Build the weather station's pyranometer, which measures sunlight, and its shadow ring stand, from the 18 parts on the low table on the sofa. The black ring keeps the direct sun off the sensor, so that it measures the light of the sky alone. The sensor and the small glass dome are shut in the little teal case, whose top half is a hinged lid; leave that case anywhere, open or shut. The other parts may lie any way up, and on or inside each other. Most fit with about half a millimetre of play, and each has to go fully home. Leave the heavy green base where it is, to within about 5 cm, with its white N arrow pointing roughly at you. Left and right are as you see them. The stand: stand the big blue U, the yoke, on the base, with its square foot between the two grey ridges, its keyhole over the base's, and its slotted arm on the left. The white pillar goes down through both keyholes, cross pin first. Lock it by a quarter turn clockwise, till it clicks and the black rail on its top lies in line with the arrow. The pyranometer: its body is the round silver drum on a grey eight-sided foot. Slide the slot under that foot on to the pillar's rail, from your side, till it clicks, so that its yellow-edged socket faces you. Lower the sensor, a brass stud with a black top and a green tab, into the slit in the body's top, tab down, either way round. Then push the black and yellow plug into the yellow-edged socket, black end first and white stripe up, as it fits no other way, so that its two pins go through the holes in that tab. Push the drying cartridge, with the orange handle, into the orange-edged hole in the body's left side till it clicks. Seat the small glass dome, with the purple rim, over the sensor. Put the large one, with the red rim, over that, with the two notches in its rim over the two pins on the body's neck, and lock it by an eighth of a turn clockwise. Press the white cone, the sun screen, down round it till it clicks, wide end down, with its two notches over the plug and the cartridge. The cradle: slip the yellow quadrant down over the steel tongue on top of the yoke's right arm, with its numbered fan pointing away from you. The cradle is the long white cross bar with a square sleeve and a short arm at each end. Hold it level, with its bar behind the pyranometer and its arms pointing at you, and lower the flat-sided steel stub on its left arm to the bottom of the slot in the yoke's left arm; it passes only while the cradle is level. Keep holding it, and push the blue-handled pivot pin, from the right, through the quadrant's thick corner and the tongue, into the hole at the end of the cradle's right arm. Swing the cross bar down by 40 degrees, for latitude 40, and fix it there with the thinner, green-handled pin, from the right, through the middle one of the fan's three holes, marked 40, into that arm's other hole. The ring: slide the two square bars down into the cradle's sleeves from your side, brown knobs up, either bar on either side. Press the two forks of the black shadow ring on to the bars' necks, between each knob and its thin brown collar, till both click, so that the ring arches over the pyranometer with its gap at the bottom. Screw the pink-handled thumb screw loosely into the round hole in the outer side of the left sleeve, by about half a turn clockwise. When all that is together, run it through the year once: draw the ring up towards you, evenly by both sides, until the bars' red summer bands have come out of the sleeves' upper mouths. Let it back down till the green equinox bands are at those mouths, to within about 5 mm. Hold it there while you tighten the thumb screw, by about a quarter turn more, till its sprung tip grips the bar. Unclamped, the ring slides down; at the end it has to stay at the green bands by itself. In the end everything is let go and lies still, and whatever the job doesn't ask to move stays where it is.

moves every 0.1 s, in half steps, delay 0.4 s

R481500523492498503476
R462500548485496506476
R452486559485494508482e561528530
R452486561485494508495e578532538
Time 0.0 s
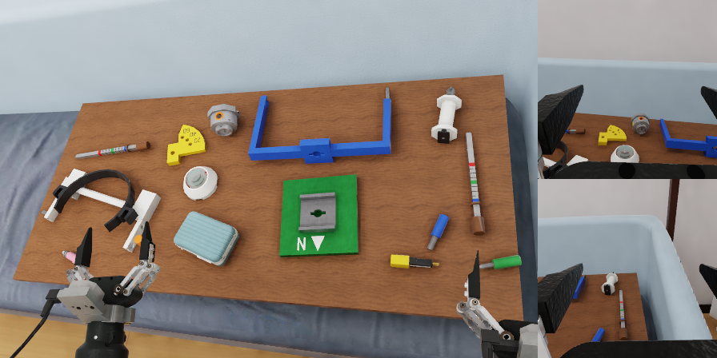C557 R532649303516499599599502484098e501623141 L397642324505487599600497495098e367625168

R442492563485490508500
R444492560487492510500
R450494560487494508500e531552566
R450496561485494508500e535552576
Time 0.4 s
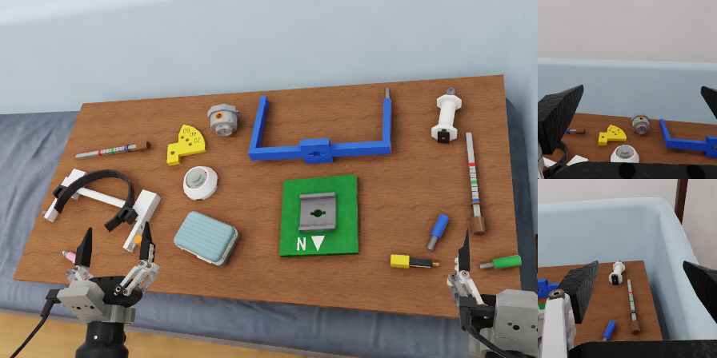C557 R526651311515512598599505484074e506627145 L397642324505487599600497495098e367625168

R448498562487492506500
R450498561489494508500
R452506559487494508500e518546588
R452506559487494508500e527540593
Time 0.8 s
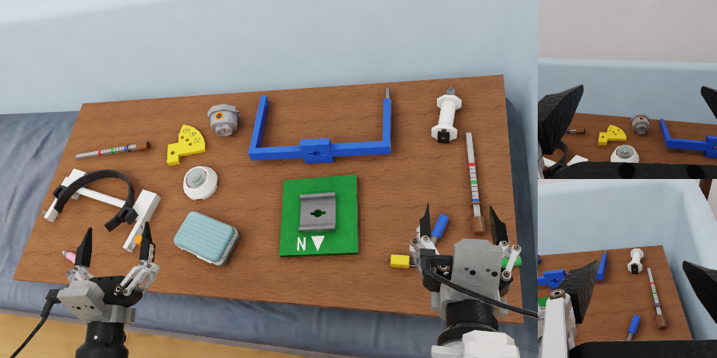C557 R516654322509526596599510488074e513636156 L397642324505487599600497495098e367625168

R452508559488494504500
R449512558488494504500
R447514558489494506500e504526590
R451514557489496506500e515520591
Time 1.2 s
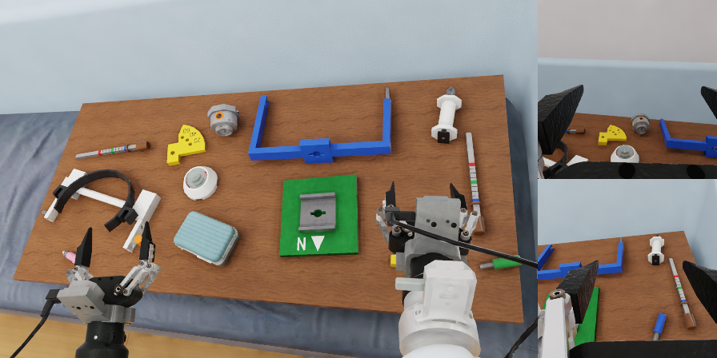C557 R506656333504537593599514490074e515645173 L397642324505487599600497495098e367625168

R453518557488494504500
R451520555490494503500
R455522555490496501500
R453526553490496499500e524498587
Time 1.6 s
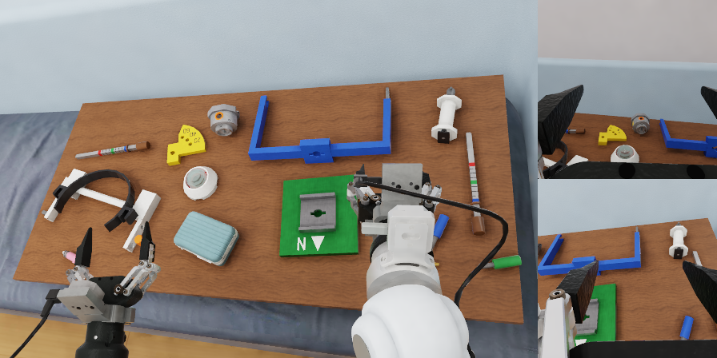C557 R496661343499546589598517492074e516651190 L397642324505487599600497495098e367625168

R455524553492496499500e516496585
R457528550492496499500
R454532549492496499500
R450534547492496499500e496492573
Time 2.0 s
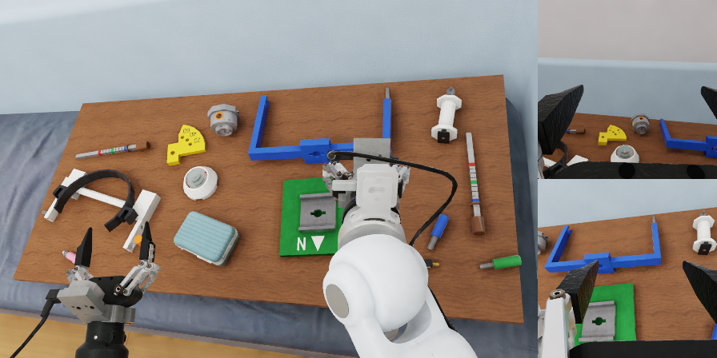C557 R486666353495553585598520494074e519653207 L397642324505487599600497495098e367625168

R452536547492498497500e506486574
R458538548495498495500
R458540544495498495500
R457548536497500492500
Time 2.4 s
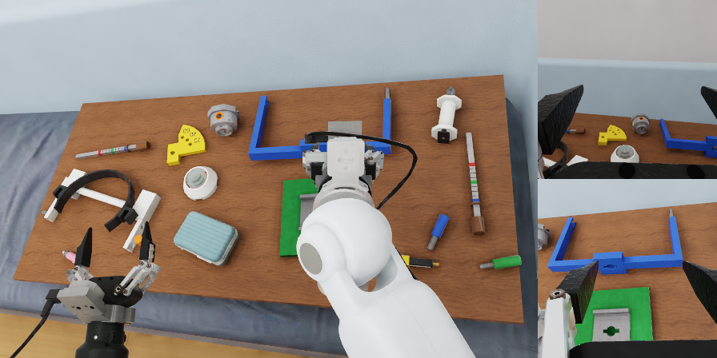C557 R477673362493558581598519495074e519652221 L397642324505487599600497495098e367625168

R460546534499502490500e500482557
R463546525499500490500e512478557
R479530523501498490500
R490530514503502490500
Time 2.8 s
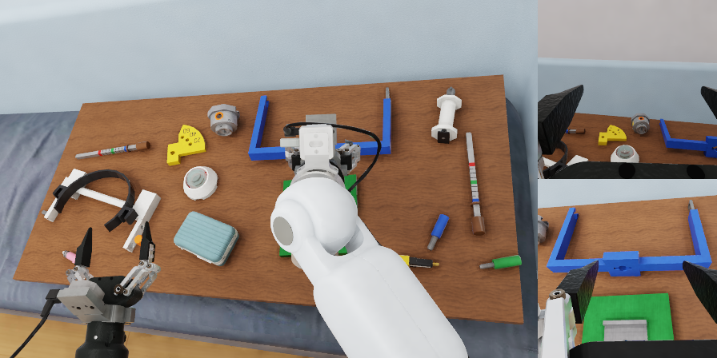C557 R469681371494562579599516495074e517650233 L397642324505487599600497495098e367625168

R491528505505504489500e505488523
R488528500503502492500e514486526
R494520503505500489500
R500516502503502492500
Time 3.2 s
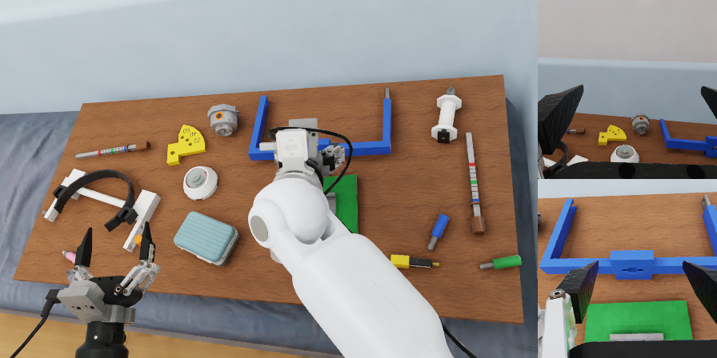C557 R464689376499562579599510494074e517648241 L397642324505487599600497495098e367625168

R496518499501502494500
R494514501503502495500e507490519
R494514501503502495500e509486523
R499512504503500492500
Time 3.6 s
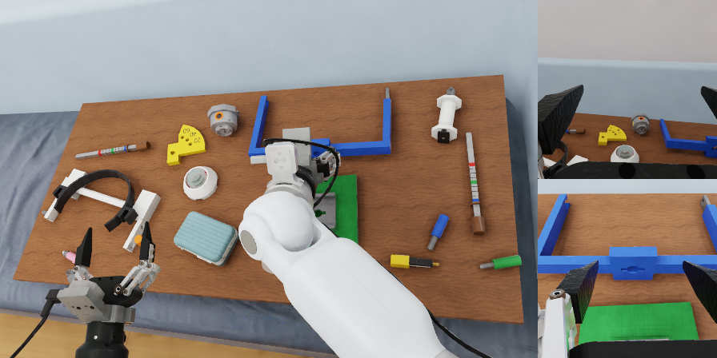C557 R462694376504559580600504492074e517646245 L397642324505487599600497495098e367625168

R500506502
hold
hold
hold
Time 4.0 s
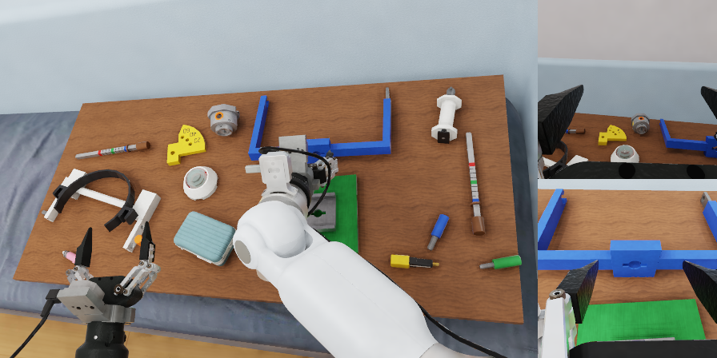C557 R461697376507558581600501491074e517645247 L397642324505487599600497495098e367625168

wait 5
R500514516500500502500
R498526531
R502530532
R503520522498500500500e500486526
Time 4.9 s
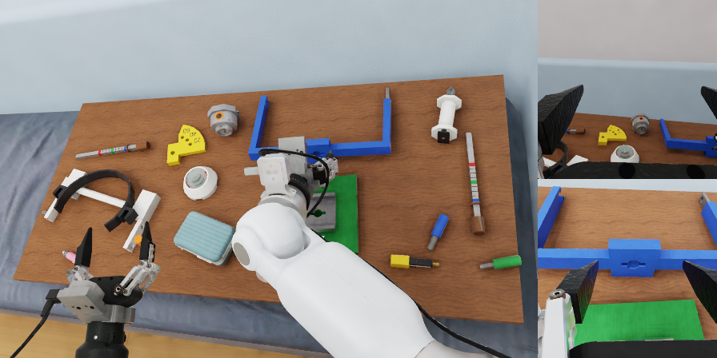C557 R461697376508557581600499491074e517645248 L397642324505487599600497495098e367625168

R502516518e506484525
R507512519
R508514515
R501510508
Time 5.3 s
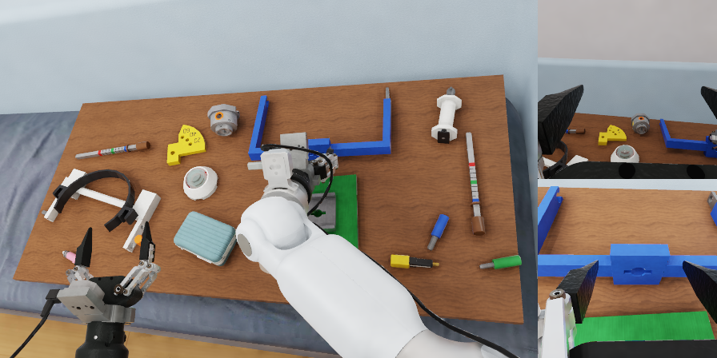C557 R461701381507557582600500491074e515644251 L397642324505487599600497495098e367625168

R501508508
R501510510e506486517
R502512512e507484521
R506508513
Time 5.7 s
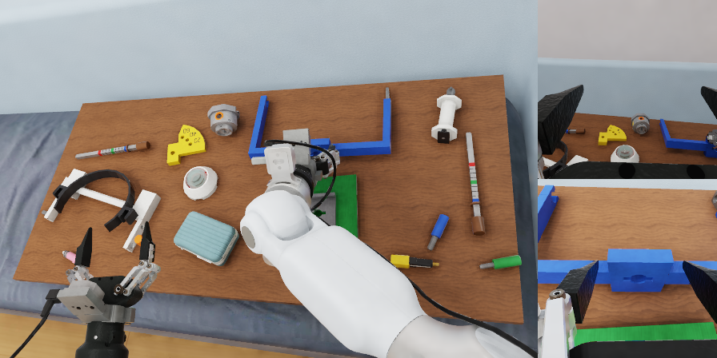C557 R461703384508558581600500491074e515641255 L397642324505487599600497495098e367625168

R507508507
R502504502
hold
hold
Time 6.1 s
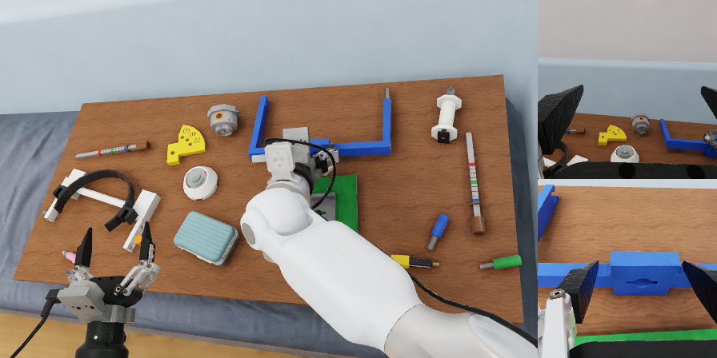C557 R461705386507558581600500491074e515640257 L397642324505487599600497495098e367625168

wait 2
R500502500500500500460
R500502500500500500460
R500502500500500500460
R500500500500500500460
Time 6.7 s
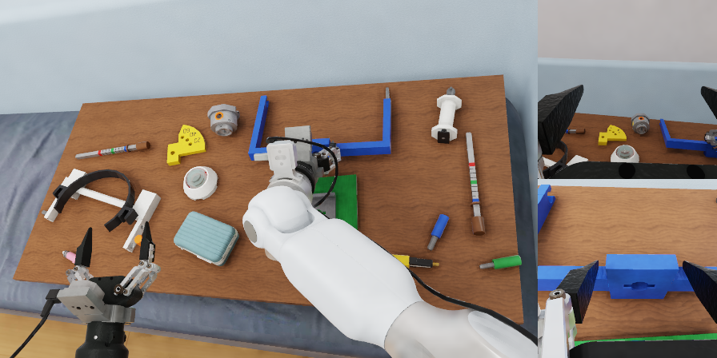C557 R462705387507558581600500491074e515639258 L397642324505487599600497495098e367625168

R500500500500500500460
R500500500500500500460
R500484500
R500468500
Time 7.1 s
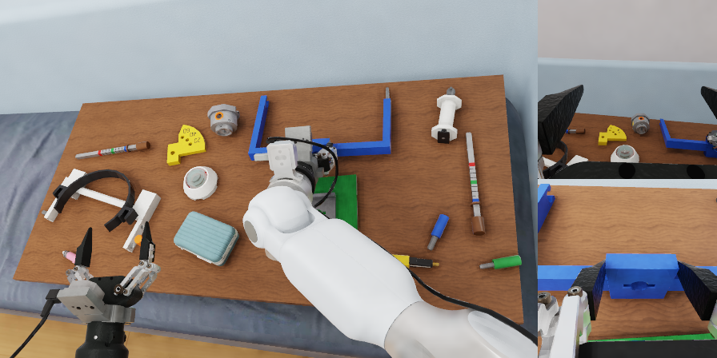C557 R462705387508558581600500491060e515639258 L397642324505487599600497495098e367625168

R500456502
R501448506
R501464506
R503480506e511490509
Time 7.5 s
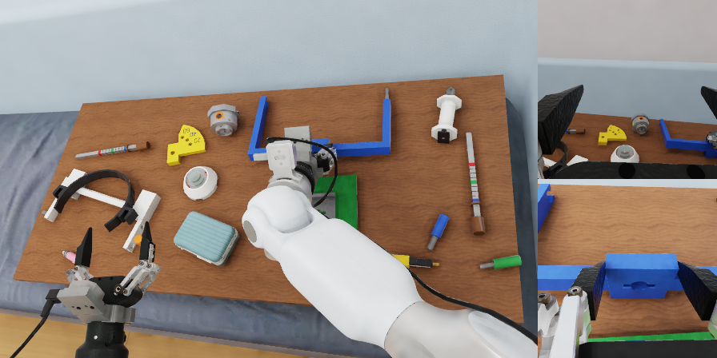C557 R461704386507558581600500491060e515639258 L397642324505487599600497495098e367625168

R505492503e509492509
R505490505
R503490506
R503492504
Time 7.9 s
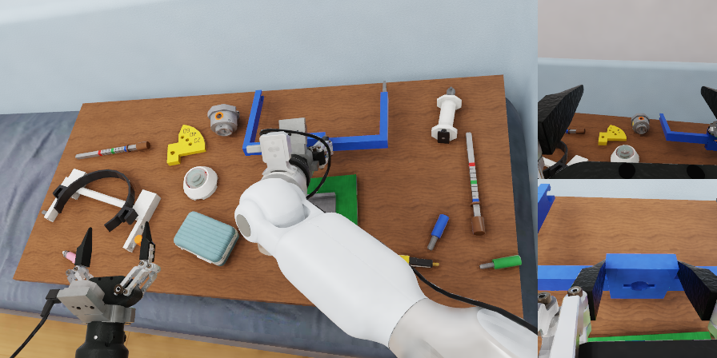C557 R461699386507558581600500491060e517638258 L397642324505487599600497495098e367625168

R503494504
R503496504
R502496502
hold
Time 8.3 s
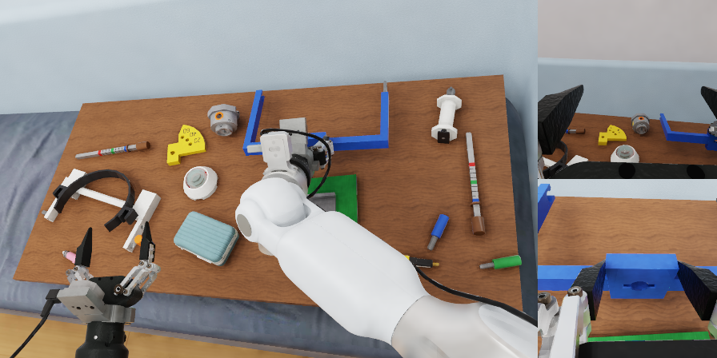C557 R461698386507558581600500491060e517638259 L397642324505487599600497495098e367625168

hold
hold
hold
R492492487507492495490 L504502501508510511477
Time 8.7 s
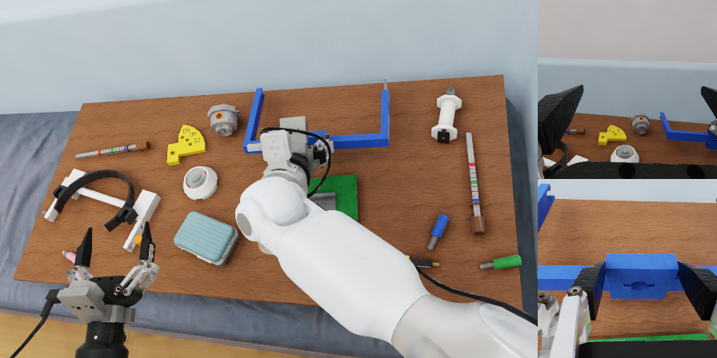C557 R462698386507558581600500491060e518638259 L397642324505487599600497495098e367625168

R485482476516484488490 L510502503515520520477
R477486463518480485490 L507510507516522526483e420498546
R476490457516480486490 L507508507518522528500e422498549
R478486459516482486490 L513508506518526528500
R478486461516482486490 L511510507516524526500
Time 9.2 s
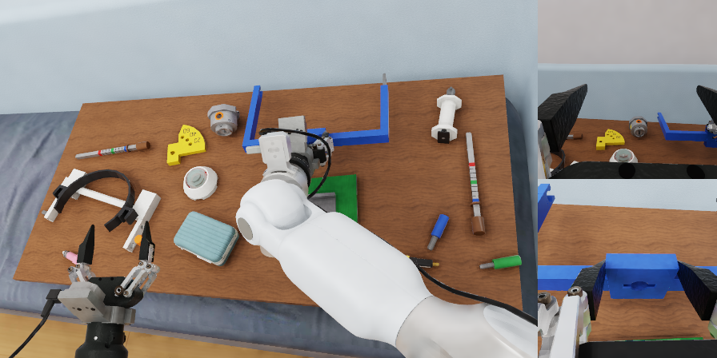C557 R461695386507554584600497494060e519638258 L399641324510483598599501490086e364625170

R476486461518482485490 L507508507518522526500
R478486461518482485490 L507508507518524526500
R478488459516482486490 L507510509518524526500
R480486458516482486490 L507506509518522528500
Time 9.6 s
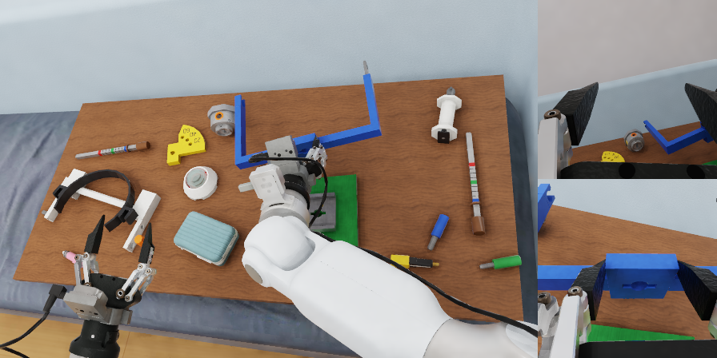C557 R457690379500541591599487506060e526638255 L401642324530475592594521475075e351625178

R480486460518482485490 L507506507518522528500
R480486460518482485490 L515508504516526528500e333388691
R480488460516482484490 L520516499516530530500e382394680
R481484462518482483490 L518516499516528530500
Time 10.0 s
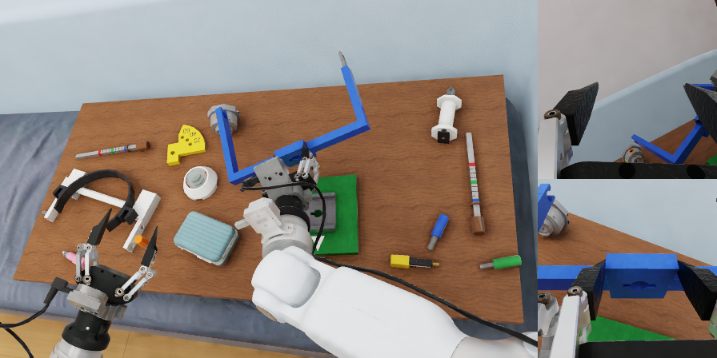C557 R452685373492529595595475516060e531637252 L403643325550470582584542464075e341624190

R483480464518482485490 L512514502516526528500
R483482464518482485490 L511508505518526526500e474438605
R483482464518482485490 L509508507518526528500
R483484466518482485490 L507506509518524528500
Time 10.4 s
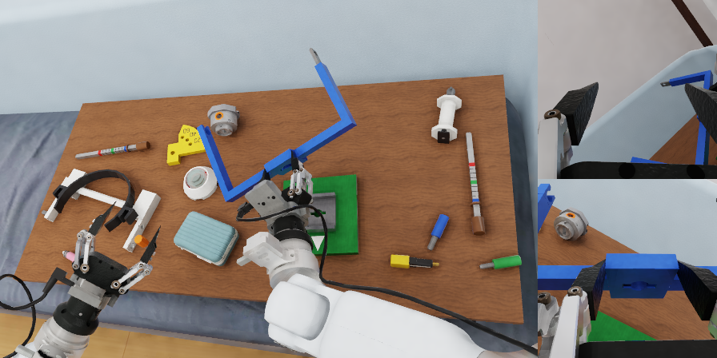C557 R447681365482517597589462524060e536635251 L406644326567471568568561459075e317607219

R483482466518482485490 L507504509518524528500
R483482466518484485490 L507504507518524526500
R483482464518484485490e517492492 L507502509520522526500
R483482464518482485490e519492491 L507504509520522526500
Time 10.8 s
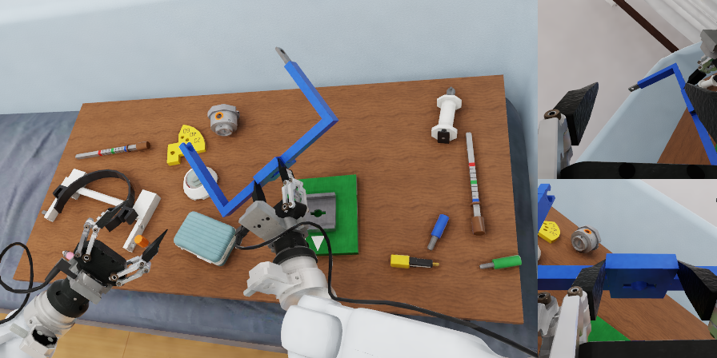C557 R443676358470506595581449529060e541633250 L409646325583478551547577457075e312596239

R485484464516482486490 L507504509518522526500
R485484466518482485490 L505504509518524526500
R483480468518484485490 L505502509520524526500
R483482468518484485490 L508502511520524526500
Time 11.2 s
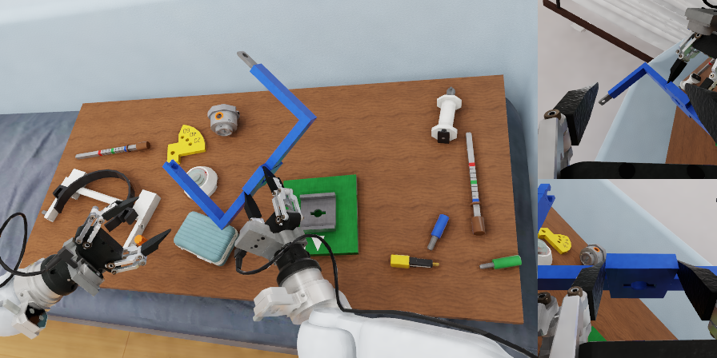C557 R438670351458496591571436530060e544630250 L411648326593489534525589461075e312588251

R483480466518482485490 L510502511520524526500
R483480466518482485490 L509502509520524526500
R483480468518484485490 L509502509520522526500
R483480468518484485490 L509502509518522526500
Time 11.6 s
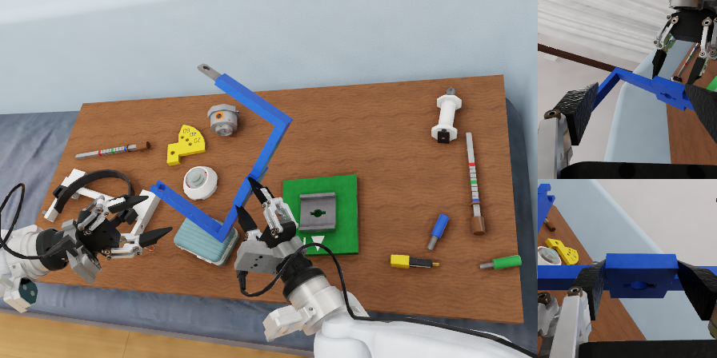C557 R434666344446490584560425529060e548627251 L412650326599503517502596471075e314581260

R483480468518484485490 L507498507510514515500e514468530
R485480468520482485490e516482502 L505496503505506503500
R483480468520482485490e516484500
R486480470518484485490
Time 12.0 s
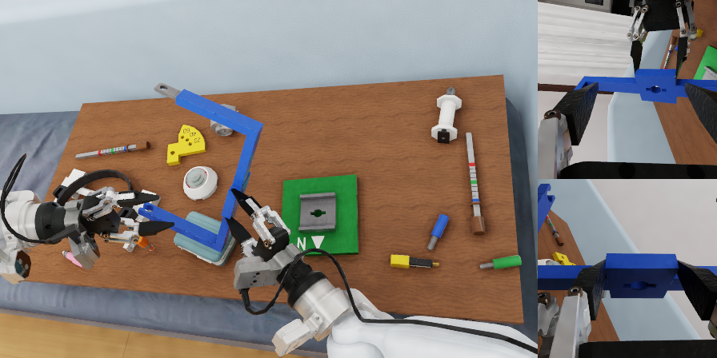C557 R430662337435485574548416525060e551623252 L414652327598520502480597485075e316574267

R494486485509492493490
R494488485509492493490 Le508482515
R491490481511490490490 Le511478519
R489488481511490492490
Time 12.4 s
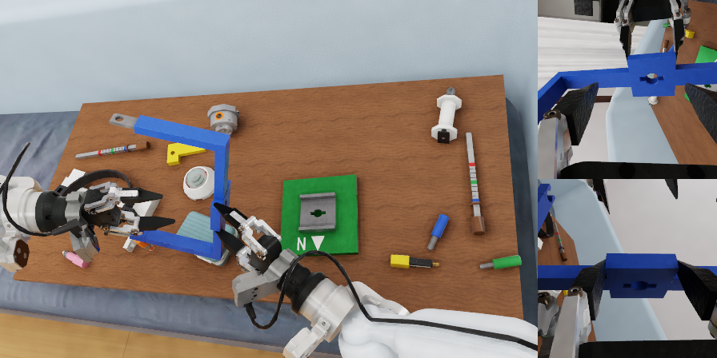C557 R425658329424483562535408518060e554619253 L414651327597524498476597489075e317570271

R495492491508496497490
R497494490506496497490
R494494489505496495490 Le510478517
R494492489505494495490 Le513474520
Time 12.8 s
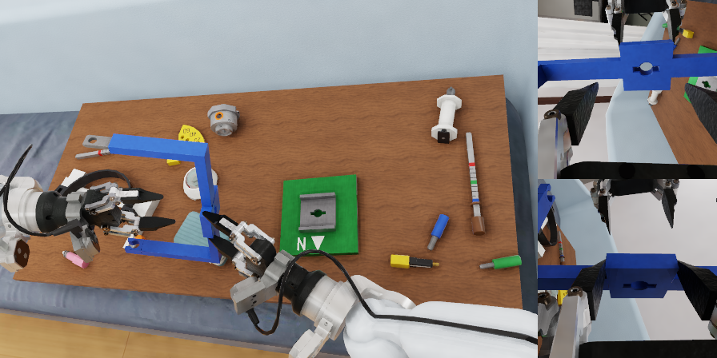C557 R423655325418484555528405513060e556616255 L414651328597524498476597490075e318569272

R495492491505494495490
R497492490507494495490
R497492490506496497490
R497496496 Le510482515
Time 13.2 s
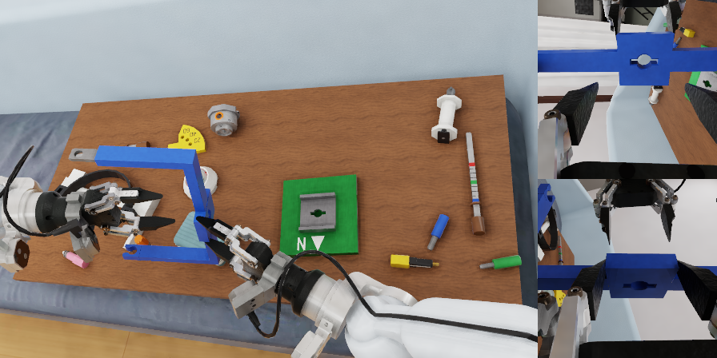C557 R421654322416484551524403510060e556614256 L414651328597524498476597489075e319567274

Le510482515
hold
hold
hold
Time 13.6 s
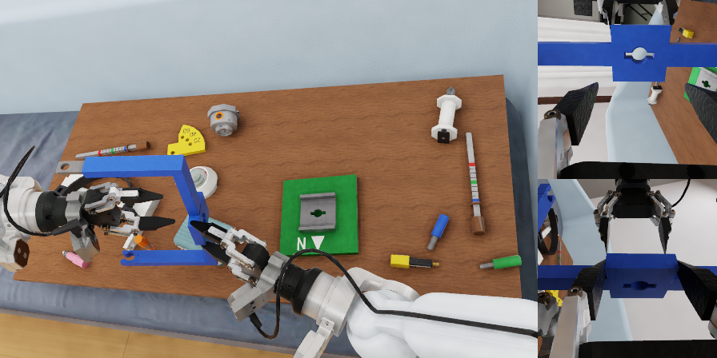C557 R420652320413484547521402507060e557613257 L414651328597524498476597489075e320566275

L517504504
L533508505
L538510501
L530508496
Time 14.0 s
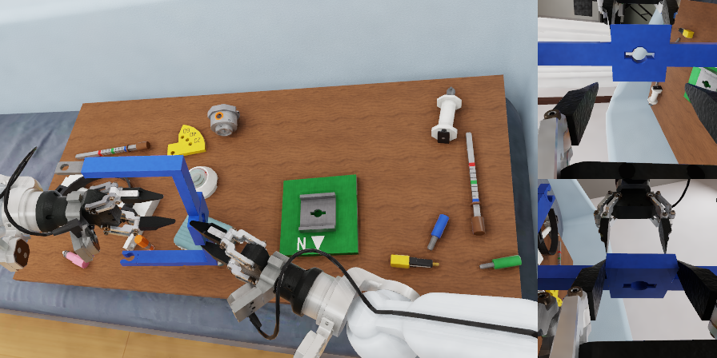C557 R420652320413485547521402507060e557613257 L414651328597524498476597489075e321565277

L524506497e520486526
L522506497e522482527
L519506493
L509502495
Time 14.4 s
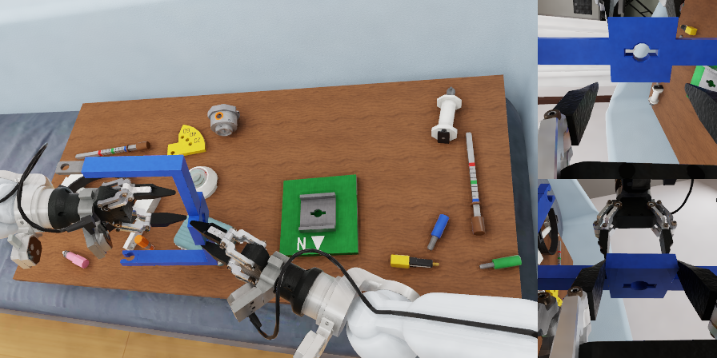C557 R420652320413484547521402507060e557613257 L419653329597524499476597490075e323565280

L510502497
L514504498e517486518
L516504496e521484523
L513504494
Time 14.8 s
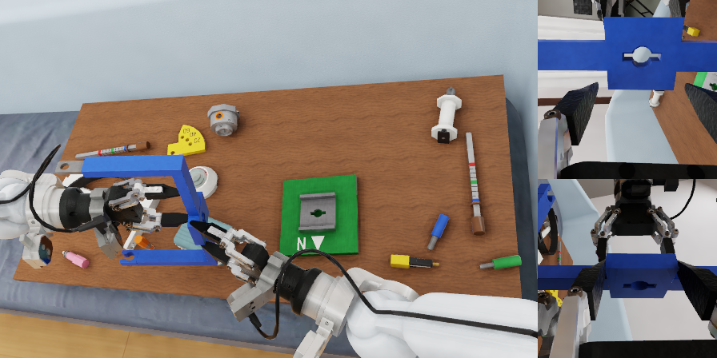C557 R420652320413484547521402507060e557613257 L423653329597524498476597490075e326563284

L508502497
L504500497
hold
hold
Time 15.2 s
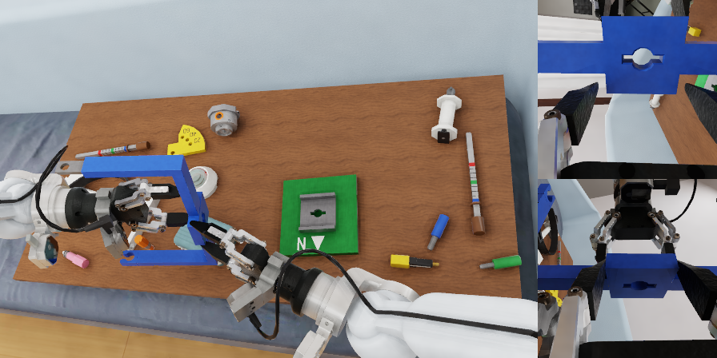C557 R420652320413484547521402507060e557613257 L425654329597524499476597490075e329562286

L500500498498500500460
L500500498498500500460
L502500498500500500460
L502500498500500500460
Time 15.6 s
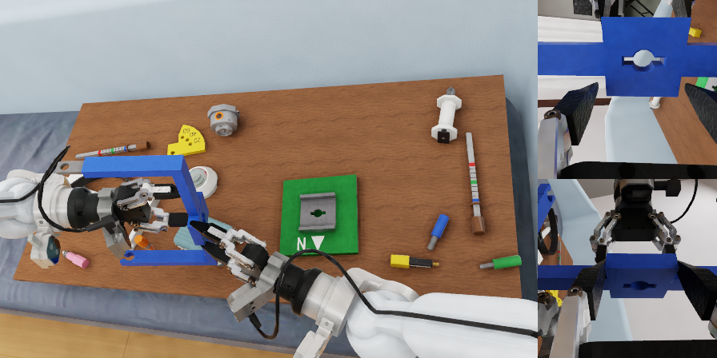C557 R420652320413484547521402507060e557613257 L426654329597524498476597490075e329562287

L502500498500500500460
L500500498500500500460
hold
hold
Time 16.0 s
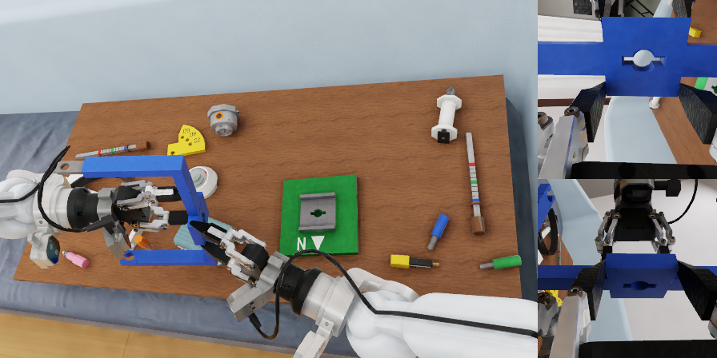C557 R420652320413484547521403507060e557613257 L426654329597524498476597489060e329562287

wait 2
R500500500500500498514
R500500500500500498514
R502500500500500500512
R504504501 L501498504
R502506500 L501498504
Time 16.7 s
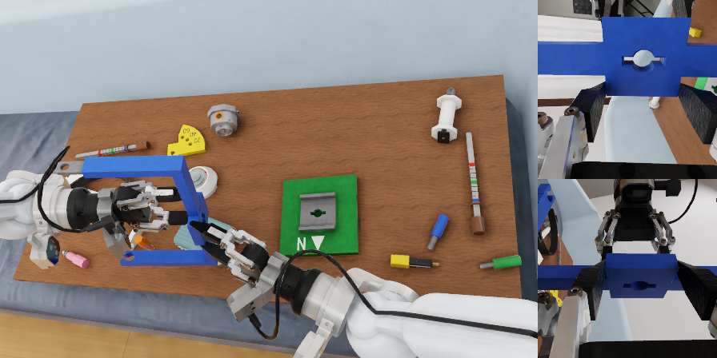C557 R420652320413484547521402507060e557613257 L426654329597524499476596489060e329562287

R502506498 L501498504
R502504498 L501498504
R517506490
R530508482
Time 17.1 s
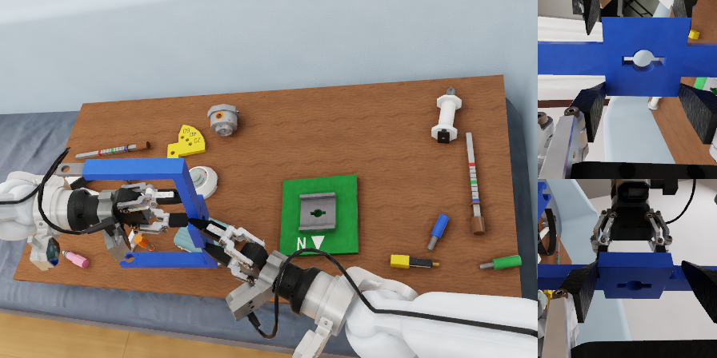C557 R420651320413484547521403506072e557612257 L426655328597524498476596489060e329562287

R531508479
R518504487
R515502490
R514500488
R516502488
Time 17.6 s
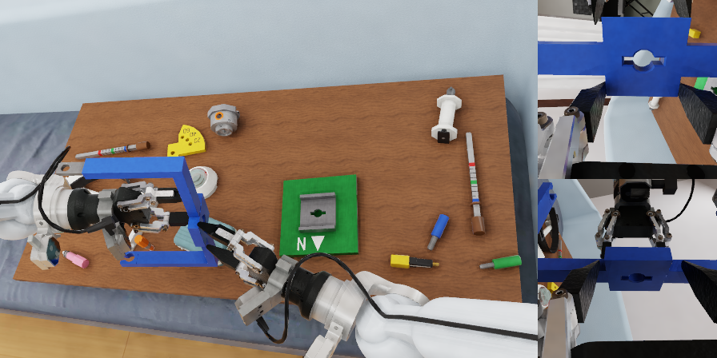C557 R424653319413485548521402507072e559611255 L426654328597524498476596489060e329562287

R513502490
R513502490
R513502490
R513502490
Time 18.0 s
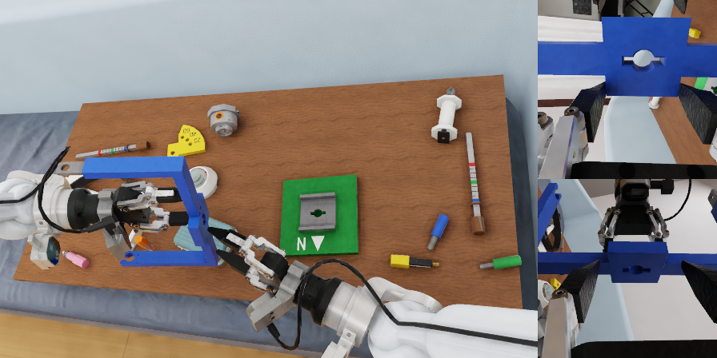C557 R427653317413485548521402507072e561610253 L426654328597524498476596489060e329562287

R507500493
R501500496
R499498496
R499498496
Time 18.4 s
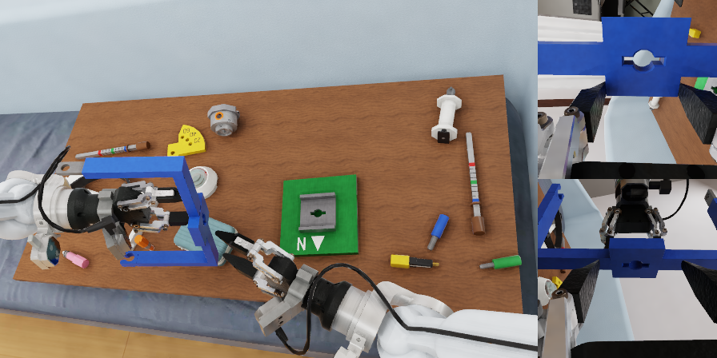C557 R430654315413485548521402507072e563610251 L426654329597524498476596489060e329562287

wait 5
R507502495500500500525 L527514502500500516490
R515504490500500500525 L553528507502502530490
R513504492500500500518 L548508499502506518490
R527520490497508494505 L540510500502504516490
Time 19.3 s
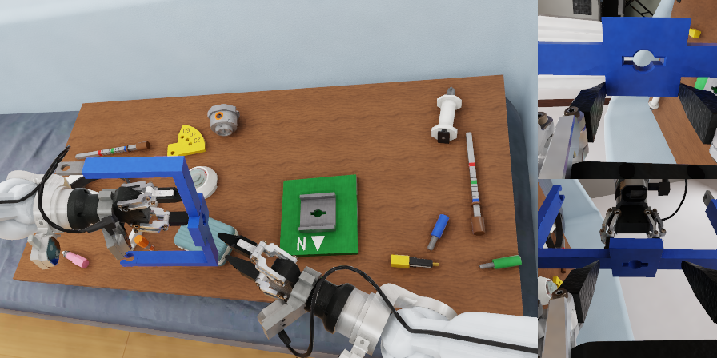C557 R431654314413485547521402507072e563609251 L426654329597524498476596489060e330561287

R546536485497516490500 L541530506501502524490
R552546479495516491500 L549524503501504522490e547470536
R550546479492518489500 L549526505503506524490e554470539
R550548483492520489500 L546536508502506528490
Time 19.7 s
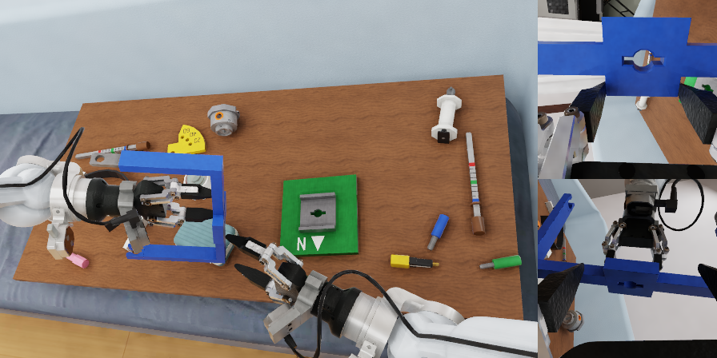C557 R433655313414485548521402506097e565609249 L433659330592538498462592490060e333557290

R546544481493518491500 L544532508501504524490
R546548483492520489500e512508456 L544534512503504524490
R550552485492522487500e512510454 L547542516504504528490
R540544486492518489500 L540532515503504522490
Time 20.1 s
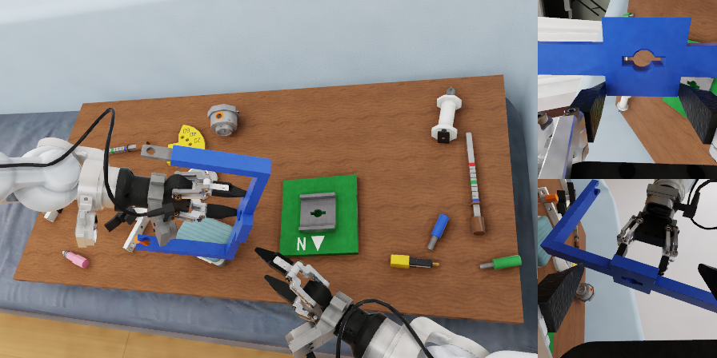C557 R443663310419493559514401507097e569608242 L442665332584554497446584491060e342553297

R539544489492520489500 L539534519503504524490
R545548490494524489500 L536548525504504530490
R535542487495518491500 L535536517503506522490
R537544489493518491500 L529538518503504522490
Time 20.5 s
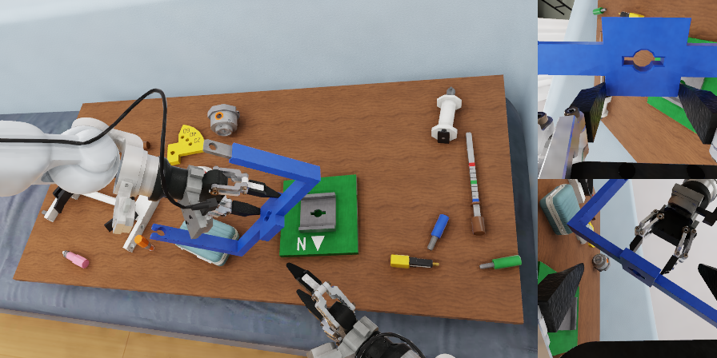C557 R453673307428502570507401510097e571609234 L450673335573568497432573493060e354550304

R545550492492522487500 L524548525502502530490
R537542489492518489500 L527538518503504524490
R537542487493518491500e497518466 L525534521503504522490e552522513
R545548490494522489500e494522458 L515546524502502528490e554532513
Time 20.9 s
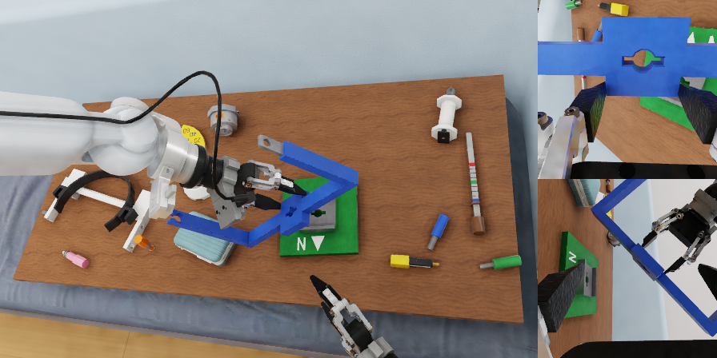C557 R461682306439510579502401514097e571612230 L457681339560580496420560496060e368549309

R540546486494518489500 L519536522503502522490
R519524493495508495500 L517536522503504524490
R504506501 L508544527502504532490
R501500504 L509532521503504522490e531544506
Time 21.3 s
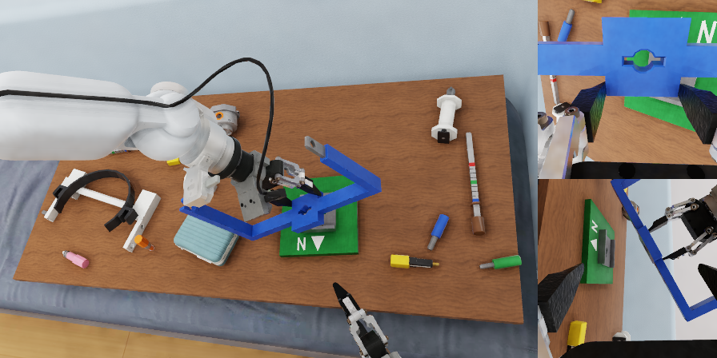C557 R470691304452518586496402518097e571614225 L461689343544590497410544498060e382552313

L503528520503502520490e513548504
Re500506484 L495528519501498520490
Re499506480 L501524520503502520490
L500516514502502514490
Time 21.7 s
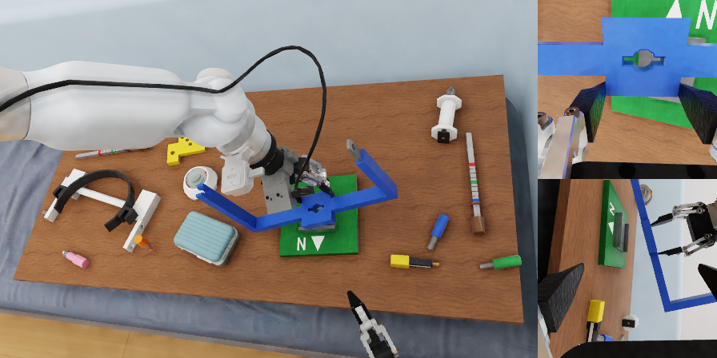C557 R474695302457522588493402521097e570616222 L464697347527596497404527501060e395557315

L492514513502502514490e498538500
L484514512502502514490e490544499
L495512507499498510490
L491510509502500512490
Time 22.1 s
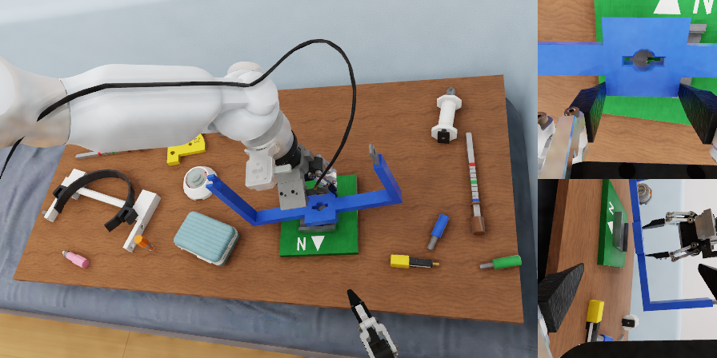C557 R474695303457522588493402521097e570616220 L464701350515599498401515502060e400565315

Re499504480 L491510511502502512490e508532497
Re499506480 L487512510502502514490e504538497
R504502499 L495510505501498506490
L498504502
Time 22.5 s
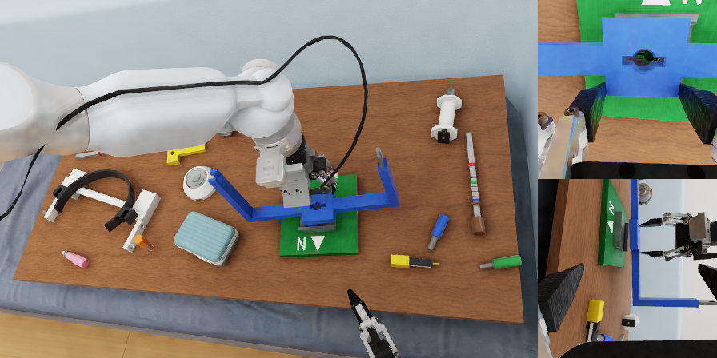C557 R474695303457522588493402521097e570617219 L462704352506600498400506502060e401571315

L496500503
L495500505
L495500505
L496500503
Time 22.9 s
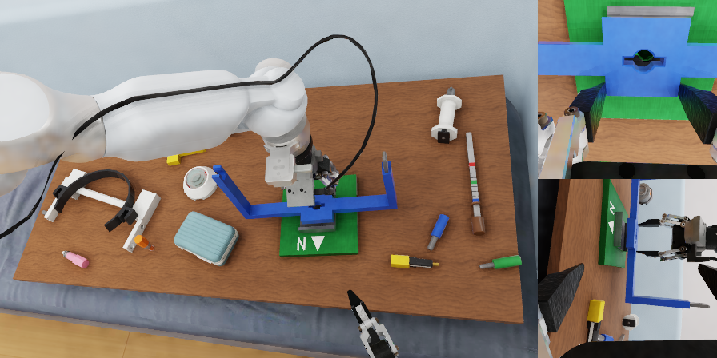C557 R474695303457522588493402521097e570617217 L461706353499600499400500503060e402576314

hold
hold
hold
L496504501
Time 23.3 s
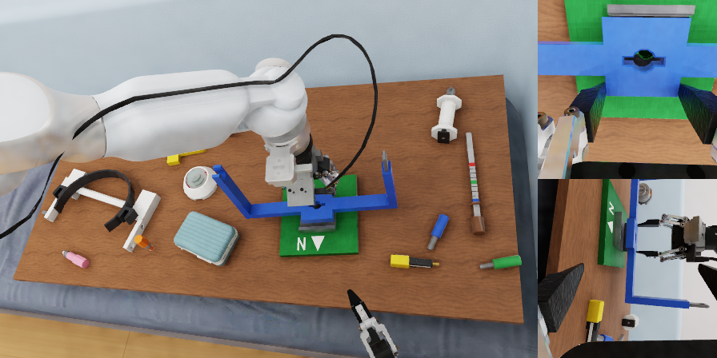C557 R474695303457522588494402521097e570617217 L461705353499600499400499503060e402576314

L494508499
L494510499502500500490
L494510499504500501490e478522499
L497512494e477530497
L507514489
L505512495
L501516496
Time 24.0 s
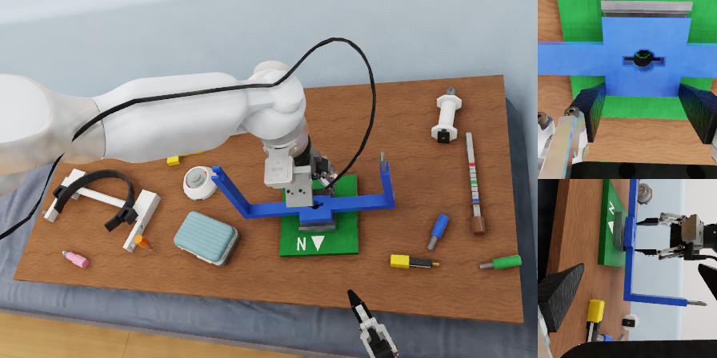C557 R474695303457522588493402521097e570617217 L459707354498600501400498503060e401577314

L501518494e491528495
L501522492e489534493
L498522488
L498520488
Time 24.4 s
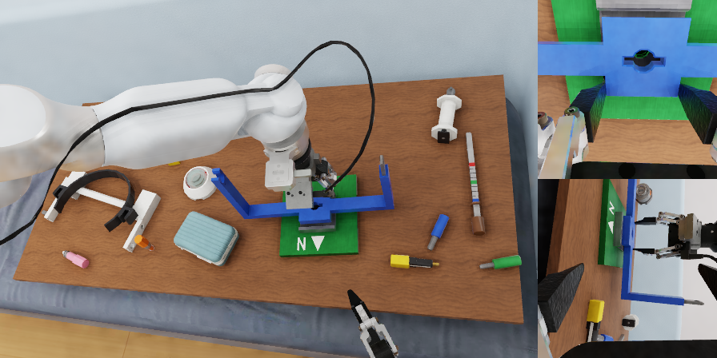C557 R474695303457522588493402521097e570617217 L460708354499600502400498503060e399580314

L500500500500500500490
L500500500
hold
hold
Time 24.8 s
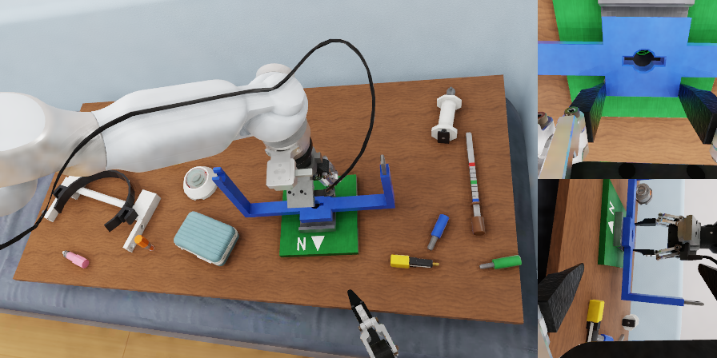C557 R474695303457522588493402521097e570617217 L460708355498600502400498503060e398583313

hold
L502498500
L502494500
L501496496
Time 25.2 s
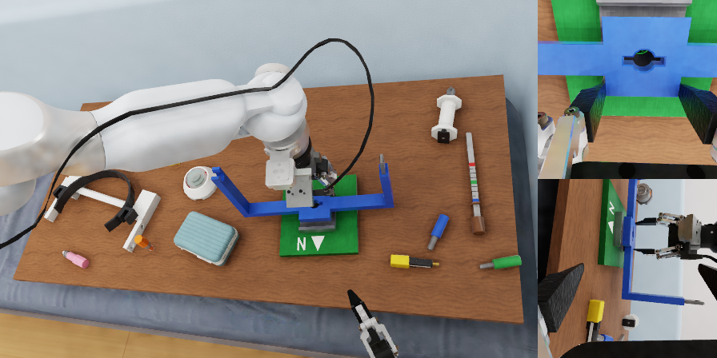C557 R474695303457522588493402521097e570617217 L460707355498600502400498503060e397583313

L501496492498500500490
L501498492e488516498
L501498492496500499490e485520496
L505502489
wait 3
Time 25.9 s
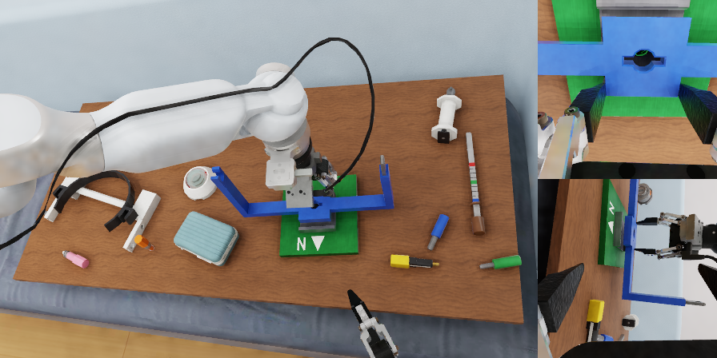C557 R474695303457522588493402521097e570617217 L460707354498600502400498504060e397584313

hold
L496500503
L496502503500500502490
L496506503
L500508500
L500510498
L500510500e493520495
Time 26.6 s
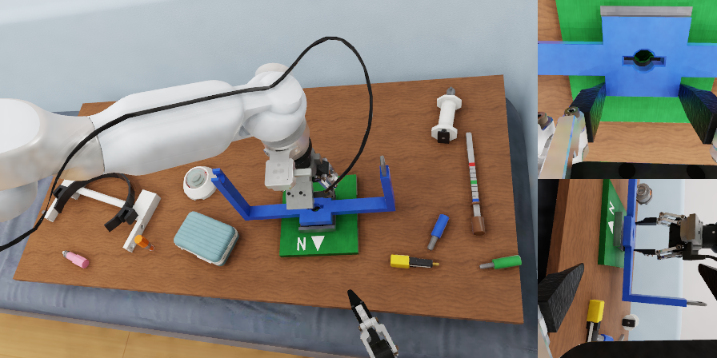C557 R474695303457522588493402521097e570617217 L460707353499600500400499503060e396585313

L500506500e493518495
hold
hold
hold
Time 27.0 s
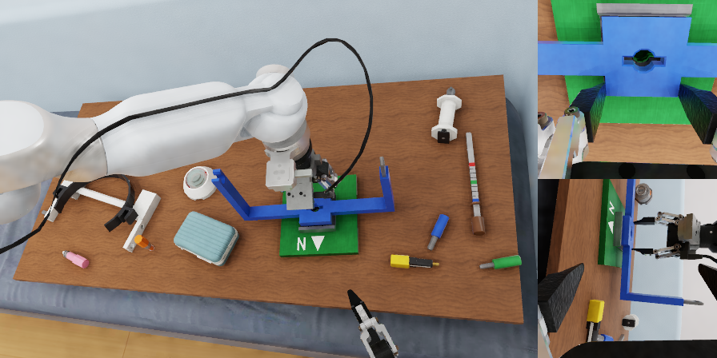C557 R474695303457522588493402521097e570617217 L460708353498600500400498504060e396586313

hold
L500504500
L500506500
L500508500
L500508502
L500506500
Le494508497
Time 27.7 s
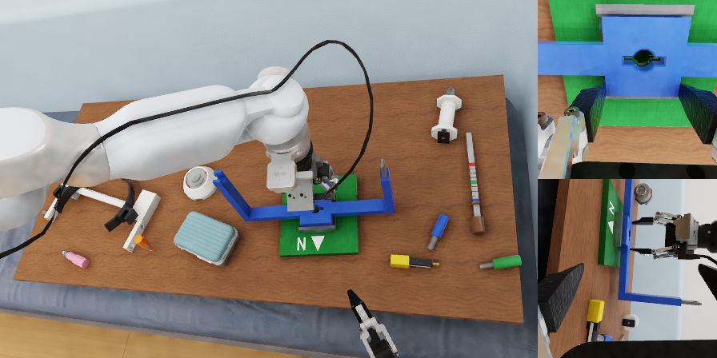C557 R474695303457522588493402521097e570617217 L460709353498600500400498504060e396588312

Le494508497
hold
hold
hold
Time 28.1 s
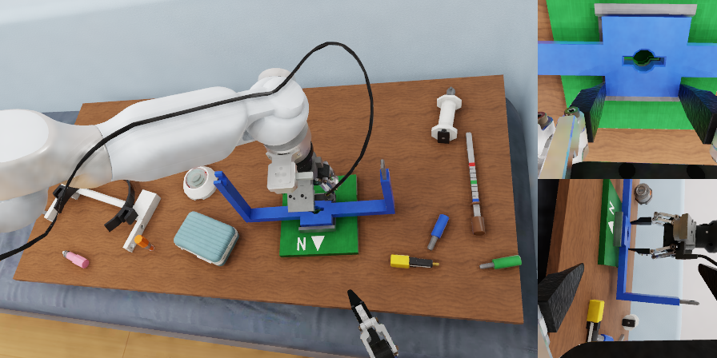C557 R474695303457522588493402521097e570617217 L460710353498600500400498504060e396589312

L500502500502500500514
L500502500502500500512
L500502500500500500510
L499502496
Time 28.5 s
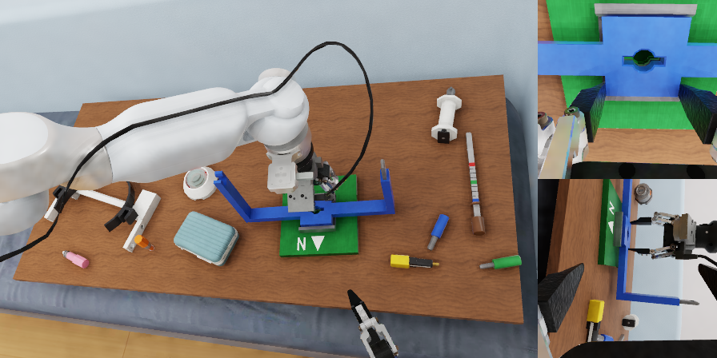C557 R474695303457522588493402521097e570617217 L460710353498600500400498504060e395590312

hold
hold
hold
L500486498
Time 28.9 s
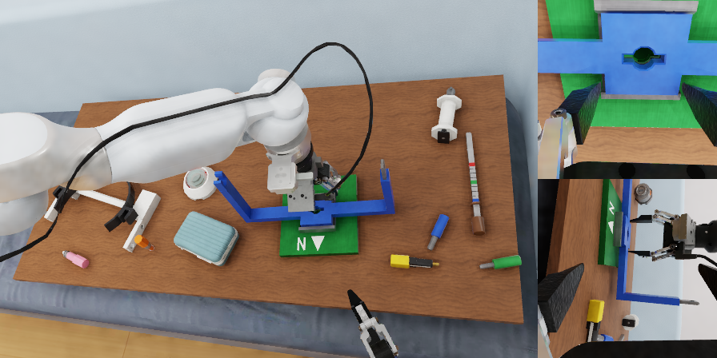C557 R474695303457522588493402521097e570617217 L460710354498600501400498503071e395590312

L500470498
L501460504
L501456508
L501472504
L503488504e490502499
Le494508499
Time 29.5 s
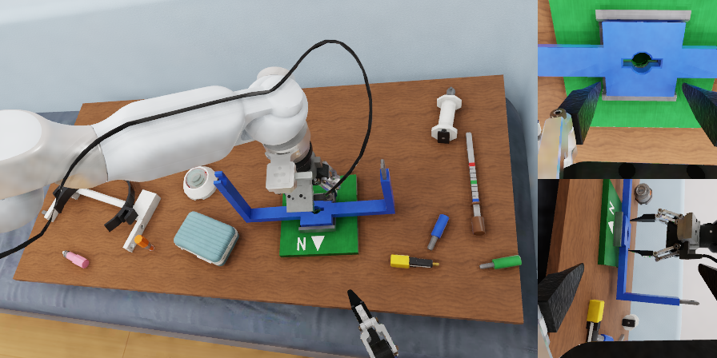C557 R474695303457522588493402521097e570617217 L459708352498600500400498504071e394589312

hold
hold
hold
hold
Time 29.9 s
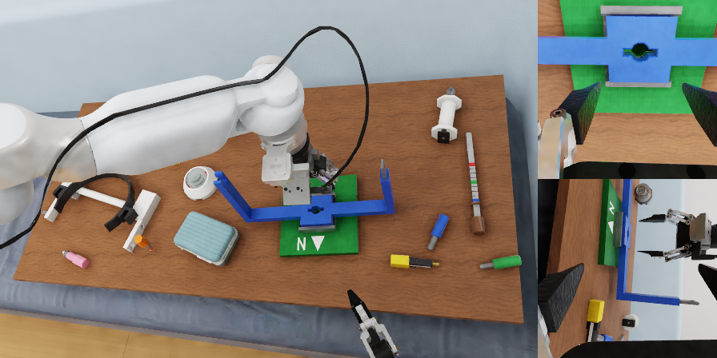C557 R474695303457522588493402521097e570617217 L460703353498600501400498504071e392586313

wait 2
R507460495494496487460 L500476502502500500527
R516422488490492471460 L498456500500500500527
R525396505489490467460 L508444471500500498519
R529404518488490469474e546396471 L514448442502500500505
R531420534492492473486e532418469 L489466433
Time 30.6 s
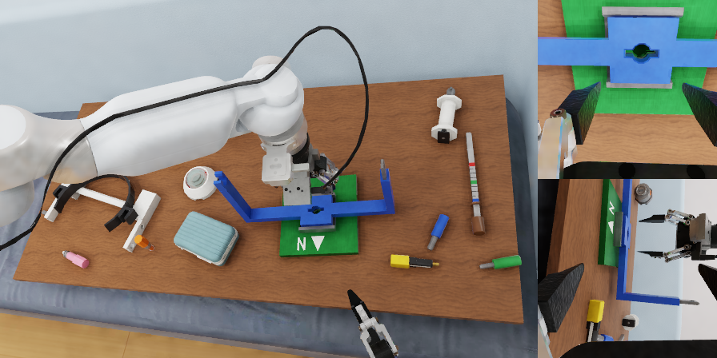C557 R474695302457524587491403522092e571615217 L459703353498600500400498503075e391586313

R534436538494494475494 L462480443e430496492
R527450537495494478500 L444490459e428502488
R529456546495492478500 L446496461
R532464554493492477500 L438496464
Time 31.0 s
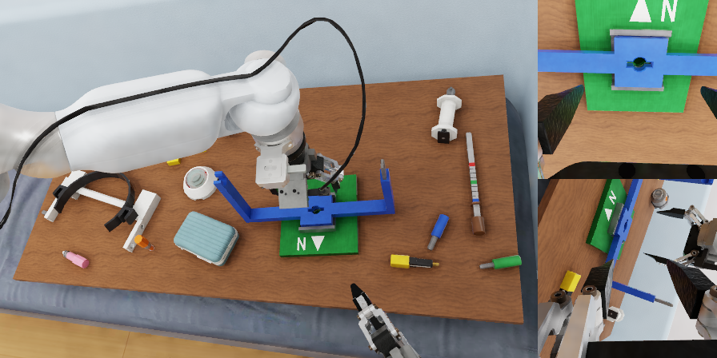C557 R479681302459542581467411530045e580597214 L460694346498600501400498503097e386582313

R534464558497494478500 L437498470
R533470562497494478500 L438496476
R536480568495494477500e498504514 L436496479
R534480572495494478500e497510521 L435498481
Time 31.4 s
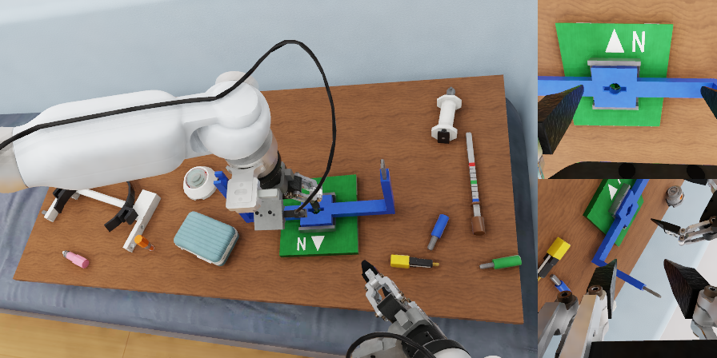C557 R485675309463555575450420534042e583588212 L449692338498600501400498503097e373581311

R532488572495494480500 L435498485
R532496570495494480500 L436496489
R533496576495494480500 L434496491
R519496552496496486500 L457498494e459502478
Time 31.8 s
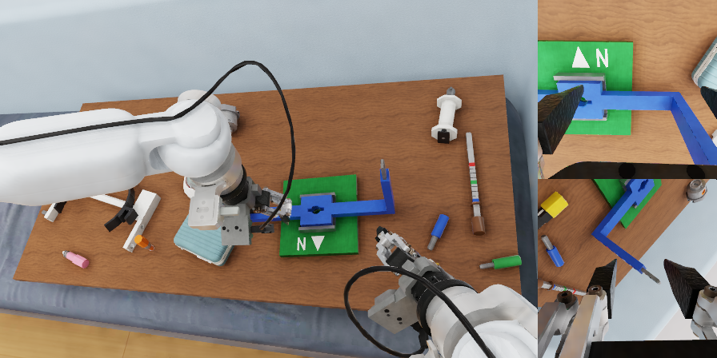C557 R493672320470565570436432536042e584585215 L437691333498600501400498503097e360578308

R520500554498496488500 L483498496e480508489
R522512557494494485500 L501500496
R532512570493496481500 L501500496
R517502552498496488500e487518534
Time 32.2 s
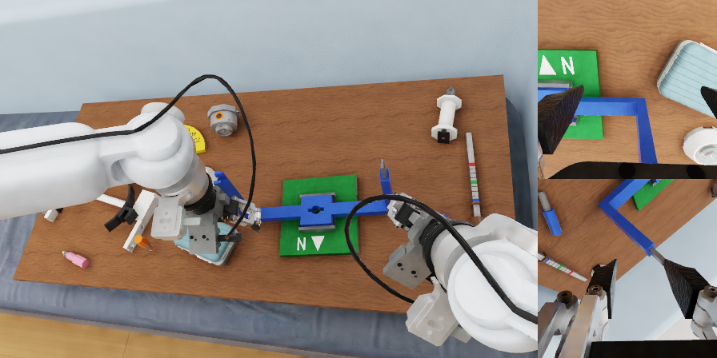C557 R500673332476572565426443536042e582588222 L424691332498600501400498503097e350577303

R515506550498496488500e484522532
R522520556494496487500
R524522567494496485500
R517512550498498488500
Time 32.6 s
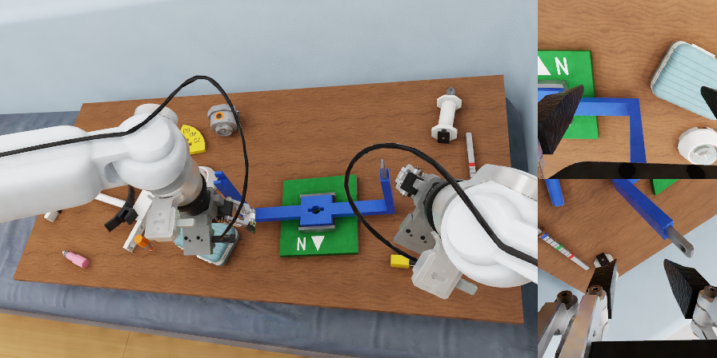C557 R506675342482577561419454535042e580590231 L423691331498600501400498503097e348577302

R515516546496496488500
R519528552494494485500
R526526567496496484500
R512518545497498490500
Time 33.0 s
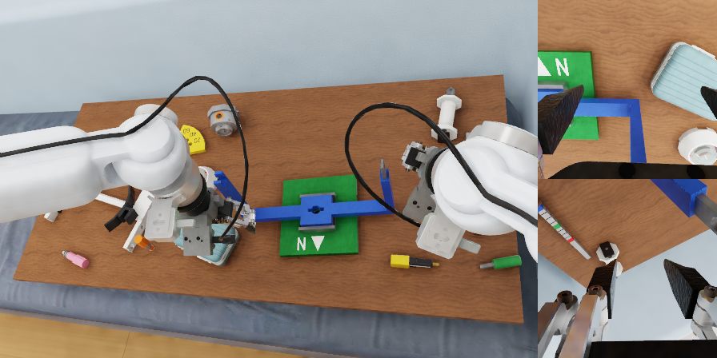C557 R511679352488581558414463534042e576593239 L423691331498600501400498503097e348577302

R514522544496498488500
R517530552494494487500
R521536562494494485500
R512522545497498490500e469518537
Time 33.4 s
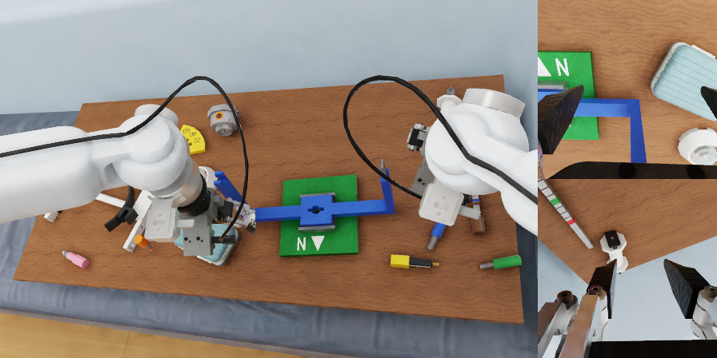C557 R515684362495584555410473533042e572595248 L423691331498600501400498503097e348577302

R510524543497498490500e465520535
R513536551494496487500
R514542555494496485500
R508526541497498490500
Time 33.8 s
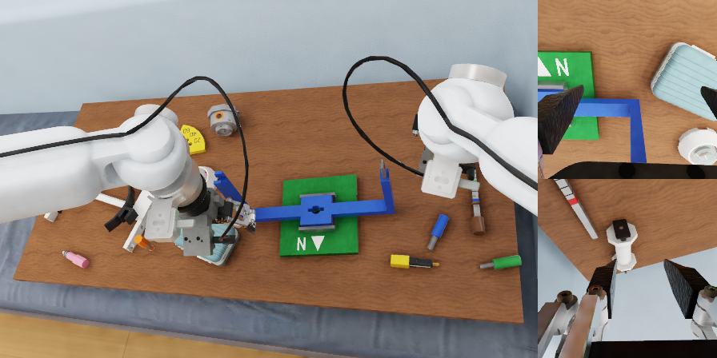C557 R519690371501586551406482531042e566597257 L423691331498600501400498503097e348577302

R507522533497498492500
R508522531497498492500
R504522528499498492500
R501516524499498494500
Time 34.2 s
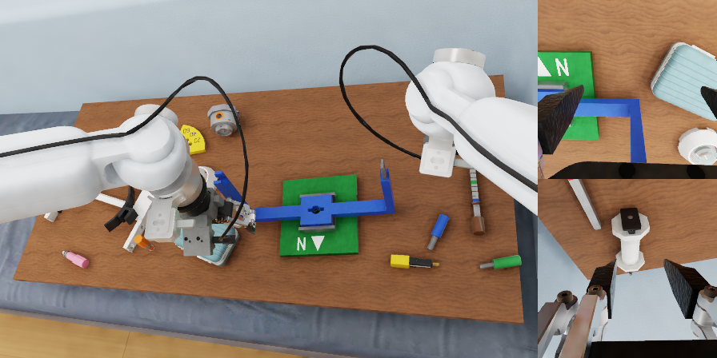C557 R523697380507587548405492529042e558600265 L423691331498600501400498503097e348577302

R501514518497498496500
R502510518499498496500
R500508516
R498508512497498496500
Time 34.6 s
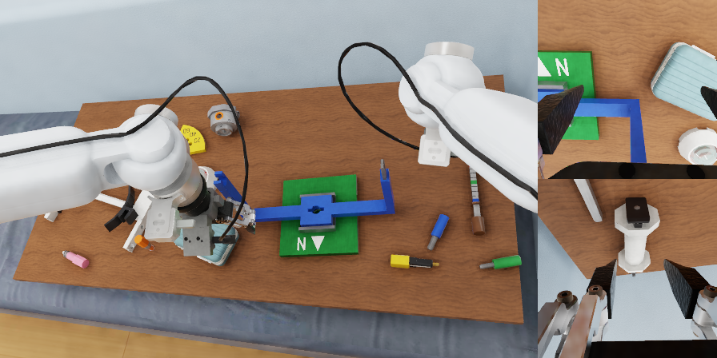C557 R525701385511588547404497528042e552601270 L423691331498600501400498503097e348577302

R500508512
R500506514
R499504510500498498500
R497502505
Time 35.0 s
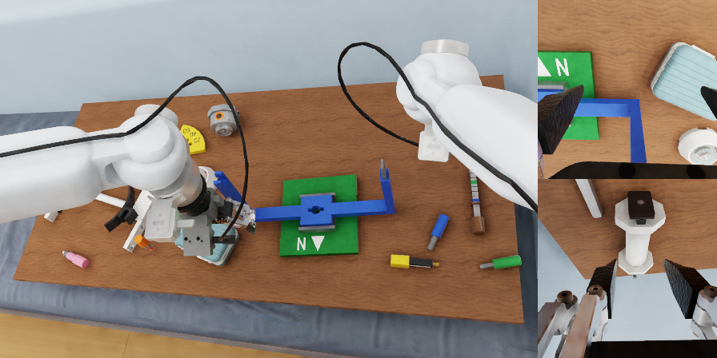C557 R526703388513588546404500527042e548602273 L423691331498600501400498503097e348577302

R494498503
R496498503
R496498503
R496498503
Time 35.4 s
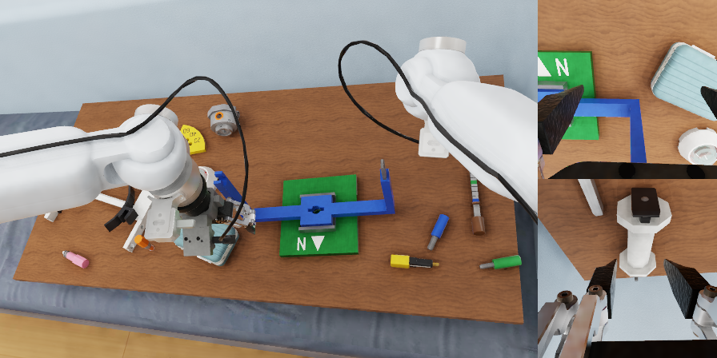C557 R527705389514588545404502526042e546602275 L423691331498600501400498503097e348577302

R496498503
hold
hold
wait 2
R503516508
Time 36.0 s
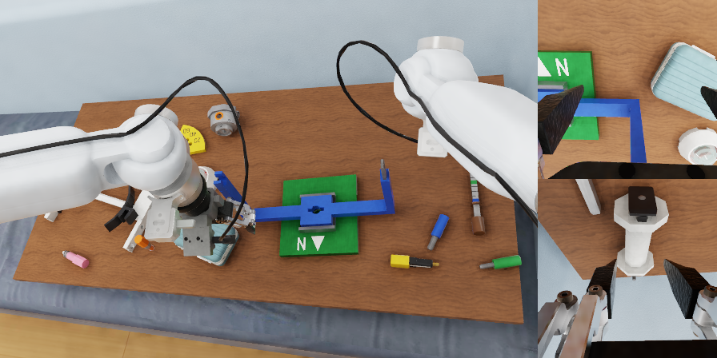C557 R526705390514588545403502526042e545602275 L423691331498600501400498503097e348577302

R506530515500502500500
R508536513
R505524505
R505518503
R503518506
R503522506
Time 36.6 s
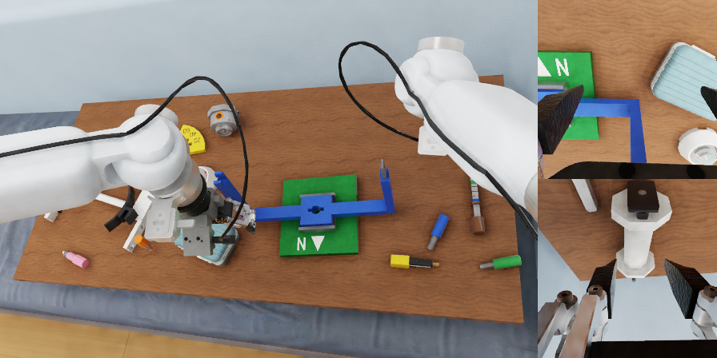C557 R526708392514588546404502526042e543603276 L423691331498600501400498503097e348577302

R502514502
R502512502
R503514504
R503518504
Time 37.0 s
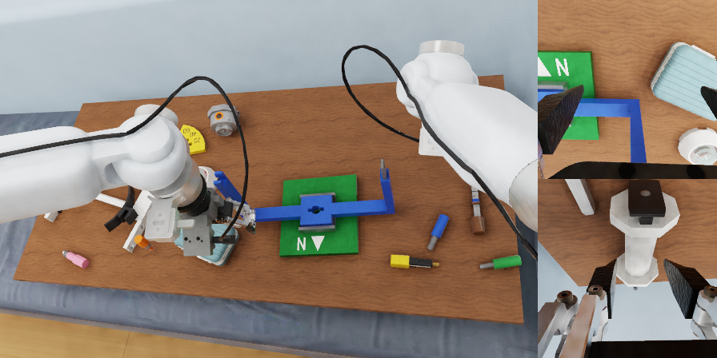C557 R527711394514588546404502527042e539604278 L423691331498600501400498503097e348577302

R502518502
R502512500
R502508498
R500504498
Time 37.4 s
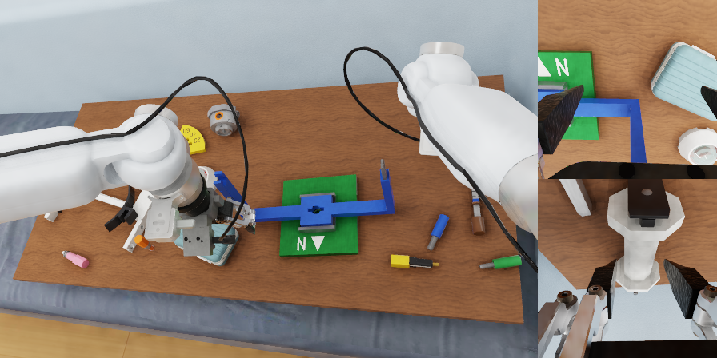C557 R528713395514588546404502527042e537605279 L423691331498600501400498503097e348577302

R500504498
R500504498
R499504496
R500502498
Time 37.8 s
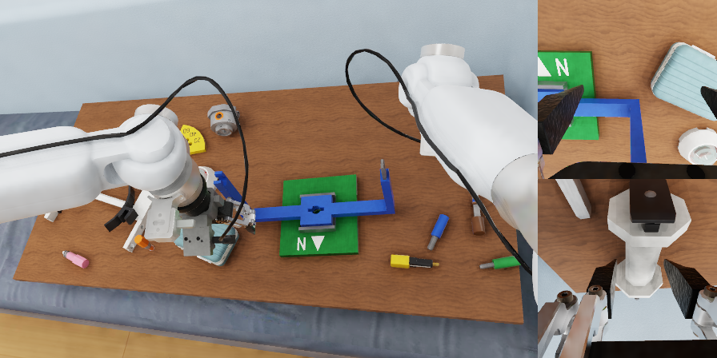C557 R528714396514588546404502527042e535606280 L423691331498600501400498503097e348577302

hold
hold
hold
R500500500500500500460
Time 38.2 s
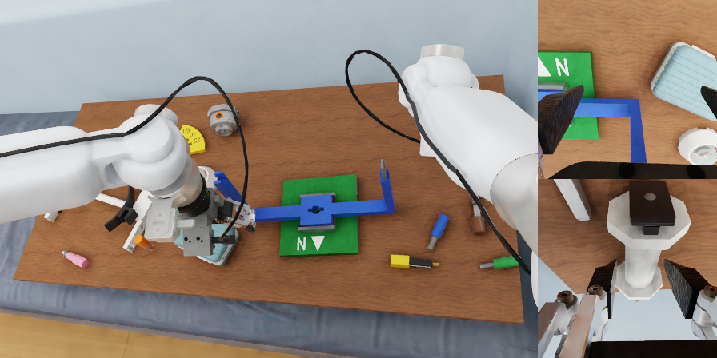C557 R528715396514588545404502527042e535606280 L423691331498600501400498503097e348577302

R500500500500500500460
R500500500500500500469
R500500500500500500475
R500500500500500500475
R500500500500500500475
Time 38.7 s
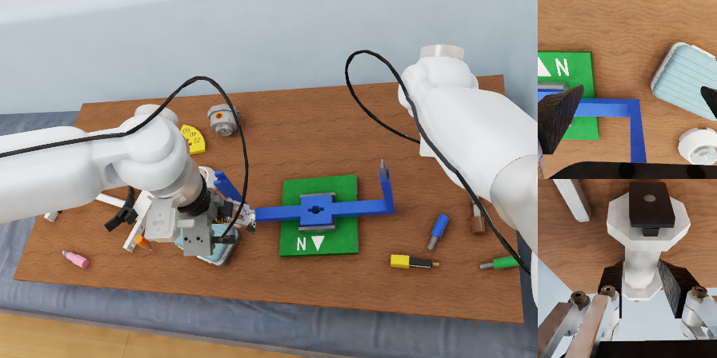C557 R528715395514588545404502527028e535606280 L423691331498600501400498503097e348577302

R500484500
R500468500
R501456504
R501450506
R499468506
R499484506
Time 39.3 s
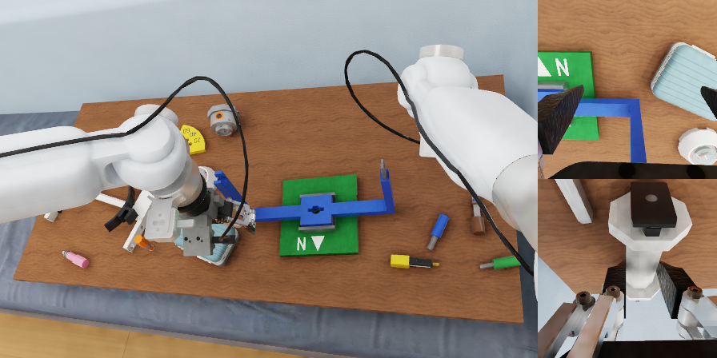C557 R528714395515588545404503527026e536605279 L423691331498600501400498503097e348577302

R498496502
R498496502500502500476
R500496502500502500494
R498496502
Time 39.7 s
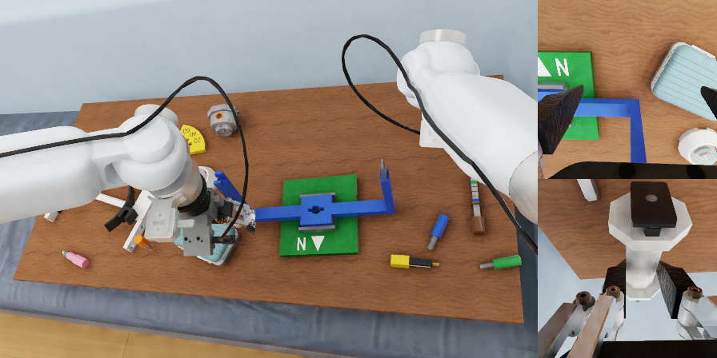C557 R528708395515588545404502527025e539603279 L423691331498600501400498503097e348577302

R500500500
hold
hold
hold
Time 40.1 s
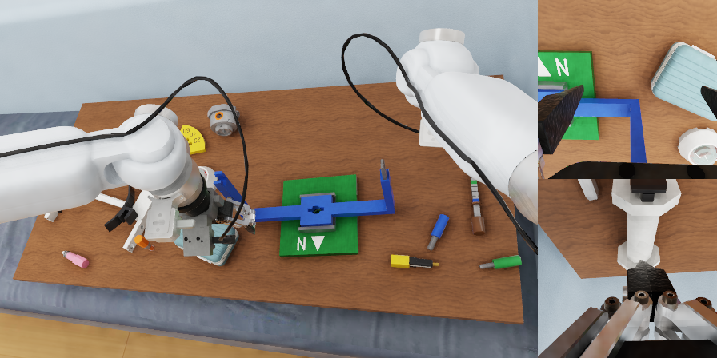C557 R528707395515588545404503527000e539603279 L423691331498600501400498503097e348577302

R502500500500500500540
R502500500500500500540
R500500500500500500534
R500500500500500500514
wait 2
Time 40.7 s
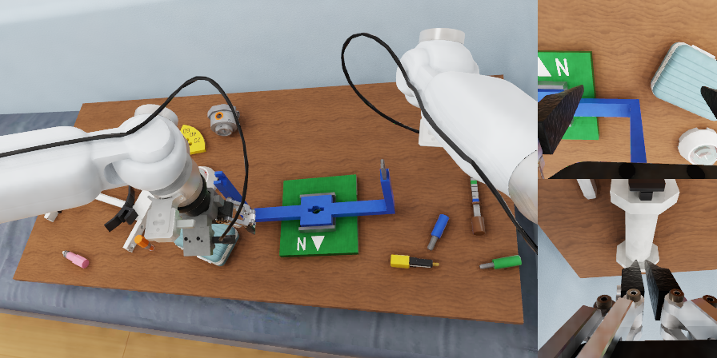C557 R528707395515588545404502527017e539602279 L423691331498600501400498503097e348577302

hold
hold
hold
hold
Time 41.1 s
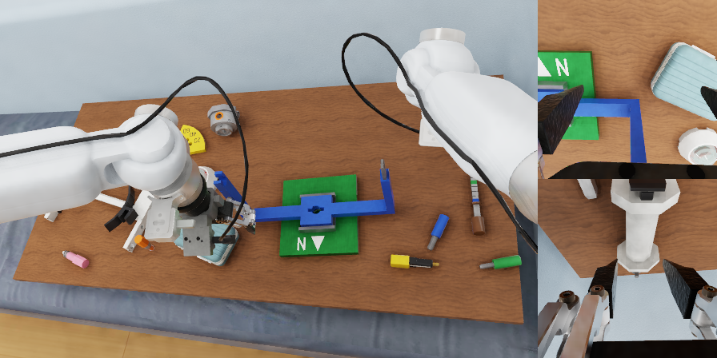C557 R528707395515588545404502527041e540602279 L423691331498600501400498503097e348577302

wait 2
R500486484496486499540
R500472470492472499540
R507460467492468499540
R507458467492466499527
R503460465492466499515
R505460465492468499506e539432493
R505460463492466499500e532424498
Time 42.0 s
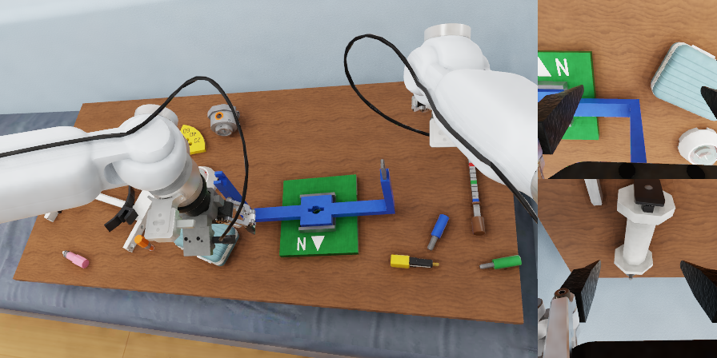C557 R527704391509590543401503515076e545599277 L423691331498600501400498503097e348577302

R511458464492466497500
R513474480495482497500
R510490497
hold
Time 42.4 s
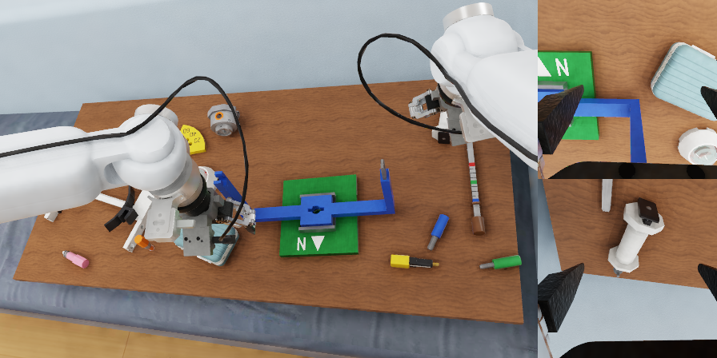C557 R526697383498592538401502490096e553589274 L423691331498600501400498503097e348577302

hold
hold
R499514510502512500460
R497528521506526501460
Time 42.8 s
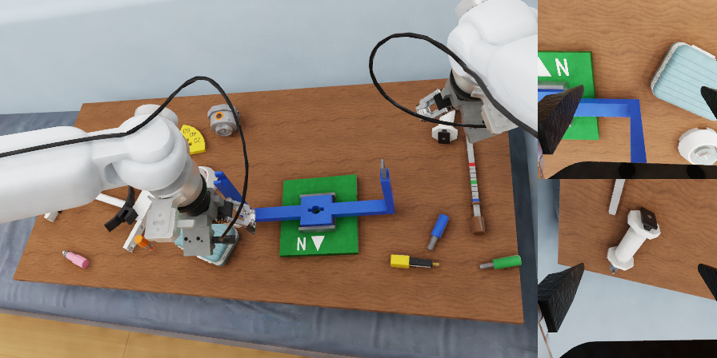C557 R527693380495593535402503479096e556583273 L423691331498600501400498503097e348577302

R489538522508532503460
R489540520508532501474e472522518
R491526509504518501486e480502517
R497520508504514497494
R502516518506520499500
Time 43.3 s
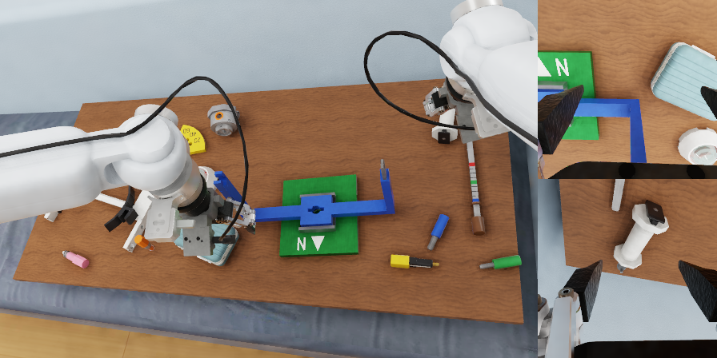C557 R528696383500592539400503491062e555585274 L423691331498600501400498503097e348577302

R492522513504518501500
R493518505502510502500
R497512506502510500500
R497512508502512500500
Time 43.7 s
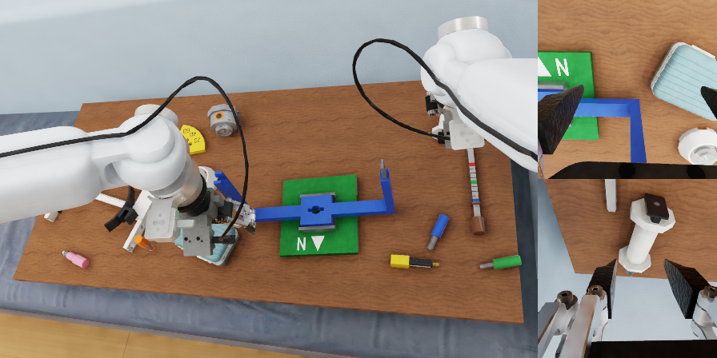C557 R528701386506590543400503508042e551588276 L423691331498600501400498503097e348577302

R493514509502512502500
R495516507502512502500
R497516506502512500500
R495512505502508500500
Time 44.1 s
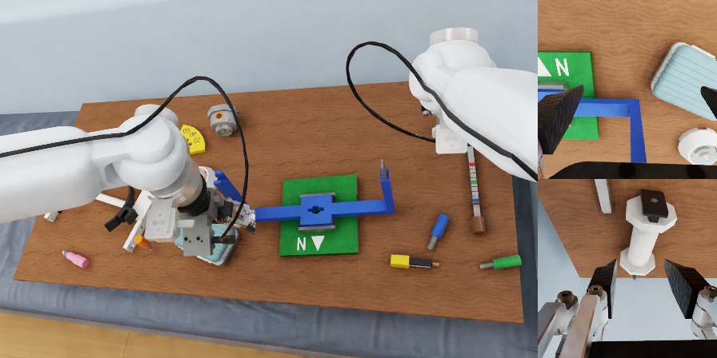C557 R527704388510589544401503517042e548592277 L423691331498600501400498503097e348577302

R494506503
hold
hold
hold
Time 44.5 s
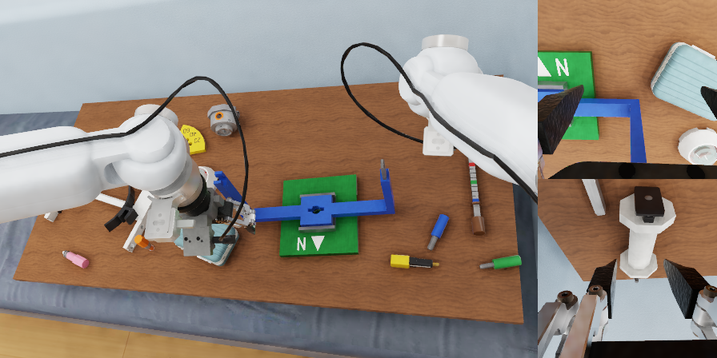C557 R527706390514588545403503525042e545595279 L423691331498600501400498503097e348577302

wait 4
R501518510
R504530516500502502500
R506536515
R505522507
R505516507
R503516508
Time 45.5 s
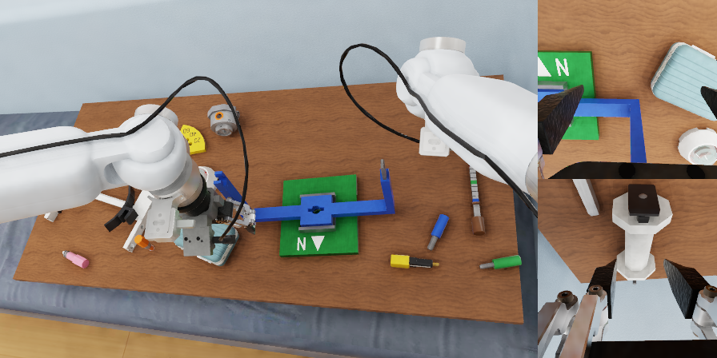C557 R526708392513588545403501526042e543596280 L423691331498600501400498503097e348577302

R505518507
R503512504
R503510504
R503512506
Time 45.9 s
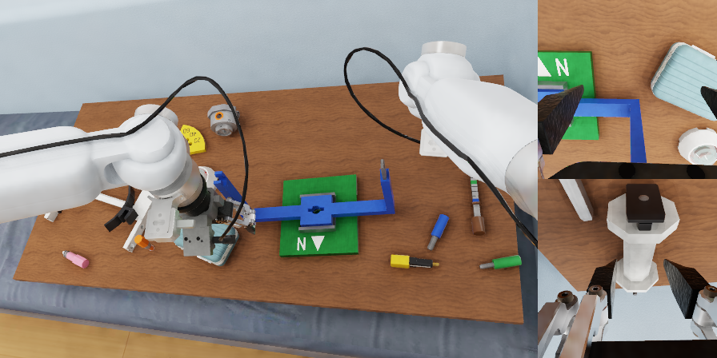C557 R527712394513588545404501527042e538599281 L423691331498600501400498503097e348577302

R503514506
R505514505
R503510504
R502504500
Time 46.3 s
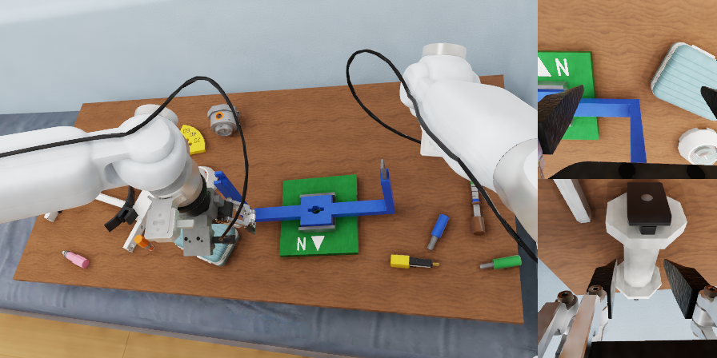C557 R528715395513588545404501527042e535601282 L423691331498600501400498503097e348577302

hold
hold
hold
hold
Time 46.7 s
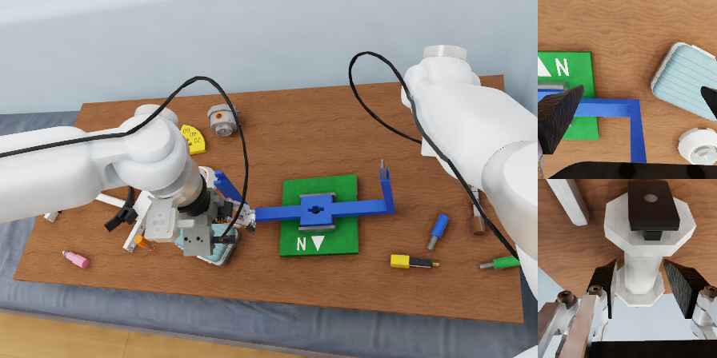C557 R528717396513588545404501527042e532602283 L423691331498600501400498503097e348577302

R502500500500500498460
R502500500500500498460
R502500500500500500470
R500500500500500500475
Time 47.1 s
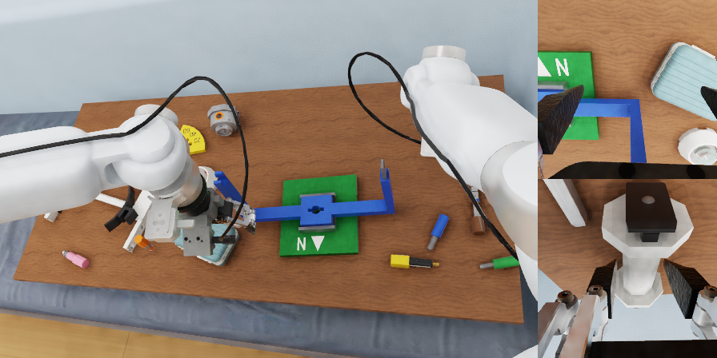C557 R528717396513588545404501527042e532602283 L423691331498600501400498503097e348577302

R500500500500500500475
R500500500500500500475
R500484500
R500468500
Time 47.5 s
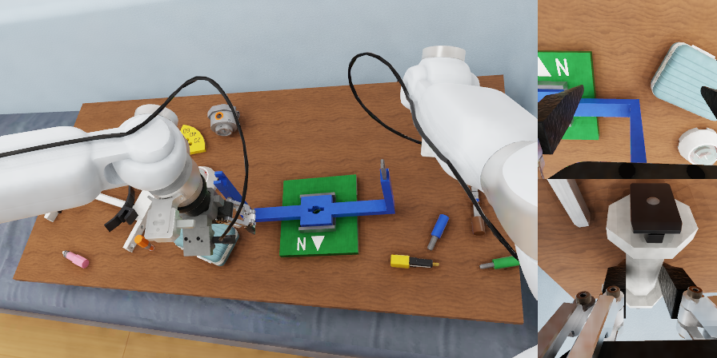C557 R528717396514588545404502527026e532602283 L423691331498600501400498503097e348577302

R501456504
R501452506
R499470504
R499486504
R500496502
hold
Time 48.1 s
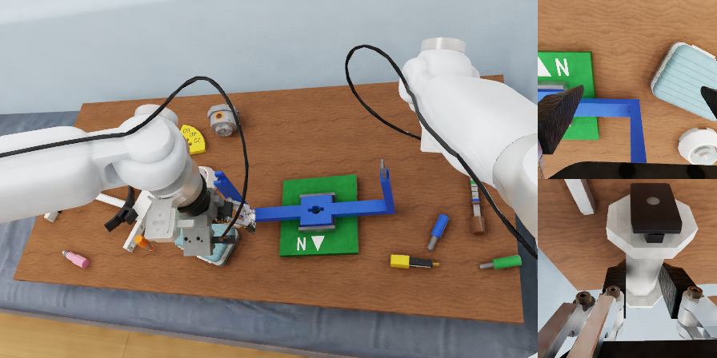C557 R528712395514589544404502526026e535599282 L423691331498600501400498503097e348577302

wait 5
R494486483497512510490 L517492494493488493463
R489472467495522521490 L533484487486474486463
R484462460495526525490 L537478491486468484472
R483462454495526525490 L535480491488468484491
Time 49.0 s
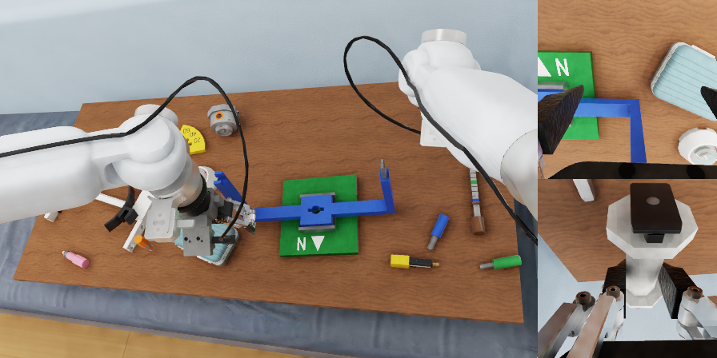C557 R528709396514588545404502527026e538597282 L423691331498600501400498503097e348578302

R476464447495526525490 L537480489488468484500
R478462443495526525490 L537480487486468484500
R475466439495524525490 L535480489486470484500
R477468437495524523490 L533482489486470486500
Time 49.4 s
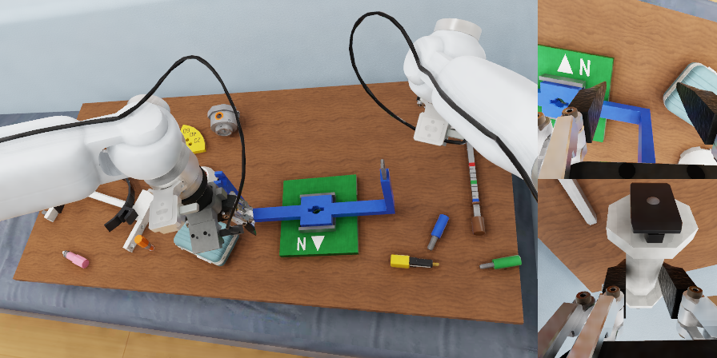C557 R526704389508592539410490542026e545596278 L430687328508599492401507486061e347578301

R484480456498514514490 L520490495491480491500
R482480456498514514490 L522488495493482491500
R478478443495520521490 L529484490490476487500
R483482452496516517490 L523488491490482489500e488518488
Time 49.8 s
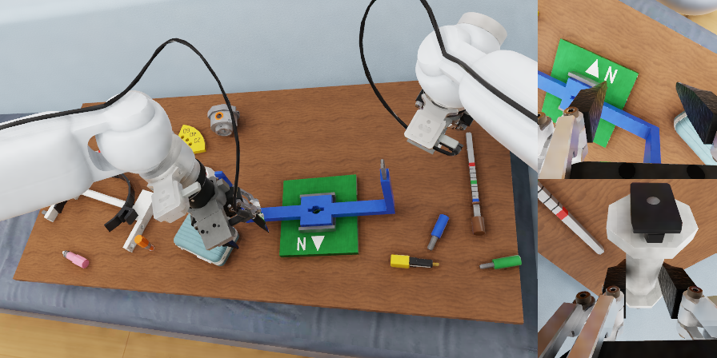C557 R521697377499594535423477559026e556594270 L438683324522596485408515463061e345580299

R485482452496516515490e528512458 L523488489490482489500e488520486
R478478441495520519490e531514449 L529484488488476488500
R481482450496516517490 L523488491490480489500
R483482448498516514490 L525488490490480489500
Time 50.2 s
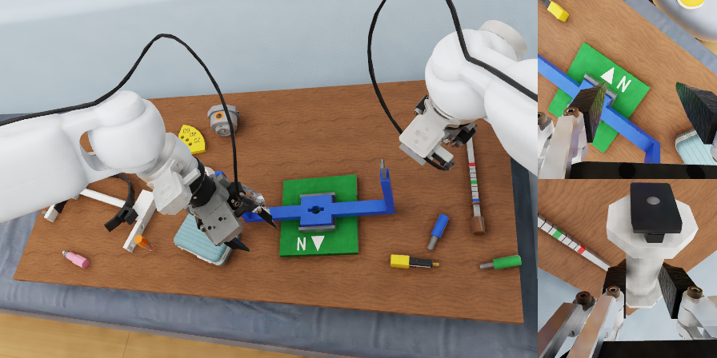C557 R518692367492594533434470569026e563594262 L443680323531593483416519449061e343581297

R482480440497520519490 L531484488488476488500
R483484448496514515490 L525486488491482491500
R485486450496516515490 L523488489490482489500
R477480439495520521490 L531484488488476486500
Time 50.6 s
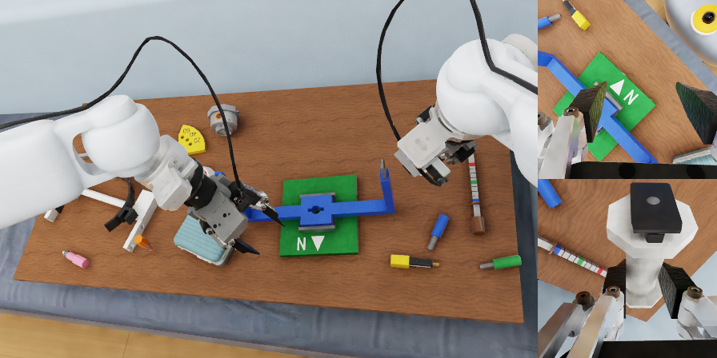C557 R514688358486594532447466577026e568596254 L448677321541589482426521436061e340584295

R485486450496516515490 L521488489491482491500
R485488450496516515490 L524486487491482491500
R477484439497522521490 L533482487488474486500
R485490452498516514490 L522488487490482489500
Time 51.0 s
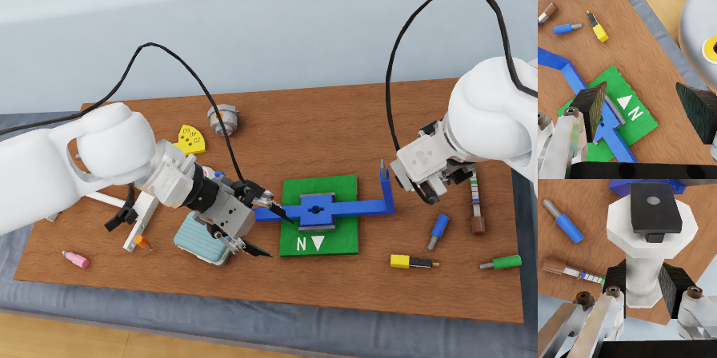C557 R510684347479592532462462585026e573595246 L454674319551584482439521424061e338586293

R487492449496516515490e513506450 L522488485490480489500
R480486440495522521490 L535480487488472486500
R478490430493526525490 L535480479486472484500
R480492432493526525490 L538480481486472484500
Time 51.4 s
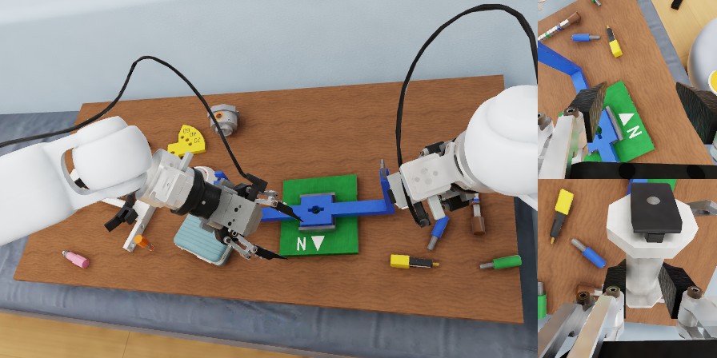C557 R507681337472590533479461590026e577594236 L460670317560578485453519414061e336589290

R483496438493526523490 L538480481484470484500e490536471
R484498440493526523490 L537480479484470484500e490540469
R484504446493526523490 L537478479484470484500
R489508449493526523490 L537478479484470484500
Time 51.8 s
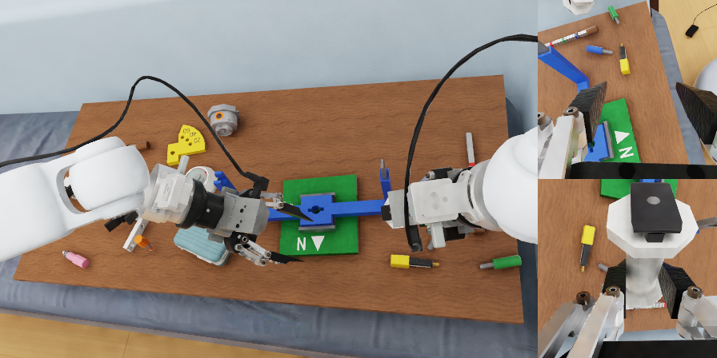C557 R502677326463586535500463593026e580593224 L466666315570571491472516405061e333592286

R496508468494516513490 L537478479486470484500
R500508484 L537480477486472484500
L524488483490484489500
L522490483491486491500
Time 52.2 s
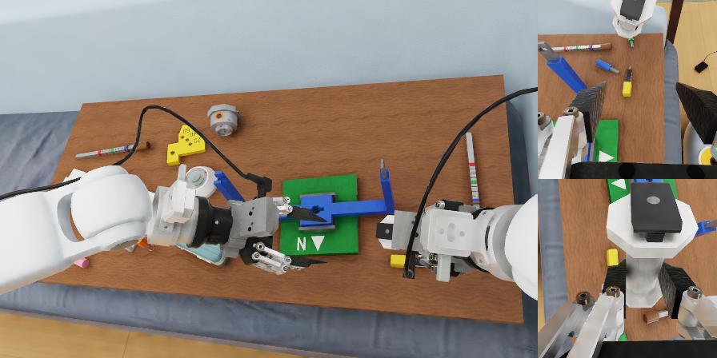C557 R498676316456580540525469592026e583590214 L474662313579562501496506400061e332599280

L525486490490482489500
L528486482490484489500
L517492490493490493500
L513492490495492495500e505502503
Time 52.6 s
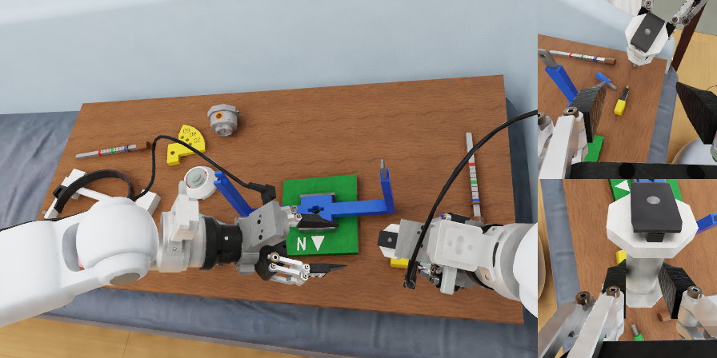C557 R498677314455580540530471591026e583588211 L480658310583555510513498401061e331604276

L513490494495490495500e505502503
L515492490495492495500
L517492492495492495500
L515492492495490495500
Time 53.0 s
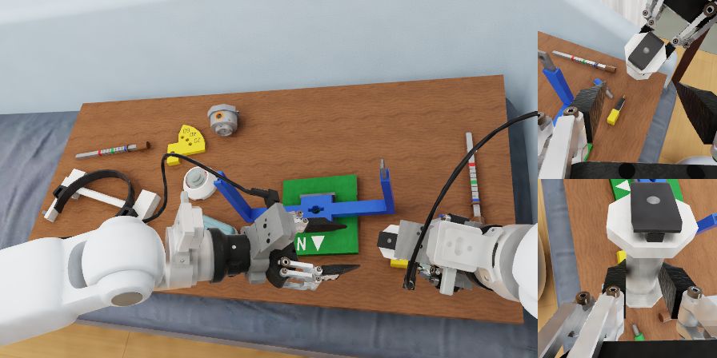C557 R498677313455580540530472591026e583588211 L483656309585550516523491403061e332608274

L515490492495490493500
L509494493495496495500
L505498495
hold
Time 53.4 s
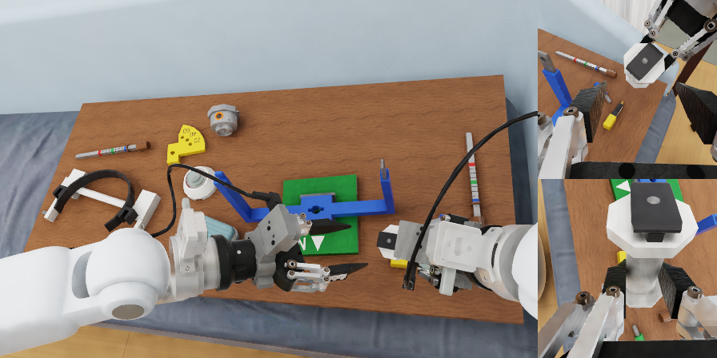C557 R498677313455580540530472591026e583588211 L486655308585548521530488405061e333610274

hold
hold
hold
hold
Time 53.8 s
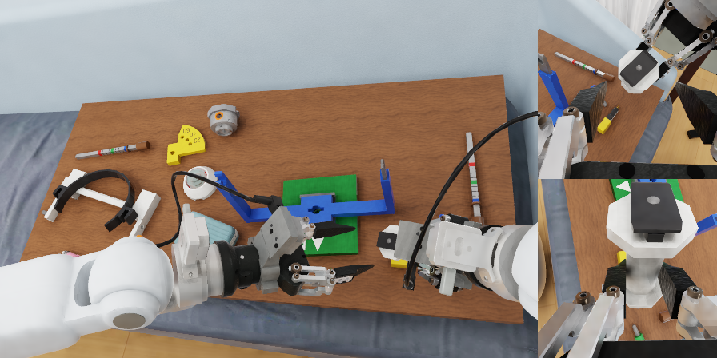C557 R498677313455580540530472591026e583588211 L487654307586546522532484407061e334612274

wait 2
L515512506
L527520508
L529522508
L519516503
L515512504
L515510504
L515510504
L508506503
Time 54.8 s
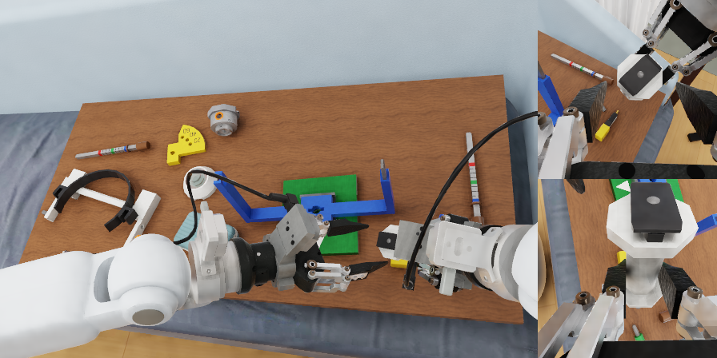C557 R498677313455580540530472591026e583588211 L492657309586546522532484407061e338615275

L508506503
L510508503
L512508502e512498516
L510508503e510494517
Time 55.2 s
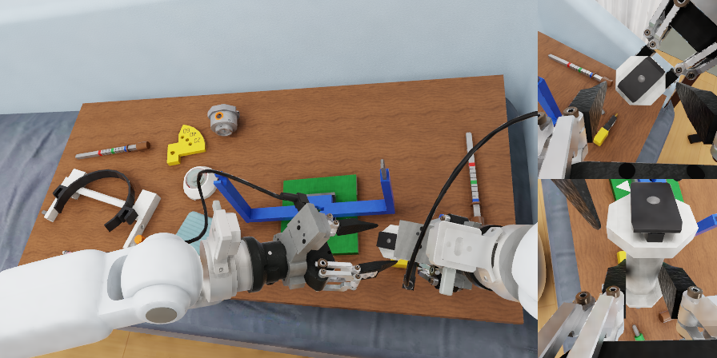C557 R498677313455580540530472591026e583588211 L494658309586546522532484407061e341617277

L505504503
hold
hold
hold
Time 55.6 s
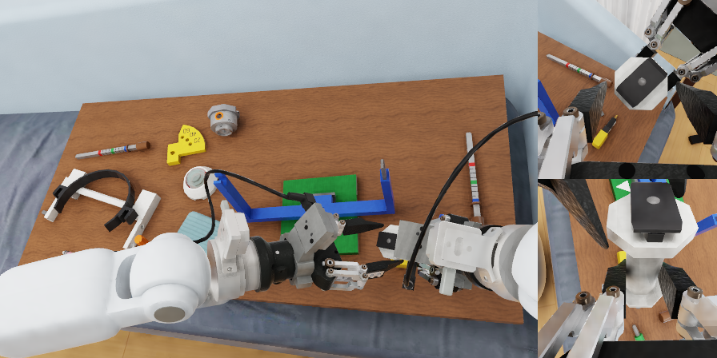C557 R498677313455580540530472591026e583588211 L496660310586546522532484407061e343617278

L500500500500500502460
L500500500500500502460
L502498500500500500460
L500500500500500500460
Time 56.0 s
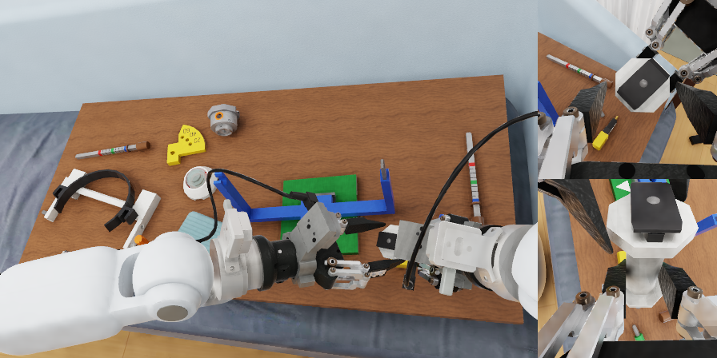C557 R498677313455580540530472591026e583588211 L497660310586546522532484407061e343617279

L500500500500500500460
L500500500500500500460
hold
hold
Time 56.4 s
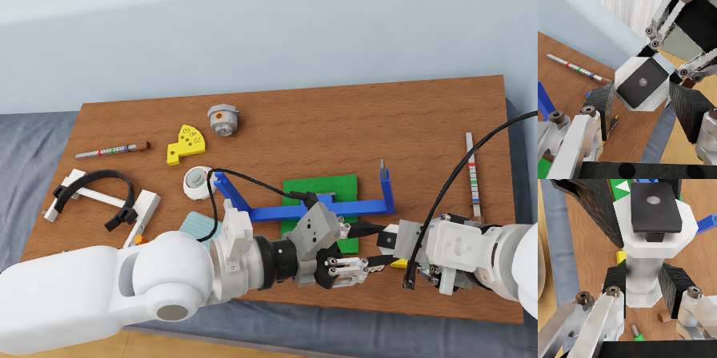C557 R498677313455580540530471591026e583588211 L497660310586547522532484407046e344616279

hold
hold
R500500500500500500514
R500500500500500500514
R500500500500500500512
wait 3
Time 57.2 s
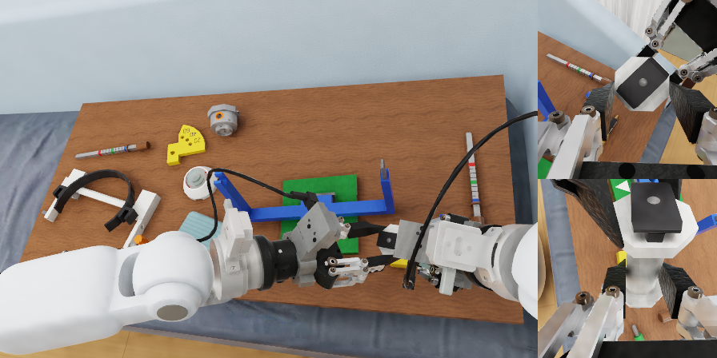C557 R498677313455580540530472591031e583588211 L497660310586547522532484407046e344616279

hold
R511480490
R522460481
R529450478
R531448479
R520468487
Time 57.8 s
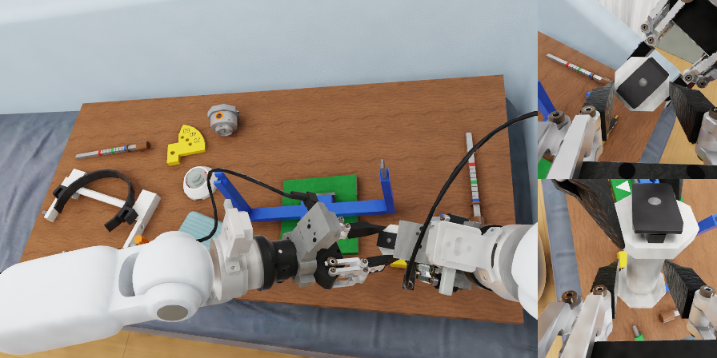C557 R498676313455580540530472591038e583587210 L497660310586547522532484407046e344616279

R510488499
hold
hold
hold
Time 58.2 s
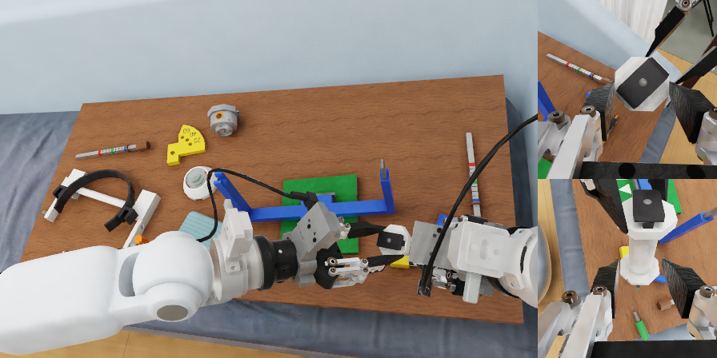C557 R502668309454580540530472591038e584580204 L497660310586547522532484407046e344616279

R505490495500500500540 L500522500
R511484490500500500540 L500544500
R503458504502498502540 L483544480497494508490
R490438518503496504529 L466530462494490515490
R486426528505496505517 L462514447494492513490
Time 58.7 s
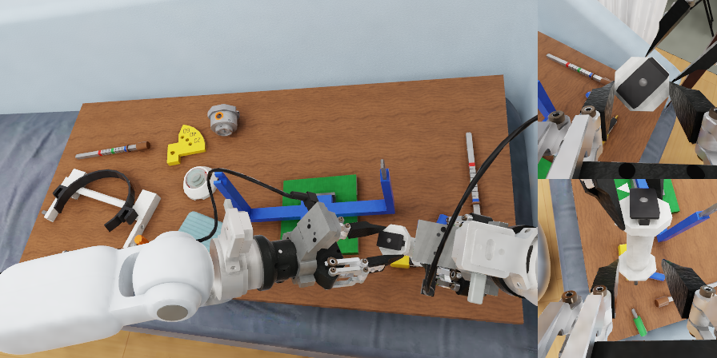C557 R503667308455580540530472591044e585578203 L497661311586547522532485407046e343617279

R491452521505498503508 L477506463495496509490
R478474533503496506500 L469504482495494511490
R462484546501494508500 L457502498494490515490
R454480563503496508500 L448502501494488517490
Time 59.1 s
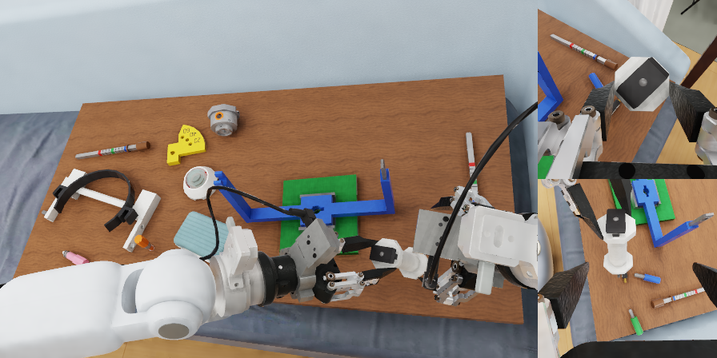C557 R502658309452579539529472592092e585577203 L492668307581553526538486409046e343618277

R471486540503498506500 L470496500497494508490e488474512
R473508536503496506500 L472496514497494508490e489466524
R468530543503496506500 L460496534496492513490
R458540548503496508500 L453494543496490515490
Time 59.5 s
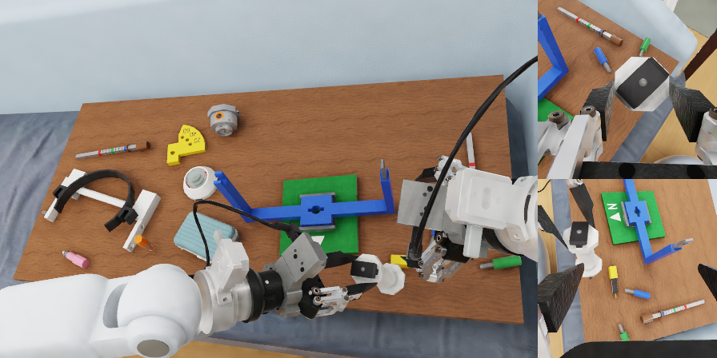C557 R497653316448576539528472592096e584582208 L485670305574562528545486412046e340616275

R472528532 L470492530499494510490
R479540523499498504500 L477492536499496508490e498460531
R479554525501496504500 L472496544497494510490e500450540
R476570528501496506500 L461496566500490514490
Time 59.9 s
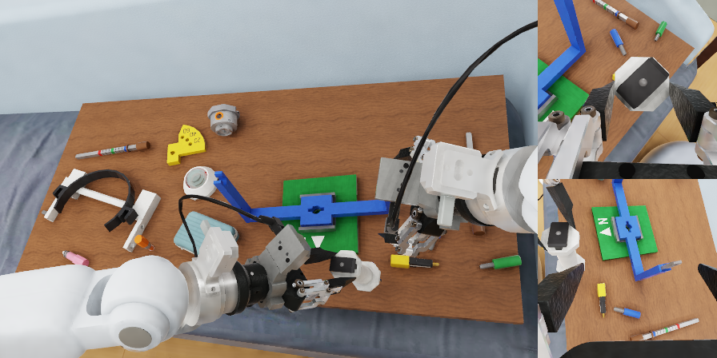C557 R490655325444573539526471592096e582589217 L477671308566569529551487415046e338611278

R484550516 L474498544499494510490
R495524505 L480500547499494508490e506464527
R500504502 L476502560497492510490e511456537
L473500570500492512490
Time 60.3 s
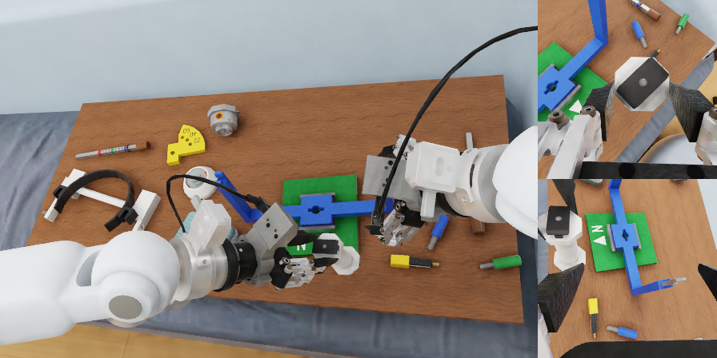C557 R485663330440570539525470592096e580596223 L471670316560574530556489418046e337605282

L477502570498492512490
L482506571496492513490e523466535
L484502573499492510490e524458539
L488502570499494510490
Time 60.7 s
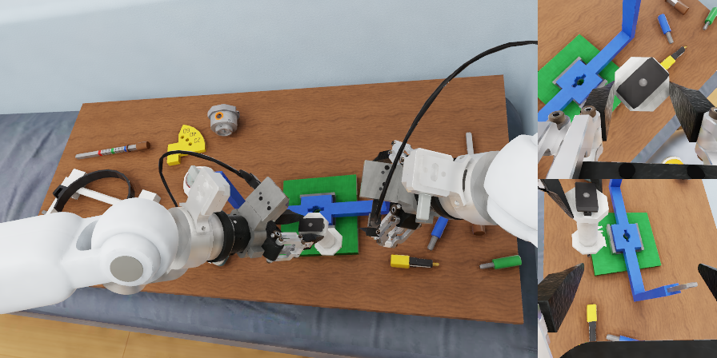C557 R484667332439570538525471592096e578599225 L466671326553579532561491421046e339598288

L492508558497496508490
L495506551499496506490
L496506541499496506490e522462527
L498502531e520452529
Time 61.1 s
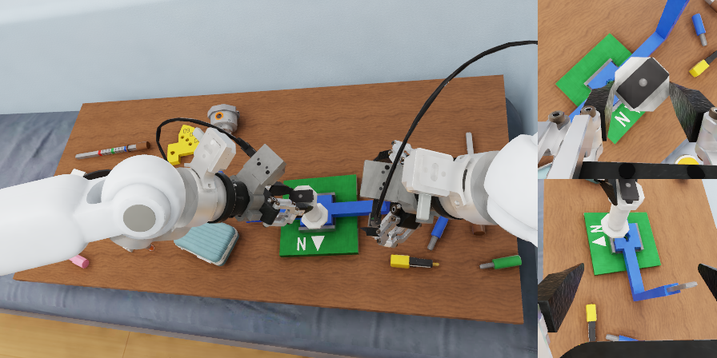C557 R484667332439570538525471592096e578599225 L463673339544584532565495424046e343593294

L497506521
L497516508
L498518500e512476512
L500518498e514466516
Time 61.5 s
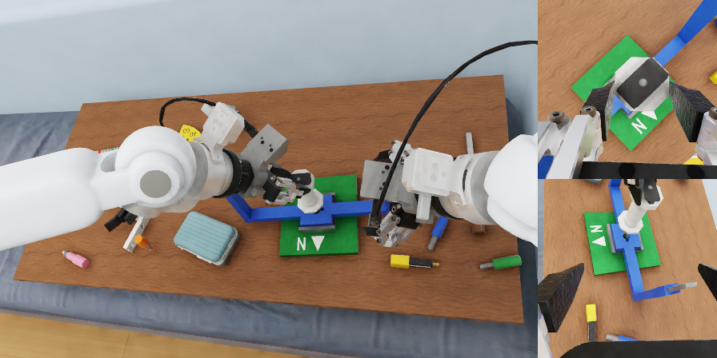C557 R484667332439570538525471592096e578599225 L462674348540586532567496426046e347589298

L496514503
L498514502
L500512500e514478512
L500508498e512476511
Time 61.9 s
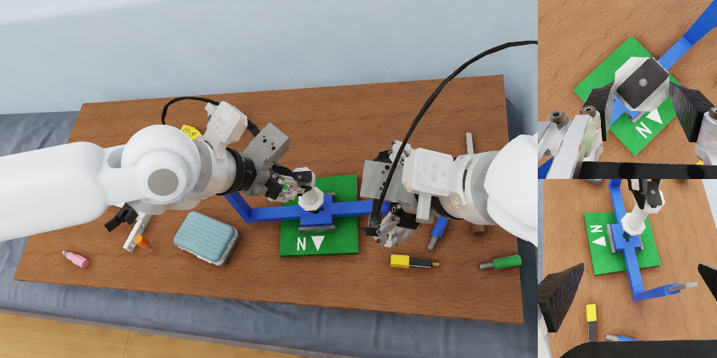C557 R484667332439570538525471592096e578599225 L461677349540586532567496426046e349584301

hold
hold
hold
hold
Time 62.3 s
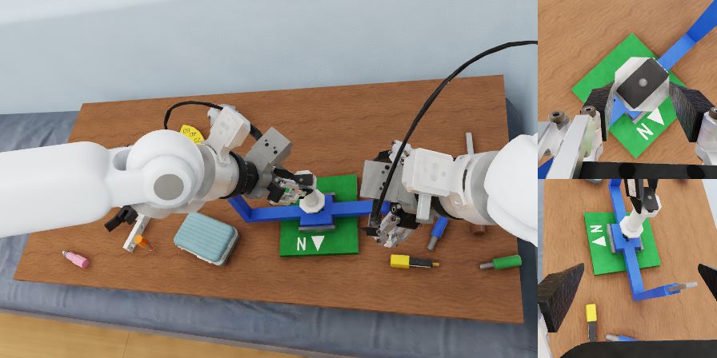C557 R484667332439570538525471592096e578599225 L461680349539586532567496426046e351581303

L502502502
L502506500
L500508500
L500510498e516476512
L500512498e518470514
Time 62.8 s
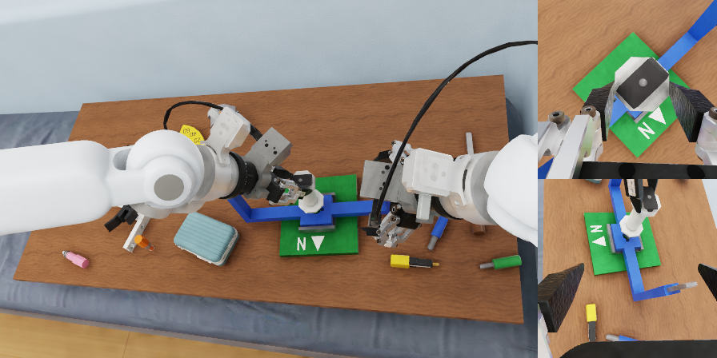C557 R484667332439570538525471592096e578599225 L461680349539586532567497426046e351579303

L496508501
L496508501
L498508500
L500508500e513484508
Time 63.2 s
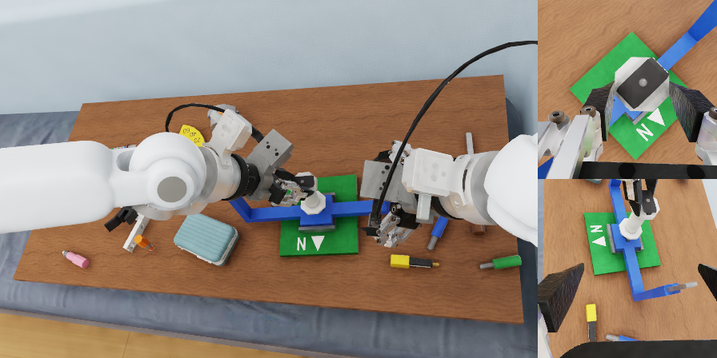C557 R484667332439570538525471592096e578599225 L462681349540586532568496426046e353578304

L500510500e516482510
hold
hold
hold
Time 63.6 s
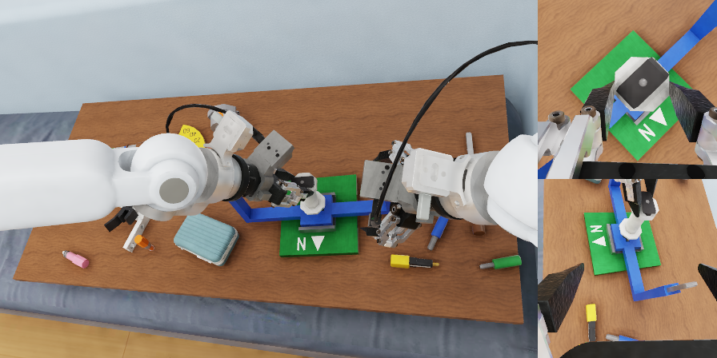C557 R484667332439570538525471592096e578599225 L461682349539586532567497426046e354576305

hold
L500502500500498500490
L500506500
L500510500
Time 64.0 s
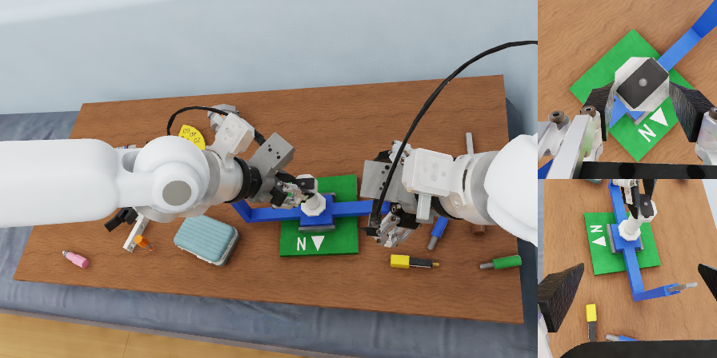C557 R484667332439570538525471592096e578599225 L461683349539586532567497426046e356574306

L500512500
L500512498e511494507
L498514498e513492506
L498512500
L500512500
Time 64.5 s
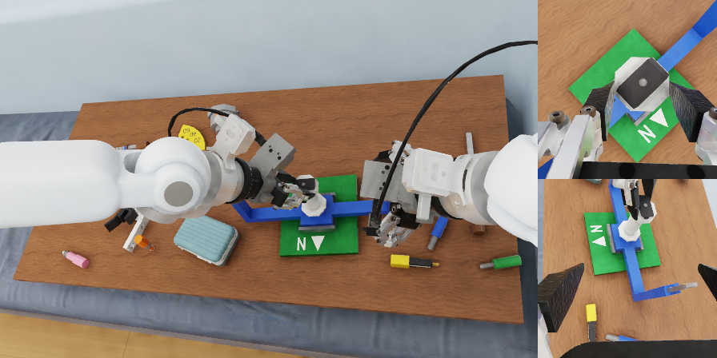C557 R484667332439570538525471592096e578599225 L461684349539586532568497427046e356574306

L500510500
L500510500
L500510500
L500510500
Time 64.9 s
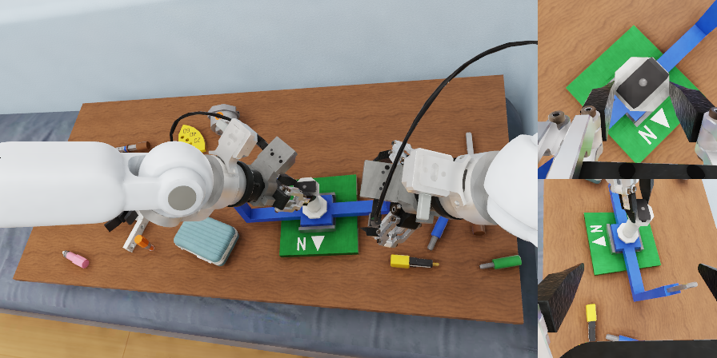C557 R484667332439570538525471592096e578599225 L461686349539586532568497427046e358573307

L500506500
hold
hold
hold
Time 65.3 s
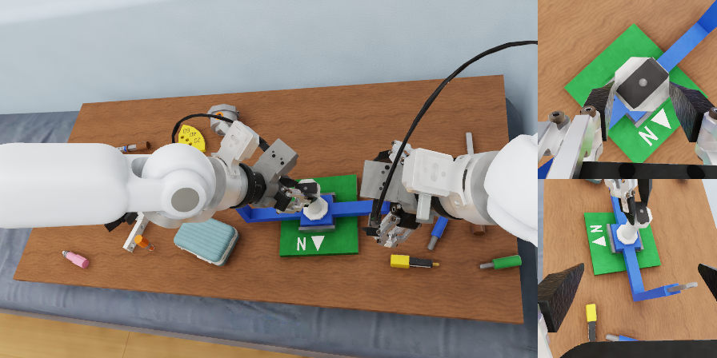C557 R484667332439570538525471592096e578599225 L461688349539586532568497427046e358574307

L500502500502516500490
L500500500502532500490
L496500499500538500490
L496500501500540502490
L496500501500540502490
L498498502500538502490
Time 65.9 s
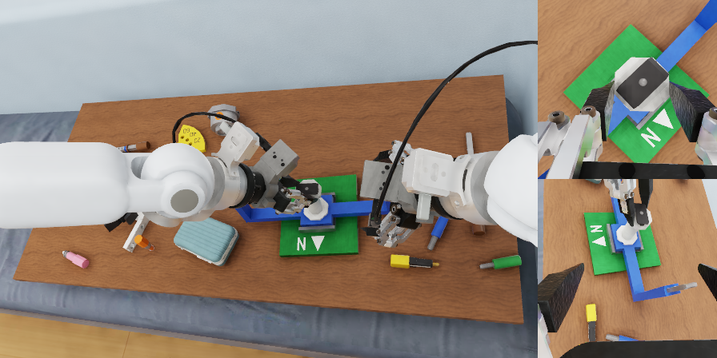C557 R484667332439570538525471592096e578599225 L462689349542586530561497421046e358573307

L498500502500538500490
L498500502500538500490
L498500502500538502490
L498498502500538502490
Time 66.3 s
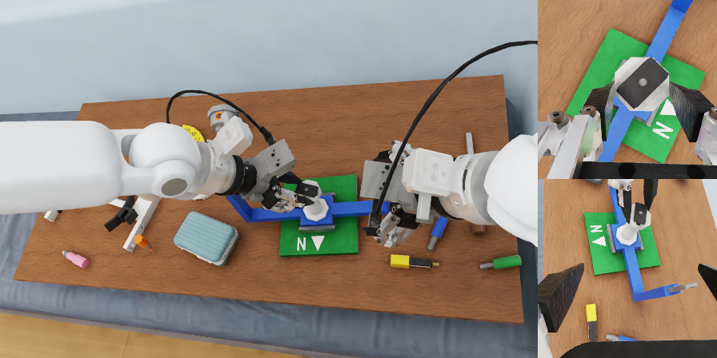C557 R484667332439570538525471592096e578599225 L462689349548586517536498407046e359569308

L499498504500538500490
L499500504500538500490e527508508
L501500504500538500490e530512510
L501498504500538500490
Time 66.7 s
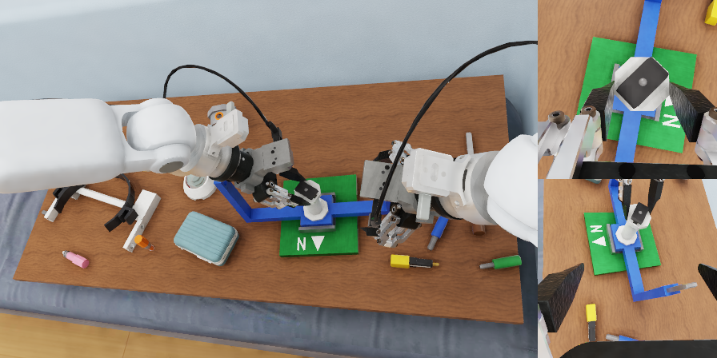C557 R484667332439570538525471592096e578599225 L462689348551586502508498400046e364566310

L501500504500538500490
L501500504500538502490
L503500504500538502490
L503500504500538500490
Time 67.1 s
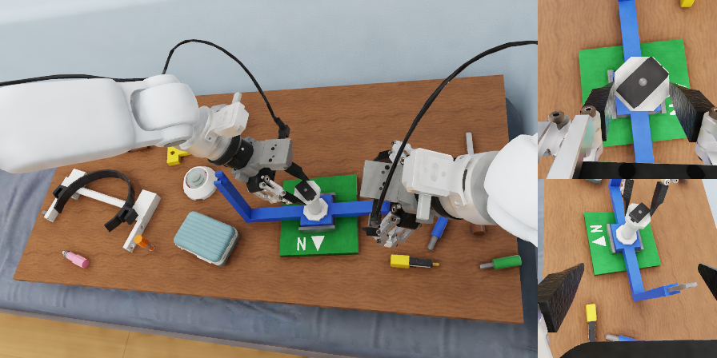C557 R484667332439570538525471592096e578599225 L461689348550586488479498402046e370567312

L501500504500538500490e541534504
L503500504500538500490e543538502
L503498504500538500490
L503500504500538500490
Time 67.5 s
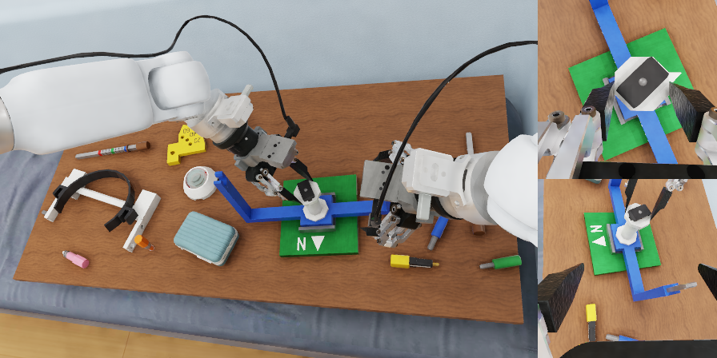C557 R484667332439570538525471592096e578599225 L461689347544586474452498412046e379569314

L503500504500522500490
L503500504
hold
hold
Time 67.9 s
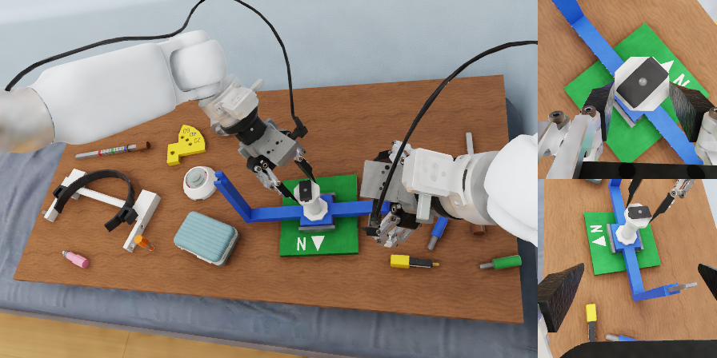C557 R484667332439570538525471592096e578599225 L460689347535586463429498430046e388575314

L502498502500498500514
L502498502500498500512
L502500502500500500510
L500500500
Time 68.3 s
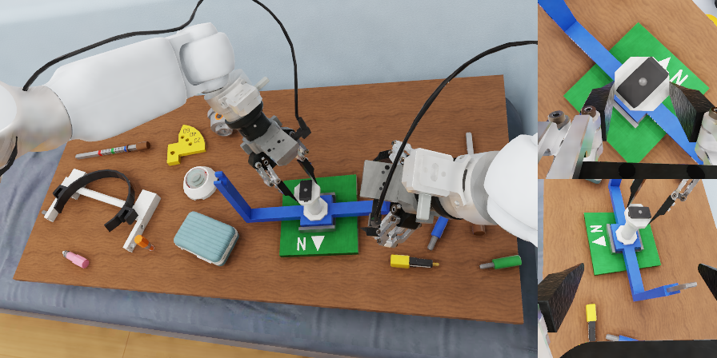C557 R484667332439570538525471592096e578599225 L460689347532586460425498434046e392577314

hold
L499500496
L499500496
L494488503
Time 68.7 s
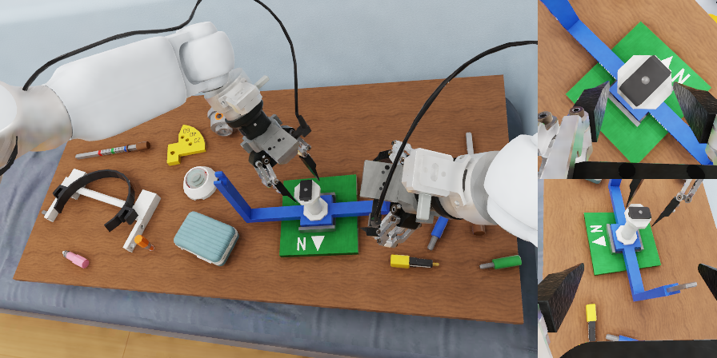C557 R484667332439570538525471592096e578599225 L461688348532586461425498434056e392577314

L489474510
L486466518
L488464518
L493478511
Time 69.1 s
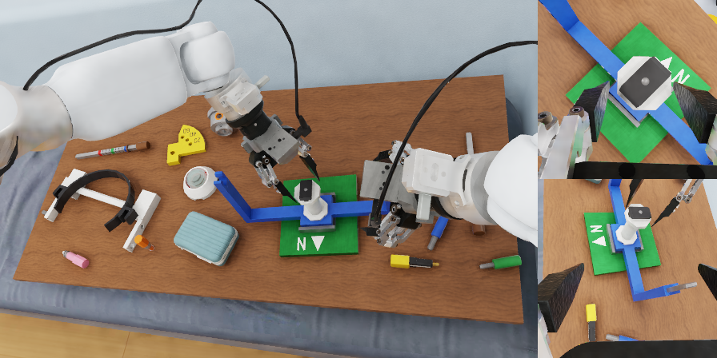C557 R484667332439570538525471592096e578599225 L461688347532586460425498434056e392577314

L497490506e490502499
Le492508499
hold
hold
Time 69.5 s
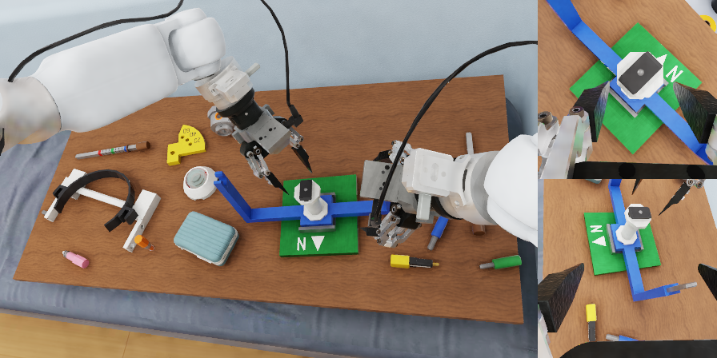C557 R484667332439570538525471592096e578599225 L458683350532586460425497434056e391575315

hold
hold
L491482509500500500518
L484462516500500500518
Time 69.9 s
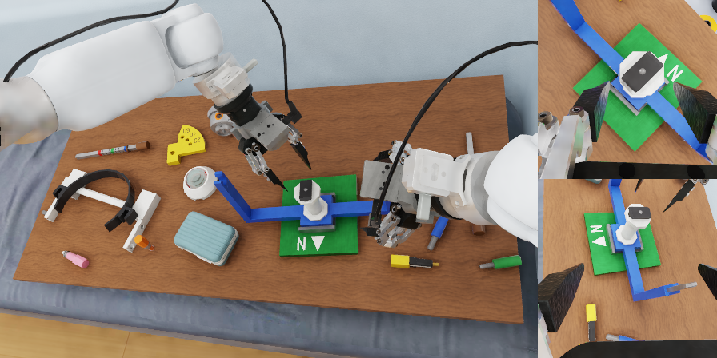C557 R484667332439570538525471592096e578599225 L458682350532586461425498434056e389575315

L485450526503484494513
L486450528505470489500
L479458521504466487500
L480460519504466487500
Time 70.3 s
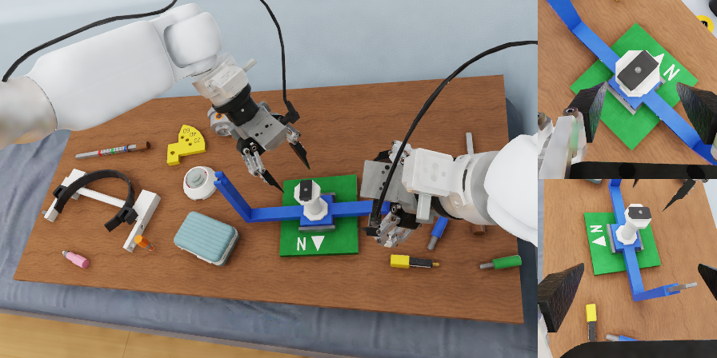C557 R484667332439570538525471592096e578599225 L457680350531586460425497434066e388574314

L478464519504466487500
L479468523504466487500e414490474
L477474523504466487500e417498469
L479476523504466485500
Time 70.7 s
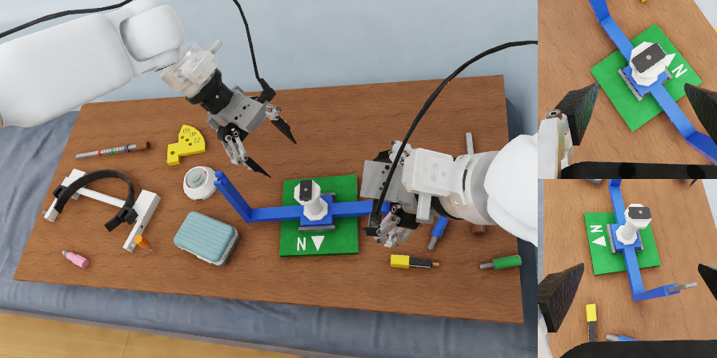C557 R484667332439570538525471592097e578599225 L454672356545584471440504420074e375567313

L475484522504466485500
L473486526504466487500
L473490526504466487500
L475492524504466487500
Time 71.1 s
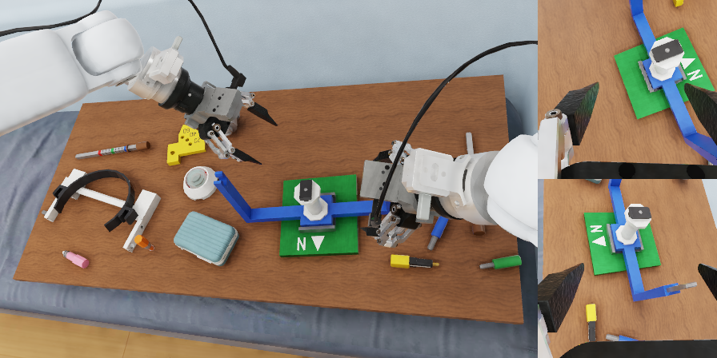C557 R484667332439570538525471592097e578599225 L450667362557581487463511408074e359565308

L473500522504466487500
L473504524504466485500
L471508526502466486500
L469512526502466488500
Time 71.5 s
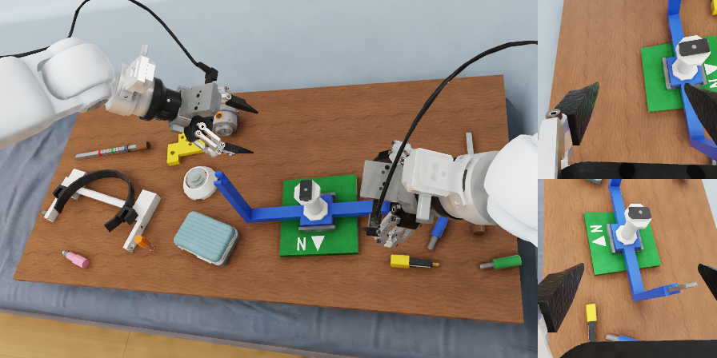C557 R484667332439570538525471592097e578599225 L444664368566575505488517402074e347565301

L471514526504466487500e465534468
L471516524504466487500e470536470
L471520524502466488500
L471522526502466488500
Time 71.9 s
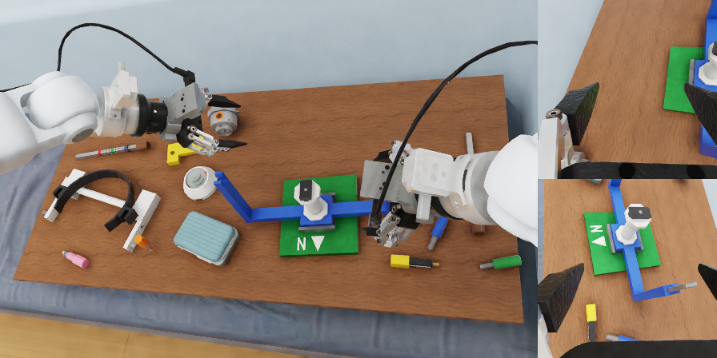C557 R484667332439570538525471592097e578599225 L438665375569568525515520403074e338569295

L473526526504466487500
L473528524504466487500
L475532524502466488500
L473534526502466488500
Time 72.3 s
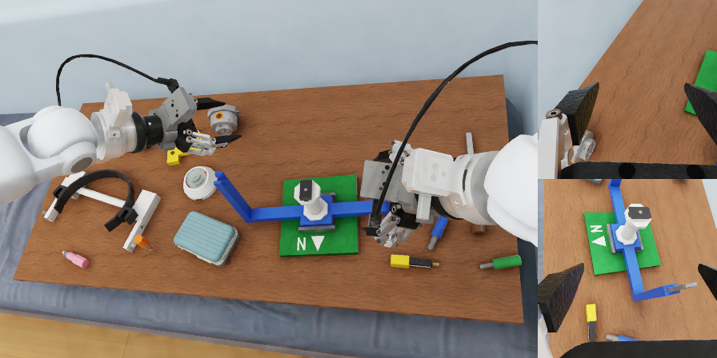C557 R484667332439570538525471592097e578599225 L432668382566561544541520411074e333575290

L477536525504466487500e507550493
L475538526504466487500e509554495
L475542524504466487500
L475542526504466487500
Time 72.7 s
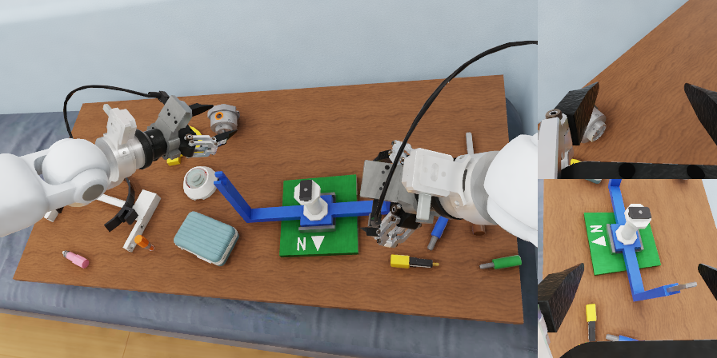C557 R484667332439570538525471592097e578599225 L425674388557554562564518425074e332581288

L479544523502466488500
L479546523504466487500
L481548523504466487500
L481552521502466488500
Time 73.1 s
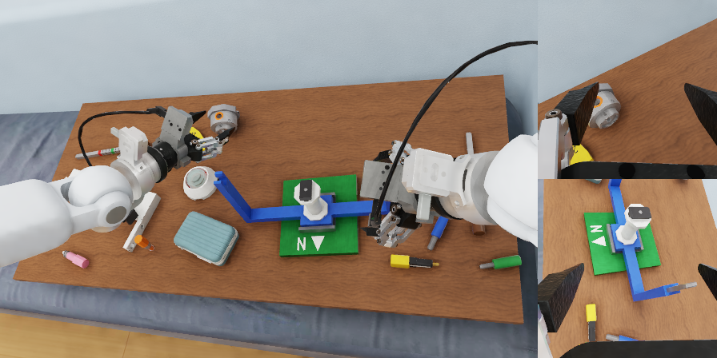C557 R484667332439570538525471592097e578599225 L419681394544547576582514444074e335591288

L484546518505468489500
L488540516503472492500e540556494
L491534511501478492500e533548493
L493518509501488494500
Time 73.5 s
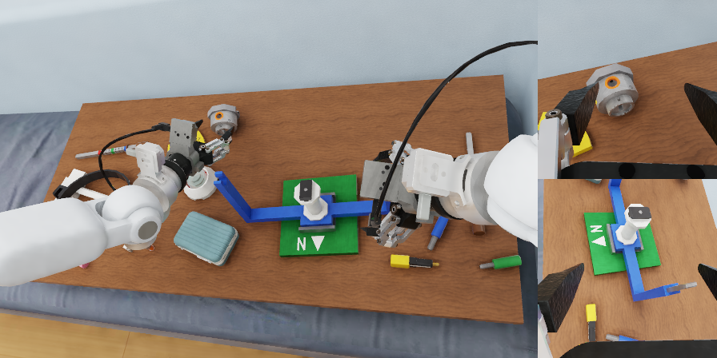C557 R484667332439570538525471592097e578599225 L414690399528541587594507467074e341601289

L495514507501490496500
L493514509503488495500
L499516506503488495500
L497516505502490498500
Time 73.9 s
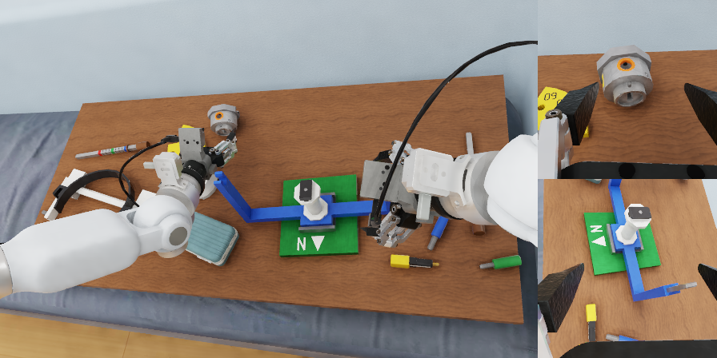C557 R484667332439570538525471592097e578599225 L412697401514539591599501484074e349611289

L495512505502490498500
L495512507501490496500
L497514506501492496500
L497508505
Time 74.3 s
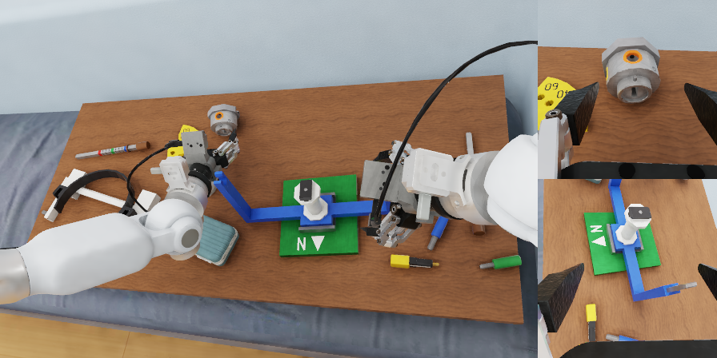C557 R484667332439570538525471592097e578599225 L410700403509537592600499491074e353614288

hold
hold
hold
hold
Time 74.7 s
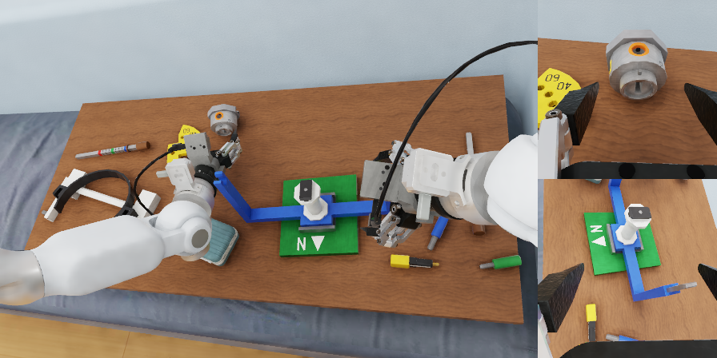C557 R484667332439570538525471592097e578599225 L409703403504536593600497497074e356617288

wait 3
L498498500492502489500
L496496501485504478500
L489490506482504474500
L489486508482504474500
L491484507485504476500
L491486507485504476500
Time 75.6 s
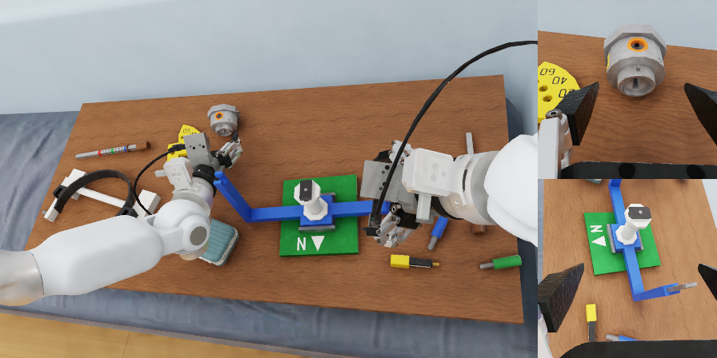C557 R484667332439570538525471592097e578599225 L410704403507540592600491496074e354616288

L491488507484504474500
L489486508484504474500
L489488508492502487500
L489492508
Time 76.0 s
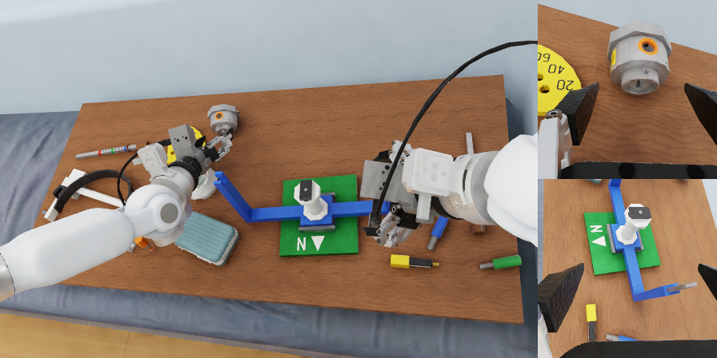C557 R484667332439570538525471592097e578599225 L408703404518549585596472496074e347613286

L501496504
L500496502
L500496502
L500496502
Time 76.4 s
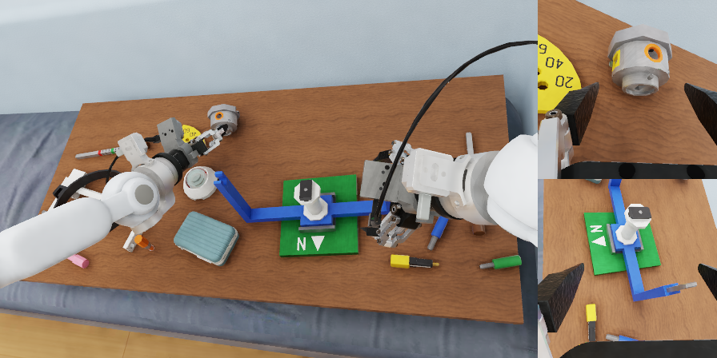C557 R484667332439570538525471592097e578599225 L406702404527553580591459497074e343611284

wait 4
L506510515
L510520527
L510522529
L502514518
L502510516
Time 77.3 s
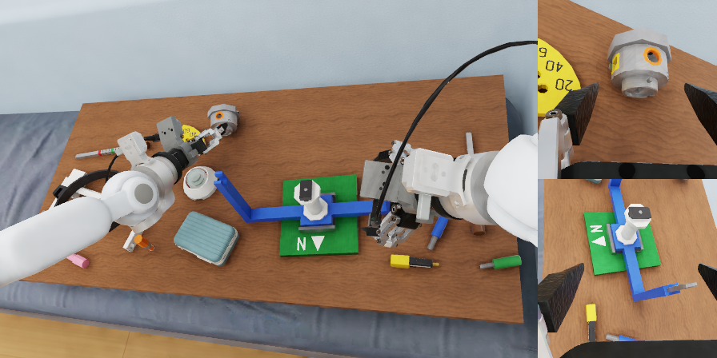C557 R484667332439570538525471592097e578599225 L407702405527553580591459496074e344611285

L502510518
L504510518
L501506510
L501506510
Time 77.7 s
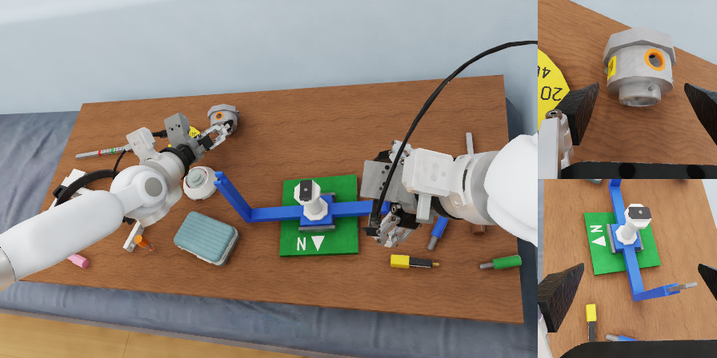C557 R484667332439570538525471592097e578599225 L408705409527553580591459496074e349613287

L502508512
L504508514
L504508514
L501504508
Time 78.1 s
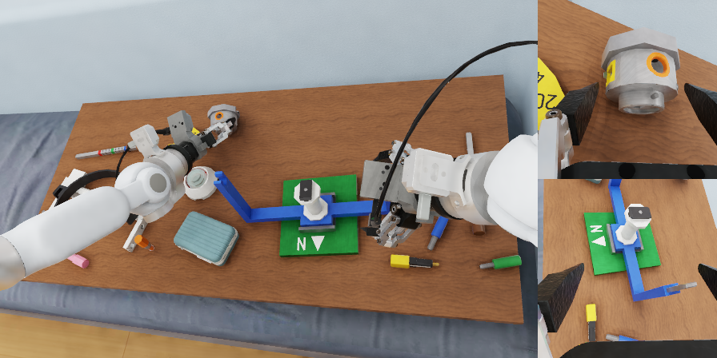C557 R484667332439570538525471592097e578599225 L409707412527553580591459496074e352614288

L499502504
hold
hold
hold
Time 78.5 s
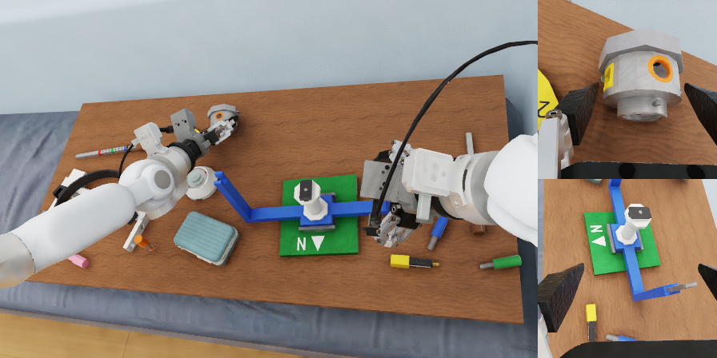C557 R484667332439570538525471592097e578599225 L410708414527553580591459496074e355615289

hold
L500500500500500498460
L500500500500500498460
L498502500500500500460
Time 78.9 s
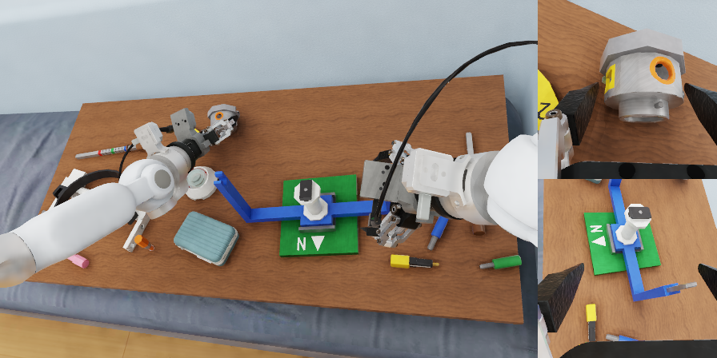C557 R484667332439570538525471592097e578599225 L409708414527553580591459496074e355615289

L498502500500500500460
L498502500500500500460
L500500498500500500460
L500484498
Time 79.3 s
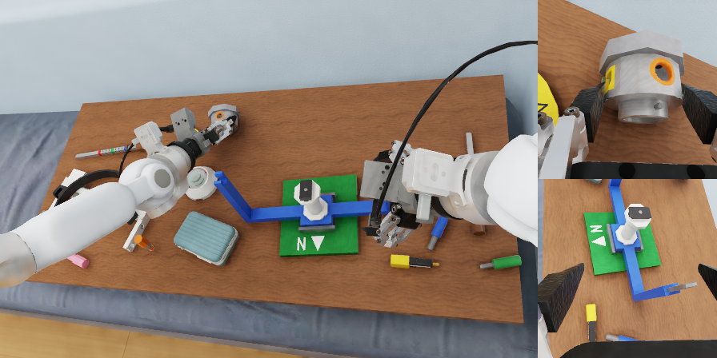C557 R484667332439570538525471592097e578599225 L410708414528553580591459496060e355615289

L500470498
L502456502
L507448507
L507462507
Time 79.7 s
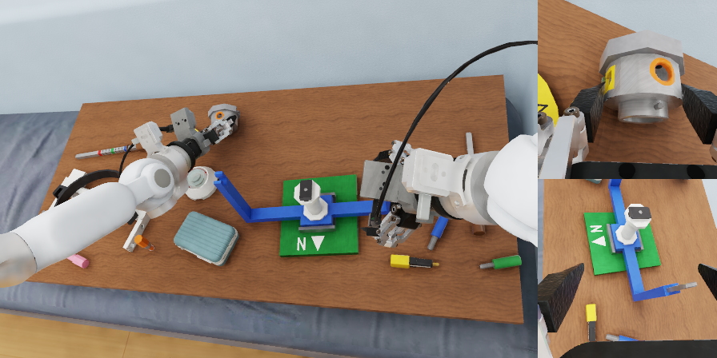C557 R484667332439570538525471592097e578599225 L410708414527553580591459496060e355615289

L507478505
L505490503
L505492503
L505492503
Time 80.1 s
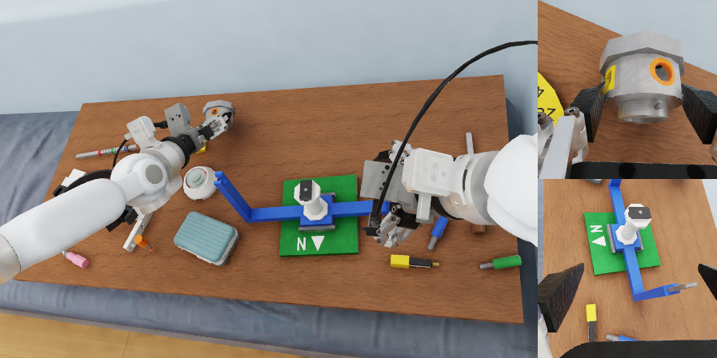C557 R484667332439570538525471592097e578599225 L409702414527554580591459497060e351612289

L505492503
L505492503
L503494504
L500496502
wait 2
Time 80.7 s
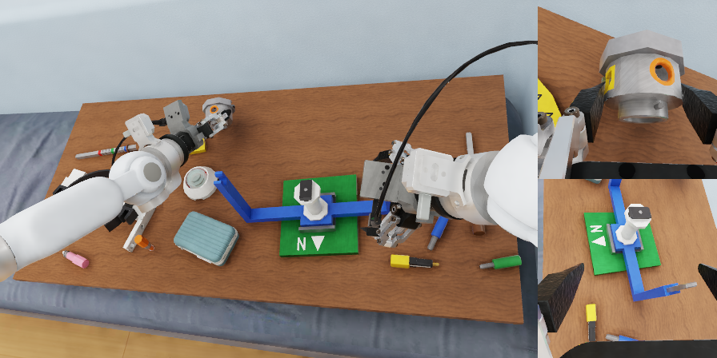C557 R484667332439570538525471592097e578599225 L409701414527553580591459496060e350612289

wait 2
R489498493500508514485 L505480493509510509490
R480496485502516528485 L510460486518520516490
R480504474500518530489 L511456480521524519490
R480504472498518531500 L511458478523524519490
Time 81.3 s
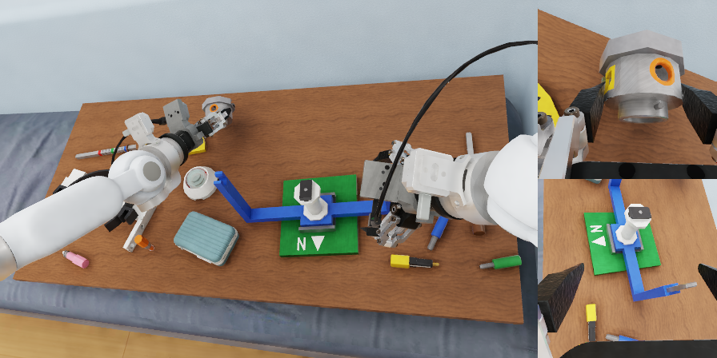C557 R484667332439570538525471592097e578599224 L409700414527553580591459496060e350611289

R478502475498520531500 L513458476523526519490
R478502475500520530500 L513462476523526519490
R476502473500518532500 L511460476523524517490
R478504473498518533500 L513462474523524517490
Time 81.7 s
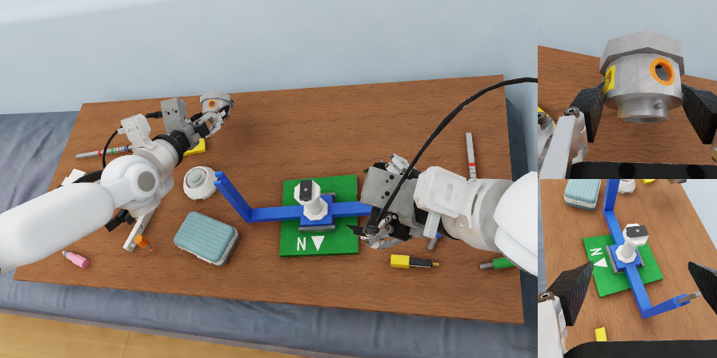C557 R479665330432557546540476588082e579600219 L412692412533545583593470479060e345608288

R478504475498518531500 L512462472525524517490e476488485
R476502473498518531500 L512464472525524517490e478490485
R472502474498518533500 L512468472523522517490
R472504474499518535500e481538468 L512468470523522517490
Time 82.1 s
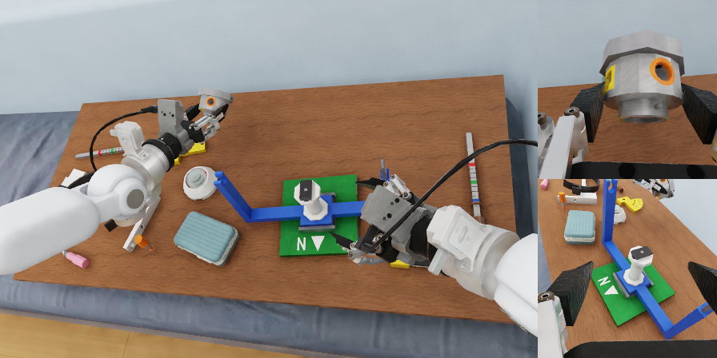C557 R474663327428539557556486581082e579602212 L415683407543536583590488459060e340603286

R472504474498518533500e477544469 L514464472525524517490
R474504475498520533500 L514464472525524517490
R475502477500520532500 L514468470525524517490
R472502476499520535500 L516468470524524515490
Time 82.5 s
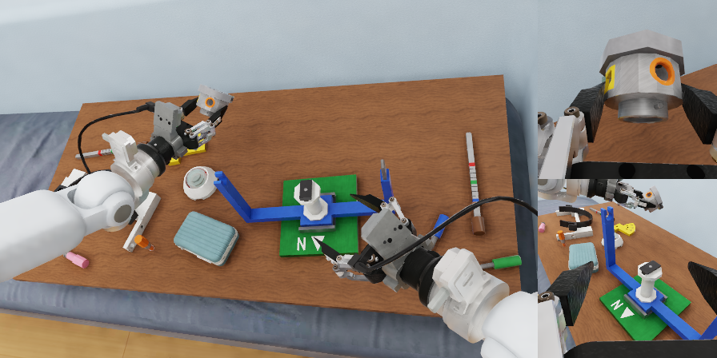C557 R470661324429522567569499573082e577605207 L418675401553527580582508443060e336600284

R472504476498518533500 L514470472524522515490e486496486
R472504476498518533500 L514470472525522517490e486498486
R484504486499510520500 L514470470524522515490
R491508491499502506500e481520478 L514470468524522515490
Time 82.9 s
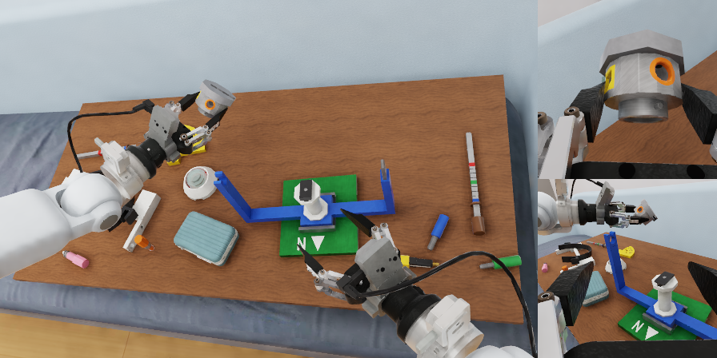C557 R466659321436505577577515562082e572614202 L422667395565520574568529432060e333597283

Re487510482 L516470470526522515490
L516470470526524515490
L516474470524524515490
L514474472524522515490e492502489
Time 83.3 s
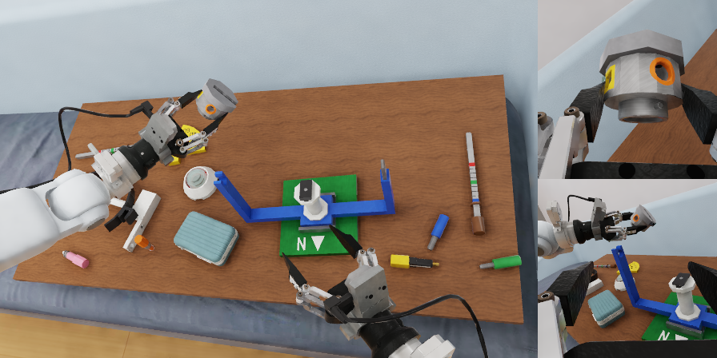C557 R462659318444495582578529555082e566622198 L426661388575515564551548429060e330595281

L514474472526522515490e492504489
Re490508485 L516474470526522513490
Re489508481 L518478469524522513490
L518474471524522513490
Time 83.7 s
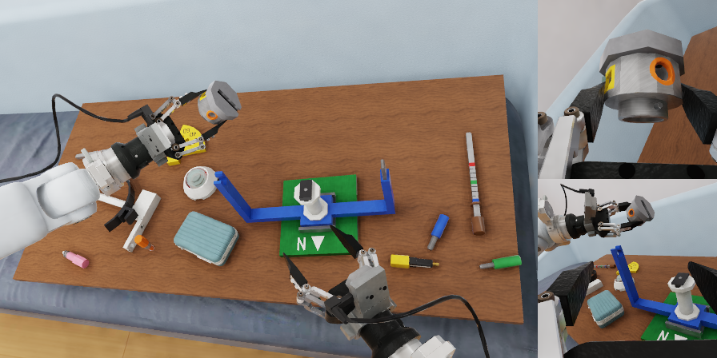C557 R462659318444495583578529555082e565623196 L431656381584513552532566432060e329592281

L518472471526522513490
L518474469526524513490
L520476469526524513490
L520474471526522513490
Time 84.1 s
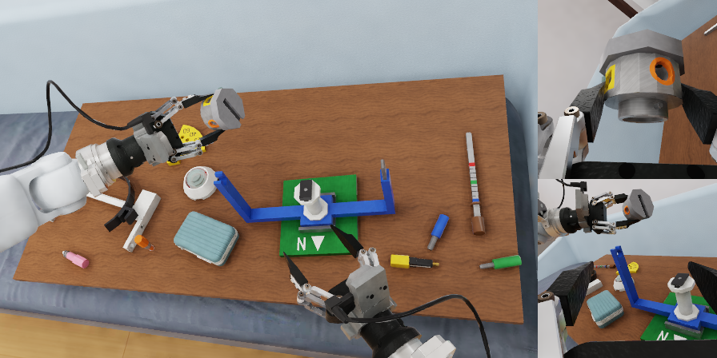C557 R463659318444495583578529555082e564624194 L434652373591514539512580442060e328592280

Re490508485 L520476471526522513490
Re488508484 L522478471526524513490
L522480471526524513490
L522484467525524517490
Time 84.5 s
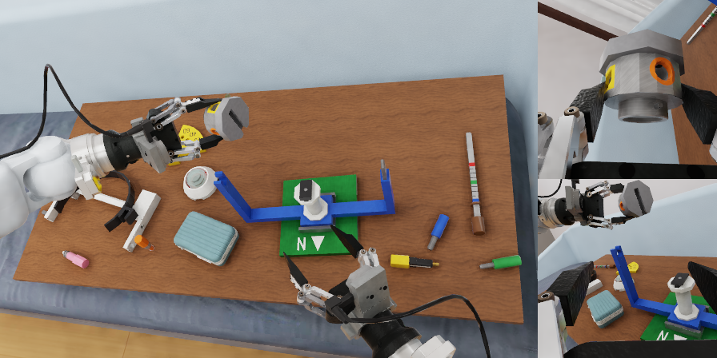C557 R463659318444495583578529555082e563624194 L438648366595519525494590458060e328589281

L523486464524524515490
L523486464526524513490
L522488467526524515490
L524488466524524515490e508468515
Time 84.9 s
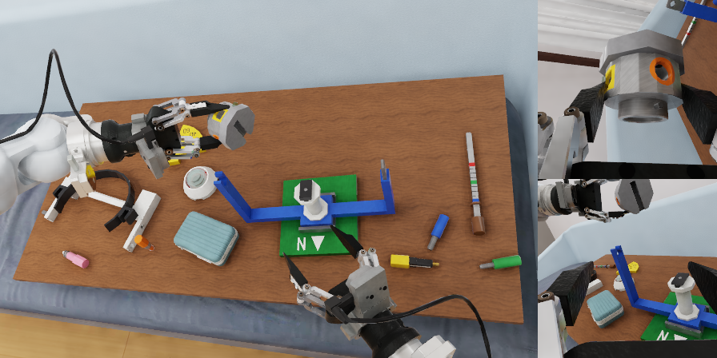C557 R462659318444495583578529555082e562625192 L441645359596525513478595478060e328583284

Re490506487 L526486468524524513490e511462519
Re490508485 L526492468526524515490
L524496466526524515490
L524494468526524515490
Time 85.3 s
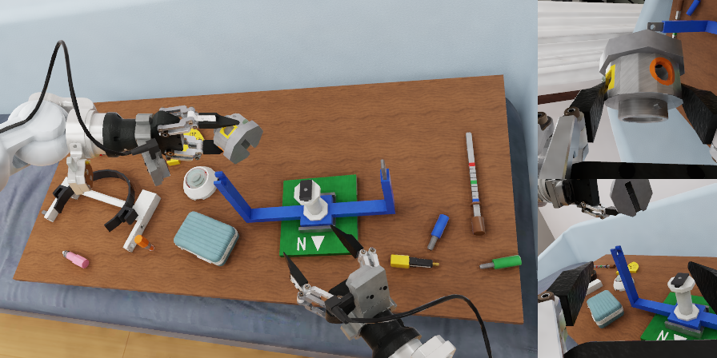C557 R463659318444495583578529555082e562625192 L445644352593536501464593500060e329578285

L524496468524524515490e517458518
L524496468524524513490e519452522
L522502467526524515490
L522504469526524515490
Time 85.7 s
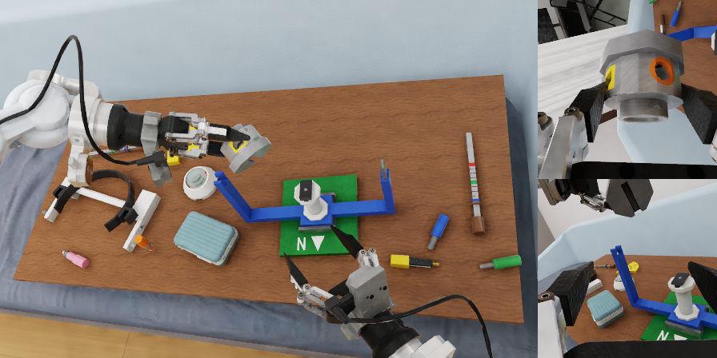C557 R462659318444495583578529555082e561626190 L448644345588547493456586524060e331572288

L522506469526524515490
Re490506489 L522506471526524515490e525450519
Re490506487 L522510469525524517490e531442522
L518512469525524519490
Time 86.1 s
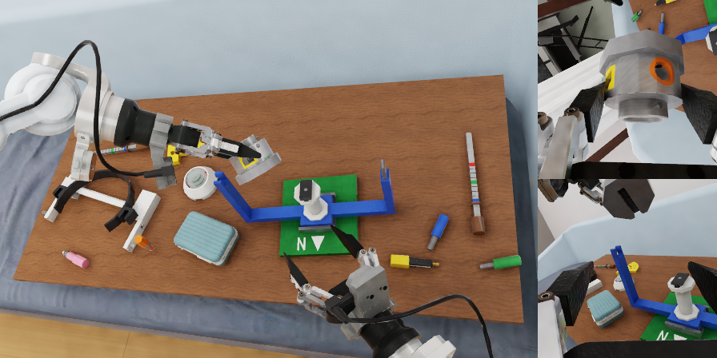C557 R463659318444495583578529555082e561626190 L451645340580559488452574547060e333565291

L518514471527524516490
L518516471526524515490
L518518471526524515490e537452517
L518522471526522515490e543444518
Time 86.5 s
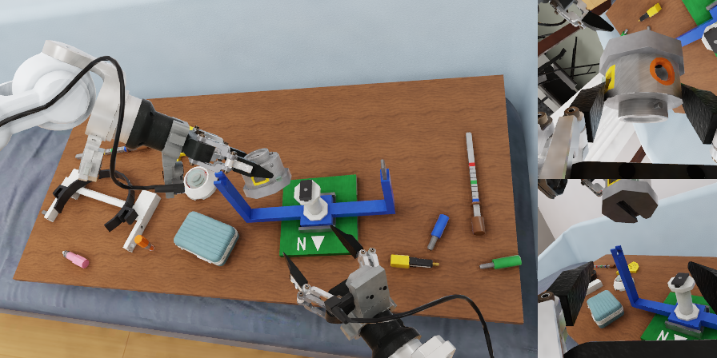C557 R462659318444495583578529555082e560626189 L455647335570571488454557568060e338557294

L513524474525522517490
L511522476520518513490
L510516482516514510490
L507510489509508505490e527470508
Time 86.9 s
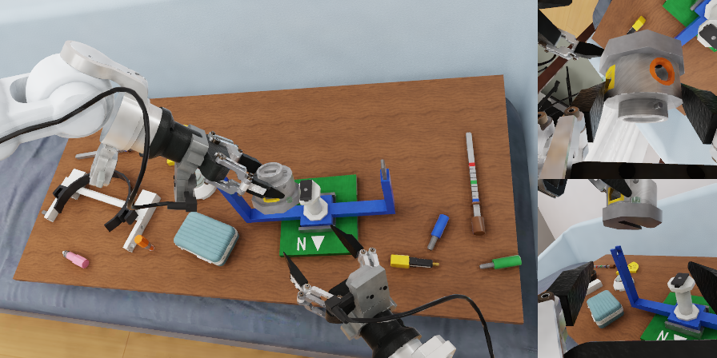C557 R463659318444495583578529555082e560627189 L457651331560580493460537584060e343551297

L507508491506508503490e529466508
Re493504491 L501512494509508507490
Re490506489 L503516492511510507490
L507514489511510507490
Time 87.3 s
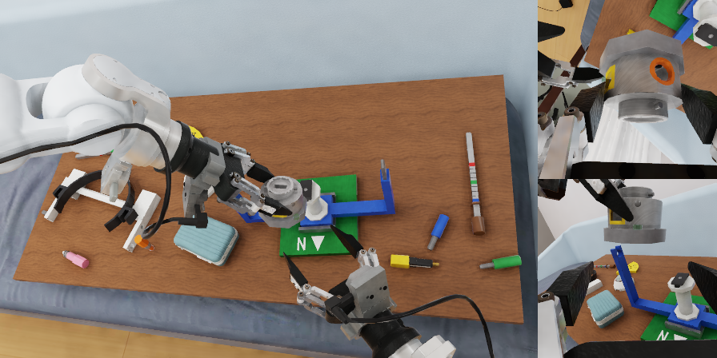C557 R462659318444495583578529555082e559627188 L459654327552586498467522592060e349545300

L507514489511508507490e529478508
L505508491506506503490e523480505
L501504496
hold
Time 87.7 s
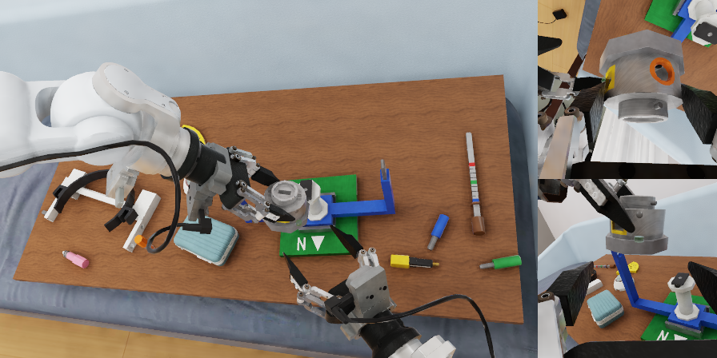C557 R462659318444495583578529555082e559627187 L459656326548588501472514595060e353541301

hold
hold
hold
hold
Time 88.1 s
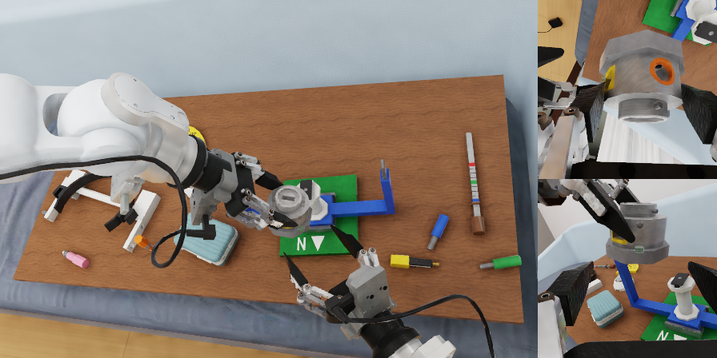C557 R463659318444495583578529555082e559627187 L460657325546589503475510596060e356538302

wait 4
R488498516
R480498529
R480494533
R487496524
R489498520
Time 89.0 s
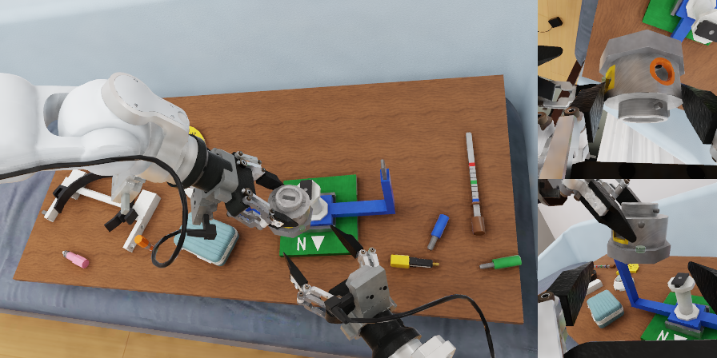C557 R462660318444495583578529555082e558628187 L460657325546589503475510596060e356538302

R490500518
R490498516
R495498509
R495498509
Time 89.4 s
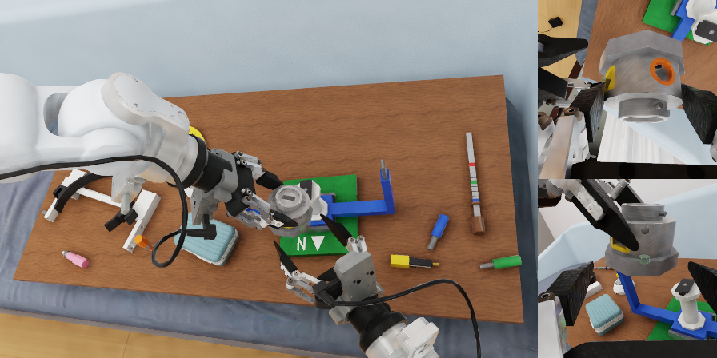C557 R459659323444495583578529555082e555632190 L460657325546589503475510596060e356538302

R493500511
R490498516
R492498513
R497498508
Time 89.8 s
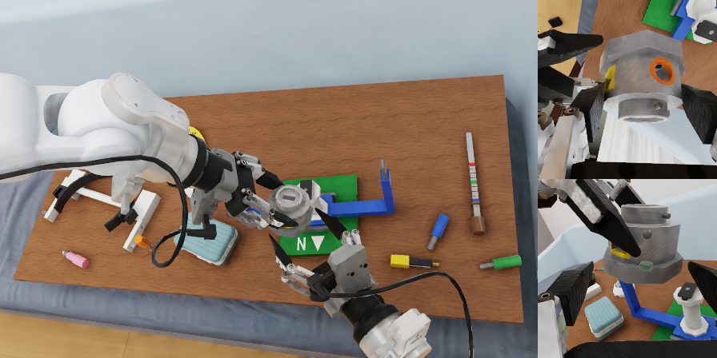C557 R457659325444495583578529555082e553633192 L460657325546589503475510596060e356538302

hold
hold
hold
R500500500500500500460
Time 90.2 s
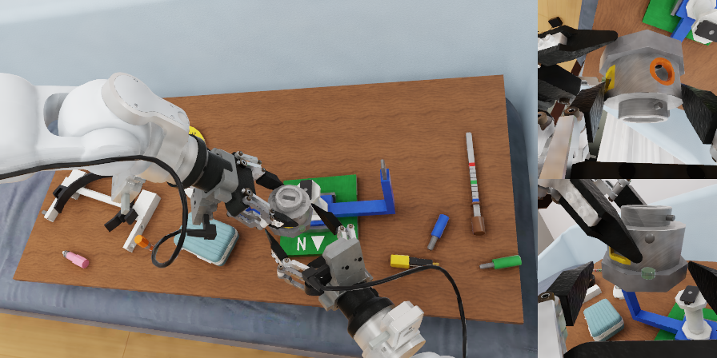C557 R456659327444495583578529555082e552635193 L460657325546589503475510596060e356538302

R500500500500500500460
R500500500500500500460
R498500500500500500460
R498500500500500500460
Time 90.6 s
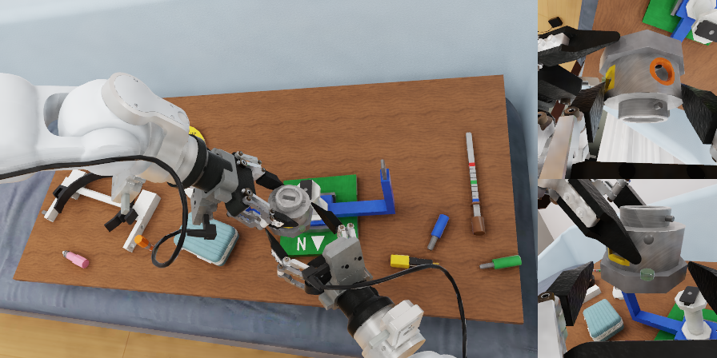C557 R456659328444495583578529555077e552635194 L460657325546589503475510596060e356538302

R498500500500500500460
hold
hold
hold
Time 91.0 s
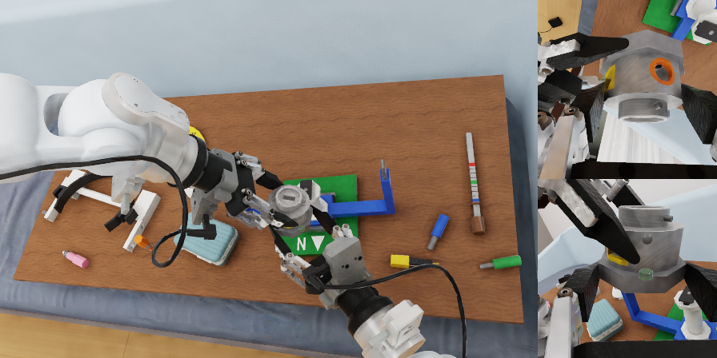C557 R456659328444495583578529555068e552635194 L460657325546589503475510596060e356538302

hold
L500500500500500500514
L500500500500500500514
L500500500500500500512
R504494501
R504494501
R502496502
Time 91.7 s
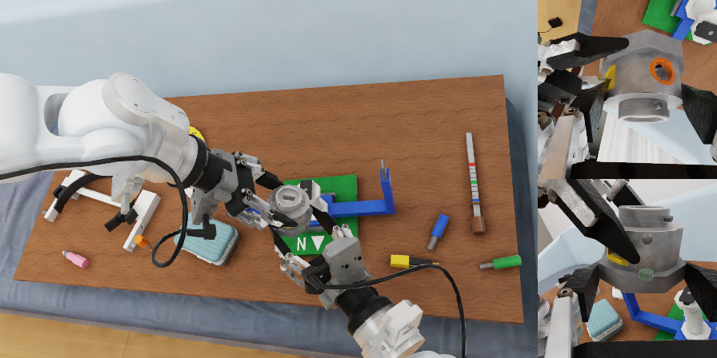C557 R456660328444495583578529555068e552635194 L460657326546589503475510596065e356538302

hold
L488480498
L476458499
L472444502
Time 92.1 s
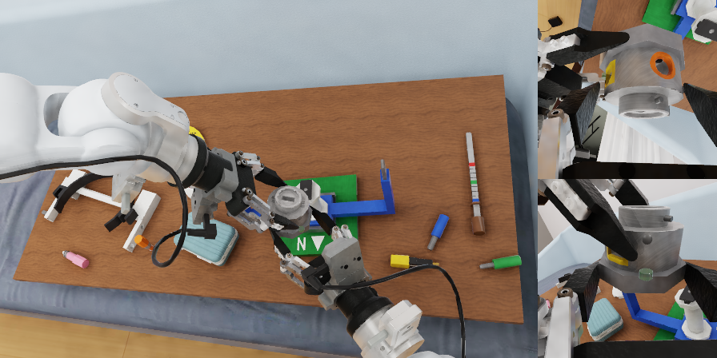C557 R456660328444495583579529555068e552635194 L460657326546589503475510596073e356538301

L472446502
L482468501e489468477
L492488501e503478490
hold
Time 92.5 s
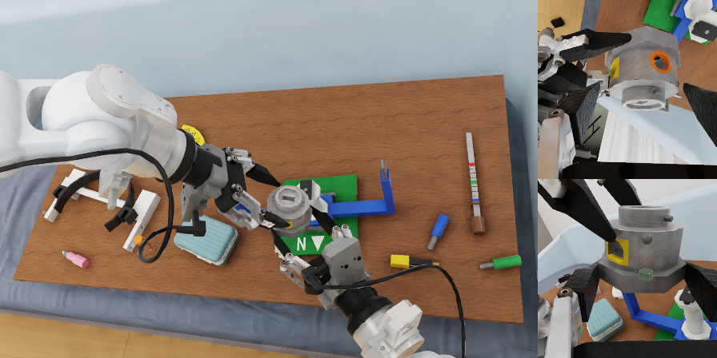C557 R456660328444495583579529555068e552635194 L458652325546589502475510596073e354535299

hold
hold
hold
hold
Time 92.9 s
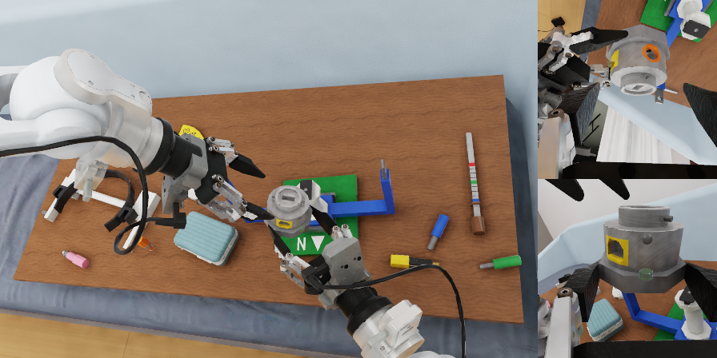C557 R456659328444495583579529555068e552635194 L454647326546589503475510596073e351531295

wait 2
R516512510 L496492501498500500525
R529524520 L492482499498500500525
R526548531507498489490 L471492522505488509518
R511560533515492480490 L455506539508478517505e519464489
R496558527515490478490 L455526543509478519500e541462502
R489550522513492478490 L462536548509482521500
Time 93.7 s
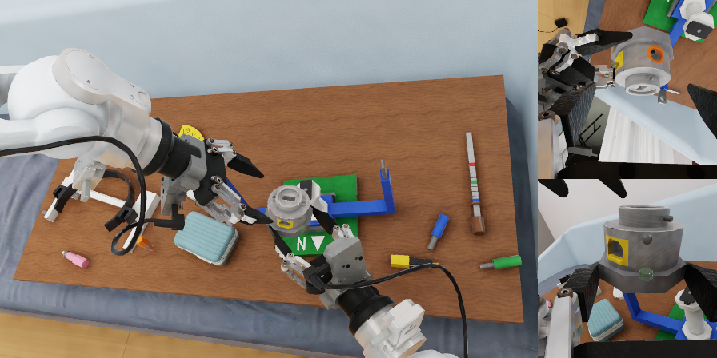C557 R457660328444495582578529555068e552635195 L454646325546589502475511596086e351530295

R490532514508496485490 L475530536506486515500
R490536514509496489490 L492526527503494506500
R489540512509494489490 L499526522e536492513
R491544511506496487490 L499524524e540488513
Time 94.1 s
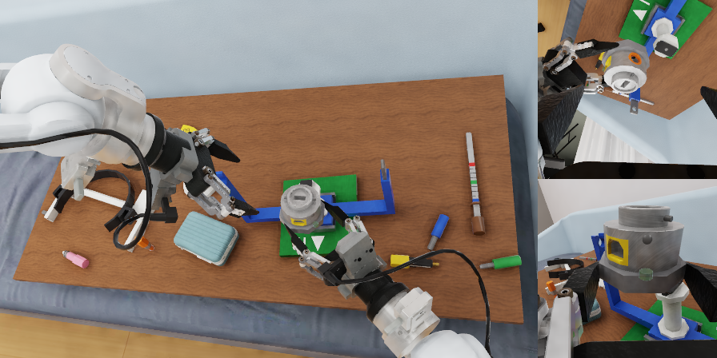C557 R458670333438495579578513562068e550638200 L447648332535593512462503592097e354525294

R493532511507496489490e477516509 L497516521
R497526506e476516501 L498508514
R503522506 L499506506
R500522502 L498502502e516488500
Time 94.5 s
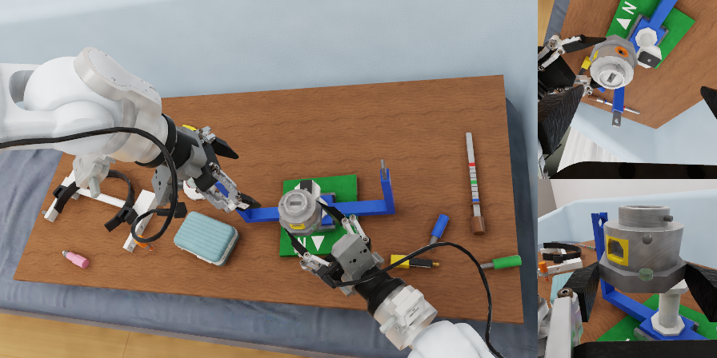C557 R456677335435496576576502565068e548640204 L445653336531594515458500591097e360524296

R498520500 Le520486499
R498518500 L497500505
R498518500
R498516502e481512495
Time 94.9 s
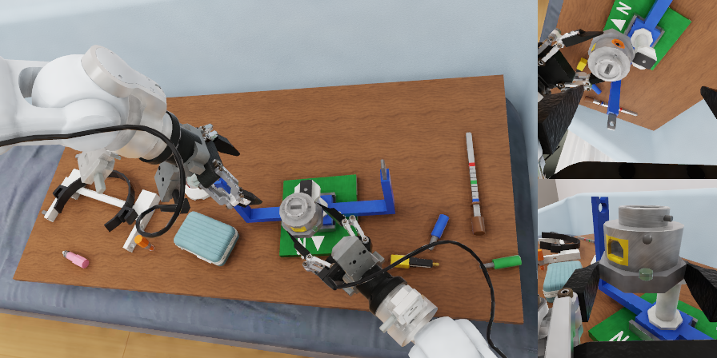C557 R455682336433496575575497566068e544642206 L445655338531594515458499591097e363523297

R498510502e483510492
R502504502 Le512492498
Le512492498
hold
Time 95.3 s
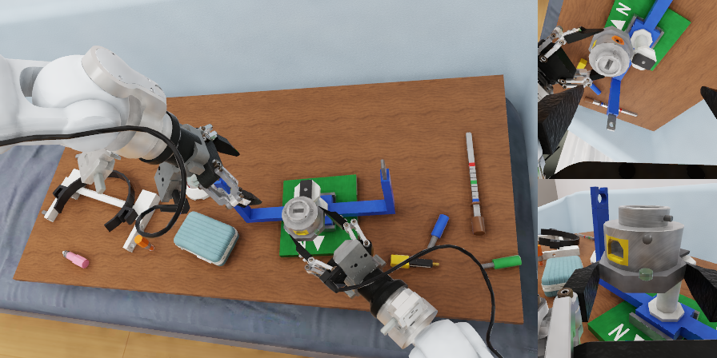C557 R455685336433496574574497567068e543643206 L445655339531594515458499591097e365522297

hold
hold
hold
hold
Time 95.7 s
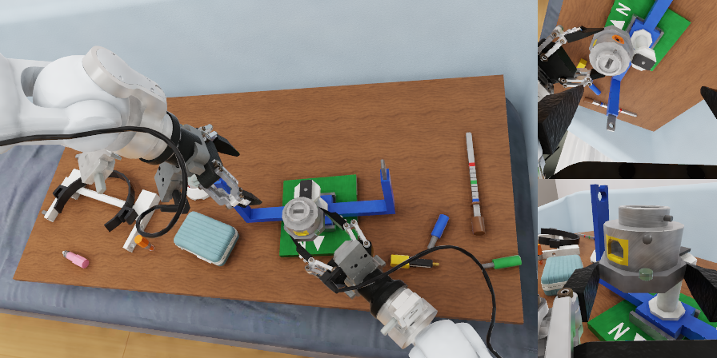C557 R455686336433496575575497566068e541644205 L445655339530594515458499591097e366521297

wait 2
R499498506
R500498512
R500496514
R502498514
R503500508
R503502506e487506496
R501502504e485508494
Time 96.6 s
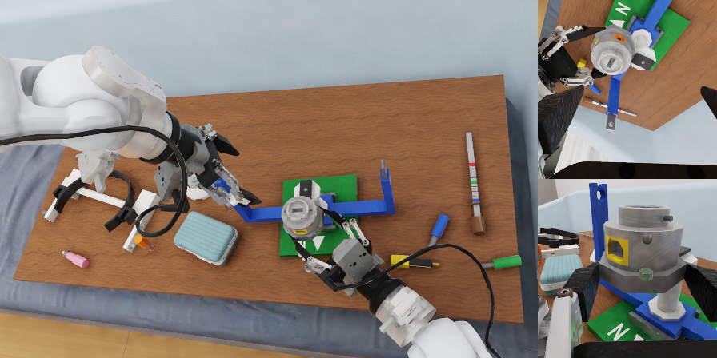C557 R455686337434496575575497566068e541644206 L445655339531594515458499591097e367521297

R502504502
R503504504
R501502506
R501500510
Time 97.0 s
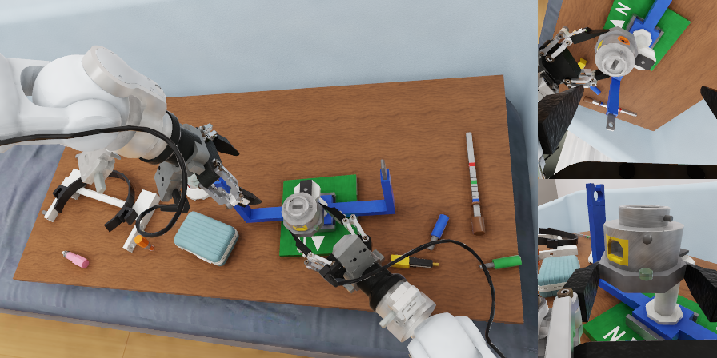C557 R455686338433496575575497567068e540645206 L445655339531594515458499591097e367521297

R501500510
R503500508
R503500504e492504497
Re491504495
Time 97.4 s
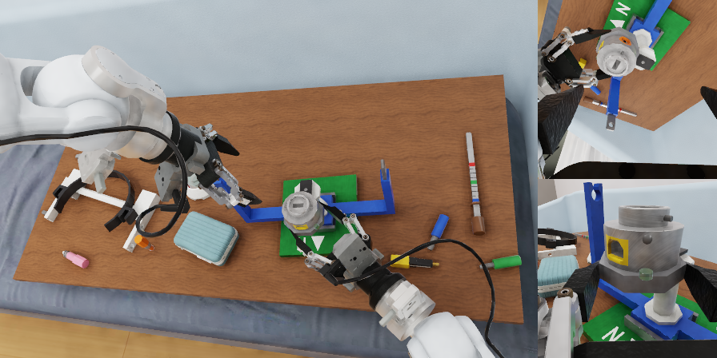C557 R455686339434496575575497566068e538646206 L445655339531594515458499591097e367521297

hold
hold
hold
hold
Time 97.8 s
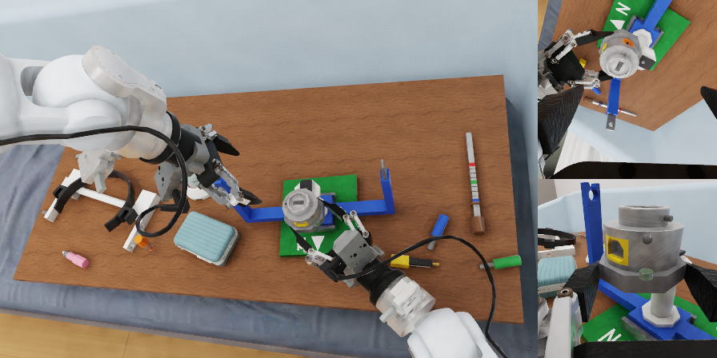C557 R455686340434496575575497566068e538646206 L445655339531594515458499591097e367521297

hold
R501500508
R500500514
R501500518
R501500520
R501500520
R501500518
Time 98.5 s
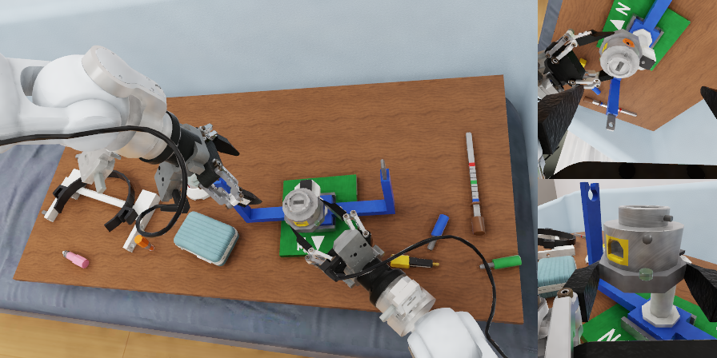C557 R456686341434496575575497566068e537646207 L445655339531594515458499591097e367521297

R502500518
R503500522e483508508
R501500522e481508509
R503500520
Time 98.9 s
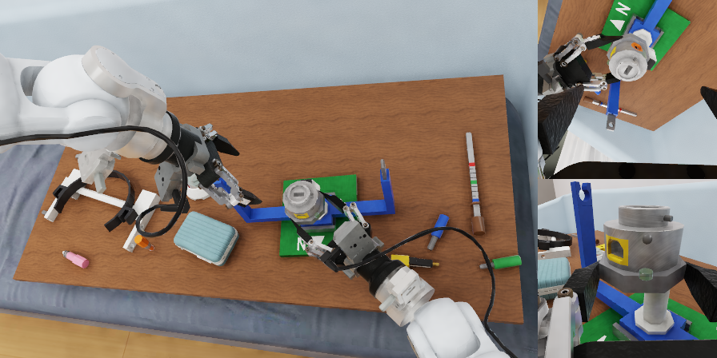C557 R456686344433496574575497567068e536647209 L445655339531594515458499591097e367521297

R502500514
R502500514
R502500516
R502500514
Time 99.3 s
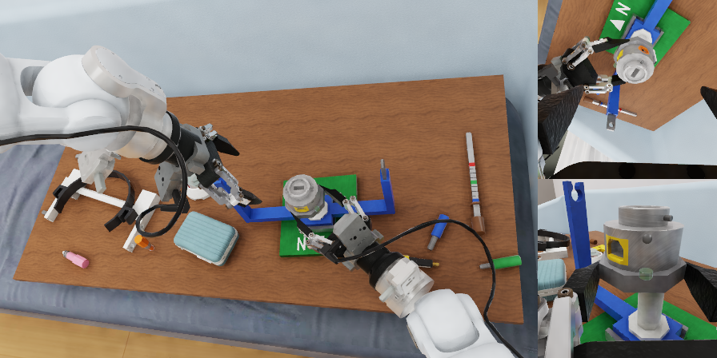C557 R456686347433496574575498567068e534648211 L445655339531594515458499591097e367521297

R502500512
R501500508
R501500510
R501500510
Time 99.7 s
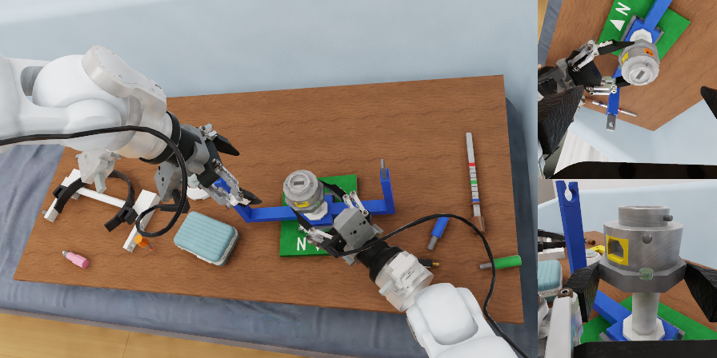C557 R456686350433496574574497567068e533648213 L445655339531594515458499591097e367521297

R501500506e490504499
Re490504497
hold
hold
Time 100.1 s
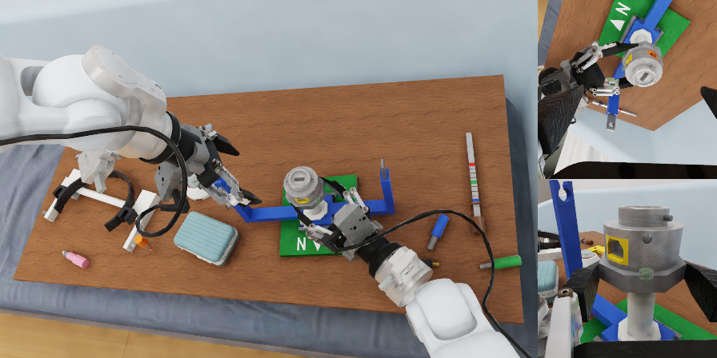C557 R456686351433496575575497566068e533648214 L445655339531594515458499591097e367521297

hold
R500500500500500500514
R500500500500500500512
R500500500500500500510
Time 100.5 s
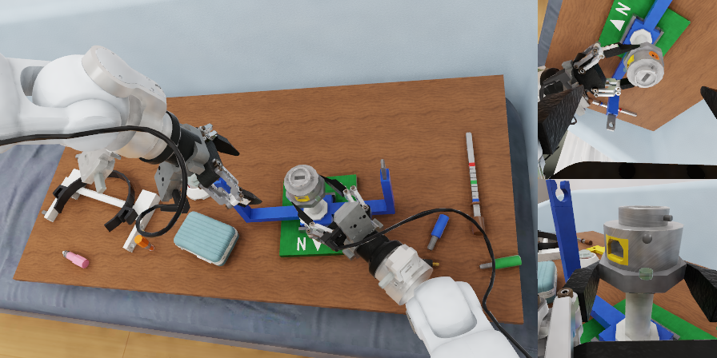C557 R456686352434496575575498566068e532649214 L445655339531594515458499591097e367521297

R498504498
R498504498
hold
hold
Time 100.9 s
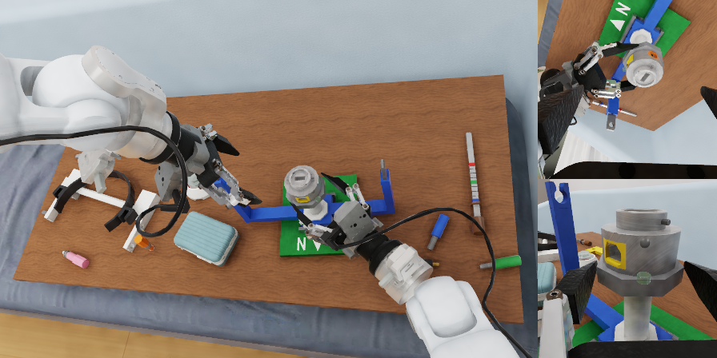C557 R457685352434496575575497566077e531649214 L445655339531594515458499591097e367521297

R509502491
R514502484
R518502481
R512502488
R511500490
R511500490
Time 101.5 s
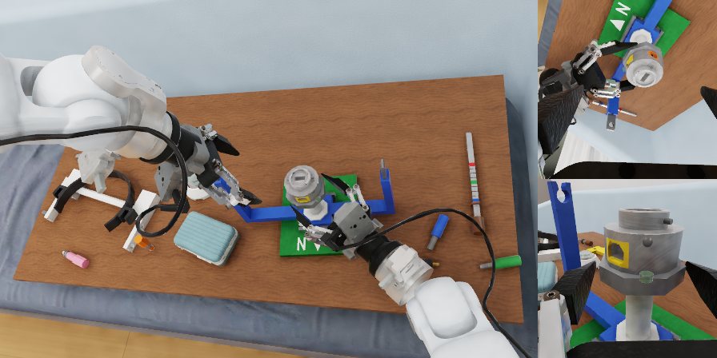C557 R457686351433496575575497567078e532649214 L445655339531594515458499591097e367521297

R512500488
R514500488
R514500488
R509500493e496502486
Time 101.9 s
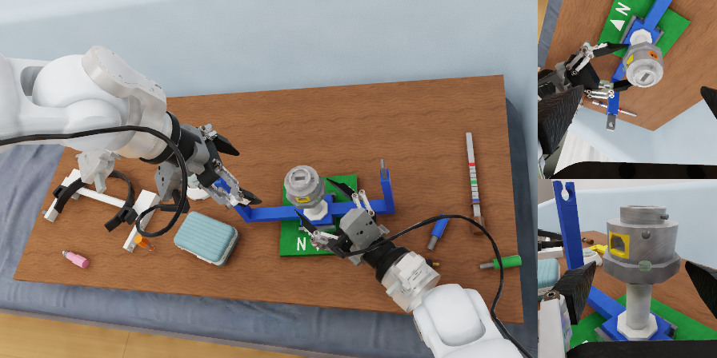C557 R459686349433496575575497567078e533648211 L445655339531594515458499591097e367521297

R504500497e493504491
hold
hold
hold
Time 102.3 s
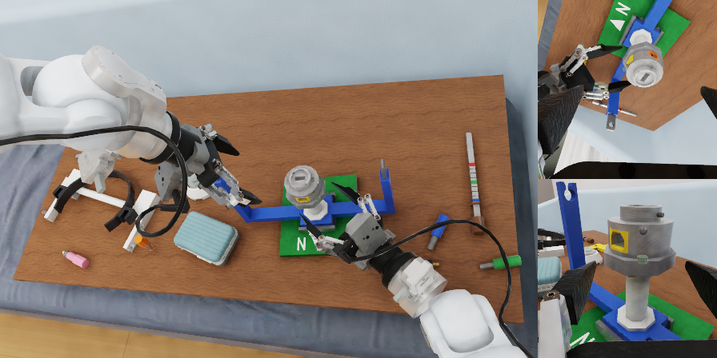C557 R461686346433496574575497567078e535648209 L445655339531594515458499591097e367521297

hold
R516500484498500500519 L482492501499514506500
R530500468498500500519 L464484501500530512500
R520480455500500500514 L447492511502532516500
R497456452 L441508510502530516500
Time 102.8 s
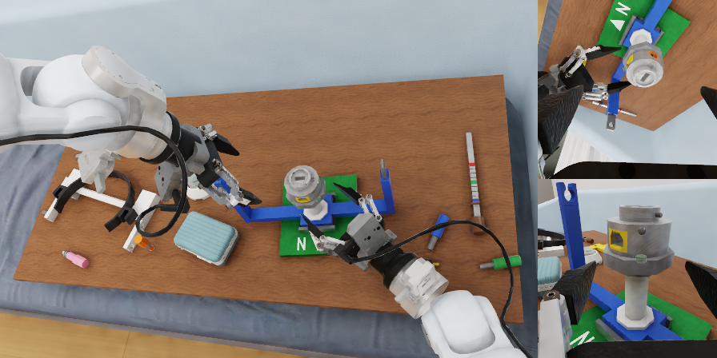C557 R461686346434496575575497566078e534648208 L445655339531594515458499591097e367520297

R487462467 L458510506501520510500
R482462474 L458520506501518508500
R479454477 L448534505501526510500
R477456477e500494470 L450534503499520510500
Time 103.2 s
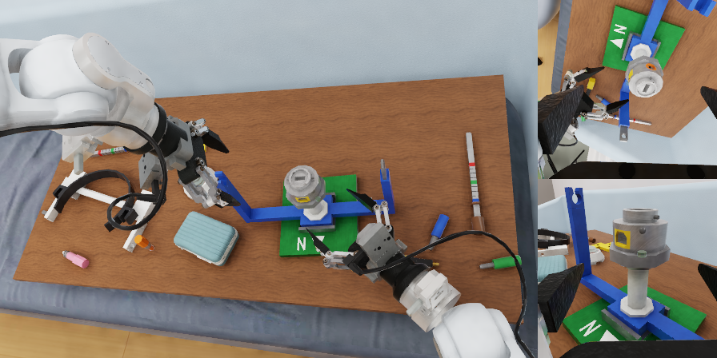C557 R464683340434496575575498566097e537646203 L437654339525596509477496597097e367518295

R488476488e495500480 L454540500499518510500
R500494498 L452548503499522510500
L446554502497520510500
L450556503499520510500
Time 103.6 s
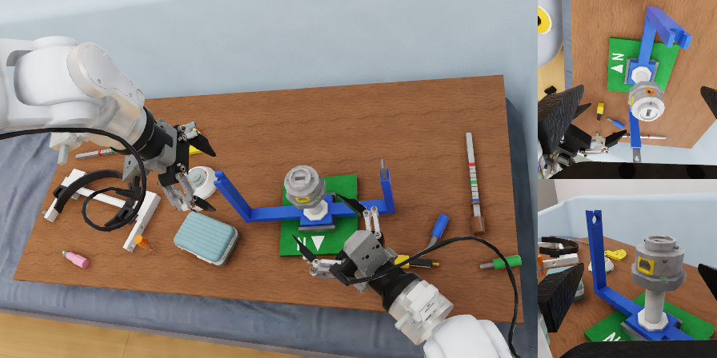C557 R460675335433496575575498567097e540644197 L428658340520598507494494600097e368518296

L452560501499522510500
L451564499499522510500
L467542498499512506500
L471542498499512506500
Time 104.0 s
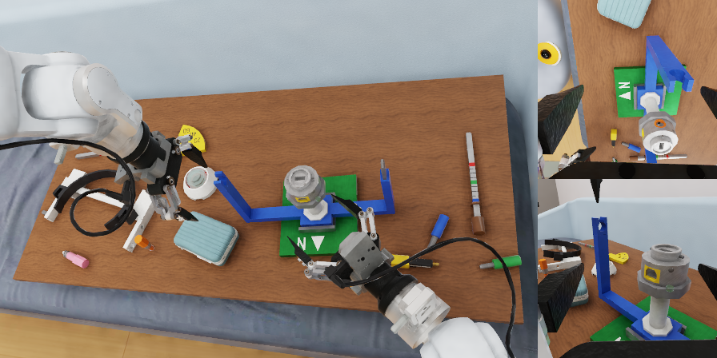C557 R459673334433496575575498567097e539644195 L419667342514599504509494599097e371521299

L468554502501518508500
L462564499499518508500
L473546498499512506500
L482538501499510506500
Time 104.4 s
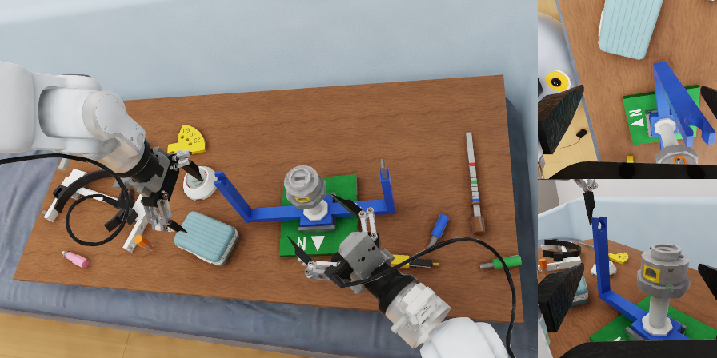C557 R459673334433496575575498567097e539644195 L411676342509600503523495597097e373526303

L486536500499512506500e500530512
L484536498501510504500e495530511
L490528497500508502500
L492524497498506502500
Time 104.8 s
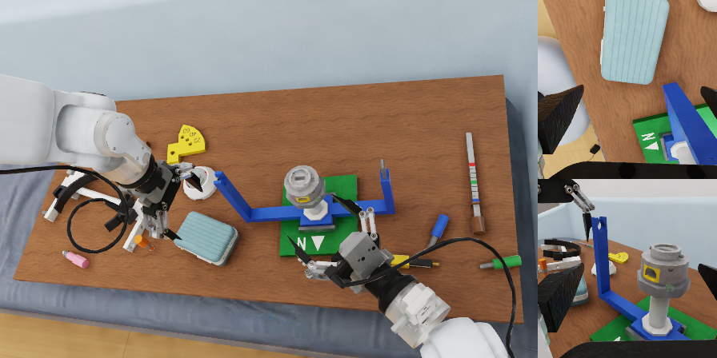C557 R459673334433496575575498567097e539644195 L405686343505600502533496594097e376532306

L494520499498506502500
L492518499
L492516497500504502500e492516503
L492516497501504504500
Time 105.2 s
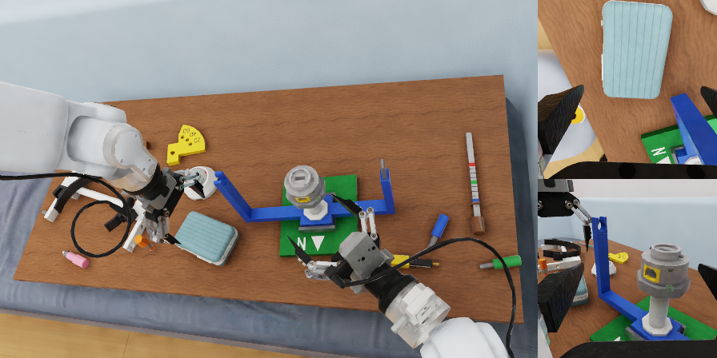C557 R459673334433496575575498567097e539644195 L403692343502600502540497592097e377537308

L495516497500504502500
L498512498
L500506500
hold
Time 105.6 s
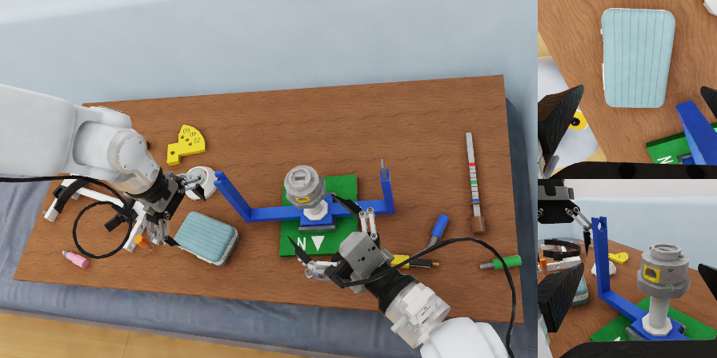C557 R459673334433496575575498567097e539644195 L401695343500600502543498590097e377539309

hold
L499502496
L499502496
hold
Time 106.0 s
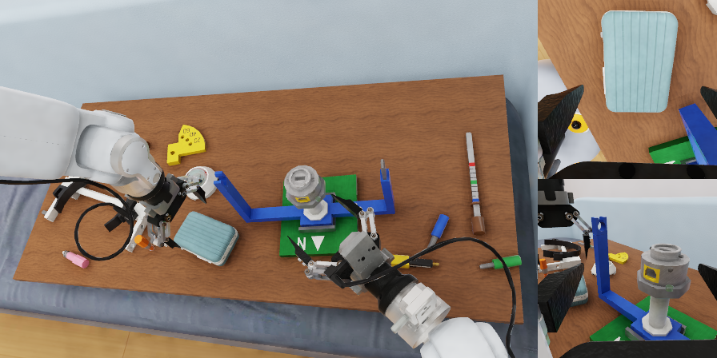C557 R459673334433496575575498567097e539644195 L401696343500600502544498590097e377541310

hold
L500520498
L500536498
L500538500
L501530504
L503522504
L503518504e490522503
L503516504e488520502
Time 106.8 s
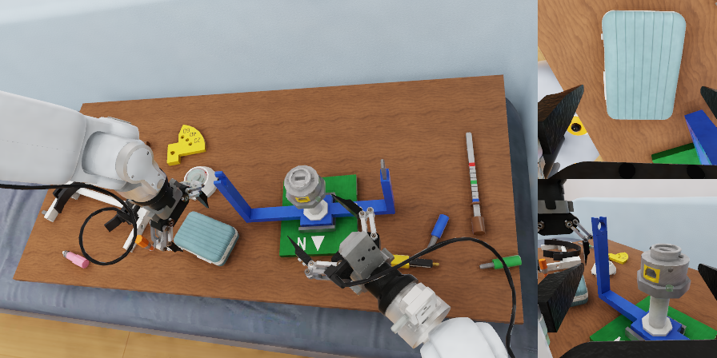C557 R459673334433496575575498567097e539644195 L401701343499600502544499590097e378544311

L500514502
L500514502
L501514504
L501510504
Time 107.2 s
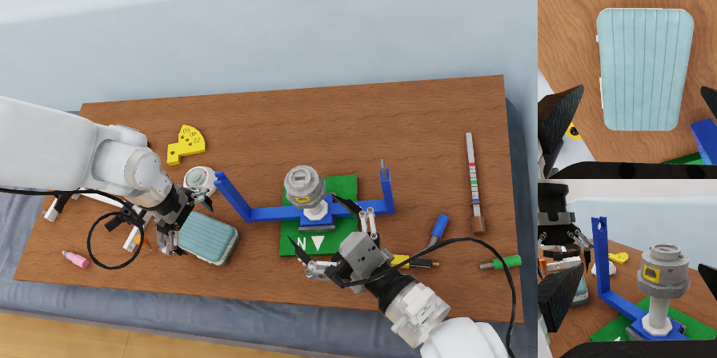C557 R459673334433496575575498567097e539644195 L401705343500600502545498589097e378548312

L503504504
L503500506
L503500506
L503500504
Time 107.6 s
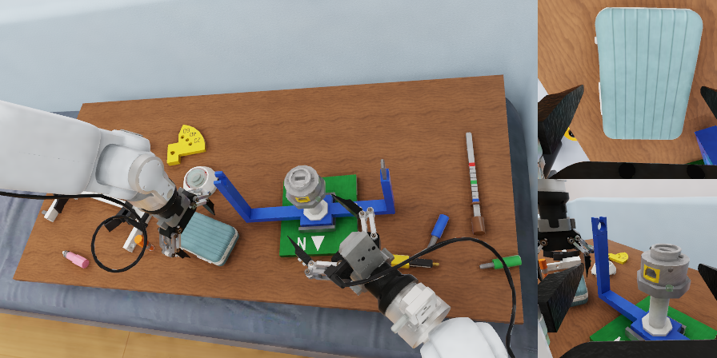C557 R459673334433496575575498567097e539644195 L400708342500600502544499590097e377551312

hold
L500500502500500500460
L500500502500500500460
L500500500500500500460
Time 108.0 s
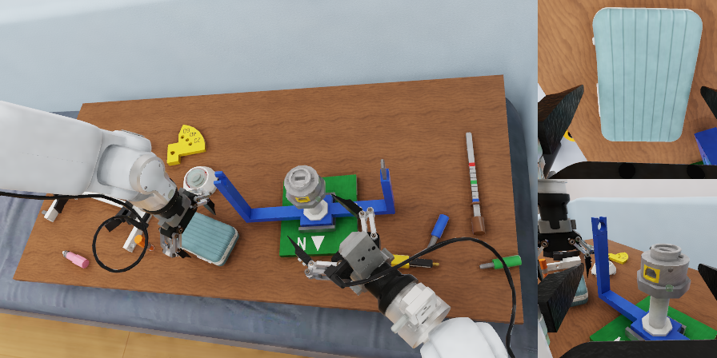C557 R459673334433496575575498567097e539644195 L401709343500600502544498590097e377552312

L500500498500500500460
L500500498500500500460
L500500498500500500460
hold
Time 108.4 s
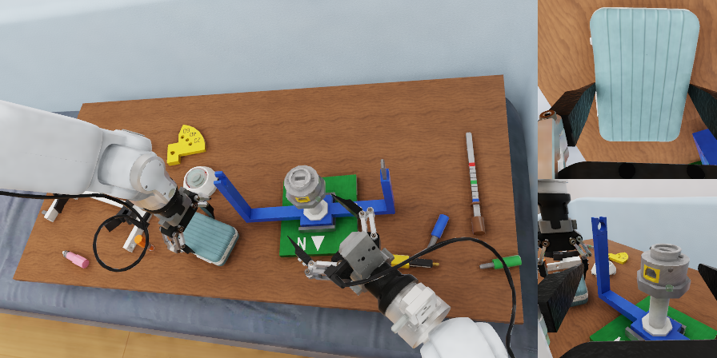C557 R459673334433496575575498567097e539644195 L401709343500600502544498590078e377552312

hold
L489500491
L477500483
L466500476
L464500477
L466500476
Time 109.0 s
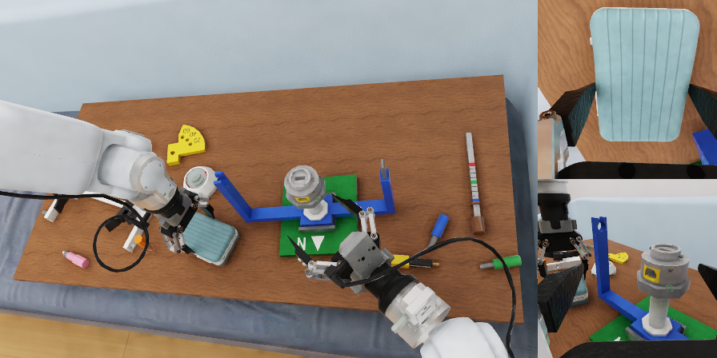C557 R459673334433496575575498567097e539644195 L401709343500600503545498589078e377552312

L469500478
L476500485
L487494494489500506490
L494490499477500511490
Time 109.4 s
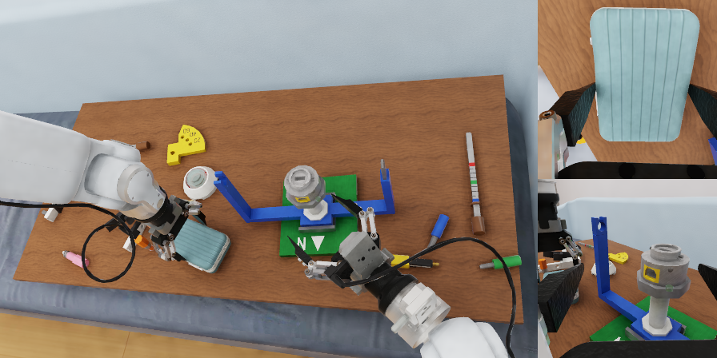C557 R459673334433496575575498567097e539644195 L396709339500600503545498589079e374550311

L500490512476500515490
L504490518476500515490
L507490519476500513490
L507490519476500513490e530548510
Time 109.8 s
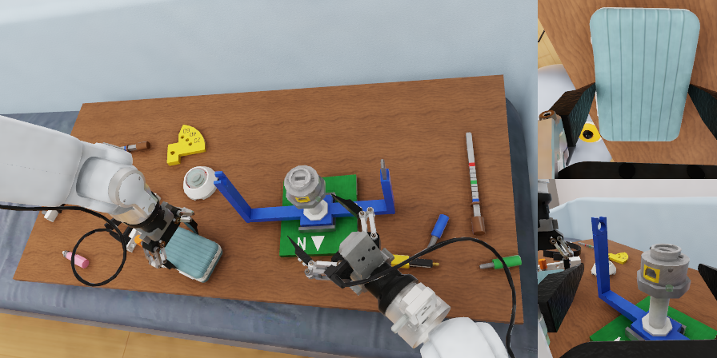C557 R459673334433496575575498567097e539644195 L392708335497600496545505589079e374550311

L507492519478500513490e525556509
L509494519478500513490
L506498515489500508490
L506502515
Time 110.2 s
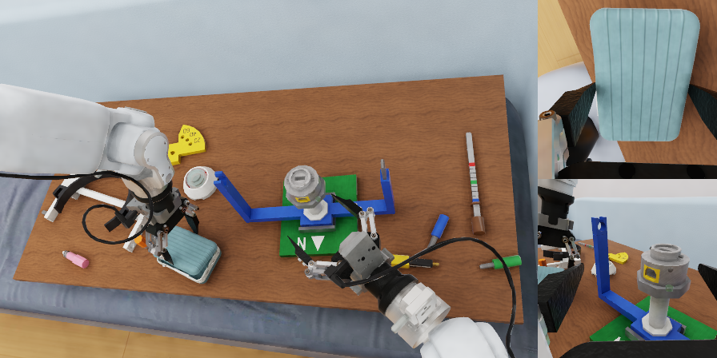C557 R459673334433496575575498567097e539644195 L392706336486596476543528586079e383555314

L501500506
L501500506
L501500506
L501500506
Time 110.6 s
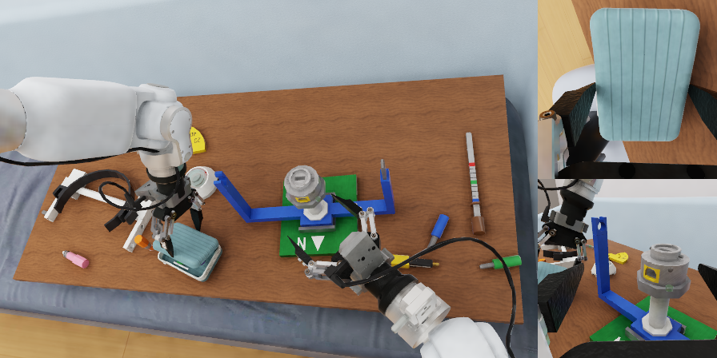C557 R459673334433496575575498567097e539644195 L393704337479591464541541581079e388564315

L499500504
L498500502
hold
L500500502500500500521
L500498502500500500521
L500500498500500500518
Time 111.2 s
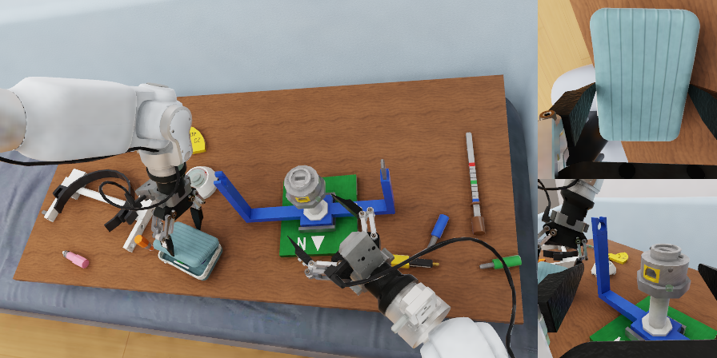C557 R459673334433496575575498567097e539644195 L393705338479591465540541582079e388564315

L499500496498500500506
hold
hold
hold
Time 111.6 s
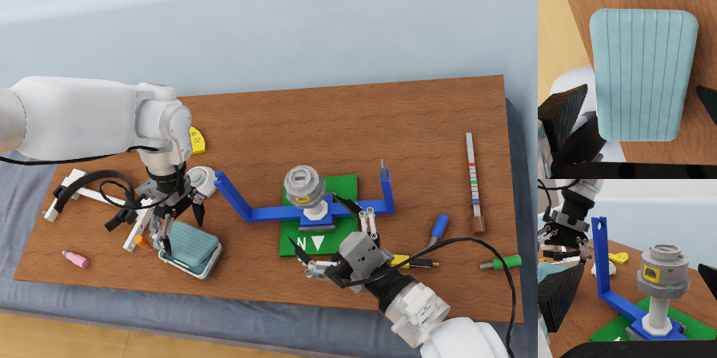C557 R459673334433496575575498567097e539644195 L393705339479591465540540582094e388564315

L505486505
L508474511
L511464519
L511462519e482480499
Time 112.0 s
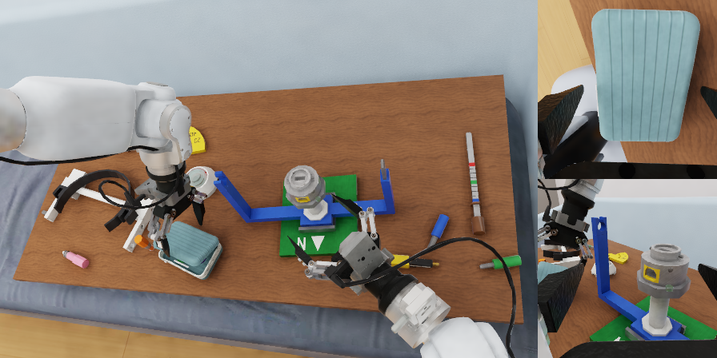C557 R459673334433496575575498567097e539644195 L393704338479591465540541582097e388564315

L506476513e482490499
L505492503
hold
hold
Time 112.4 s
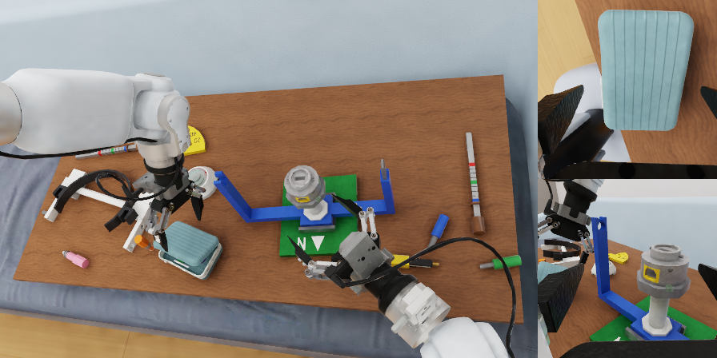C557 R459673334433496575575498567097e539644195 L394700340479591464540542582097e388562315

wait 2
L500492498507488493460
L499488496512474486460
L493484491514468484460
L494486489514468482460
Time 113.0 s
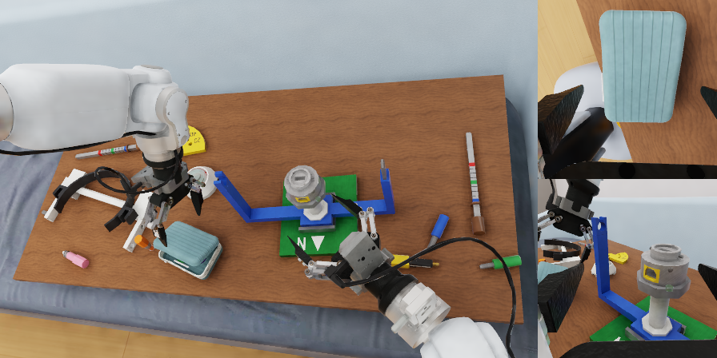C557 R459673334433496575575498567097e539644195 L394698341479591464540541582097e385560314

L496486484514468482460
L496488484514468482460
L498490484512468482472
L496492482512468482487
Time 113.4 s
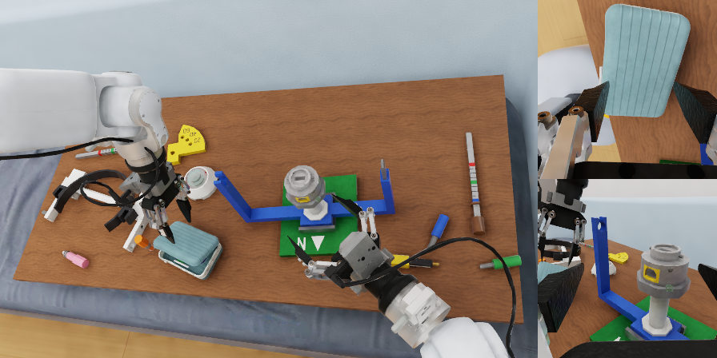C557 R459673334433496575575498567097e539644195 L394696340494595470528530591051e374555312

L494494485514468484500
L494494483514468484500
L495496480512468482500e411508444
L493498479512468482500e413516437
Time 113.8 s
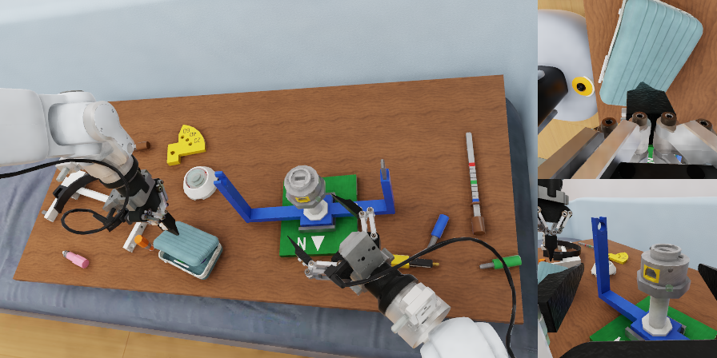C557 R459673334433496575575498567097e539644195 L393695338511598481509518598000e358550305

L495500480514468482500
L497502480514468482500
L497502480514468482500
L495504480512468482500
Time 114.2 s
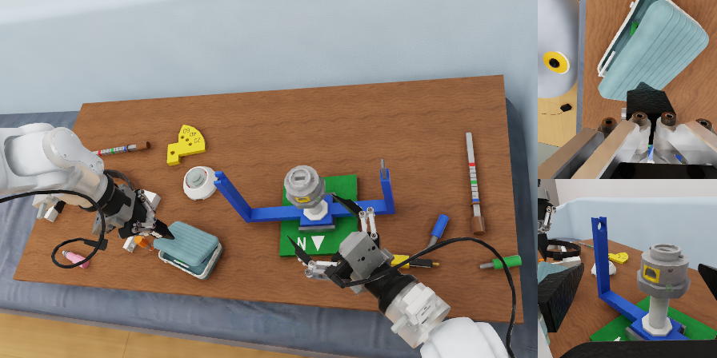C557 R459673334433496575575498567097e539644195 L392694336525597496488508599000e341549295

L495508477512468482500
L493512477512468482500
L492514475512468482500
L491514477512468482500
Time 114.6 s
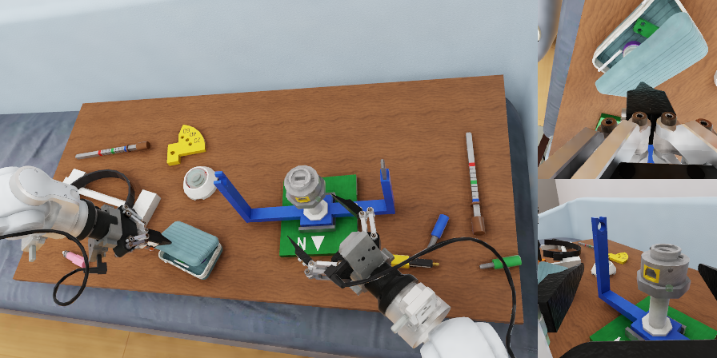C557 R459673334433496575575498567097e539644195 L391694333536592514466499594000e327553283

L495514477512468482500
L495516478512468482500
L495518478512468482500
L493520479512468484500
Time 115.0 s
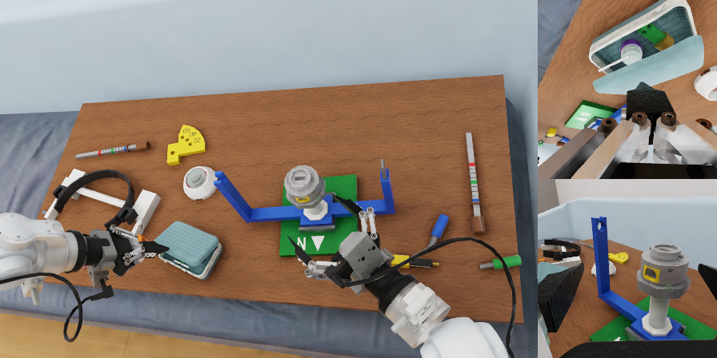C557 R459673334433496575575498567097e539644195 L389696331542585532445495584000e319559272

L495522478510472484500
L497522478506476487500e503534504
L498518484505482491500e503530504
L498516488507480491500
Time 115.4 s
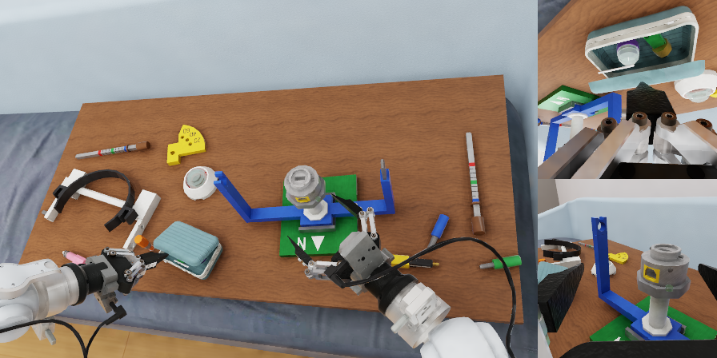C557 R459673334433496575575498567097e539644195 L388698329542575551427495568000e315565267

L499518490509478489500
L500520486507482489500
L498516488503490495500e502526498
L499510494e496514488
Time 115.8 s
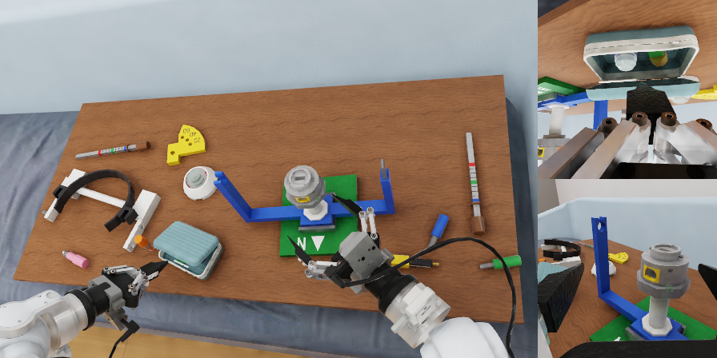C557 R459673334433496575575498567097e539644195 L387701327539567563416498554000e316571268

L496504501
L496502501
L496502499
L498502498
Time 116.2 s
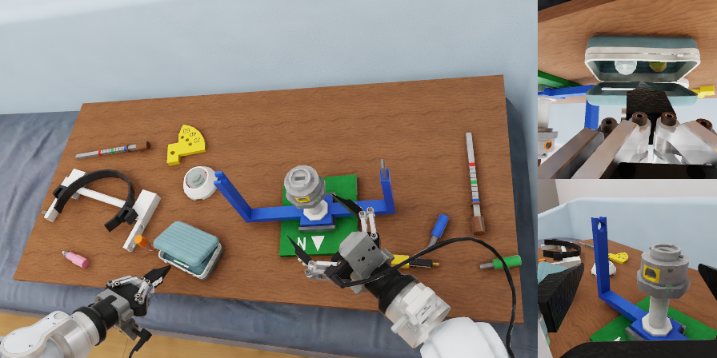C557 R459673334433496575575498567097e539644195 L388703325536562570411501545000e318576270

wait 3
L505506509
L511510521
L516510528
L516510528e502518500
L513496522e492510485
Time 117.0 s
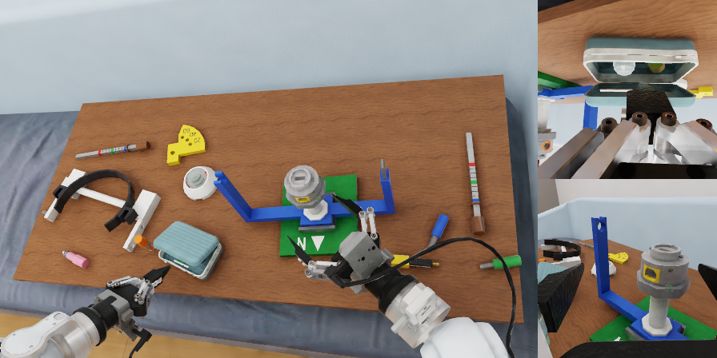C557 R459673334433496575575498567097e539644195 L387703325535562570410501544000e317577269

L508482517
L513470520
L520460528
L523456537
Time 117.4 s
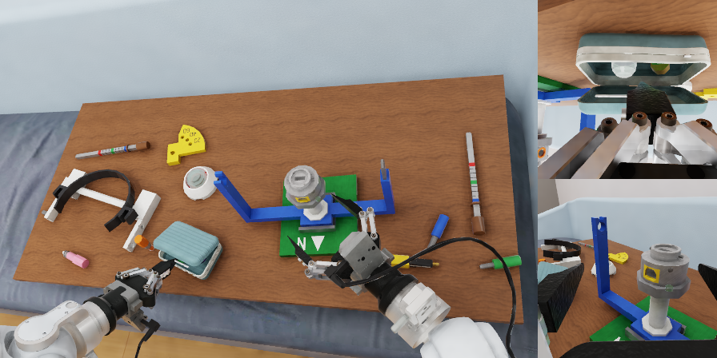C557 R459673334433496575575498567097e539644195 L390705330535562570411501545000e319579271

L524460539e492492489
L524468541496500499500e497494494
L524474541492500501500
L523480537489500506500
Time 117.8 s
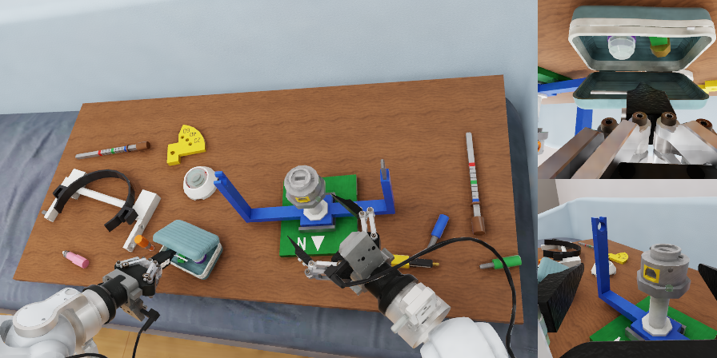C557 R459673334433496575575498567097e539644195 L392701334535563570410500544000e317578269

L523482531487500506500
L522484525487502506500
L520486526485502508500
L520490526485500508500
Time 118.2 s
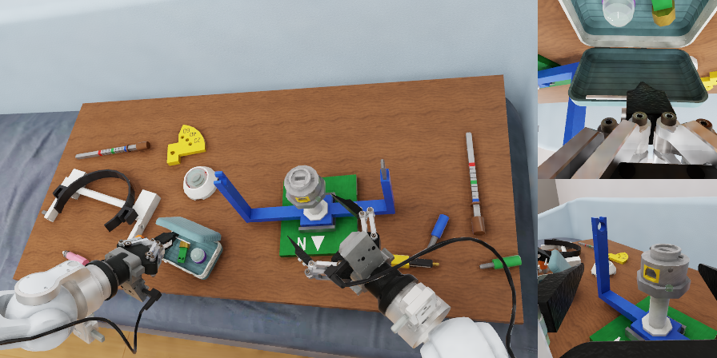C557 R459673334433496575575498567097e539644195 L394697341533567566410501544000e317576269

L519490532487500508500
L516494528485500508500
L516494530485500508500
L516496530485502508500
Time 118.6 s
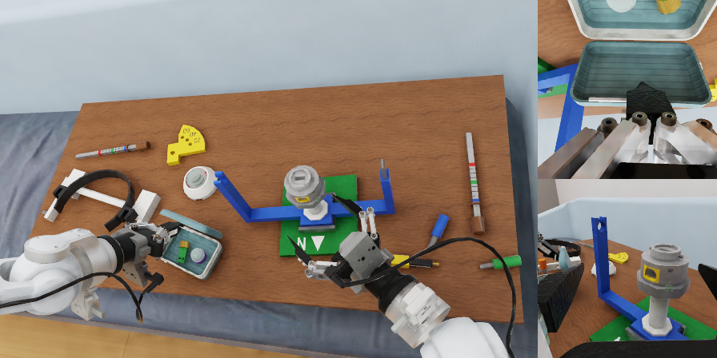C557 R459673334433496575575498567097e539644195 L397696344529577557410501544000e319574273

L514498530485502508500
L514500528485500508500e527504533
L514500528487500508500e529506534
L516508530487500508500
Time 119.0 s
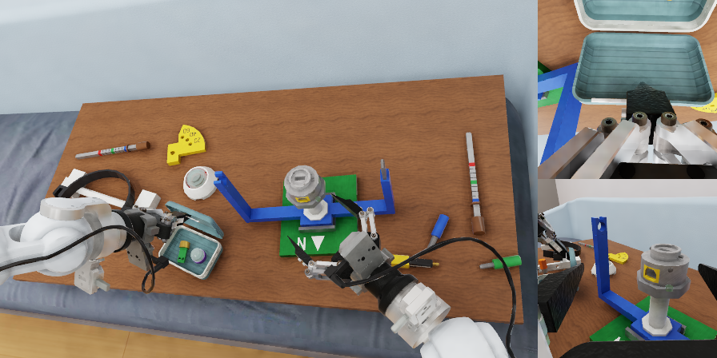C557 R459673334433496575575498567097e539644195 L399696348523585547410501544000e323573279

L516514530487500508500
L517510532491500507500
L509504521
L508504515
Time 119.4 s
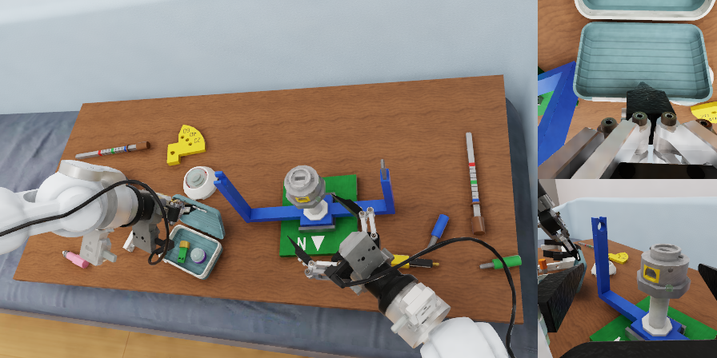C557 R459673334433496575575498567097e539644195 L401697352518592536410500544000e329573286

L506508511
L508510511
L508510511
L508510511e518496516
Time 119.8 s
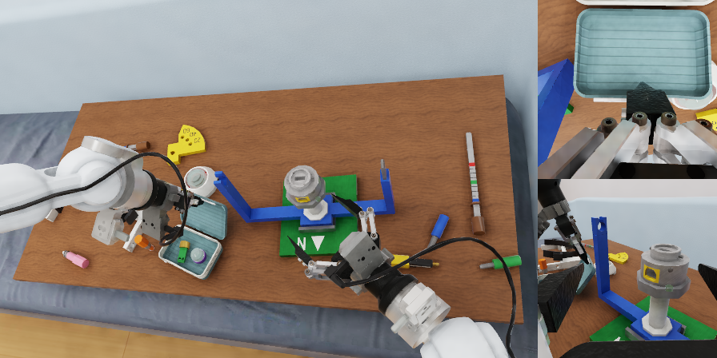C557 R459673334433496575575498567097e539644195 L403700356514594530410499544000e335574292

L510510511e518494516
L505506507
L503500506
L503498504
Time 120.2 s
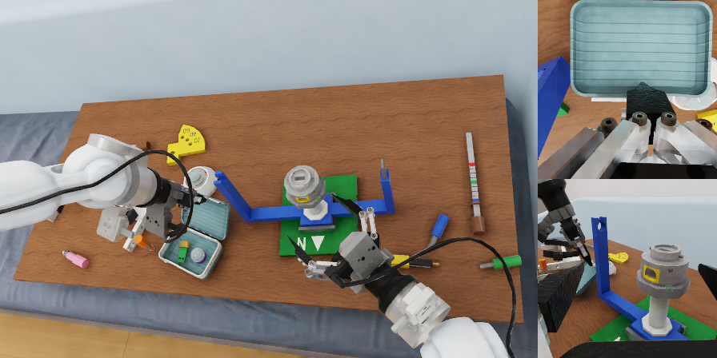C557 R459673334433496575575498567097e539644195 L404702358514594530410499544000e337575294

hold
hold
hold
hold
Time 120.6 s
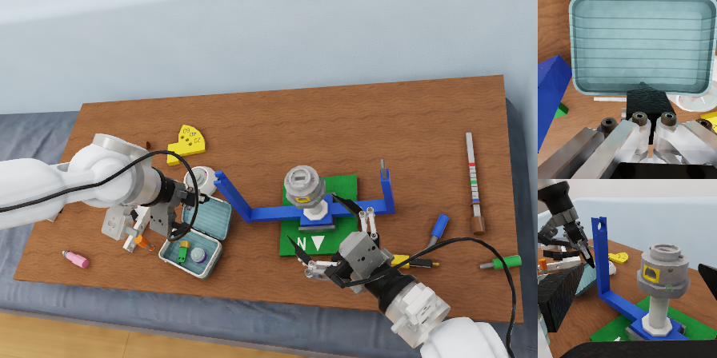C557 R459673334433496575575498567097e539644195 L405703359514594530410499544000e339574295

hold
L492486485500500500540
L483476468500500500540
L471474450492502503537
L465476438485502506517
L471478452487502506505
L471482454485502508500
L469488450483502508500
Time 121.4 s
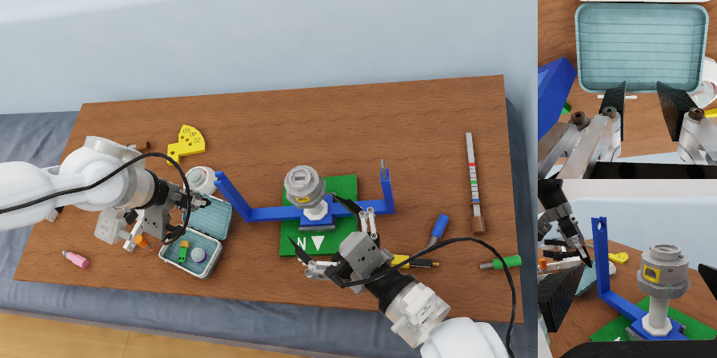C557 R459673334433496575575498567097e539644195 L403700355514595530410499544033e336572293

L472488457485502508500e503464504
L482492474491502505500e512464511
L487492482493502505500
L487496476491502505500
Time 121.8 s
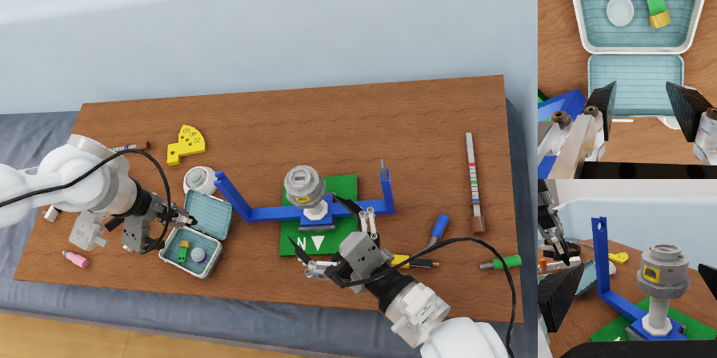C557 R459673334433496575575498567097e539644195 L396696345509598519411499545044e332568290

L487496476491502505500
L489496481492502503500e518466514
L492496483494502503500e523460517
L488496488497502505500
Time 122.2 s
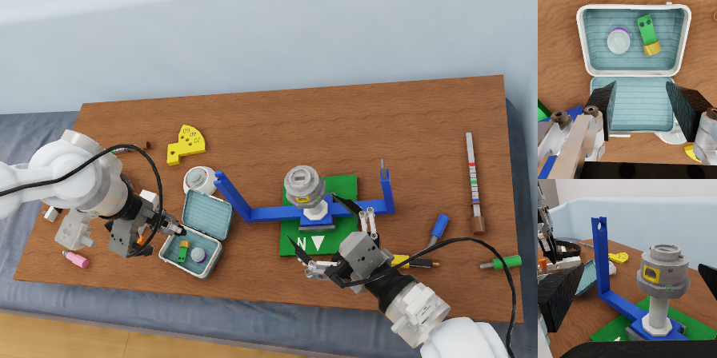C557 R459673334433496575575498567097e539644195 L392694339505599511411499546044e333562291

L492496485494502503500
L492498483494502503500e520472513
L494498487496500503500e529464518
L493498493
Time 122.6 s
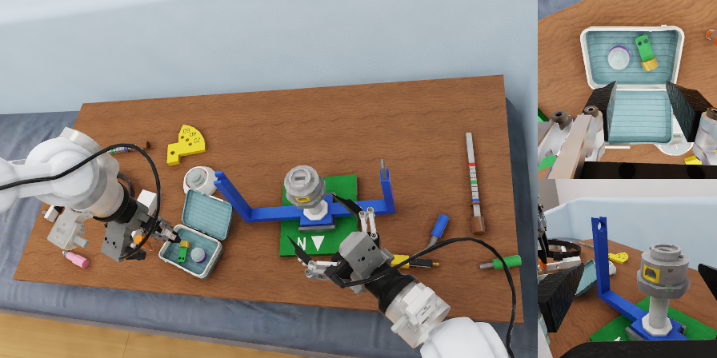C557 R459673334433496575575498567097e539644195 L390694336503600507411500546044e335557292

L497500496
hold
hold
hold
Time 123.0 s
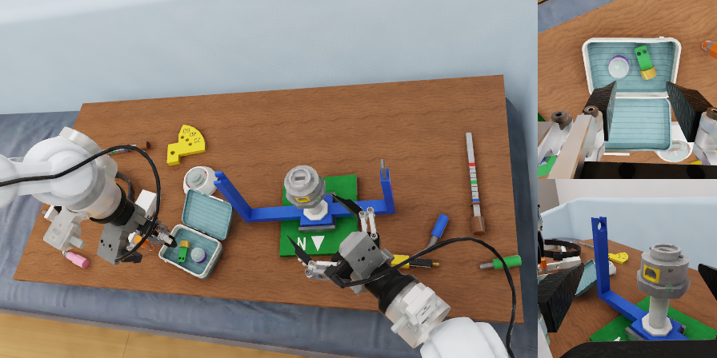C557 R459673334433496575575498567097e539644195 L389693333501600504411500547044e338553294

hold
L499512496508486499487
L497524494516472496487
L494530485513472494490
L494526485511476494500
L497520490510480497500
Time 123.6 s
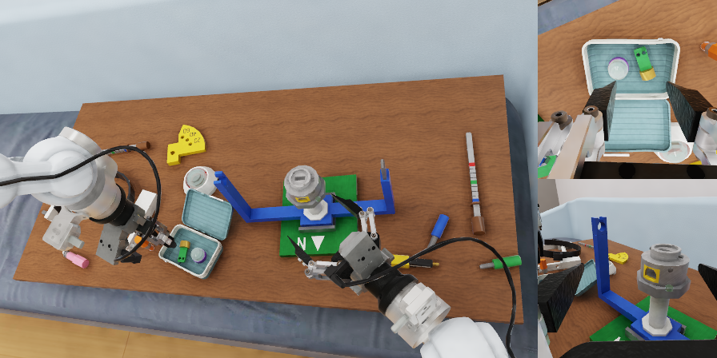C557 R459673334433496575575498567097e539644195 L389693334501600505411499545042e338553294

L501512490504488497500
L501512494504490497500
L498512498508486497500
L497516490508484497500
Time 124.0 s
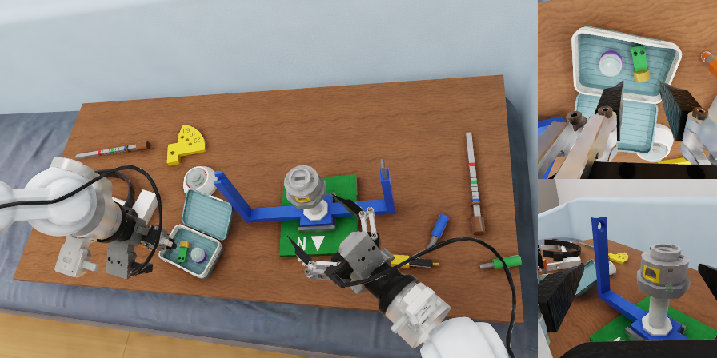C557 R459673334433496575575498567097e539644195 L388698333502599516404498527031e335557291

L499516490508484497500
L499512492506488499500
L499506494
L501502496
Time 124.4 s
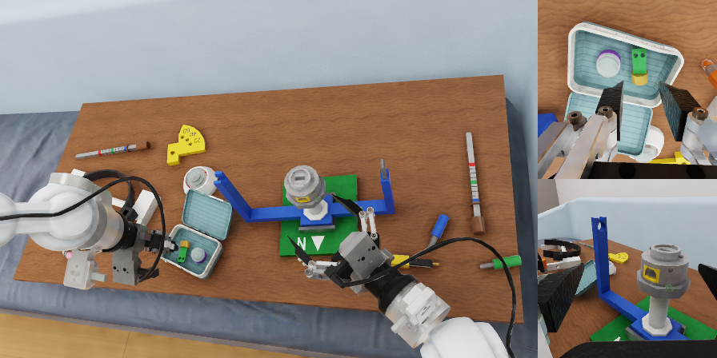C557 R459673334433496575575498567097e539644195 L387701333502598522402498518031e333559291

hold
hold
hold
hold
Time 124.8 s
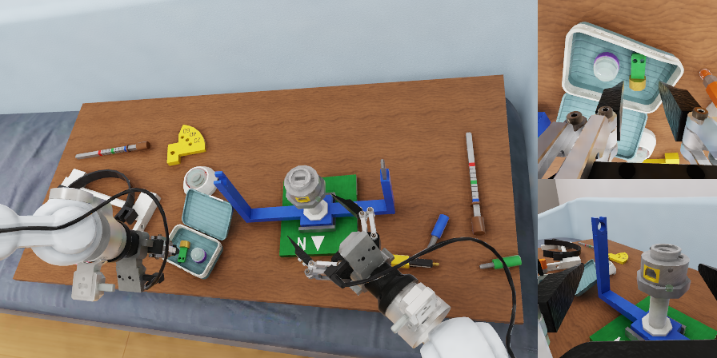C557 R459673334433496575575498567097e539644195 L387702332501597525401498512031e333561290

L501520504
L501534508
L499536510
L499520510
L499516508
L501518510
L499520508
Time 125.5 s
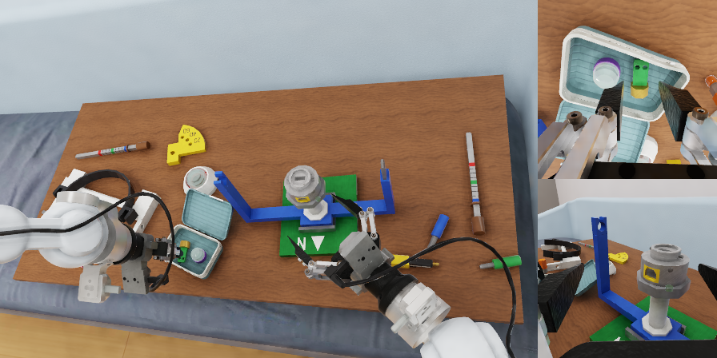C557 R459673334433496575575498567097e539644195 L388707332502597525401499511031e334563292

L499510506
L499510506
L501512508
L501514508
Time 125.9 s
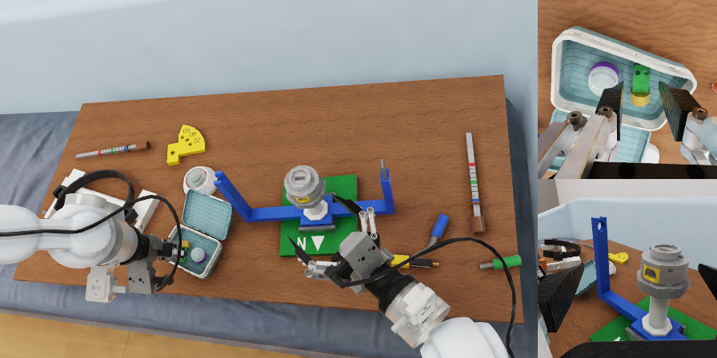C557 R459673334433496575575498567097e539644195 L388710333501597525401499511031e336566294

L501514508
L499510506
L499504504
hold
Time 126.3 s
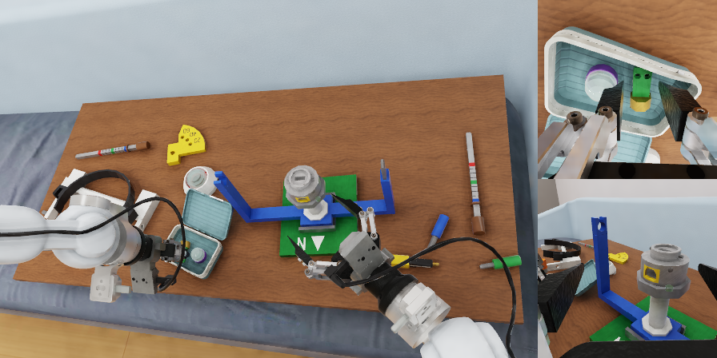C557 R459673334433496575575498567097e539644195 L388713334501597525401499511031e337567295

hold
hold
hold
hold
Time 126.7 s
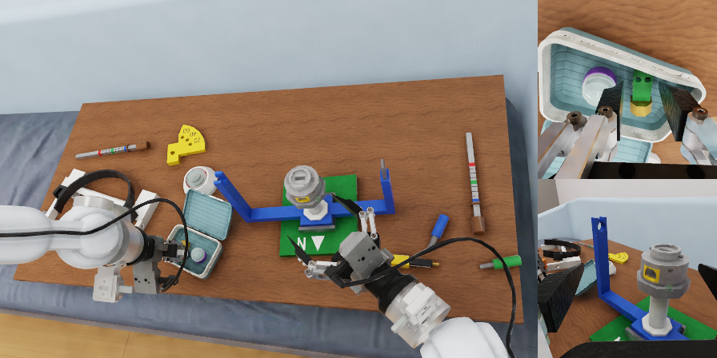C557 R459673334433496575575498567097e539644195 L388714334501597525401499511031e338568295

L500500500500500500470
L500500500500500500470
L500500500500500500481
L500500500500500500486
L500500500500500500486
L500500500500500500486
L500484500
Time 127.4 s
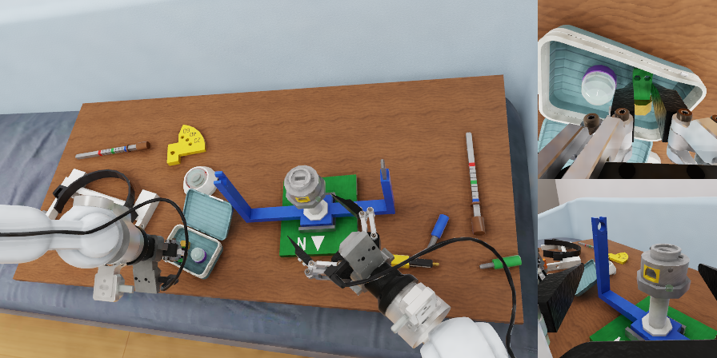C557 R459673334433496575575498567097e539644195 L388714335501597525401498511016e338568295

L500468500
L500458500
L500458498
L500474498
L502490498
L499498496
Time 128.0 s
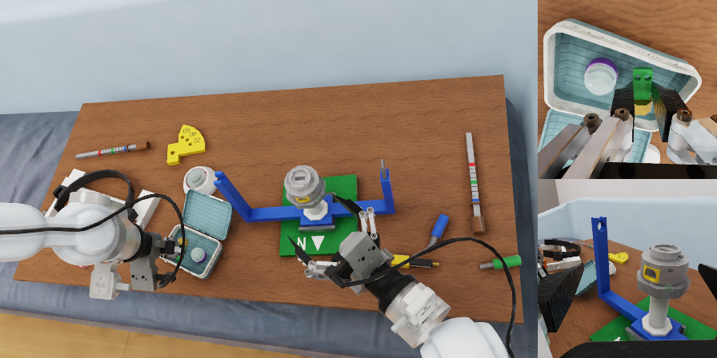C557 R459673334433496575575498567097e539644195 L388710335501597525401498512016e337566294

hold
R503470524494490489460 L528472498512508496490
R509442547489482479460 L557446500523516493490
R517408562492478475460 L574436494527520490490
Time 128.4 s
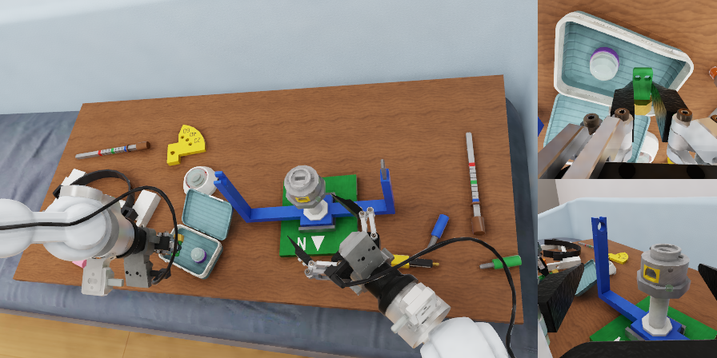C557 R459673334433496575575498567097e540644195 L388706335502597525401499511016e335563293

R514408559492476475466 L572436494527520490490
R513410553490476475478 L574436492527520490490
R515412550490478475489 L574436494529520492490
R512416543492478475500 L574436492527520492490e491506491
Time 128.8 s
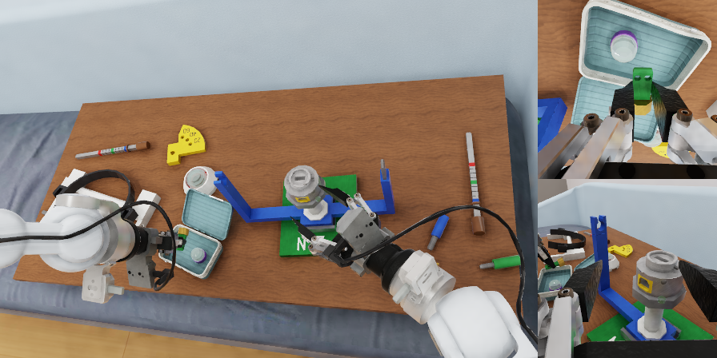C557 R460669339427508568568497573062e545641201 L395700336506593536402500519016e334562291

R511418539492476475500 L574438492527522490490e491510493
R513422535490476475500 L574436494527520488490
R515426534490478475500 L570438492527518490490
R512430529490478475500 L572440492527520492490
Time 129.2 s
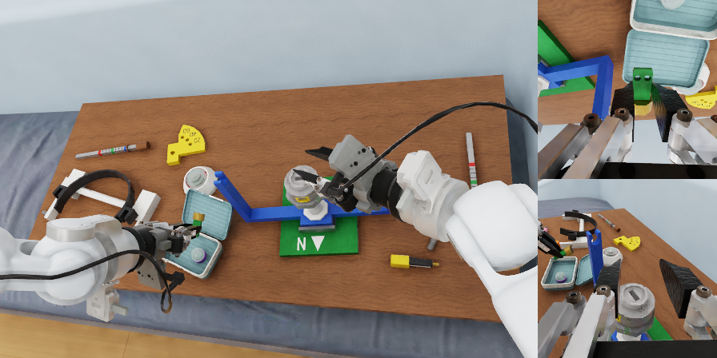C557 R461655347420527553554494584035e555634220 L409687337518583553406499533016e332560290

R511434523490478475500 L574440492527522492490
R506442517491480477500 L568446493523518493490e510512511
R506452511491482479500 L559452492521516493490e507516507
R503464508494486485500 L548462493517512494490
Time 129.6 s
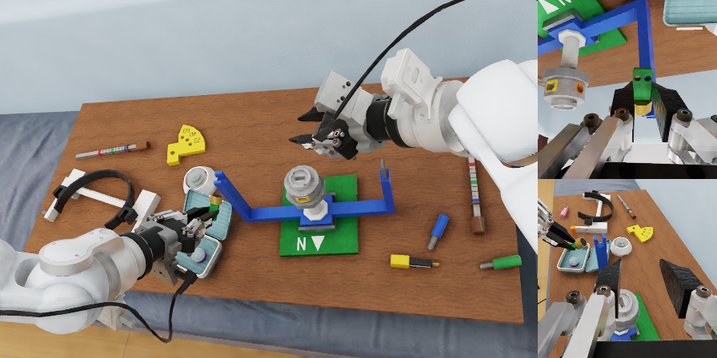C557 R463642351418545536537494593035e559623239 L423673338532568566411497546016e332561290

R505470503494486485500e507428548 L546462496517512494490
R503474495491484481500e507416550 L554454497519516493490
R508476497494486483500 L548460495517514494490
R505478495494486483500 L546460498517512494490
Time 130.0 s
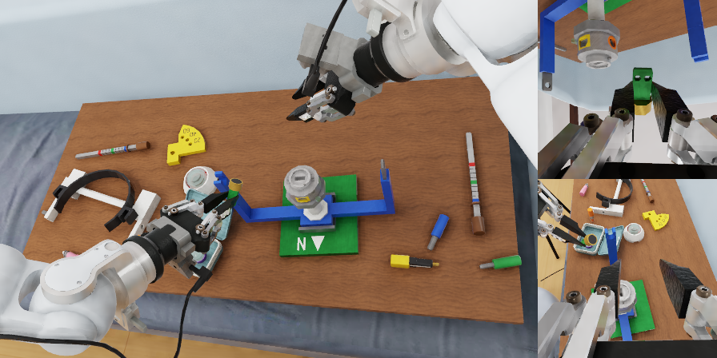C557 R464633352422559520523497597035e560609256 L436662338543554572417492556016e335563292

R502486486491484481500e494424541 L552456497521514493490
R499482490492486483500e495422535 L546460498520514495490
R505490489494488483500 L540466498516512496490e507512505
R502494486494488487500 L537466503516510496490e505514503
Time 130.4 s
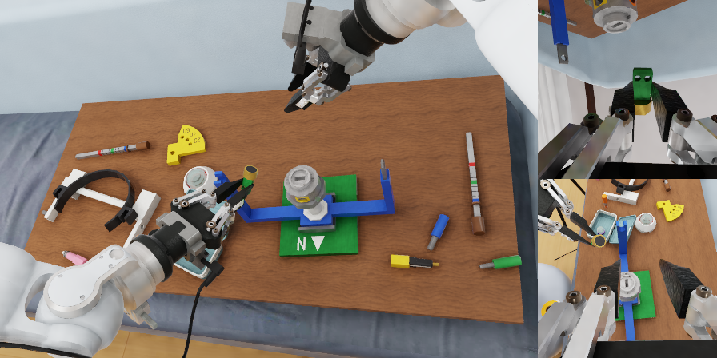C557 R465629350428569508512501599035e560596265 L445654338552542574422488562016e338564295

R500498484494488489500 L533470504514508496490
R500498488495492491500e496444515 L525478503510506497490
R499498492497494492500e499440510 L520484499508506497490
R507502491498494488500 L508492501
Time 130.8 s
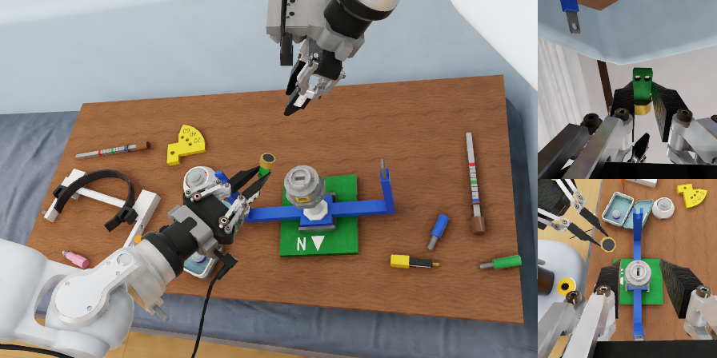C557 R465627346436576497502506600035e558584271 L455645337561530573428482567016e341565297

R504504487497492490500
R500504486495492493500
R500504488497494492500e493454509
R500504488497494492500e493446507
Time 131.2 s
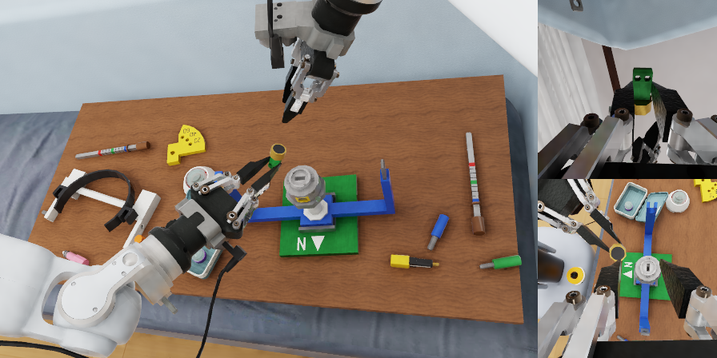C557 R465627343441580490496510599035e557576274 L460641337565524572431479569016e342566298

R504504487496492488500
R501504490497494492500
hold
Re502482498
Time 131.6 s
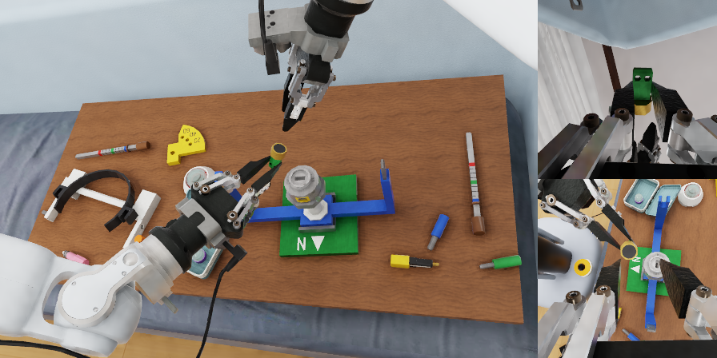C557 R465628340445582485492513599035e555571276 L460641338565523572431479569016e342566298

Re502482498
R504500501
hold
hold
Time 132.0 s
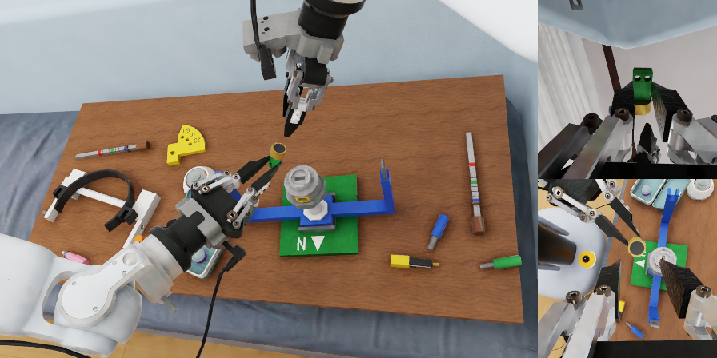C557 R465628338449584482489515598035e554566277 L460641338565523572431479569016e342566298

hold
hold
hold
hold
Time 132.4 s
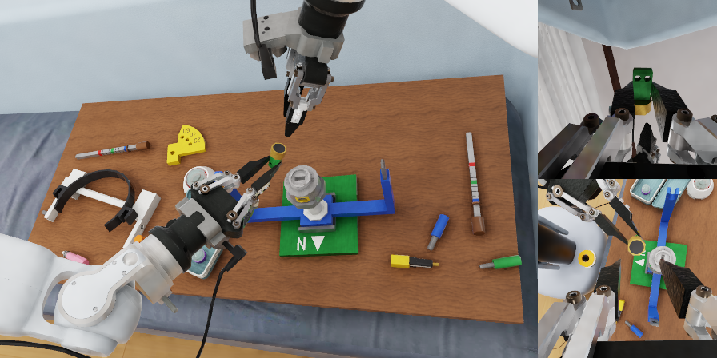C557 R466628338449584482489515598035e554564277 L460641338565523572431479569016e342566298

hold
hold
R490516497
R483528494502502498500
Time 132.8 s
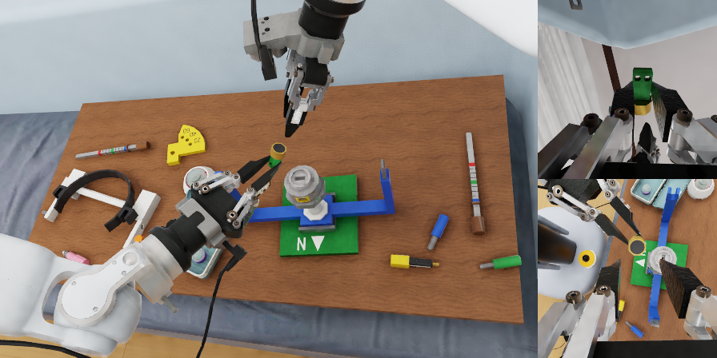C557 R465628338449584482489515598035e554564277 L460641338565523572431479569016e342566298

R480534489e496488503
R484524488e494476503
R493520493
R493516495
R491516495
R493512495e490470503
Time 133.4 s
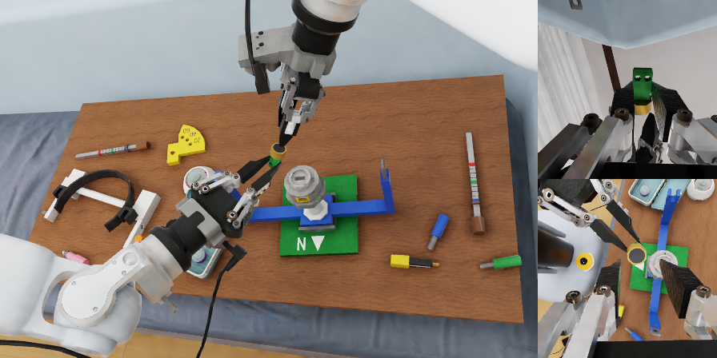C557 R462633338449584483491514599035e554564277 L460641338565523572431479569016e342566298

R493512495e490462503
R500512498
R495514497
R491512495
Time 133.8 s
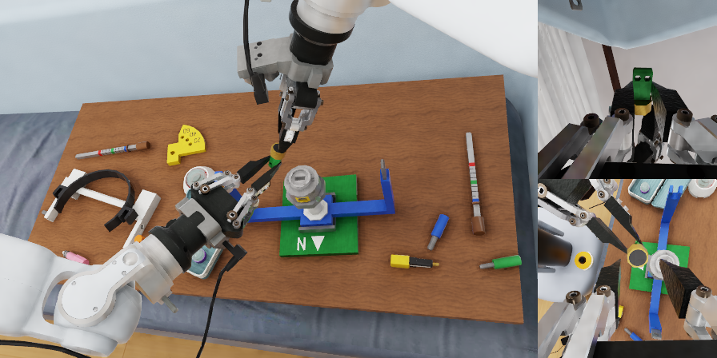C557 R461635337449584483490514599035e553562277 L460641338565523572431479569016e342566298

R495508497e492486503
R497504496e492484503
hold
hold
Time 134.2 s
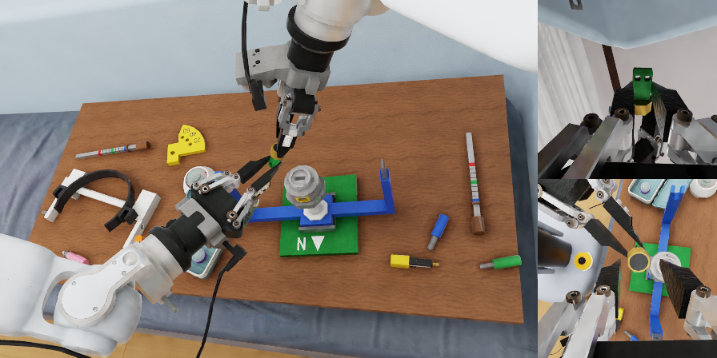C557 R460637337450585483490514599035e552558277 L460641338565523572431479569016e342566298

hold
R498502498500500498465
R500502498500500498465
R500502500500500500477
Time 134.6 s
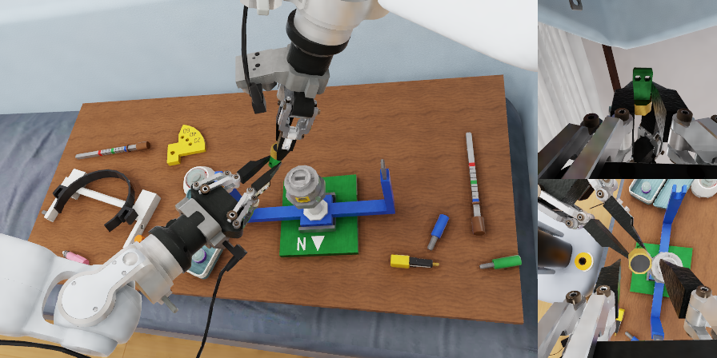C557 R460638337450585483490514599035e552556278 L460641338565523572431479569016e342566298

R500500500500500500481
R500500500500500500481
R502500500500500500481
hold
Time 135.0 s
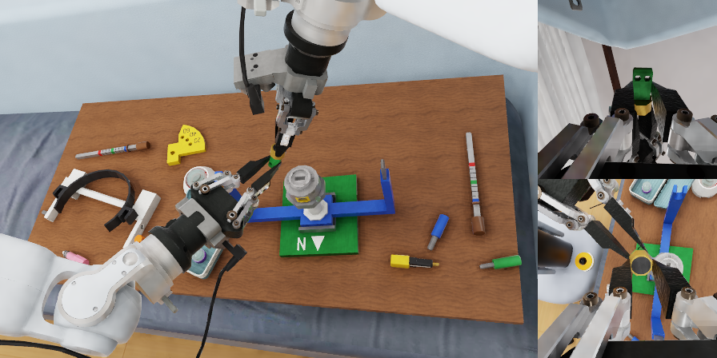C557 R459638336450585483490514598020e551556278 L460641338565523572431479569016e342566298

hold
hold
hold
L502500500500500500514
L502500500500500500514
L500500500500498500512
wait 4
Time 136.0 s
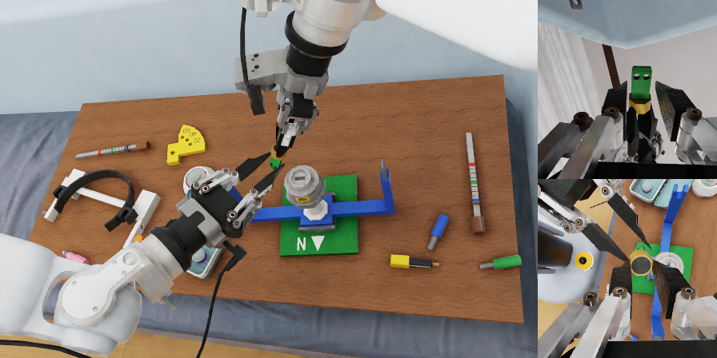C557 R460638336450585483490514598020e552556278 L460641338565523572431479569027e342566298

L488496486
L478492475
L472494474
L482494486
L486496490
L486494488
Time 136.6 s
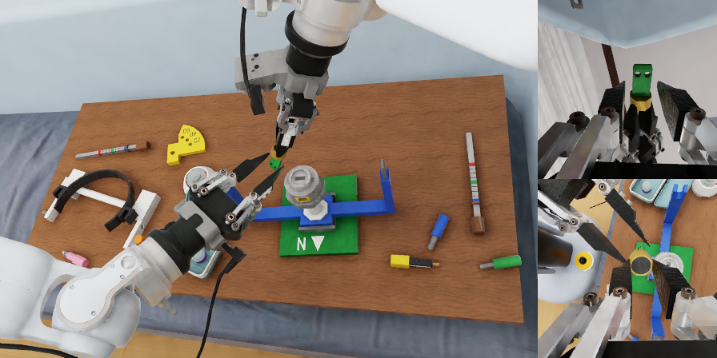C557 R460638336450585483490514598020e552556278 L459640336565523573431479569029e341566298

L484496488
L486496490
L487494492
L487494492e479502483
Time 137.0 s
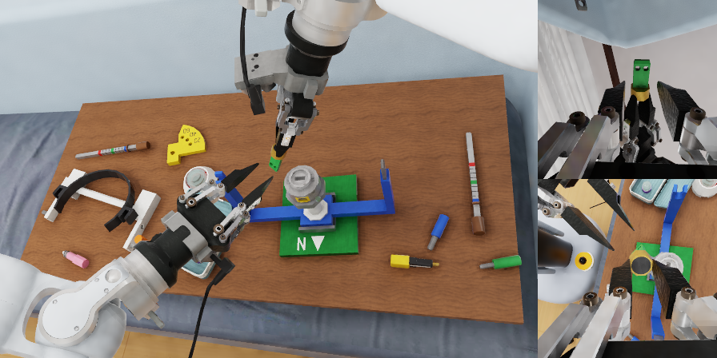C557 R460638336450585483490514598020e552556278 L455640332565523573431479569029e338566295

L489496491e479502483
L491498493
L495498497
hold
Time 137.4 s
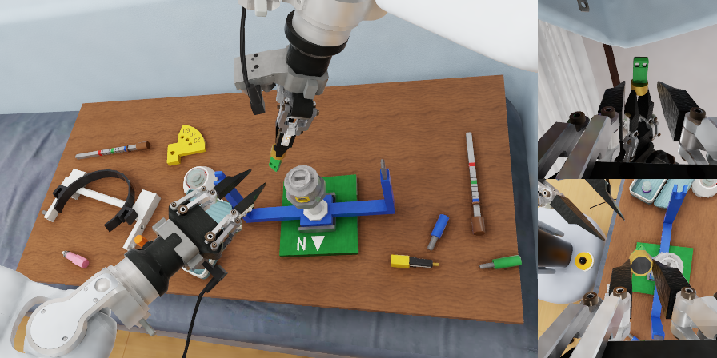C557 R460638336450585483490514598020e552556278 L453639330565523573431479569029e335565293

hold
hold
R497520508507486493490 L493498493500500500540
R496540515512474484490 L486496486500500500540
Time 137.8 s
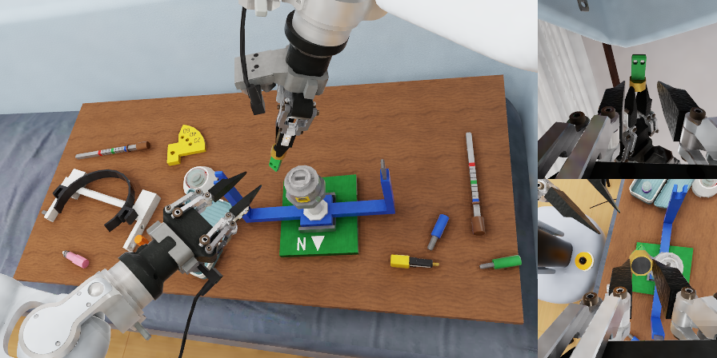C557 R460638336450585483490514598020e551556278 L452638329565523573430479569029e333566291

R492546513512474482490 L470518486492500501540
R492540513512476484490 L454542488484502500540
R495532511509480489490e462482519 L451544495484500500528
R495532511509480489490e460482520 L453550509484496500515
R500536516512480484490 L460558514482498501500e473508465
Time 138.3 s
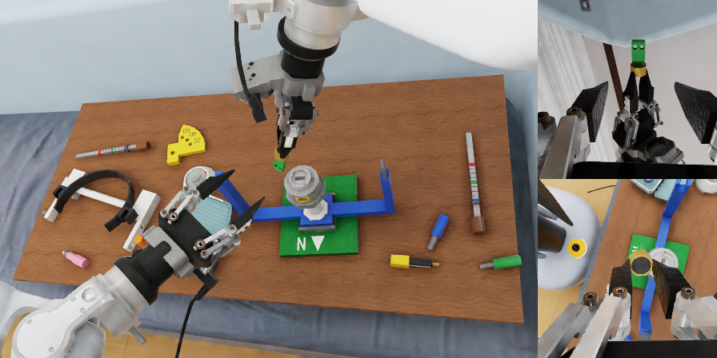C557 R460643338458589482480510597020e547556281 L450639327565524572431480569064e331565289

R498532512510480486490 L464556517484500500500e475512467
R493532511509480489490 L462556519484498500500
R496534513510480486490 L464558517484498500500
R495534509508482487490 L466554515484498500500
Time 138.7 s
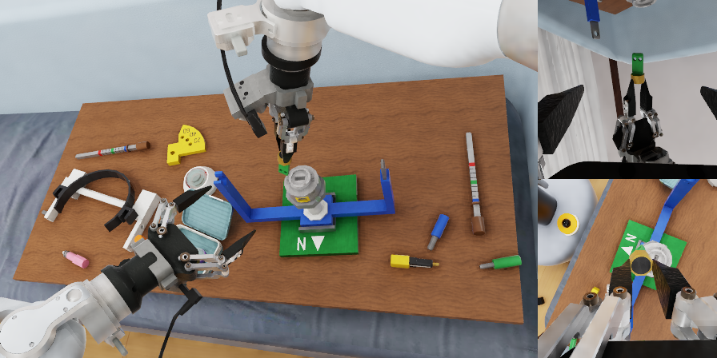C557 R460650341469594484466505594020e540553285 L442648325566533567432489572097e325564282

R494522503505488493490 L475534512490498501500e488510484
R497526508507486493490 L487510508e490510483
R497532510509482489490 L497500505
R495534507509482489490
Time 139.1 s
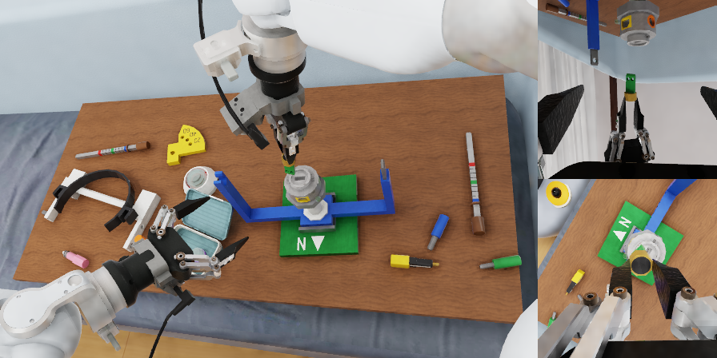C557 R460656343479597487453502588020e533553288 L436660327566541562432499573097e322565278

R495520505505488493490
R498518502503490494490
R499518504505490493490
R497520505505490493490
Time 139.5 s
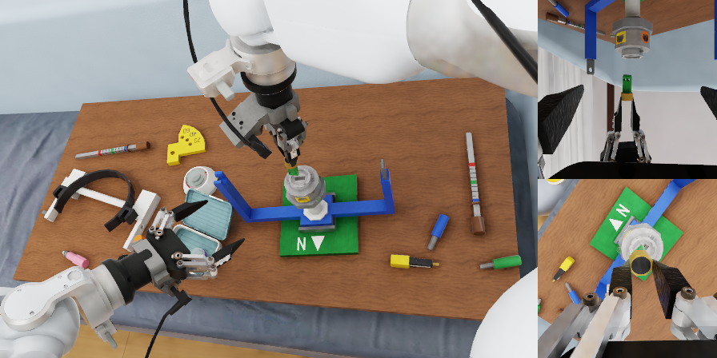C557 R459661345487599491444500583020e529553290 L434663328566543562431500573097e320566276

R496518503503490494490 Le495508491
R496518503503490495490e493518505 Le492508489
R499518504503492495490e495520505
R496514499502494498490
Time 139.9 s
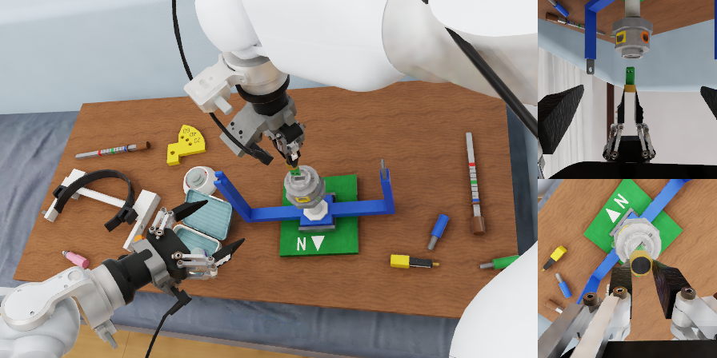C557 R459665347492599494438500579020e525554291 L434662328566543562431500573097e320566276

R496508501
R496504501
hold
hold
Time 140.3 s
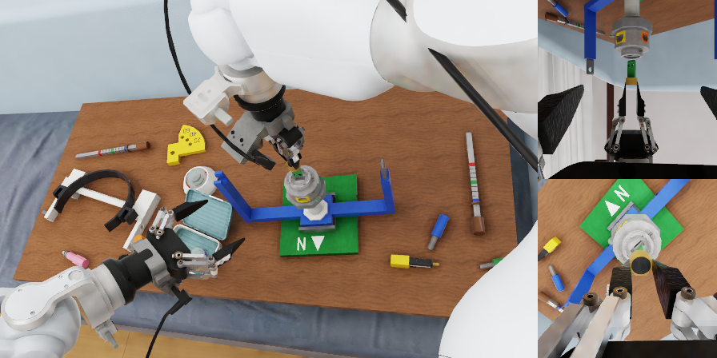C557 R459668348496600496434500575020e524555292 L434663328566543562431500573097e320567275

hold
hold
hold
hold
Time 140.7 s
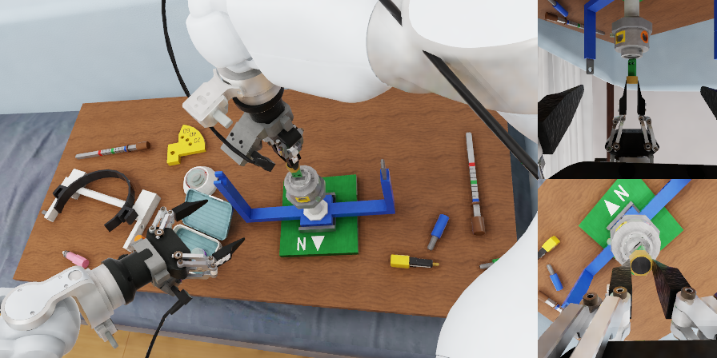C557 R459668348496600496433500574020e523556292 L434662328566543562431500573097e320567275

hold
R500504500502500498490
R502508500
R499508496
R500508498
R500510498
R500510498e504520501
R500508500e504522501
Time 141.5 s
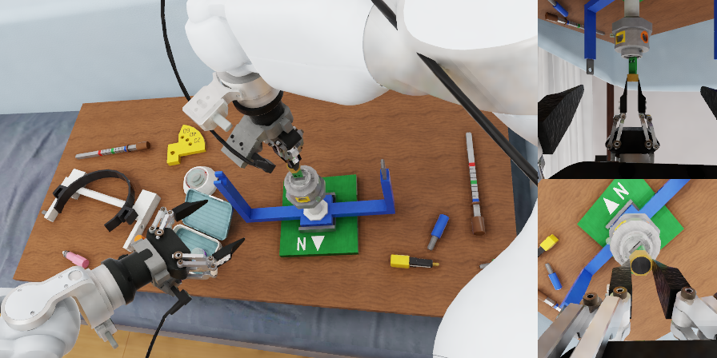C557 R459669348497600497433500574020e523556293 L434663328566543562431500573097e320567274

R498508498
R500504500
hold
hold
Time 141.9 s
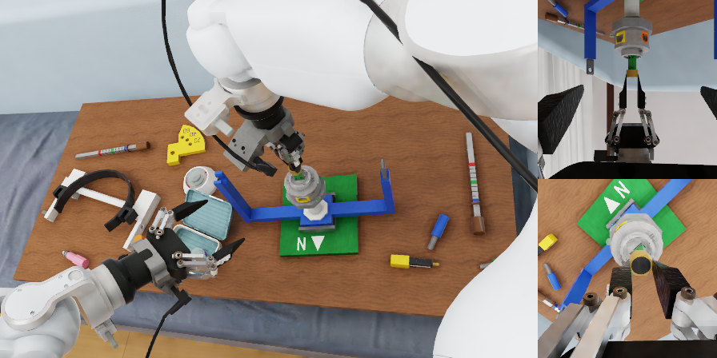C557 R459671348498600497432501573020e523558293 L434663328566543562431500573097e320567274

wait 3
R500506498
R500510498
R500514500
R500516500
R500516500500500498490
R500516498
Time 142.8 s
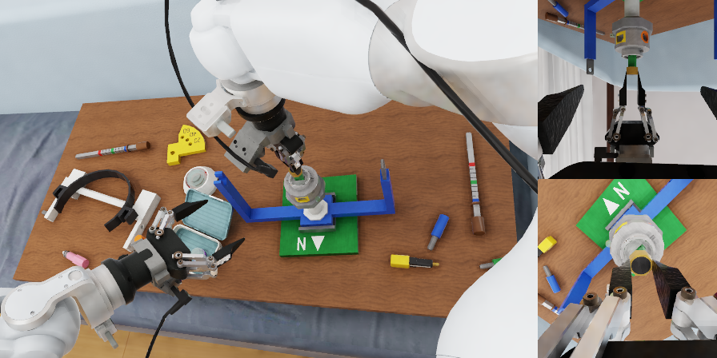C557 R459672348497600497433500574020e523560293 L434663328566543562431500573097e320567274

R500514498e500522502
R500514500e504524499
R498508498
hold
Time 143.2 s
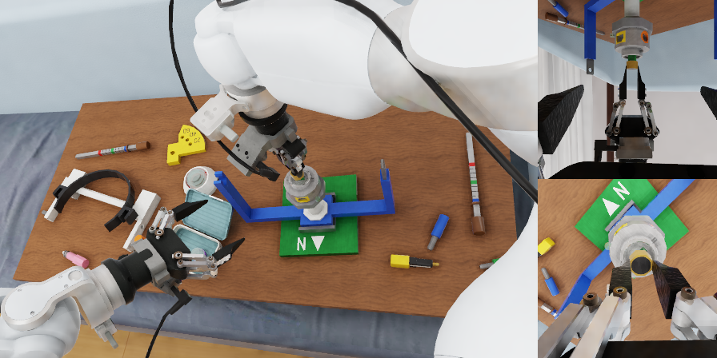C557 R459675348497600497433501574020e523562293 L434663328566543562431500573097e320567274

hold
hold
R500500500500500500514
R500500500500500500508
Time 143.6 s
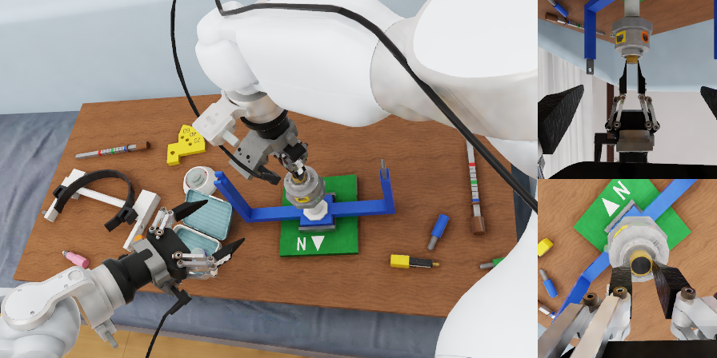C557 R459677348498600497433501574020e523564293 L434663328566543562431500573097e320567274

R500500500500500500506
hold
hold
hold
R502486500
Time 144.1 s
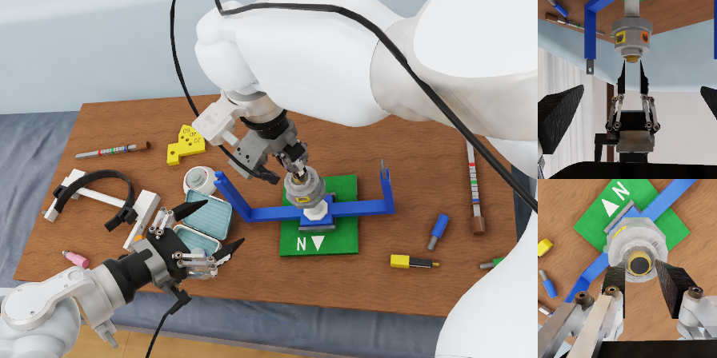C557 R459677348498600497433501574027e523564293 L434663328566543562431500573097e320567274

R502470500
R498458502
R499456504
R498474502
R498490502
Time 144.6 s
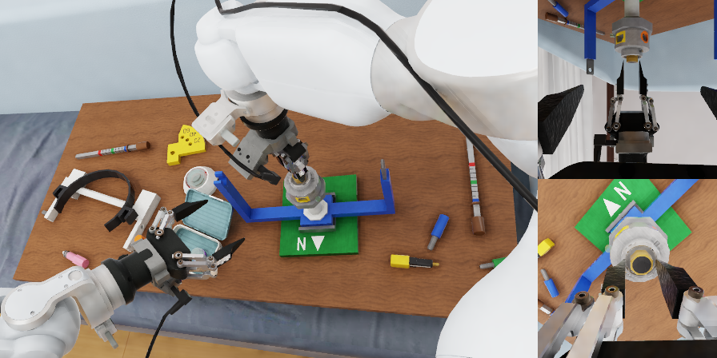C557 R459676347498600496433501574027e523564293 L434663328566543562431500573097e320567274

hold
hold
R500476500500500500540 L510510499487492496460
R500454500500500500540 L522520499475482493460
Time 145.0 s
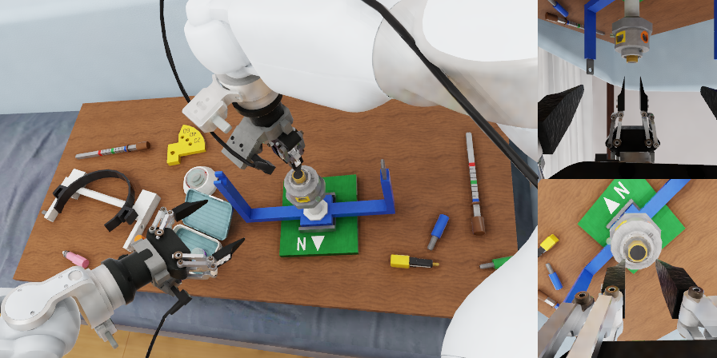C557 R459670348498600497433501574027e524560293 L434663328566543562431500573097e320567275

R524450501500500500540 L531516494477484491460
R552458495500500500540 L531510492481488491464
R567464491500502500529 L523512495479488493476
R571474490500502500516 L525510494479488493488
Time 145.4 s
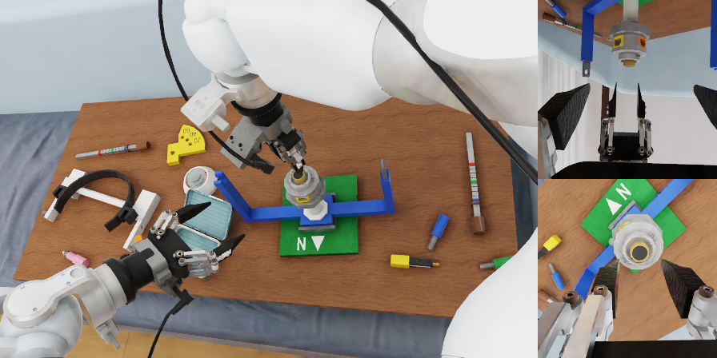C557 R459667347498600496433501574047e525559292 L434665329563546563427506569078e321568276

R573486490 L525510494481488495500e512520514
R577492489 L525512492481488495500e512524512
R548494493 L517506494489492495500
R548494493e527474478 L518506496489492495500
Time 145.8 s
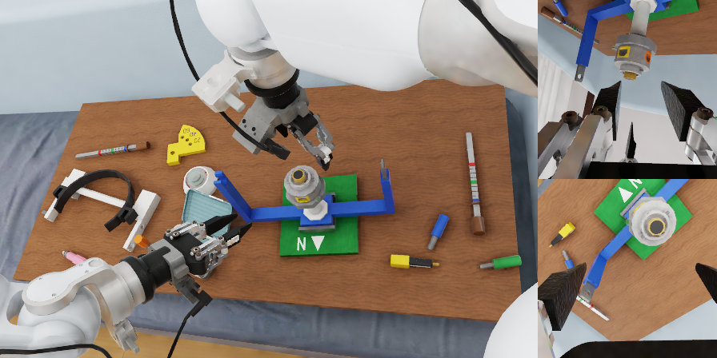C557 R469659346498600496433501574095e533554289 L439668328559553561421520558034e325570281

R559494490e534470471 L520512495483488494500
R581492491 L526512496481488493500
R550494493 L516506498489494495500
R518496498 L518510499485490494500
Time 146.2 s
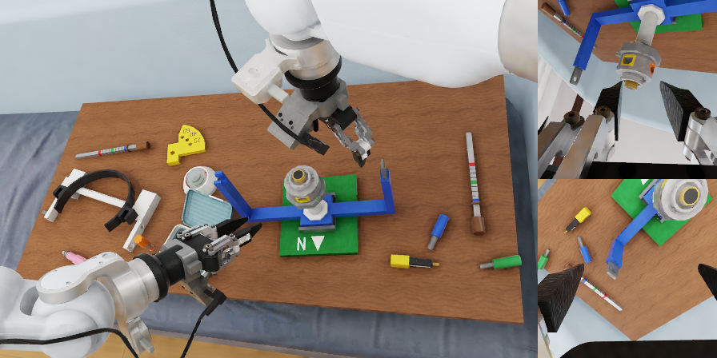C557 R480658344498600496433501575097e542552284 L442670327555558560418528549033e327573284

L524518499475482491500
Re492480499 L532518500472480490500
Re490476499 L532518500470480490500e520532513
L532520500471480492500e520536511
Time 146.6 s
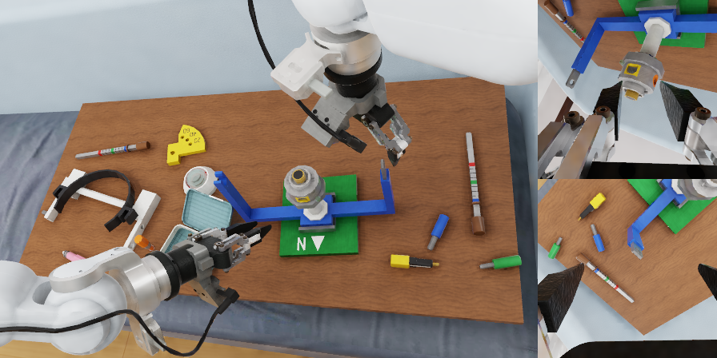C557 R491657343498600496434502575097e547549279 L445673326553563557415537539033e330576287

L532520500471478492500
L532520498472480490500
L532520500472480490500
Re492480499 L530522500471478492500
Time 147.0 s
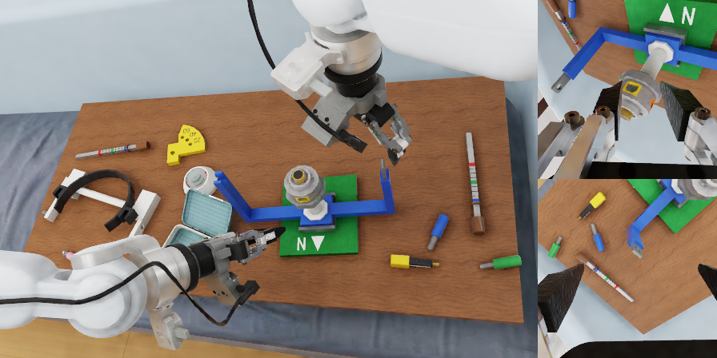C557 R491657343498600496434502575097e546546279 L451677325550571550414548517033e334580290

Re490480499 L533520502473480492500
L532520500472480490500
L530522500470478490500
L530522500470478490500
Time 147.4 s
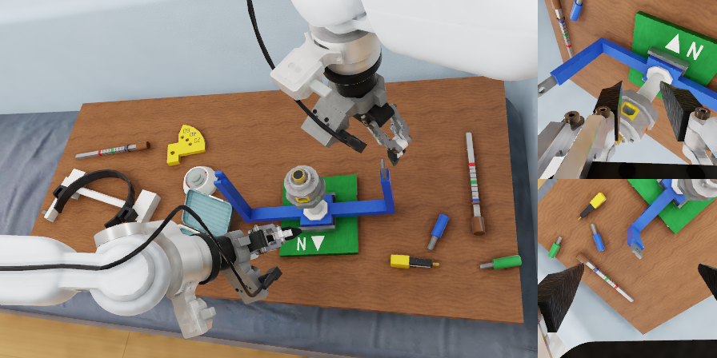C557 R491657343498600496433501575097e546546279 L456681324547578541417555492033e338586292

L530522500471480492500e520542499
L530524500471480492500e520544497
L532522500470478490500
Re492484499 L530522500470478490500
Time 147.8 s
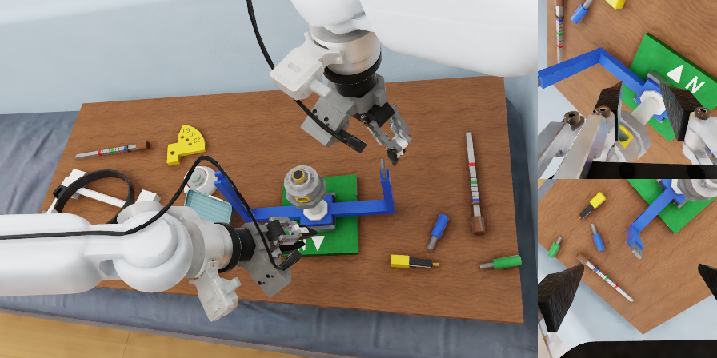C557 R491657343498600496433502575097e545544279 L463685323547583531423556468033e343591294

Re492484499 L528522500471478492500
L528524498471478492500
L530524498471480492500
L530524498471480492500
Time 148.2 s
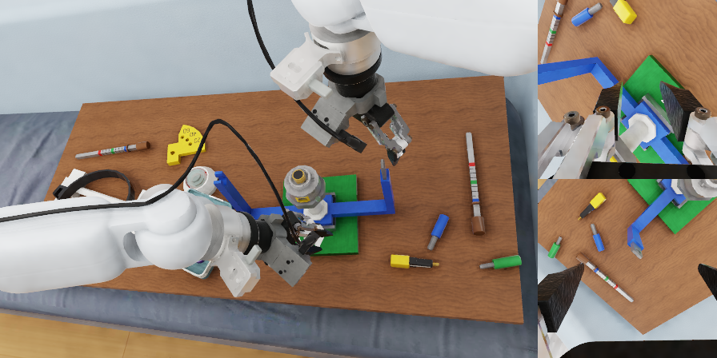C557 R491657343498600496433501575097e545544279 L469690323549585520434551445033e347599294

L530522500470478490500
L530524498470478490500
L528526498471478492500
L530524498469478492500
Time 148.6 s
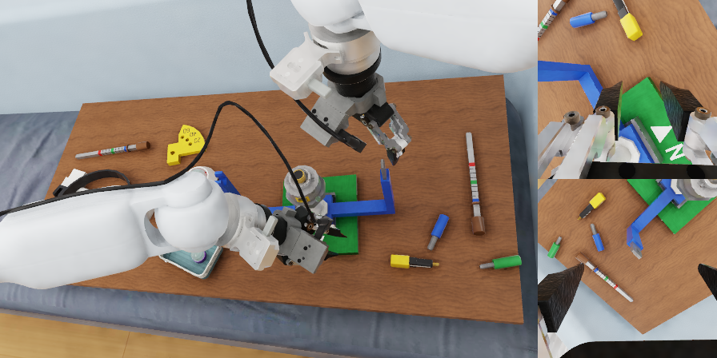C557 R491657343498600496433501575097e544542279 L475694322552585509446540426033e351605294

L530524498469478492500
Re494488499 L516514500483488494500
Re494488499 L514514498485490496500
L518512498481488495500
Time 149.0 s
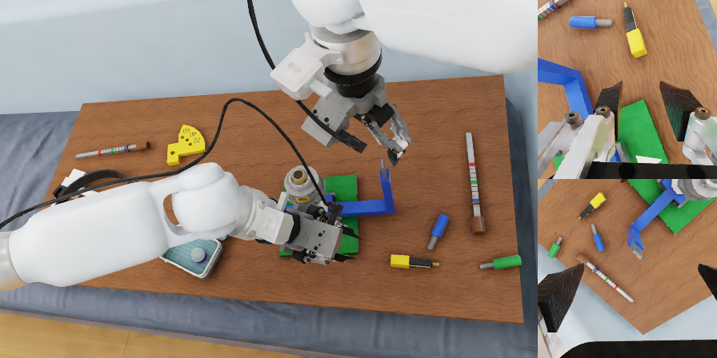C557 R491657343498600496433502575097e544542279 L481698322557582499461526411033e356611292

L520514497481486495500
L512510498490492497500
L510508499492494497500
L512508498487492496500
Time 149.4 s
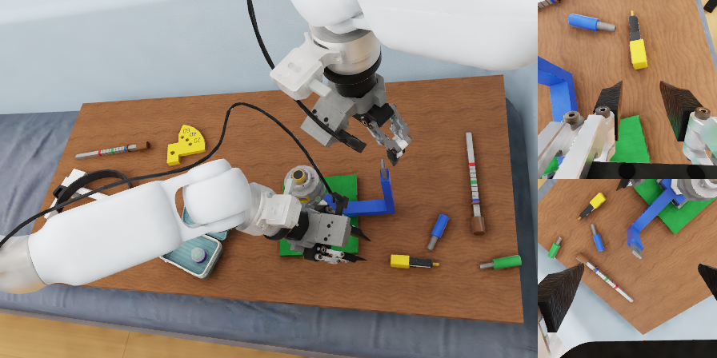C557 R491657343498600496433502575097e543541279 L484701322561579493472513405033e359616291

L514510496485492496500
L514510496488492498500
L514508498490492497500
L510504497494496497500
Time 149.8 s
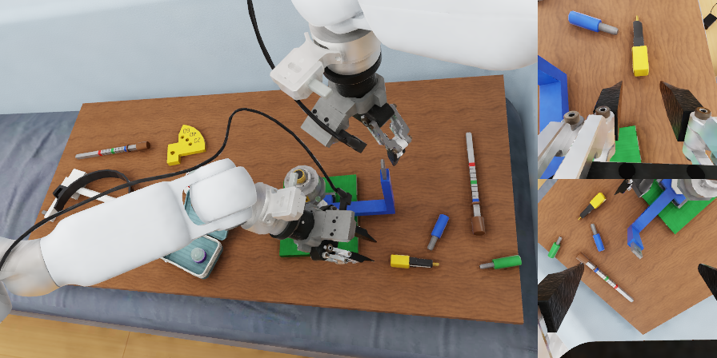C557 R491657343498600496433502575097e543541279 L487703322564577490479506402033e362619290

L504502497
hold
hold
hold
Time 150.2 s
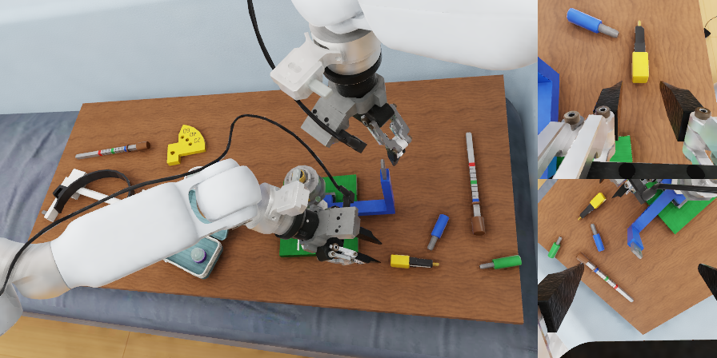C557 R491657343498600496433502575097e543541279 L489704322566574488484498401033e364621289

L514514496
L523524495
L525528492
L513518494
L512516496
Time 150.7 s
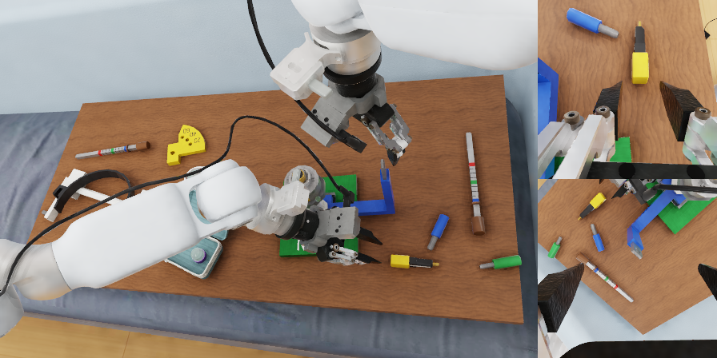C557 R491657343498600496433502575097e543541279 L490705322566574488484498401033e365622289

L512516498
L511516494
L506510497
L506510497
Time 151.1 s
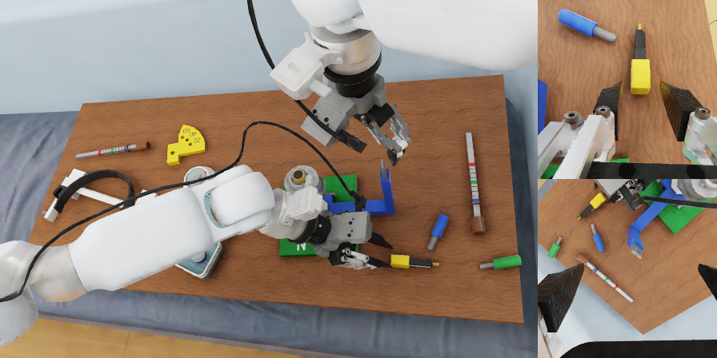C557 R491657343498600496433502575097e543541279 L493708321566574487484497401033e369624289

L508512497
L510514497
L510514497
L506510497
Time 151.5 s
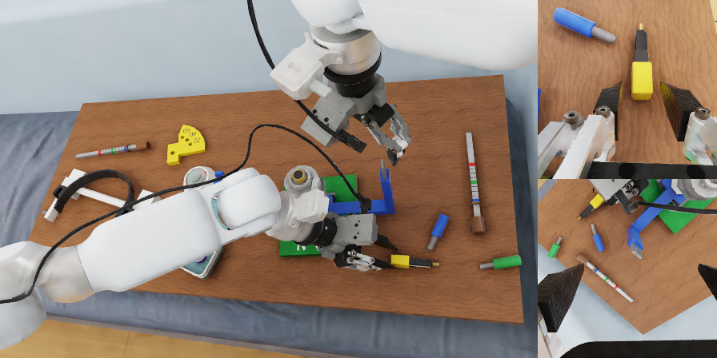C557 R491657343498600496433502575097e543541279 L495711321566574487484497401033e371625289

L502506498
hold
hold
hold
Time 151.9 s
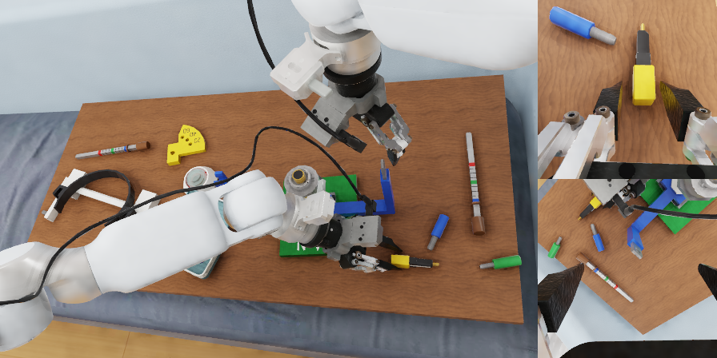C557 R491657343498600496433502575097e543541279 L497713321566574487484497401033e373626289

L502500498500502502468
L500500498500500502468
L500498502500500500479
L500498502500500500484
L500500500500500500484
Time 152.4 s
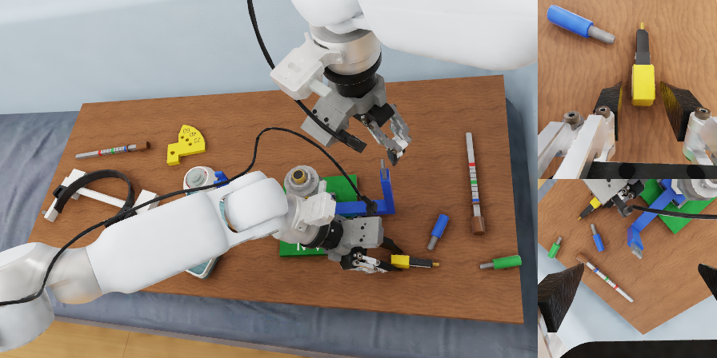C557 R491657343498600496433502575097e543541279 L497713320566574487484497401028e373626289

L500500502500500500484
L500482502
L500466502
L502456502
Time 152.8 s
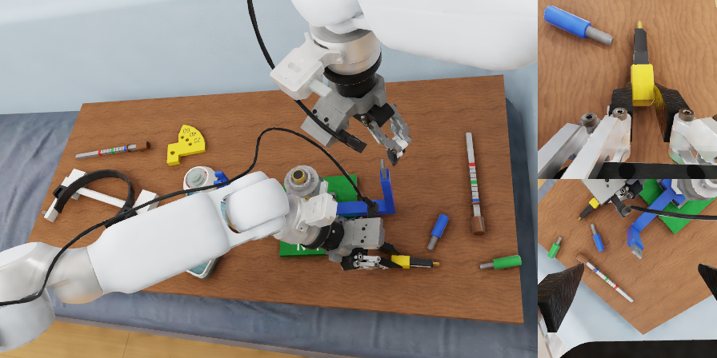C557 R491657343498600496433502575097e543541279 L497713320566574487484497401018e373626289

L502456500
L502472500
L502488500
hold
hold
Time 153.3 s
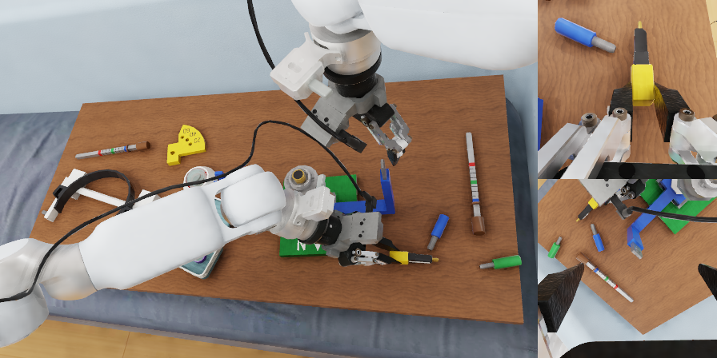C557 R491657343498600496433502575097e543541279 L497708320566574487484497401018e372624290

hold
R486482490510502511500 L475494491491490491490
R475464479517504524500 L449490485480482485490
R469460468520506528500 L429498484475476483490
R466466462520508528500 L433494483477476481490
R457480453518506528500 L437490483477478481490
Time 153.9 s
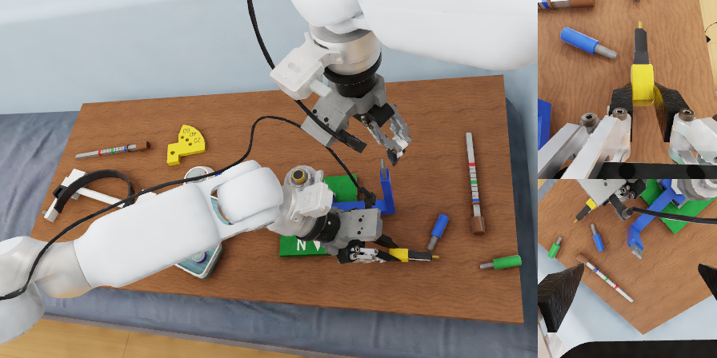C557 R490656343497600497434500575097e544540278 L497705320567573487485497401018e369624289

R457488451518506528500 L438492486477478483490
R457502451518506528500e566546440 L442490488477476483490
R459512453518506528500e561556443 L442490488477476483490
R463528455516506528500 L444488490477478481490
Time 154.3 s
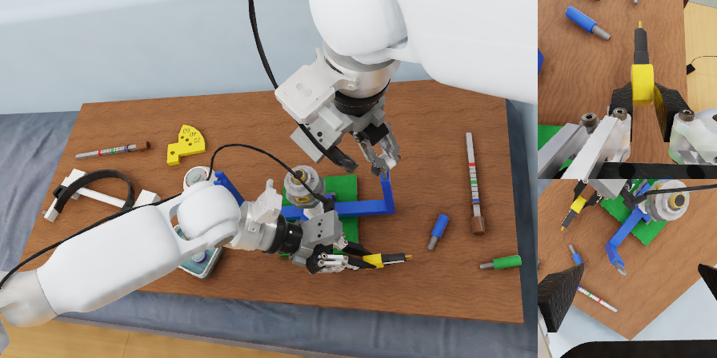C557 R483650338478597512440477576097e557540267 L485702317578561487499481402018e356626279

R470536458516506528500 L446488491477478481490
R486530472508504517500 L449490493475476483490
R499518480 L452490490475478483490e470506444
L456486492477478481490e474506445
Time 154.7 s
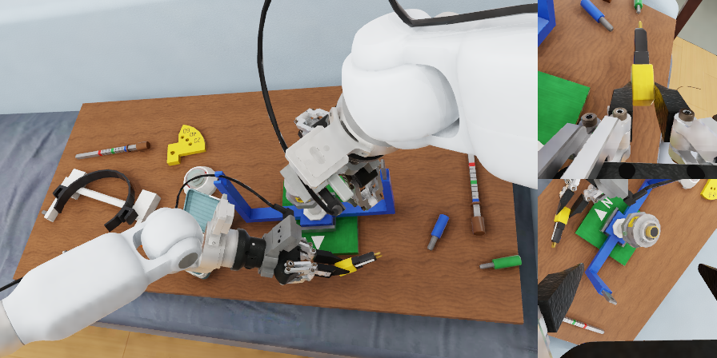C557 R473649332461588528450454573097e569547256 L474699316587548492511465407018e345626269

L459486496477476481490
L461488497477478483490
L465486497477478481490
L470486500477478481490
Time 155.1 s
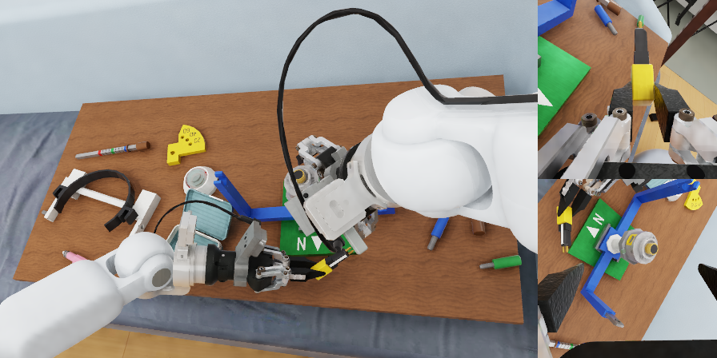C557 R470653327453582533456446572097e574553251 L464695315594535499519447417018e338626259

L469490498475478483490
L474488502475476483490
L480486501477476483490
L486486502477478481490
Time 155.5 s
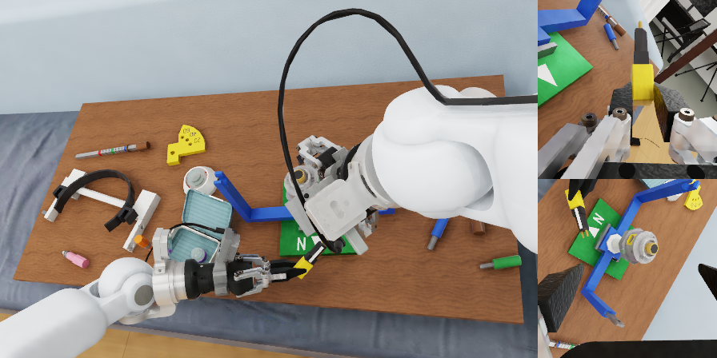C557 R470653327453582533456446572097e574553251 L457691316597522510523432431018e334626250

L488486504477478481490
L495486505477478481490
L499486504477478481490
L503486508477478481490
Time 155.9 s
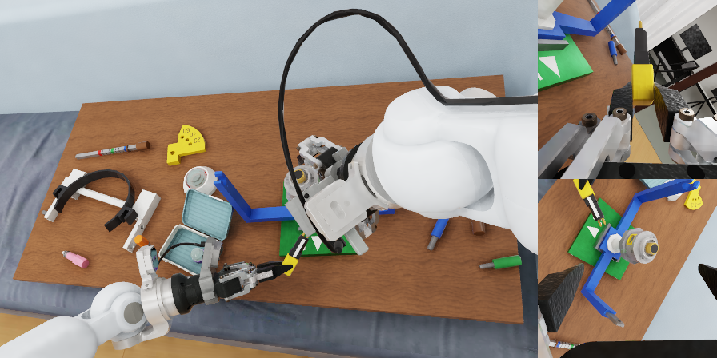C557 R470653327453582533456446572097e574553251 L452688317596512524523418448018e332627243

L507488507477478481490
L513486508477478481490e520524457
L518488510477478481490e526526456
L524486511477478481490
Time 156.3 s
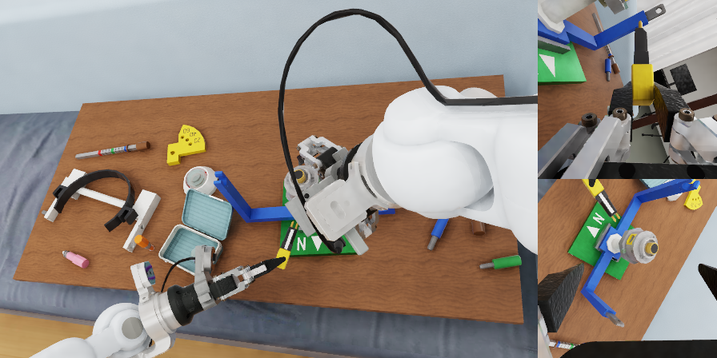C557 R470653327453582533456446572097e574553251 L450685319593504538518408466018e332628236

L524490511479480483490
L519490507486486488490
L515496506491490491490
L513496506491492493490
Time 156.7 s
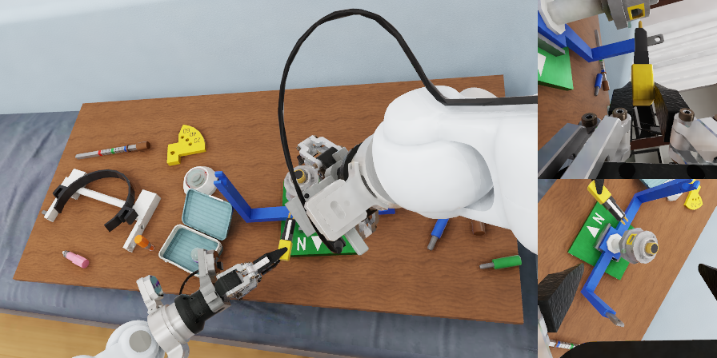C557 R470653327453582533456446572097e574553251 L452682322586500552510402484018e336632229

L515498504491492493490
L515496504493492493490
L515498504491492493490
L511498505493492493490
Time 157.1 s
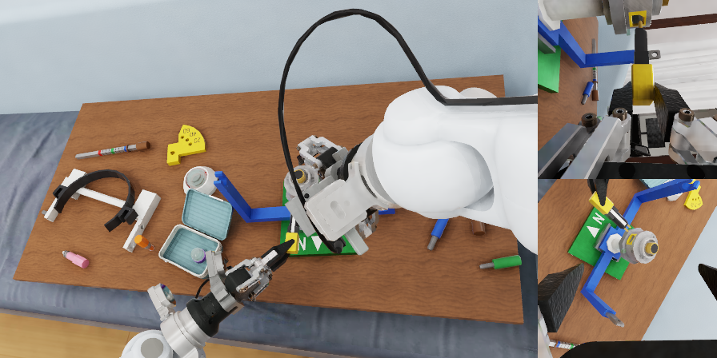C557 R470653327453582533456446572097e574553251 L455681324580498560503400494018e340636225

L506498501497496496490
hold
hold
hold
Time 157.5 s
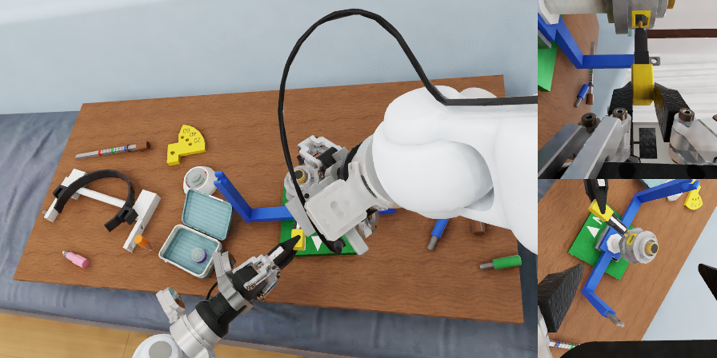C557 R470653327453582533456446572097e574553251 L458681325577498564498400500018e343638223

L501502504
L501502508
L502500512
L502500516
L502502516
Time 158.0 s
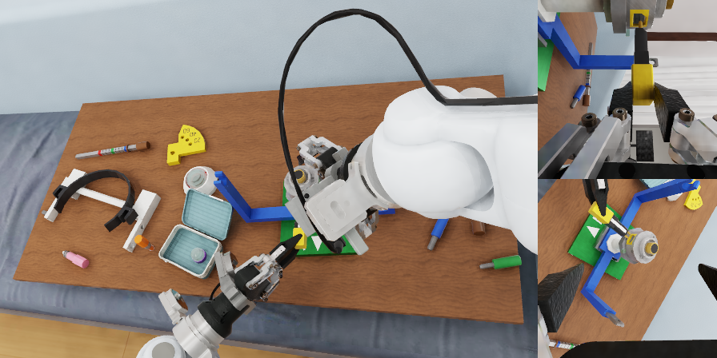C557 R470653327453582533456446572097e574553251 L458680326576498565497400500018e344638223

L502502514
L502500512
L501500510
L501500510
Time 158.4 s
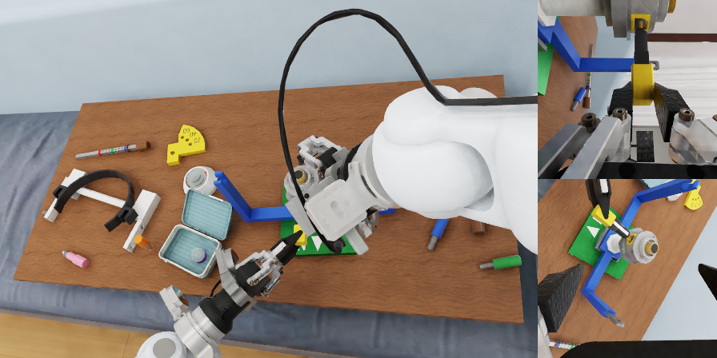C557 R470653327453582533456446572097e574553251 L459680327576498565497400500018e344639223

L499500510
L499500510
L501500510
L501502508
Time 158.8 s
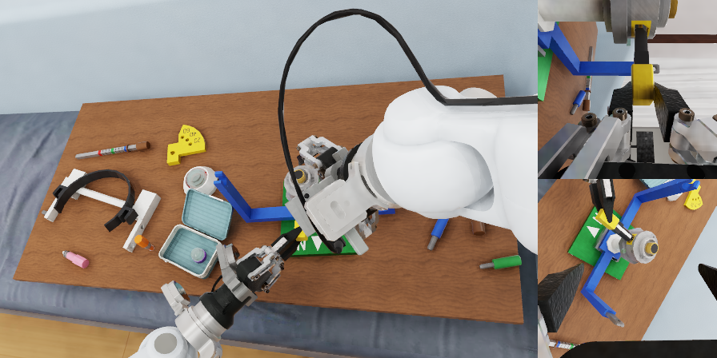C557 R470653327453582533456446572097e574553251 L459680329576498565497400500018e345639225

L501500504
hold
hold
L501500510
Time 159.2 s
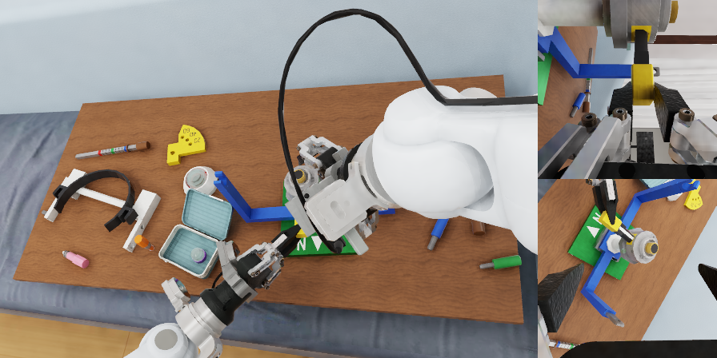C557 R470653327453582533456446572097e574553251 L459680331576498565497400500018e345640225

L502500516500498500490
L500500514
L500500512
L500500514
L502500514
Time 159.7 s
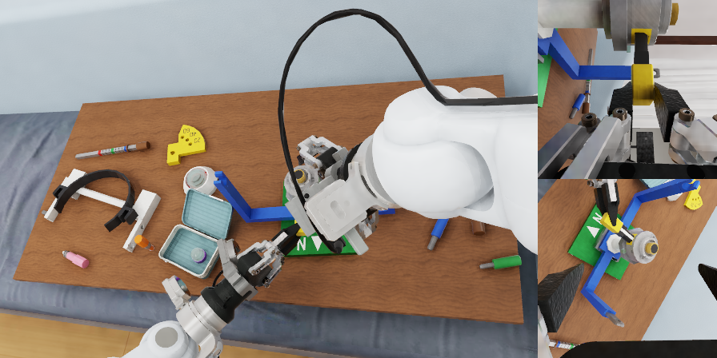C557 R470653327453582533456446572097e574553251 L459680332576498565497400500018e346640226

L502500512
L501500510
L499500510
L501500508
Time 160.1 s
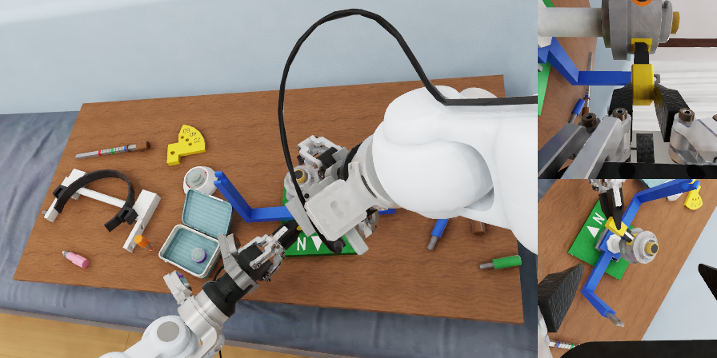C557 R470653327453582533456446572097e574553251 L459680334575498566497400500018e347641227

L501500506
hold
hold
hold
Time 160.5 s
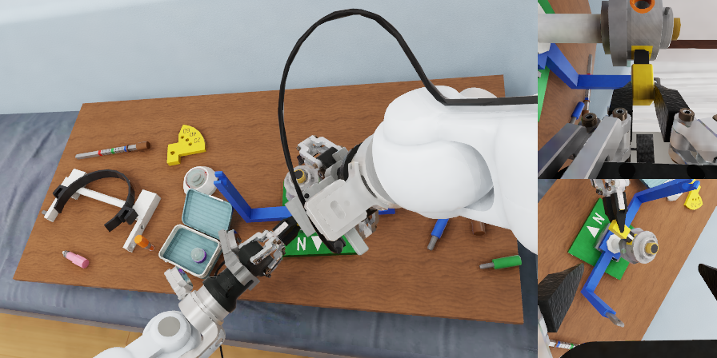C557 R470653327453582533456446572097e574553251 L459680336575498566497400500018e347641228

L500500502498498500514
L500500500498498500512
L498500500500498500510
hold
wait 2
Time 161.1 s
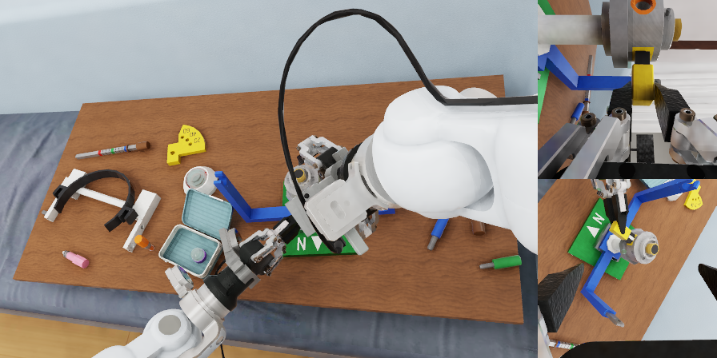C557 R470653327453582533456446572097e574553251 L459681337575498566497400501023e348641228

hold
L493500491
L484500486
L482500484
L487500492
L491498493
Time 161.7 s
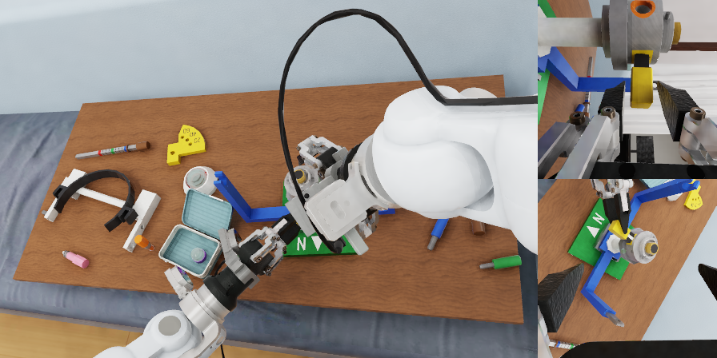C557 R470653327453582533456446572097e574553251 L459681336575498567497400501028e347641228

L489498493
L487498492
L487498492
L487498492
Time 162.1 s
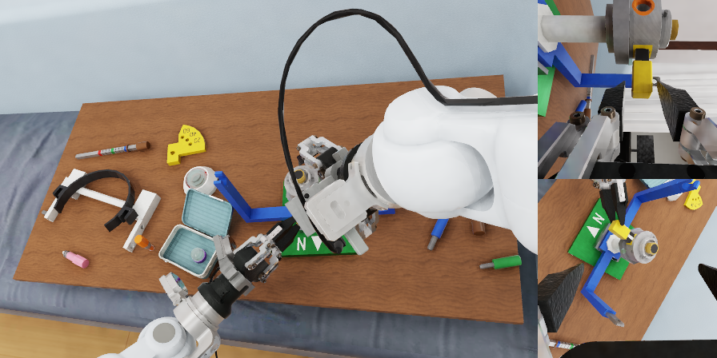C557 R470653327453582533456446572097e574553251 L457681334575498566497400501028e345640226

L491498495
L494500499
hold
hold
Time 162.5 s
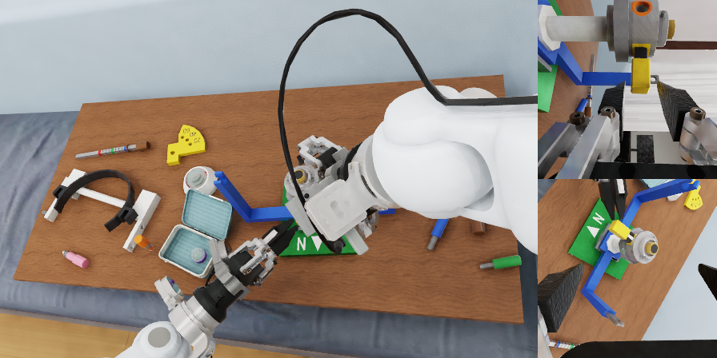C557 R470653327453582533456446572097e574553251 L455681332575498566497400501028e344639225

hold
L482500486
L466500472
L444510477502496516500
L432516489506490529500
L455506496505492520500
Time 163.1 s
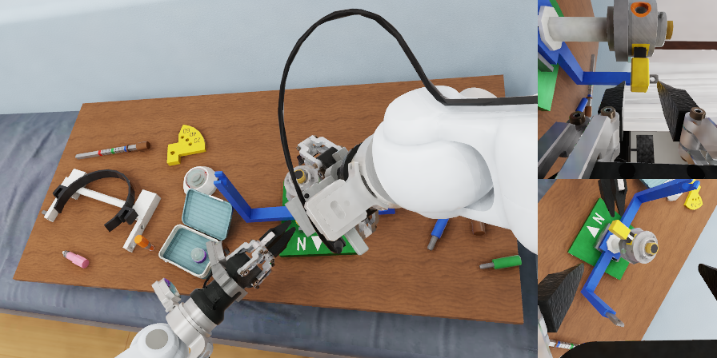C557 R470653327453582533456446572097e574553251 L453680331575498566497400501028e342637224

L459506496505492520500
L443512498506488531500
L429516500507488535500
L433514497507488533500e473468478
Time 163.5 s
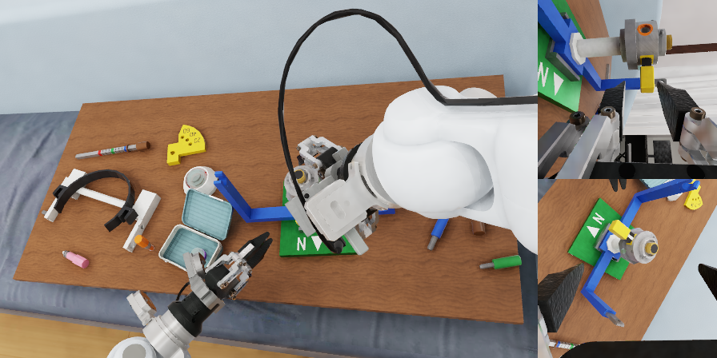C557 R470653327453582533456446572097e574553251 L443683328571505570509400499028e335631220

L434516501507488535500e479472477
L436514501507486535500
L436512505509486535500
L440514502507488533500
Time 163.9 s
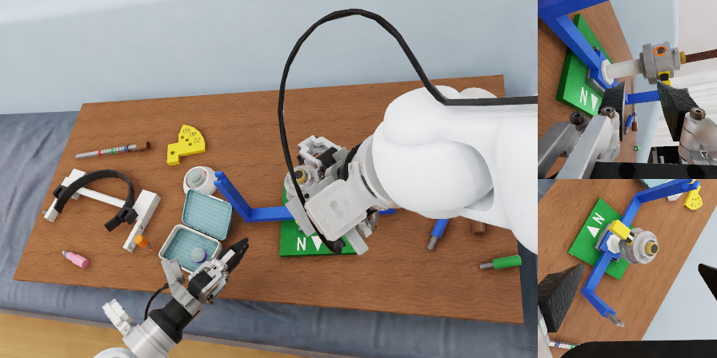C557 R470653327453582533456446572097e574553251 L431685328563517576530405496028e330625217

L438516505507488533500
L440516504509488535500
L440516504507486535500
L442518502507486533500e507504479
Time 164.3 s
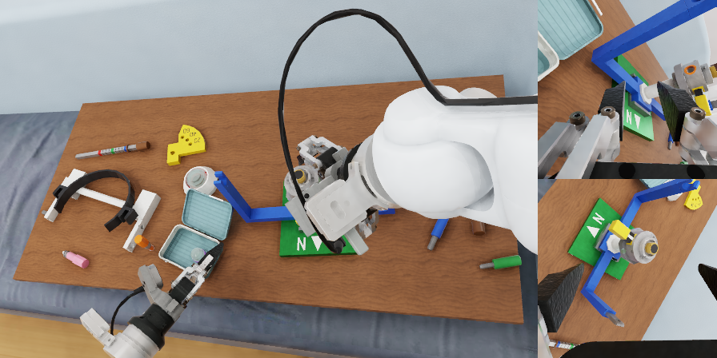C557 R470653327453582533456446572097e574553251 L417689329549527583555416495028e326620214

L444516504507488533500e515510474
L438520507507484533500
L437520509507484535500
L438520507507486535500
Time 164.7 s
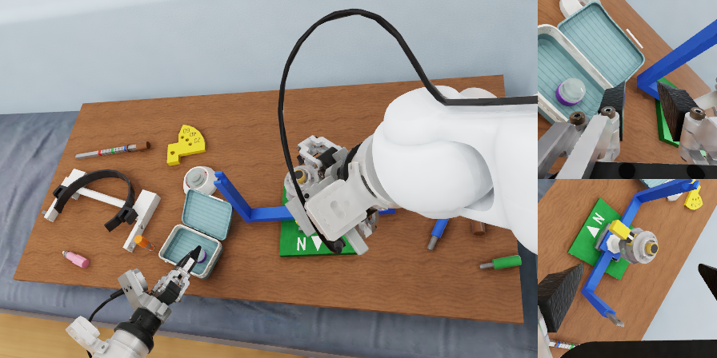C557 R470653327453582533456446572097e574553251 L404692330533532589575434497028e324618214

L441518508507486533500e527524476
L441520508507486533500e534530471
L440522504506486531500
L448520503504488528500
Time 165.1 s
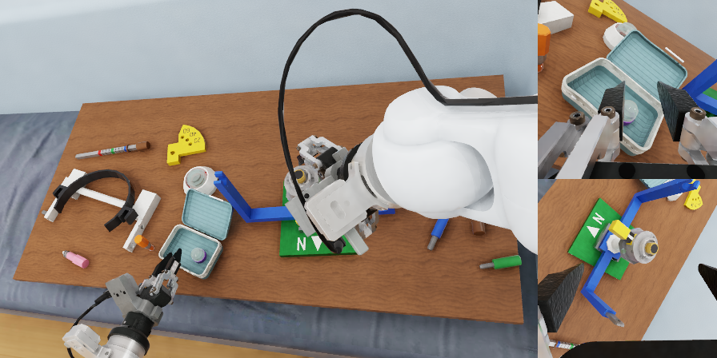C557 R470653327453582533456446572097e574553251 L392695332515534593589455502028e327621210

L458514504503490522500
L480506505502494512500
L484508502501496510500e518514487
L482506504503496510500e520516485
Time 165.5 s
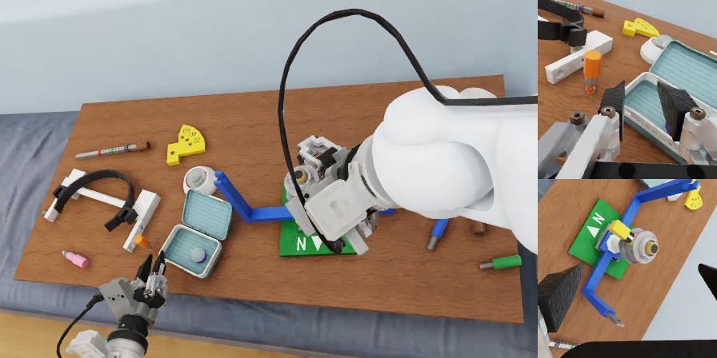C557 R470653327453582533456446572097e574553251 L380698333498530595597477509028e332625206

L476510501501494510500
L480510499501496510500
L484506500501496508500
L484504502501496508500
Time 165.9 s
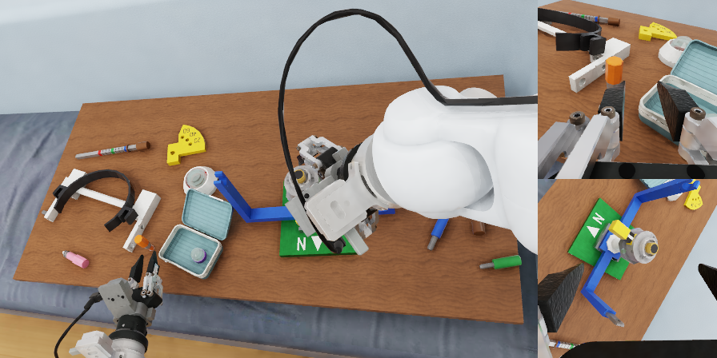C557 R470653327453582533456446572097e574553251 L376699334492528596598487512028e335627205

L486504504501496508500
L486504504501498508500e515510494
L494502503e513508492
L496504501
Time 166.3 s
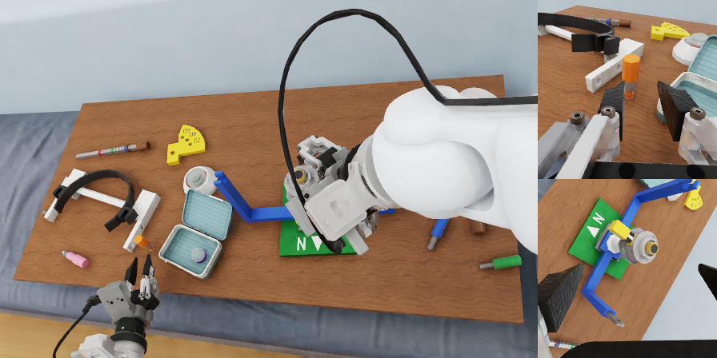C557 R470653327453582533456446572097e574553251 L372700333487526596599493515028e337629204

L500504498
hold
hold
hold
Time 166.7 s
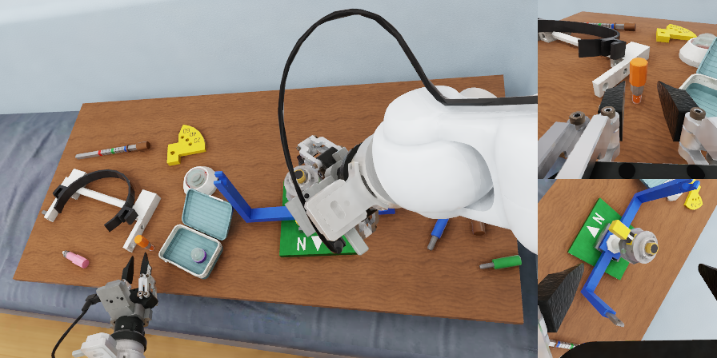C557 R470653327453582533456446572097e574553251 L370700334485524596599497516028e338630203

L496504513500510500500
L493508523500522500500
L482506531500526502500
L482504533502526502500
L487500520502516502500e487490510
L488502518e506506499
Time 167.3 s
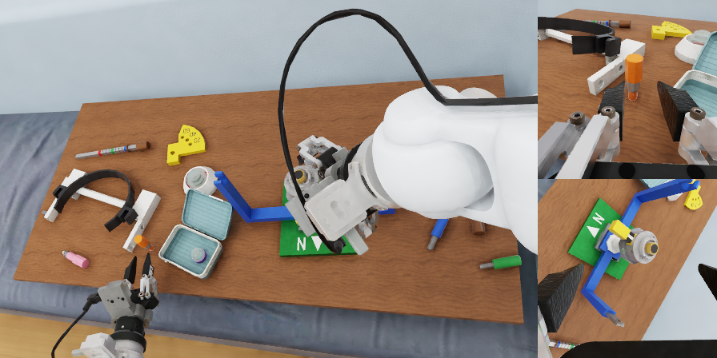C557 R470653327453582533456446572097e574553251 L371702335491525596599496511028e337629204

L496504517
L499504518
L500500516
L500502514
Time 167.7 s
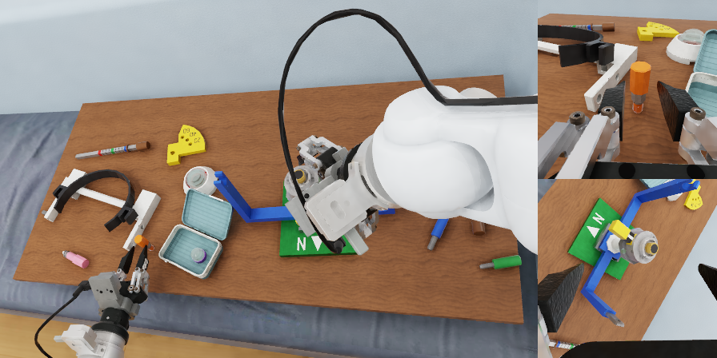C557 R470653327453582533456446572097e574553251 L368702340504524597600497496028e332625209

L502504514
L502502516e514514500
L502504516e514514500
L497500510
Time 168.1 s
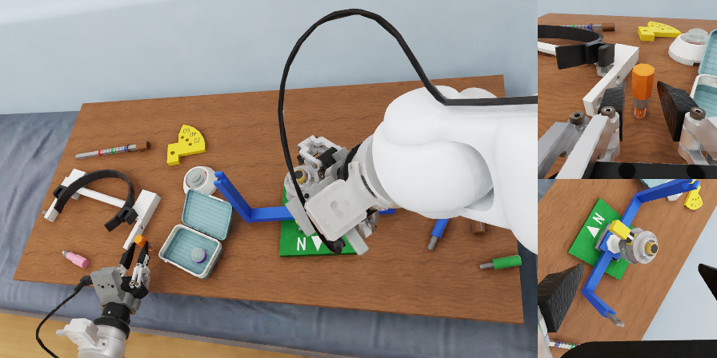C557 R470653327453582533456446572097e574553251 L368703342504524597600497496028e333627209

L499498506
L501498504
L501498504
hold
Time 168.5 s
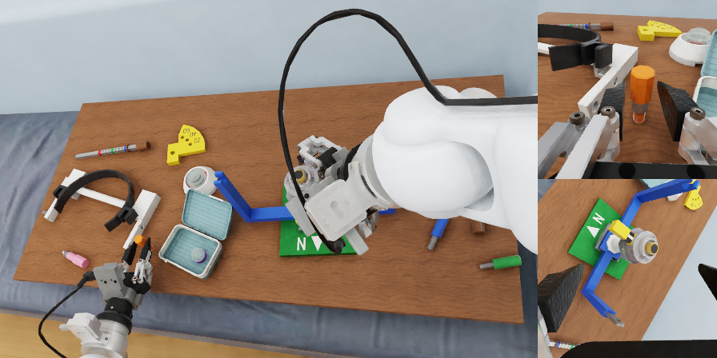C557 R470653327453582533456446572097e574553251 L368704345504525597600497496028e335629209

hold
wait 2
L500500500500500500472
L500500500500500500472
L500500500500500500482
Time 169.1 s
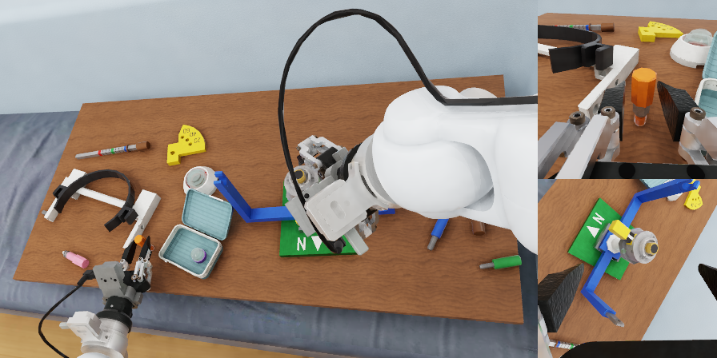C557 R470653327453582533456446572097e574553251 L368704345504524597600497496028e335629210

L500500500500500500483
L500500500500500500483
L500500500500500500483
L500484500
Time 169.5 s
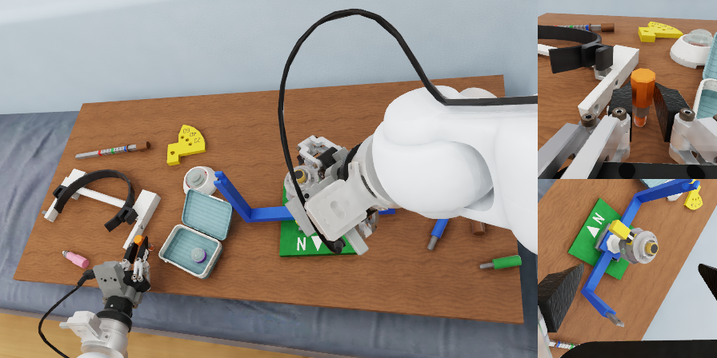C557 R470653327453582533456446572097e574553251 L368704345504524597600497496018e335629210

L500468500
L500456500
L500456498
L502472498
L502488500
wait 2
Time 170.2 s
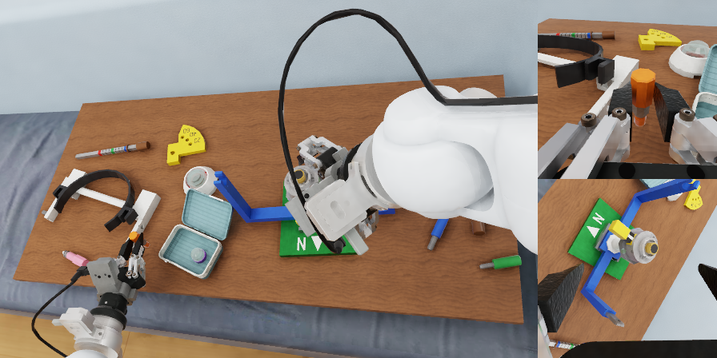C557 R470653327453582533456446572097e574553251 L368698345504525597600497497018e333627209

hold
L511496474496496486490
L524494452492494471490
L539490444491496465490
L542486452493494465490
L549484459493494465490
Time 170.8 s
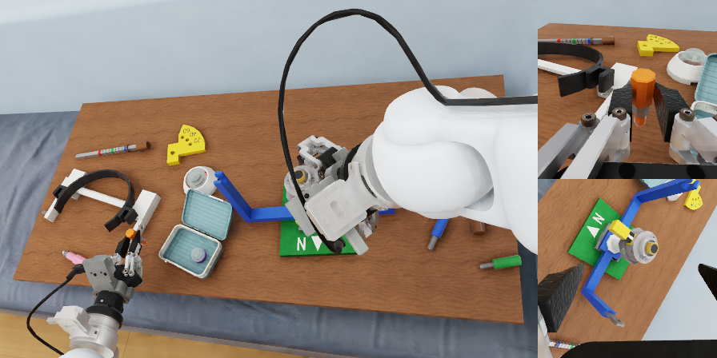C557 R470653327453582533456446572097e574553251 L368696345504525597600495497018e331625208

L556484464491494465490
L561482471491494465490e521504465
L563482477493494465490e528510466
L564482483493494465490
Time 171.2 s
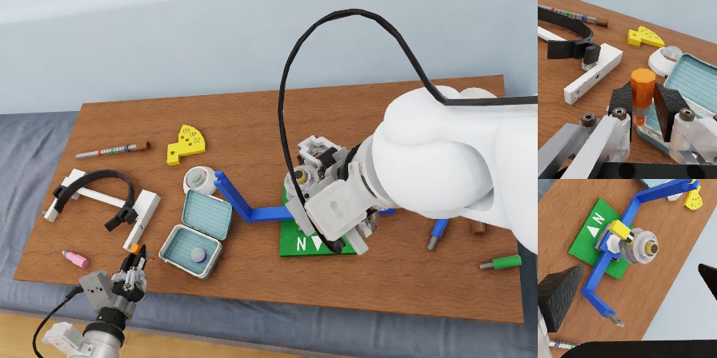C557 R470653327453582533456446572097e574553251 L375695335506530595596471503018e331622201

L569482488493494465490
L574480496493494465490
L579482499491494463490
L578476509493494465490
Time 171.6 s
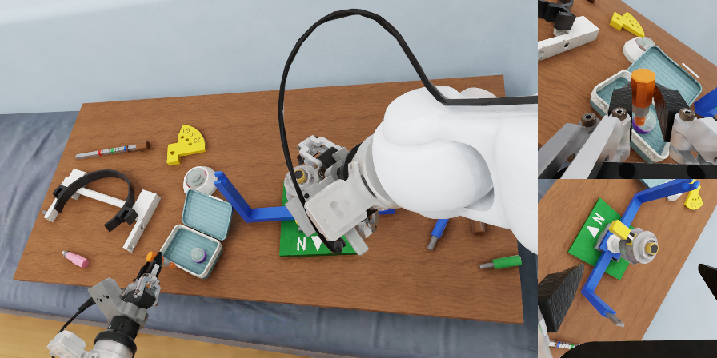C557 R470653327453582533456446572097e574553251 L386692330510534594585449510018e335623195

L577476514493494465490
L548484511497496478490
L547484516497496478490
L559486520494494471490
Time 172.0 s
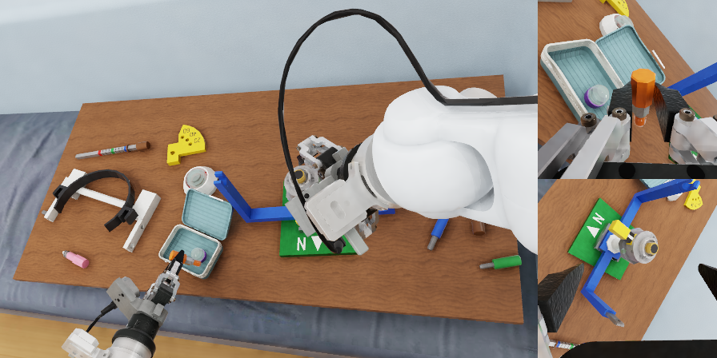C557 R470653327453582533456446572097e574553251 L400690329514537592569430518018e340627193

L549484517497496478490
L549484521497498478490
L558486528494496473490
L546486524495496478490e544528508
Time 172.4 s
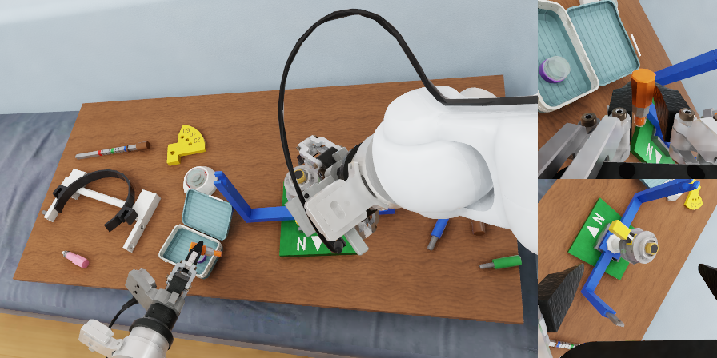C557 R470653327453582533456446572097e574553251 L410687331518538591554419523018e347632193

L542490528495496478490e544528512
L550490538494494473490
L539488533497496480490
L535492532495496480490
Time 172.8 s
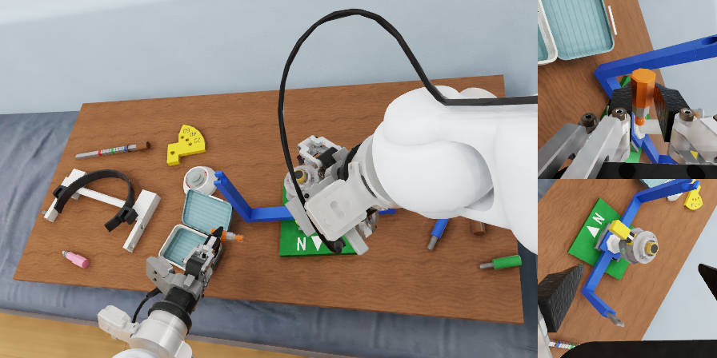C557 R470653327453582533456446572097e574553251 L421685335522538590539412528018e354638196

L537496535493496477490
L536490539495494478490e514520544
L517494524498496488490e491508538
L517496520499500492490
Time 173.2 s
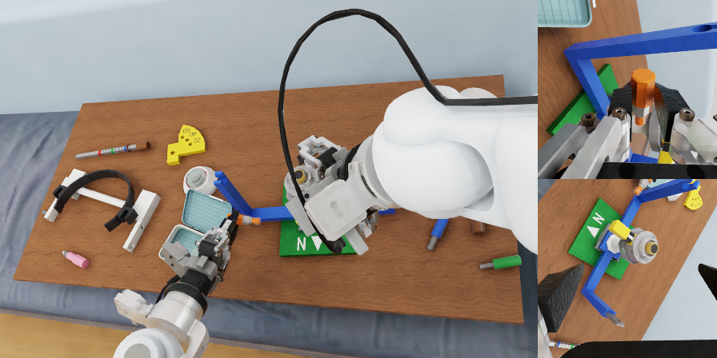C557 R470653327453582533456446572097e574553251 L429683341526538589524408532018e362643199

L515500520499498490490
L515496522499498490490
L513498518499498492490e494504529
L508496517499498494490e486502530
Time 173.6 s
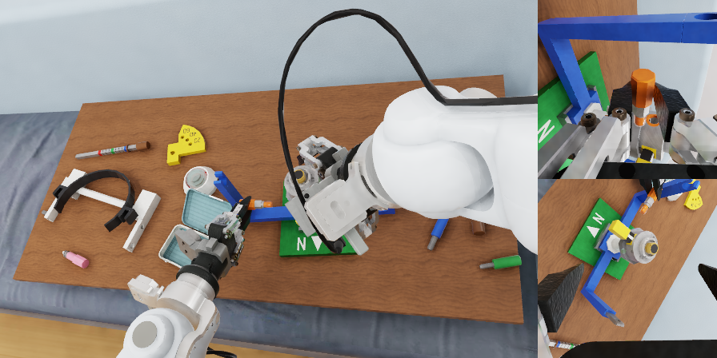C557 R470653327453582533456446572097e574553251 L434682347528537588511407536018e365646205

L510498515499500494490
L510498513499500494490
L510498513499500494490
L508498513499498494490e491502521
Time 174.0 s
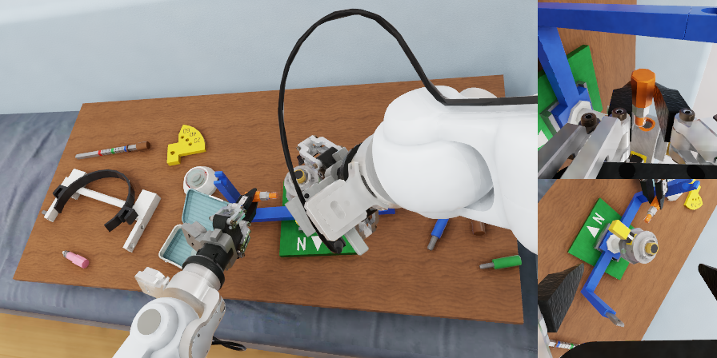C557 R470653327453582533456446572097e574553251 L437682350529537588504407537018e366647209

L503498508e489500520
L503500504
hold
hold
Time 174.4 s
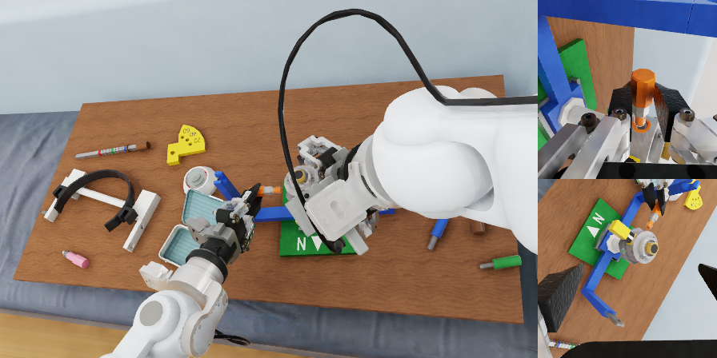C557 R470653327453582533456446572097e574553251 L439682352530536588500408538018e366648212

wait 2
L504500499500500502490
L510502501501498504490
L512502500
L512500498e492500515
L508500499e486498516
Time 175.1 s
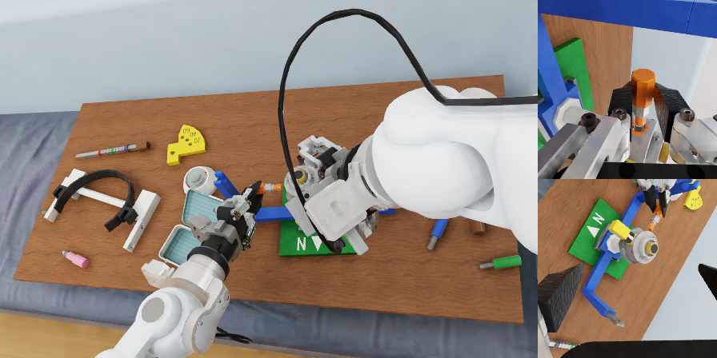C557 R470653327453582533456446572097e574553251 L439682353530536588499408538018e364648214

L508498499
L508500499
L508500501
L506500501
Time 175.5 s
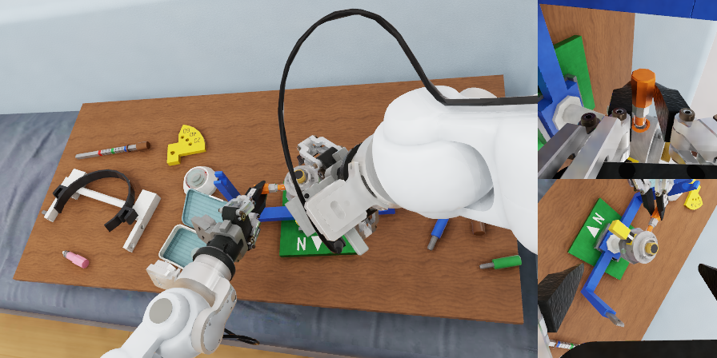C557 R470653327453582533456446572097e574553251 L441682353529536589500408538018e365648216

L504500499e493498509
Le493498507
hold
hold
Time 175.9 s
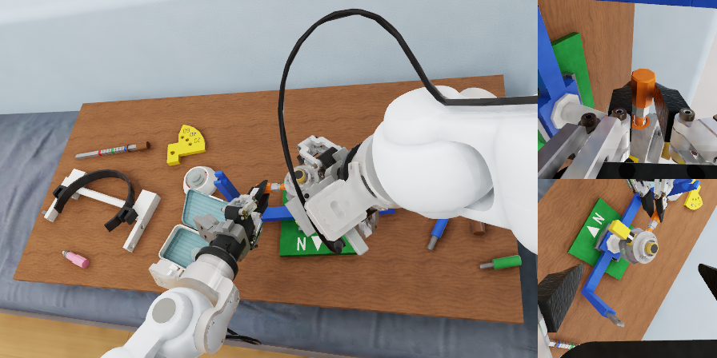C557 R470653327453582533456446572097e574553251 L442682353529536589500407538018e364648217

hold
L506500499
L510500499
L512502500
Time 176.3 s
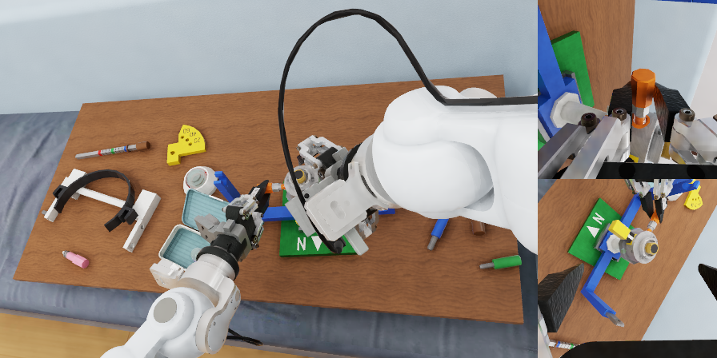C557 R470653327453582533456446572097e574553251 L442682353529536589500407538018e364648218

L514502500
L512502498e495500511
L510502497e493498511
L508502499
L508502499
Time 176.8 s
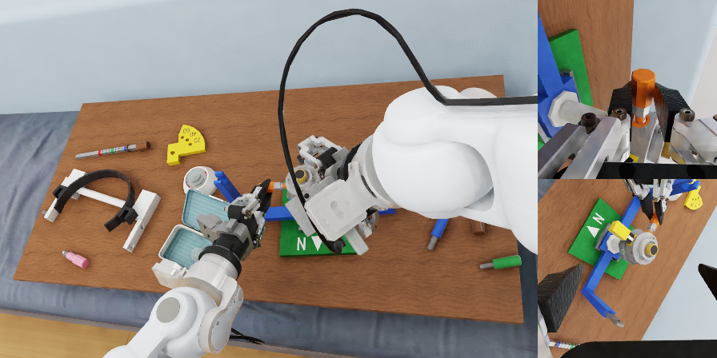C557 R470653327453582533456446572097e574553251 L444682353529536589500407537018e364648218

L508502499
L508502497
L506502497
hold
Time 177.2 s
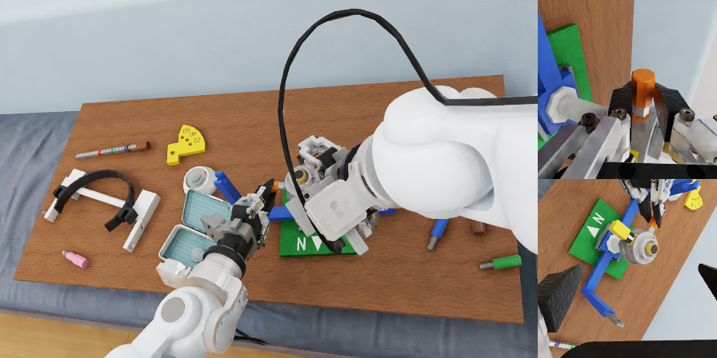C557 R470653327453582533456446572097e574553251 L445682353529536589500407538018e364649220

hold
hold
hold
hold
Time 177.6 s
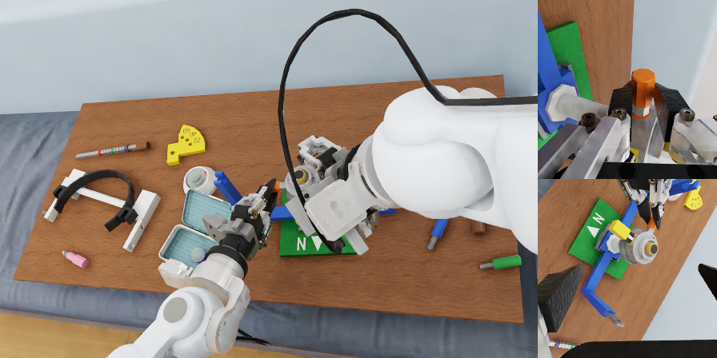C557 R470653327453582533456446572097e574553251 L446682353529536589500407538018e364649220

hold
L500502500498502498514
L500502500498502498512
L500500500500500500510
L496496503
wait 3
L495494491
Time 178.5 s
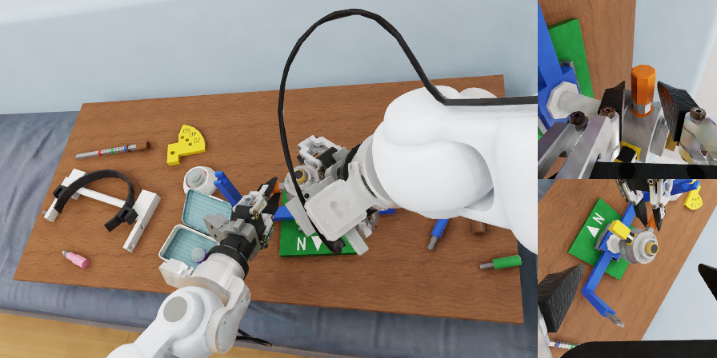C557 R470653327453582533456446572097e574553251 L447682353529537588500408538029e364649220

L491490481
L491490479
L494494489
L495496491
L494494489
L494494485
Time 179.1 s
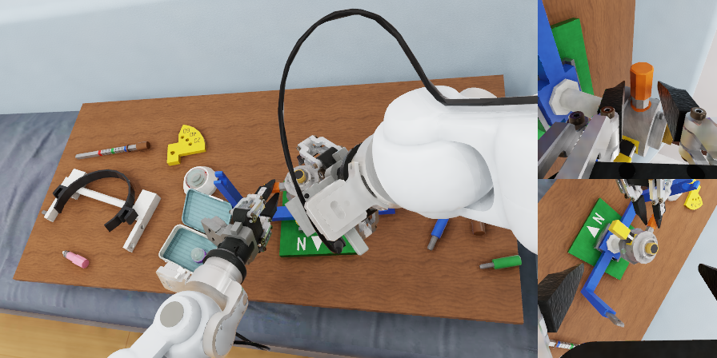C557 R470653327453582533456446572097e574553251 L446681350530536588500408538029e363648218

L494494485
L494494485
L497496492
L497498496
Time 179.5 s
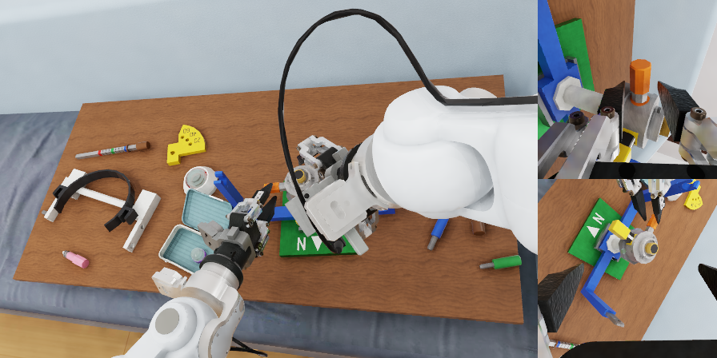C557 R470653327453582533456446572097e574553251 L445680348530536588500408538029e362647217

hold
hold
hold
hold
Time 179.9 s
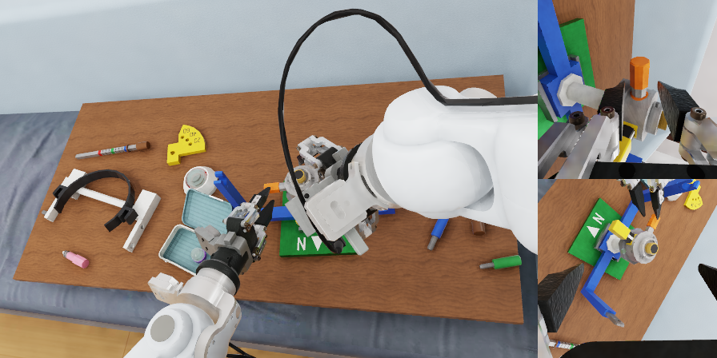C557 R470653327453582533456446572097e574553251 L444679346530536588500408538029e361647215

L491492481500500500514
L487484461500500500514
L481492466499514510510
L479502481501528518500e436468505
L469506492503532524500e428462516
L467508493503530524500
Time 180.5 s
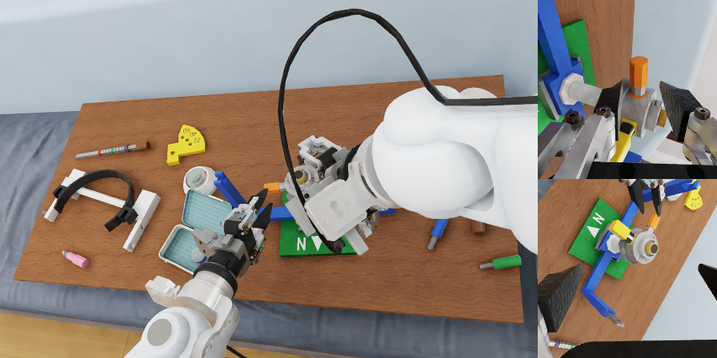C557 R470653327453582533456446572097e574553251 L443678344529536588500408538037e359645214

L471508494503530524500
L473506496503532522500
L471504498503532522500
L470506500503532524500
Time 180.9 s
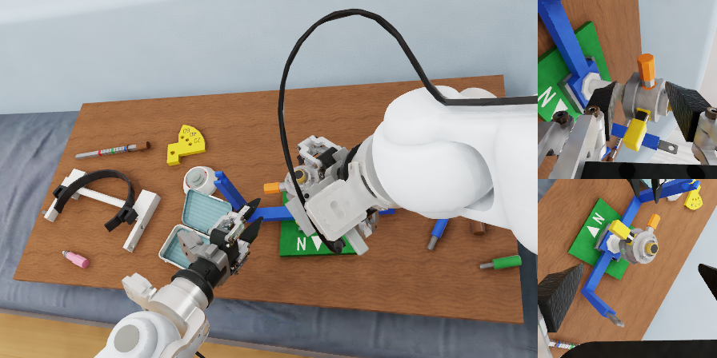C557 R470653327453582533456446572097e574553251 L439679340540540582518409536043e347639214

L472508500503532524500
L470510502503530524500
L470512502501530524500
L472510502501532524500
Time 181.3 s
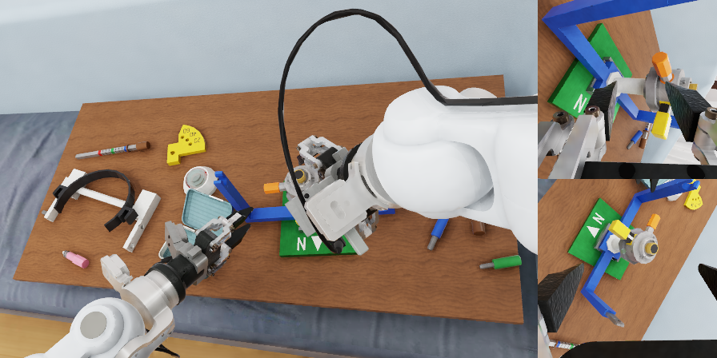C557 R470653327453582533456446572097e574553251 L435681338552547572540413528043e334630221

L472512502503532524500
L470512502503530522500e480472531
L472514502503530522500
L471512506503530522500
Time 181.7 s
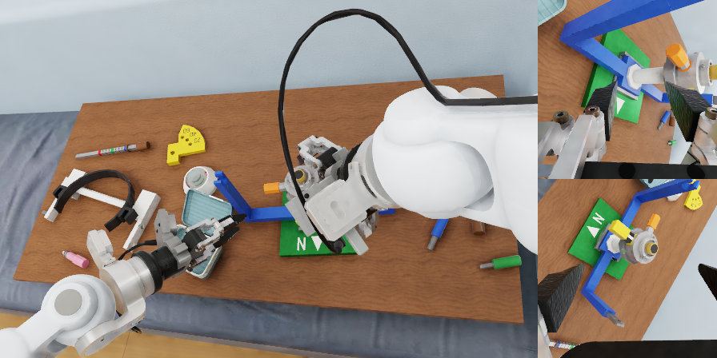C557 R470653327453582533456446572097e574553251 L431683337559555559559421515043e326622229

L473512506503530524500
L473512506503530524500
L474510504501532522500e487462554
L473512506501532522500e488458558
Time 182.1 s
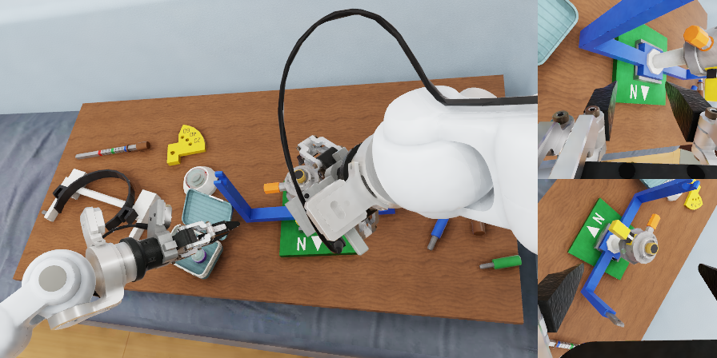C557 R470653327453582533456446572097e574553251 L426685336562564546572431499043e321615236

L469512508503532524500
L473512506503530524500
L475512506501530522500
L477512505501532522500e493420584
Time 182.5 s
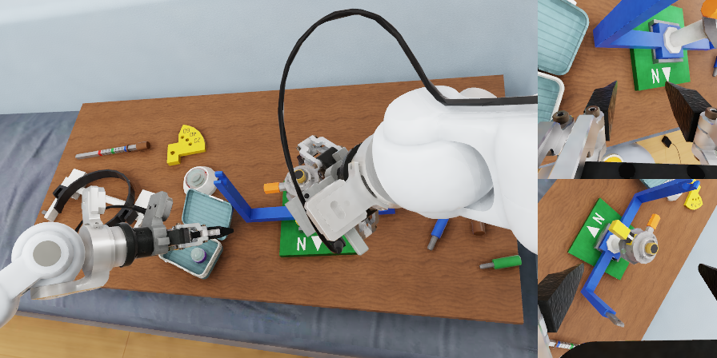C557 R470653327453582533456446572097e574553251 L422688335560573533580444480043e319610244

L467512509503532524500
L467512509503532524500
L469512506503532524500
L469512506504532526500
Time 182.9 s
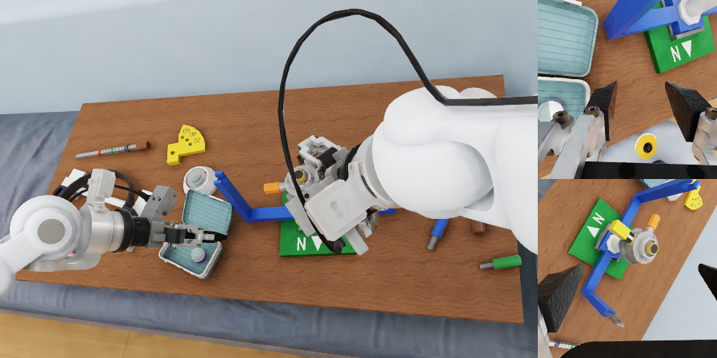C557 R470653327453582533456446572097e574553251 L418691335554582520581456461043e319602255

L473512506503532524500
L475510508501532524500
L471510508501532524500e540432567
L473508508503532524500
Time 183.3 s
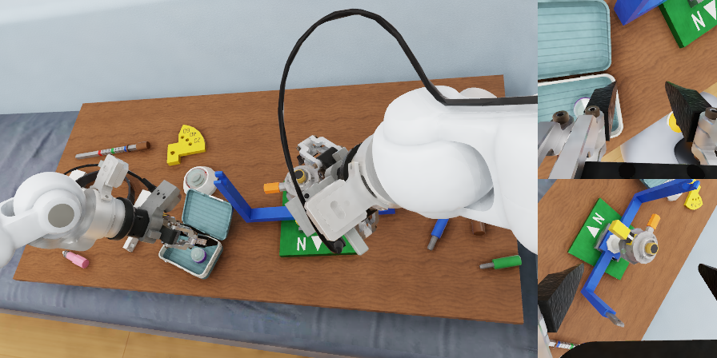C557 R470653327453582533456446572097e574553251 L412694335543589511576470442043e320587271

L471510506503532524500
L474512504501532524500
L474510504503530522500
L478506505502526518500
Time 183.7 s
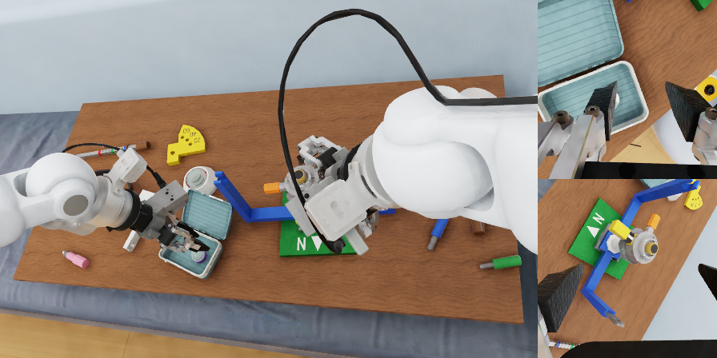C557 R470653327453582533456446572097e574553251 L408697334530595503564482425043e327575284

L482506501500520516500e541462535
L484506504502518514500e545462536
L484504504502518514500
L480504505502518514500
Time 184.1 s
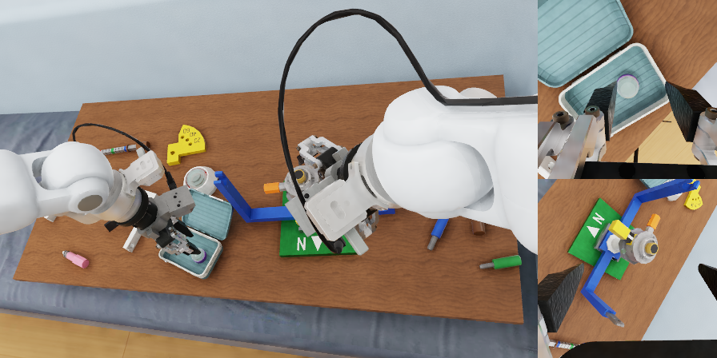C557 R470653327453582533456446572097e574553251 L403699334516599500548492413043e335567293

L486504504502516512500
L492502503501508506500e533474520
Le524476515
L493496507
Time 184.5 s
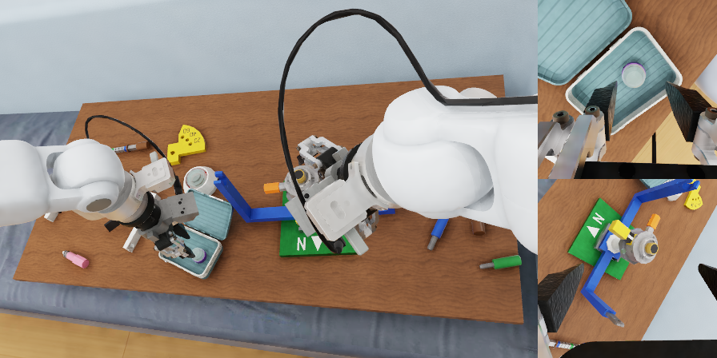C557 R470653327453582533456446572097e574553251 L400701334506600499536497407043e342561298

L495498505
L499498504
hold
hold
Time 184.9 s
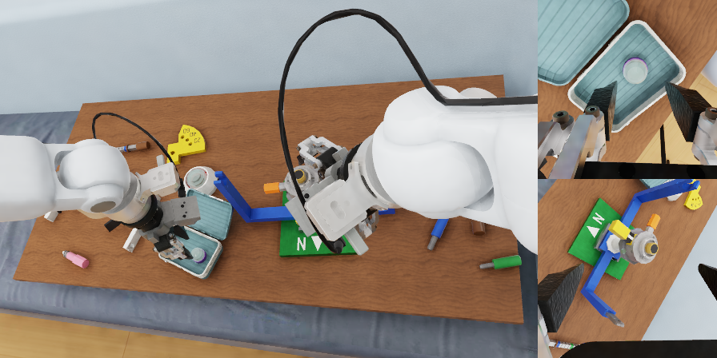C557 R470653327453582533456446572097e574553251 L399701333503600499531498405043e347558301

L498518502
L498534502
L497540496e538508523
L499524496e541492522
L496518501
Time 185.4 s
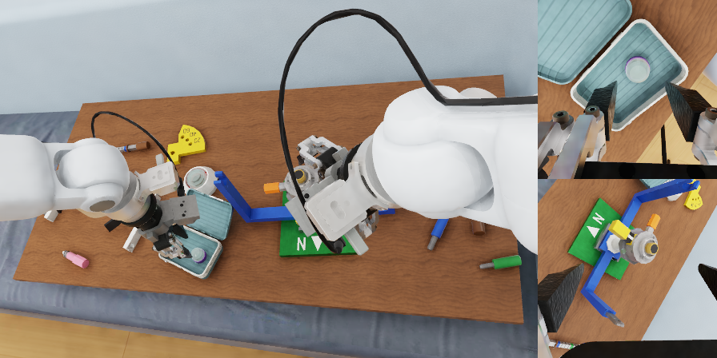C557 R470653327453582533456446572097e574553251 L399701334502600500531499405043e347558301

L499518504
L498520498e532498516
L499514496e537488517
L496510501
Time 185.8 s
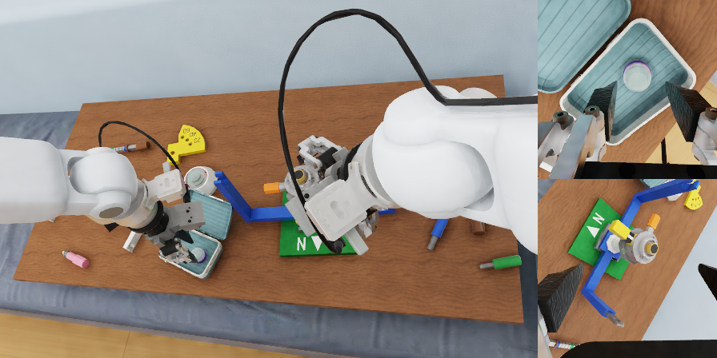C557 R470653327453582533456446572097e574553251 L399707334503600499532499405043e353559304

L498510502
L498516500e528500512
L499518496e532500514
L496510501
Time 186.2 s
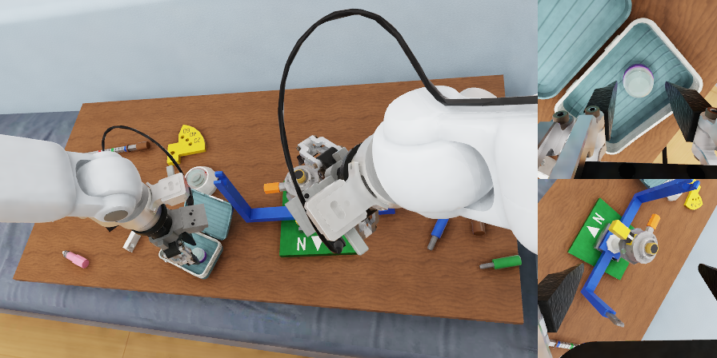C557 R470653327453582533456446572097e574553251 L399710334503600499532499405043e358558307

hold
hold
hold
hold
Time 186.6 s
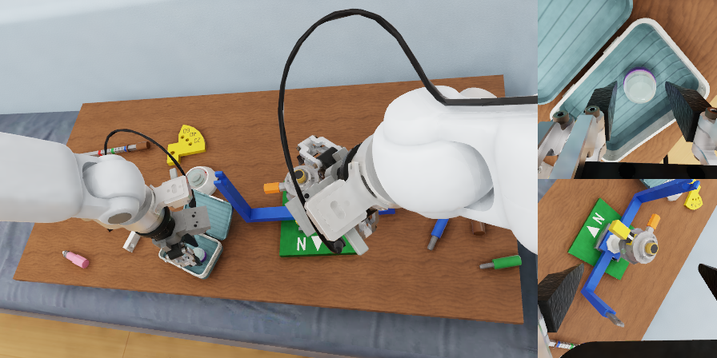C557 R470653327453582533456446572097e574553251 L399713334502600499532499405043e361558309

L500502498500500502460
L500500498500500502460
L499500496498500500469
L499500496498500500473
L500500500500500500473
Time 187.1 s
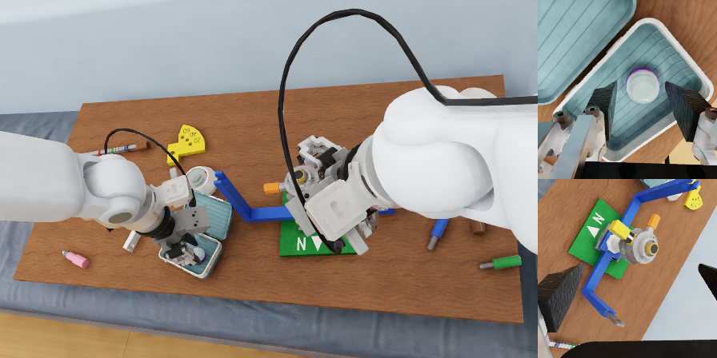C557 R470653327453582533456446572097e574553251 L399713334502600500532499405037e362558309

L498500502500500500473
L500484500
L500468500
L502458502
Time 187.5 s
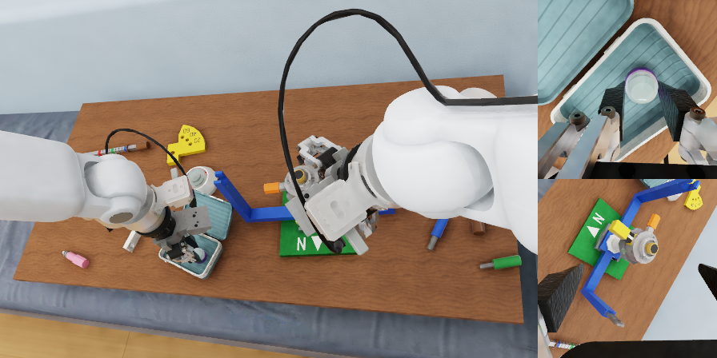C557 R470653327453582533456446572097e574553251 L399713334502600499532499405028e362558309

L500458500e510454497
L500474500e512468500
L500488500
hold
hold
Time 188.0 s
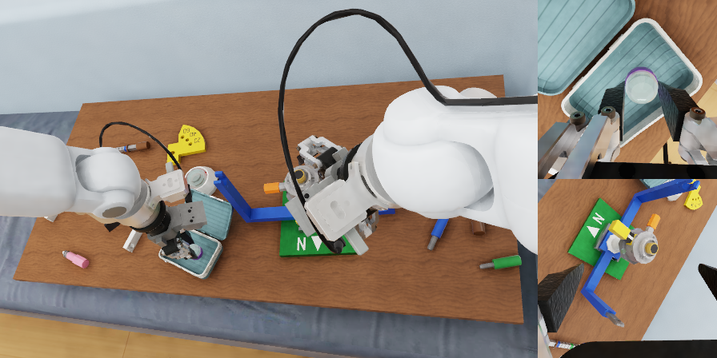C557 R470653327453582533456446572097e574553251 L399707334502600499532499405028e361554308

hold
hold
hold
hold
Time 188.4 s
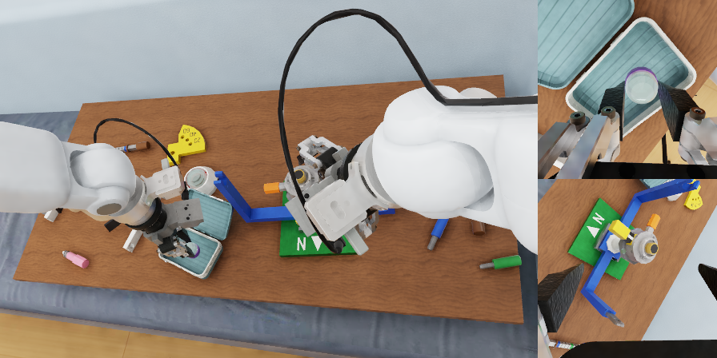C557 R470653327453582533456446572097e575554249 L399705334502600499532499405028e363550308

hold
R520486485502500502500 L510480482500508500490
R542472468506500503500 L519458463500518500490
R551466461509502505500 L524448456500522500490
R551466459509502507500 L529448460500524500490e527440492
R551468459509502507500 L535448465500524500490e540438494
R551468461509502507500 L536448471500524500490
R551468459511502507500 L541450476500524500490
R553468458513502508500 L546450481500524500490
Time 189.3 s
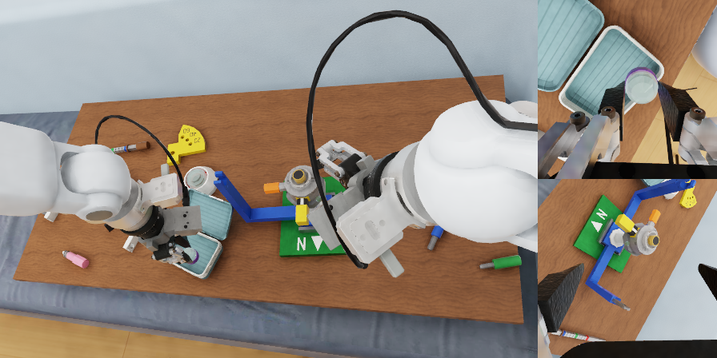C557 R478648321451579537457441569097e580555236 L402697327502600499520499402028e363543306

R551470459513502508500 L550452485502524500490e547450489
R545476463518502512500 L555452492502526500490e551452491
R536482469522502513500 L558454496500526500490
R532490469518504514500 L557458502500524498490
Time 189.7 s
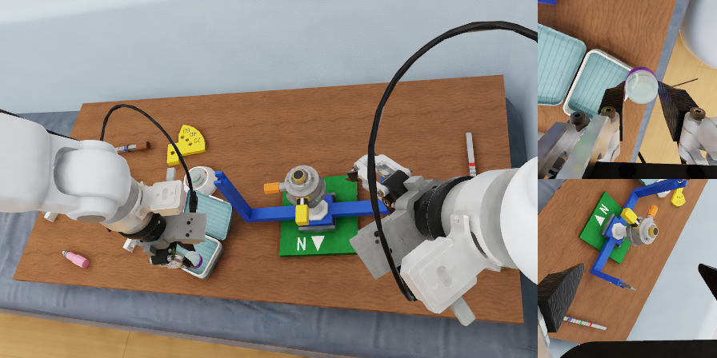C557 R487642313448574542460435564097e585562212 L409687321501600498503498400028e370532305

R505512489518504514500 L560462508502524498490
R479530511520504513500e502480502 L563462515502526500490
R469540508514500512500e513466533 L563464519502524500490
R459548512509498509500 L562470528502522500490e516500502
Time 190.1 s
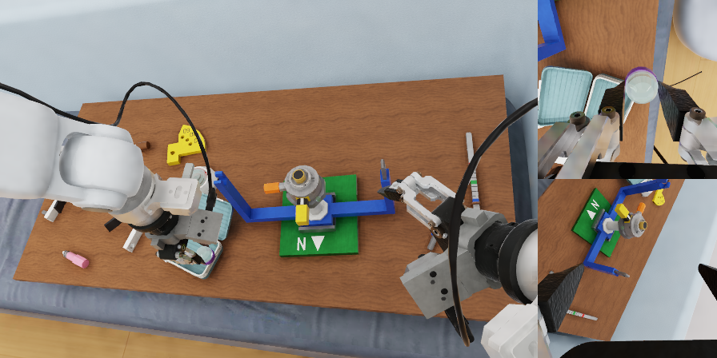C557 R495637307443564551464424554097e582573188 L420678319501600498486498401028e379524303

R453550523509500507500 L563474530502524498490e509510507
R447552524507496505500 L567476531499522496490
R467536509 L564482536500524498490
R488520498 L565486545502526500490e519528518
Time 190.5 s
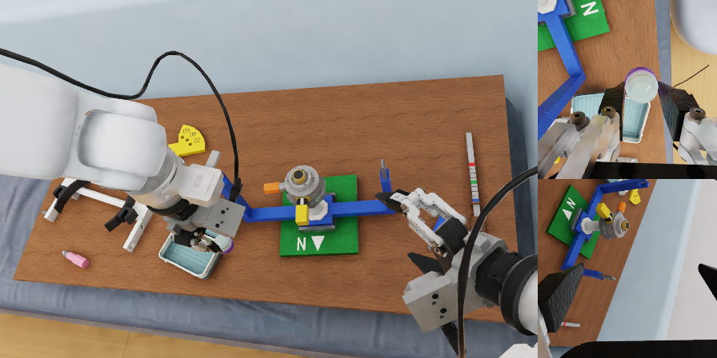C557 R492640310439550561473414543097e582573186 L431671321500600498468498405028e386520301

R498506498 L559490544502522500490e505538522
L561496546499520496490
L558500551500522498490
L552502551502520500490e515546522
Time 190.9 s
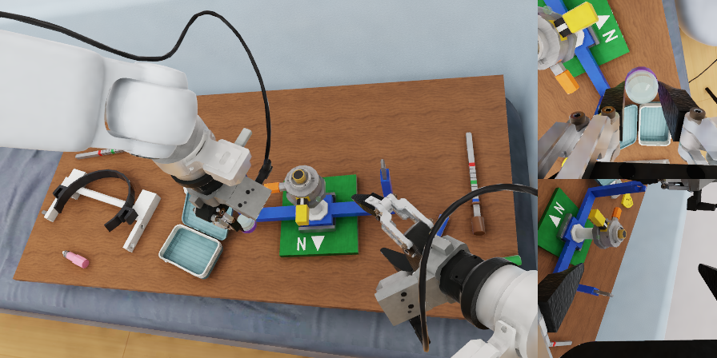C557 R485647314436545563475411539097e585568203 L442667327500600498452498412028e391522303

L535502533502512498490e491546521
L528506524497508496490
L522508527498510498490
L524508531500508498490e498540516
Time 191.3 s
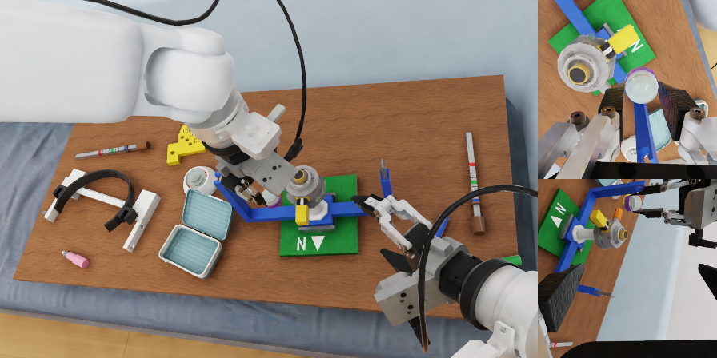C557 R484647313436545563475411539097e585568203 L452666336499600498438498422028e395528306

L519508524500506500490e488544516
L518508516500504498490
L516504514500504498490
L512504512500504498490
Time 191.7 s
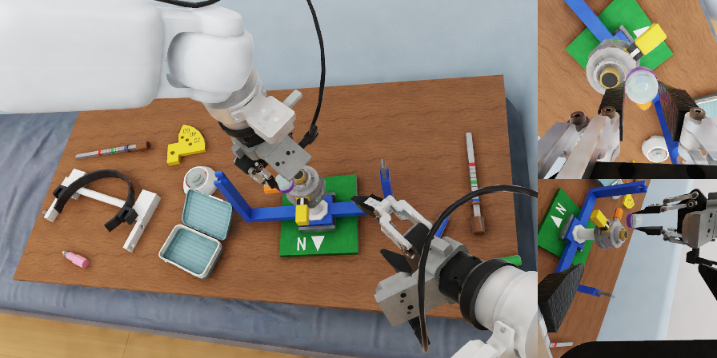C557 R484647313436545563475411539097e585568203 L457667341500600498432498427028e395534309

L512504514500504498490e489532510
L512504512500506500490e485538510
L513504508
L509504505
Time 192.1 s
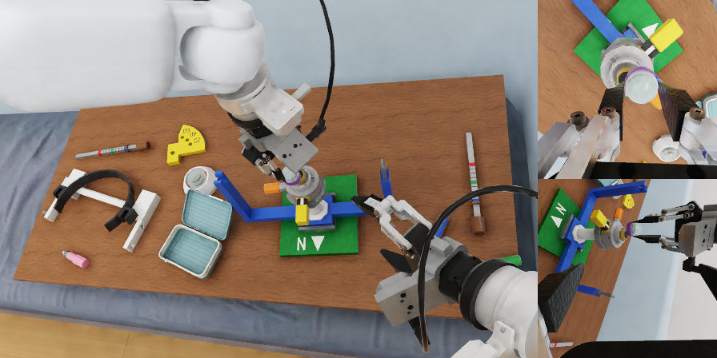C557 R484647313436545563475411539097e585568203 L459668345500600498429498429028e394540311

L505502503
hold
hold
hold
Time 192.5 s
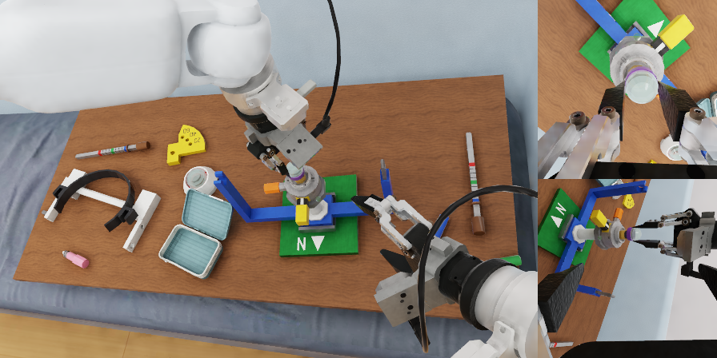C557 R484647313436545563475411539097e585568203 L460668347499600498427498432028e393544312

hold
hold
hold
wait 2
L500504498
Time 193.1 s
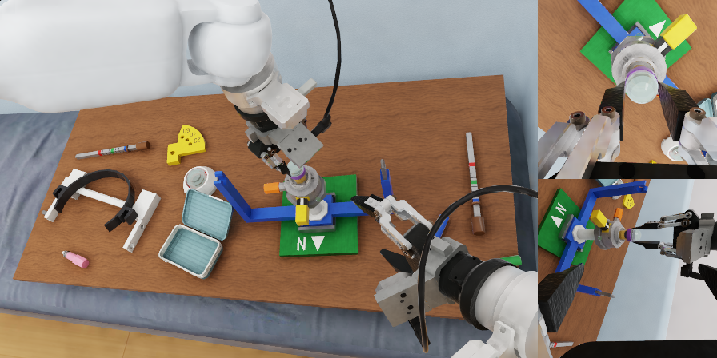C557 R484647313436545563475411539097e585568203 L461668347500600498427498432028e393545312

L498508498
L498510498
L498510498e480526505
L498508500e477530507
L501508496
L500506500
L498508502
L498506502
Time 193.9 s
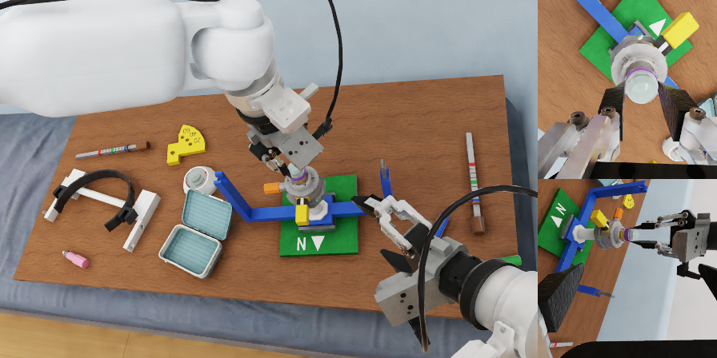C557 R484647313436545563475411539097e585568203 L461670347499600498427498432028e393547313

Le488512502
Le488510502
hold
hold
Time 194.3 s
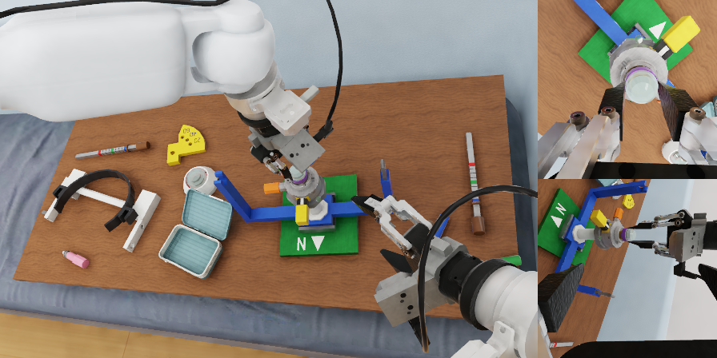C557 R484647313436545563475411539097e585568203 L461671347500600498427498432028e391550313

hold
L498502502500500498490
L498506502
L500508500
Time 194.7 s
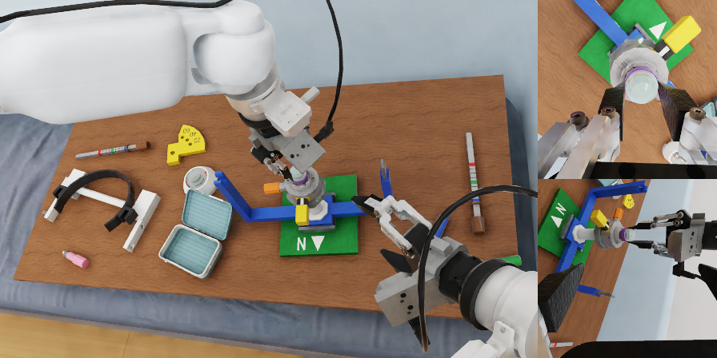C557 R484647313436545563475411539097e585568203 L461672347500600498427498432028e390552314

L502508500e490520503
L500508500e488524504
L502508498
L500504498
hold
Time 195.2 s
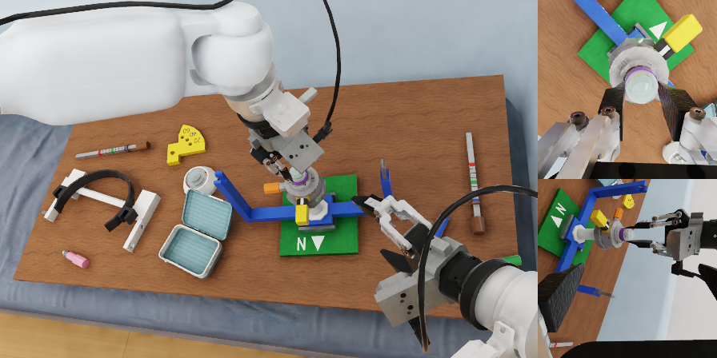C557 R484647313436545563475411539097e585568203 L461672347500600498427499432028e390553314

hold
hold
L500502498498500500514
L500502498498500500510
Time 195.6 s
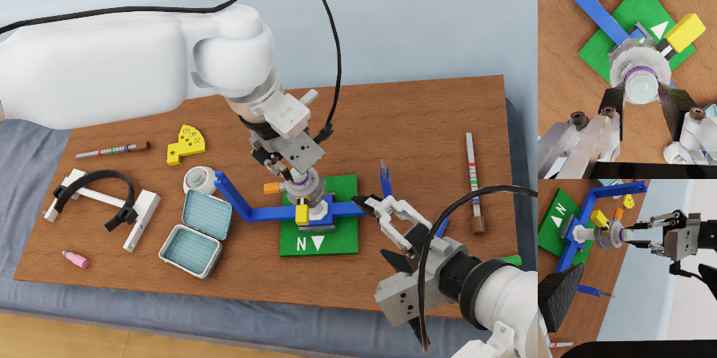C557 R484647313436545563475411539097e585568203 L461673347501600498427499432028e388555314

L500502500500500500508
hold
hold
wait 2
L500484500
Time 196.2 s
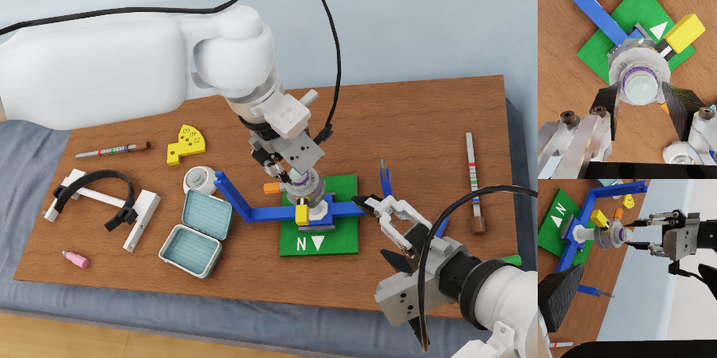C557 R484647313436545563475411539097e585568203 L461674347501600497427499432037e388555314

L500468500
L500460502
L501458504e481492497
L500474502e486502498
L504490499
L501502496
hold
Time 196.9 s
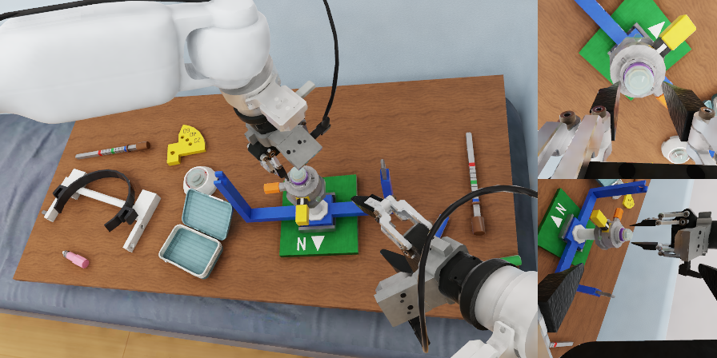C557 R484647313436545563475411539097e585568203 L460668347500600497427498432037e387553314

hold
hold
hold
hold
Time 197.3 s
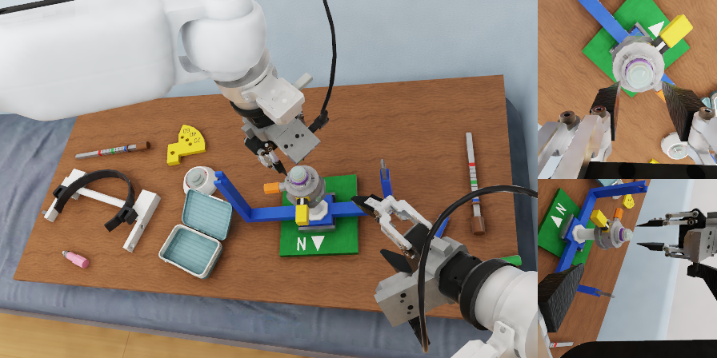C557 R484647313436545563475411539097e585568203 L461666347501600498427499432037e386552314

L498478500500500500540
L498456502500500500540
L476450515504512499540
L453460525508524501528
L443472524508522503516
L441490522508518503507
L437506525508520503500e452502490
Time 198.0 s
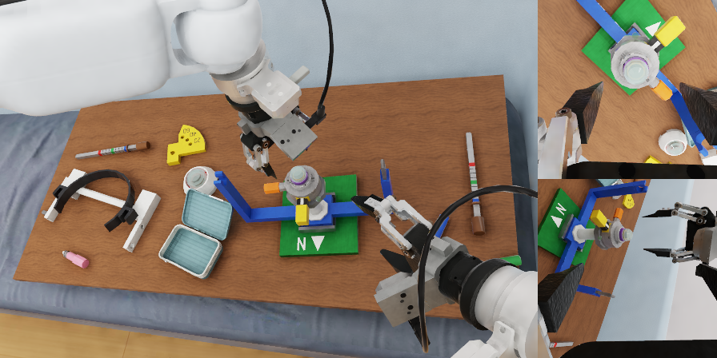C557 R484647313436545563475411539097e585568203 L460661347500600497426499433072e384550313

L429514524506520503500e448508491
L457510510502510502500
L459518512502510502500
L450528519504516501500
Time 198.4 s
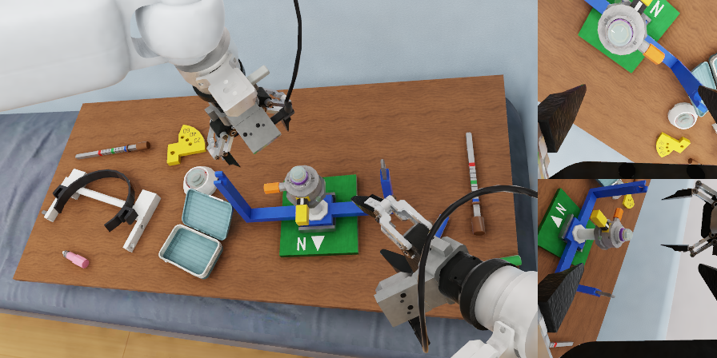C557 R484647313436545563475411539097e585568203 L449657352499600504416501446094e377546311

L433536524505514503500
L457524510502508502500
L461526509502508502500
L454534517504514501500
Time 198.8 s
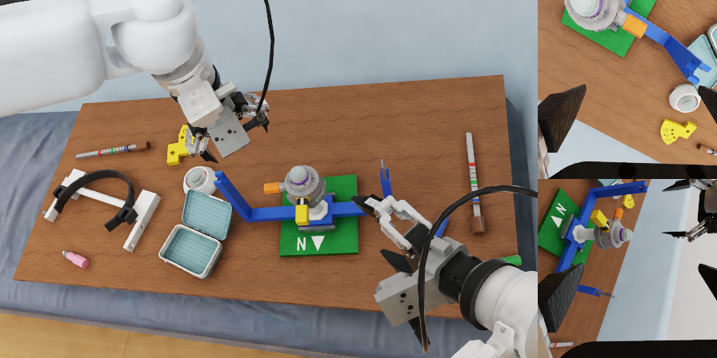C557 R484647313436545563475411539097e585568203 L439660356498600508410502456094e370547309

L438546519505514503500
L459530510502508502500e475520493
L463532509502508502500e475524495
L458538516504512499500
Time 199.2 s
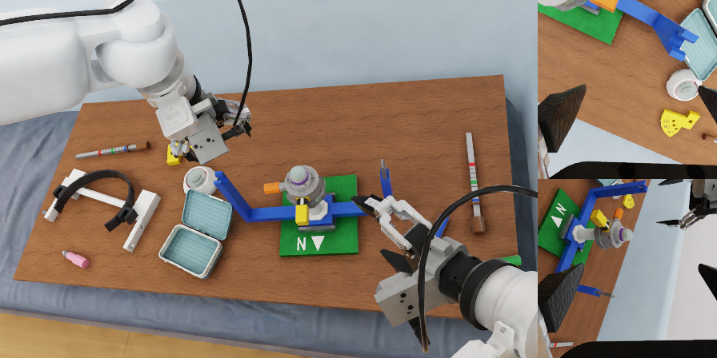C557 R484647313436545563475411539097e585568203 L429666360498599511407502463094e364549308

L444550516502512502500
L459532512500506502500
L463534511502508502500
L458542518504512501500
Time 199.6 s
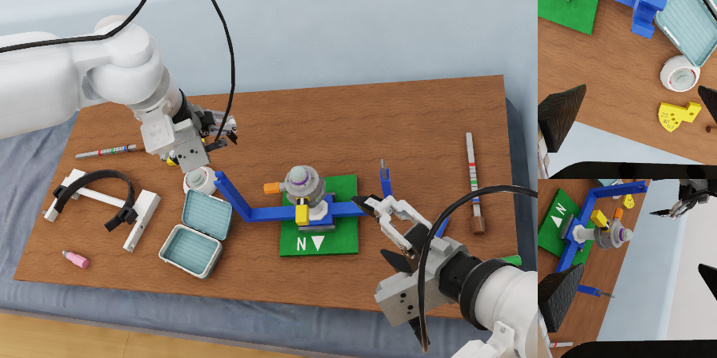C557 R484647313436545563475411539097e585568203 L420673363498599515404502472094e360552307

L442556516503512504500
L461536509502506502500
L465538509502508502500
L462548515504514501500
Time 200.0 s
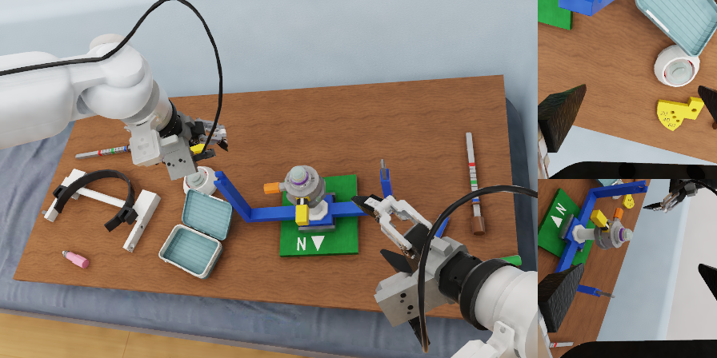C557 R484647313436545563475411539097e585568203 L413680366498598517402502480094e356556306

L451556513505512503500
L463540507502506502500e487528496
L475532506502506502500e491526495
L481530509502508500500
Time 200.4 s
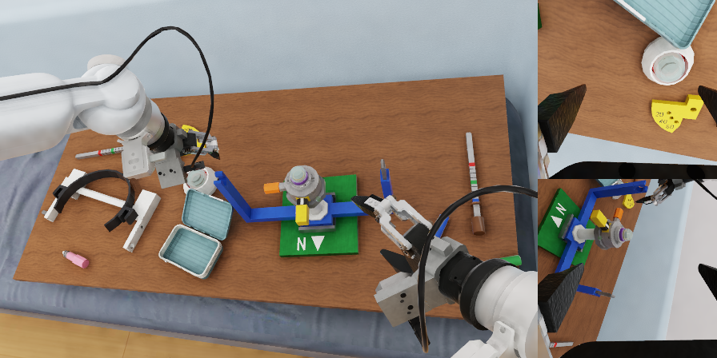C557 R484647313436545563475411539097e585568203 L405688370499598520401501488094e354560306

L481530507502506502500
L478526505502504502500
L484522504500504502500
L486518504500504502500
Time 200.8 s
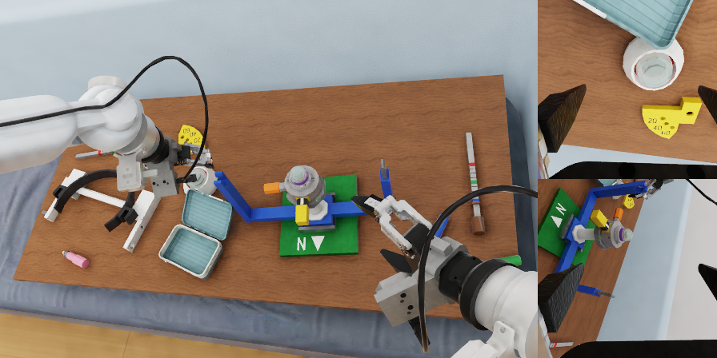C557 R484647313436545563475411539097e585568203 L399697371499597523400500495094e353565305

L490514503
L492514501500504500500
L490514503
L488514504502504502500
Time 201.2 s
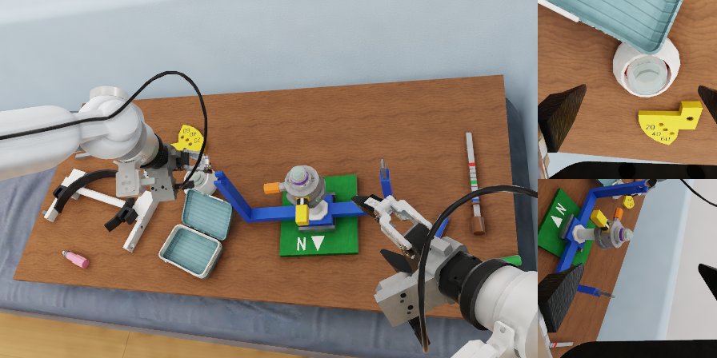C557 R484647313436545563475411539097e585568203 L396701372499597524400499498094e353567305

L492510501
L498504498
hold
hold
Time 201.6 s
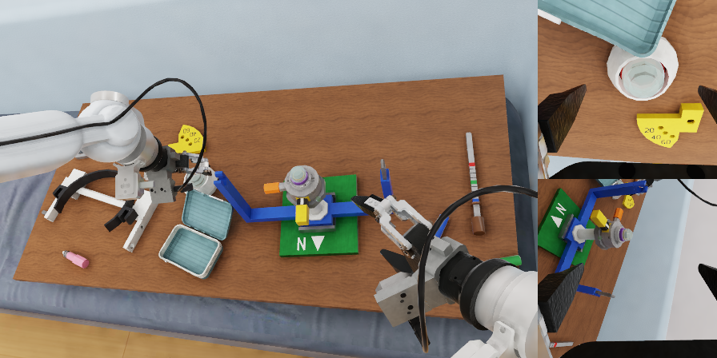C557 R484647313436545563475411539097e585568203 L394704373499597525400499501094e353568305

hold
L501520506
L501534510
L497538508
L497520506
L497516506
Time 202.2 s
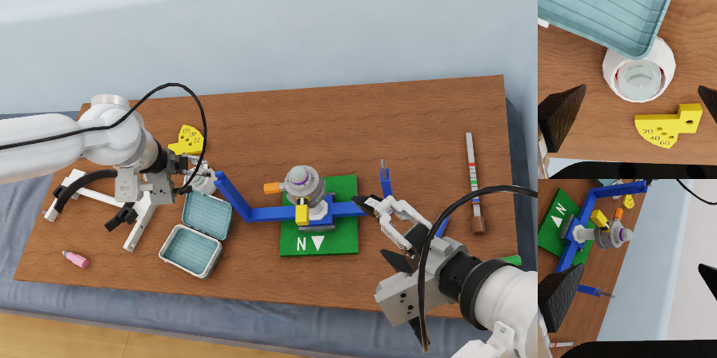C557 R484647313436545563475411539097e585568203 L394705373499597526400499502094e353569305

L499518508
L499520506
L499510504
L499508504
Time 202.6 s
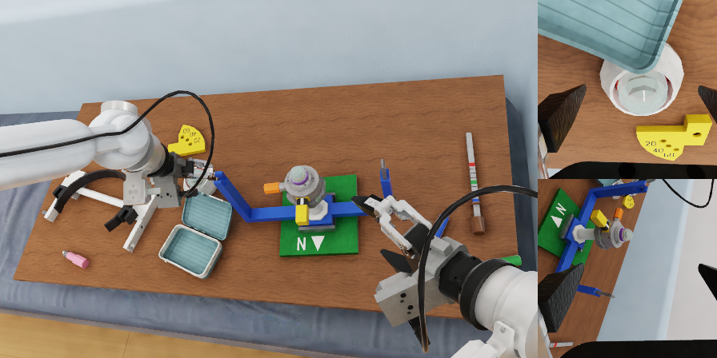C557 R484647313436545563475411539097e585568203 L394711375499597525400499502094e356573306

L499512506
L499516506
L499514506
L499508504
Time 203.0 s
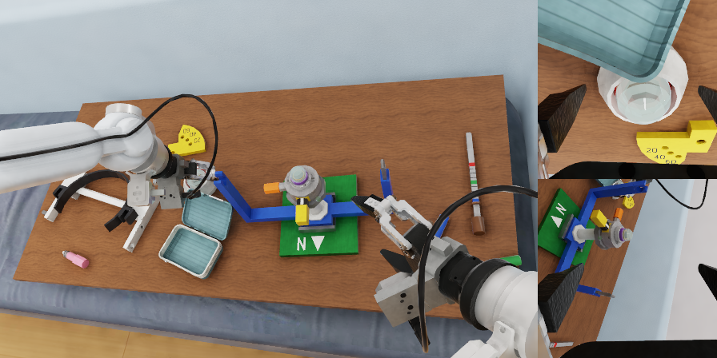C557 R484647313436545563475411539097e585568203 L394713375499597525400499502094e358575307

L501502504
L500500502
hold
hold
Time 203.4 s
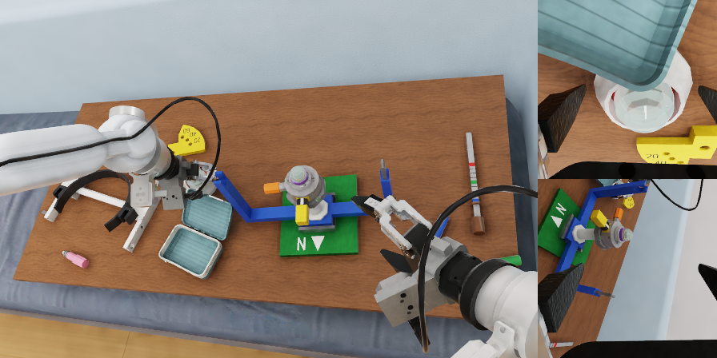C557 R484647313436545563475411539097e585568203 L394716376499597525400499502094e359577307

L500500502500500498460
L500500502500500498460
L498500500500498500460
L498500500500500500460
L500500500500500500460
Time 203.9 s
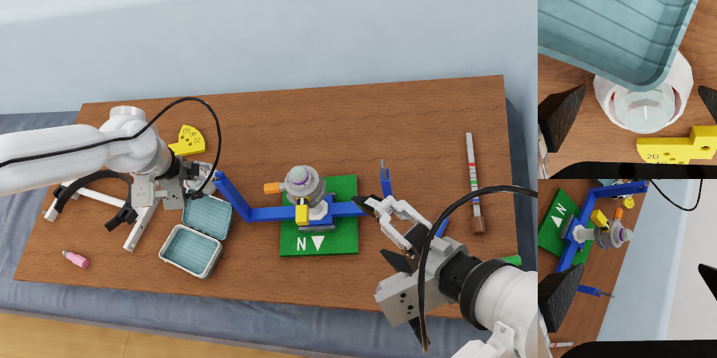C557 R484647313436545563475411539097e585568203 L394716376499597525400499502089e359577307

L500500500500500500460
L498486500
L500474502
L501466508
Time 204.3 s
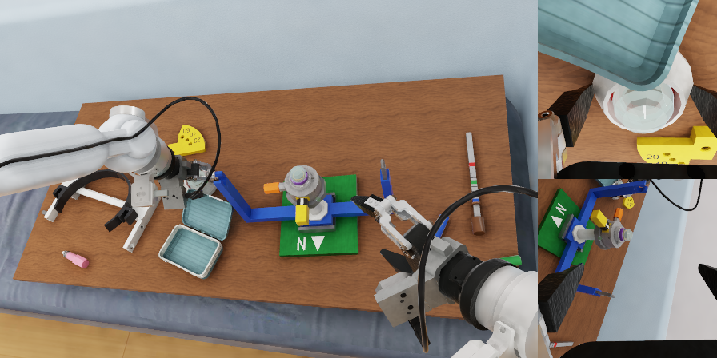C557 R484647313436545563475411539097e585568203 L394716376500597525400499502080e359577307

L501468510
L502468512
L502468512
L502466514
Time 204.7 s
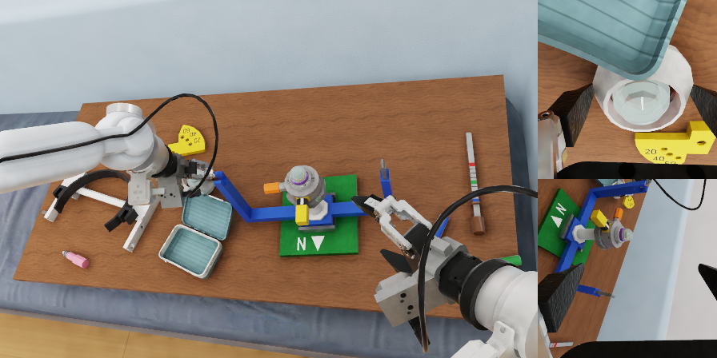C557 R484647313436545563475411539097e585568203 L393714376499597525400499502080e358576307

L500466514
L500462516
L501460518
L502474512
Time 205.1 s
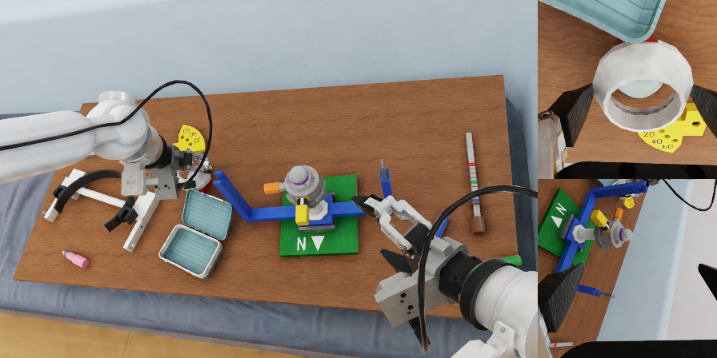C557 R484647313436545563475411539097e585568203 L393708378499597525400499502080e357572307

L503490506
hold
hold
L522486501500512500490
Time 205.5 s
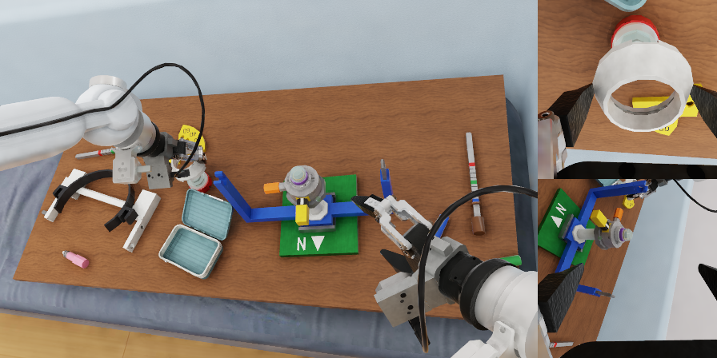C557 R484647313436545563475411539097e585568203 L393702381499597525400499502080e356569307

L545474502500524500490
L567482505500530500490
L575500504500530500490
L549506501500520500490
L538518501500516500490
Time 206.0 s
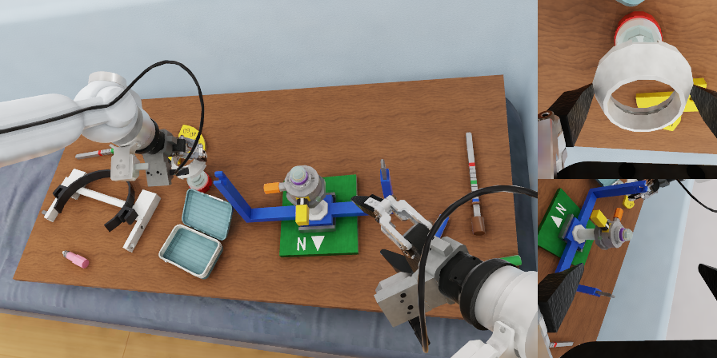C557 R484647313436545563475411539097e585568203 L395700381501597525400499507080e357568307

L539528503498518502490
L546530500498518500490e551512517
L527518502500510500490e536500511
L512518502500508502490
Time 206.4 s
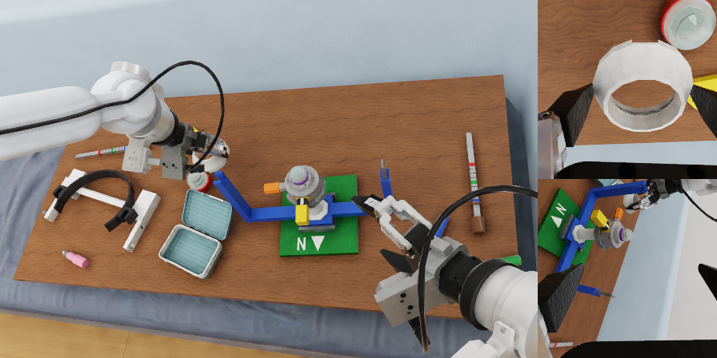C557 R484647313436545563475411539097e585568203 L407699382506597525403500525080e363567309

L513518506502510502490
L516520502500510500490
L512520500500508500490
L508514503
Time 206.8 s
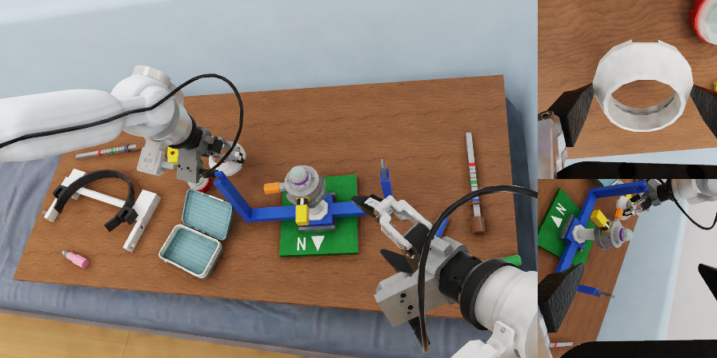C557 R484647313436545563475411539097e585568203 L414704382508597523406500534080e370570312

L508514501500506502490e525500507
L508514501500506500490e527500506
L507510505500506502490
L505506507
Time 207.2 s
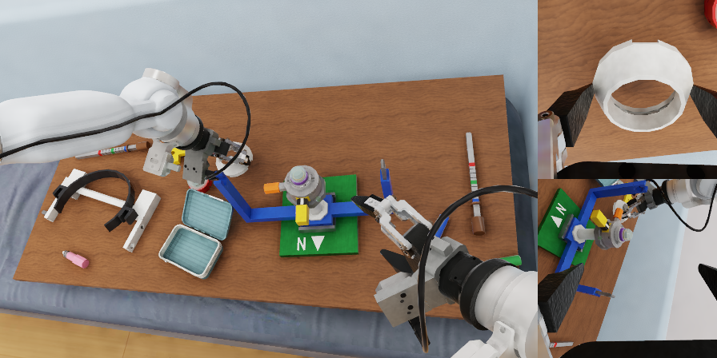C557 R484647313436545563475411539097e585568203 L417707382510597523408500540080e373572312

L505506503
L502504498
hold
hold
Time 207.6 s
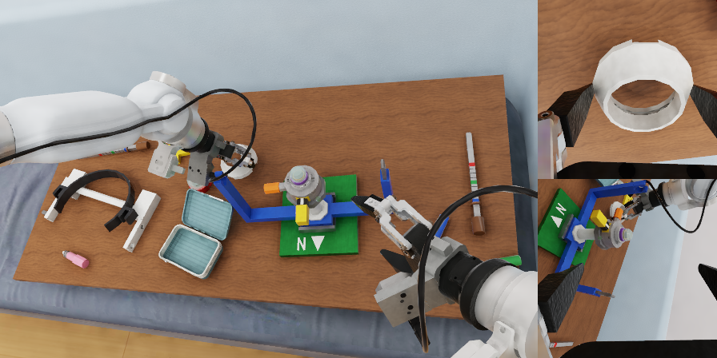C557 R484647313436545563475411539097e585568203 L418709382510597522410500543080e377572313

hold
L500510500500502500490
L500518500
L498522500
L498518500
L500516502
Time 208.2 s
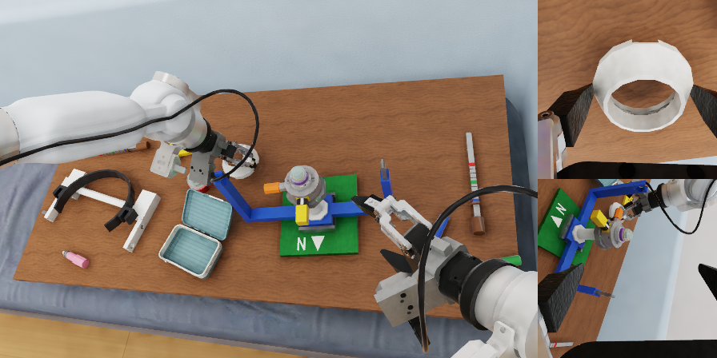C557 R484647313436545563475411539097e585568203 L419710382510597522410499543080e378573313

L500512502
L500508502
L498506502
L498508502
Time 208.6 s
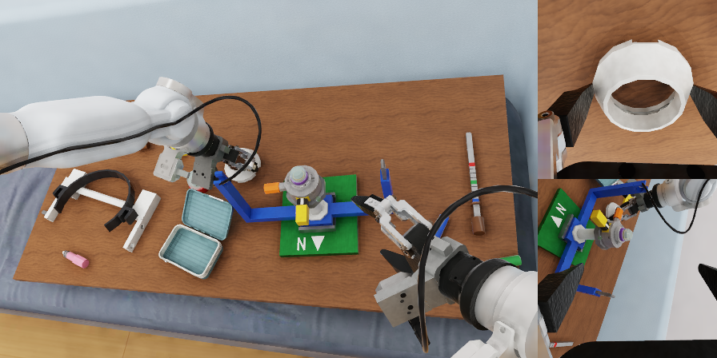C557 R484647313436545563475411539097e585568203 L419714382510597522410499544080e379576313

L498510502
L500506502
hold
hold
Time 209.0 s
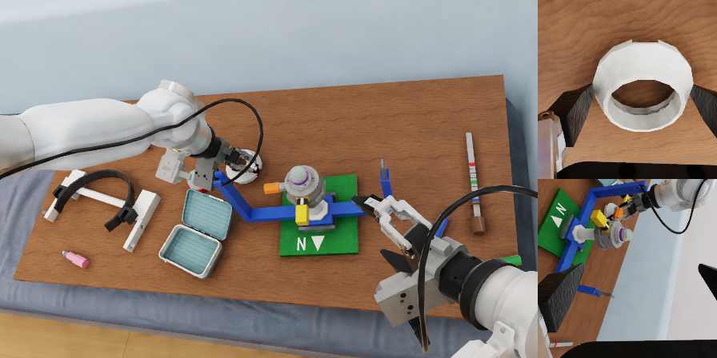C557 R484647313436545563475411539097e585568203 L419715382510597522410499544080e379577313

hold
L500500502502500500514
L500500500500500500514
L500502498500500500512
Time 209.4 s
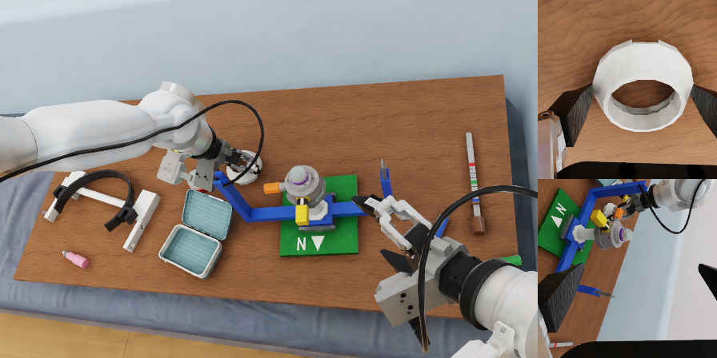C557 R484647313436545563475411539097e585568203 L419716382510597522410499544080e380578313

L498500500
hold
hold
hold
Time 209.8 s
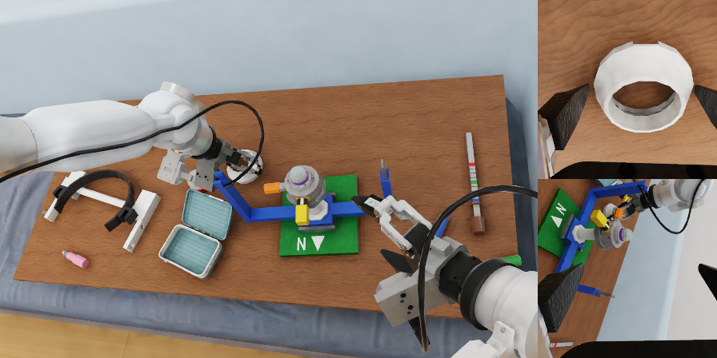C557 R484647313436545563475411539097e585568203 L419716382510597523410499544090e380578313

L497486496
L497470492
L497460494
L499460494
L499476496
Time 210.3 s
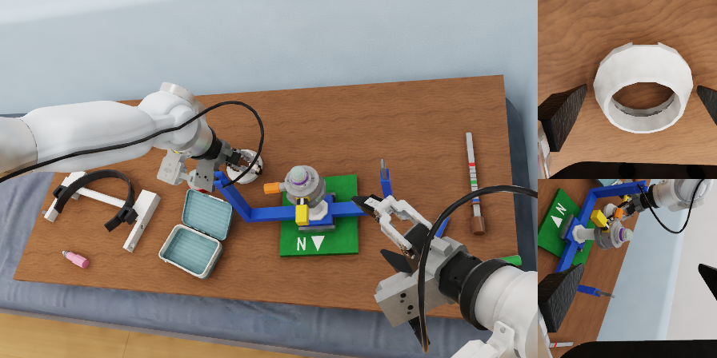C557 R484647313436545563475411539097e585568203 L419716382510597523410499544092e379577313

L502490500
hold
hold
L499476494500500500471
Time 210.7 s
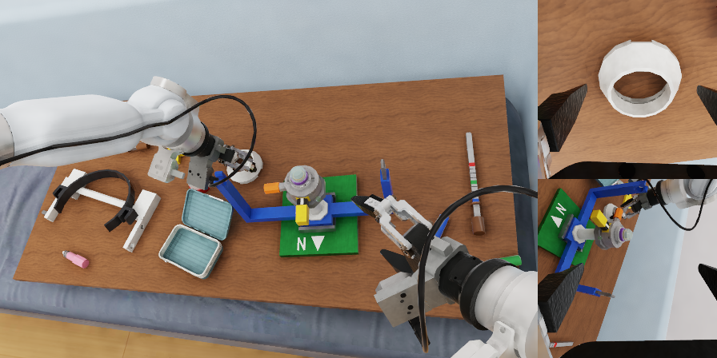C557 R484647313436545563475411539097e585568203 L418710381510597523410499544092e376572313

L497454490500500500471
L482448499500500500479
L468456504500500500495
L475462506497488505500
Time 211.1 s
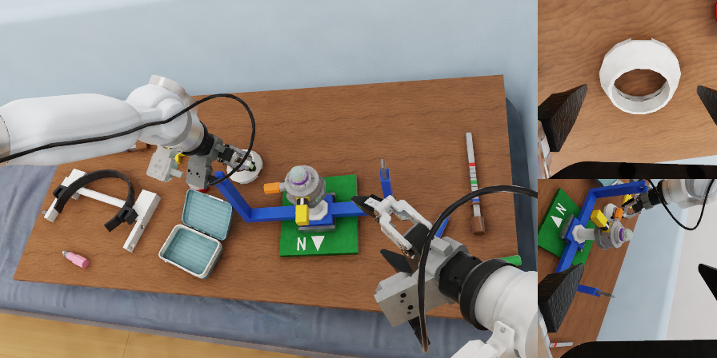C557 R484647313436545563475411539097e585568203 L418709380510597523410499544089e375570313

L490462503493474509500
L511464505493470509500e540476509
L515468508493470511500e548480510
L505474509494472513500
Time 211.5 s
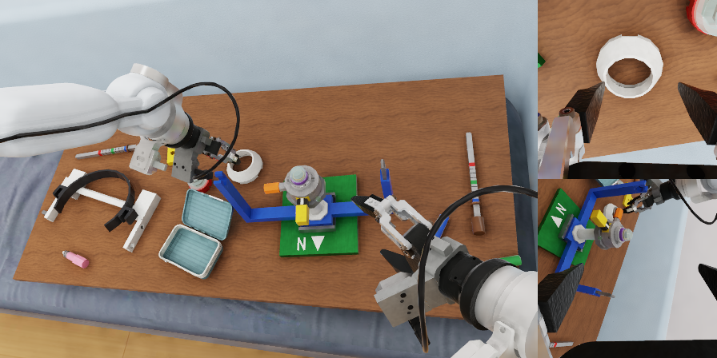C557 R484647313436545563475411539097e585568203 L413700380509597522409498542064e371564312

L509480509495472511500
L511488509495470511500
L513496506493470511500
L511504507493470511500
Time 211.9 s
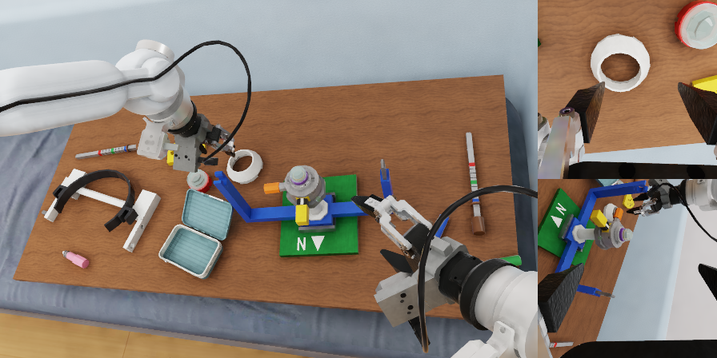C557 R484647313436545563475411539097e585568203 L413694379497599517403493521064e377560313

L509508507493470511500
L511514507493470511500
L511516507493472511500
L509512505497482506500e524554497
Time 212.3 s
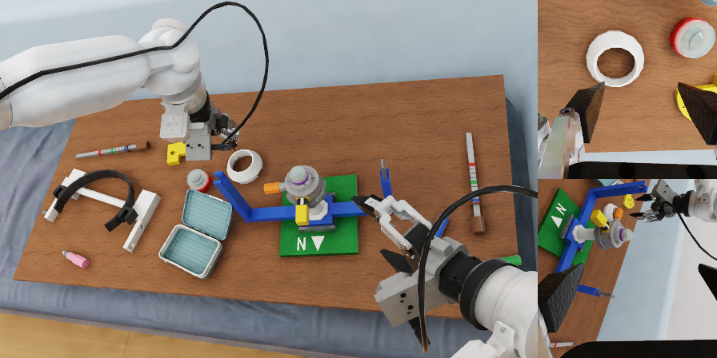C557 R484647313436545563475411539097e585568203 L415692380485598510401485500064e385563314

L507512505499486504500e513550494
L506516501496484501500
L506518501496484503500
L506518503497484505500
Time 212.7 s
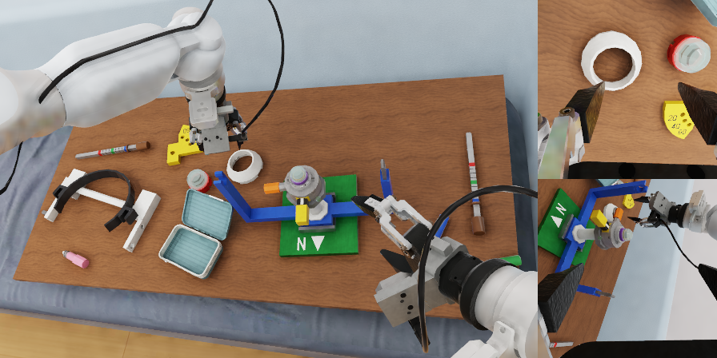C557 R484647313436545563475411539097e585568203 L416694380476597501405476481064e395572315

L506512501498490502500
L504506501
hold
hold
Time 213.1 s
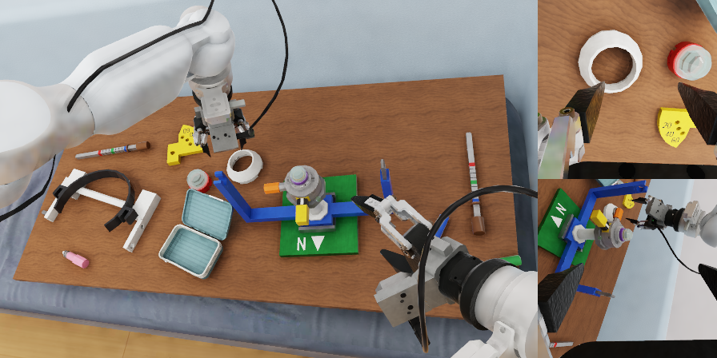C557 R484647313436545563475411539097e585568203 L416697380473596496408473472064e400581314

hold
L483484494507510493500
L462466489514522486500
L434466475514530486500
L431482465514530486500
L438506458512526486500e375458475
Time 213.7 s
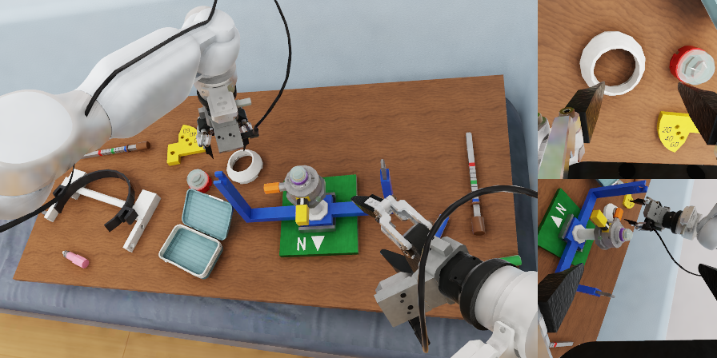C557 R484647313436545563475411539097e585568203 L417698381474596496408474470064e400582313

L447514465508520487500e399482474
L462518471507516489500
L478508485505510493500
L484512486503508495500
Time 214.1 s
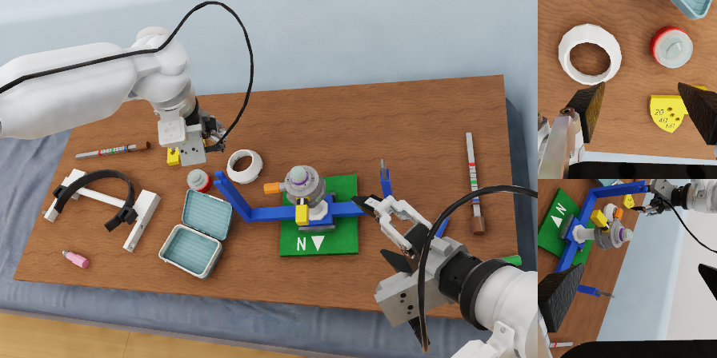C557 R484647313436545563475411539097e585568203 L405693379484598513402486486064e376565313

L487514492503508495500
L482518490503508495500
L484518490503506495500
L488518488502506498500
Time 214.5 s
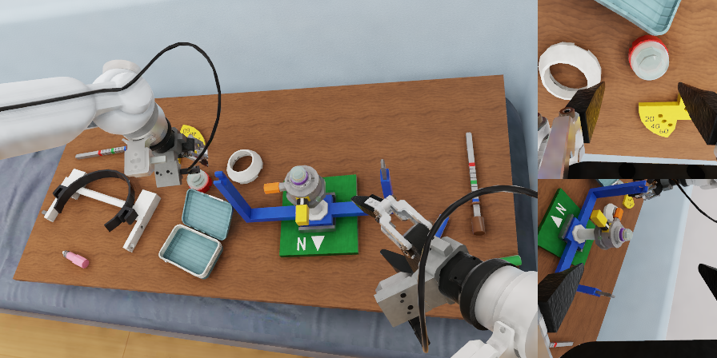C557 R484647313436545563475411539097e585568203 L398696375492598519400493495064e361563309

L490516489502506498500
L491514491502506498500
L486514490502506498500
L491512491
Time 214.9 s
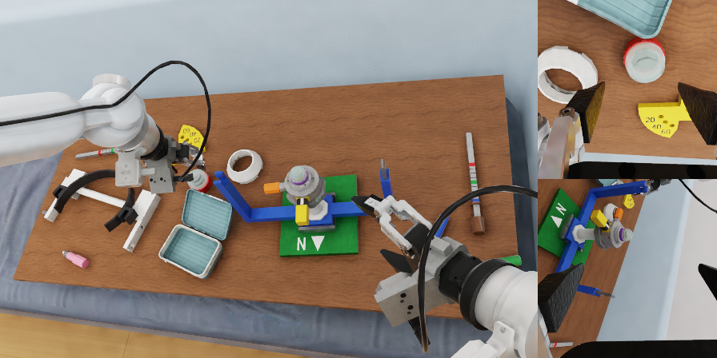C557 R484647313436545563475411539097e585568203 L396699374497597523400496500064e357563307

L495508491
L501504494
L501502496
L499502496
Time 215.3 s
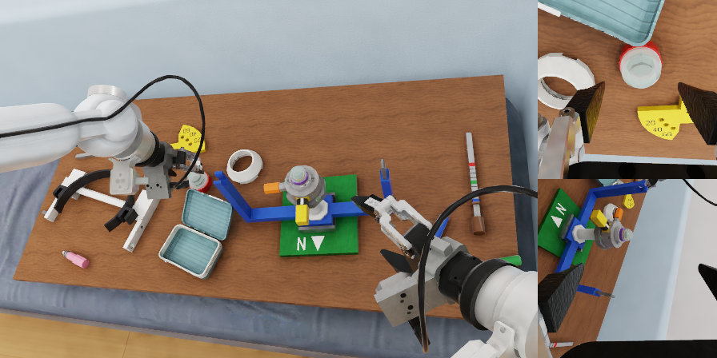C557 R484647313436545563475411539097e585568203 L394701374499597525400498504064e355564306

L499502496
hold
hold
hold
L501520504
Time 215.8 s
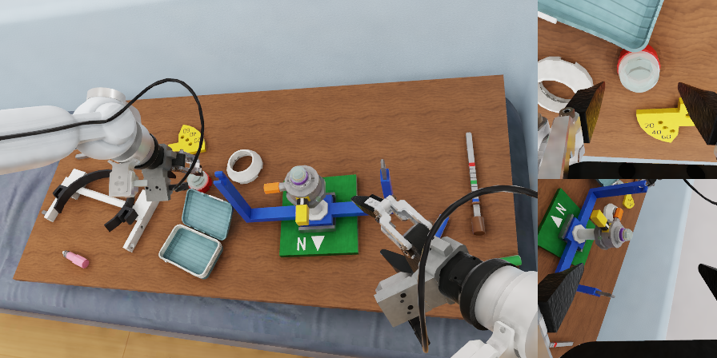C557 R484647313436545563475411539097e585568203 L393701373499597525400498505064e355564306

L501534508
L499536510
L499520510
L501516508
L503516510
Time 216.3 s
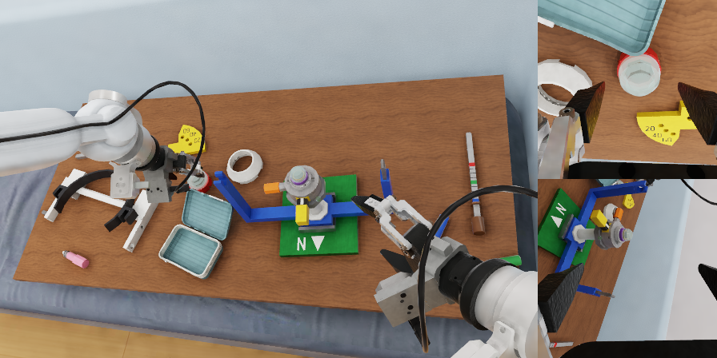C557 R484647313436545563475411539097e585568203 L393704373500597524400498505064e356565306

L503516508
L501508506
L501508506
L503512508
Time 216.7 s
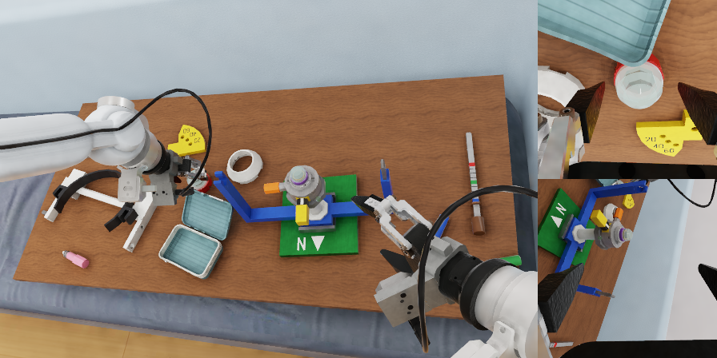C557 R484647313436545563475411539097e585568203 L393709374499597524400498505064e358569307

L503514508
L503514506
L503506506
L503502504
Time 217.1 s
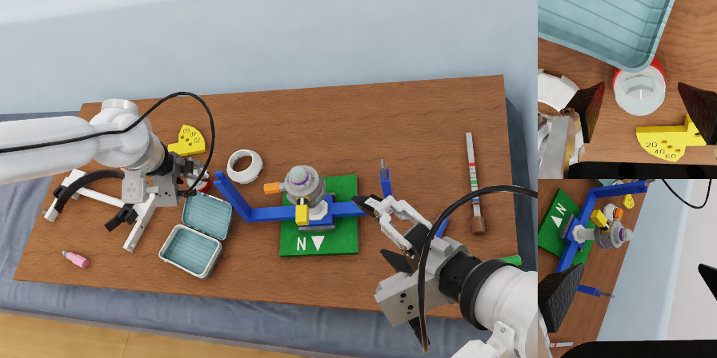C557 R484647313436545563475411539097e585568203 L393711375499597524400498505064e359571308

L503498504
L503498504
L503498504
hold
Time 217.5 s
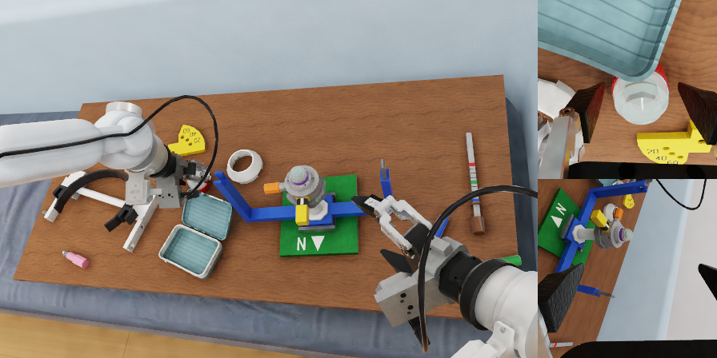C557 R484647313436545563475411539097e585568203 L393713375499597524400498505064e360573308

hold
hold
L500500500500500500460
L500500500500500500460
L500500500500500500460
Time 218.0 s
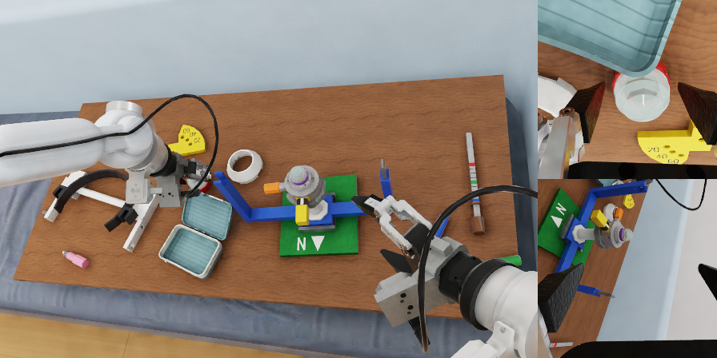C557 R484647313436545563475411539097e585568203 L393713376499597524400498505064e361573308

L500500500500500500460
L500500500500500500460
L500500500500500500460
L500484500
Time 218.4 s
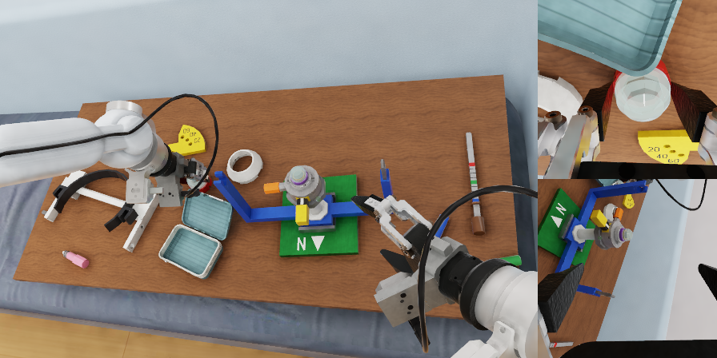C557 R484647313436545563475411539097e585568203 L394713376499597524400498505049e361573308

L500468500
L500456502
L500456502
L500474500
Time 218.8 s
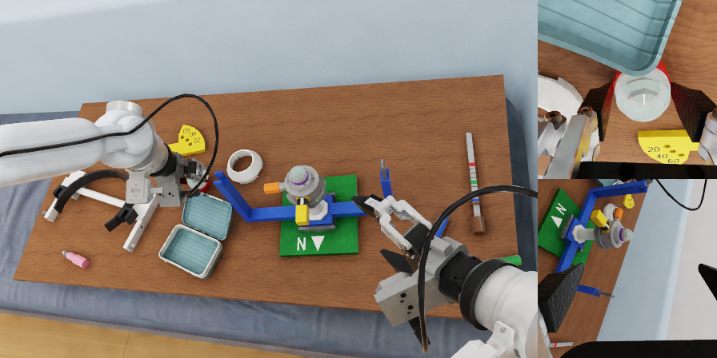C557 R484647313436545563475411539097e585568203 L394713376499597524400498505049e360572308

L500488500
hold
hold
hold
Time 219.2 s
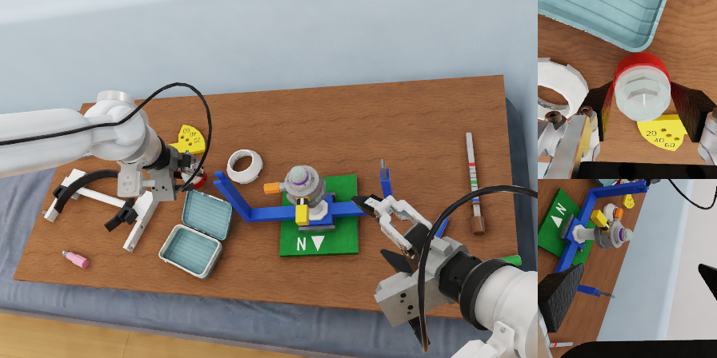C557 R484647313436545563475411539097e585568203 L394706376499597524400498505049e358568308

R515488476 L500480500
R528478452 L500464500
R532474455 L501462504
R531472459 L522460495502498498490
R530472455 L543454488500494498490
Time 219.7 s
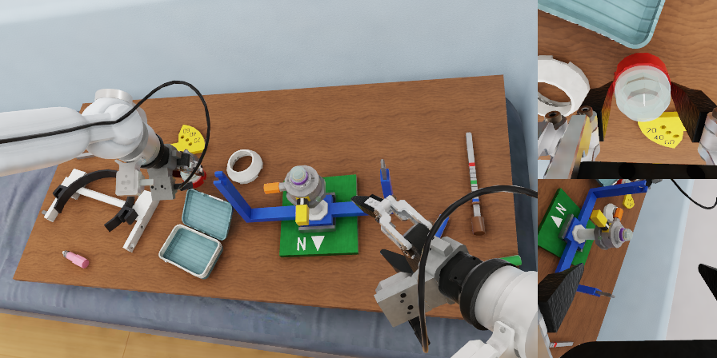C557 R485647312436545562475411539097e585568201 L394705376499597524400498505049e358567307

R532472453 L559446486500494498490
R522484473e471500439 L561446487502496500490
R511494492e491492481 L563448485502496500490
L562450483500496498490
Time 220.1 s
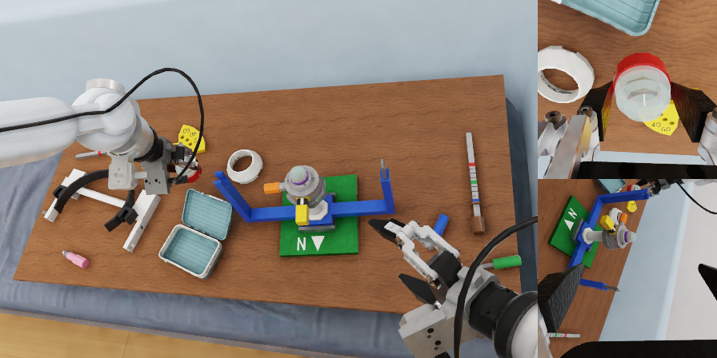C557 R490643302436546561474412539097e580573180 L395698375499597524400498503049e356562306

L562450483500496498490e506486501
L562452483502494500490e508488503
L566454481502494498490
L566456479500496498490
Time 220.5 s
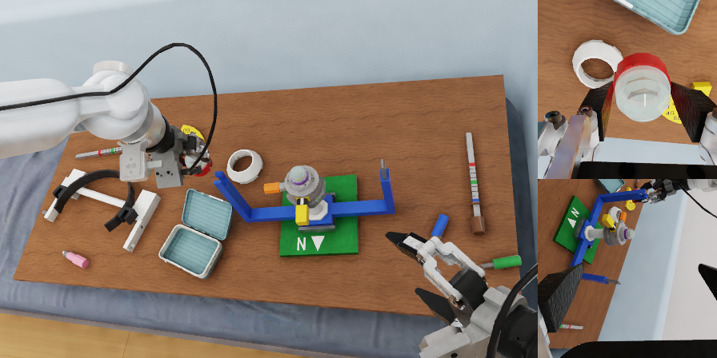C557 R494641298436545563475411539097e575575169 L406688371498597524400498498049e358557307

L564456479500496500490
L564456479502496500490
L566456479502494500490
L565458477500494500490
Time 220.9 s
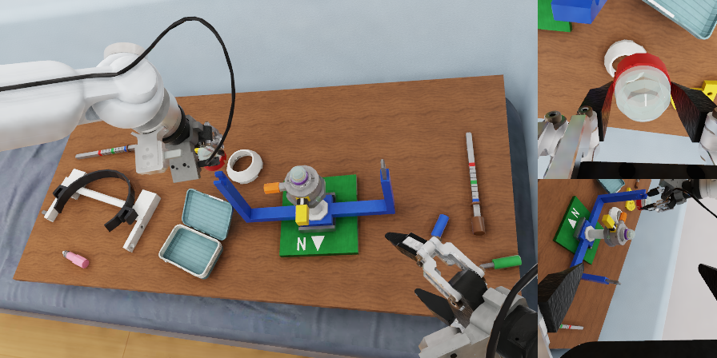C557 R493641298436545563475411539097e575575169 L418679368497597524400498493049e360554307

L567460476502494498490e525496509
L565464477502494498490e525500509
L567468473500494498490
L567470471500494500490
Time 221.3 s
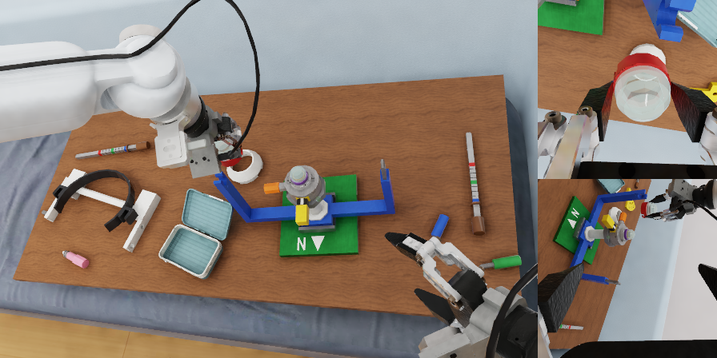C557 R493641298436545563475411539097e575575169 L429670363495597524401498488049e365550309

L569472470500492500490
L570476468500490500490
L569478470502490500490
L555502472502486500490e540520511
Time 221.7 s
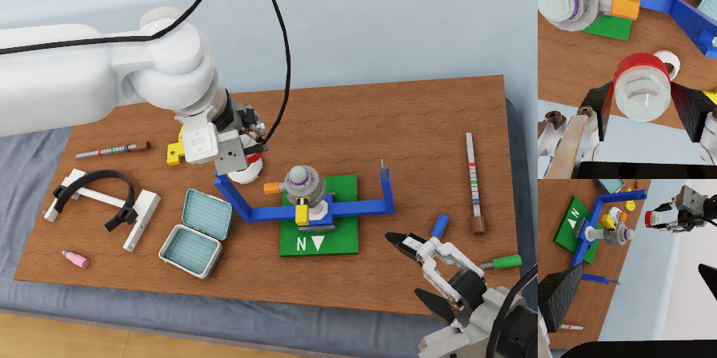C557 R493641298436545563475411539097e575575169 L442663358494597524402499482049e372549310

L539522474500484498490e532530510
L526534472498486498490
L521526479500488500490
L514516488500494500490
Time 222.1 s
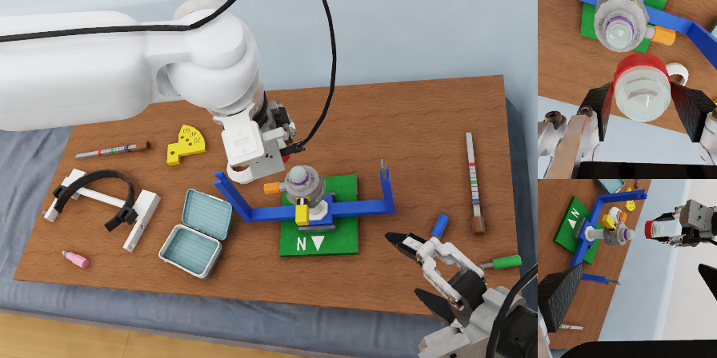C557 R493641298436545563475411539097e575575169 L455659352492597524403499474049e381548312

L505516495
L500518500
L500520500
L500514500
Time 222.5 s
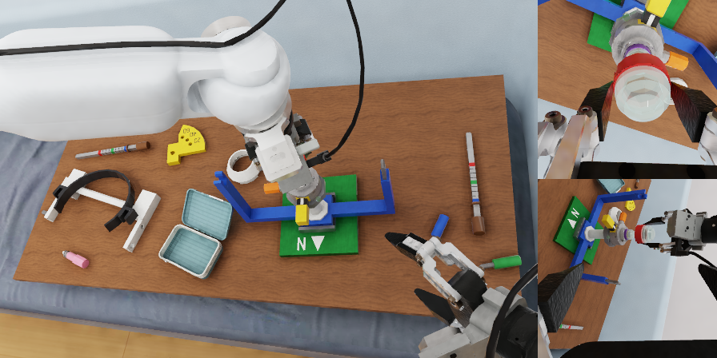C557 R493641298436545563475411539097e575575169 L460664347491597523406499466049e386553314

L500512500
L500514502e498520502
L498518500e498524502
L500518498
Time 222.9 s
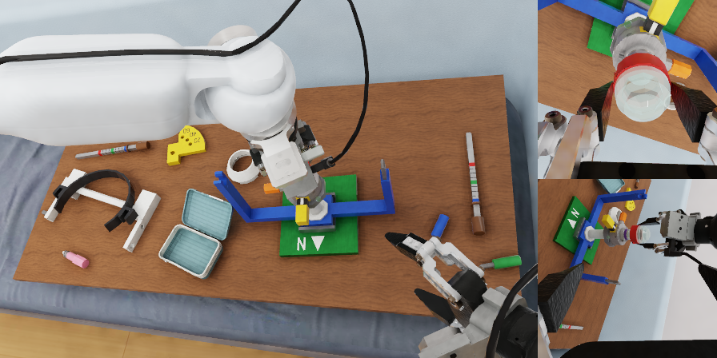C557 R493641298436545563475411539097e575575169 L460667347491597523406499465049e387555314

L500510502
L500504502
hold
hold
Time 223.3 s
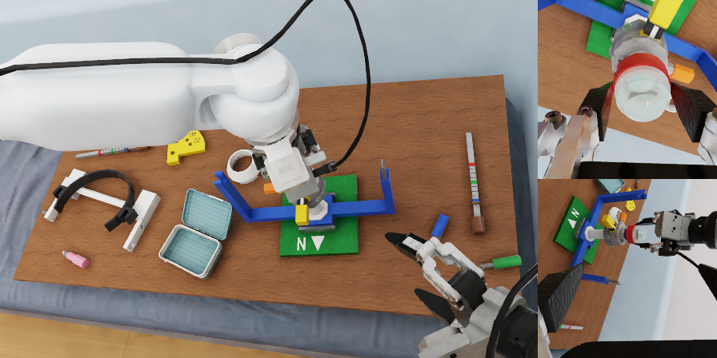C557 R493641298436545563475411539097e575575169 L460669347491597523406499466049e387557314

hold
L500506502
L500510500500498500490
L500512500
L500510500
L500510500
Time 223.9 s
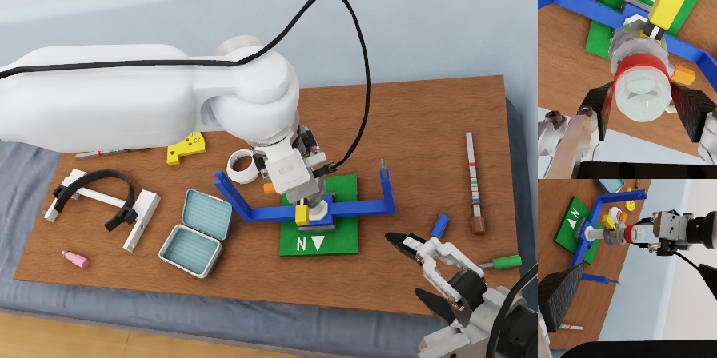C557 R493641298436545563475411539097e575575169 L460670347491597523406499465049e387558314

L500508502
L500510500
L500510498e496518501
L500510500e496518501
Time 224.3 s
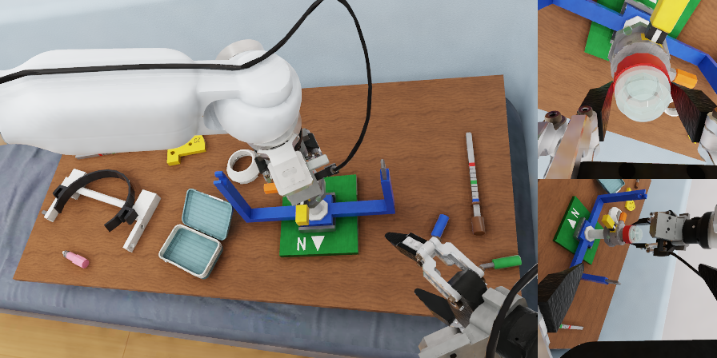C557 R493641298436545563475411539097e575575169 L460672347491597523406499465049e387559315

L500508500
L500508500
L500508500
L500506500
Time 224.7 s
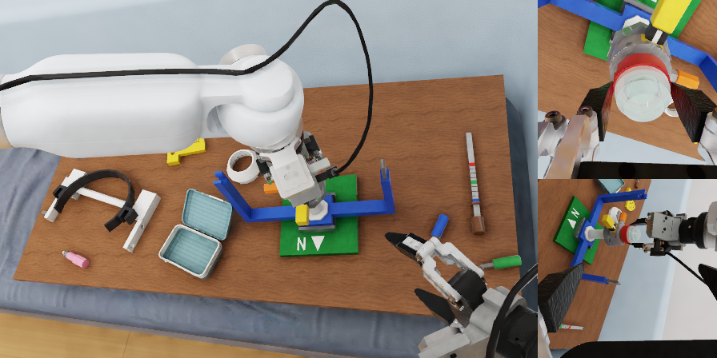C557 R493641298436545563475411539097e575575169 L460674347490597523406499465049e387561315

hold
hold
hold
L500500500500508500490
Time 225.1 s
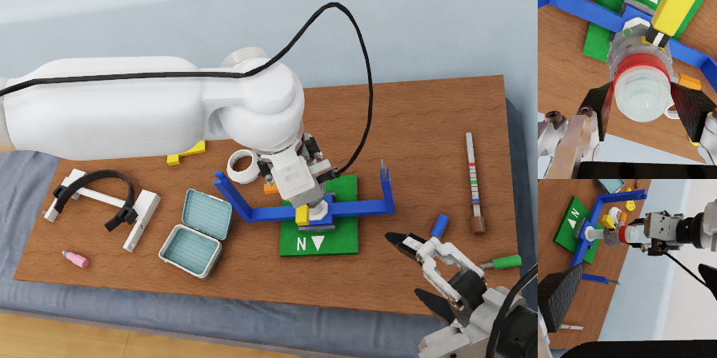C557 R493641298436545563475411539097e575575169 L460675347491597523407499464049e387562315

L500500500500516500490
L500502500500520500490
L500502500500522500490
L500502498500530500490
L500502498500538500490e473504498
L500500498500540500490e469506496
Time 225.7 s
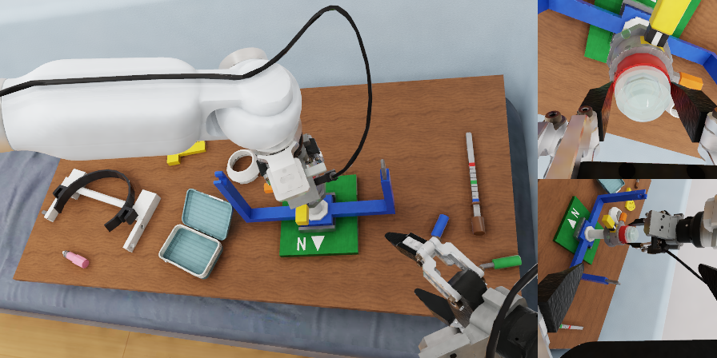C557 R493641298436545563475411539097e575575169 L460675347492597523404499471049e386562315

L499502496500538498490
L498502498500538498490
L498502498500540500490
L498502498500540500490
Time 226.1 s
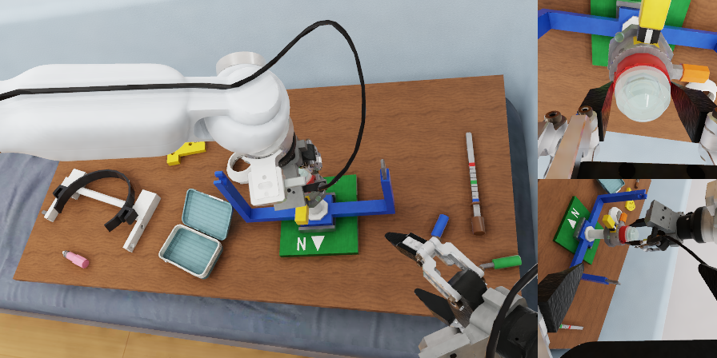C557 R493641298436545563475411539097e575575169 L460675347497597525400498495049e383561314

L498500498500540500490
L498500498500538500490e477502495
L498502498500538500490e479502495
L497502496498522500490
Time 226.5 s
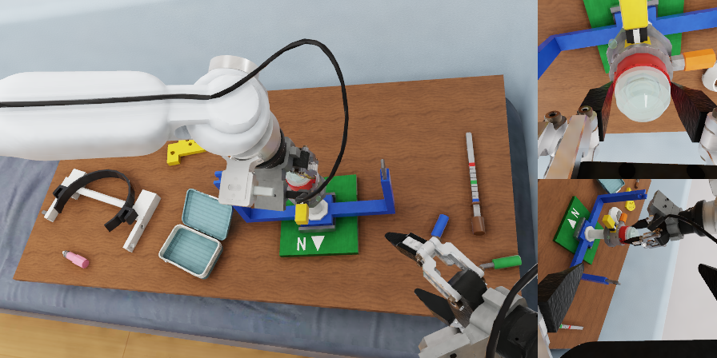C557 R493641298436545563475411539097e575575169 L459675348505597525403499524049e378560313

hold
hold
hold
hold
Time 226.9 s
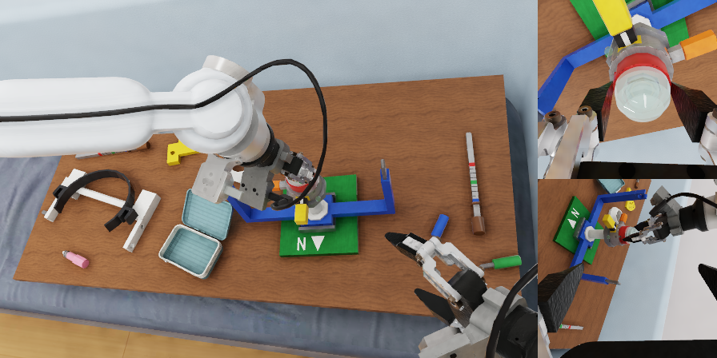C557 R493641298436545563475411539097e575575169 L459675348511597523412499548049e374559313

hold
L498500498500500500514
L500500498500500500512
L500500498500500500510
L501498504
L503498504
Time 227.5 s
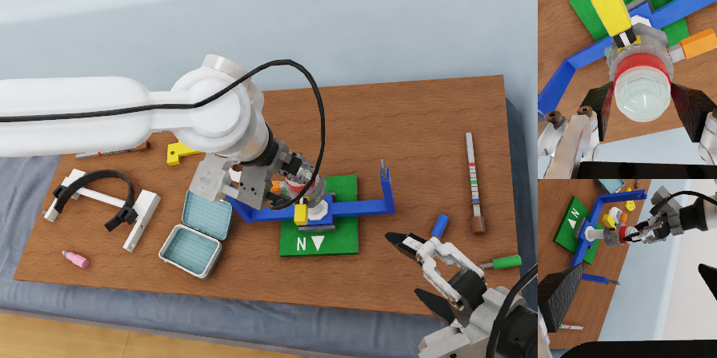C557 R493641298436545563475411539097e575575169 L459675348511597522413499550049e374559313

L503498504
hold
L498484498
L495470495
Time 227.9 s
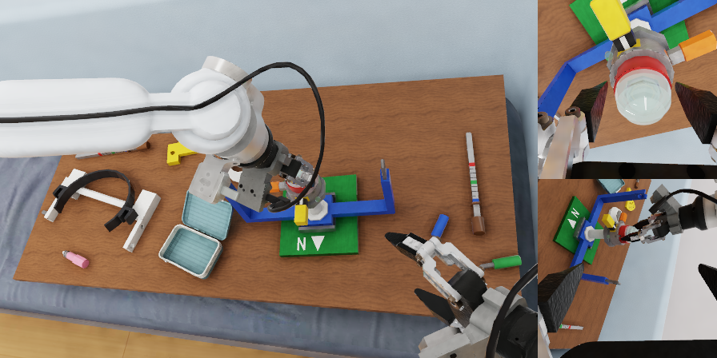C557 R493641298436545563475411539097e575575169 L459675347511597522413499550060e374558312

L497460492
L497460492
L499476496
L500490498e502486498
Le504490499
hold
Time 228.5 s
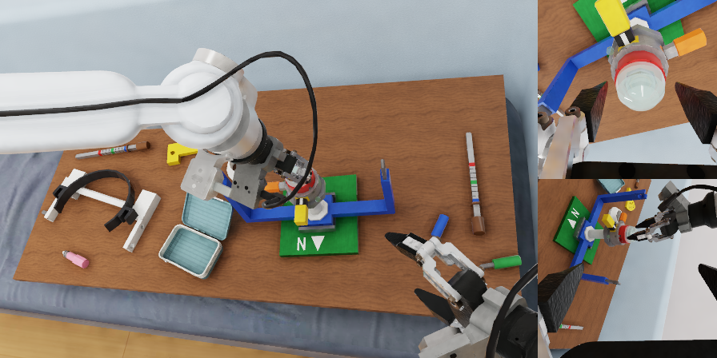C557 R493641298436545563475411539097e575575169 L458670346511597522413499549060e372556312

hold
hold
L499480494500500500535
L495458491500500500535
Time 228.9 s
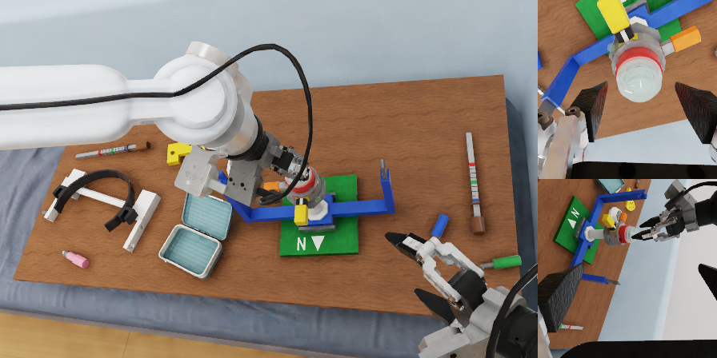C557 R493641298436545563475411539097e575575169 L458668346511597522413499549060e372553311

L492468513498486498525
L491490538495470495508
L487506552493462493500
L487510550493462493500
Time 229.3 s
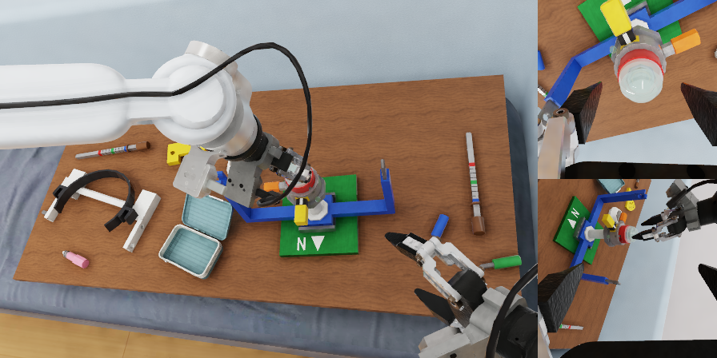C557 R493641298436545563475411539097e575575169 L458666345511597522413499549078e372552311

L483514549493464495500
L482516547491464495500
L482518547491462493500
L481518549493462493500
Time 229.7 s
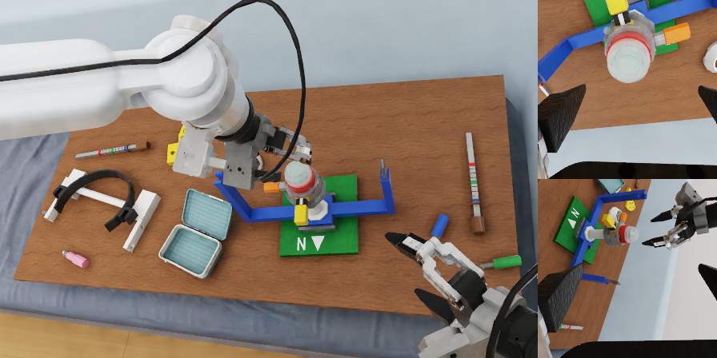C557 R493641298436545563475411539097e575575169 L456663351511597520405504531094e371552311

L478522545493464493500
L476524544493464495500
L476526542493464495500
L476526542491462493500
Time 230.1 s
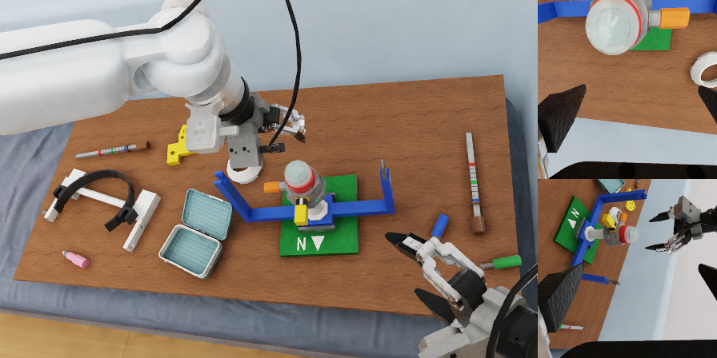C557 R493641298436545563475411539097e575575169 L453666359510598516401510505094e371556312

L473528538491462493500
L471530540493462495500
L473532536493464495500
L472532534491464493500e498542500
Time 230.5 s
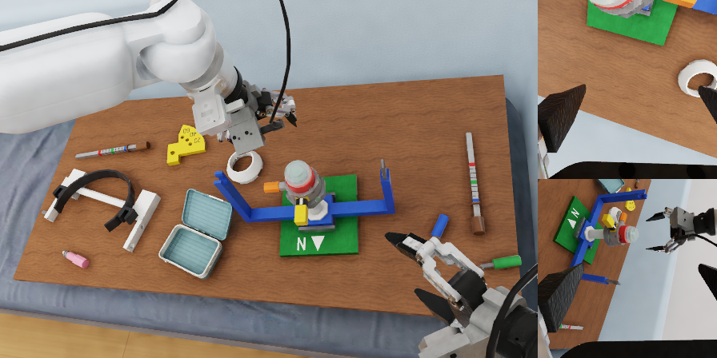C557 R493641298436545563475411539097e575575169 L449671367511598514403514479094e372561312

L470532532491462493500e498544498
L470532530491462493500
L468534529493464493500
L467534527493462495500
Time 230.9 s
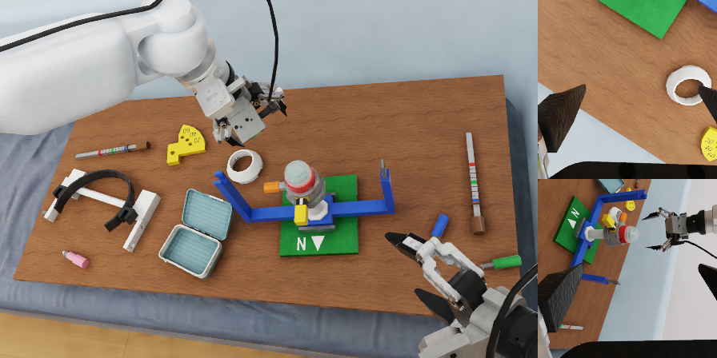C557 R493641298436545563475411539097e575575169 L445676374512599511413516454094e372567312

L469534523491462495500
L469534523491464493500
L470534518491464493500
L468534517491462495500
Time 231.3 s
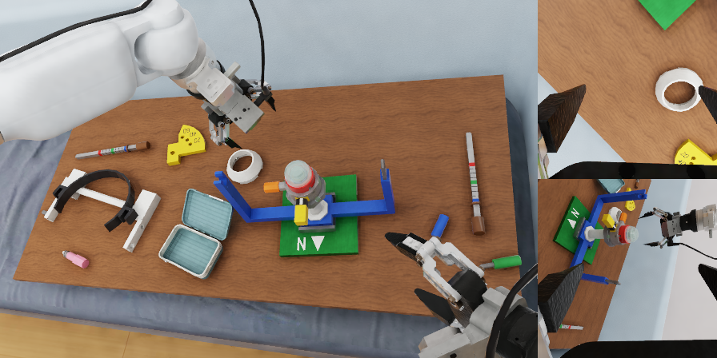C557 R493641298436545563475411539097e575575169 L440682380515599509429517432094e372574312

L470532514491462495500
L469532510493464493500
L469532506493464493500
L466532505491464493500
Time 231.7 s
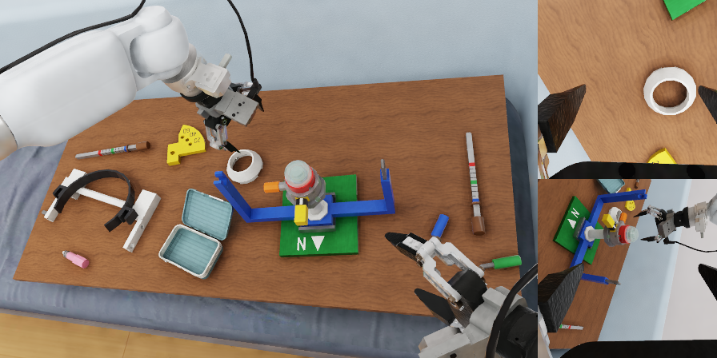C557 R493641298436545563475411539097e575575169 L434688384517598507450515415094e372580311

L470530504491464493500
L470528502491462495500
L469528496491462495500
L471526494493464493500e475532483
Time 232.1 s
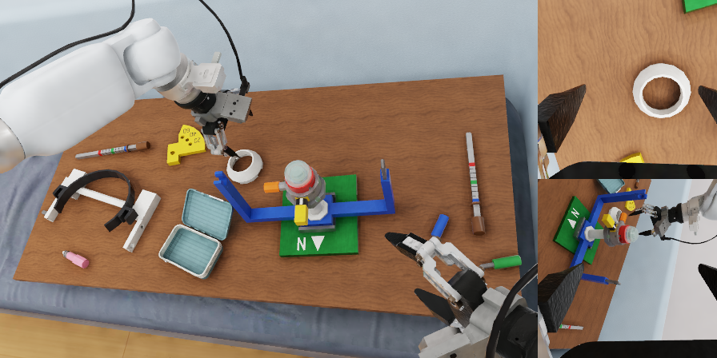C557 R493641298436545563475411539097e575575169 L430694386520598506474511404094e372585310

L479516495495478497500e480524487
L487514492495482497500
L490512489495478495500
L484516488495478495500
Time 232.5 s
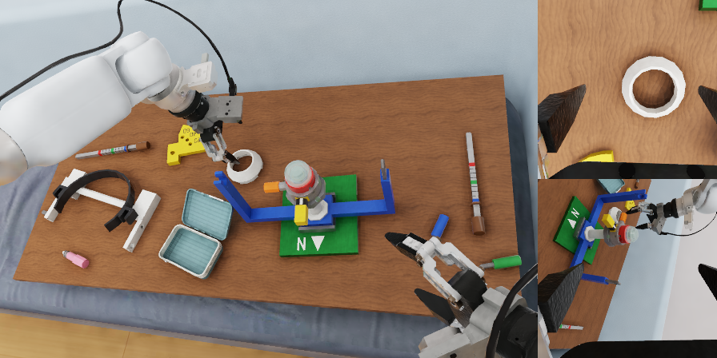C557 R493641298436545563475411539097e575575169 L425699387523597506501506400094e370590308

L489510491495488497500
L493506493496490499500
L491506491496484499500
L488510489497482496500
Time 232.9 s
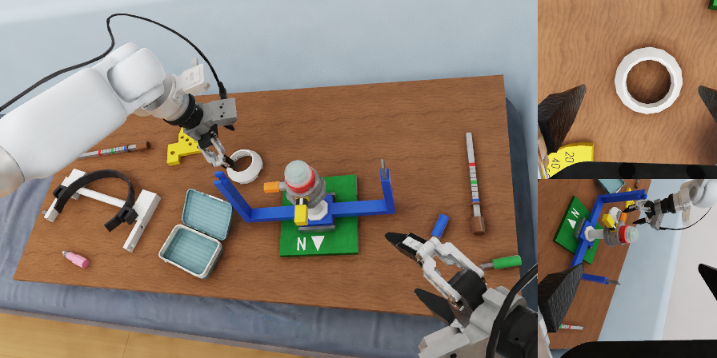C557 R493641298436545563475411539097e575575169 L422701386524597507516503401094e366593306

L488510488497484496500
L492508489496488499500
L497504494
hold
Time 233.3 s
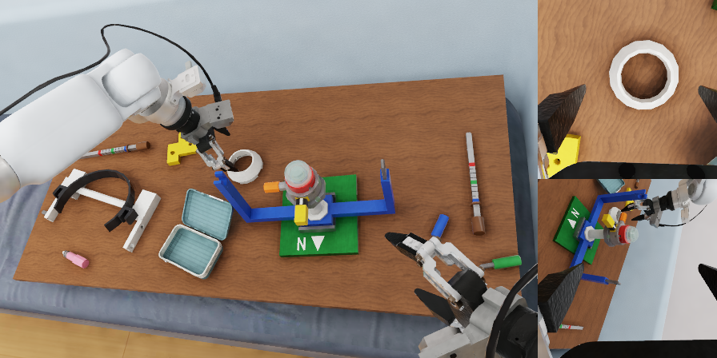C557 R493641298436545563475411539097e575575169 L420703384525596507526500404094e364595305

hold
hold
L504520499
L506536501
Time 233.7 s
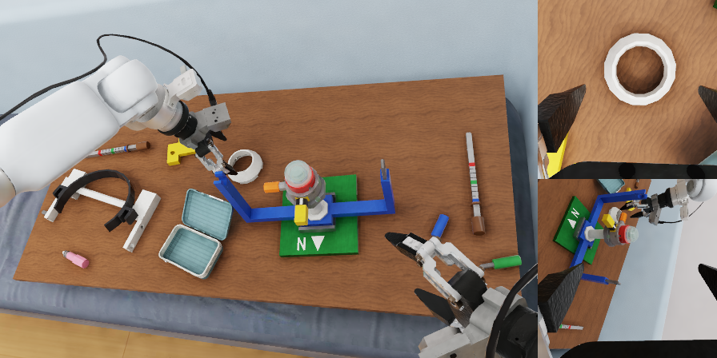C557 R493641298436545563475411539097e575575169 L419703383526596507532498405094e362596304

L508540501
L502522502
L502518502
L502518502
L502520500
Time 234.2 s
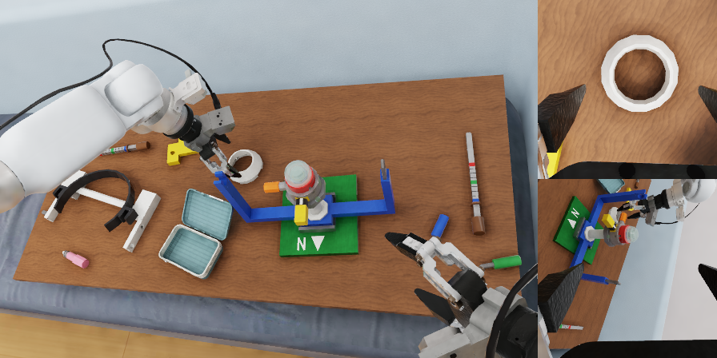C557 R493641298436545563475411539097e575575169 L420708383526596507533498405094e364598304

L500512500
L500512500
L500516502
L500518502
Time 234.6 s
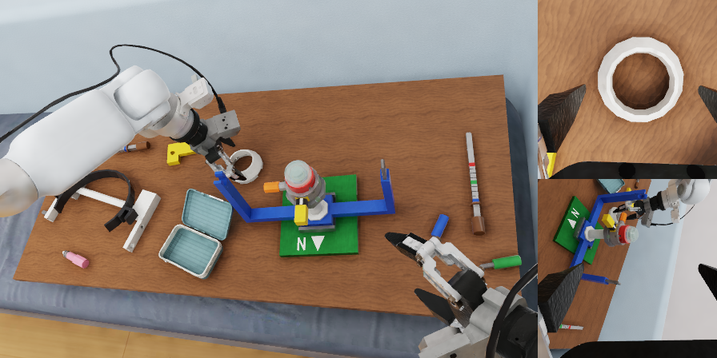C557 R493641298436545563475411539097e575575169 L421711384526596507533497406094e367600304

L500518500
L500510498
L498506498
hold
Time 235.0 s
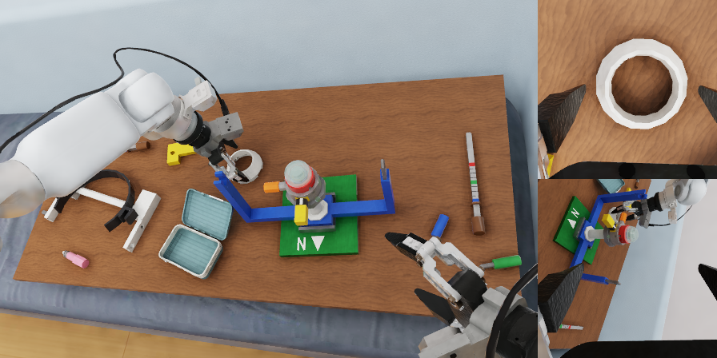C557 R493641298436545563475411539097e575575169 L422713384526596507533498406094e369601304

hold
hold
hold
L498502500500500500460
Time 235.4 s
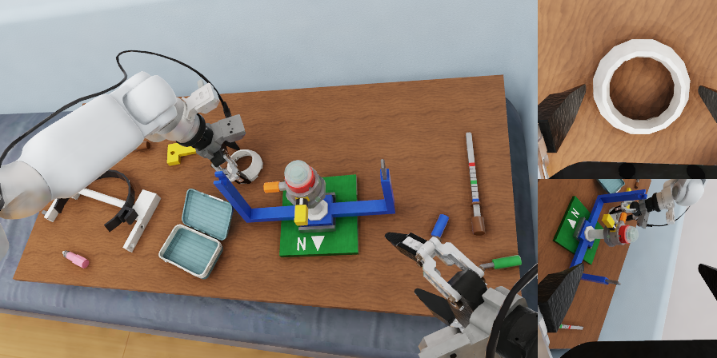C557 R493641298436545563475411539097e575575169 L422715384526596506533497406094e371602304

L500500500500500500460
L500500500500500500460
L500500500500500500460
L500500500500500500460
L500500500500500500460
L500484500
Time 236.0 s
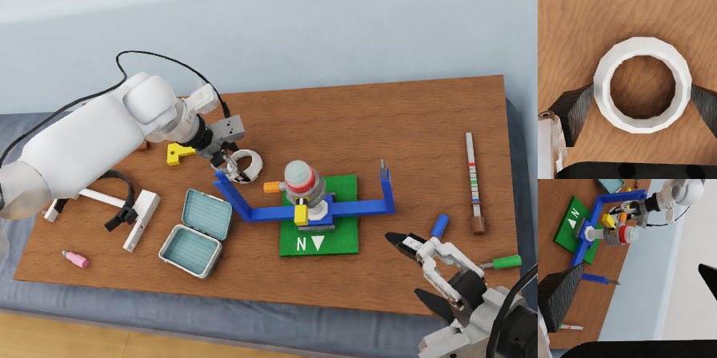C557 R493641298436545563475411539097e575575169 L422715384526596507533497406080e371602304

L500468500
L501454504
L503452506
L503470504
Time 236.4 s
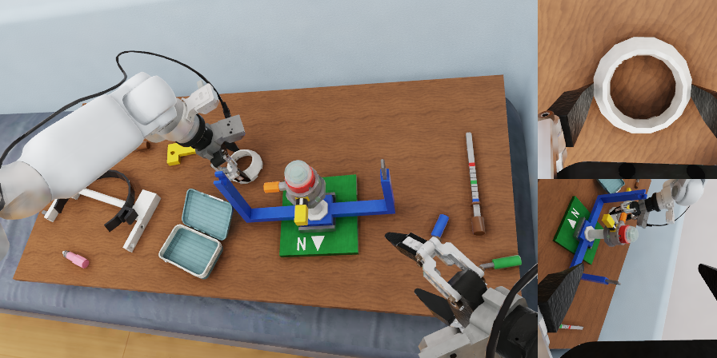C557 R493641298436545563475411539097e575575169 L422715383526596506533497406080e370602304

L503486504
L502494502
L502496502
L502496502
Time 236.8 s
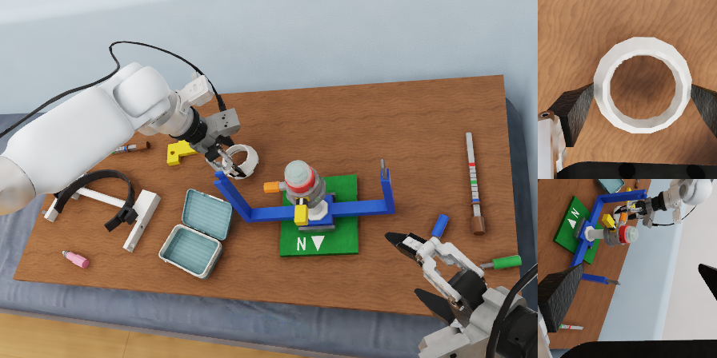C557 R493641298436545563475411539097e575575169 L422709384526596506533498406080e366599304

L502496502
L502496502
L500496502
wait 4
L512466488500516500490
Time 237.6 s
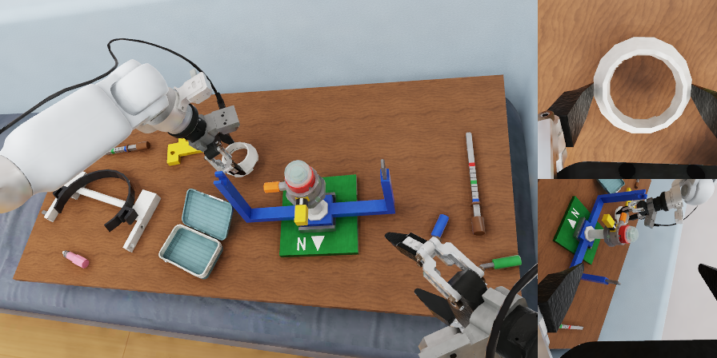C557 R493641298436545563475411539097e575575169 L422708384526596507533498406080e366598304

L525430478500530500490
L537410475502536500490
L540410468502536500490
L543414462502536500490
L545416461502536500490
L550420457500538500490
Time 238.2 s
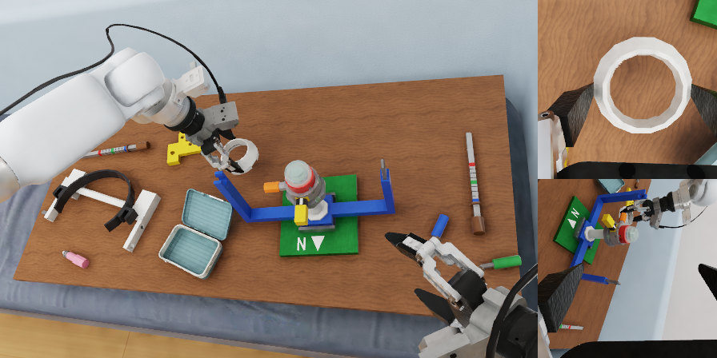C557 R493641298436545563475411539097e575575169 L425699380527596503520497402080e363593305

L552422456500538500490
L554428456502536500490
L556434454502536500490
L554446452500536502490
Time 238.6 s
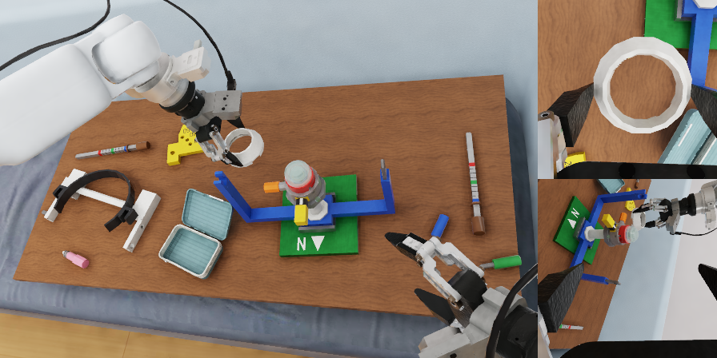C557 R493641298436545563475411539097e575575169 L434681372527596496495497400080e360583307

L554452454502536502490
L552464456502538500490
L550474455500538500490
L545490459500536502490
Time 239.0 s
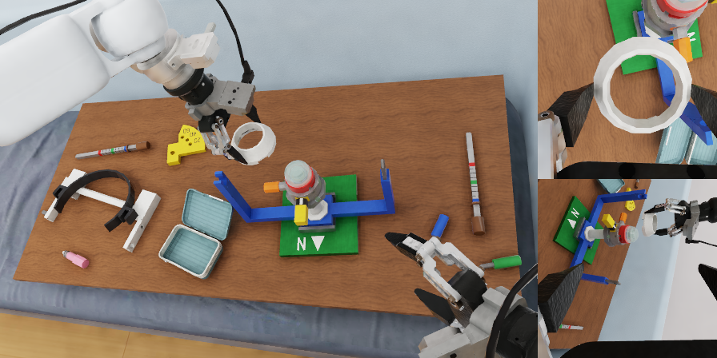C557 R493641298436545563475411539097e575575169 L444667363526596489470497405080e362575309

L543500464500536502490e542476514
L538518466500536500490e546482512
L529530476502534502490
L512526488500520502490
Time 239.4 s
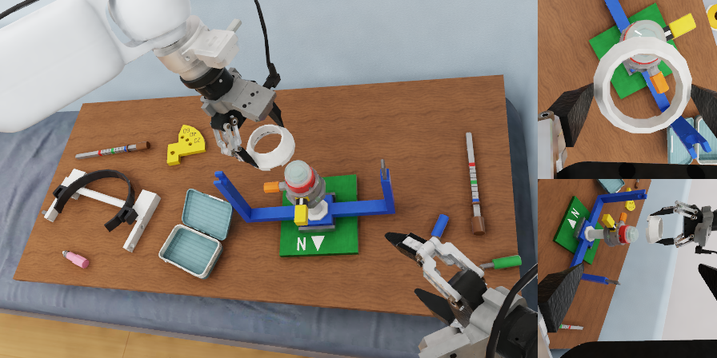C557 R493641298436545563475411539097e575575169 L454660353522596483446498416080e368571311

L505526495500506502490
L496534503
L498528498e510494503
L498526498e510492503
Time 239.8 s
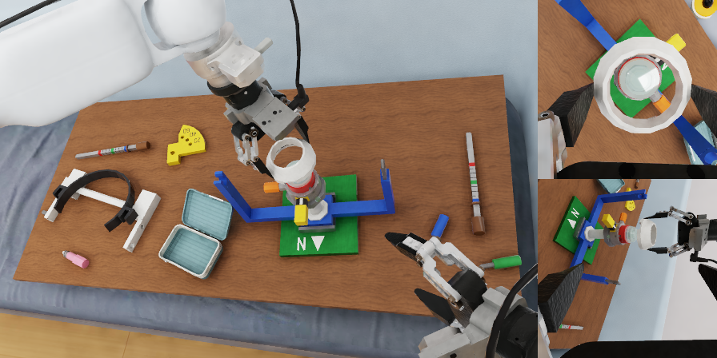C557 R493641298436545563475411539097e575575169 L461663347517596479427498431080e375569313

L497522505
L496524503
L498518500
L498516500
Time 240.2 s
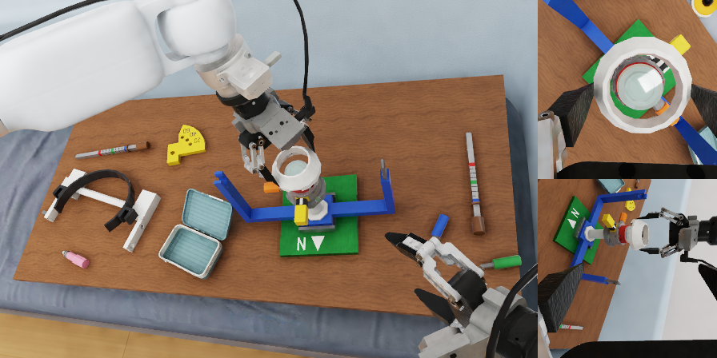C557 R493641298436545563475411539097e575575169 L461668346517596479427498432080e377569313

L500516500
L498520500
L498522500e510498503
L498520500e510496503
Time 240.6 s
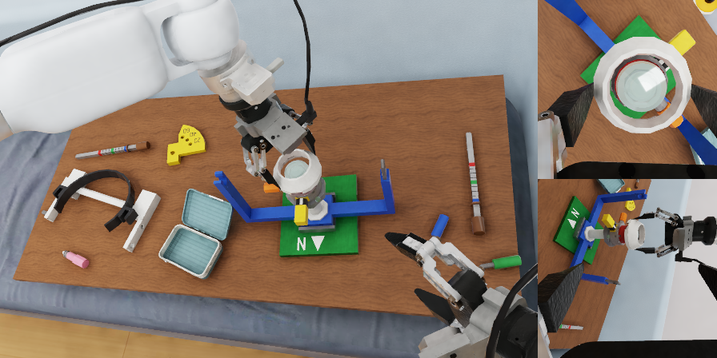C557 R493641298436545563475411539097e575575169 L461670347517596479427498432080e378570314

L496510501
L498502502
hold
hold
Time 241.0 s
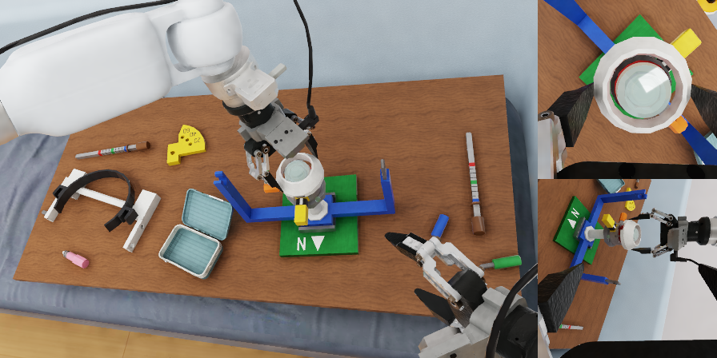C557 R493641298436545563475411539097e575575169 L461674346517596479427498432080e379570314

hold
L500506502
L498512502500502500490
L498514502
L498514500
L500512498
L500512498
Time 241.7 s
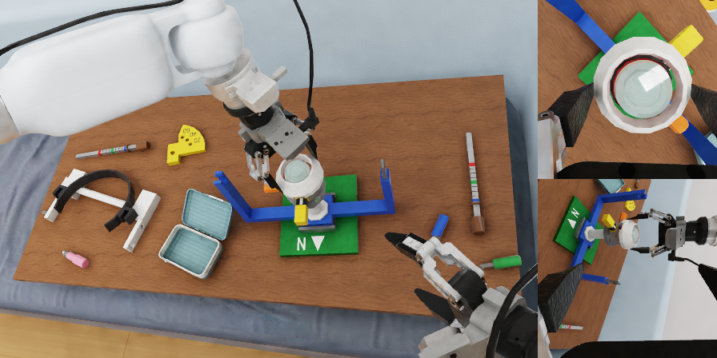C557 R493641298436545563475411539097e575575169 L461675347516596479426498432080e380570314

L498512498
L498512498
L498510498
L500508498
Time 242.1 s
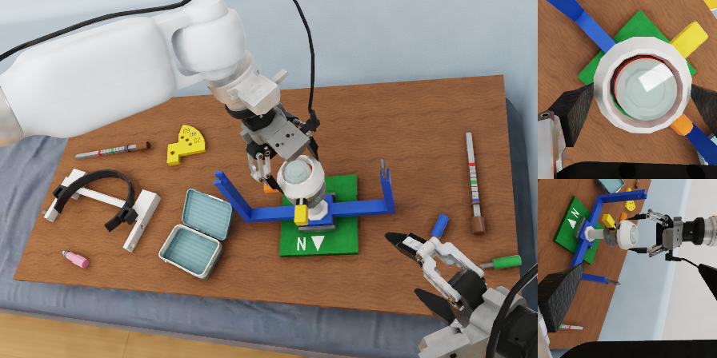C557 R493641298436545563475411539097e575575169 L461676347516596479426498433080e380571314

L500506500
L500506500
L498506498
L498506498
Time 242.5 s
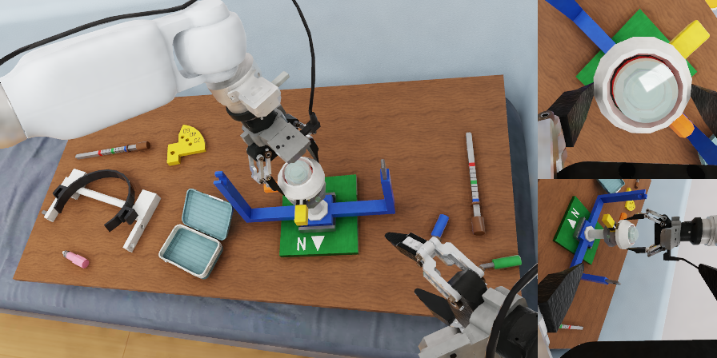C557 R493641298436545563475411539097e575575169 L461677347516596479426498433080e380571314

L500506498
L500506500
L500506500
L500506498
L498506498
L500506500
L500506500
L500500498
L500494498
L500488500
L498482500
L498486500
L500492500
L502496500
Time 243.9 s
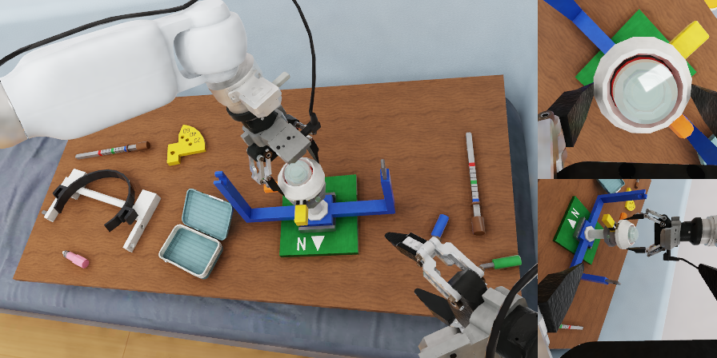C557 R493641298436545563475411539097e575575169 L461677347516596479426498433080e381571314

L502496500
L502496500
L502496500
hold
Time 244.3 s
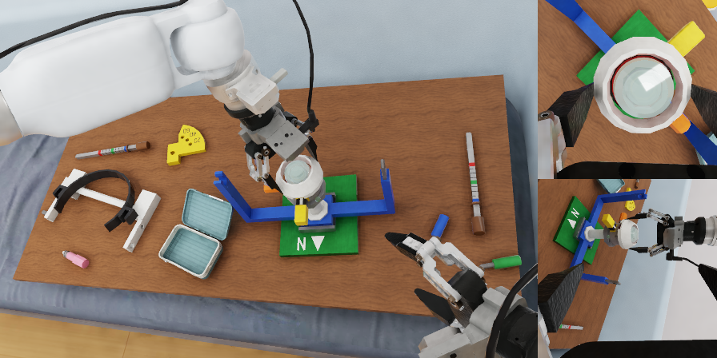C557 R493641298436545563475411539097e575575169 L461676347516596479426498433080e380570314

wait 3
L500504498
L498508498
L498510498
L498512498
L498514498
L498514498
L496514499
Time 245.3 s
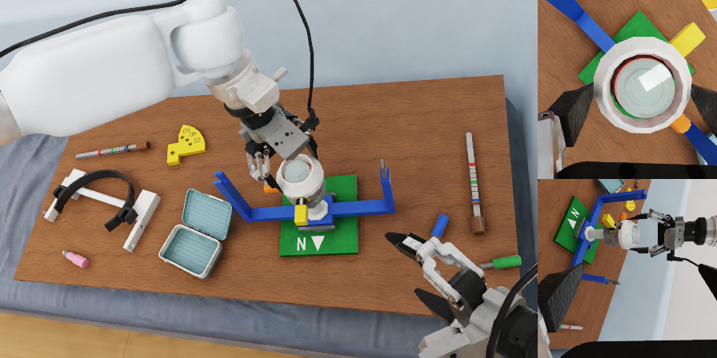C557 R493641298436545563475411539097e575575169 L461675347516596479426498433080e380570314

L496514501
L498510500
L498508500
L498508498
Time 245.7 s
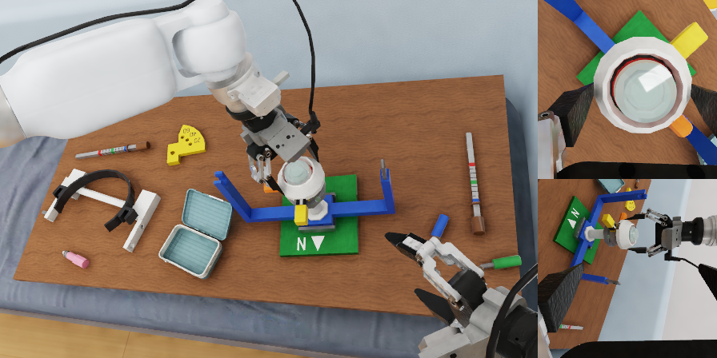C557 R493641298436545563475411539097e575575169 L461677347516596479426498433080e380571314

L498508498
L498508498
L498508498
L498506498
L498506498
L498508500
L498508500
L498506498
L498506498
L498506500
L498500500
L498494498
L498488498
L498482500
L498488502
L500494502
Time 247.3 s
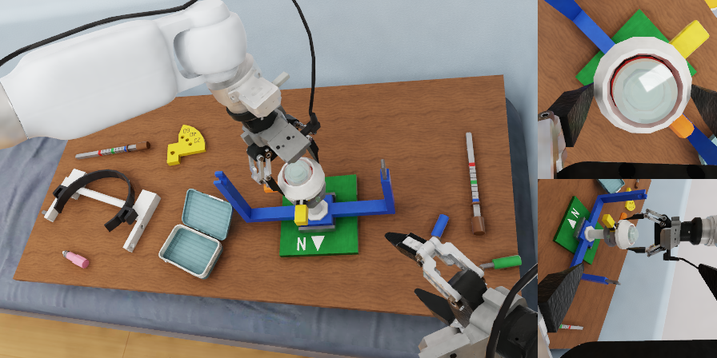C557 R493641298436545563475411539097e575575169 L461677347516596479426498433080e380571314

hold
hold
L500500500498500498490
L500502500
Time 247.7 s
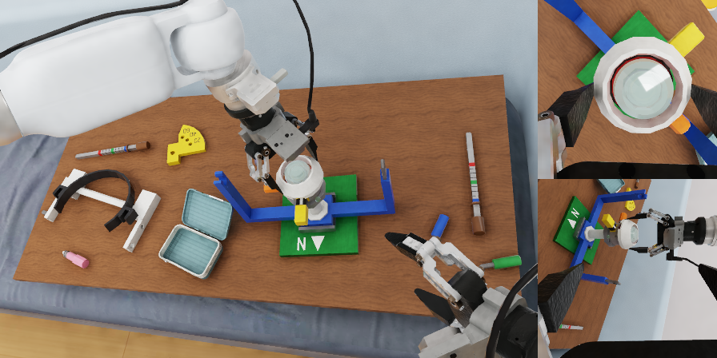C557 R493641298436545563475411539097e575575169 L461675347516596479426498433080e380570314

L498508502
L498512498
L500512498
L500512498
L500512500
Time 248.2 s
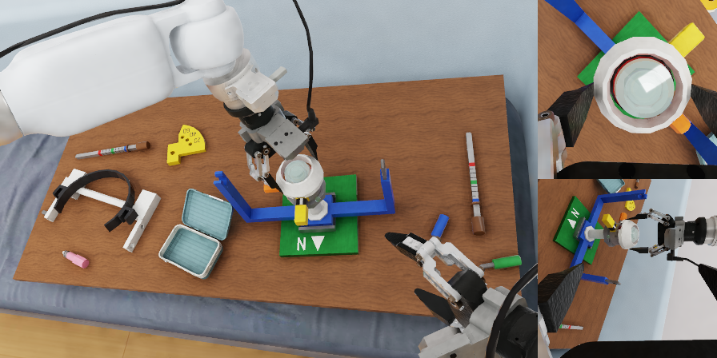C557 R493641298436545563475411539097e575575169 L461675347517596478426498433080e380571314

L498512500
L498508498
L498506498
L498506498
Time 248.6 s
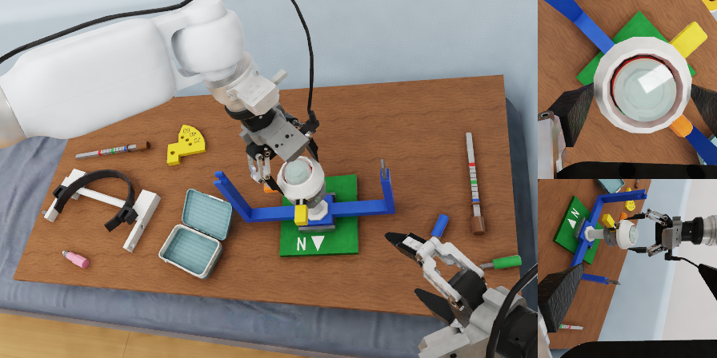C557 R493641298436545563475411539097e575575169 L461677347517596478426498433080e380572314

L498506498
L498506498
L498506498
L500506498
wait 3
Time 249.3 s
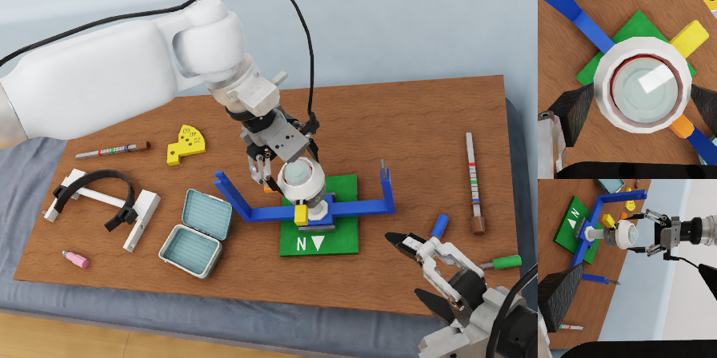C557 R493641298436545563475411539097e575575169 L461678347517596478426498433080e380572314

L500506500
L500512500
L500510500
L500506500
L500504500
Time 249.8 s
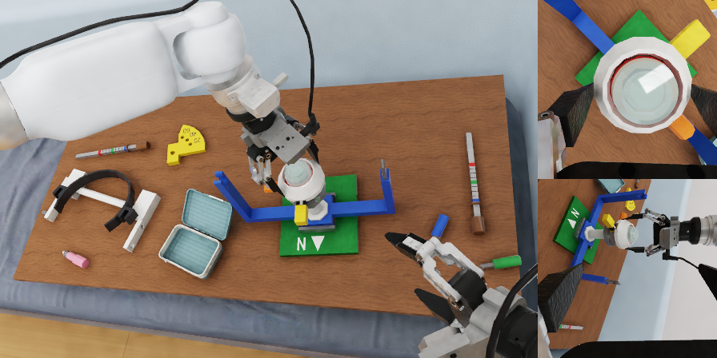C557 R493641298436545563475411539097e575575169 L461678347517596478426498433080e380572314

L500504500
L500504500
L500504500
L500506500
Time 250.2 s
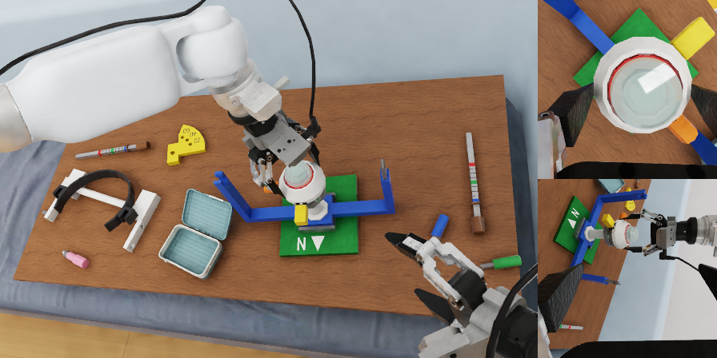C557 R493641298436545563475411539097e575575169 L461680347517596478426498433080e381573314

L500506500
L500504500
L500504500
L500506500
L500506500
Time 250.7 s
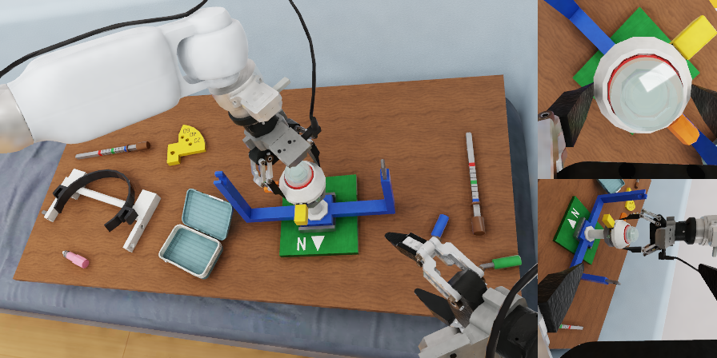C557 R493641298436545563475411539097e575575169 L461680347517596478426498433080e381574314

L500504498
L500504498
L500506500
L500506500
L500504498
L500504498
L500504500
L500506500
L500506500502498500514
L500504500502498500512
L500504498500500500509
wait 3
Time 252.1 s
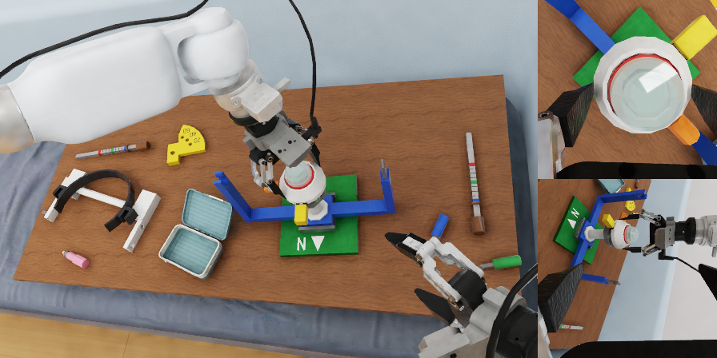C557 R493641298436545563475411539097e575575169 L461681347517596479426498433084e381574314

hold
L499484504
L497470506
L495460511
L493460511
L495474507
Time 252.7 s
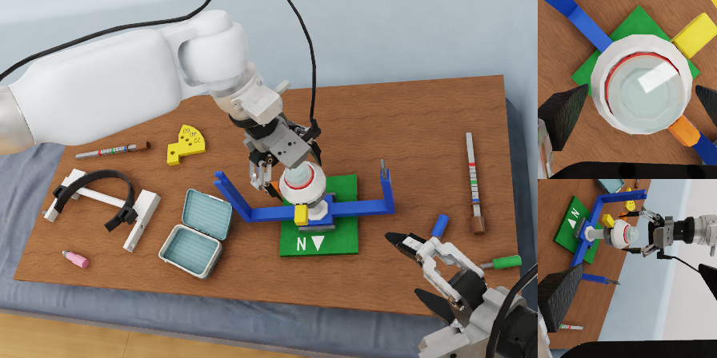C557 R493641298436545563475411539097e575575169 L460681347517596478426497433090e381574314

L499488504
hold
hold
hold
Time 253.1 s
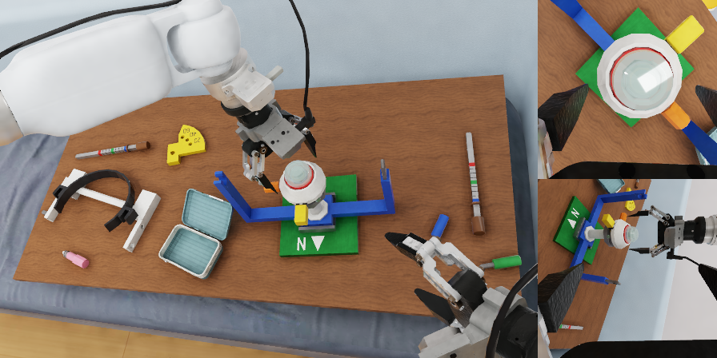C557 R493641298436545563475411539097e575575169 L459675348517596478426498433090e380571314

L497476505500500500460
L493456509500500500460
L484456516503484495462
L476468517505468491481
L464480515505464491493
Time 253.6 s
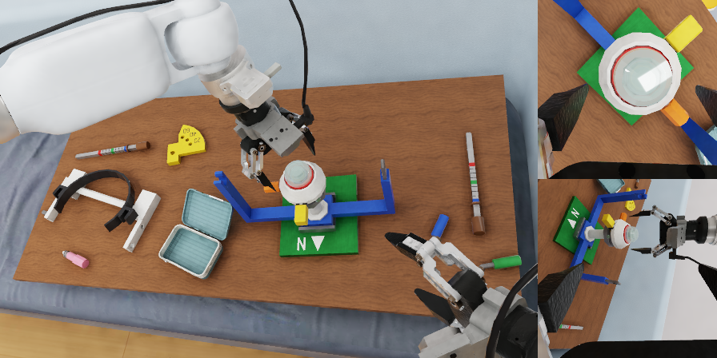C557 R493641298436545563475411539097e575575169 L459674348517596478426497433086e378570314

L465482513507466491500
L463484513507466491500
L461488513505464489500
L458492518505464489500
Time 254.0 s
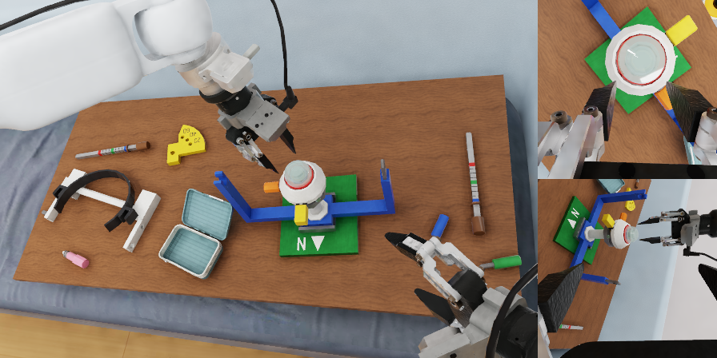C557 R493641298436545563475411539097e575575169 L456667351523596483437501422044e371567312

L456498516505464491500
L454504515503464492500
L454506515503464490500
L450512517505464489500
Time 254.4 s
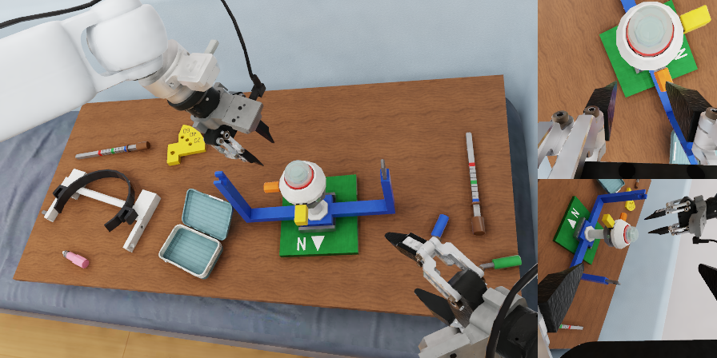C557 R493641298436545563475411539097e575575169 L449664356533594495460509409043e356566307

L450514515505464491500
L448518515503464492500
L448518517505464489500
L444522518505464491500
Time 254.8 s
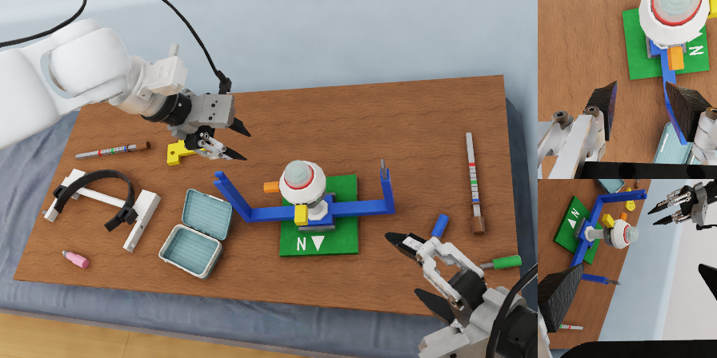C557 R493641298436545563475411539097e575575169 L440664360539592508486514402043e344569300

L446524516503464492500
L446526518503464492500
L444530518505464491500e471510468
L444532516505464491500e476508469
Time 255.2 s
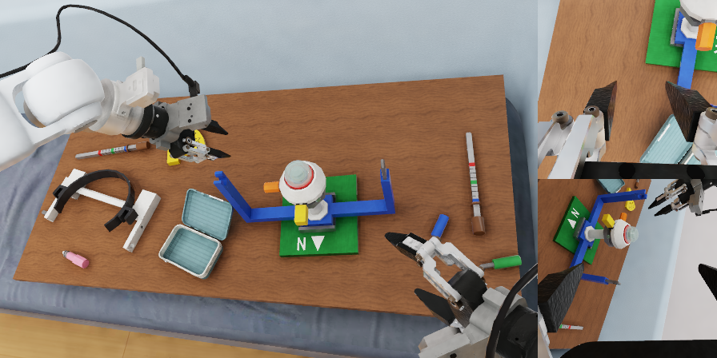C557 R493641298436545563475411539097e575575169 L430667366541588522513518403043e334573292

L443536514503464492500
L444538516503464492500
L446536518505464491500
L446538518505464491500
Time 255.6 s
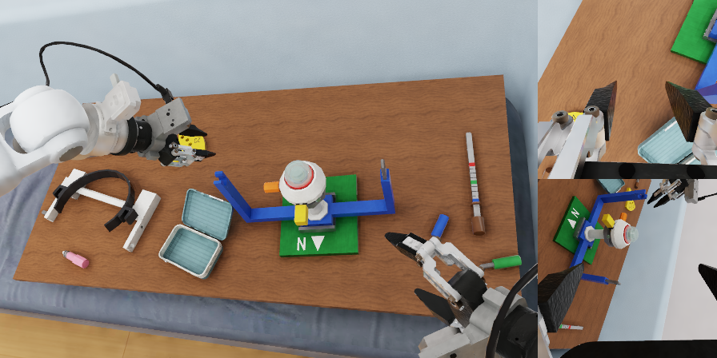C557 R493641298436545563475411539097e575575169 L419671371539584536540520410043e328577285

L448540515503464490500
L446542516503464492500
L444542520505464491500e499516494
L448544517505464491500e502518498
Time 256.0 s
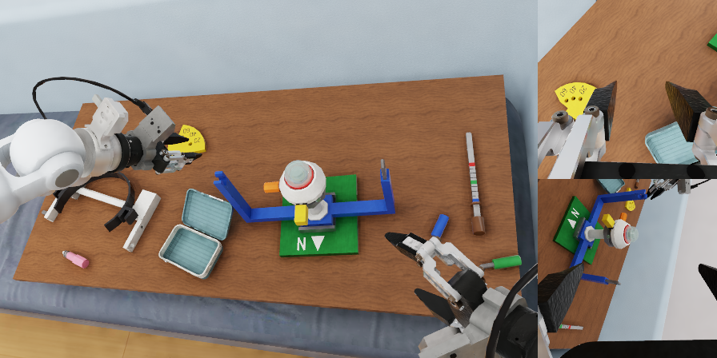C557 R493641298436545563475411539097e575575169 L408677376533580549563519425043e325581280

L446546516503464494500
L453548513503464492500
L456546516505464491500
L458548514505464491500
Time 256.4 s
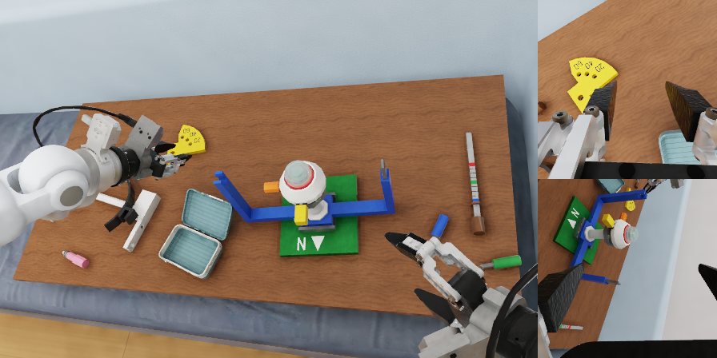C557 R493641298436545563475411539097e575575169 L398684380525576560582516445043e324585277

L461546511503464492500
L477530505501478496500
L483526506501482496500
L477526509503478494500
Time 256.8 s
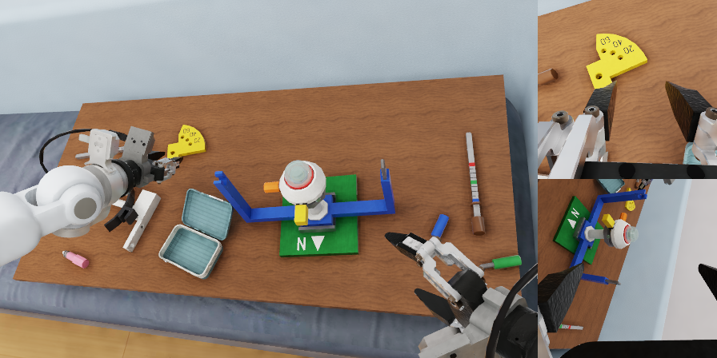C557 R493641298436545563475411539097e575575169 L388692384513573567594512469043e325591277

L479528507503478495500
L486520504502486498500
L492516503500490498500
L486516504502488498500
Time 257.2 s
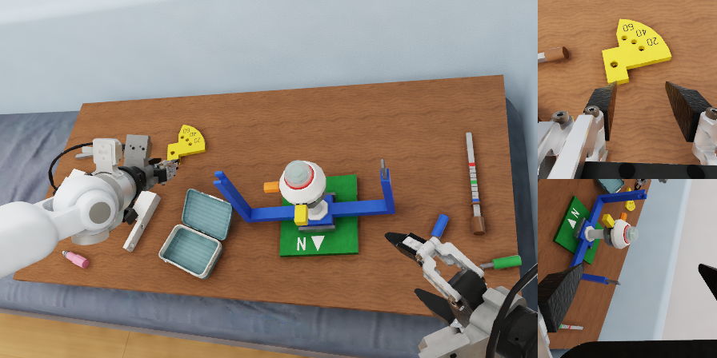C557 R493641298436545563475411539097e575575169 L383698386504571570599508486043e328596278

L488516504502488498500e509524495
L490518501502488498500e509524495
L490516501502488498500
L490516501500488498500
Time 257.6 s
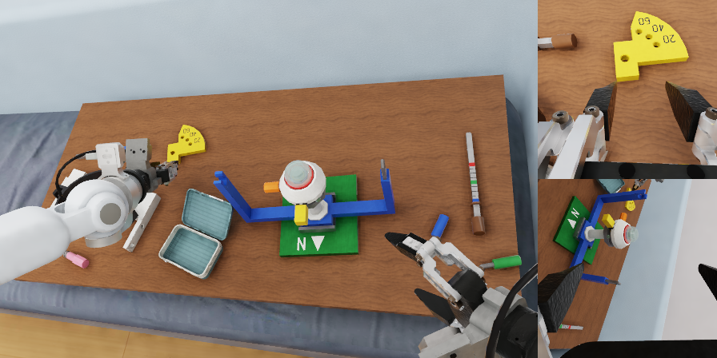C557 R493641298436545563475411539097e575575169 L380701388498570571600505497043e330599278

L492512501500492498500
L496506501
L496504499
hold
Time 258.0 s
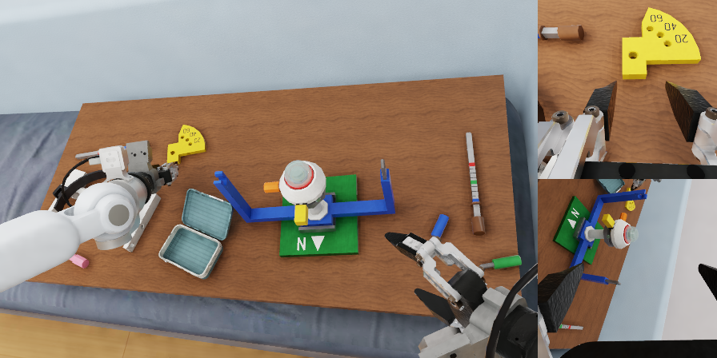C557 R493641298436545563475411539097e575575169 L378704388494569572600504505043e332603278

hold
hold
hold
hold
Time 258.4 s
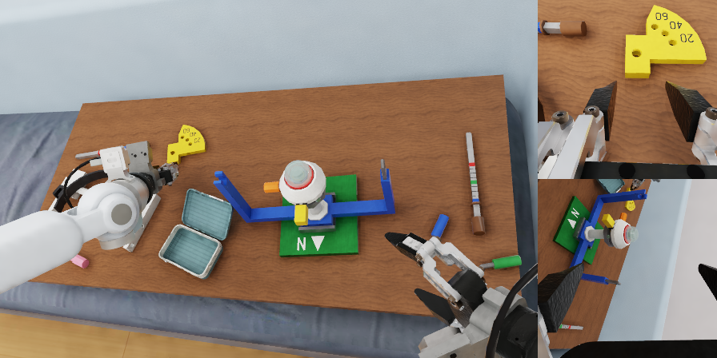C557 R493641298436545563475411539097e575575169 L378705388492569572600503508043e333604278

hold
L498514514
L497524525
L494526527
L496516515
L496512513
L498512512
L498512512
L497508506
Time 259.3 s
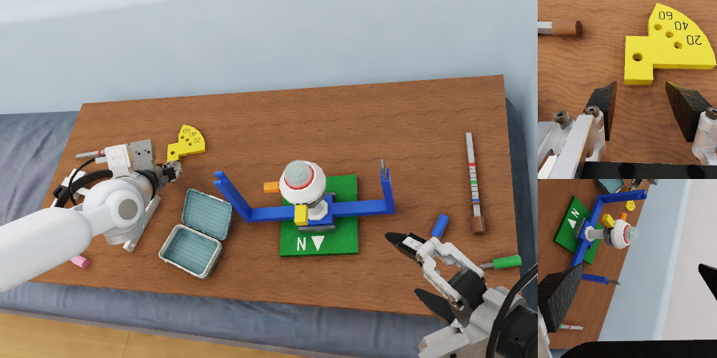C557 R493641298436545563475411539097e575575169 L377709392493569572600502508043e336606280

L499508506
L499510508
L499510510
L497510510
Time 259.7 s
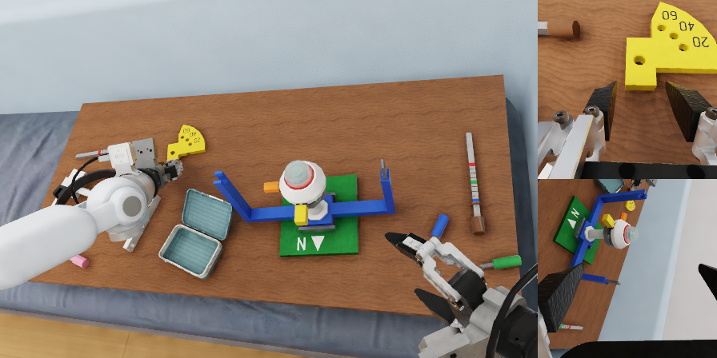C557 R493641298436545563475411539097e575575169 L377711395492569572600502508043e338608281

L497506506
L498502502
hold
hold
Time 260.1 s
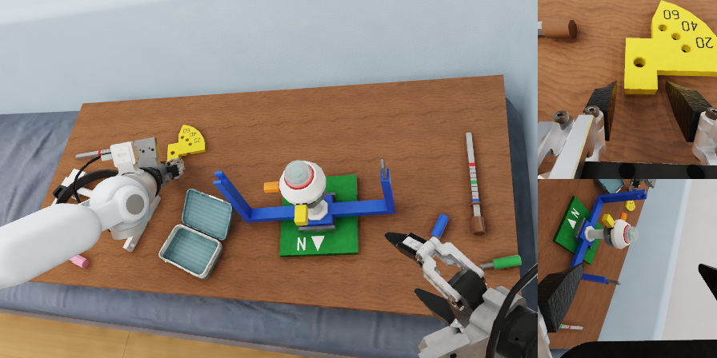C557 R493641298436545563475411539097e575575169 L376713396493569572600502508043e340609282

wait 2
L500500502500500500460
L500500502500500500460
L500500500500500500469
L500500500500500500474
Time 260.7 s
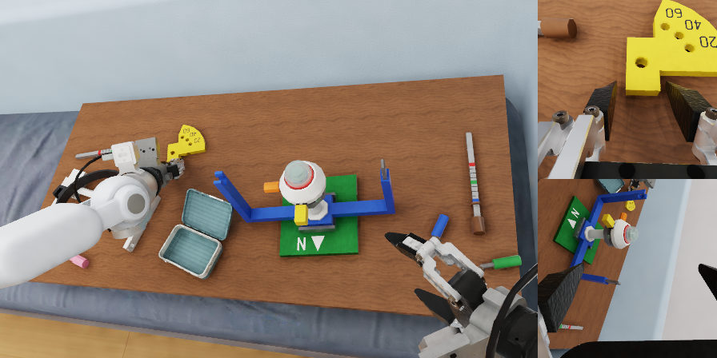C557 R493641298436545563475411539097e575575169 L376713397492569572600503508043e340609282

L500500500500500500474
L500500500500500500474
L500484500
L500468500
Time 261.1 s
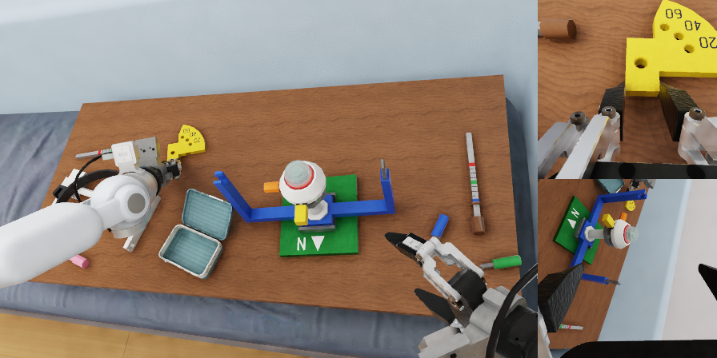C557 R493641298436545563475411539097e575575169 L376713397492569572600503508028e340609282

L500456502
L503454504
L503470504
L502486502
L500498500
hold
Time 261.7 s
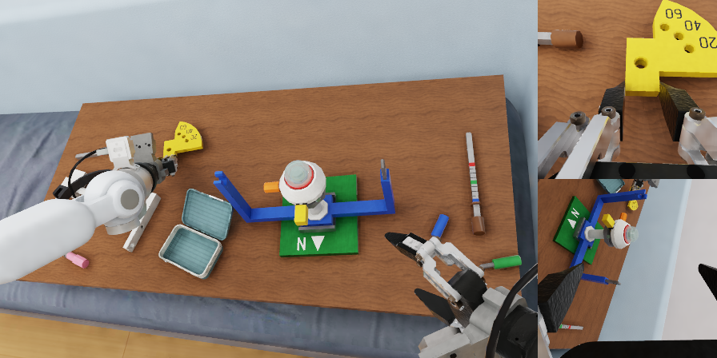C557 R493641298436545563475411539097e575575169 L376708396492570571600503508028e338607282

hold
L519478491492490489490
L540458482483482480490
L561436486483480476490
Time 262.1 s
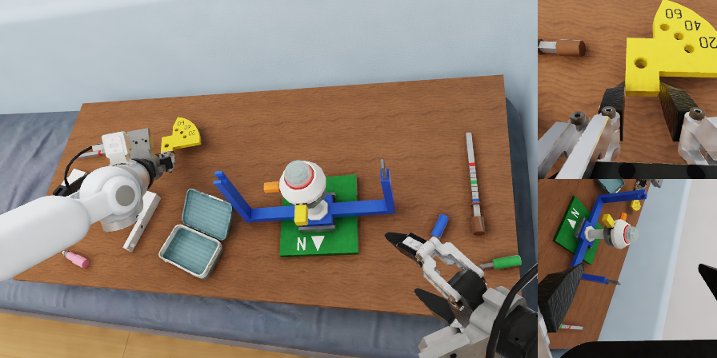C557 R493641298436545563475411539097e575575169 L376706397492569572600503508028e337605282

L567434487483480476490
L572438480481482476490
L578440479481482476490
L586440476483480476490e522512513
L589440473483480476490e526518515
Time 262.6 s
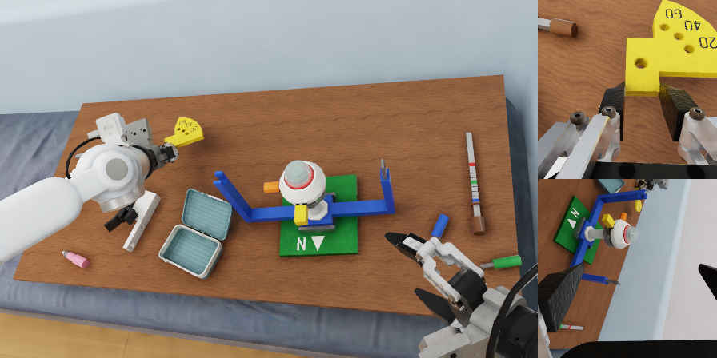C557 R493641298436545563475411539097e575575169 L383699392493579561597492521028e337603283

L585452474483484478490
L574460478485486482490
L562462483488488484490
L564462481488488484490
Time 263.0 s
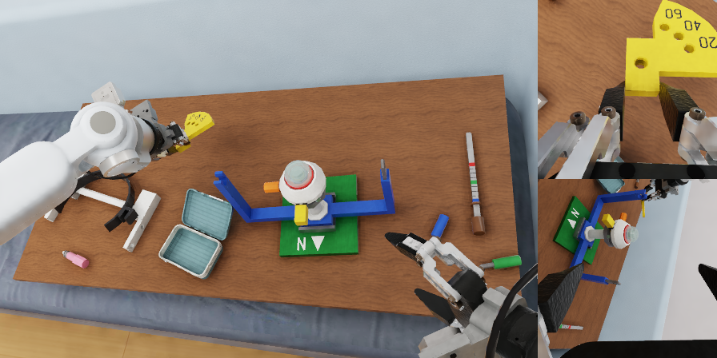C557 R493641298436545563475411539097e575575169 L397688387498588548591481538028e339603286

L564464479488486484490
L568464478488486484490
L568464478488486484490
L570466478488488484490
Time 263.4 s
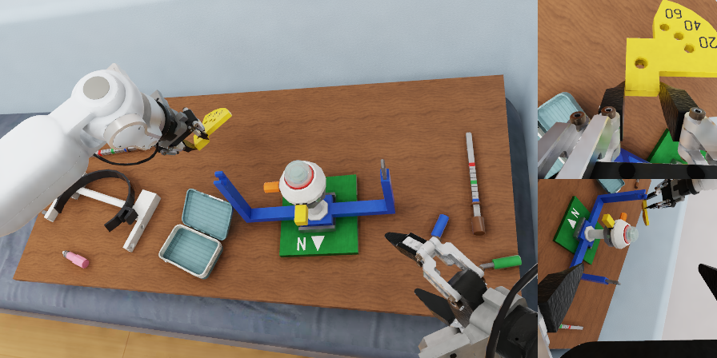C557 R493641298436545563475411539097e575575169 L410681381505593537583475550028e344605289

L568466478488488486490
L568468478488486486490
L570470478488486484490
L567472476486486484490e525498517
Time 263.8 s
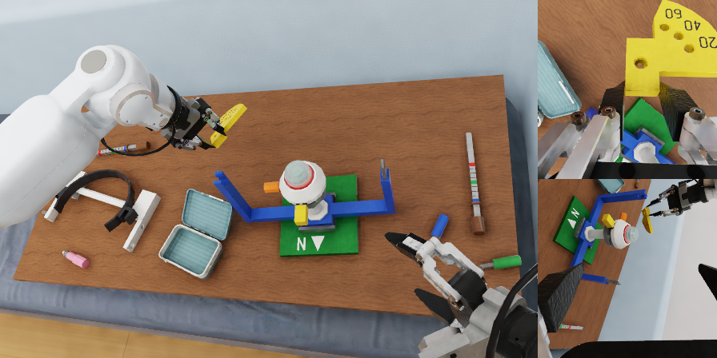C557 R493641298436545563475411539097e575575169 L423675376512595529574472561028e349606292

L565472477486486484490e526498515
L564472479488486486490
L565476475486486484490
L567478474486486484490
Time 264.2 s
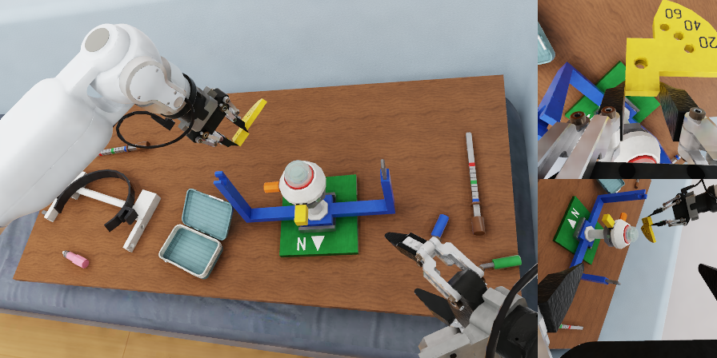C557 R493641298436545563475411539097e575575169 L436669371520596521565471571028e355607295

L565480475486486484490
L561484475486488484490
L563484475484486484490e540532496
L565484473484484484490e543538492
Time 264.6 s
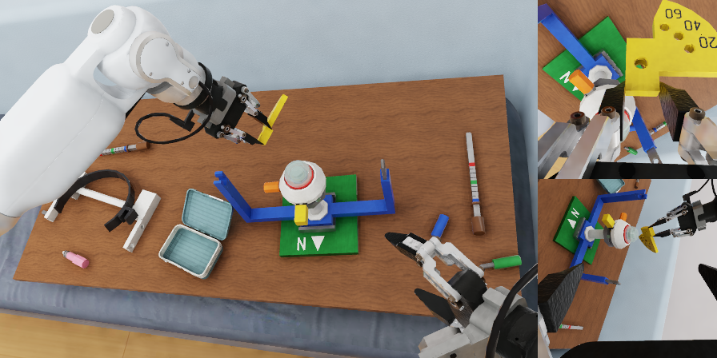C557 R493641298436545563475411539097e575575169 L449664366529595514554472580028e361608297

L563488473486486484490
L559490474486486484490
L565490473483484480490
L553492476486488484490
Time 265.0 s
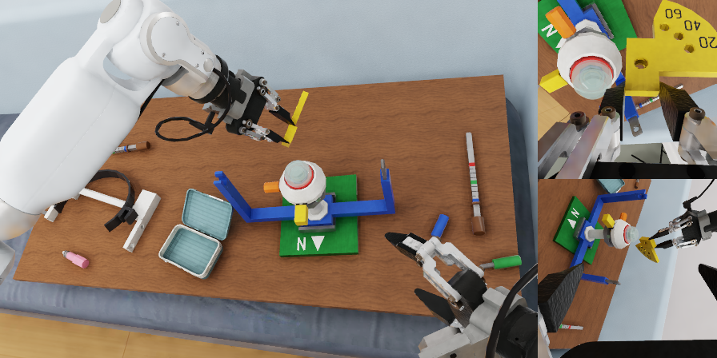C557 R493641298436545563475411539097e575575169 L461660361538592508542475587028e367611298

L553496476484486484490e542540480
L559496478481482482490e549548473
L549500477486488484490
L538502483488490486490
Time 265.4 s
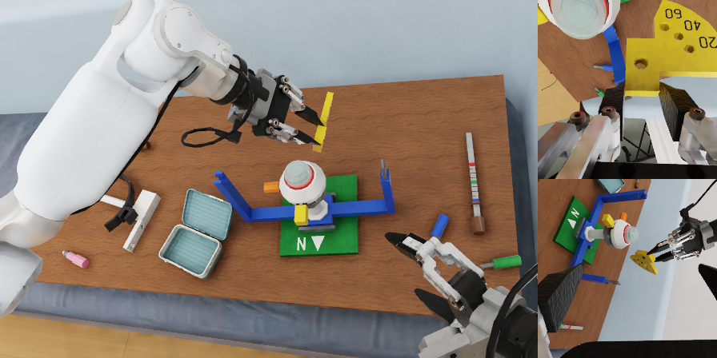C557 R493641298436545563475411539097e575575169 L474658356548588503530480593028e374617296

L536502485486488486490
L538502483486488488490
L527504488491490491490e529528478
L521504489493492491490e527528476
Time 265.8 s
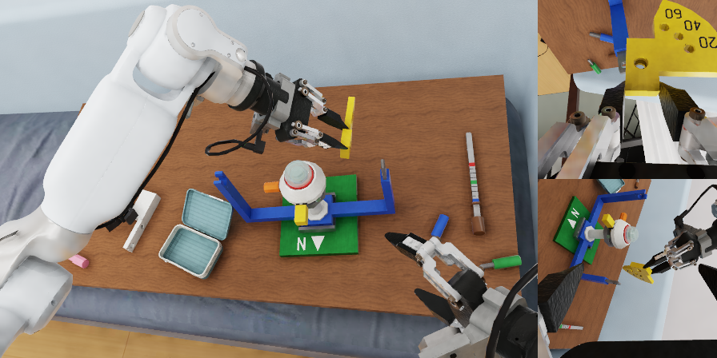C557 R493641298436545563475411539097e575575169 L483657352557582499519487597028e381624292

L520504487491494491490
L519504489493494491490
L515504494493494493490
L515506492493494493490
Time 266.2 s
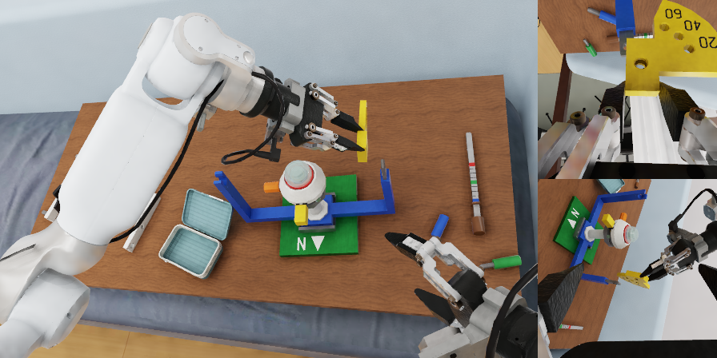C557 R493641298436545563475411539097e575575169 L489658350563577498511493599028e385628289

L515502494493494493490
L513504492493494495490
L507502495e516512486
L504502497e513510490
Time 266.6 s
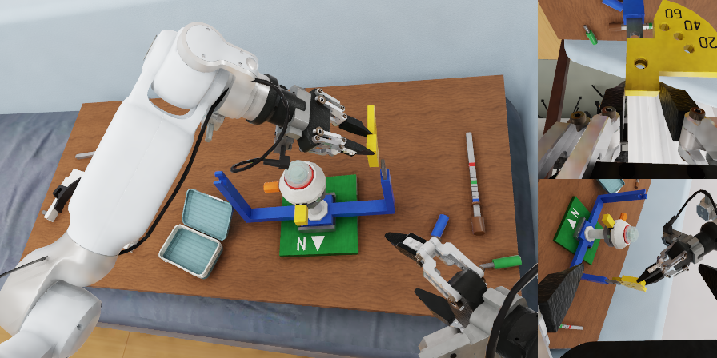C557 R493641298436545563475411539097e575575169 L492658348567574497506498600028e387632286

L504500497
hold
hold
hold
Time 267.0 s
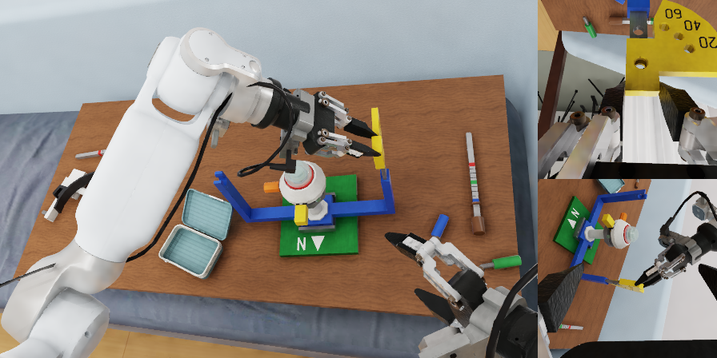C557 R493641298436545563475411539097e575575169 L494659347569572497503501600028e389634283

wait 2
L500504498
L502508498500502502490
L502508498
L500508498
L500506500
L500508500
L500510500
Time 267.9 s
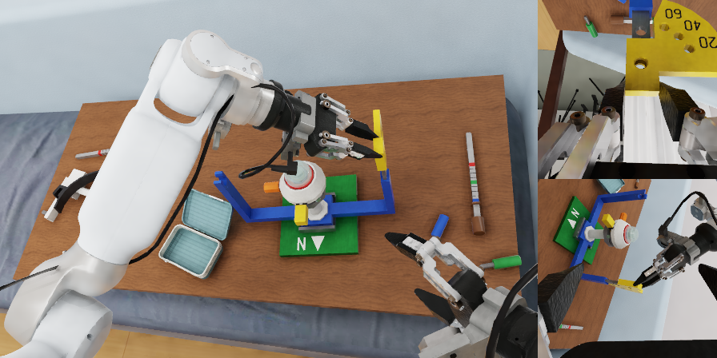C557 R493641298436545563475411539097e575575169 L494660347569572497504501600028e390634283

L500510500
L500508500
L500506498
L500504498
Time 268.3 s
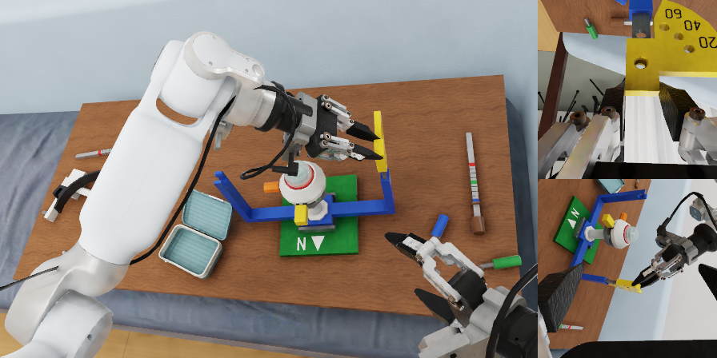C557 R493641298436545563475411539097e575575169 L494660347569572497504501600028e390634283

hold
hold
hold
L500508500
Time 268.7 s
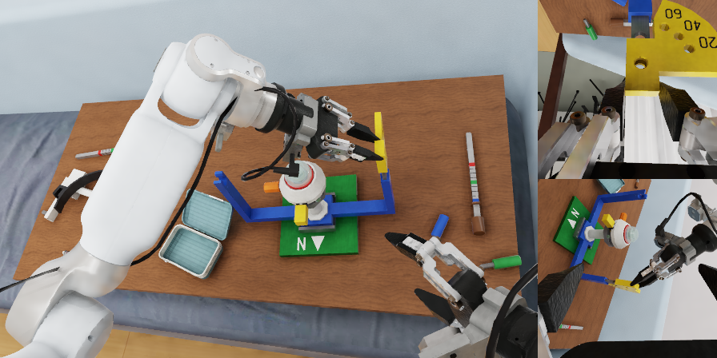C557 R493641298436545563475411539097e575575169 L495661347569572497504501600028e390635282

L500514500
L500518498
L500518498
L500518498
L500518500
L500512500
L500512500
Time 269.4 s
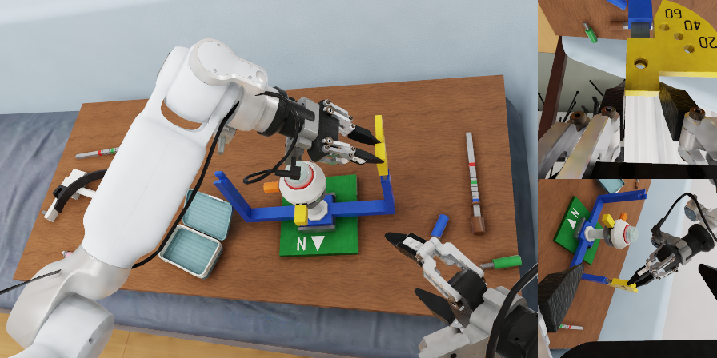C557 R493641298436545563475411539097e575575169 L495664347569572497504501600028e390635282

L500514500500502502490
L500512500
L500508500
L500506500
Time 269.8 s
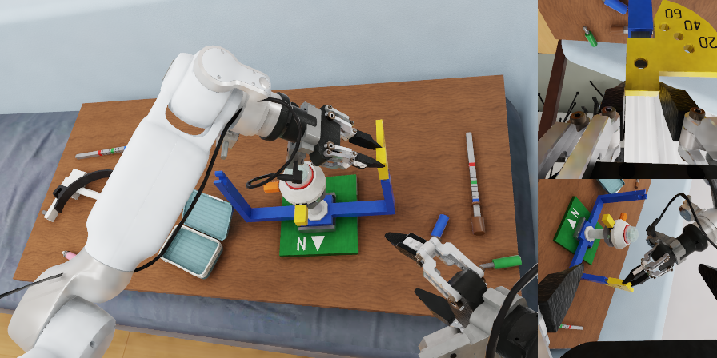C557 R493641298436545563475411539097e575575169 L495666347569572497504501600028e391636281

L500506500
L500506500
L500506500
hold
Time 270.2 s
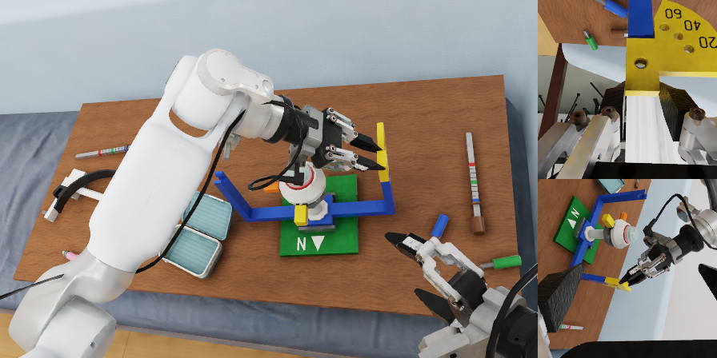C557 R493641298436545563475411539097e575575169 L495668347569573496505501600028e391636281

hold
hold
L498502500500500500514
L498502500500500500512
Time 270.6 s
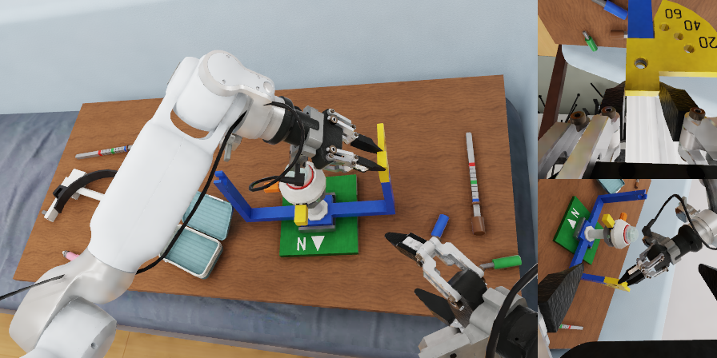C557 R493641298436545563475411539097e575575169 L495669347569573496505501600028e391636281

L500502500500500500510
L500498500
hold
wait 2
L490488501
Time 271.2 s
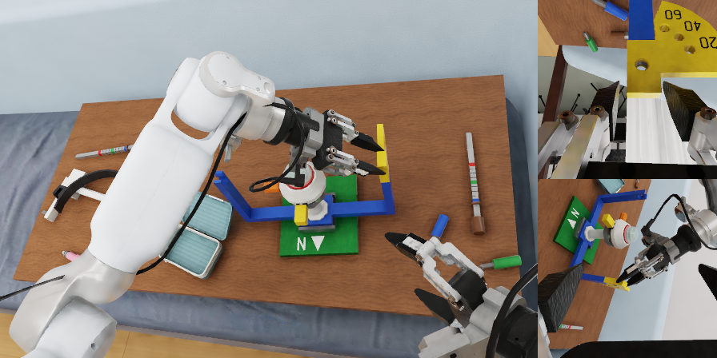C557 R493641298436545563475411539097e575575169 L495670347568573496505501600038e391636280

L478478501
L472472504
L473468506
L485478506
L495488507
L500494502
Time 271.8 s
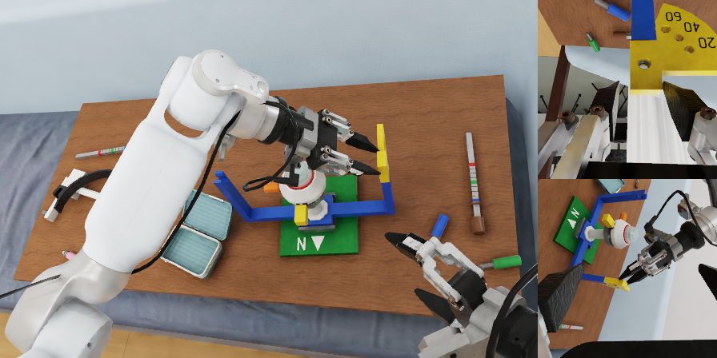C557 R493641298436545563475411539097e575575169 L492668346568573496505501600038e389636281

L500496502
L500496502
L500496502
hold
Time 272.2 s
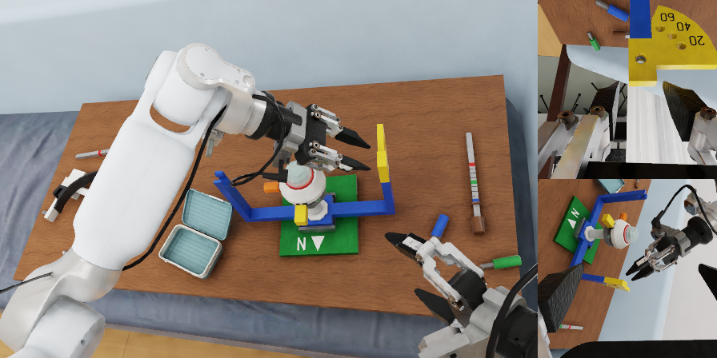C557 R493641298436545563475411539097e575575169 L489665347568573496505501600038e387635281

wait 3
L484484500500500500481
L468468502500500500481
L453480527503504506487
L448500546506510513500
L445512556504512518500
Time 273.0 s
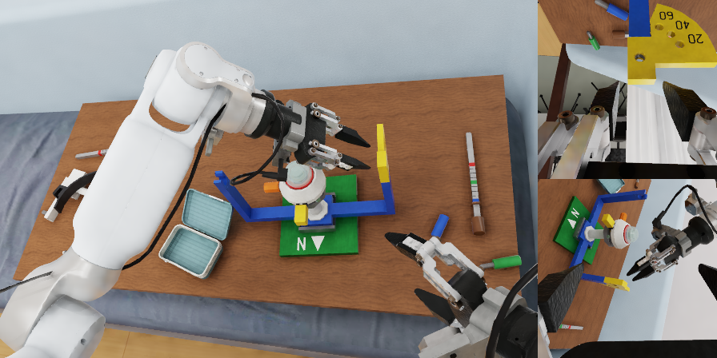C557 R493641298436545563475411539097e575575169 L489664347568573496505501600036e386635282

L465510537502506512500
L460512534501506510500
L448520533504510514500
L436520547504510516500
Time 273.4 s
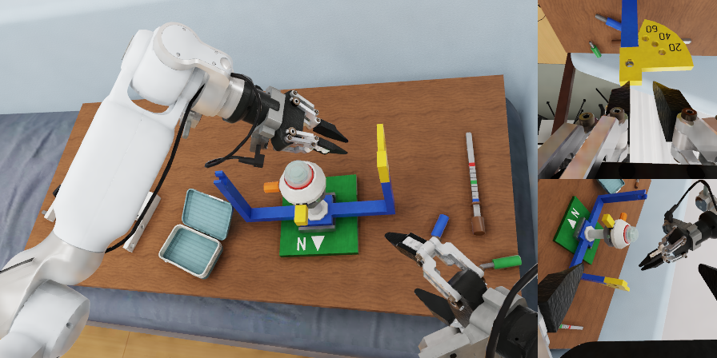C557 R493641298436545563475411539097e575575169 L480661352564576494510499599020e383630286

L458512530501506510500
L454516529502504512500
L445520528502508512500
L431522538504510514500
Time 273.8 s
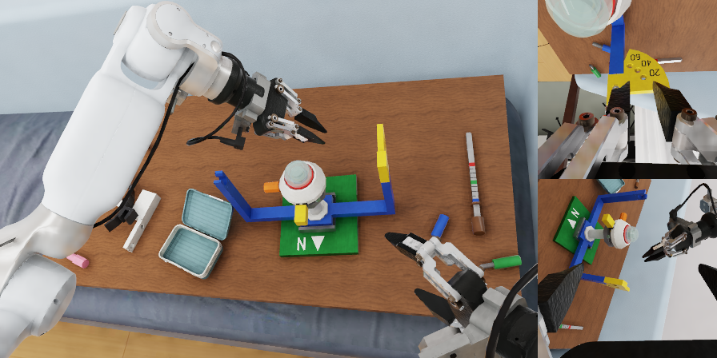C557 R493641298436545563475411539097e575575169 L472663359558581492517498599020e381623293

L451516527501506510500
L455518524501504510500
L443522526504508512500
L430524532504508514500
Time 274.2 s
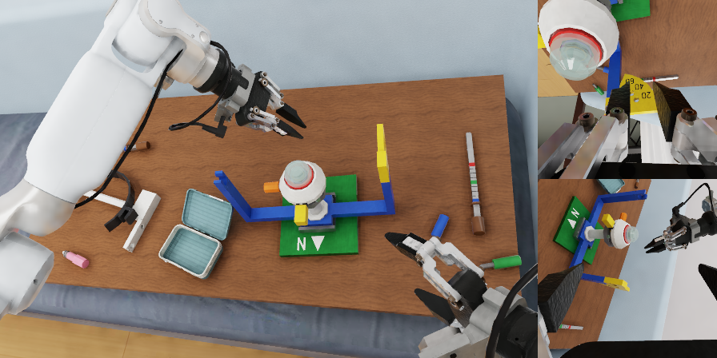C557 R493641298436545563475411539097e575575169 L462665365551585490523498597020e377616298

L453516523501504510500
L454516520501504510500
L443520522502508512500
L427524528502508514500
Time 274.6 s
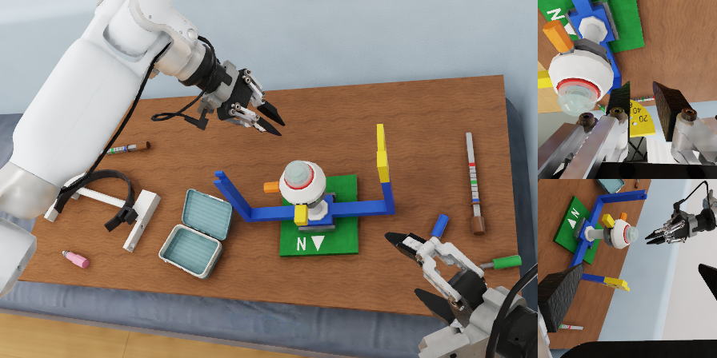C557 R493641298436545563475411539097e575575169 L452668371545589490528497596020e374610301

L450518521501504510500
L452518517501504508500
L442522520501508510500
L429526524502508512500
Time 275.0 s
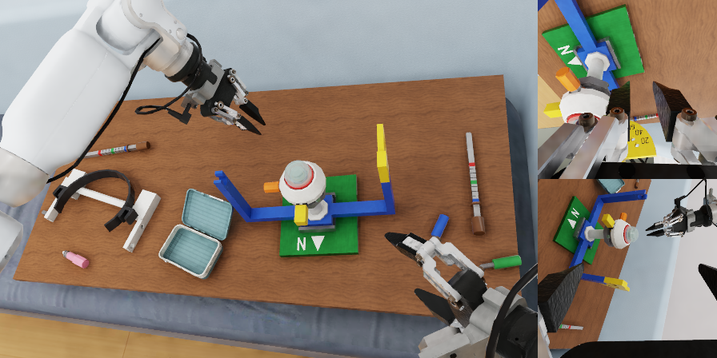C557 R493641298436545563475411539097e575575169 L442672375538592489533498594020e373605304

L452516517501504508500
L453518513501504510500
L442522516502508512500
L430526520502510512500
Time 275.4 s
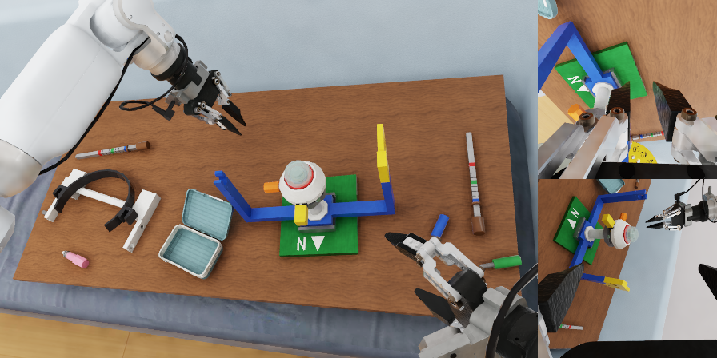C557 R493641298436545563475411539097e575575169 L431675380531594489538499593020e373601305

L453516513501504508500
L453516513501504508500
L441522514503508510500
L428526516504508514500e512508500
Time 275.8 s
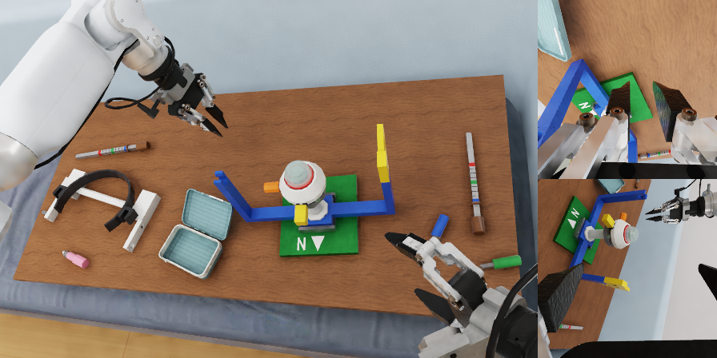C557 R493641298436545563475411539097e575575169 L420679383524596489543500590020e373599306

L453518509501504510500e514512498
L464520505499504504500
L447526507501508508500
L427526510504508512500
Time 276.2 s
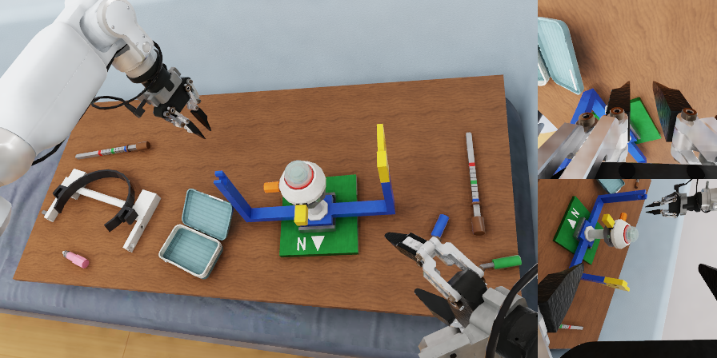C557 R493641298436545563475411539097e575575169 L409682386517598490547501588020e375597307

L450516507501504508500
L450518505501504510500e508500501
L441522508504508512500
L436528505501510510500
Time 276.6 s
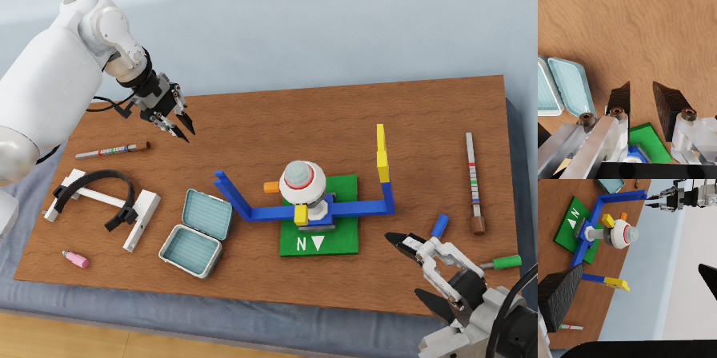C557 R493641298436545563475411539097e575575169 L399686388511599490552503586020e377598308

L451522499499506508500
L451518499501506510500
L442520502504510512500
L425526498502510514500
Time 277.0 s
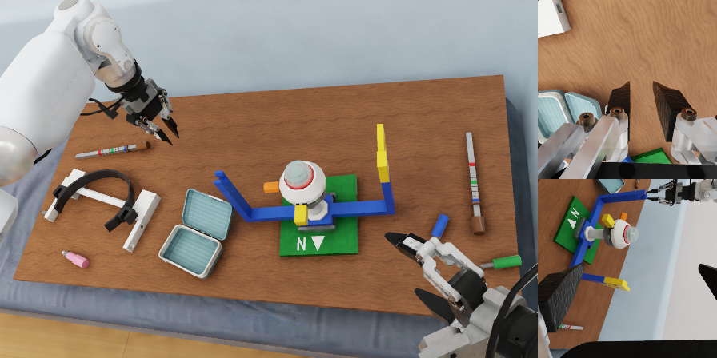C557 R493641298436545563475411539097e575575169 L387689390503600492556505583020e376597308

L449520495501506510500
L448520491502506512500
L438524492502512514500e466510487
L432528489502512514500
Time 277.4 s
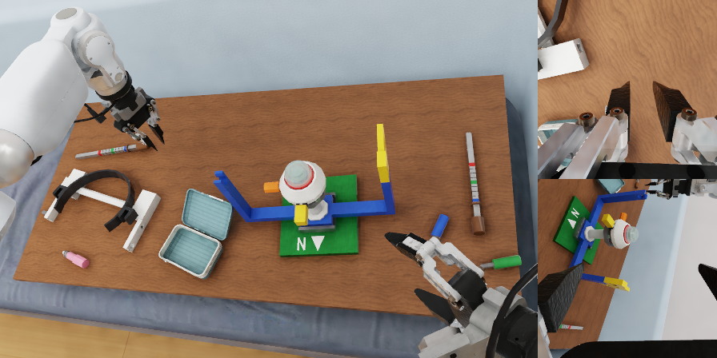C557 R493641298436545563475411539097e575575169 L377693391496600494560507580020e375597307

L448520489502508512500
L460516487501508510500
L466514487501508510500
L466514485501508510500
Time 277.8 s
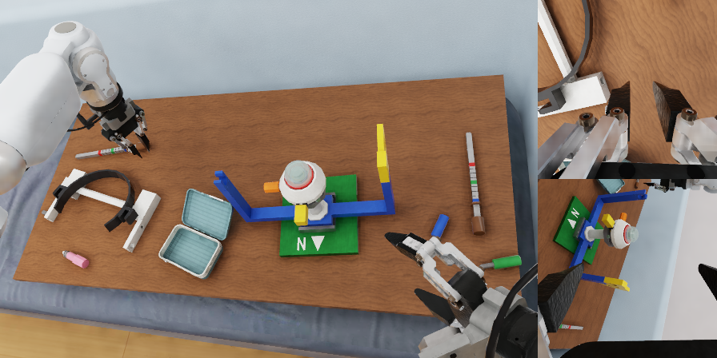C557 R493641298436545563475411539097e575575169 L366696391487599497564511576020e371599306

L472512488501506508500
L479510491501506506500
L482510490501504504500e481490495
L484510490501504504500e481488497
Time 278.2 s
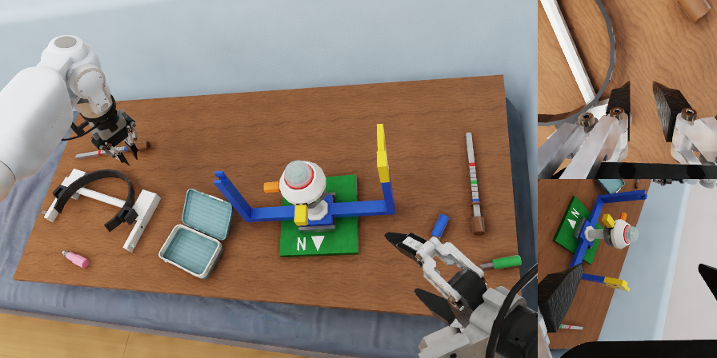C557 R493641298436545563475411539097e575575169 L357699389480598499567514573020e365600303

L477504493501504508500
L483502496501504506500
L485506496501504504500
L491506493
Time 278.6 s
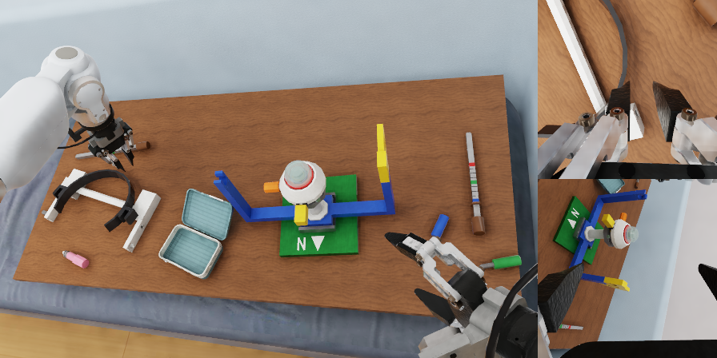C557 R493641298436545563475411539097e575575169 L354701387477597500568516571020e360601301

L495506493
L497504496
L497504496
L497504496
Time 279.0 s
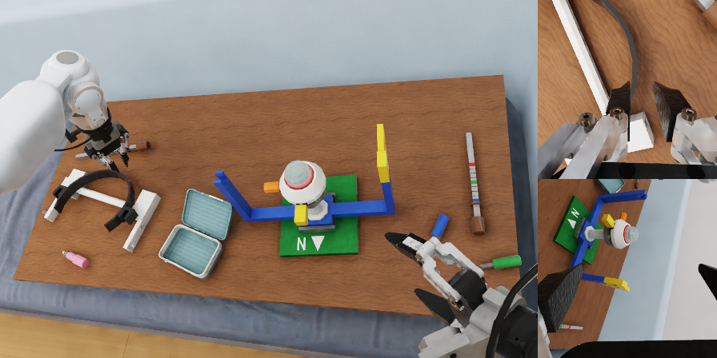C557 R493641298436545563475411539097e575575169 L351700387474597502569517570020e358600300

L497504496
L498504498
hold
hold
hold
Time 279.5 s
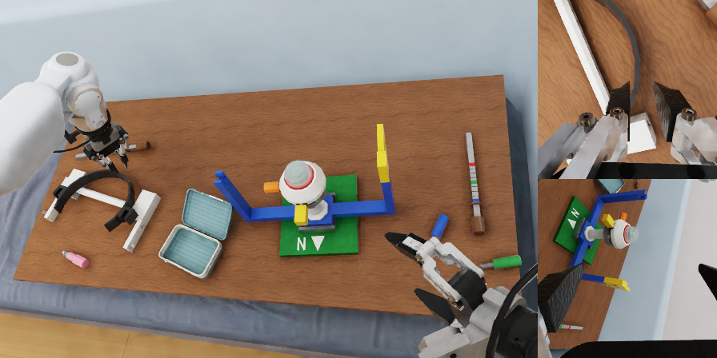C557 R493641298436545563475411539097e575575169 L351701386474596502569517570020e357600300

hold
L496518499
L492534499
L489536495
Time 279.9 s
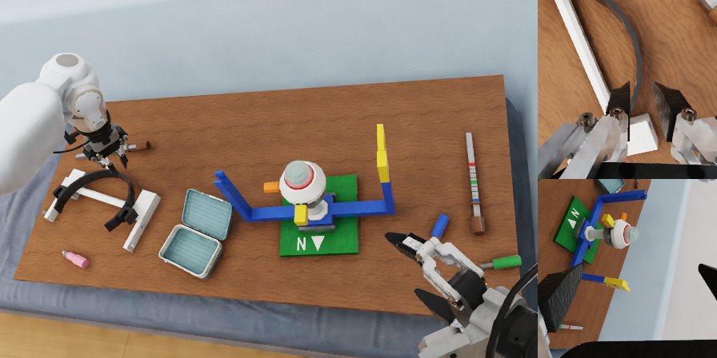C557 R493641298436545563475411539097e575575169 L350701386474596502570518570020e358600300

L494520497
L494516499
L494518501
L494518497
L496510499
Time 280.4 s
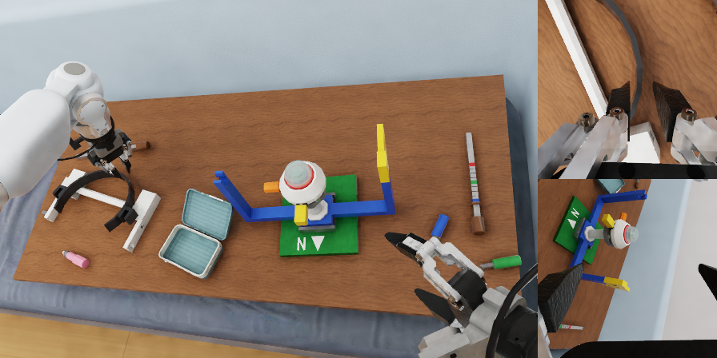C557 R493641298436545563475411539097e575575169 L349706386474596502570518570020e360602300

L496508499
L498512500
L496514501
L496514499
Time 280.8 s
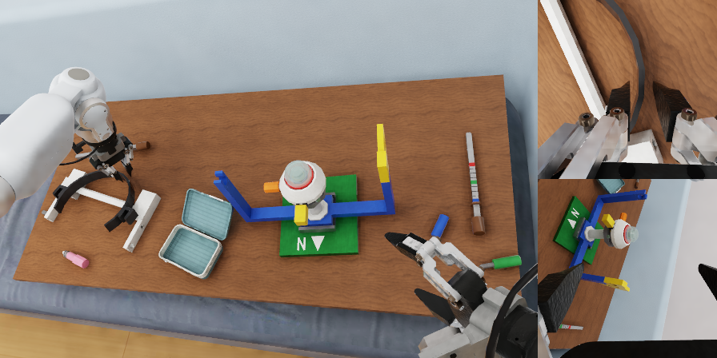C557 R493641298436545563475411539097e575575169 L348709386474596502570518570020e363603301

L496508499
L498504498
hold
hold
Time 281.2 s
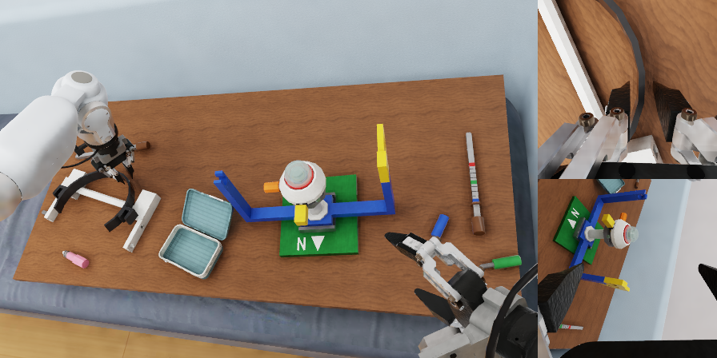C557 R493641298436545563475411539097e575575169 L348712386474596502570518569020e365603301

hold
L500500500500500500480
L500500500500500500480
L500500500500500500489
hold
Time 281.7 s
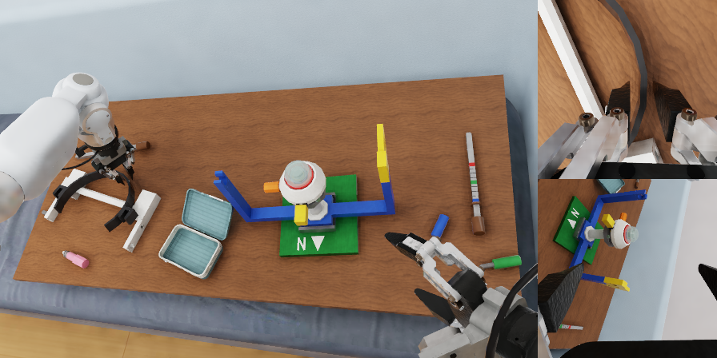C557 R493641298436545563475411539097e575575169 L347713386474596502570518570020e366604302

hold
hold
L500484500
L500470500
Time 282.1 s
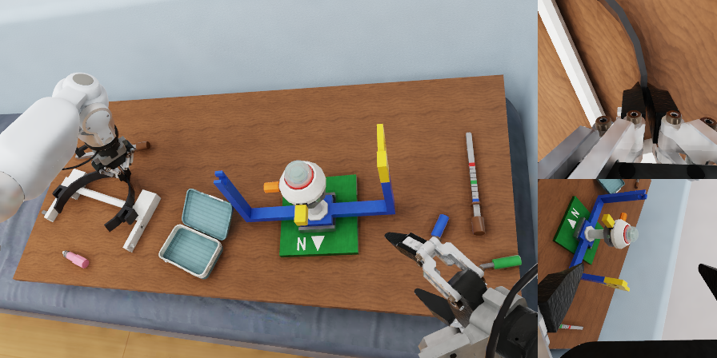C557 R493641298436545563475411539097e575575169 L347713386474596502570518570005e365604301

L501460504
L503458508
L503456508
L503456506
L501472506
L503486508
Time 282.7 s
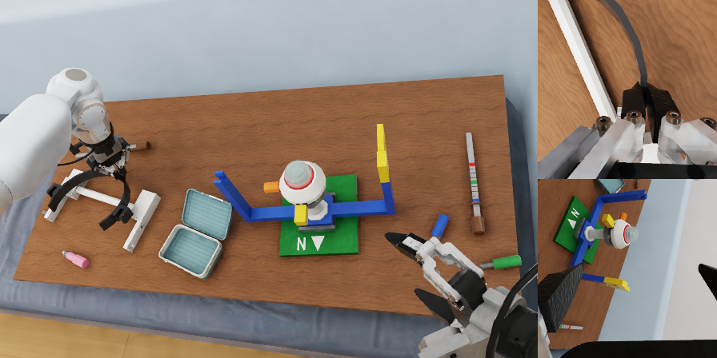C557 R493641298436545563475411539097e575575169 L347708385473596501569519569005e361602300

L503494504
L503496504
L503496504
L501496504
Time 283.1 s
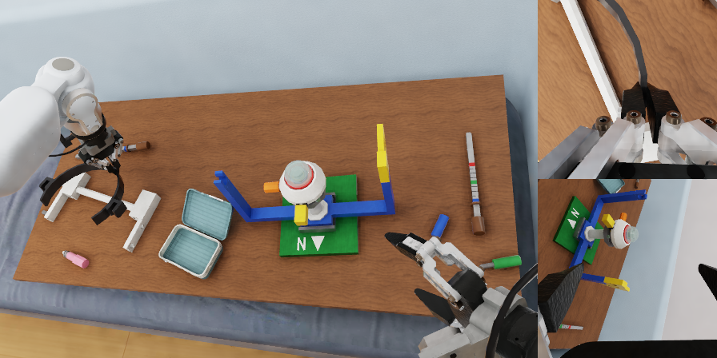C557 R493641298436545563475411539097e575575169 L347702385473596501570518569005e357600300

L501496504
hold
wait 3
L485488476506494497497
L469478454514488496497
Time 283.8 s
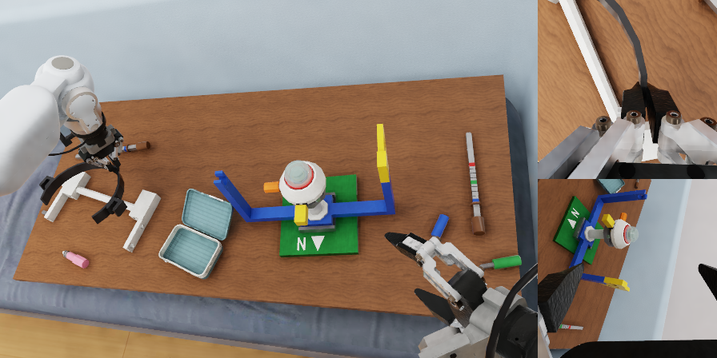C557 R493641298436545563475411539097e575575169 L347702386473596502570518569005e355600298

L458480445512490496497
L464500442510492497497
L467516440512492496497
L463526437510492497497
L474518455504496497497
L486520470504498497497
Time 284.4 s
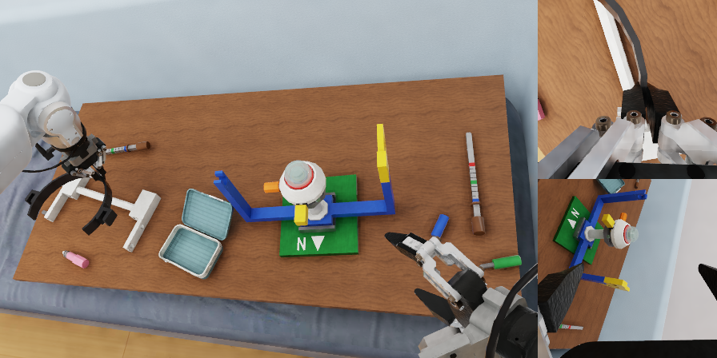C557 R493641298436545563475411539097e575575169 L341698379476597508564510576005e340598289

L491526477506496497497
L486528472504496499497
L489524477504496499497
L492518483
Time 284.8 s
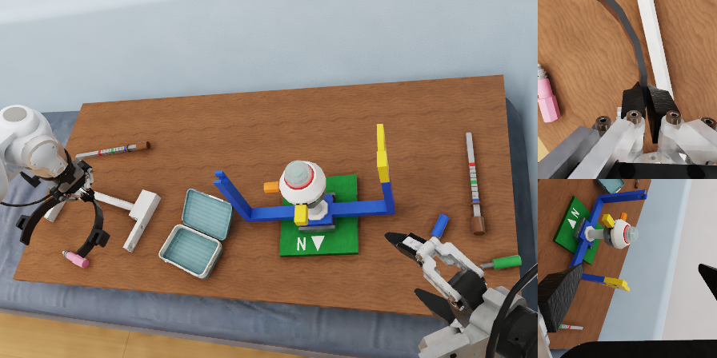C557 R493641298436545563475411539097e575575169 L335701370477597513560504580005e329597279

L492516485502498498497
L494514487
L494514485502498500497
L496514486
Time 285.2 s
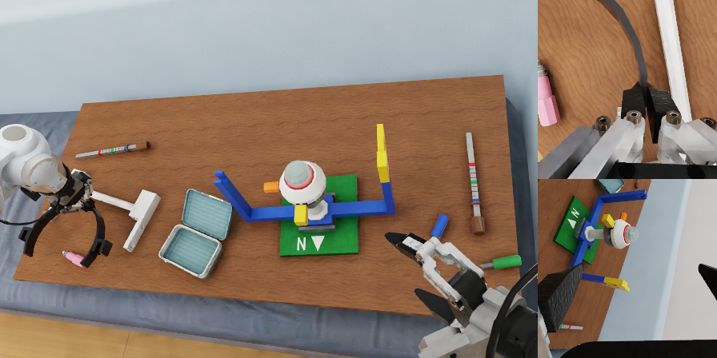C557 R493641298436545563475411539097e575575169 L333705366478596516558500581005e327597275

L494514487500498500497
L495508493
L499504494
L499504496
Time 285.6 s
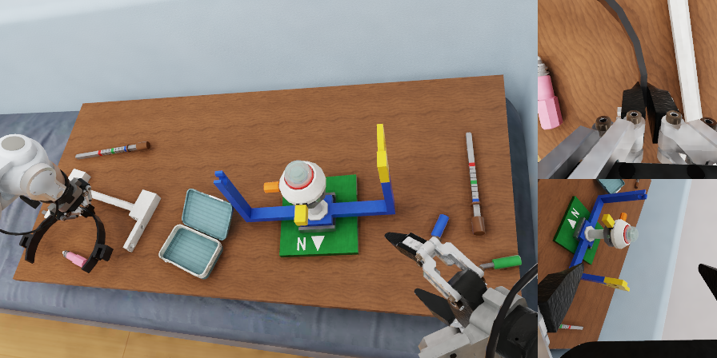C557 R493641298436545563475411539097e575575169 L332707364479596517557498582005e325598273

L499504496
L499504496
L499504496
hold
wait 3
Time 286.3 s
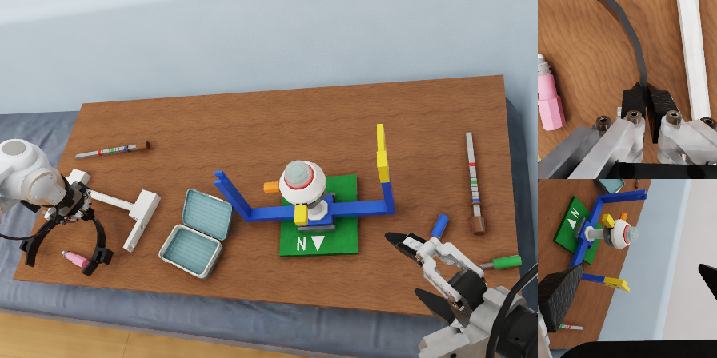C557 R493641298436545563475411539097e575575169 L331709363479596517556498583005e325598272

L500510500
L500518500
L500520500
L500518498
L500516498
L500512498
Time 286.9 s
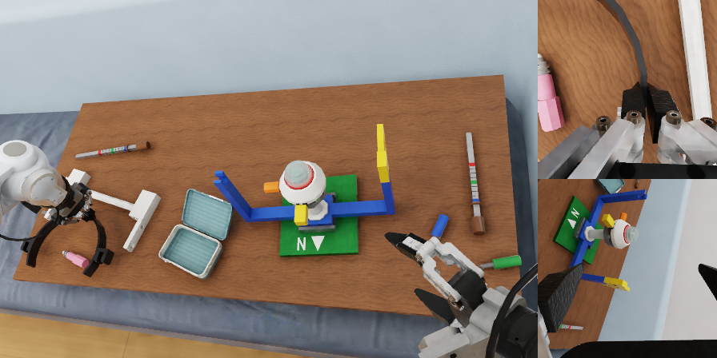C557 R493641298436545563475411539097e575575169 L331710363479596517556498583005e325598272

L500510498
L500510500
L498510498
L500510498
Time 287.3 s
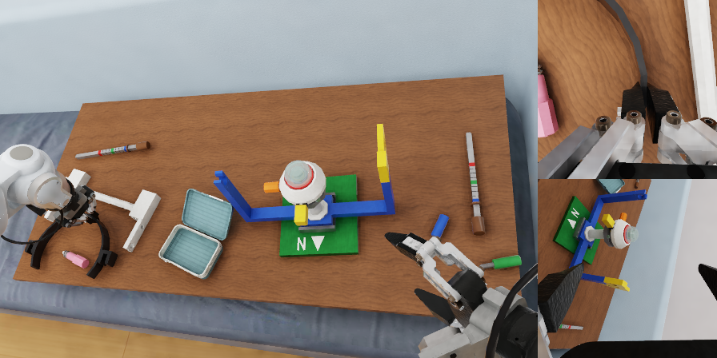C557 R493641298436545563475411539097e575575169 L331713363479596517556498583005e326600273

L500506498
L500504500
hold
hold
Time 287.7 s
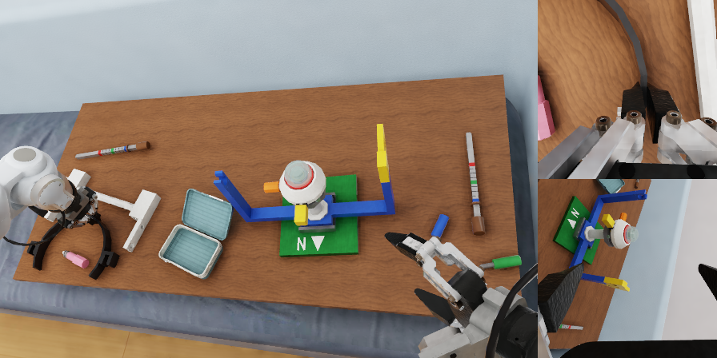C557 R493641298436545563475411539097e575575169 L331714363479596517556498583005e327600273

hold
L500502500500500500514
L500502500500500500514
L500502500500500500511
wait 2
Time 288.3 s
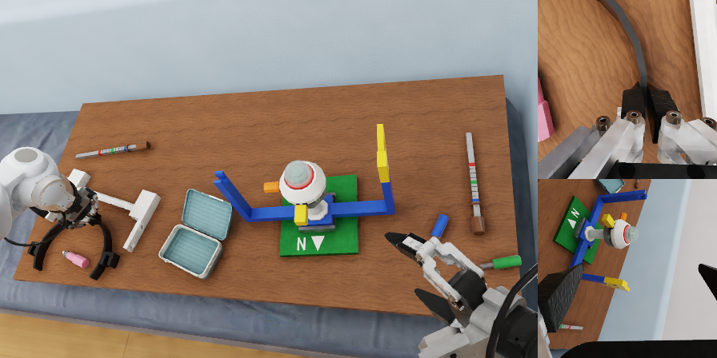C557 R493641298436545563475411539097e575575169 L331715363479596517556498583006e327601273

hold
hold
L504484497
L505470495
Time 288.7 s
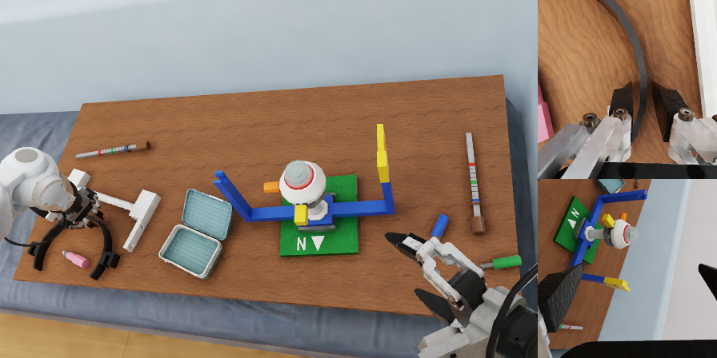C557 R493641298436545563475411539097e575575169 L331715363479596517556498583017e327600273

L508460497
L510458501
L508472501
L505488503
L500496502
L500496502
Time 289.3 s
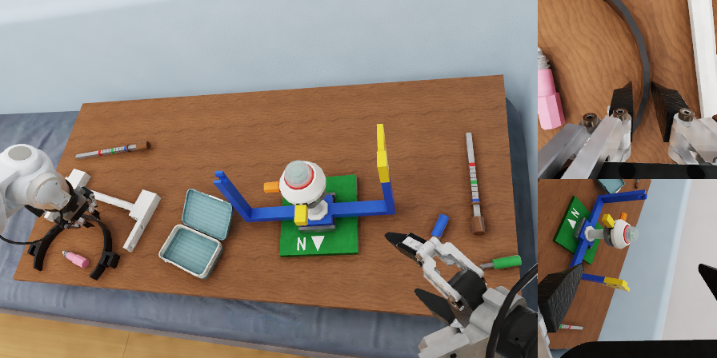C557 R493641298436545563475411539097e575575169 L332710361478596516556499583017e325599272

L500496502
L500496502
L503496504
L502498502
L500498502
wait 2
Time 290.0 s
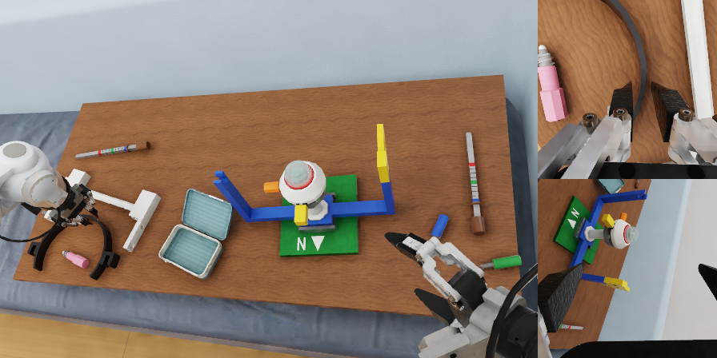C557 R493641298436545563475411539097e575575169 L332708361479596517556498583017e324597271

hold
L506478497500500500537
L509458493500500500537
L500462502505488491527
L489480508508474483509
L475490510505468479500
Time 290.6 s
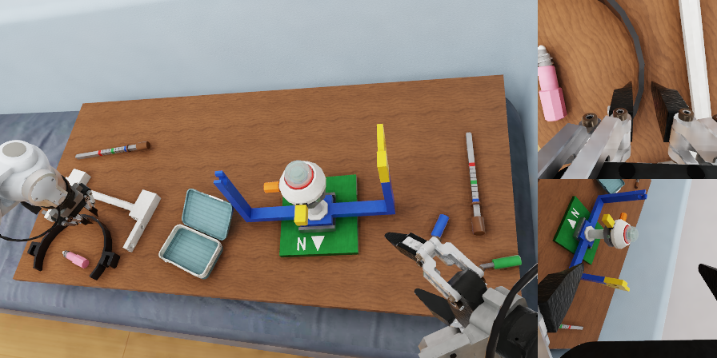C557 R493641298436545563475411539097e575575169 L333707361479596517556498583022e324597271

L471496506505468479500
L469496508505468481500e497522476
L468500504505468481500e498530474
L477504505505466479500
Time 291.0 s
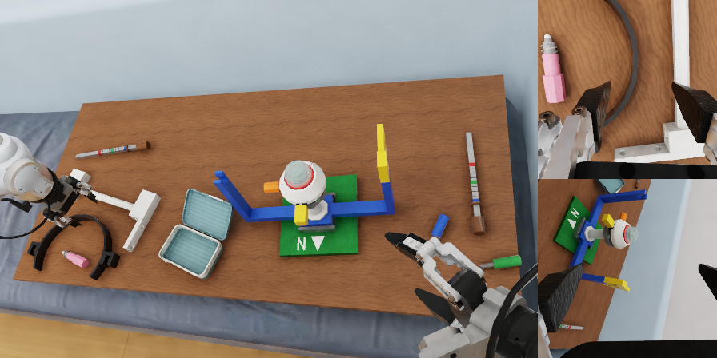C557 R493641298436545563475411539097e575575169 L333701362485597517546491589054e321595268

L475504506505466479500
L473502510505468479500
L467504507505468481500e505534479
L467506507505468481500e511544478
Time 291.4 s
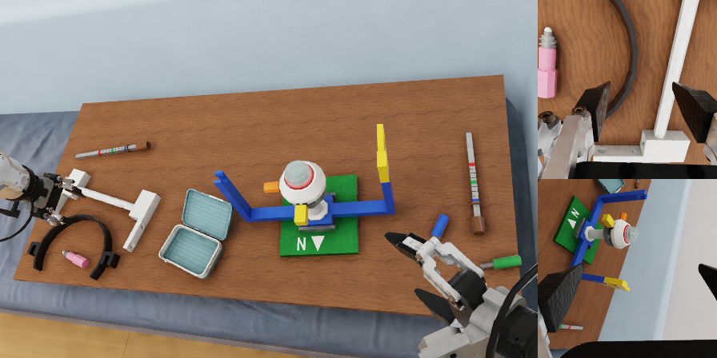C557 R493641298436545563475411539097e575575169 L328700364496598520522482596054e320597265

L477510505505466477500
L477510505505466477500
L475510506505466479500
L477512505505466477500
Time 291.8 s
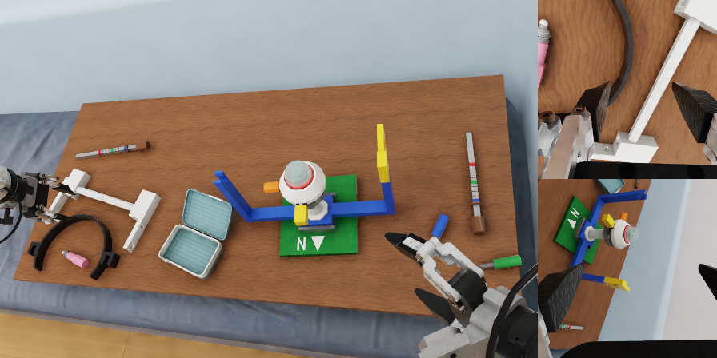C557 R493641298436545563475411539097e575575169 L323699366506597524498476597054e321601262

L479512507505468477500
L477512507505466477500
L477512505505466477500
L477512505505468477500
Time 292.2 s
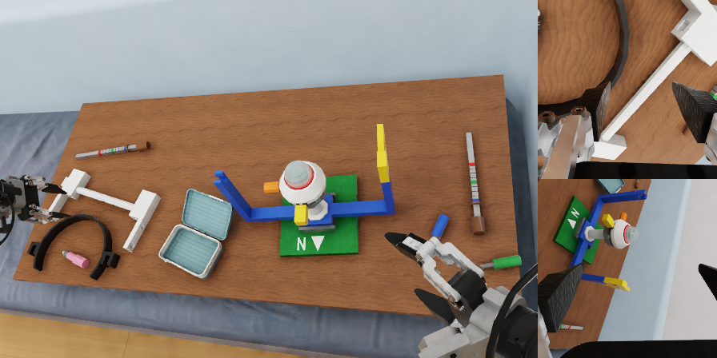C557 R493641298436545563475411539097e575575169 L319700368514594531471474592054e323608259

L477512505505468477500
L477512507505466477500
L479512507503466477500
L479512507505468477500
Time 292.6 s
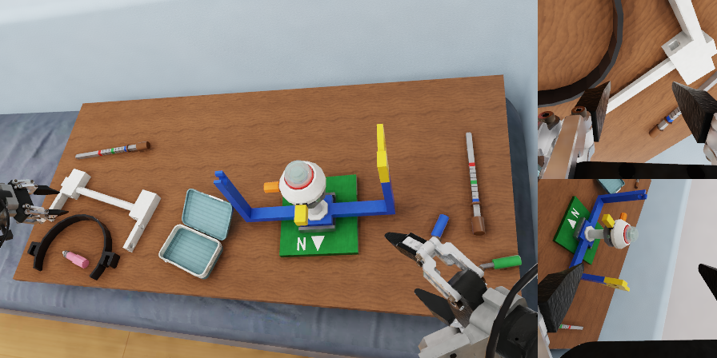C557 R493641298436545563475411539097e575575169 L314701370521590539447476582054e328616258

L479510509505468477500e532528510
L486508504502480486500e528524510
L493504507504482487500
L489502510506480485500
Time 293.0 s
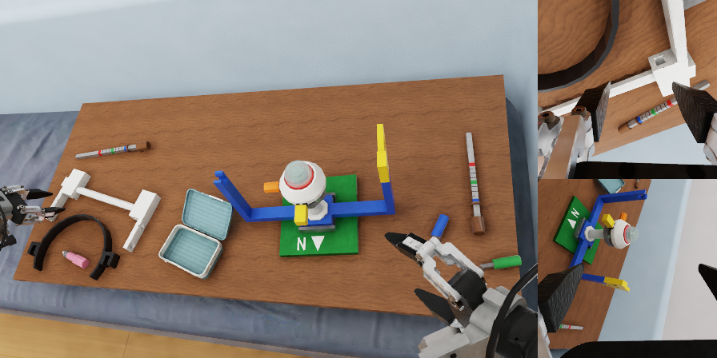C557 R493641298436545563475411539097e575575169 L310703372525584548427484566054e332621258

L486508504502480486500
L488510502500480486500e528518512
L489504506504480487500e532522516
L493500511506478483500
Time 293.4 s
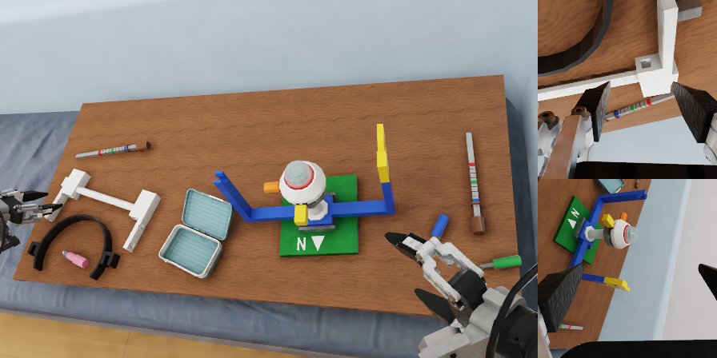C557 R493641298436545563475411539097e575575169 L307703374526580555416490554054e337625260

L495504505503486490500
L498504500501494496500
L502504500e511506507
L502504498e511504509
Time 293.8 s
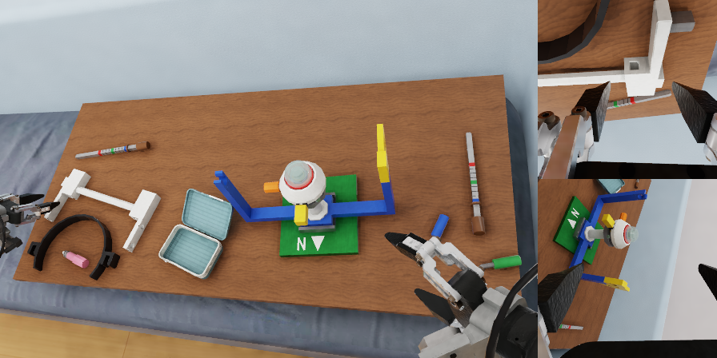C557 R493641298436545563475411539097e575575169 L304704374525576560409497541054e340627261

L505500503
hold
hold
hold
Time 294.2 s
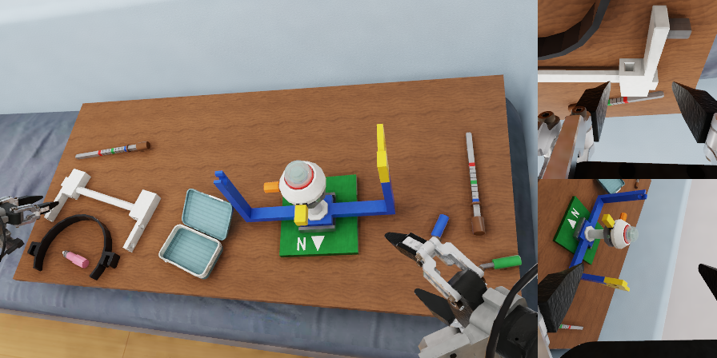C557 R493641298436545563475411539097e575575169 L303704374524575561407500537054e342628262

hold
hold
hold
hold
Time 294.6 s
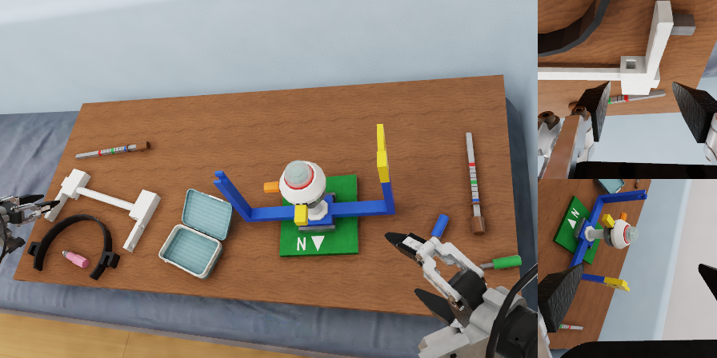C557 R493641298436545563475411539097e575575169 L303704375524575562407500537054e342628262

hold
L506514511
L511526521
L513528520
L508518511e515490532
L505514509e512490531
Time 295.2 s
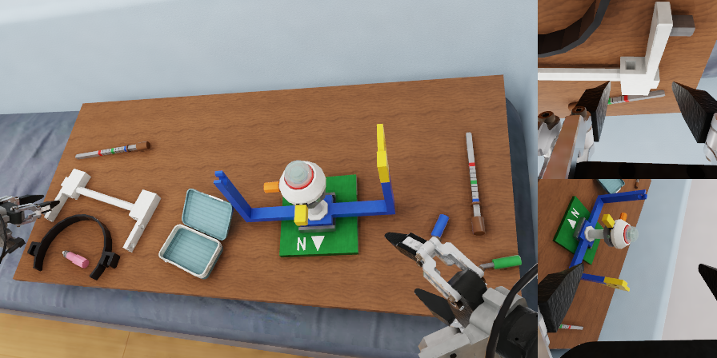C557 R493641298436545563475411539097e575575169 L303705375524575562407500537054e343628263

L508508517
L506512513
L503508506
L499506506
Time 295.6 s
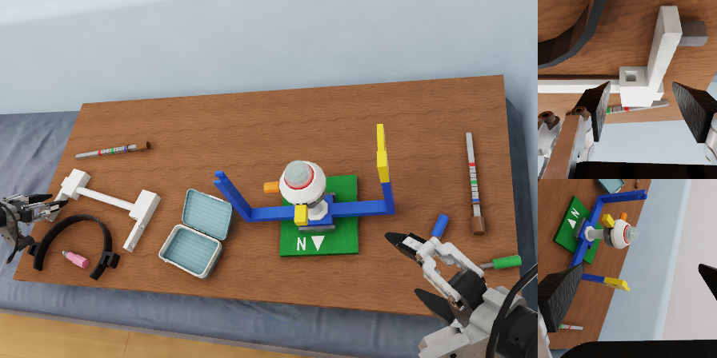C557 R493641298436545563475411539097e575575169 L305710378524575561407499537054e344626269

L499508508
L501510508
L501510508
L499506504
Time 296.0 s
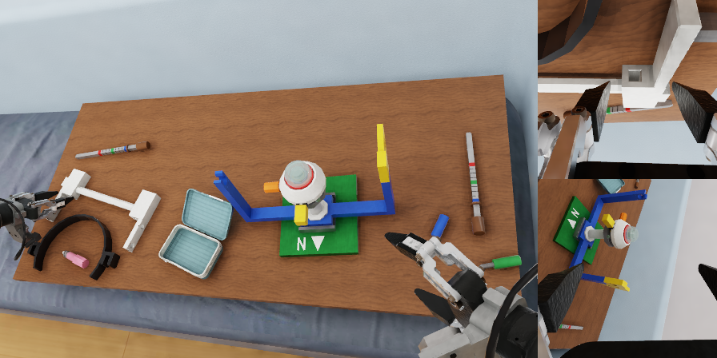C557 R493641298436545563475411539097e575575169 L307711380525575562407500537054e345624272

hold
L496500499
L496500499
L496500499
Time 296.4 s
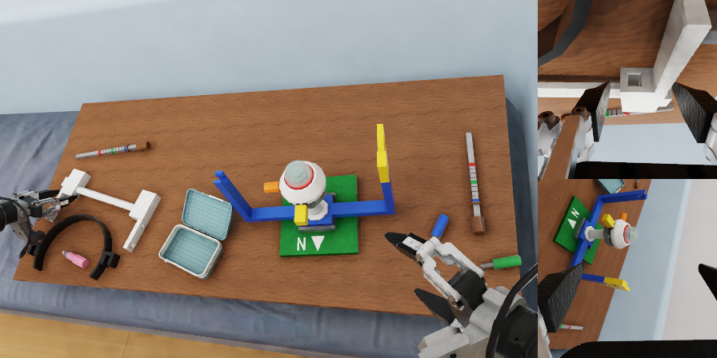C557 R493641298436545563475411539097e575575169 L307713382525575562407500537054e345621275

L496500499e499494506
Le499494506
L503496504
L505498503
Le497492506
Le497492505
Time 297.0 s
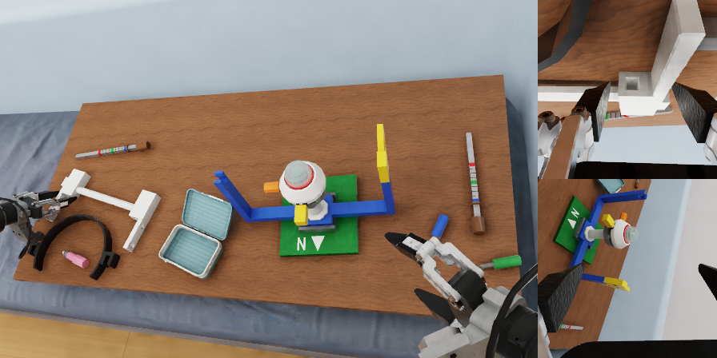C557 R493641298436545563475411539097e575575169 L306714382524575561407500537054e345621276

hold
L498502498498500500460
L498502498500500500460
L498498500500500500460
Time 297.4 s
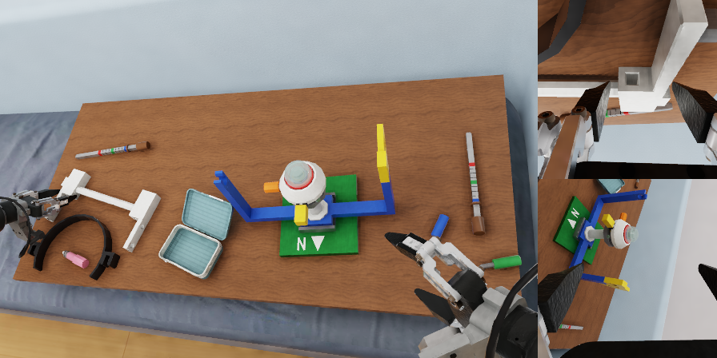C557 R493641298436545563475411539097e575575169 L307713382525575562407500537054e345621276

L498498500500500500462
L498498500500500500462
L498498500500500500462
L500482500
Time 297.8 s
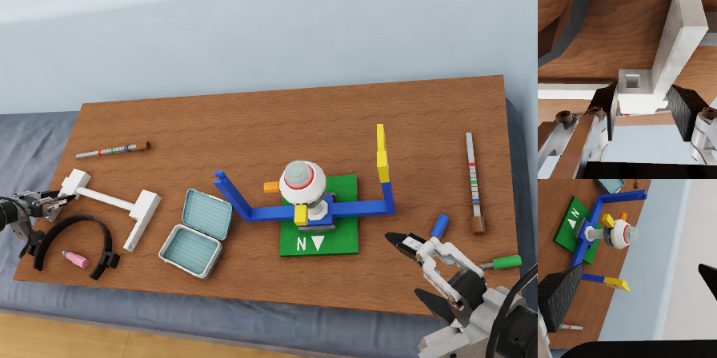C557 R493641298436545563475411539097e575575169 L307714382525575561407500537040e345621276

L500466502
L499458504
L501458504
L500474502
L500490502
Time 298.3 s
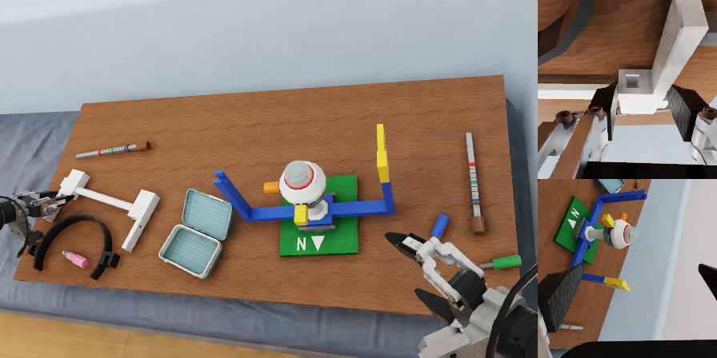C557 R493641298436545563475411539097e575575169 L307712381525576561407501537040e345622275

hold
hold
hold
hold
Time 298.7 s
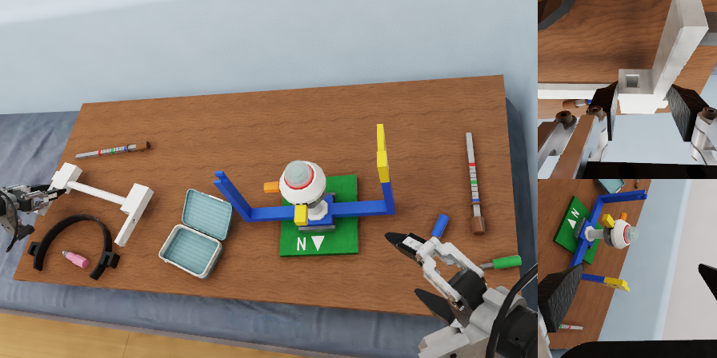C557 R493641298436545563475411539097e575575169 L307705382524575561407500537040e346626271

hold
L514454498
L528408496
L535382501
L536384501
L544390498
L546390498
L554394497
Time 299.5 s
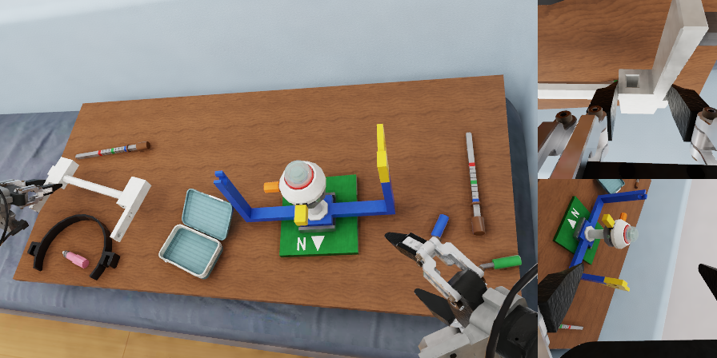C557 R493641298436545563475411539097e575575169 L311695381525576560407502537040e348630267

L558396494
L542430496502504512490
L522460499499506524490
L512482498498506529490
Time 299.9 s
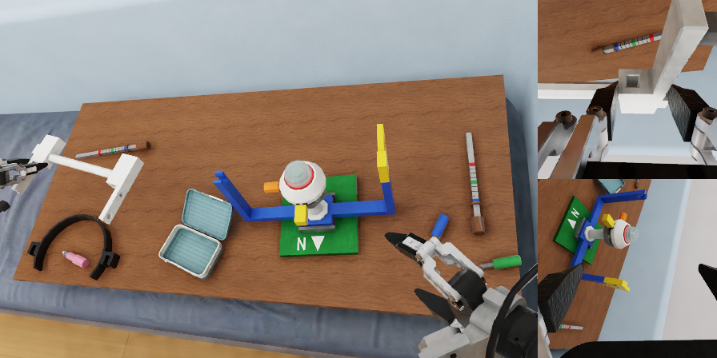C557 R493641298436545563475411539097e575575169 L320673380525575561407502536040e350634262

L510482499498508531490
L510484499498506531490e477492483
L510482499498506533490e478490485
L514480496498508533490
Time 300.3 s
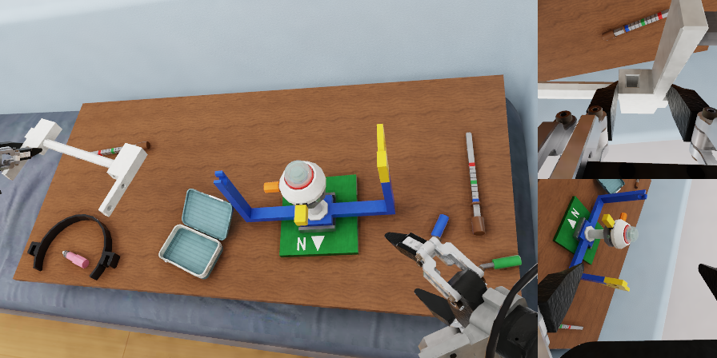C557 R493641298436545563475411539097e575575169 L327660379519578560408492539040e349635259

L518474498498508533490
L518474499500508530490
L516474500502508530490
L514482498502508530490
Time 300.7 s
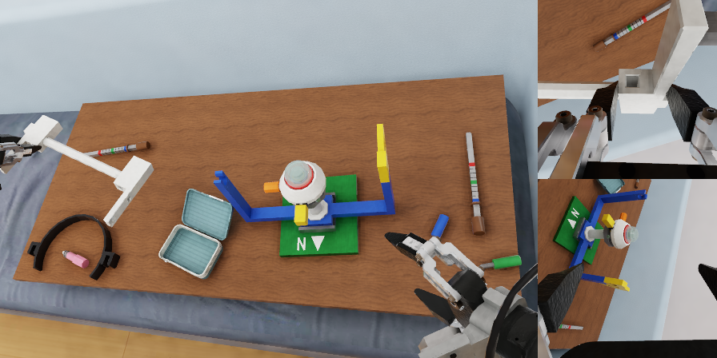C557 R493641298436545563475411539097e575575169 L329657379504581559413474543040e346634257

L516484500502508530490
L512488500502508532490e516512498
L512486500502508530490e522516499
L518488499502508528490
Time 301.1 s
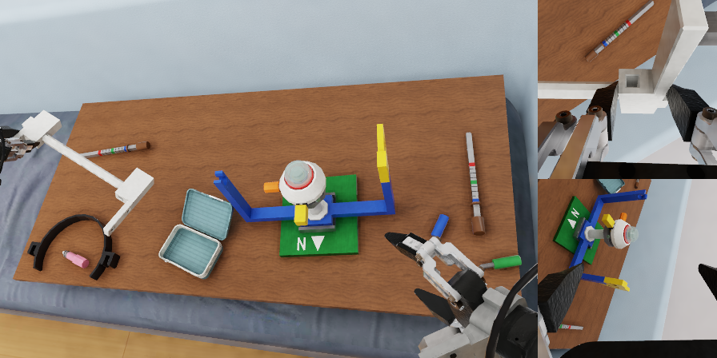C557 R493641298436545563475411539097e575575169 L332652378490580559423456547040e344633256

L516486500504508530490
L512486500504508530490e529522490
L512488498504508530490e541530490
L518490499506508525490
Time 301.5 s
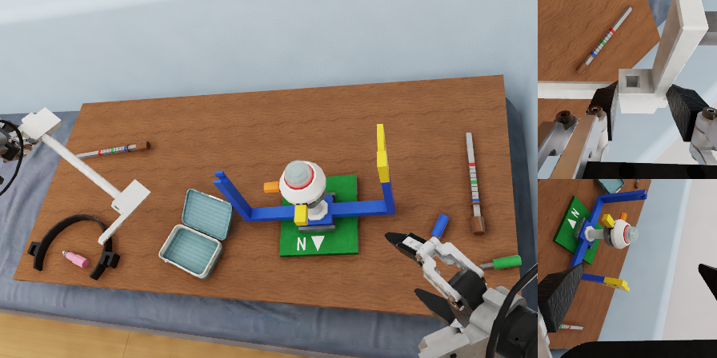C557 R493641298436545563475411539097e575575169 L333649378476576561437440549040e347635255

L516488500506510527490
L514486500504510530490e534524483
L516484498504510532490e546530483
L526482498506510525490
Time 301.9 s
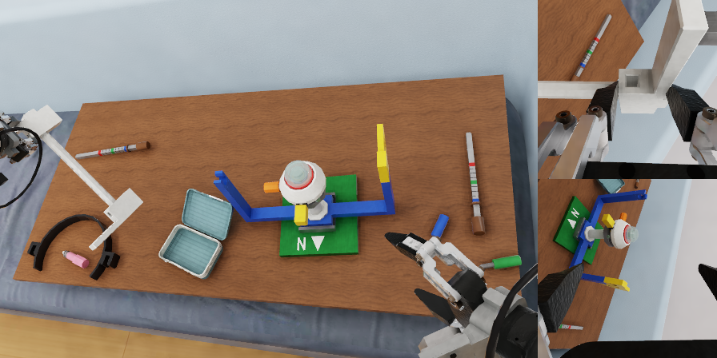C557 R493641298436545563475411539097e575575169 L335646378464568564453427550040e351639253

L526480498506510527490
L520478499508510529490e533522475
L516484500506510529490e540526470
L518494498506510525490
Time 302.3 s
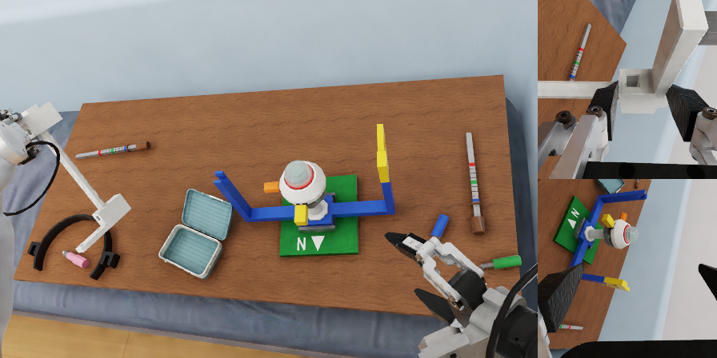C557 R493641298436545563475411539097e575575169 L338642378456557569473418550040e356643249

L514490498508510527490
L514490498506512529490e503508463
L514490498506512529490e507508465
L514490498508510527490
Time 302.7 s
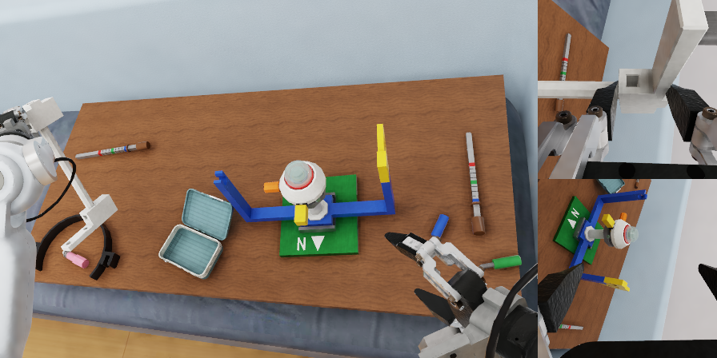C557 R493641298436545563475411539097e575575169 L342638378450544575493412547040e360646244

L514492498506512527490
L514490498506512529490
L512488498508512529490e489498467
L514492500508512529490e494498469
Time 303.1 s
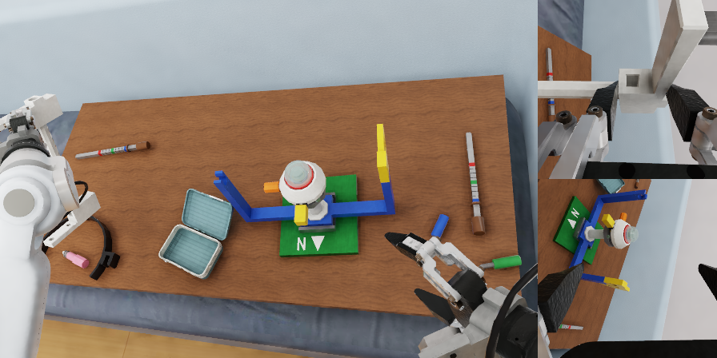C557 R493641298436545563475411539097e575575169 L344636378449530580514411543040e360647238

L512498498506512527490
L516494498506512527490
L516488498506512529490
L522486497506512529490
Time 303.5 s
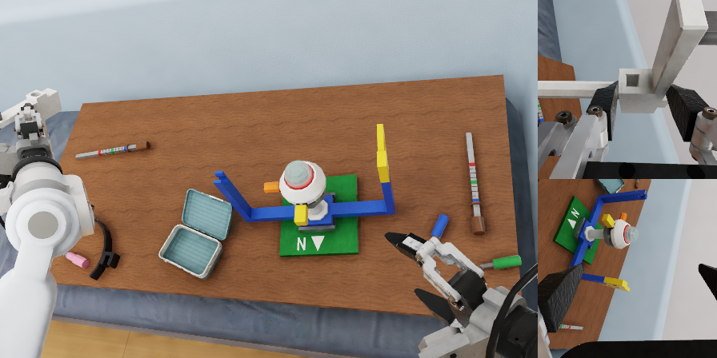C557 R493641298436545563475411539097e575575169 L347633377451515586535413535040e357646231

L522486497508512529490e493496477
L520490499508514527490e495496477
L514498498506512525490
L508496497506512527490
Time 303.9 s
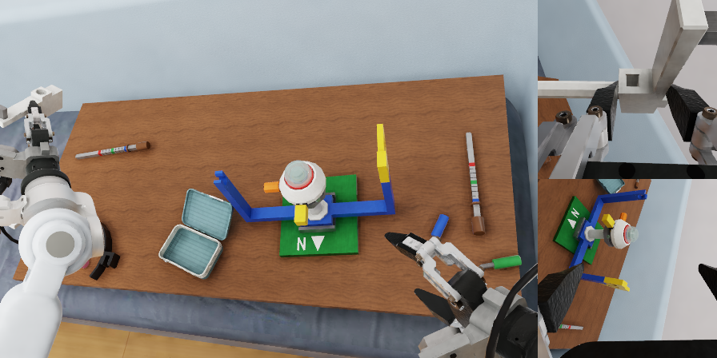C557 R493641298436545563475411539097e575575169 L351630377457502590554420528040e353644227

L512494498508514529490
L512496498508514529490
L512496498506512527490e488492486
L512496498506514527490e494494485
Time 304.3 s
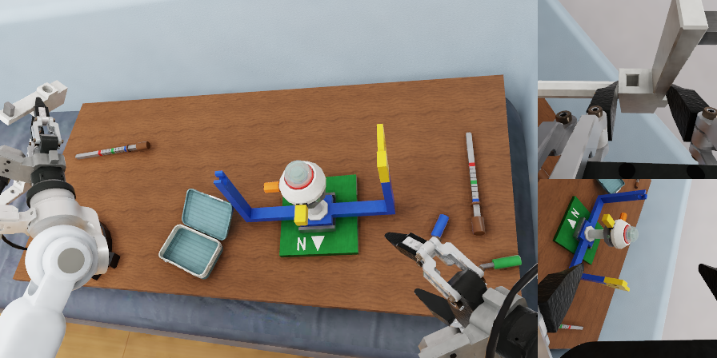C557 R493641298436545563475411539097e575575169 L355628377466490593570430518040e350642222

L510496499508514527490
L506498499506512527490
L508494499506512527490
L512492498508514529490e487490496
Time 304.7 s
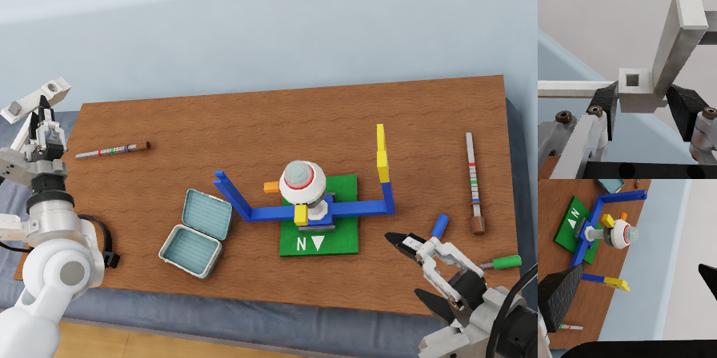C557 R493641298436545563475411539097e575575169 L358626376479479595583444506040e345639220

L512494498508514529490e493494495
L510496499506512525490
L514494498506512525490
L510494499504508518490
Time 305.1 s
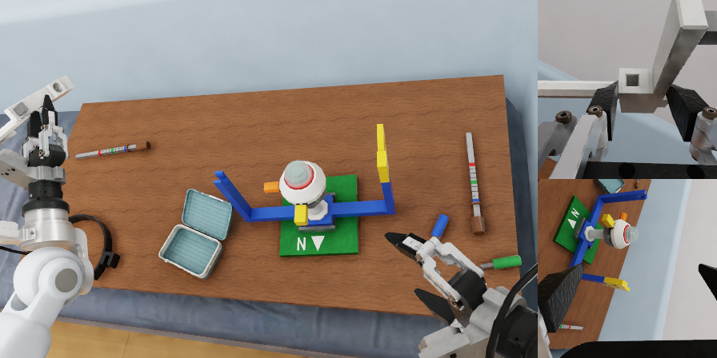C557 R493641298436545563475411539097e575575169 L361624376493471595592461495040e342636219

L508498499504506514490e508506497
L514496498504508516490e510508497
L510494499504508516490
L506496499504506512490
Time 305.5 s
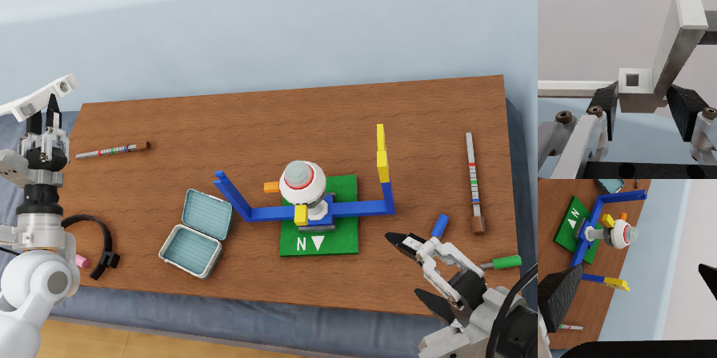C557 R493641298436545563475411539097e575575169 L364623376506467594596477486040e339635219

L506496499504508518490
L510498499506512525490e495496505
L504498499504508518490e500502502
L494500503
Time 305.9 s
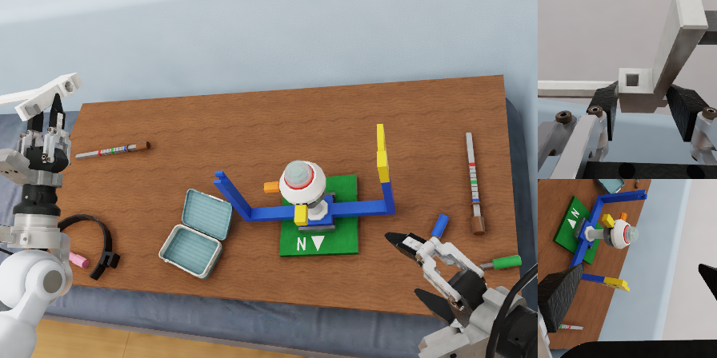C557 R493641298436545563475411539097e575575169 L367622375514466593597487480040e339635218

hold
hold
L506496499504506512490
L512494498505512522490
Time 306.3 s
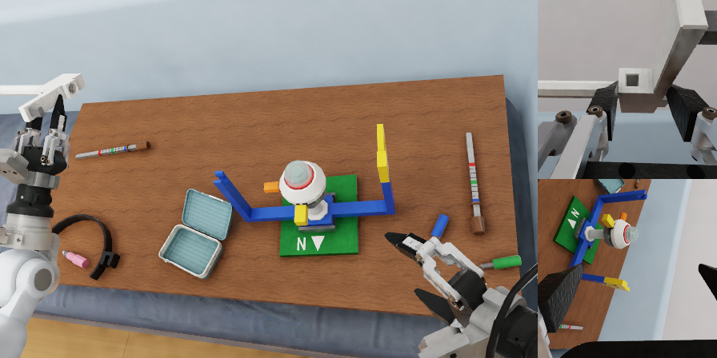C557 R493641298436545563475411539097e575575169 L368622375524465591597498474040e338633219

L512494500506514527490
L512492500508514527490e492494513
L510494501508514527490e498498514
L506494501506512525490
L506494501506512525490
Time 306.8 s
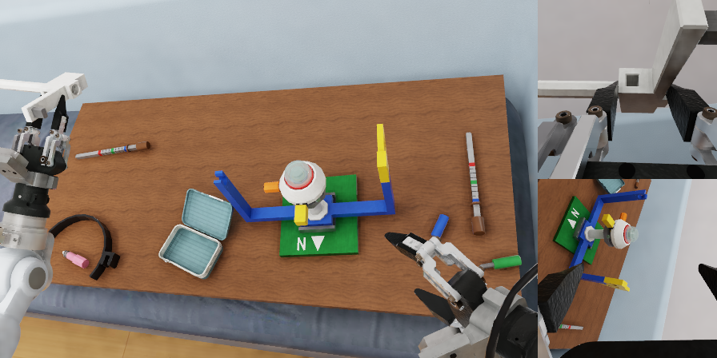C557 R493641298436545563475411539097e575575169 L370621374532466588595508469040e336632220

L508492501508514527490
L510494501506514527490e495494519
L510496501506514527490e499500518
L510490501508512525490
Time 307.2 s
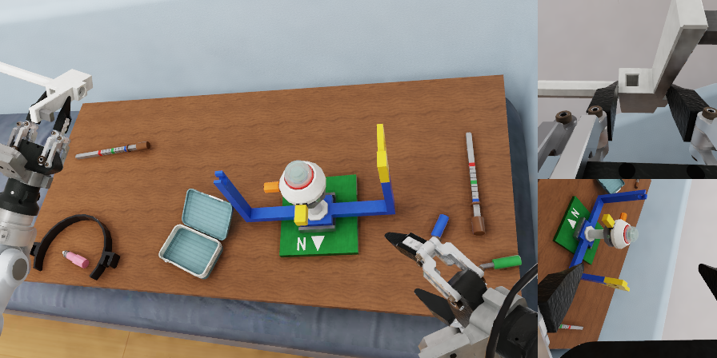C557 R493641298436545563475411539097e575575169 L374621374547470583588527460040e333630223

L516490502508512525490
L520490499506512527490
L518494499506512527490e493492521
L516494498506514527490e497496523
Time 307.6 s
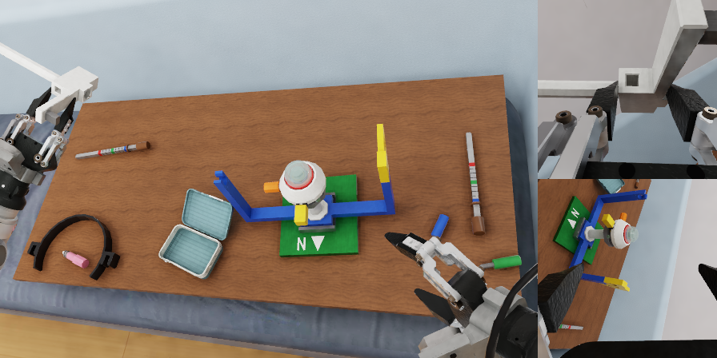C557 R493641298436545563475411539097e575575169 L377621373561477576576544453040e331627227

L508490503508512525490
L506490503508512525490
L508494501506512525490
L510498501506512527490
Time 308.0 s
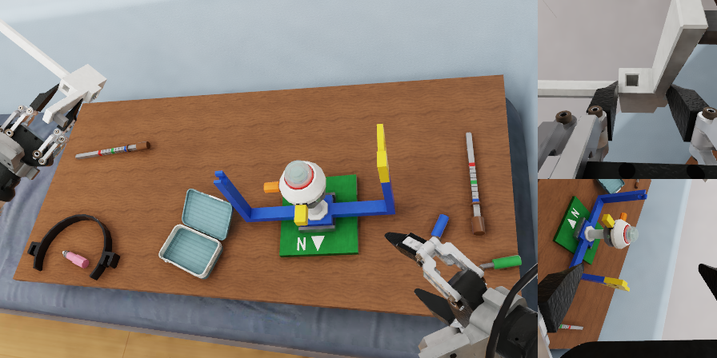C557 R493641298436545563475411539097e575575169 L382621372572487569561560448040e327624231

L510496501506512527490e495492525
L510496501506512527490e499494524
L509490505508510525490
L510492503508510527490
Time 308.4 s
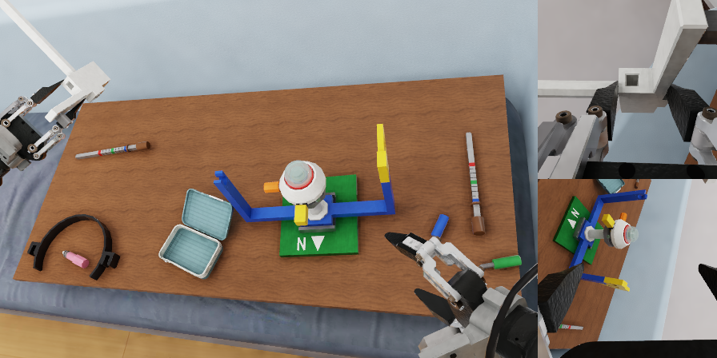C557 R493641298436545563475411539097e575575169 L384620371579498562544572446040e325620236

L510494501508512527490
L518494498508512527490
L520494499506510527490
L524496497506512527490e500490526
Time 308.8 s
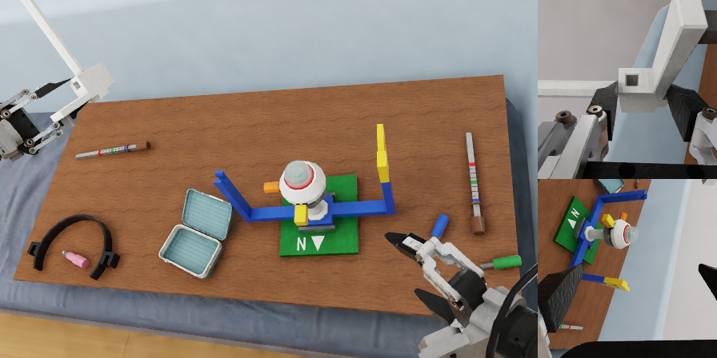C557 R493641298436545563475411539097e575575169 L386621371583512555524581446040e324618241

L524494499508512527490e502492528
L520492501508510525490
L516494500508510527490
L512494500508510527490
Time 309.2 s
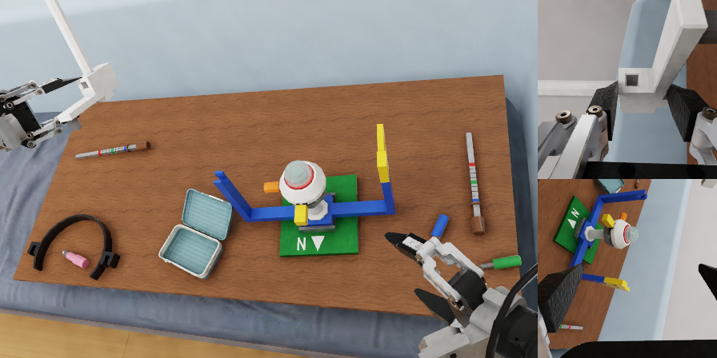C557 R493641298436545563475411539097e575575169 L390621370583527549503585448040e322613245

L514494498508510527490
L516496498508510527490
L516496500508510527490
L514496500508510527490
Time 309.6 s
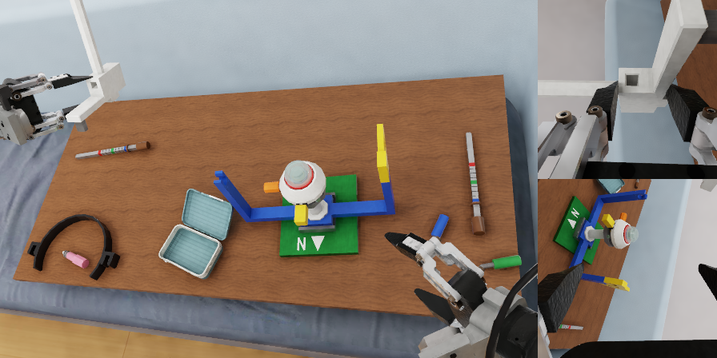C557 R493641298436545563475411539097e575575169 L393622370580541544482586453040e321611250

L514494500510510527490
L514496500510510527490
L516496500510510527490
L520498499510510527490e499478524
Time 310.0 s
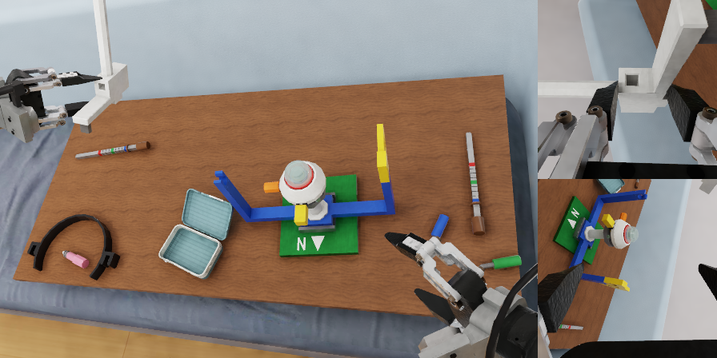C557 R493641298436545563475411539097e575575169 L395623369573555541462583459040e321607255

L526500496510510527490e499476524
L524502497510508527490
L524500499510508527490
L524500499510508527490
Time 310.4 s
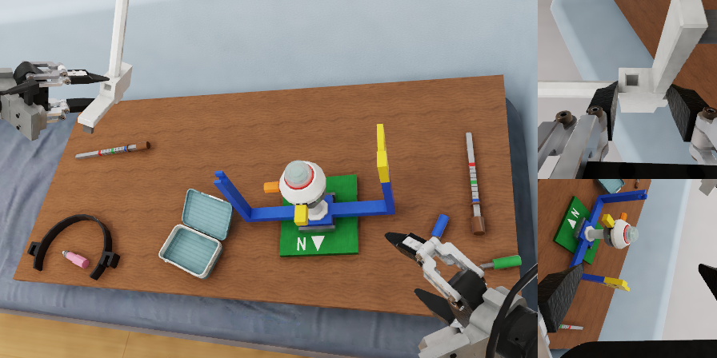C557 R493641298436545563475411539097e575575169 L398624369564566540443575467040e322605260

L522498499512508525490e497470523
L518498499512508525490e493464519
L510502499512508529490
L514502498512508527490
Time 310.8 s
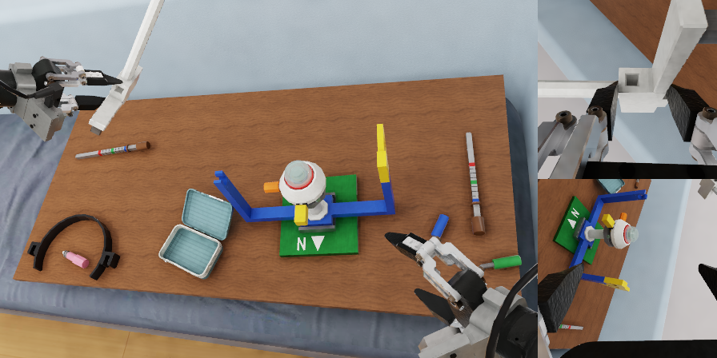C557 R493641298436545563475411539097e575575169 L401625369552575541427564475040e323602265

L520502497512508525490e503476522
L520502499514508526490e501468522
L514502498514506528490
L518506498514506526490
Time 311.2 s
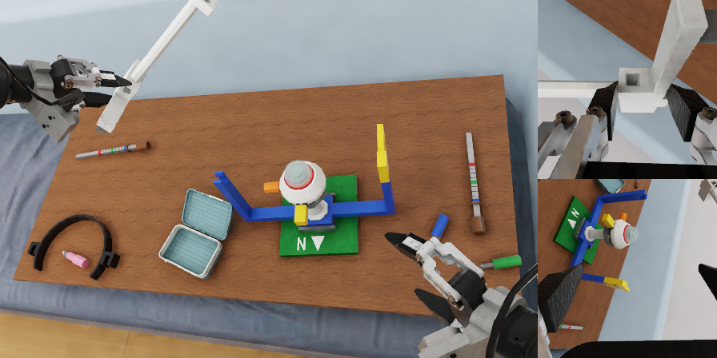C557 R493641298436545563475411539097e575575169 L403626368539581545415550484040e323598269

L526506496513508524490e510484525
L528510496513508524490e508476525
L524508499515508524490
L522510497515506524490
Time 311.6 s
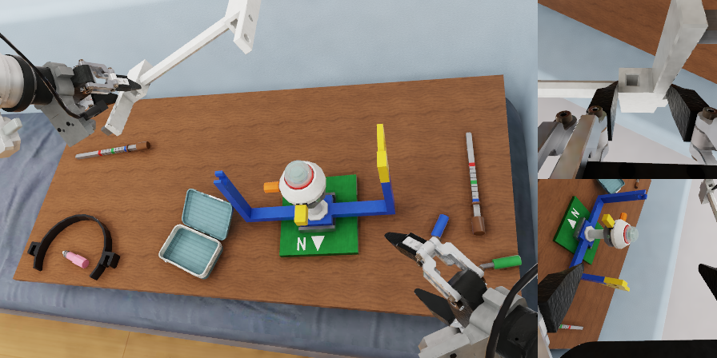C557 R493641298436545563475411539097e575575169 L406627368525583551406533492040e324594273

L522510495515506524490
L526512496515508522490e512478527
L528514496515508520490e512472527
L534530495508504515490
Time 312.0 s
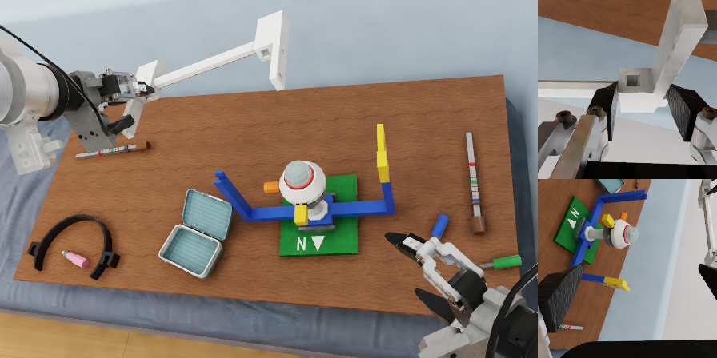C557 R493641298436545563475411539097e575575169 L409630368513580558401516499040e327592278

L548546493
L555556492
L532540496e517498518
L528544496e514496516
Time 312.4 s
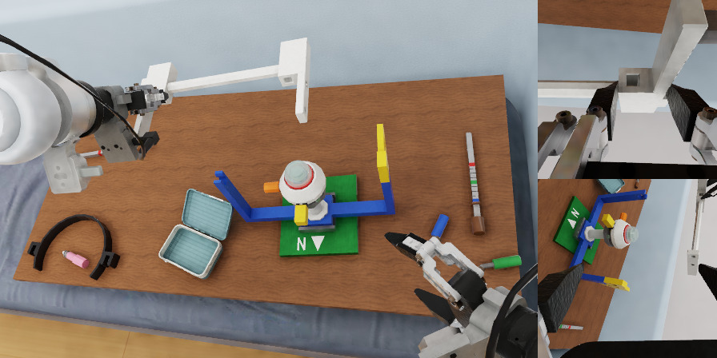C557 R493641298436545563475411539097e575575169 L414633368503575566400501504040e330591283

L527548502
L534560495
L525548494
L518540498
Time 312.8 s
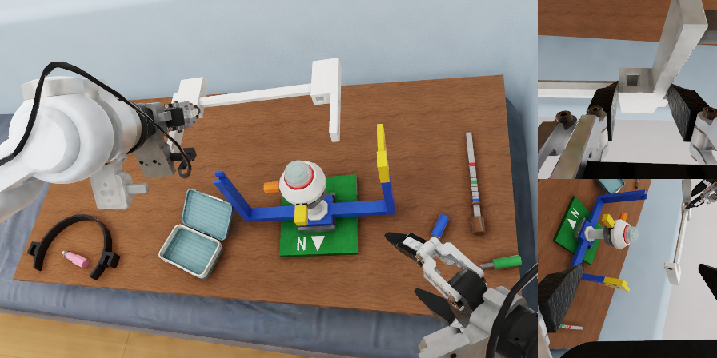C557 R493641298436545563475411539097e575575169 L423642366503575566400500505040e336595287

L512536500e509500509
L512538498e507496509
L508526503
L507518505
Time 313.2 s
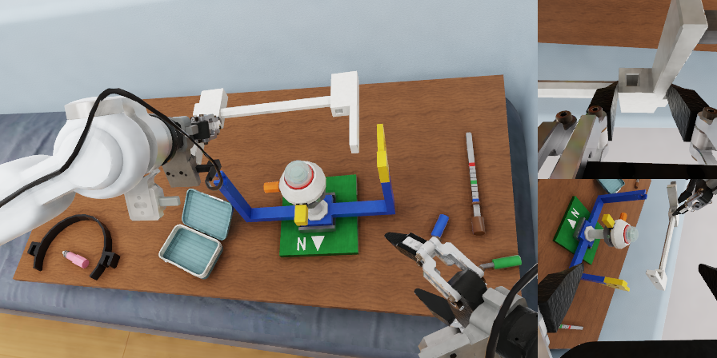C557 R493641298436545563475411539097e575575169 L428651366503575566400500505040e340597290

L506518503
L504518501
L504516499
L504516501e503490506
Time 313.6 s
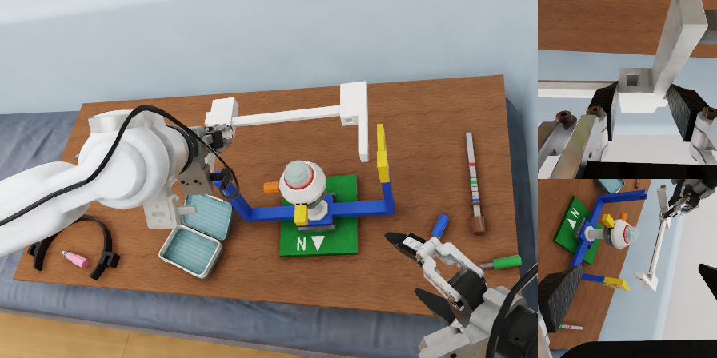C557 R493641298436545563475411539097e575575169 L431657365503575566400500505040e342598291

L504516501e503488508
L501506504
L501500506
L501498506
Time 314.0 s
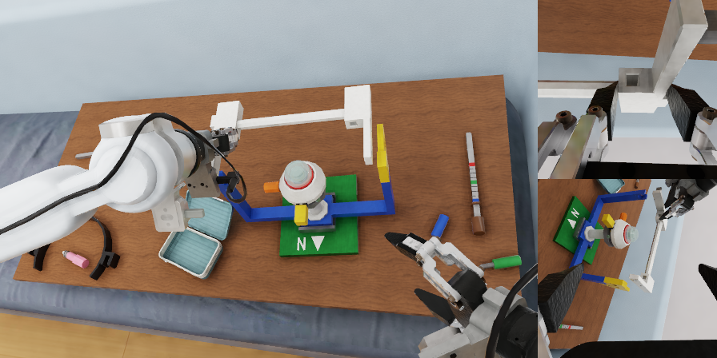C557 R493641298436545563475411539097e575575169 L432660365503575566400500505040e343599291

L499498504
L499496504
L499496504
L499498504
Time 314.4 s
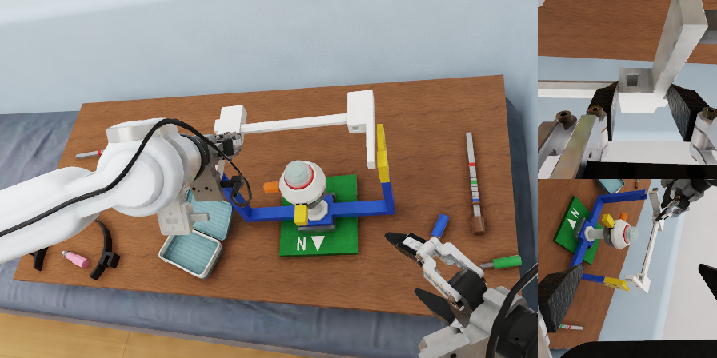C557 R493641298436545563475411539097e575575169 L432662365503576565400500505040e344598292

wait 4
L500504500502500498490
L500508500
L497516496
L499520496
L502518498
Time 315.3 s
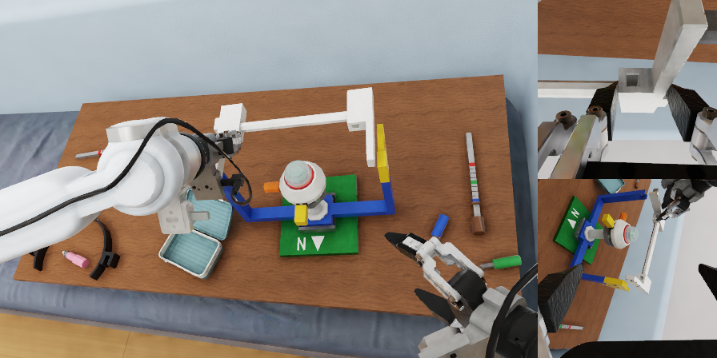C557 R493641298436545563475411539097e575575169 L432662366503575566400500504040e344598292

L507516495
L507516495e507494507
L503520495e503492506
L500512500
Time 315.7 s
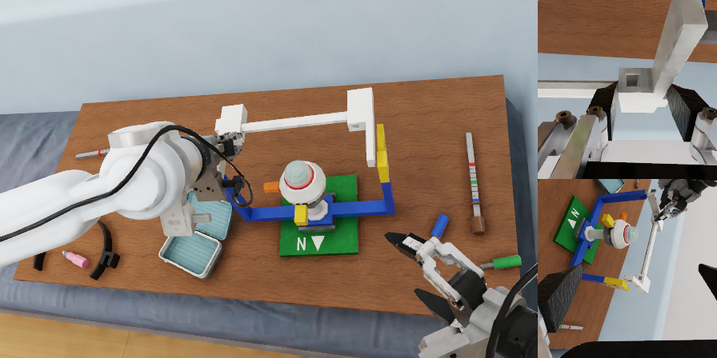C557 R493641298436545563475411539097e575575169 L432664366503574567400501504040e343599292

L500508500
L500508500
L500508498
L500506498
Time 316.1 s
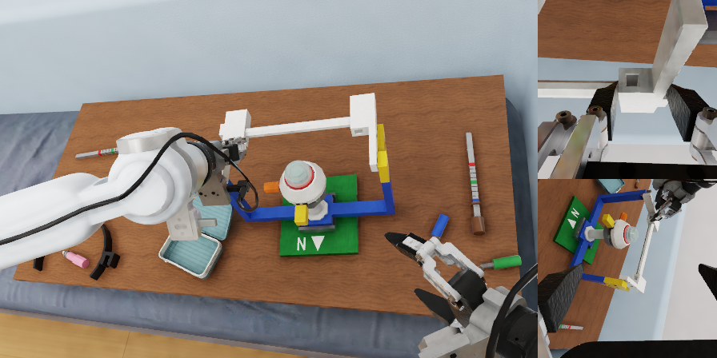C557 R493641298436545563475411539097e575575169 L433667365503575566400501504040e344598292

L500504498
L500504498
L499504496
L499504496
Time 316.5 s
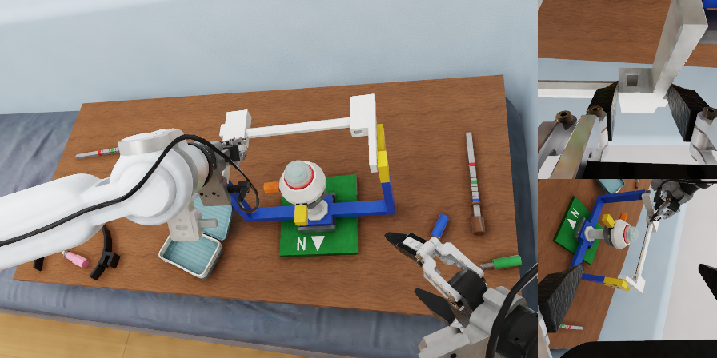C557 R493641298436545563475411539097e575575169 L433668366503574567400501504040e344598292

hold
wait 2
L500504500
L500508500
L500512500
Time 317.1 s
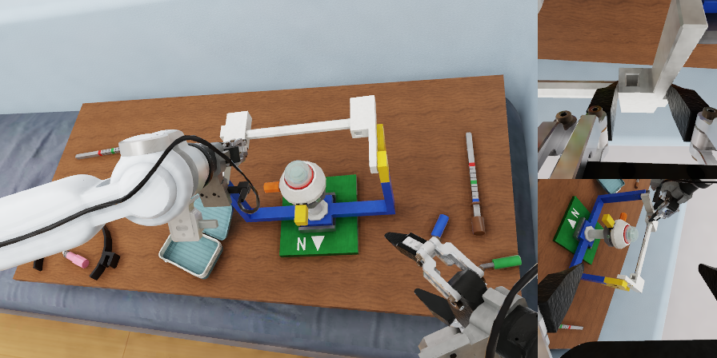C557 R493641298436545563475411539097e575575169 L433668365503575566400501504040e344598292

L500512500
L500512500
L500512500
L500512500
L500512500
L500512500
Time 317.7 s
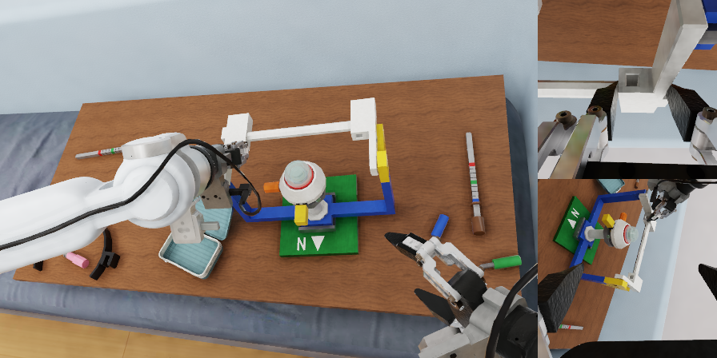C557 R493641298436545563475411539097e575575169 L433670365503575566400501504040e344599292

L500512500e505494505
L500506500e503492508
hold
hold
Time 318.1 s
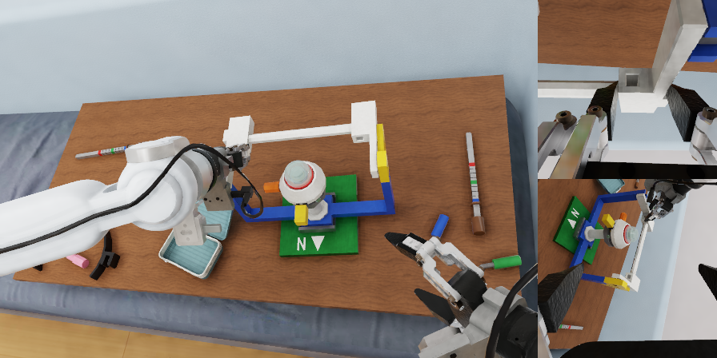C557 R493641298436545563475411539097e575575169 L433672365503575566400501504040e344600292

hold
hold
L500502500498498500490
hold
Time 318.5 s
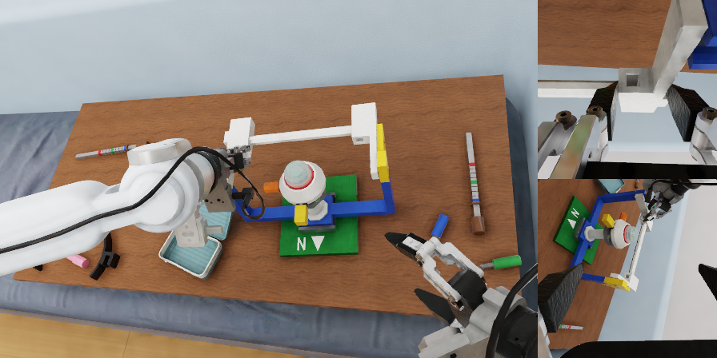C557 R493641298436545563475411539097e575575169 L433673365503575567400501504040e345599293

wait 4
R503454508500500500460
R506410513500500500460
R510382527506500499460
R512382531506500497462e500496500
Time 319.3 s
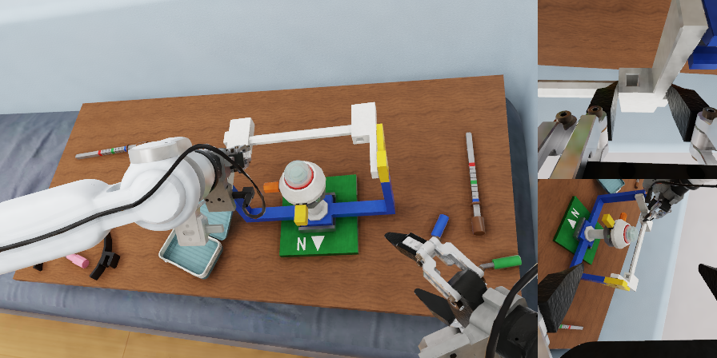C557 R493641298436545563475411539097e575575168 L432673366503575566400500504040e345599293

R515402532501498492474e516488526
R514426530496496484486
R512450529489492477500
R510460527486490472500
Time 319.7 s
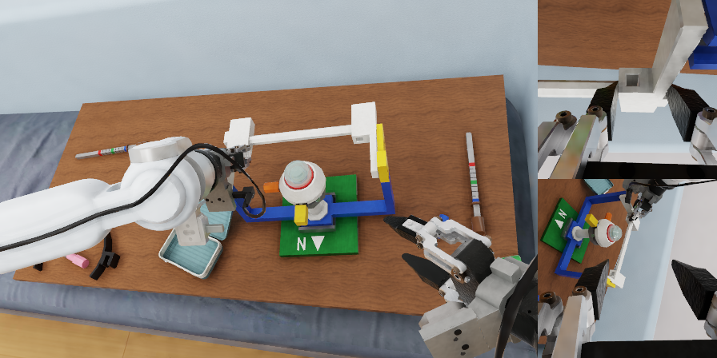C557 R494624300436545562476412540050e574576167 L433673366503575566400500504040e345599293

R510470525486488470500
R507476523484488470500
R508482527484488470500
R508484529485488468500
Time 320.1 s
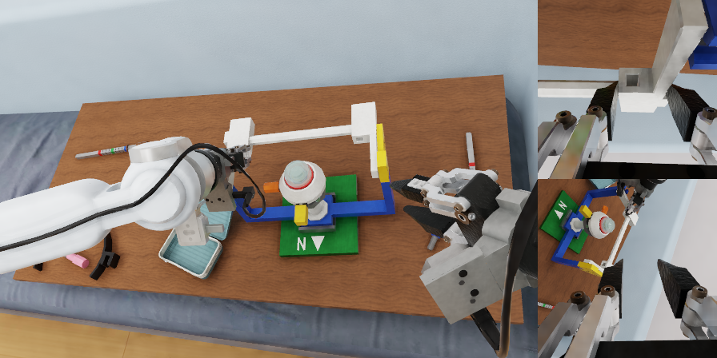C557 R497613305440557556465418546031e578574177 L433673366503575566400500504040e345599293

R508492531485488468500
R507498533484488470500
R509508533484488470500
R509516533484488470500
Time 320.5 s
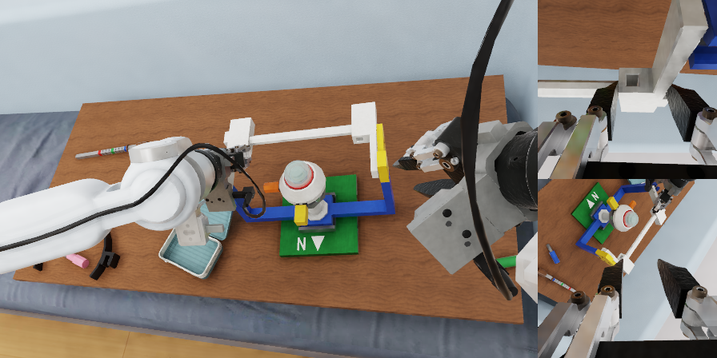C557 R500611308451576542444435552031e584569198 L433673366503575566400500504040e345599293

R511534537482488470500
R513546539480488471500
R513560537481490476500
R513566533483492482500
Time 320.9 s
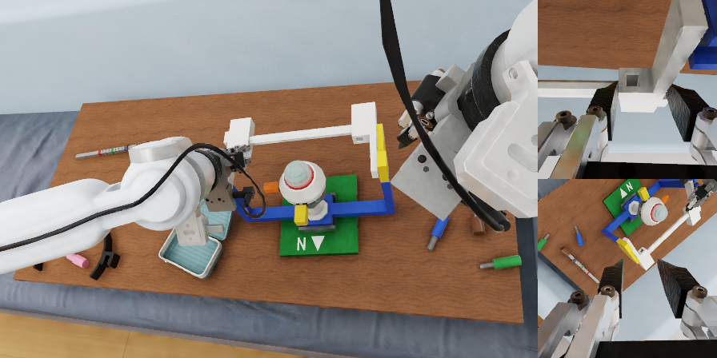C557 R503613313467590528428456554031e584561220 L433673366503575566400500504040e345599293

R514566526484494486500
R512566525484496488500e473478552
R511570523484496490500e471476551
R513572522484496490500
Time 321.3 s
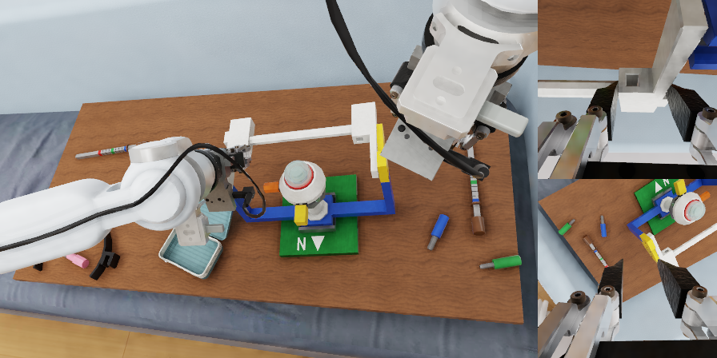C557 R507622320482597515418477552031e579555239 L433673366503575566400500504040e345599293

R508544515491498495500
R506546513490500497500
R508558517488498498500e471484540
R508576517483498496500e463484552
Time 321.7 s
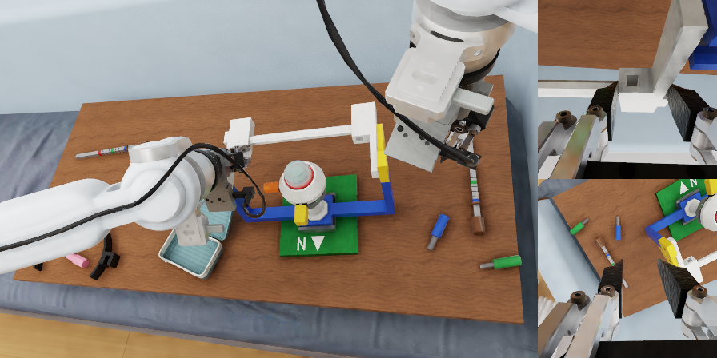C557 R509635324490599504414489550031e574552249 L433673366503575566400500504040e345599293

R512546511489500495500
R508544511492500499500
R506560513490500501500
R508578513486500500500e466512545
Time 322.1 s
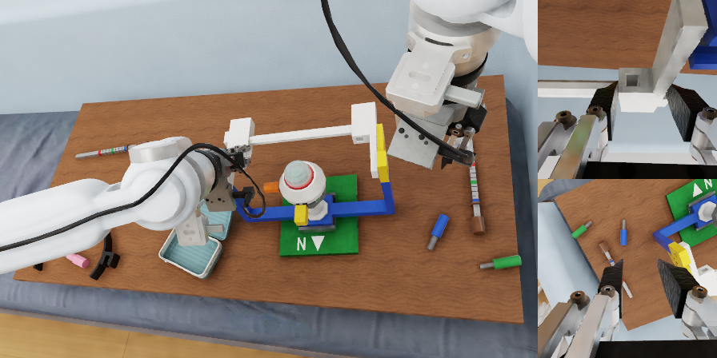C557 R510646327491600496413494549031e570552257 L433673366503575566400500504040e345599293

R505550507492500499500e472496532
R507548507
R508558513
R509576509
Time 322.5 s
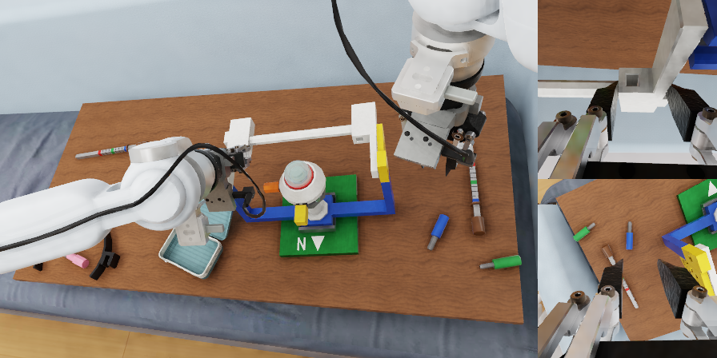C557 R512657329492599489413498549031e565553263 L433673366503575566400500504040e345599293

R504550501
R503550504
R504562512
R507578507
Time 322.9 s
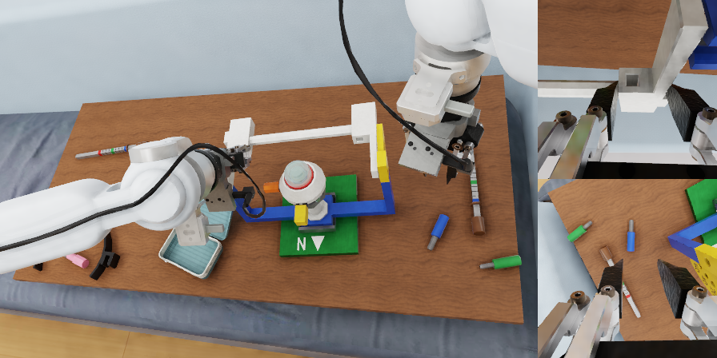C557 R513668332492599487413499549031e562556268 L433673366503575566400500504040e345599293

R504550501
R502548502
R503560508
R505572503
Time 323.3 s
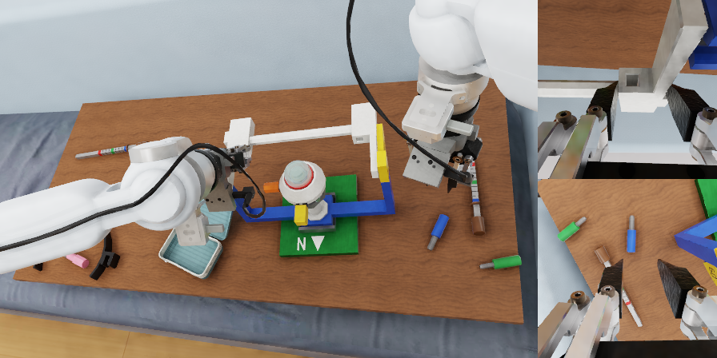C557 R513679334492599487413499549031e559561271 L433673366503575566400500504040e345599293

R504550499
R502540502e493534505
R503538504e493534505
R500538500
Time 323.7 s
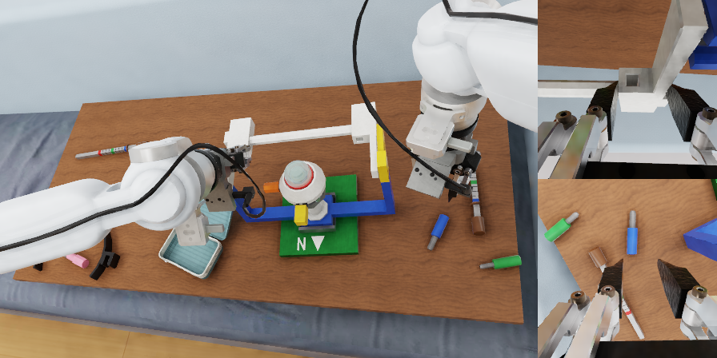C557 R514690335492599487413499549031e557567274 L433673366503575566400500504040e345599293

R500530500
R500524502
R500520502
R500518500
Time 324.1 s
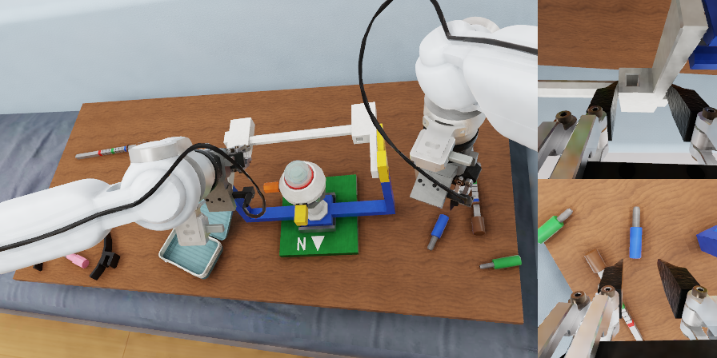C557 R515698335492599487413500549031e555573276 L433673366503575566400500504040e345599293

R502516500
R502518500
R502518500
R500512500
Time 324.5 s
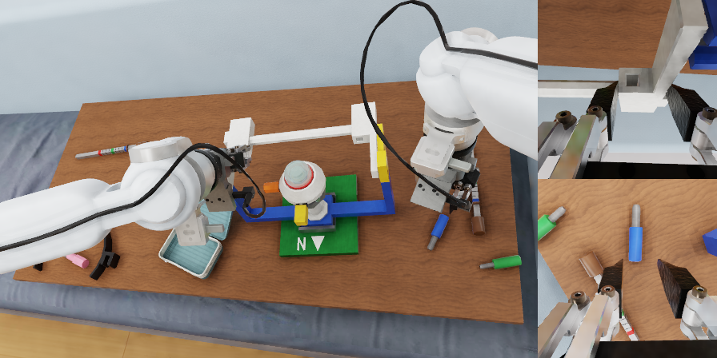C557 R515703336492599487413500549031e554576277 L433673366503575566400500504040e345599293

R500504500
hold
hold
hold
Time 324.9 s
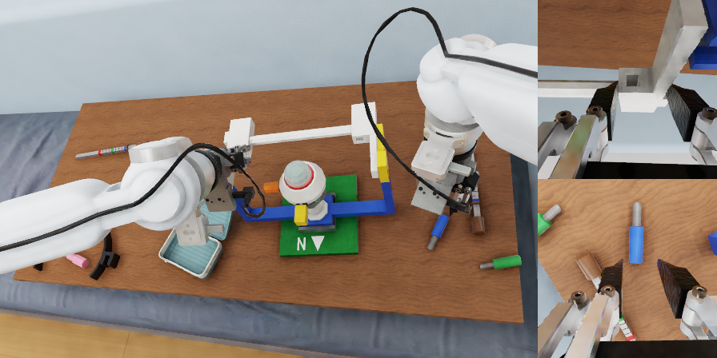C557 R515705336492599487413500549031e553577277 L433673366503575566400500504040e345599293

R499520496
R499536496
R499540492
R499524494
R499518496
R500520498
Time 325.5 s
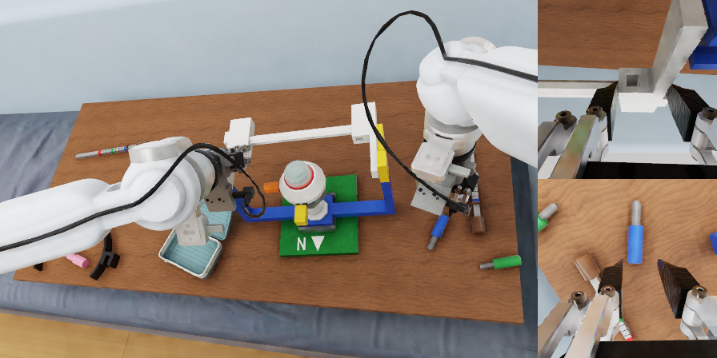C557 R515708336492599487413499549031e552579277 L433673366503575566400500504040e345599293

R499522496
R499514496
R500510498
R500512500
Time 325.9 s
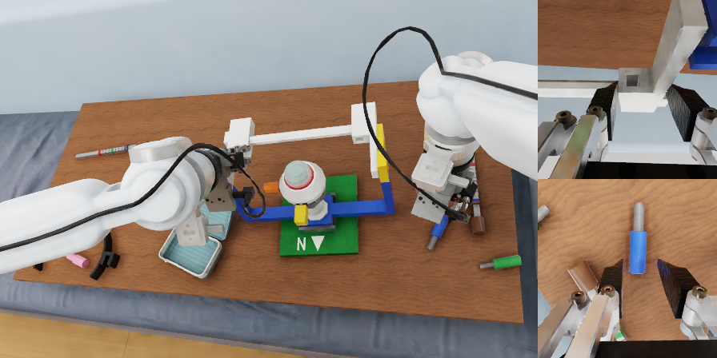C557 R514713335492599487413500549031e551582278 L433673366503575566400500504040e345599293

R500516498
R499518496
R500512498
R502506498
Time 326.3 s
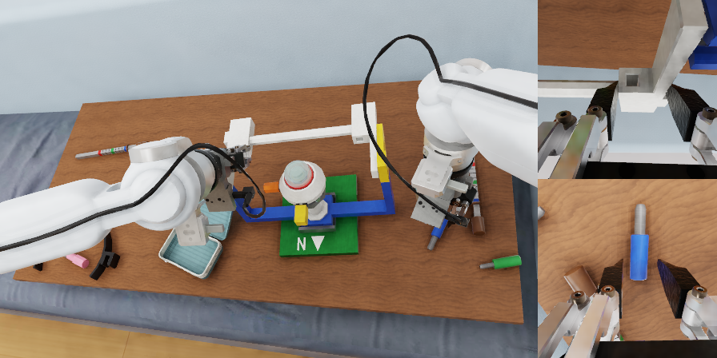C557 R514715335492599487413500549031e550583278 L433673366503575566400500504040e345599293

hold
hold
hold
R502500500498500500469
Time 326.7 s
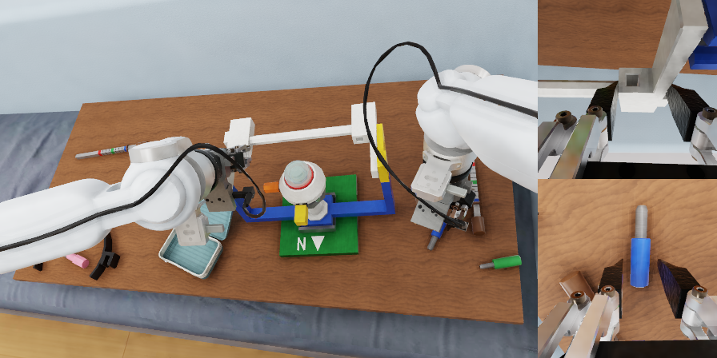C557 R514718335492599486413500549031e549585279 L433673366503575566400500504040e345599293

R500500500498500500469
R500500500500500500480
R498500500500500500485
R498500500500500500485
R498500500500500500485
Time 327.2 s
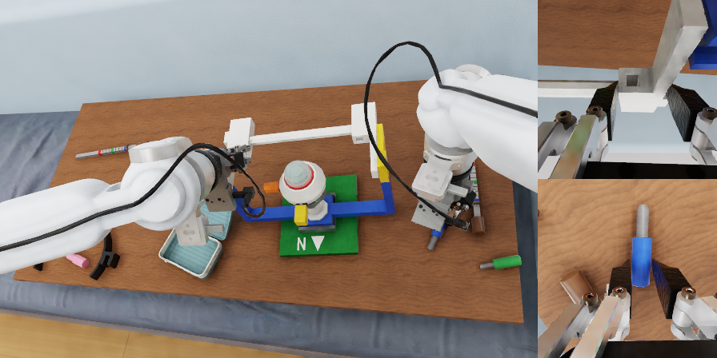C557 R514718335492599486413500549018e549585279 L433673366503575566400500504040e345599293

R498484500
R500468500
R503458504
R503454506
R501470504
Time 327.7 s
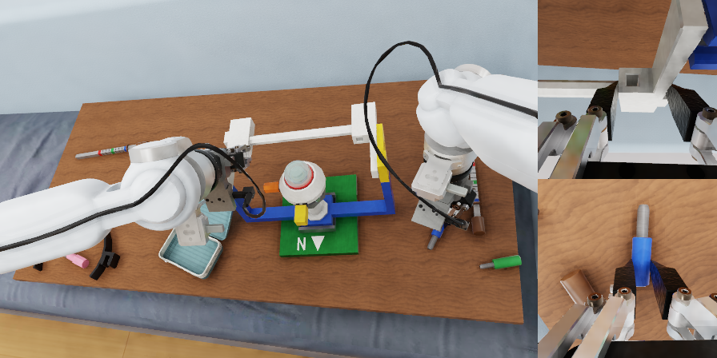C557 R514717334492599486413500549015e549584279 L433673366503575566400500504040e345599293

R503486506
R502498502
hold
R502498502
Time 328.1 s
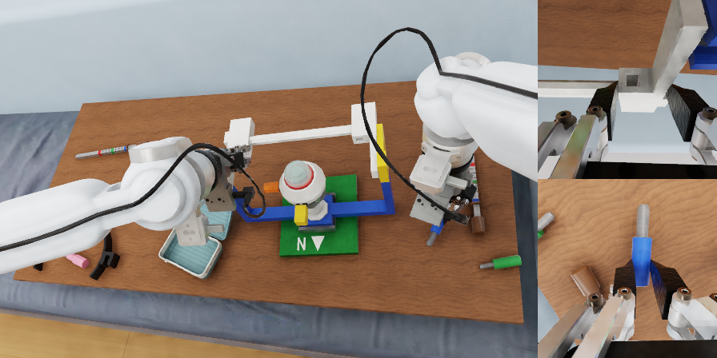C557 R514711334492599486413500549015e551581278 L433673366503575566400500504040e345599293

R502498502
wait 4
R502454514500506500490
R504410526498512500490
R504384542502514502490
R506386540502514502490
R505388534500516502490e516464488
R505388536500516502490e513464490
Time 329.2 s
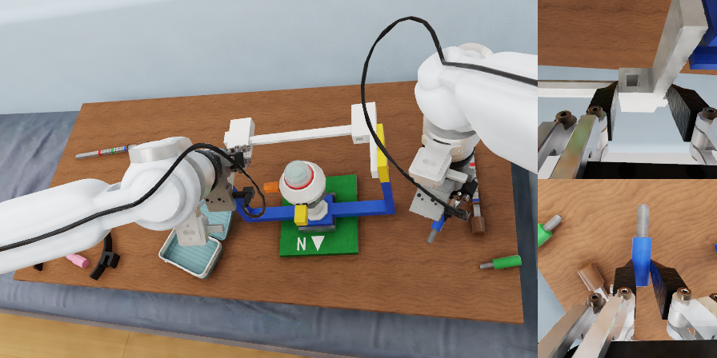C557 R514705335492598485414501552015e553578277 L433673366503575566400500504040e345599293

R501388536501518504490
R505386538502520502490
R507386537502522502490
R507386535501522504490
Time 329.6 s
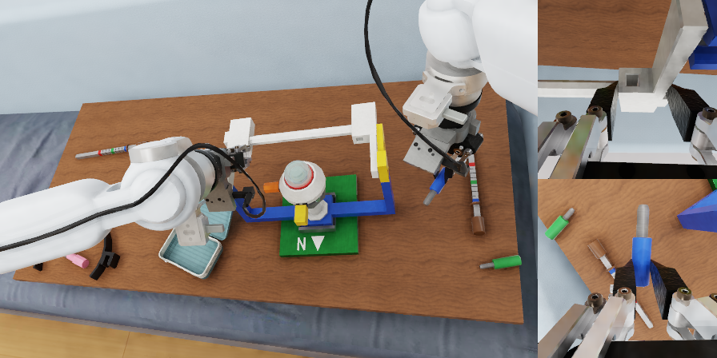C557 R515682341490598485421501561015e555568276 L433673365503575566400500504040e345599293

R507386533501528504490
R507388533500532502490e488434498
R504406526501534504490e487434496
R509426521500536500490
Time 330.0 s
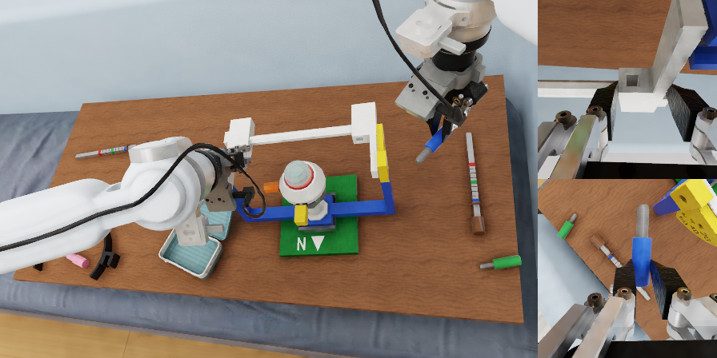C557 R515660347485598486430500572015e556560275 L433673365503575566400500504040e345599293

R507468505498536502490
R501498496499536504490
R498538484496534503490e518492481
R493562477496532503490e516498484
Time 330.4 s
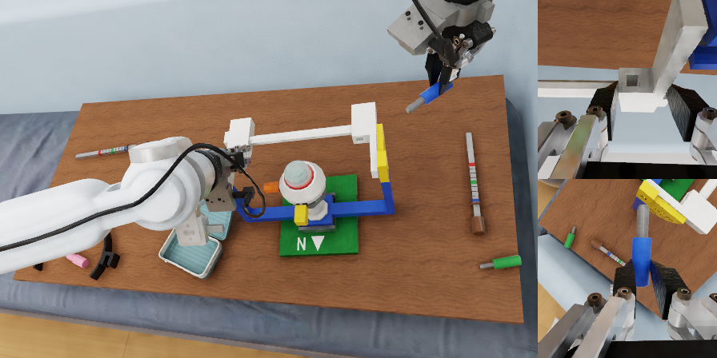C557 R515640352479597489449499586015e555550273 L433673365503575566400500504040e345599293

R499558476496522501490
R499558476496516503490
R493566479498516502490
R494578473496518503490
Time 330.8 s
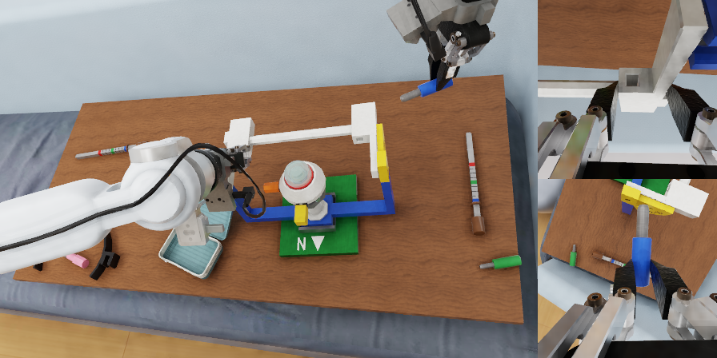C557 R514641352474597494473499596015e558548270 L433673365503575566400500504040e345599293

R495552478496510503490
R495550480498508500490
R494560485500512500490
R492578473496512503490
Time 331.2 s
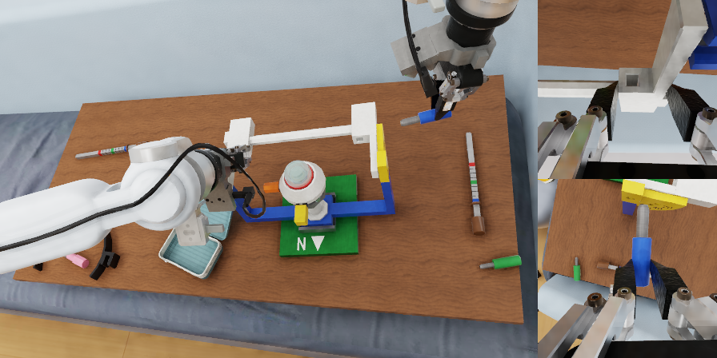C557 R514653349473596497487499599015e561550268 L433673365503575566400500504040e345599293

R495554478496508503490
R496550482498506500490
R494550487500508500490
R493554481496508503490
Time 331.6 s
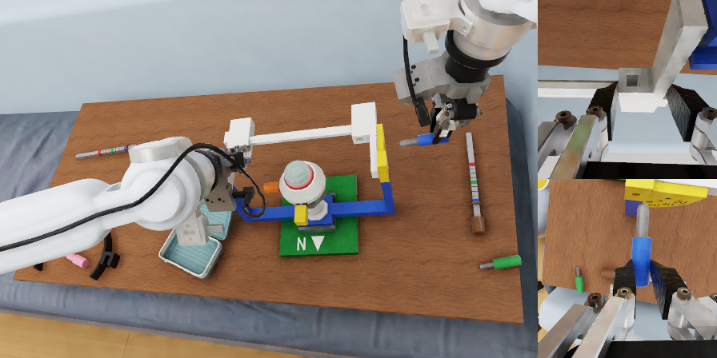C557 R512664346472596499495499600015e563555267 L433673365503575566400500504040e345599293

R496546482496506503490
R498538488
R501522492
R489498510e495510507
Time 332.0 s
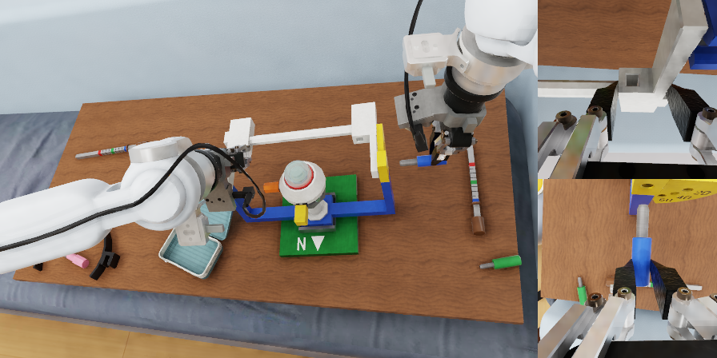C557 R511674343471596500501500600015e564559267 L433673365503575566400500504040e345599293

R480478527e486504516
R481482525
R491494511
hold
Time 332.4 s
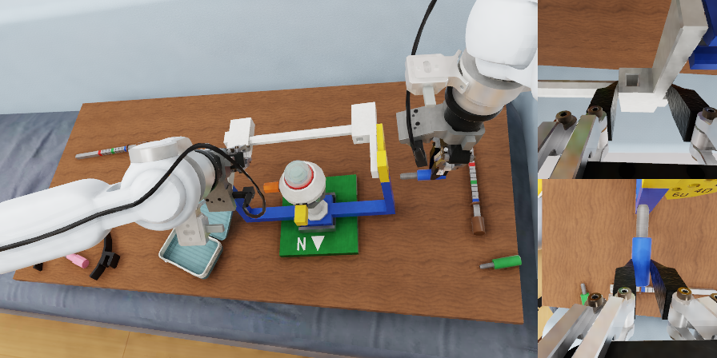C557 R511679341470596499503502600015e564562267 L433673365503575566400500504040e345599293

hold
hold
hold
hold
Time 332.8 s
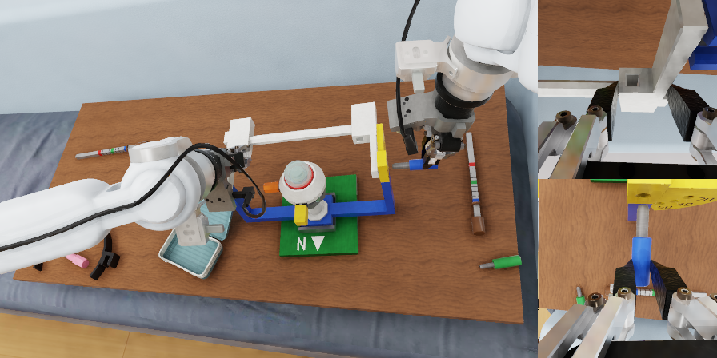C557 R508676345470595500503501600015e562563269 L433673365503575566400500504040e345599293

hold
R496502499
R492502499
R490502499
R490500499
R490500499
R490500501
R490500501
R490500501
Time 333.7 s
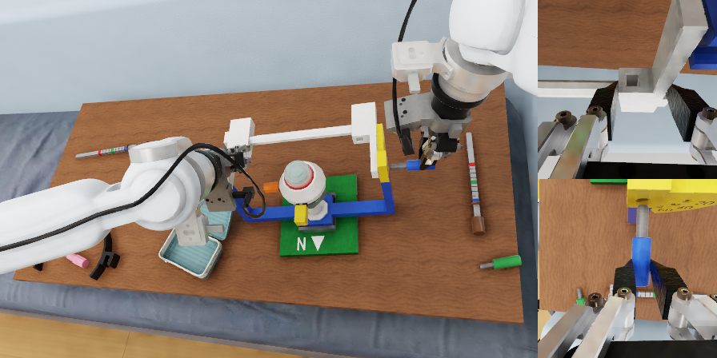C557 R507677345471596499503502600016e562563269 L433673365503575566400500504040e345599293

R492500501
R492500501
R492500501
R492500501
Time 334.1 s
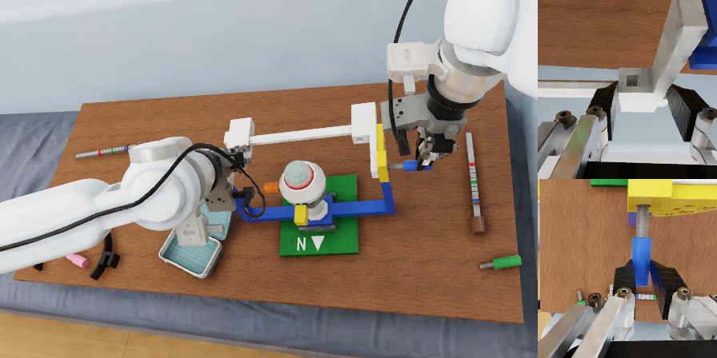C557 R506677345471596499503502600016e561563270 L433673365503575566400500504040e345599293

R492500499
R492500499
R492500501
R492500501
R492500499
R492500499
R492500499
R492500499
R492500499
R498500498
R504500497
R510500499
R516500498
R514500498
R510500501
R506500501
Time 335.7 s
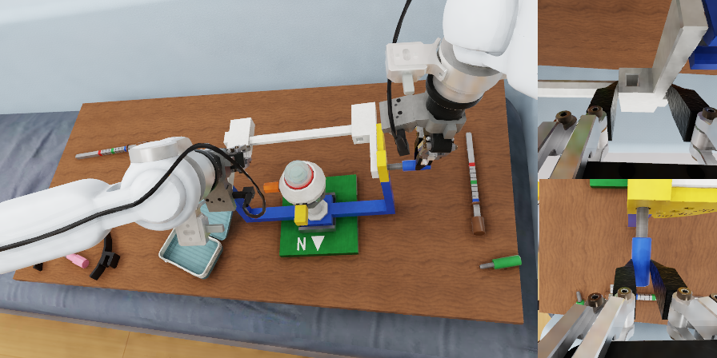C557 R506677345470595500503501600015e561563270 L433673365503575566400500503040e345599293

R506500501
R506500499
R506500499
R504500499
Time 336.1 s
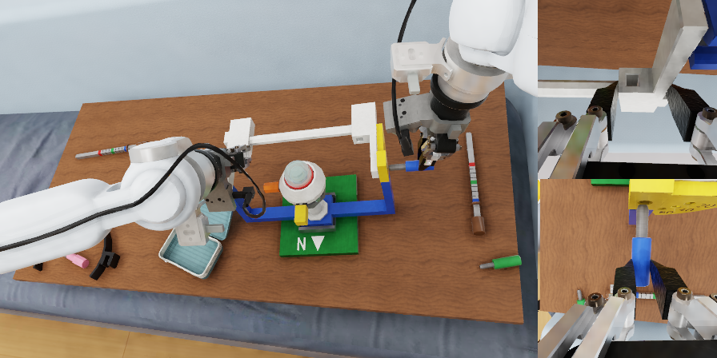C557 R507677345470595499503502600015e562563269 L433673365503575566400500503040e345599293

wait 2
R500500500499502494490
R498500500499502490490
R492500503500502488490
R492500503500502488490
R490500501499500492490
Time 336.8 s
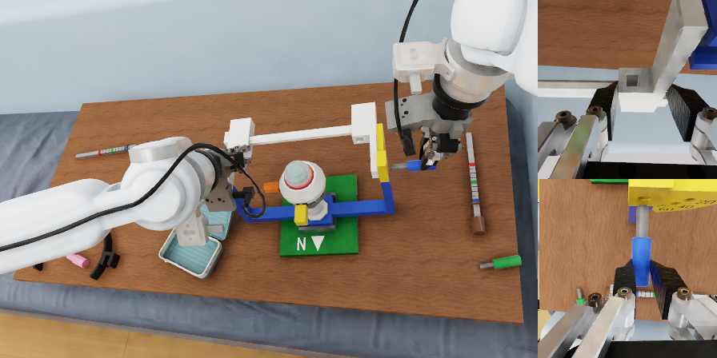C557 R508677344471596499503502600015e562562269 L433673365503575566400500503040e345599293

R490498501
R492500501
R492500501
R490500501
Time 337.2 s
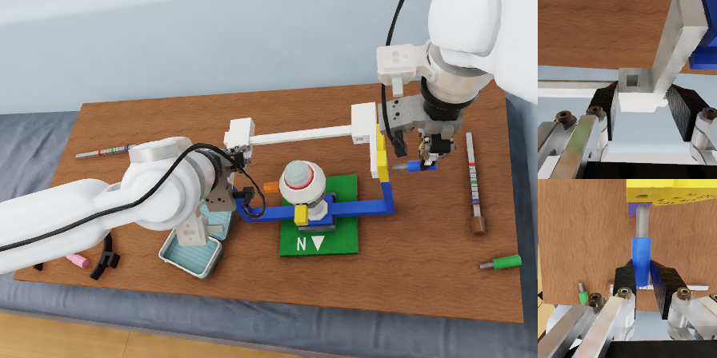C557 R508677345478598499505502600015e560561271 L433673365503575566400500503040e345599293

R488500502
R490500501
R490500501
R490500501
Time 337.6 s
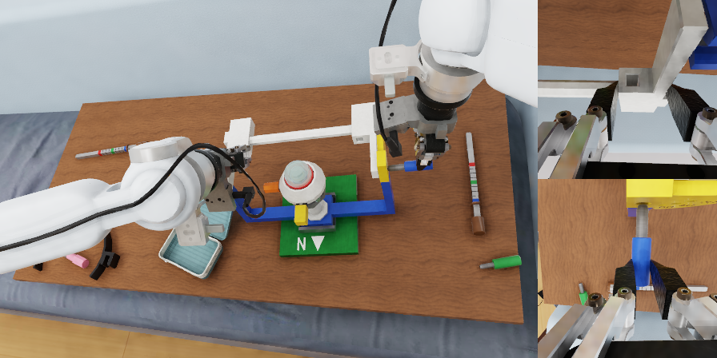C557 R507677345480598499505502600015e559561272 L433673365503575566400500503040e345599293

R490500501
R492500499
R492500499
R492500499
R492500499
R492500499
R492500499
R492500499
R492498499
R492498499
R498500498
R504500497
R508500497
R514500496
R514500496
R512500498
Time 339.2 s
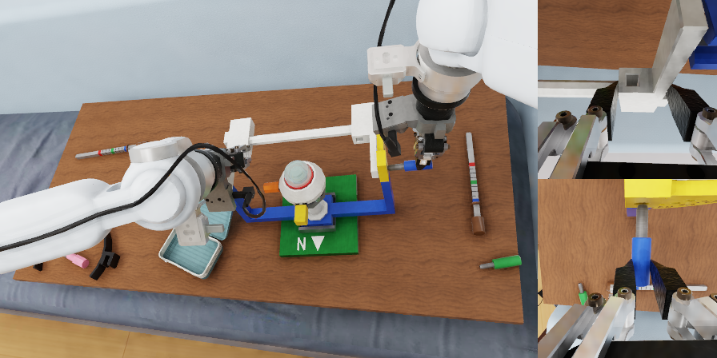C557 R507677345480598499506502600015e559561272 L432673365503575566400500503040e345599293

R510500499
R510500501
R508500501
R504500501
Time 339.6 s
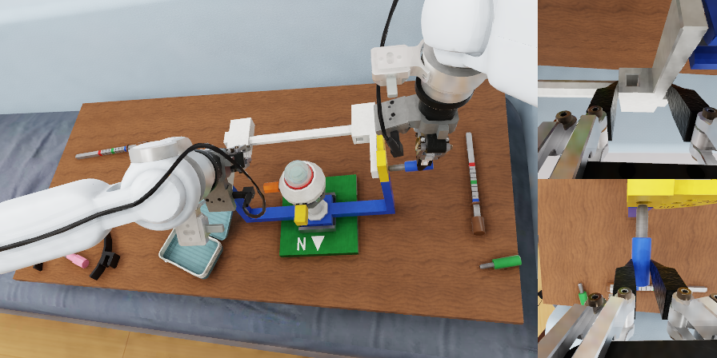C557 R507677345479598499505502600015e559561272 L432673365503575566400500503040e345599293

hold
hold
R498498500500500502490
R494498501501500504490
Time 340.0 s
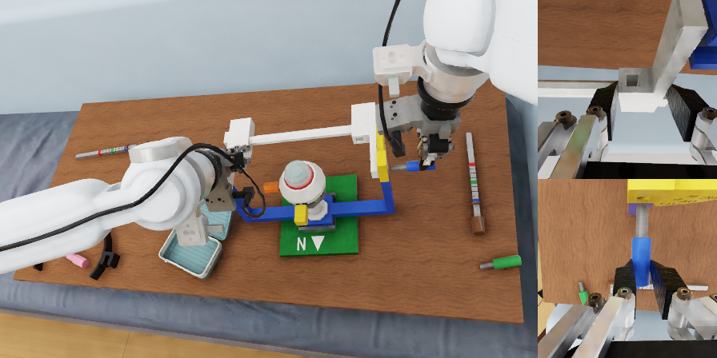C557 R508677345479598499505502600015e559561271 L432673365503575566400500503040e345599293

R492498501
R490500499
R490502499
R488502500
R486500500
R486500500
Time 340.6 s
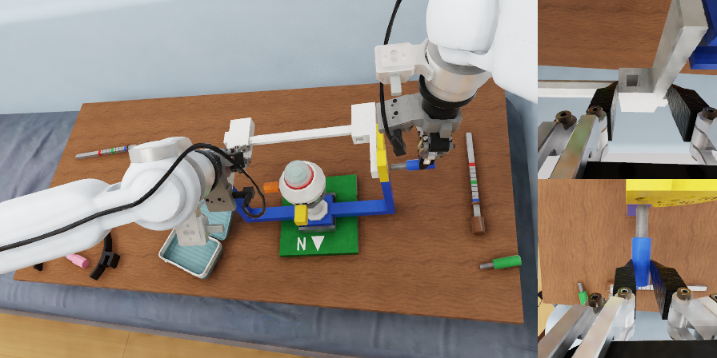C557 R508677345478598499505502600015e560561271 L432673365503575566400500503040e345599293

R488500500
R490502499
R490502499
R490500499
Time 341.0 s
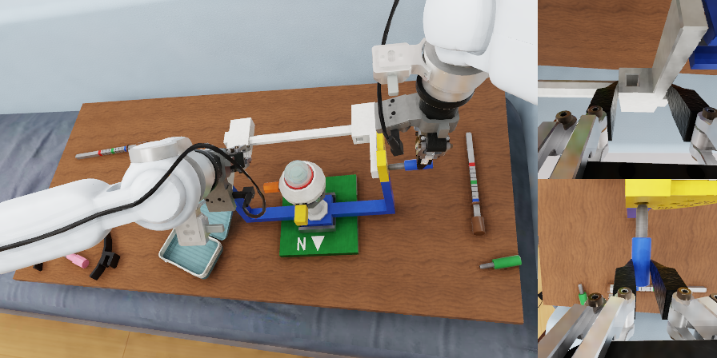C557 R507677345478598499505502600015e559561271 L432673365503575566400500503040e345599293

R490500499
R490500499
R490500499
R492500499
R492500499
R492500499
R492500499
R492500499
R492500499
R498498498
R504498497
R508498497
R514500496
R512500498
R510500499
R510500499
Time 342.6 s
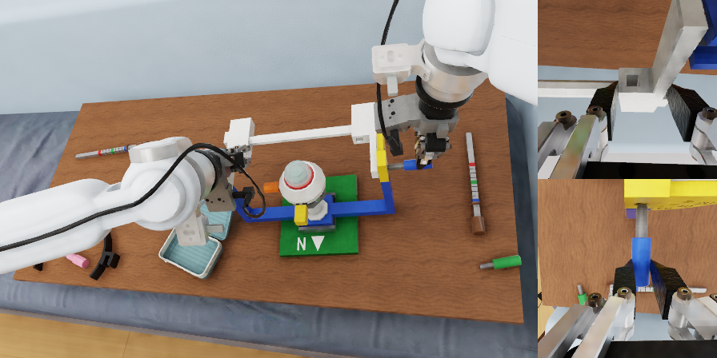C557 R507677345478598500505502600016e559561272 L432673365503575566400500503040e345599293

R510500501
R510500501
R508500499
R506500501
R504500501
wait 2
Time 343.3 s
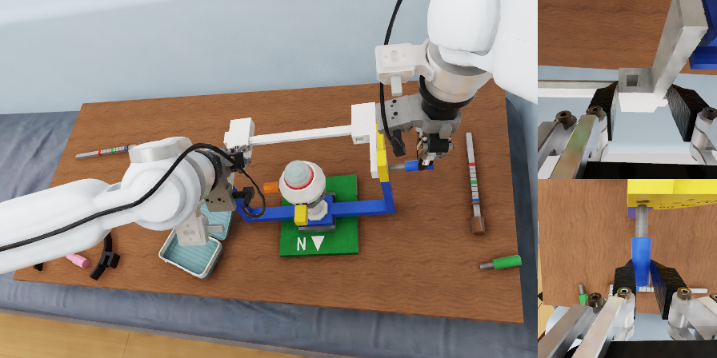C557 R507677345477597499505502600016e560561271 L432673365503575566400500503040e345599293

hold
R498498500503500508490
R496494501504498514490
R496498499501500510490
R494500499
R490500499
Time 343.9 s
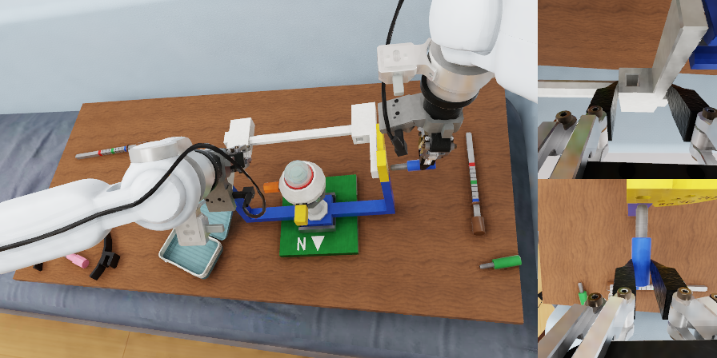C557 R508677345477597500505501600016e560561271 L432673365503575566400500503040e345599293

R488500500
R490502499
R492502499
R494502499
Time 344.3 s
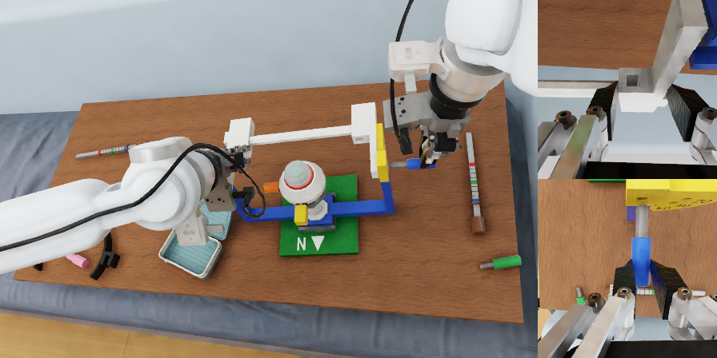C557 R508676345472596501504501600016e562562269 L432673365503575566400500503040e345599293

R494500501
R494500501
R496500501
hold
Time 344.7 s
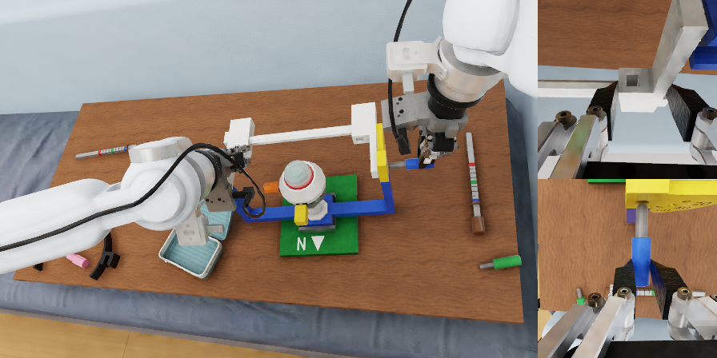C557 R507676345472596501505501600016e562562269 L432673365503575566400500503040e345599293

hold
R496500501
R494500501
R492500499
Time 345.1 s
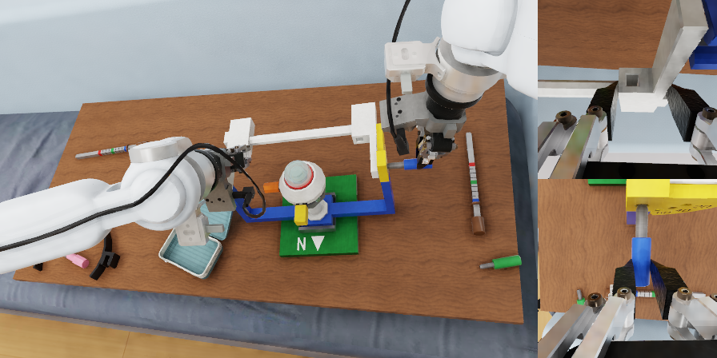C557 R506676345472596501504501600016e562562269 L432673365503575566400500503040e345599293

R492500499
R494500501
R496500501
hold
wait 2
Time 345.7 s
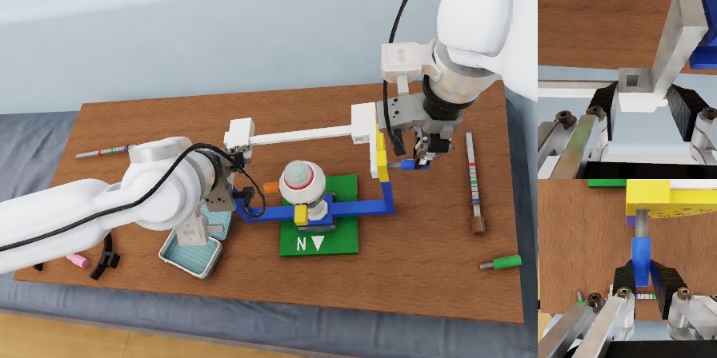C557 R505676345472596501504501600016e561562270 L432673365503575566400500503040e345599293

R496500501
R492500501
R490500501
R490500501
R490500501
R490500499
R492500499
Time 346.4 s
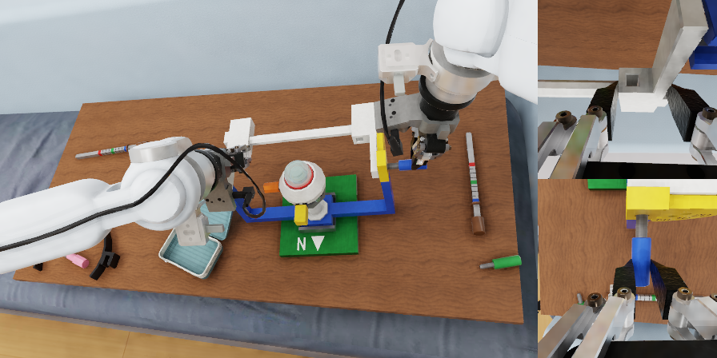C557 R504676345472596501505501600016e561562270 L432673365503575566400500503040e345599293

R490500499
R492500501
R494500501
hold
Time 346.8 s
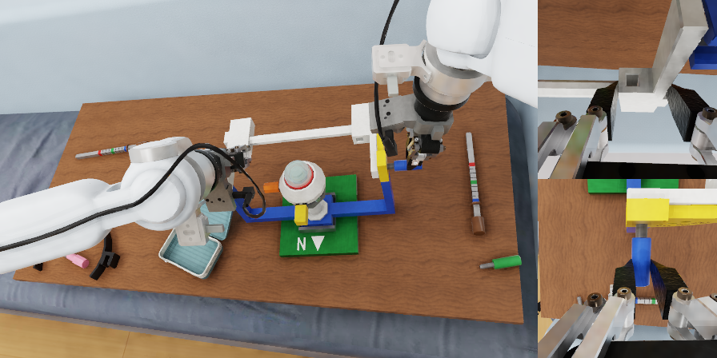C557 R503676345472596501505501600016e560562271 L433673365503575566400500503040e345599293

hold
hold
hold
R494500501
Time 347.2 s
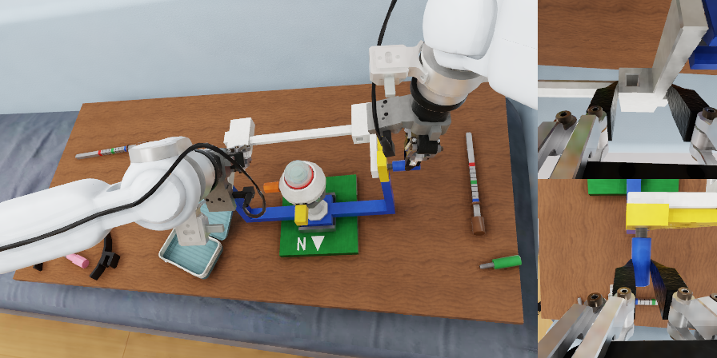C557 R502677345472596501505501600016e560562271 L433673366503575566400501503040e345599293

R492500501
R494500501
R496500501
R494500501
R494500501
R496500501
hold
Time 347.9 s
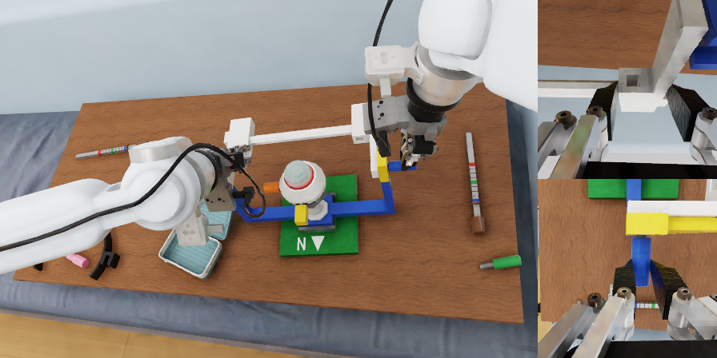C557 R501677345472596501504501600016e560562271 L433673366503575566400501503040e345599293

hold
hold
hold
hold
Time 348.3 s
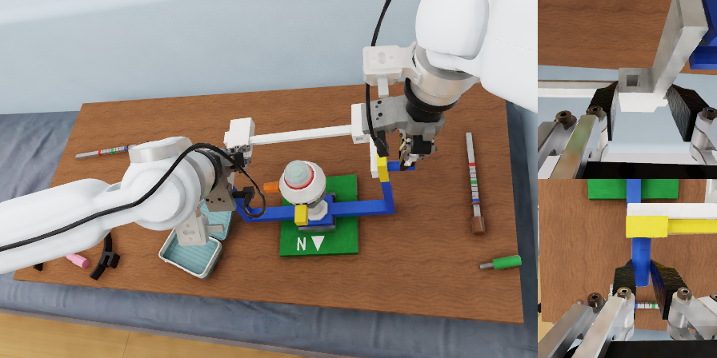C557 R500677345472596500505501600016e559562272 L433673366503575566400501503040e345599293

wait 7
R496500501500498500514
R496500501500498500509
R496500501500500500507
R506502499
R506502497
R506502497
R508486499
R510472499
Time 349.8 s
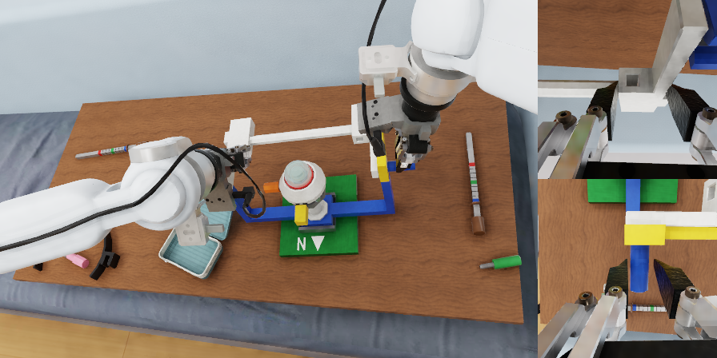C557 R499676346472596501504501600024e559562272 L433673366503575566400501504040e345599293

R512462502
R512460502
R508474503
R503488504
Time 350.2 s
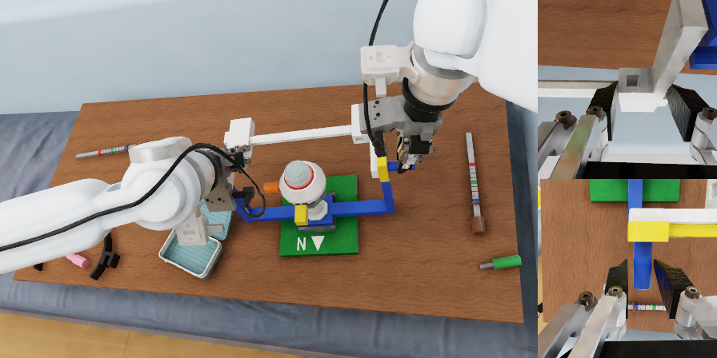C557 R500675345472596500504501600024e559562272 L433673366503575566400501504040e345599293

hold
hold
R506476501500500500506 L500506500492498499490
R512456500500500500506 L500510500482498501490
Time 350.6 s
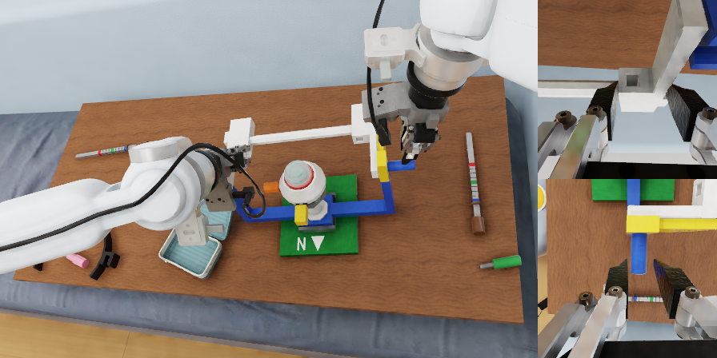C557 R501670345472596500504501600024e561559270 L433673366503575566400501504040e345599293

R500436502 L500510502480500501490
R482430499 L500508502482500502490
R469426496 L500508502484500502490
R482452499 L501504504492500501490
R482452499 L500504502492500499490
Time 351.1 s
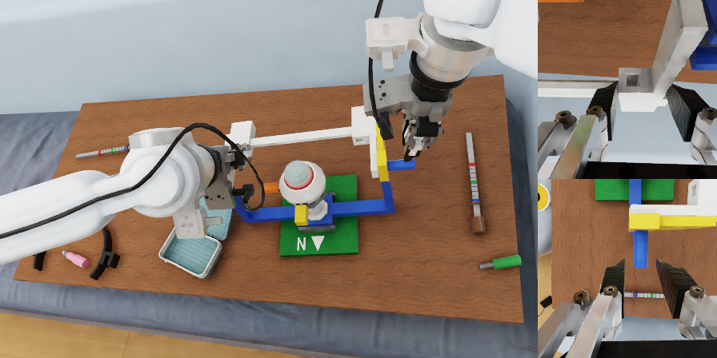C557 R502664345472596500504502600029e561556269 L432674365502580560400501503040e346598294

R479442491 L500508500486500500490
R471426494 L500508502484500502490e512482516
R479450497 L500504502492500501490e508482513
R481452495 L500504502492500501490
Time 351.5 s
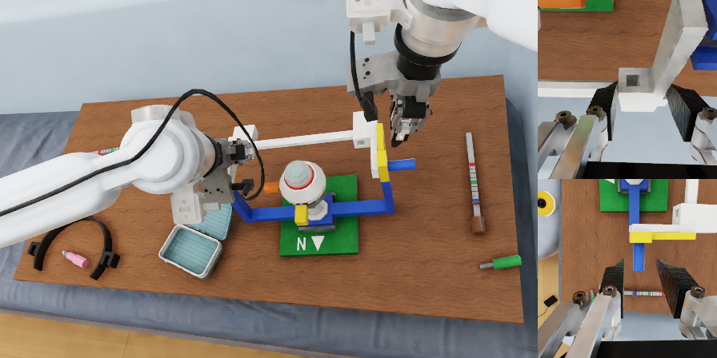C557 R499653344472596500505501600029e561551267 L433676365502586552400500503040e348597296

R478442487 L498506500486500500490
R472426488e490448487 L498508500484500500490
R481452495e487454492 L498504502492500501490
R490456487503496494500 L500504502492500501490
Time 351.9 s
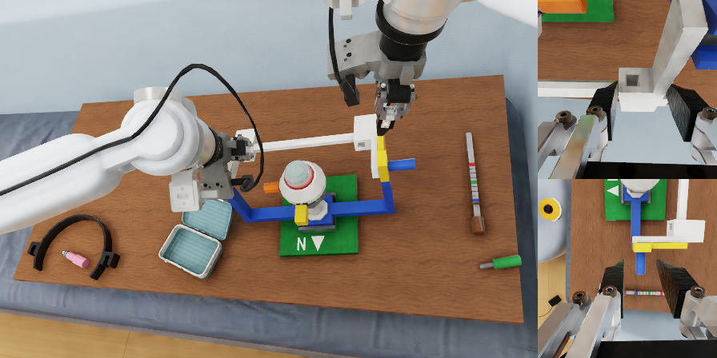C557 R495642342472596500505501600029e561546266 L433677365501590544400500503040e350595298

R490448473501494490500 L500506500486500502490e514480516
R482430470503490490500 L500508500484498502490e519476520
R505470463502488486500e483440478 L500508500484500502490
R526510452501488482500e490446473 L500508500482500501490
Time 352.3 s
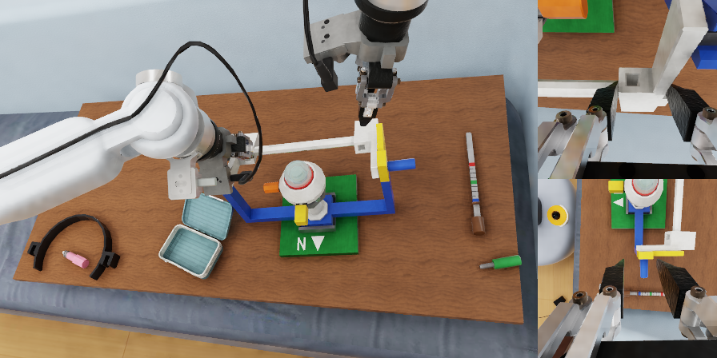C557 R491632340472596500504501600029e559538264 L432678364501593536400500503040e352594299

R536528453501490482500 L498508500486500500490
R533538465500492488500 L498506500488500502490e519474518
R535552475501494492500 L500506498486500502490e523468519
R539562474499496494500e505498491 L500506500484500502490
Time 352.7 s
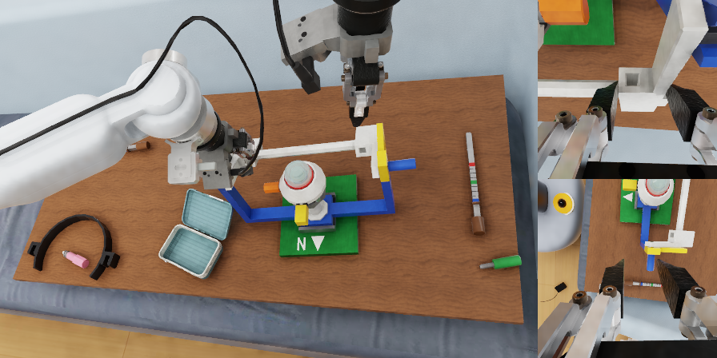C557 R490624333480598499498500600029e557530261 L433680363500597525400499503040e355590302

R524542481e495486493 L498504502490500501490
R528540486499498494500 L498504502490500501490
R531550490501496494500 L500506498488498502490e522472515
R538566481499496494500 L500506498486498502490e527466518
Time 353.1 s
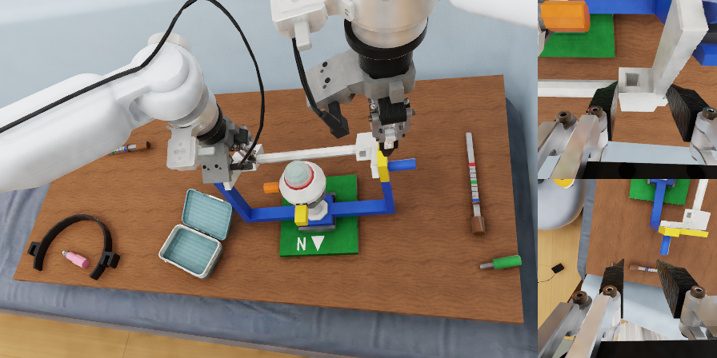C557 R497633327488599499492500600029e558527258 L432681362499599515400499504040e359587305

R524544485 L498504500492500501490
R522544485497498496500 L499500504
R529554490499496496500e499504506
R538568483499498494500e501510508 Le507476507
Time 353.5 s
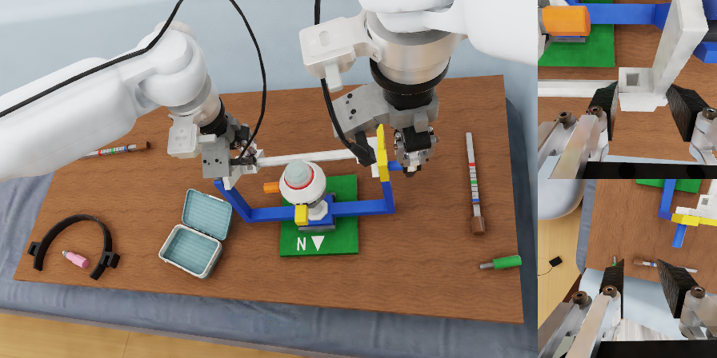C557 R503642324492600500490500600029e559527257 L432682361499600506400498503040e362584307

R526544486 Le507472507
R522542487
R529554494500498498500
R539570487
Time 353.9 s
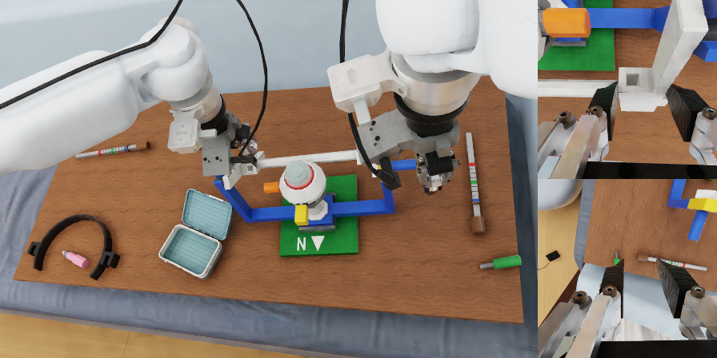C557 R509652322494600499488500599029e560530258 L432682361499600503400498503040e364582308

R525544490
R525544490 Le507478505
R530554496e503520508 Le507476505
R539570489e505528509
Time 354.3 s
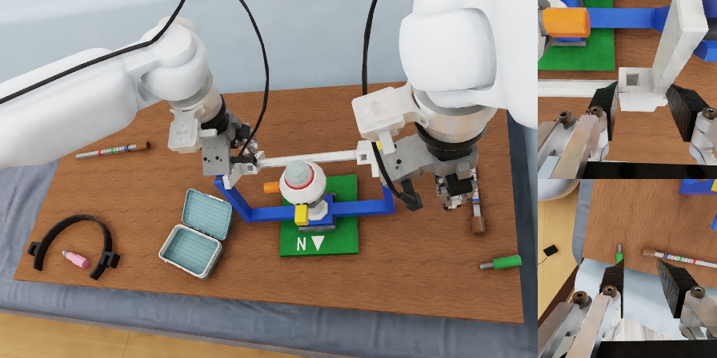C557 R514662320496600499487500599029e561533259 L432682361498600503400498504040e365579309

R527546490
R525544492
R530554496
R539570491
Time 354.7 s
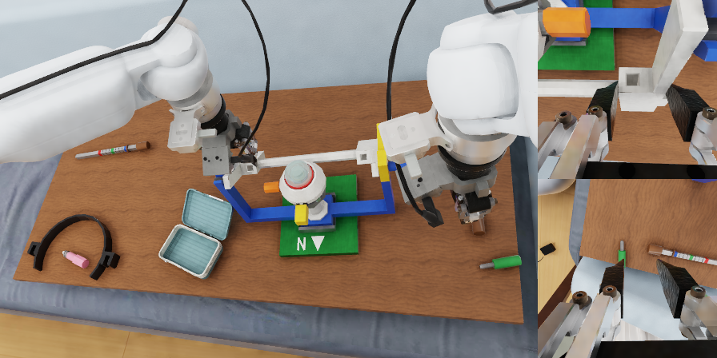C557 R520672319496600499487500599029e562537260 L432682361498600503400498503040e365577310

R525546492 Le507482505
R525544492 Le507480505
R530554498
R537566491
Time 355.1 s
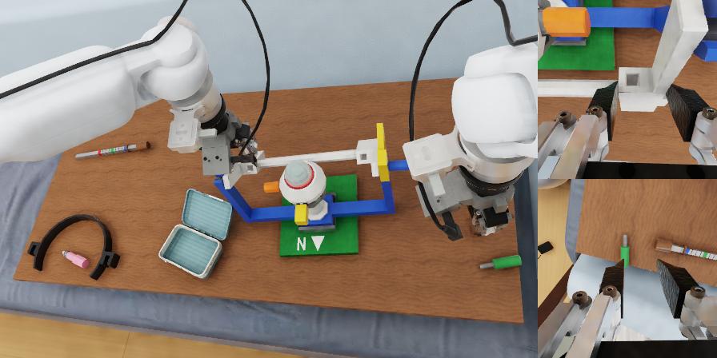C557 R525682318496600499487500599029e563542262 L432682362498600503400498503040e365576310

R527546492
R522536495e508530499
R518534499e508530499
R518534498 Le506484503
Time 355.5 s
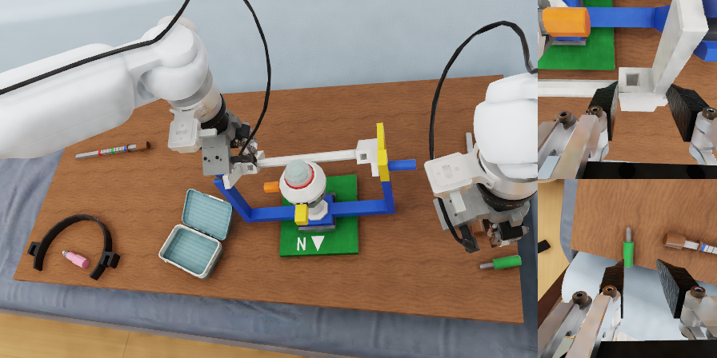C557 R530692317496600499487500599029e564548263 L432682362498600503400498503040e366574310

R514528498 Le508482503
R512522500
R510518499
R510514501
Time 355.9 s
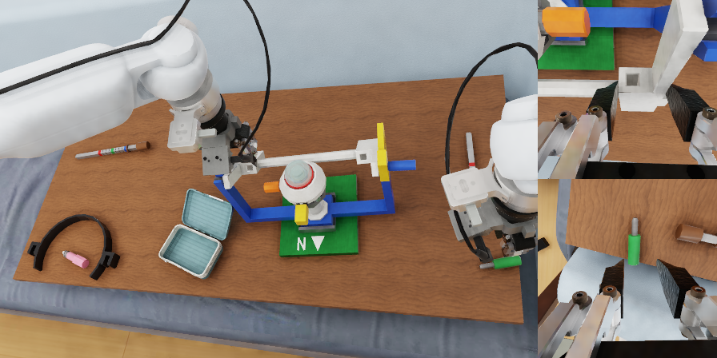C557 R534700316497600498487501599029e565553263 L432682361498600503400498503040e366574310

R510514501
R510516501
R510516499
R506510499 Le508484503
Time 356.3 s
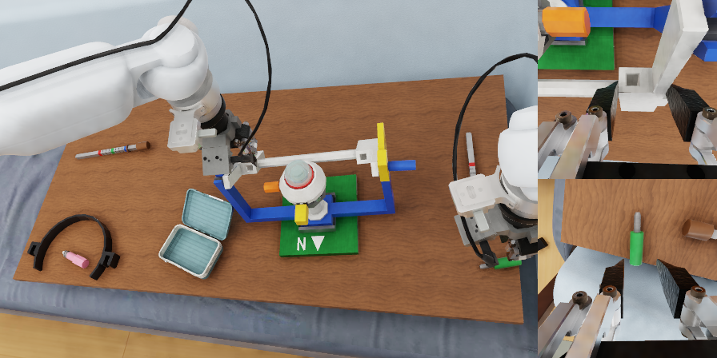C557 R536704316496600499487501599029e565556264 L432682362498600503400498503040e367572311

R502504500 Le506486503
hold
hold
hold
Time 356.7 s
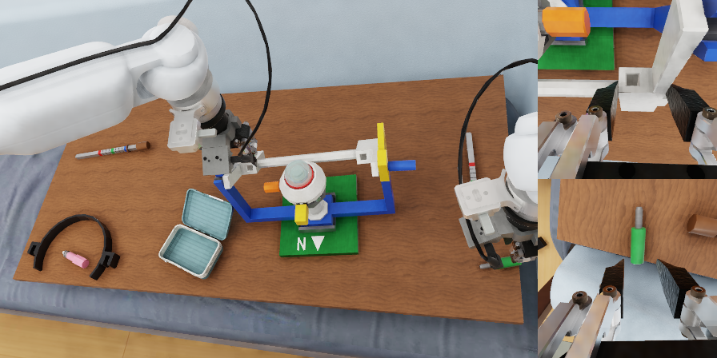C557 R538706316496600499488501599029e565558264 L432682362498600503400498503040e367572311

hold
R500520502
R500534502500498498500
R498538498
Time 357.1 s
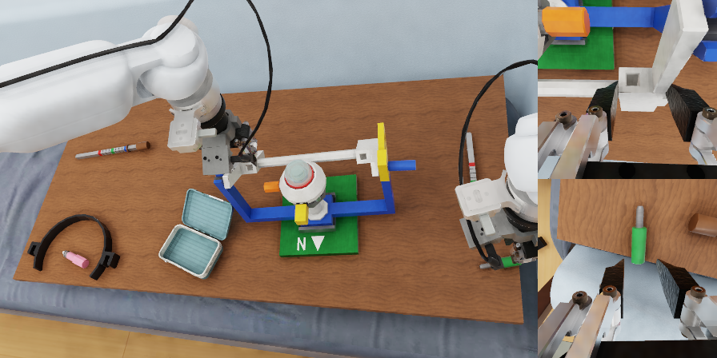C557 R538706316496600499487501599029e565558265 L432682362498600503400498503040e367570311

R496522501
R498518500
R498518502
R498518500
R498510500
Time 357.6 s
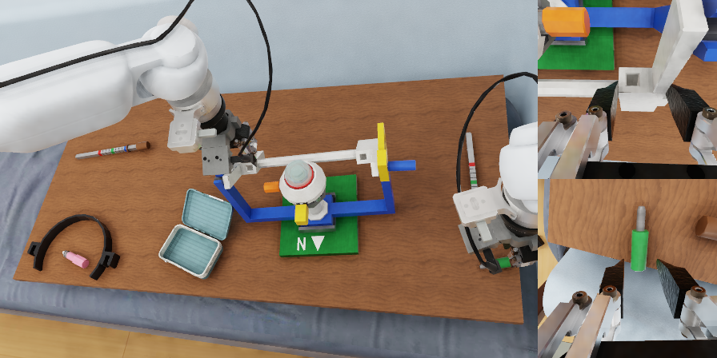C557 R538712316498600498487501599029e564561267 L432682362498600503400498503040e367570311

R498510502
R498512502
R498514500
R498514500
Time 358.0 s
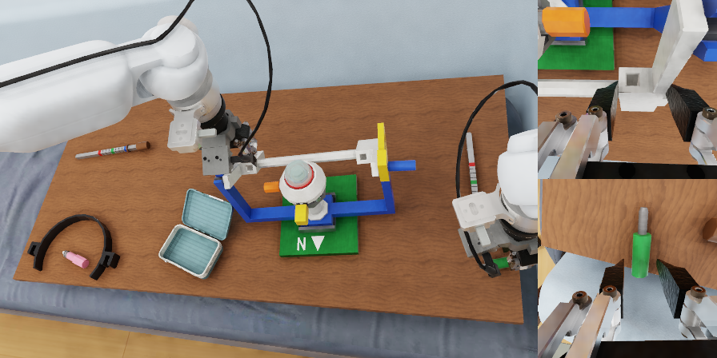C557 R538715316498600498486501599029e563564268 L432682362498600503400498503040e368570311

R498510500
R498504500
hold
R496498503
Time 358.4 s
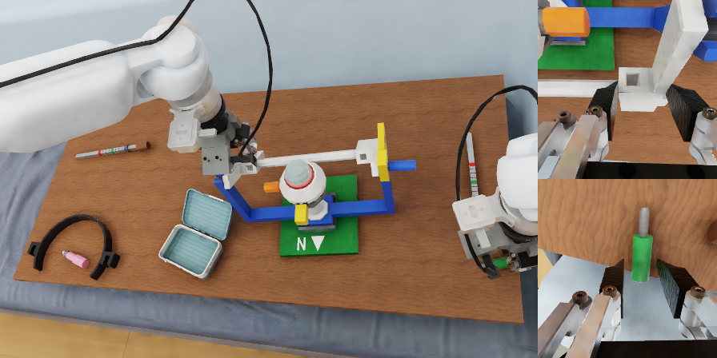C557 R538718316498600498486501599029e562565269 L432682362498600503400498503040e368570311

R496498503
Re505504493
Re505504493
hold
R504502497
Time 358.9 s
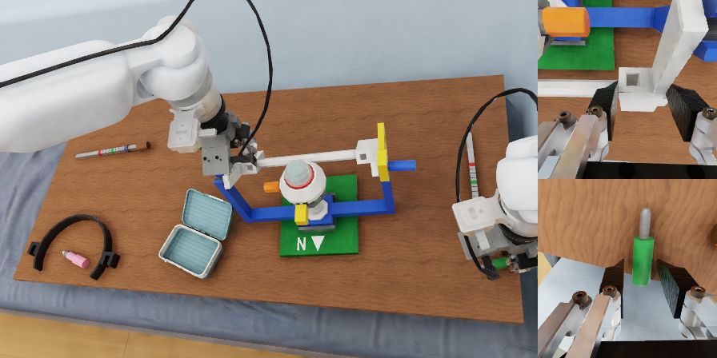C557 R538719316498600498486501599029e562566269 L432682362498600503400498503040e368570311

hold
hold
R502500500500500500470
R500500500500500500470
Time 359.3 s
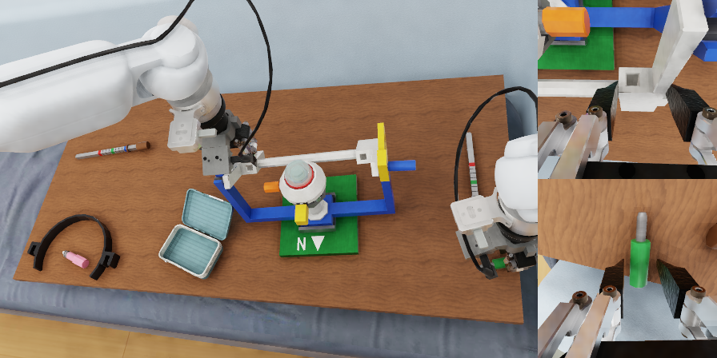C557 R537718316497600499486501599029e563567269 L432682362498600503400498503040e368570311

R500500500500500500481
R500500500500500500486
R500500502500500500486
R500500500500500500486
R498484500
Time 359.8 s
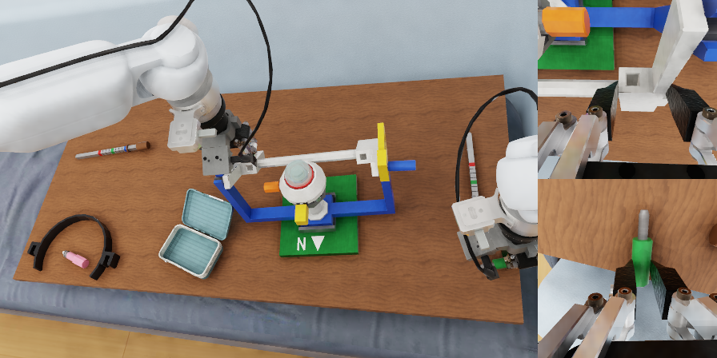C557 R538719316497600498487501599015e563567268 L432682362498600503400498503040e368570311

R498468500
R501456504
R503456504
R500474502
R500490500
hold
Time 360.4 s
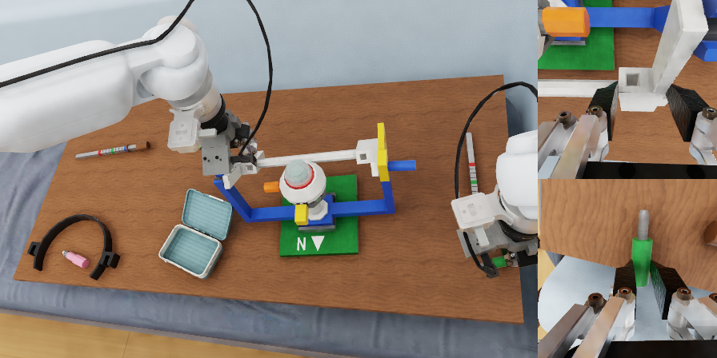C557 R537715316497600498487502599015e564565267 L432682362498600503400498503040e368570311

hold
hold
hold
R487484522498502500490
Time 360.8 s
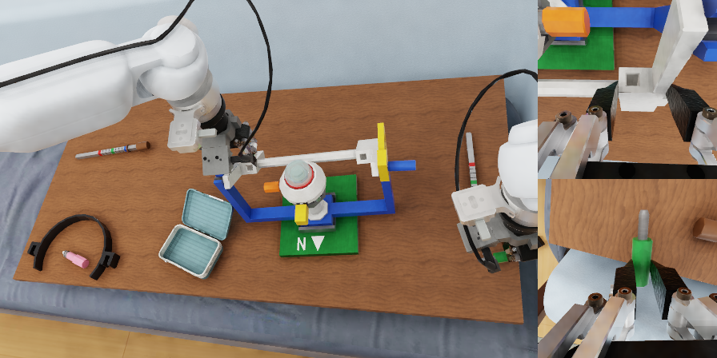C557 R537711316497600498487501599015e564561266 L432682362498600503400498503040e368570311

R472470542494506501490
R462462560496506501490
R462462562496504501490
R462462560494504499490
R462464560494506499490
R460462560496506501490
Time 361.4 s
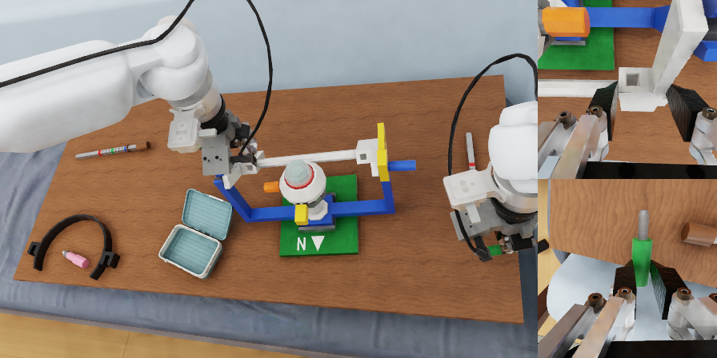C557 R534707320497600495489505599015e562561269 L432682362498600503400498503040e368570311

R462464558494506501490e462506532
R463466556494506501490
R460466558496506501490
R461466556494506499490
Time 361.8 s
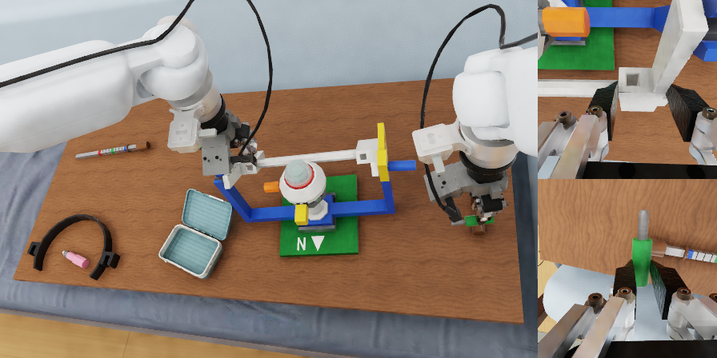C557 R527700330497599490493510599015e554560276 L432682362498600503400498503040e368570311

R463468552494504501490
R475482536
R480486527498504500490
R479486523
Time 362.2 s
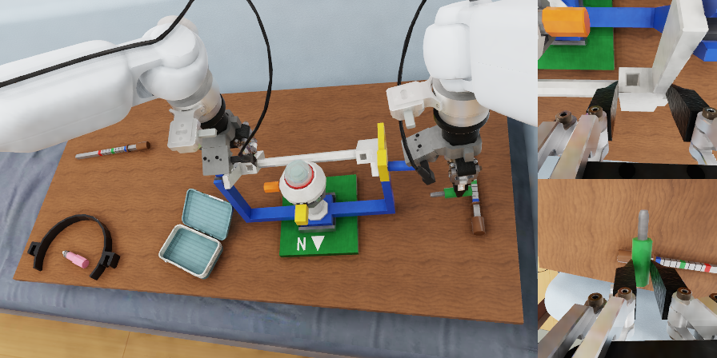C557 R521693340496599485498515599015e547561282 L432682362498600503400498503040e368570311

R478484527498502500490
R483488521
R484492516498502500490
R486492514
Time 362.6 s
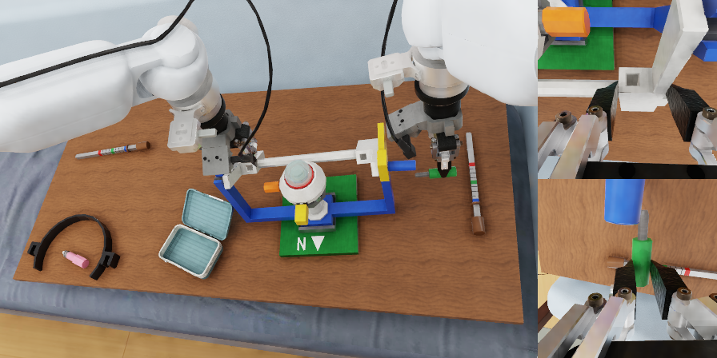C557 R516688346496598483500517598015e540562286 L432682362498600503400498503040e368570311

R486494514498502500490
R488494512
R488494512
R487494510498500502490
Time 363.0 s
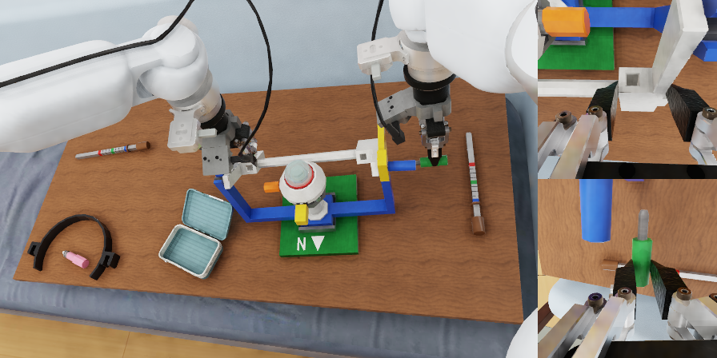C557 R514686350496598481502519598015e535562289 L432682362498600503400498503040e368570311

R489498506
R492502501
R494502499
R496500499
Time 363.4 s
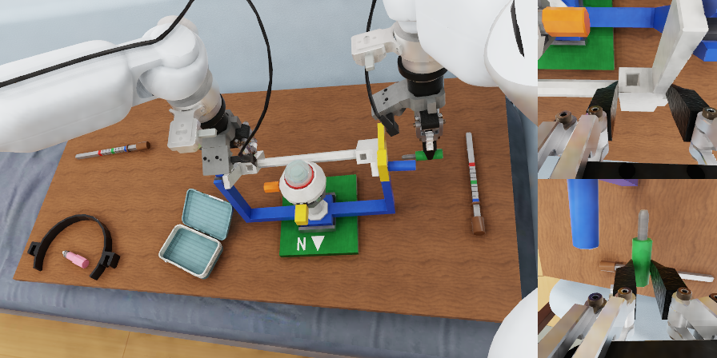C557 R512684352496598480503520598015e533563290 L432682362498600503400498503040e368570311

R496500499
R494500499
R496500501
hold
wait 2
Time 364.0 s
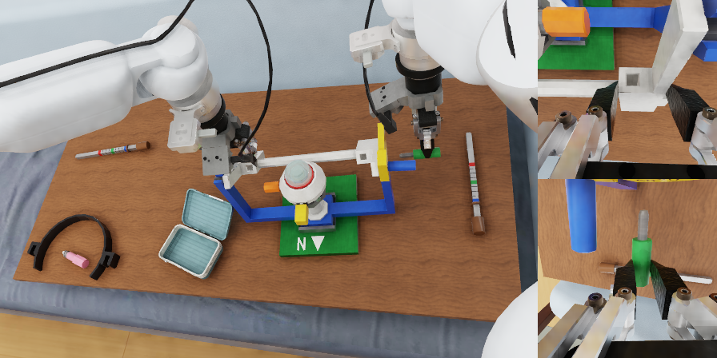C557 R512684353496598480503520598015e532564290 L432682362498600503400498503040e368570311

R494500501
R488500502
R486500502
R486498502
R488498502
R486498504
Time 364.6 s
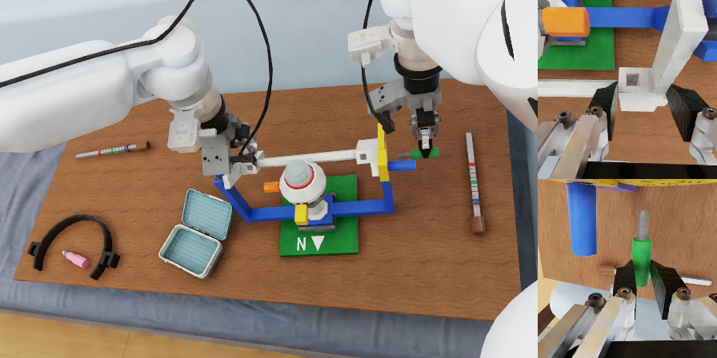C557 R511684353495598480502520598015e531564290 L432682362498600503400498503040e368570311

R492498503
hold
hold
hold
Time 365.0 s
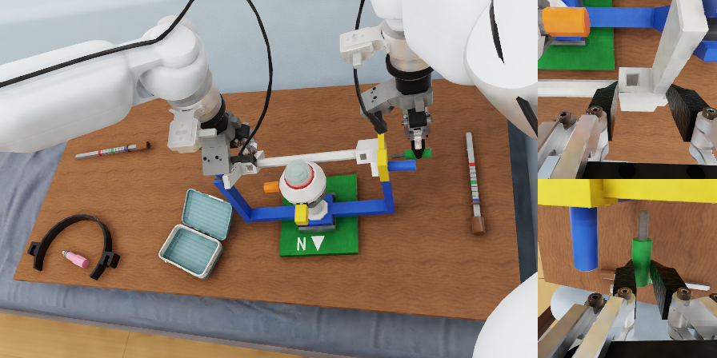C557 R508684353495598480502520598015e530564291 L432682362498600503400498503040e368570311

R500500500
R496500499500502500490
R494500499500504500490
R494500499
R496502501
R496502501
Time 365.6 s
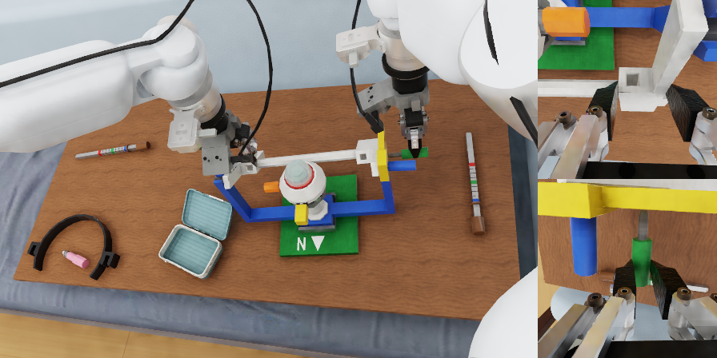C557 R507684353495598480503520598015e530564291 L432682362498600503400498503040e368570311

R496502501
R498504500
R496502501
R494500501
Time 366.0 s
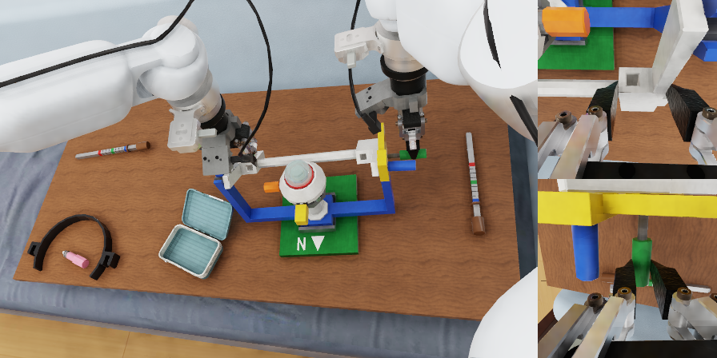C557 R506684353495598480504520598015e529564291 L432682362498600503400498503040e368570311

R492498501
R492498501
R494498501
R496498501
R496498501
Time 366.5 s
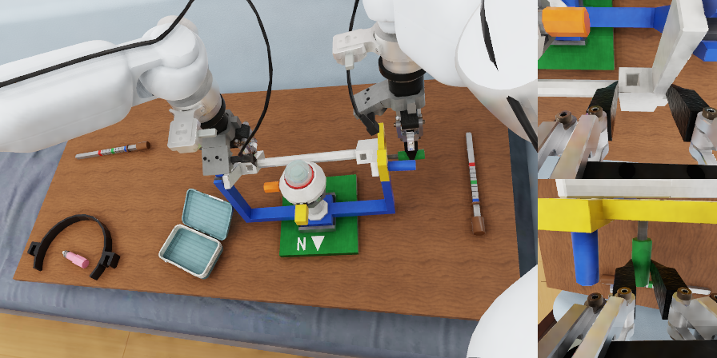C557 R506684353495598480504520598016e529564291 L432682362498600503400498503040e368570311

R496498501
R496498501
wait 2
R494498501
R490498501
R490500501498498500490
R492500501
R492500501
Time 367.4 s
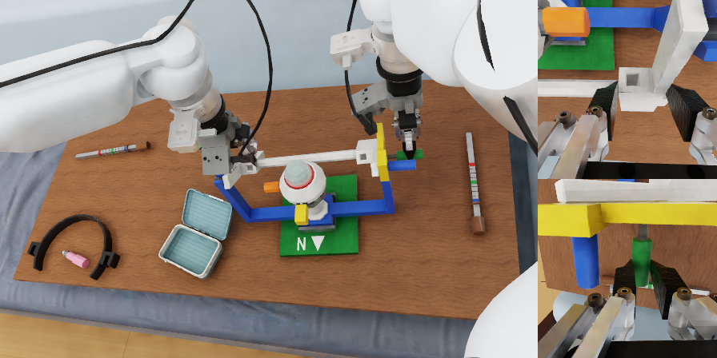C557 R505684353495598480504520598016e529564292 L432682362498600503400498503040e368570311

R490500501500496500490
R492500501
R492500501
hold
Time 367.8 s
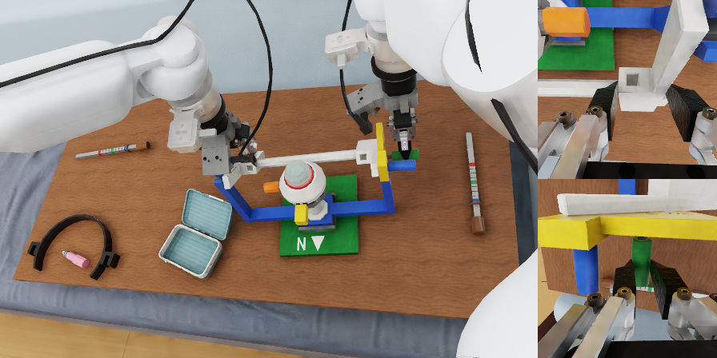C557 R503684353495598479504521598016e527565292 L432682362498600503400498503040e368570311

hold
hold
hold
R494500501
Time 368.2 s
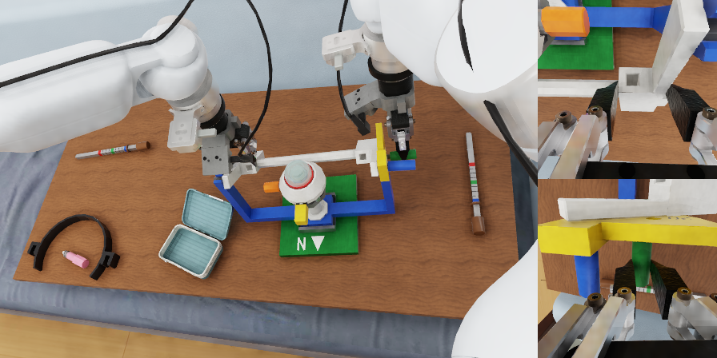C557 R503684354496598479502521598016e526565292 L432682362498600503400498503040e368570311

R492500501
R492500501
R496500501
R496500499
R494500499
R494500501
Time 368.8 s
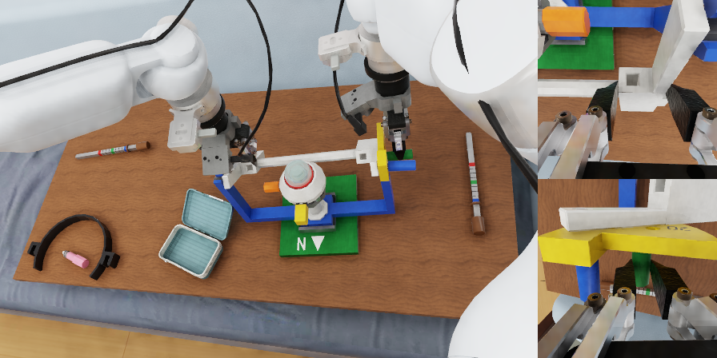C557 R501684354495598479502521598016e526565293 L432682362498600503400498503040e368570311

R496500501
R496500501
R496500501
R496500501
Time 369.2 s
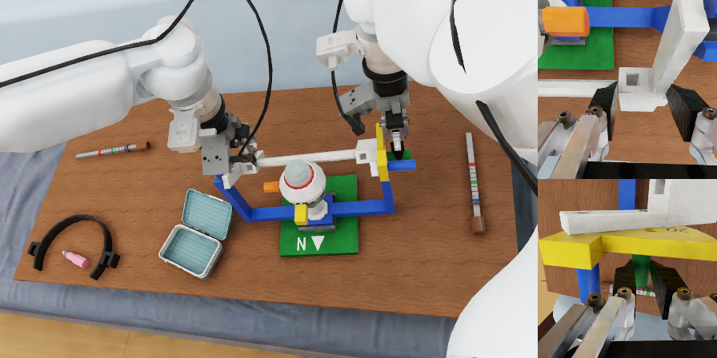C557 R501684354496598479502521598016e525565293 L432682362498600503400498503040e368570311

R496500501
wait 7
R496500501500500502514
R496500501500500502509
R496500501500500500507
R512504498
R512504500
R510502501
R508486503
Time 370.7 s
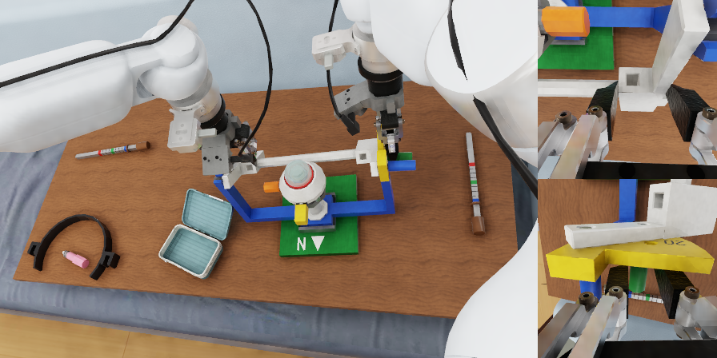C557 R498683354494598479501521598024e525565293 L432682362498600503400498503040e368570311

R505472505
R503462510
R501460510
R501476506
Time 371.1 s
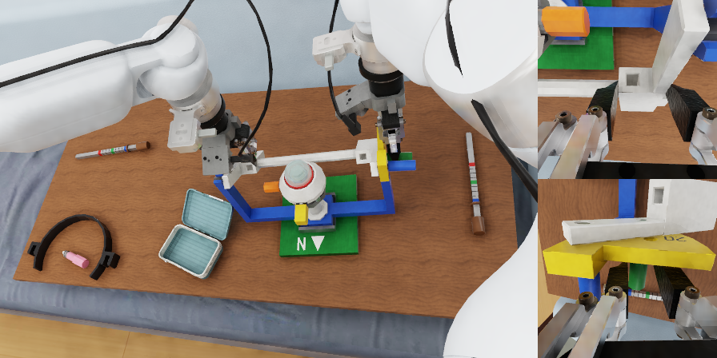C557 R499684354495598479502521598024e525565293 L432682362498600503400498503040e368570311

R501490504
hold
hold
L500500500500500500514
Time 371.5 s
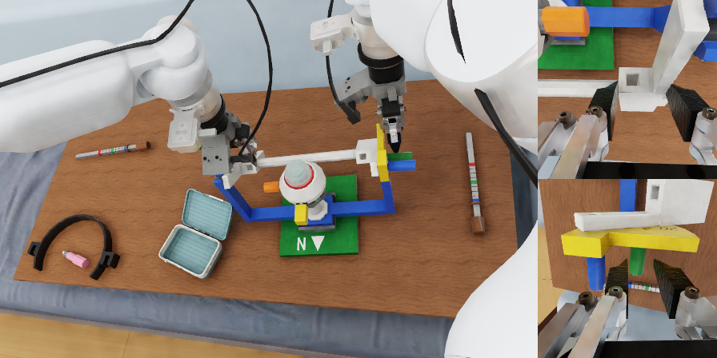C557 R500677355496598479502521598024e525562293 L432682362498600503400498503040e368570311

L500500500500500500512
L500500500500500500510
hold
hold
hold
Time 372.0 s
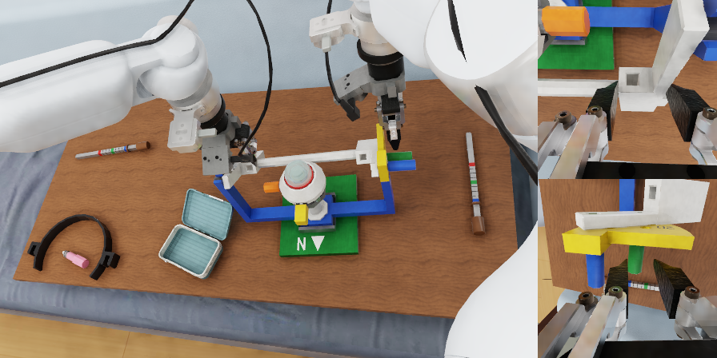C557 R500677355496598479502521598024e525561293 L432682362498600503400498503044e368570311

hold
L500486498
L500472498
L500462500
L500460500
L500476500
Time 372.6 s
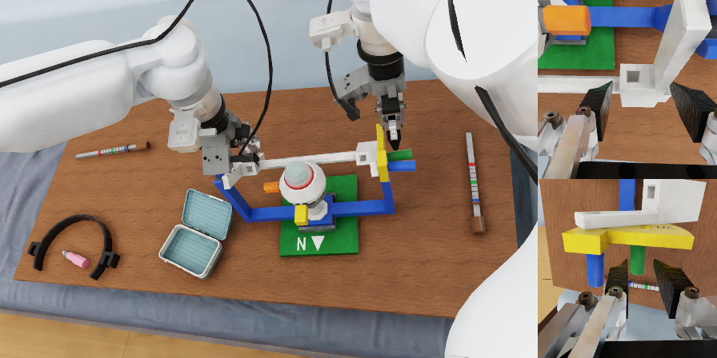C557 R500677355496598479502521598024e525561293 L432682362498600503400498503050e367570311

L502490500
hold
hold
hold
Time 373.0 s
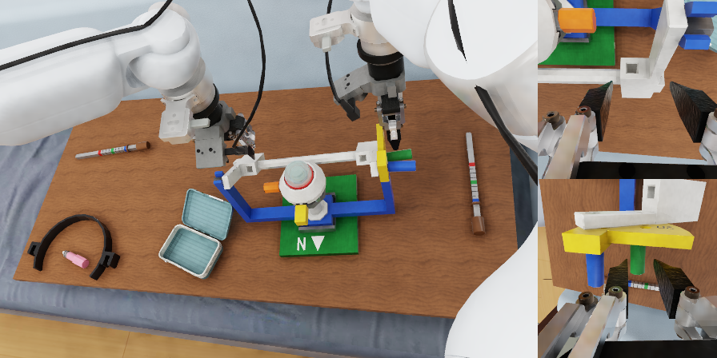C557 R500677355496598479502521598024e525561293 L432676362498600504400498503050e366567311

hold
R501478504500500500509 L500478498500500500540
R501458508500500500509 L499456496500500500540
R496440503514490502507 L487440492502496486537
R492436489527480504500 L471436482504490471518
R492438473529476506500 L453444478505486465507
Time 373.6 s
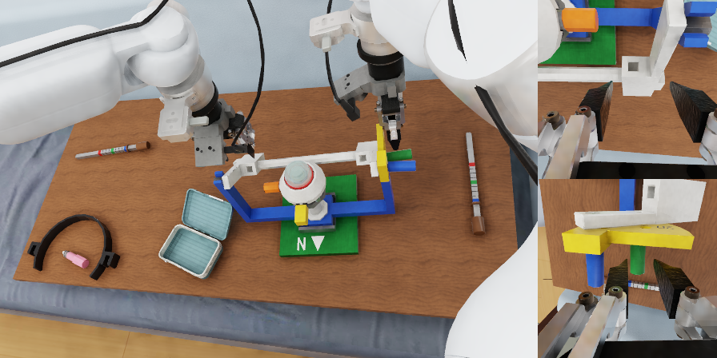C557 R500676355496598479502522598025e526560292 L432674361498600503400498503056e365566310

R492446469531476508500 L456454476505486465500
R494456469531478508500e591456429 L458462474505486465500
R496460468531480506500e587470427 L458466474505486467500
R494466469533480507500 L456468474505486467500
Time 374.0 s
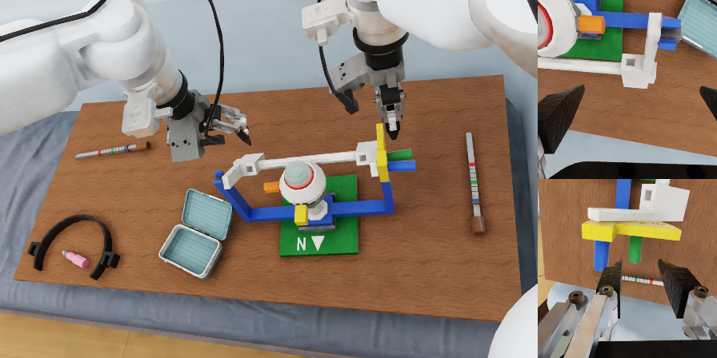C557 R499666356495599490494509599032e534550287 L429663359511599505401511499097e352562304

R496468468533480507500 L458470472505486465500
R499474466533482505500 L471484482501492480500
R500480468533484504500 L487498492
R501486465533484502500
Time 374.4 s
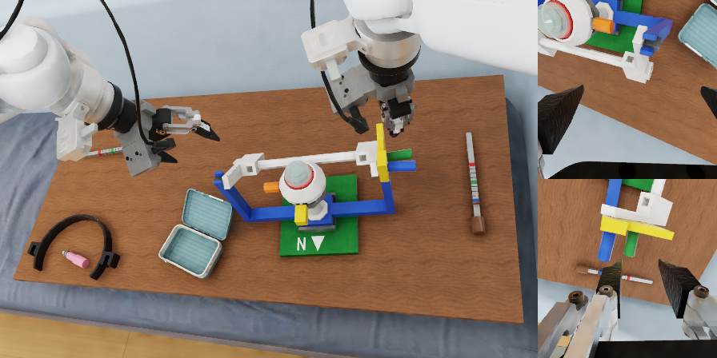C557 R499658352491599513479485597032e551541274 L422655354535593512407536491097e331562289

R503488465533484502500
R505494463533486502500
R507498465535486501500
R509506462534486499500
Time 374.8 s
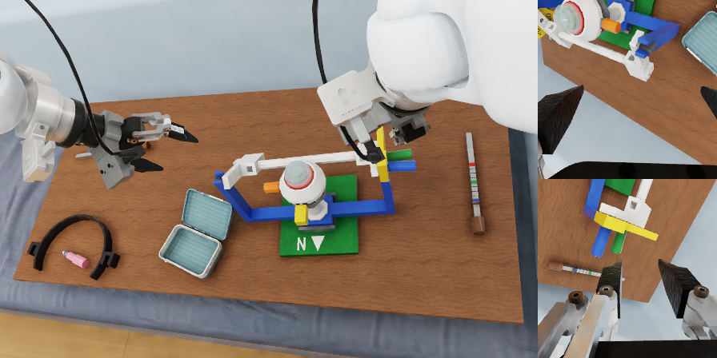C557 R499652349486592537468461586032e564540259 L417652351545588515413547487097e322564279

R511512460532488498500
R513518460532488496500
R514526458531490494500e529550449
R518538457529492490500e525554460
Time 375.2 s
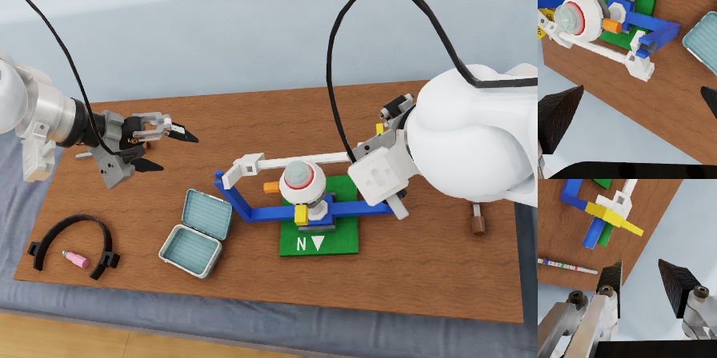C557 R501650345481579558459440569032e573544246 L417652351545588515413547487097e322564279

R520546457527492488500 Le502488502
R524558456526490484500 Le502486502
R528568458523490479500
R533578461516492473500
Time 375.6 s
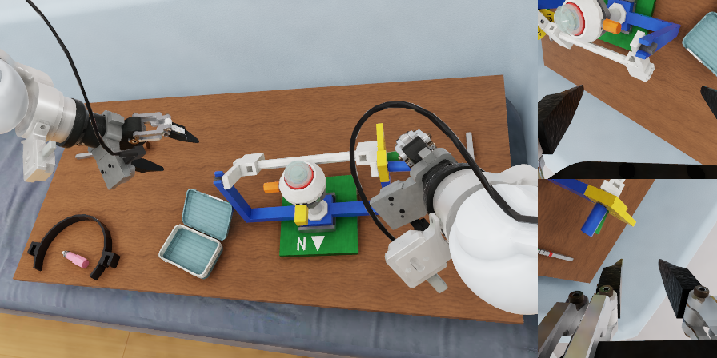C557 R504651341479562575450427547032e579551236 L417652351545588514412547487097e323564279

R530580468512492472500e519608437
R533560475506500483500
R531564477499500480500
R526562484500494472500
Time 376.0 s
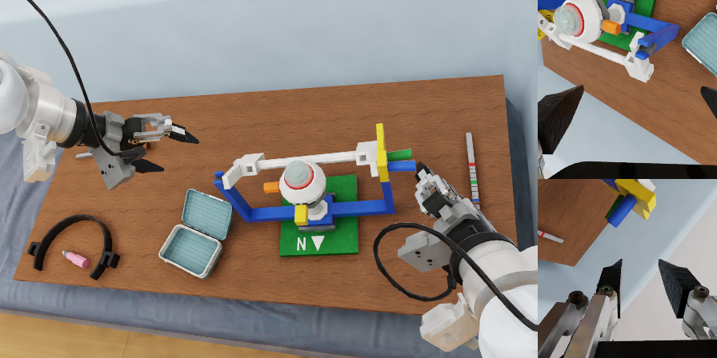C557 R509659335480548585437427527032e581561234 L417652351545588514412547487097e323563279

R522556487499496480500
R520558487495494478500
R523564491494492471500
R515548492495494478500e498526498
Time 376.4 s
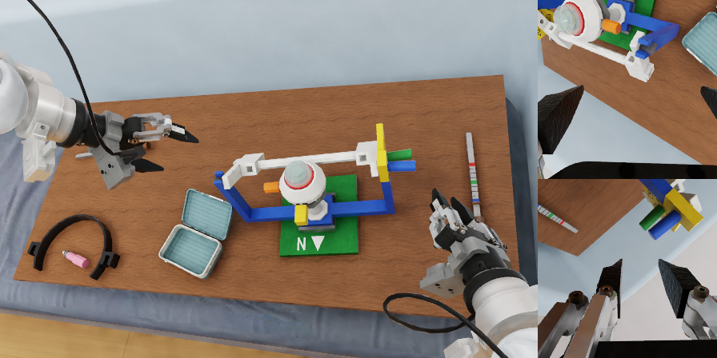C557 R515671331486547587424438520032e583575227 L417652351545588514412547487097e323563279

R511548494491492477500e497528492
R522558495486492472500
R524564497483490468500 Le502488502
R516560500484488470500 Le502486502
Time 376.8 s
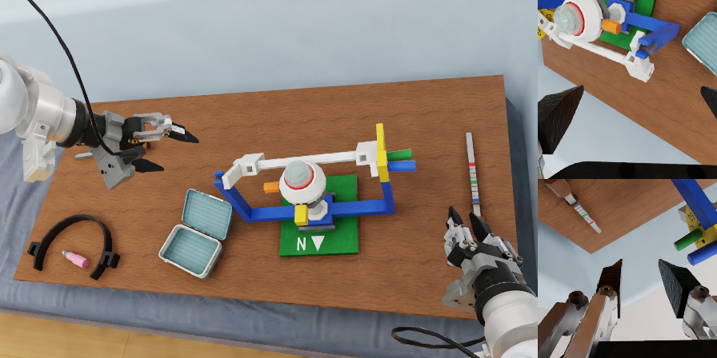C557 R520682329491551586413454518032e583579229 L417652351545588514412547487097e323562279

R506534503489492481500e495518507
R505528505490494485500e496520501
R510534501488494484500
R510534501487494482500
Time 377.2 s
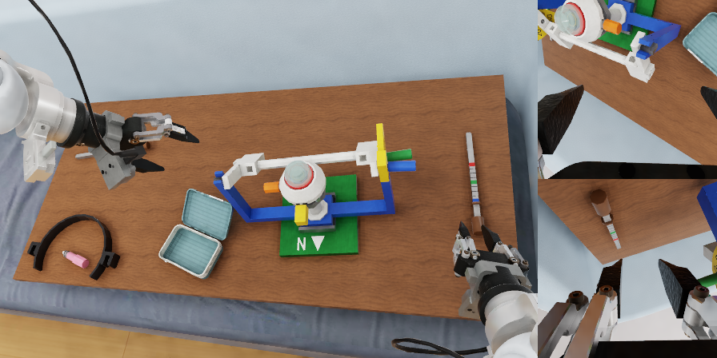C557 R525694328497561579405474516032e582583230 L417652351545588514413547487097e323562279

R503518504492496489500
R499514504493494493500
R502516502493494491500
R505516503493496491500
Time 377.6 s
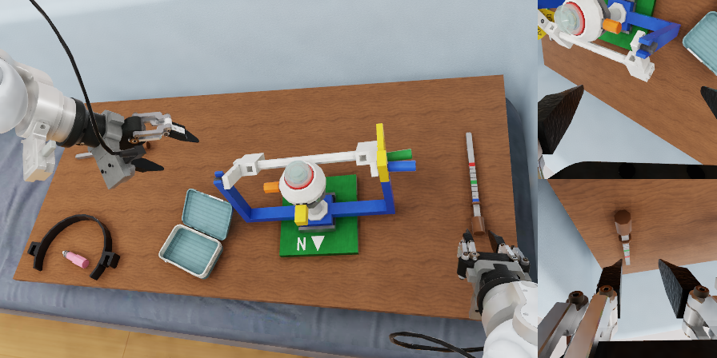C557 R528702328502567574402488514032e580586233 L417652351545588514412547487097e323561279

R501514504493496493500
R501514504493496493500
R500514502493496493500
R500512502495498493500
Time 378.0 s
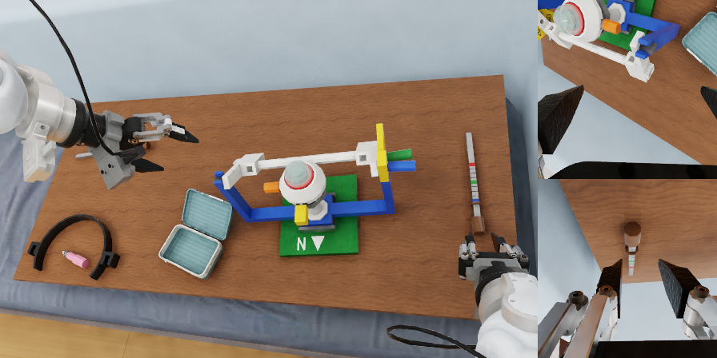C557 R529705328505571570401495511032e579586236 L417652351545588514412547487097e323561279

R500506502 Le502488502
R496502501 Le502488502
hold
hold
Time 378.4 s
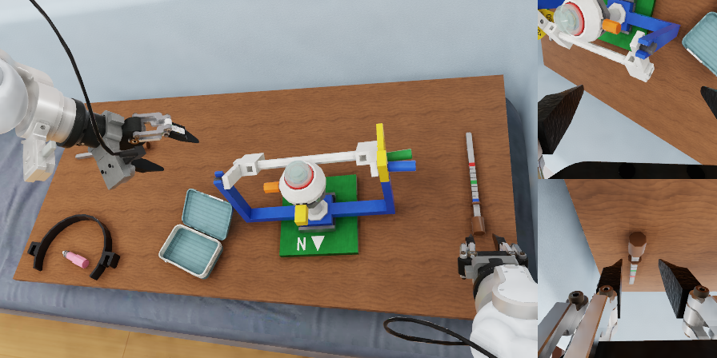C557 R530708328507574567400501509033e578586239 L417652351545588514412547487097e323561279

hold
hold
hold
hold
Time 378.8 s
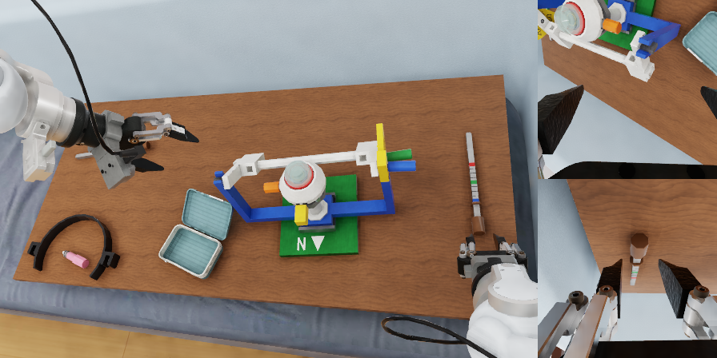C557 R530708328508574566400502509033e578587240 L417652351545588514412547487097e323559280

hold
hold
hold
R500514514
R501526524
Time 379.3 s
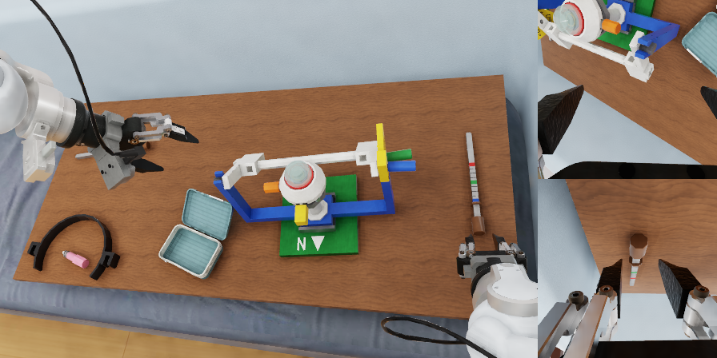C557 R530708328508574566400503509033e578587240 L417652351545588514412547487097e323559280

R502528526
R502518514
R502514512
R502514512
R502514512
R501508508
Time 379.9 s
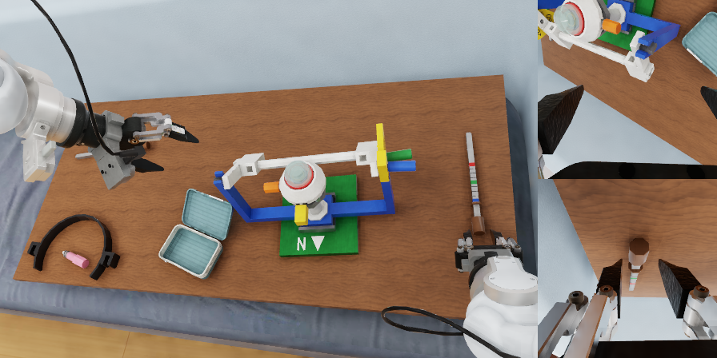C557 R530712332508574566400503509033e576589243 L417652351545588514412547487097e324559280

R501508506
R499510508
R501512510
R502512512
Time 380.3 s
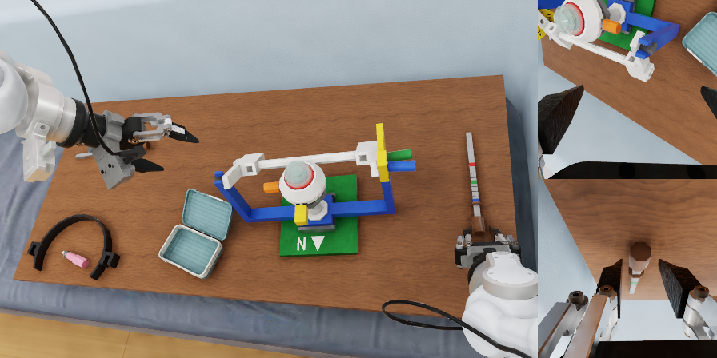C557 R530715334508574566400503509033e575590245 L417652351545588514412547487097e324559280

R501508506
R500504502
hold
hold
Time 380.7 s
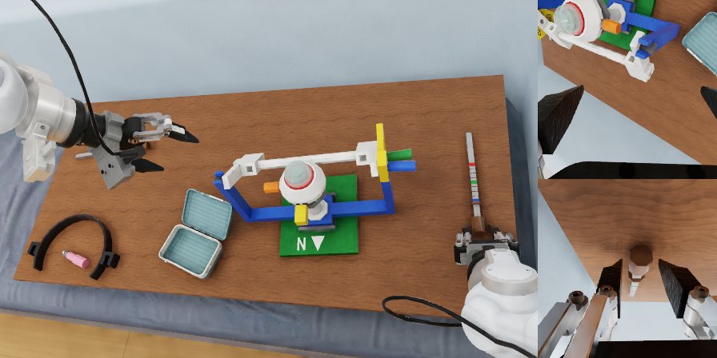C557 R530716336508574566400503509033e574591246 L417652351545588514412547487097e324559280

hold
R498502500500500502467
R500500500500500502467
R502500500500500500478
R502500500500500500482
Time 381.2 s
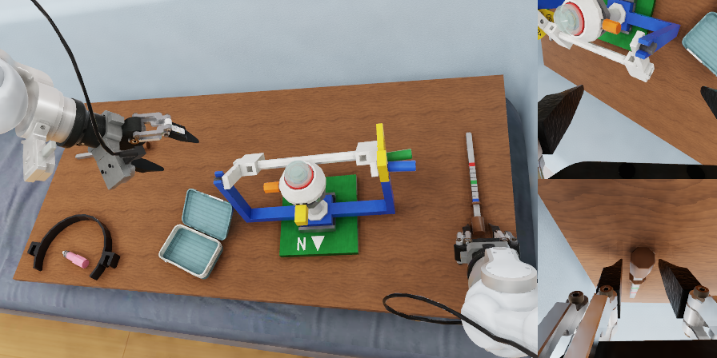C557 R530717336508574566400503509033e573592247 L417652351545588514412547487097e324559280

R500500500500500500482
R500500500500500500482
R500484500
R500468500
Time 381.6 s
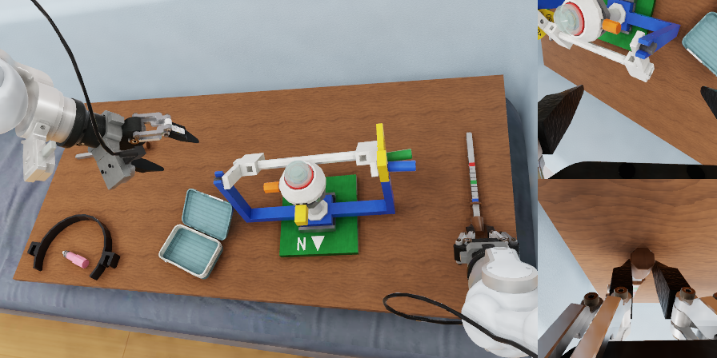C557 R530717336507574566400502509019e574592247 L417652351545588514412547487097e324559280

R500456502
R501454504
R499470504
R499486504
R498496502
hold
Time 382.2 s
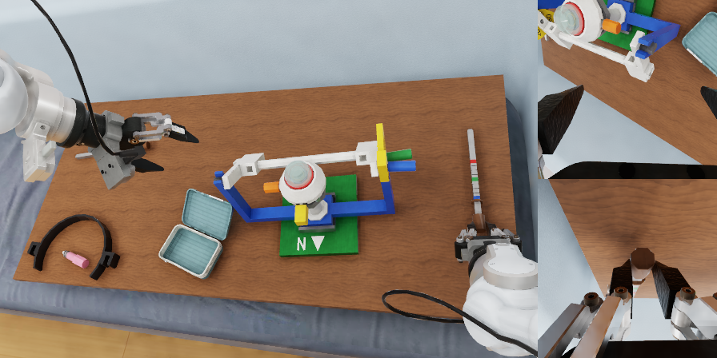C557 R530712336508575566400502509019e575589245 L417652351545588514412547487097e324559280

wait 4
R492456485498504514490
R482412470496508529490
R474386469497510535490
R466386470499512535490
R456388472499510535490
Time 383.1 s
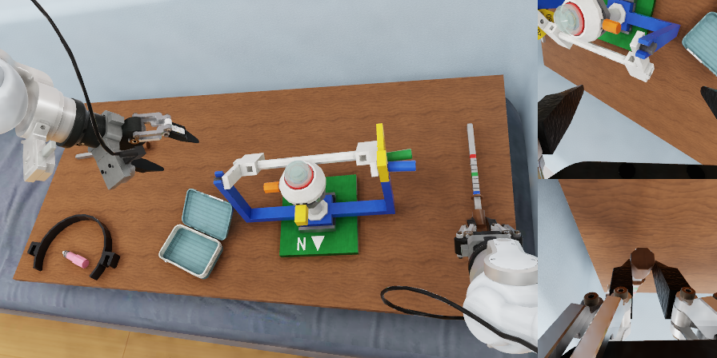C557 R530708335506575566400500509019e577586242 L417652351545588514412547487097e324559280

R449392471498510533490e515478417
R446392475498510533490e510484428
R438398474496510533490
R434402477496508531490
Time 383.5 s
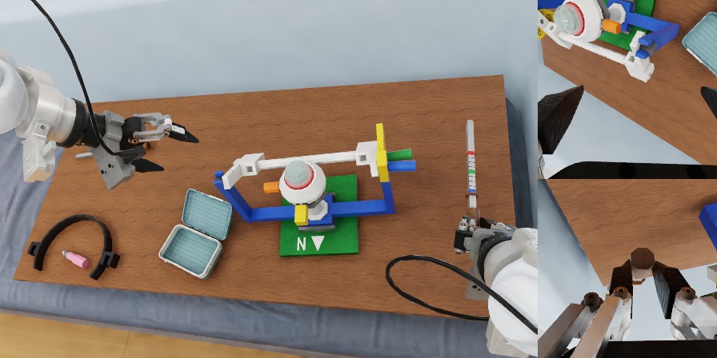C557 R523689328493578563404478517019e583578227 L417652351545588514412547487097e324559280

R430402479498508531490
R427406480498510531490
R423408480496510531490
R415412482496508531490
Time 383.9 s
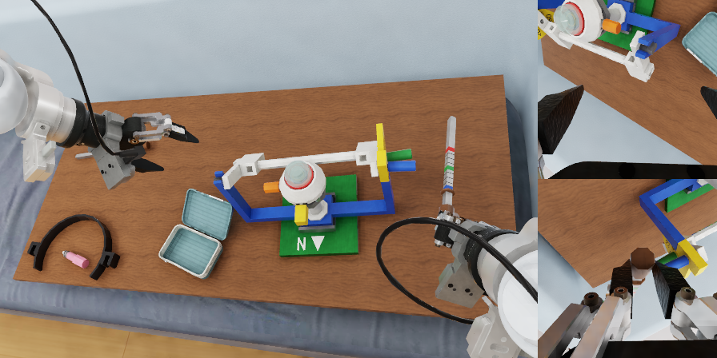C557 R511669322480577561414457526019e585573214 L417652351545588514412547487098e324559280

R413414484496508531490
R407422485495508533490
R401426487495508533490
R410444492494506529490e496522547
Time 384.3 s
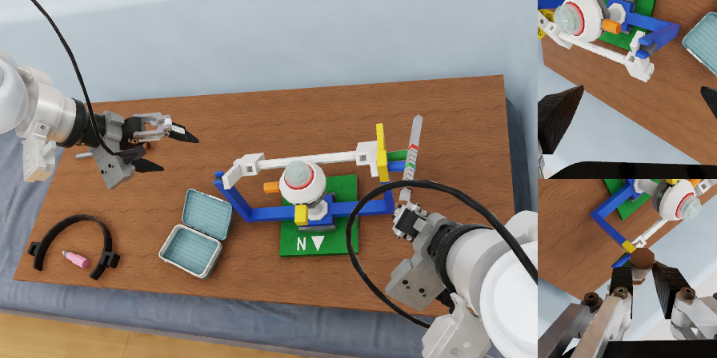C557 R496651317467573560428440534019e585571210 L417652351545588514412547487098e324559280

R421458495495504523490e495526549
R426470492493506523490
R449480493496502515490
R447486497496502515490
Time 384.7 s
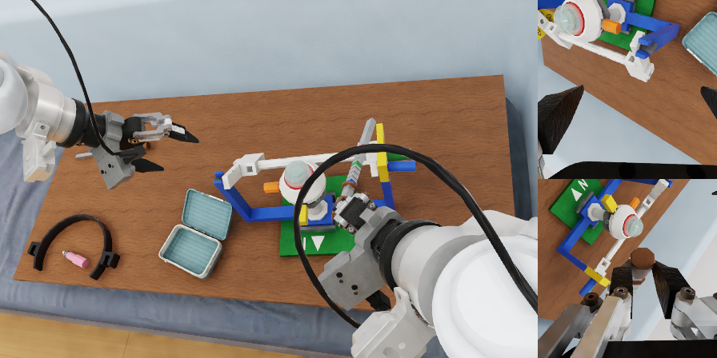C557 R478636314455567559446427542019e585572214 L417652351545588514412547487098e324559280

R436488501493506521490
R425488498491506523490
R425500500489506524490
R422508505489506524490
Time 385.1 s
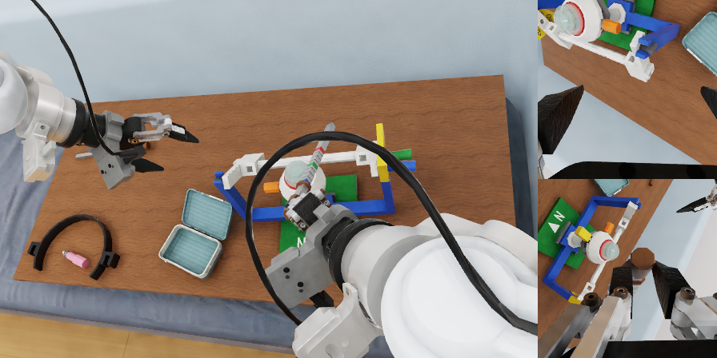C557 R465630314449563559458422547019e584575223 L417652351545588514412547487098e324559280

R428516504489506522490e470562557
R432526507489504522490e468570545
R435538511489506524490
R439548514487506522490
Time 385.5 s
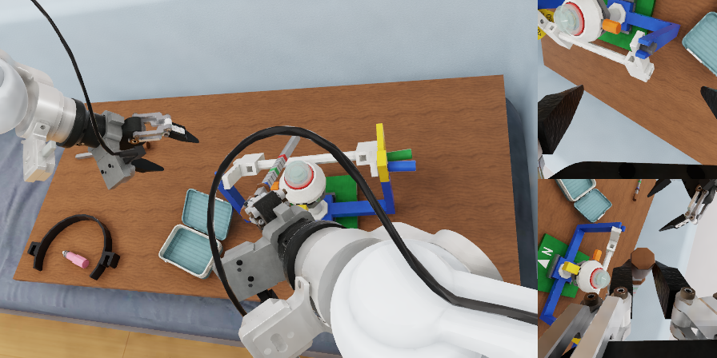C557 R452629314443558558474420554019e581581235 L417652351545588514412547487098e324559280

R460534504490502514490
R467540509491504511490
R466546515492504513490
R463554511489502512490
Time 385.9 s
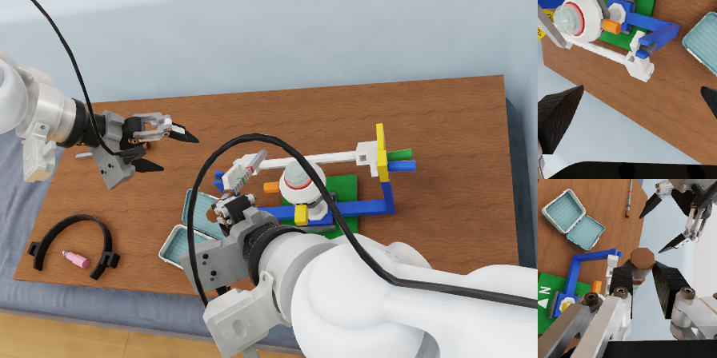C557 R438633317436552557489421560019e575593244 L417652351545588514412547487098e324559280

R471544510491504509490
R481528507495502507490
R491522509
R498520514
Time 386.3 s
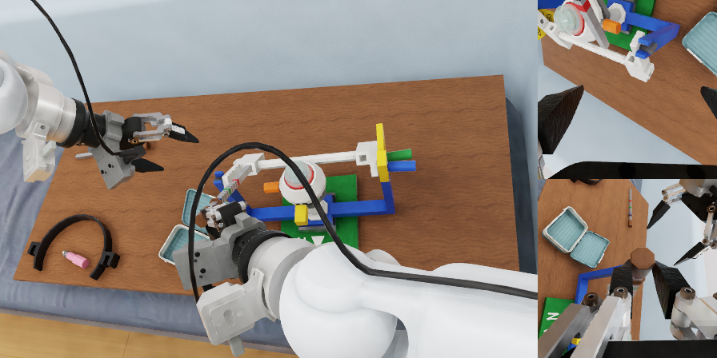C557 R431640319433549556498424565019e570601247 L417652351545588514412547487098e324559280

R500518516
R499512508
R499510508
R497510508
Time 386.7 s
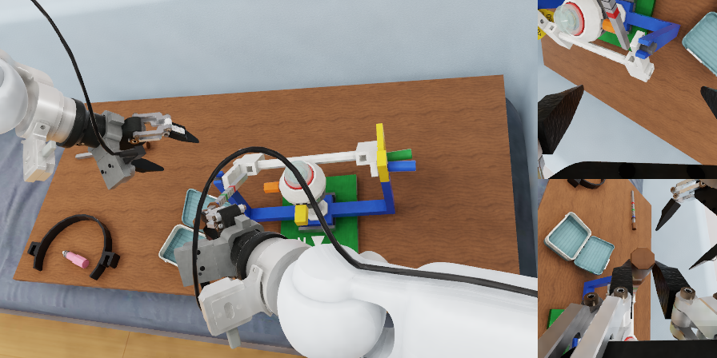C557 R428646321432548555501426567019e567605248 L417652351545588514412547487098e324559280

R497512510
R497512510
R499512510
R499508506
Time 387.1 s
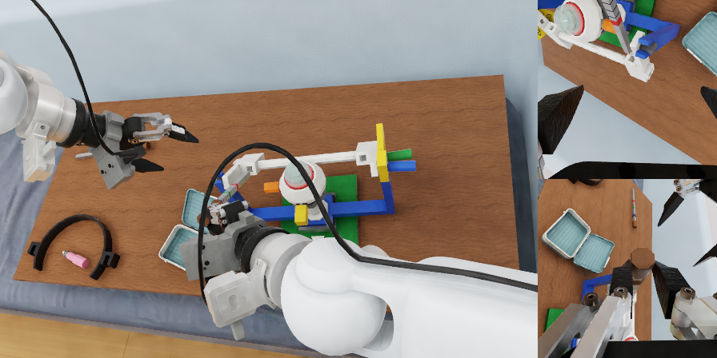C557 R429648324432548555501426567019e567606249 L417652351545588514412547487098e324559280

R498506500
R498502498
hold
hold
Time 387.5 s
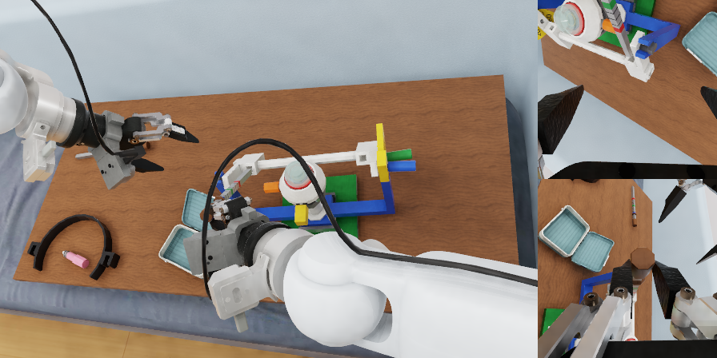C557 R429650326432548555501426567019e566606249 L417652351545588514412547487098e324559280

hold
R497504505
R497508508
R499508508
R501508506
R501506506
R501506506
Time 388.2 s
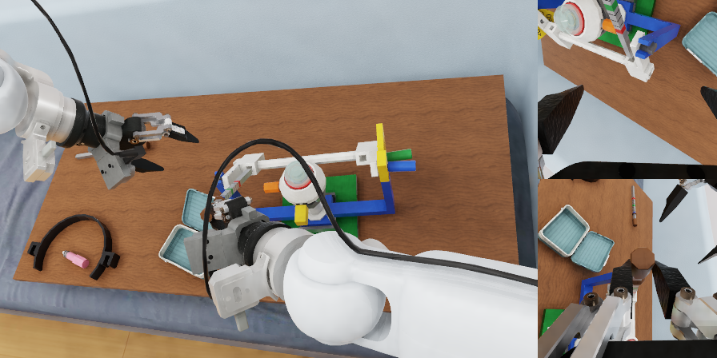C557 R428650326432548555501426567019e566606250 L417652351545588514412547487098e324559280

R501506506
R501508508
R501508508
R501508506
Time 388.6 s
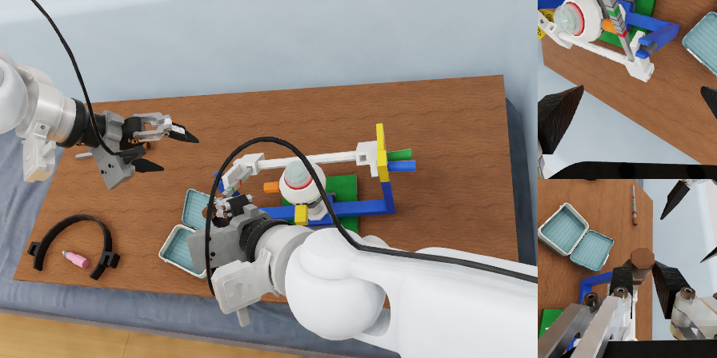C557 R428652327432548555502426567019e565607250 L417652351545588514412547487098e324559280

R501506504
R500504502
hold
hold
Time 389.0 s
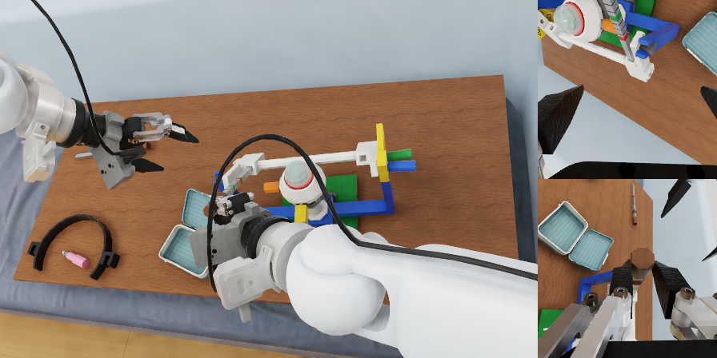C557 R428653329432548555502426567019e565607250 L417652351545588514412547487098e324559280

R503520520
R504538540
R505548550
R505548550
R505548552
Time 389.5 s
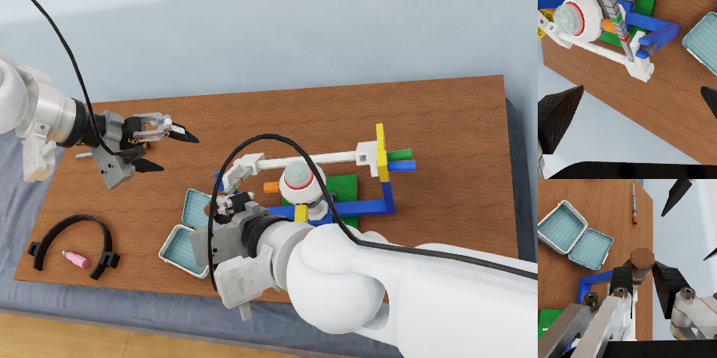C557 R428653330432548555501426567019e565607251 L417652351545588514412547487098e324559280

R505548552
R504530532
R504526528e486518502
R502528530e484518502
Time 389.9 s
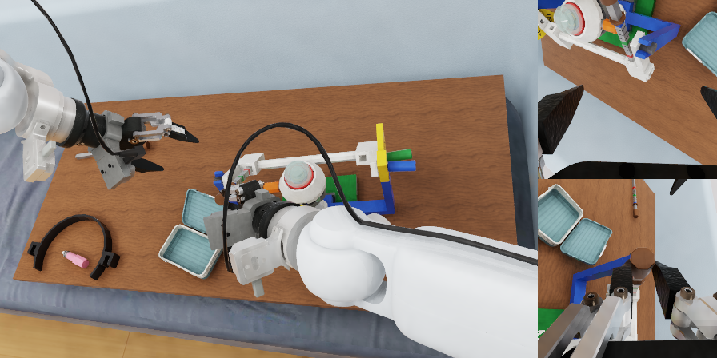C557 R429662339432548555501426567019e562610253 L417652351545588514412547487098e324559280

R502530532
R503518520
R502514516
R502514516
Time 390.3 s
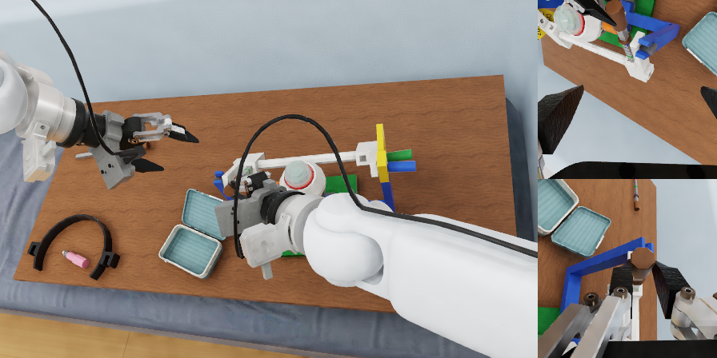C557 R429668345432548555501425567019e559612255 L417652351545588514412547487098e324559280

R502516516
R502514514
R502512512
R502510512
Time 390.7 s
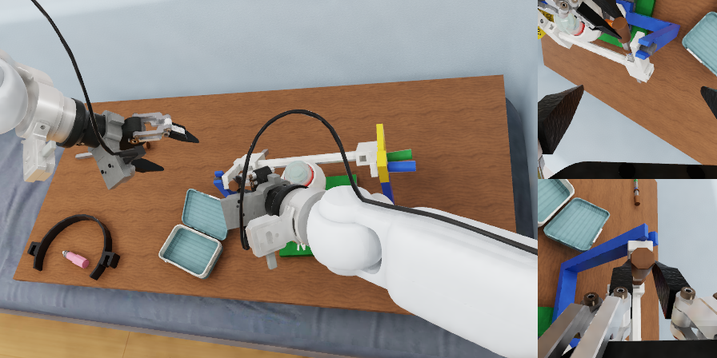C557 R430672350432548555502426567019e556614256 L417652351545588514412547487098e324559280

R502510512
R501510510
R501506506
hold
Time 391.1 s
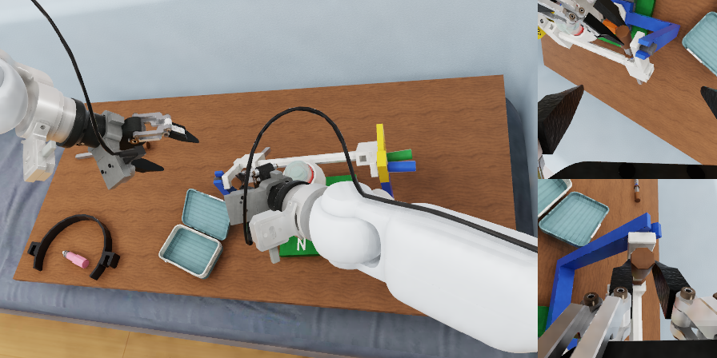C557 R430674352432548555502426567019e555615257 L417652351545588514412547487098e324559280

hold
hold
R500500500500500502514
R500500500500500502509
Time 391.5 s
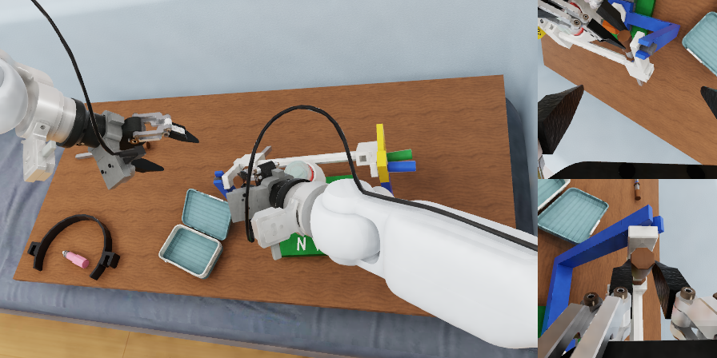C557 R430676354432548555502426567019e554615258 L417652351545588514412547487098e324559280

R500500500500500500507
hold
hold
hold
R507494493
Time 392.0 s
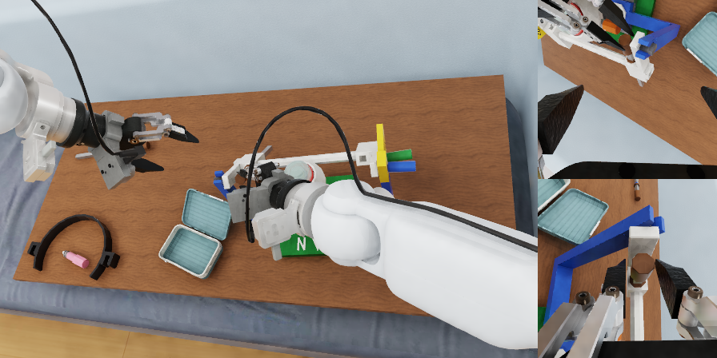C557 R430676354432548555502426567027e554615258 L417652351545588514412547487098e324559280

R514488488
R518488487
R511492494
R509494495
R509492493
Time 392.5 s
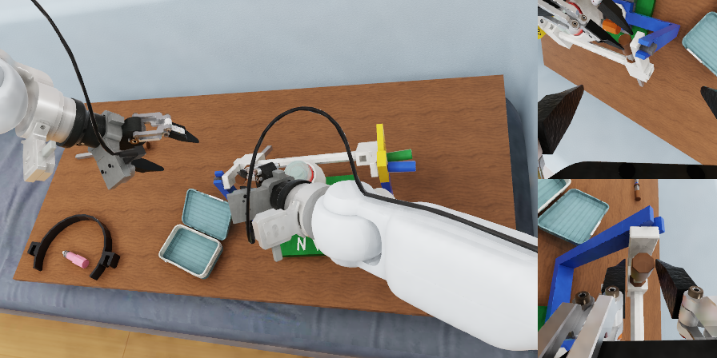C557 R431675353432548555502426567027e555615257 L417652351545588514412547487098e324559280

R511492492
R511492492
R511492492
R507496495
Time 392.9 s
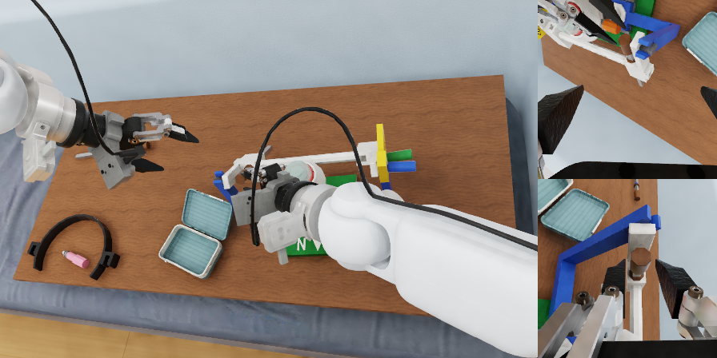C557 R433674351432548555502425567027e557614255 L417652351545588514412547487098e324559280

R504498497
hold
hold
hold
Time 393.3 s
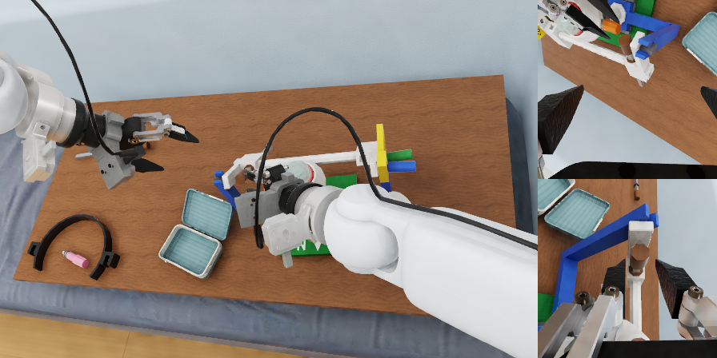C557 R435673350432548555502425567027e559613254 L417652351545588514412547487098e324559280

R516488488500500500540 L503510508513492504460
R531478476500500500540 L506520517525486509460
R549470477499498496540 L509526505523488507460
R560466484497496490540 L504528501519488505460
R567460491498496488529 L499526506517488504469
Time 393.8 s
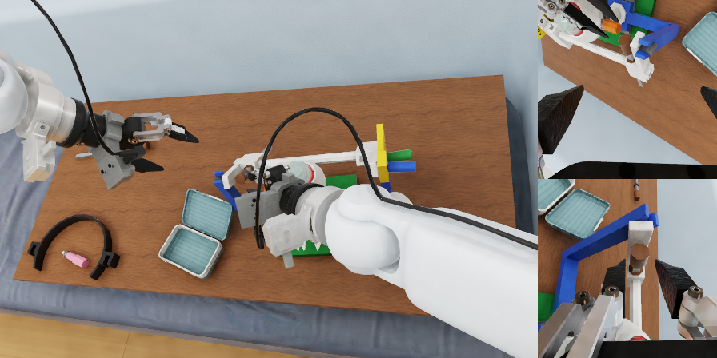C557 R435672349432548555502425567032e560612253 L417652353544588517412546487093e323559279

R544468496501498492516 L502520498508494503481
R544472494499496492500 L496522503508492501494
R555470488497494490500 L490524516514486500500
R570462496498496488500e530464468 L490532514514484502500
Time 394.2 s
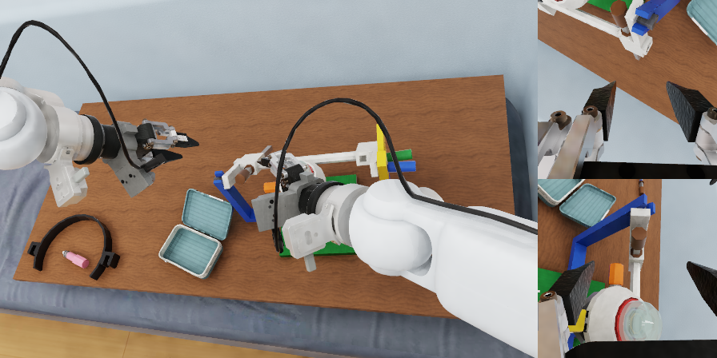C557 R445667344433552553497427568087e567606248 L418657357537585537412544485038e323561279

R546472500499498492500e517480477 L494524503508492501500
R544472500499496490500 L495524505508492499500
R555470492496494486500 L484528518512484498500
R569458501498496486500 L482538517512482500500
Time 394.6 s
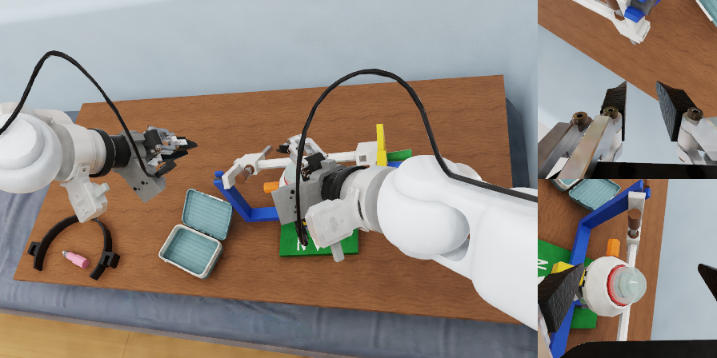C557 R455662342435557549490429569096e572598244 L416660361532581548413545482026e323563279

R545470502499496492500 L491528507508490501500
R547472502499496492500 L487526510506490499500e502524502
R558472496496494488500 L477528521510484497500e505530503
R571462502498496484500 L473536526512480496500
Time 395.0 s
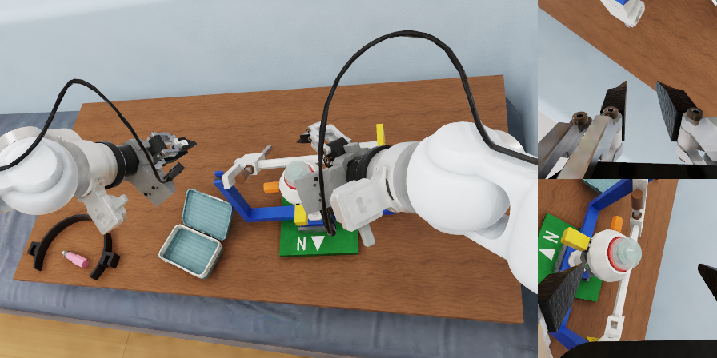C557 R466657341438564545482432571096e576593240 L414665365527577558415547477026e323566280

R547472506501498490500 L484528514506486497500
R547472504499496490500e506492487 L482526515504486497500
R558472496496494486500e506490485 L473528524508482497500
R569462504498496486500 L469534526508480497500
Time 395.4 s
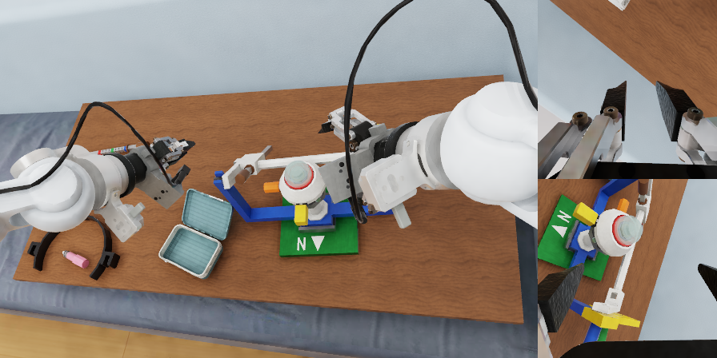C557 R476652339441570541473435572096e579587236 L410670369522572566418551472026e325571281

R547474506499498492500 L482526515504486497500
R547474504499498492500 L480524517503486495500e503538495
R558472496496494486500 L473526524505482495500e503546495
R571462500498496486500 L463536525505478495500
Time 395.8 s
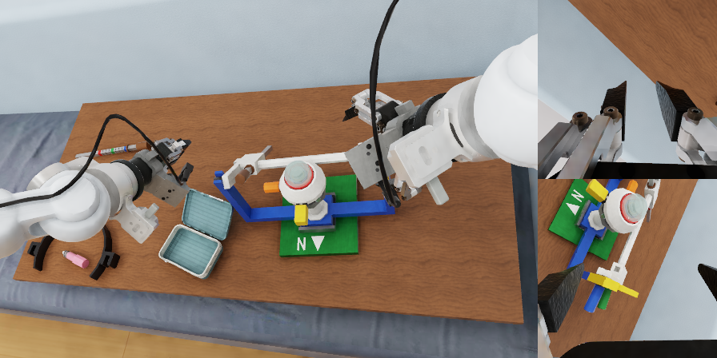C557 R487647338446576537465440572096e581584234 L406675373515568572423554465026e327575283

R547470504499498492500 L480524517503486495500
R519486503 L473528522501480496500
R502496502 L458534534503472494500
L467530527501480496500e511550494
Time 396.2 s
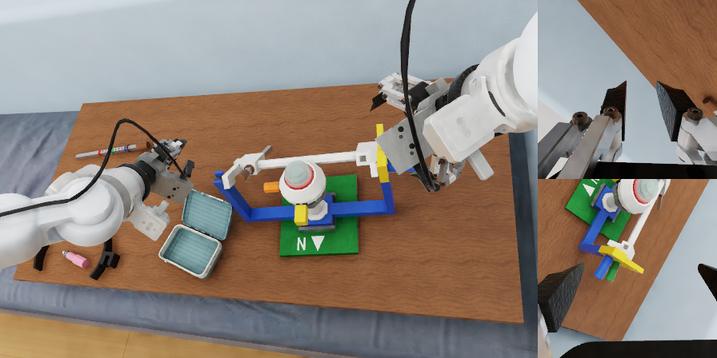C557 R498642337451581533458445572096e582581232 L401680378508564576430558459026e328582284

L463532525499476496500e510562482
L454538531499468492500
L467530523499478494500
L463532521499476494500
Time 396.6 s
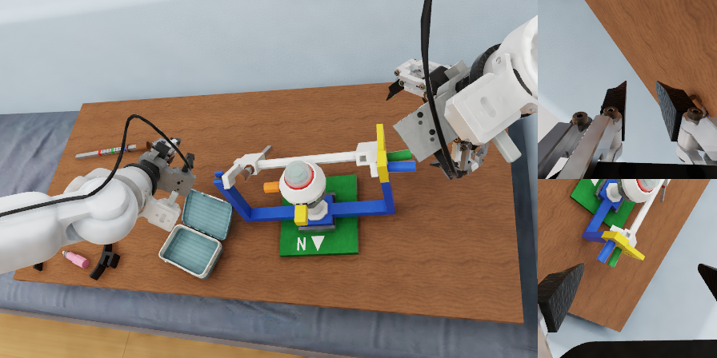C557 R502639338453582533456446572096e582579231 L395685384499562578439561450026e331588285

L452534529497468494500e531584474
L464532517495476495500
L464530517495476495500
L451530527495468495500
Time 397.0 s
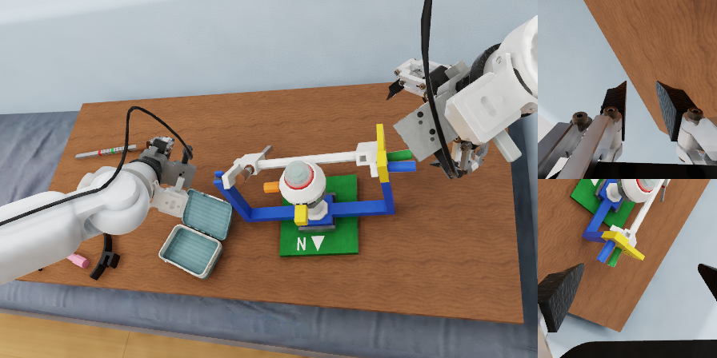C557 R502639338453582533456446572096e582579231 L388690389488563577450563441026e334600282

L444534532491462495500
L445534528489464495500
L466520519495478497500
L470514516495480497500
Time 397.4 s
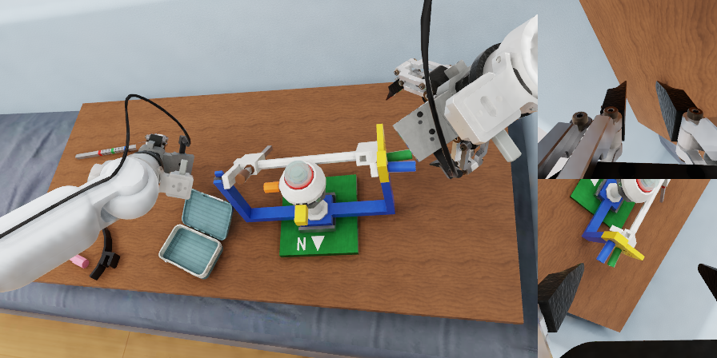C557 R502639338453582533456446572096e582579231 L380696394476565572464563431026e340612279

L467516513492478497500e546524512
L468514517492478499500e549522515
L481512511495486497500
L485510506496488499500
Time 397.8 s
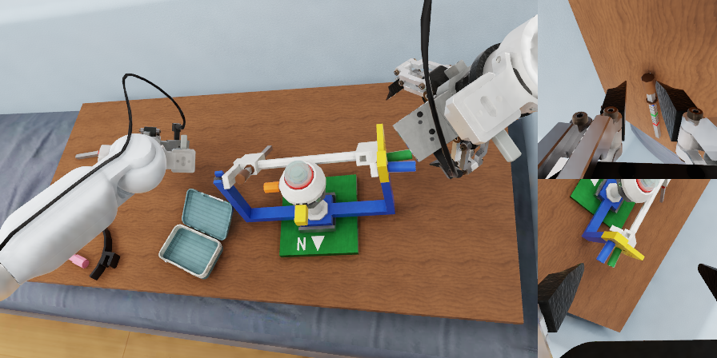C557 R502639338453582533456446572096e582579231 L371701399464569562481560422026e350619282

L481504507496488501500
L485504508496490501500e534512509
L485504508496490499500e535516505
L488510502495488497500
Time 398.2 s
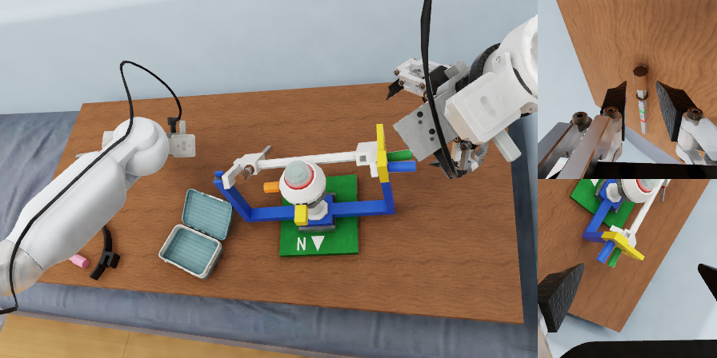C557 R502639338453582533456446572096e582579231 L366704401458573554491556418026e357623284

L486510502496490499500
L487504506496492501500
L491500505498494500500e523504507
Le514508500
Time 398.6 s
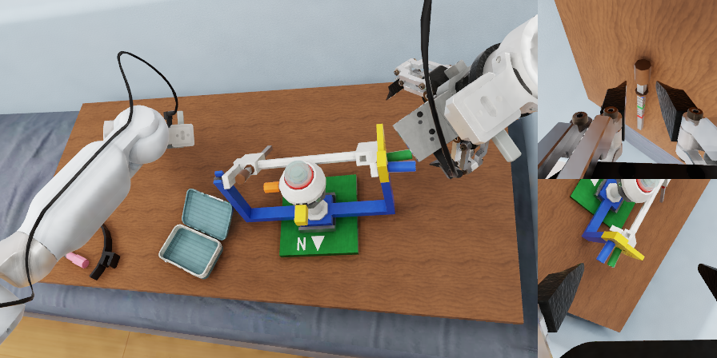C557 R502639338453582533456446572096e582579231 L363704403454574549497554416026e363624286

L502506498
L499506494
L499504496
hold
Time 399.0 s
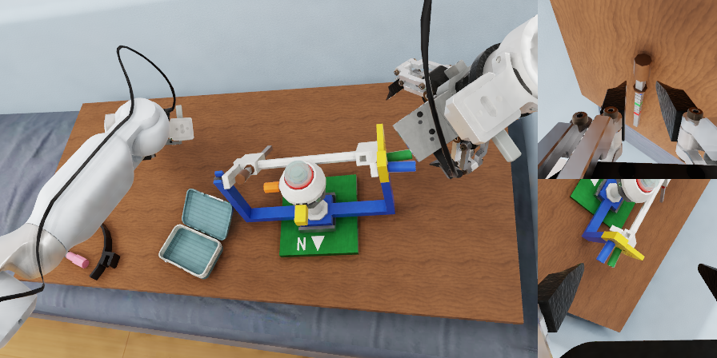C557 R502639338453582533456446572096e582579231 L361704405451574546501553415026e367624288

hold
hold
L489514510
L482526517
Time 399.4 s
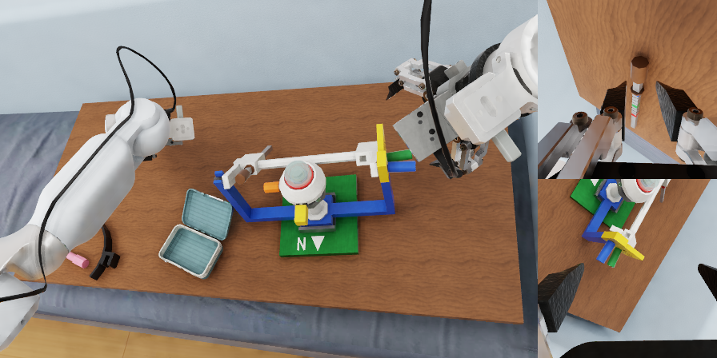C557 R502639338453582533456446572096e582579231 L361705404452575545502552415026e368624288

L480526513
L489514508
L493508507e523504505
L493510511e527504506
L495518507
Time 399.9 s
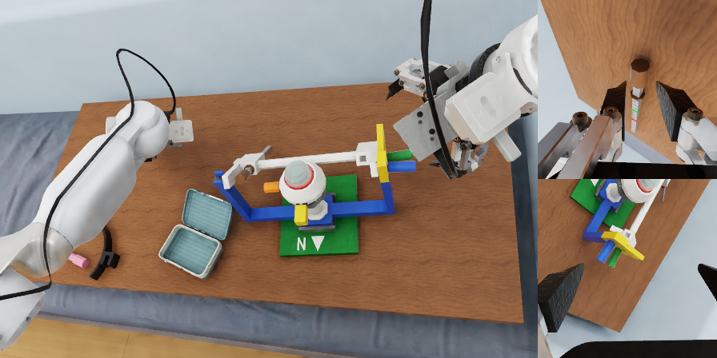C557 R502639338453582533456446572096e582579231 L359709406452575545501552415026e370624289

L493516505
L495506507
L495506507
L495508509
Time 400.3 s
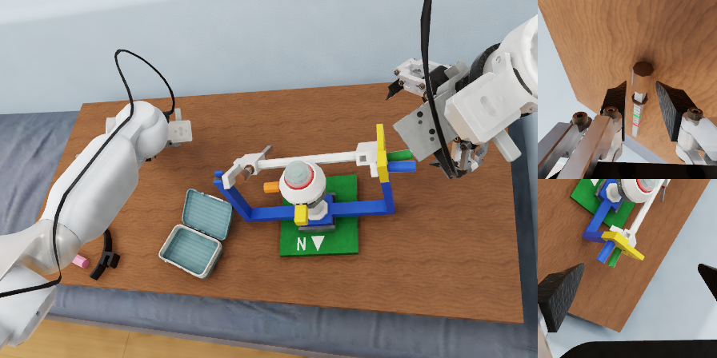C557 R502639338453582533456446572096e582579231 L357711407452575545501552415026e374625290

L495508509
L499502504
L500498502
hold
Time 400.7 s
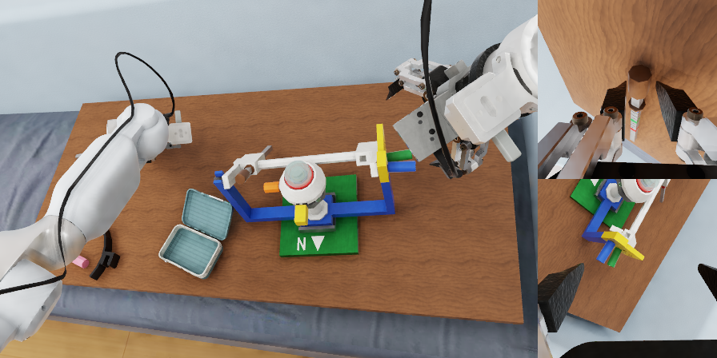C557 R502639338453582533456446572096e582579231 L356713408451575545501552415026e376624291

hold
L500498502500500500475
L500498502500500500475
L500500502500500500482
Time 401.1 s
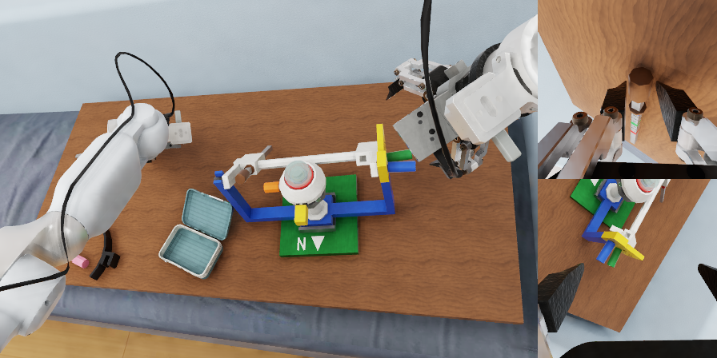C557 R502639338453582533456446572096e582579231 L355714409451575545501552415026e378623292

L500500502500500500482
L500500500500500500482
L501484496
L503468490
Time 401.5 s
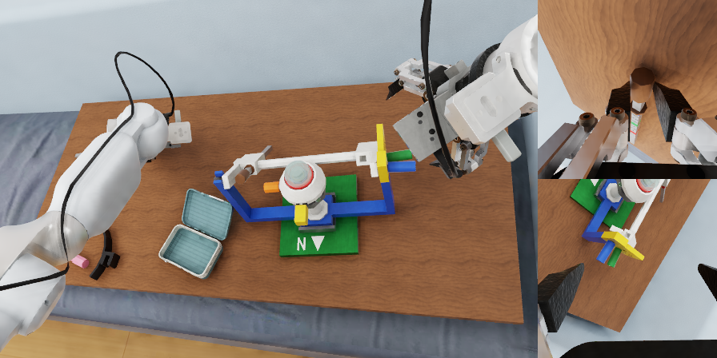C557 R502639338453582533456446572096e582579231 L355714409451575545501552415020e378623292

L501458490
L501458490
L501474494
L500490498
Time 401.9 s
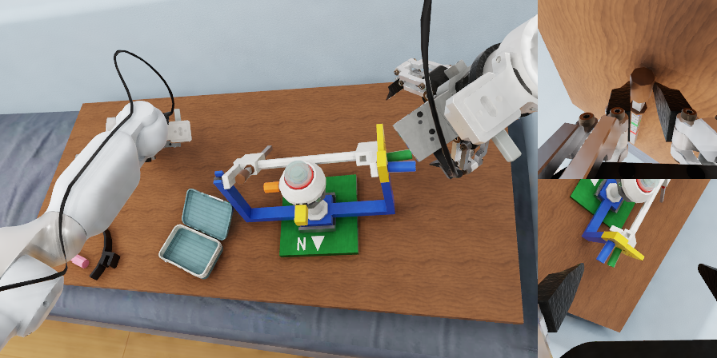C557 R502639338453582533456446572096e582579231 L356712408452576544502552414020e376623292

hold
L498502498
hold
hold
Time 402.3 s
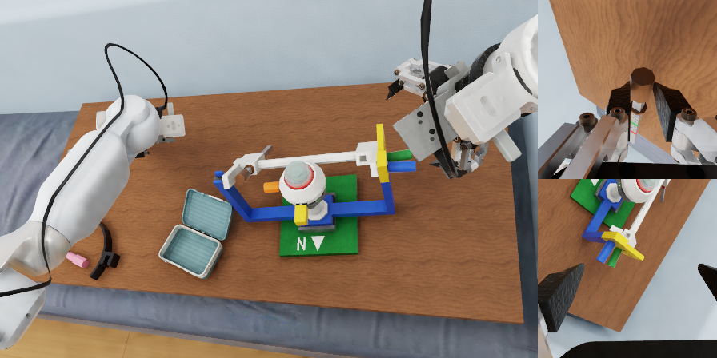C557 R502639338453582533456446572096e582579231 L356706407452575545502552415020e370624289

hold
L520480499495510497490
L543458502491520493490
L561440504493526491490
L567436501492528489490
L573436490492528489490
L572436484493526491490e478498489
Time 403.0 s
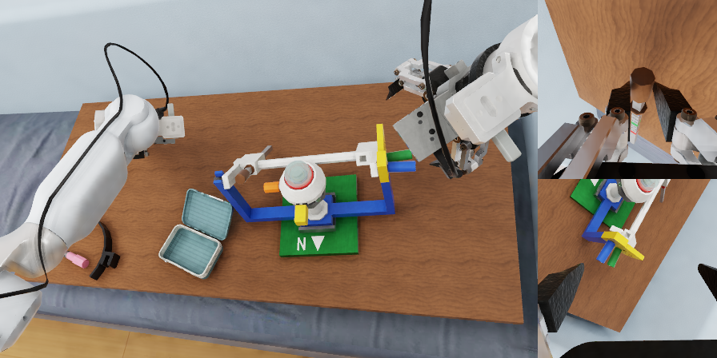C557 R502639338453582533456446572096e582579231 L359704406455577544499549413020e367624288

L582438477491528491490e482498490
L585438472493526491490
L586434468493526491490
L590436461493528491490
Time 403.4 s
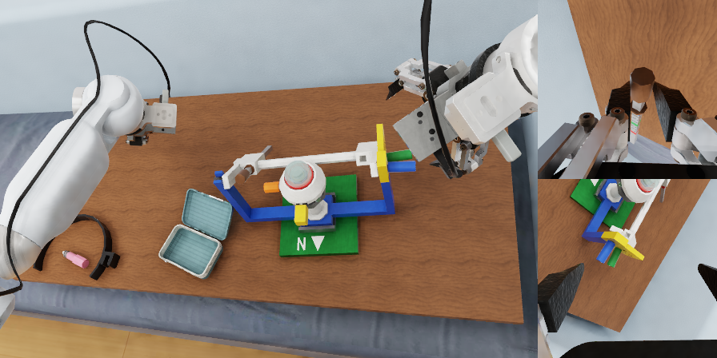C557 R502639338453582533456446572096e582579231 L372692404469583546486544411020e360622286

L578442467495524491490
L567450473495518493490e483478508
L559454474495516495490e484472512
L534468485500510498490
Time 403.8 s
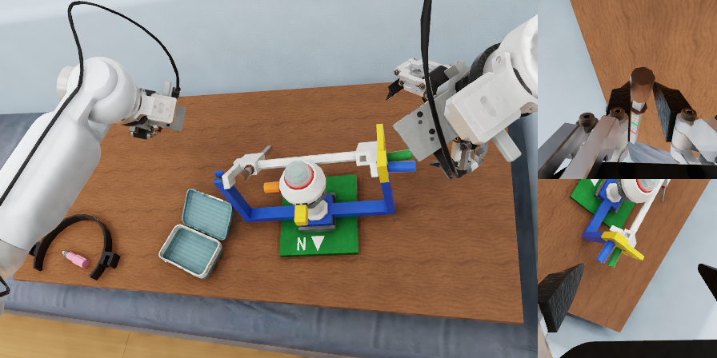C557 R502639338453582533456446572096e582579231 L388682396482588544472538412020e356621285

L536472483499510496490
L546470471495514495490
L560462467495518495490e486470516
L538470485497510496490e480462517
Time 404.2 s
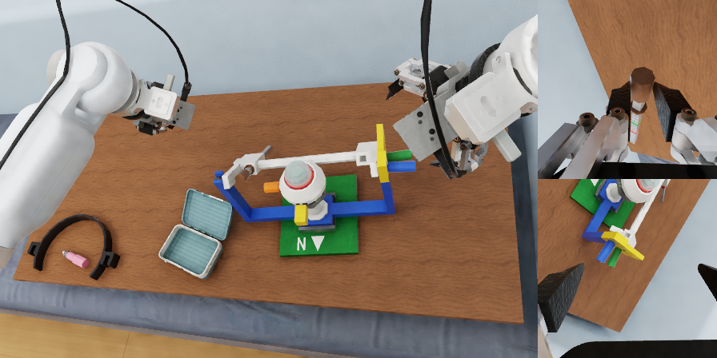C557 R502639338453582533456446572096e582579231 L401673390492591542463536414020e354618286

L532470483500510498490
L545468472497514496490
L560462463495518495490
L540474480497510496490e488462518
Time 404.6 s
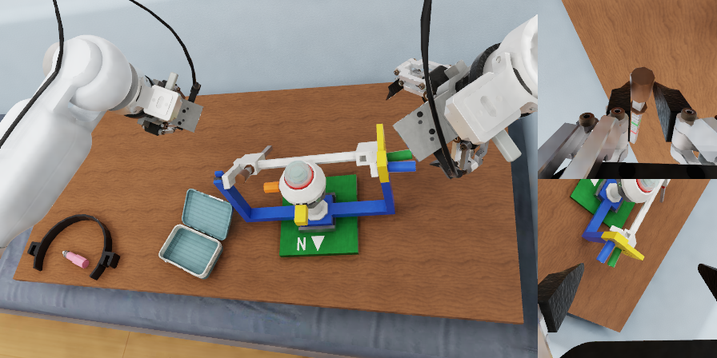C557 R502639338453582533456446572096e582579231 L410668384499592539457534417020e352615287

L541474478497510496490e483454521
L538470470498514498490
L556464464497516494490
L537478477497510496490
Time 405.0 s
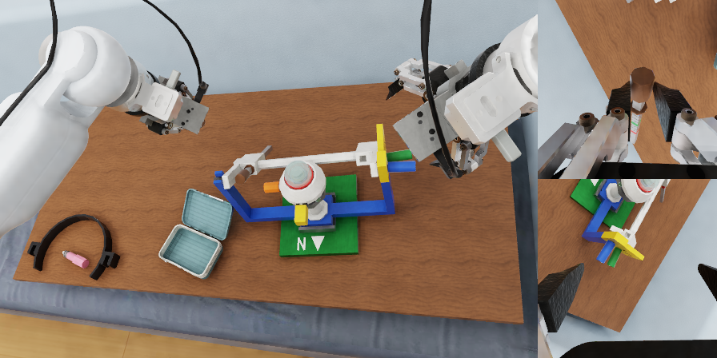C557 R502639338453582533456446572096e582579231 L418663378504593536451533420020e351611289

L541476476497510496490e492460517
L550472467495514495490e491450521
L552464465497518496490
L533478477500510498490
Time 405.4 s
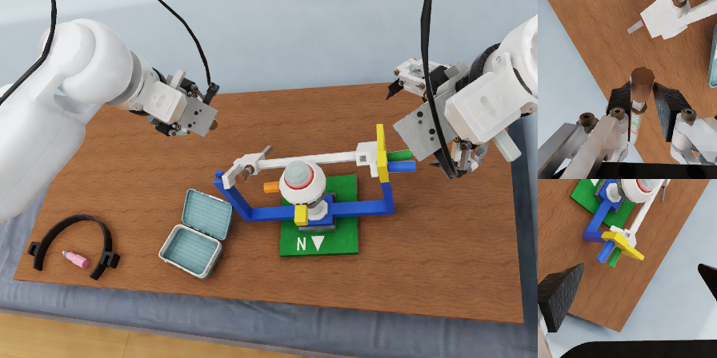C557 R502639338453582533456446572096e582579231 L426659372509594532445532423020e349606292

L539480472497510496490
L549476461495514495490e501460518
L561470457495518495490e501450522
L529476480500510498490
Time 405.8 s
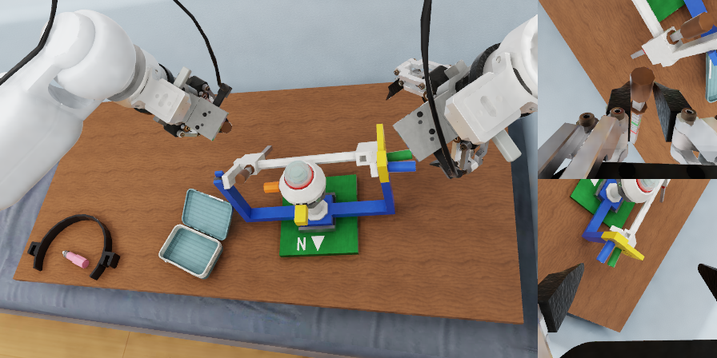C557 R502639338453582533456446572096e582579231 L434654365515595528440531427020e349600295

L535480475497510496490
L547480459495514495490e506470515
L560474451495518495490e509460521
L533480475500512498490
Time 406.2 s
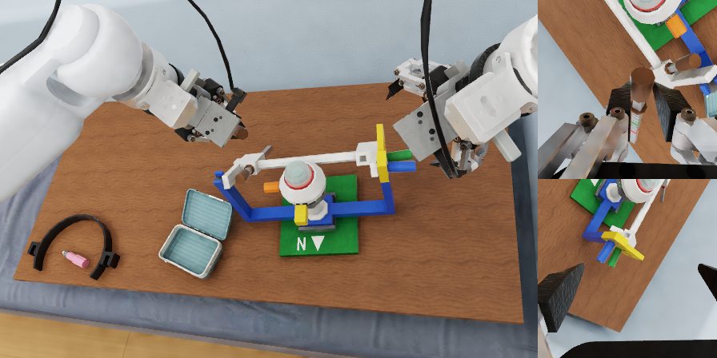C557 R502639338453582533456446572096e582579231 L443651358520595524435531431020e350594298

L537482473497512496490
L547482459495516495490e510470515
L560478449495518493490e515462518
L532484471500512498490
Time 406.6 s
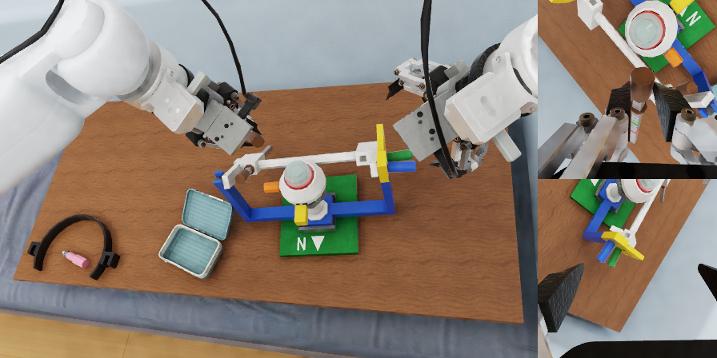C557 R502639338453582533456446572096e582579231 L451648351524595518430531436020e351590300

L534488467497512496490
L544486455495516495490e514474514
L553482448493520493490e518468516
L550484451495520495490
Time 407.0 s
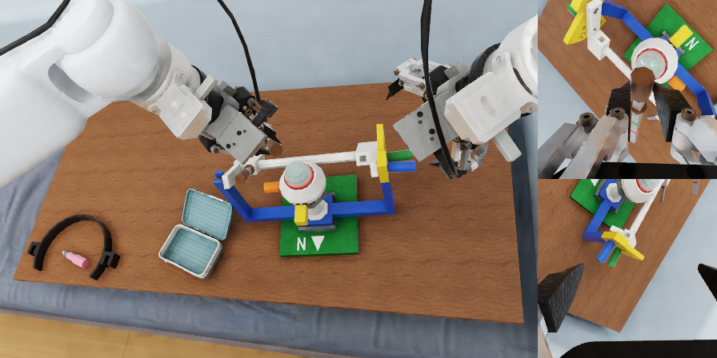C557 R502639338453582533456446572096e582579231 L459645343529595513425531441020e353585303

L551488446495520495490
L547492449493518495490
L545496447493520493490e518480512
L547498443493522491490e518478512
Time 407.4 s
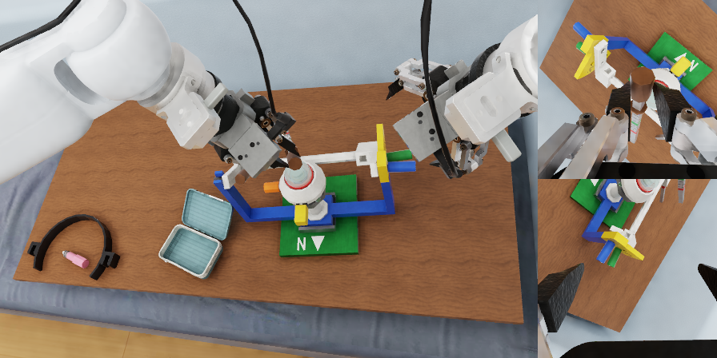C557 R502639338453582533456446572096e582579231 L467643334534594505421531448020e356581305

L533498459495516495490
L530500457495516495490
L530504457493518495490
L528506456493516495490e515492508
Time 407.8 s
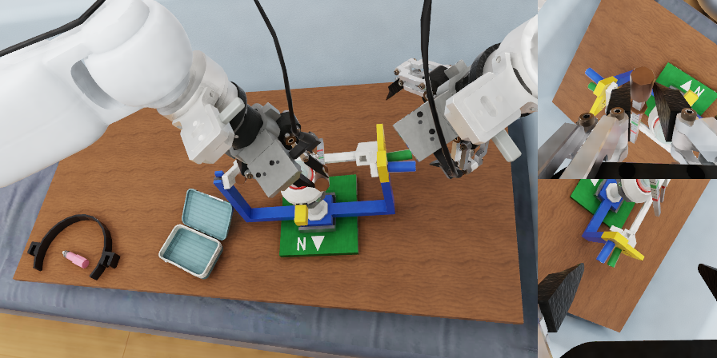C557 R502639338453582533456446572096e582579231 L476642324538592496416533458020e360581307

L518504473495510497490e509484507
L506508501
L504510516
L502514518
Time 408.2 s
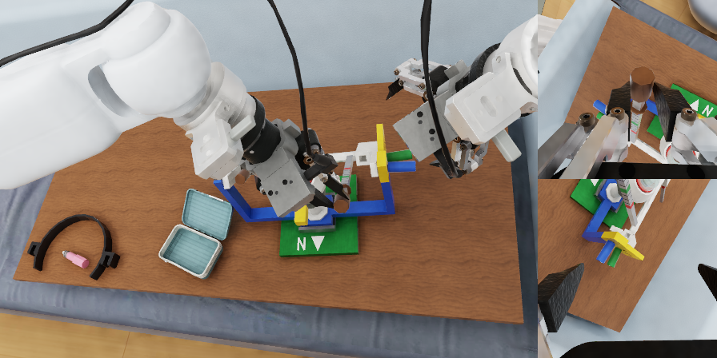C557 R502639338453582533456446572096e582579231 L482642315541590487412535466020e363580308

L503508508
L503508506e502488502
L503508510e503486504
L502508514
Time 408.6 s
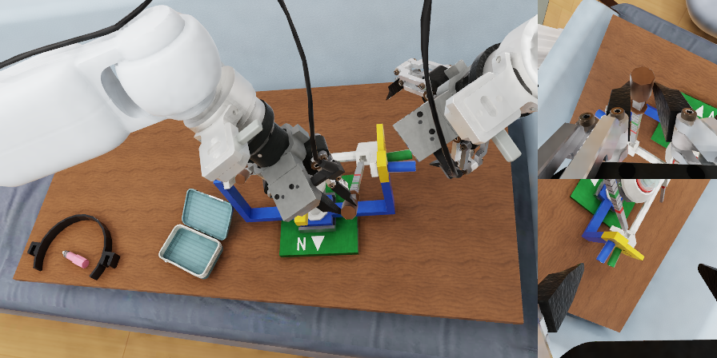C557 R502639338453582533456446572096e582579231 L484644315541590485412535469020e364579309

L504506512
L503506510
L503504506
hold
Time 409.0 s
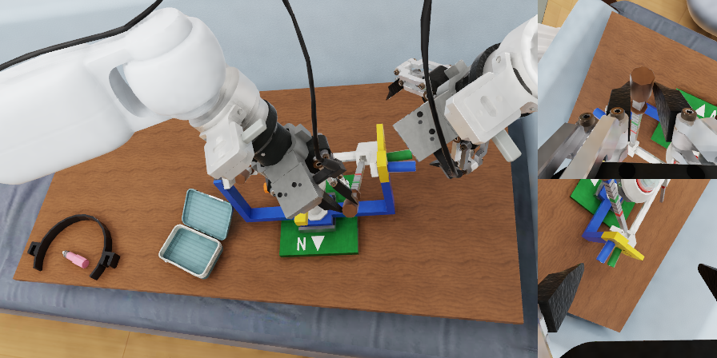C557 R502639338453582533456446572096e582579231 L484646317541590485412535468020e365578309

hold
hold
hold
hold
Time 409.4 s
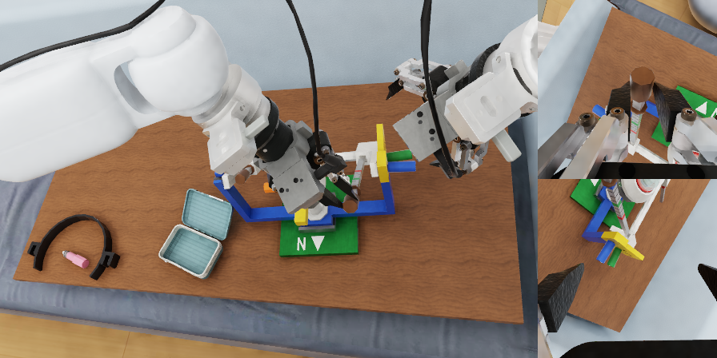C557 R502639338453582533456446572096e582579231 L484647318541590485412535468020e365578310

hold
L498502502
L499506506502500500490
L499508508
L499508506
L499506506
L499506506
L499506506
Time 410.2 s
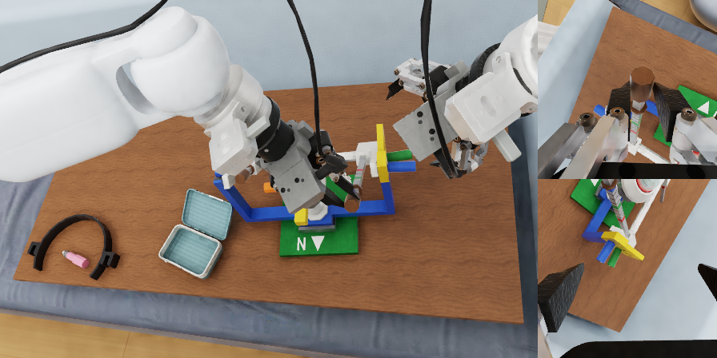C557 R502639338453582533456446572096e582579231 L484648319541590486412535469020e365578310

L501506506
L501506506
L501506506
L499504504
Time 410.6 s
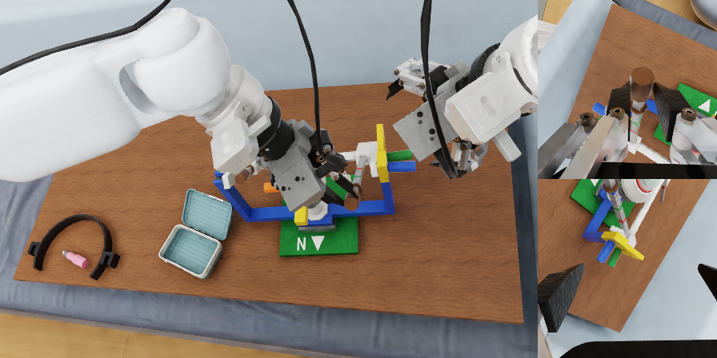C557 R502639338453582533456446572096e582579231 L484649320541590486412535469020e365579310

hold
hold
hold
L501518520
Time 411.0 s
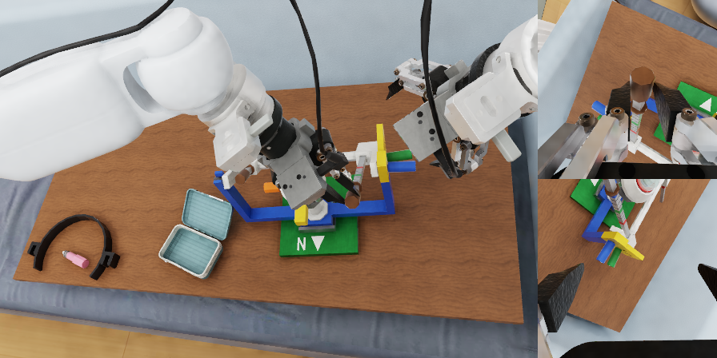C557 R502639338453582533456446572096e582579231 L484650321541590486412535469020e366579310

L504536540
L503548550
L503546550
L503546548
L503546548
L502528530
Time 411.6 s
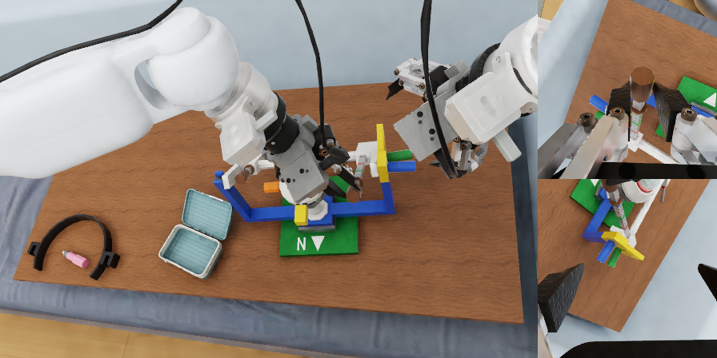C557 R502639338453582533456446572096e582579231 L484655326541590486412536470020e368581310

L502526526
L502528530
L502530530
L501516518
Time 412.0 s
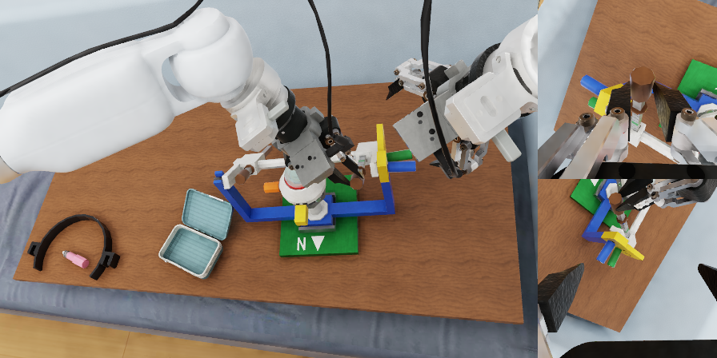C557 R502639338453582533456446572096e582579231 L485663335541590486412536469020e372584311

L500512514
L500514514
L500516516
L502512514
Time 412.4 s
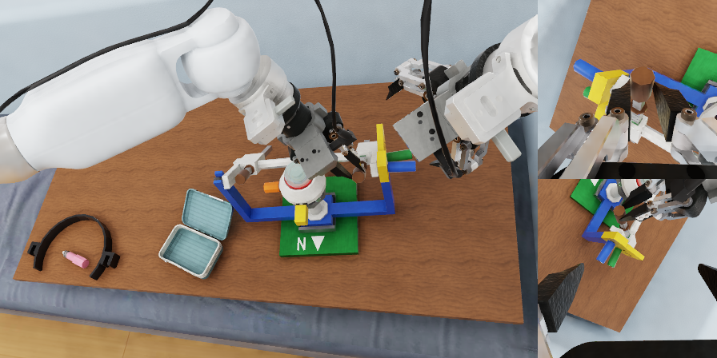C557 R502639338453582533456446572096e582579231 L485668341541590486412536469020e375586311

L502512512
L499512510
L499510510
L501508508
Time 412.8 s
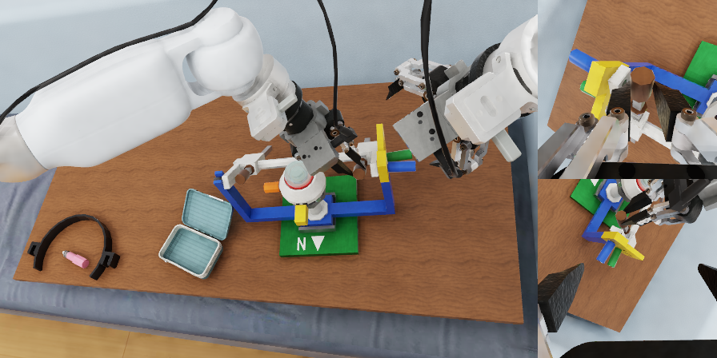C557 R502639338453582533456446572096e582579231 L486671343541590486412536469020e377587311

L501506506
hold
hold
hold
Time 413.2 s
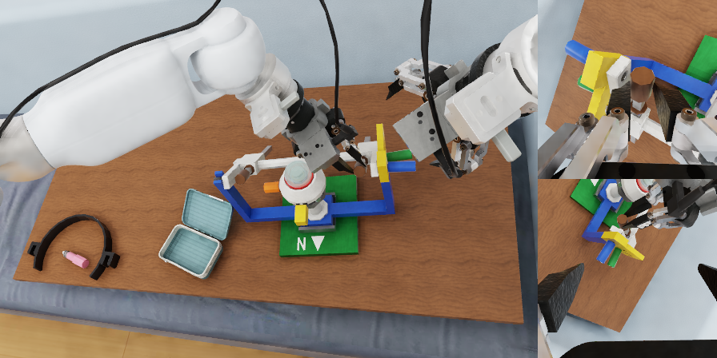C557 R502639338453582533456446572096e582579231 L486672346541590486412536469020e379588311

L500500500500500500514
L500500500500500500506
hold
hold
hold
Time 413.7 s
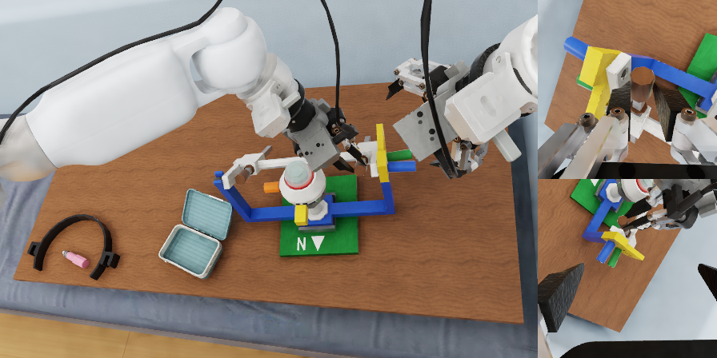C557 R502639338453582533456446572096e582579231 L486673346541590486412535469020e379588311

hold
L494486501
L486474504
L483462506
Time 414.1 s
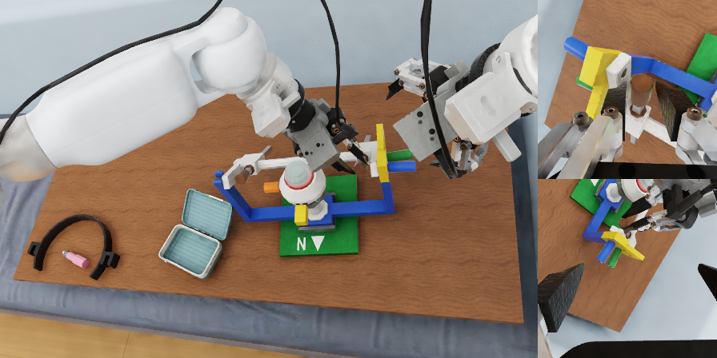C557 R502639338453582533456446572096e582579231 L486673346541590486412535469026e379588311

L485458508
L493474505
L498488502
L500496498
L500496500
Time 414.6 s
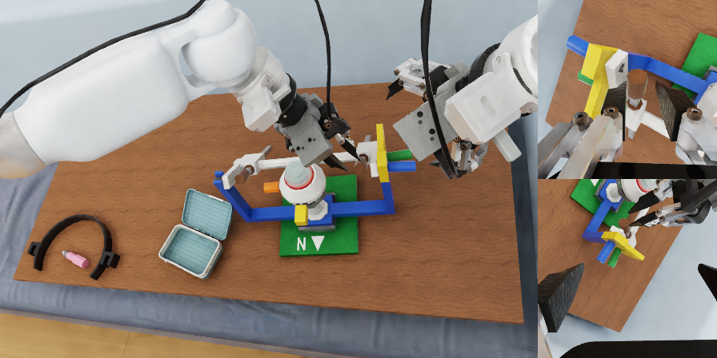C557 R502639338453582533456446572096e582579231 L483669346541590485412535469026e377586311

hold
hold
hold
hold
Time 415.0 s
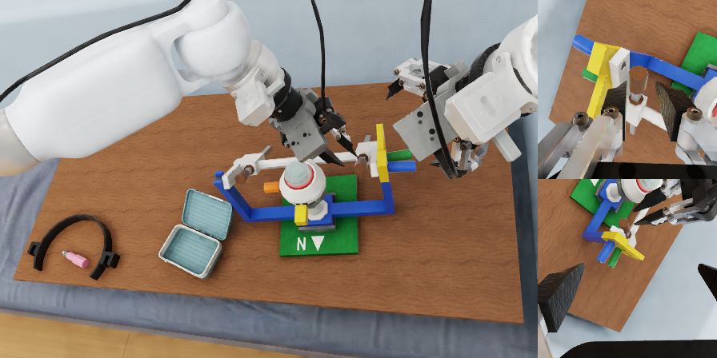C557 R502639338453582533456446572096e582579231 L483667347541590486412535469026e376585311

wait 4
L490480501500500500494
L480460505500500500494
L460466500510512499500
L440484486518524499500
L451498483512518500500
L451500485512518500500
L439502484516522502500
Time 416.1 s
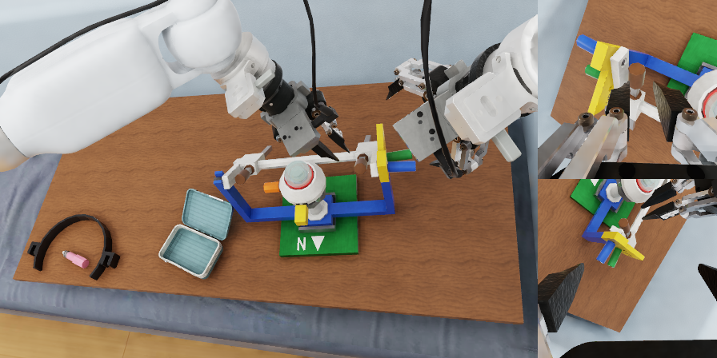C557 R502639338453582533456446572096e582579231 L480662347541590486411536471021e373583311

L440504486512518502500
L440504486510518503500
L434506489514522502500
L428508490514520502500e443502468
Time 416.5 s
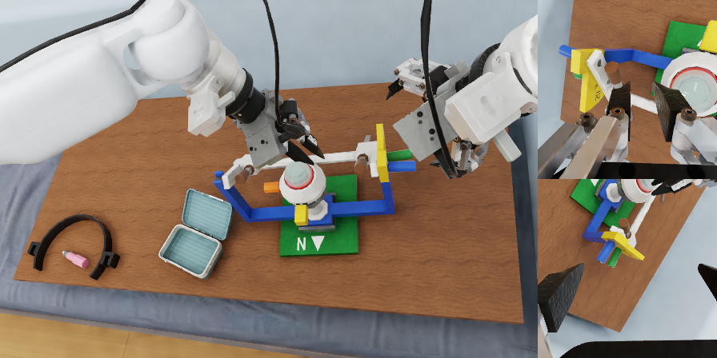C557 R502639338453582533456446572096e582579231 L469661345539591490408538488020e362580308

L428512490512518502500
L430514490510520503500
L428516490511520505500
L454510492506510503500
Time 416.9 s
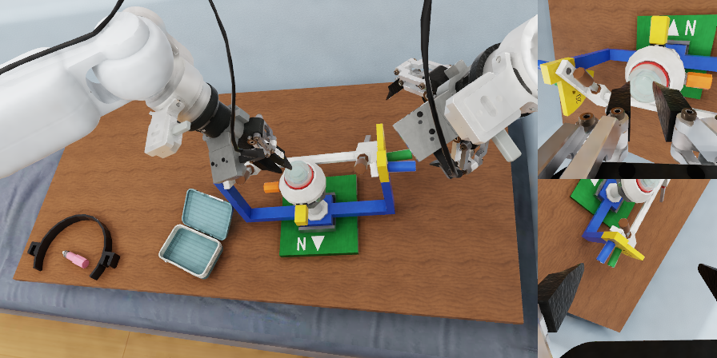C557 R502639338453582533456446572096e582579231 L456661343536593495407537505020e351579303

L454512492504510501500
L443514494508518503500e476418489
L419518499511518507500
L441510500507512507500
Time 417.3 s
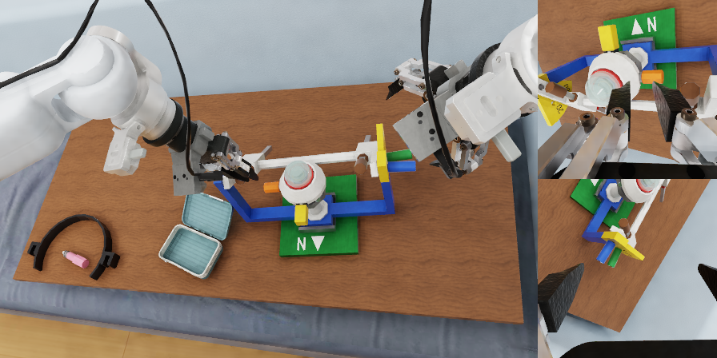C557 R502639338453582533456446572096e582579231 L442664342534594498408533520020e342577297

L443512500505510507500e495438493
L437516499507516505500
L421520501509518507500
L447514499505510505500
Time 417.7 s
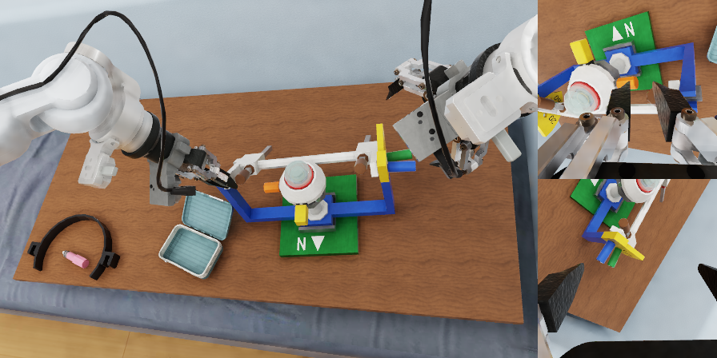C557 R502639338453582533456446572096e582579231 L431666342533595500410531532020e337565294

L449512497505510505500
L439516500507516505500e490472485
L423522501507516507500e485476480
L450514501505508505500
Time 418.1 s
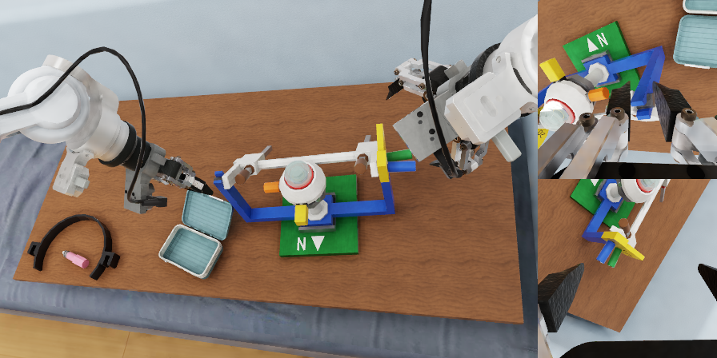C557 R502639338453582533456446572096e582579231 L419669343530596502413526542020e335555292

L450512503503508504500
L440516504505516505500e494482489
L422524507507516507500e494476489
L448514505505508505500
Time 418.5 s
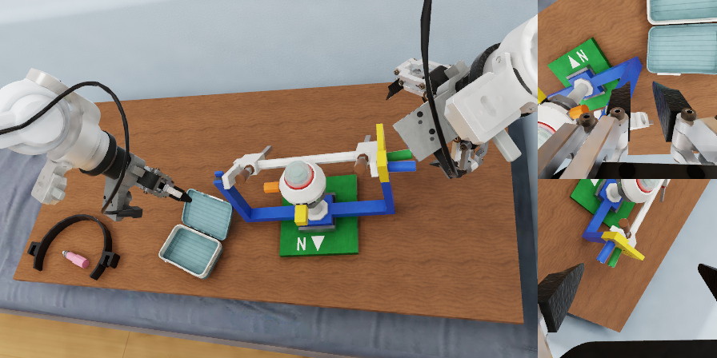C557 R502639338453582533456446572096e582579231 L408672343526596504417521552020e333551289

L448514505503508506500
L439518509505514505500e504480497
L421524511505516507500e508474499
L444516506503510508500
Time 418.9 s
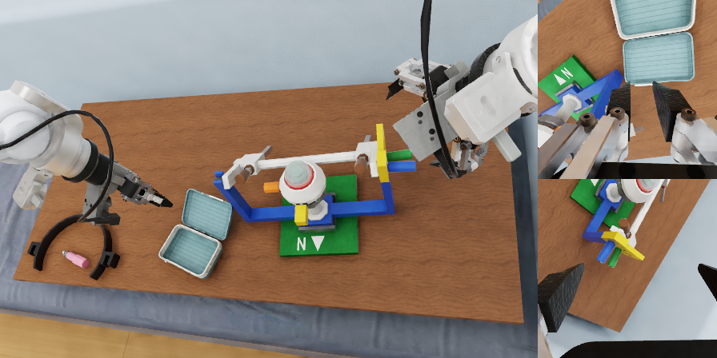C557 R502639338453582533456446572096e582579231 L397675344524597505422516561020e331548286

L448514507503510506500
L441518510505516505500e513484506
L421524513505516509500e513482508
L445516508501510508500
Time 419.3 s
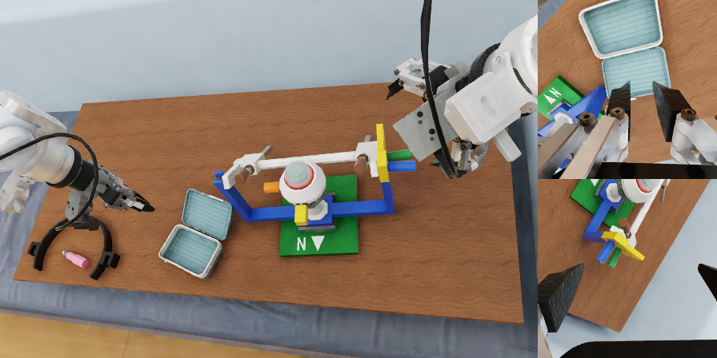C557 R502639338453582533456446572096e582579231 L386678345521597506428511569020e331545286

L449516509501510506500
L439520513503516508500
L421528511503518510500
L450520505501510506500
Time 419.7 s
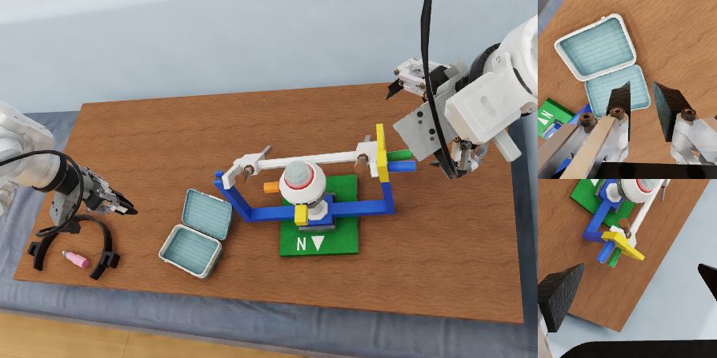C557 R502639338453582533456446572096e582579231 L375681347518598507435507576020e333543286

L448520507501512506500
L441524510501518508500
L421530513501520510500
L450520507501512506500
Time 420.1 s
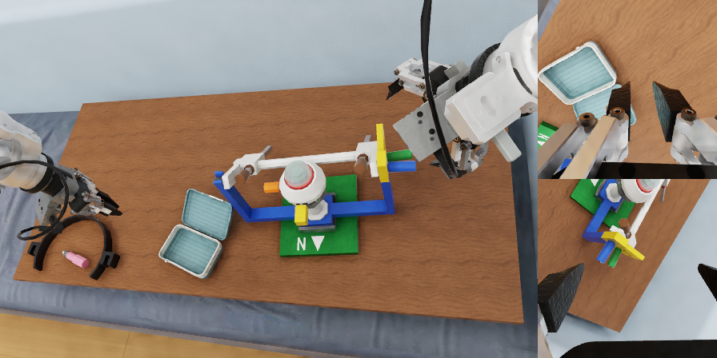C557 R502639338453582533456446572096e582579231 L364684350515598508444502583020e333544287

L447520509501512508500
L439524514501520508500
L424530517499522510500
L424532519500524512500
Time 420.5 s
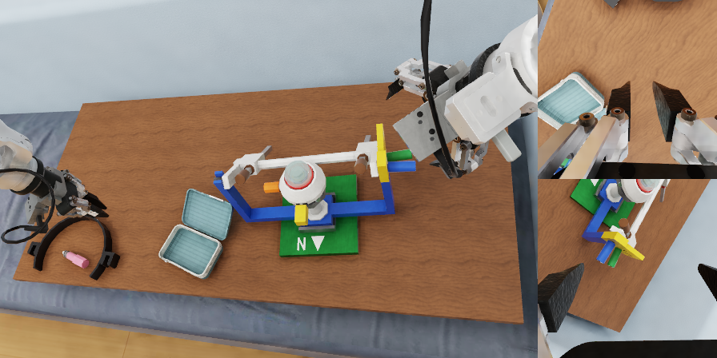C557 R502639338453582533456446572096e582579231 L354688352513599508454499589020e334546289

L424532521500526512500
L434528517497522510500
L438526519497522510500
L444524522497522508500
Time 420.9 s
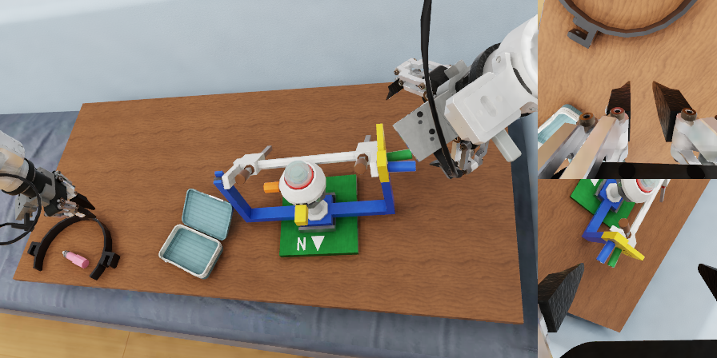C557 R502639338453582533456446572096e582579231 L343693356509599507468496595020e336550292

L450522519497518508500
L463516513499512506500
L473514512499512504500
L475512510497514505500
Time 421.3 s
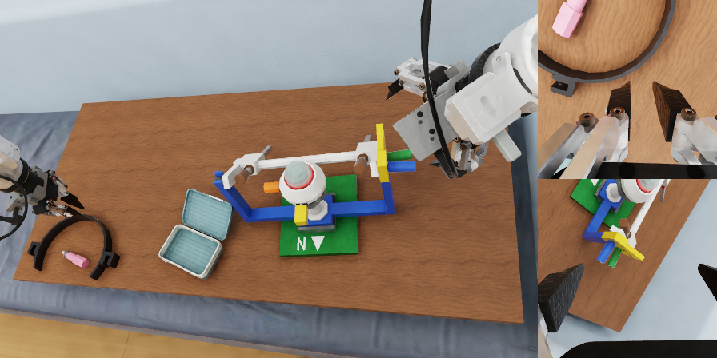C557 R502639338453582533456446572096e582579231 L332697360505600505485495599020e340556296

L477512511497512505500
L483508510499508504500
L485508508499508504500
L487508506499508504500
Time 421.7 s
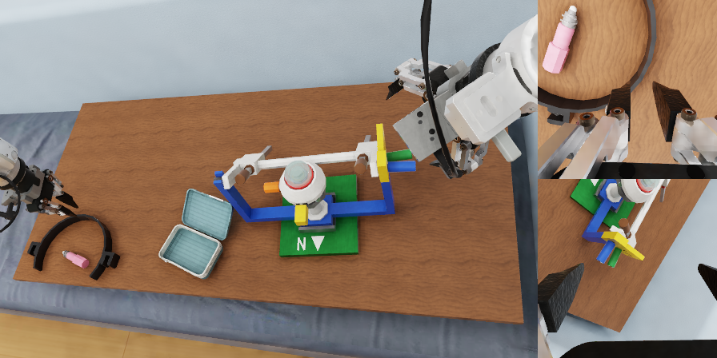C557 R502639338453582533456446572096e582579231 L325700363502600504495496600020e343562299

L485508506499508504500
L485508506498508502500
L488506504
L494504501
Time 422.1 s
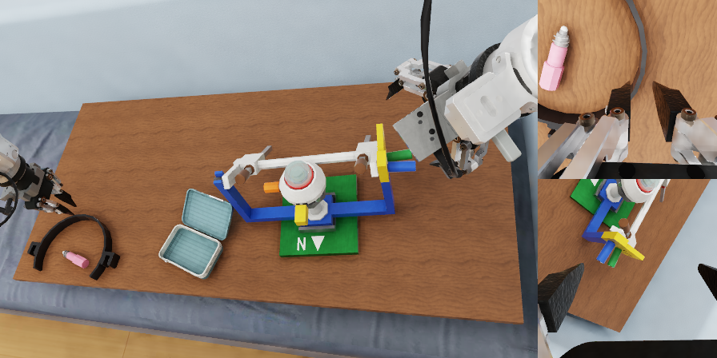C557 R502639338453582533456446572096e582579231 L322702365500600503502497600020e345566300

hold
hold
L498520500
L498536500
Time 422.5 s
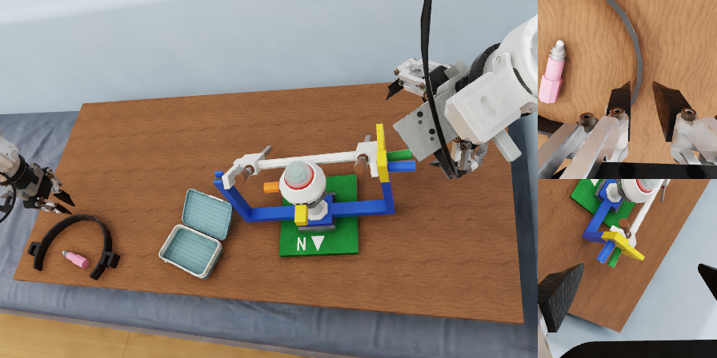C557 R502639338453582533456446572096e582579231 L320703366499600502506498600020e346569301

L499540496
L498524498
L498518500
L498518502
L500520500
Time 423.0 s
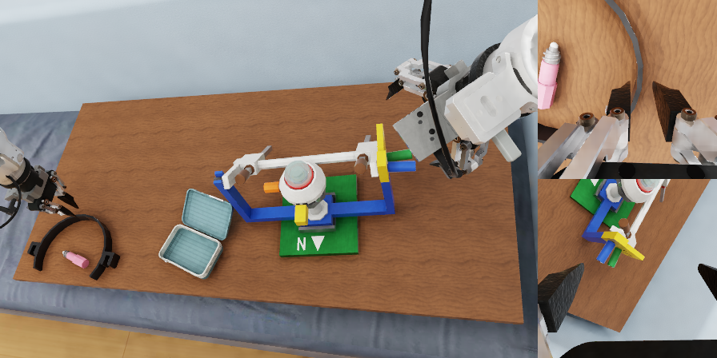C557 R502639338453582533456446572096e582579231 L320707366499600502506498600020e347572302

L500512500
L500510500
L498514500
L500516500
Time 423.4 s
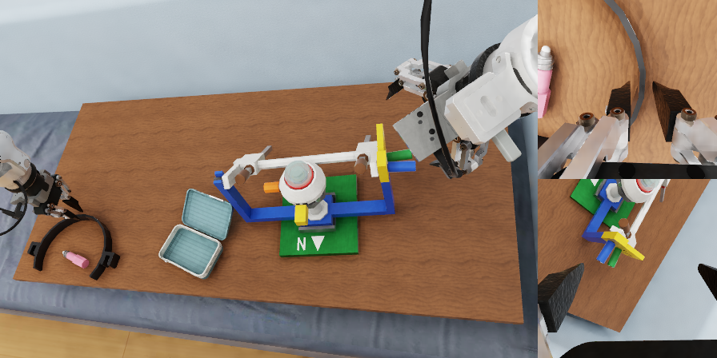C557 R502639338453582533456446572096e582579231 L320711366499600502506498600020e348576302

L500516500
L500510500
L498506498
hold
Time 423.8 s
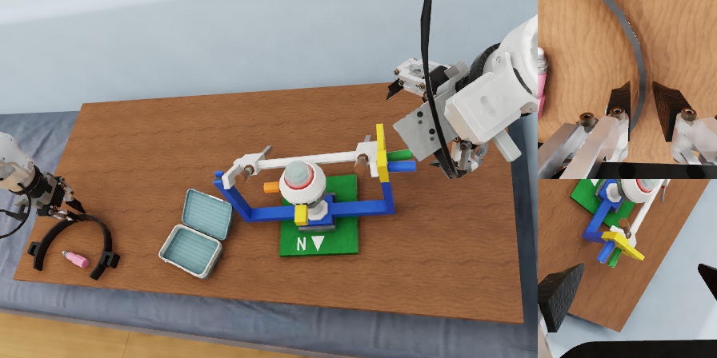C557 R502639338453582533456446572096e582579231 L320713366499600502506498600020e349579302

hold
hold
L500500500500500500481
L500500500500500500481
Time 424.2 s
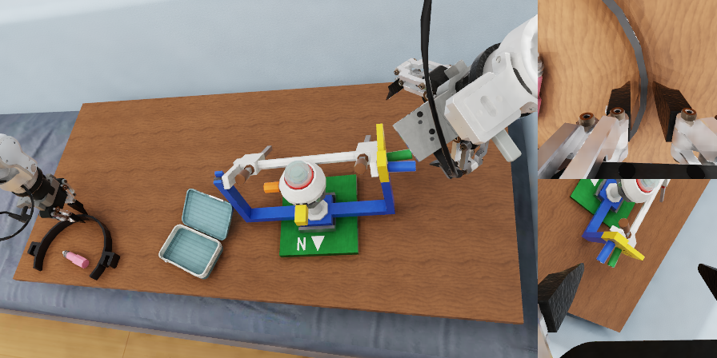C557 R502639338453582533456446572096e582579231 L320715366499600502506498600020e350581302

L500500500500500500489
hold
hold
hold
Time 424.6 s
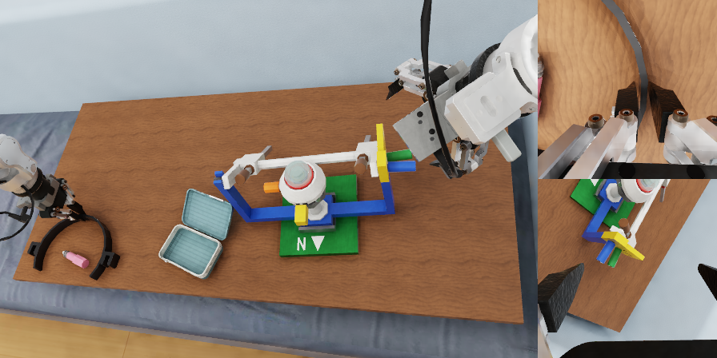C557 R502639338453582533456446572096e582579231 L320715366499600502506498600009e350581302

L500484500
L500468500
L498456502
L498456502
L498474500
L498490500
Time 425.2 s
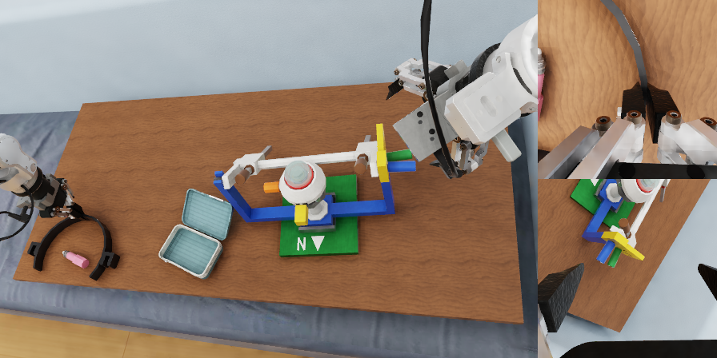C557 R502639338453582533456446572096e582579231 L321714366499600502506498600005e349580302

L495500497
L496498499
L496498499
hold
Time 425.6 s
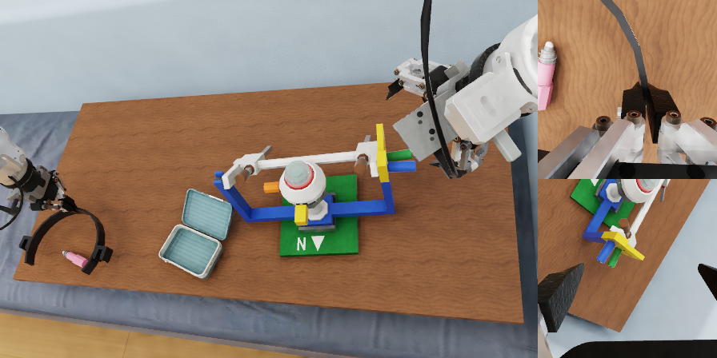C557 R502639338453582533456446572096e582579231 L321707366500600502506498600005e348573302

hold
hold
R491506491503500510500 L518476501504500499497
R481510482504502518500 L535452503508498499497
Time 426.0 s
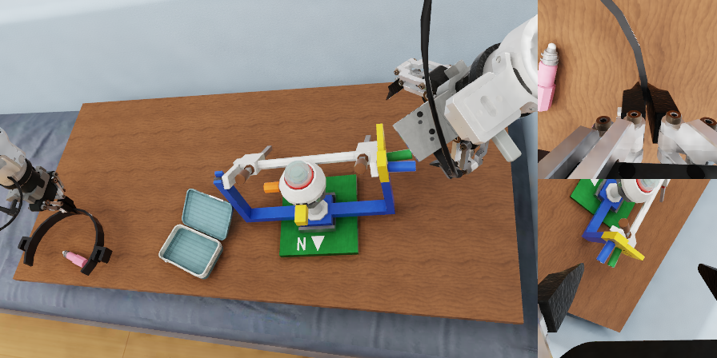C557 R502639338453582533456446572096e582579231 L320707366499600502506498600005e347571302

R482518472503502522500 L549438507512498496497
R489512481502502514500 L536460501508500497497
R491516479502502512500 L538462499506500497497
R481512478505502520500 L542456500508498499497
R480518471503502522500 L555444506512498496497
R489516479500502512500 L541464502508500497497
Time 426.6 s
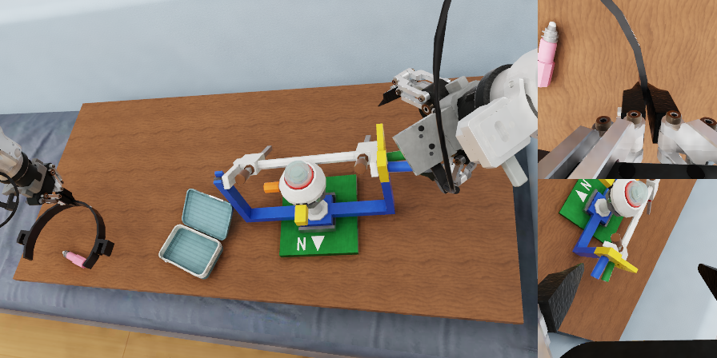C557 R498640335444575536463439570096e583580225 L326699367499600508505492600005e345560300

R487514480502502514500 L538466501506500497497
R481510478505502520500 L547458502508498499497
R482522470501502522500 L560446508510500499497
R489516479500502512500 L543466504506502497497
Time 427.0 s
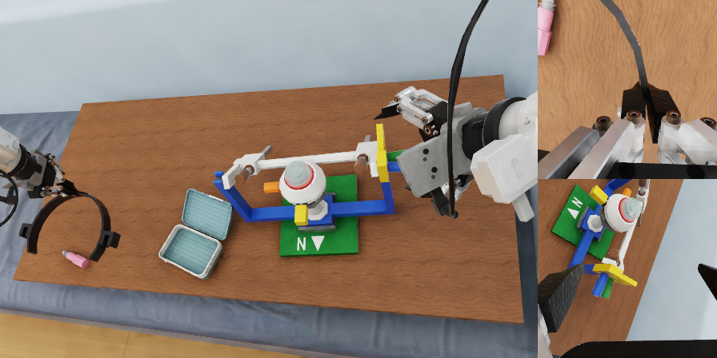C557 R494641332436566539472433568096e584580219 L334690367500599514504486599005e343549297

R489516479502502512500 L541468502506500497497e492478485
R481510478505502520500 L549462503508498499497
R480520471503500522500 L566450509510500497497
R489518479500500512500 L547466506506500497497
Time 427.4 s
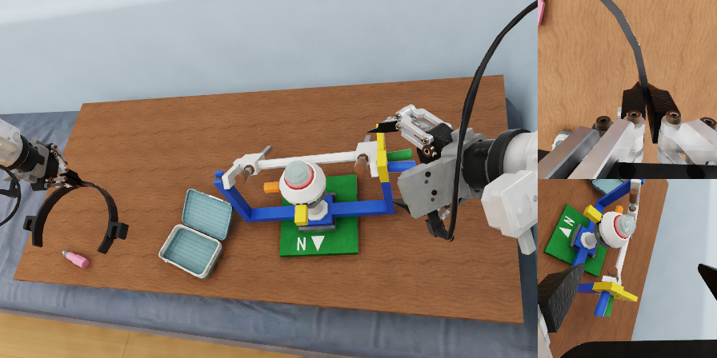C557 R490643329429556542482428567096e584580215 L342682368501598519503481598005e342541293

R491516481500502512500 L545468506506500497497
R485512482505502520500 L553462507508500499497
R480520472503502522500 L568454509510500497497
R489520479500502512500 L549470505508500497497
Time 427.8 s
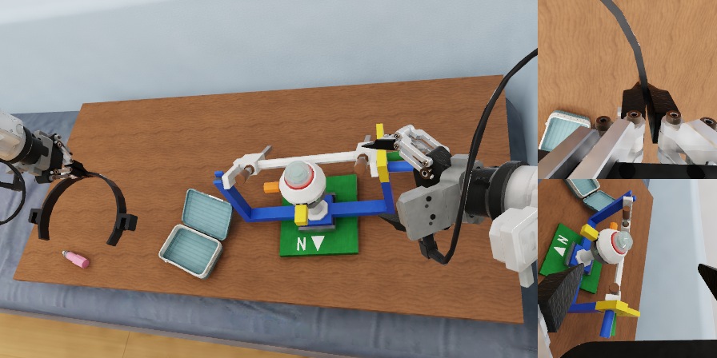C557 R486644325422546544491424564096e585580212 L351675369501597523502477597005e341536290

R496512488 L547470504506500499497
L555464504508500499497
L574454510510502497497
L549472505506502497497
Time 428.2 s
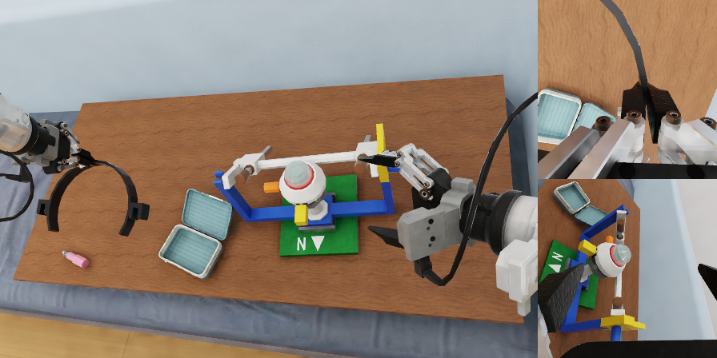C557 R483645322418534546502421562096e584581211 L360668370502596528501472596005e341531288

L547474506506500499497
L555468506508498499497
L576458508510502497497
L549472505506502497497
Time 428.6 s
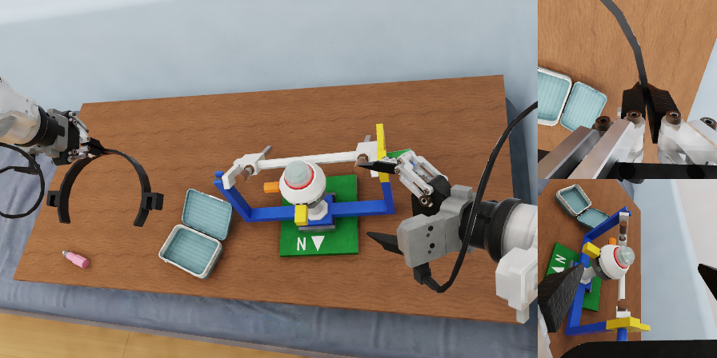C557 R483646321418534546503422562096e584581211 L370661370502594533500467594005e342528287

L549474503506500499497
L557470506508498499497
L578462507510502497497e513490504
L549474505506502499497
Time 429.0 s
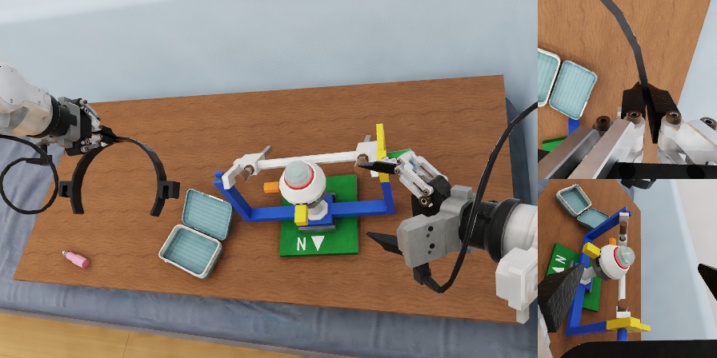C557 R483646321418534546503422562096e584581211 L380655371503593537499463593005e344525287

L549476503506500499497
L559472506508498499497
L577468505510502497497
L551480503506502497497
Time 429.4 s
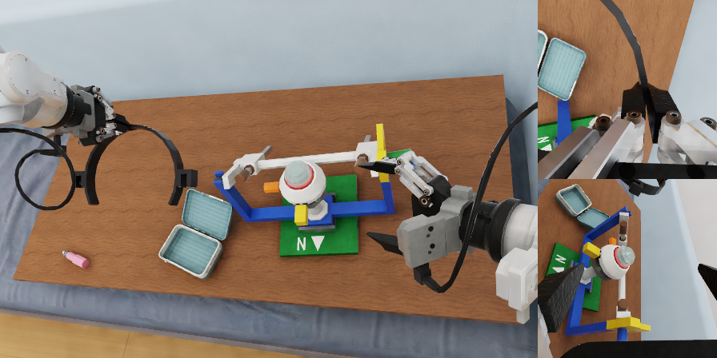C557 R483646321418534546503422562096e584581211 L390650372503591542498458591005e347523287

L551484501506500499497e542476510
L559480506508498499497e557470514
L574472506510502501497
L547482504508502501497
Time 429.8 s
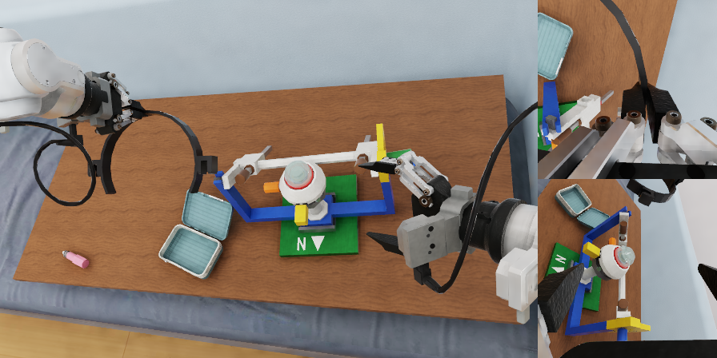C557 R483646321418534546503422562097e584581211 L400644373503588547496453588005e350521289

L553486501506502499497
L561486502508498499497e560476512
L581480505510500497497e578470511
L551486503508502501497
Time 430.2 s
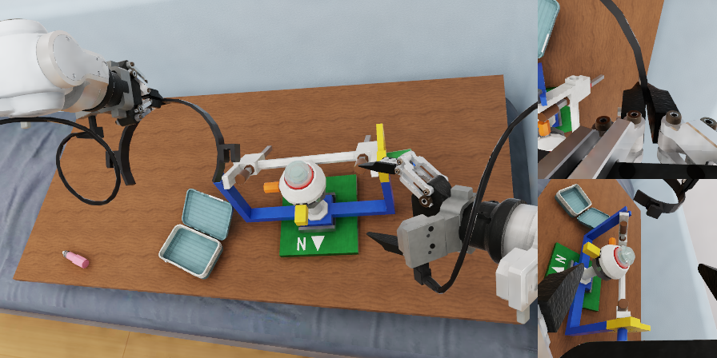C557 R483646321418534546503422562097e584581211 L411640375503585552495448585005e359517291

L549488505508502501497
L563488505510500499497e564488509
L583490505512500496497e578488511
L551492507508500501497
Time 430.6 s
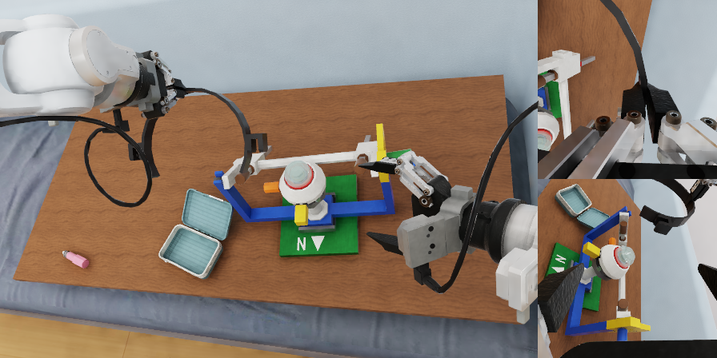C557 R483646321418534546503422562097e584581211 L422637375503583556493444583005e368514293

L551498507508500499497
L564502509512498498497
L581504505514500498497e566518521
L555504500508500499497e548508511
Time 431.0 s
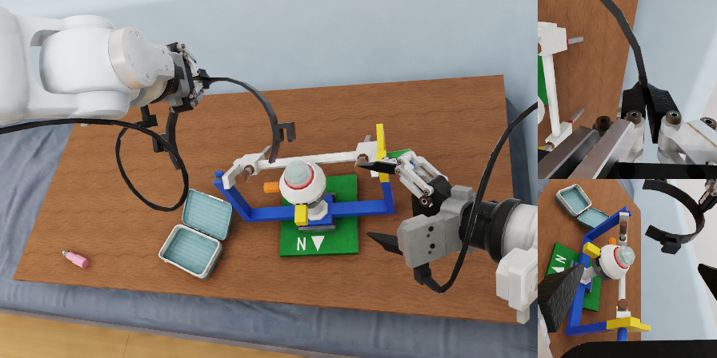C557 R483646321418534546503422562097e584581211 L434635376504579562492439579005e379513295

L551514503508500499497
L560524508514498498497
L575536502516500496497
L550526497508500497497
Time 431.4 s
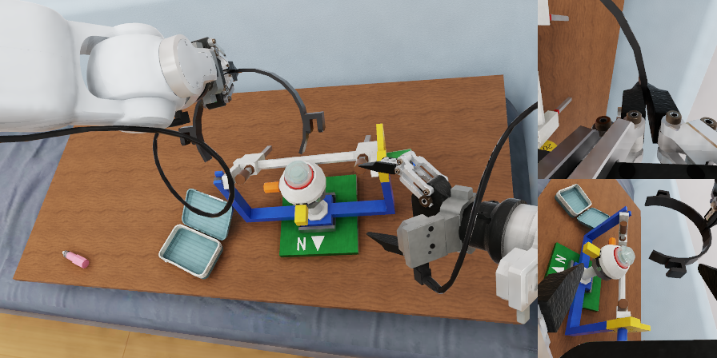C557 R483646321418534546503422562097e584581211 L445635377503574568491433574005e388515298

L522542499
L507554505e500554528
L502564498e496560531
L501540496
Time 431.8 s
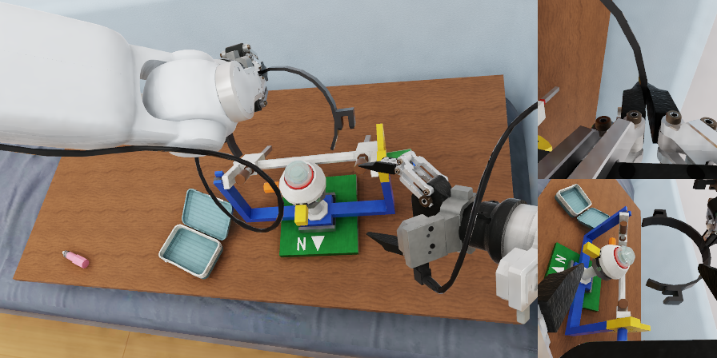C557 R483646321418534546503422562097e584581211 L455639378503567574489427567005e397522302

L504526501
L505526503
L502530502
L502526500e494530513
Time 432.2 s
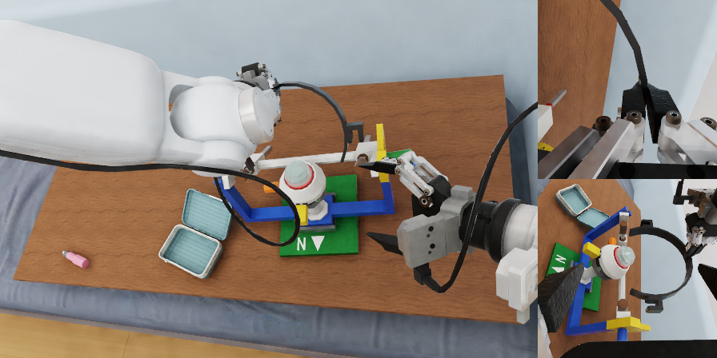C557 R483646321418534546503422562097e584581211 L457648378503567574489427567005e398530307

L502520502e491528511
L502518500
L502516502
L505514503
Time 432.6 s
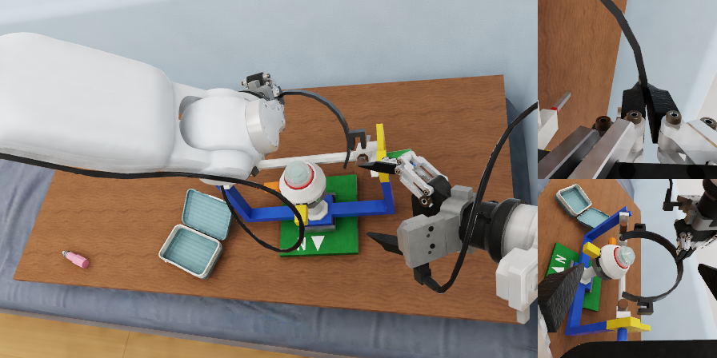C557 R483646321418534546503422562097e584581211 L457653378503567574489426567005e399534309

L504516501
L502510502
L502506502e493512505
Le492510503
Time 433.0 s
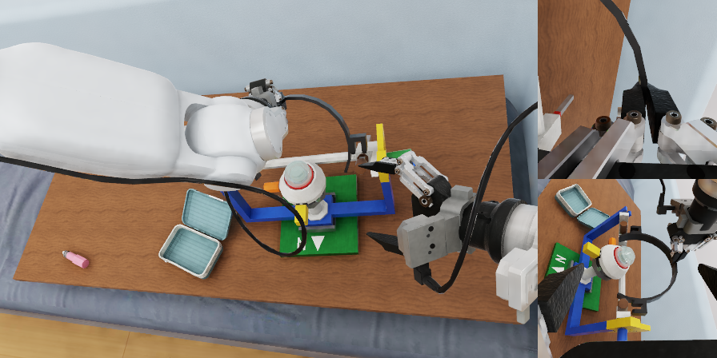C557 R483646321418534546503422562097e584581211 L457657378503567574489427567005e398538310

hold
hold
hold
hold
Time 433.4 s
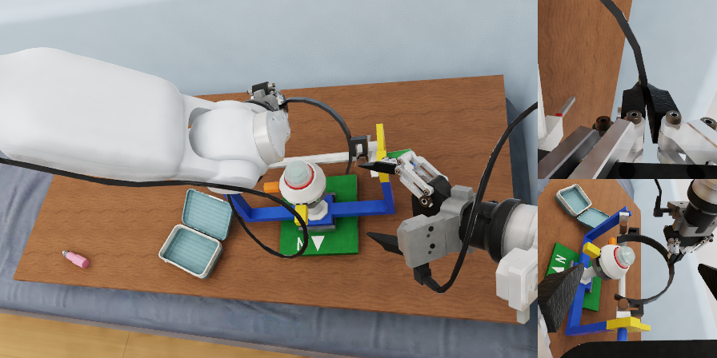C557 R483646321418534546503422562097e584581211 L457658378503567574489427567005e398539311

hold
hold
hold
L499502494
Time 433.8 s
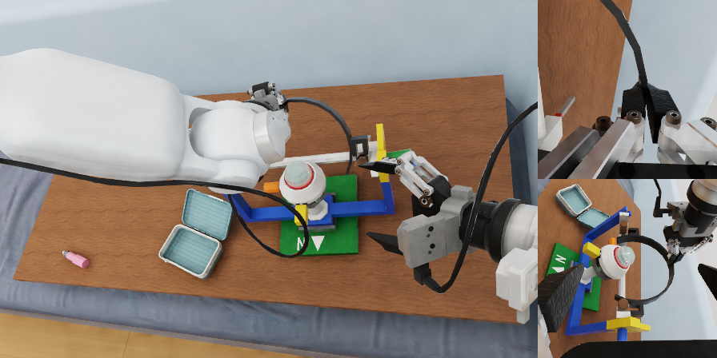C557 R483646321418534546503422562097e584581211 L457658378504567574489427567005e398540311

L499506490500502500497
L498510488
L499510490
L497508492
L499508490
L497508494
L499508496
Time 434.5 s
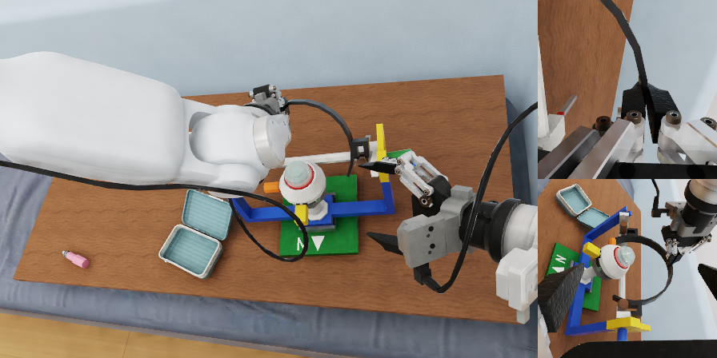C557 R483646321418534546503422562097e584581211 L457659377504567574489426567005e397540311

L498508498
L498508498
L500508500
L500508500
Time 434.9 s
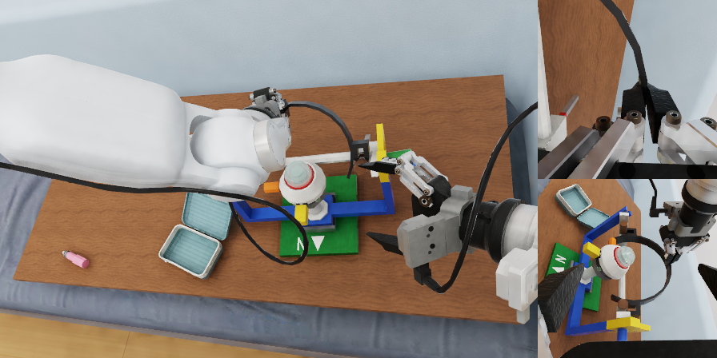C557 R483646321418534546503422562097e584581211 L457660377504566575489426566005e397541311

L500506502e492508503
L498506502e492508503
L498506498
L497504496
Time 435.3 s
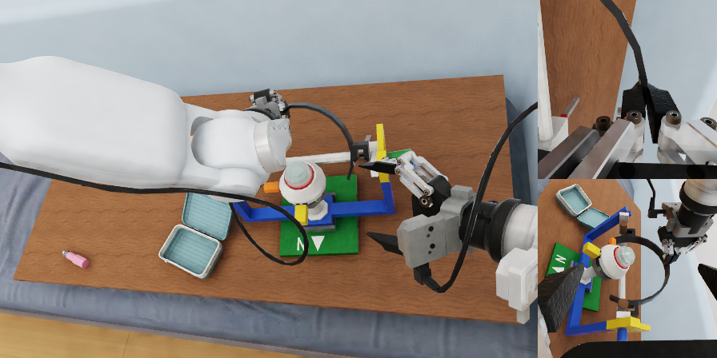C557 R483646321418534546503422562097e584581211 L457661377504567574489426567005e397542311

L497504494
L499502492
L499502492
L499502492
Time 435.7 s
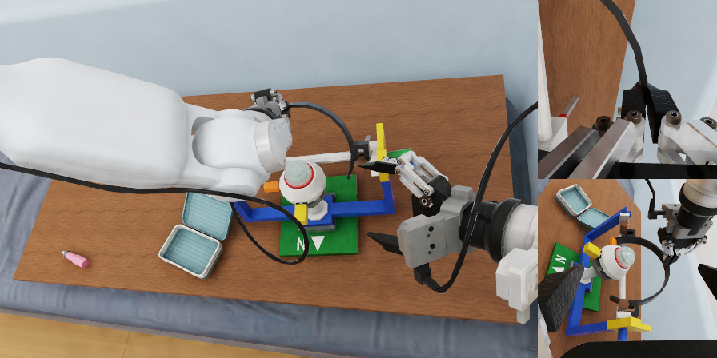C557 R483646321418534546503422562097e584581211 L457661378504567575489426567005e397543312

L499504492
L499506492
L499508492
L499508490
L499510490
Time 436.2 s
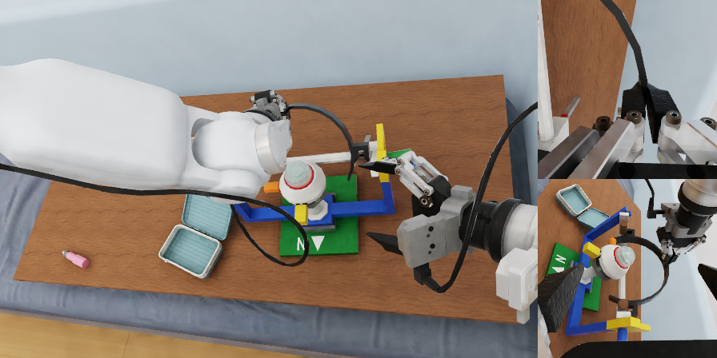C557 R483646321418534546503422562097e584581211 L457661377504567574489426567005e397543312

L498512488
L499510490
L499510490
L499510490
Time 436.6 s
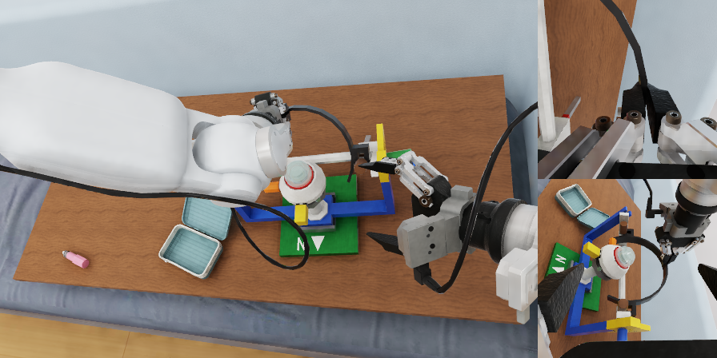C557 R483646321418534546503422562097e584581211 L457662376504566575489426566005e397543312

L499510490
L499510490
L499508490
L499508490
L499510492
L499508492
L499508492
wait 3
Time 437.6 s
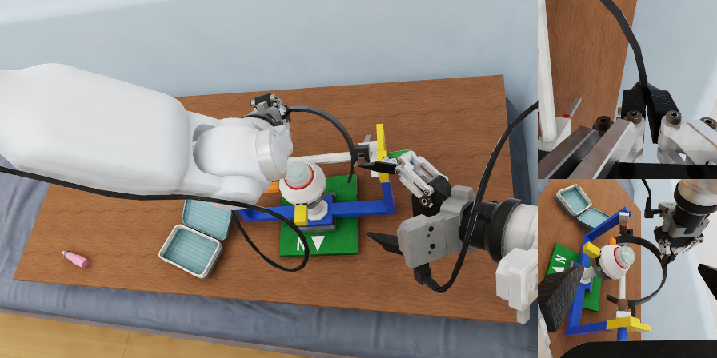C557 R483646321418534546503422562097e584581211 L457662376504566575489426566005e397544312

L500500500
L500502498
L499504496
L499506494
L499506494
L499506494
L499506494
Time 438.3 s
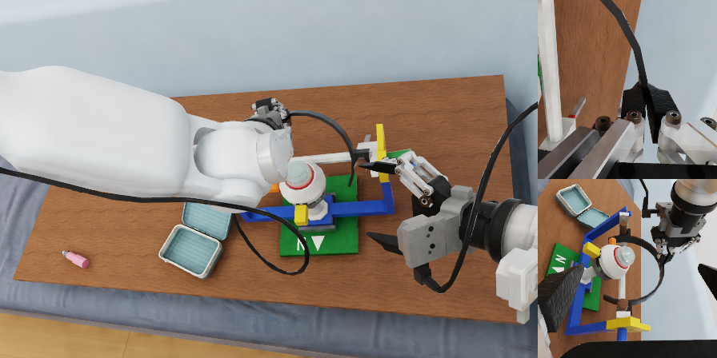C557 R483646321418534546503422562097e584581211 L457663375504567574489426567005e397544312

L501506494
L502504498
L502502498
L502502498
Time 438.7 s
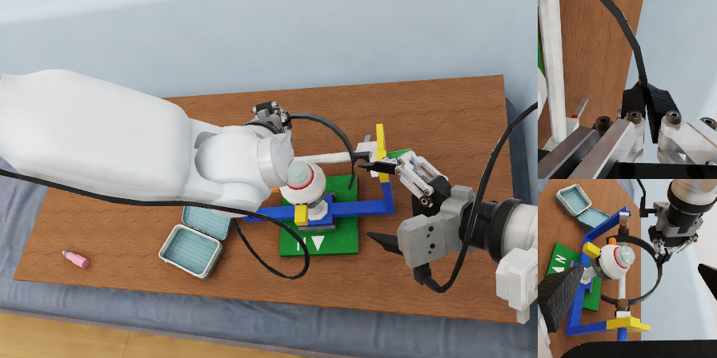C557 R483646321418534546503422562097e584581211 L457664374504567574489426567005e397545312

L502502498
L502502498
L502502498
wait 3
L502502498498500500514
L500502498498500500512
L500502498498500500509
L501496504
L501496504
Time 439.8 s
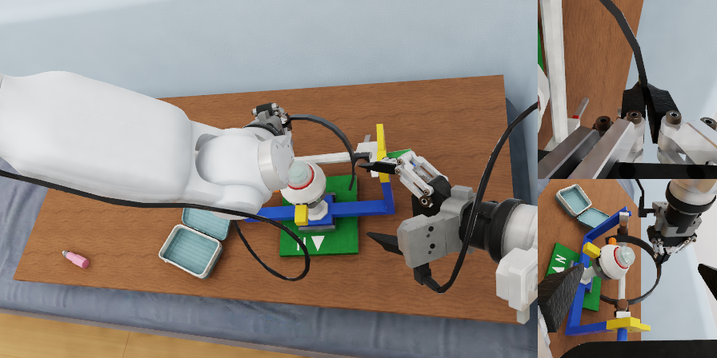C557 R483646321418534546503422562097e584581211 L457664373504567574489426567006e397545312

L501496504
L501496504
L499486492
L498476482
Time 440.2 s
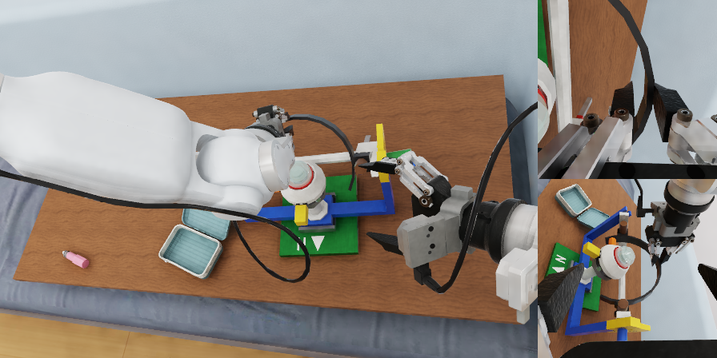C557 R483646321418534546503422562097e584581211 L457665373504568574489427568016e397545312

L498470474
L498470474
L500480486
L500490498
L497494506
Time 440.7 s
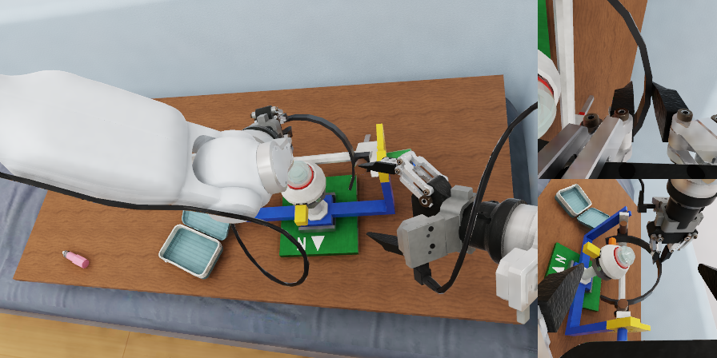C557 R483646321418534546503422562097e584581211 L457663370504568573489427568016e397543312

L497494506
L499496504
L500498502
L500498502
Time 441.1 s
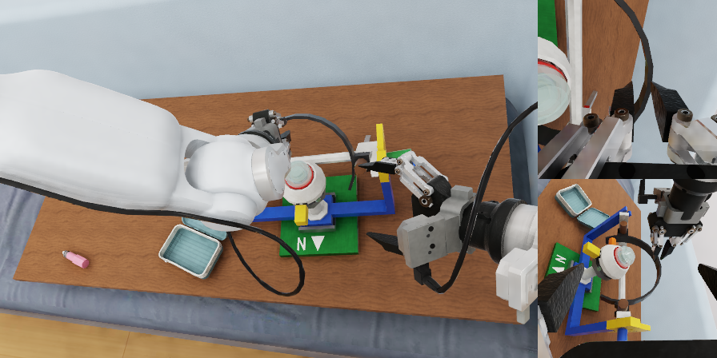C557 R483646321418534546503422562097e584581211 L457660367504568573489428568016e396541311

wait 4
L498486484500500500519
L498470468500500500519
L473470465495502507513
L447478471490504516500
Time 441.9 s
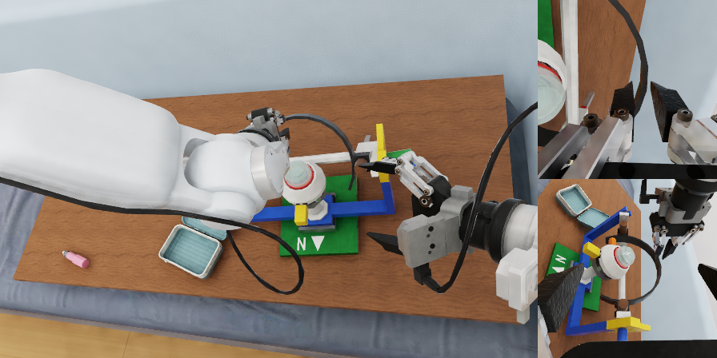C557 R483646321418534546503422562097e584581211 L457660367504568574489427568016e395540311

L430480477489504522500e494432473
L458488486494502513500e515446476
L456494490496502513500
L441504482490502516500
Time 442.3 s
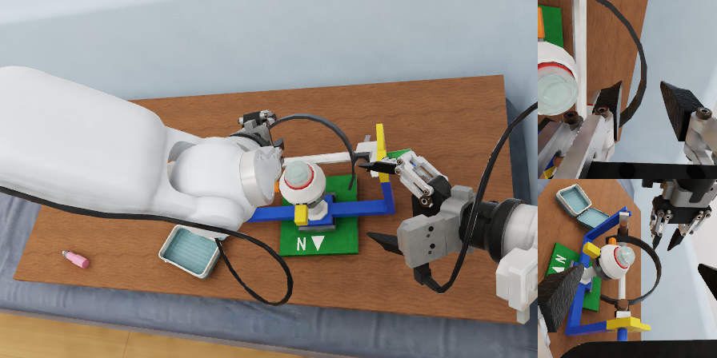C557 R483646321418534546503422562097e584581211 L453655362502570572493429570034e393535309

L425504480490502518500
L450500489495502511500e511466480
L450506487493502511500e518468481
L440508486492502515500
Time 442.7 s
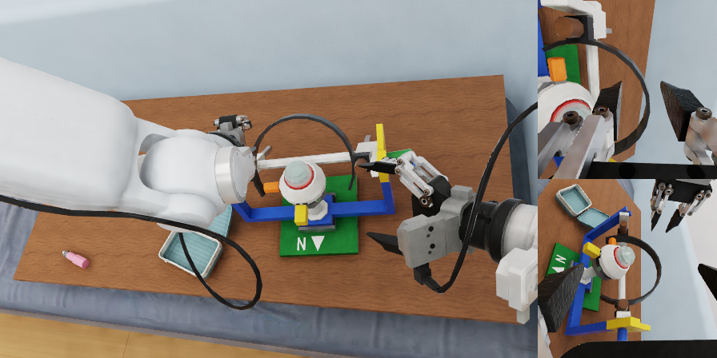C557 R483646321418534546503422562097e584581211 L442654359495574567502433574034e393526305

L425514482492500515500
L450510489495500509500
L450514487493502509500e511486490
L440516486494502513500e515484490
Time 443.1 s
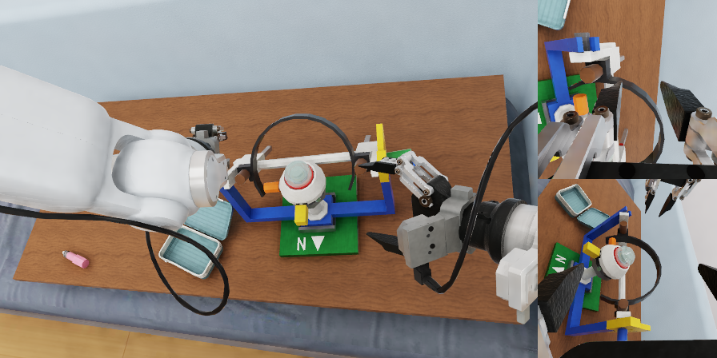C557 R483646321418534546503422562097e584581211 L431655356490577563509437577034e393520302

L425518484494502515500
L452514487495502509500
L452516487493500509500
L442522486493502511500
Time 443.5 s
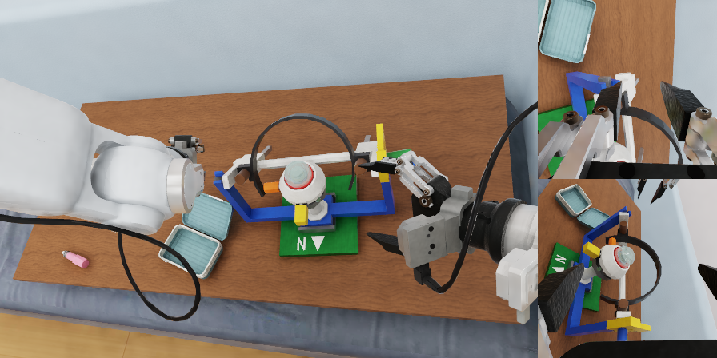C557 R483646321418534546503422562097e584581211 L420657353484578560514442580034e392518301

L427526484492500513500
L449520485493500509500e508502501
L454520488495500509500e508504503
L443526486493502511500
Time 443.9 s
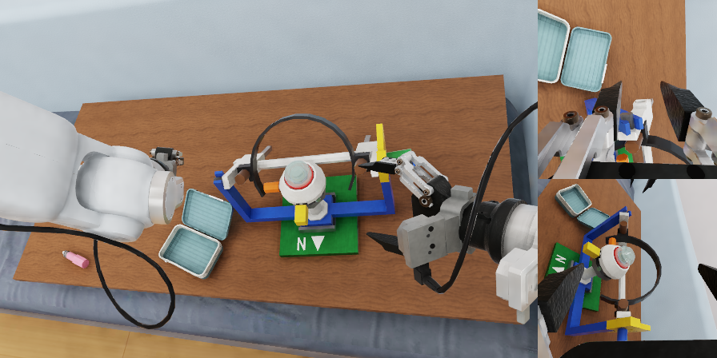C557 R483646321418534546503422562097e584581211 L409660351479579557520446582034e392517300

L429532482492502513500
L451522485493500509500
L453524484493500507500
L443530486493502509500
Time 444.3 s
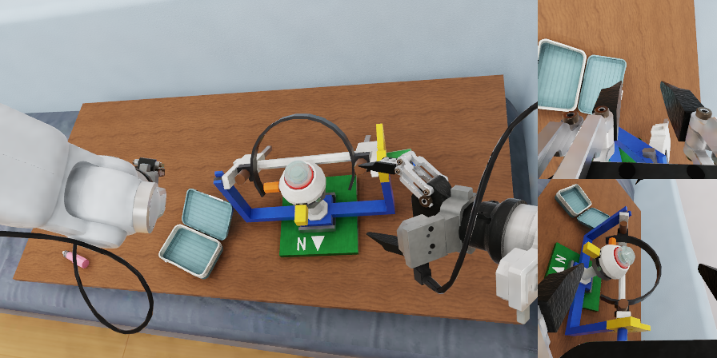C557 R483646321418534546503422562097e584581211 L398664349474580555525451584034e393518301

L427536482492500513500
L452524489495500509500
L454524492495500509500
L446530489493502511500
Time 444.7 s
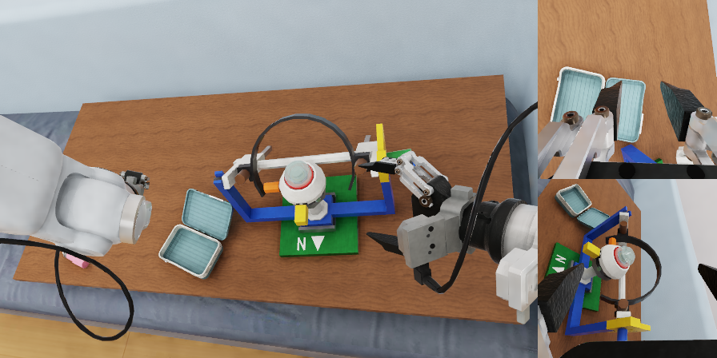C557 R483646321418534546503422562097e584581211 L387668347469580551529457585034e393521302

L431538485492500513500
L454526490495500507500
L456526492495500507500e484528512
L446532489493502511500e482536517
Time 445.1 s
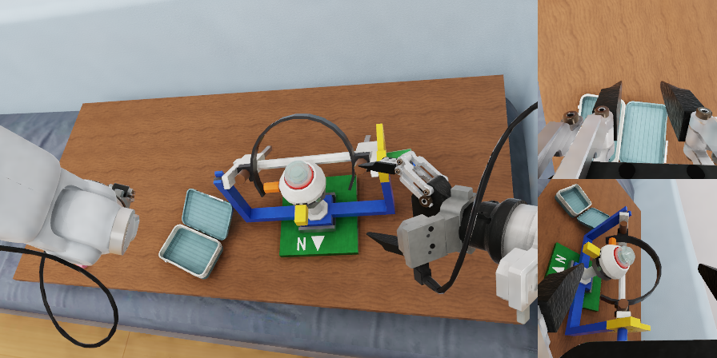C557 R483646321418534546503422562097e584581211 L376673345463579548533462587034e392525304

L431540483492500513500
L454528488495500509500
L456528490495500509500
L448536491493502511500
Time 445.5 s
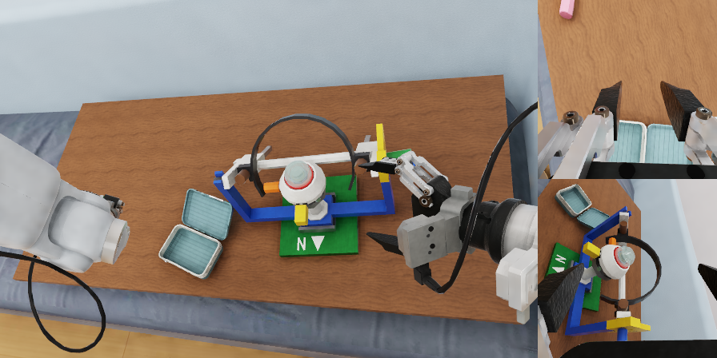C557 R483646321418534546503422562097e584581211 L366679343459579546536468588034e391530307

L434544487492502515500
L456530492495502511500e483538510
L458532492493502511500e483538510
L452540489491500511500
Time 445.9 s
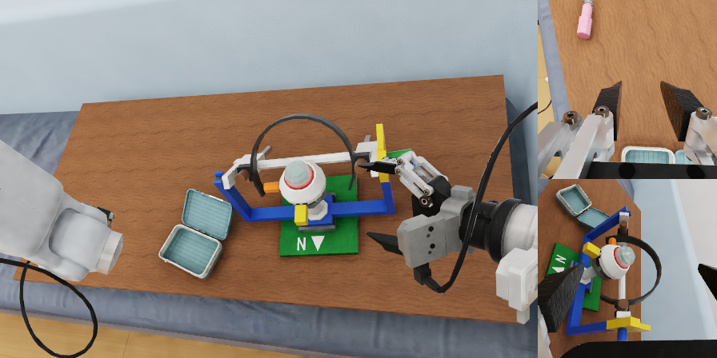C557 R483646321418534546503422562097e584581211 L356685341453578543538474589034e390537310

L443544486492500513500
L458532492495502511500
L469528494495502509500
L471528496493502509500e495536505
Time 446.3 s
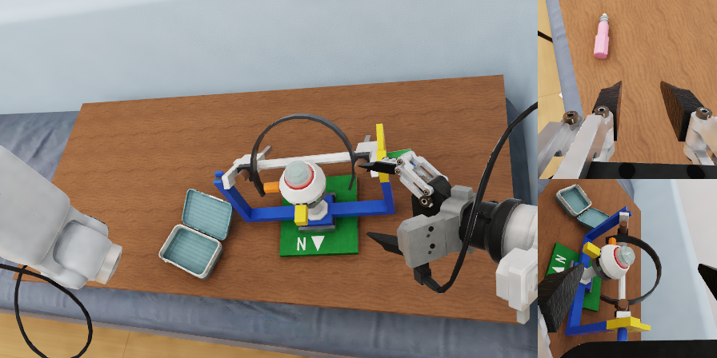C557 R483646321418534546503422562097e584581211 L346692339447575540542482589034e389545312

L473526496495502509500e490536503
L479524495497500506500
L485520494497500505500
L488516498497502505500
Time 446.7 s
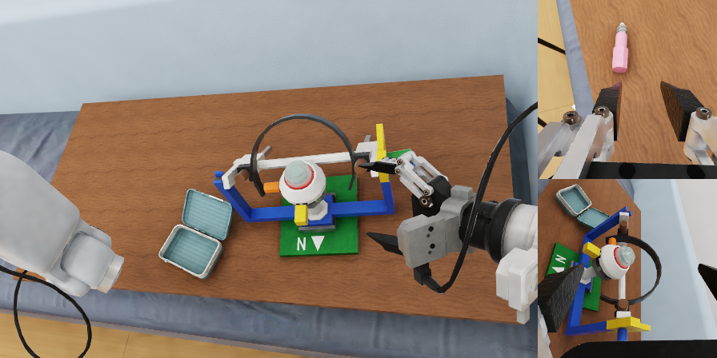C557 R483646321418534546503422562097e584581211 L338698337442573537543489589034e389554314

L488512498
L490512497499500504500e492518501
L490512497499500504500
L492516497497500505500
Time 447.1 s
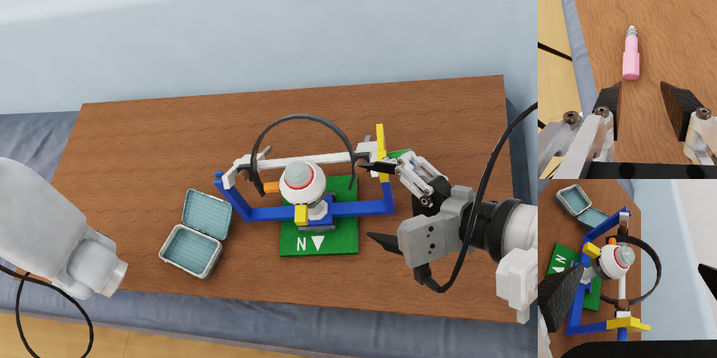C557 R483646321418534546503422562097e584581211 L334702336439571535544493589034e388559315

L494510497
L498504502
Le492500499
Le492500499
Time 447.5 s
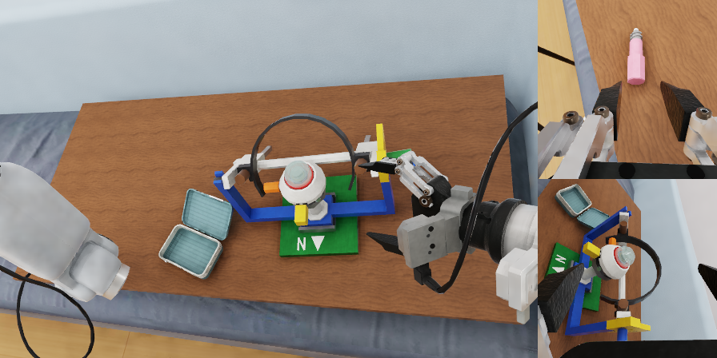C557 R483646321418534546503422562097e584581211 L332704336437570534545496589034e388562315

hold
hold
hold
hold
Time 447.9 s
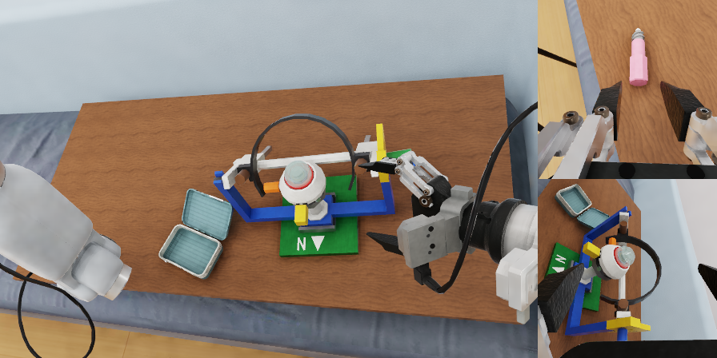C557 R483646321418534546503422562097e584581211 L331704336437569534545497589034e388564315

hold
L489516506
L479526511
L473526510
L480514505
L484510504e482510499
L484512504e479510497
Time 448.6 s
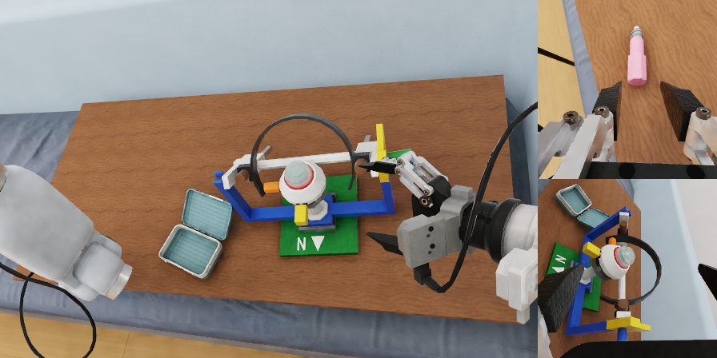C557 R483646321418534546503422562097e584581211 L331706337437570534545497589034e387565315

L484512504
L492508501
L492506503
L490508503
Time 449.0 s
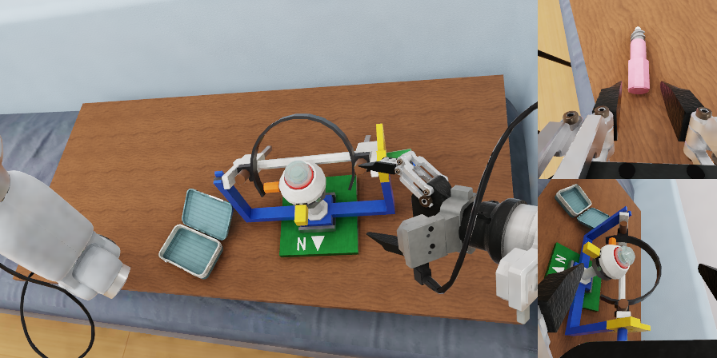C557 R483646321418534546503422562097e584581211 L327710338437570534545497589034e385569315

L488510504
L486510502
L490506501
L494502501e488500498
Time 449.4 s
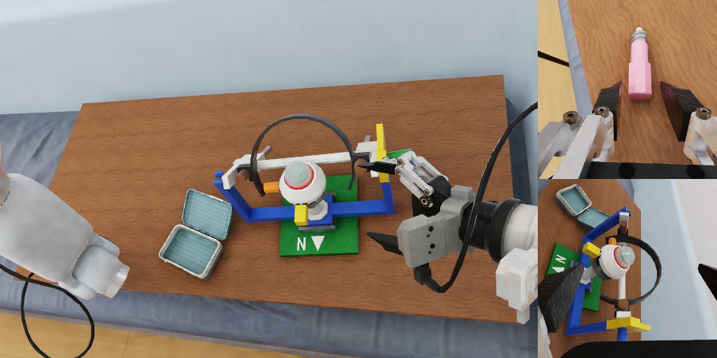C557 R483646321418534546503422562097e584581211 L326711339437570534545497589034e384570314

L496500499e488498498
L496500499
hold
hold
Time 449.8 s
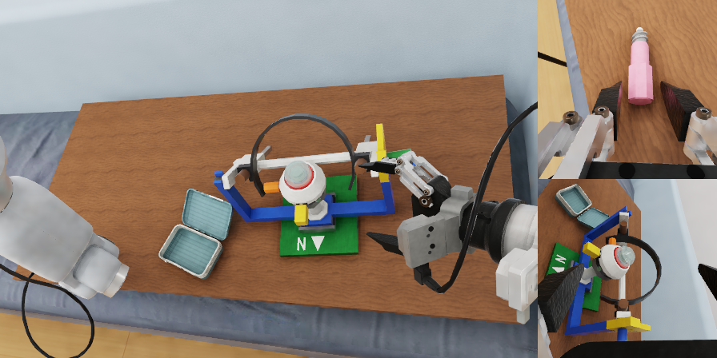C557 R483646321418534546503422562097e584581211 L324713340437569534545497589034e383572314

L500500498500500500466
L500500498500500500466
L500500498500500500478
L500500500500500498482
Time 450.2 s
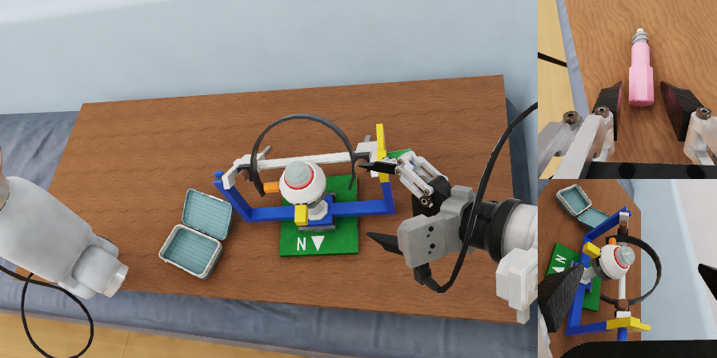C557 R483646321418534546503422562097e584581211 L324713340437569534545497589034e382572314

L500500500500500498482
L500500500500500500482
L500484500
L500468500
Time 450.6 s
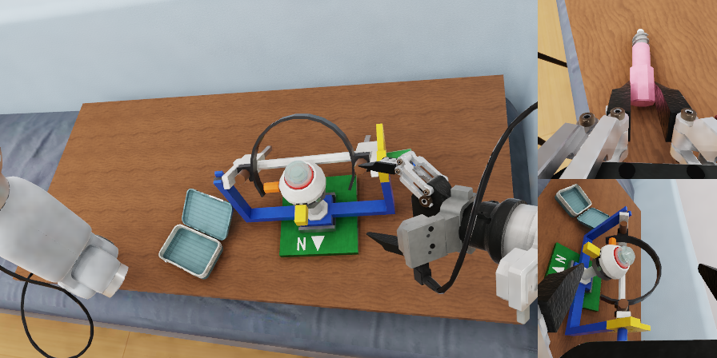C557 R483646321418534546503422562097e584581211 L324713340437569534545497589020e382572314

L500456502
L499456504
L498472502
L498488502
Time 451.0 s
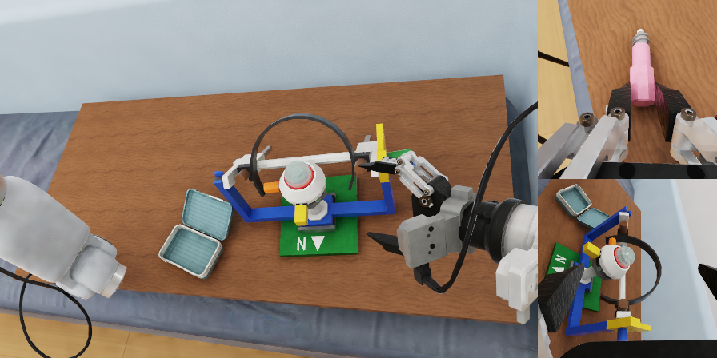C557 R483646321418534546503422562097e584581211 L324712339437570534545497589020e381570314

hold
L498498502
L498498502
hold
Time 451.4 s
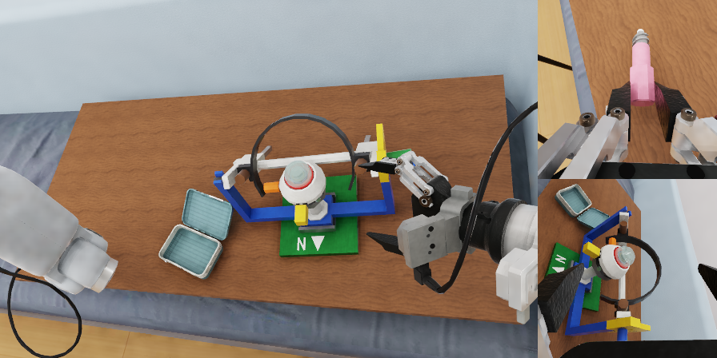C557 R483646321418534546503422562097e584581211 L324705339437570534545497589020e381564314

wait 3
L506494503507490489490
L515490506515482478490
L521486509518476473490
L525488505516474473490
L527488508516476473490e464464485
L529488508516476473490e470466486
L527486508517474475490
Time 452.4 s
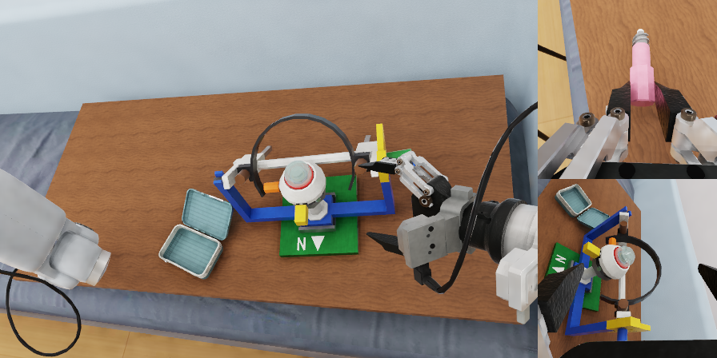C557 R483646321418534546503422562097e584581211 L325704340441573534537487592020e375560313

L527488508517472475490
L532488512517472475490
L534488511515474478490e476480485
L536488513515472478490e484480490
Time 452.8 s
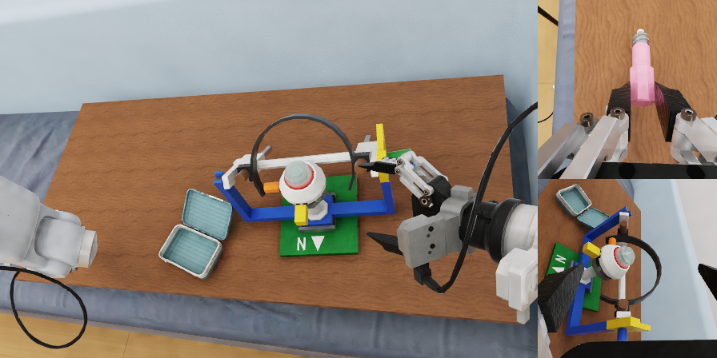C557 R483646321418534546503422562097e584581211 L330701341449579533516471594020e366553310

L534488513515472478490
L534488515515472480490
L534488511515470480490
L538490513515470480490e489490491
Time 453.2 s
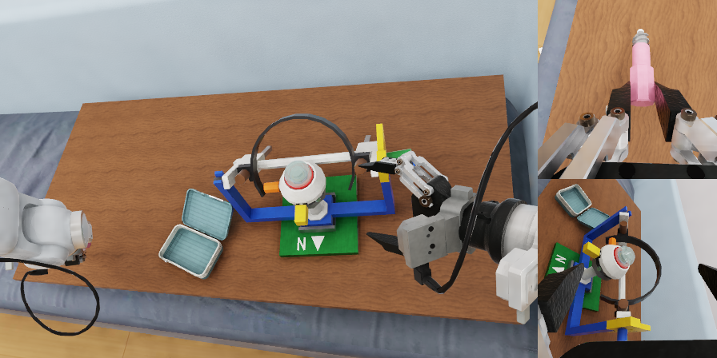C557 R483646321418534546503422562097e584581211 L335699343455583532491460591020e358549306

L538490513513470480490e495490495
L536488515512470482490
L537488517514468482490
L539488517514468482490
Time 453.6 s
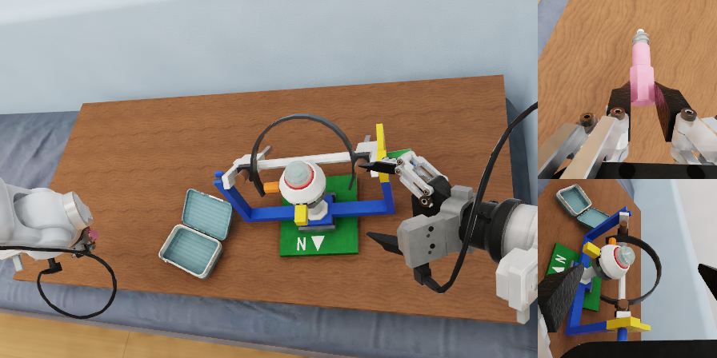C557 R483646321418534546503422562097e584581211 L341697345460586532466454582020e353547302

L541488517512468482490
L538490515510466482490e498500498
L539490517510466484490e500502500
L535488521510468486490
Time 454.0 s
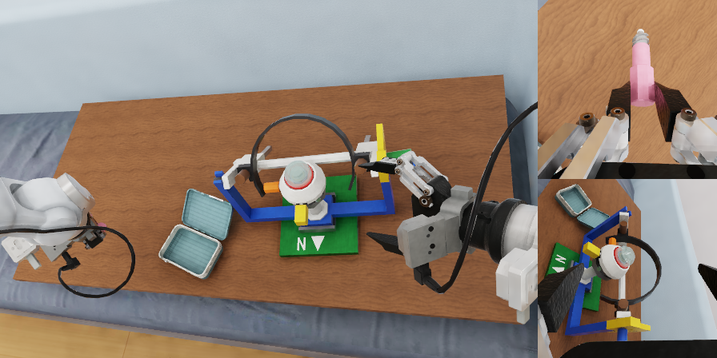C557 R483646321418534546503422562097e584581211 L348695346464588531443453567020e350546301

L539490519508466485490
L536494515506464485490
L537492519506466487490
L537492517504466487490
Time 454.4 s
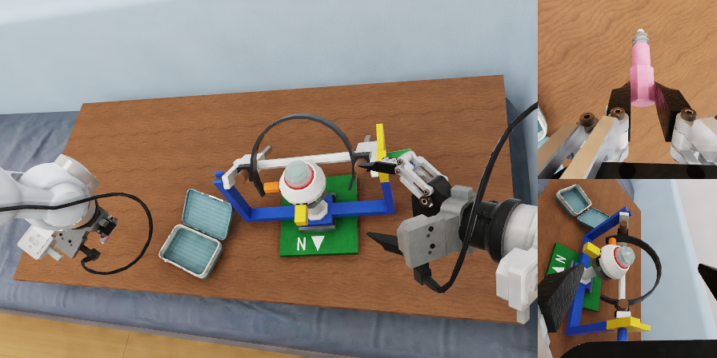C557 R483646321418534546503422562097e584581211 L355693348467590529423457547020e348546300

L537492517504466487490
L537494519504464487490
L537494517502464488490
L537494517500466486490
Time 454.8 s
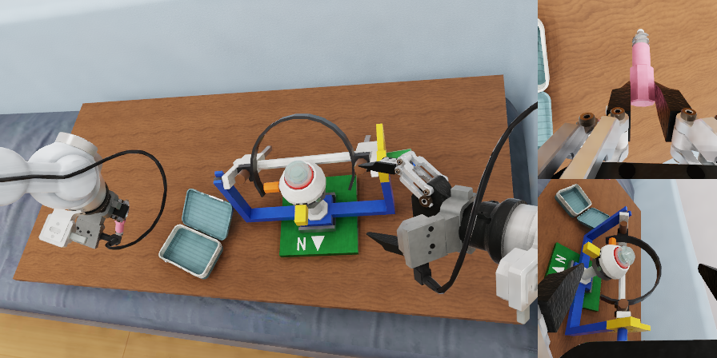C557 R483646321418534546503422562097e584581211 L362692350469592524410464524020e348548300

L537494517500466486490e498518502
L535494517500464488490
L534496515498464486490
L533496518496464486490
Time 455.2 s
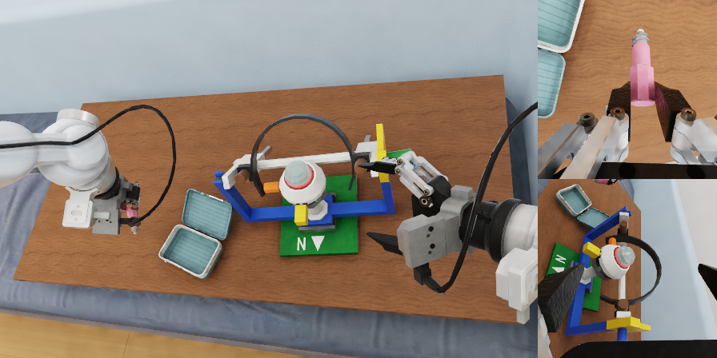C557 R483646321418534546503422562097e584581211 L370690353473595517404472499020e349550301

L533496518496464488490
L535496517496464486490
L534496515494466487490
L530496516494466487490
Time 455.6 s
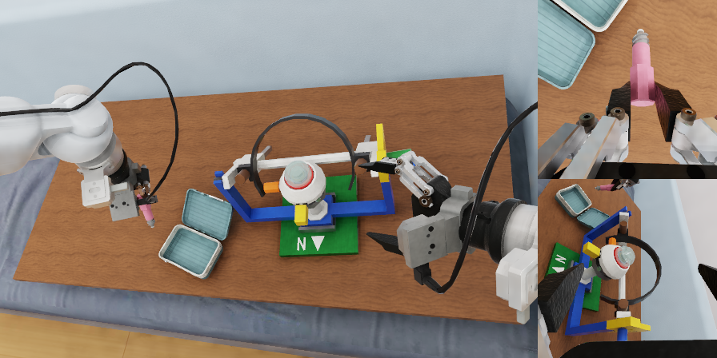C557 R483646321418534546503422562097e584581211 L377689355479597509405482474020e349553302

L532498516494466485490e501528504
L530498514492466485490e498530502
L530500514490466483490
L528500514490466483490
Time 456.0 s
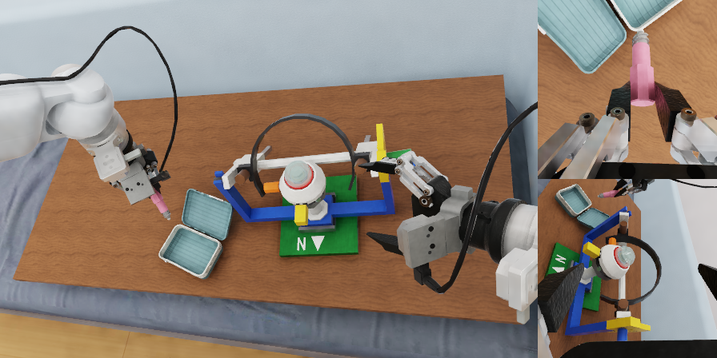C557 R483646321418534546503422562097e584581211 L384688357487599500414489451020e351556303

L528500514490466483490
L528500514490468483490
L528502512489468481490
L528502512487468482490
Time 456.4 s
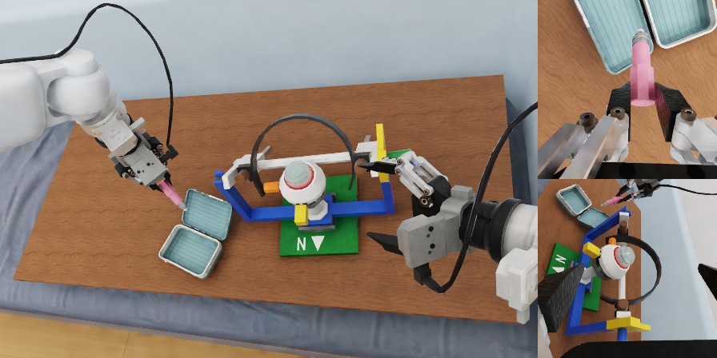C557 R483646321418534546503422562097e584581211 L391687359500600492427494432020e351561304

L526502511487470482490
L524502513487470480490
L523504509487470478490
L521506509487470478490
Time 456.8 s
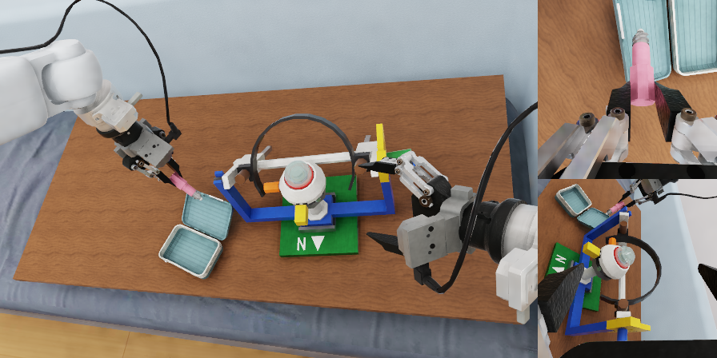C557 R483646321418534546503422562097e584581211 L398687362516598485444496417020e352566304

L521506509487472478490
L519506509487474476490
L517506508487474476490
L511506505492484487490
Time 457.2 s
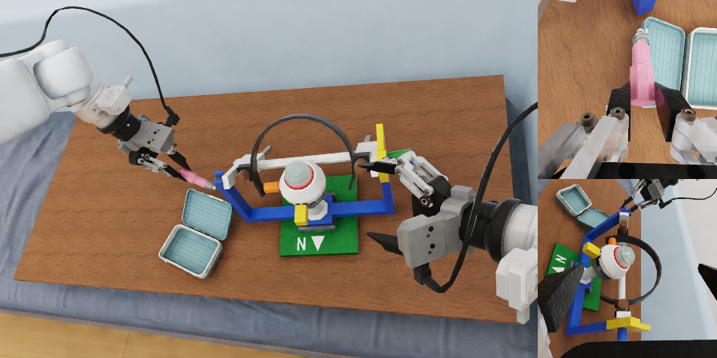C557 R483646321418534546503422562097e584581211 L403686364534592481462495408020e352572304

L508506503494486487490
L515502506491484481490
L508506503492484483490
L511508505491482481490
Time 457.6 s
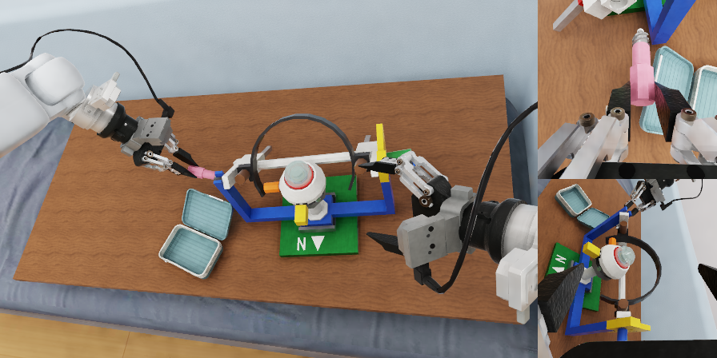C557 R483646321418534546503422562097e584581211 L407686366551584481478492403020e352579303

L517504504491482477490
L506510503492486483490
L504506499497494492490
L504502499
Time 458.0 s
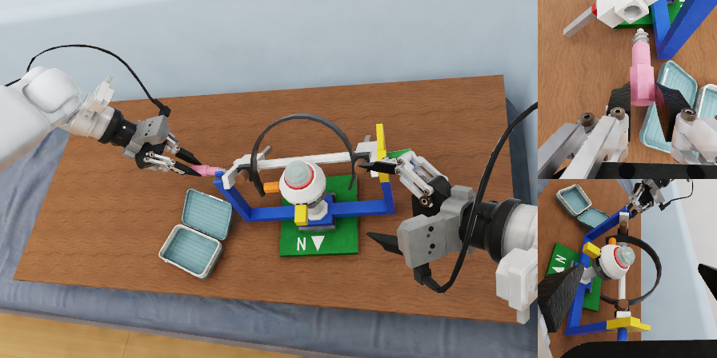C557 R483646321418534546503422562097e584581211 L410686367563576483487489401020e352585302

hold
hold
hold
hold
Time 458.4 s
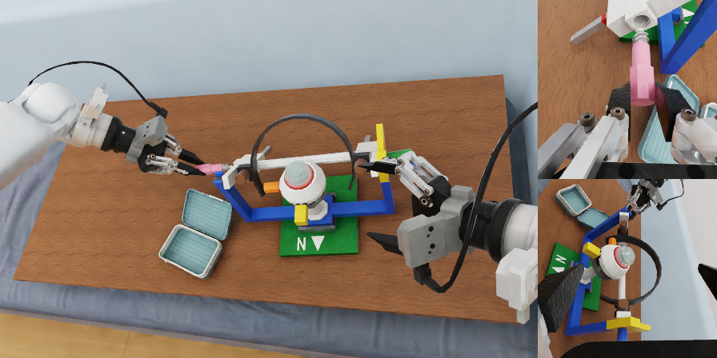C557 R483646321418534546503422562097e584581211 L411687368571569485493486401020e352590301

L506500499
L510500499
L512500498498498500490
L512500498
L512500498
L510500499
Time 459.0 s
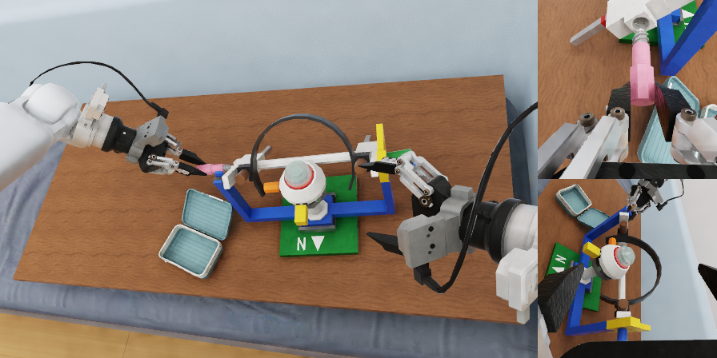C557 R483646321418534546503422562097e584581211 L412687367571569485493486401020e352590301

L506500499
hold
hold
hold
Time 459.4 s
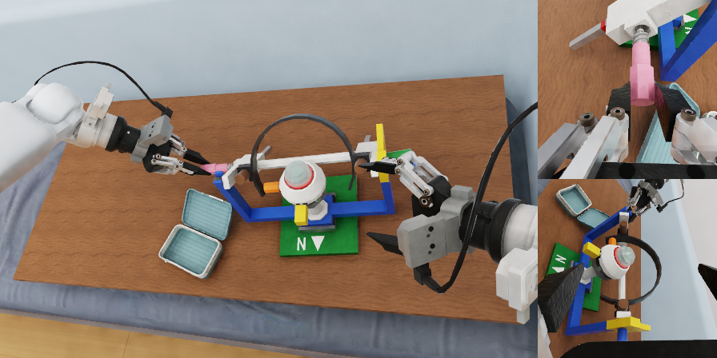C557 R483646321418534546503422562097e584581211 L414687367571569486494485401020e352589301

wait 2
L504500497
L506500497
L508500499
L506500499
L508500499
L510500499
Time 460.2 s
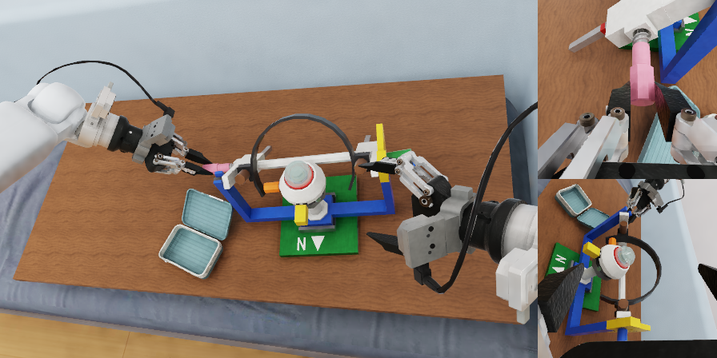C557 R483646321418534546503422562097e584581211 L415687367571569485494485401020e352589301

L508502499
L508502499
L508500497
L508500497
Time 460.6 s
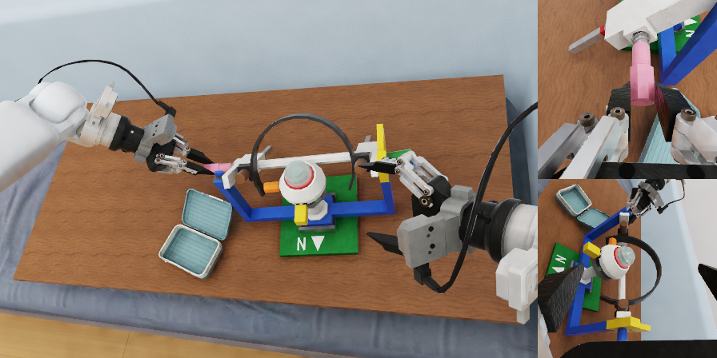C557 R483646321418534546503422562097e584581211 L416687367571569486495485401020e352589301

L508502497
L508502497
L508500497
L508500497
L508500497
L508500497
L508500497
L508500497
L508500497
L502500498
L496500499
L496500499
L488502500
L482502501
L484502500
L488502502
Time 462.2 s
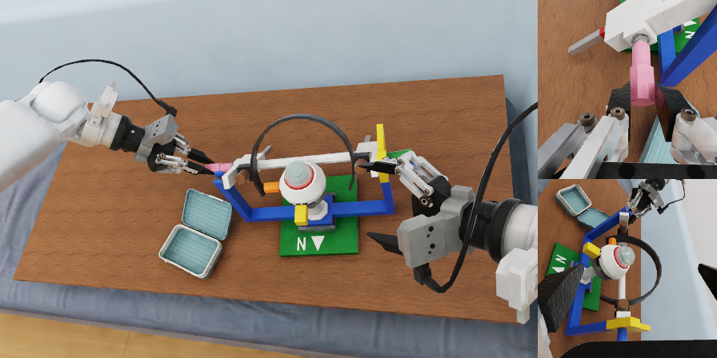C557 R483646321418534546503422562097e584581211 L416687367571569485494485401020e352589301

L494500501
L494500501
L494500501
L496500501
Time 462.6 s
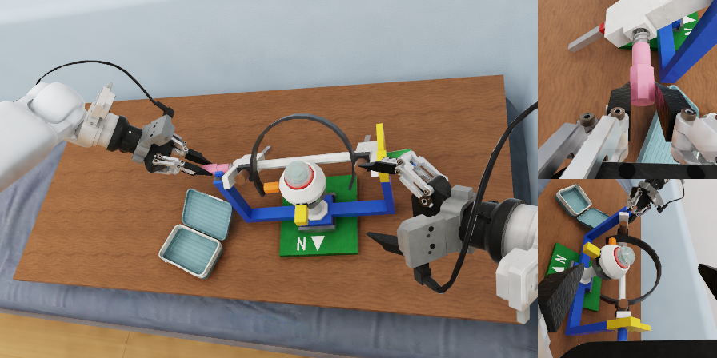C557 R483646321418534546503422562097e584581211 L415687367571569485494485401020e352589301

L496502501
hold
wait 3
L502500500499498494490
L506502499501496490490
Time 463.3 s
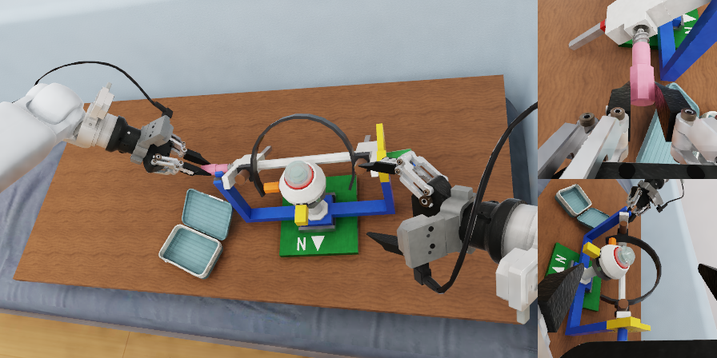C557 R483646321418534546503422562097e584581211 L414687367571569485494485401020e352589301

L506506497501498494490
L508502497
L508498501
L510500499
L510500501
L512498498
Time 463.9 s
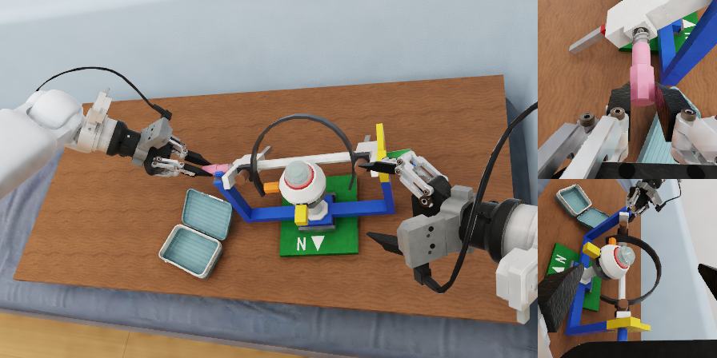C557 R483646321418534546503422562097e584581211 L415687367574566487495486401020e352591300

L510498499
L510498499
L506500499
L506500499
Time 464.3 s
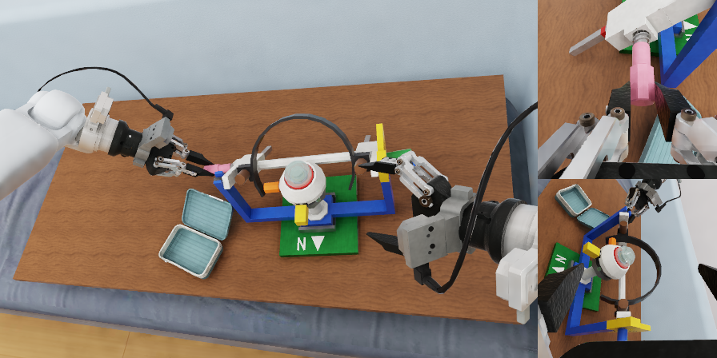C557 R483646321418534546503422562097e584581211 L415687367574565487495486401020e352591300

L506500499
L504500499
hold
hold
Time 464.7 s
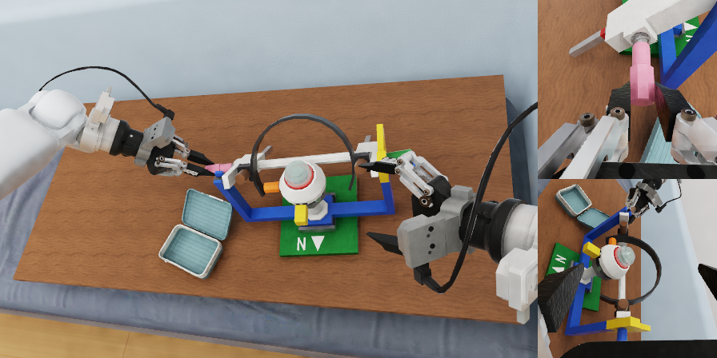C557 R483646321418534546503422562097e584581211 L416687367574565487495486401020e352591300

hold
L504500499
L508500499
L510498501
L512500500
L508500499
L506500499
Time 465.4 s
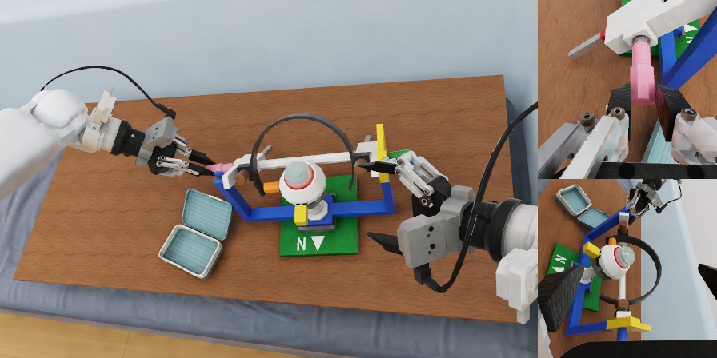C557 R483646321418534546503422562097e584581211 L417687367575565487495486401020e352591301

L504500499
L506500499
L506500499
L506500499
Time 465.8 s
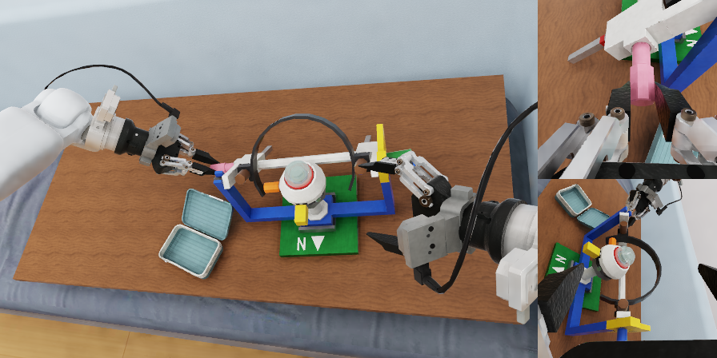C557 R483646321418534546503422562097e584581211 L419687367574565487495486401020e352591301

L506500499
L506500499
L506500499
L504500499
L504500497
L504500497
L506500499
L506500499
L504500499
L504500499
L504500499
L504500499516502500490
L504500501532502500490
L506498497538500499490
L506496497538500499490
L506496497536500497490
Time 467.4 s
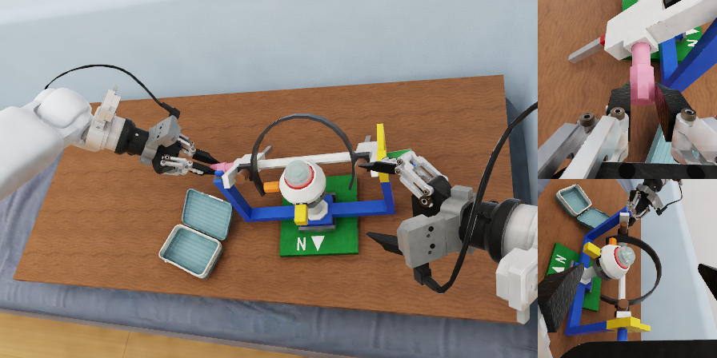C557 R483646321418534546503422562097e584581211 L419687367574566488495488401020e351590300

L506496497536500497490
L506498497538500497490
L506498497538498497490e460506461
L503498495538498497490e466512462
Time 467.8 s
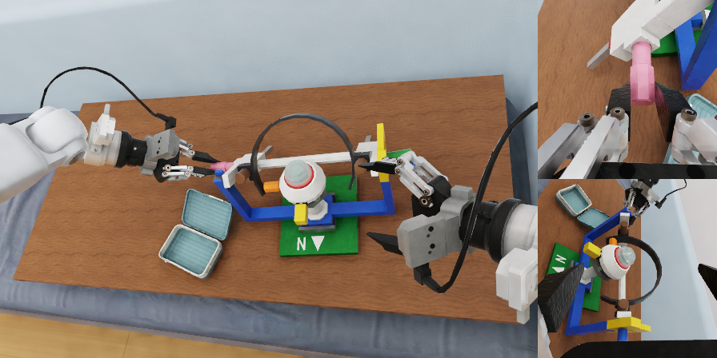C557 R483646321418534546503422562097e584581211 L419687368574567506494515401020e340585294

L503498495538500497490
L503498495536500495490
L503500495536500495490
L503500495538500495490
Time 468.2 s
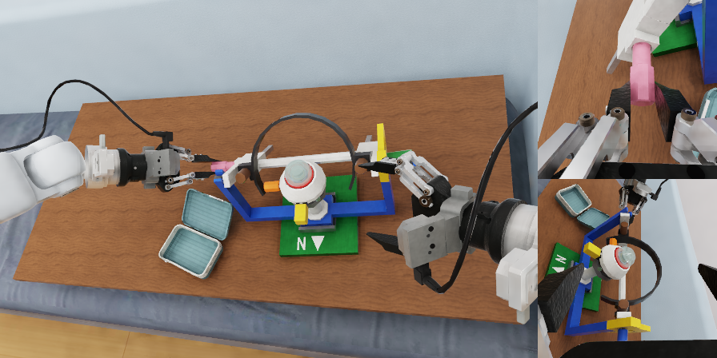C557 R483646321418534546503422562097e584581211 L419687368575562524494542410020e333584288

L503500494536500495490
L501500494536500497490
L501500494538500497490e497536480
L501502496538500497490e502542484
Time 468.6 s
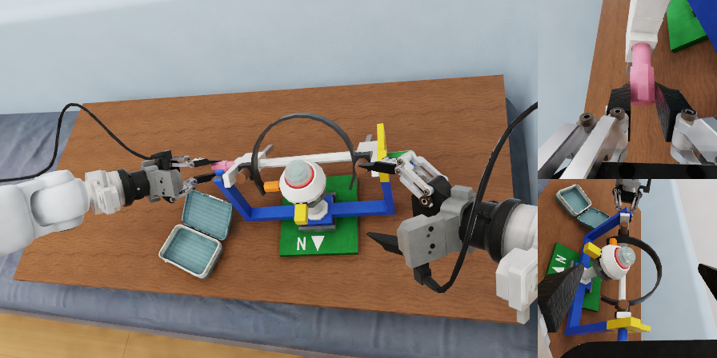C557 R483646321418534546503422562097e584581211 L420687368576551541496566425020e329587283

L502504498536500497490
L500504498536500497490
L500504498536500497490
L500504498536500497490
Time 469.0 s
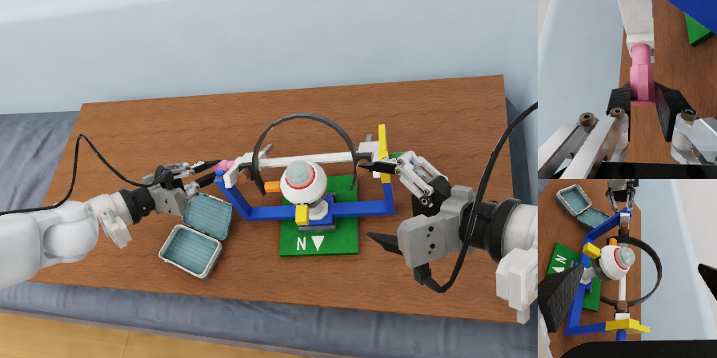C557 R483646321418534546503422562097e584581211 L420687368577536553497585447020e329592280

L500504498538500497490
L500506498522500499490
L500508498
hold
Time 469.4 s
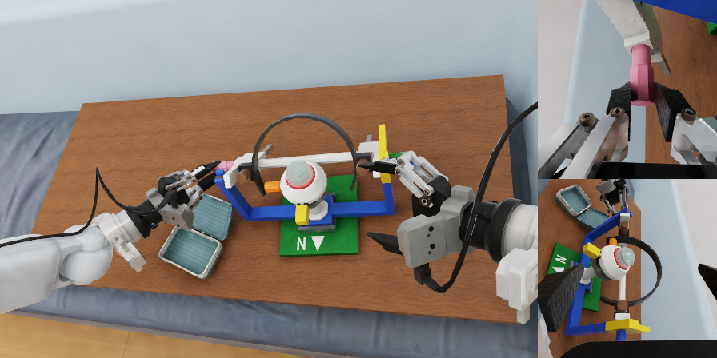C557 R483646321418534546503422562097e584581211 L420686368577518561499596472020e331600280

L500504498
L500504498
hold
hold
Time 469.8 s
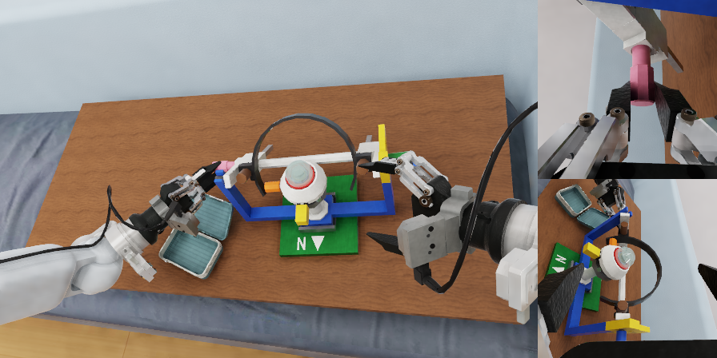C557 R483646321418534546503422562097e584581211 L420687368577509563500599485020e335605280

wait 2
L502502500500500500514
L502502500500500500514
L502500500500500500512
L492498503
L492498503
L495498505
L498498502
L498500502484500500500
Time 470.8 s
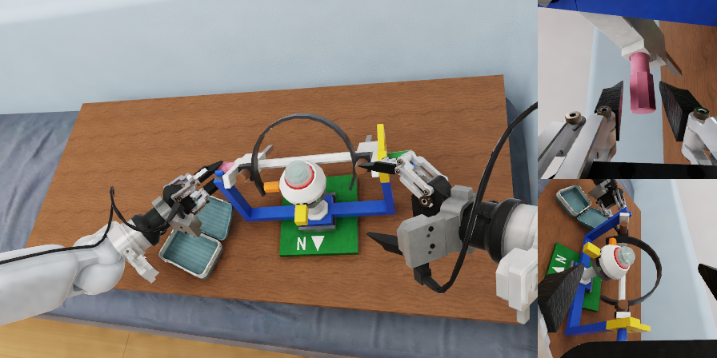C557 R483646321418534546503422562097e584581211 L421687367578509562500599485032e335605280

L498500502468500502500
L501490504464500503500
L502488502464500503500
L504490499464500503500
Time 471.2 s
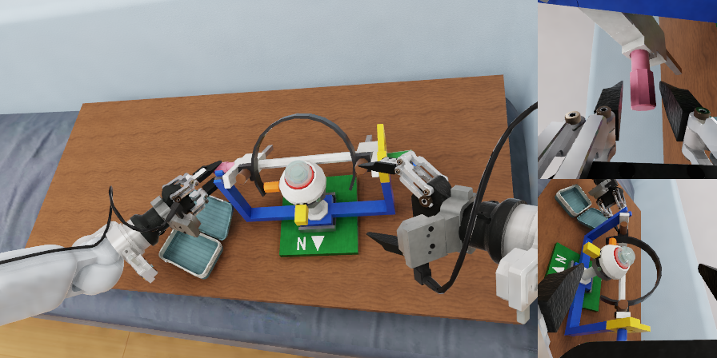C557 R483646321418534546503422562097e584581211 L421688367577511562500598482032e334604280

L504492501464500503500
L504490501464500503500
L503490504464500503500
L503490504464500501500e494482501
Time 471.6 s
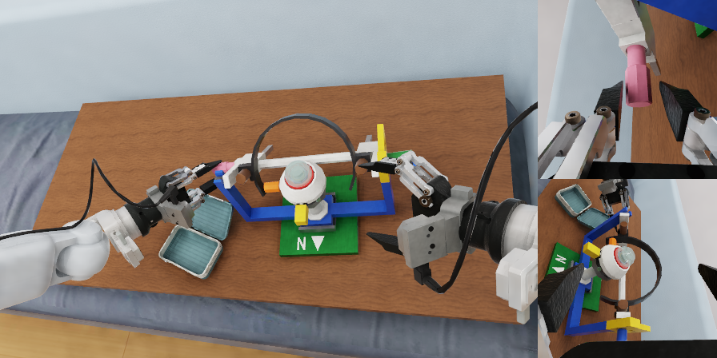C557 R483646321418534546503422562097e584581211 L420688368576530557498590457032e330596279

L503490504464500501500e499488504
L501490506466500503500
L499492508466500503500
L501494508464500503500
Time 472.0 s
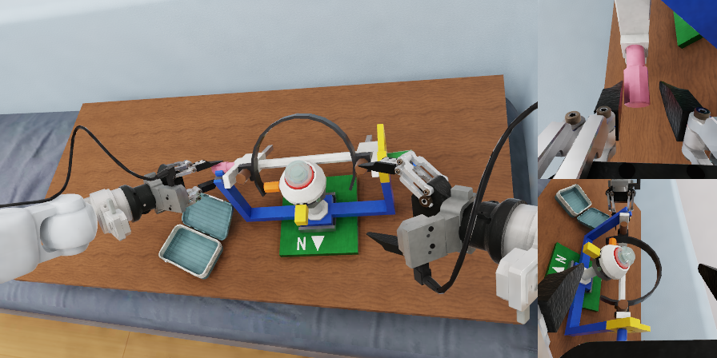C557 R483646321418534546503422562097e584581211 L420689367575547547496574433032e328590280

L501494510464500503500
L499494510464500503500
L499496510464500503500
L499498510464500505500
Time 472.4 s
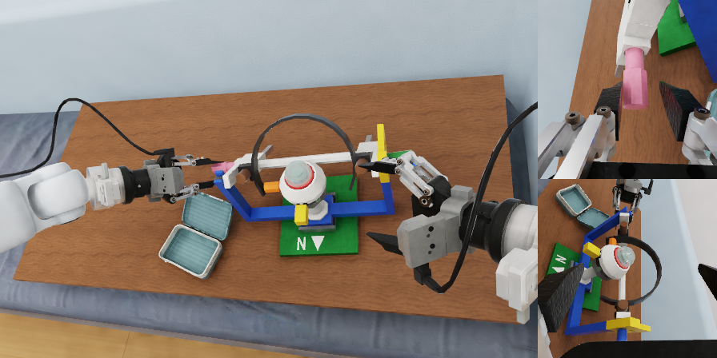C557 R483646321418534546503422562097e584581211 L420688366574559532495552415033e329588282

L499498510464500505500
L499496510464500503500e547520536
L499498510464500503500e556524537
L501500510462498503500
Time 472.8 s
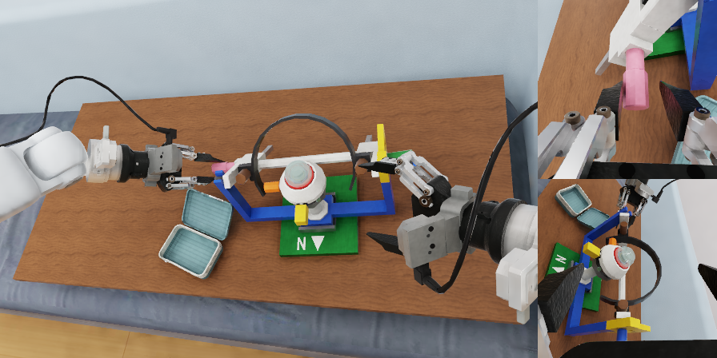C557 R483646321418534546503422562097e584581211 L420687366573567513494526404033e334587288

L499502508462498505500
L500500512480498503500
L500502512
L499502504
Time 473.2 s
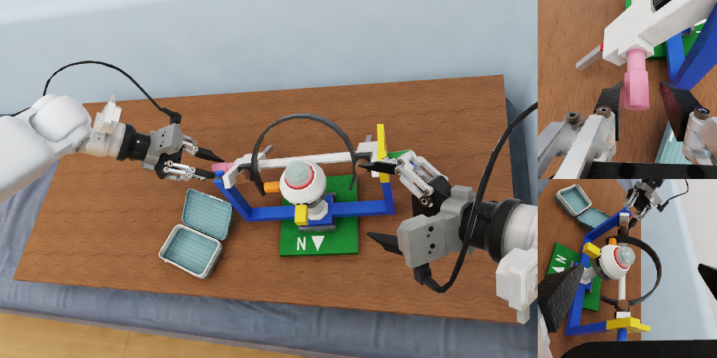C557 R483646321418534546503422562097e584581211 L420687366572569493492498400033e344590295

hold
hold
hold
hold
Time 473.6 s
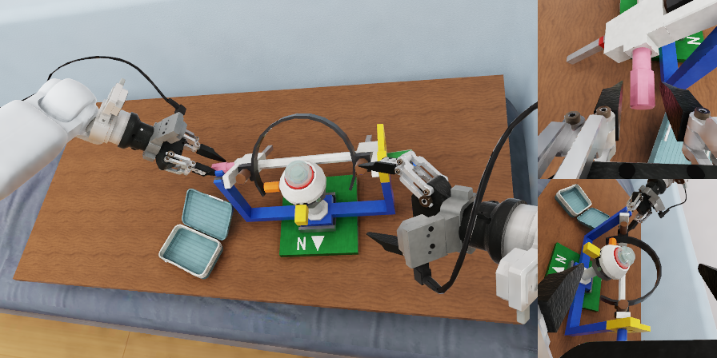C557 R483646321418534546503422562097e584581211 L420687367571569485493486401033e352592300

L500500500500500500468
L500500500500500500468
L500500500500500500479
L500500500500500500482
L500500500500500500482
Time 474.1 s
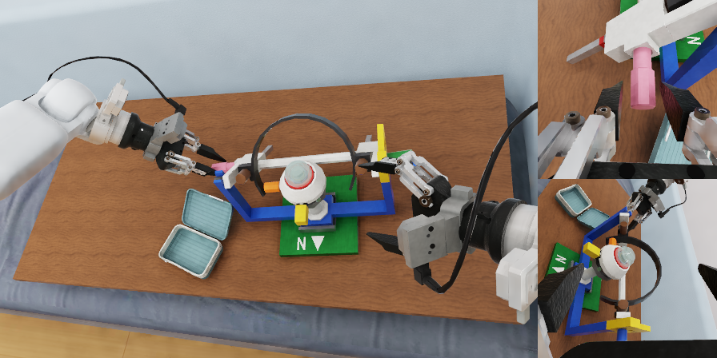C557 R483646321418534546503422562097e584581211 L420687367571569485493486401027e352593300

L500500500500500500482
L500500500516500498490
L502500502532500498490
L502498498538500497490
L502498498540500496490
L504498497538498497490
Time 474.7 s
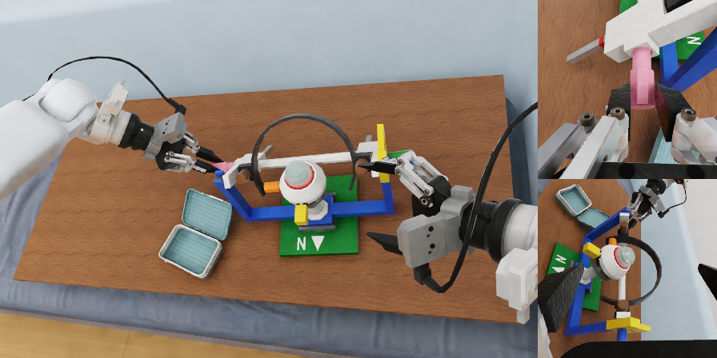C557 R483646321418534546503422562097e584581211 L420687367571569487493488401020e351592299

L503498495538498497490
L503500495538500497490
L503500495538500497490
L503500495538500497490
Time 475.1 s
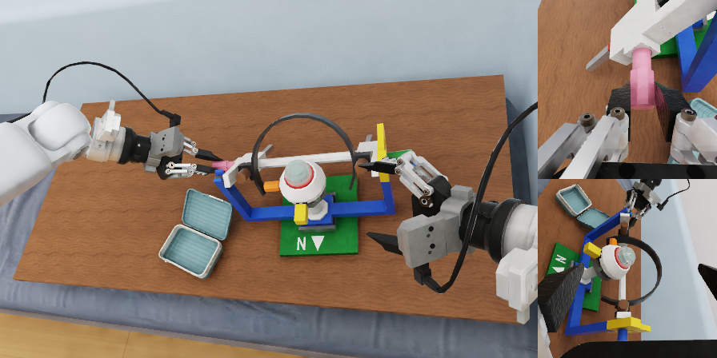C557 R483646321418534546503422562097e584581211 L421687368572569505493515401020e339589292

L501500496536498495490e473516463
L501500496536498495490e479520467
L502500498538500497490
L503500495538500497490
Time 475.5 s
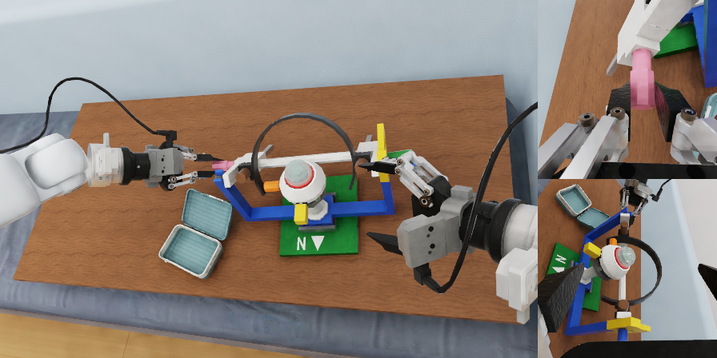C557 R483646321418534546503422562097e584581211 L421687368573563525493543410020e331588285

L501500496536500497490
L501504494536500497490
L501502496538500497490
L503504495538500497490
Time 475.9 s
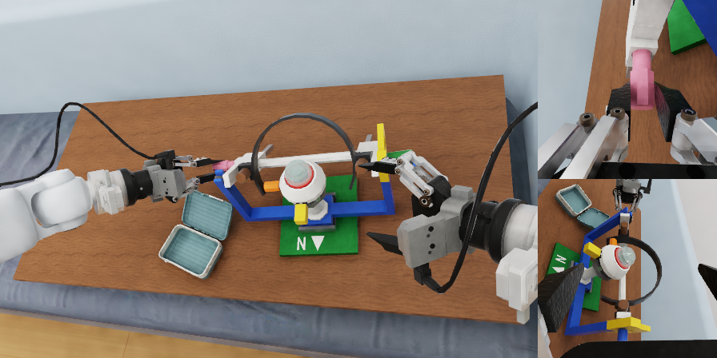C557 R483646321418534546503422562097e584581211 L421687368575552541495567426020e327591279

L502502498538500497490
L502502498536500497490
L502504498536500497490e519546491
L504504497538500497490e523552491
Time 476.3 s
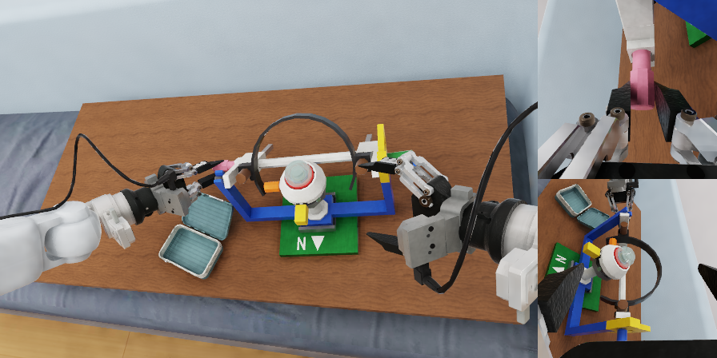C557 R483646321418534546503422562097e584581211 L421687368576537554497585447020e327596277

L502502498538498495490
L502502500522500497490
hold
hold
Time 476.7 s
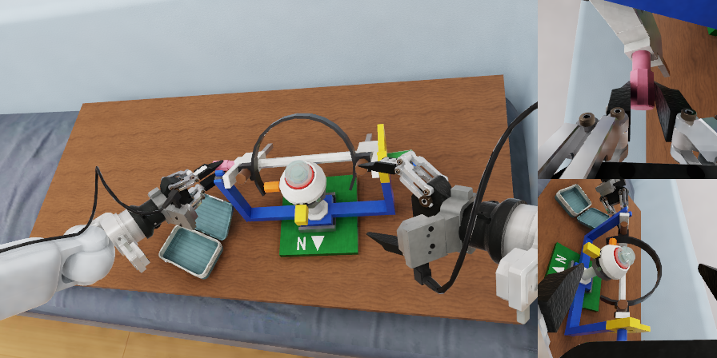C557 R483646321418534546503422562097e584581211 L421687368577519562498596473020e330603276

hold
hold
L502500500500500500514
L502500500500500500514
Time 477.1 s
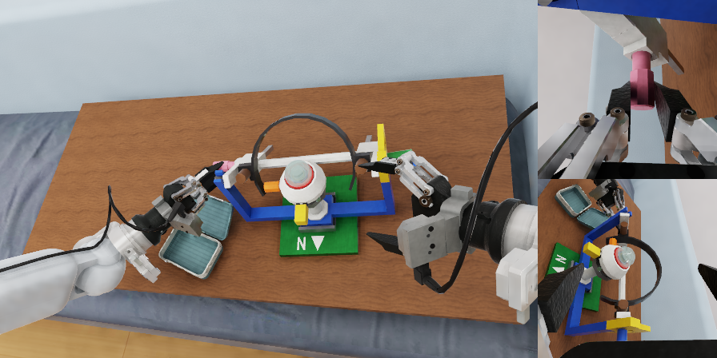C557 R483646321418534546503422562097e584581211 L421687368577509564500599486020e333609275

L502500500500500500512
hold
hold
hold
hold
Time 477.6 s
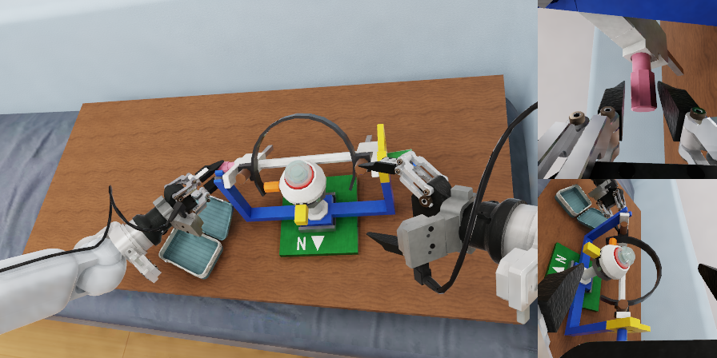C557 R483646321418534546503422562097e584581211 L422687368577509563500599485030e333609275

L498500500484500502500
L498500500466500503500
L498490502462500501500
L500490502464500501500
L502490502464502501500
L500490502464502503500
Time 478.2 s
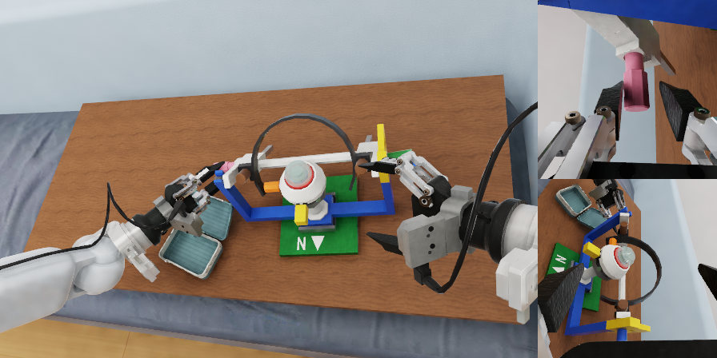C557 R483646321418534546503422562097e584581211 L421689367576516563499597477032e332607275

L499490504464500503500
L501490504464500501500
L503490504464500501500
L501490504464500503500e501488508
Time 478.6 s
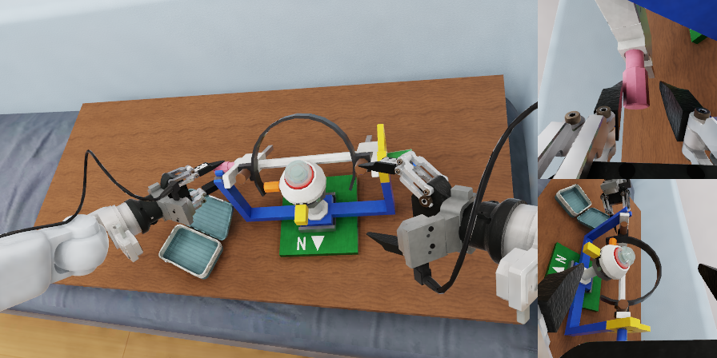C557 R483646321418534546503422562097e584581211 L421689367576535555497587450033e328599275

L501490504466500503500e505492509
L501490508466500501500
L499494508464500503500
L499494510464500503500
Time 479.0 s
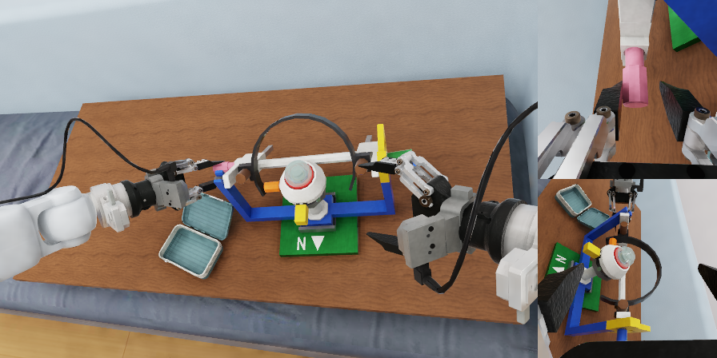C557 R483646321418534546503422562097e584581211 L421689367575551543495569427033e327594277

L499494510464500503500
L499496510464500503500
L499496510464498503500
L499498510464498503500
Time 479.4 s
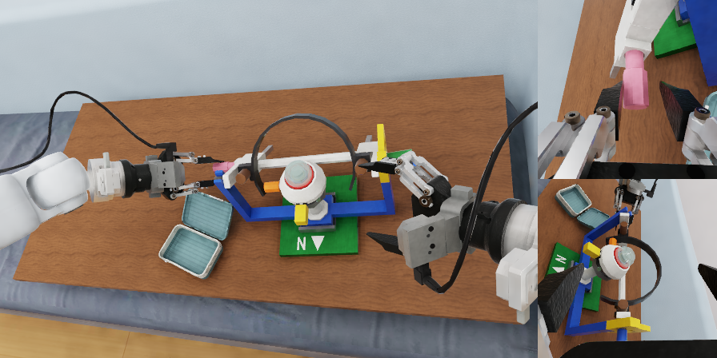C557 R483646321418534546503422562097e584581211 L421688366574562527494546411033e329592281

L499498510464500503500
L499498510464500503500
L498498512462498505500
L498498512462498505500
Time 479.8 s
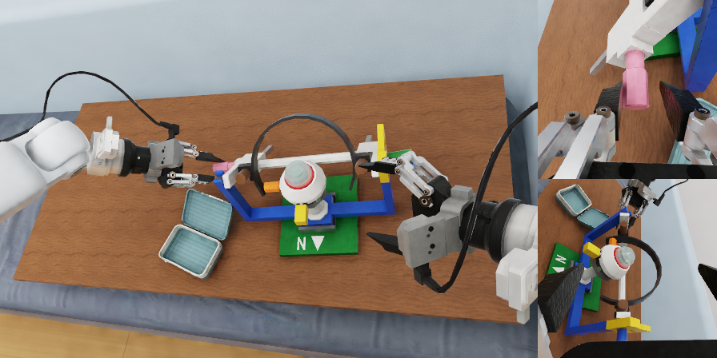C557 R483646321418534546503422562097e584581211 L421687366573568508493519402033e336592288

L500498512480498503500e550518525
L500502512e515512504
hold
hold
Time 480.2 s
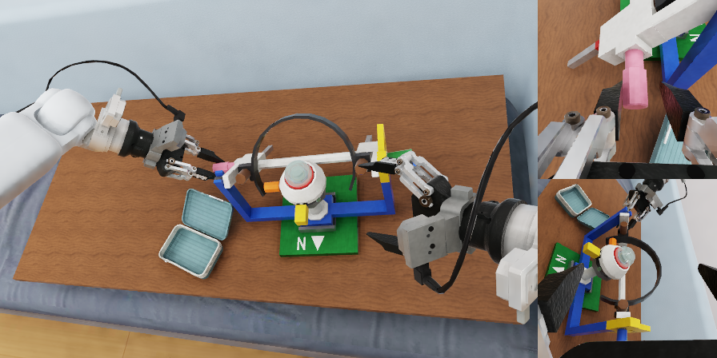C557 R483646321418534546503422562097e584581211 L421687366571569488492491401033e347594296

hold
hold
hold
hold
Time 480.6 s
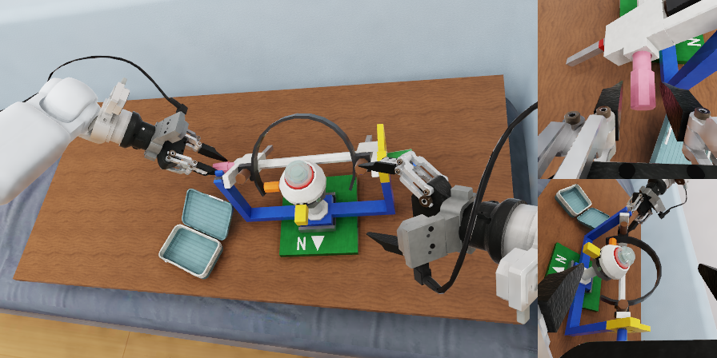C557 R483646321418534546503422562097e584581211 L421687367571569485493486401033e352596299

hold
L500500500500500500468
L500500500500500500468
L500500500500500500479
L500500500500500500482
L500500500500500500482
L500500500500500500482
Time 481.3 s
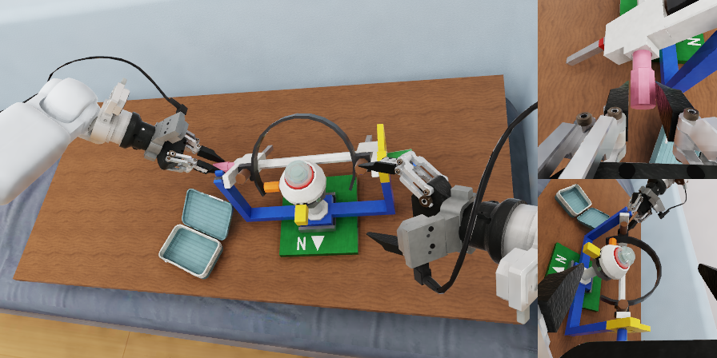C557 R483646321418534546503422562097e584581211 L421687367571569485493486401021e352596298

L500500502516500498490
L500500502532500498490
L502498498540498496490
L502498498540498496490
L501498496538500497490
L502498498538500497490
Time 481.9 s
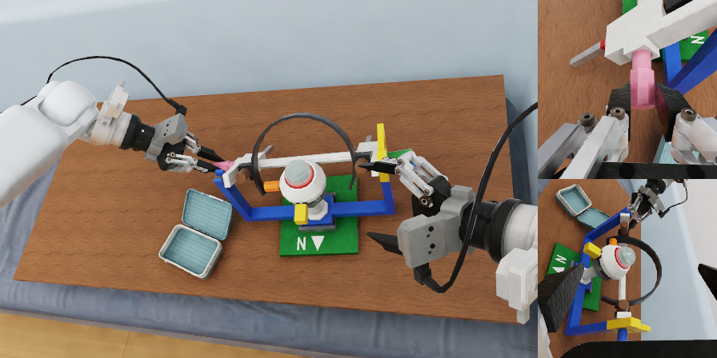C557 R483646321418534546503422562097e584581211 L421687368571570490493493401020e348596296

L502500498538500495490
L501500496538498495490
L501500496538498497490
L501500496538500497490
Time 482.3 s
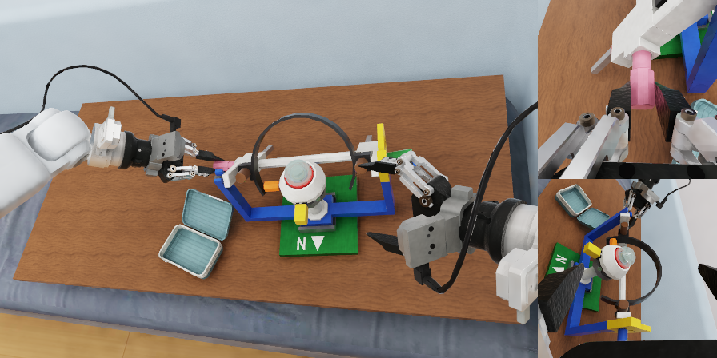C557 R483646321418534546503422562097e584581211 L421687368572568510493522403020e336593287

L501500496538500497490
L501500496538500497490e483520466
L501500496536500497490e488524469
L502500498536498495490
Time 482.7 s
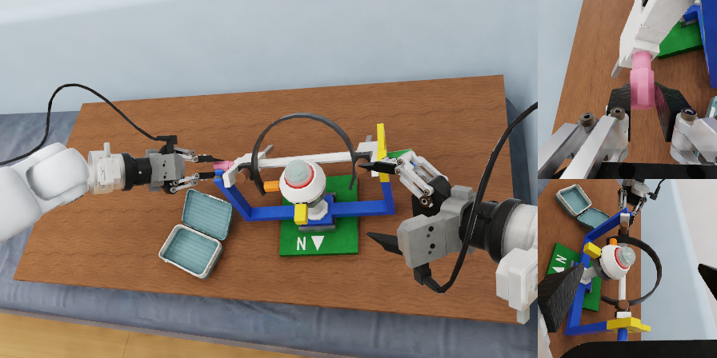C557 R483646321418534546503422562097e584581211 L421687368574561529494549413020e329594280

L502500498536498495490
L499500496536500497490
L502500498538500497490
L502502498538500497490
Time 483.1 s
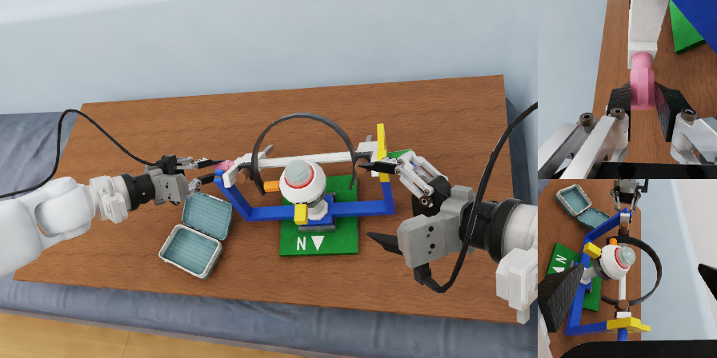C557 R483646321418534546503422562097e584581211 L422687368575549545495571430020e326597274

L502504498536500497490
L502502500538500495490
L502502500538500495490
L500504498536498497490
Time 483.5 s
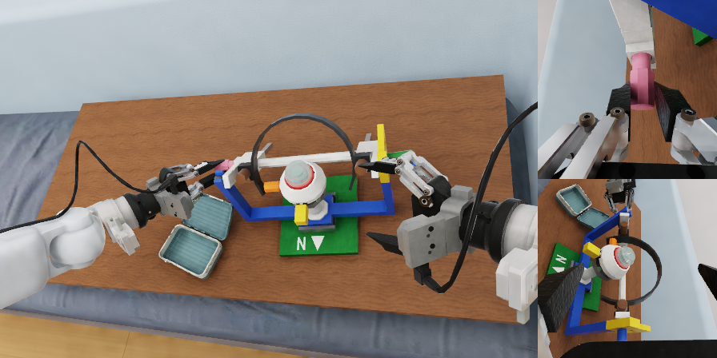C557 R483646321418534546503422562097e584581211 L422687368576533556497588453020e327602272

L500504498520498499490
L500506498
hold
hold
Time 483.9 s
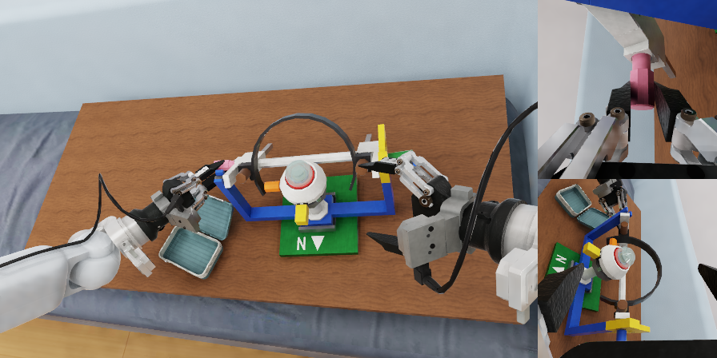C557 R483646321418534546503422562097e584581211 L422686368577513563500598480020e331609271

R474504518497510510460 L502500500500502500514
R450508533495520521460 L502500500500502500514
R448510517494512517460 L500500500500500500512
R450512521492510513460 L500498502488500500500
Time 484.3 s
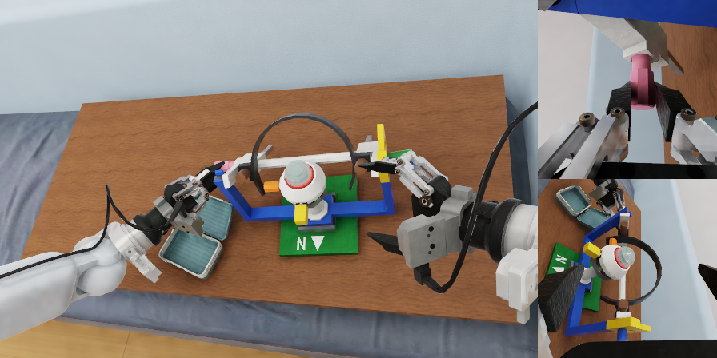C557 R483646321418534546503422562097e584582211 L422687368576510564500599485020e332611271

R451512541490516514463 L500500500478500501500
R443512540490516514476 L500492502478502501500
R446516544487516510490 L500490502478502501500
R448518550487514506500 L500490502476500501500
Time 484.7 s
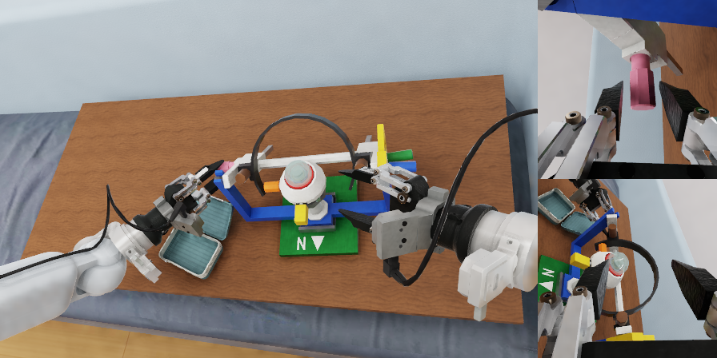C557 R476647327420527554517424563050e583587216 L422688368576511564500599483032e332611271

R447514554486514504500 L500490502476500501500
R467504537494510503500e480536529 L502488502488502500500
R471502538494508497500e478534531 L503490504486500500500
R475518552488514489500 L500498500478500501500
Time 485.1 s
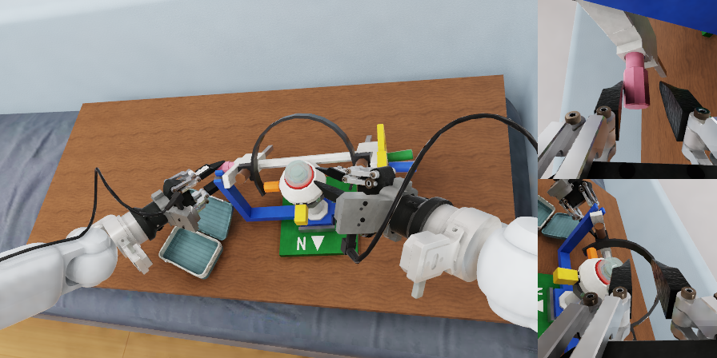C557 R467650337426527561530432567020e580595224 L422689368576524560498594466032e329606271

R464512562488514489500 L502490502478502501500
R467510565489514481500 L501490504472502502500
R477512566490514475500 L501490504468500500500
R480500543496508484500 L501490504480500501500
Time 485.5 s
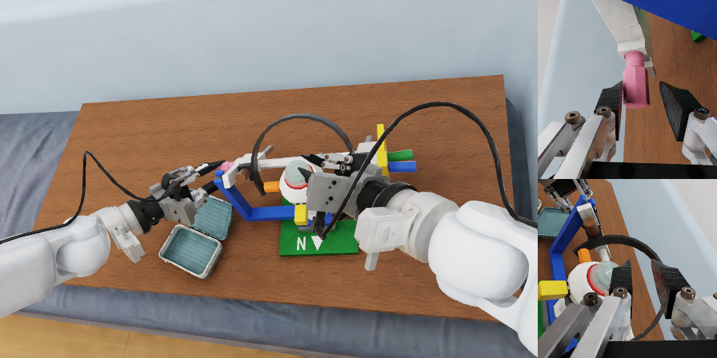C557 R462654346432534566535436569019e575602232 L422689367576533556497588452032e327603272

R489504536498506482500 L501490504478500501500
R501514538496508474500 L500496500470500502500
R496502531499506480500 L501490506482502501500e503498504
R499500522501506480500 L499492508482500501500e505502505
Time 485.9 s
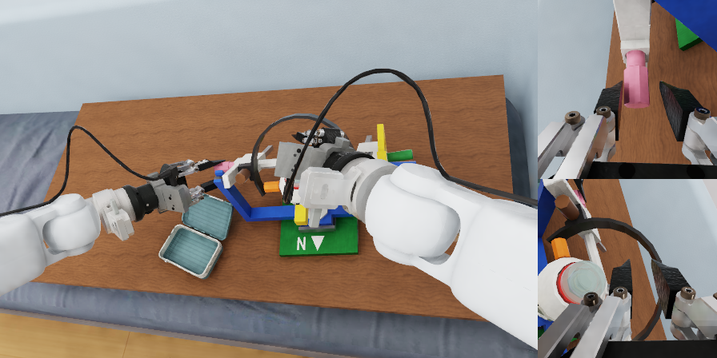C557 R458658358445547569534437570019e569606245 L421688367575545548496576435033e326599273

R507506519501506478500 L498498502476498501500
R502502518501504480500 L501496506480500503500
R500500514500504488500 L501492508490500501500
R501500510501502490500 L499494508490500499500
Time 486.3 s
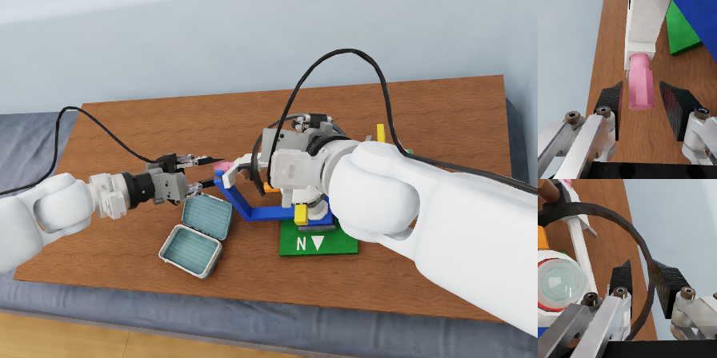C557 R460660364457556571528434569019e564606253 L422688367575553539495564423033e326597275

R509502509502502486500e494380570 L499498504486500500500
R514498512503504481500e480368575 L499496508484500502500
R516496514505502479500 L499494506484500502500
R510496513505500481500 L499494508488498500500
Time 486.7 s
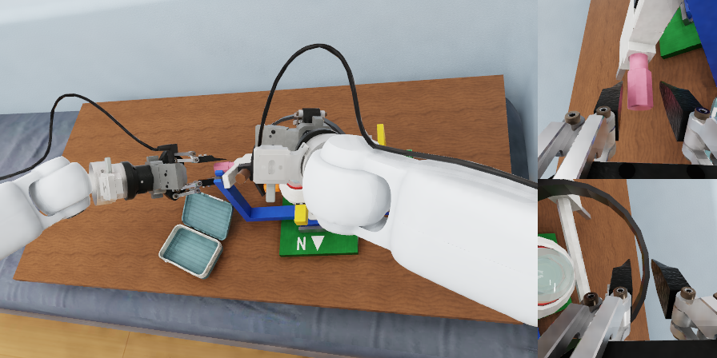C557 R461662367467561572523431569019e561601261 L422688367574559532494553415033e328597277

R505498507503500490500e474438532 L499496506480498501500
R501496504e483454521 L499498504468500502500
R501496504 L499494510464500503500
L499496510464500503500
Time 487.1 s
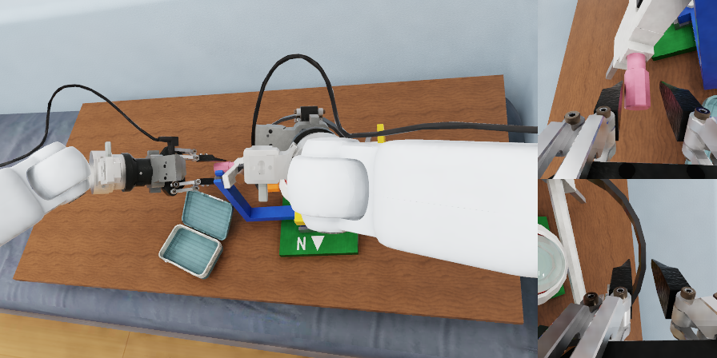C557 R464663369475563574518428567019e558581272 L422688367574563524494542410033e330596280

Re486468512 L499496510464500503500
Re482460517 L499498510464498503500
R500496502 L500498512464498505500
L497498510462498505500
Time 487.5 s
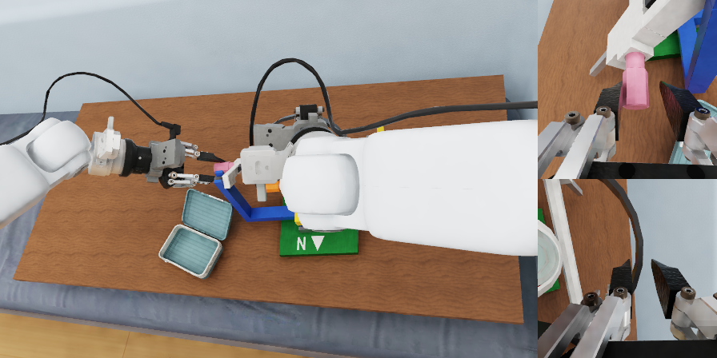C557 R465662369477563574516427566019e555573276 L422688366573568508493519402033e336597286

Re485470510 L500498512480498503500
Re485470510 L498500512
L495502505
L496500503
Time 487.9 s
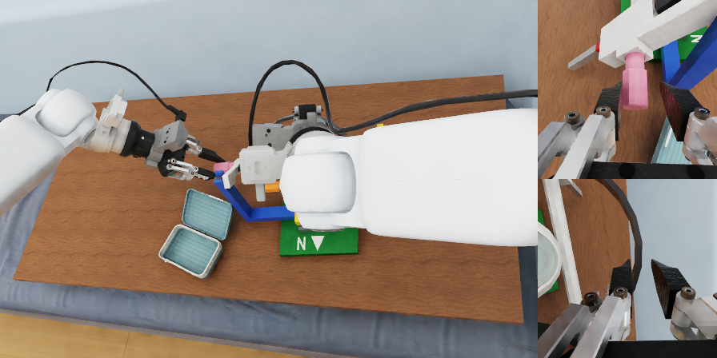C557 R464662370477563575515427566019e553569278 L422687366571569488492491401033e346598294

hold
hold
hold
hold
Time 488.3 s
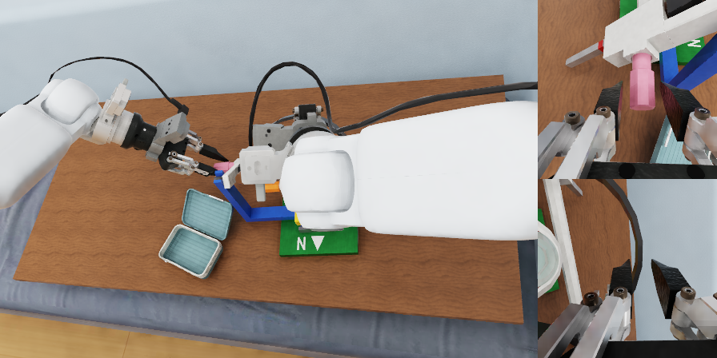C557 R464662369477563574515427566019e552566279 L422687367571569485493485401033e352599298

hold
hold
R496510513
R493518523498500500500
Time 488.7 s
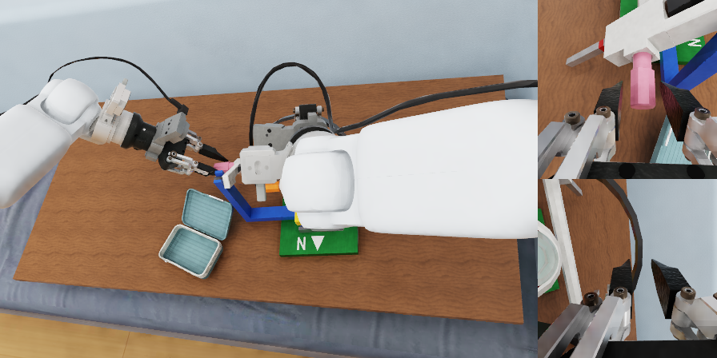C557 R464662370477563574516427566019e551566279 L422687367571569485493486401033e352598298

R495524523e469484523
R498516514e471474520
R500508514
R498508516
R500510514
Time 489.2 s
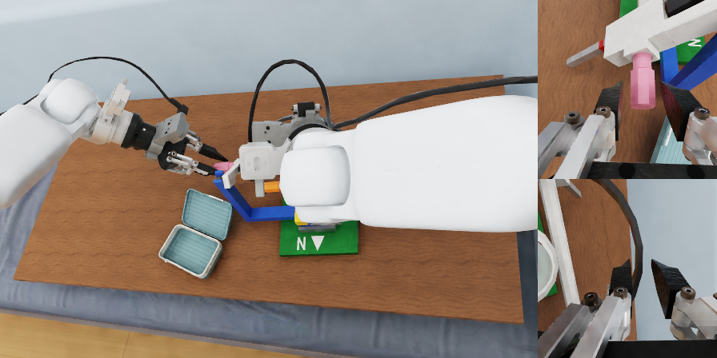C557 R463664372477563574516428567019e549566280 L422687367571569485493486401033e352598298

R499514510e476480513
R497514510e470476516
R498508514
R500504512
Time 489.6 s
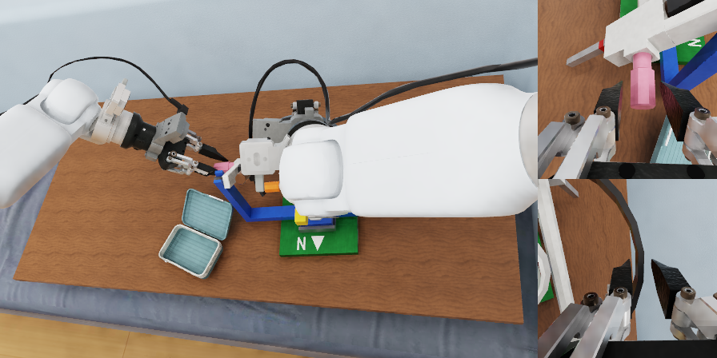C557 R463666375477563574516427567019e545563283 L422687367571569485493486401033e352598297

R503504506
R502504500e494492503
R502504500e494492503
hold
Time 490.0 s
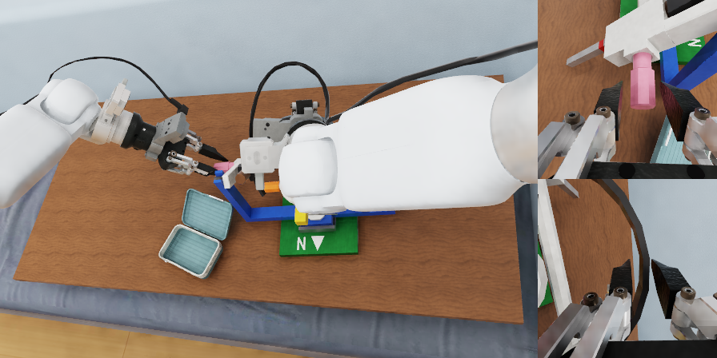C557 R462668377477563574516427567019e541561286 L422687367571569485493486401033e352598297

R500500502498500500481
R500500500498500500481
R502498502500500500489
hold
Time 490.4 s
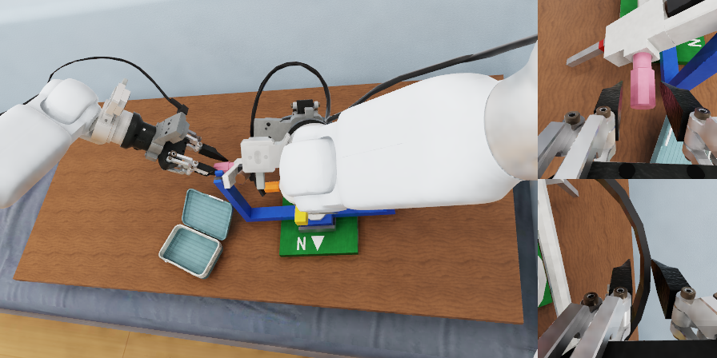C557 R462669377477563574516428567019e540560286 L422687367571569485493486401033e352598297

hold
hold
R501496494
R500492488
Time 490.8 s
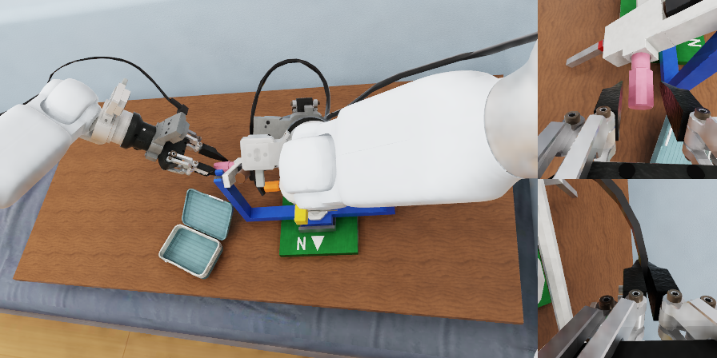C557 R462669377477564574516428567005e540560286 L422687367571569485493486401033e352598297

R498476474
R497464462e505460491
R496460456e503450490
R494460456
R494460456
R494460456
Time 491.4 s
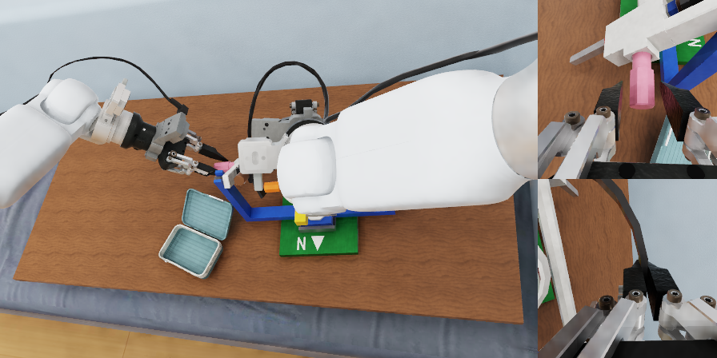C557 R462666374477564574516428567005e541557285 L422687367571569485493486401033e352598297

R494458456e496446486
R494458456e488438488
R494472473
R494488489
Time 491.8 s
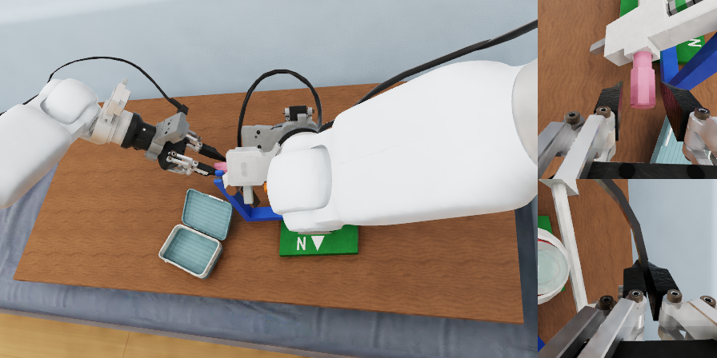C557 R462658366477564574516428567005e542549283 L422687367571569485493486401033e352598297

R498498498
R496498501
R496498501
hold
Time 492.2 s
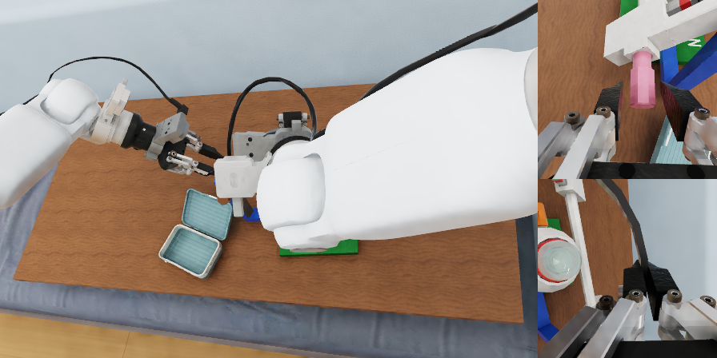C557 R461653359477564573516428568005e542542281 L422687367571569485493486401033e352598298

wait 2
R500512516
R502524528
R506524525
R503522522e474498514
R503520520e474496514
R505518520
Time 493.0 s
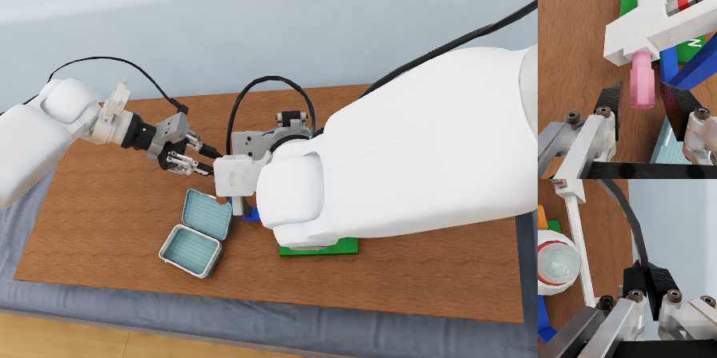C557 R461654361477564573516428568005e541542281 L422687367571569485493486401033e352598298

R504514516
R504514514
R501510510
R503510510
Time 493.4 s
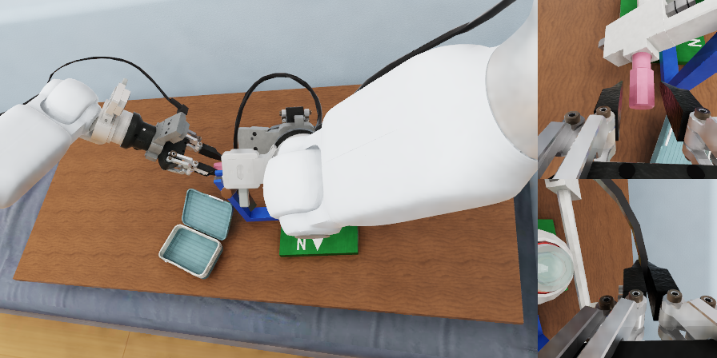C557 R461657365477564573516428568005e537543284 L422687367571569485493486401033e352598298

R501512510
R503512510
R503508506
R503504504
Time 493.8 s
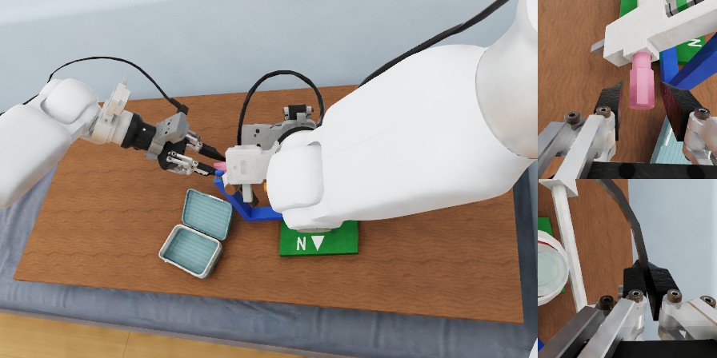C557 R461659367477564573516428568005e536544285 L422687367571569485493486401033e352598298

hold
hold
hold
L500500500500500500468
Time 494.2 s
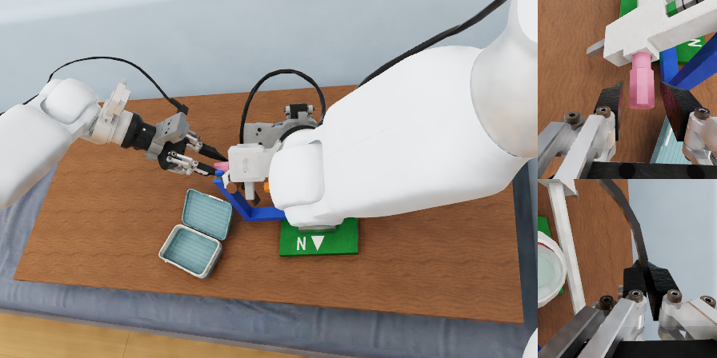C557 R461661369477564573516428568005e536545285 L422687367571569485493486401033e352598298

R500504502 L500500500500500500468
L500500502516500498479
L500500502532500498482
L500500498536500497482
L500500498538500497482
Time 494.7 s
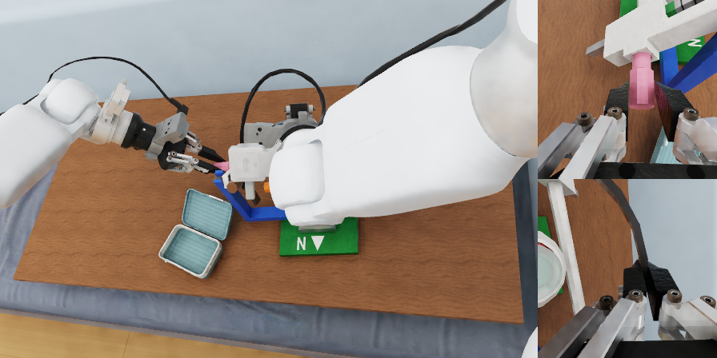C557 R461661369477564573516428568005e536545285 L422687367571569485493486401021e351598297

L500500498538498497490
L499500496536498495490
L499500496536500497490
L499502496536500497490
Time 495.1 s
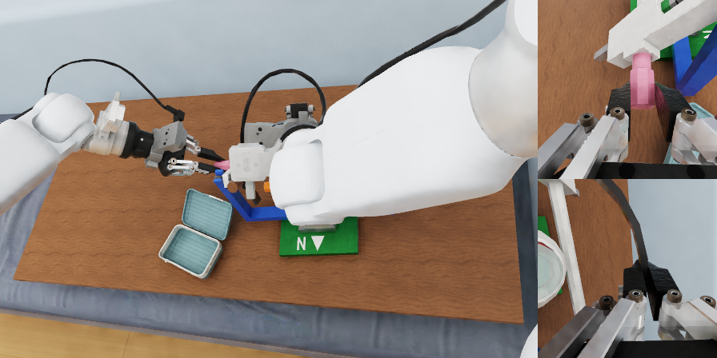C557 R461661369477564573516428568005e535546285 L422687368572570500492508401020e341597291

L499502496538500497490
L499502496538498497490
L499502496536498497490
L499502496536500497490
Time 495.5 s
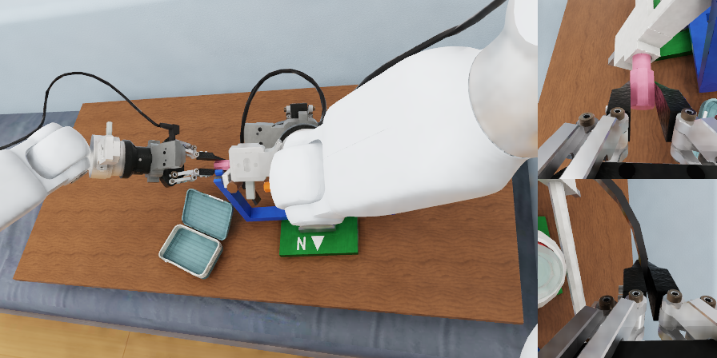C557 R461661369477564573516428568005e535546285 L422687368573565519493535407020e332596282

L499502496536500497490
L499504496536500495490
L499504496536500495490e496528474
L499504496536500497490e501532476
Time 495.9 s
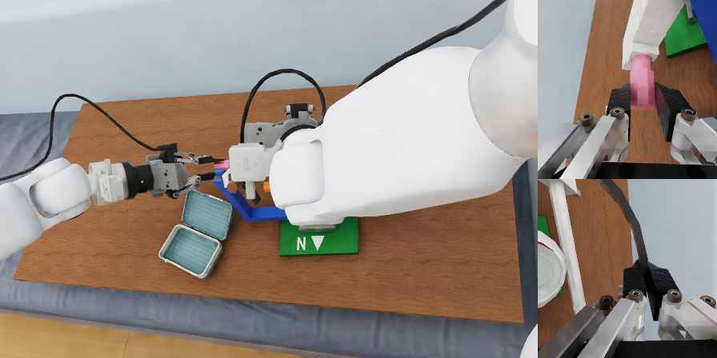C557 R461661369477564573516428568005e535546285 L422687368574556537494560420020e327597276

L500502500536498497490
L500502500536498495490
L500502500538498495490
L498504500538498497490
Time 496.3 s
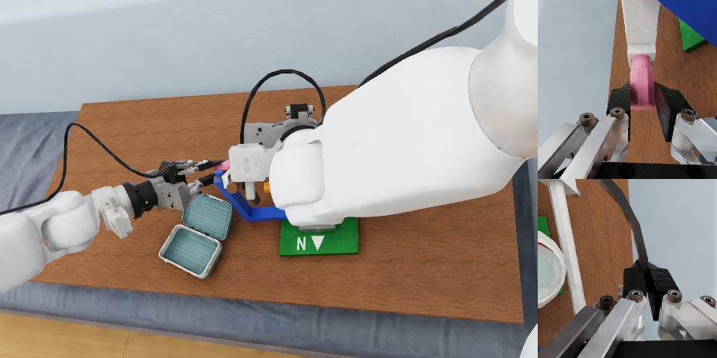C557 R461661369477564573516428568005e535546285 L422687368576542550496580440020e326600272

L500504500536500497490
L500504500536500497490
L498504500520498497490
L498506500
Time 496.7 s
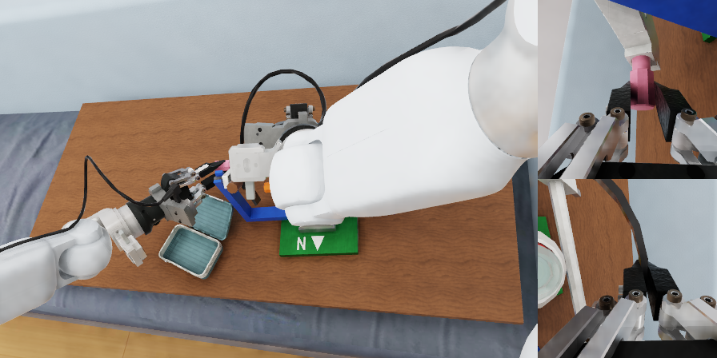C557 R461661369477564573516428568005e535546285 L422687368576524560498593465020e328607269

hold
hold
R500498500500500500514 L500502502500500500514
R500498500500500500514 L500502502500500500514
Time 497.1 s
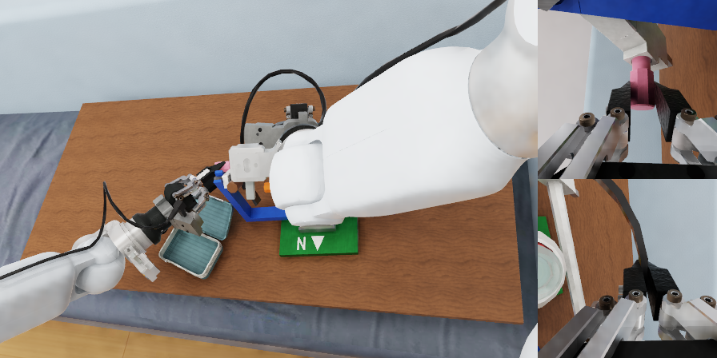C557 R461661369477564573516428568005e535546285 L422687367577511563500599483020e332612269

R500500500500500500512 L498500502500500500512
hold
hold
hold
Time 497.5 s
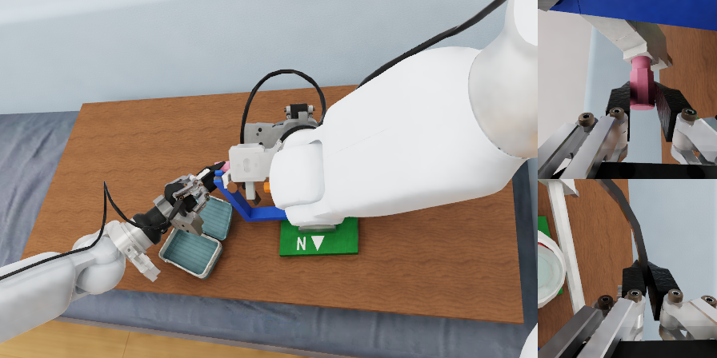C557 R461661369477564573516428568010e535546285 L422687368577511563500599483025e332613269

hold
R503492492 L491500493
R506486483 L484498486
R508482483 L481500482
R505490491 L492500487
R505492493 L494500489
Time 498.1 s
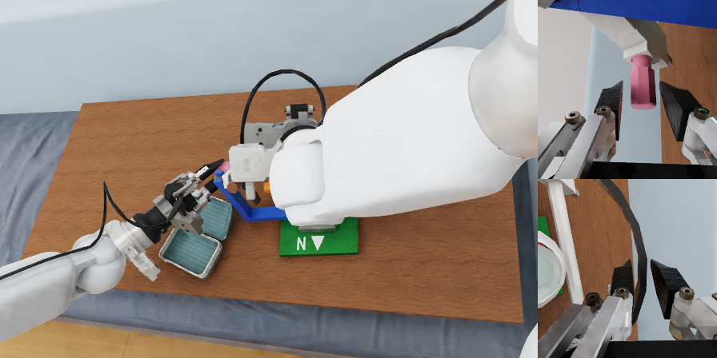C557 R461661369477564573515428568018e536545285 L422687368577511563500599483032e332613269

R505490491 L494500487
R507488491 L490502485
R507488491 L490502485
R507490489 L490500485
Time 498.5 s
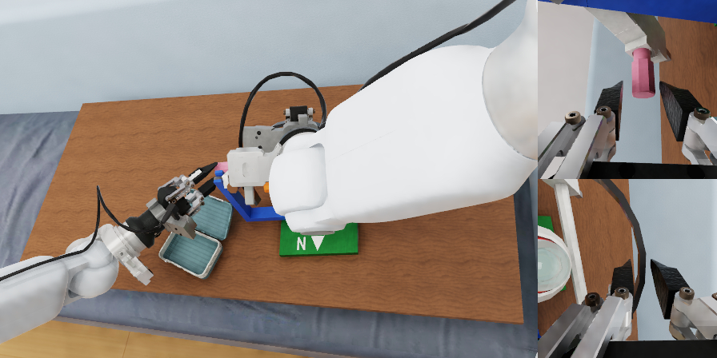C557 R462659366477564573515428568018e537543284 L419686366577511563500599483032e330611268

R505494493e494484497 L494502489
R504498497e490486501 L499502492
L503502495
L503502495
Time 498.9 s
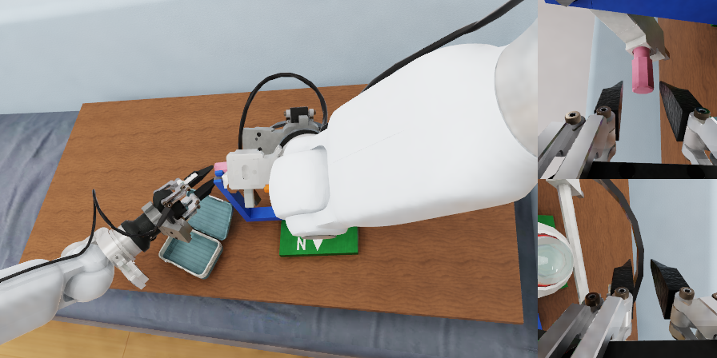C557 R462657364477564573515428568018e538542283 L417686364576511564500599483032e329610267

L501502496
L501502496
L501502496
hold
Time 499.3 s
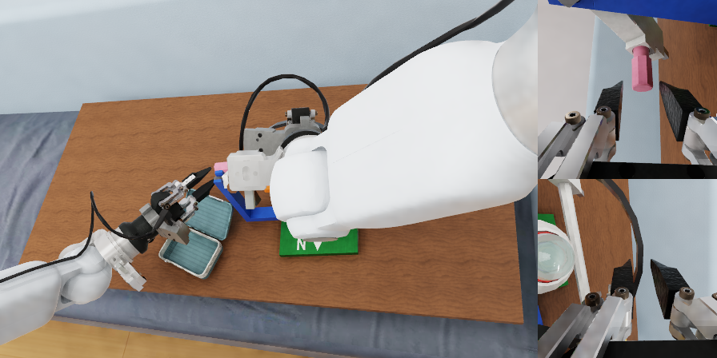C557 R463656363477564573515428568018e537540282 L416686364577511563500599483032e328610266

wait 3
R504486485500500500540 L484498486500500500540
R508472469500500500540 L468496472500500500540
R507470465495514507540 L474476459500500502540
R502476469490526516540 L491456453500500502536
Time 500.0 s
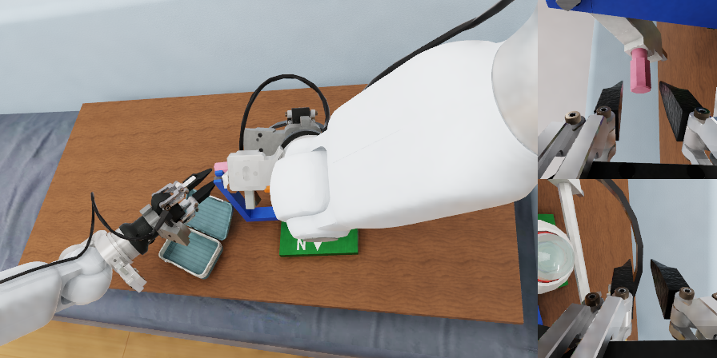C557 R463656363477564573516428568018e538540282 L416686363577511563500599483032e328610266

R492484483495516511538 L502464469500500498524
R492490485493518511525e486488504 L511462474500500498512
R495492480490526516510e482486504 L518450469
R488486489495514509500 L513460478
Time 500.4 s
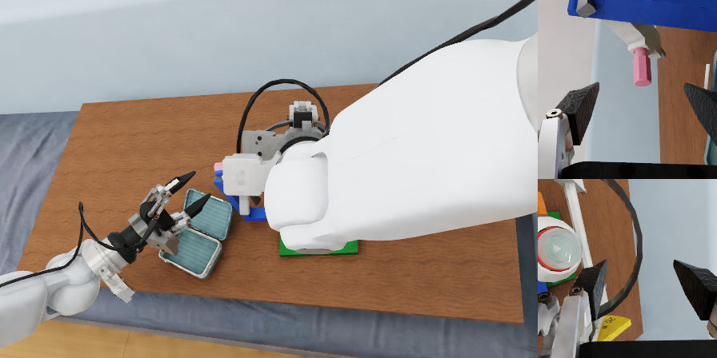C557 R465652358480565573523430568066e540537280 L412683357577511563499599483079e324606263

R490488487493516509500 L505482493
R494488483490528516500
R487486482490530518500
R487488482488530518500e491500505 L499500504
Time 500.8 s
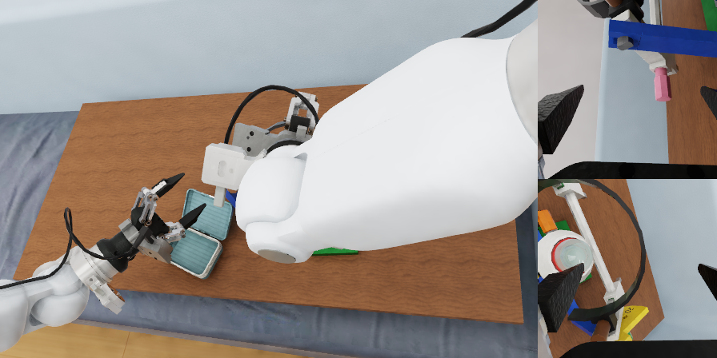C557 R464650354486568572539437567097e539537280 L414675351577511563500599483097e319599259

R486490484489530520500e489498506 L499500504
R486486488490530518500
R488486488490530518500
R486488488490530518500
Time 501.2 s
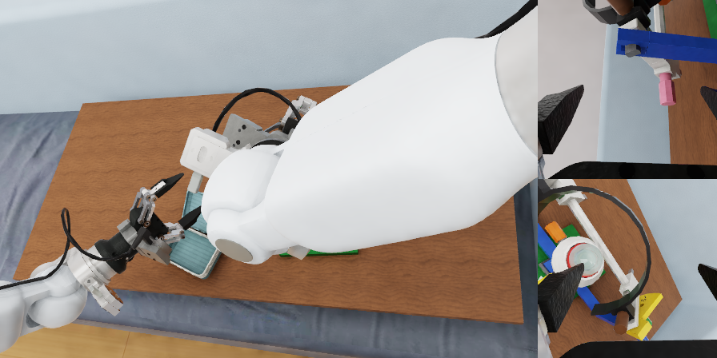C557 R464649351493572569558447562097e539538281 L415674350577511563500599483097e318598259

R486490488488532518500
R486490488489532520500e505528507
R486490490490528518500e509530507
R490494489490526516500
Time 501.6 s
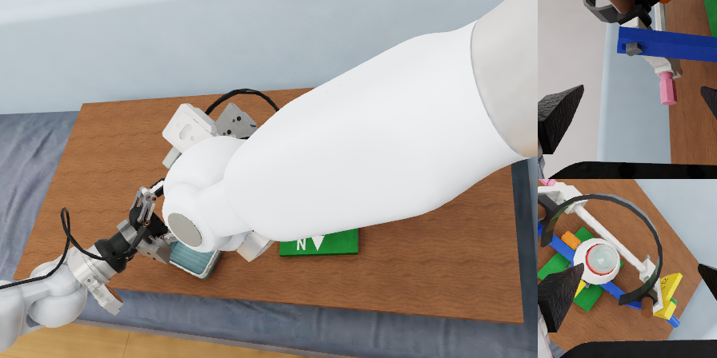C557 R463647347499577564577460550097e537538282 L415674351577511563500599483097e318598259

R493492493494520513500
R493492495495518511500
R495494491493520511500
R493492491492522513500e508524503
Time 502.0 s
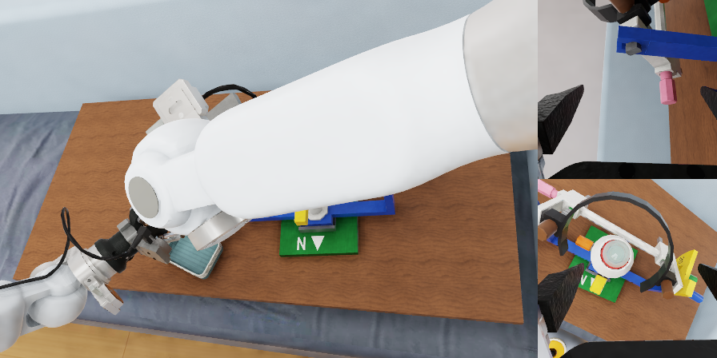C557 R461646343503582557590473534097e538542283 L415674351577511563500599483097e318598259

R494494497495512509500e508522503
hold
hold
hold
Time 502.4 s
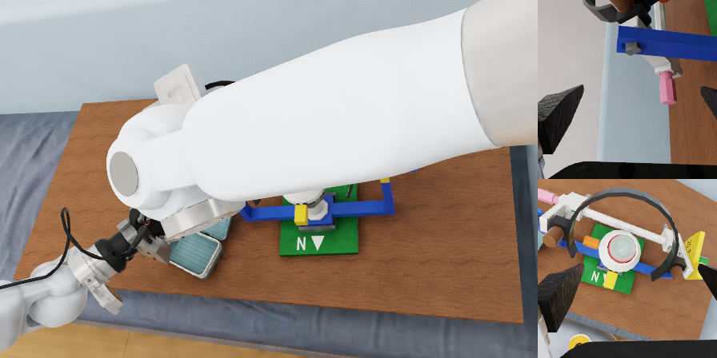C557 R460644341504585552596482522097e538543283 L415674351577511563500599483097e318598259

hold
hold
hold
hold
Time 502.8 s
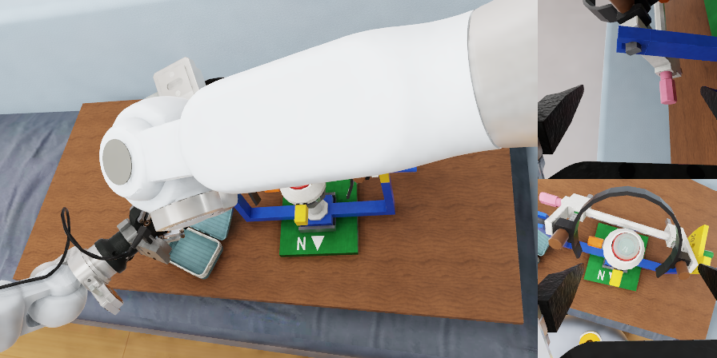C557 R460644341504586551597485519097e539545284 L415674351577511563500599483097e318598259

hold
hold
hold
hold
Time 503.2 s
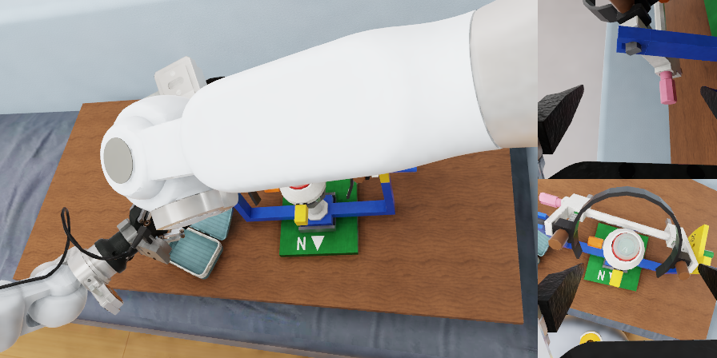C557 R460644341504586551597485519097e539545284 L415674351577511563500599483097e318598259

hold
hold
hold
hold
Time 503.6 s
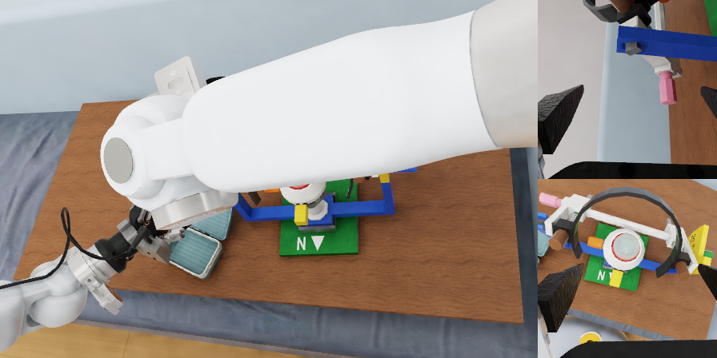C557 R460644341503586551597485519097e539545284 L415674351577511563500599483097e318598259

hold
hold
hold
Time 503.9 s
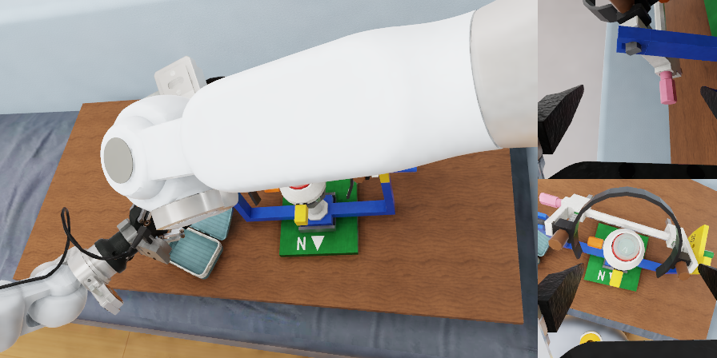C557 R460644341503586551597485519097e539545284 L415674351577511563500599483097e318598259

hold
hold
hold
hold
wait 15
done
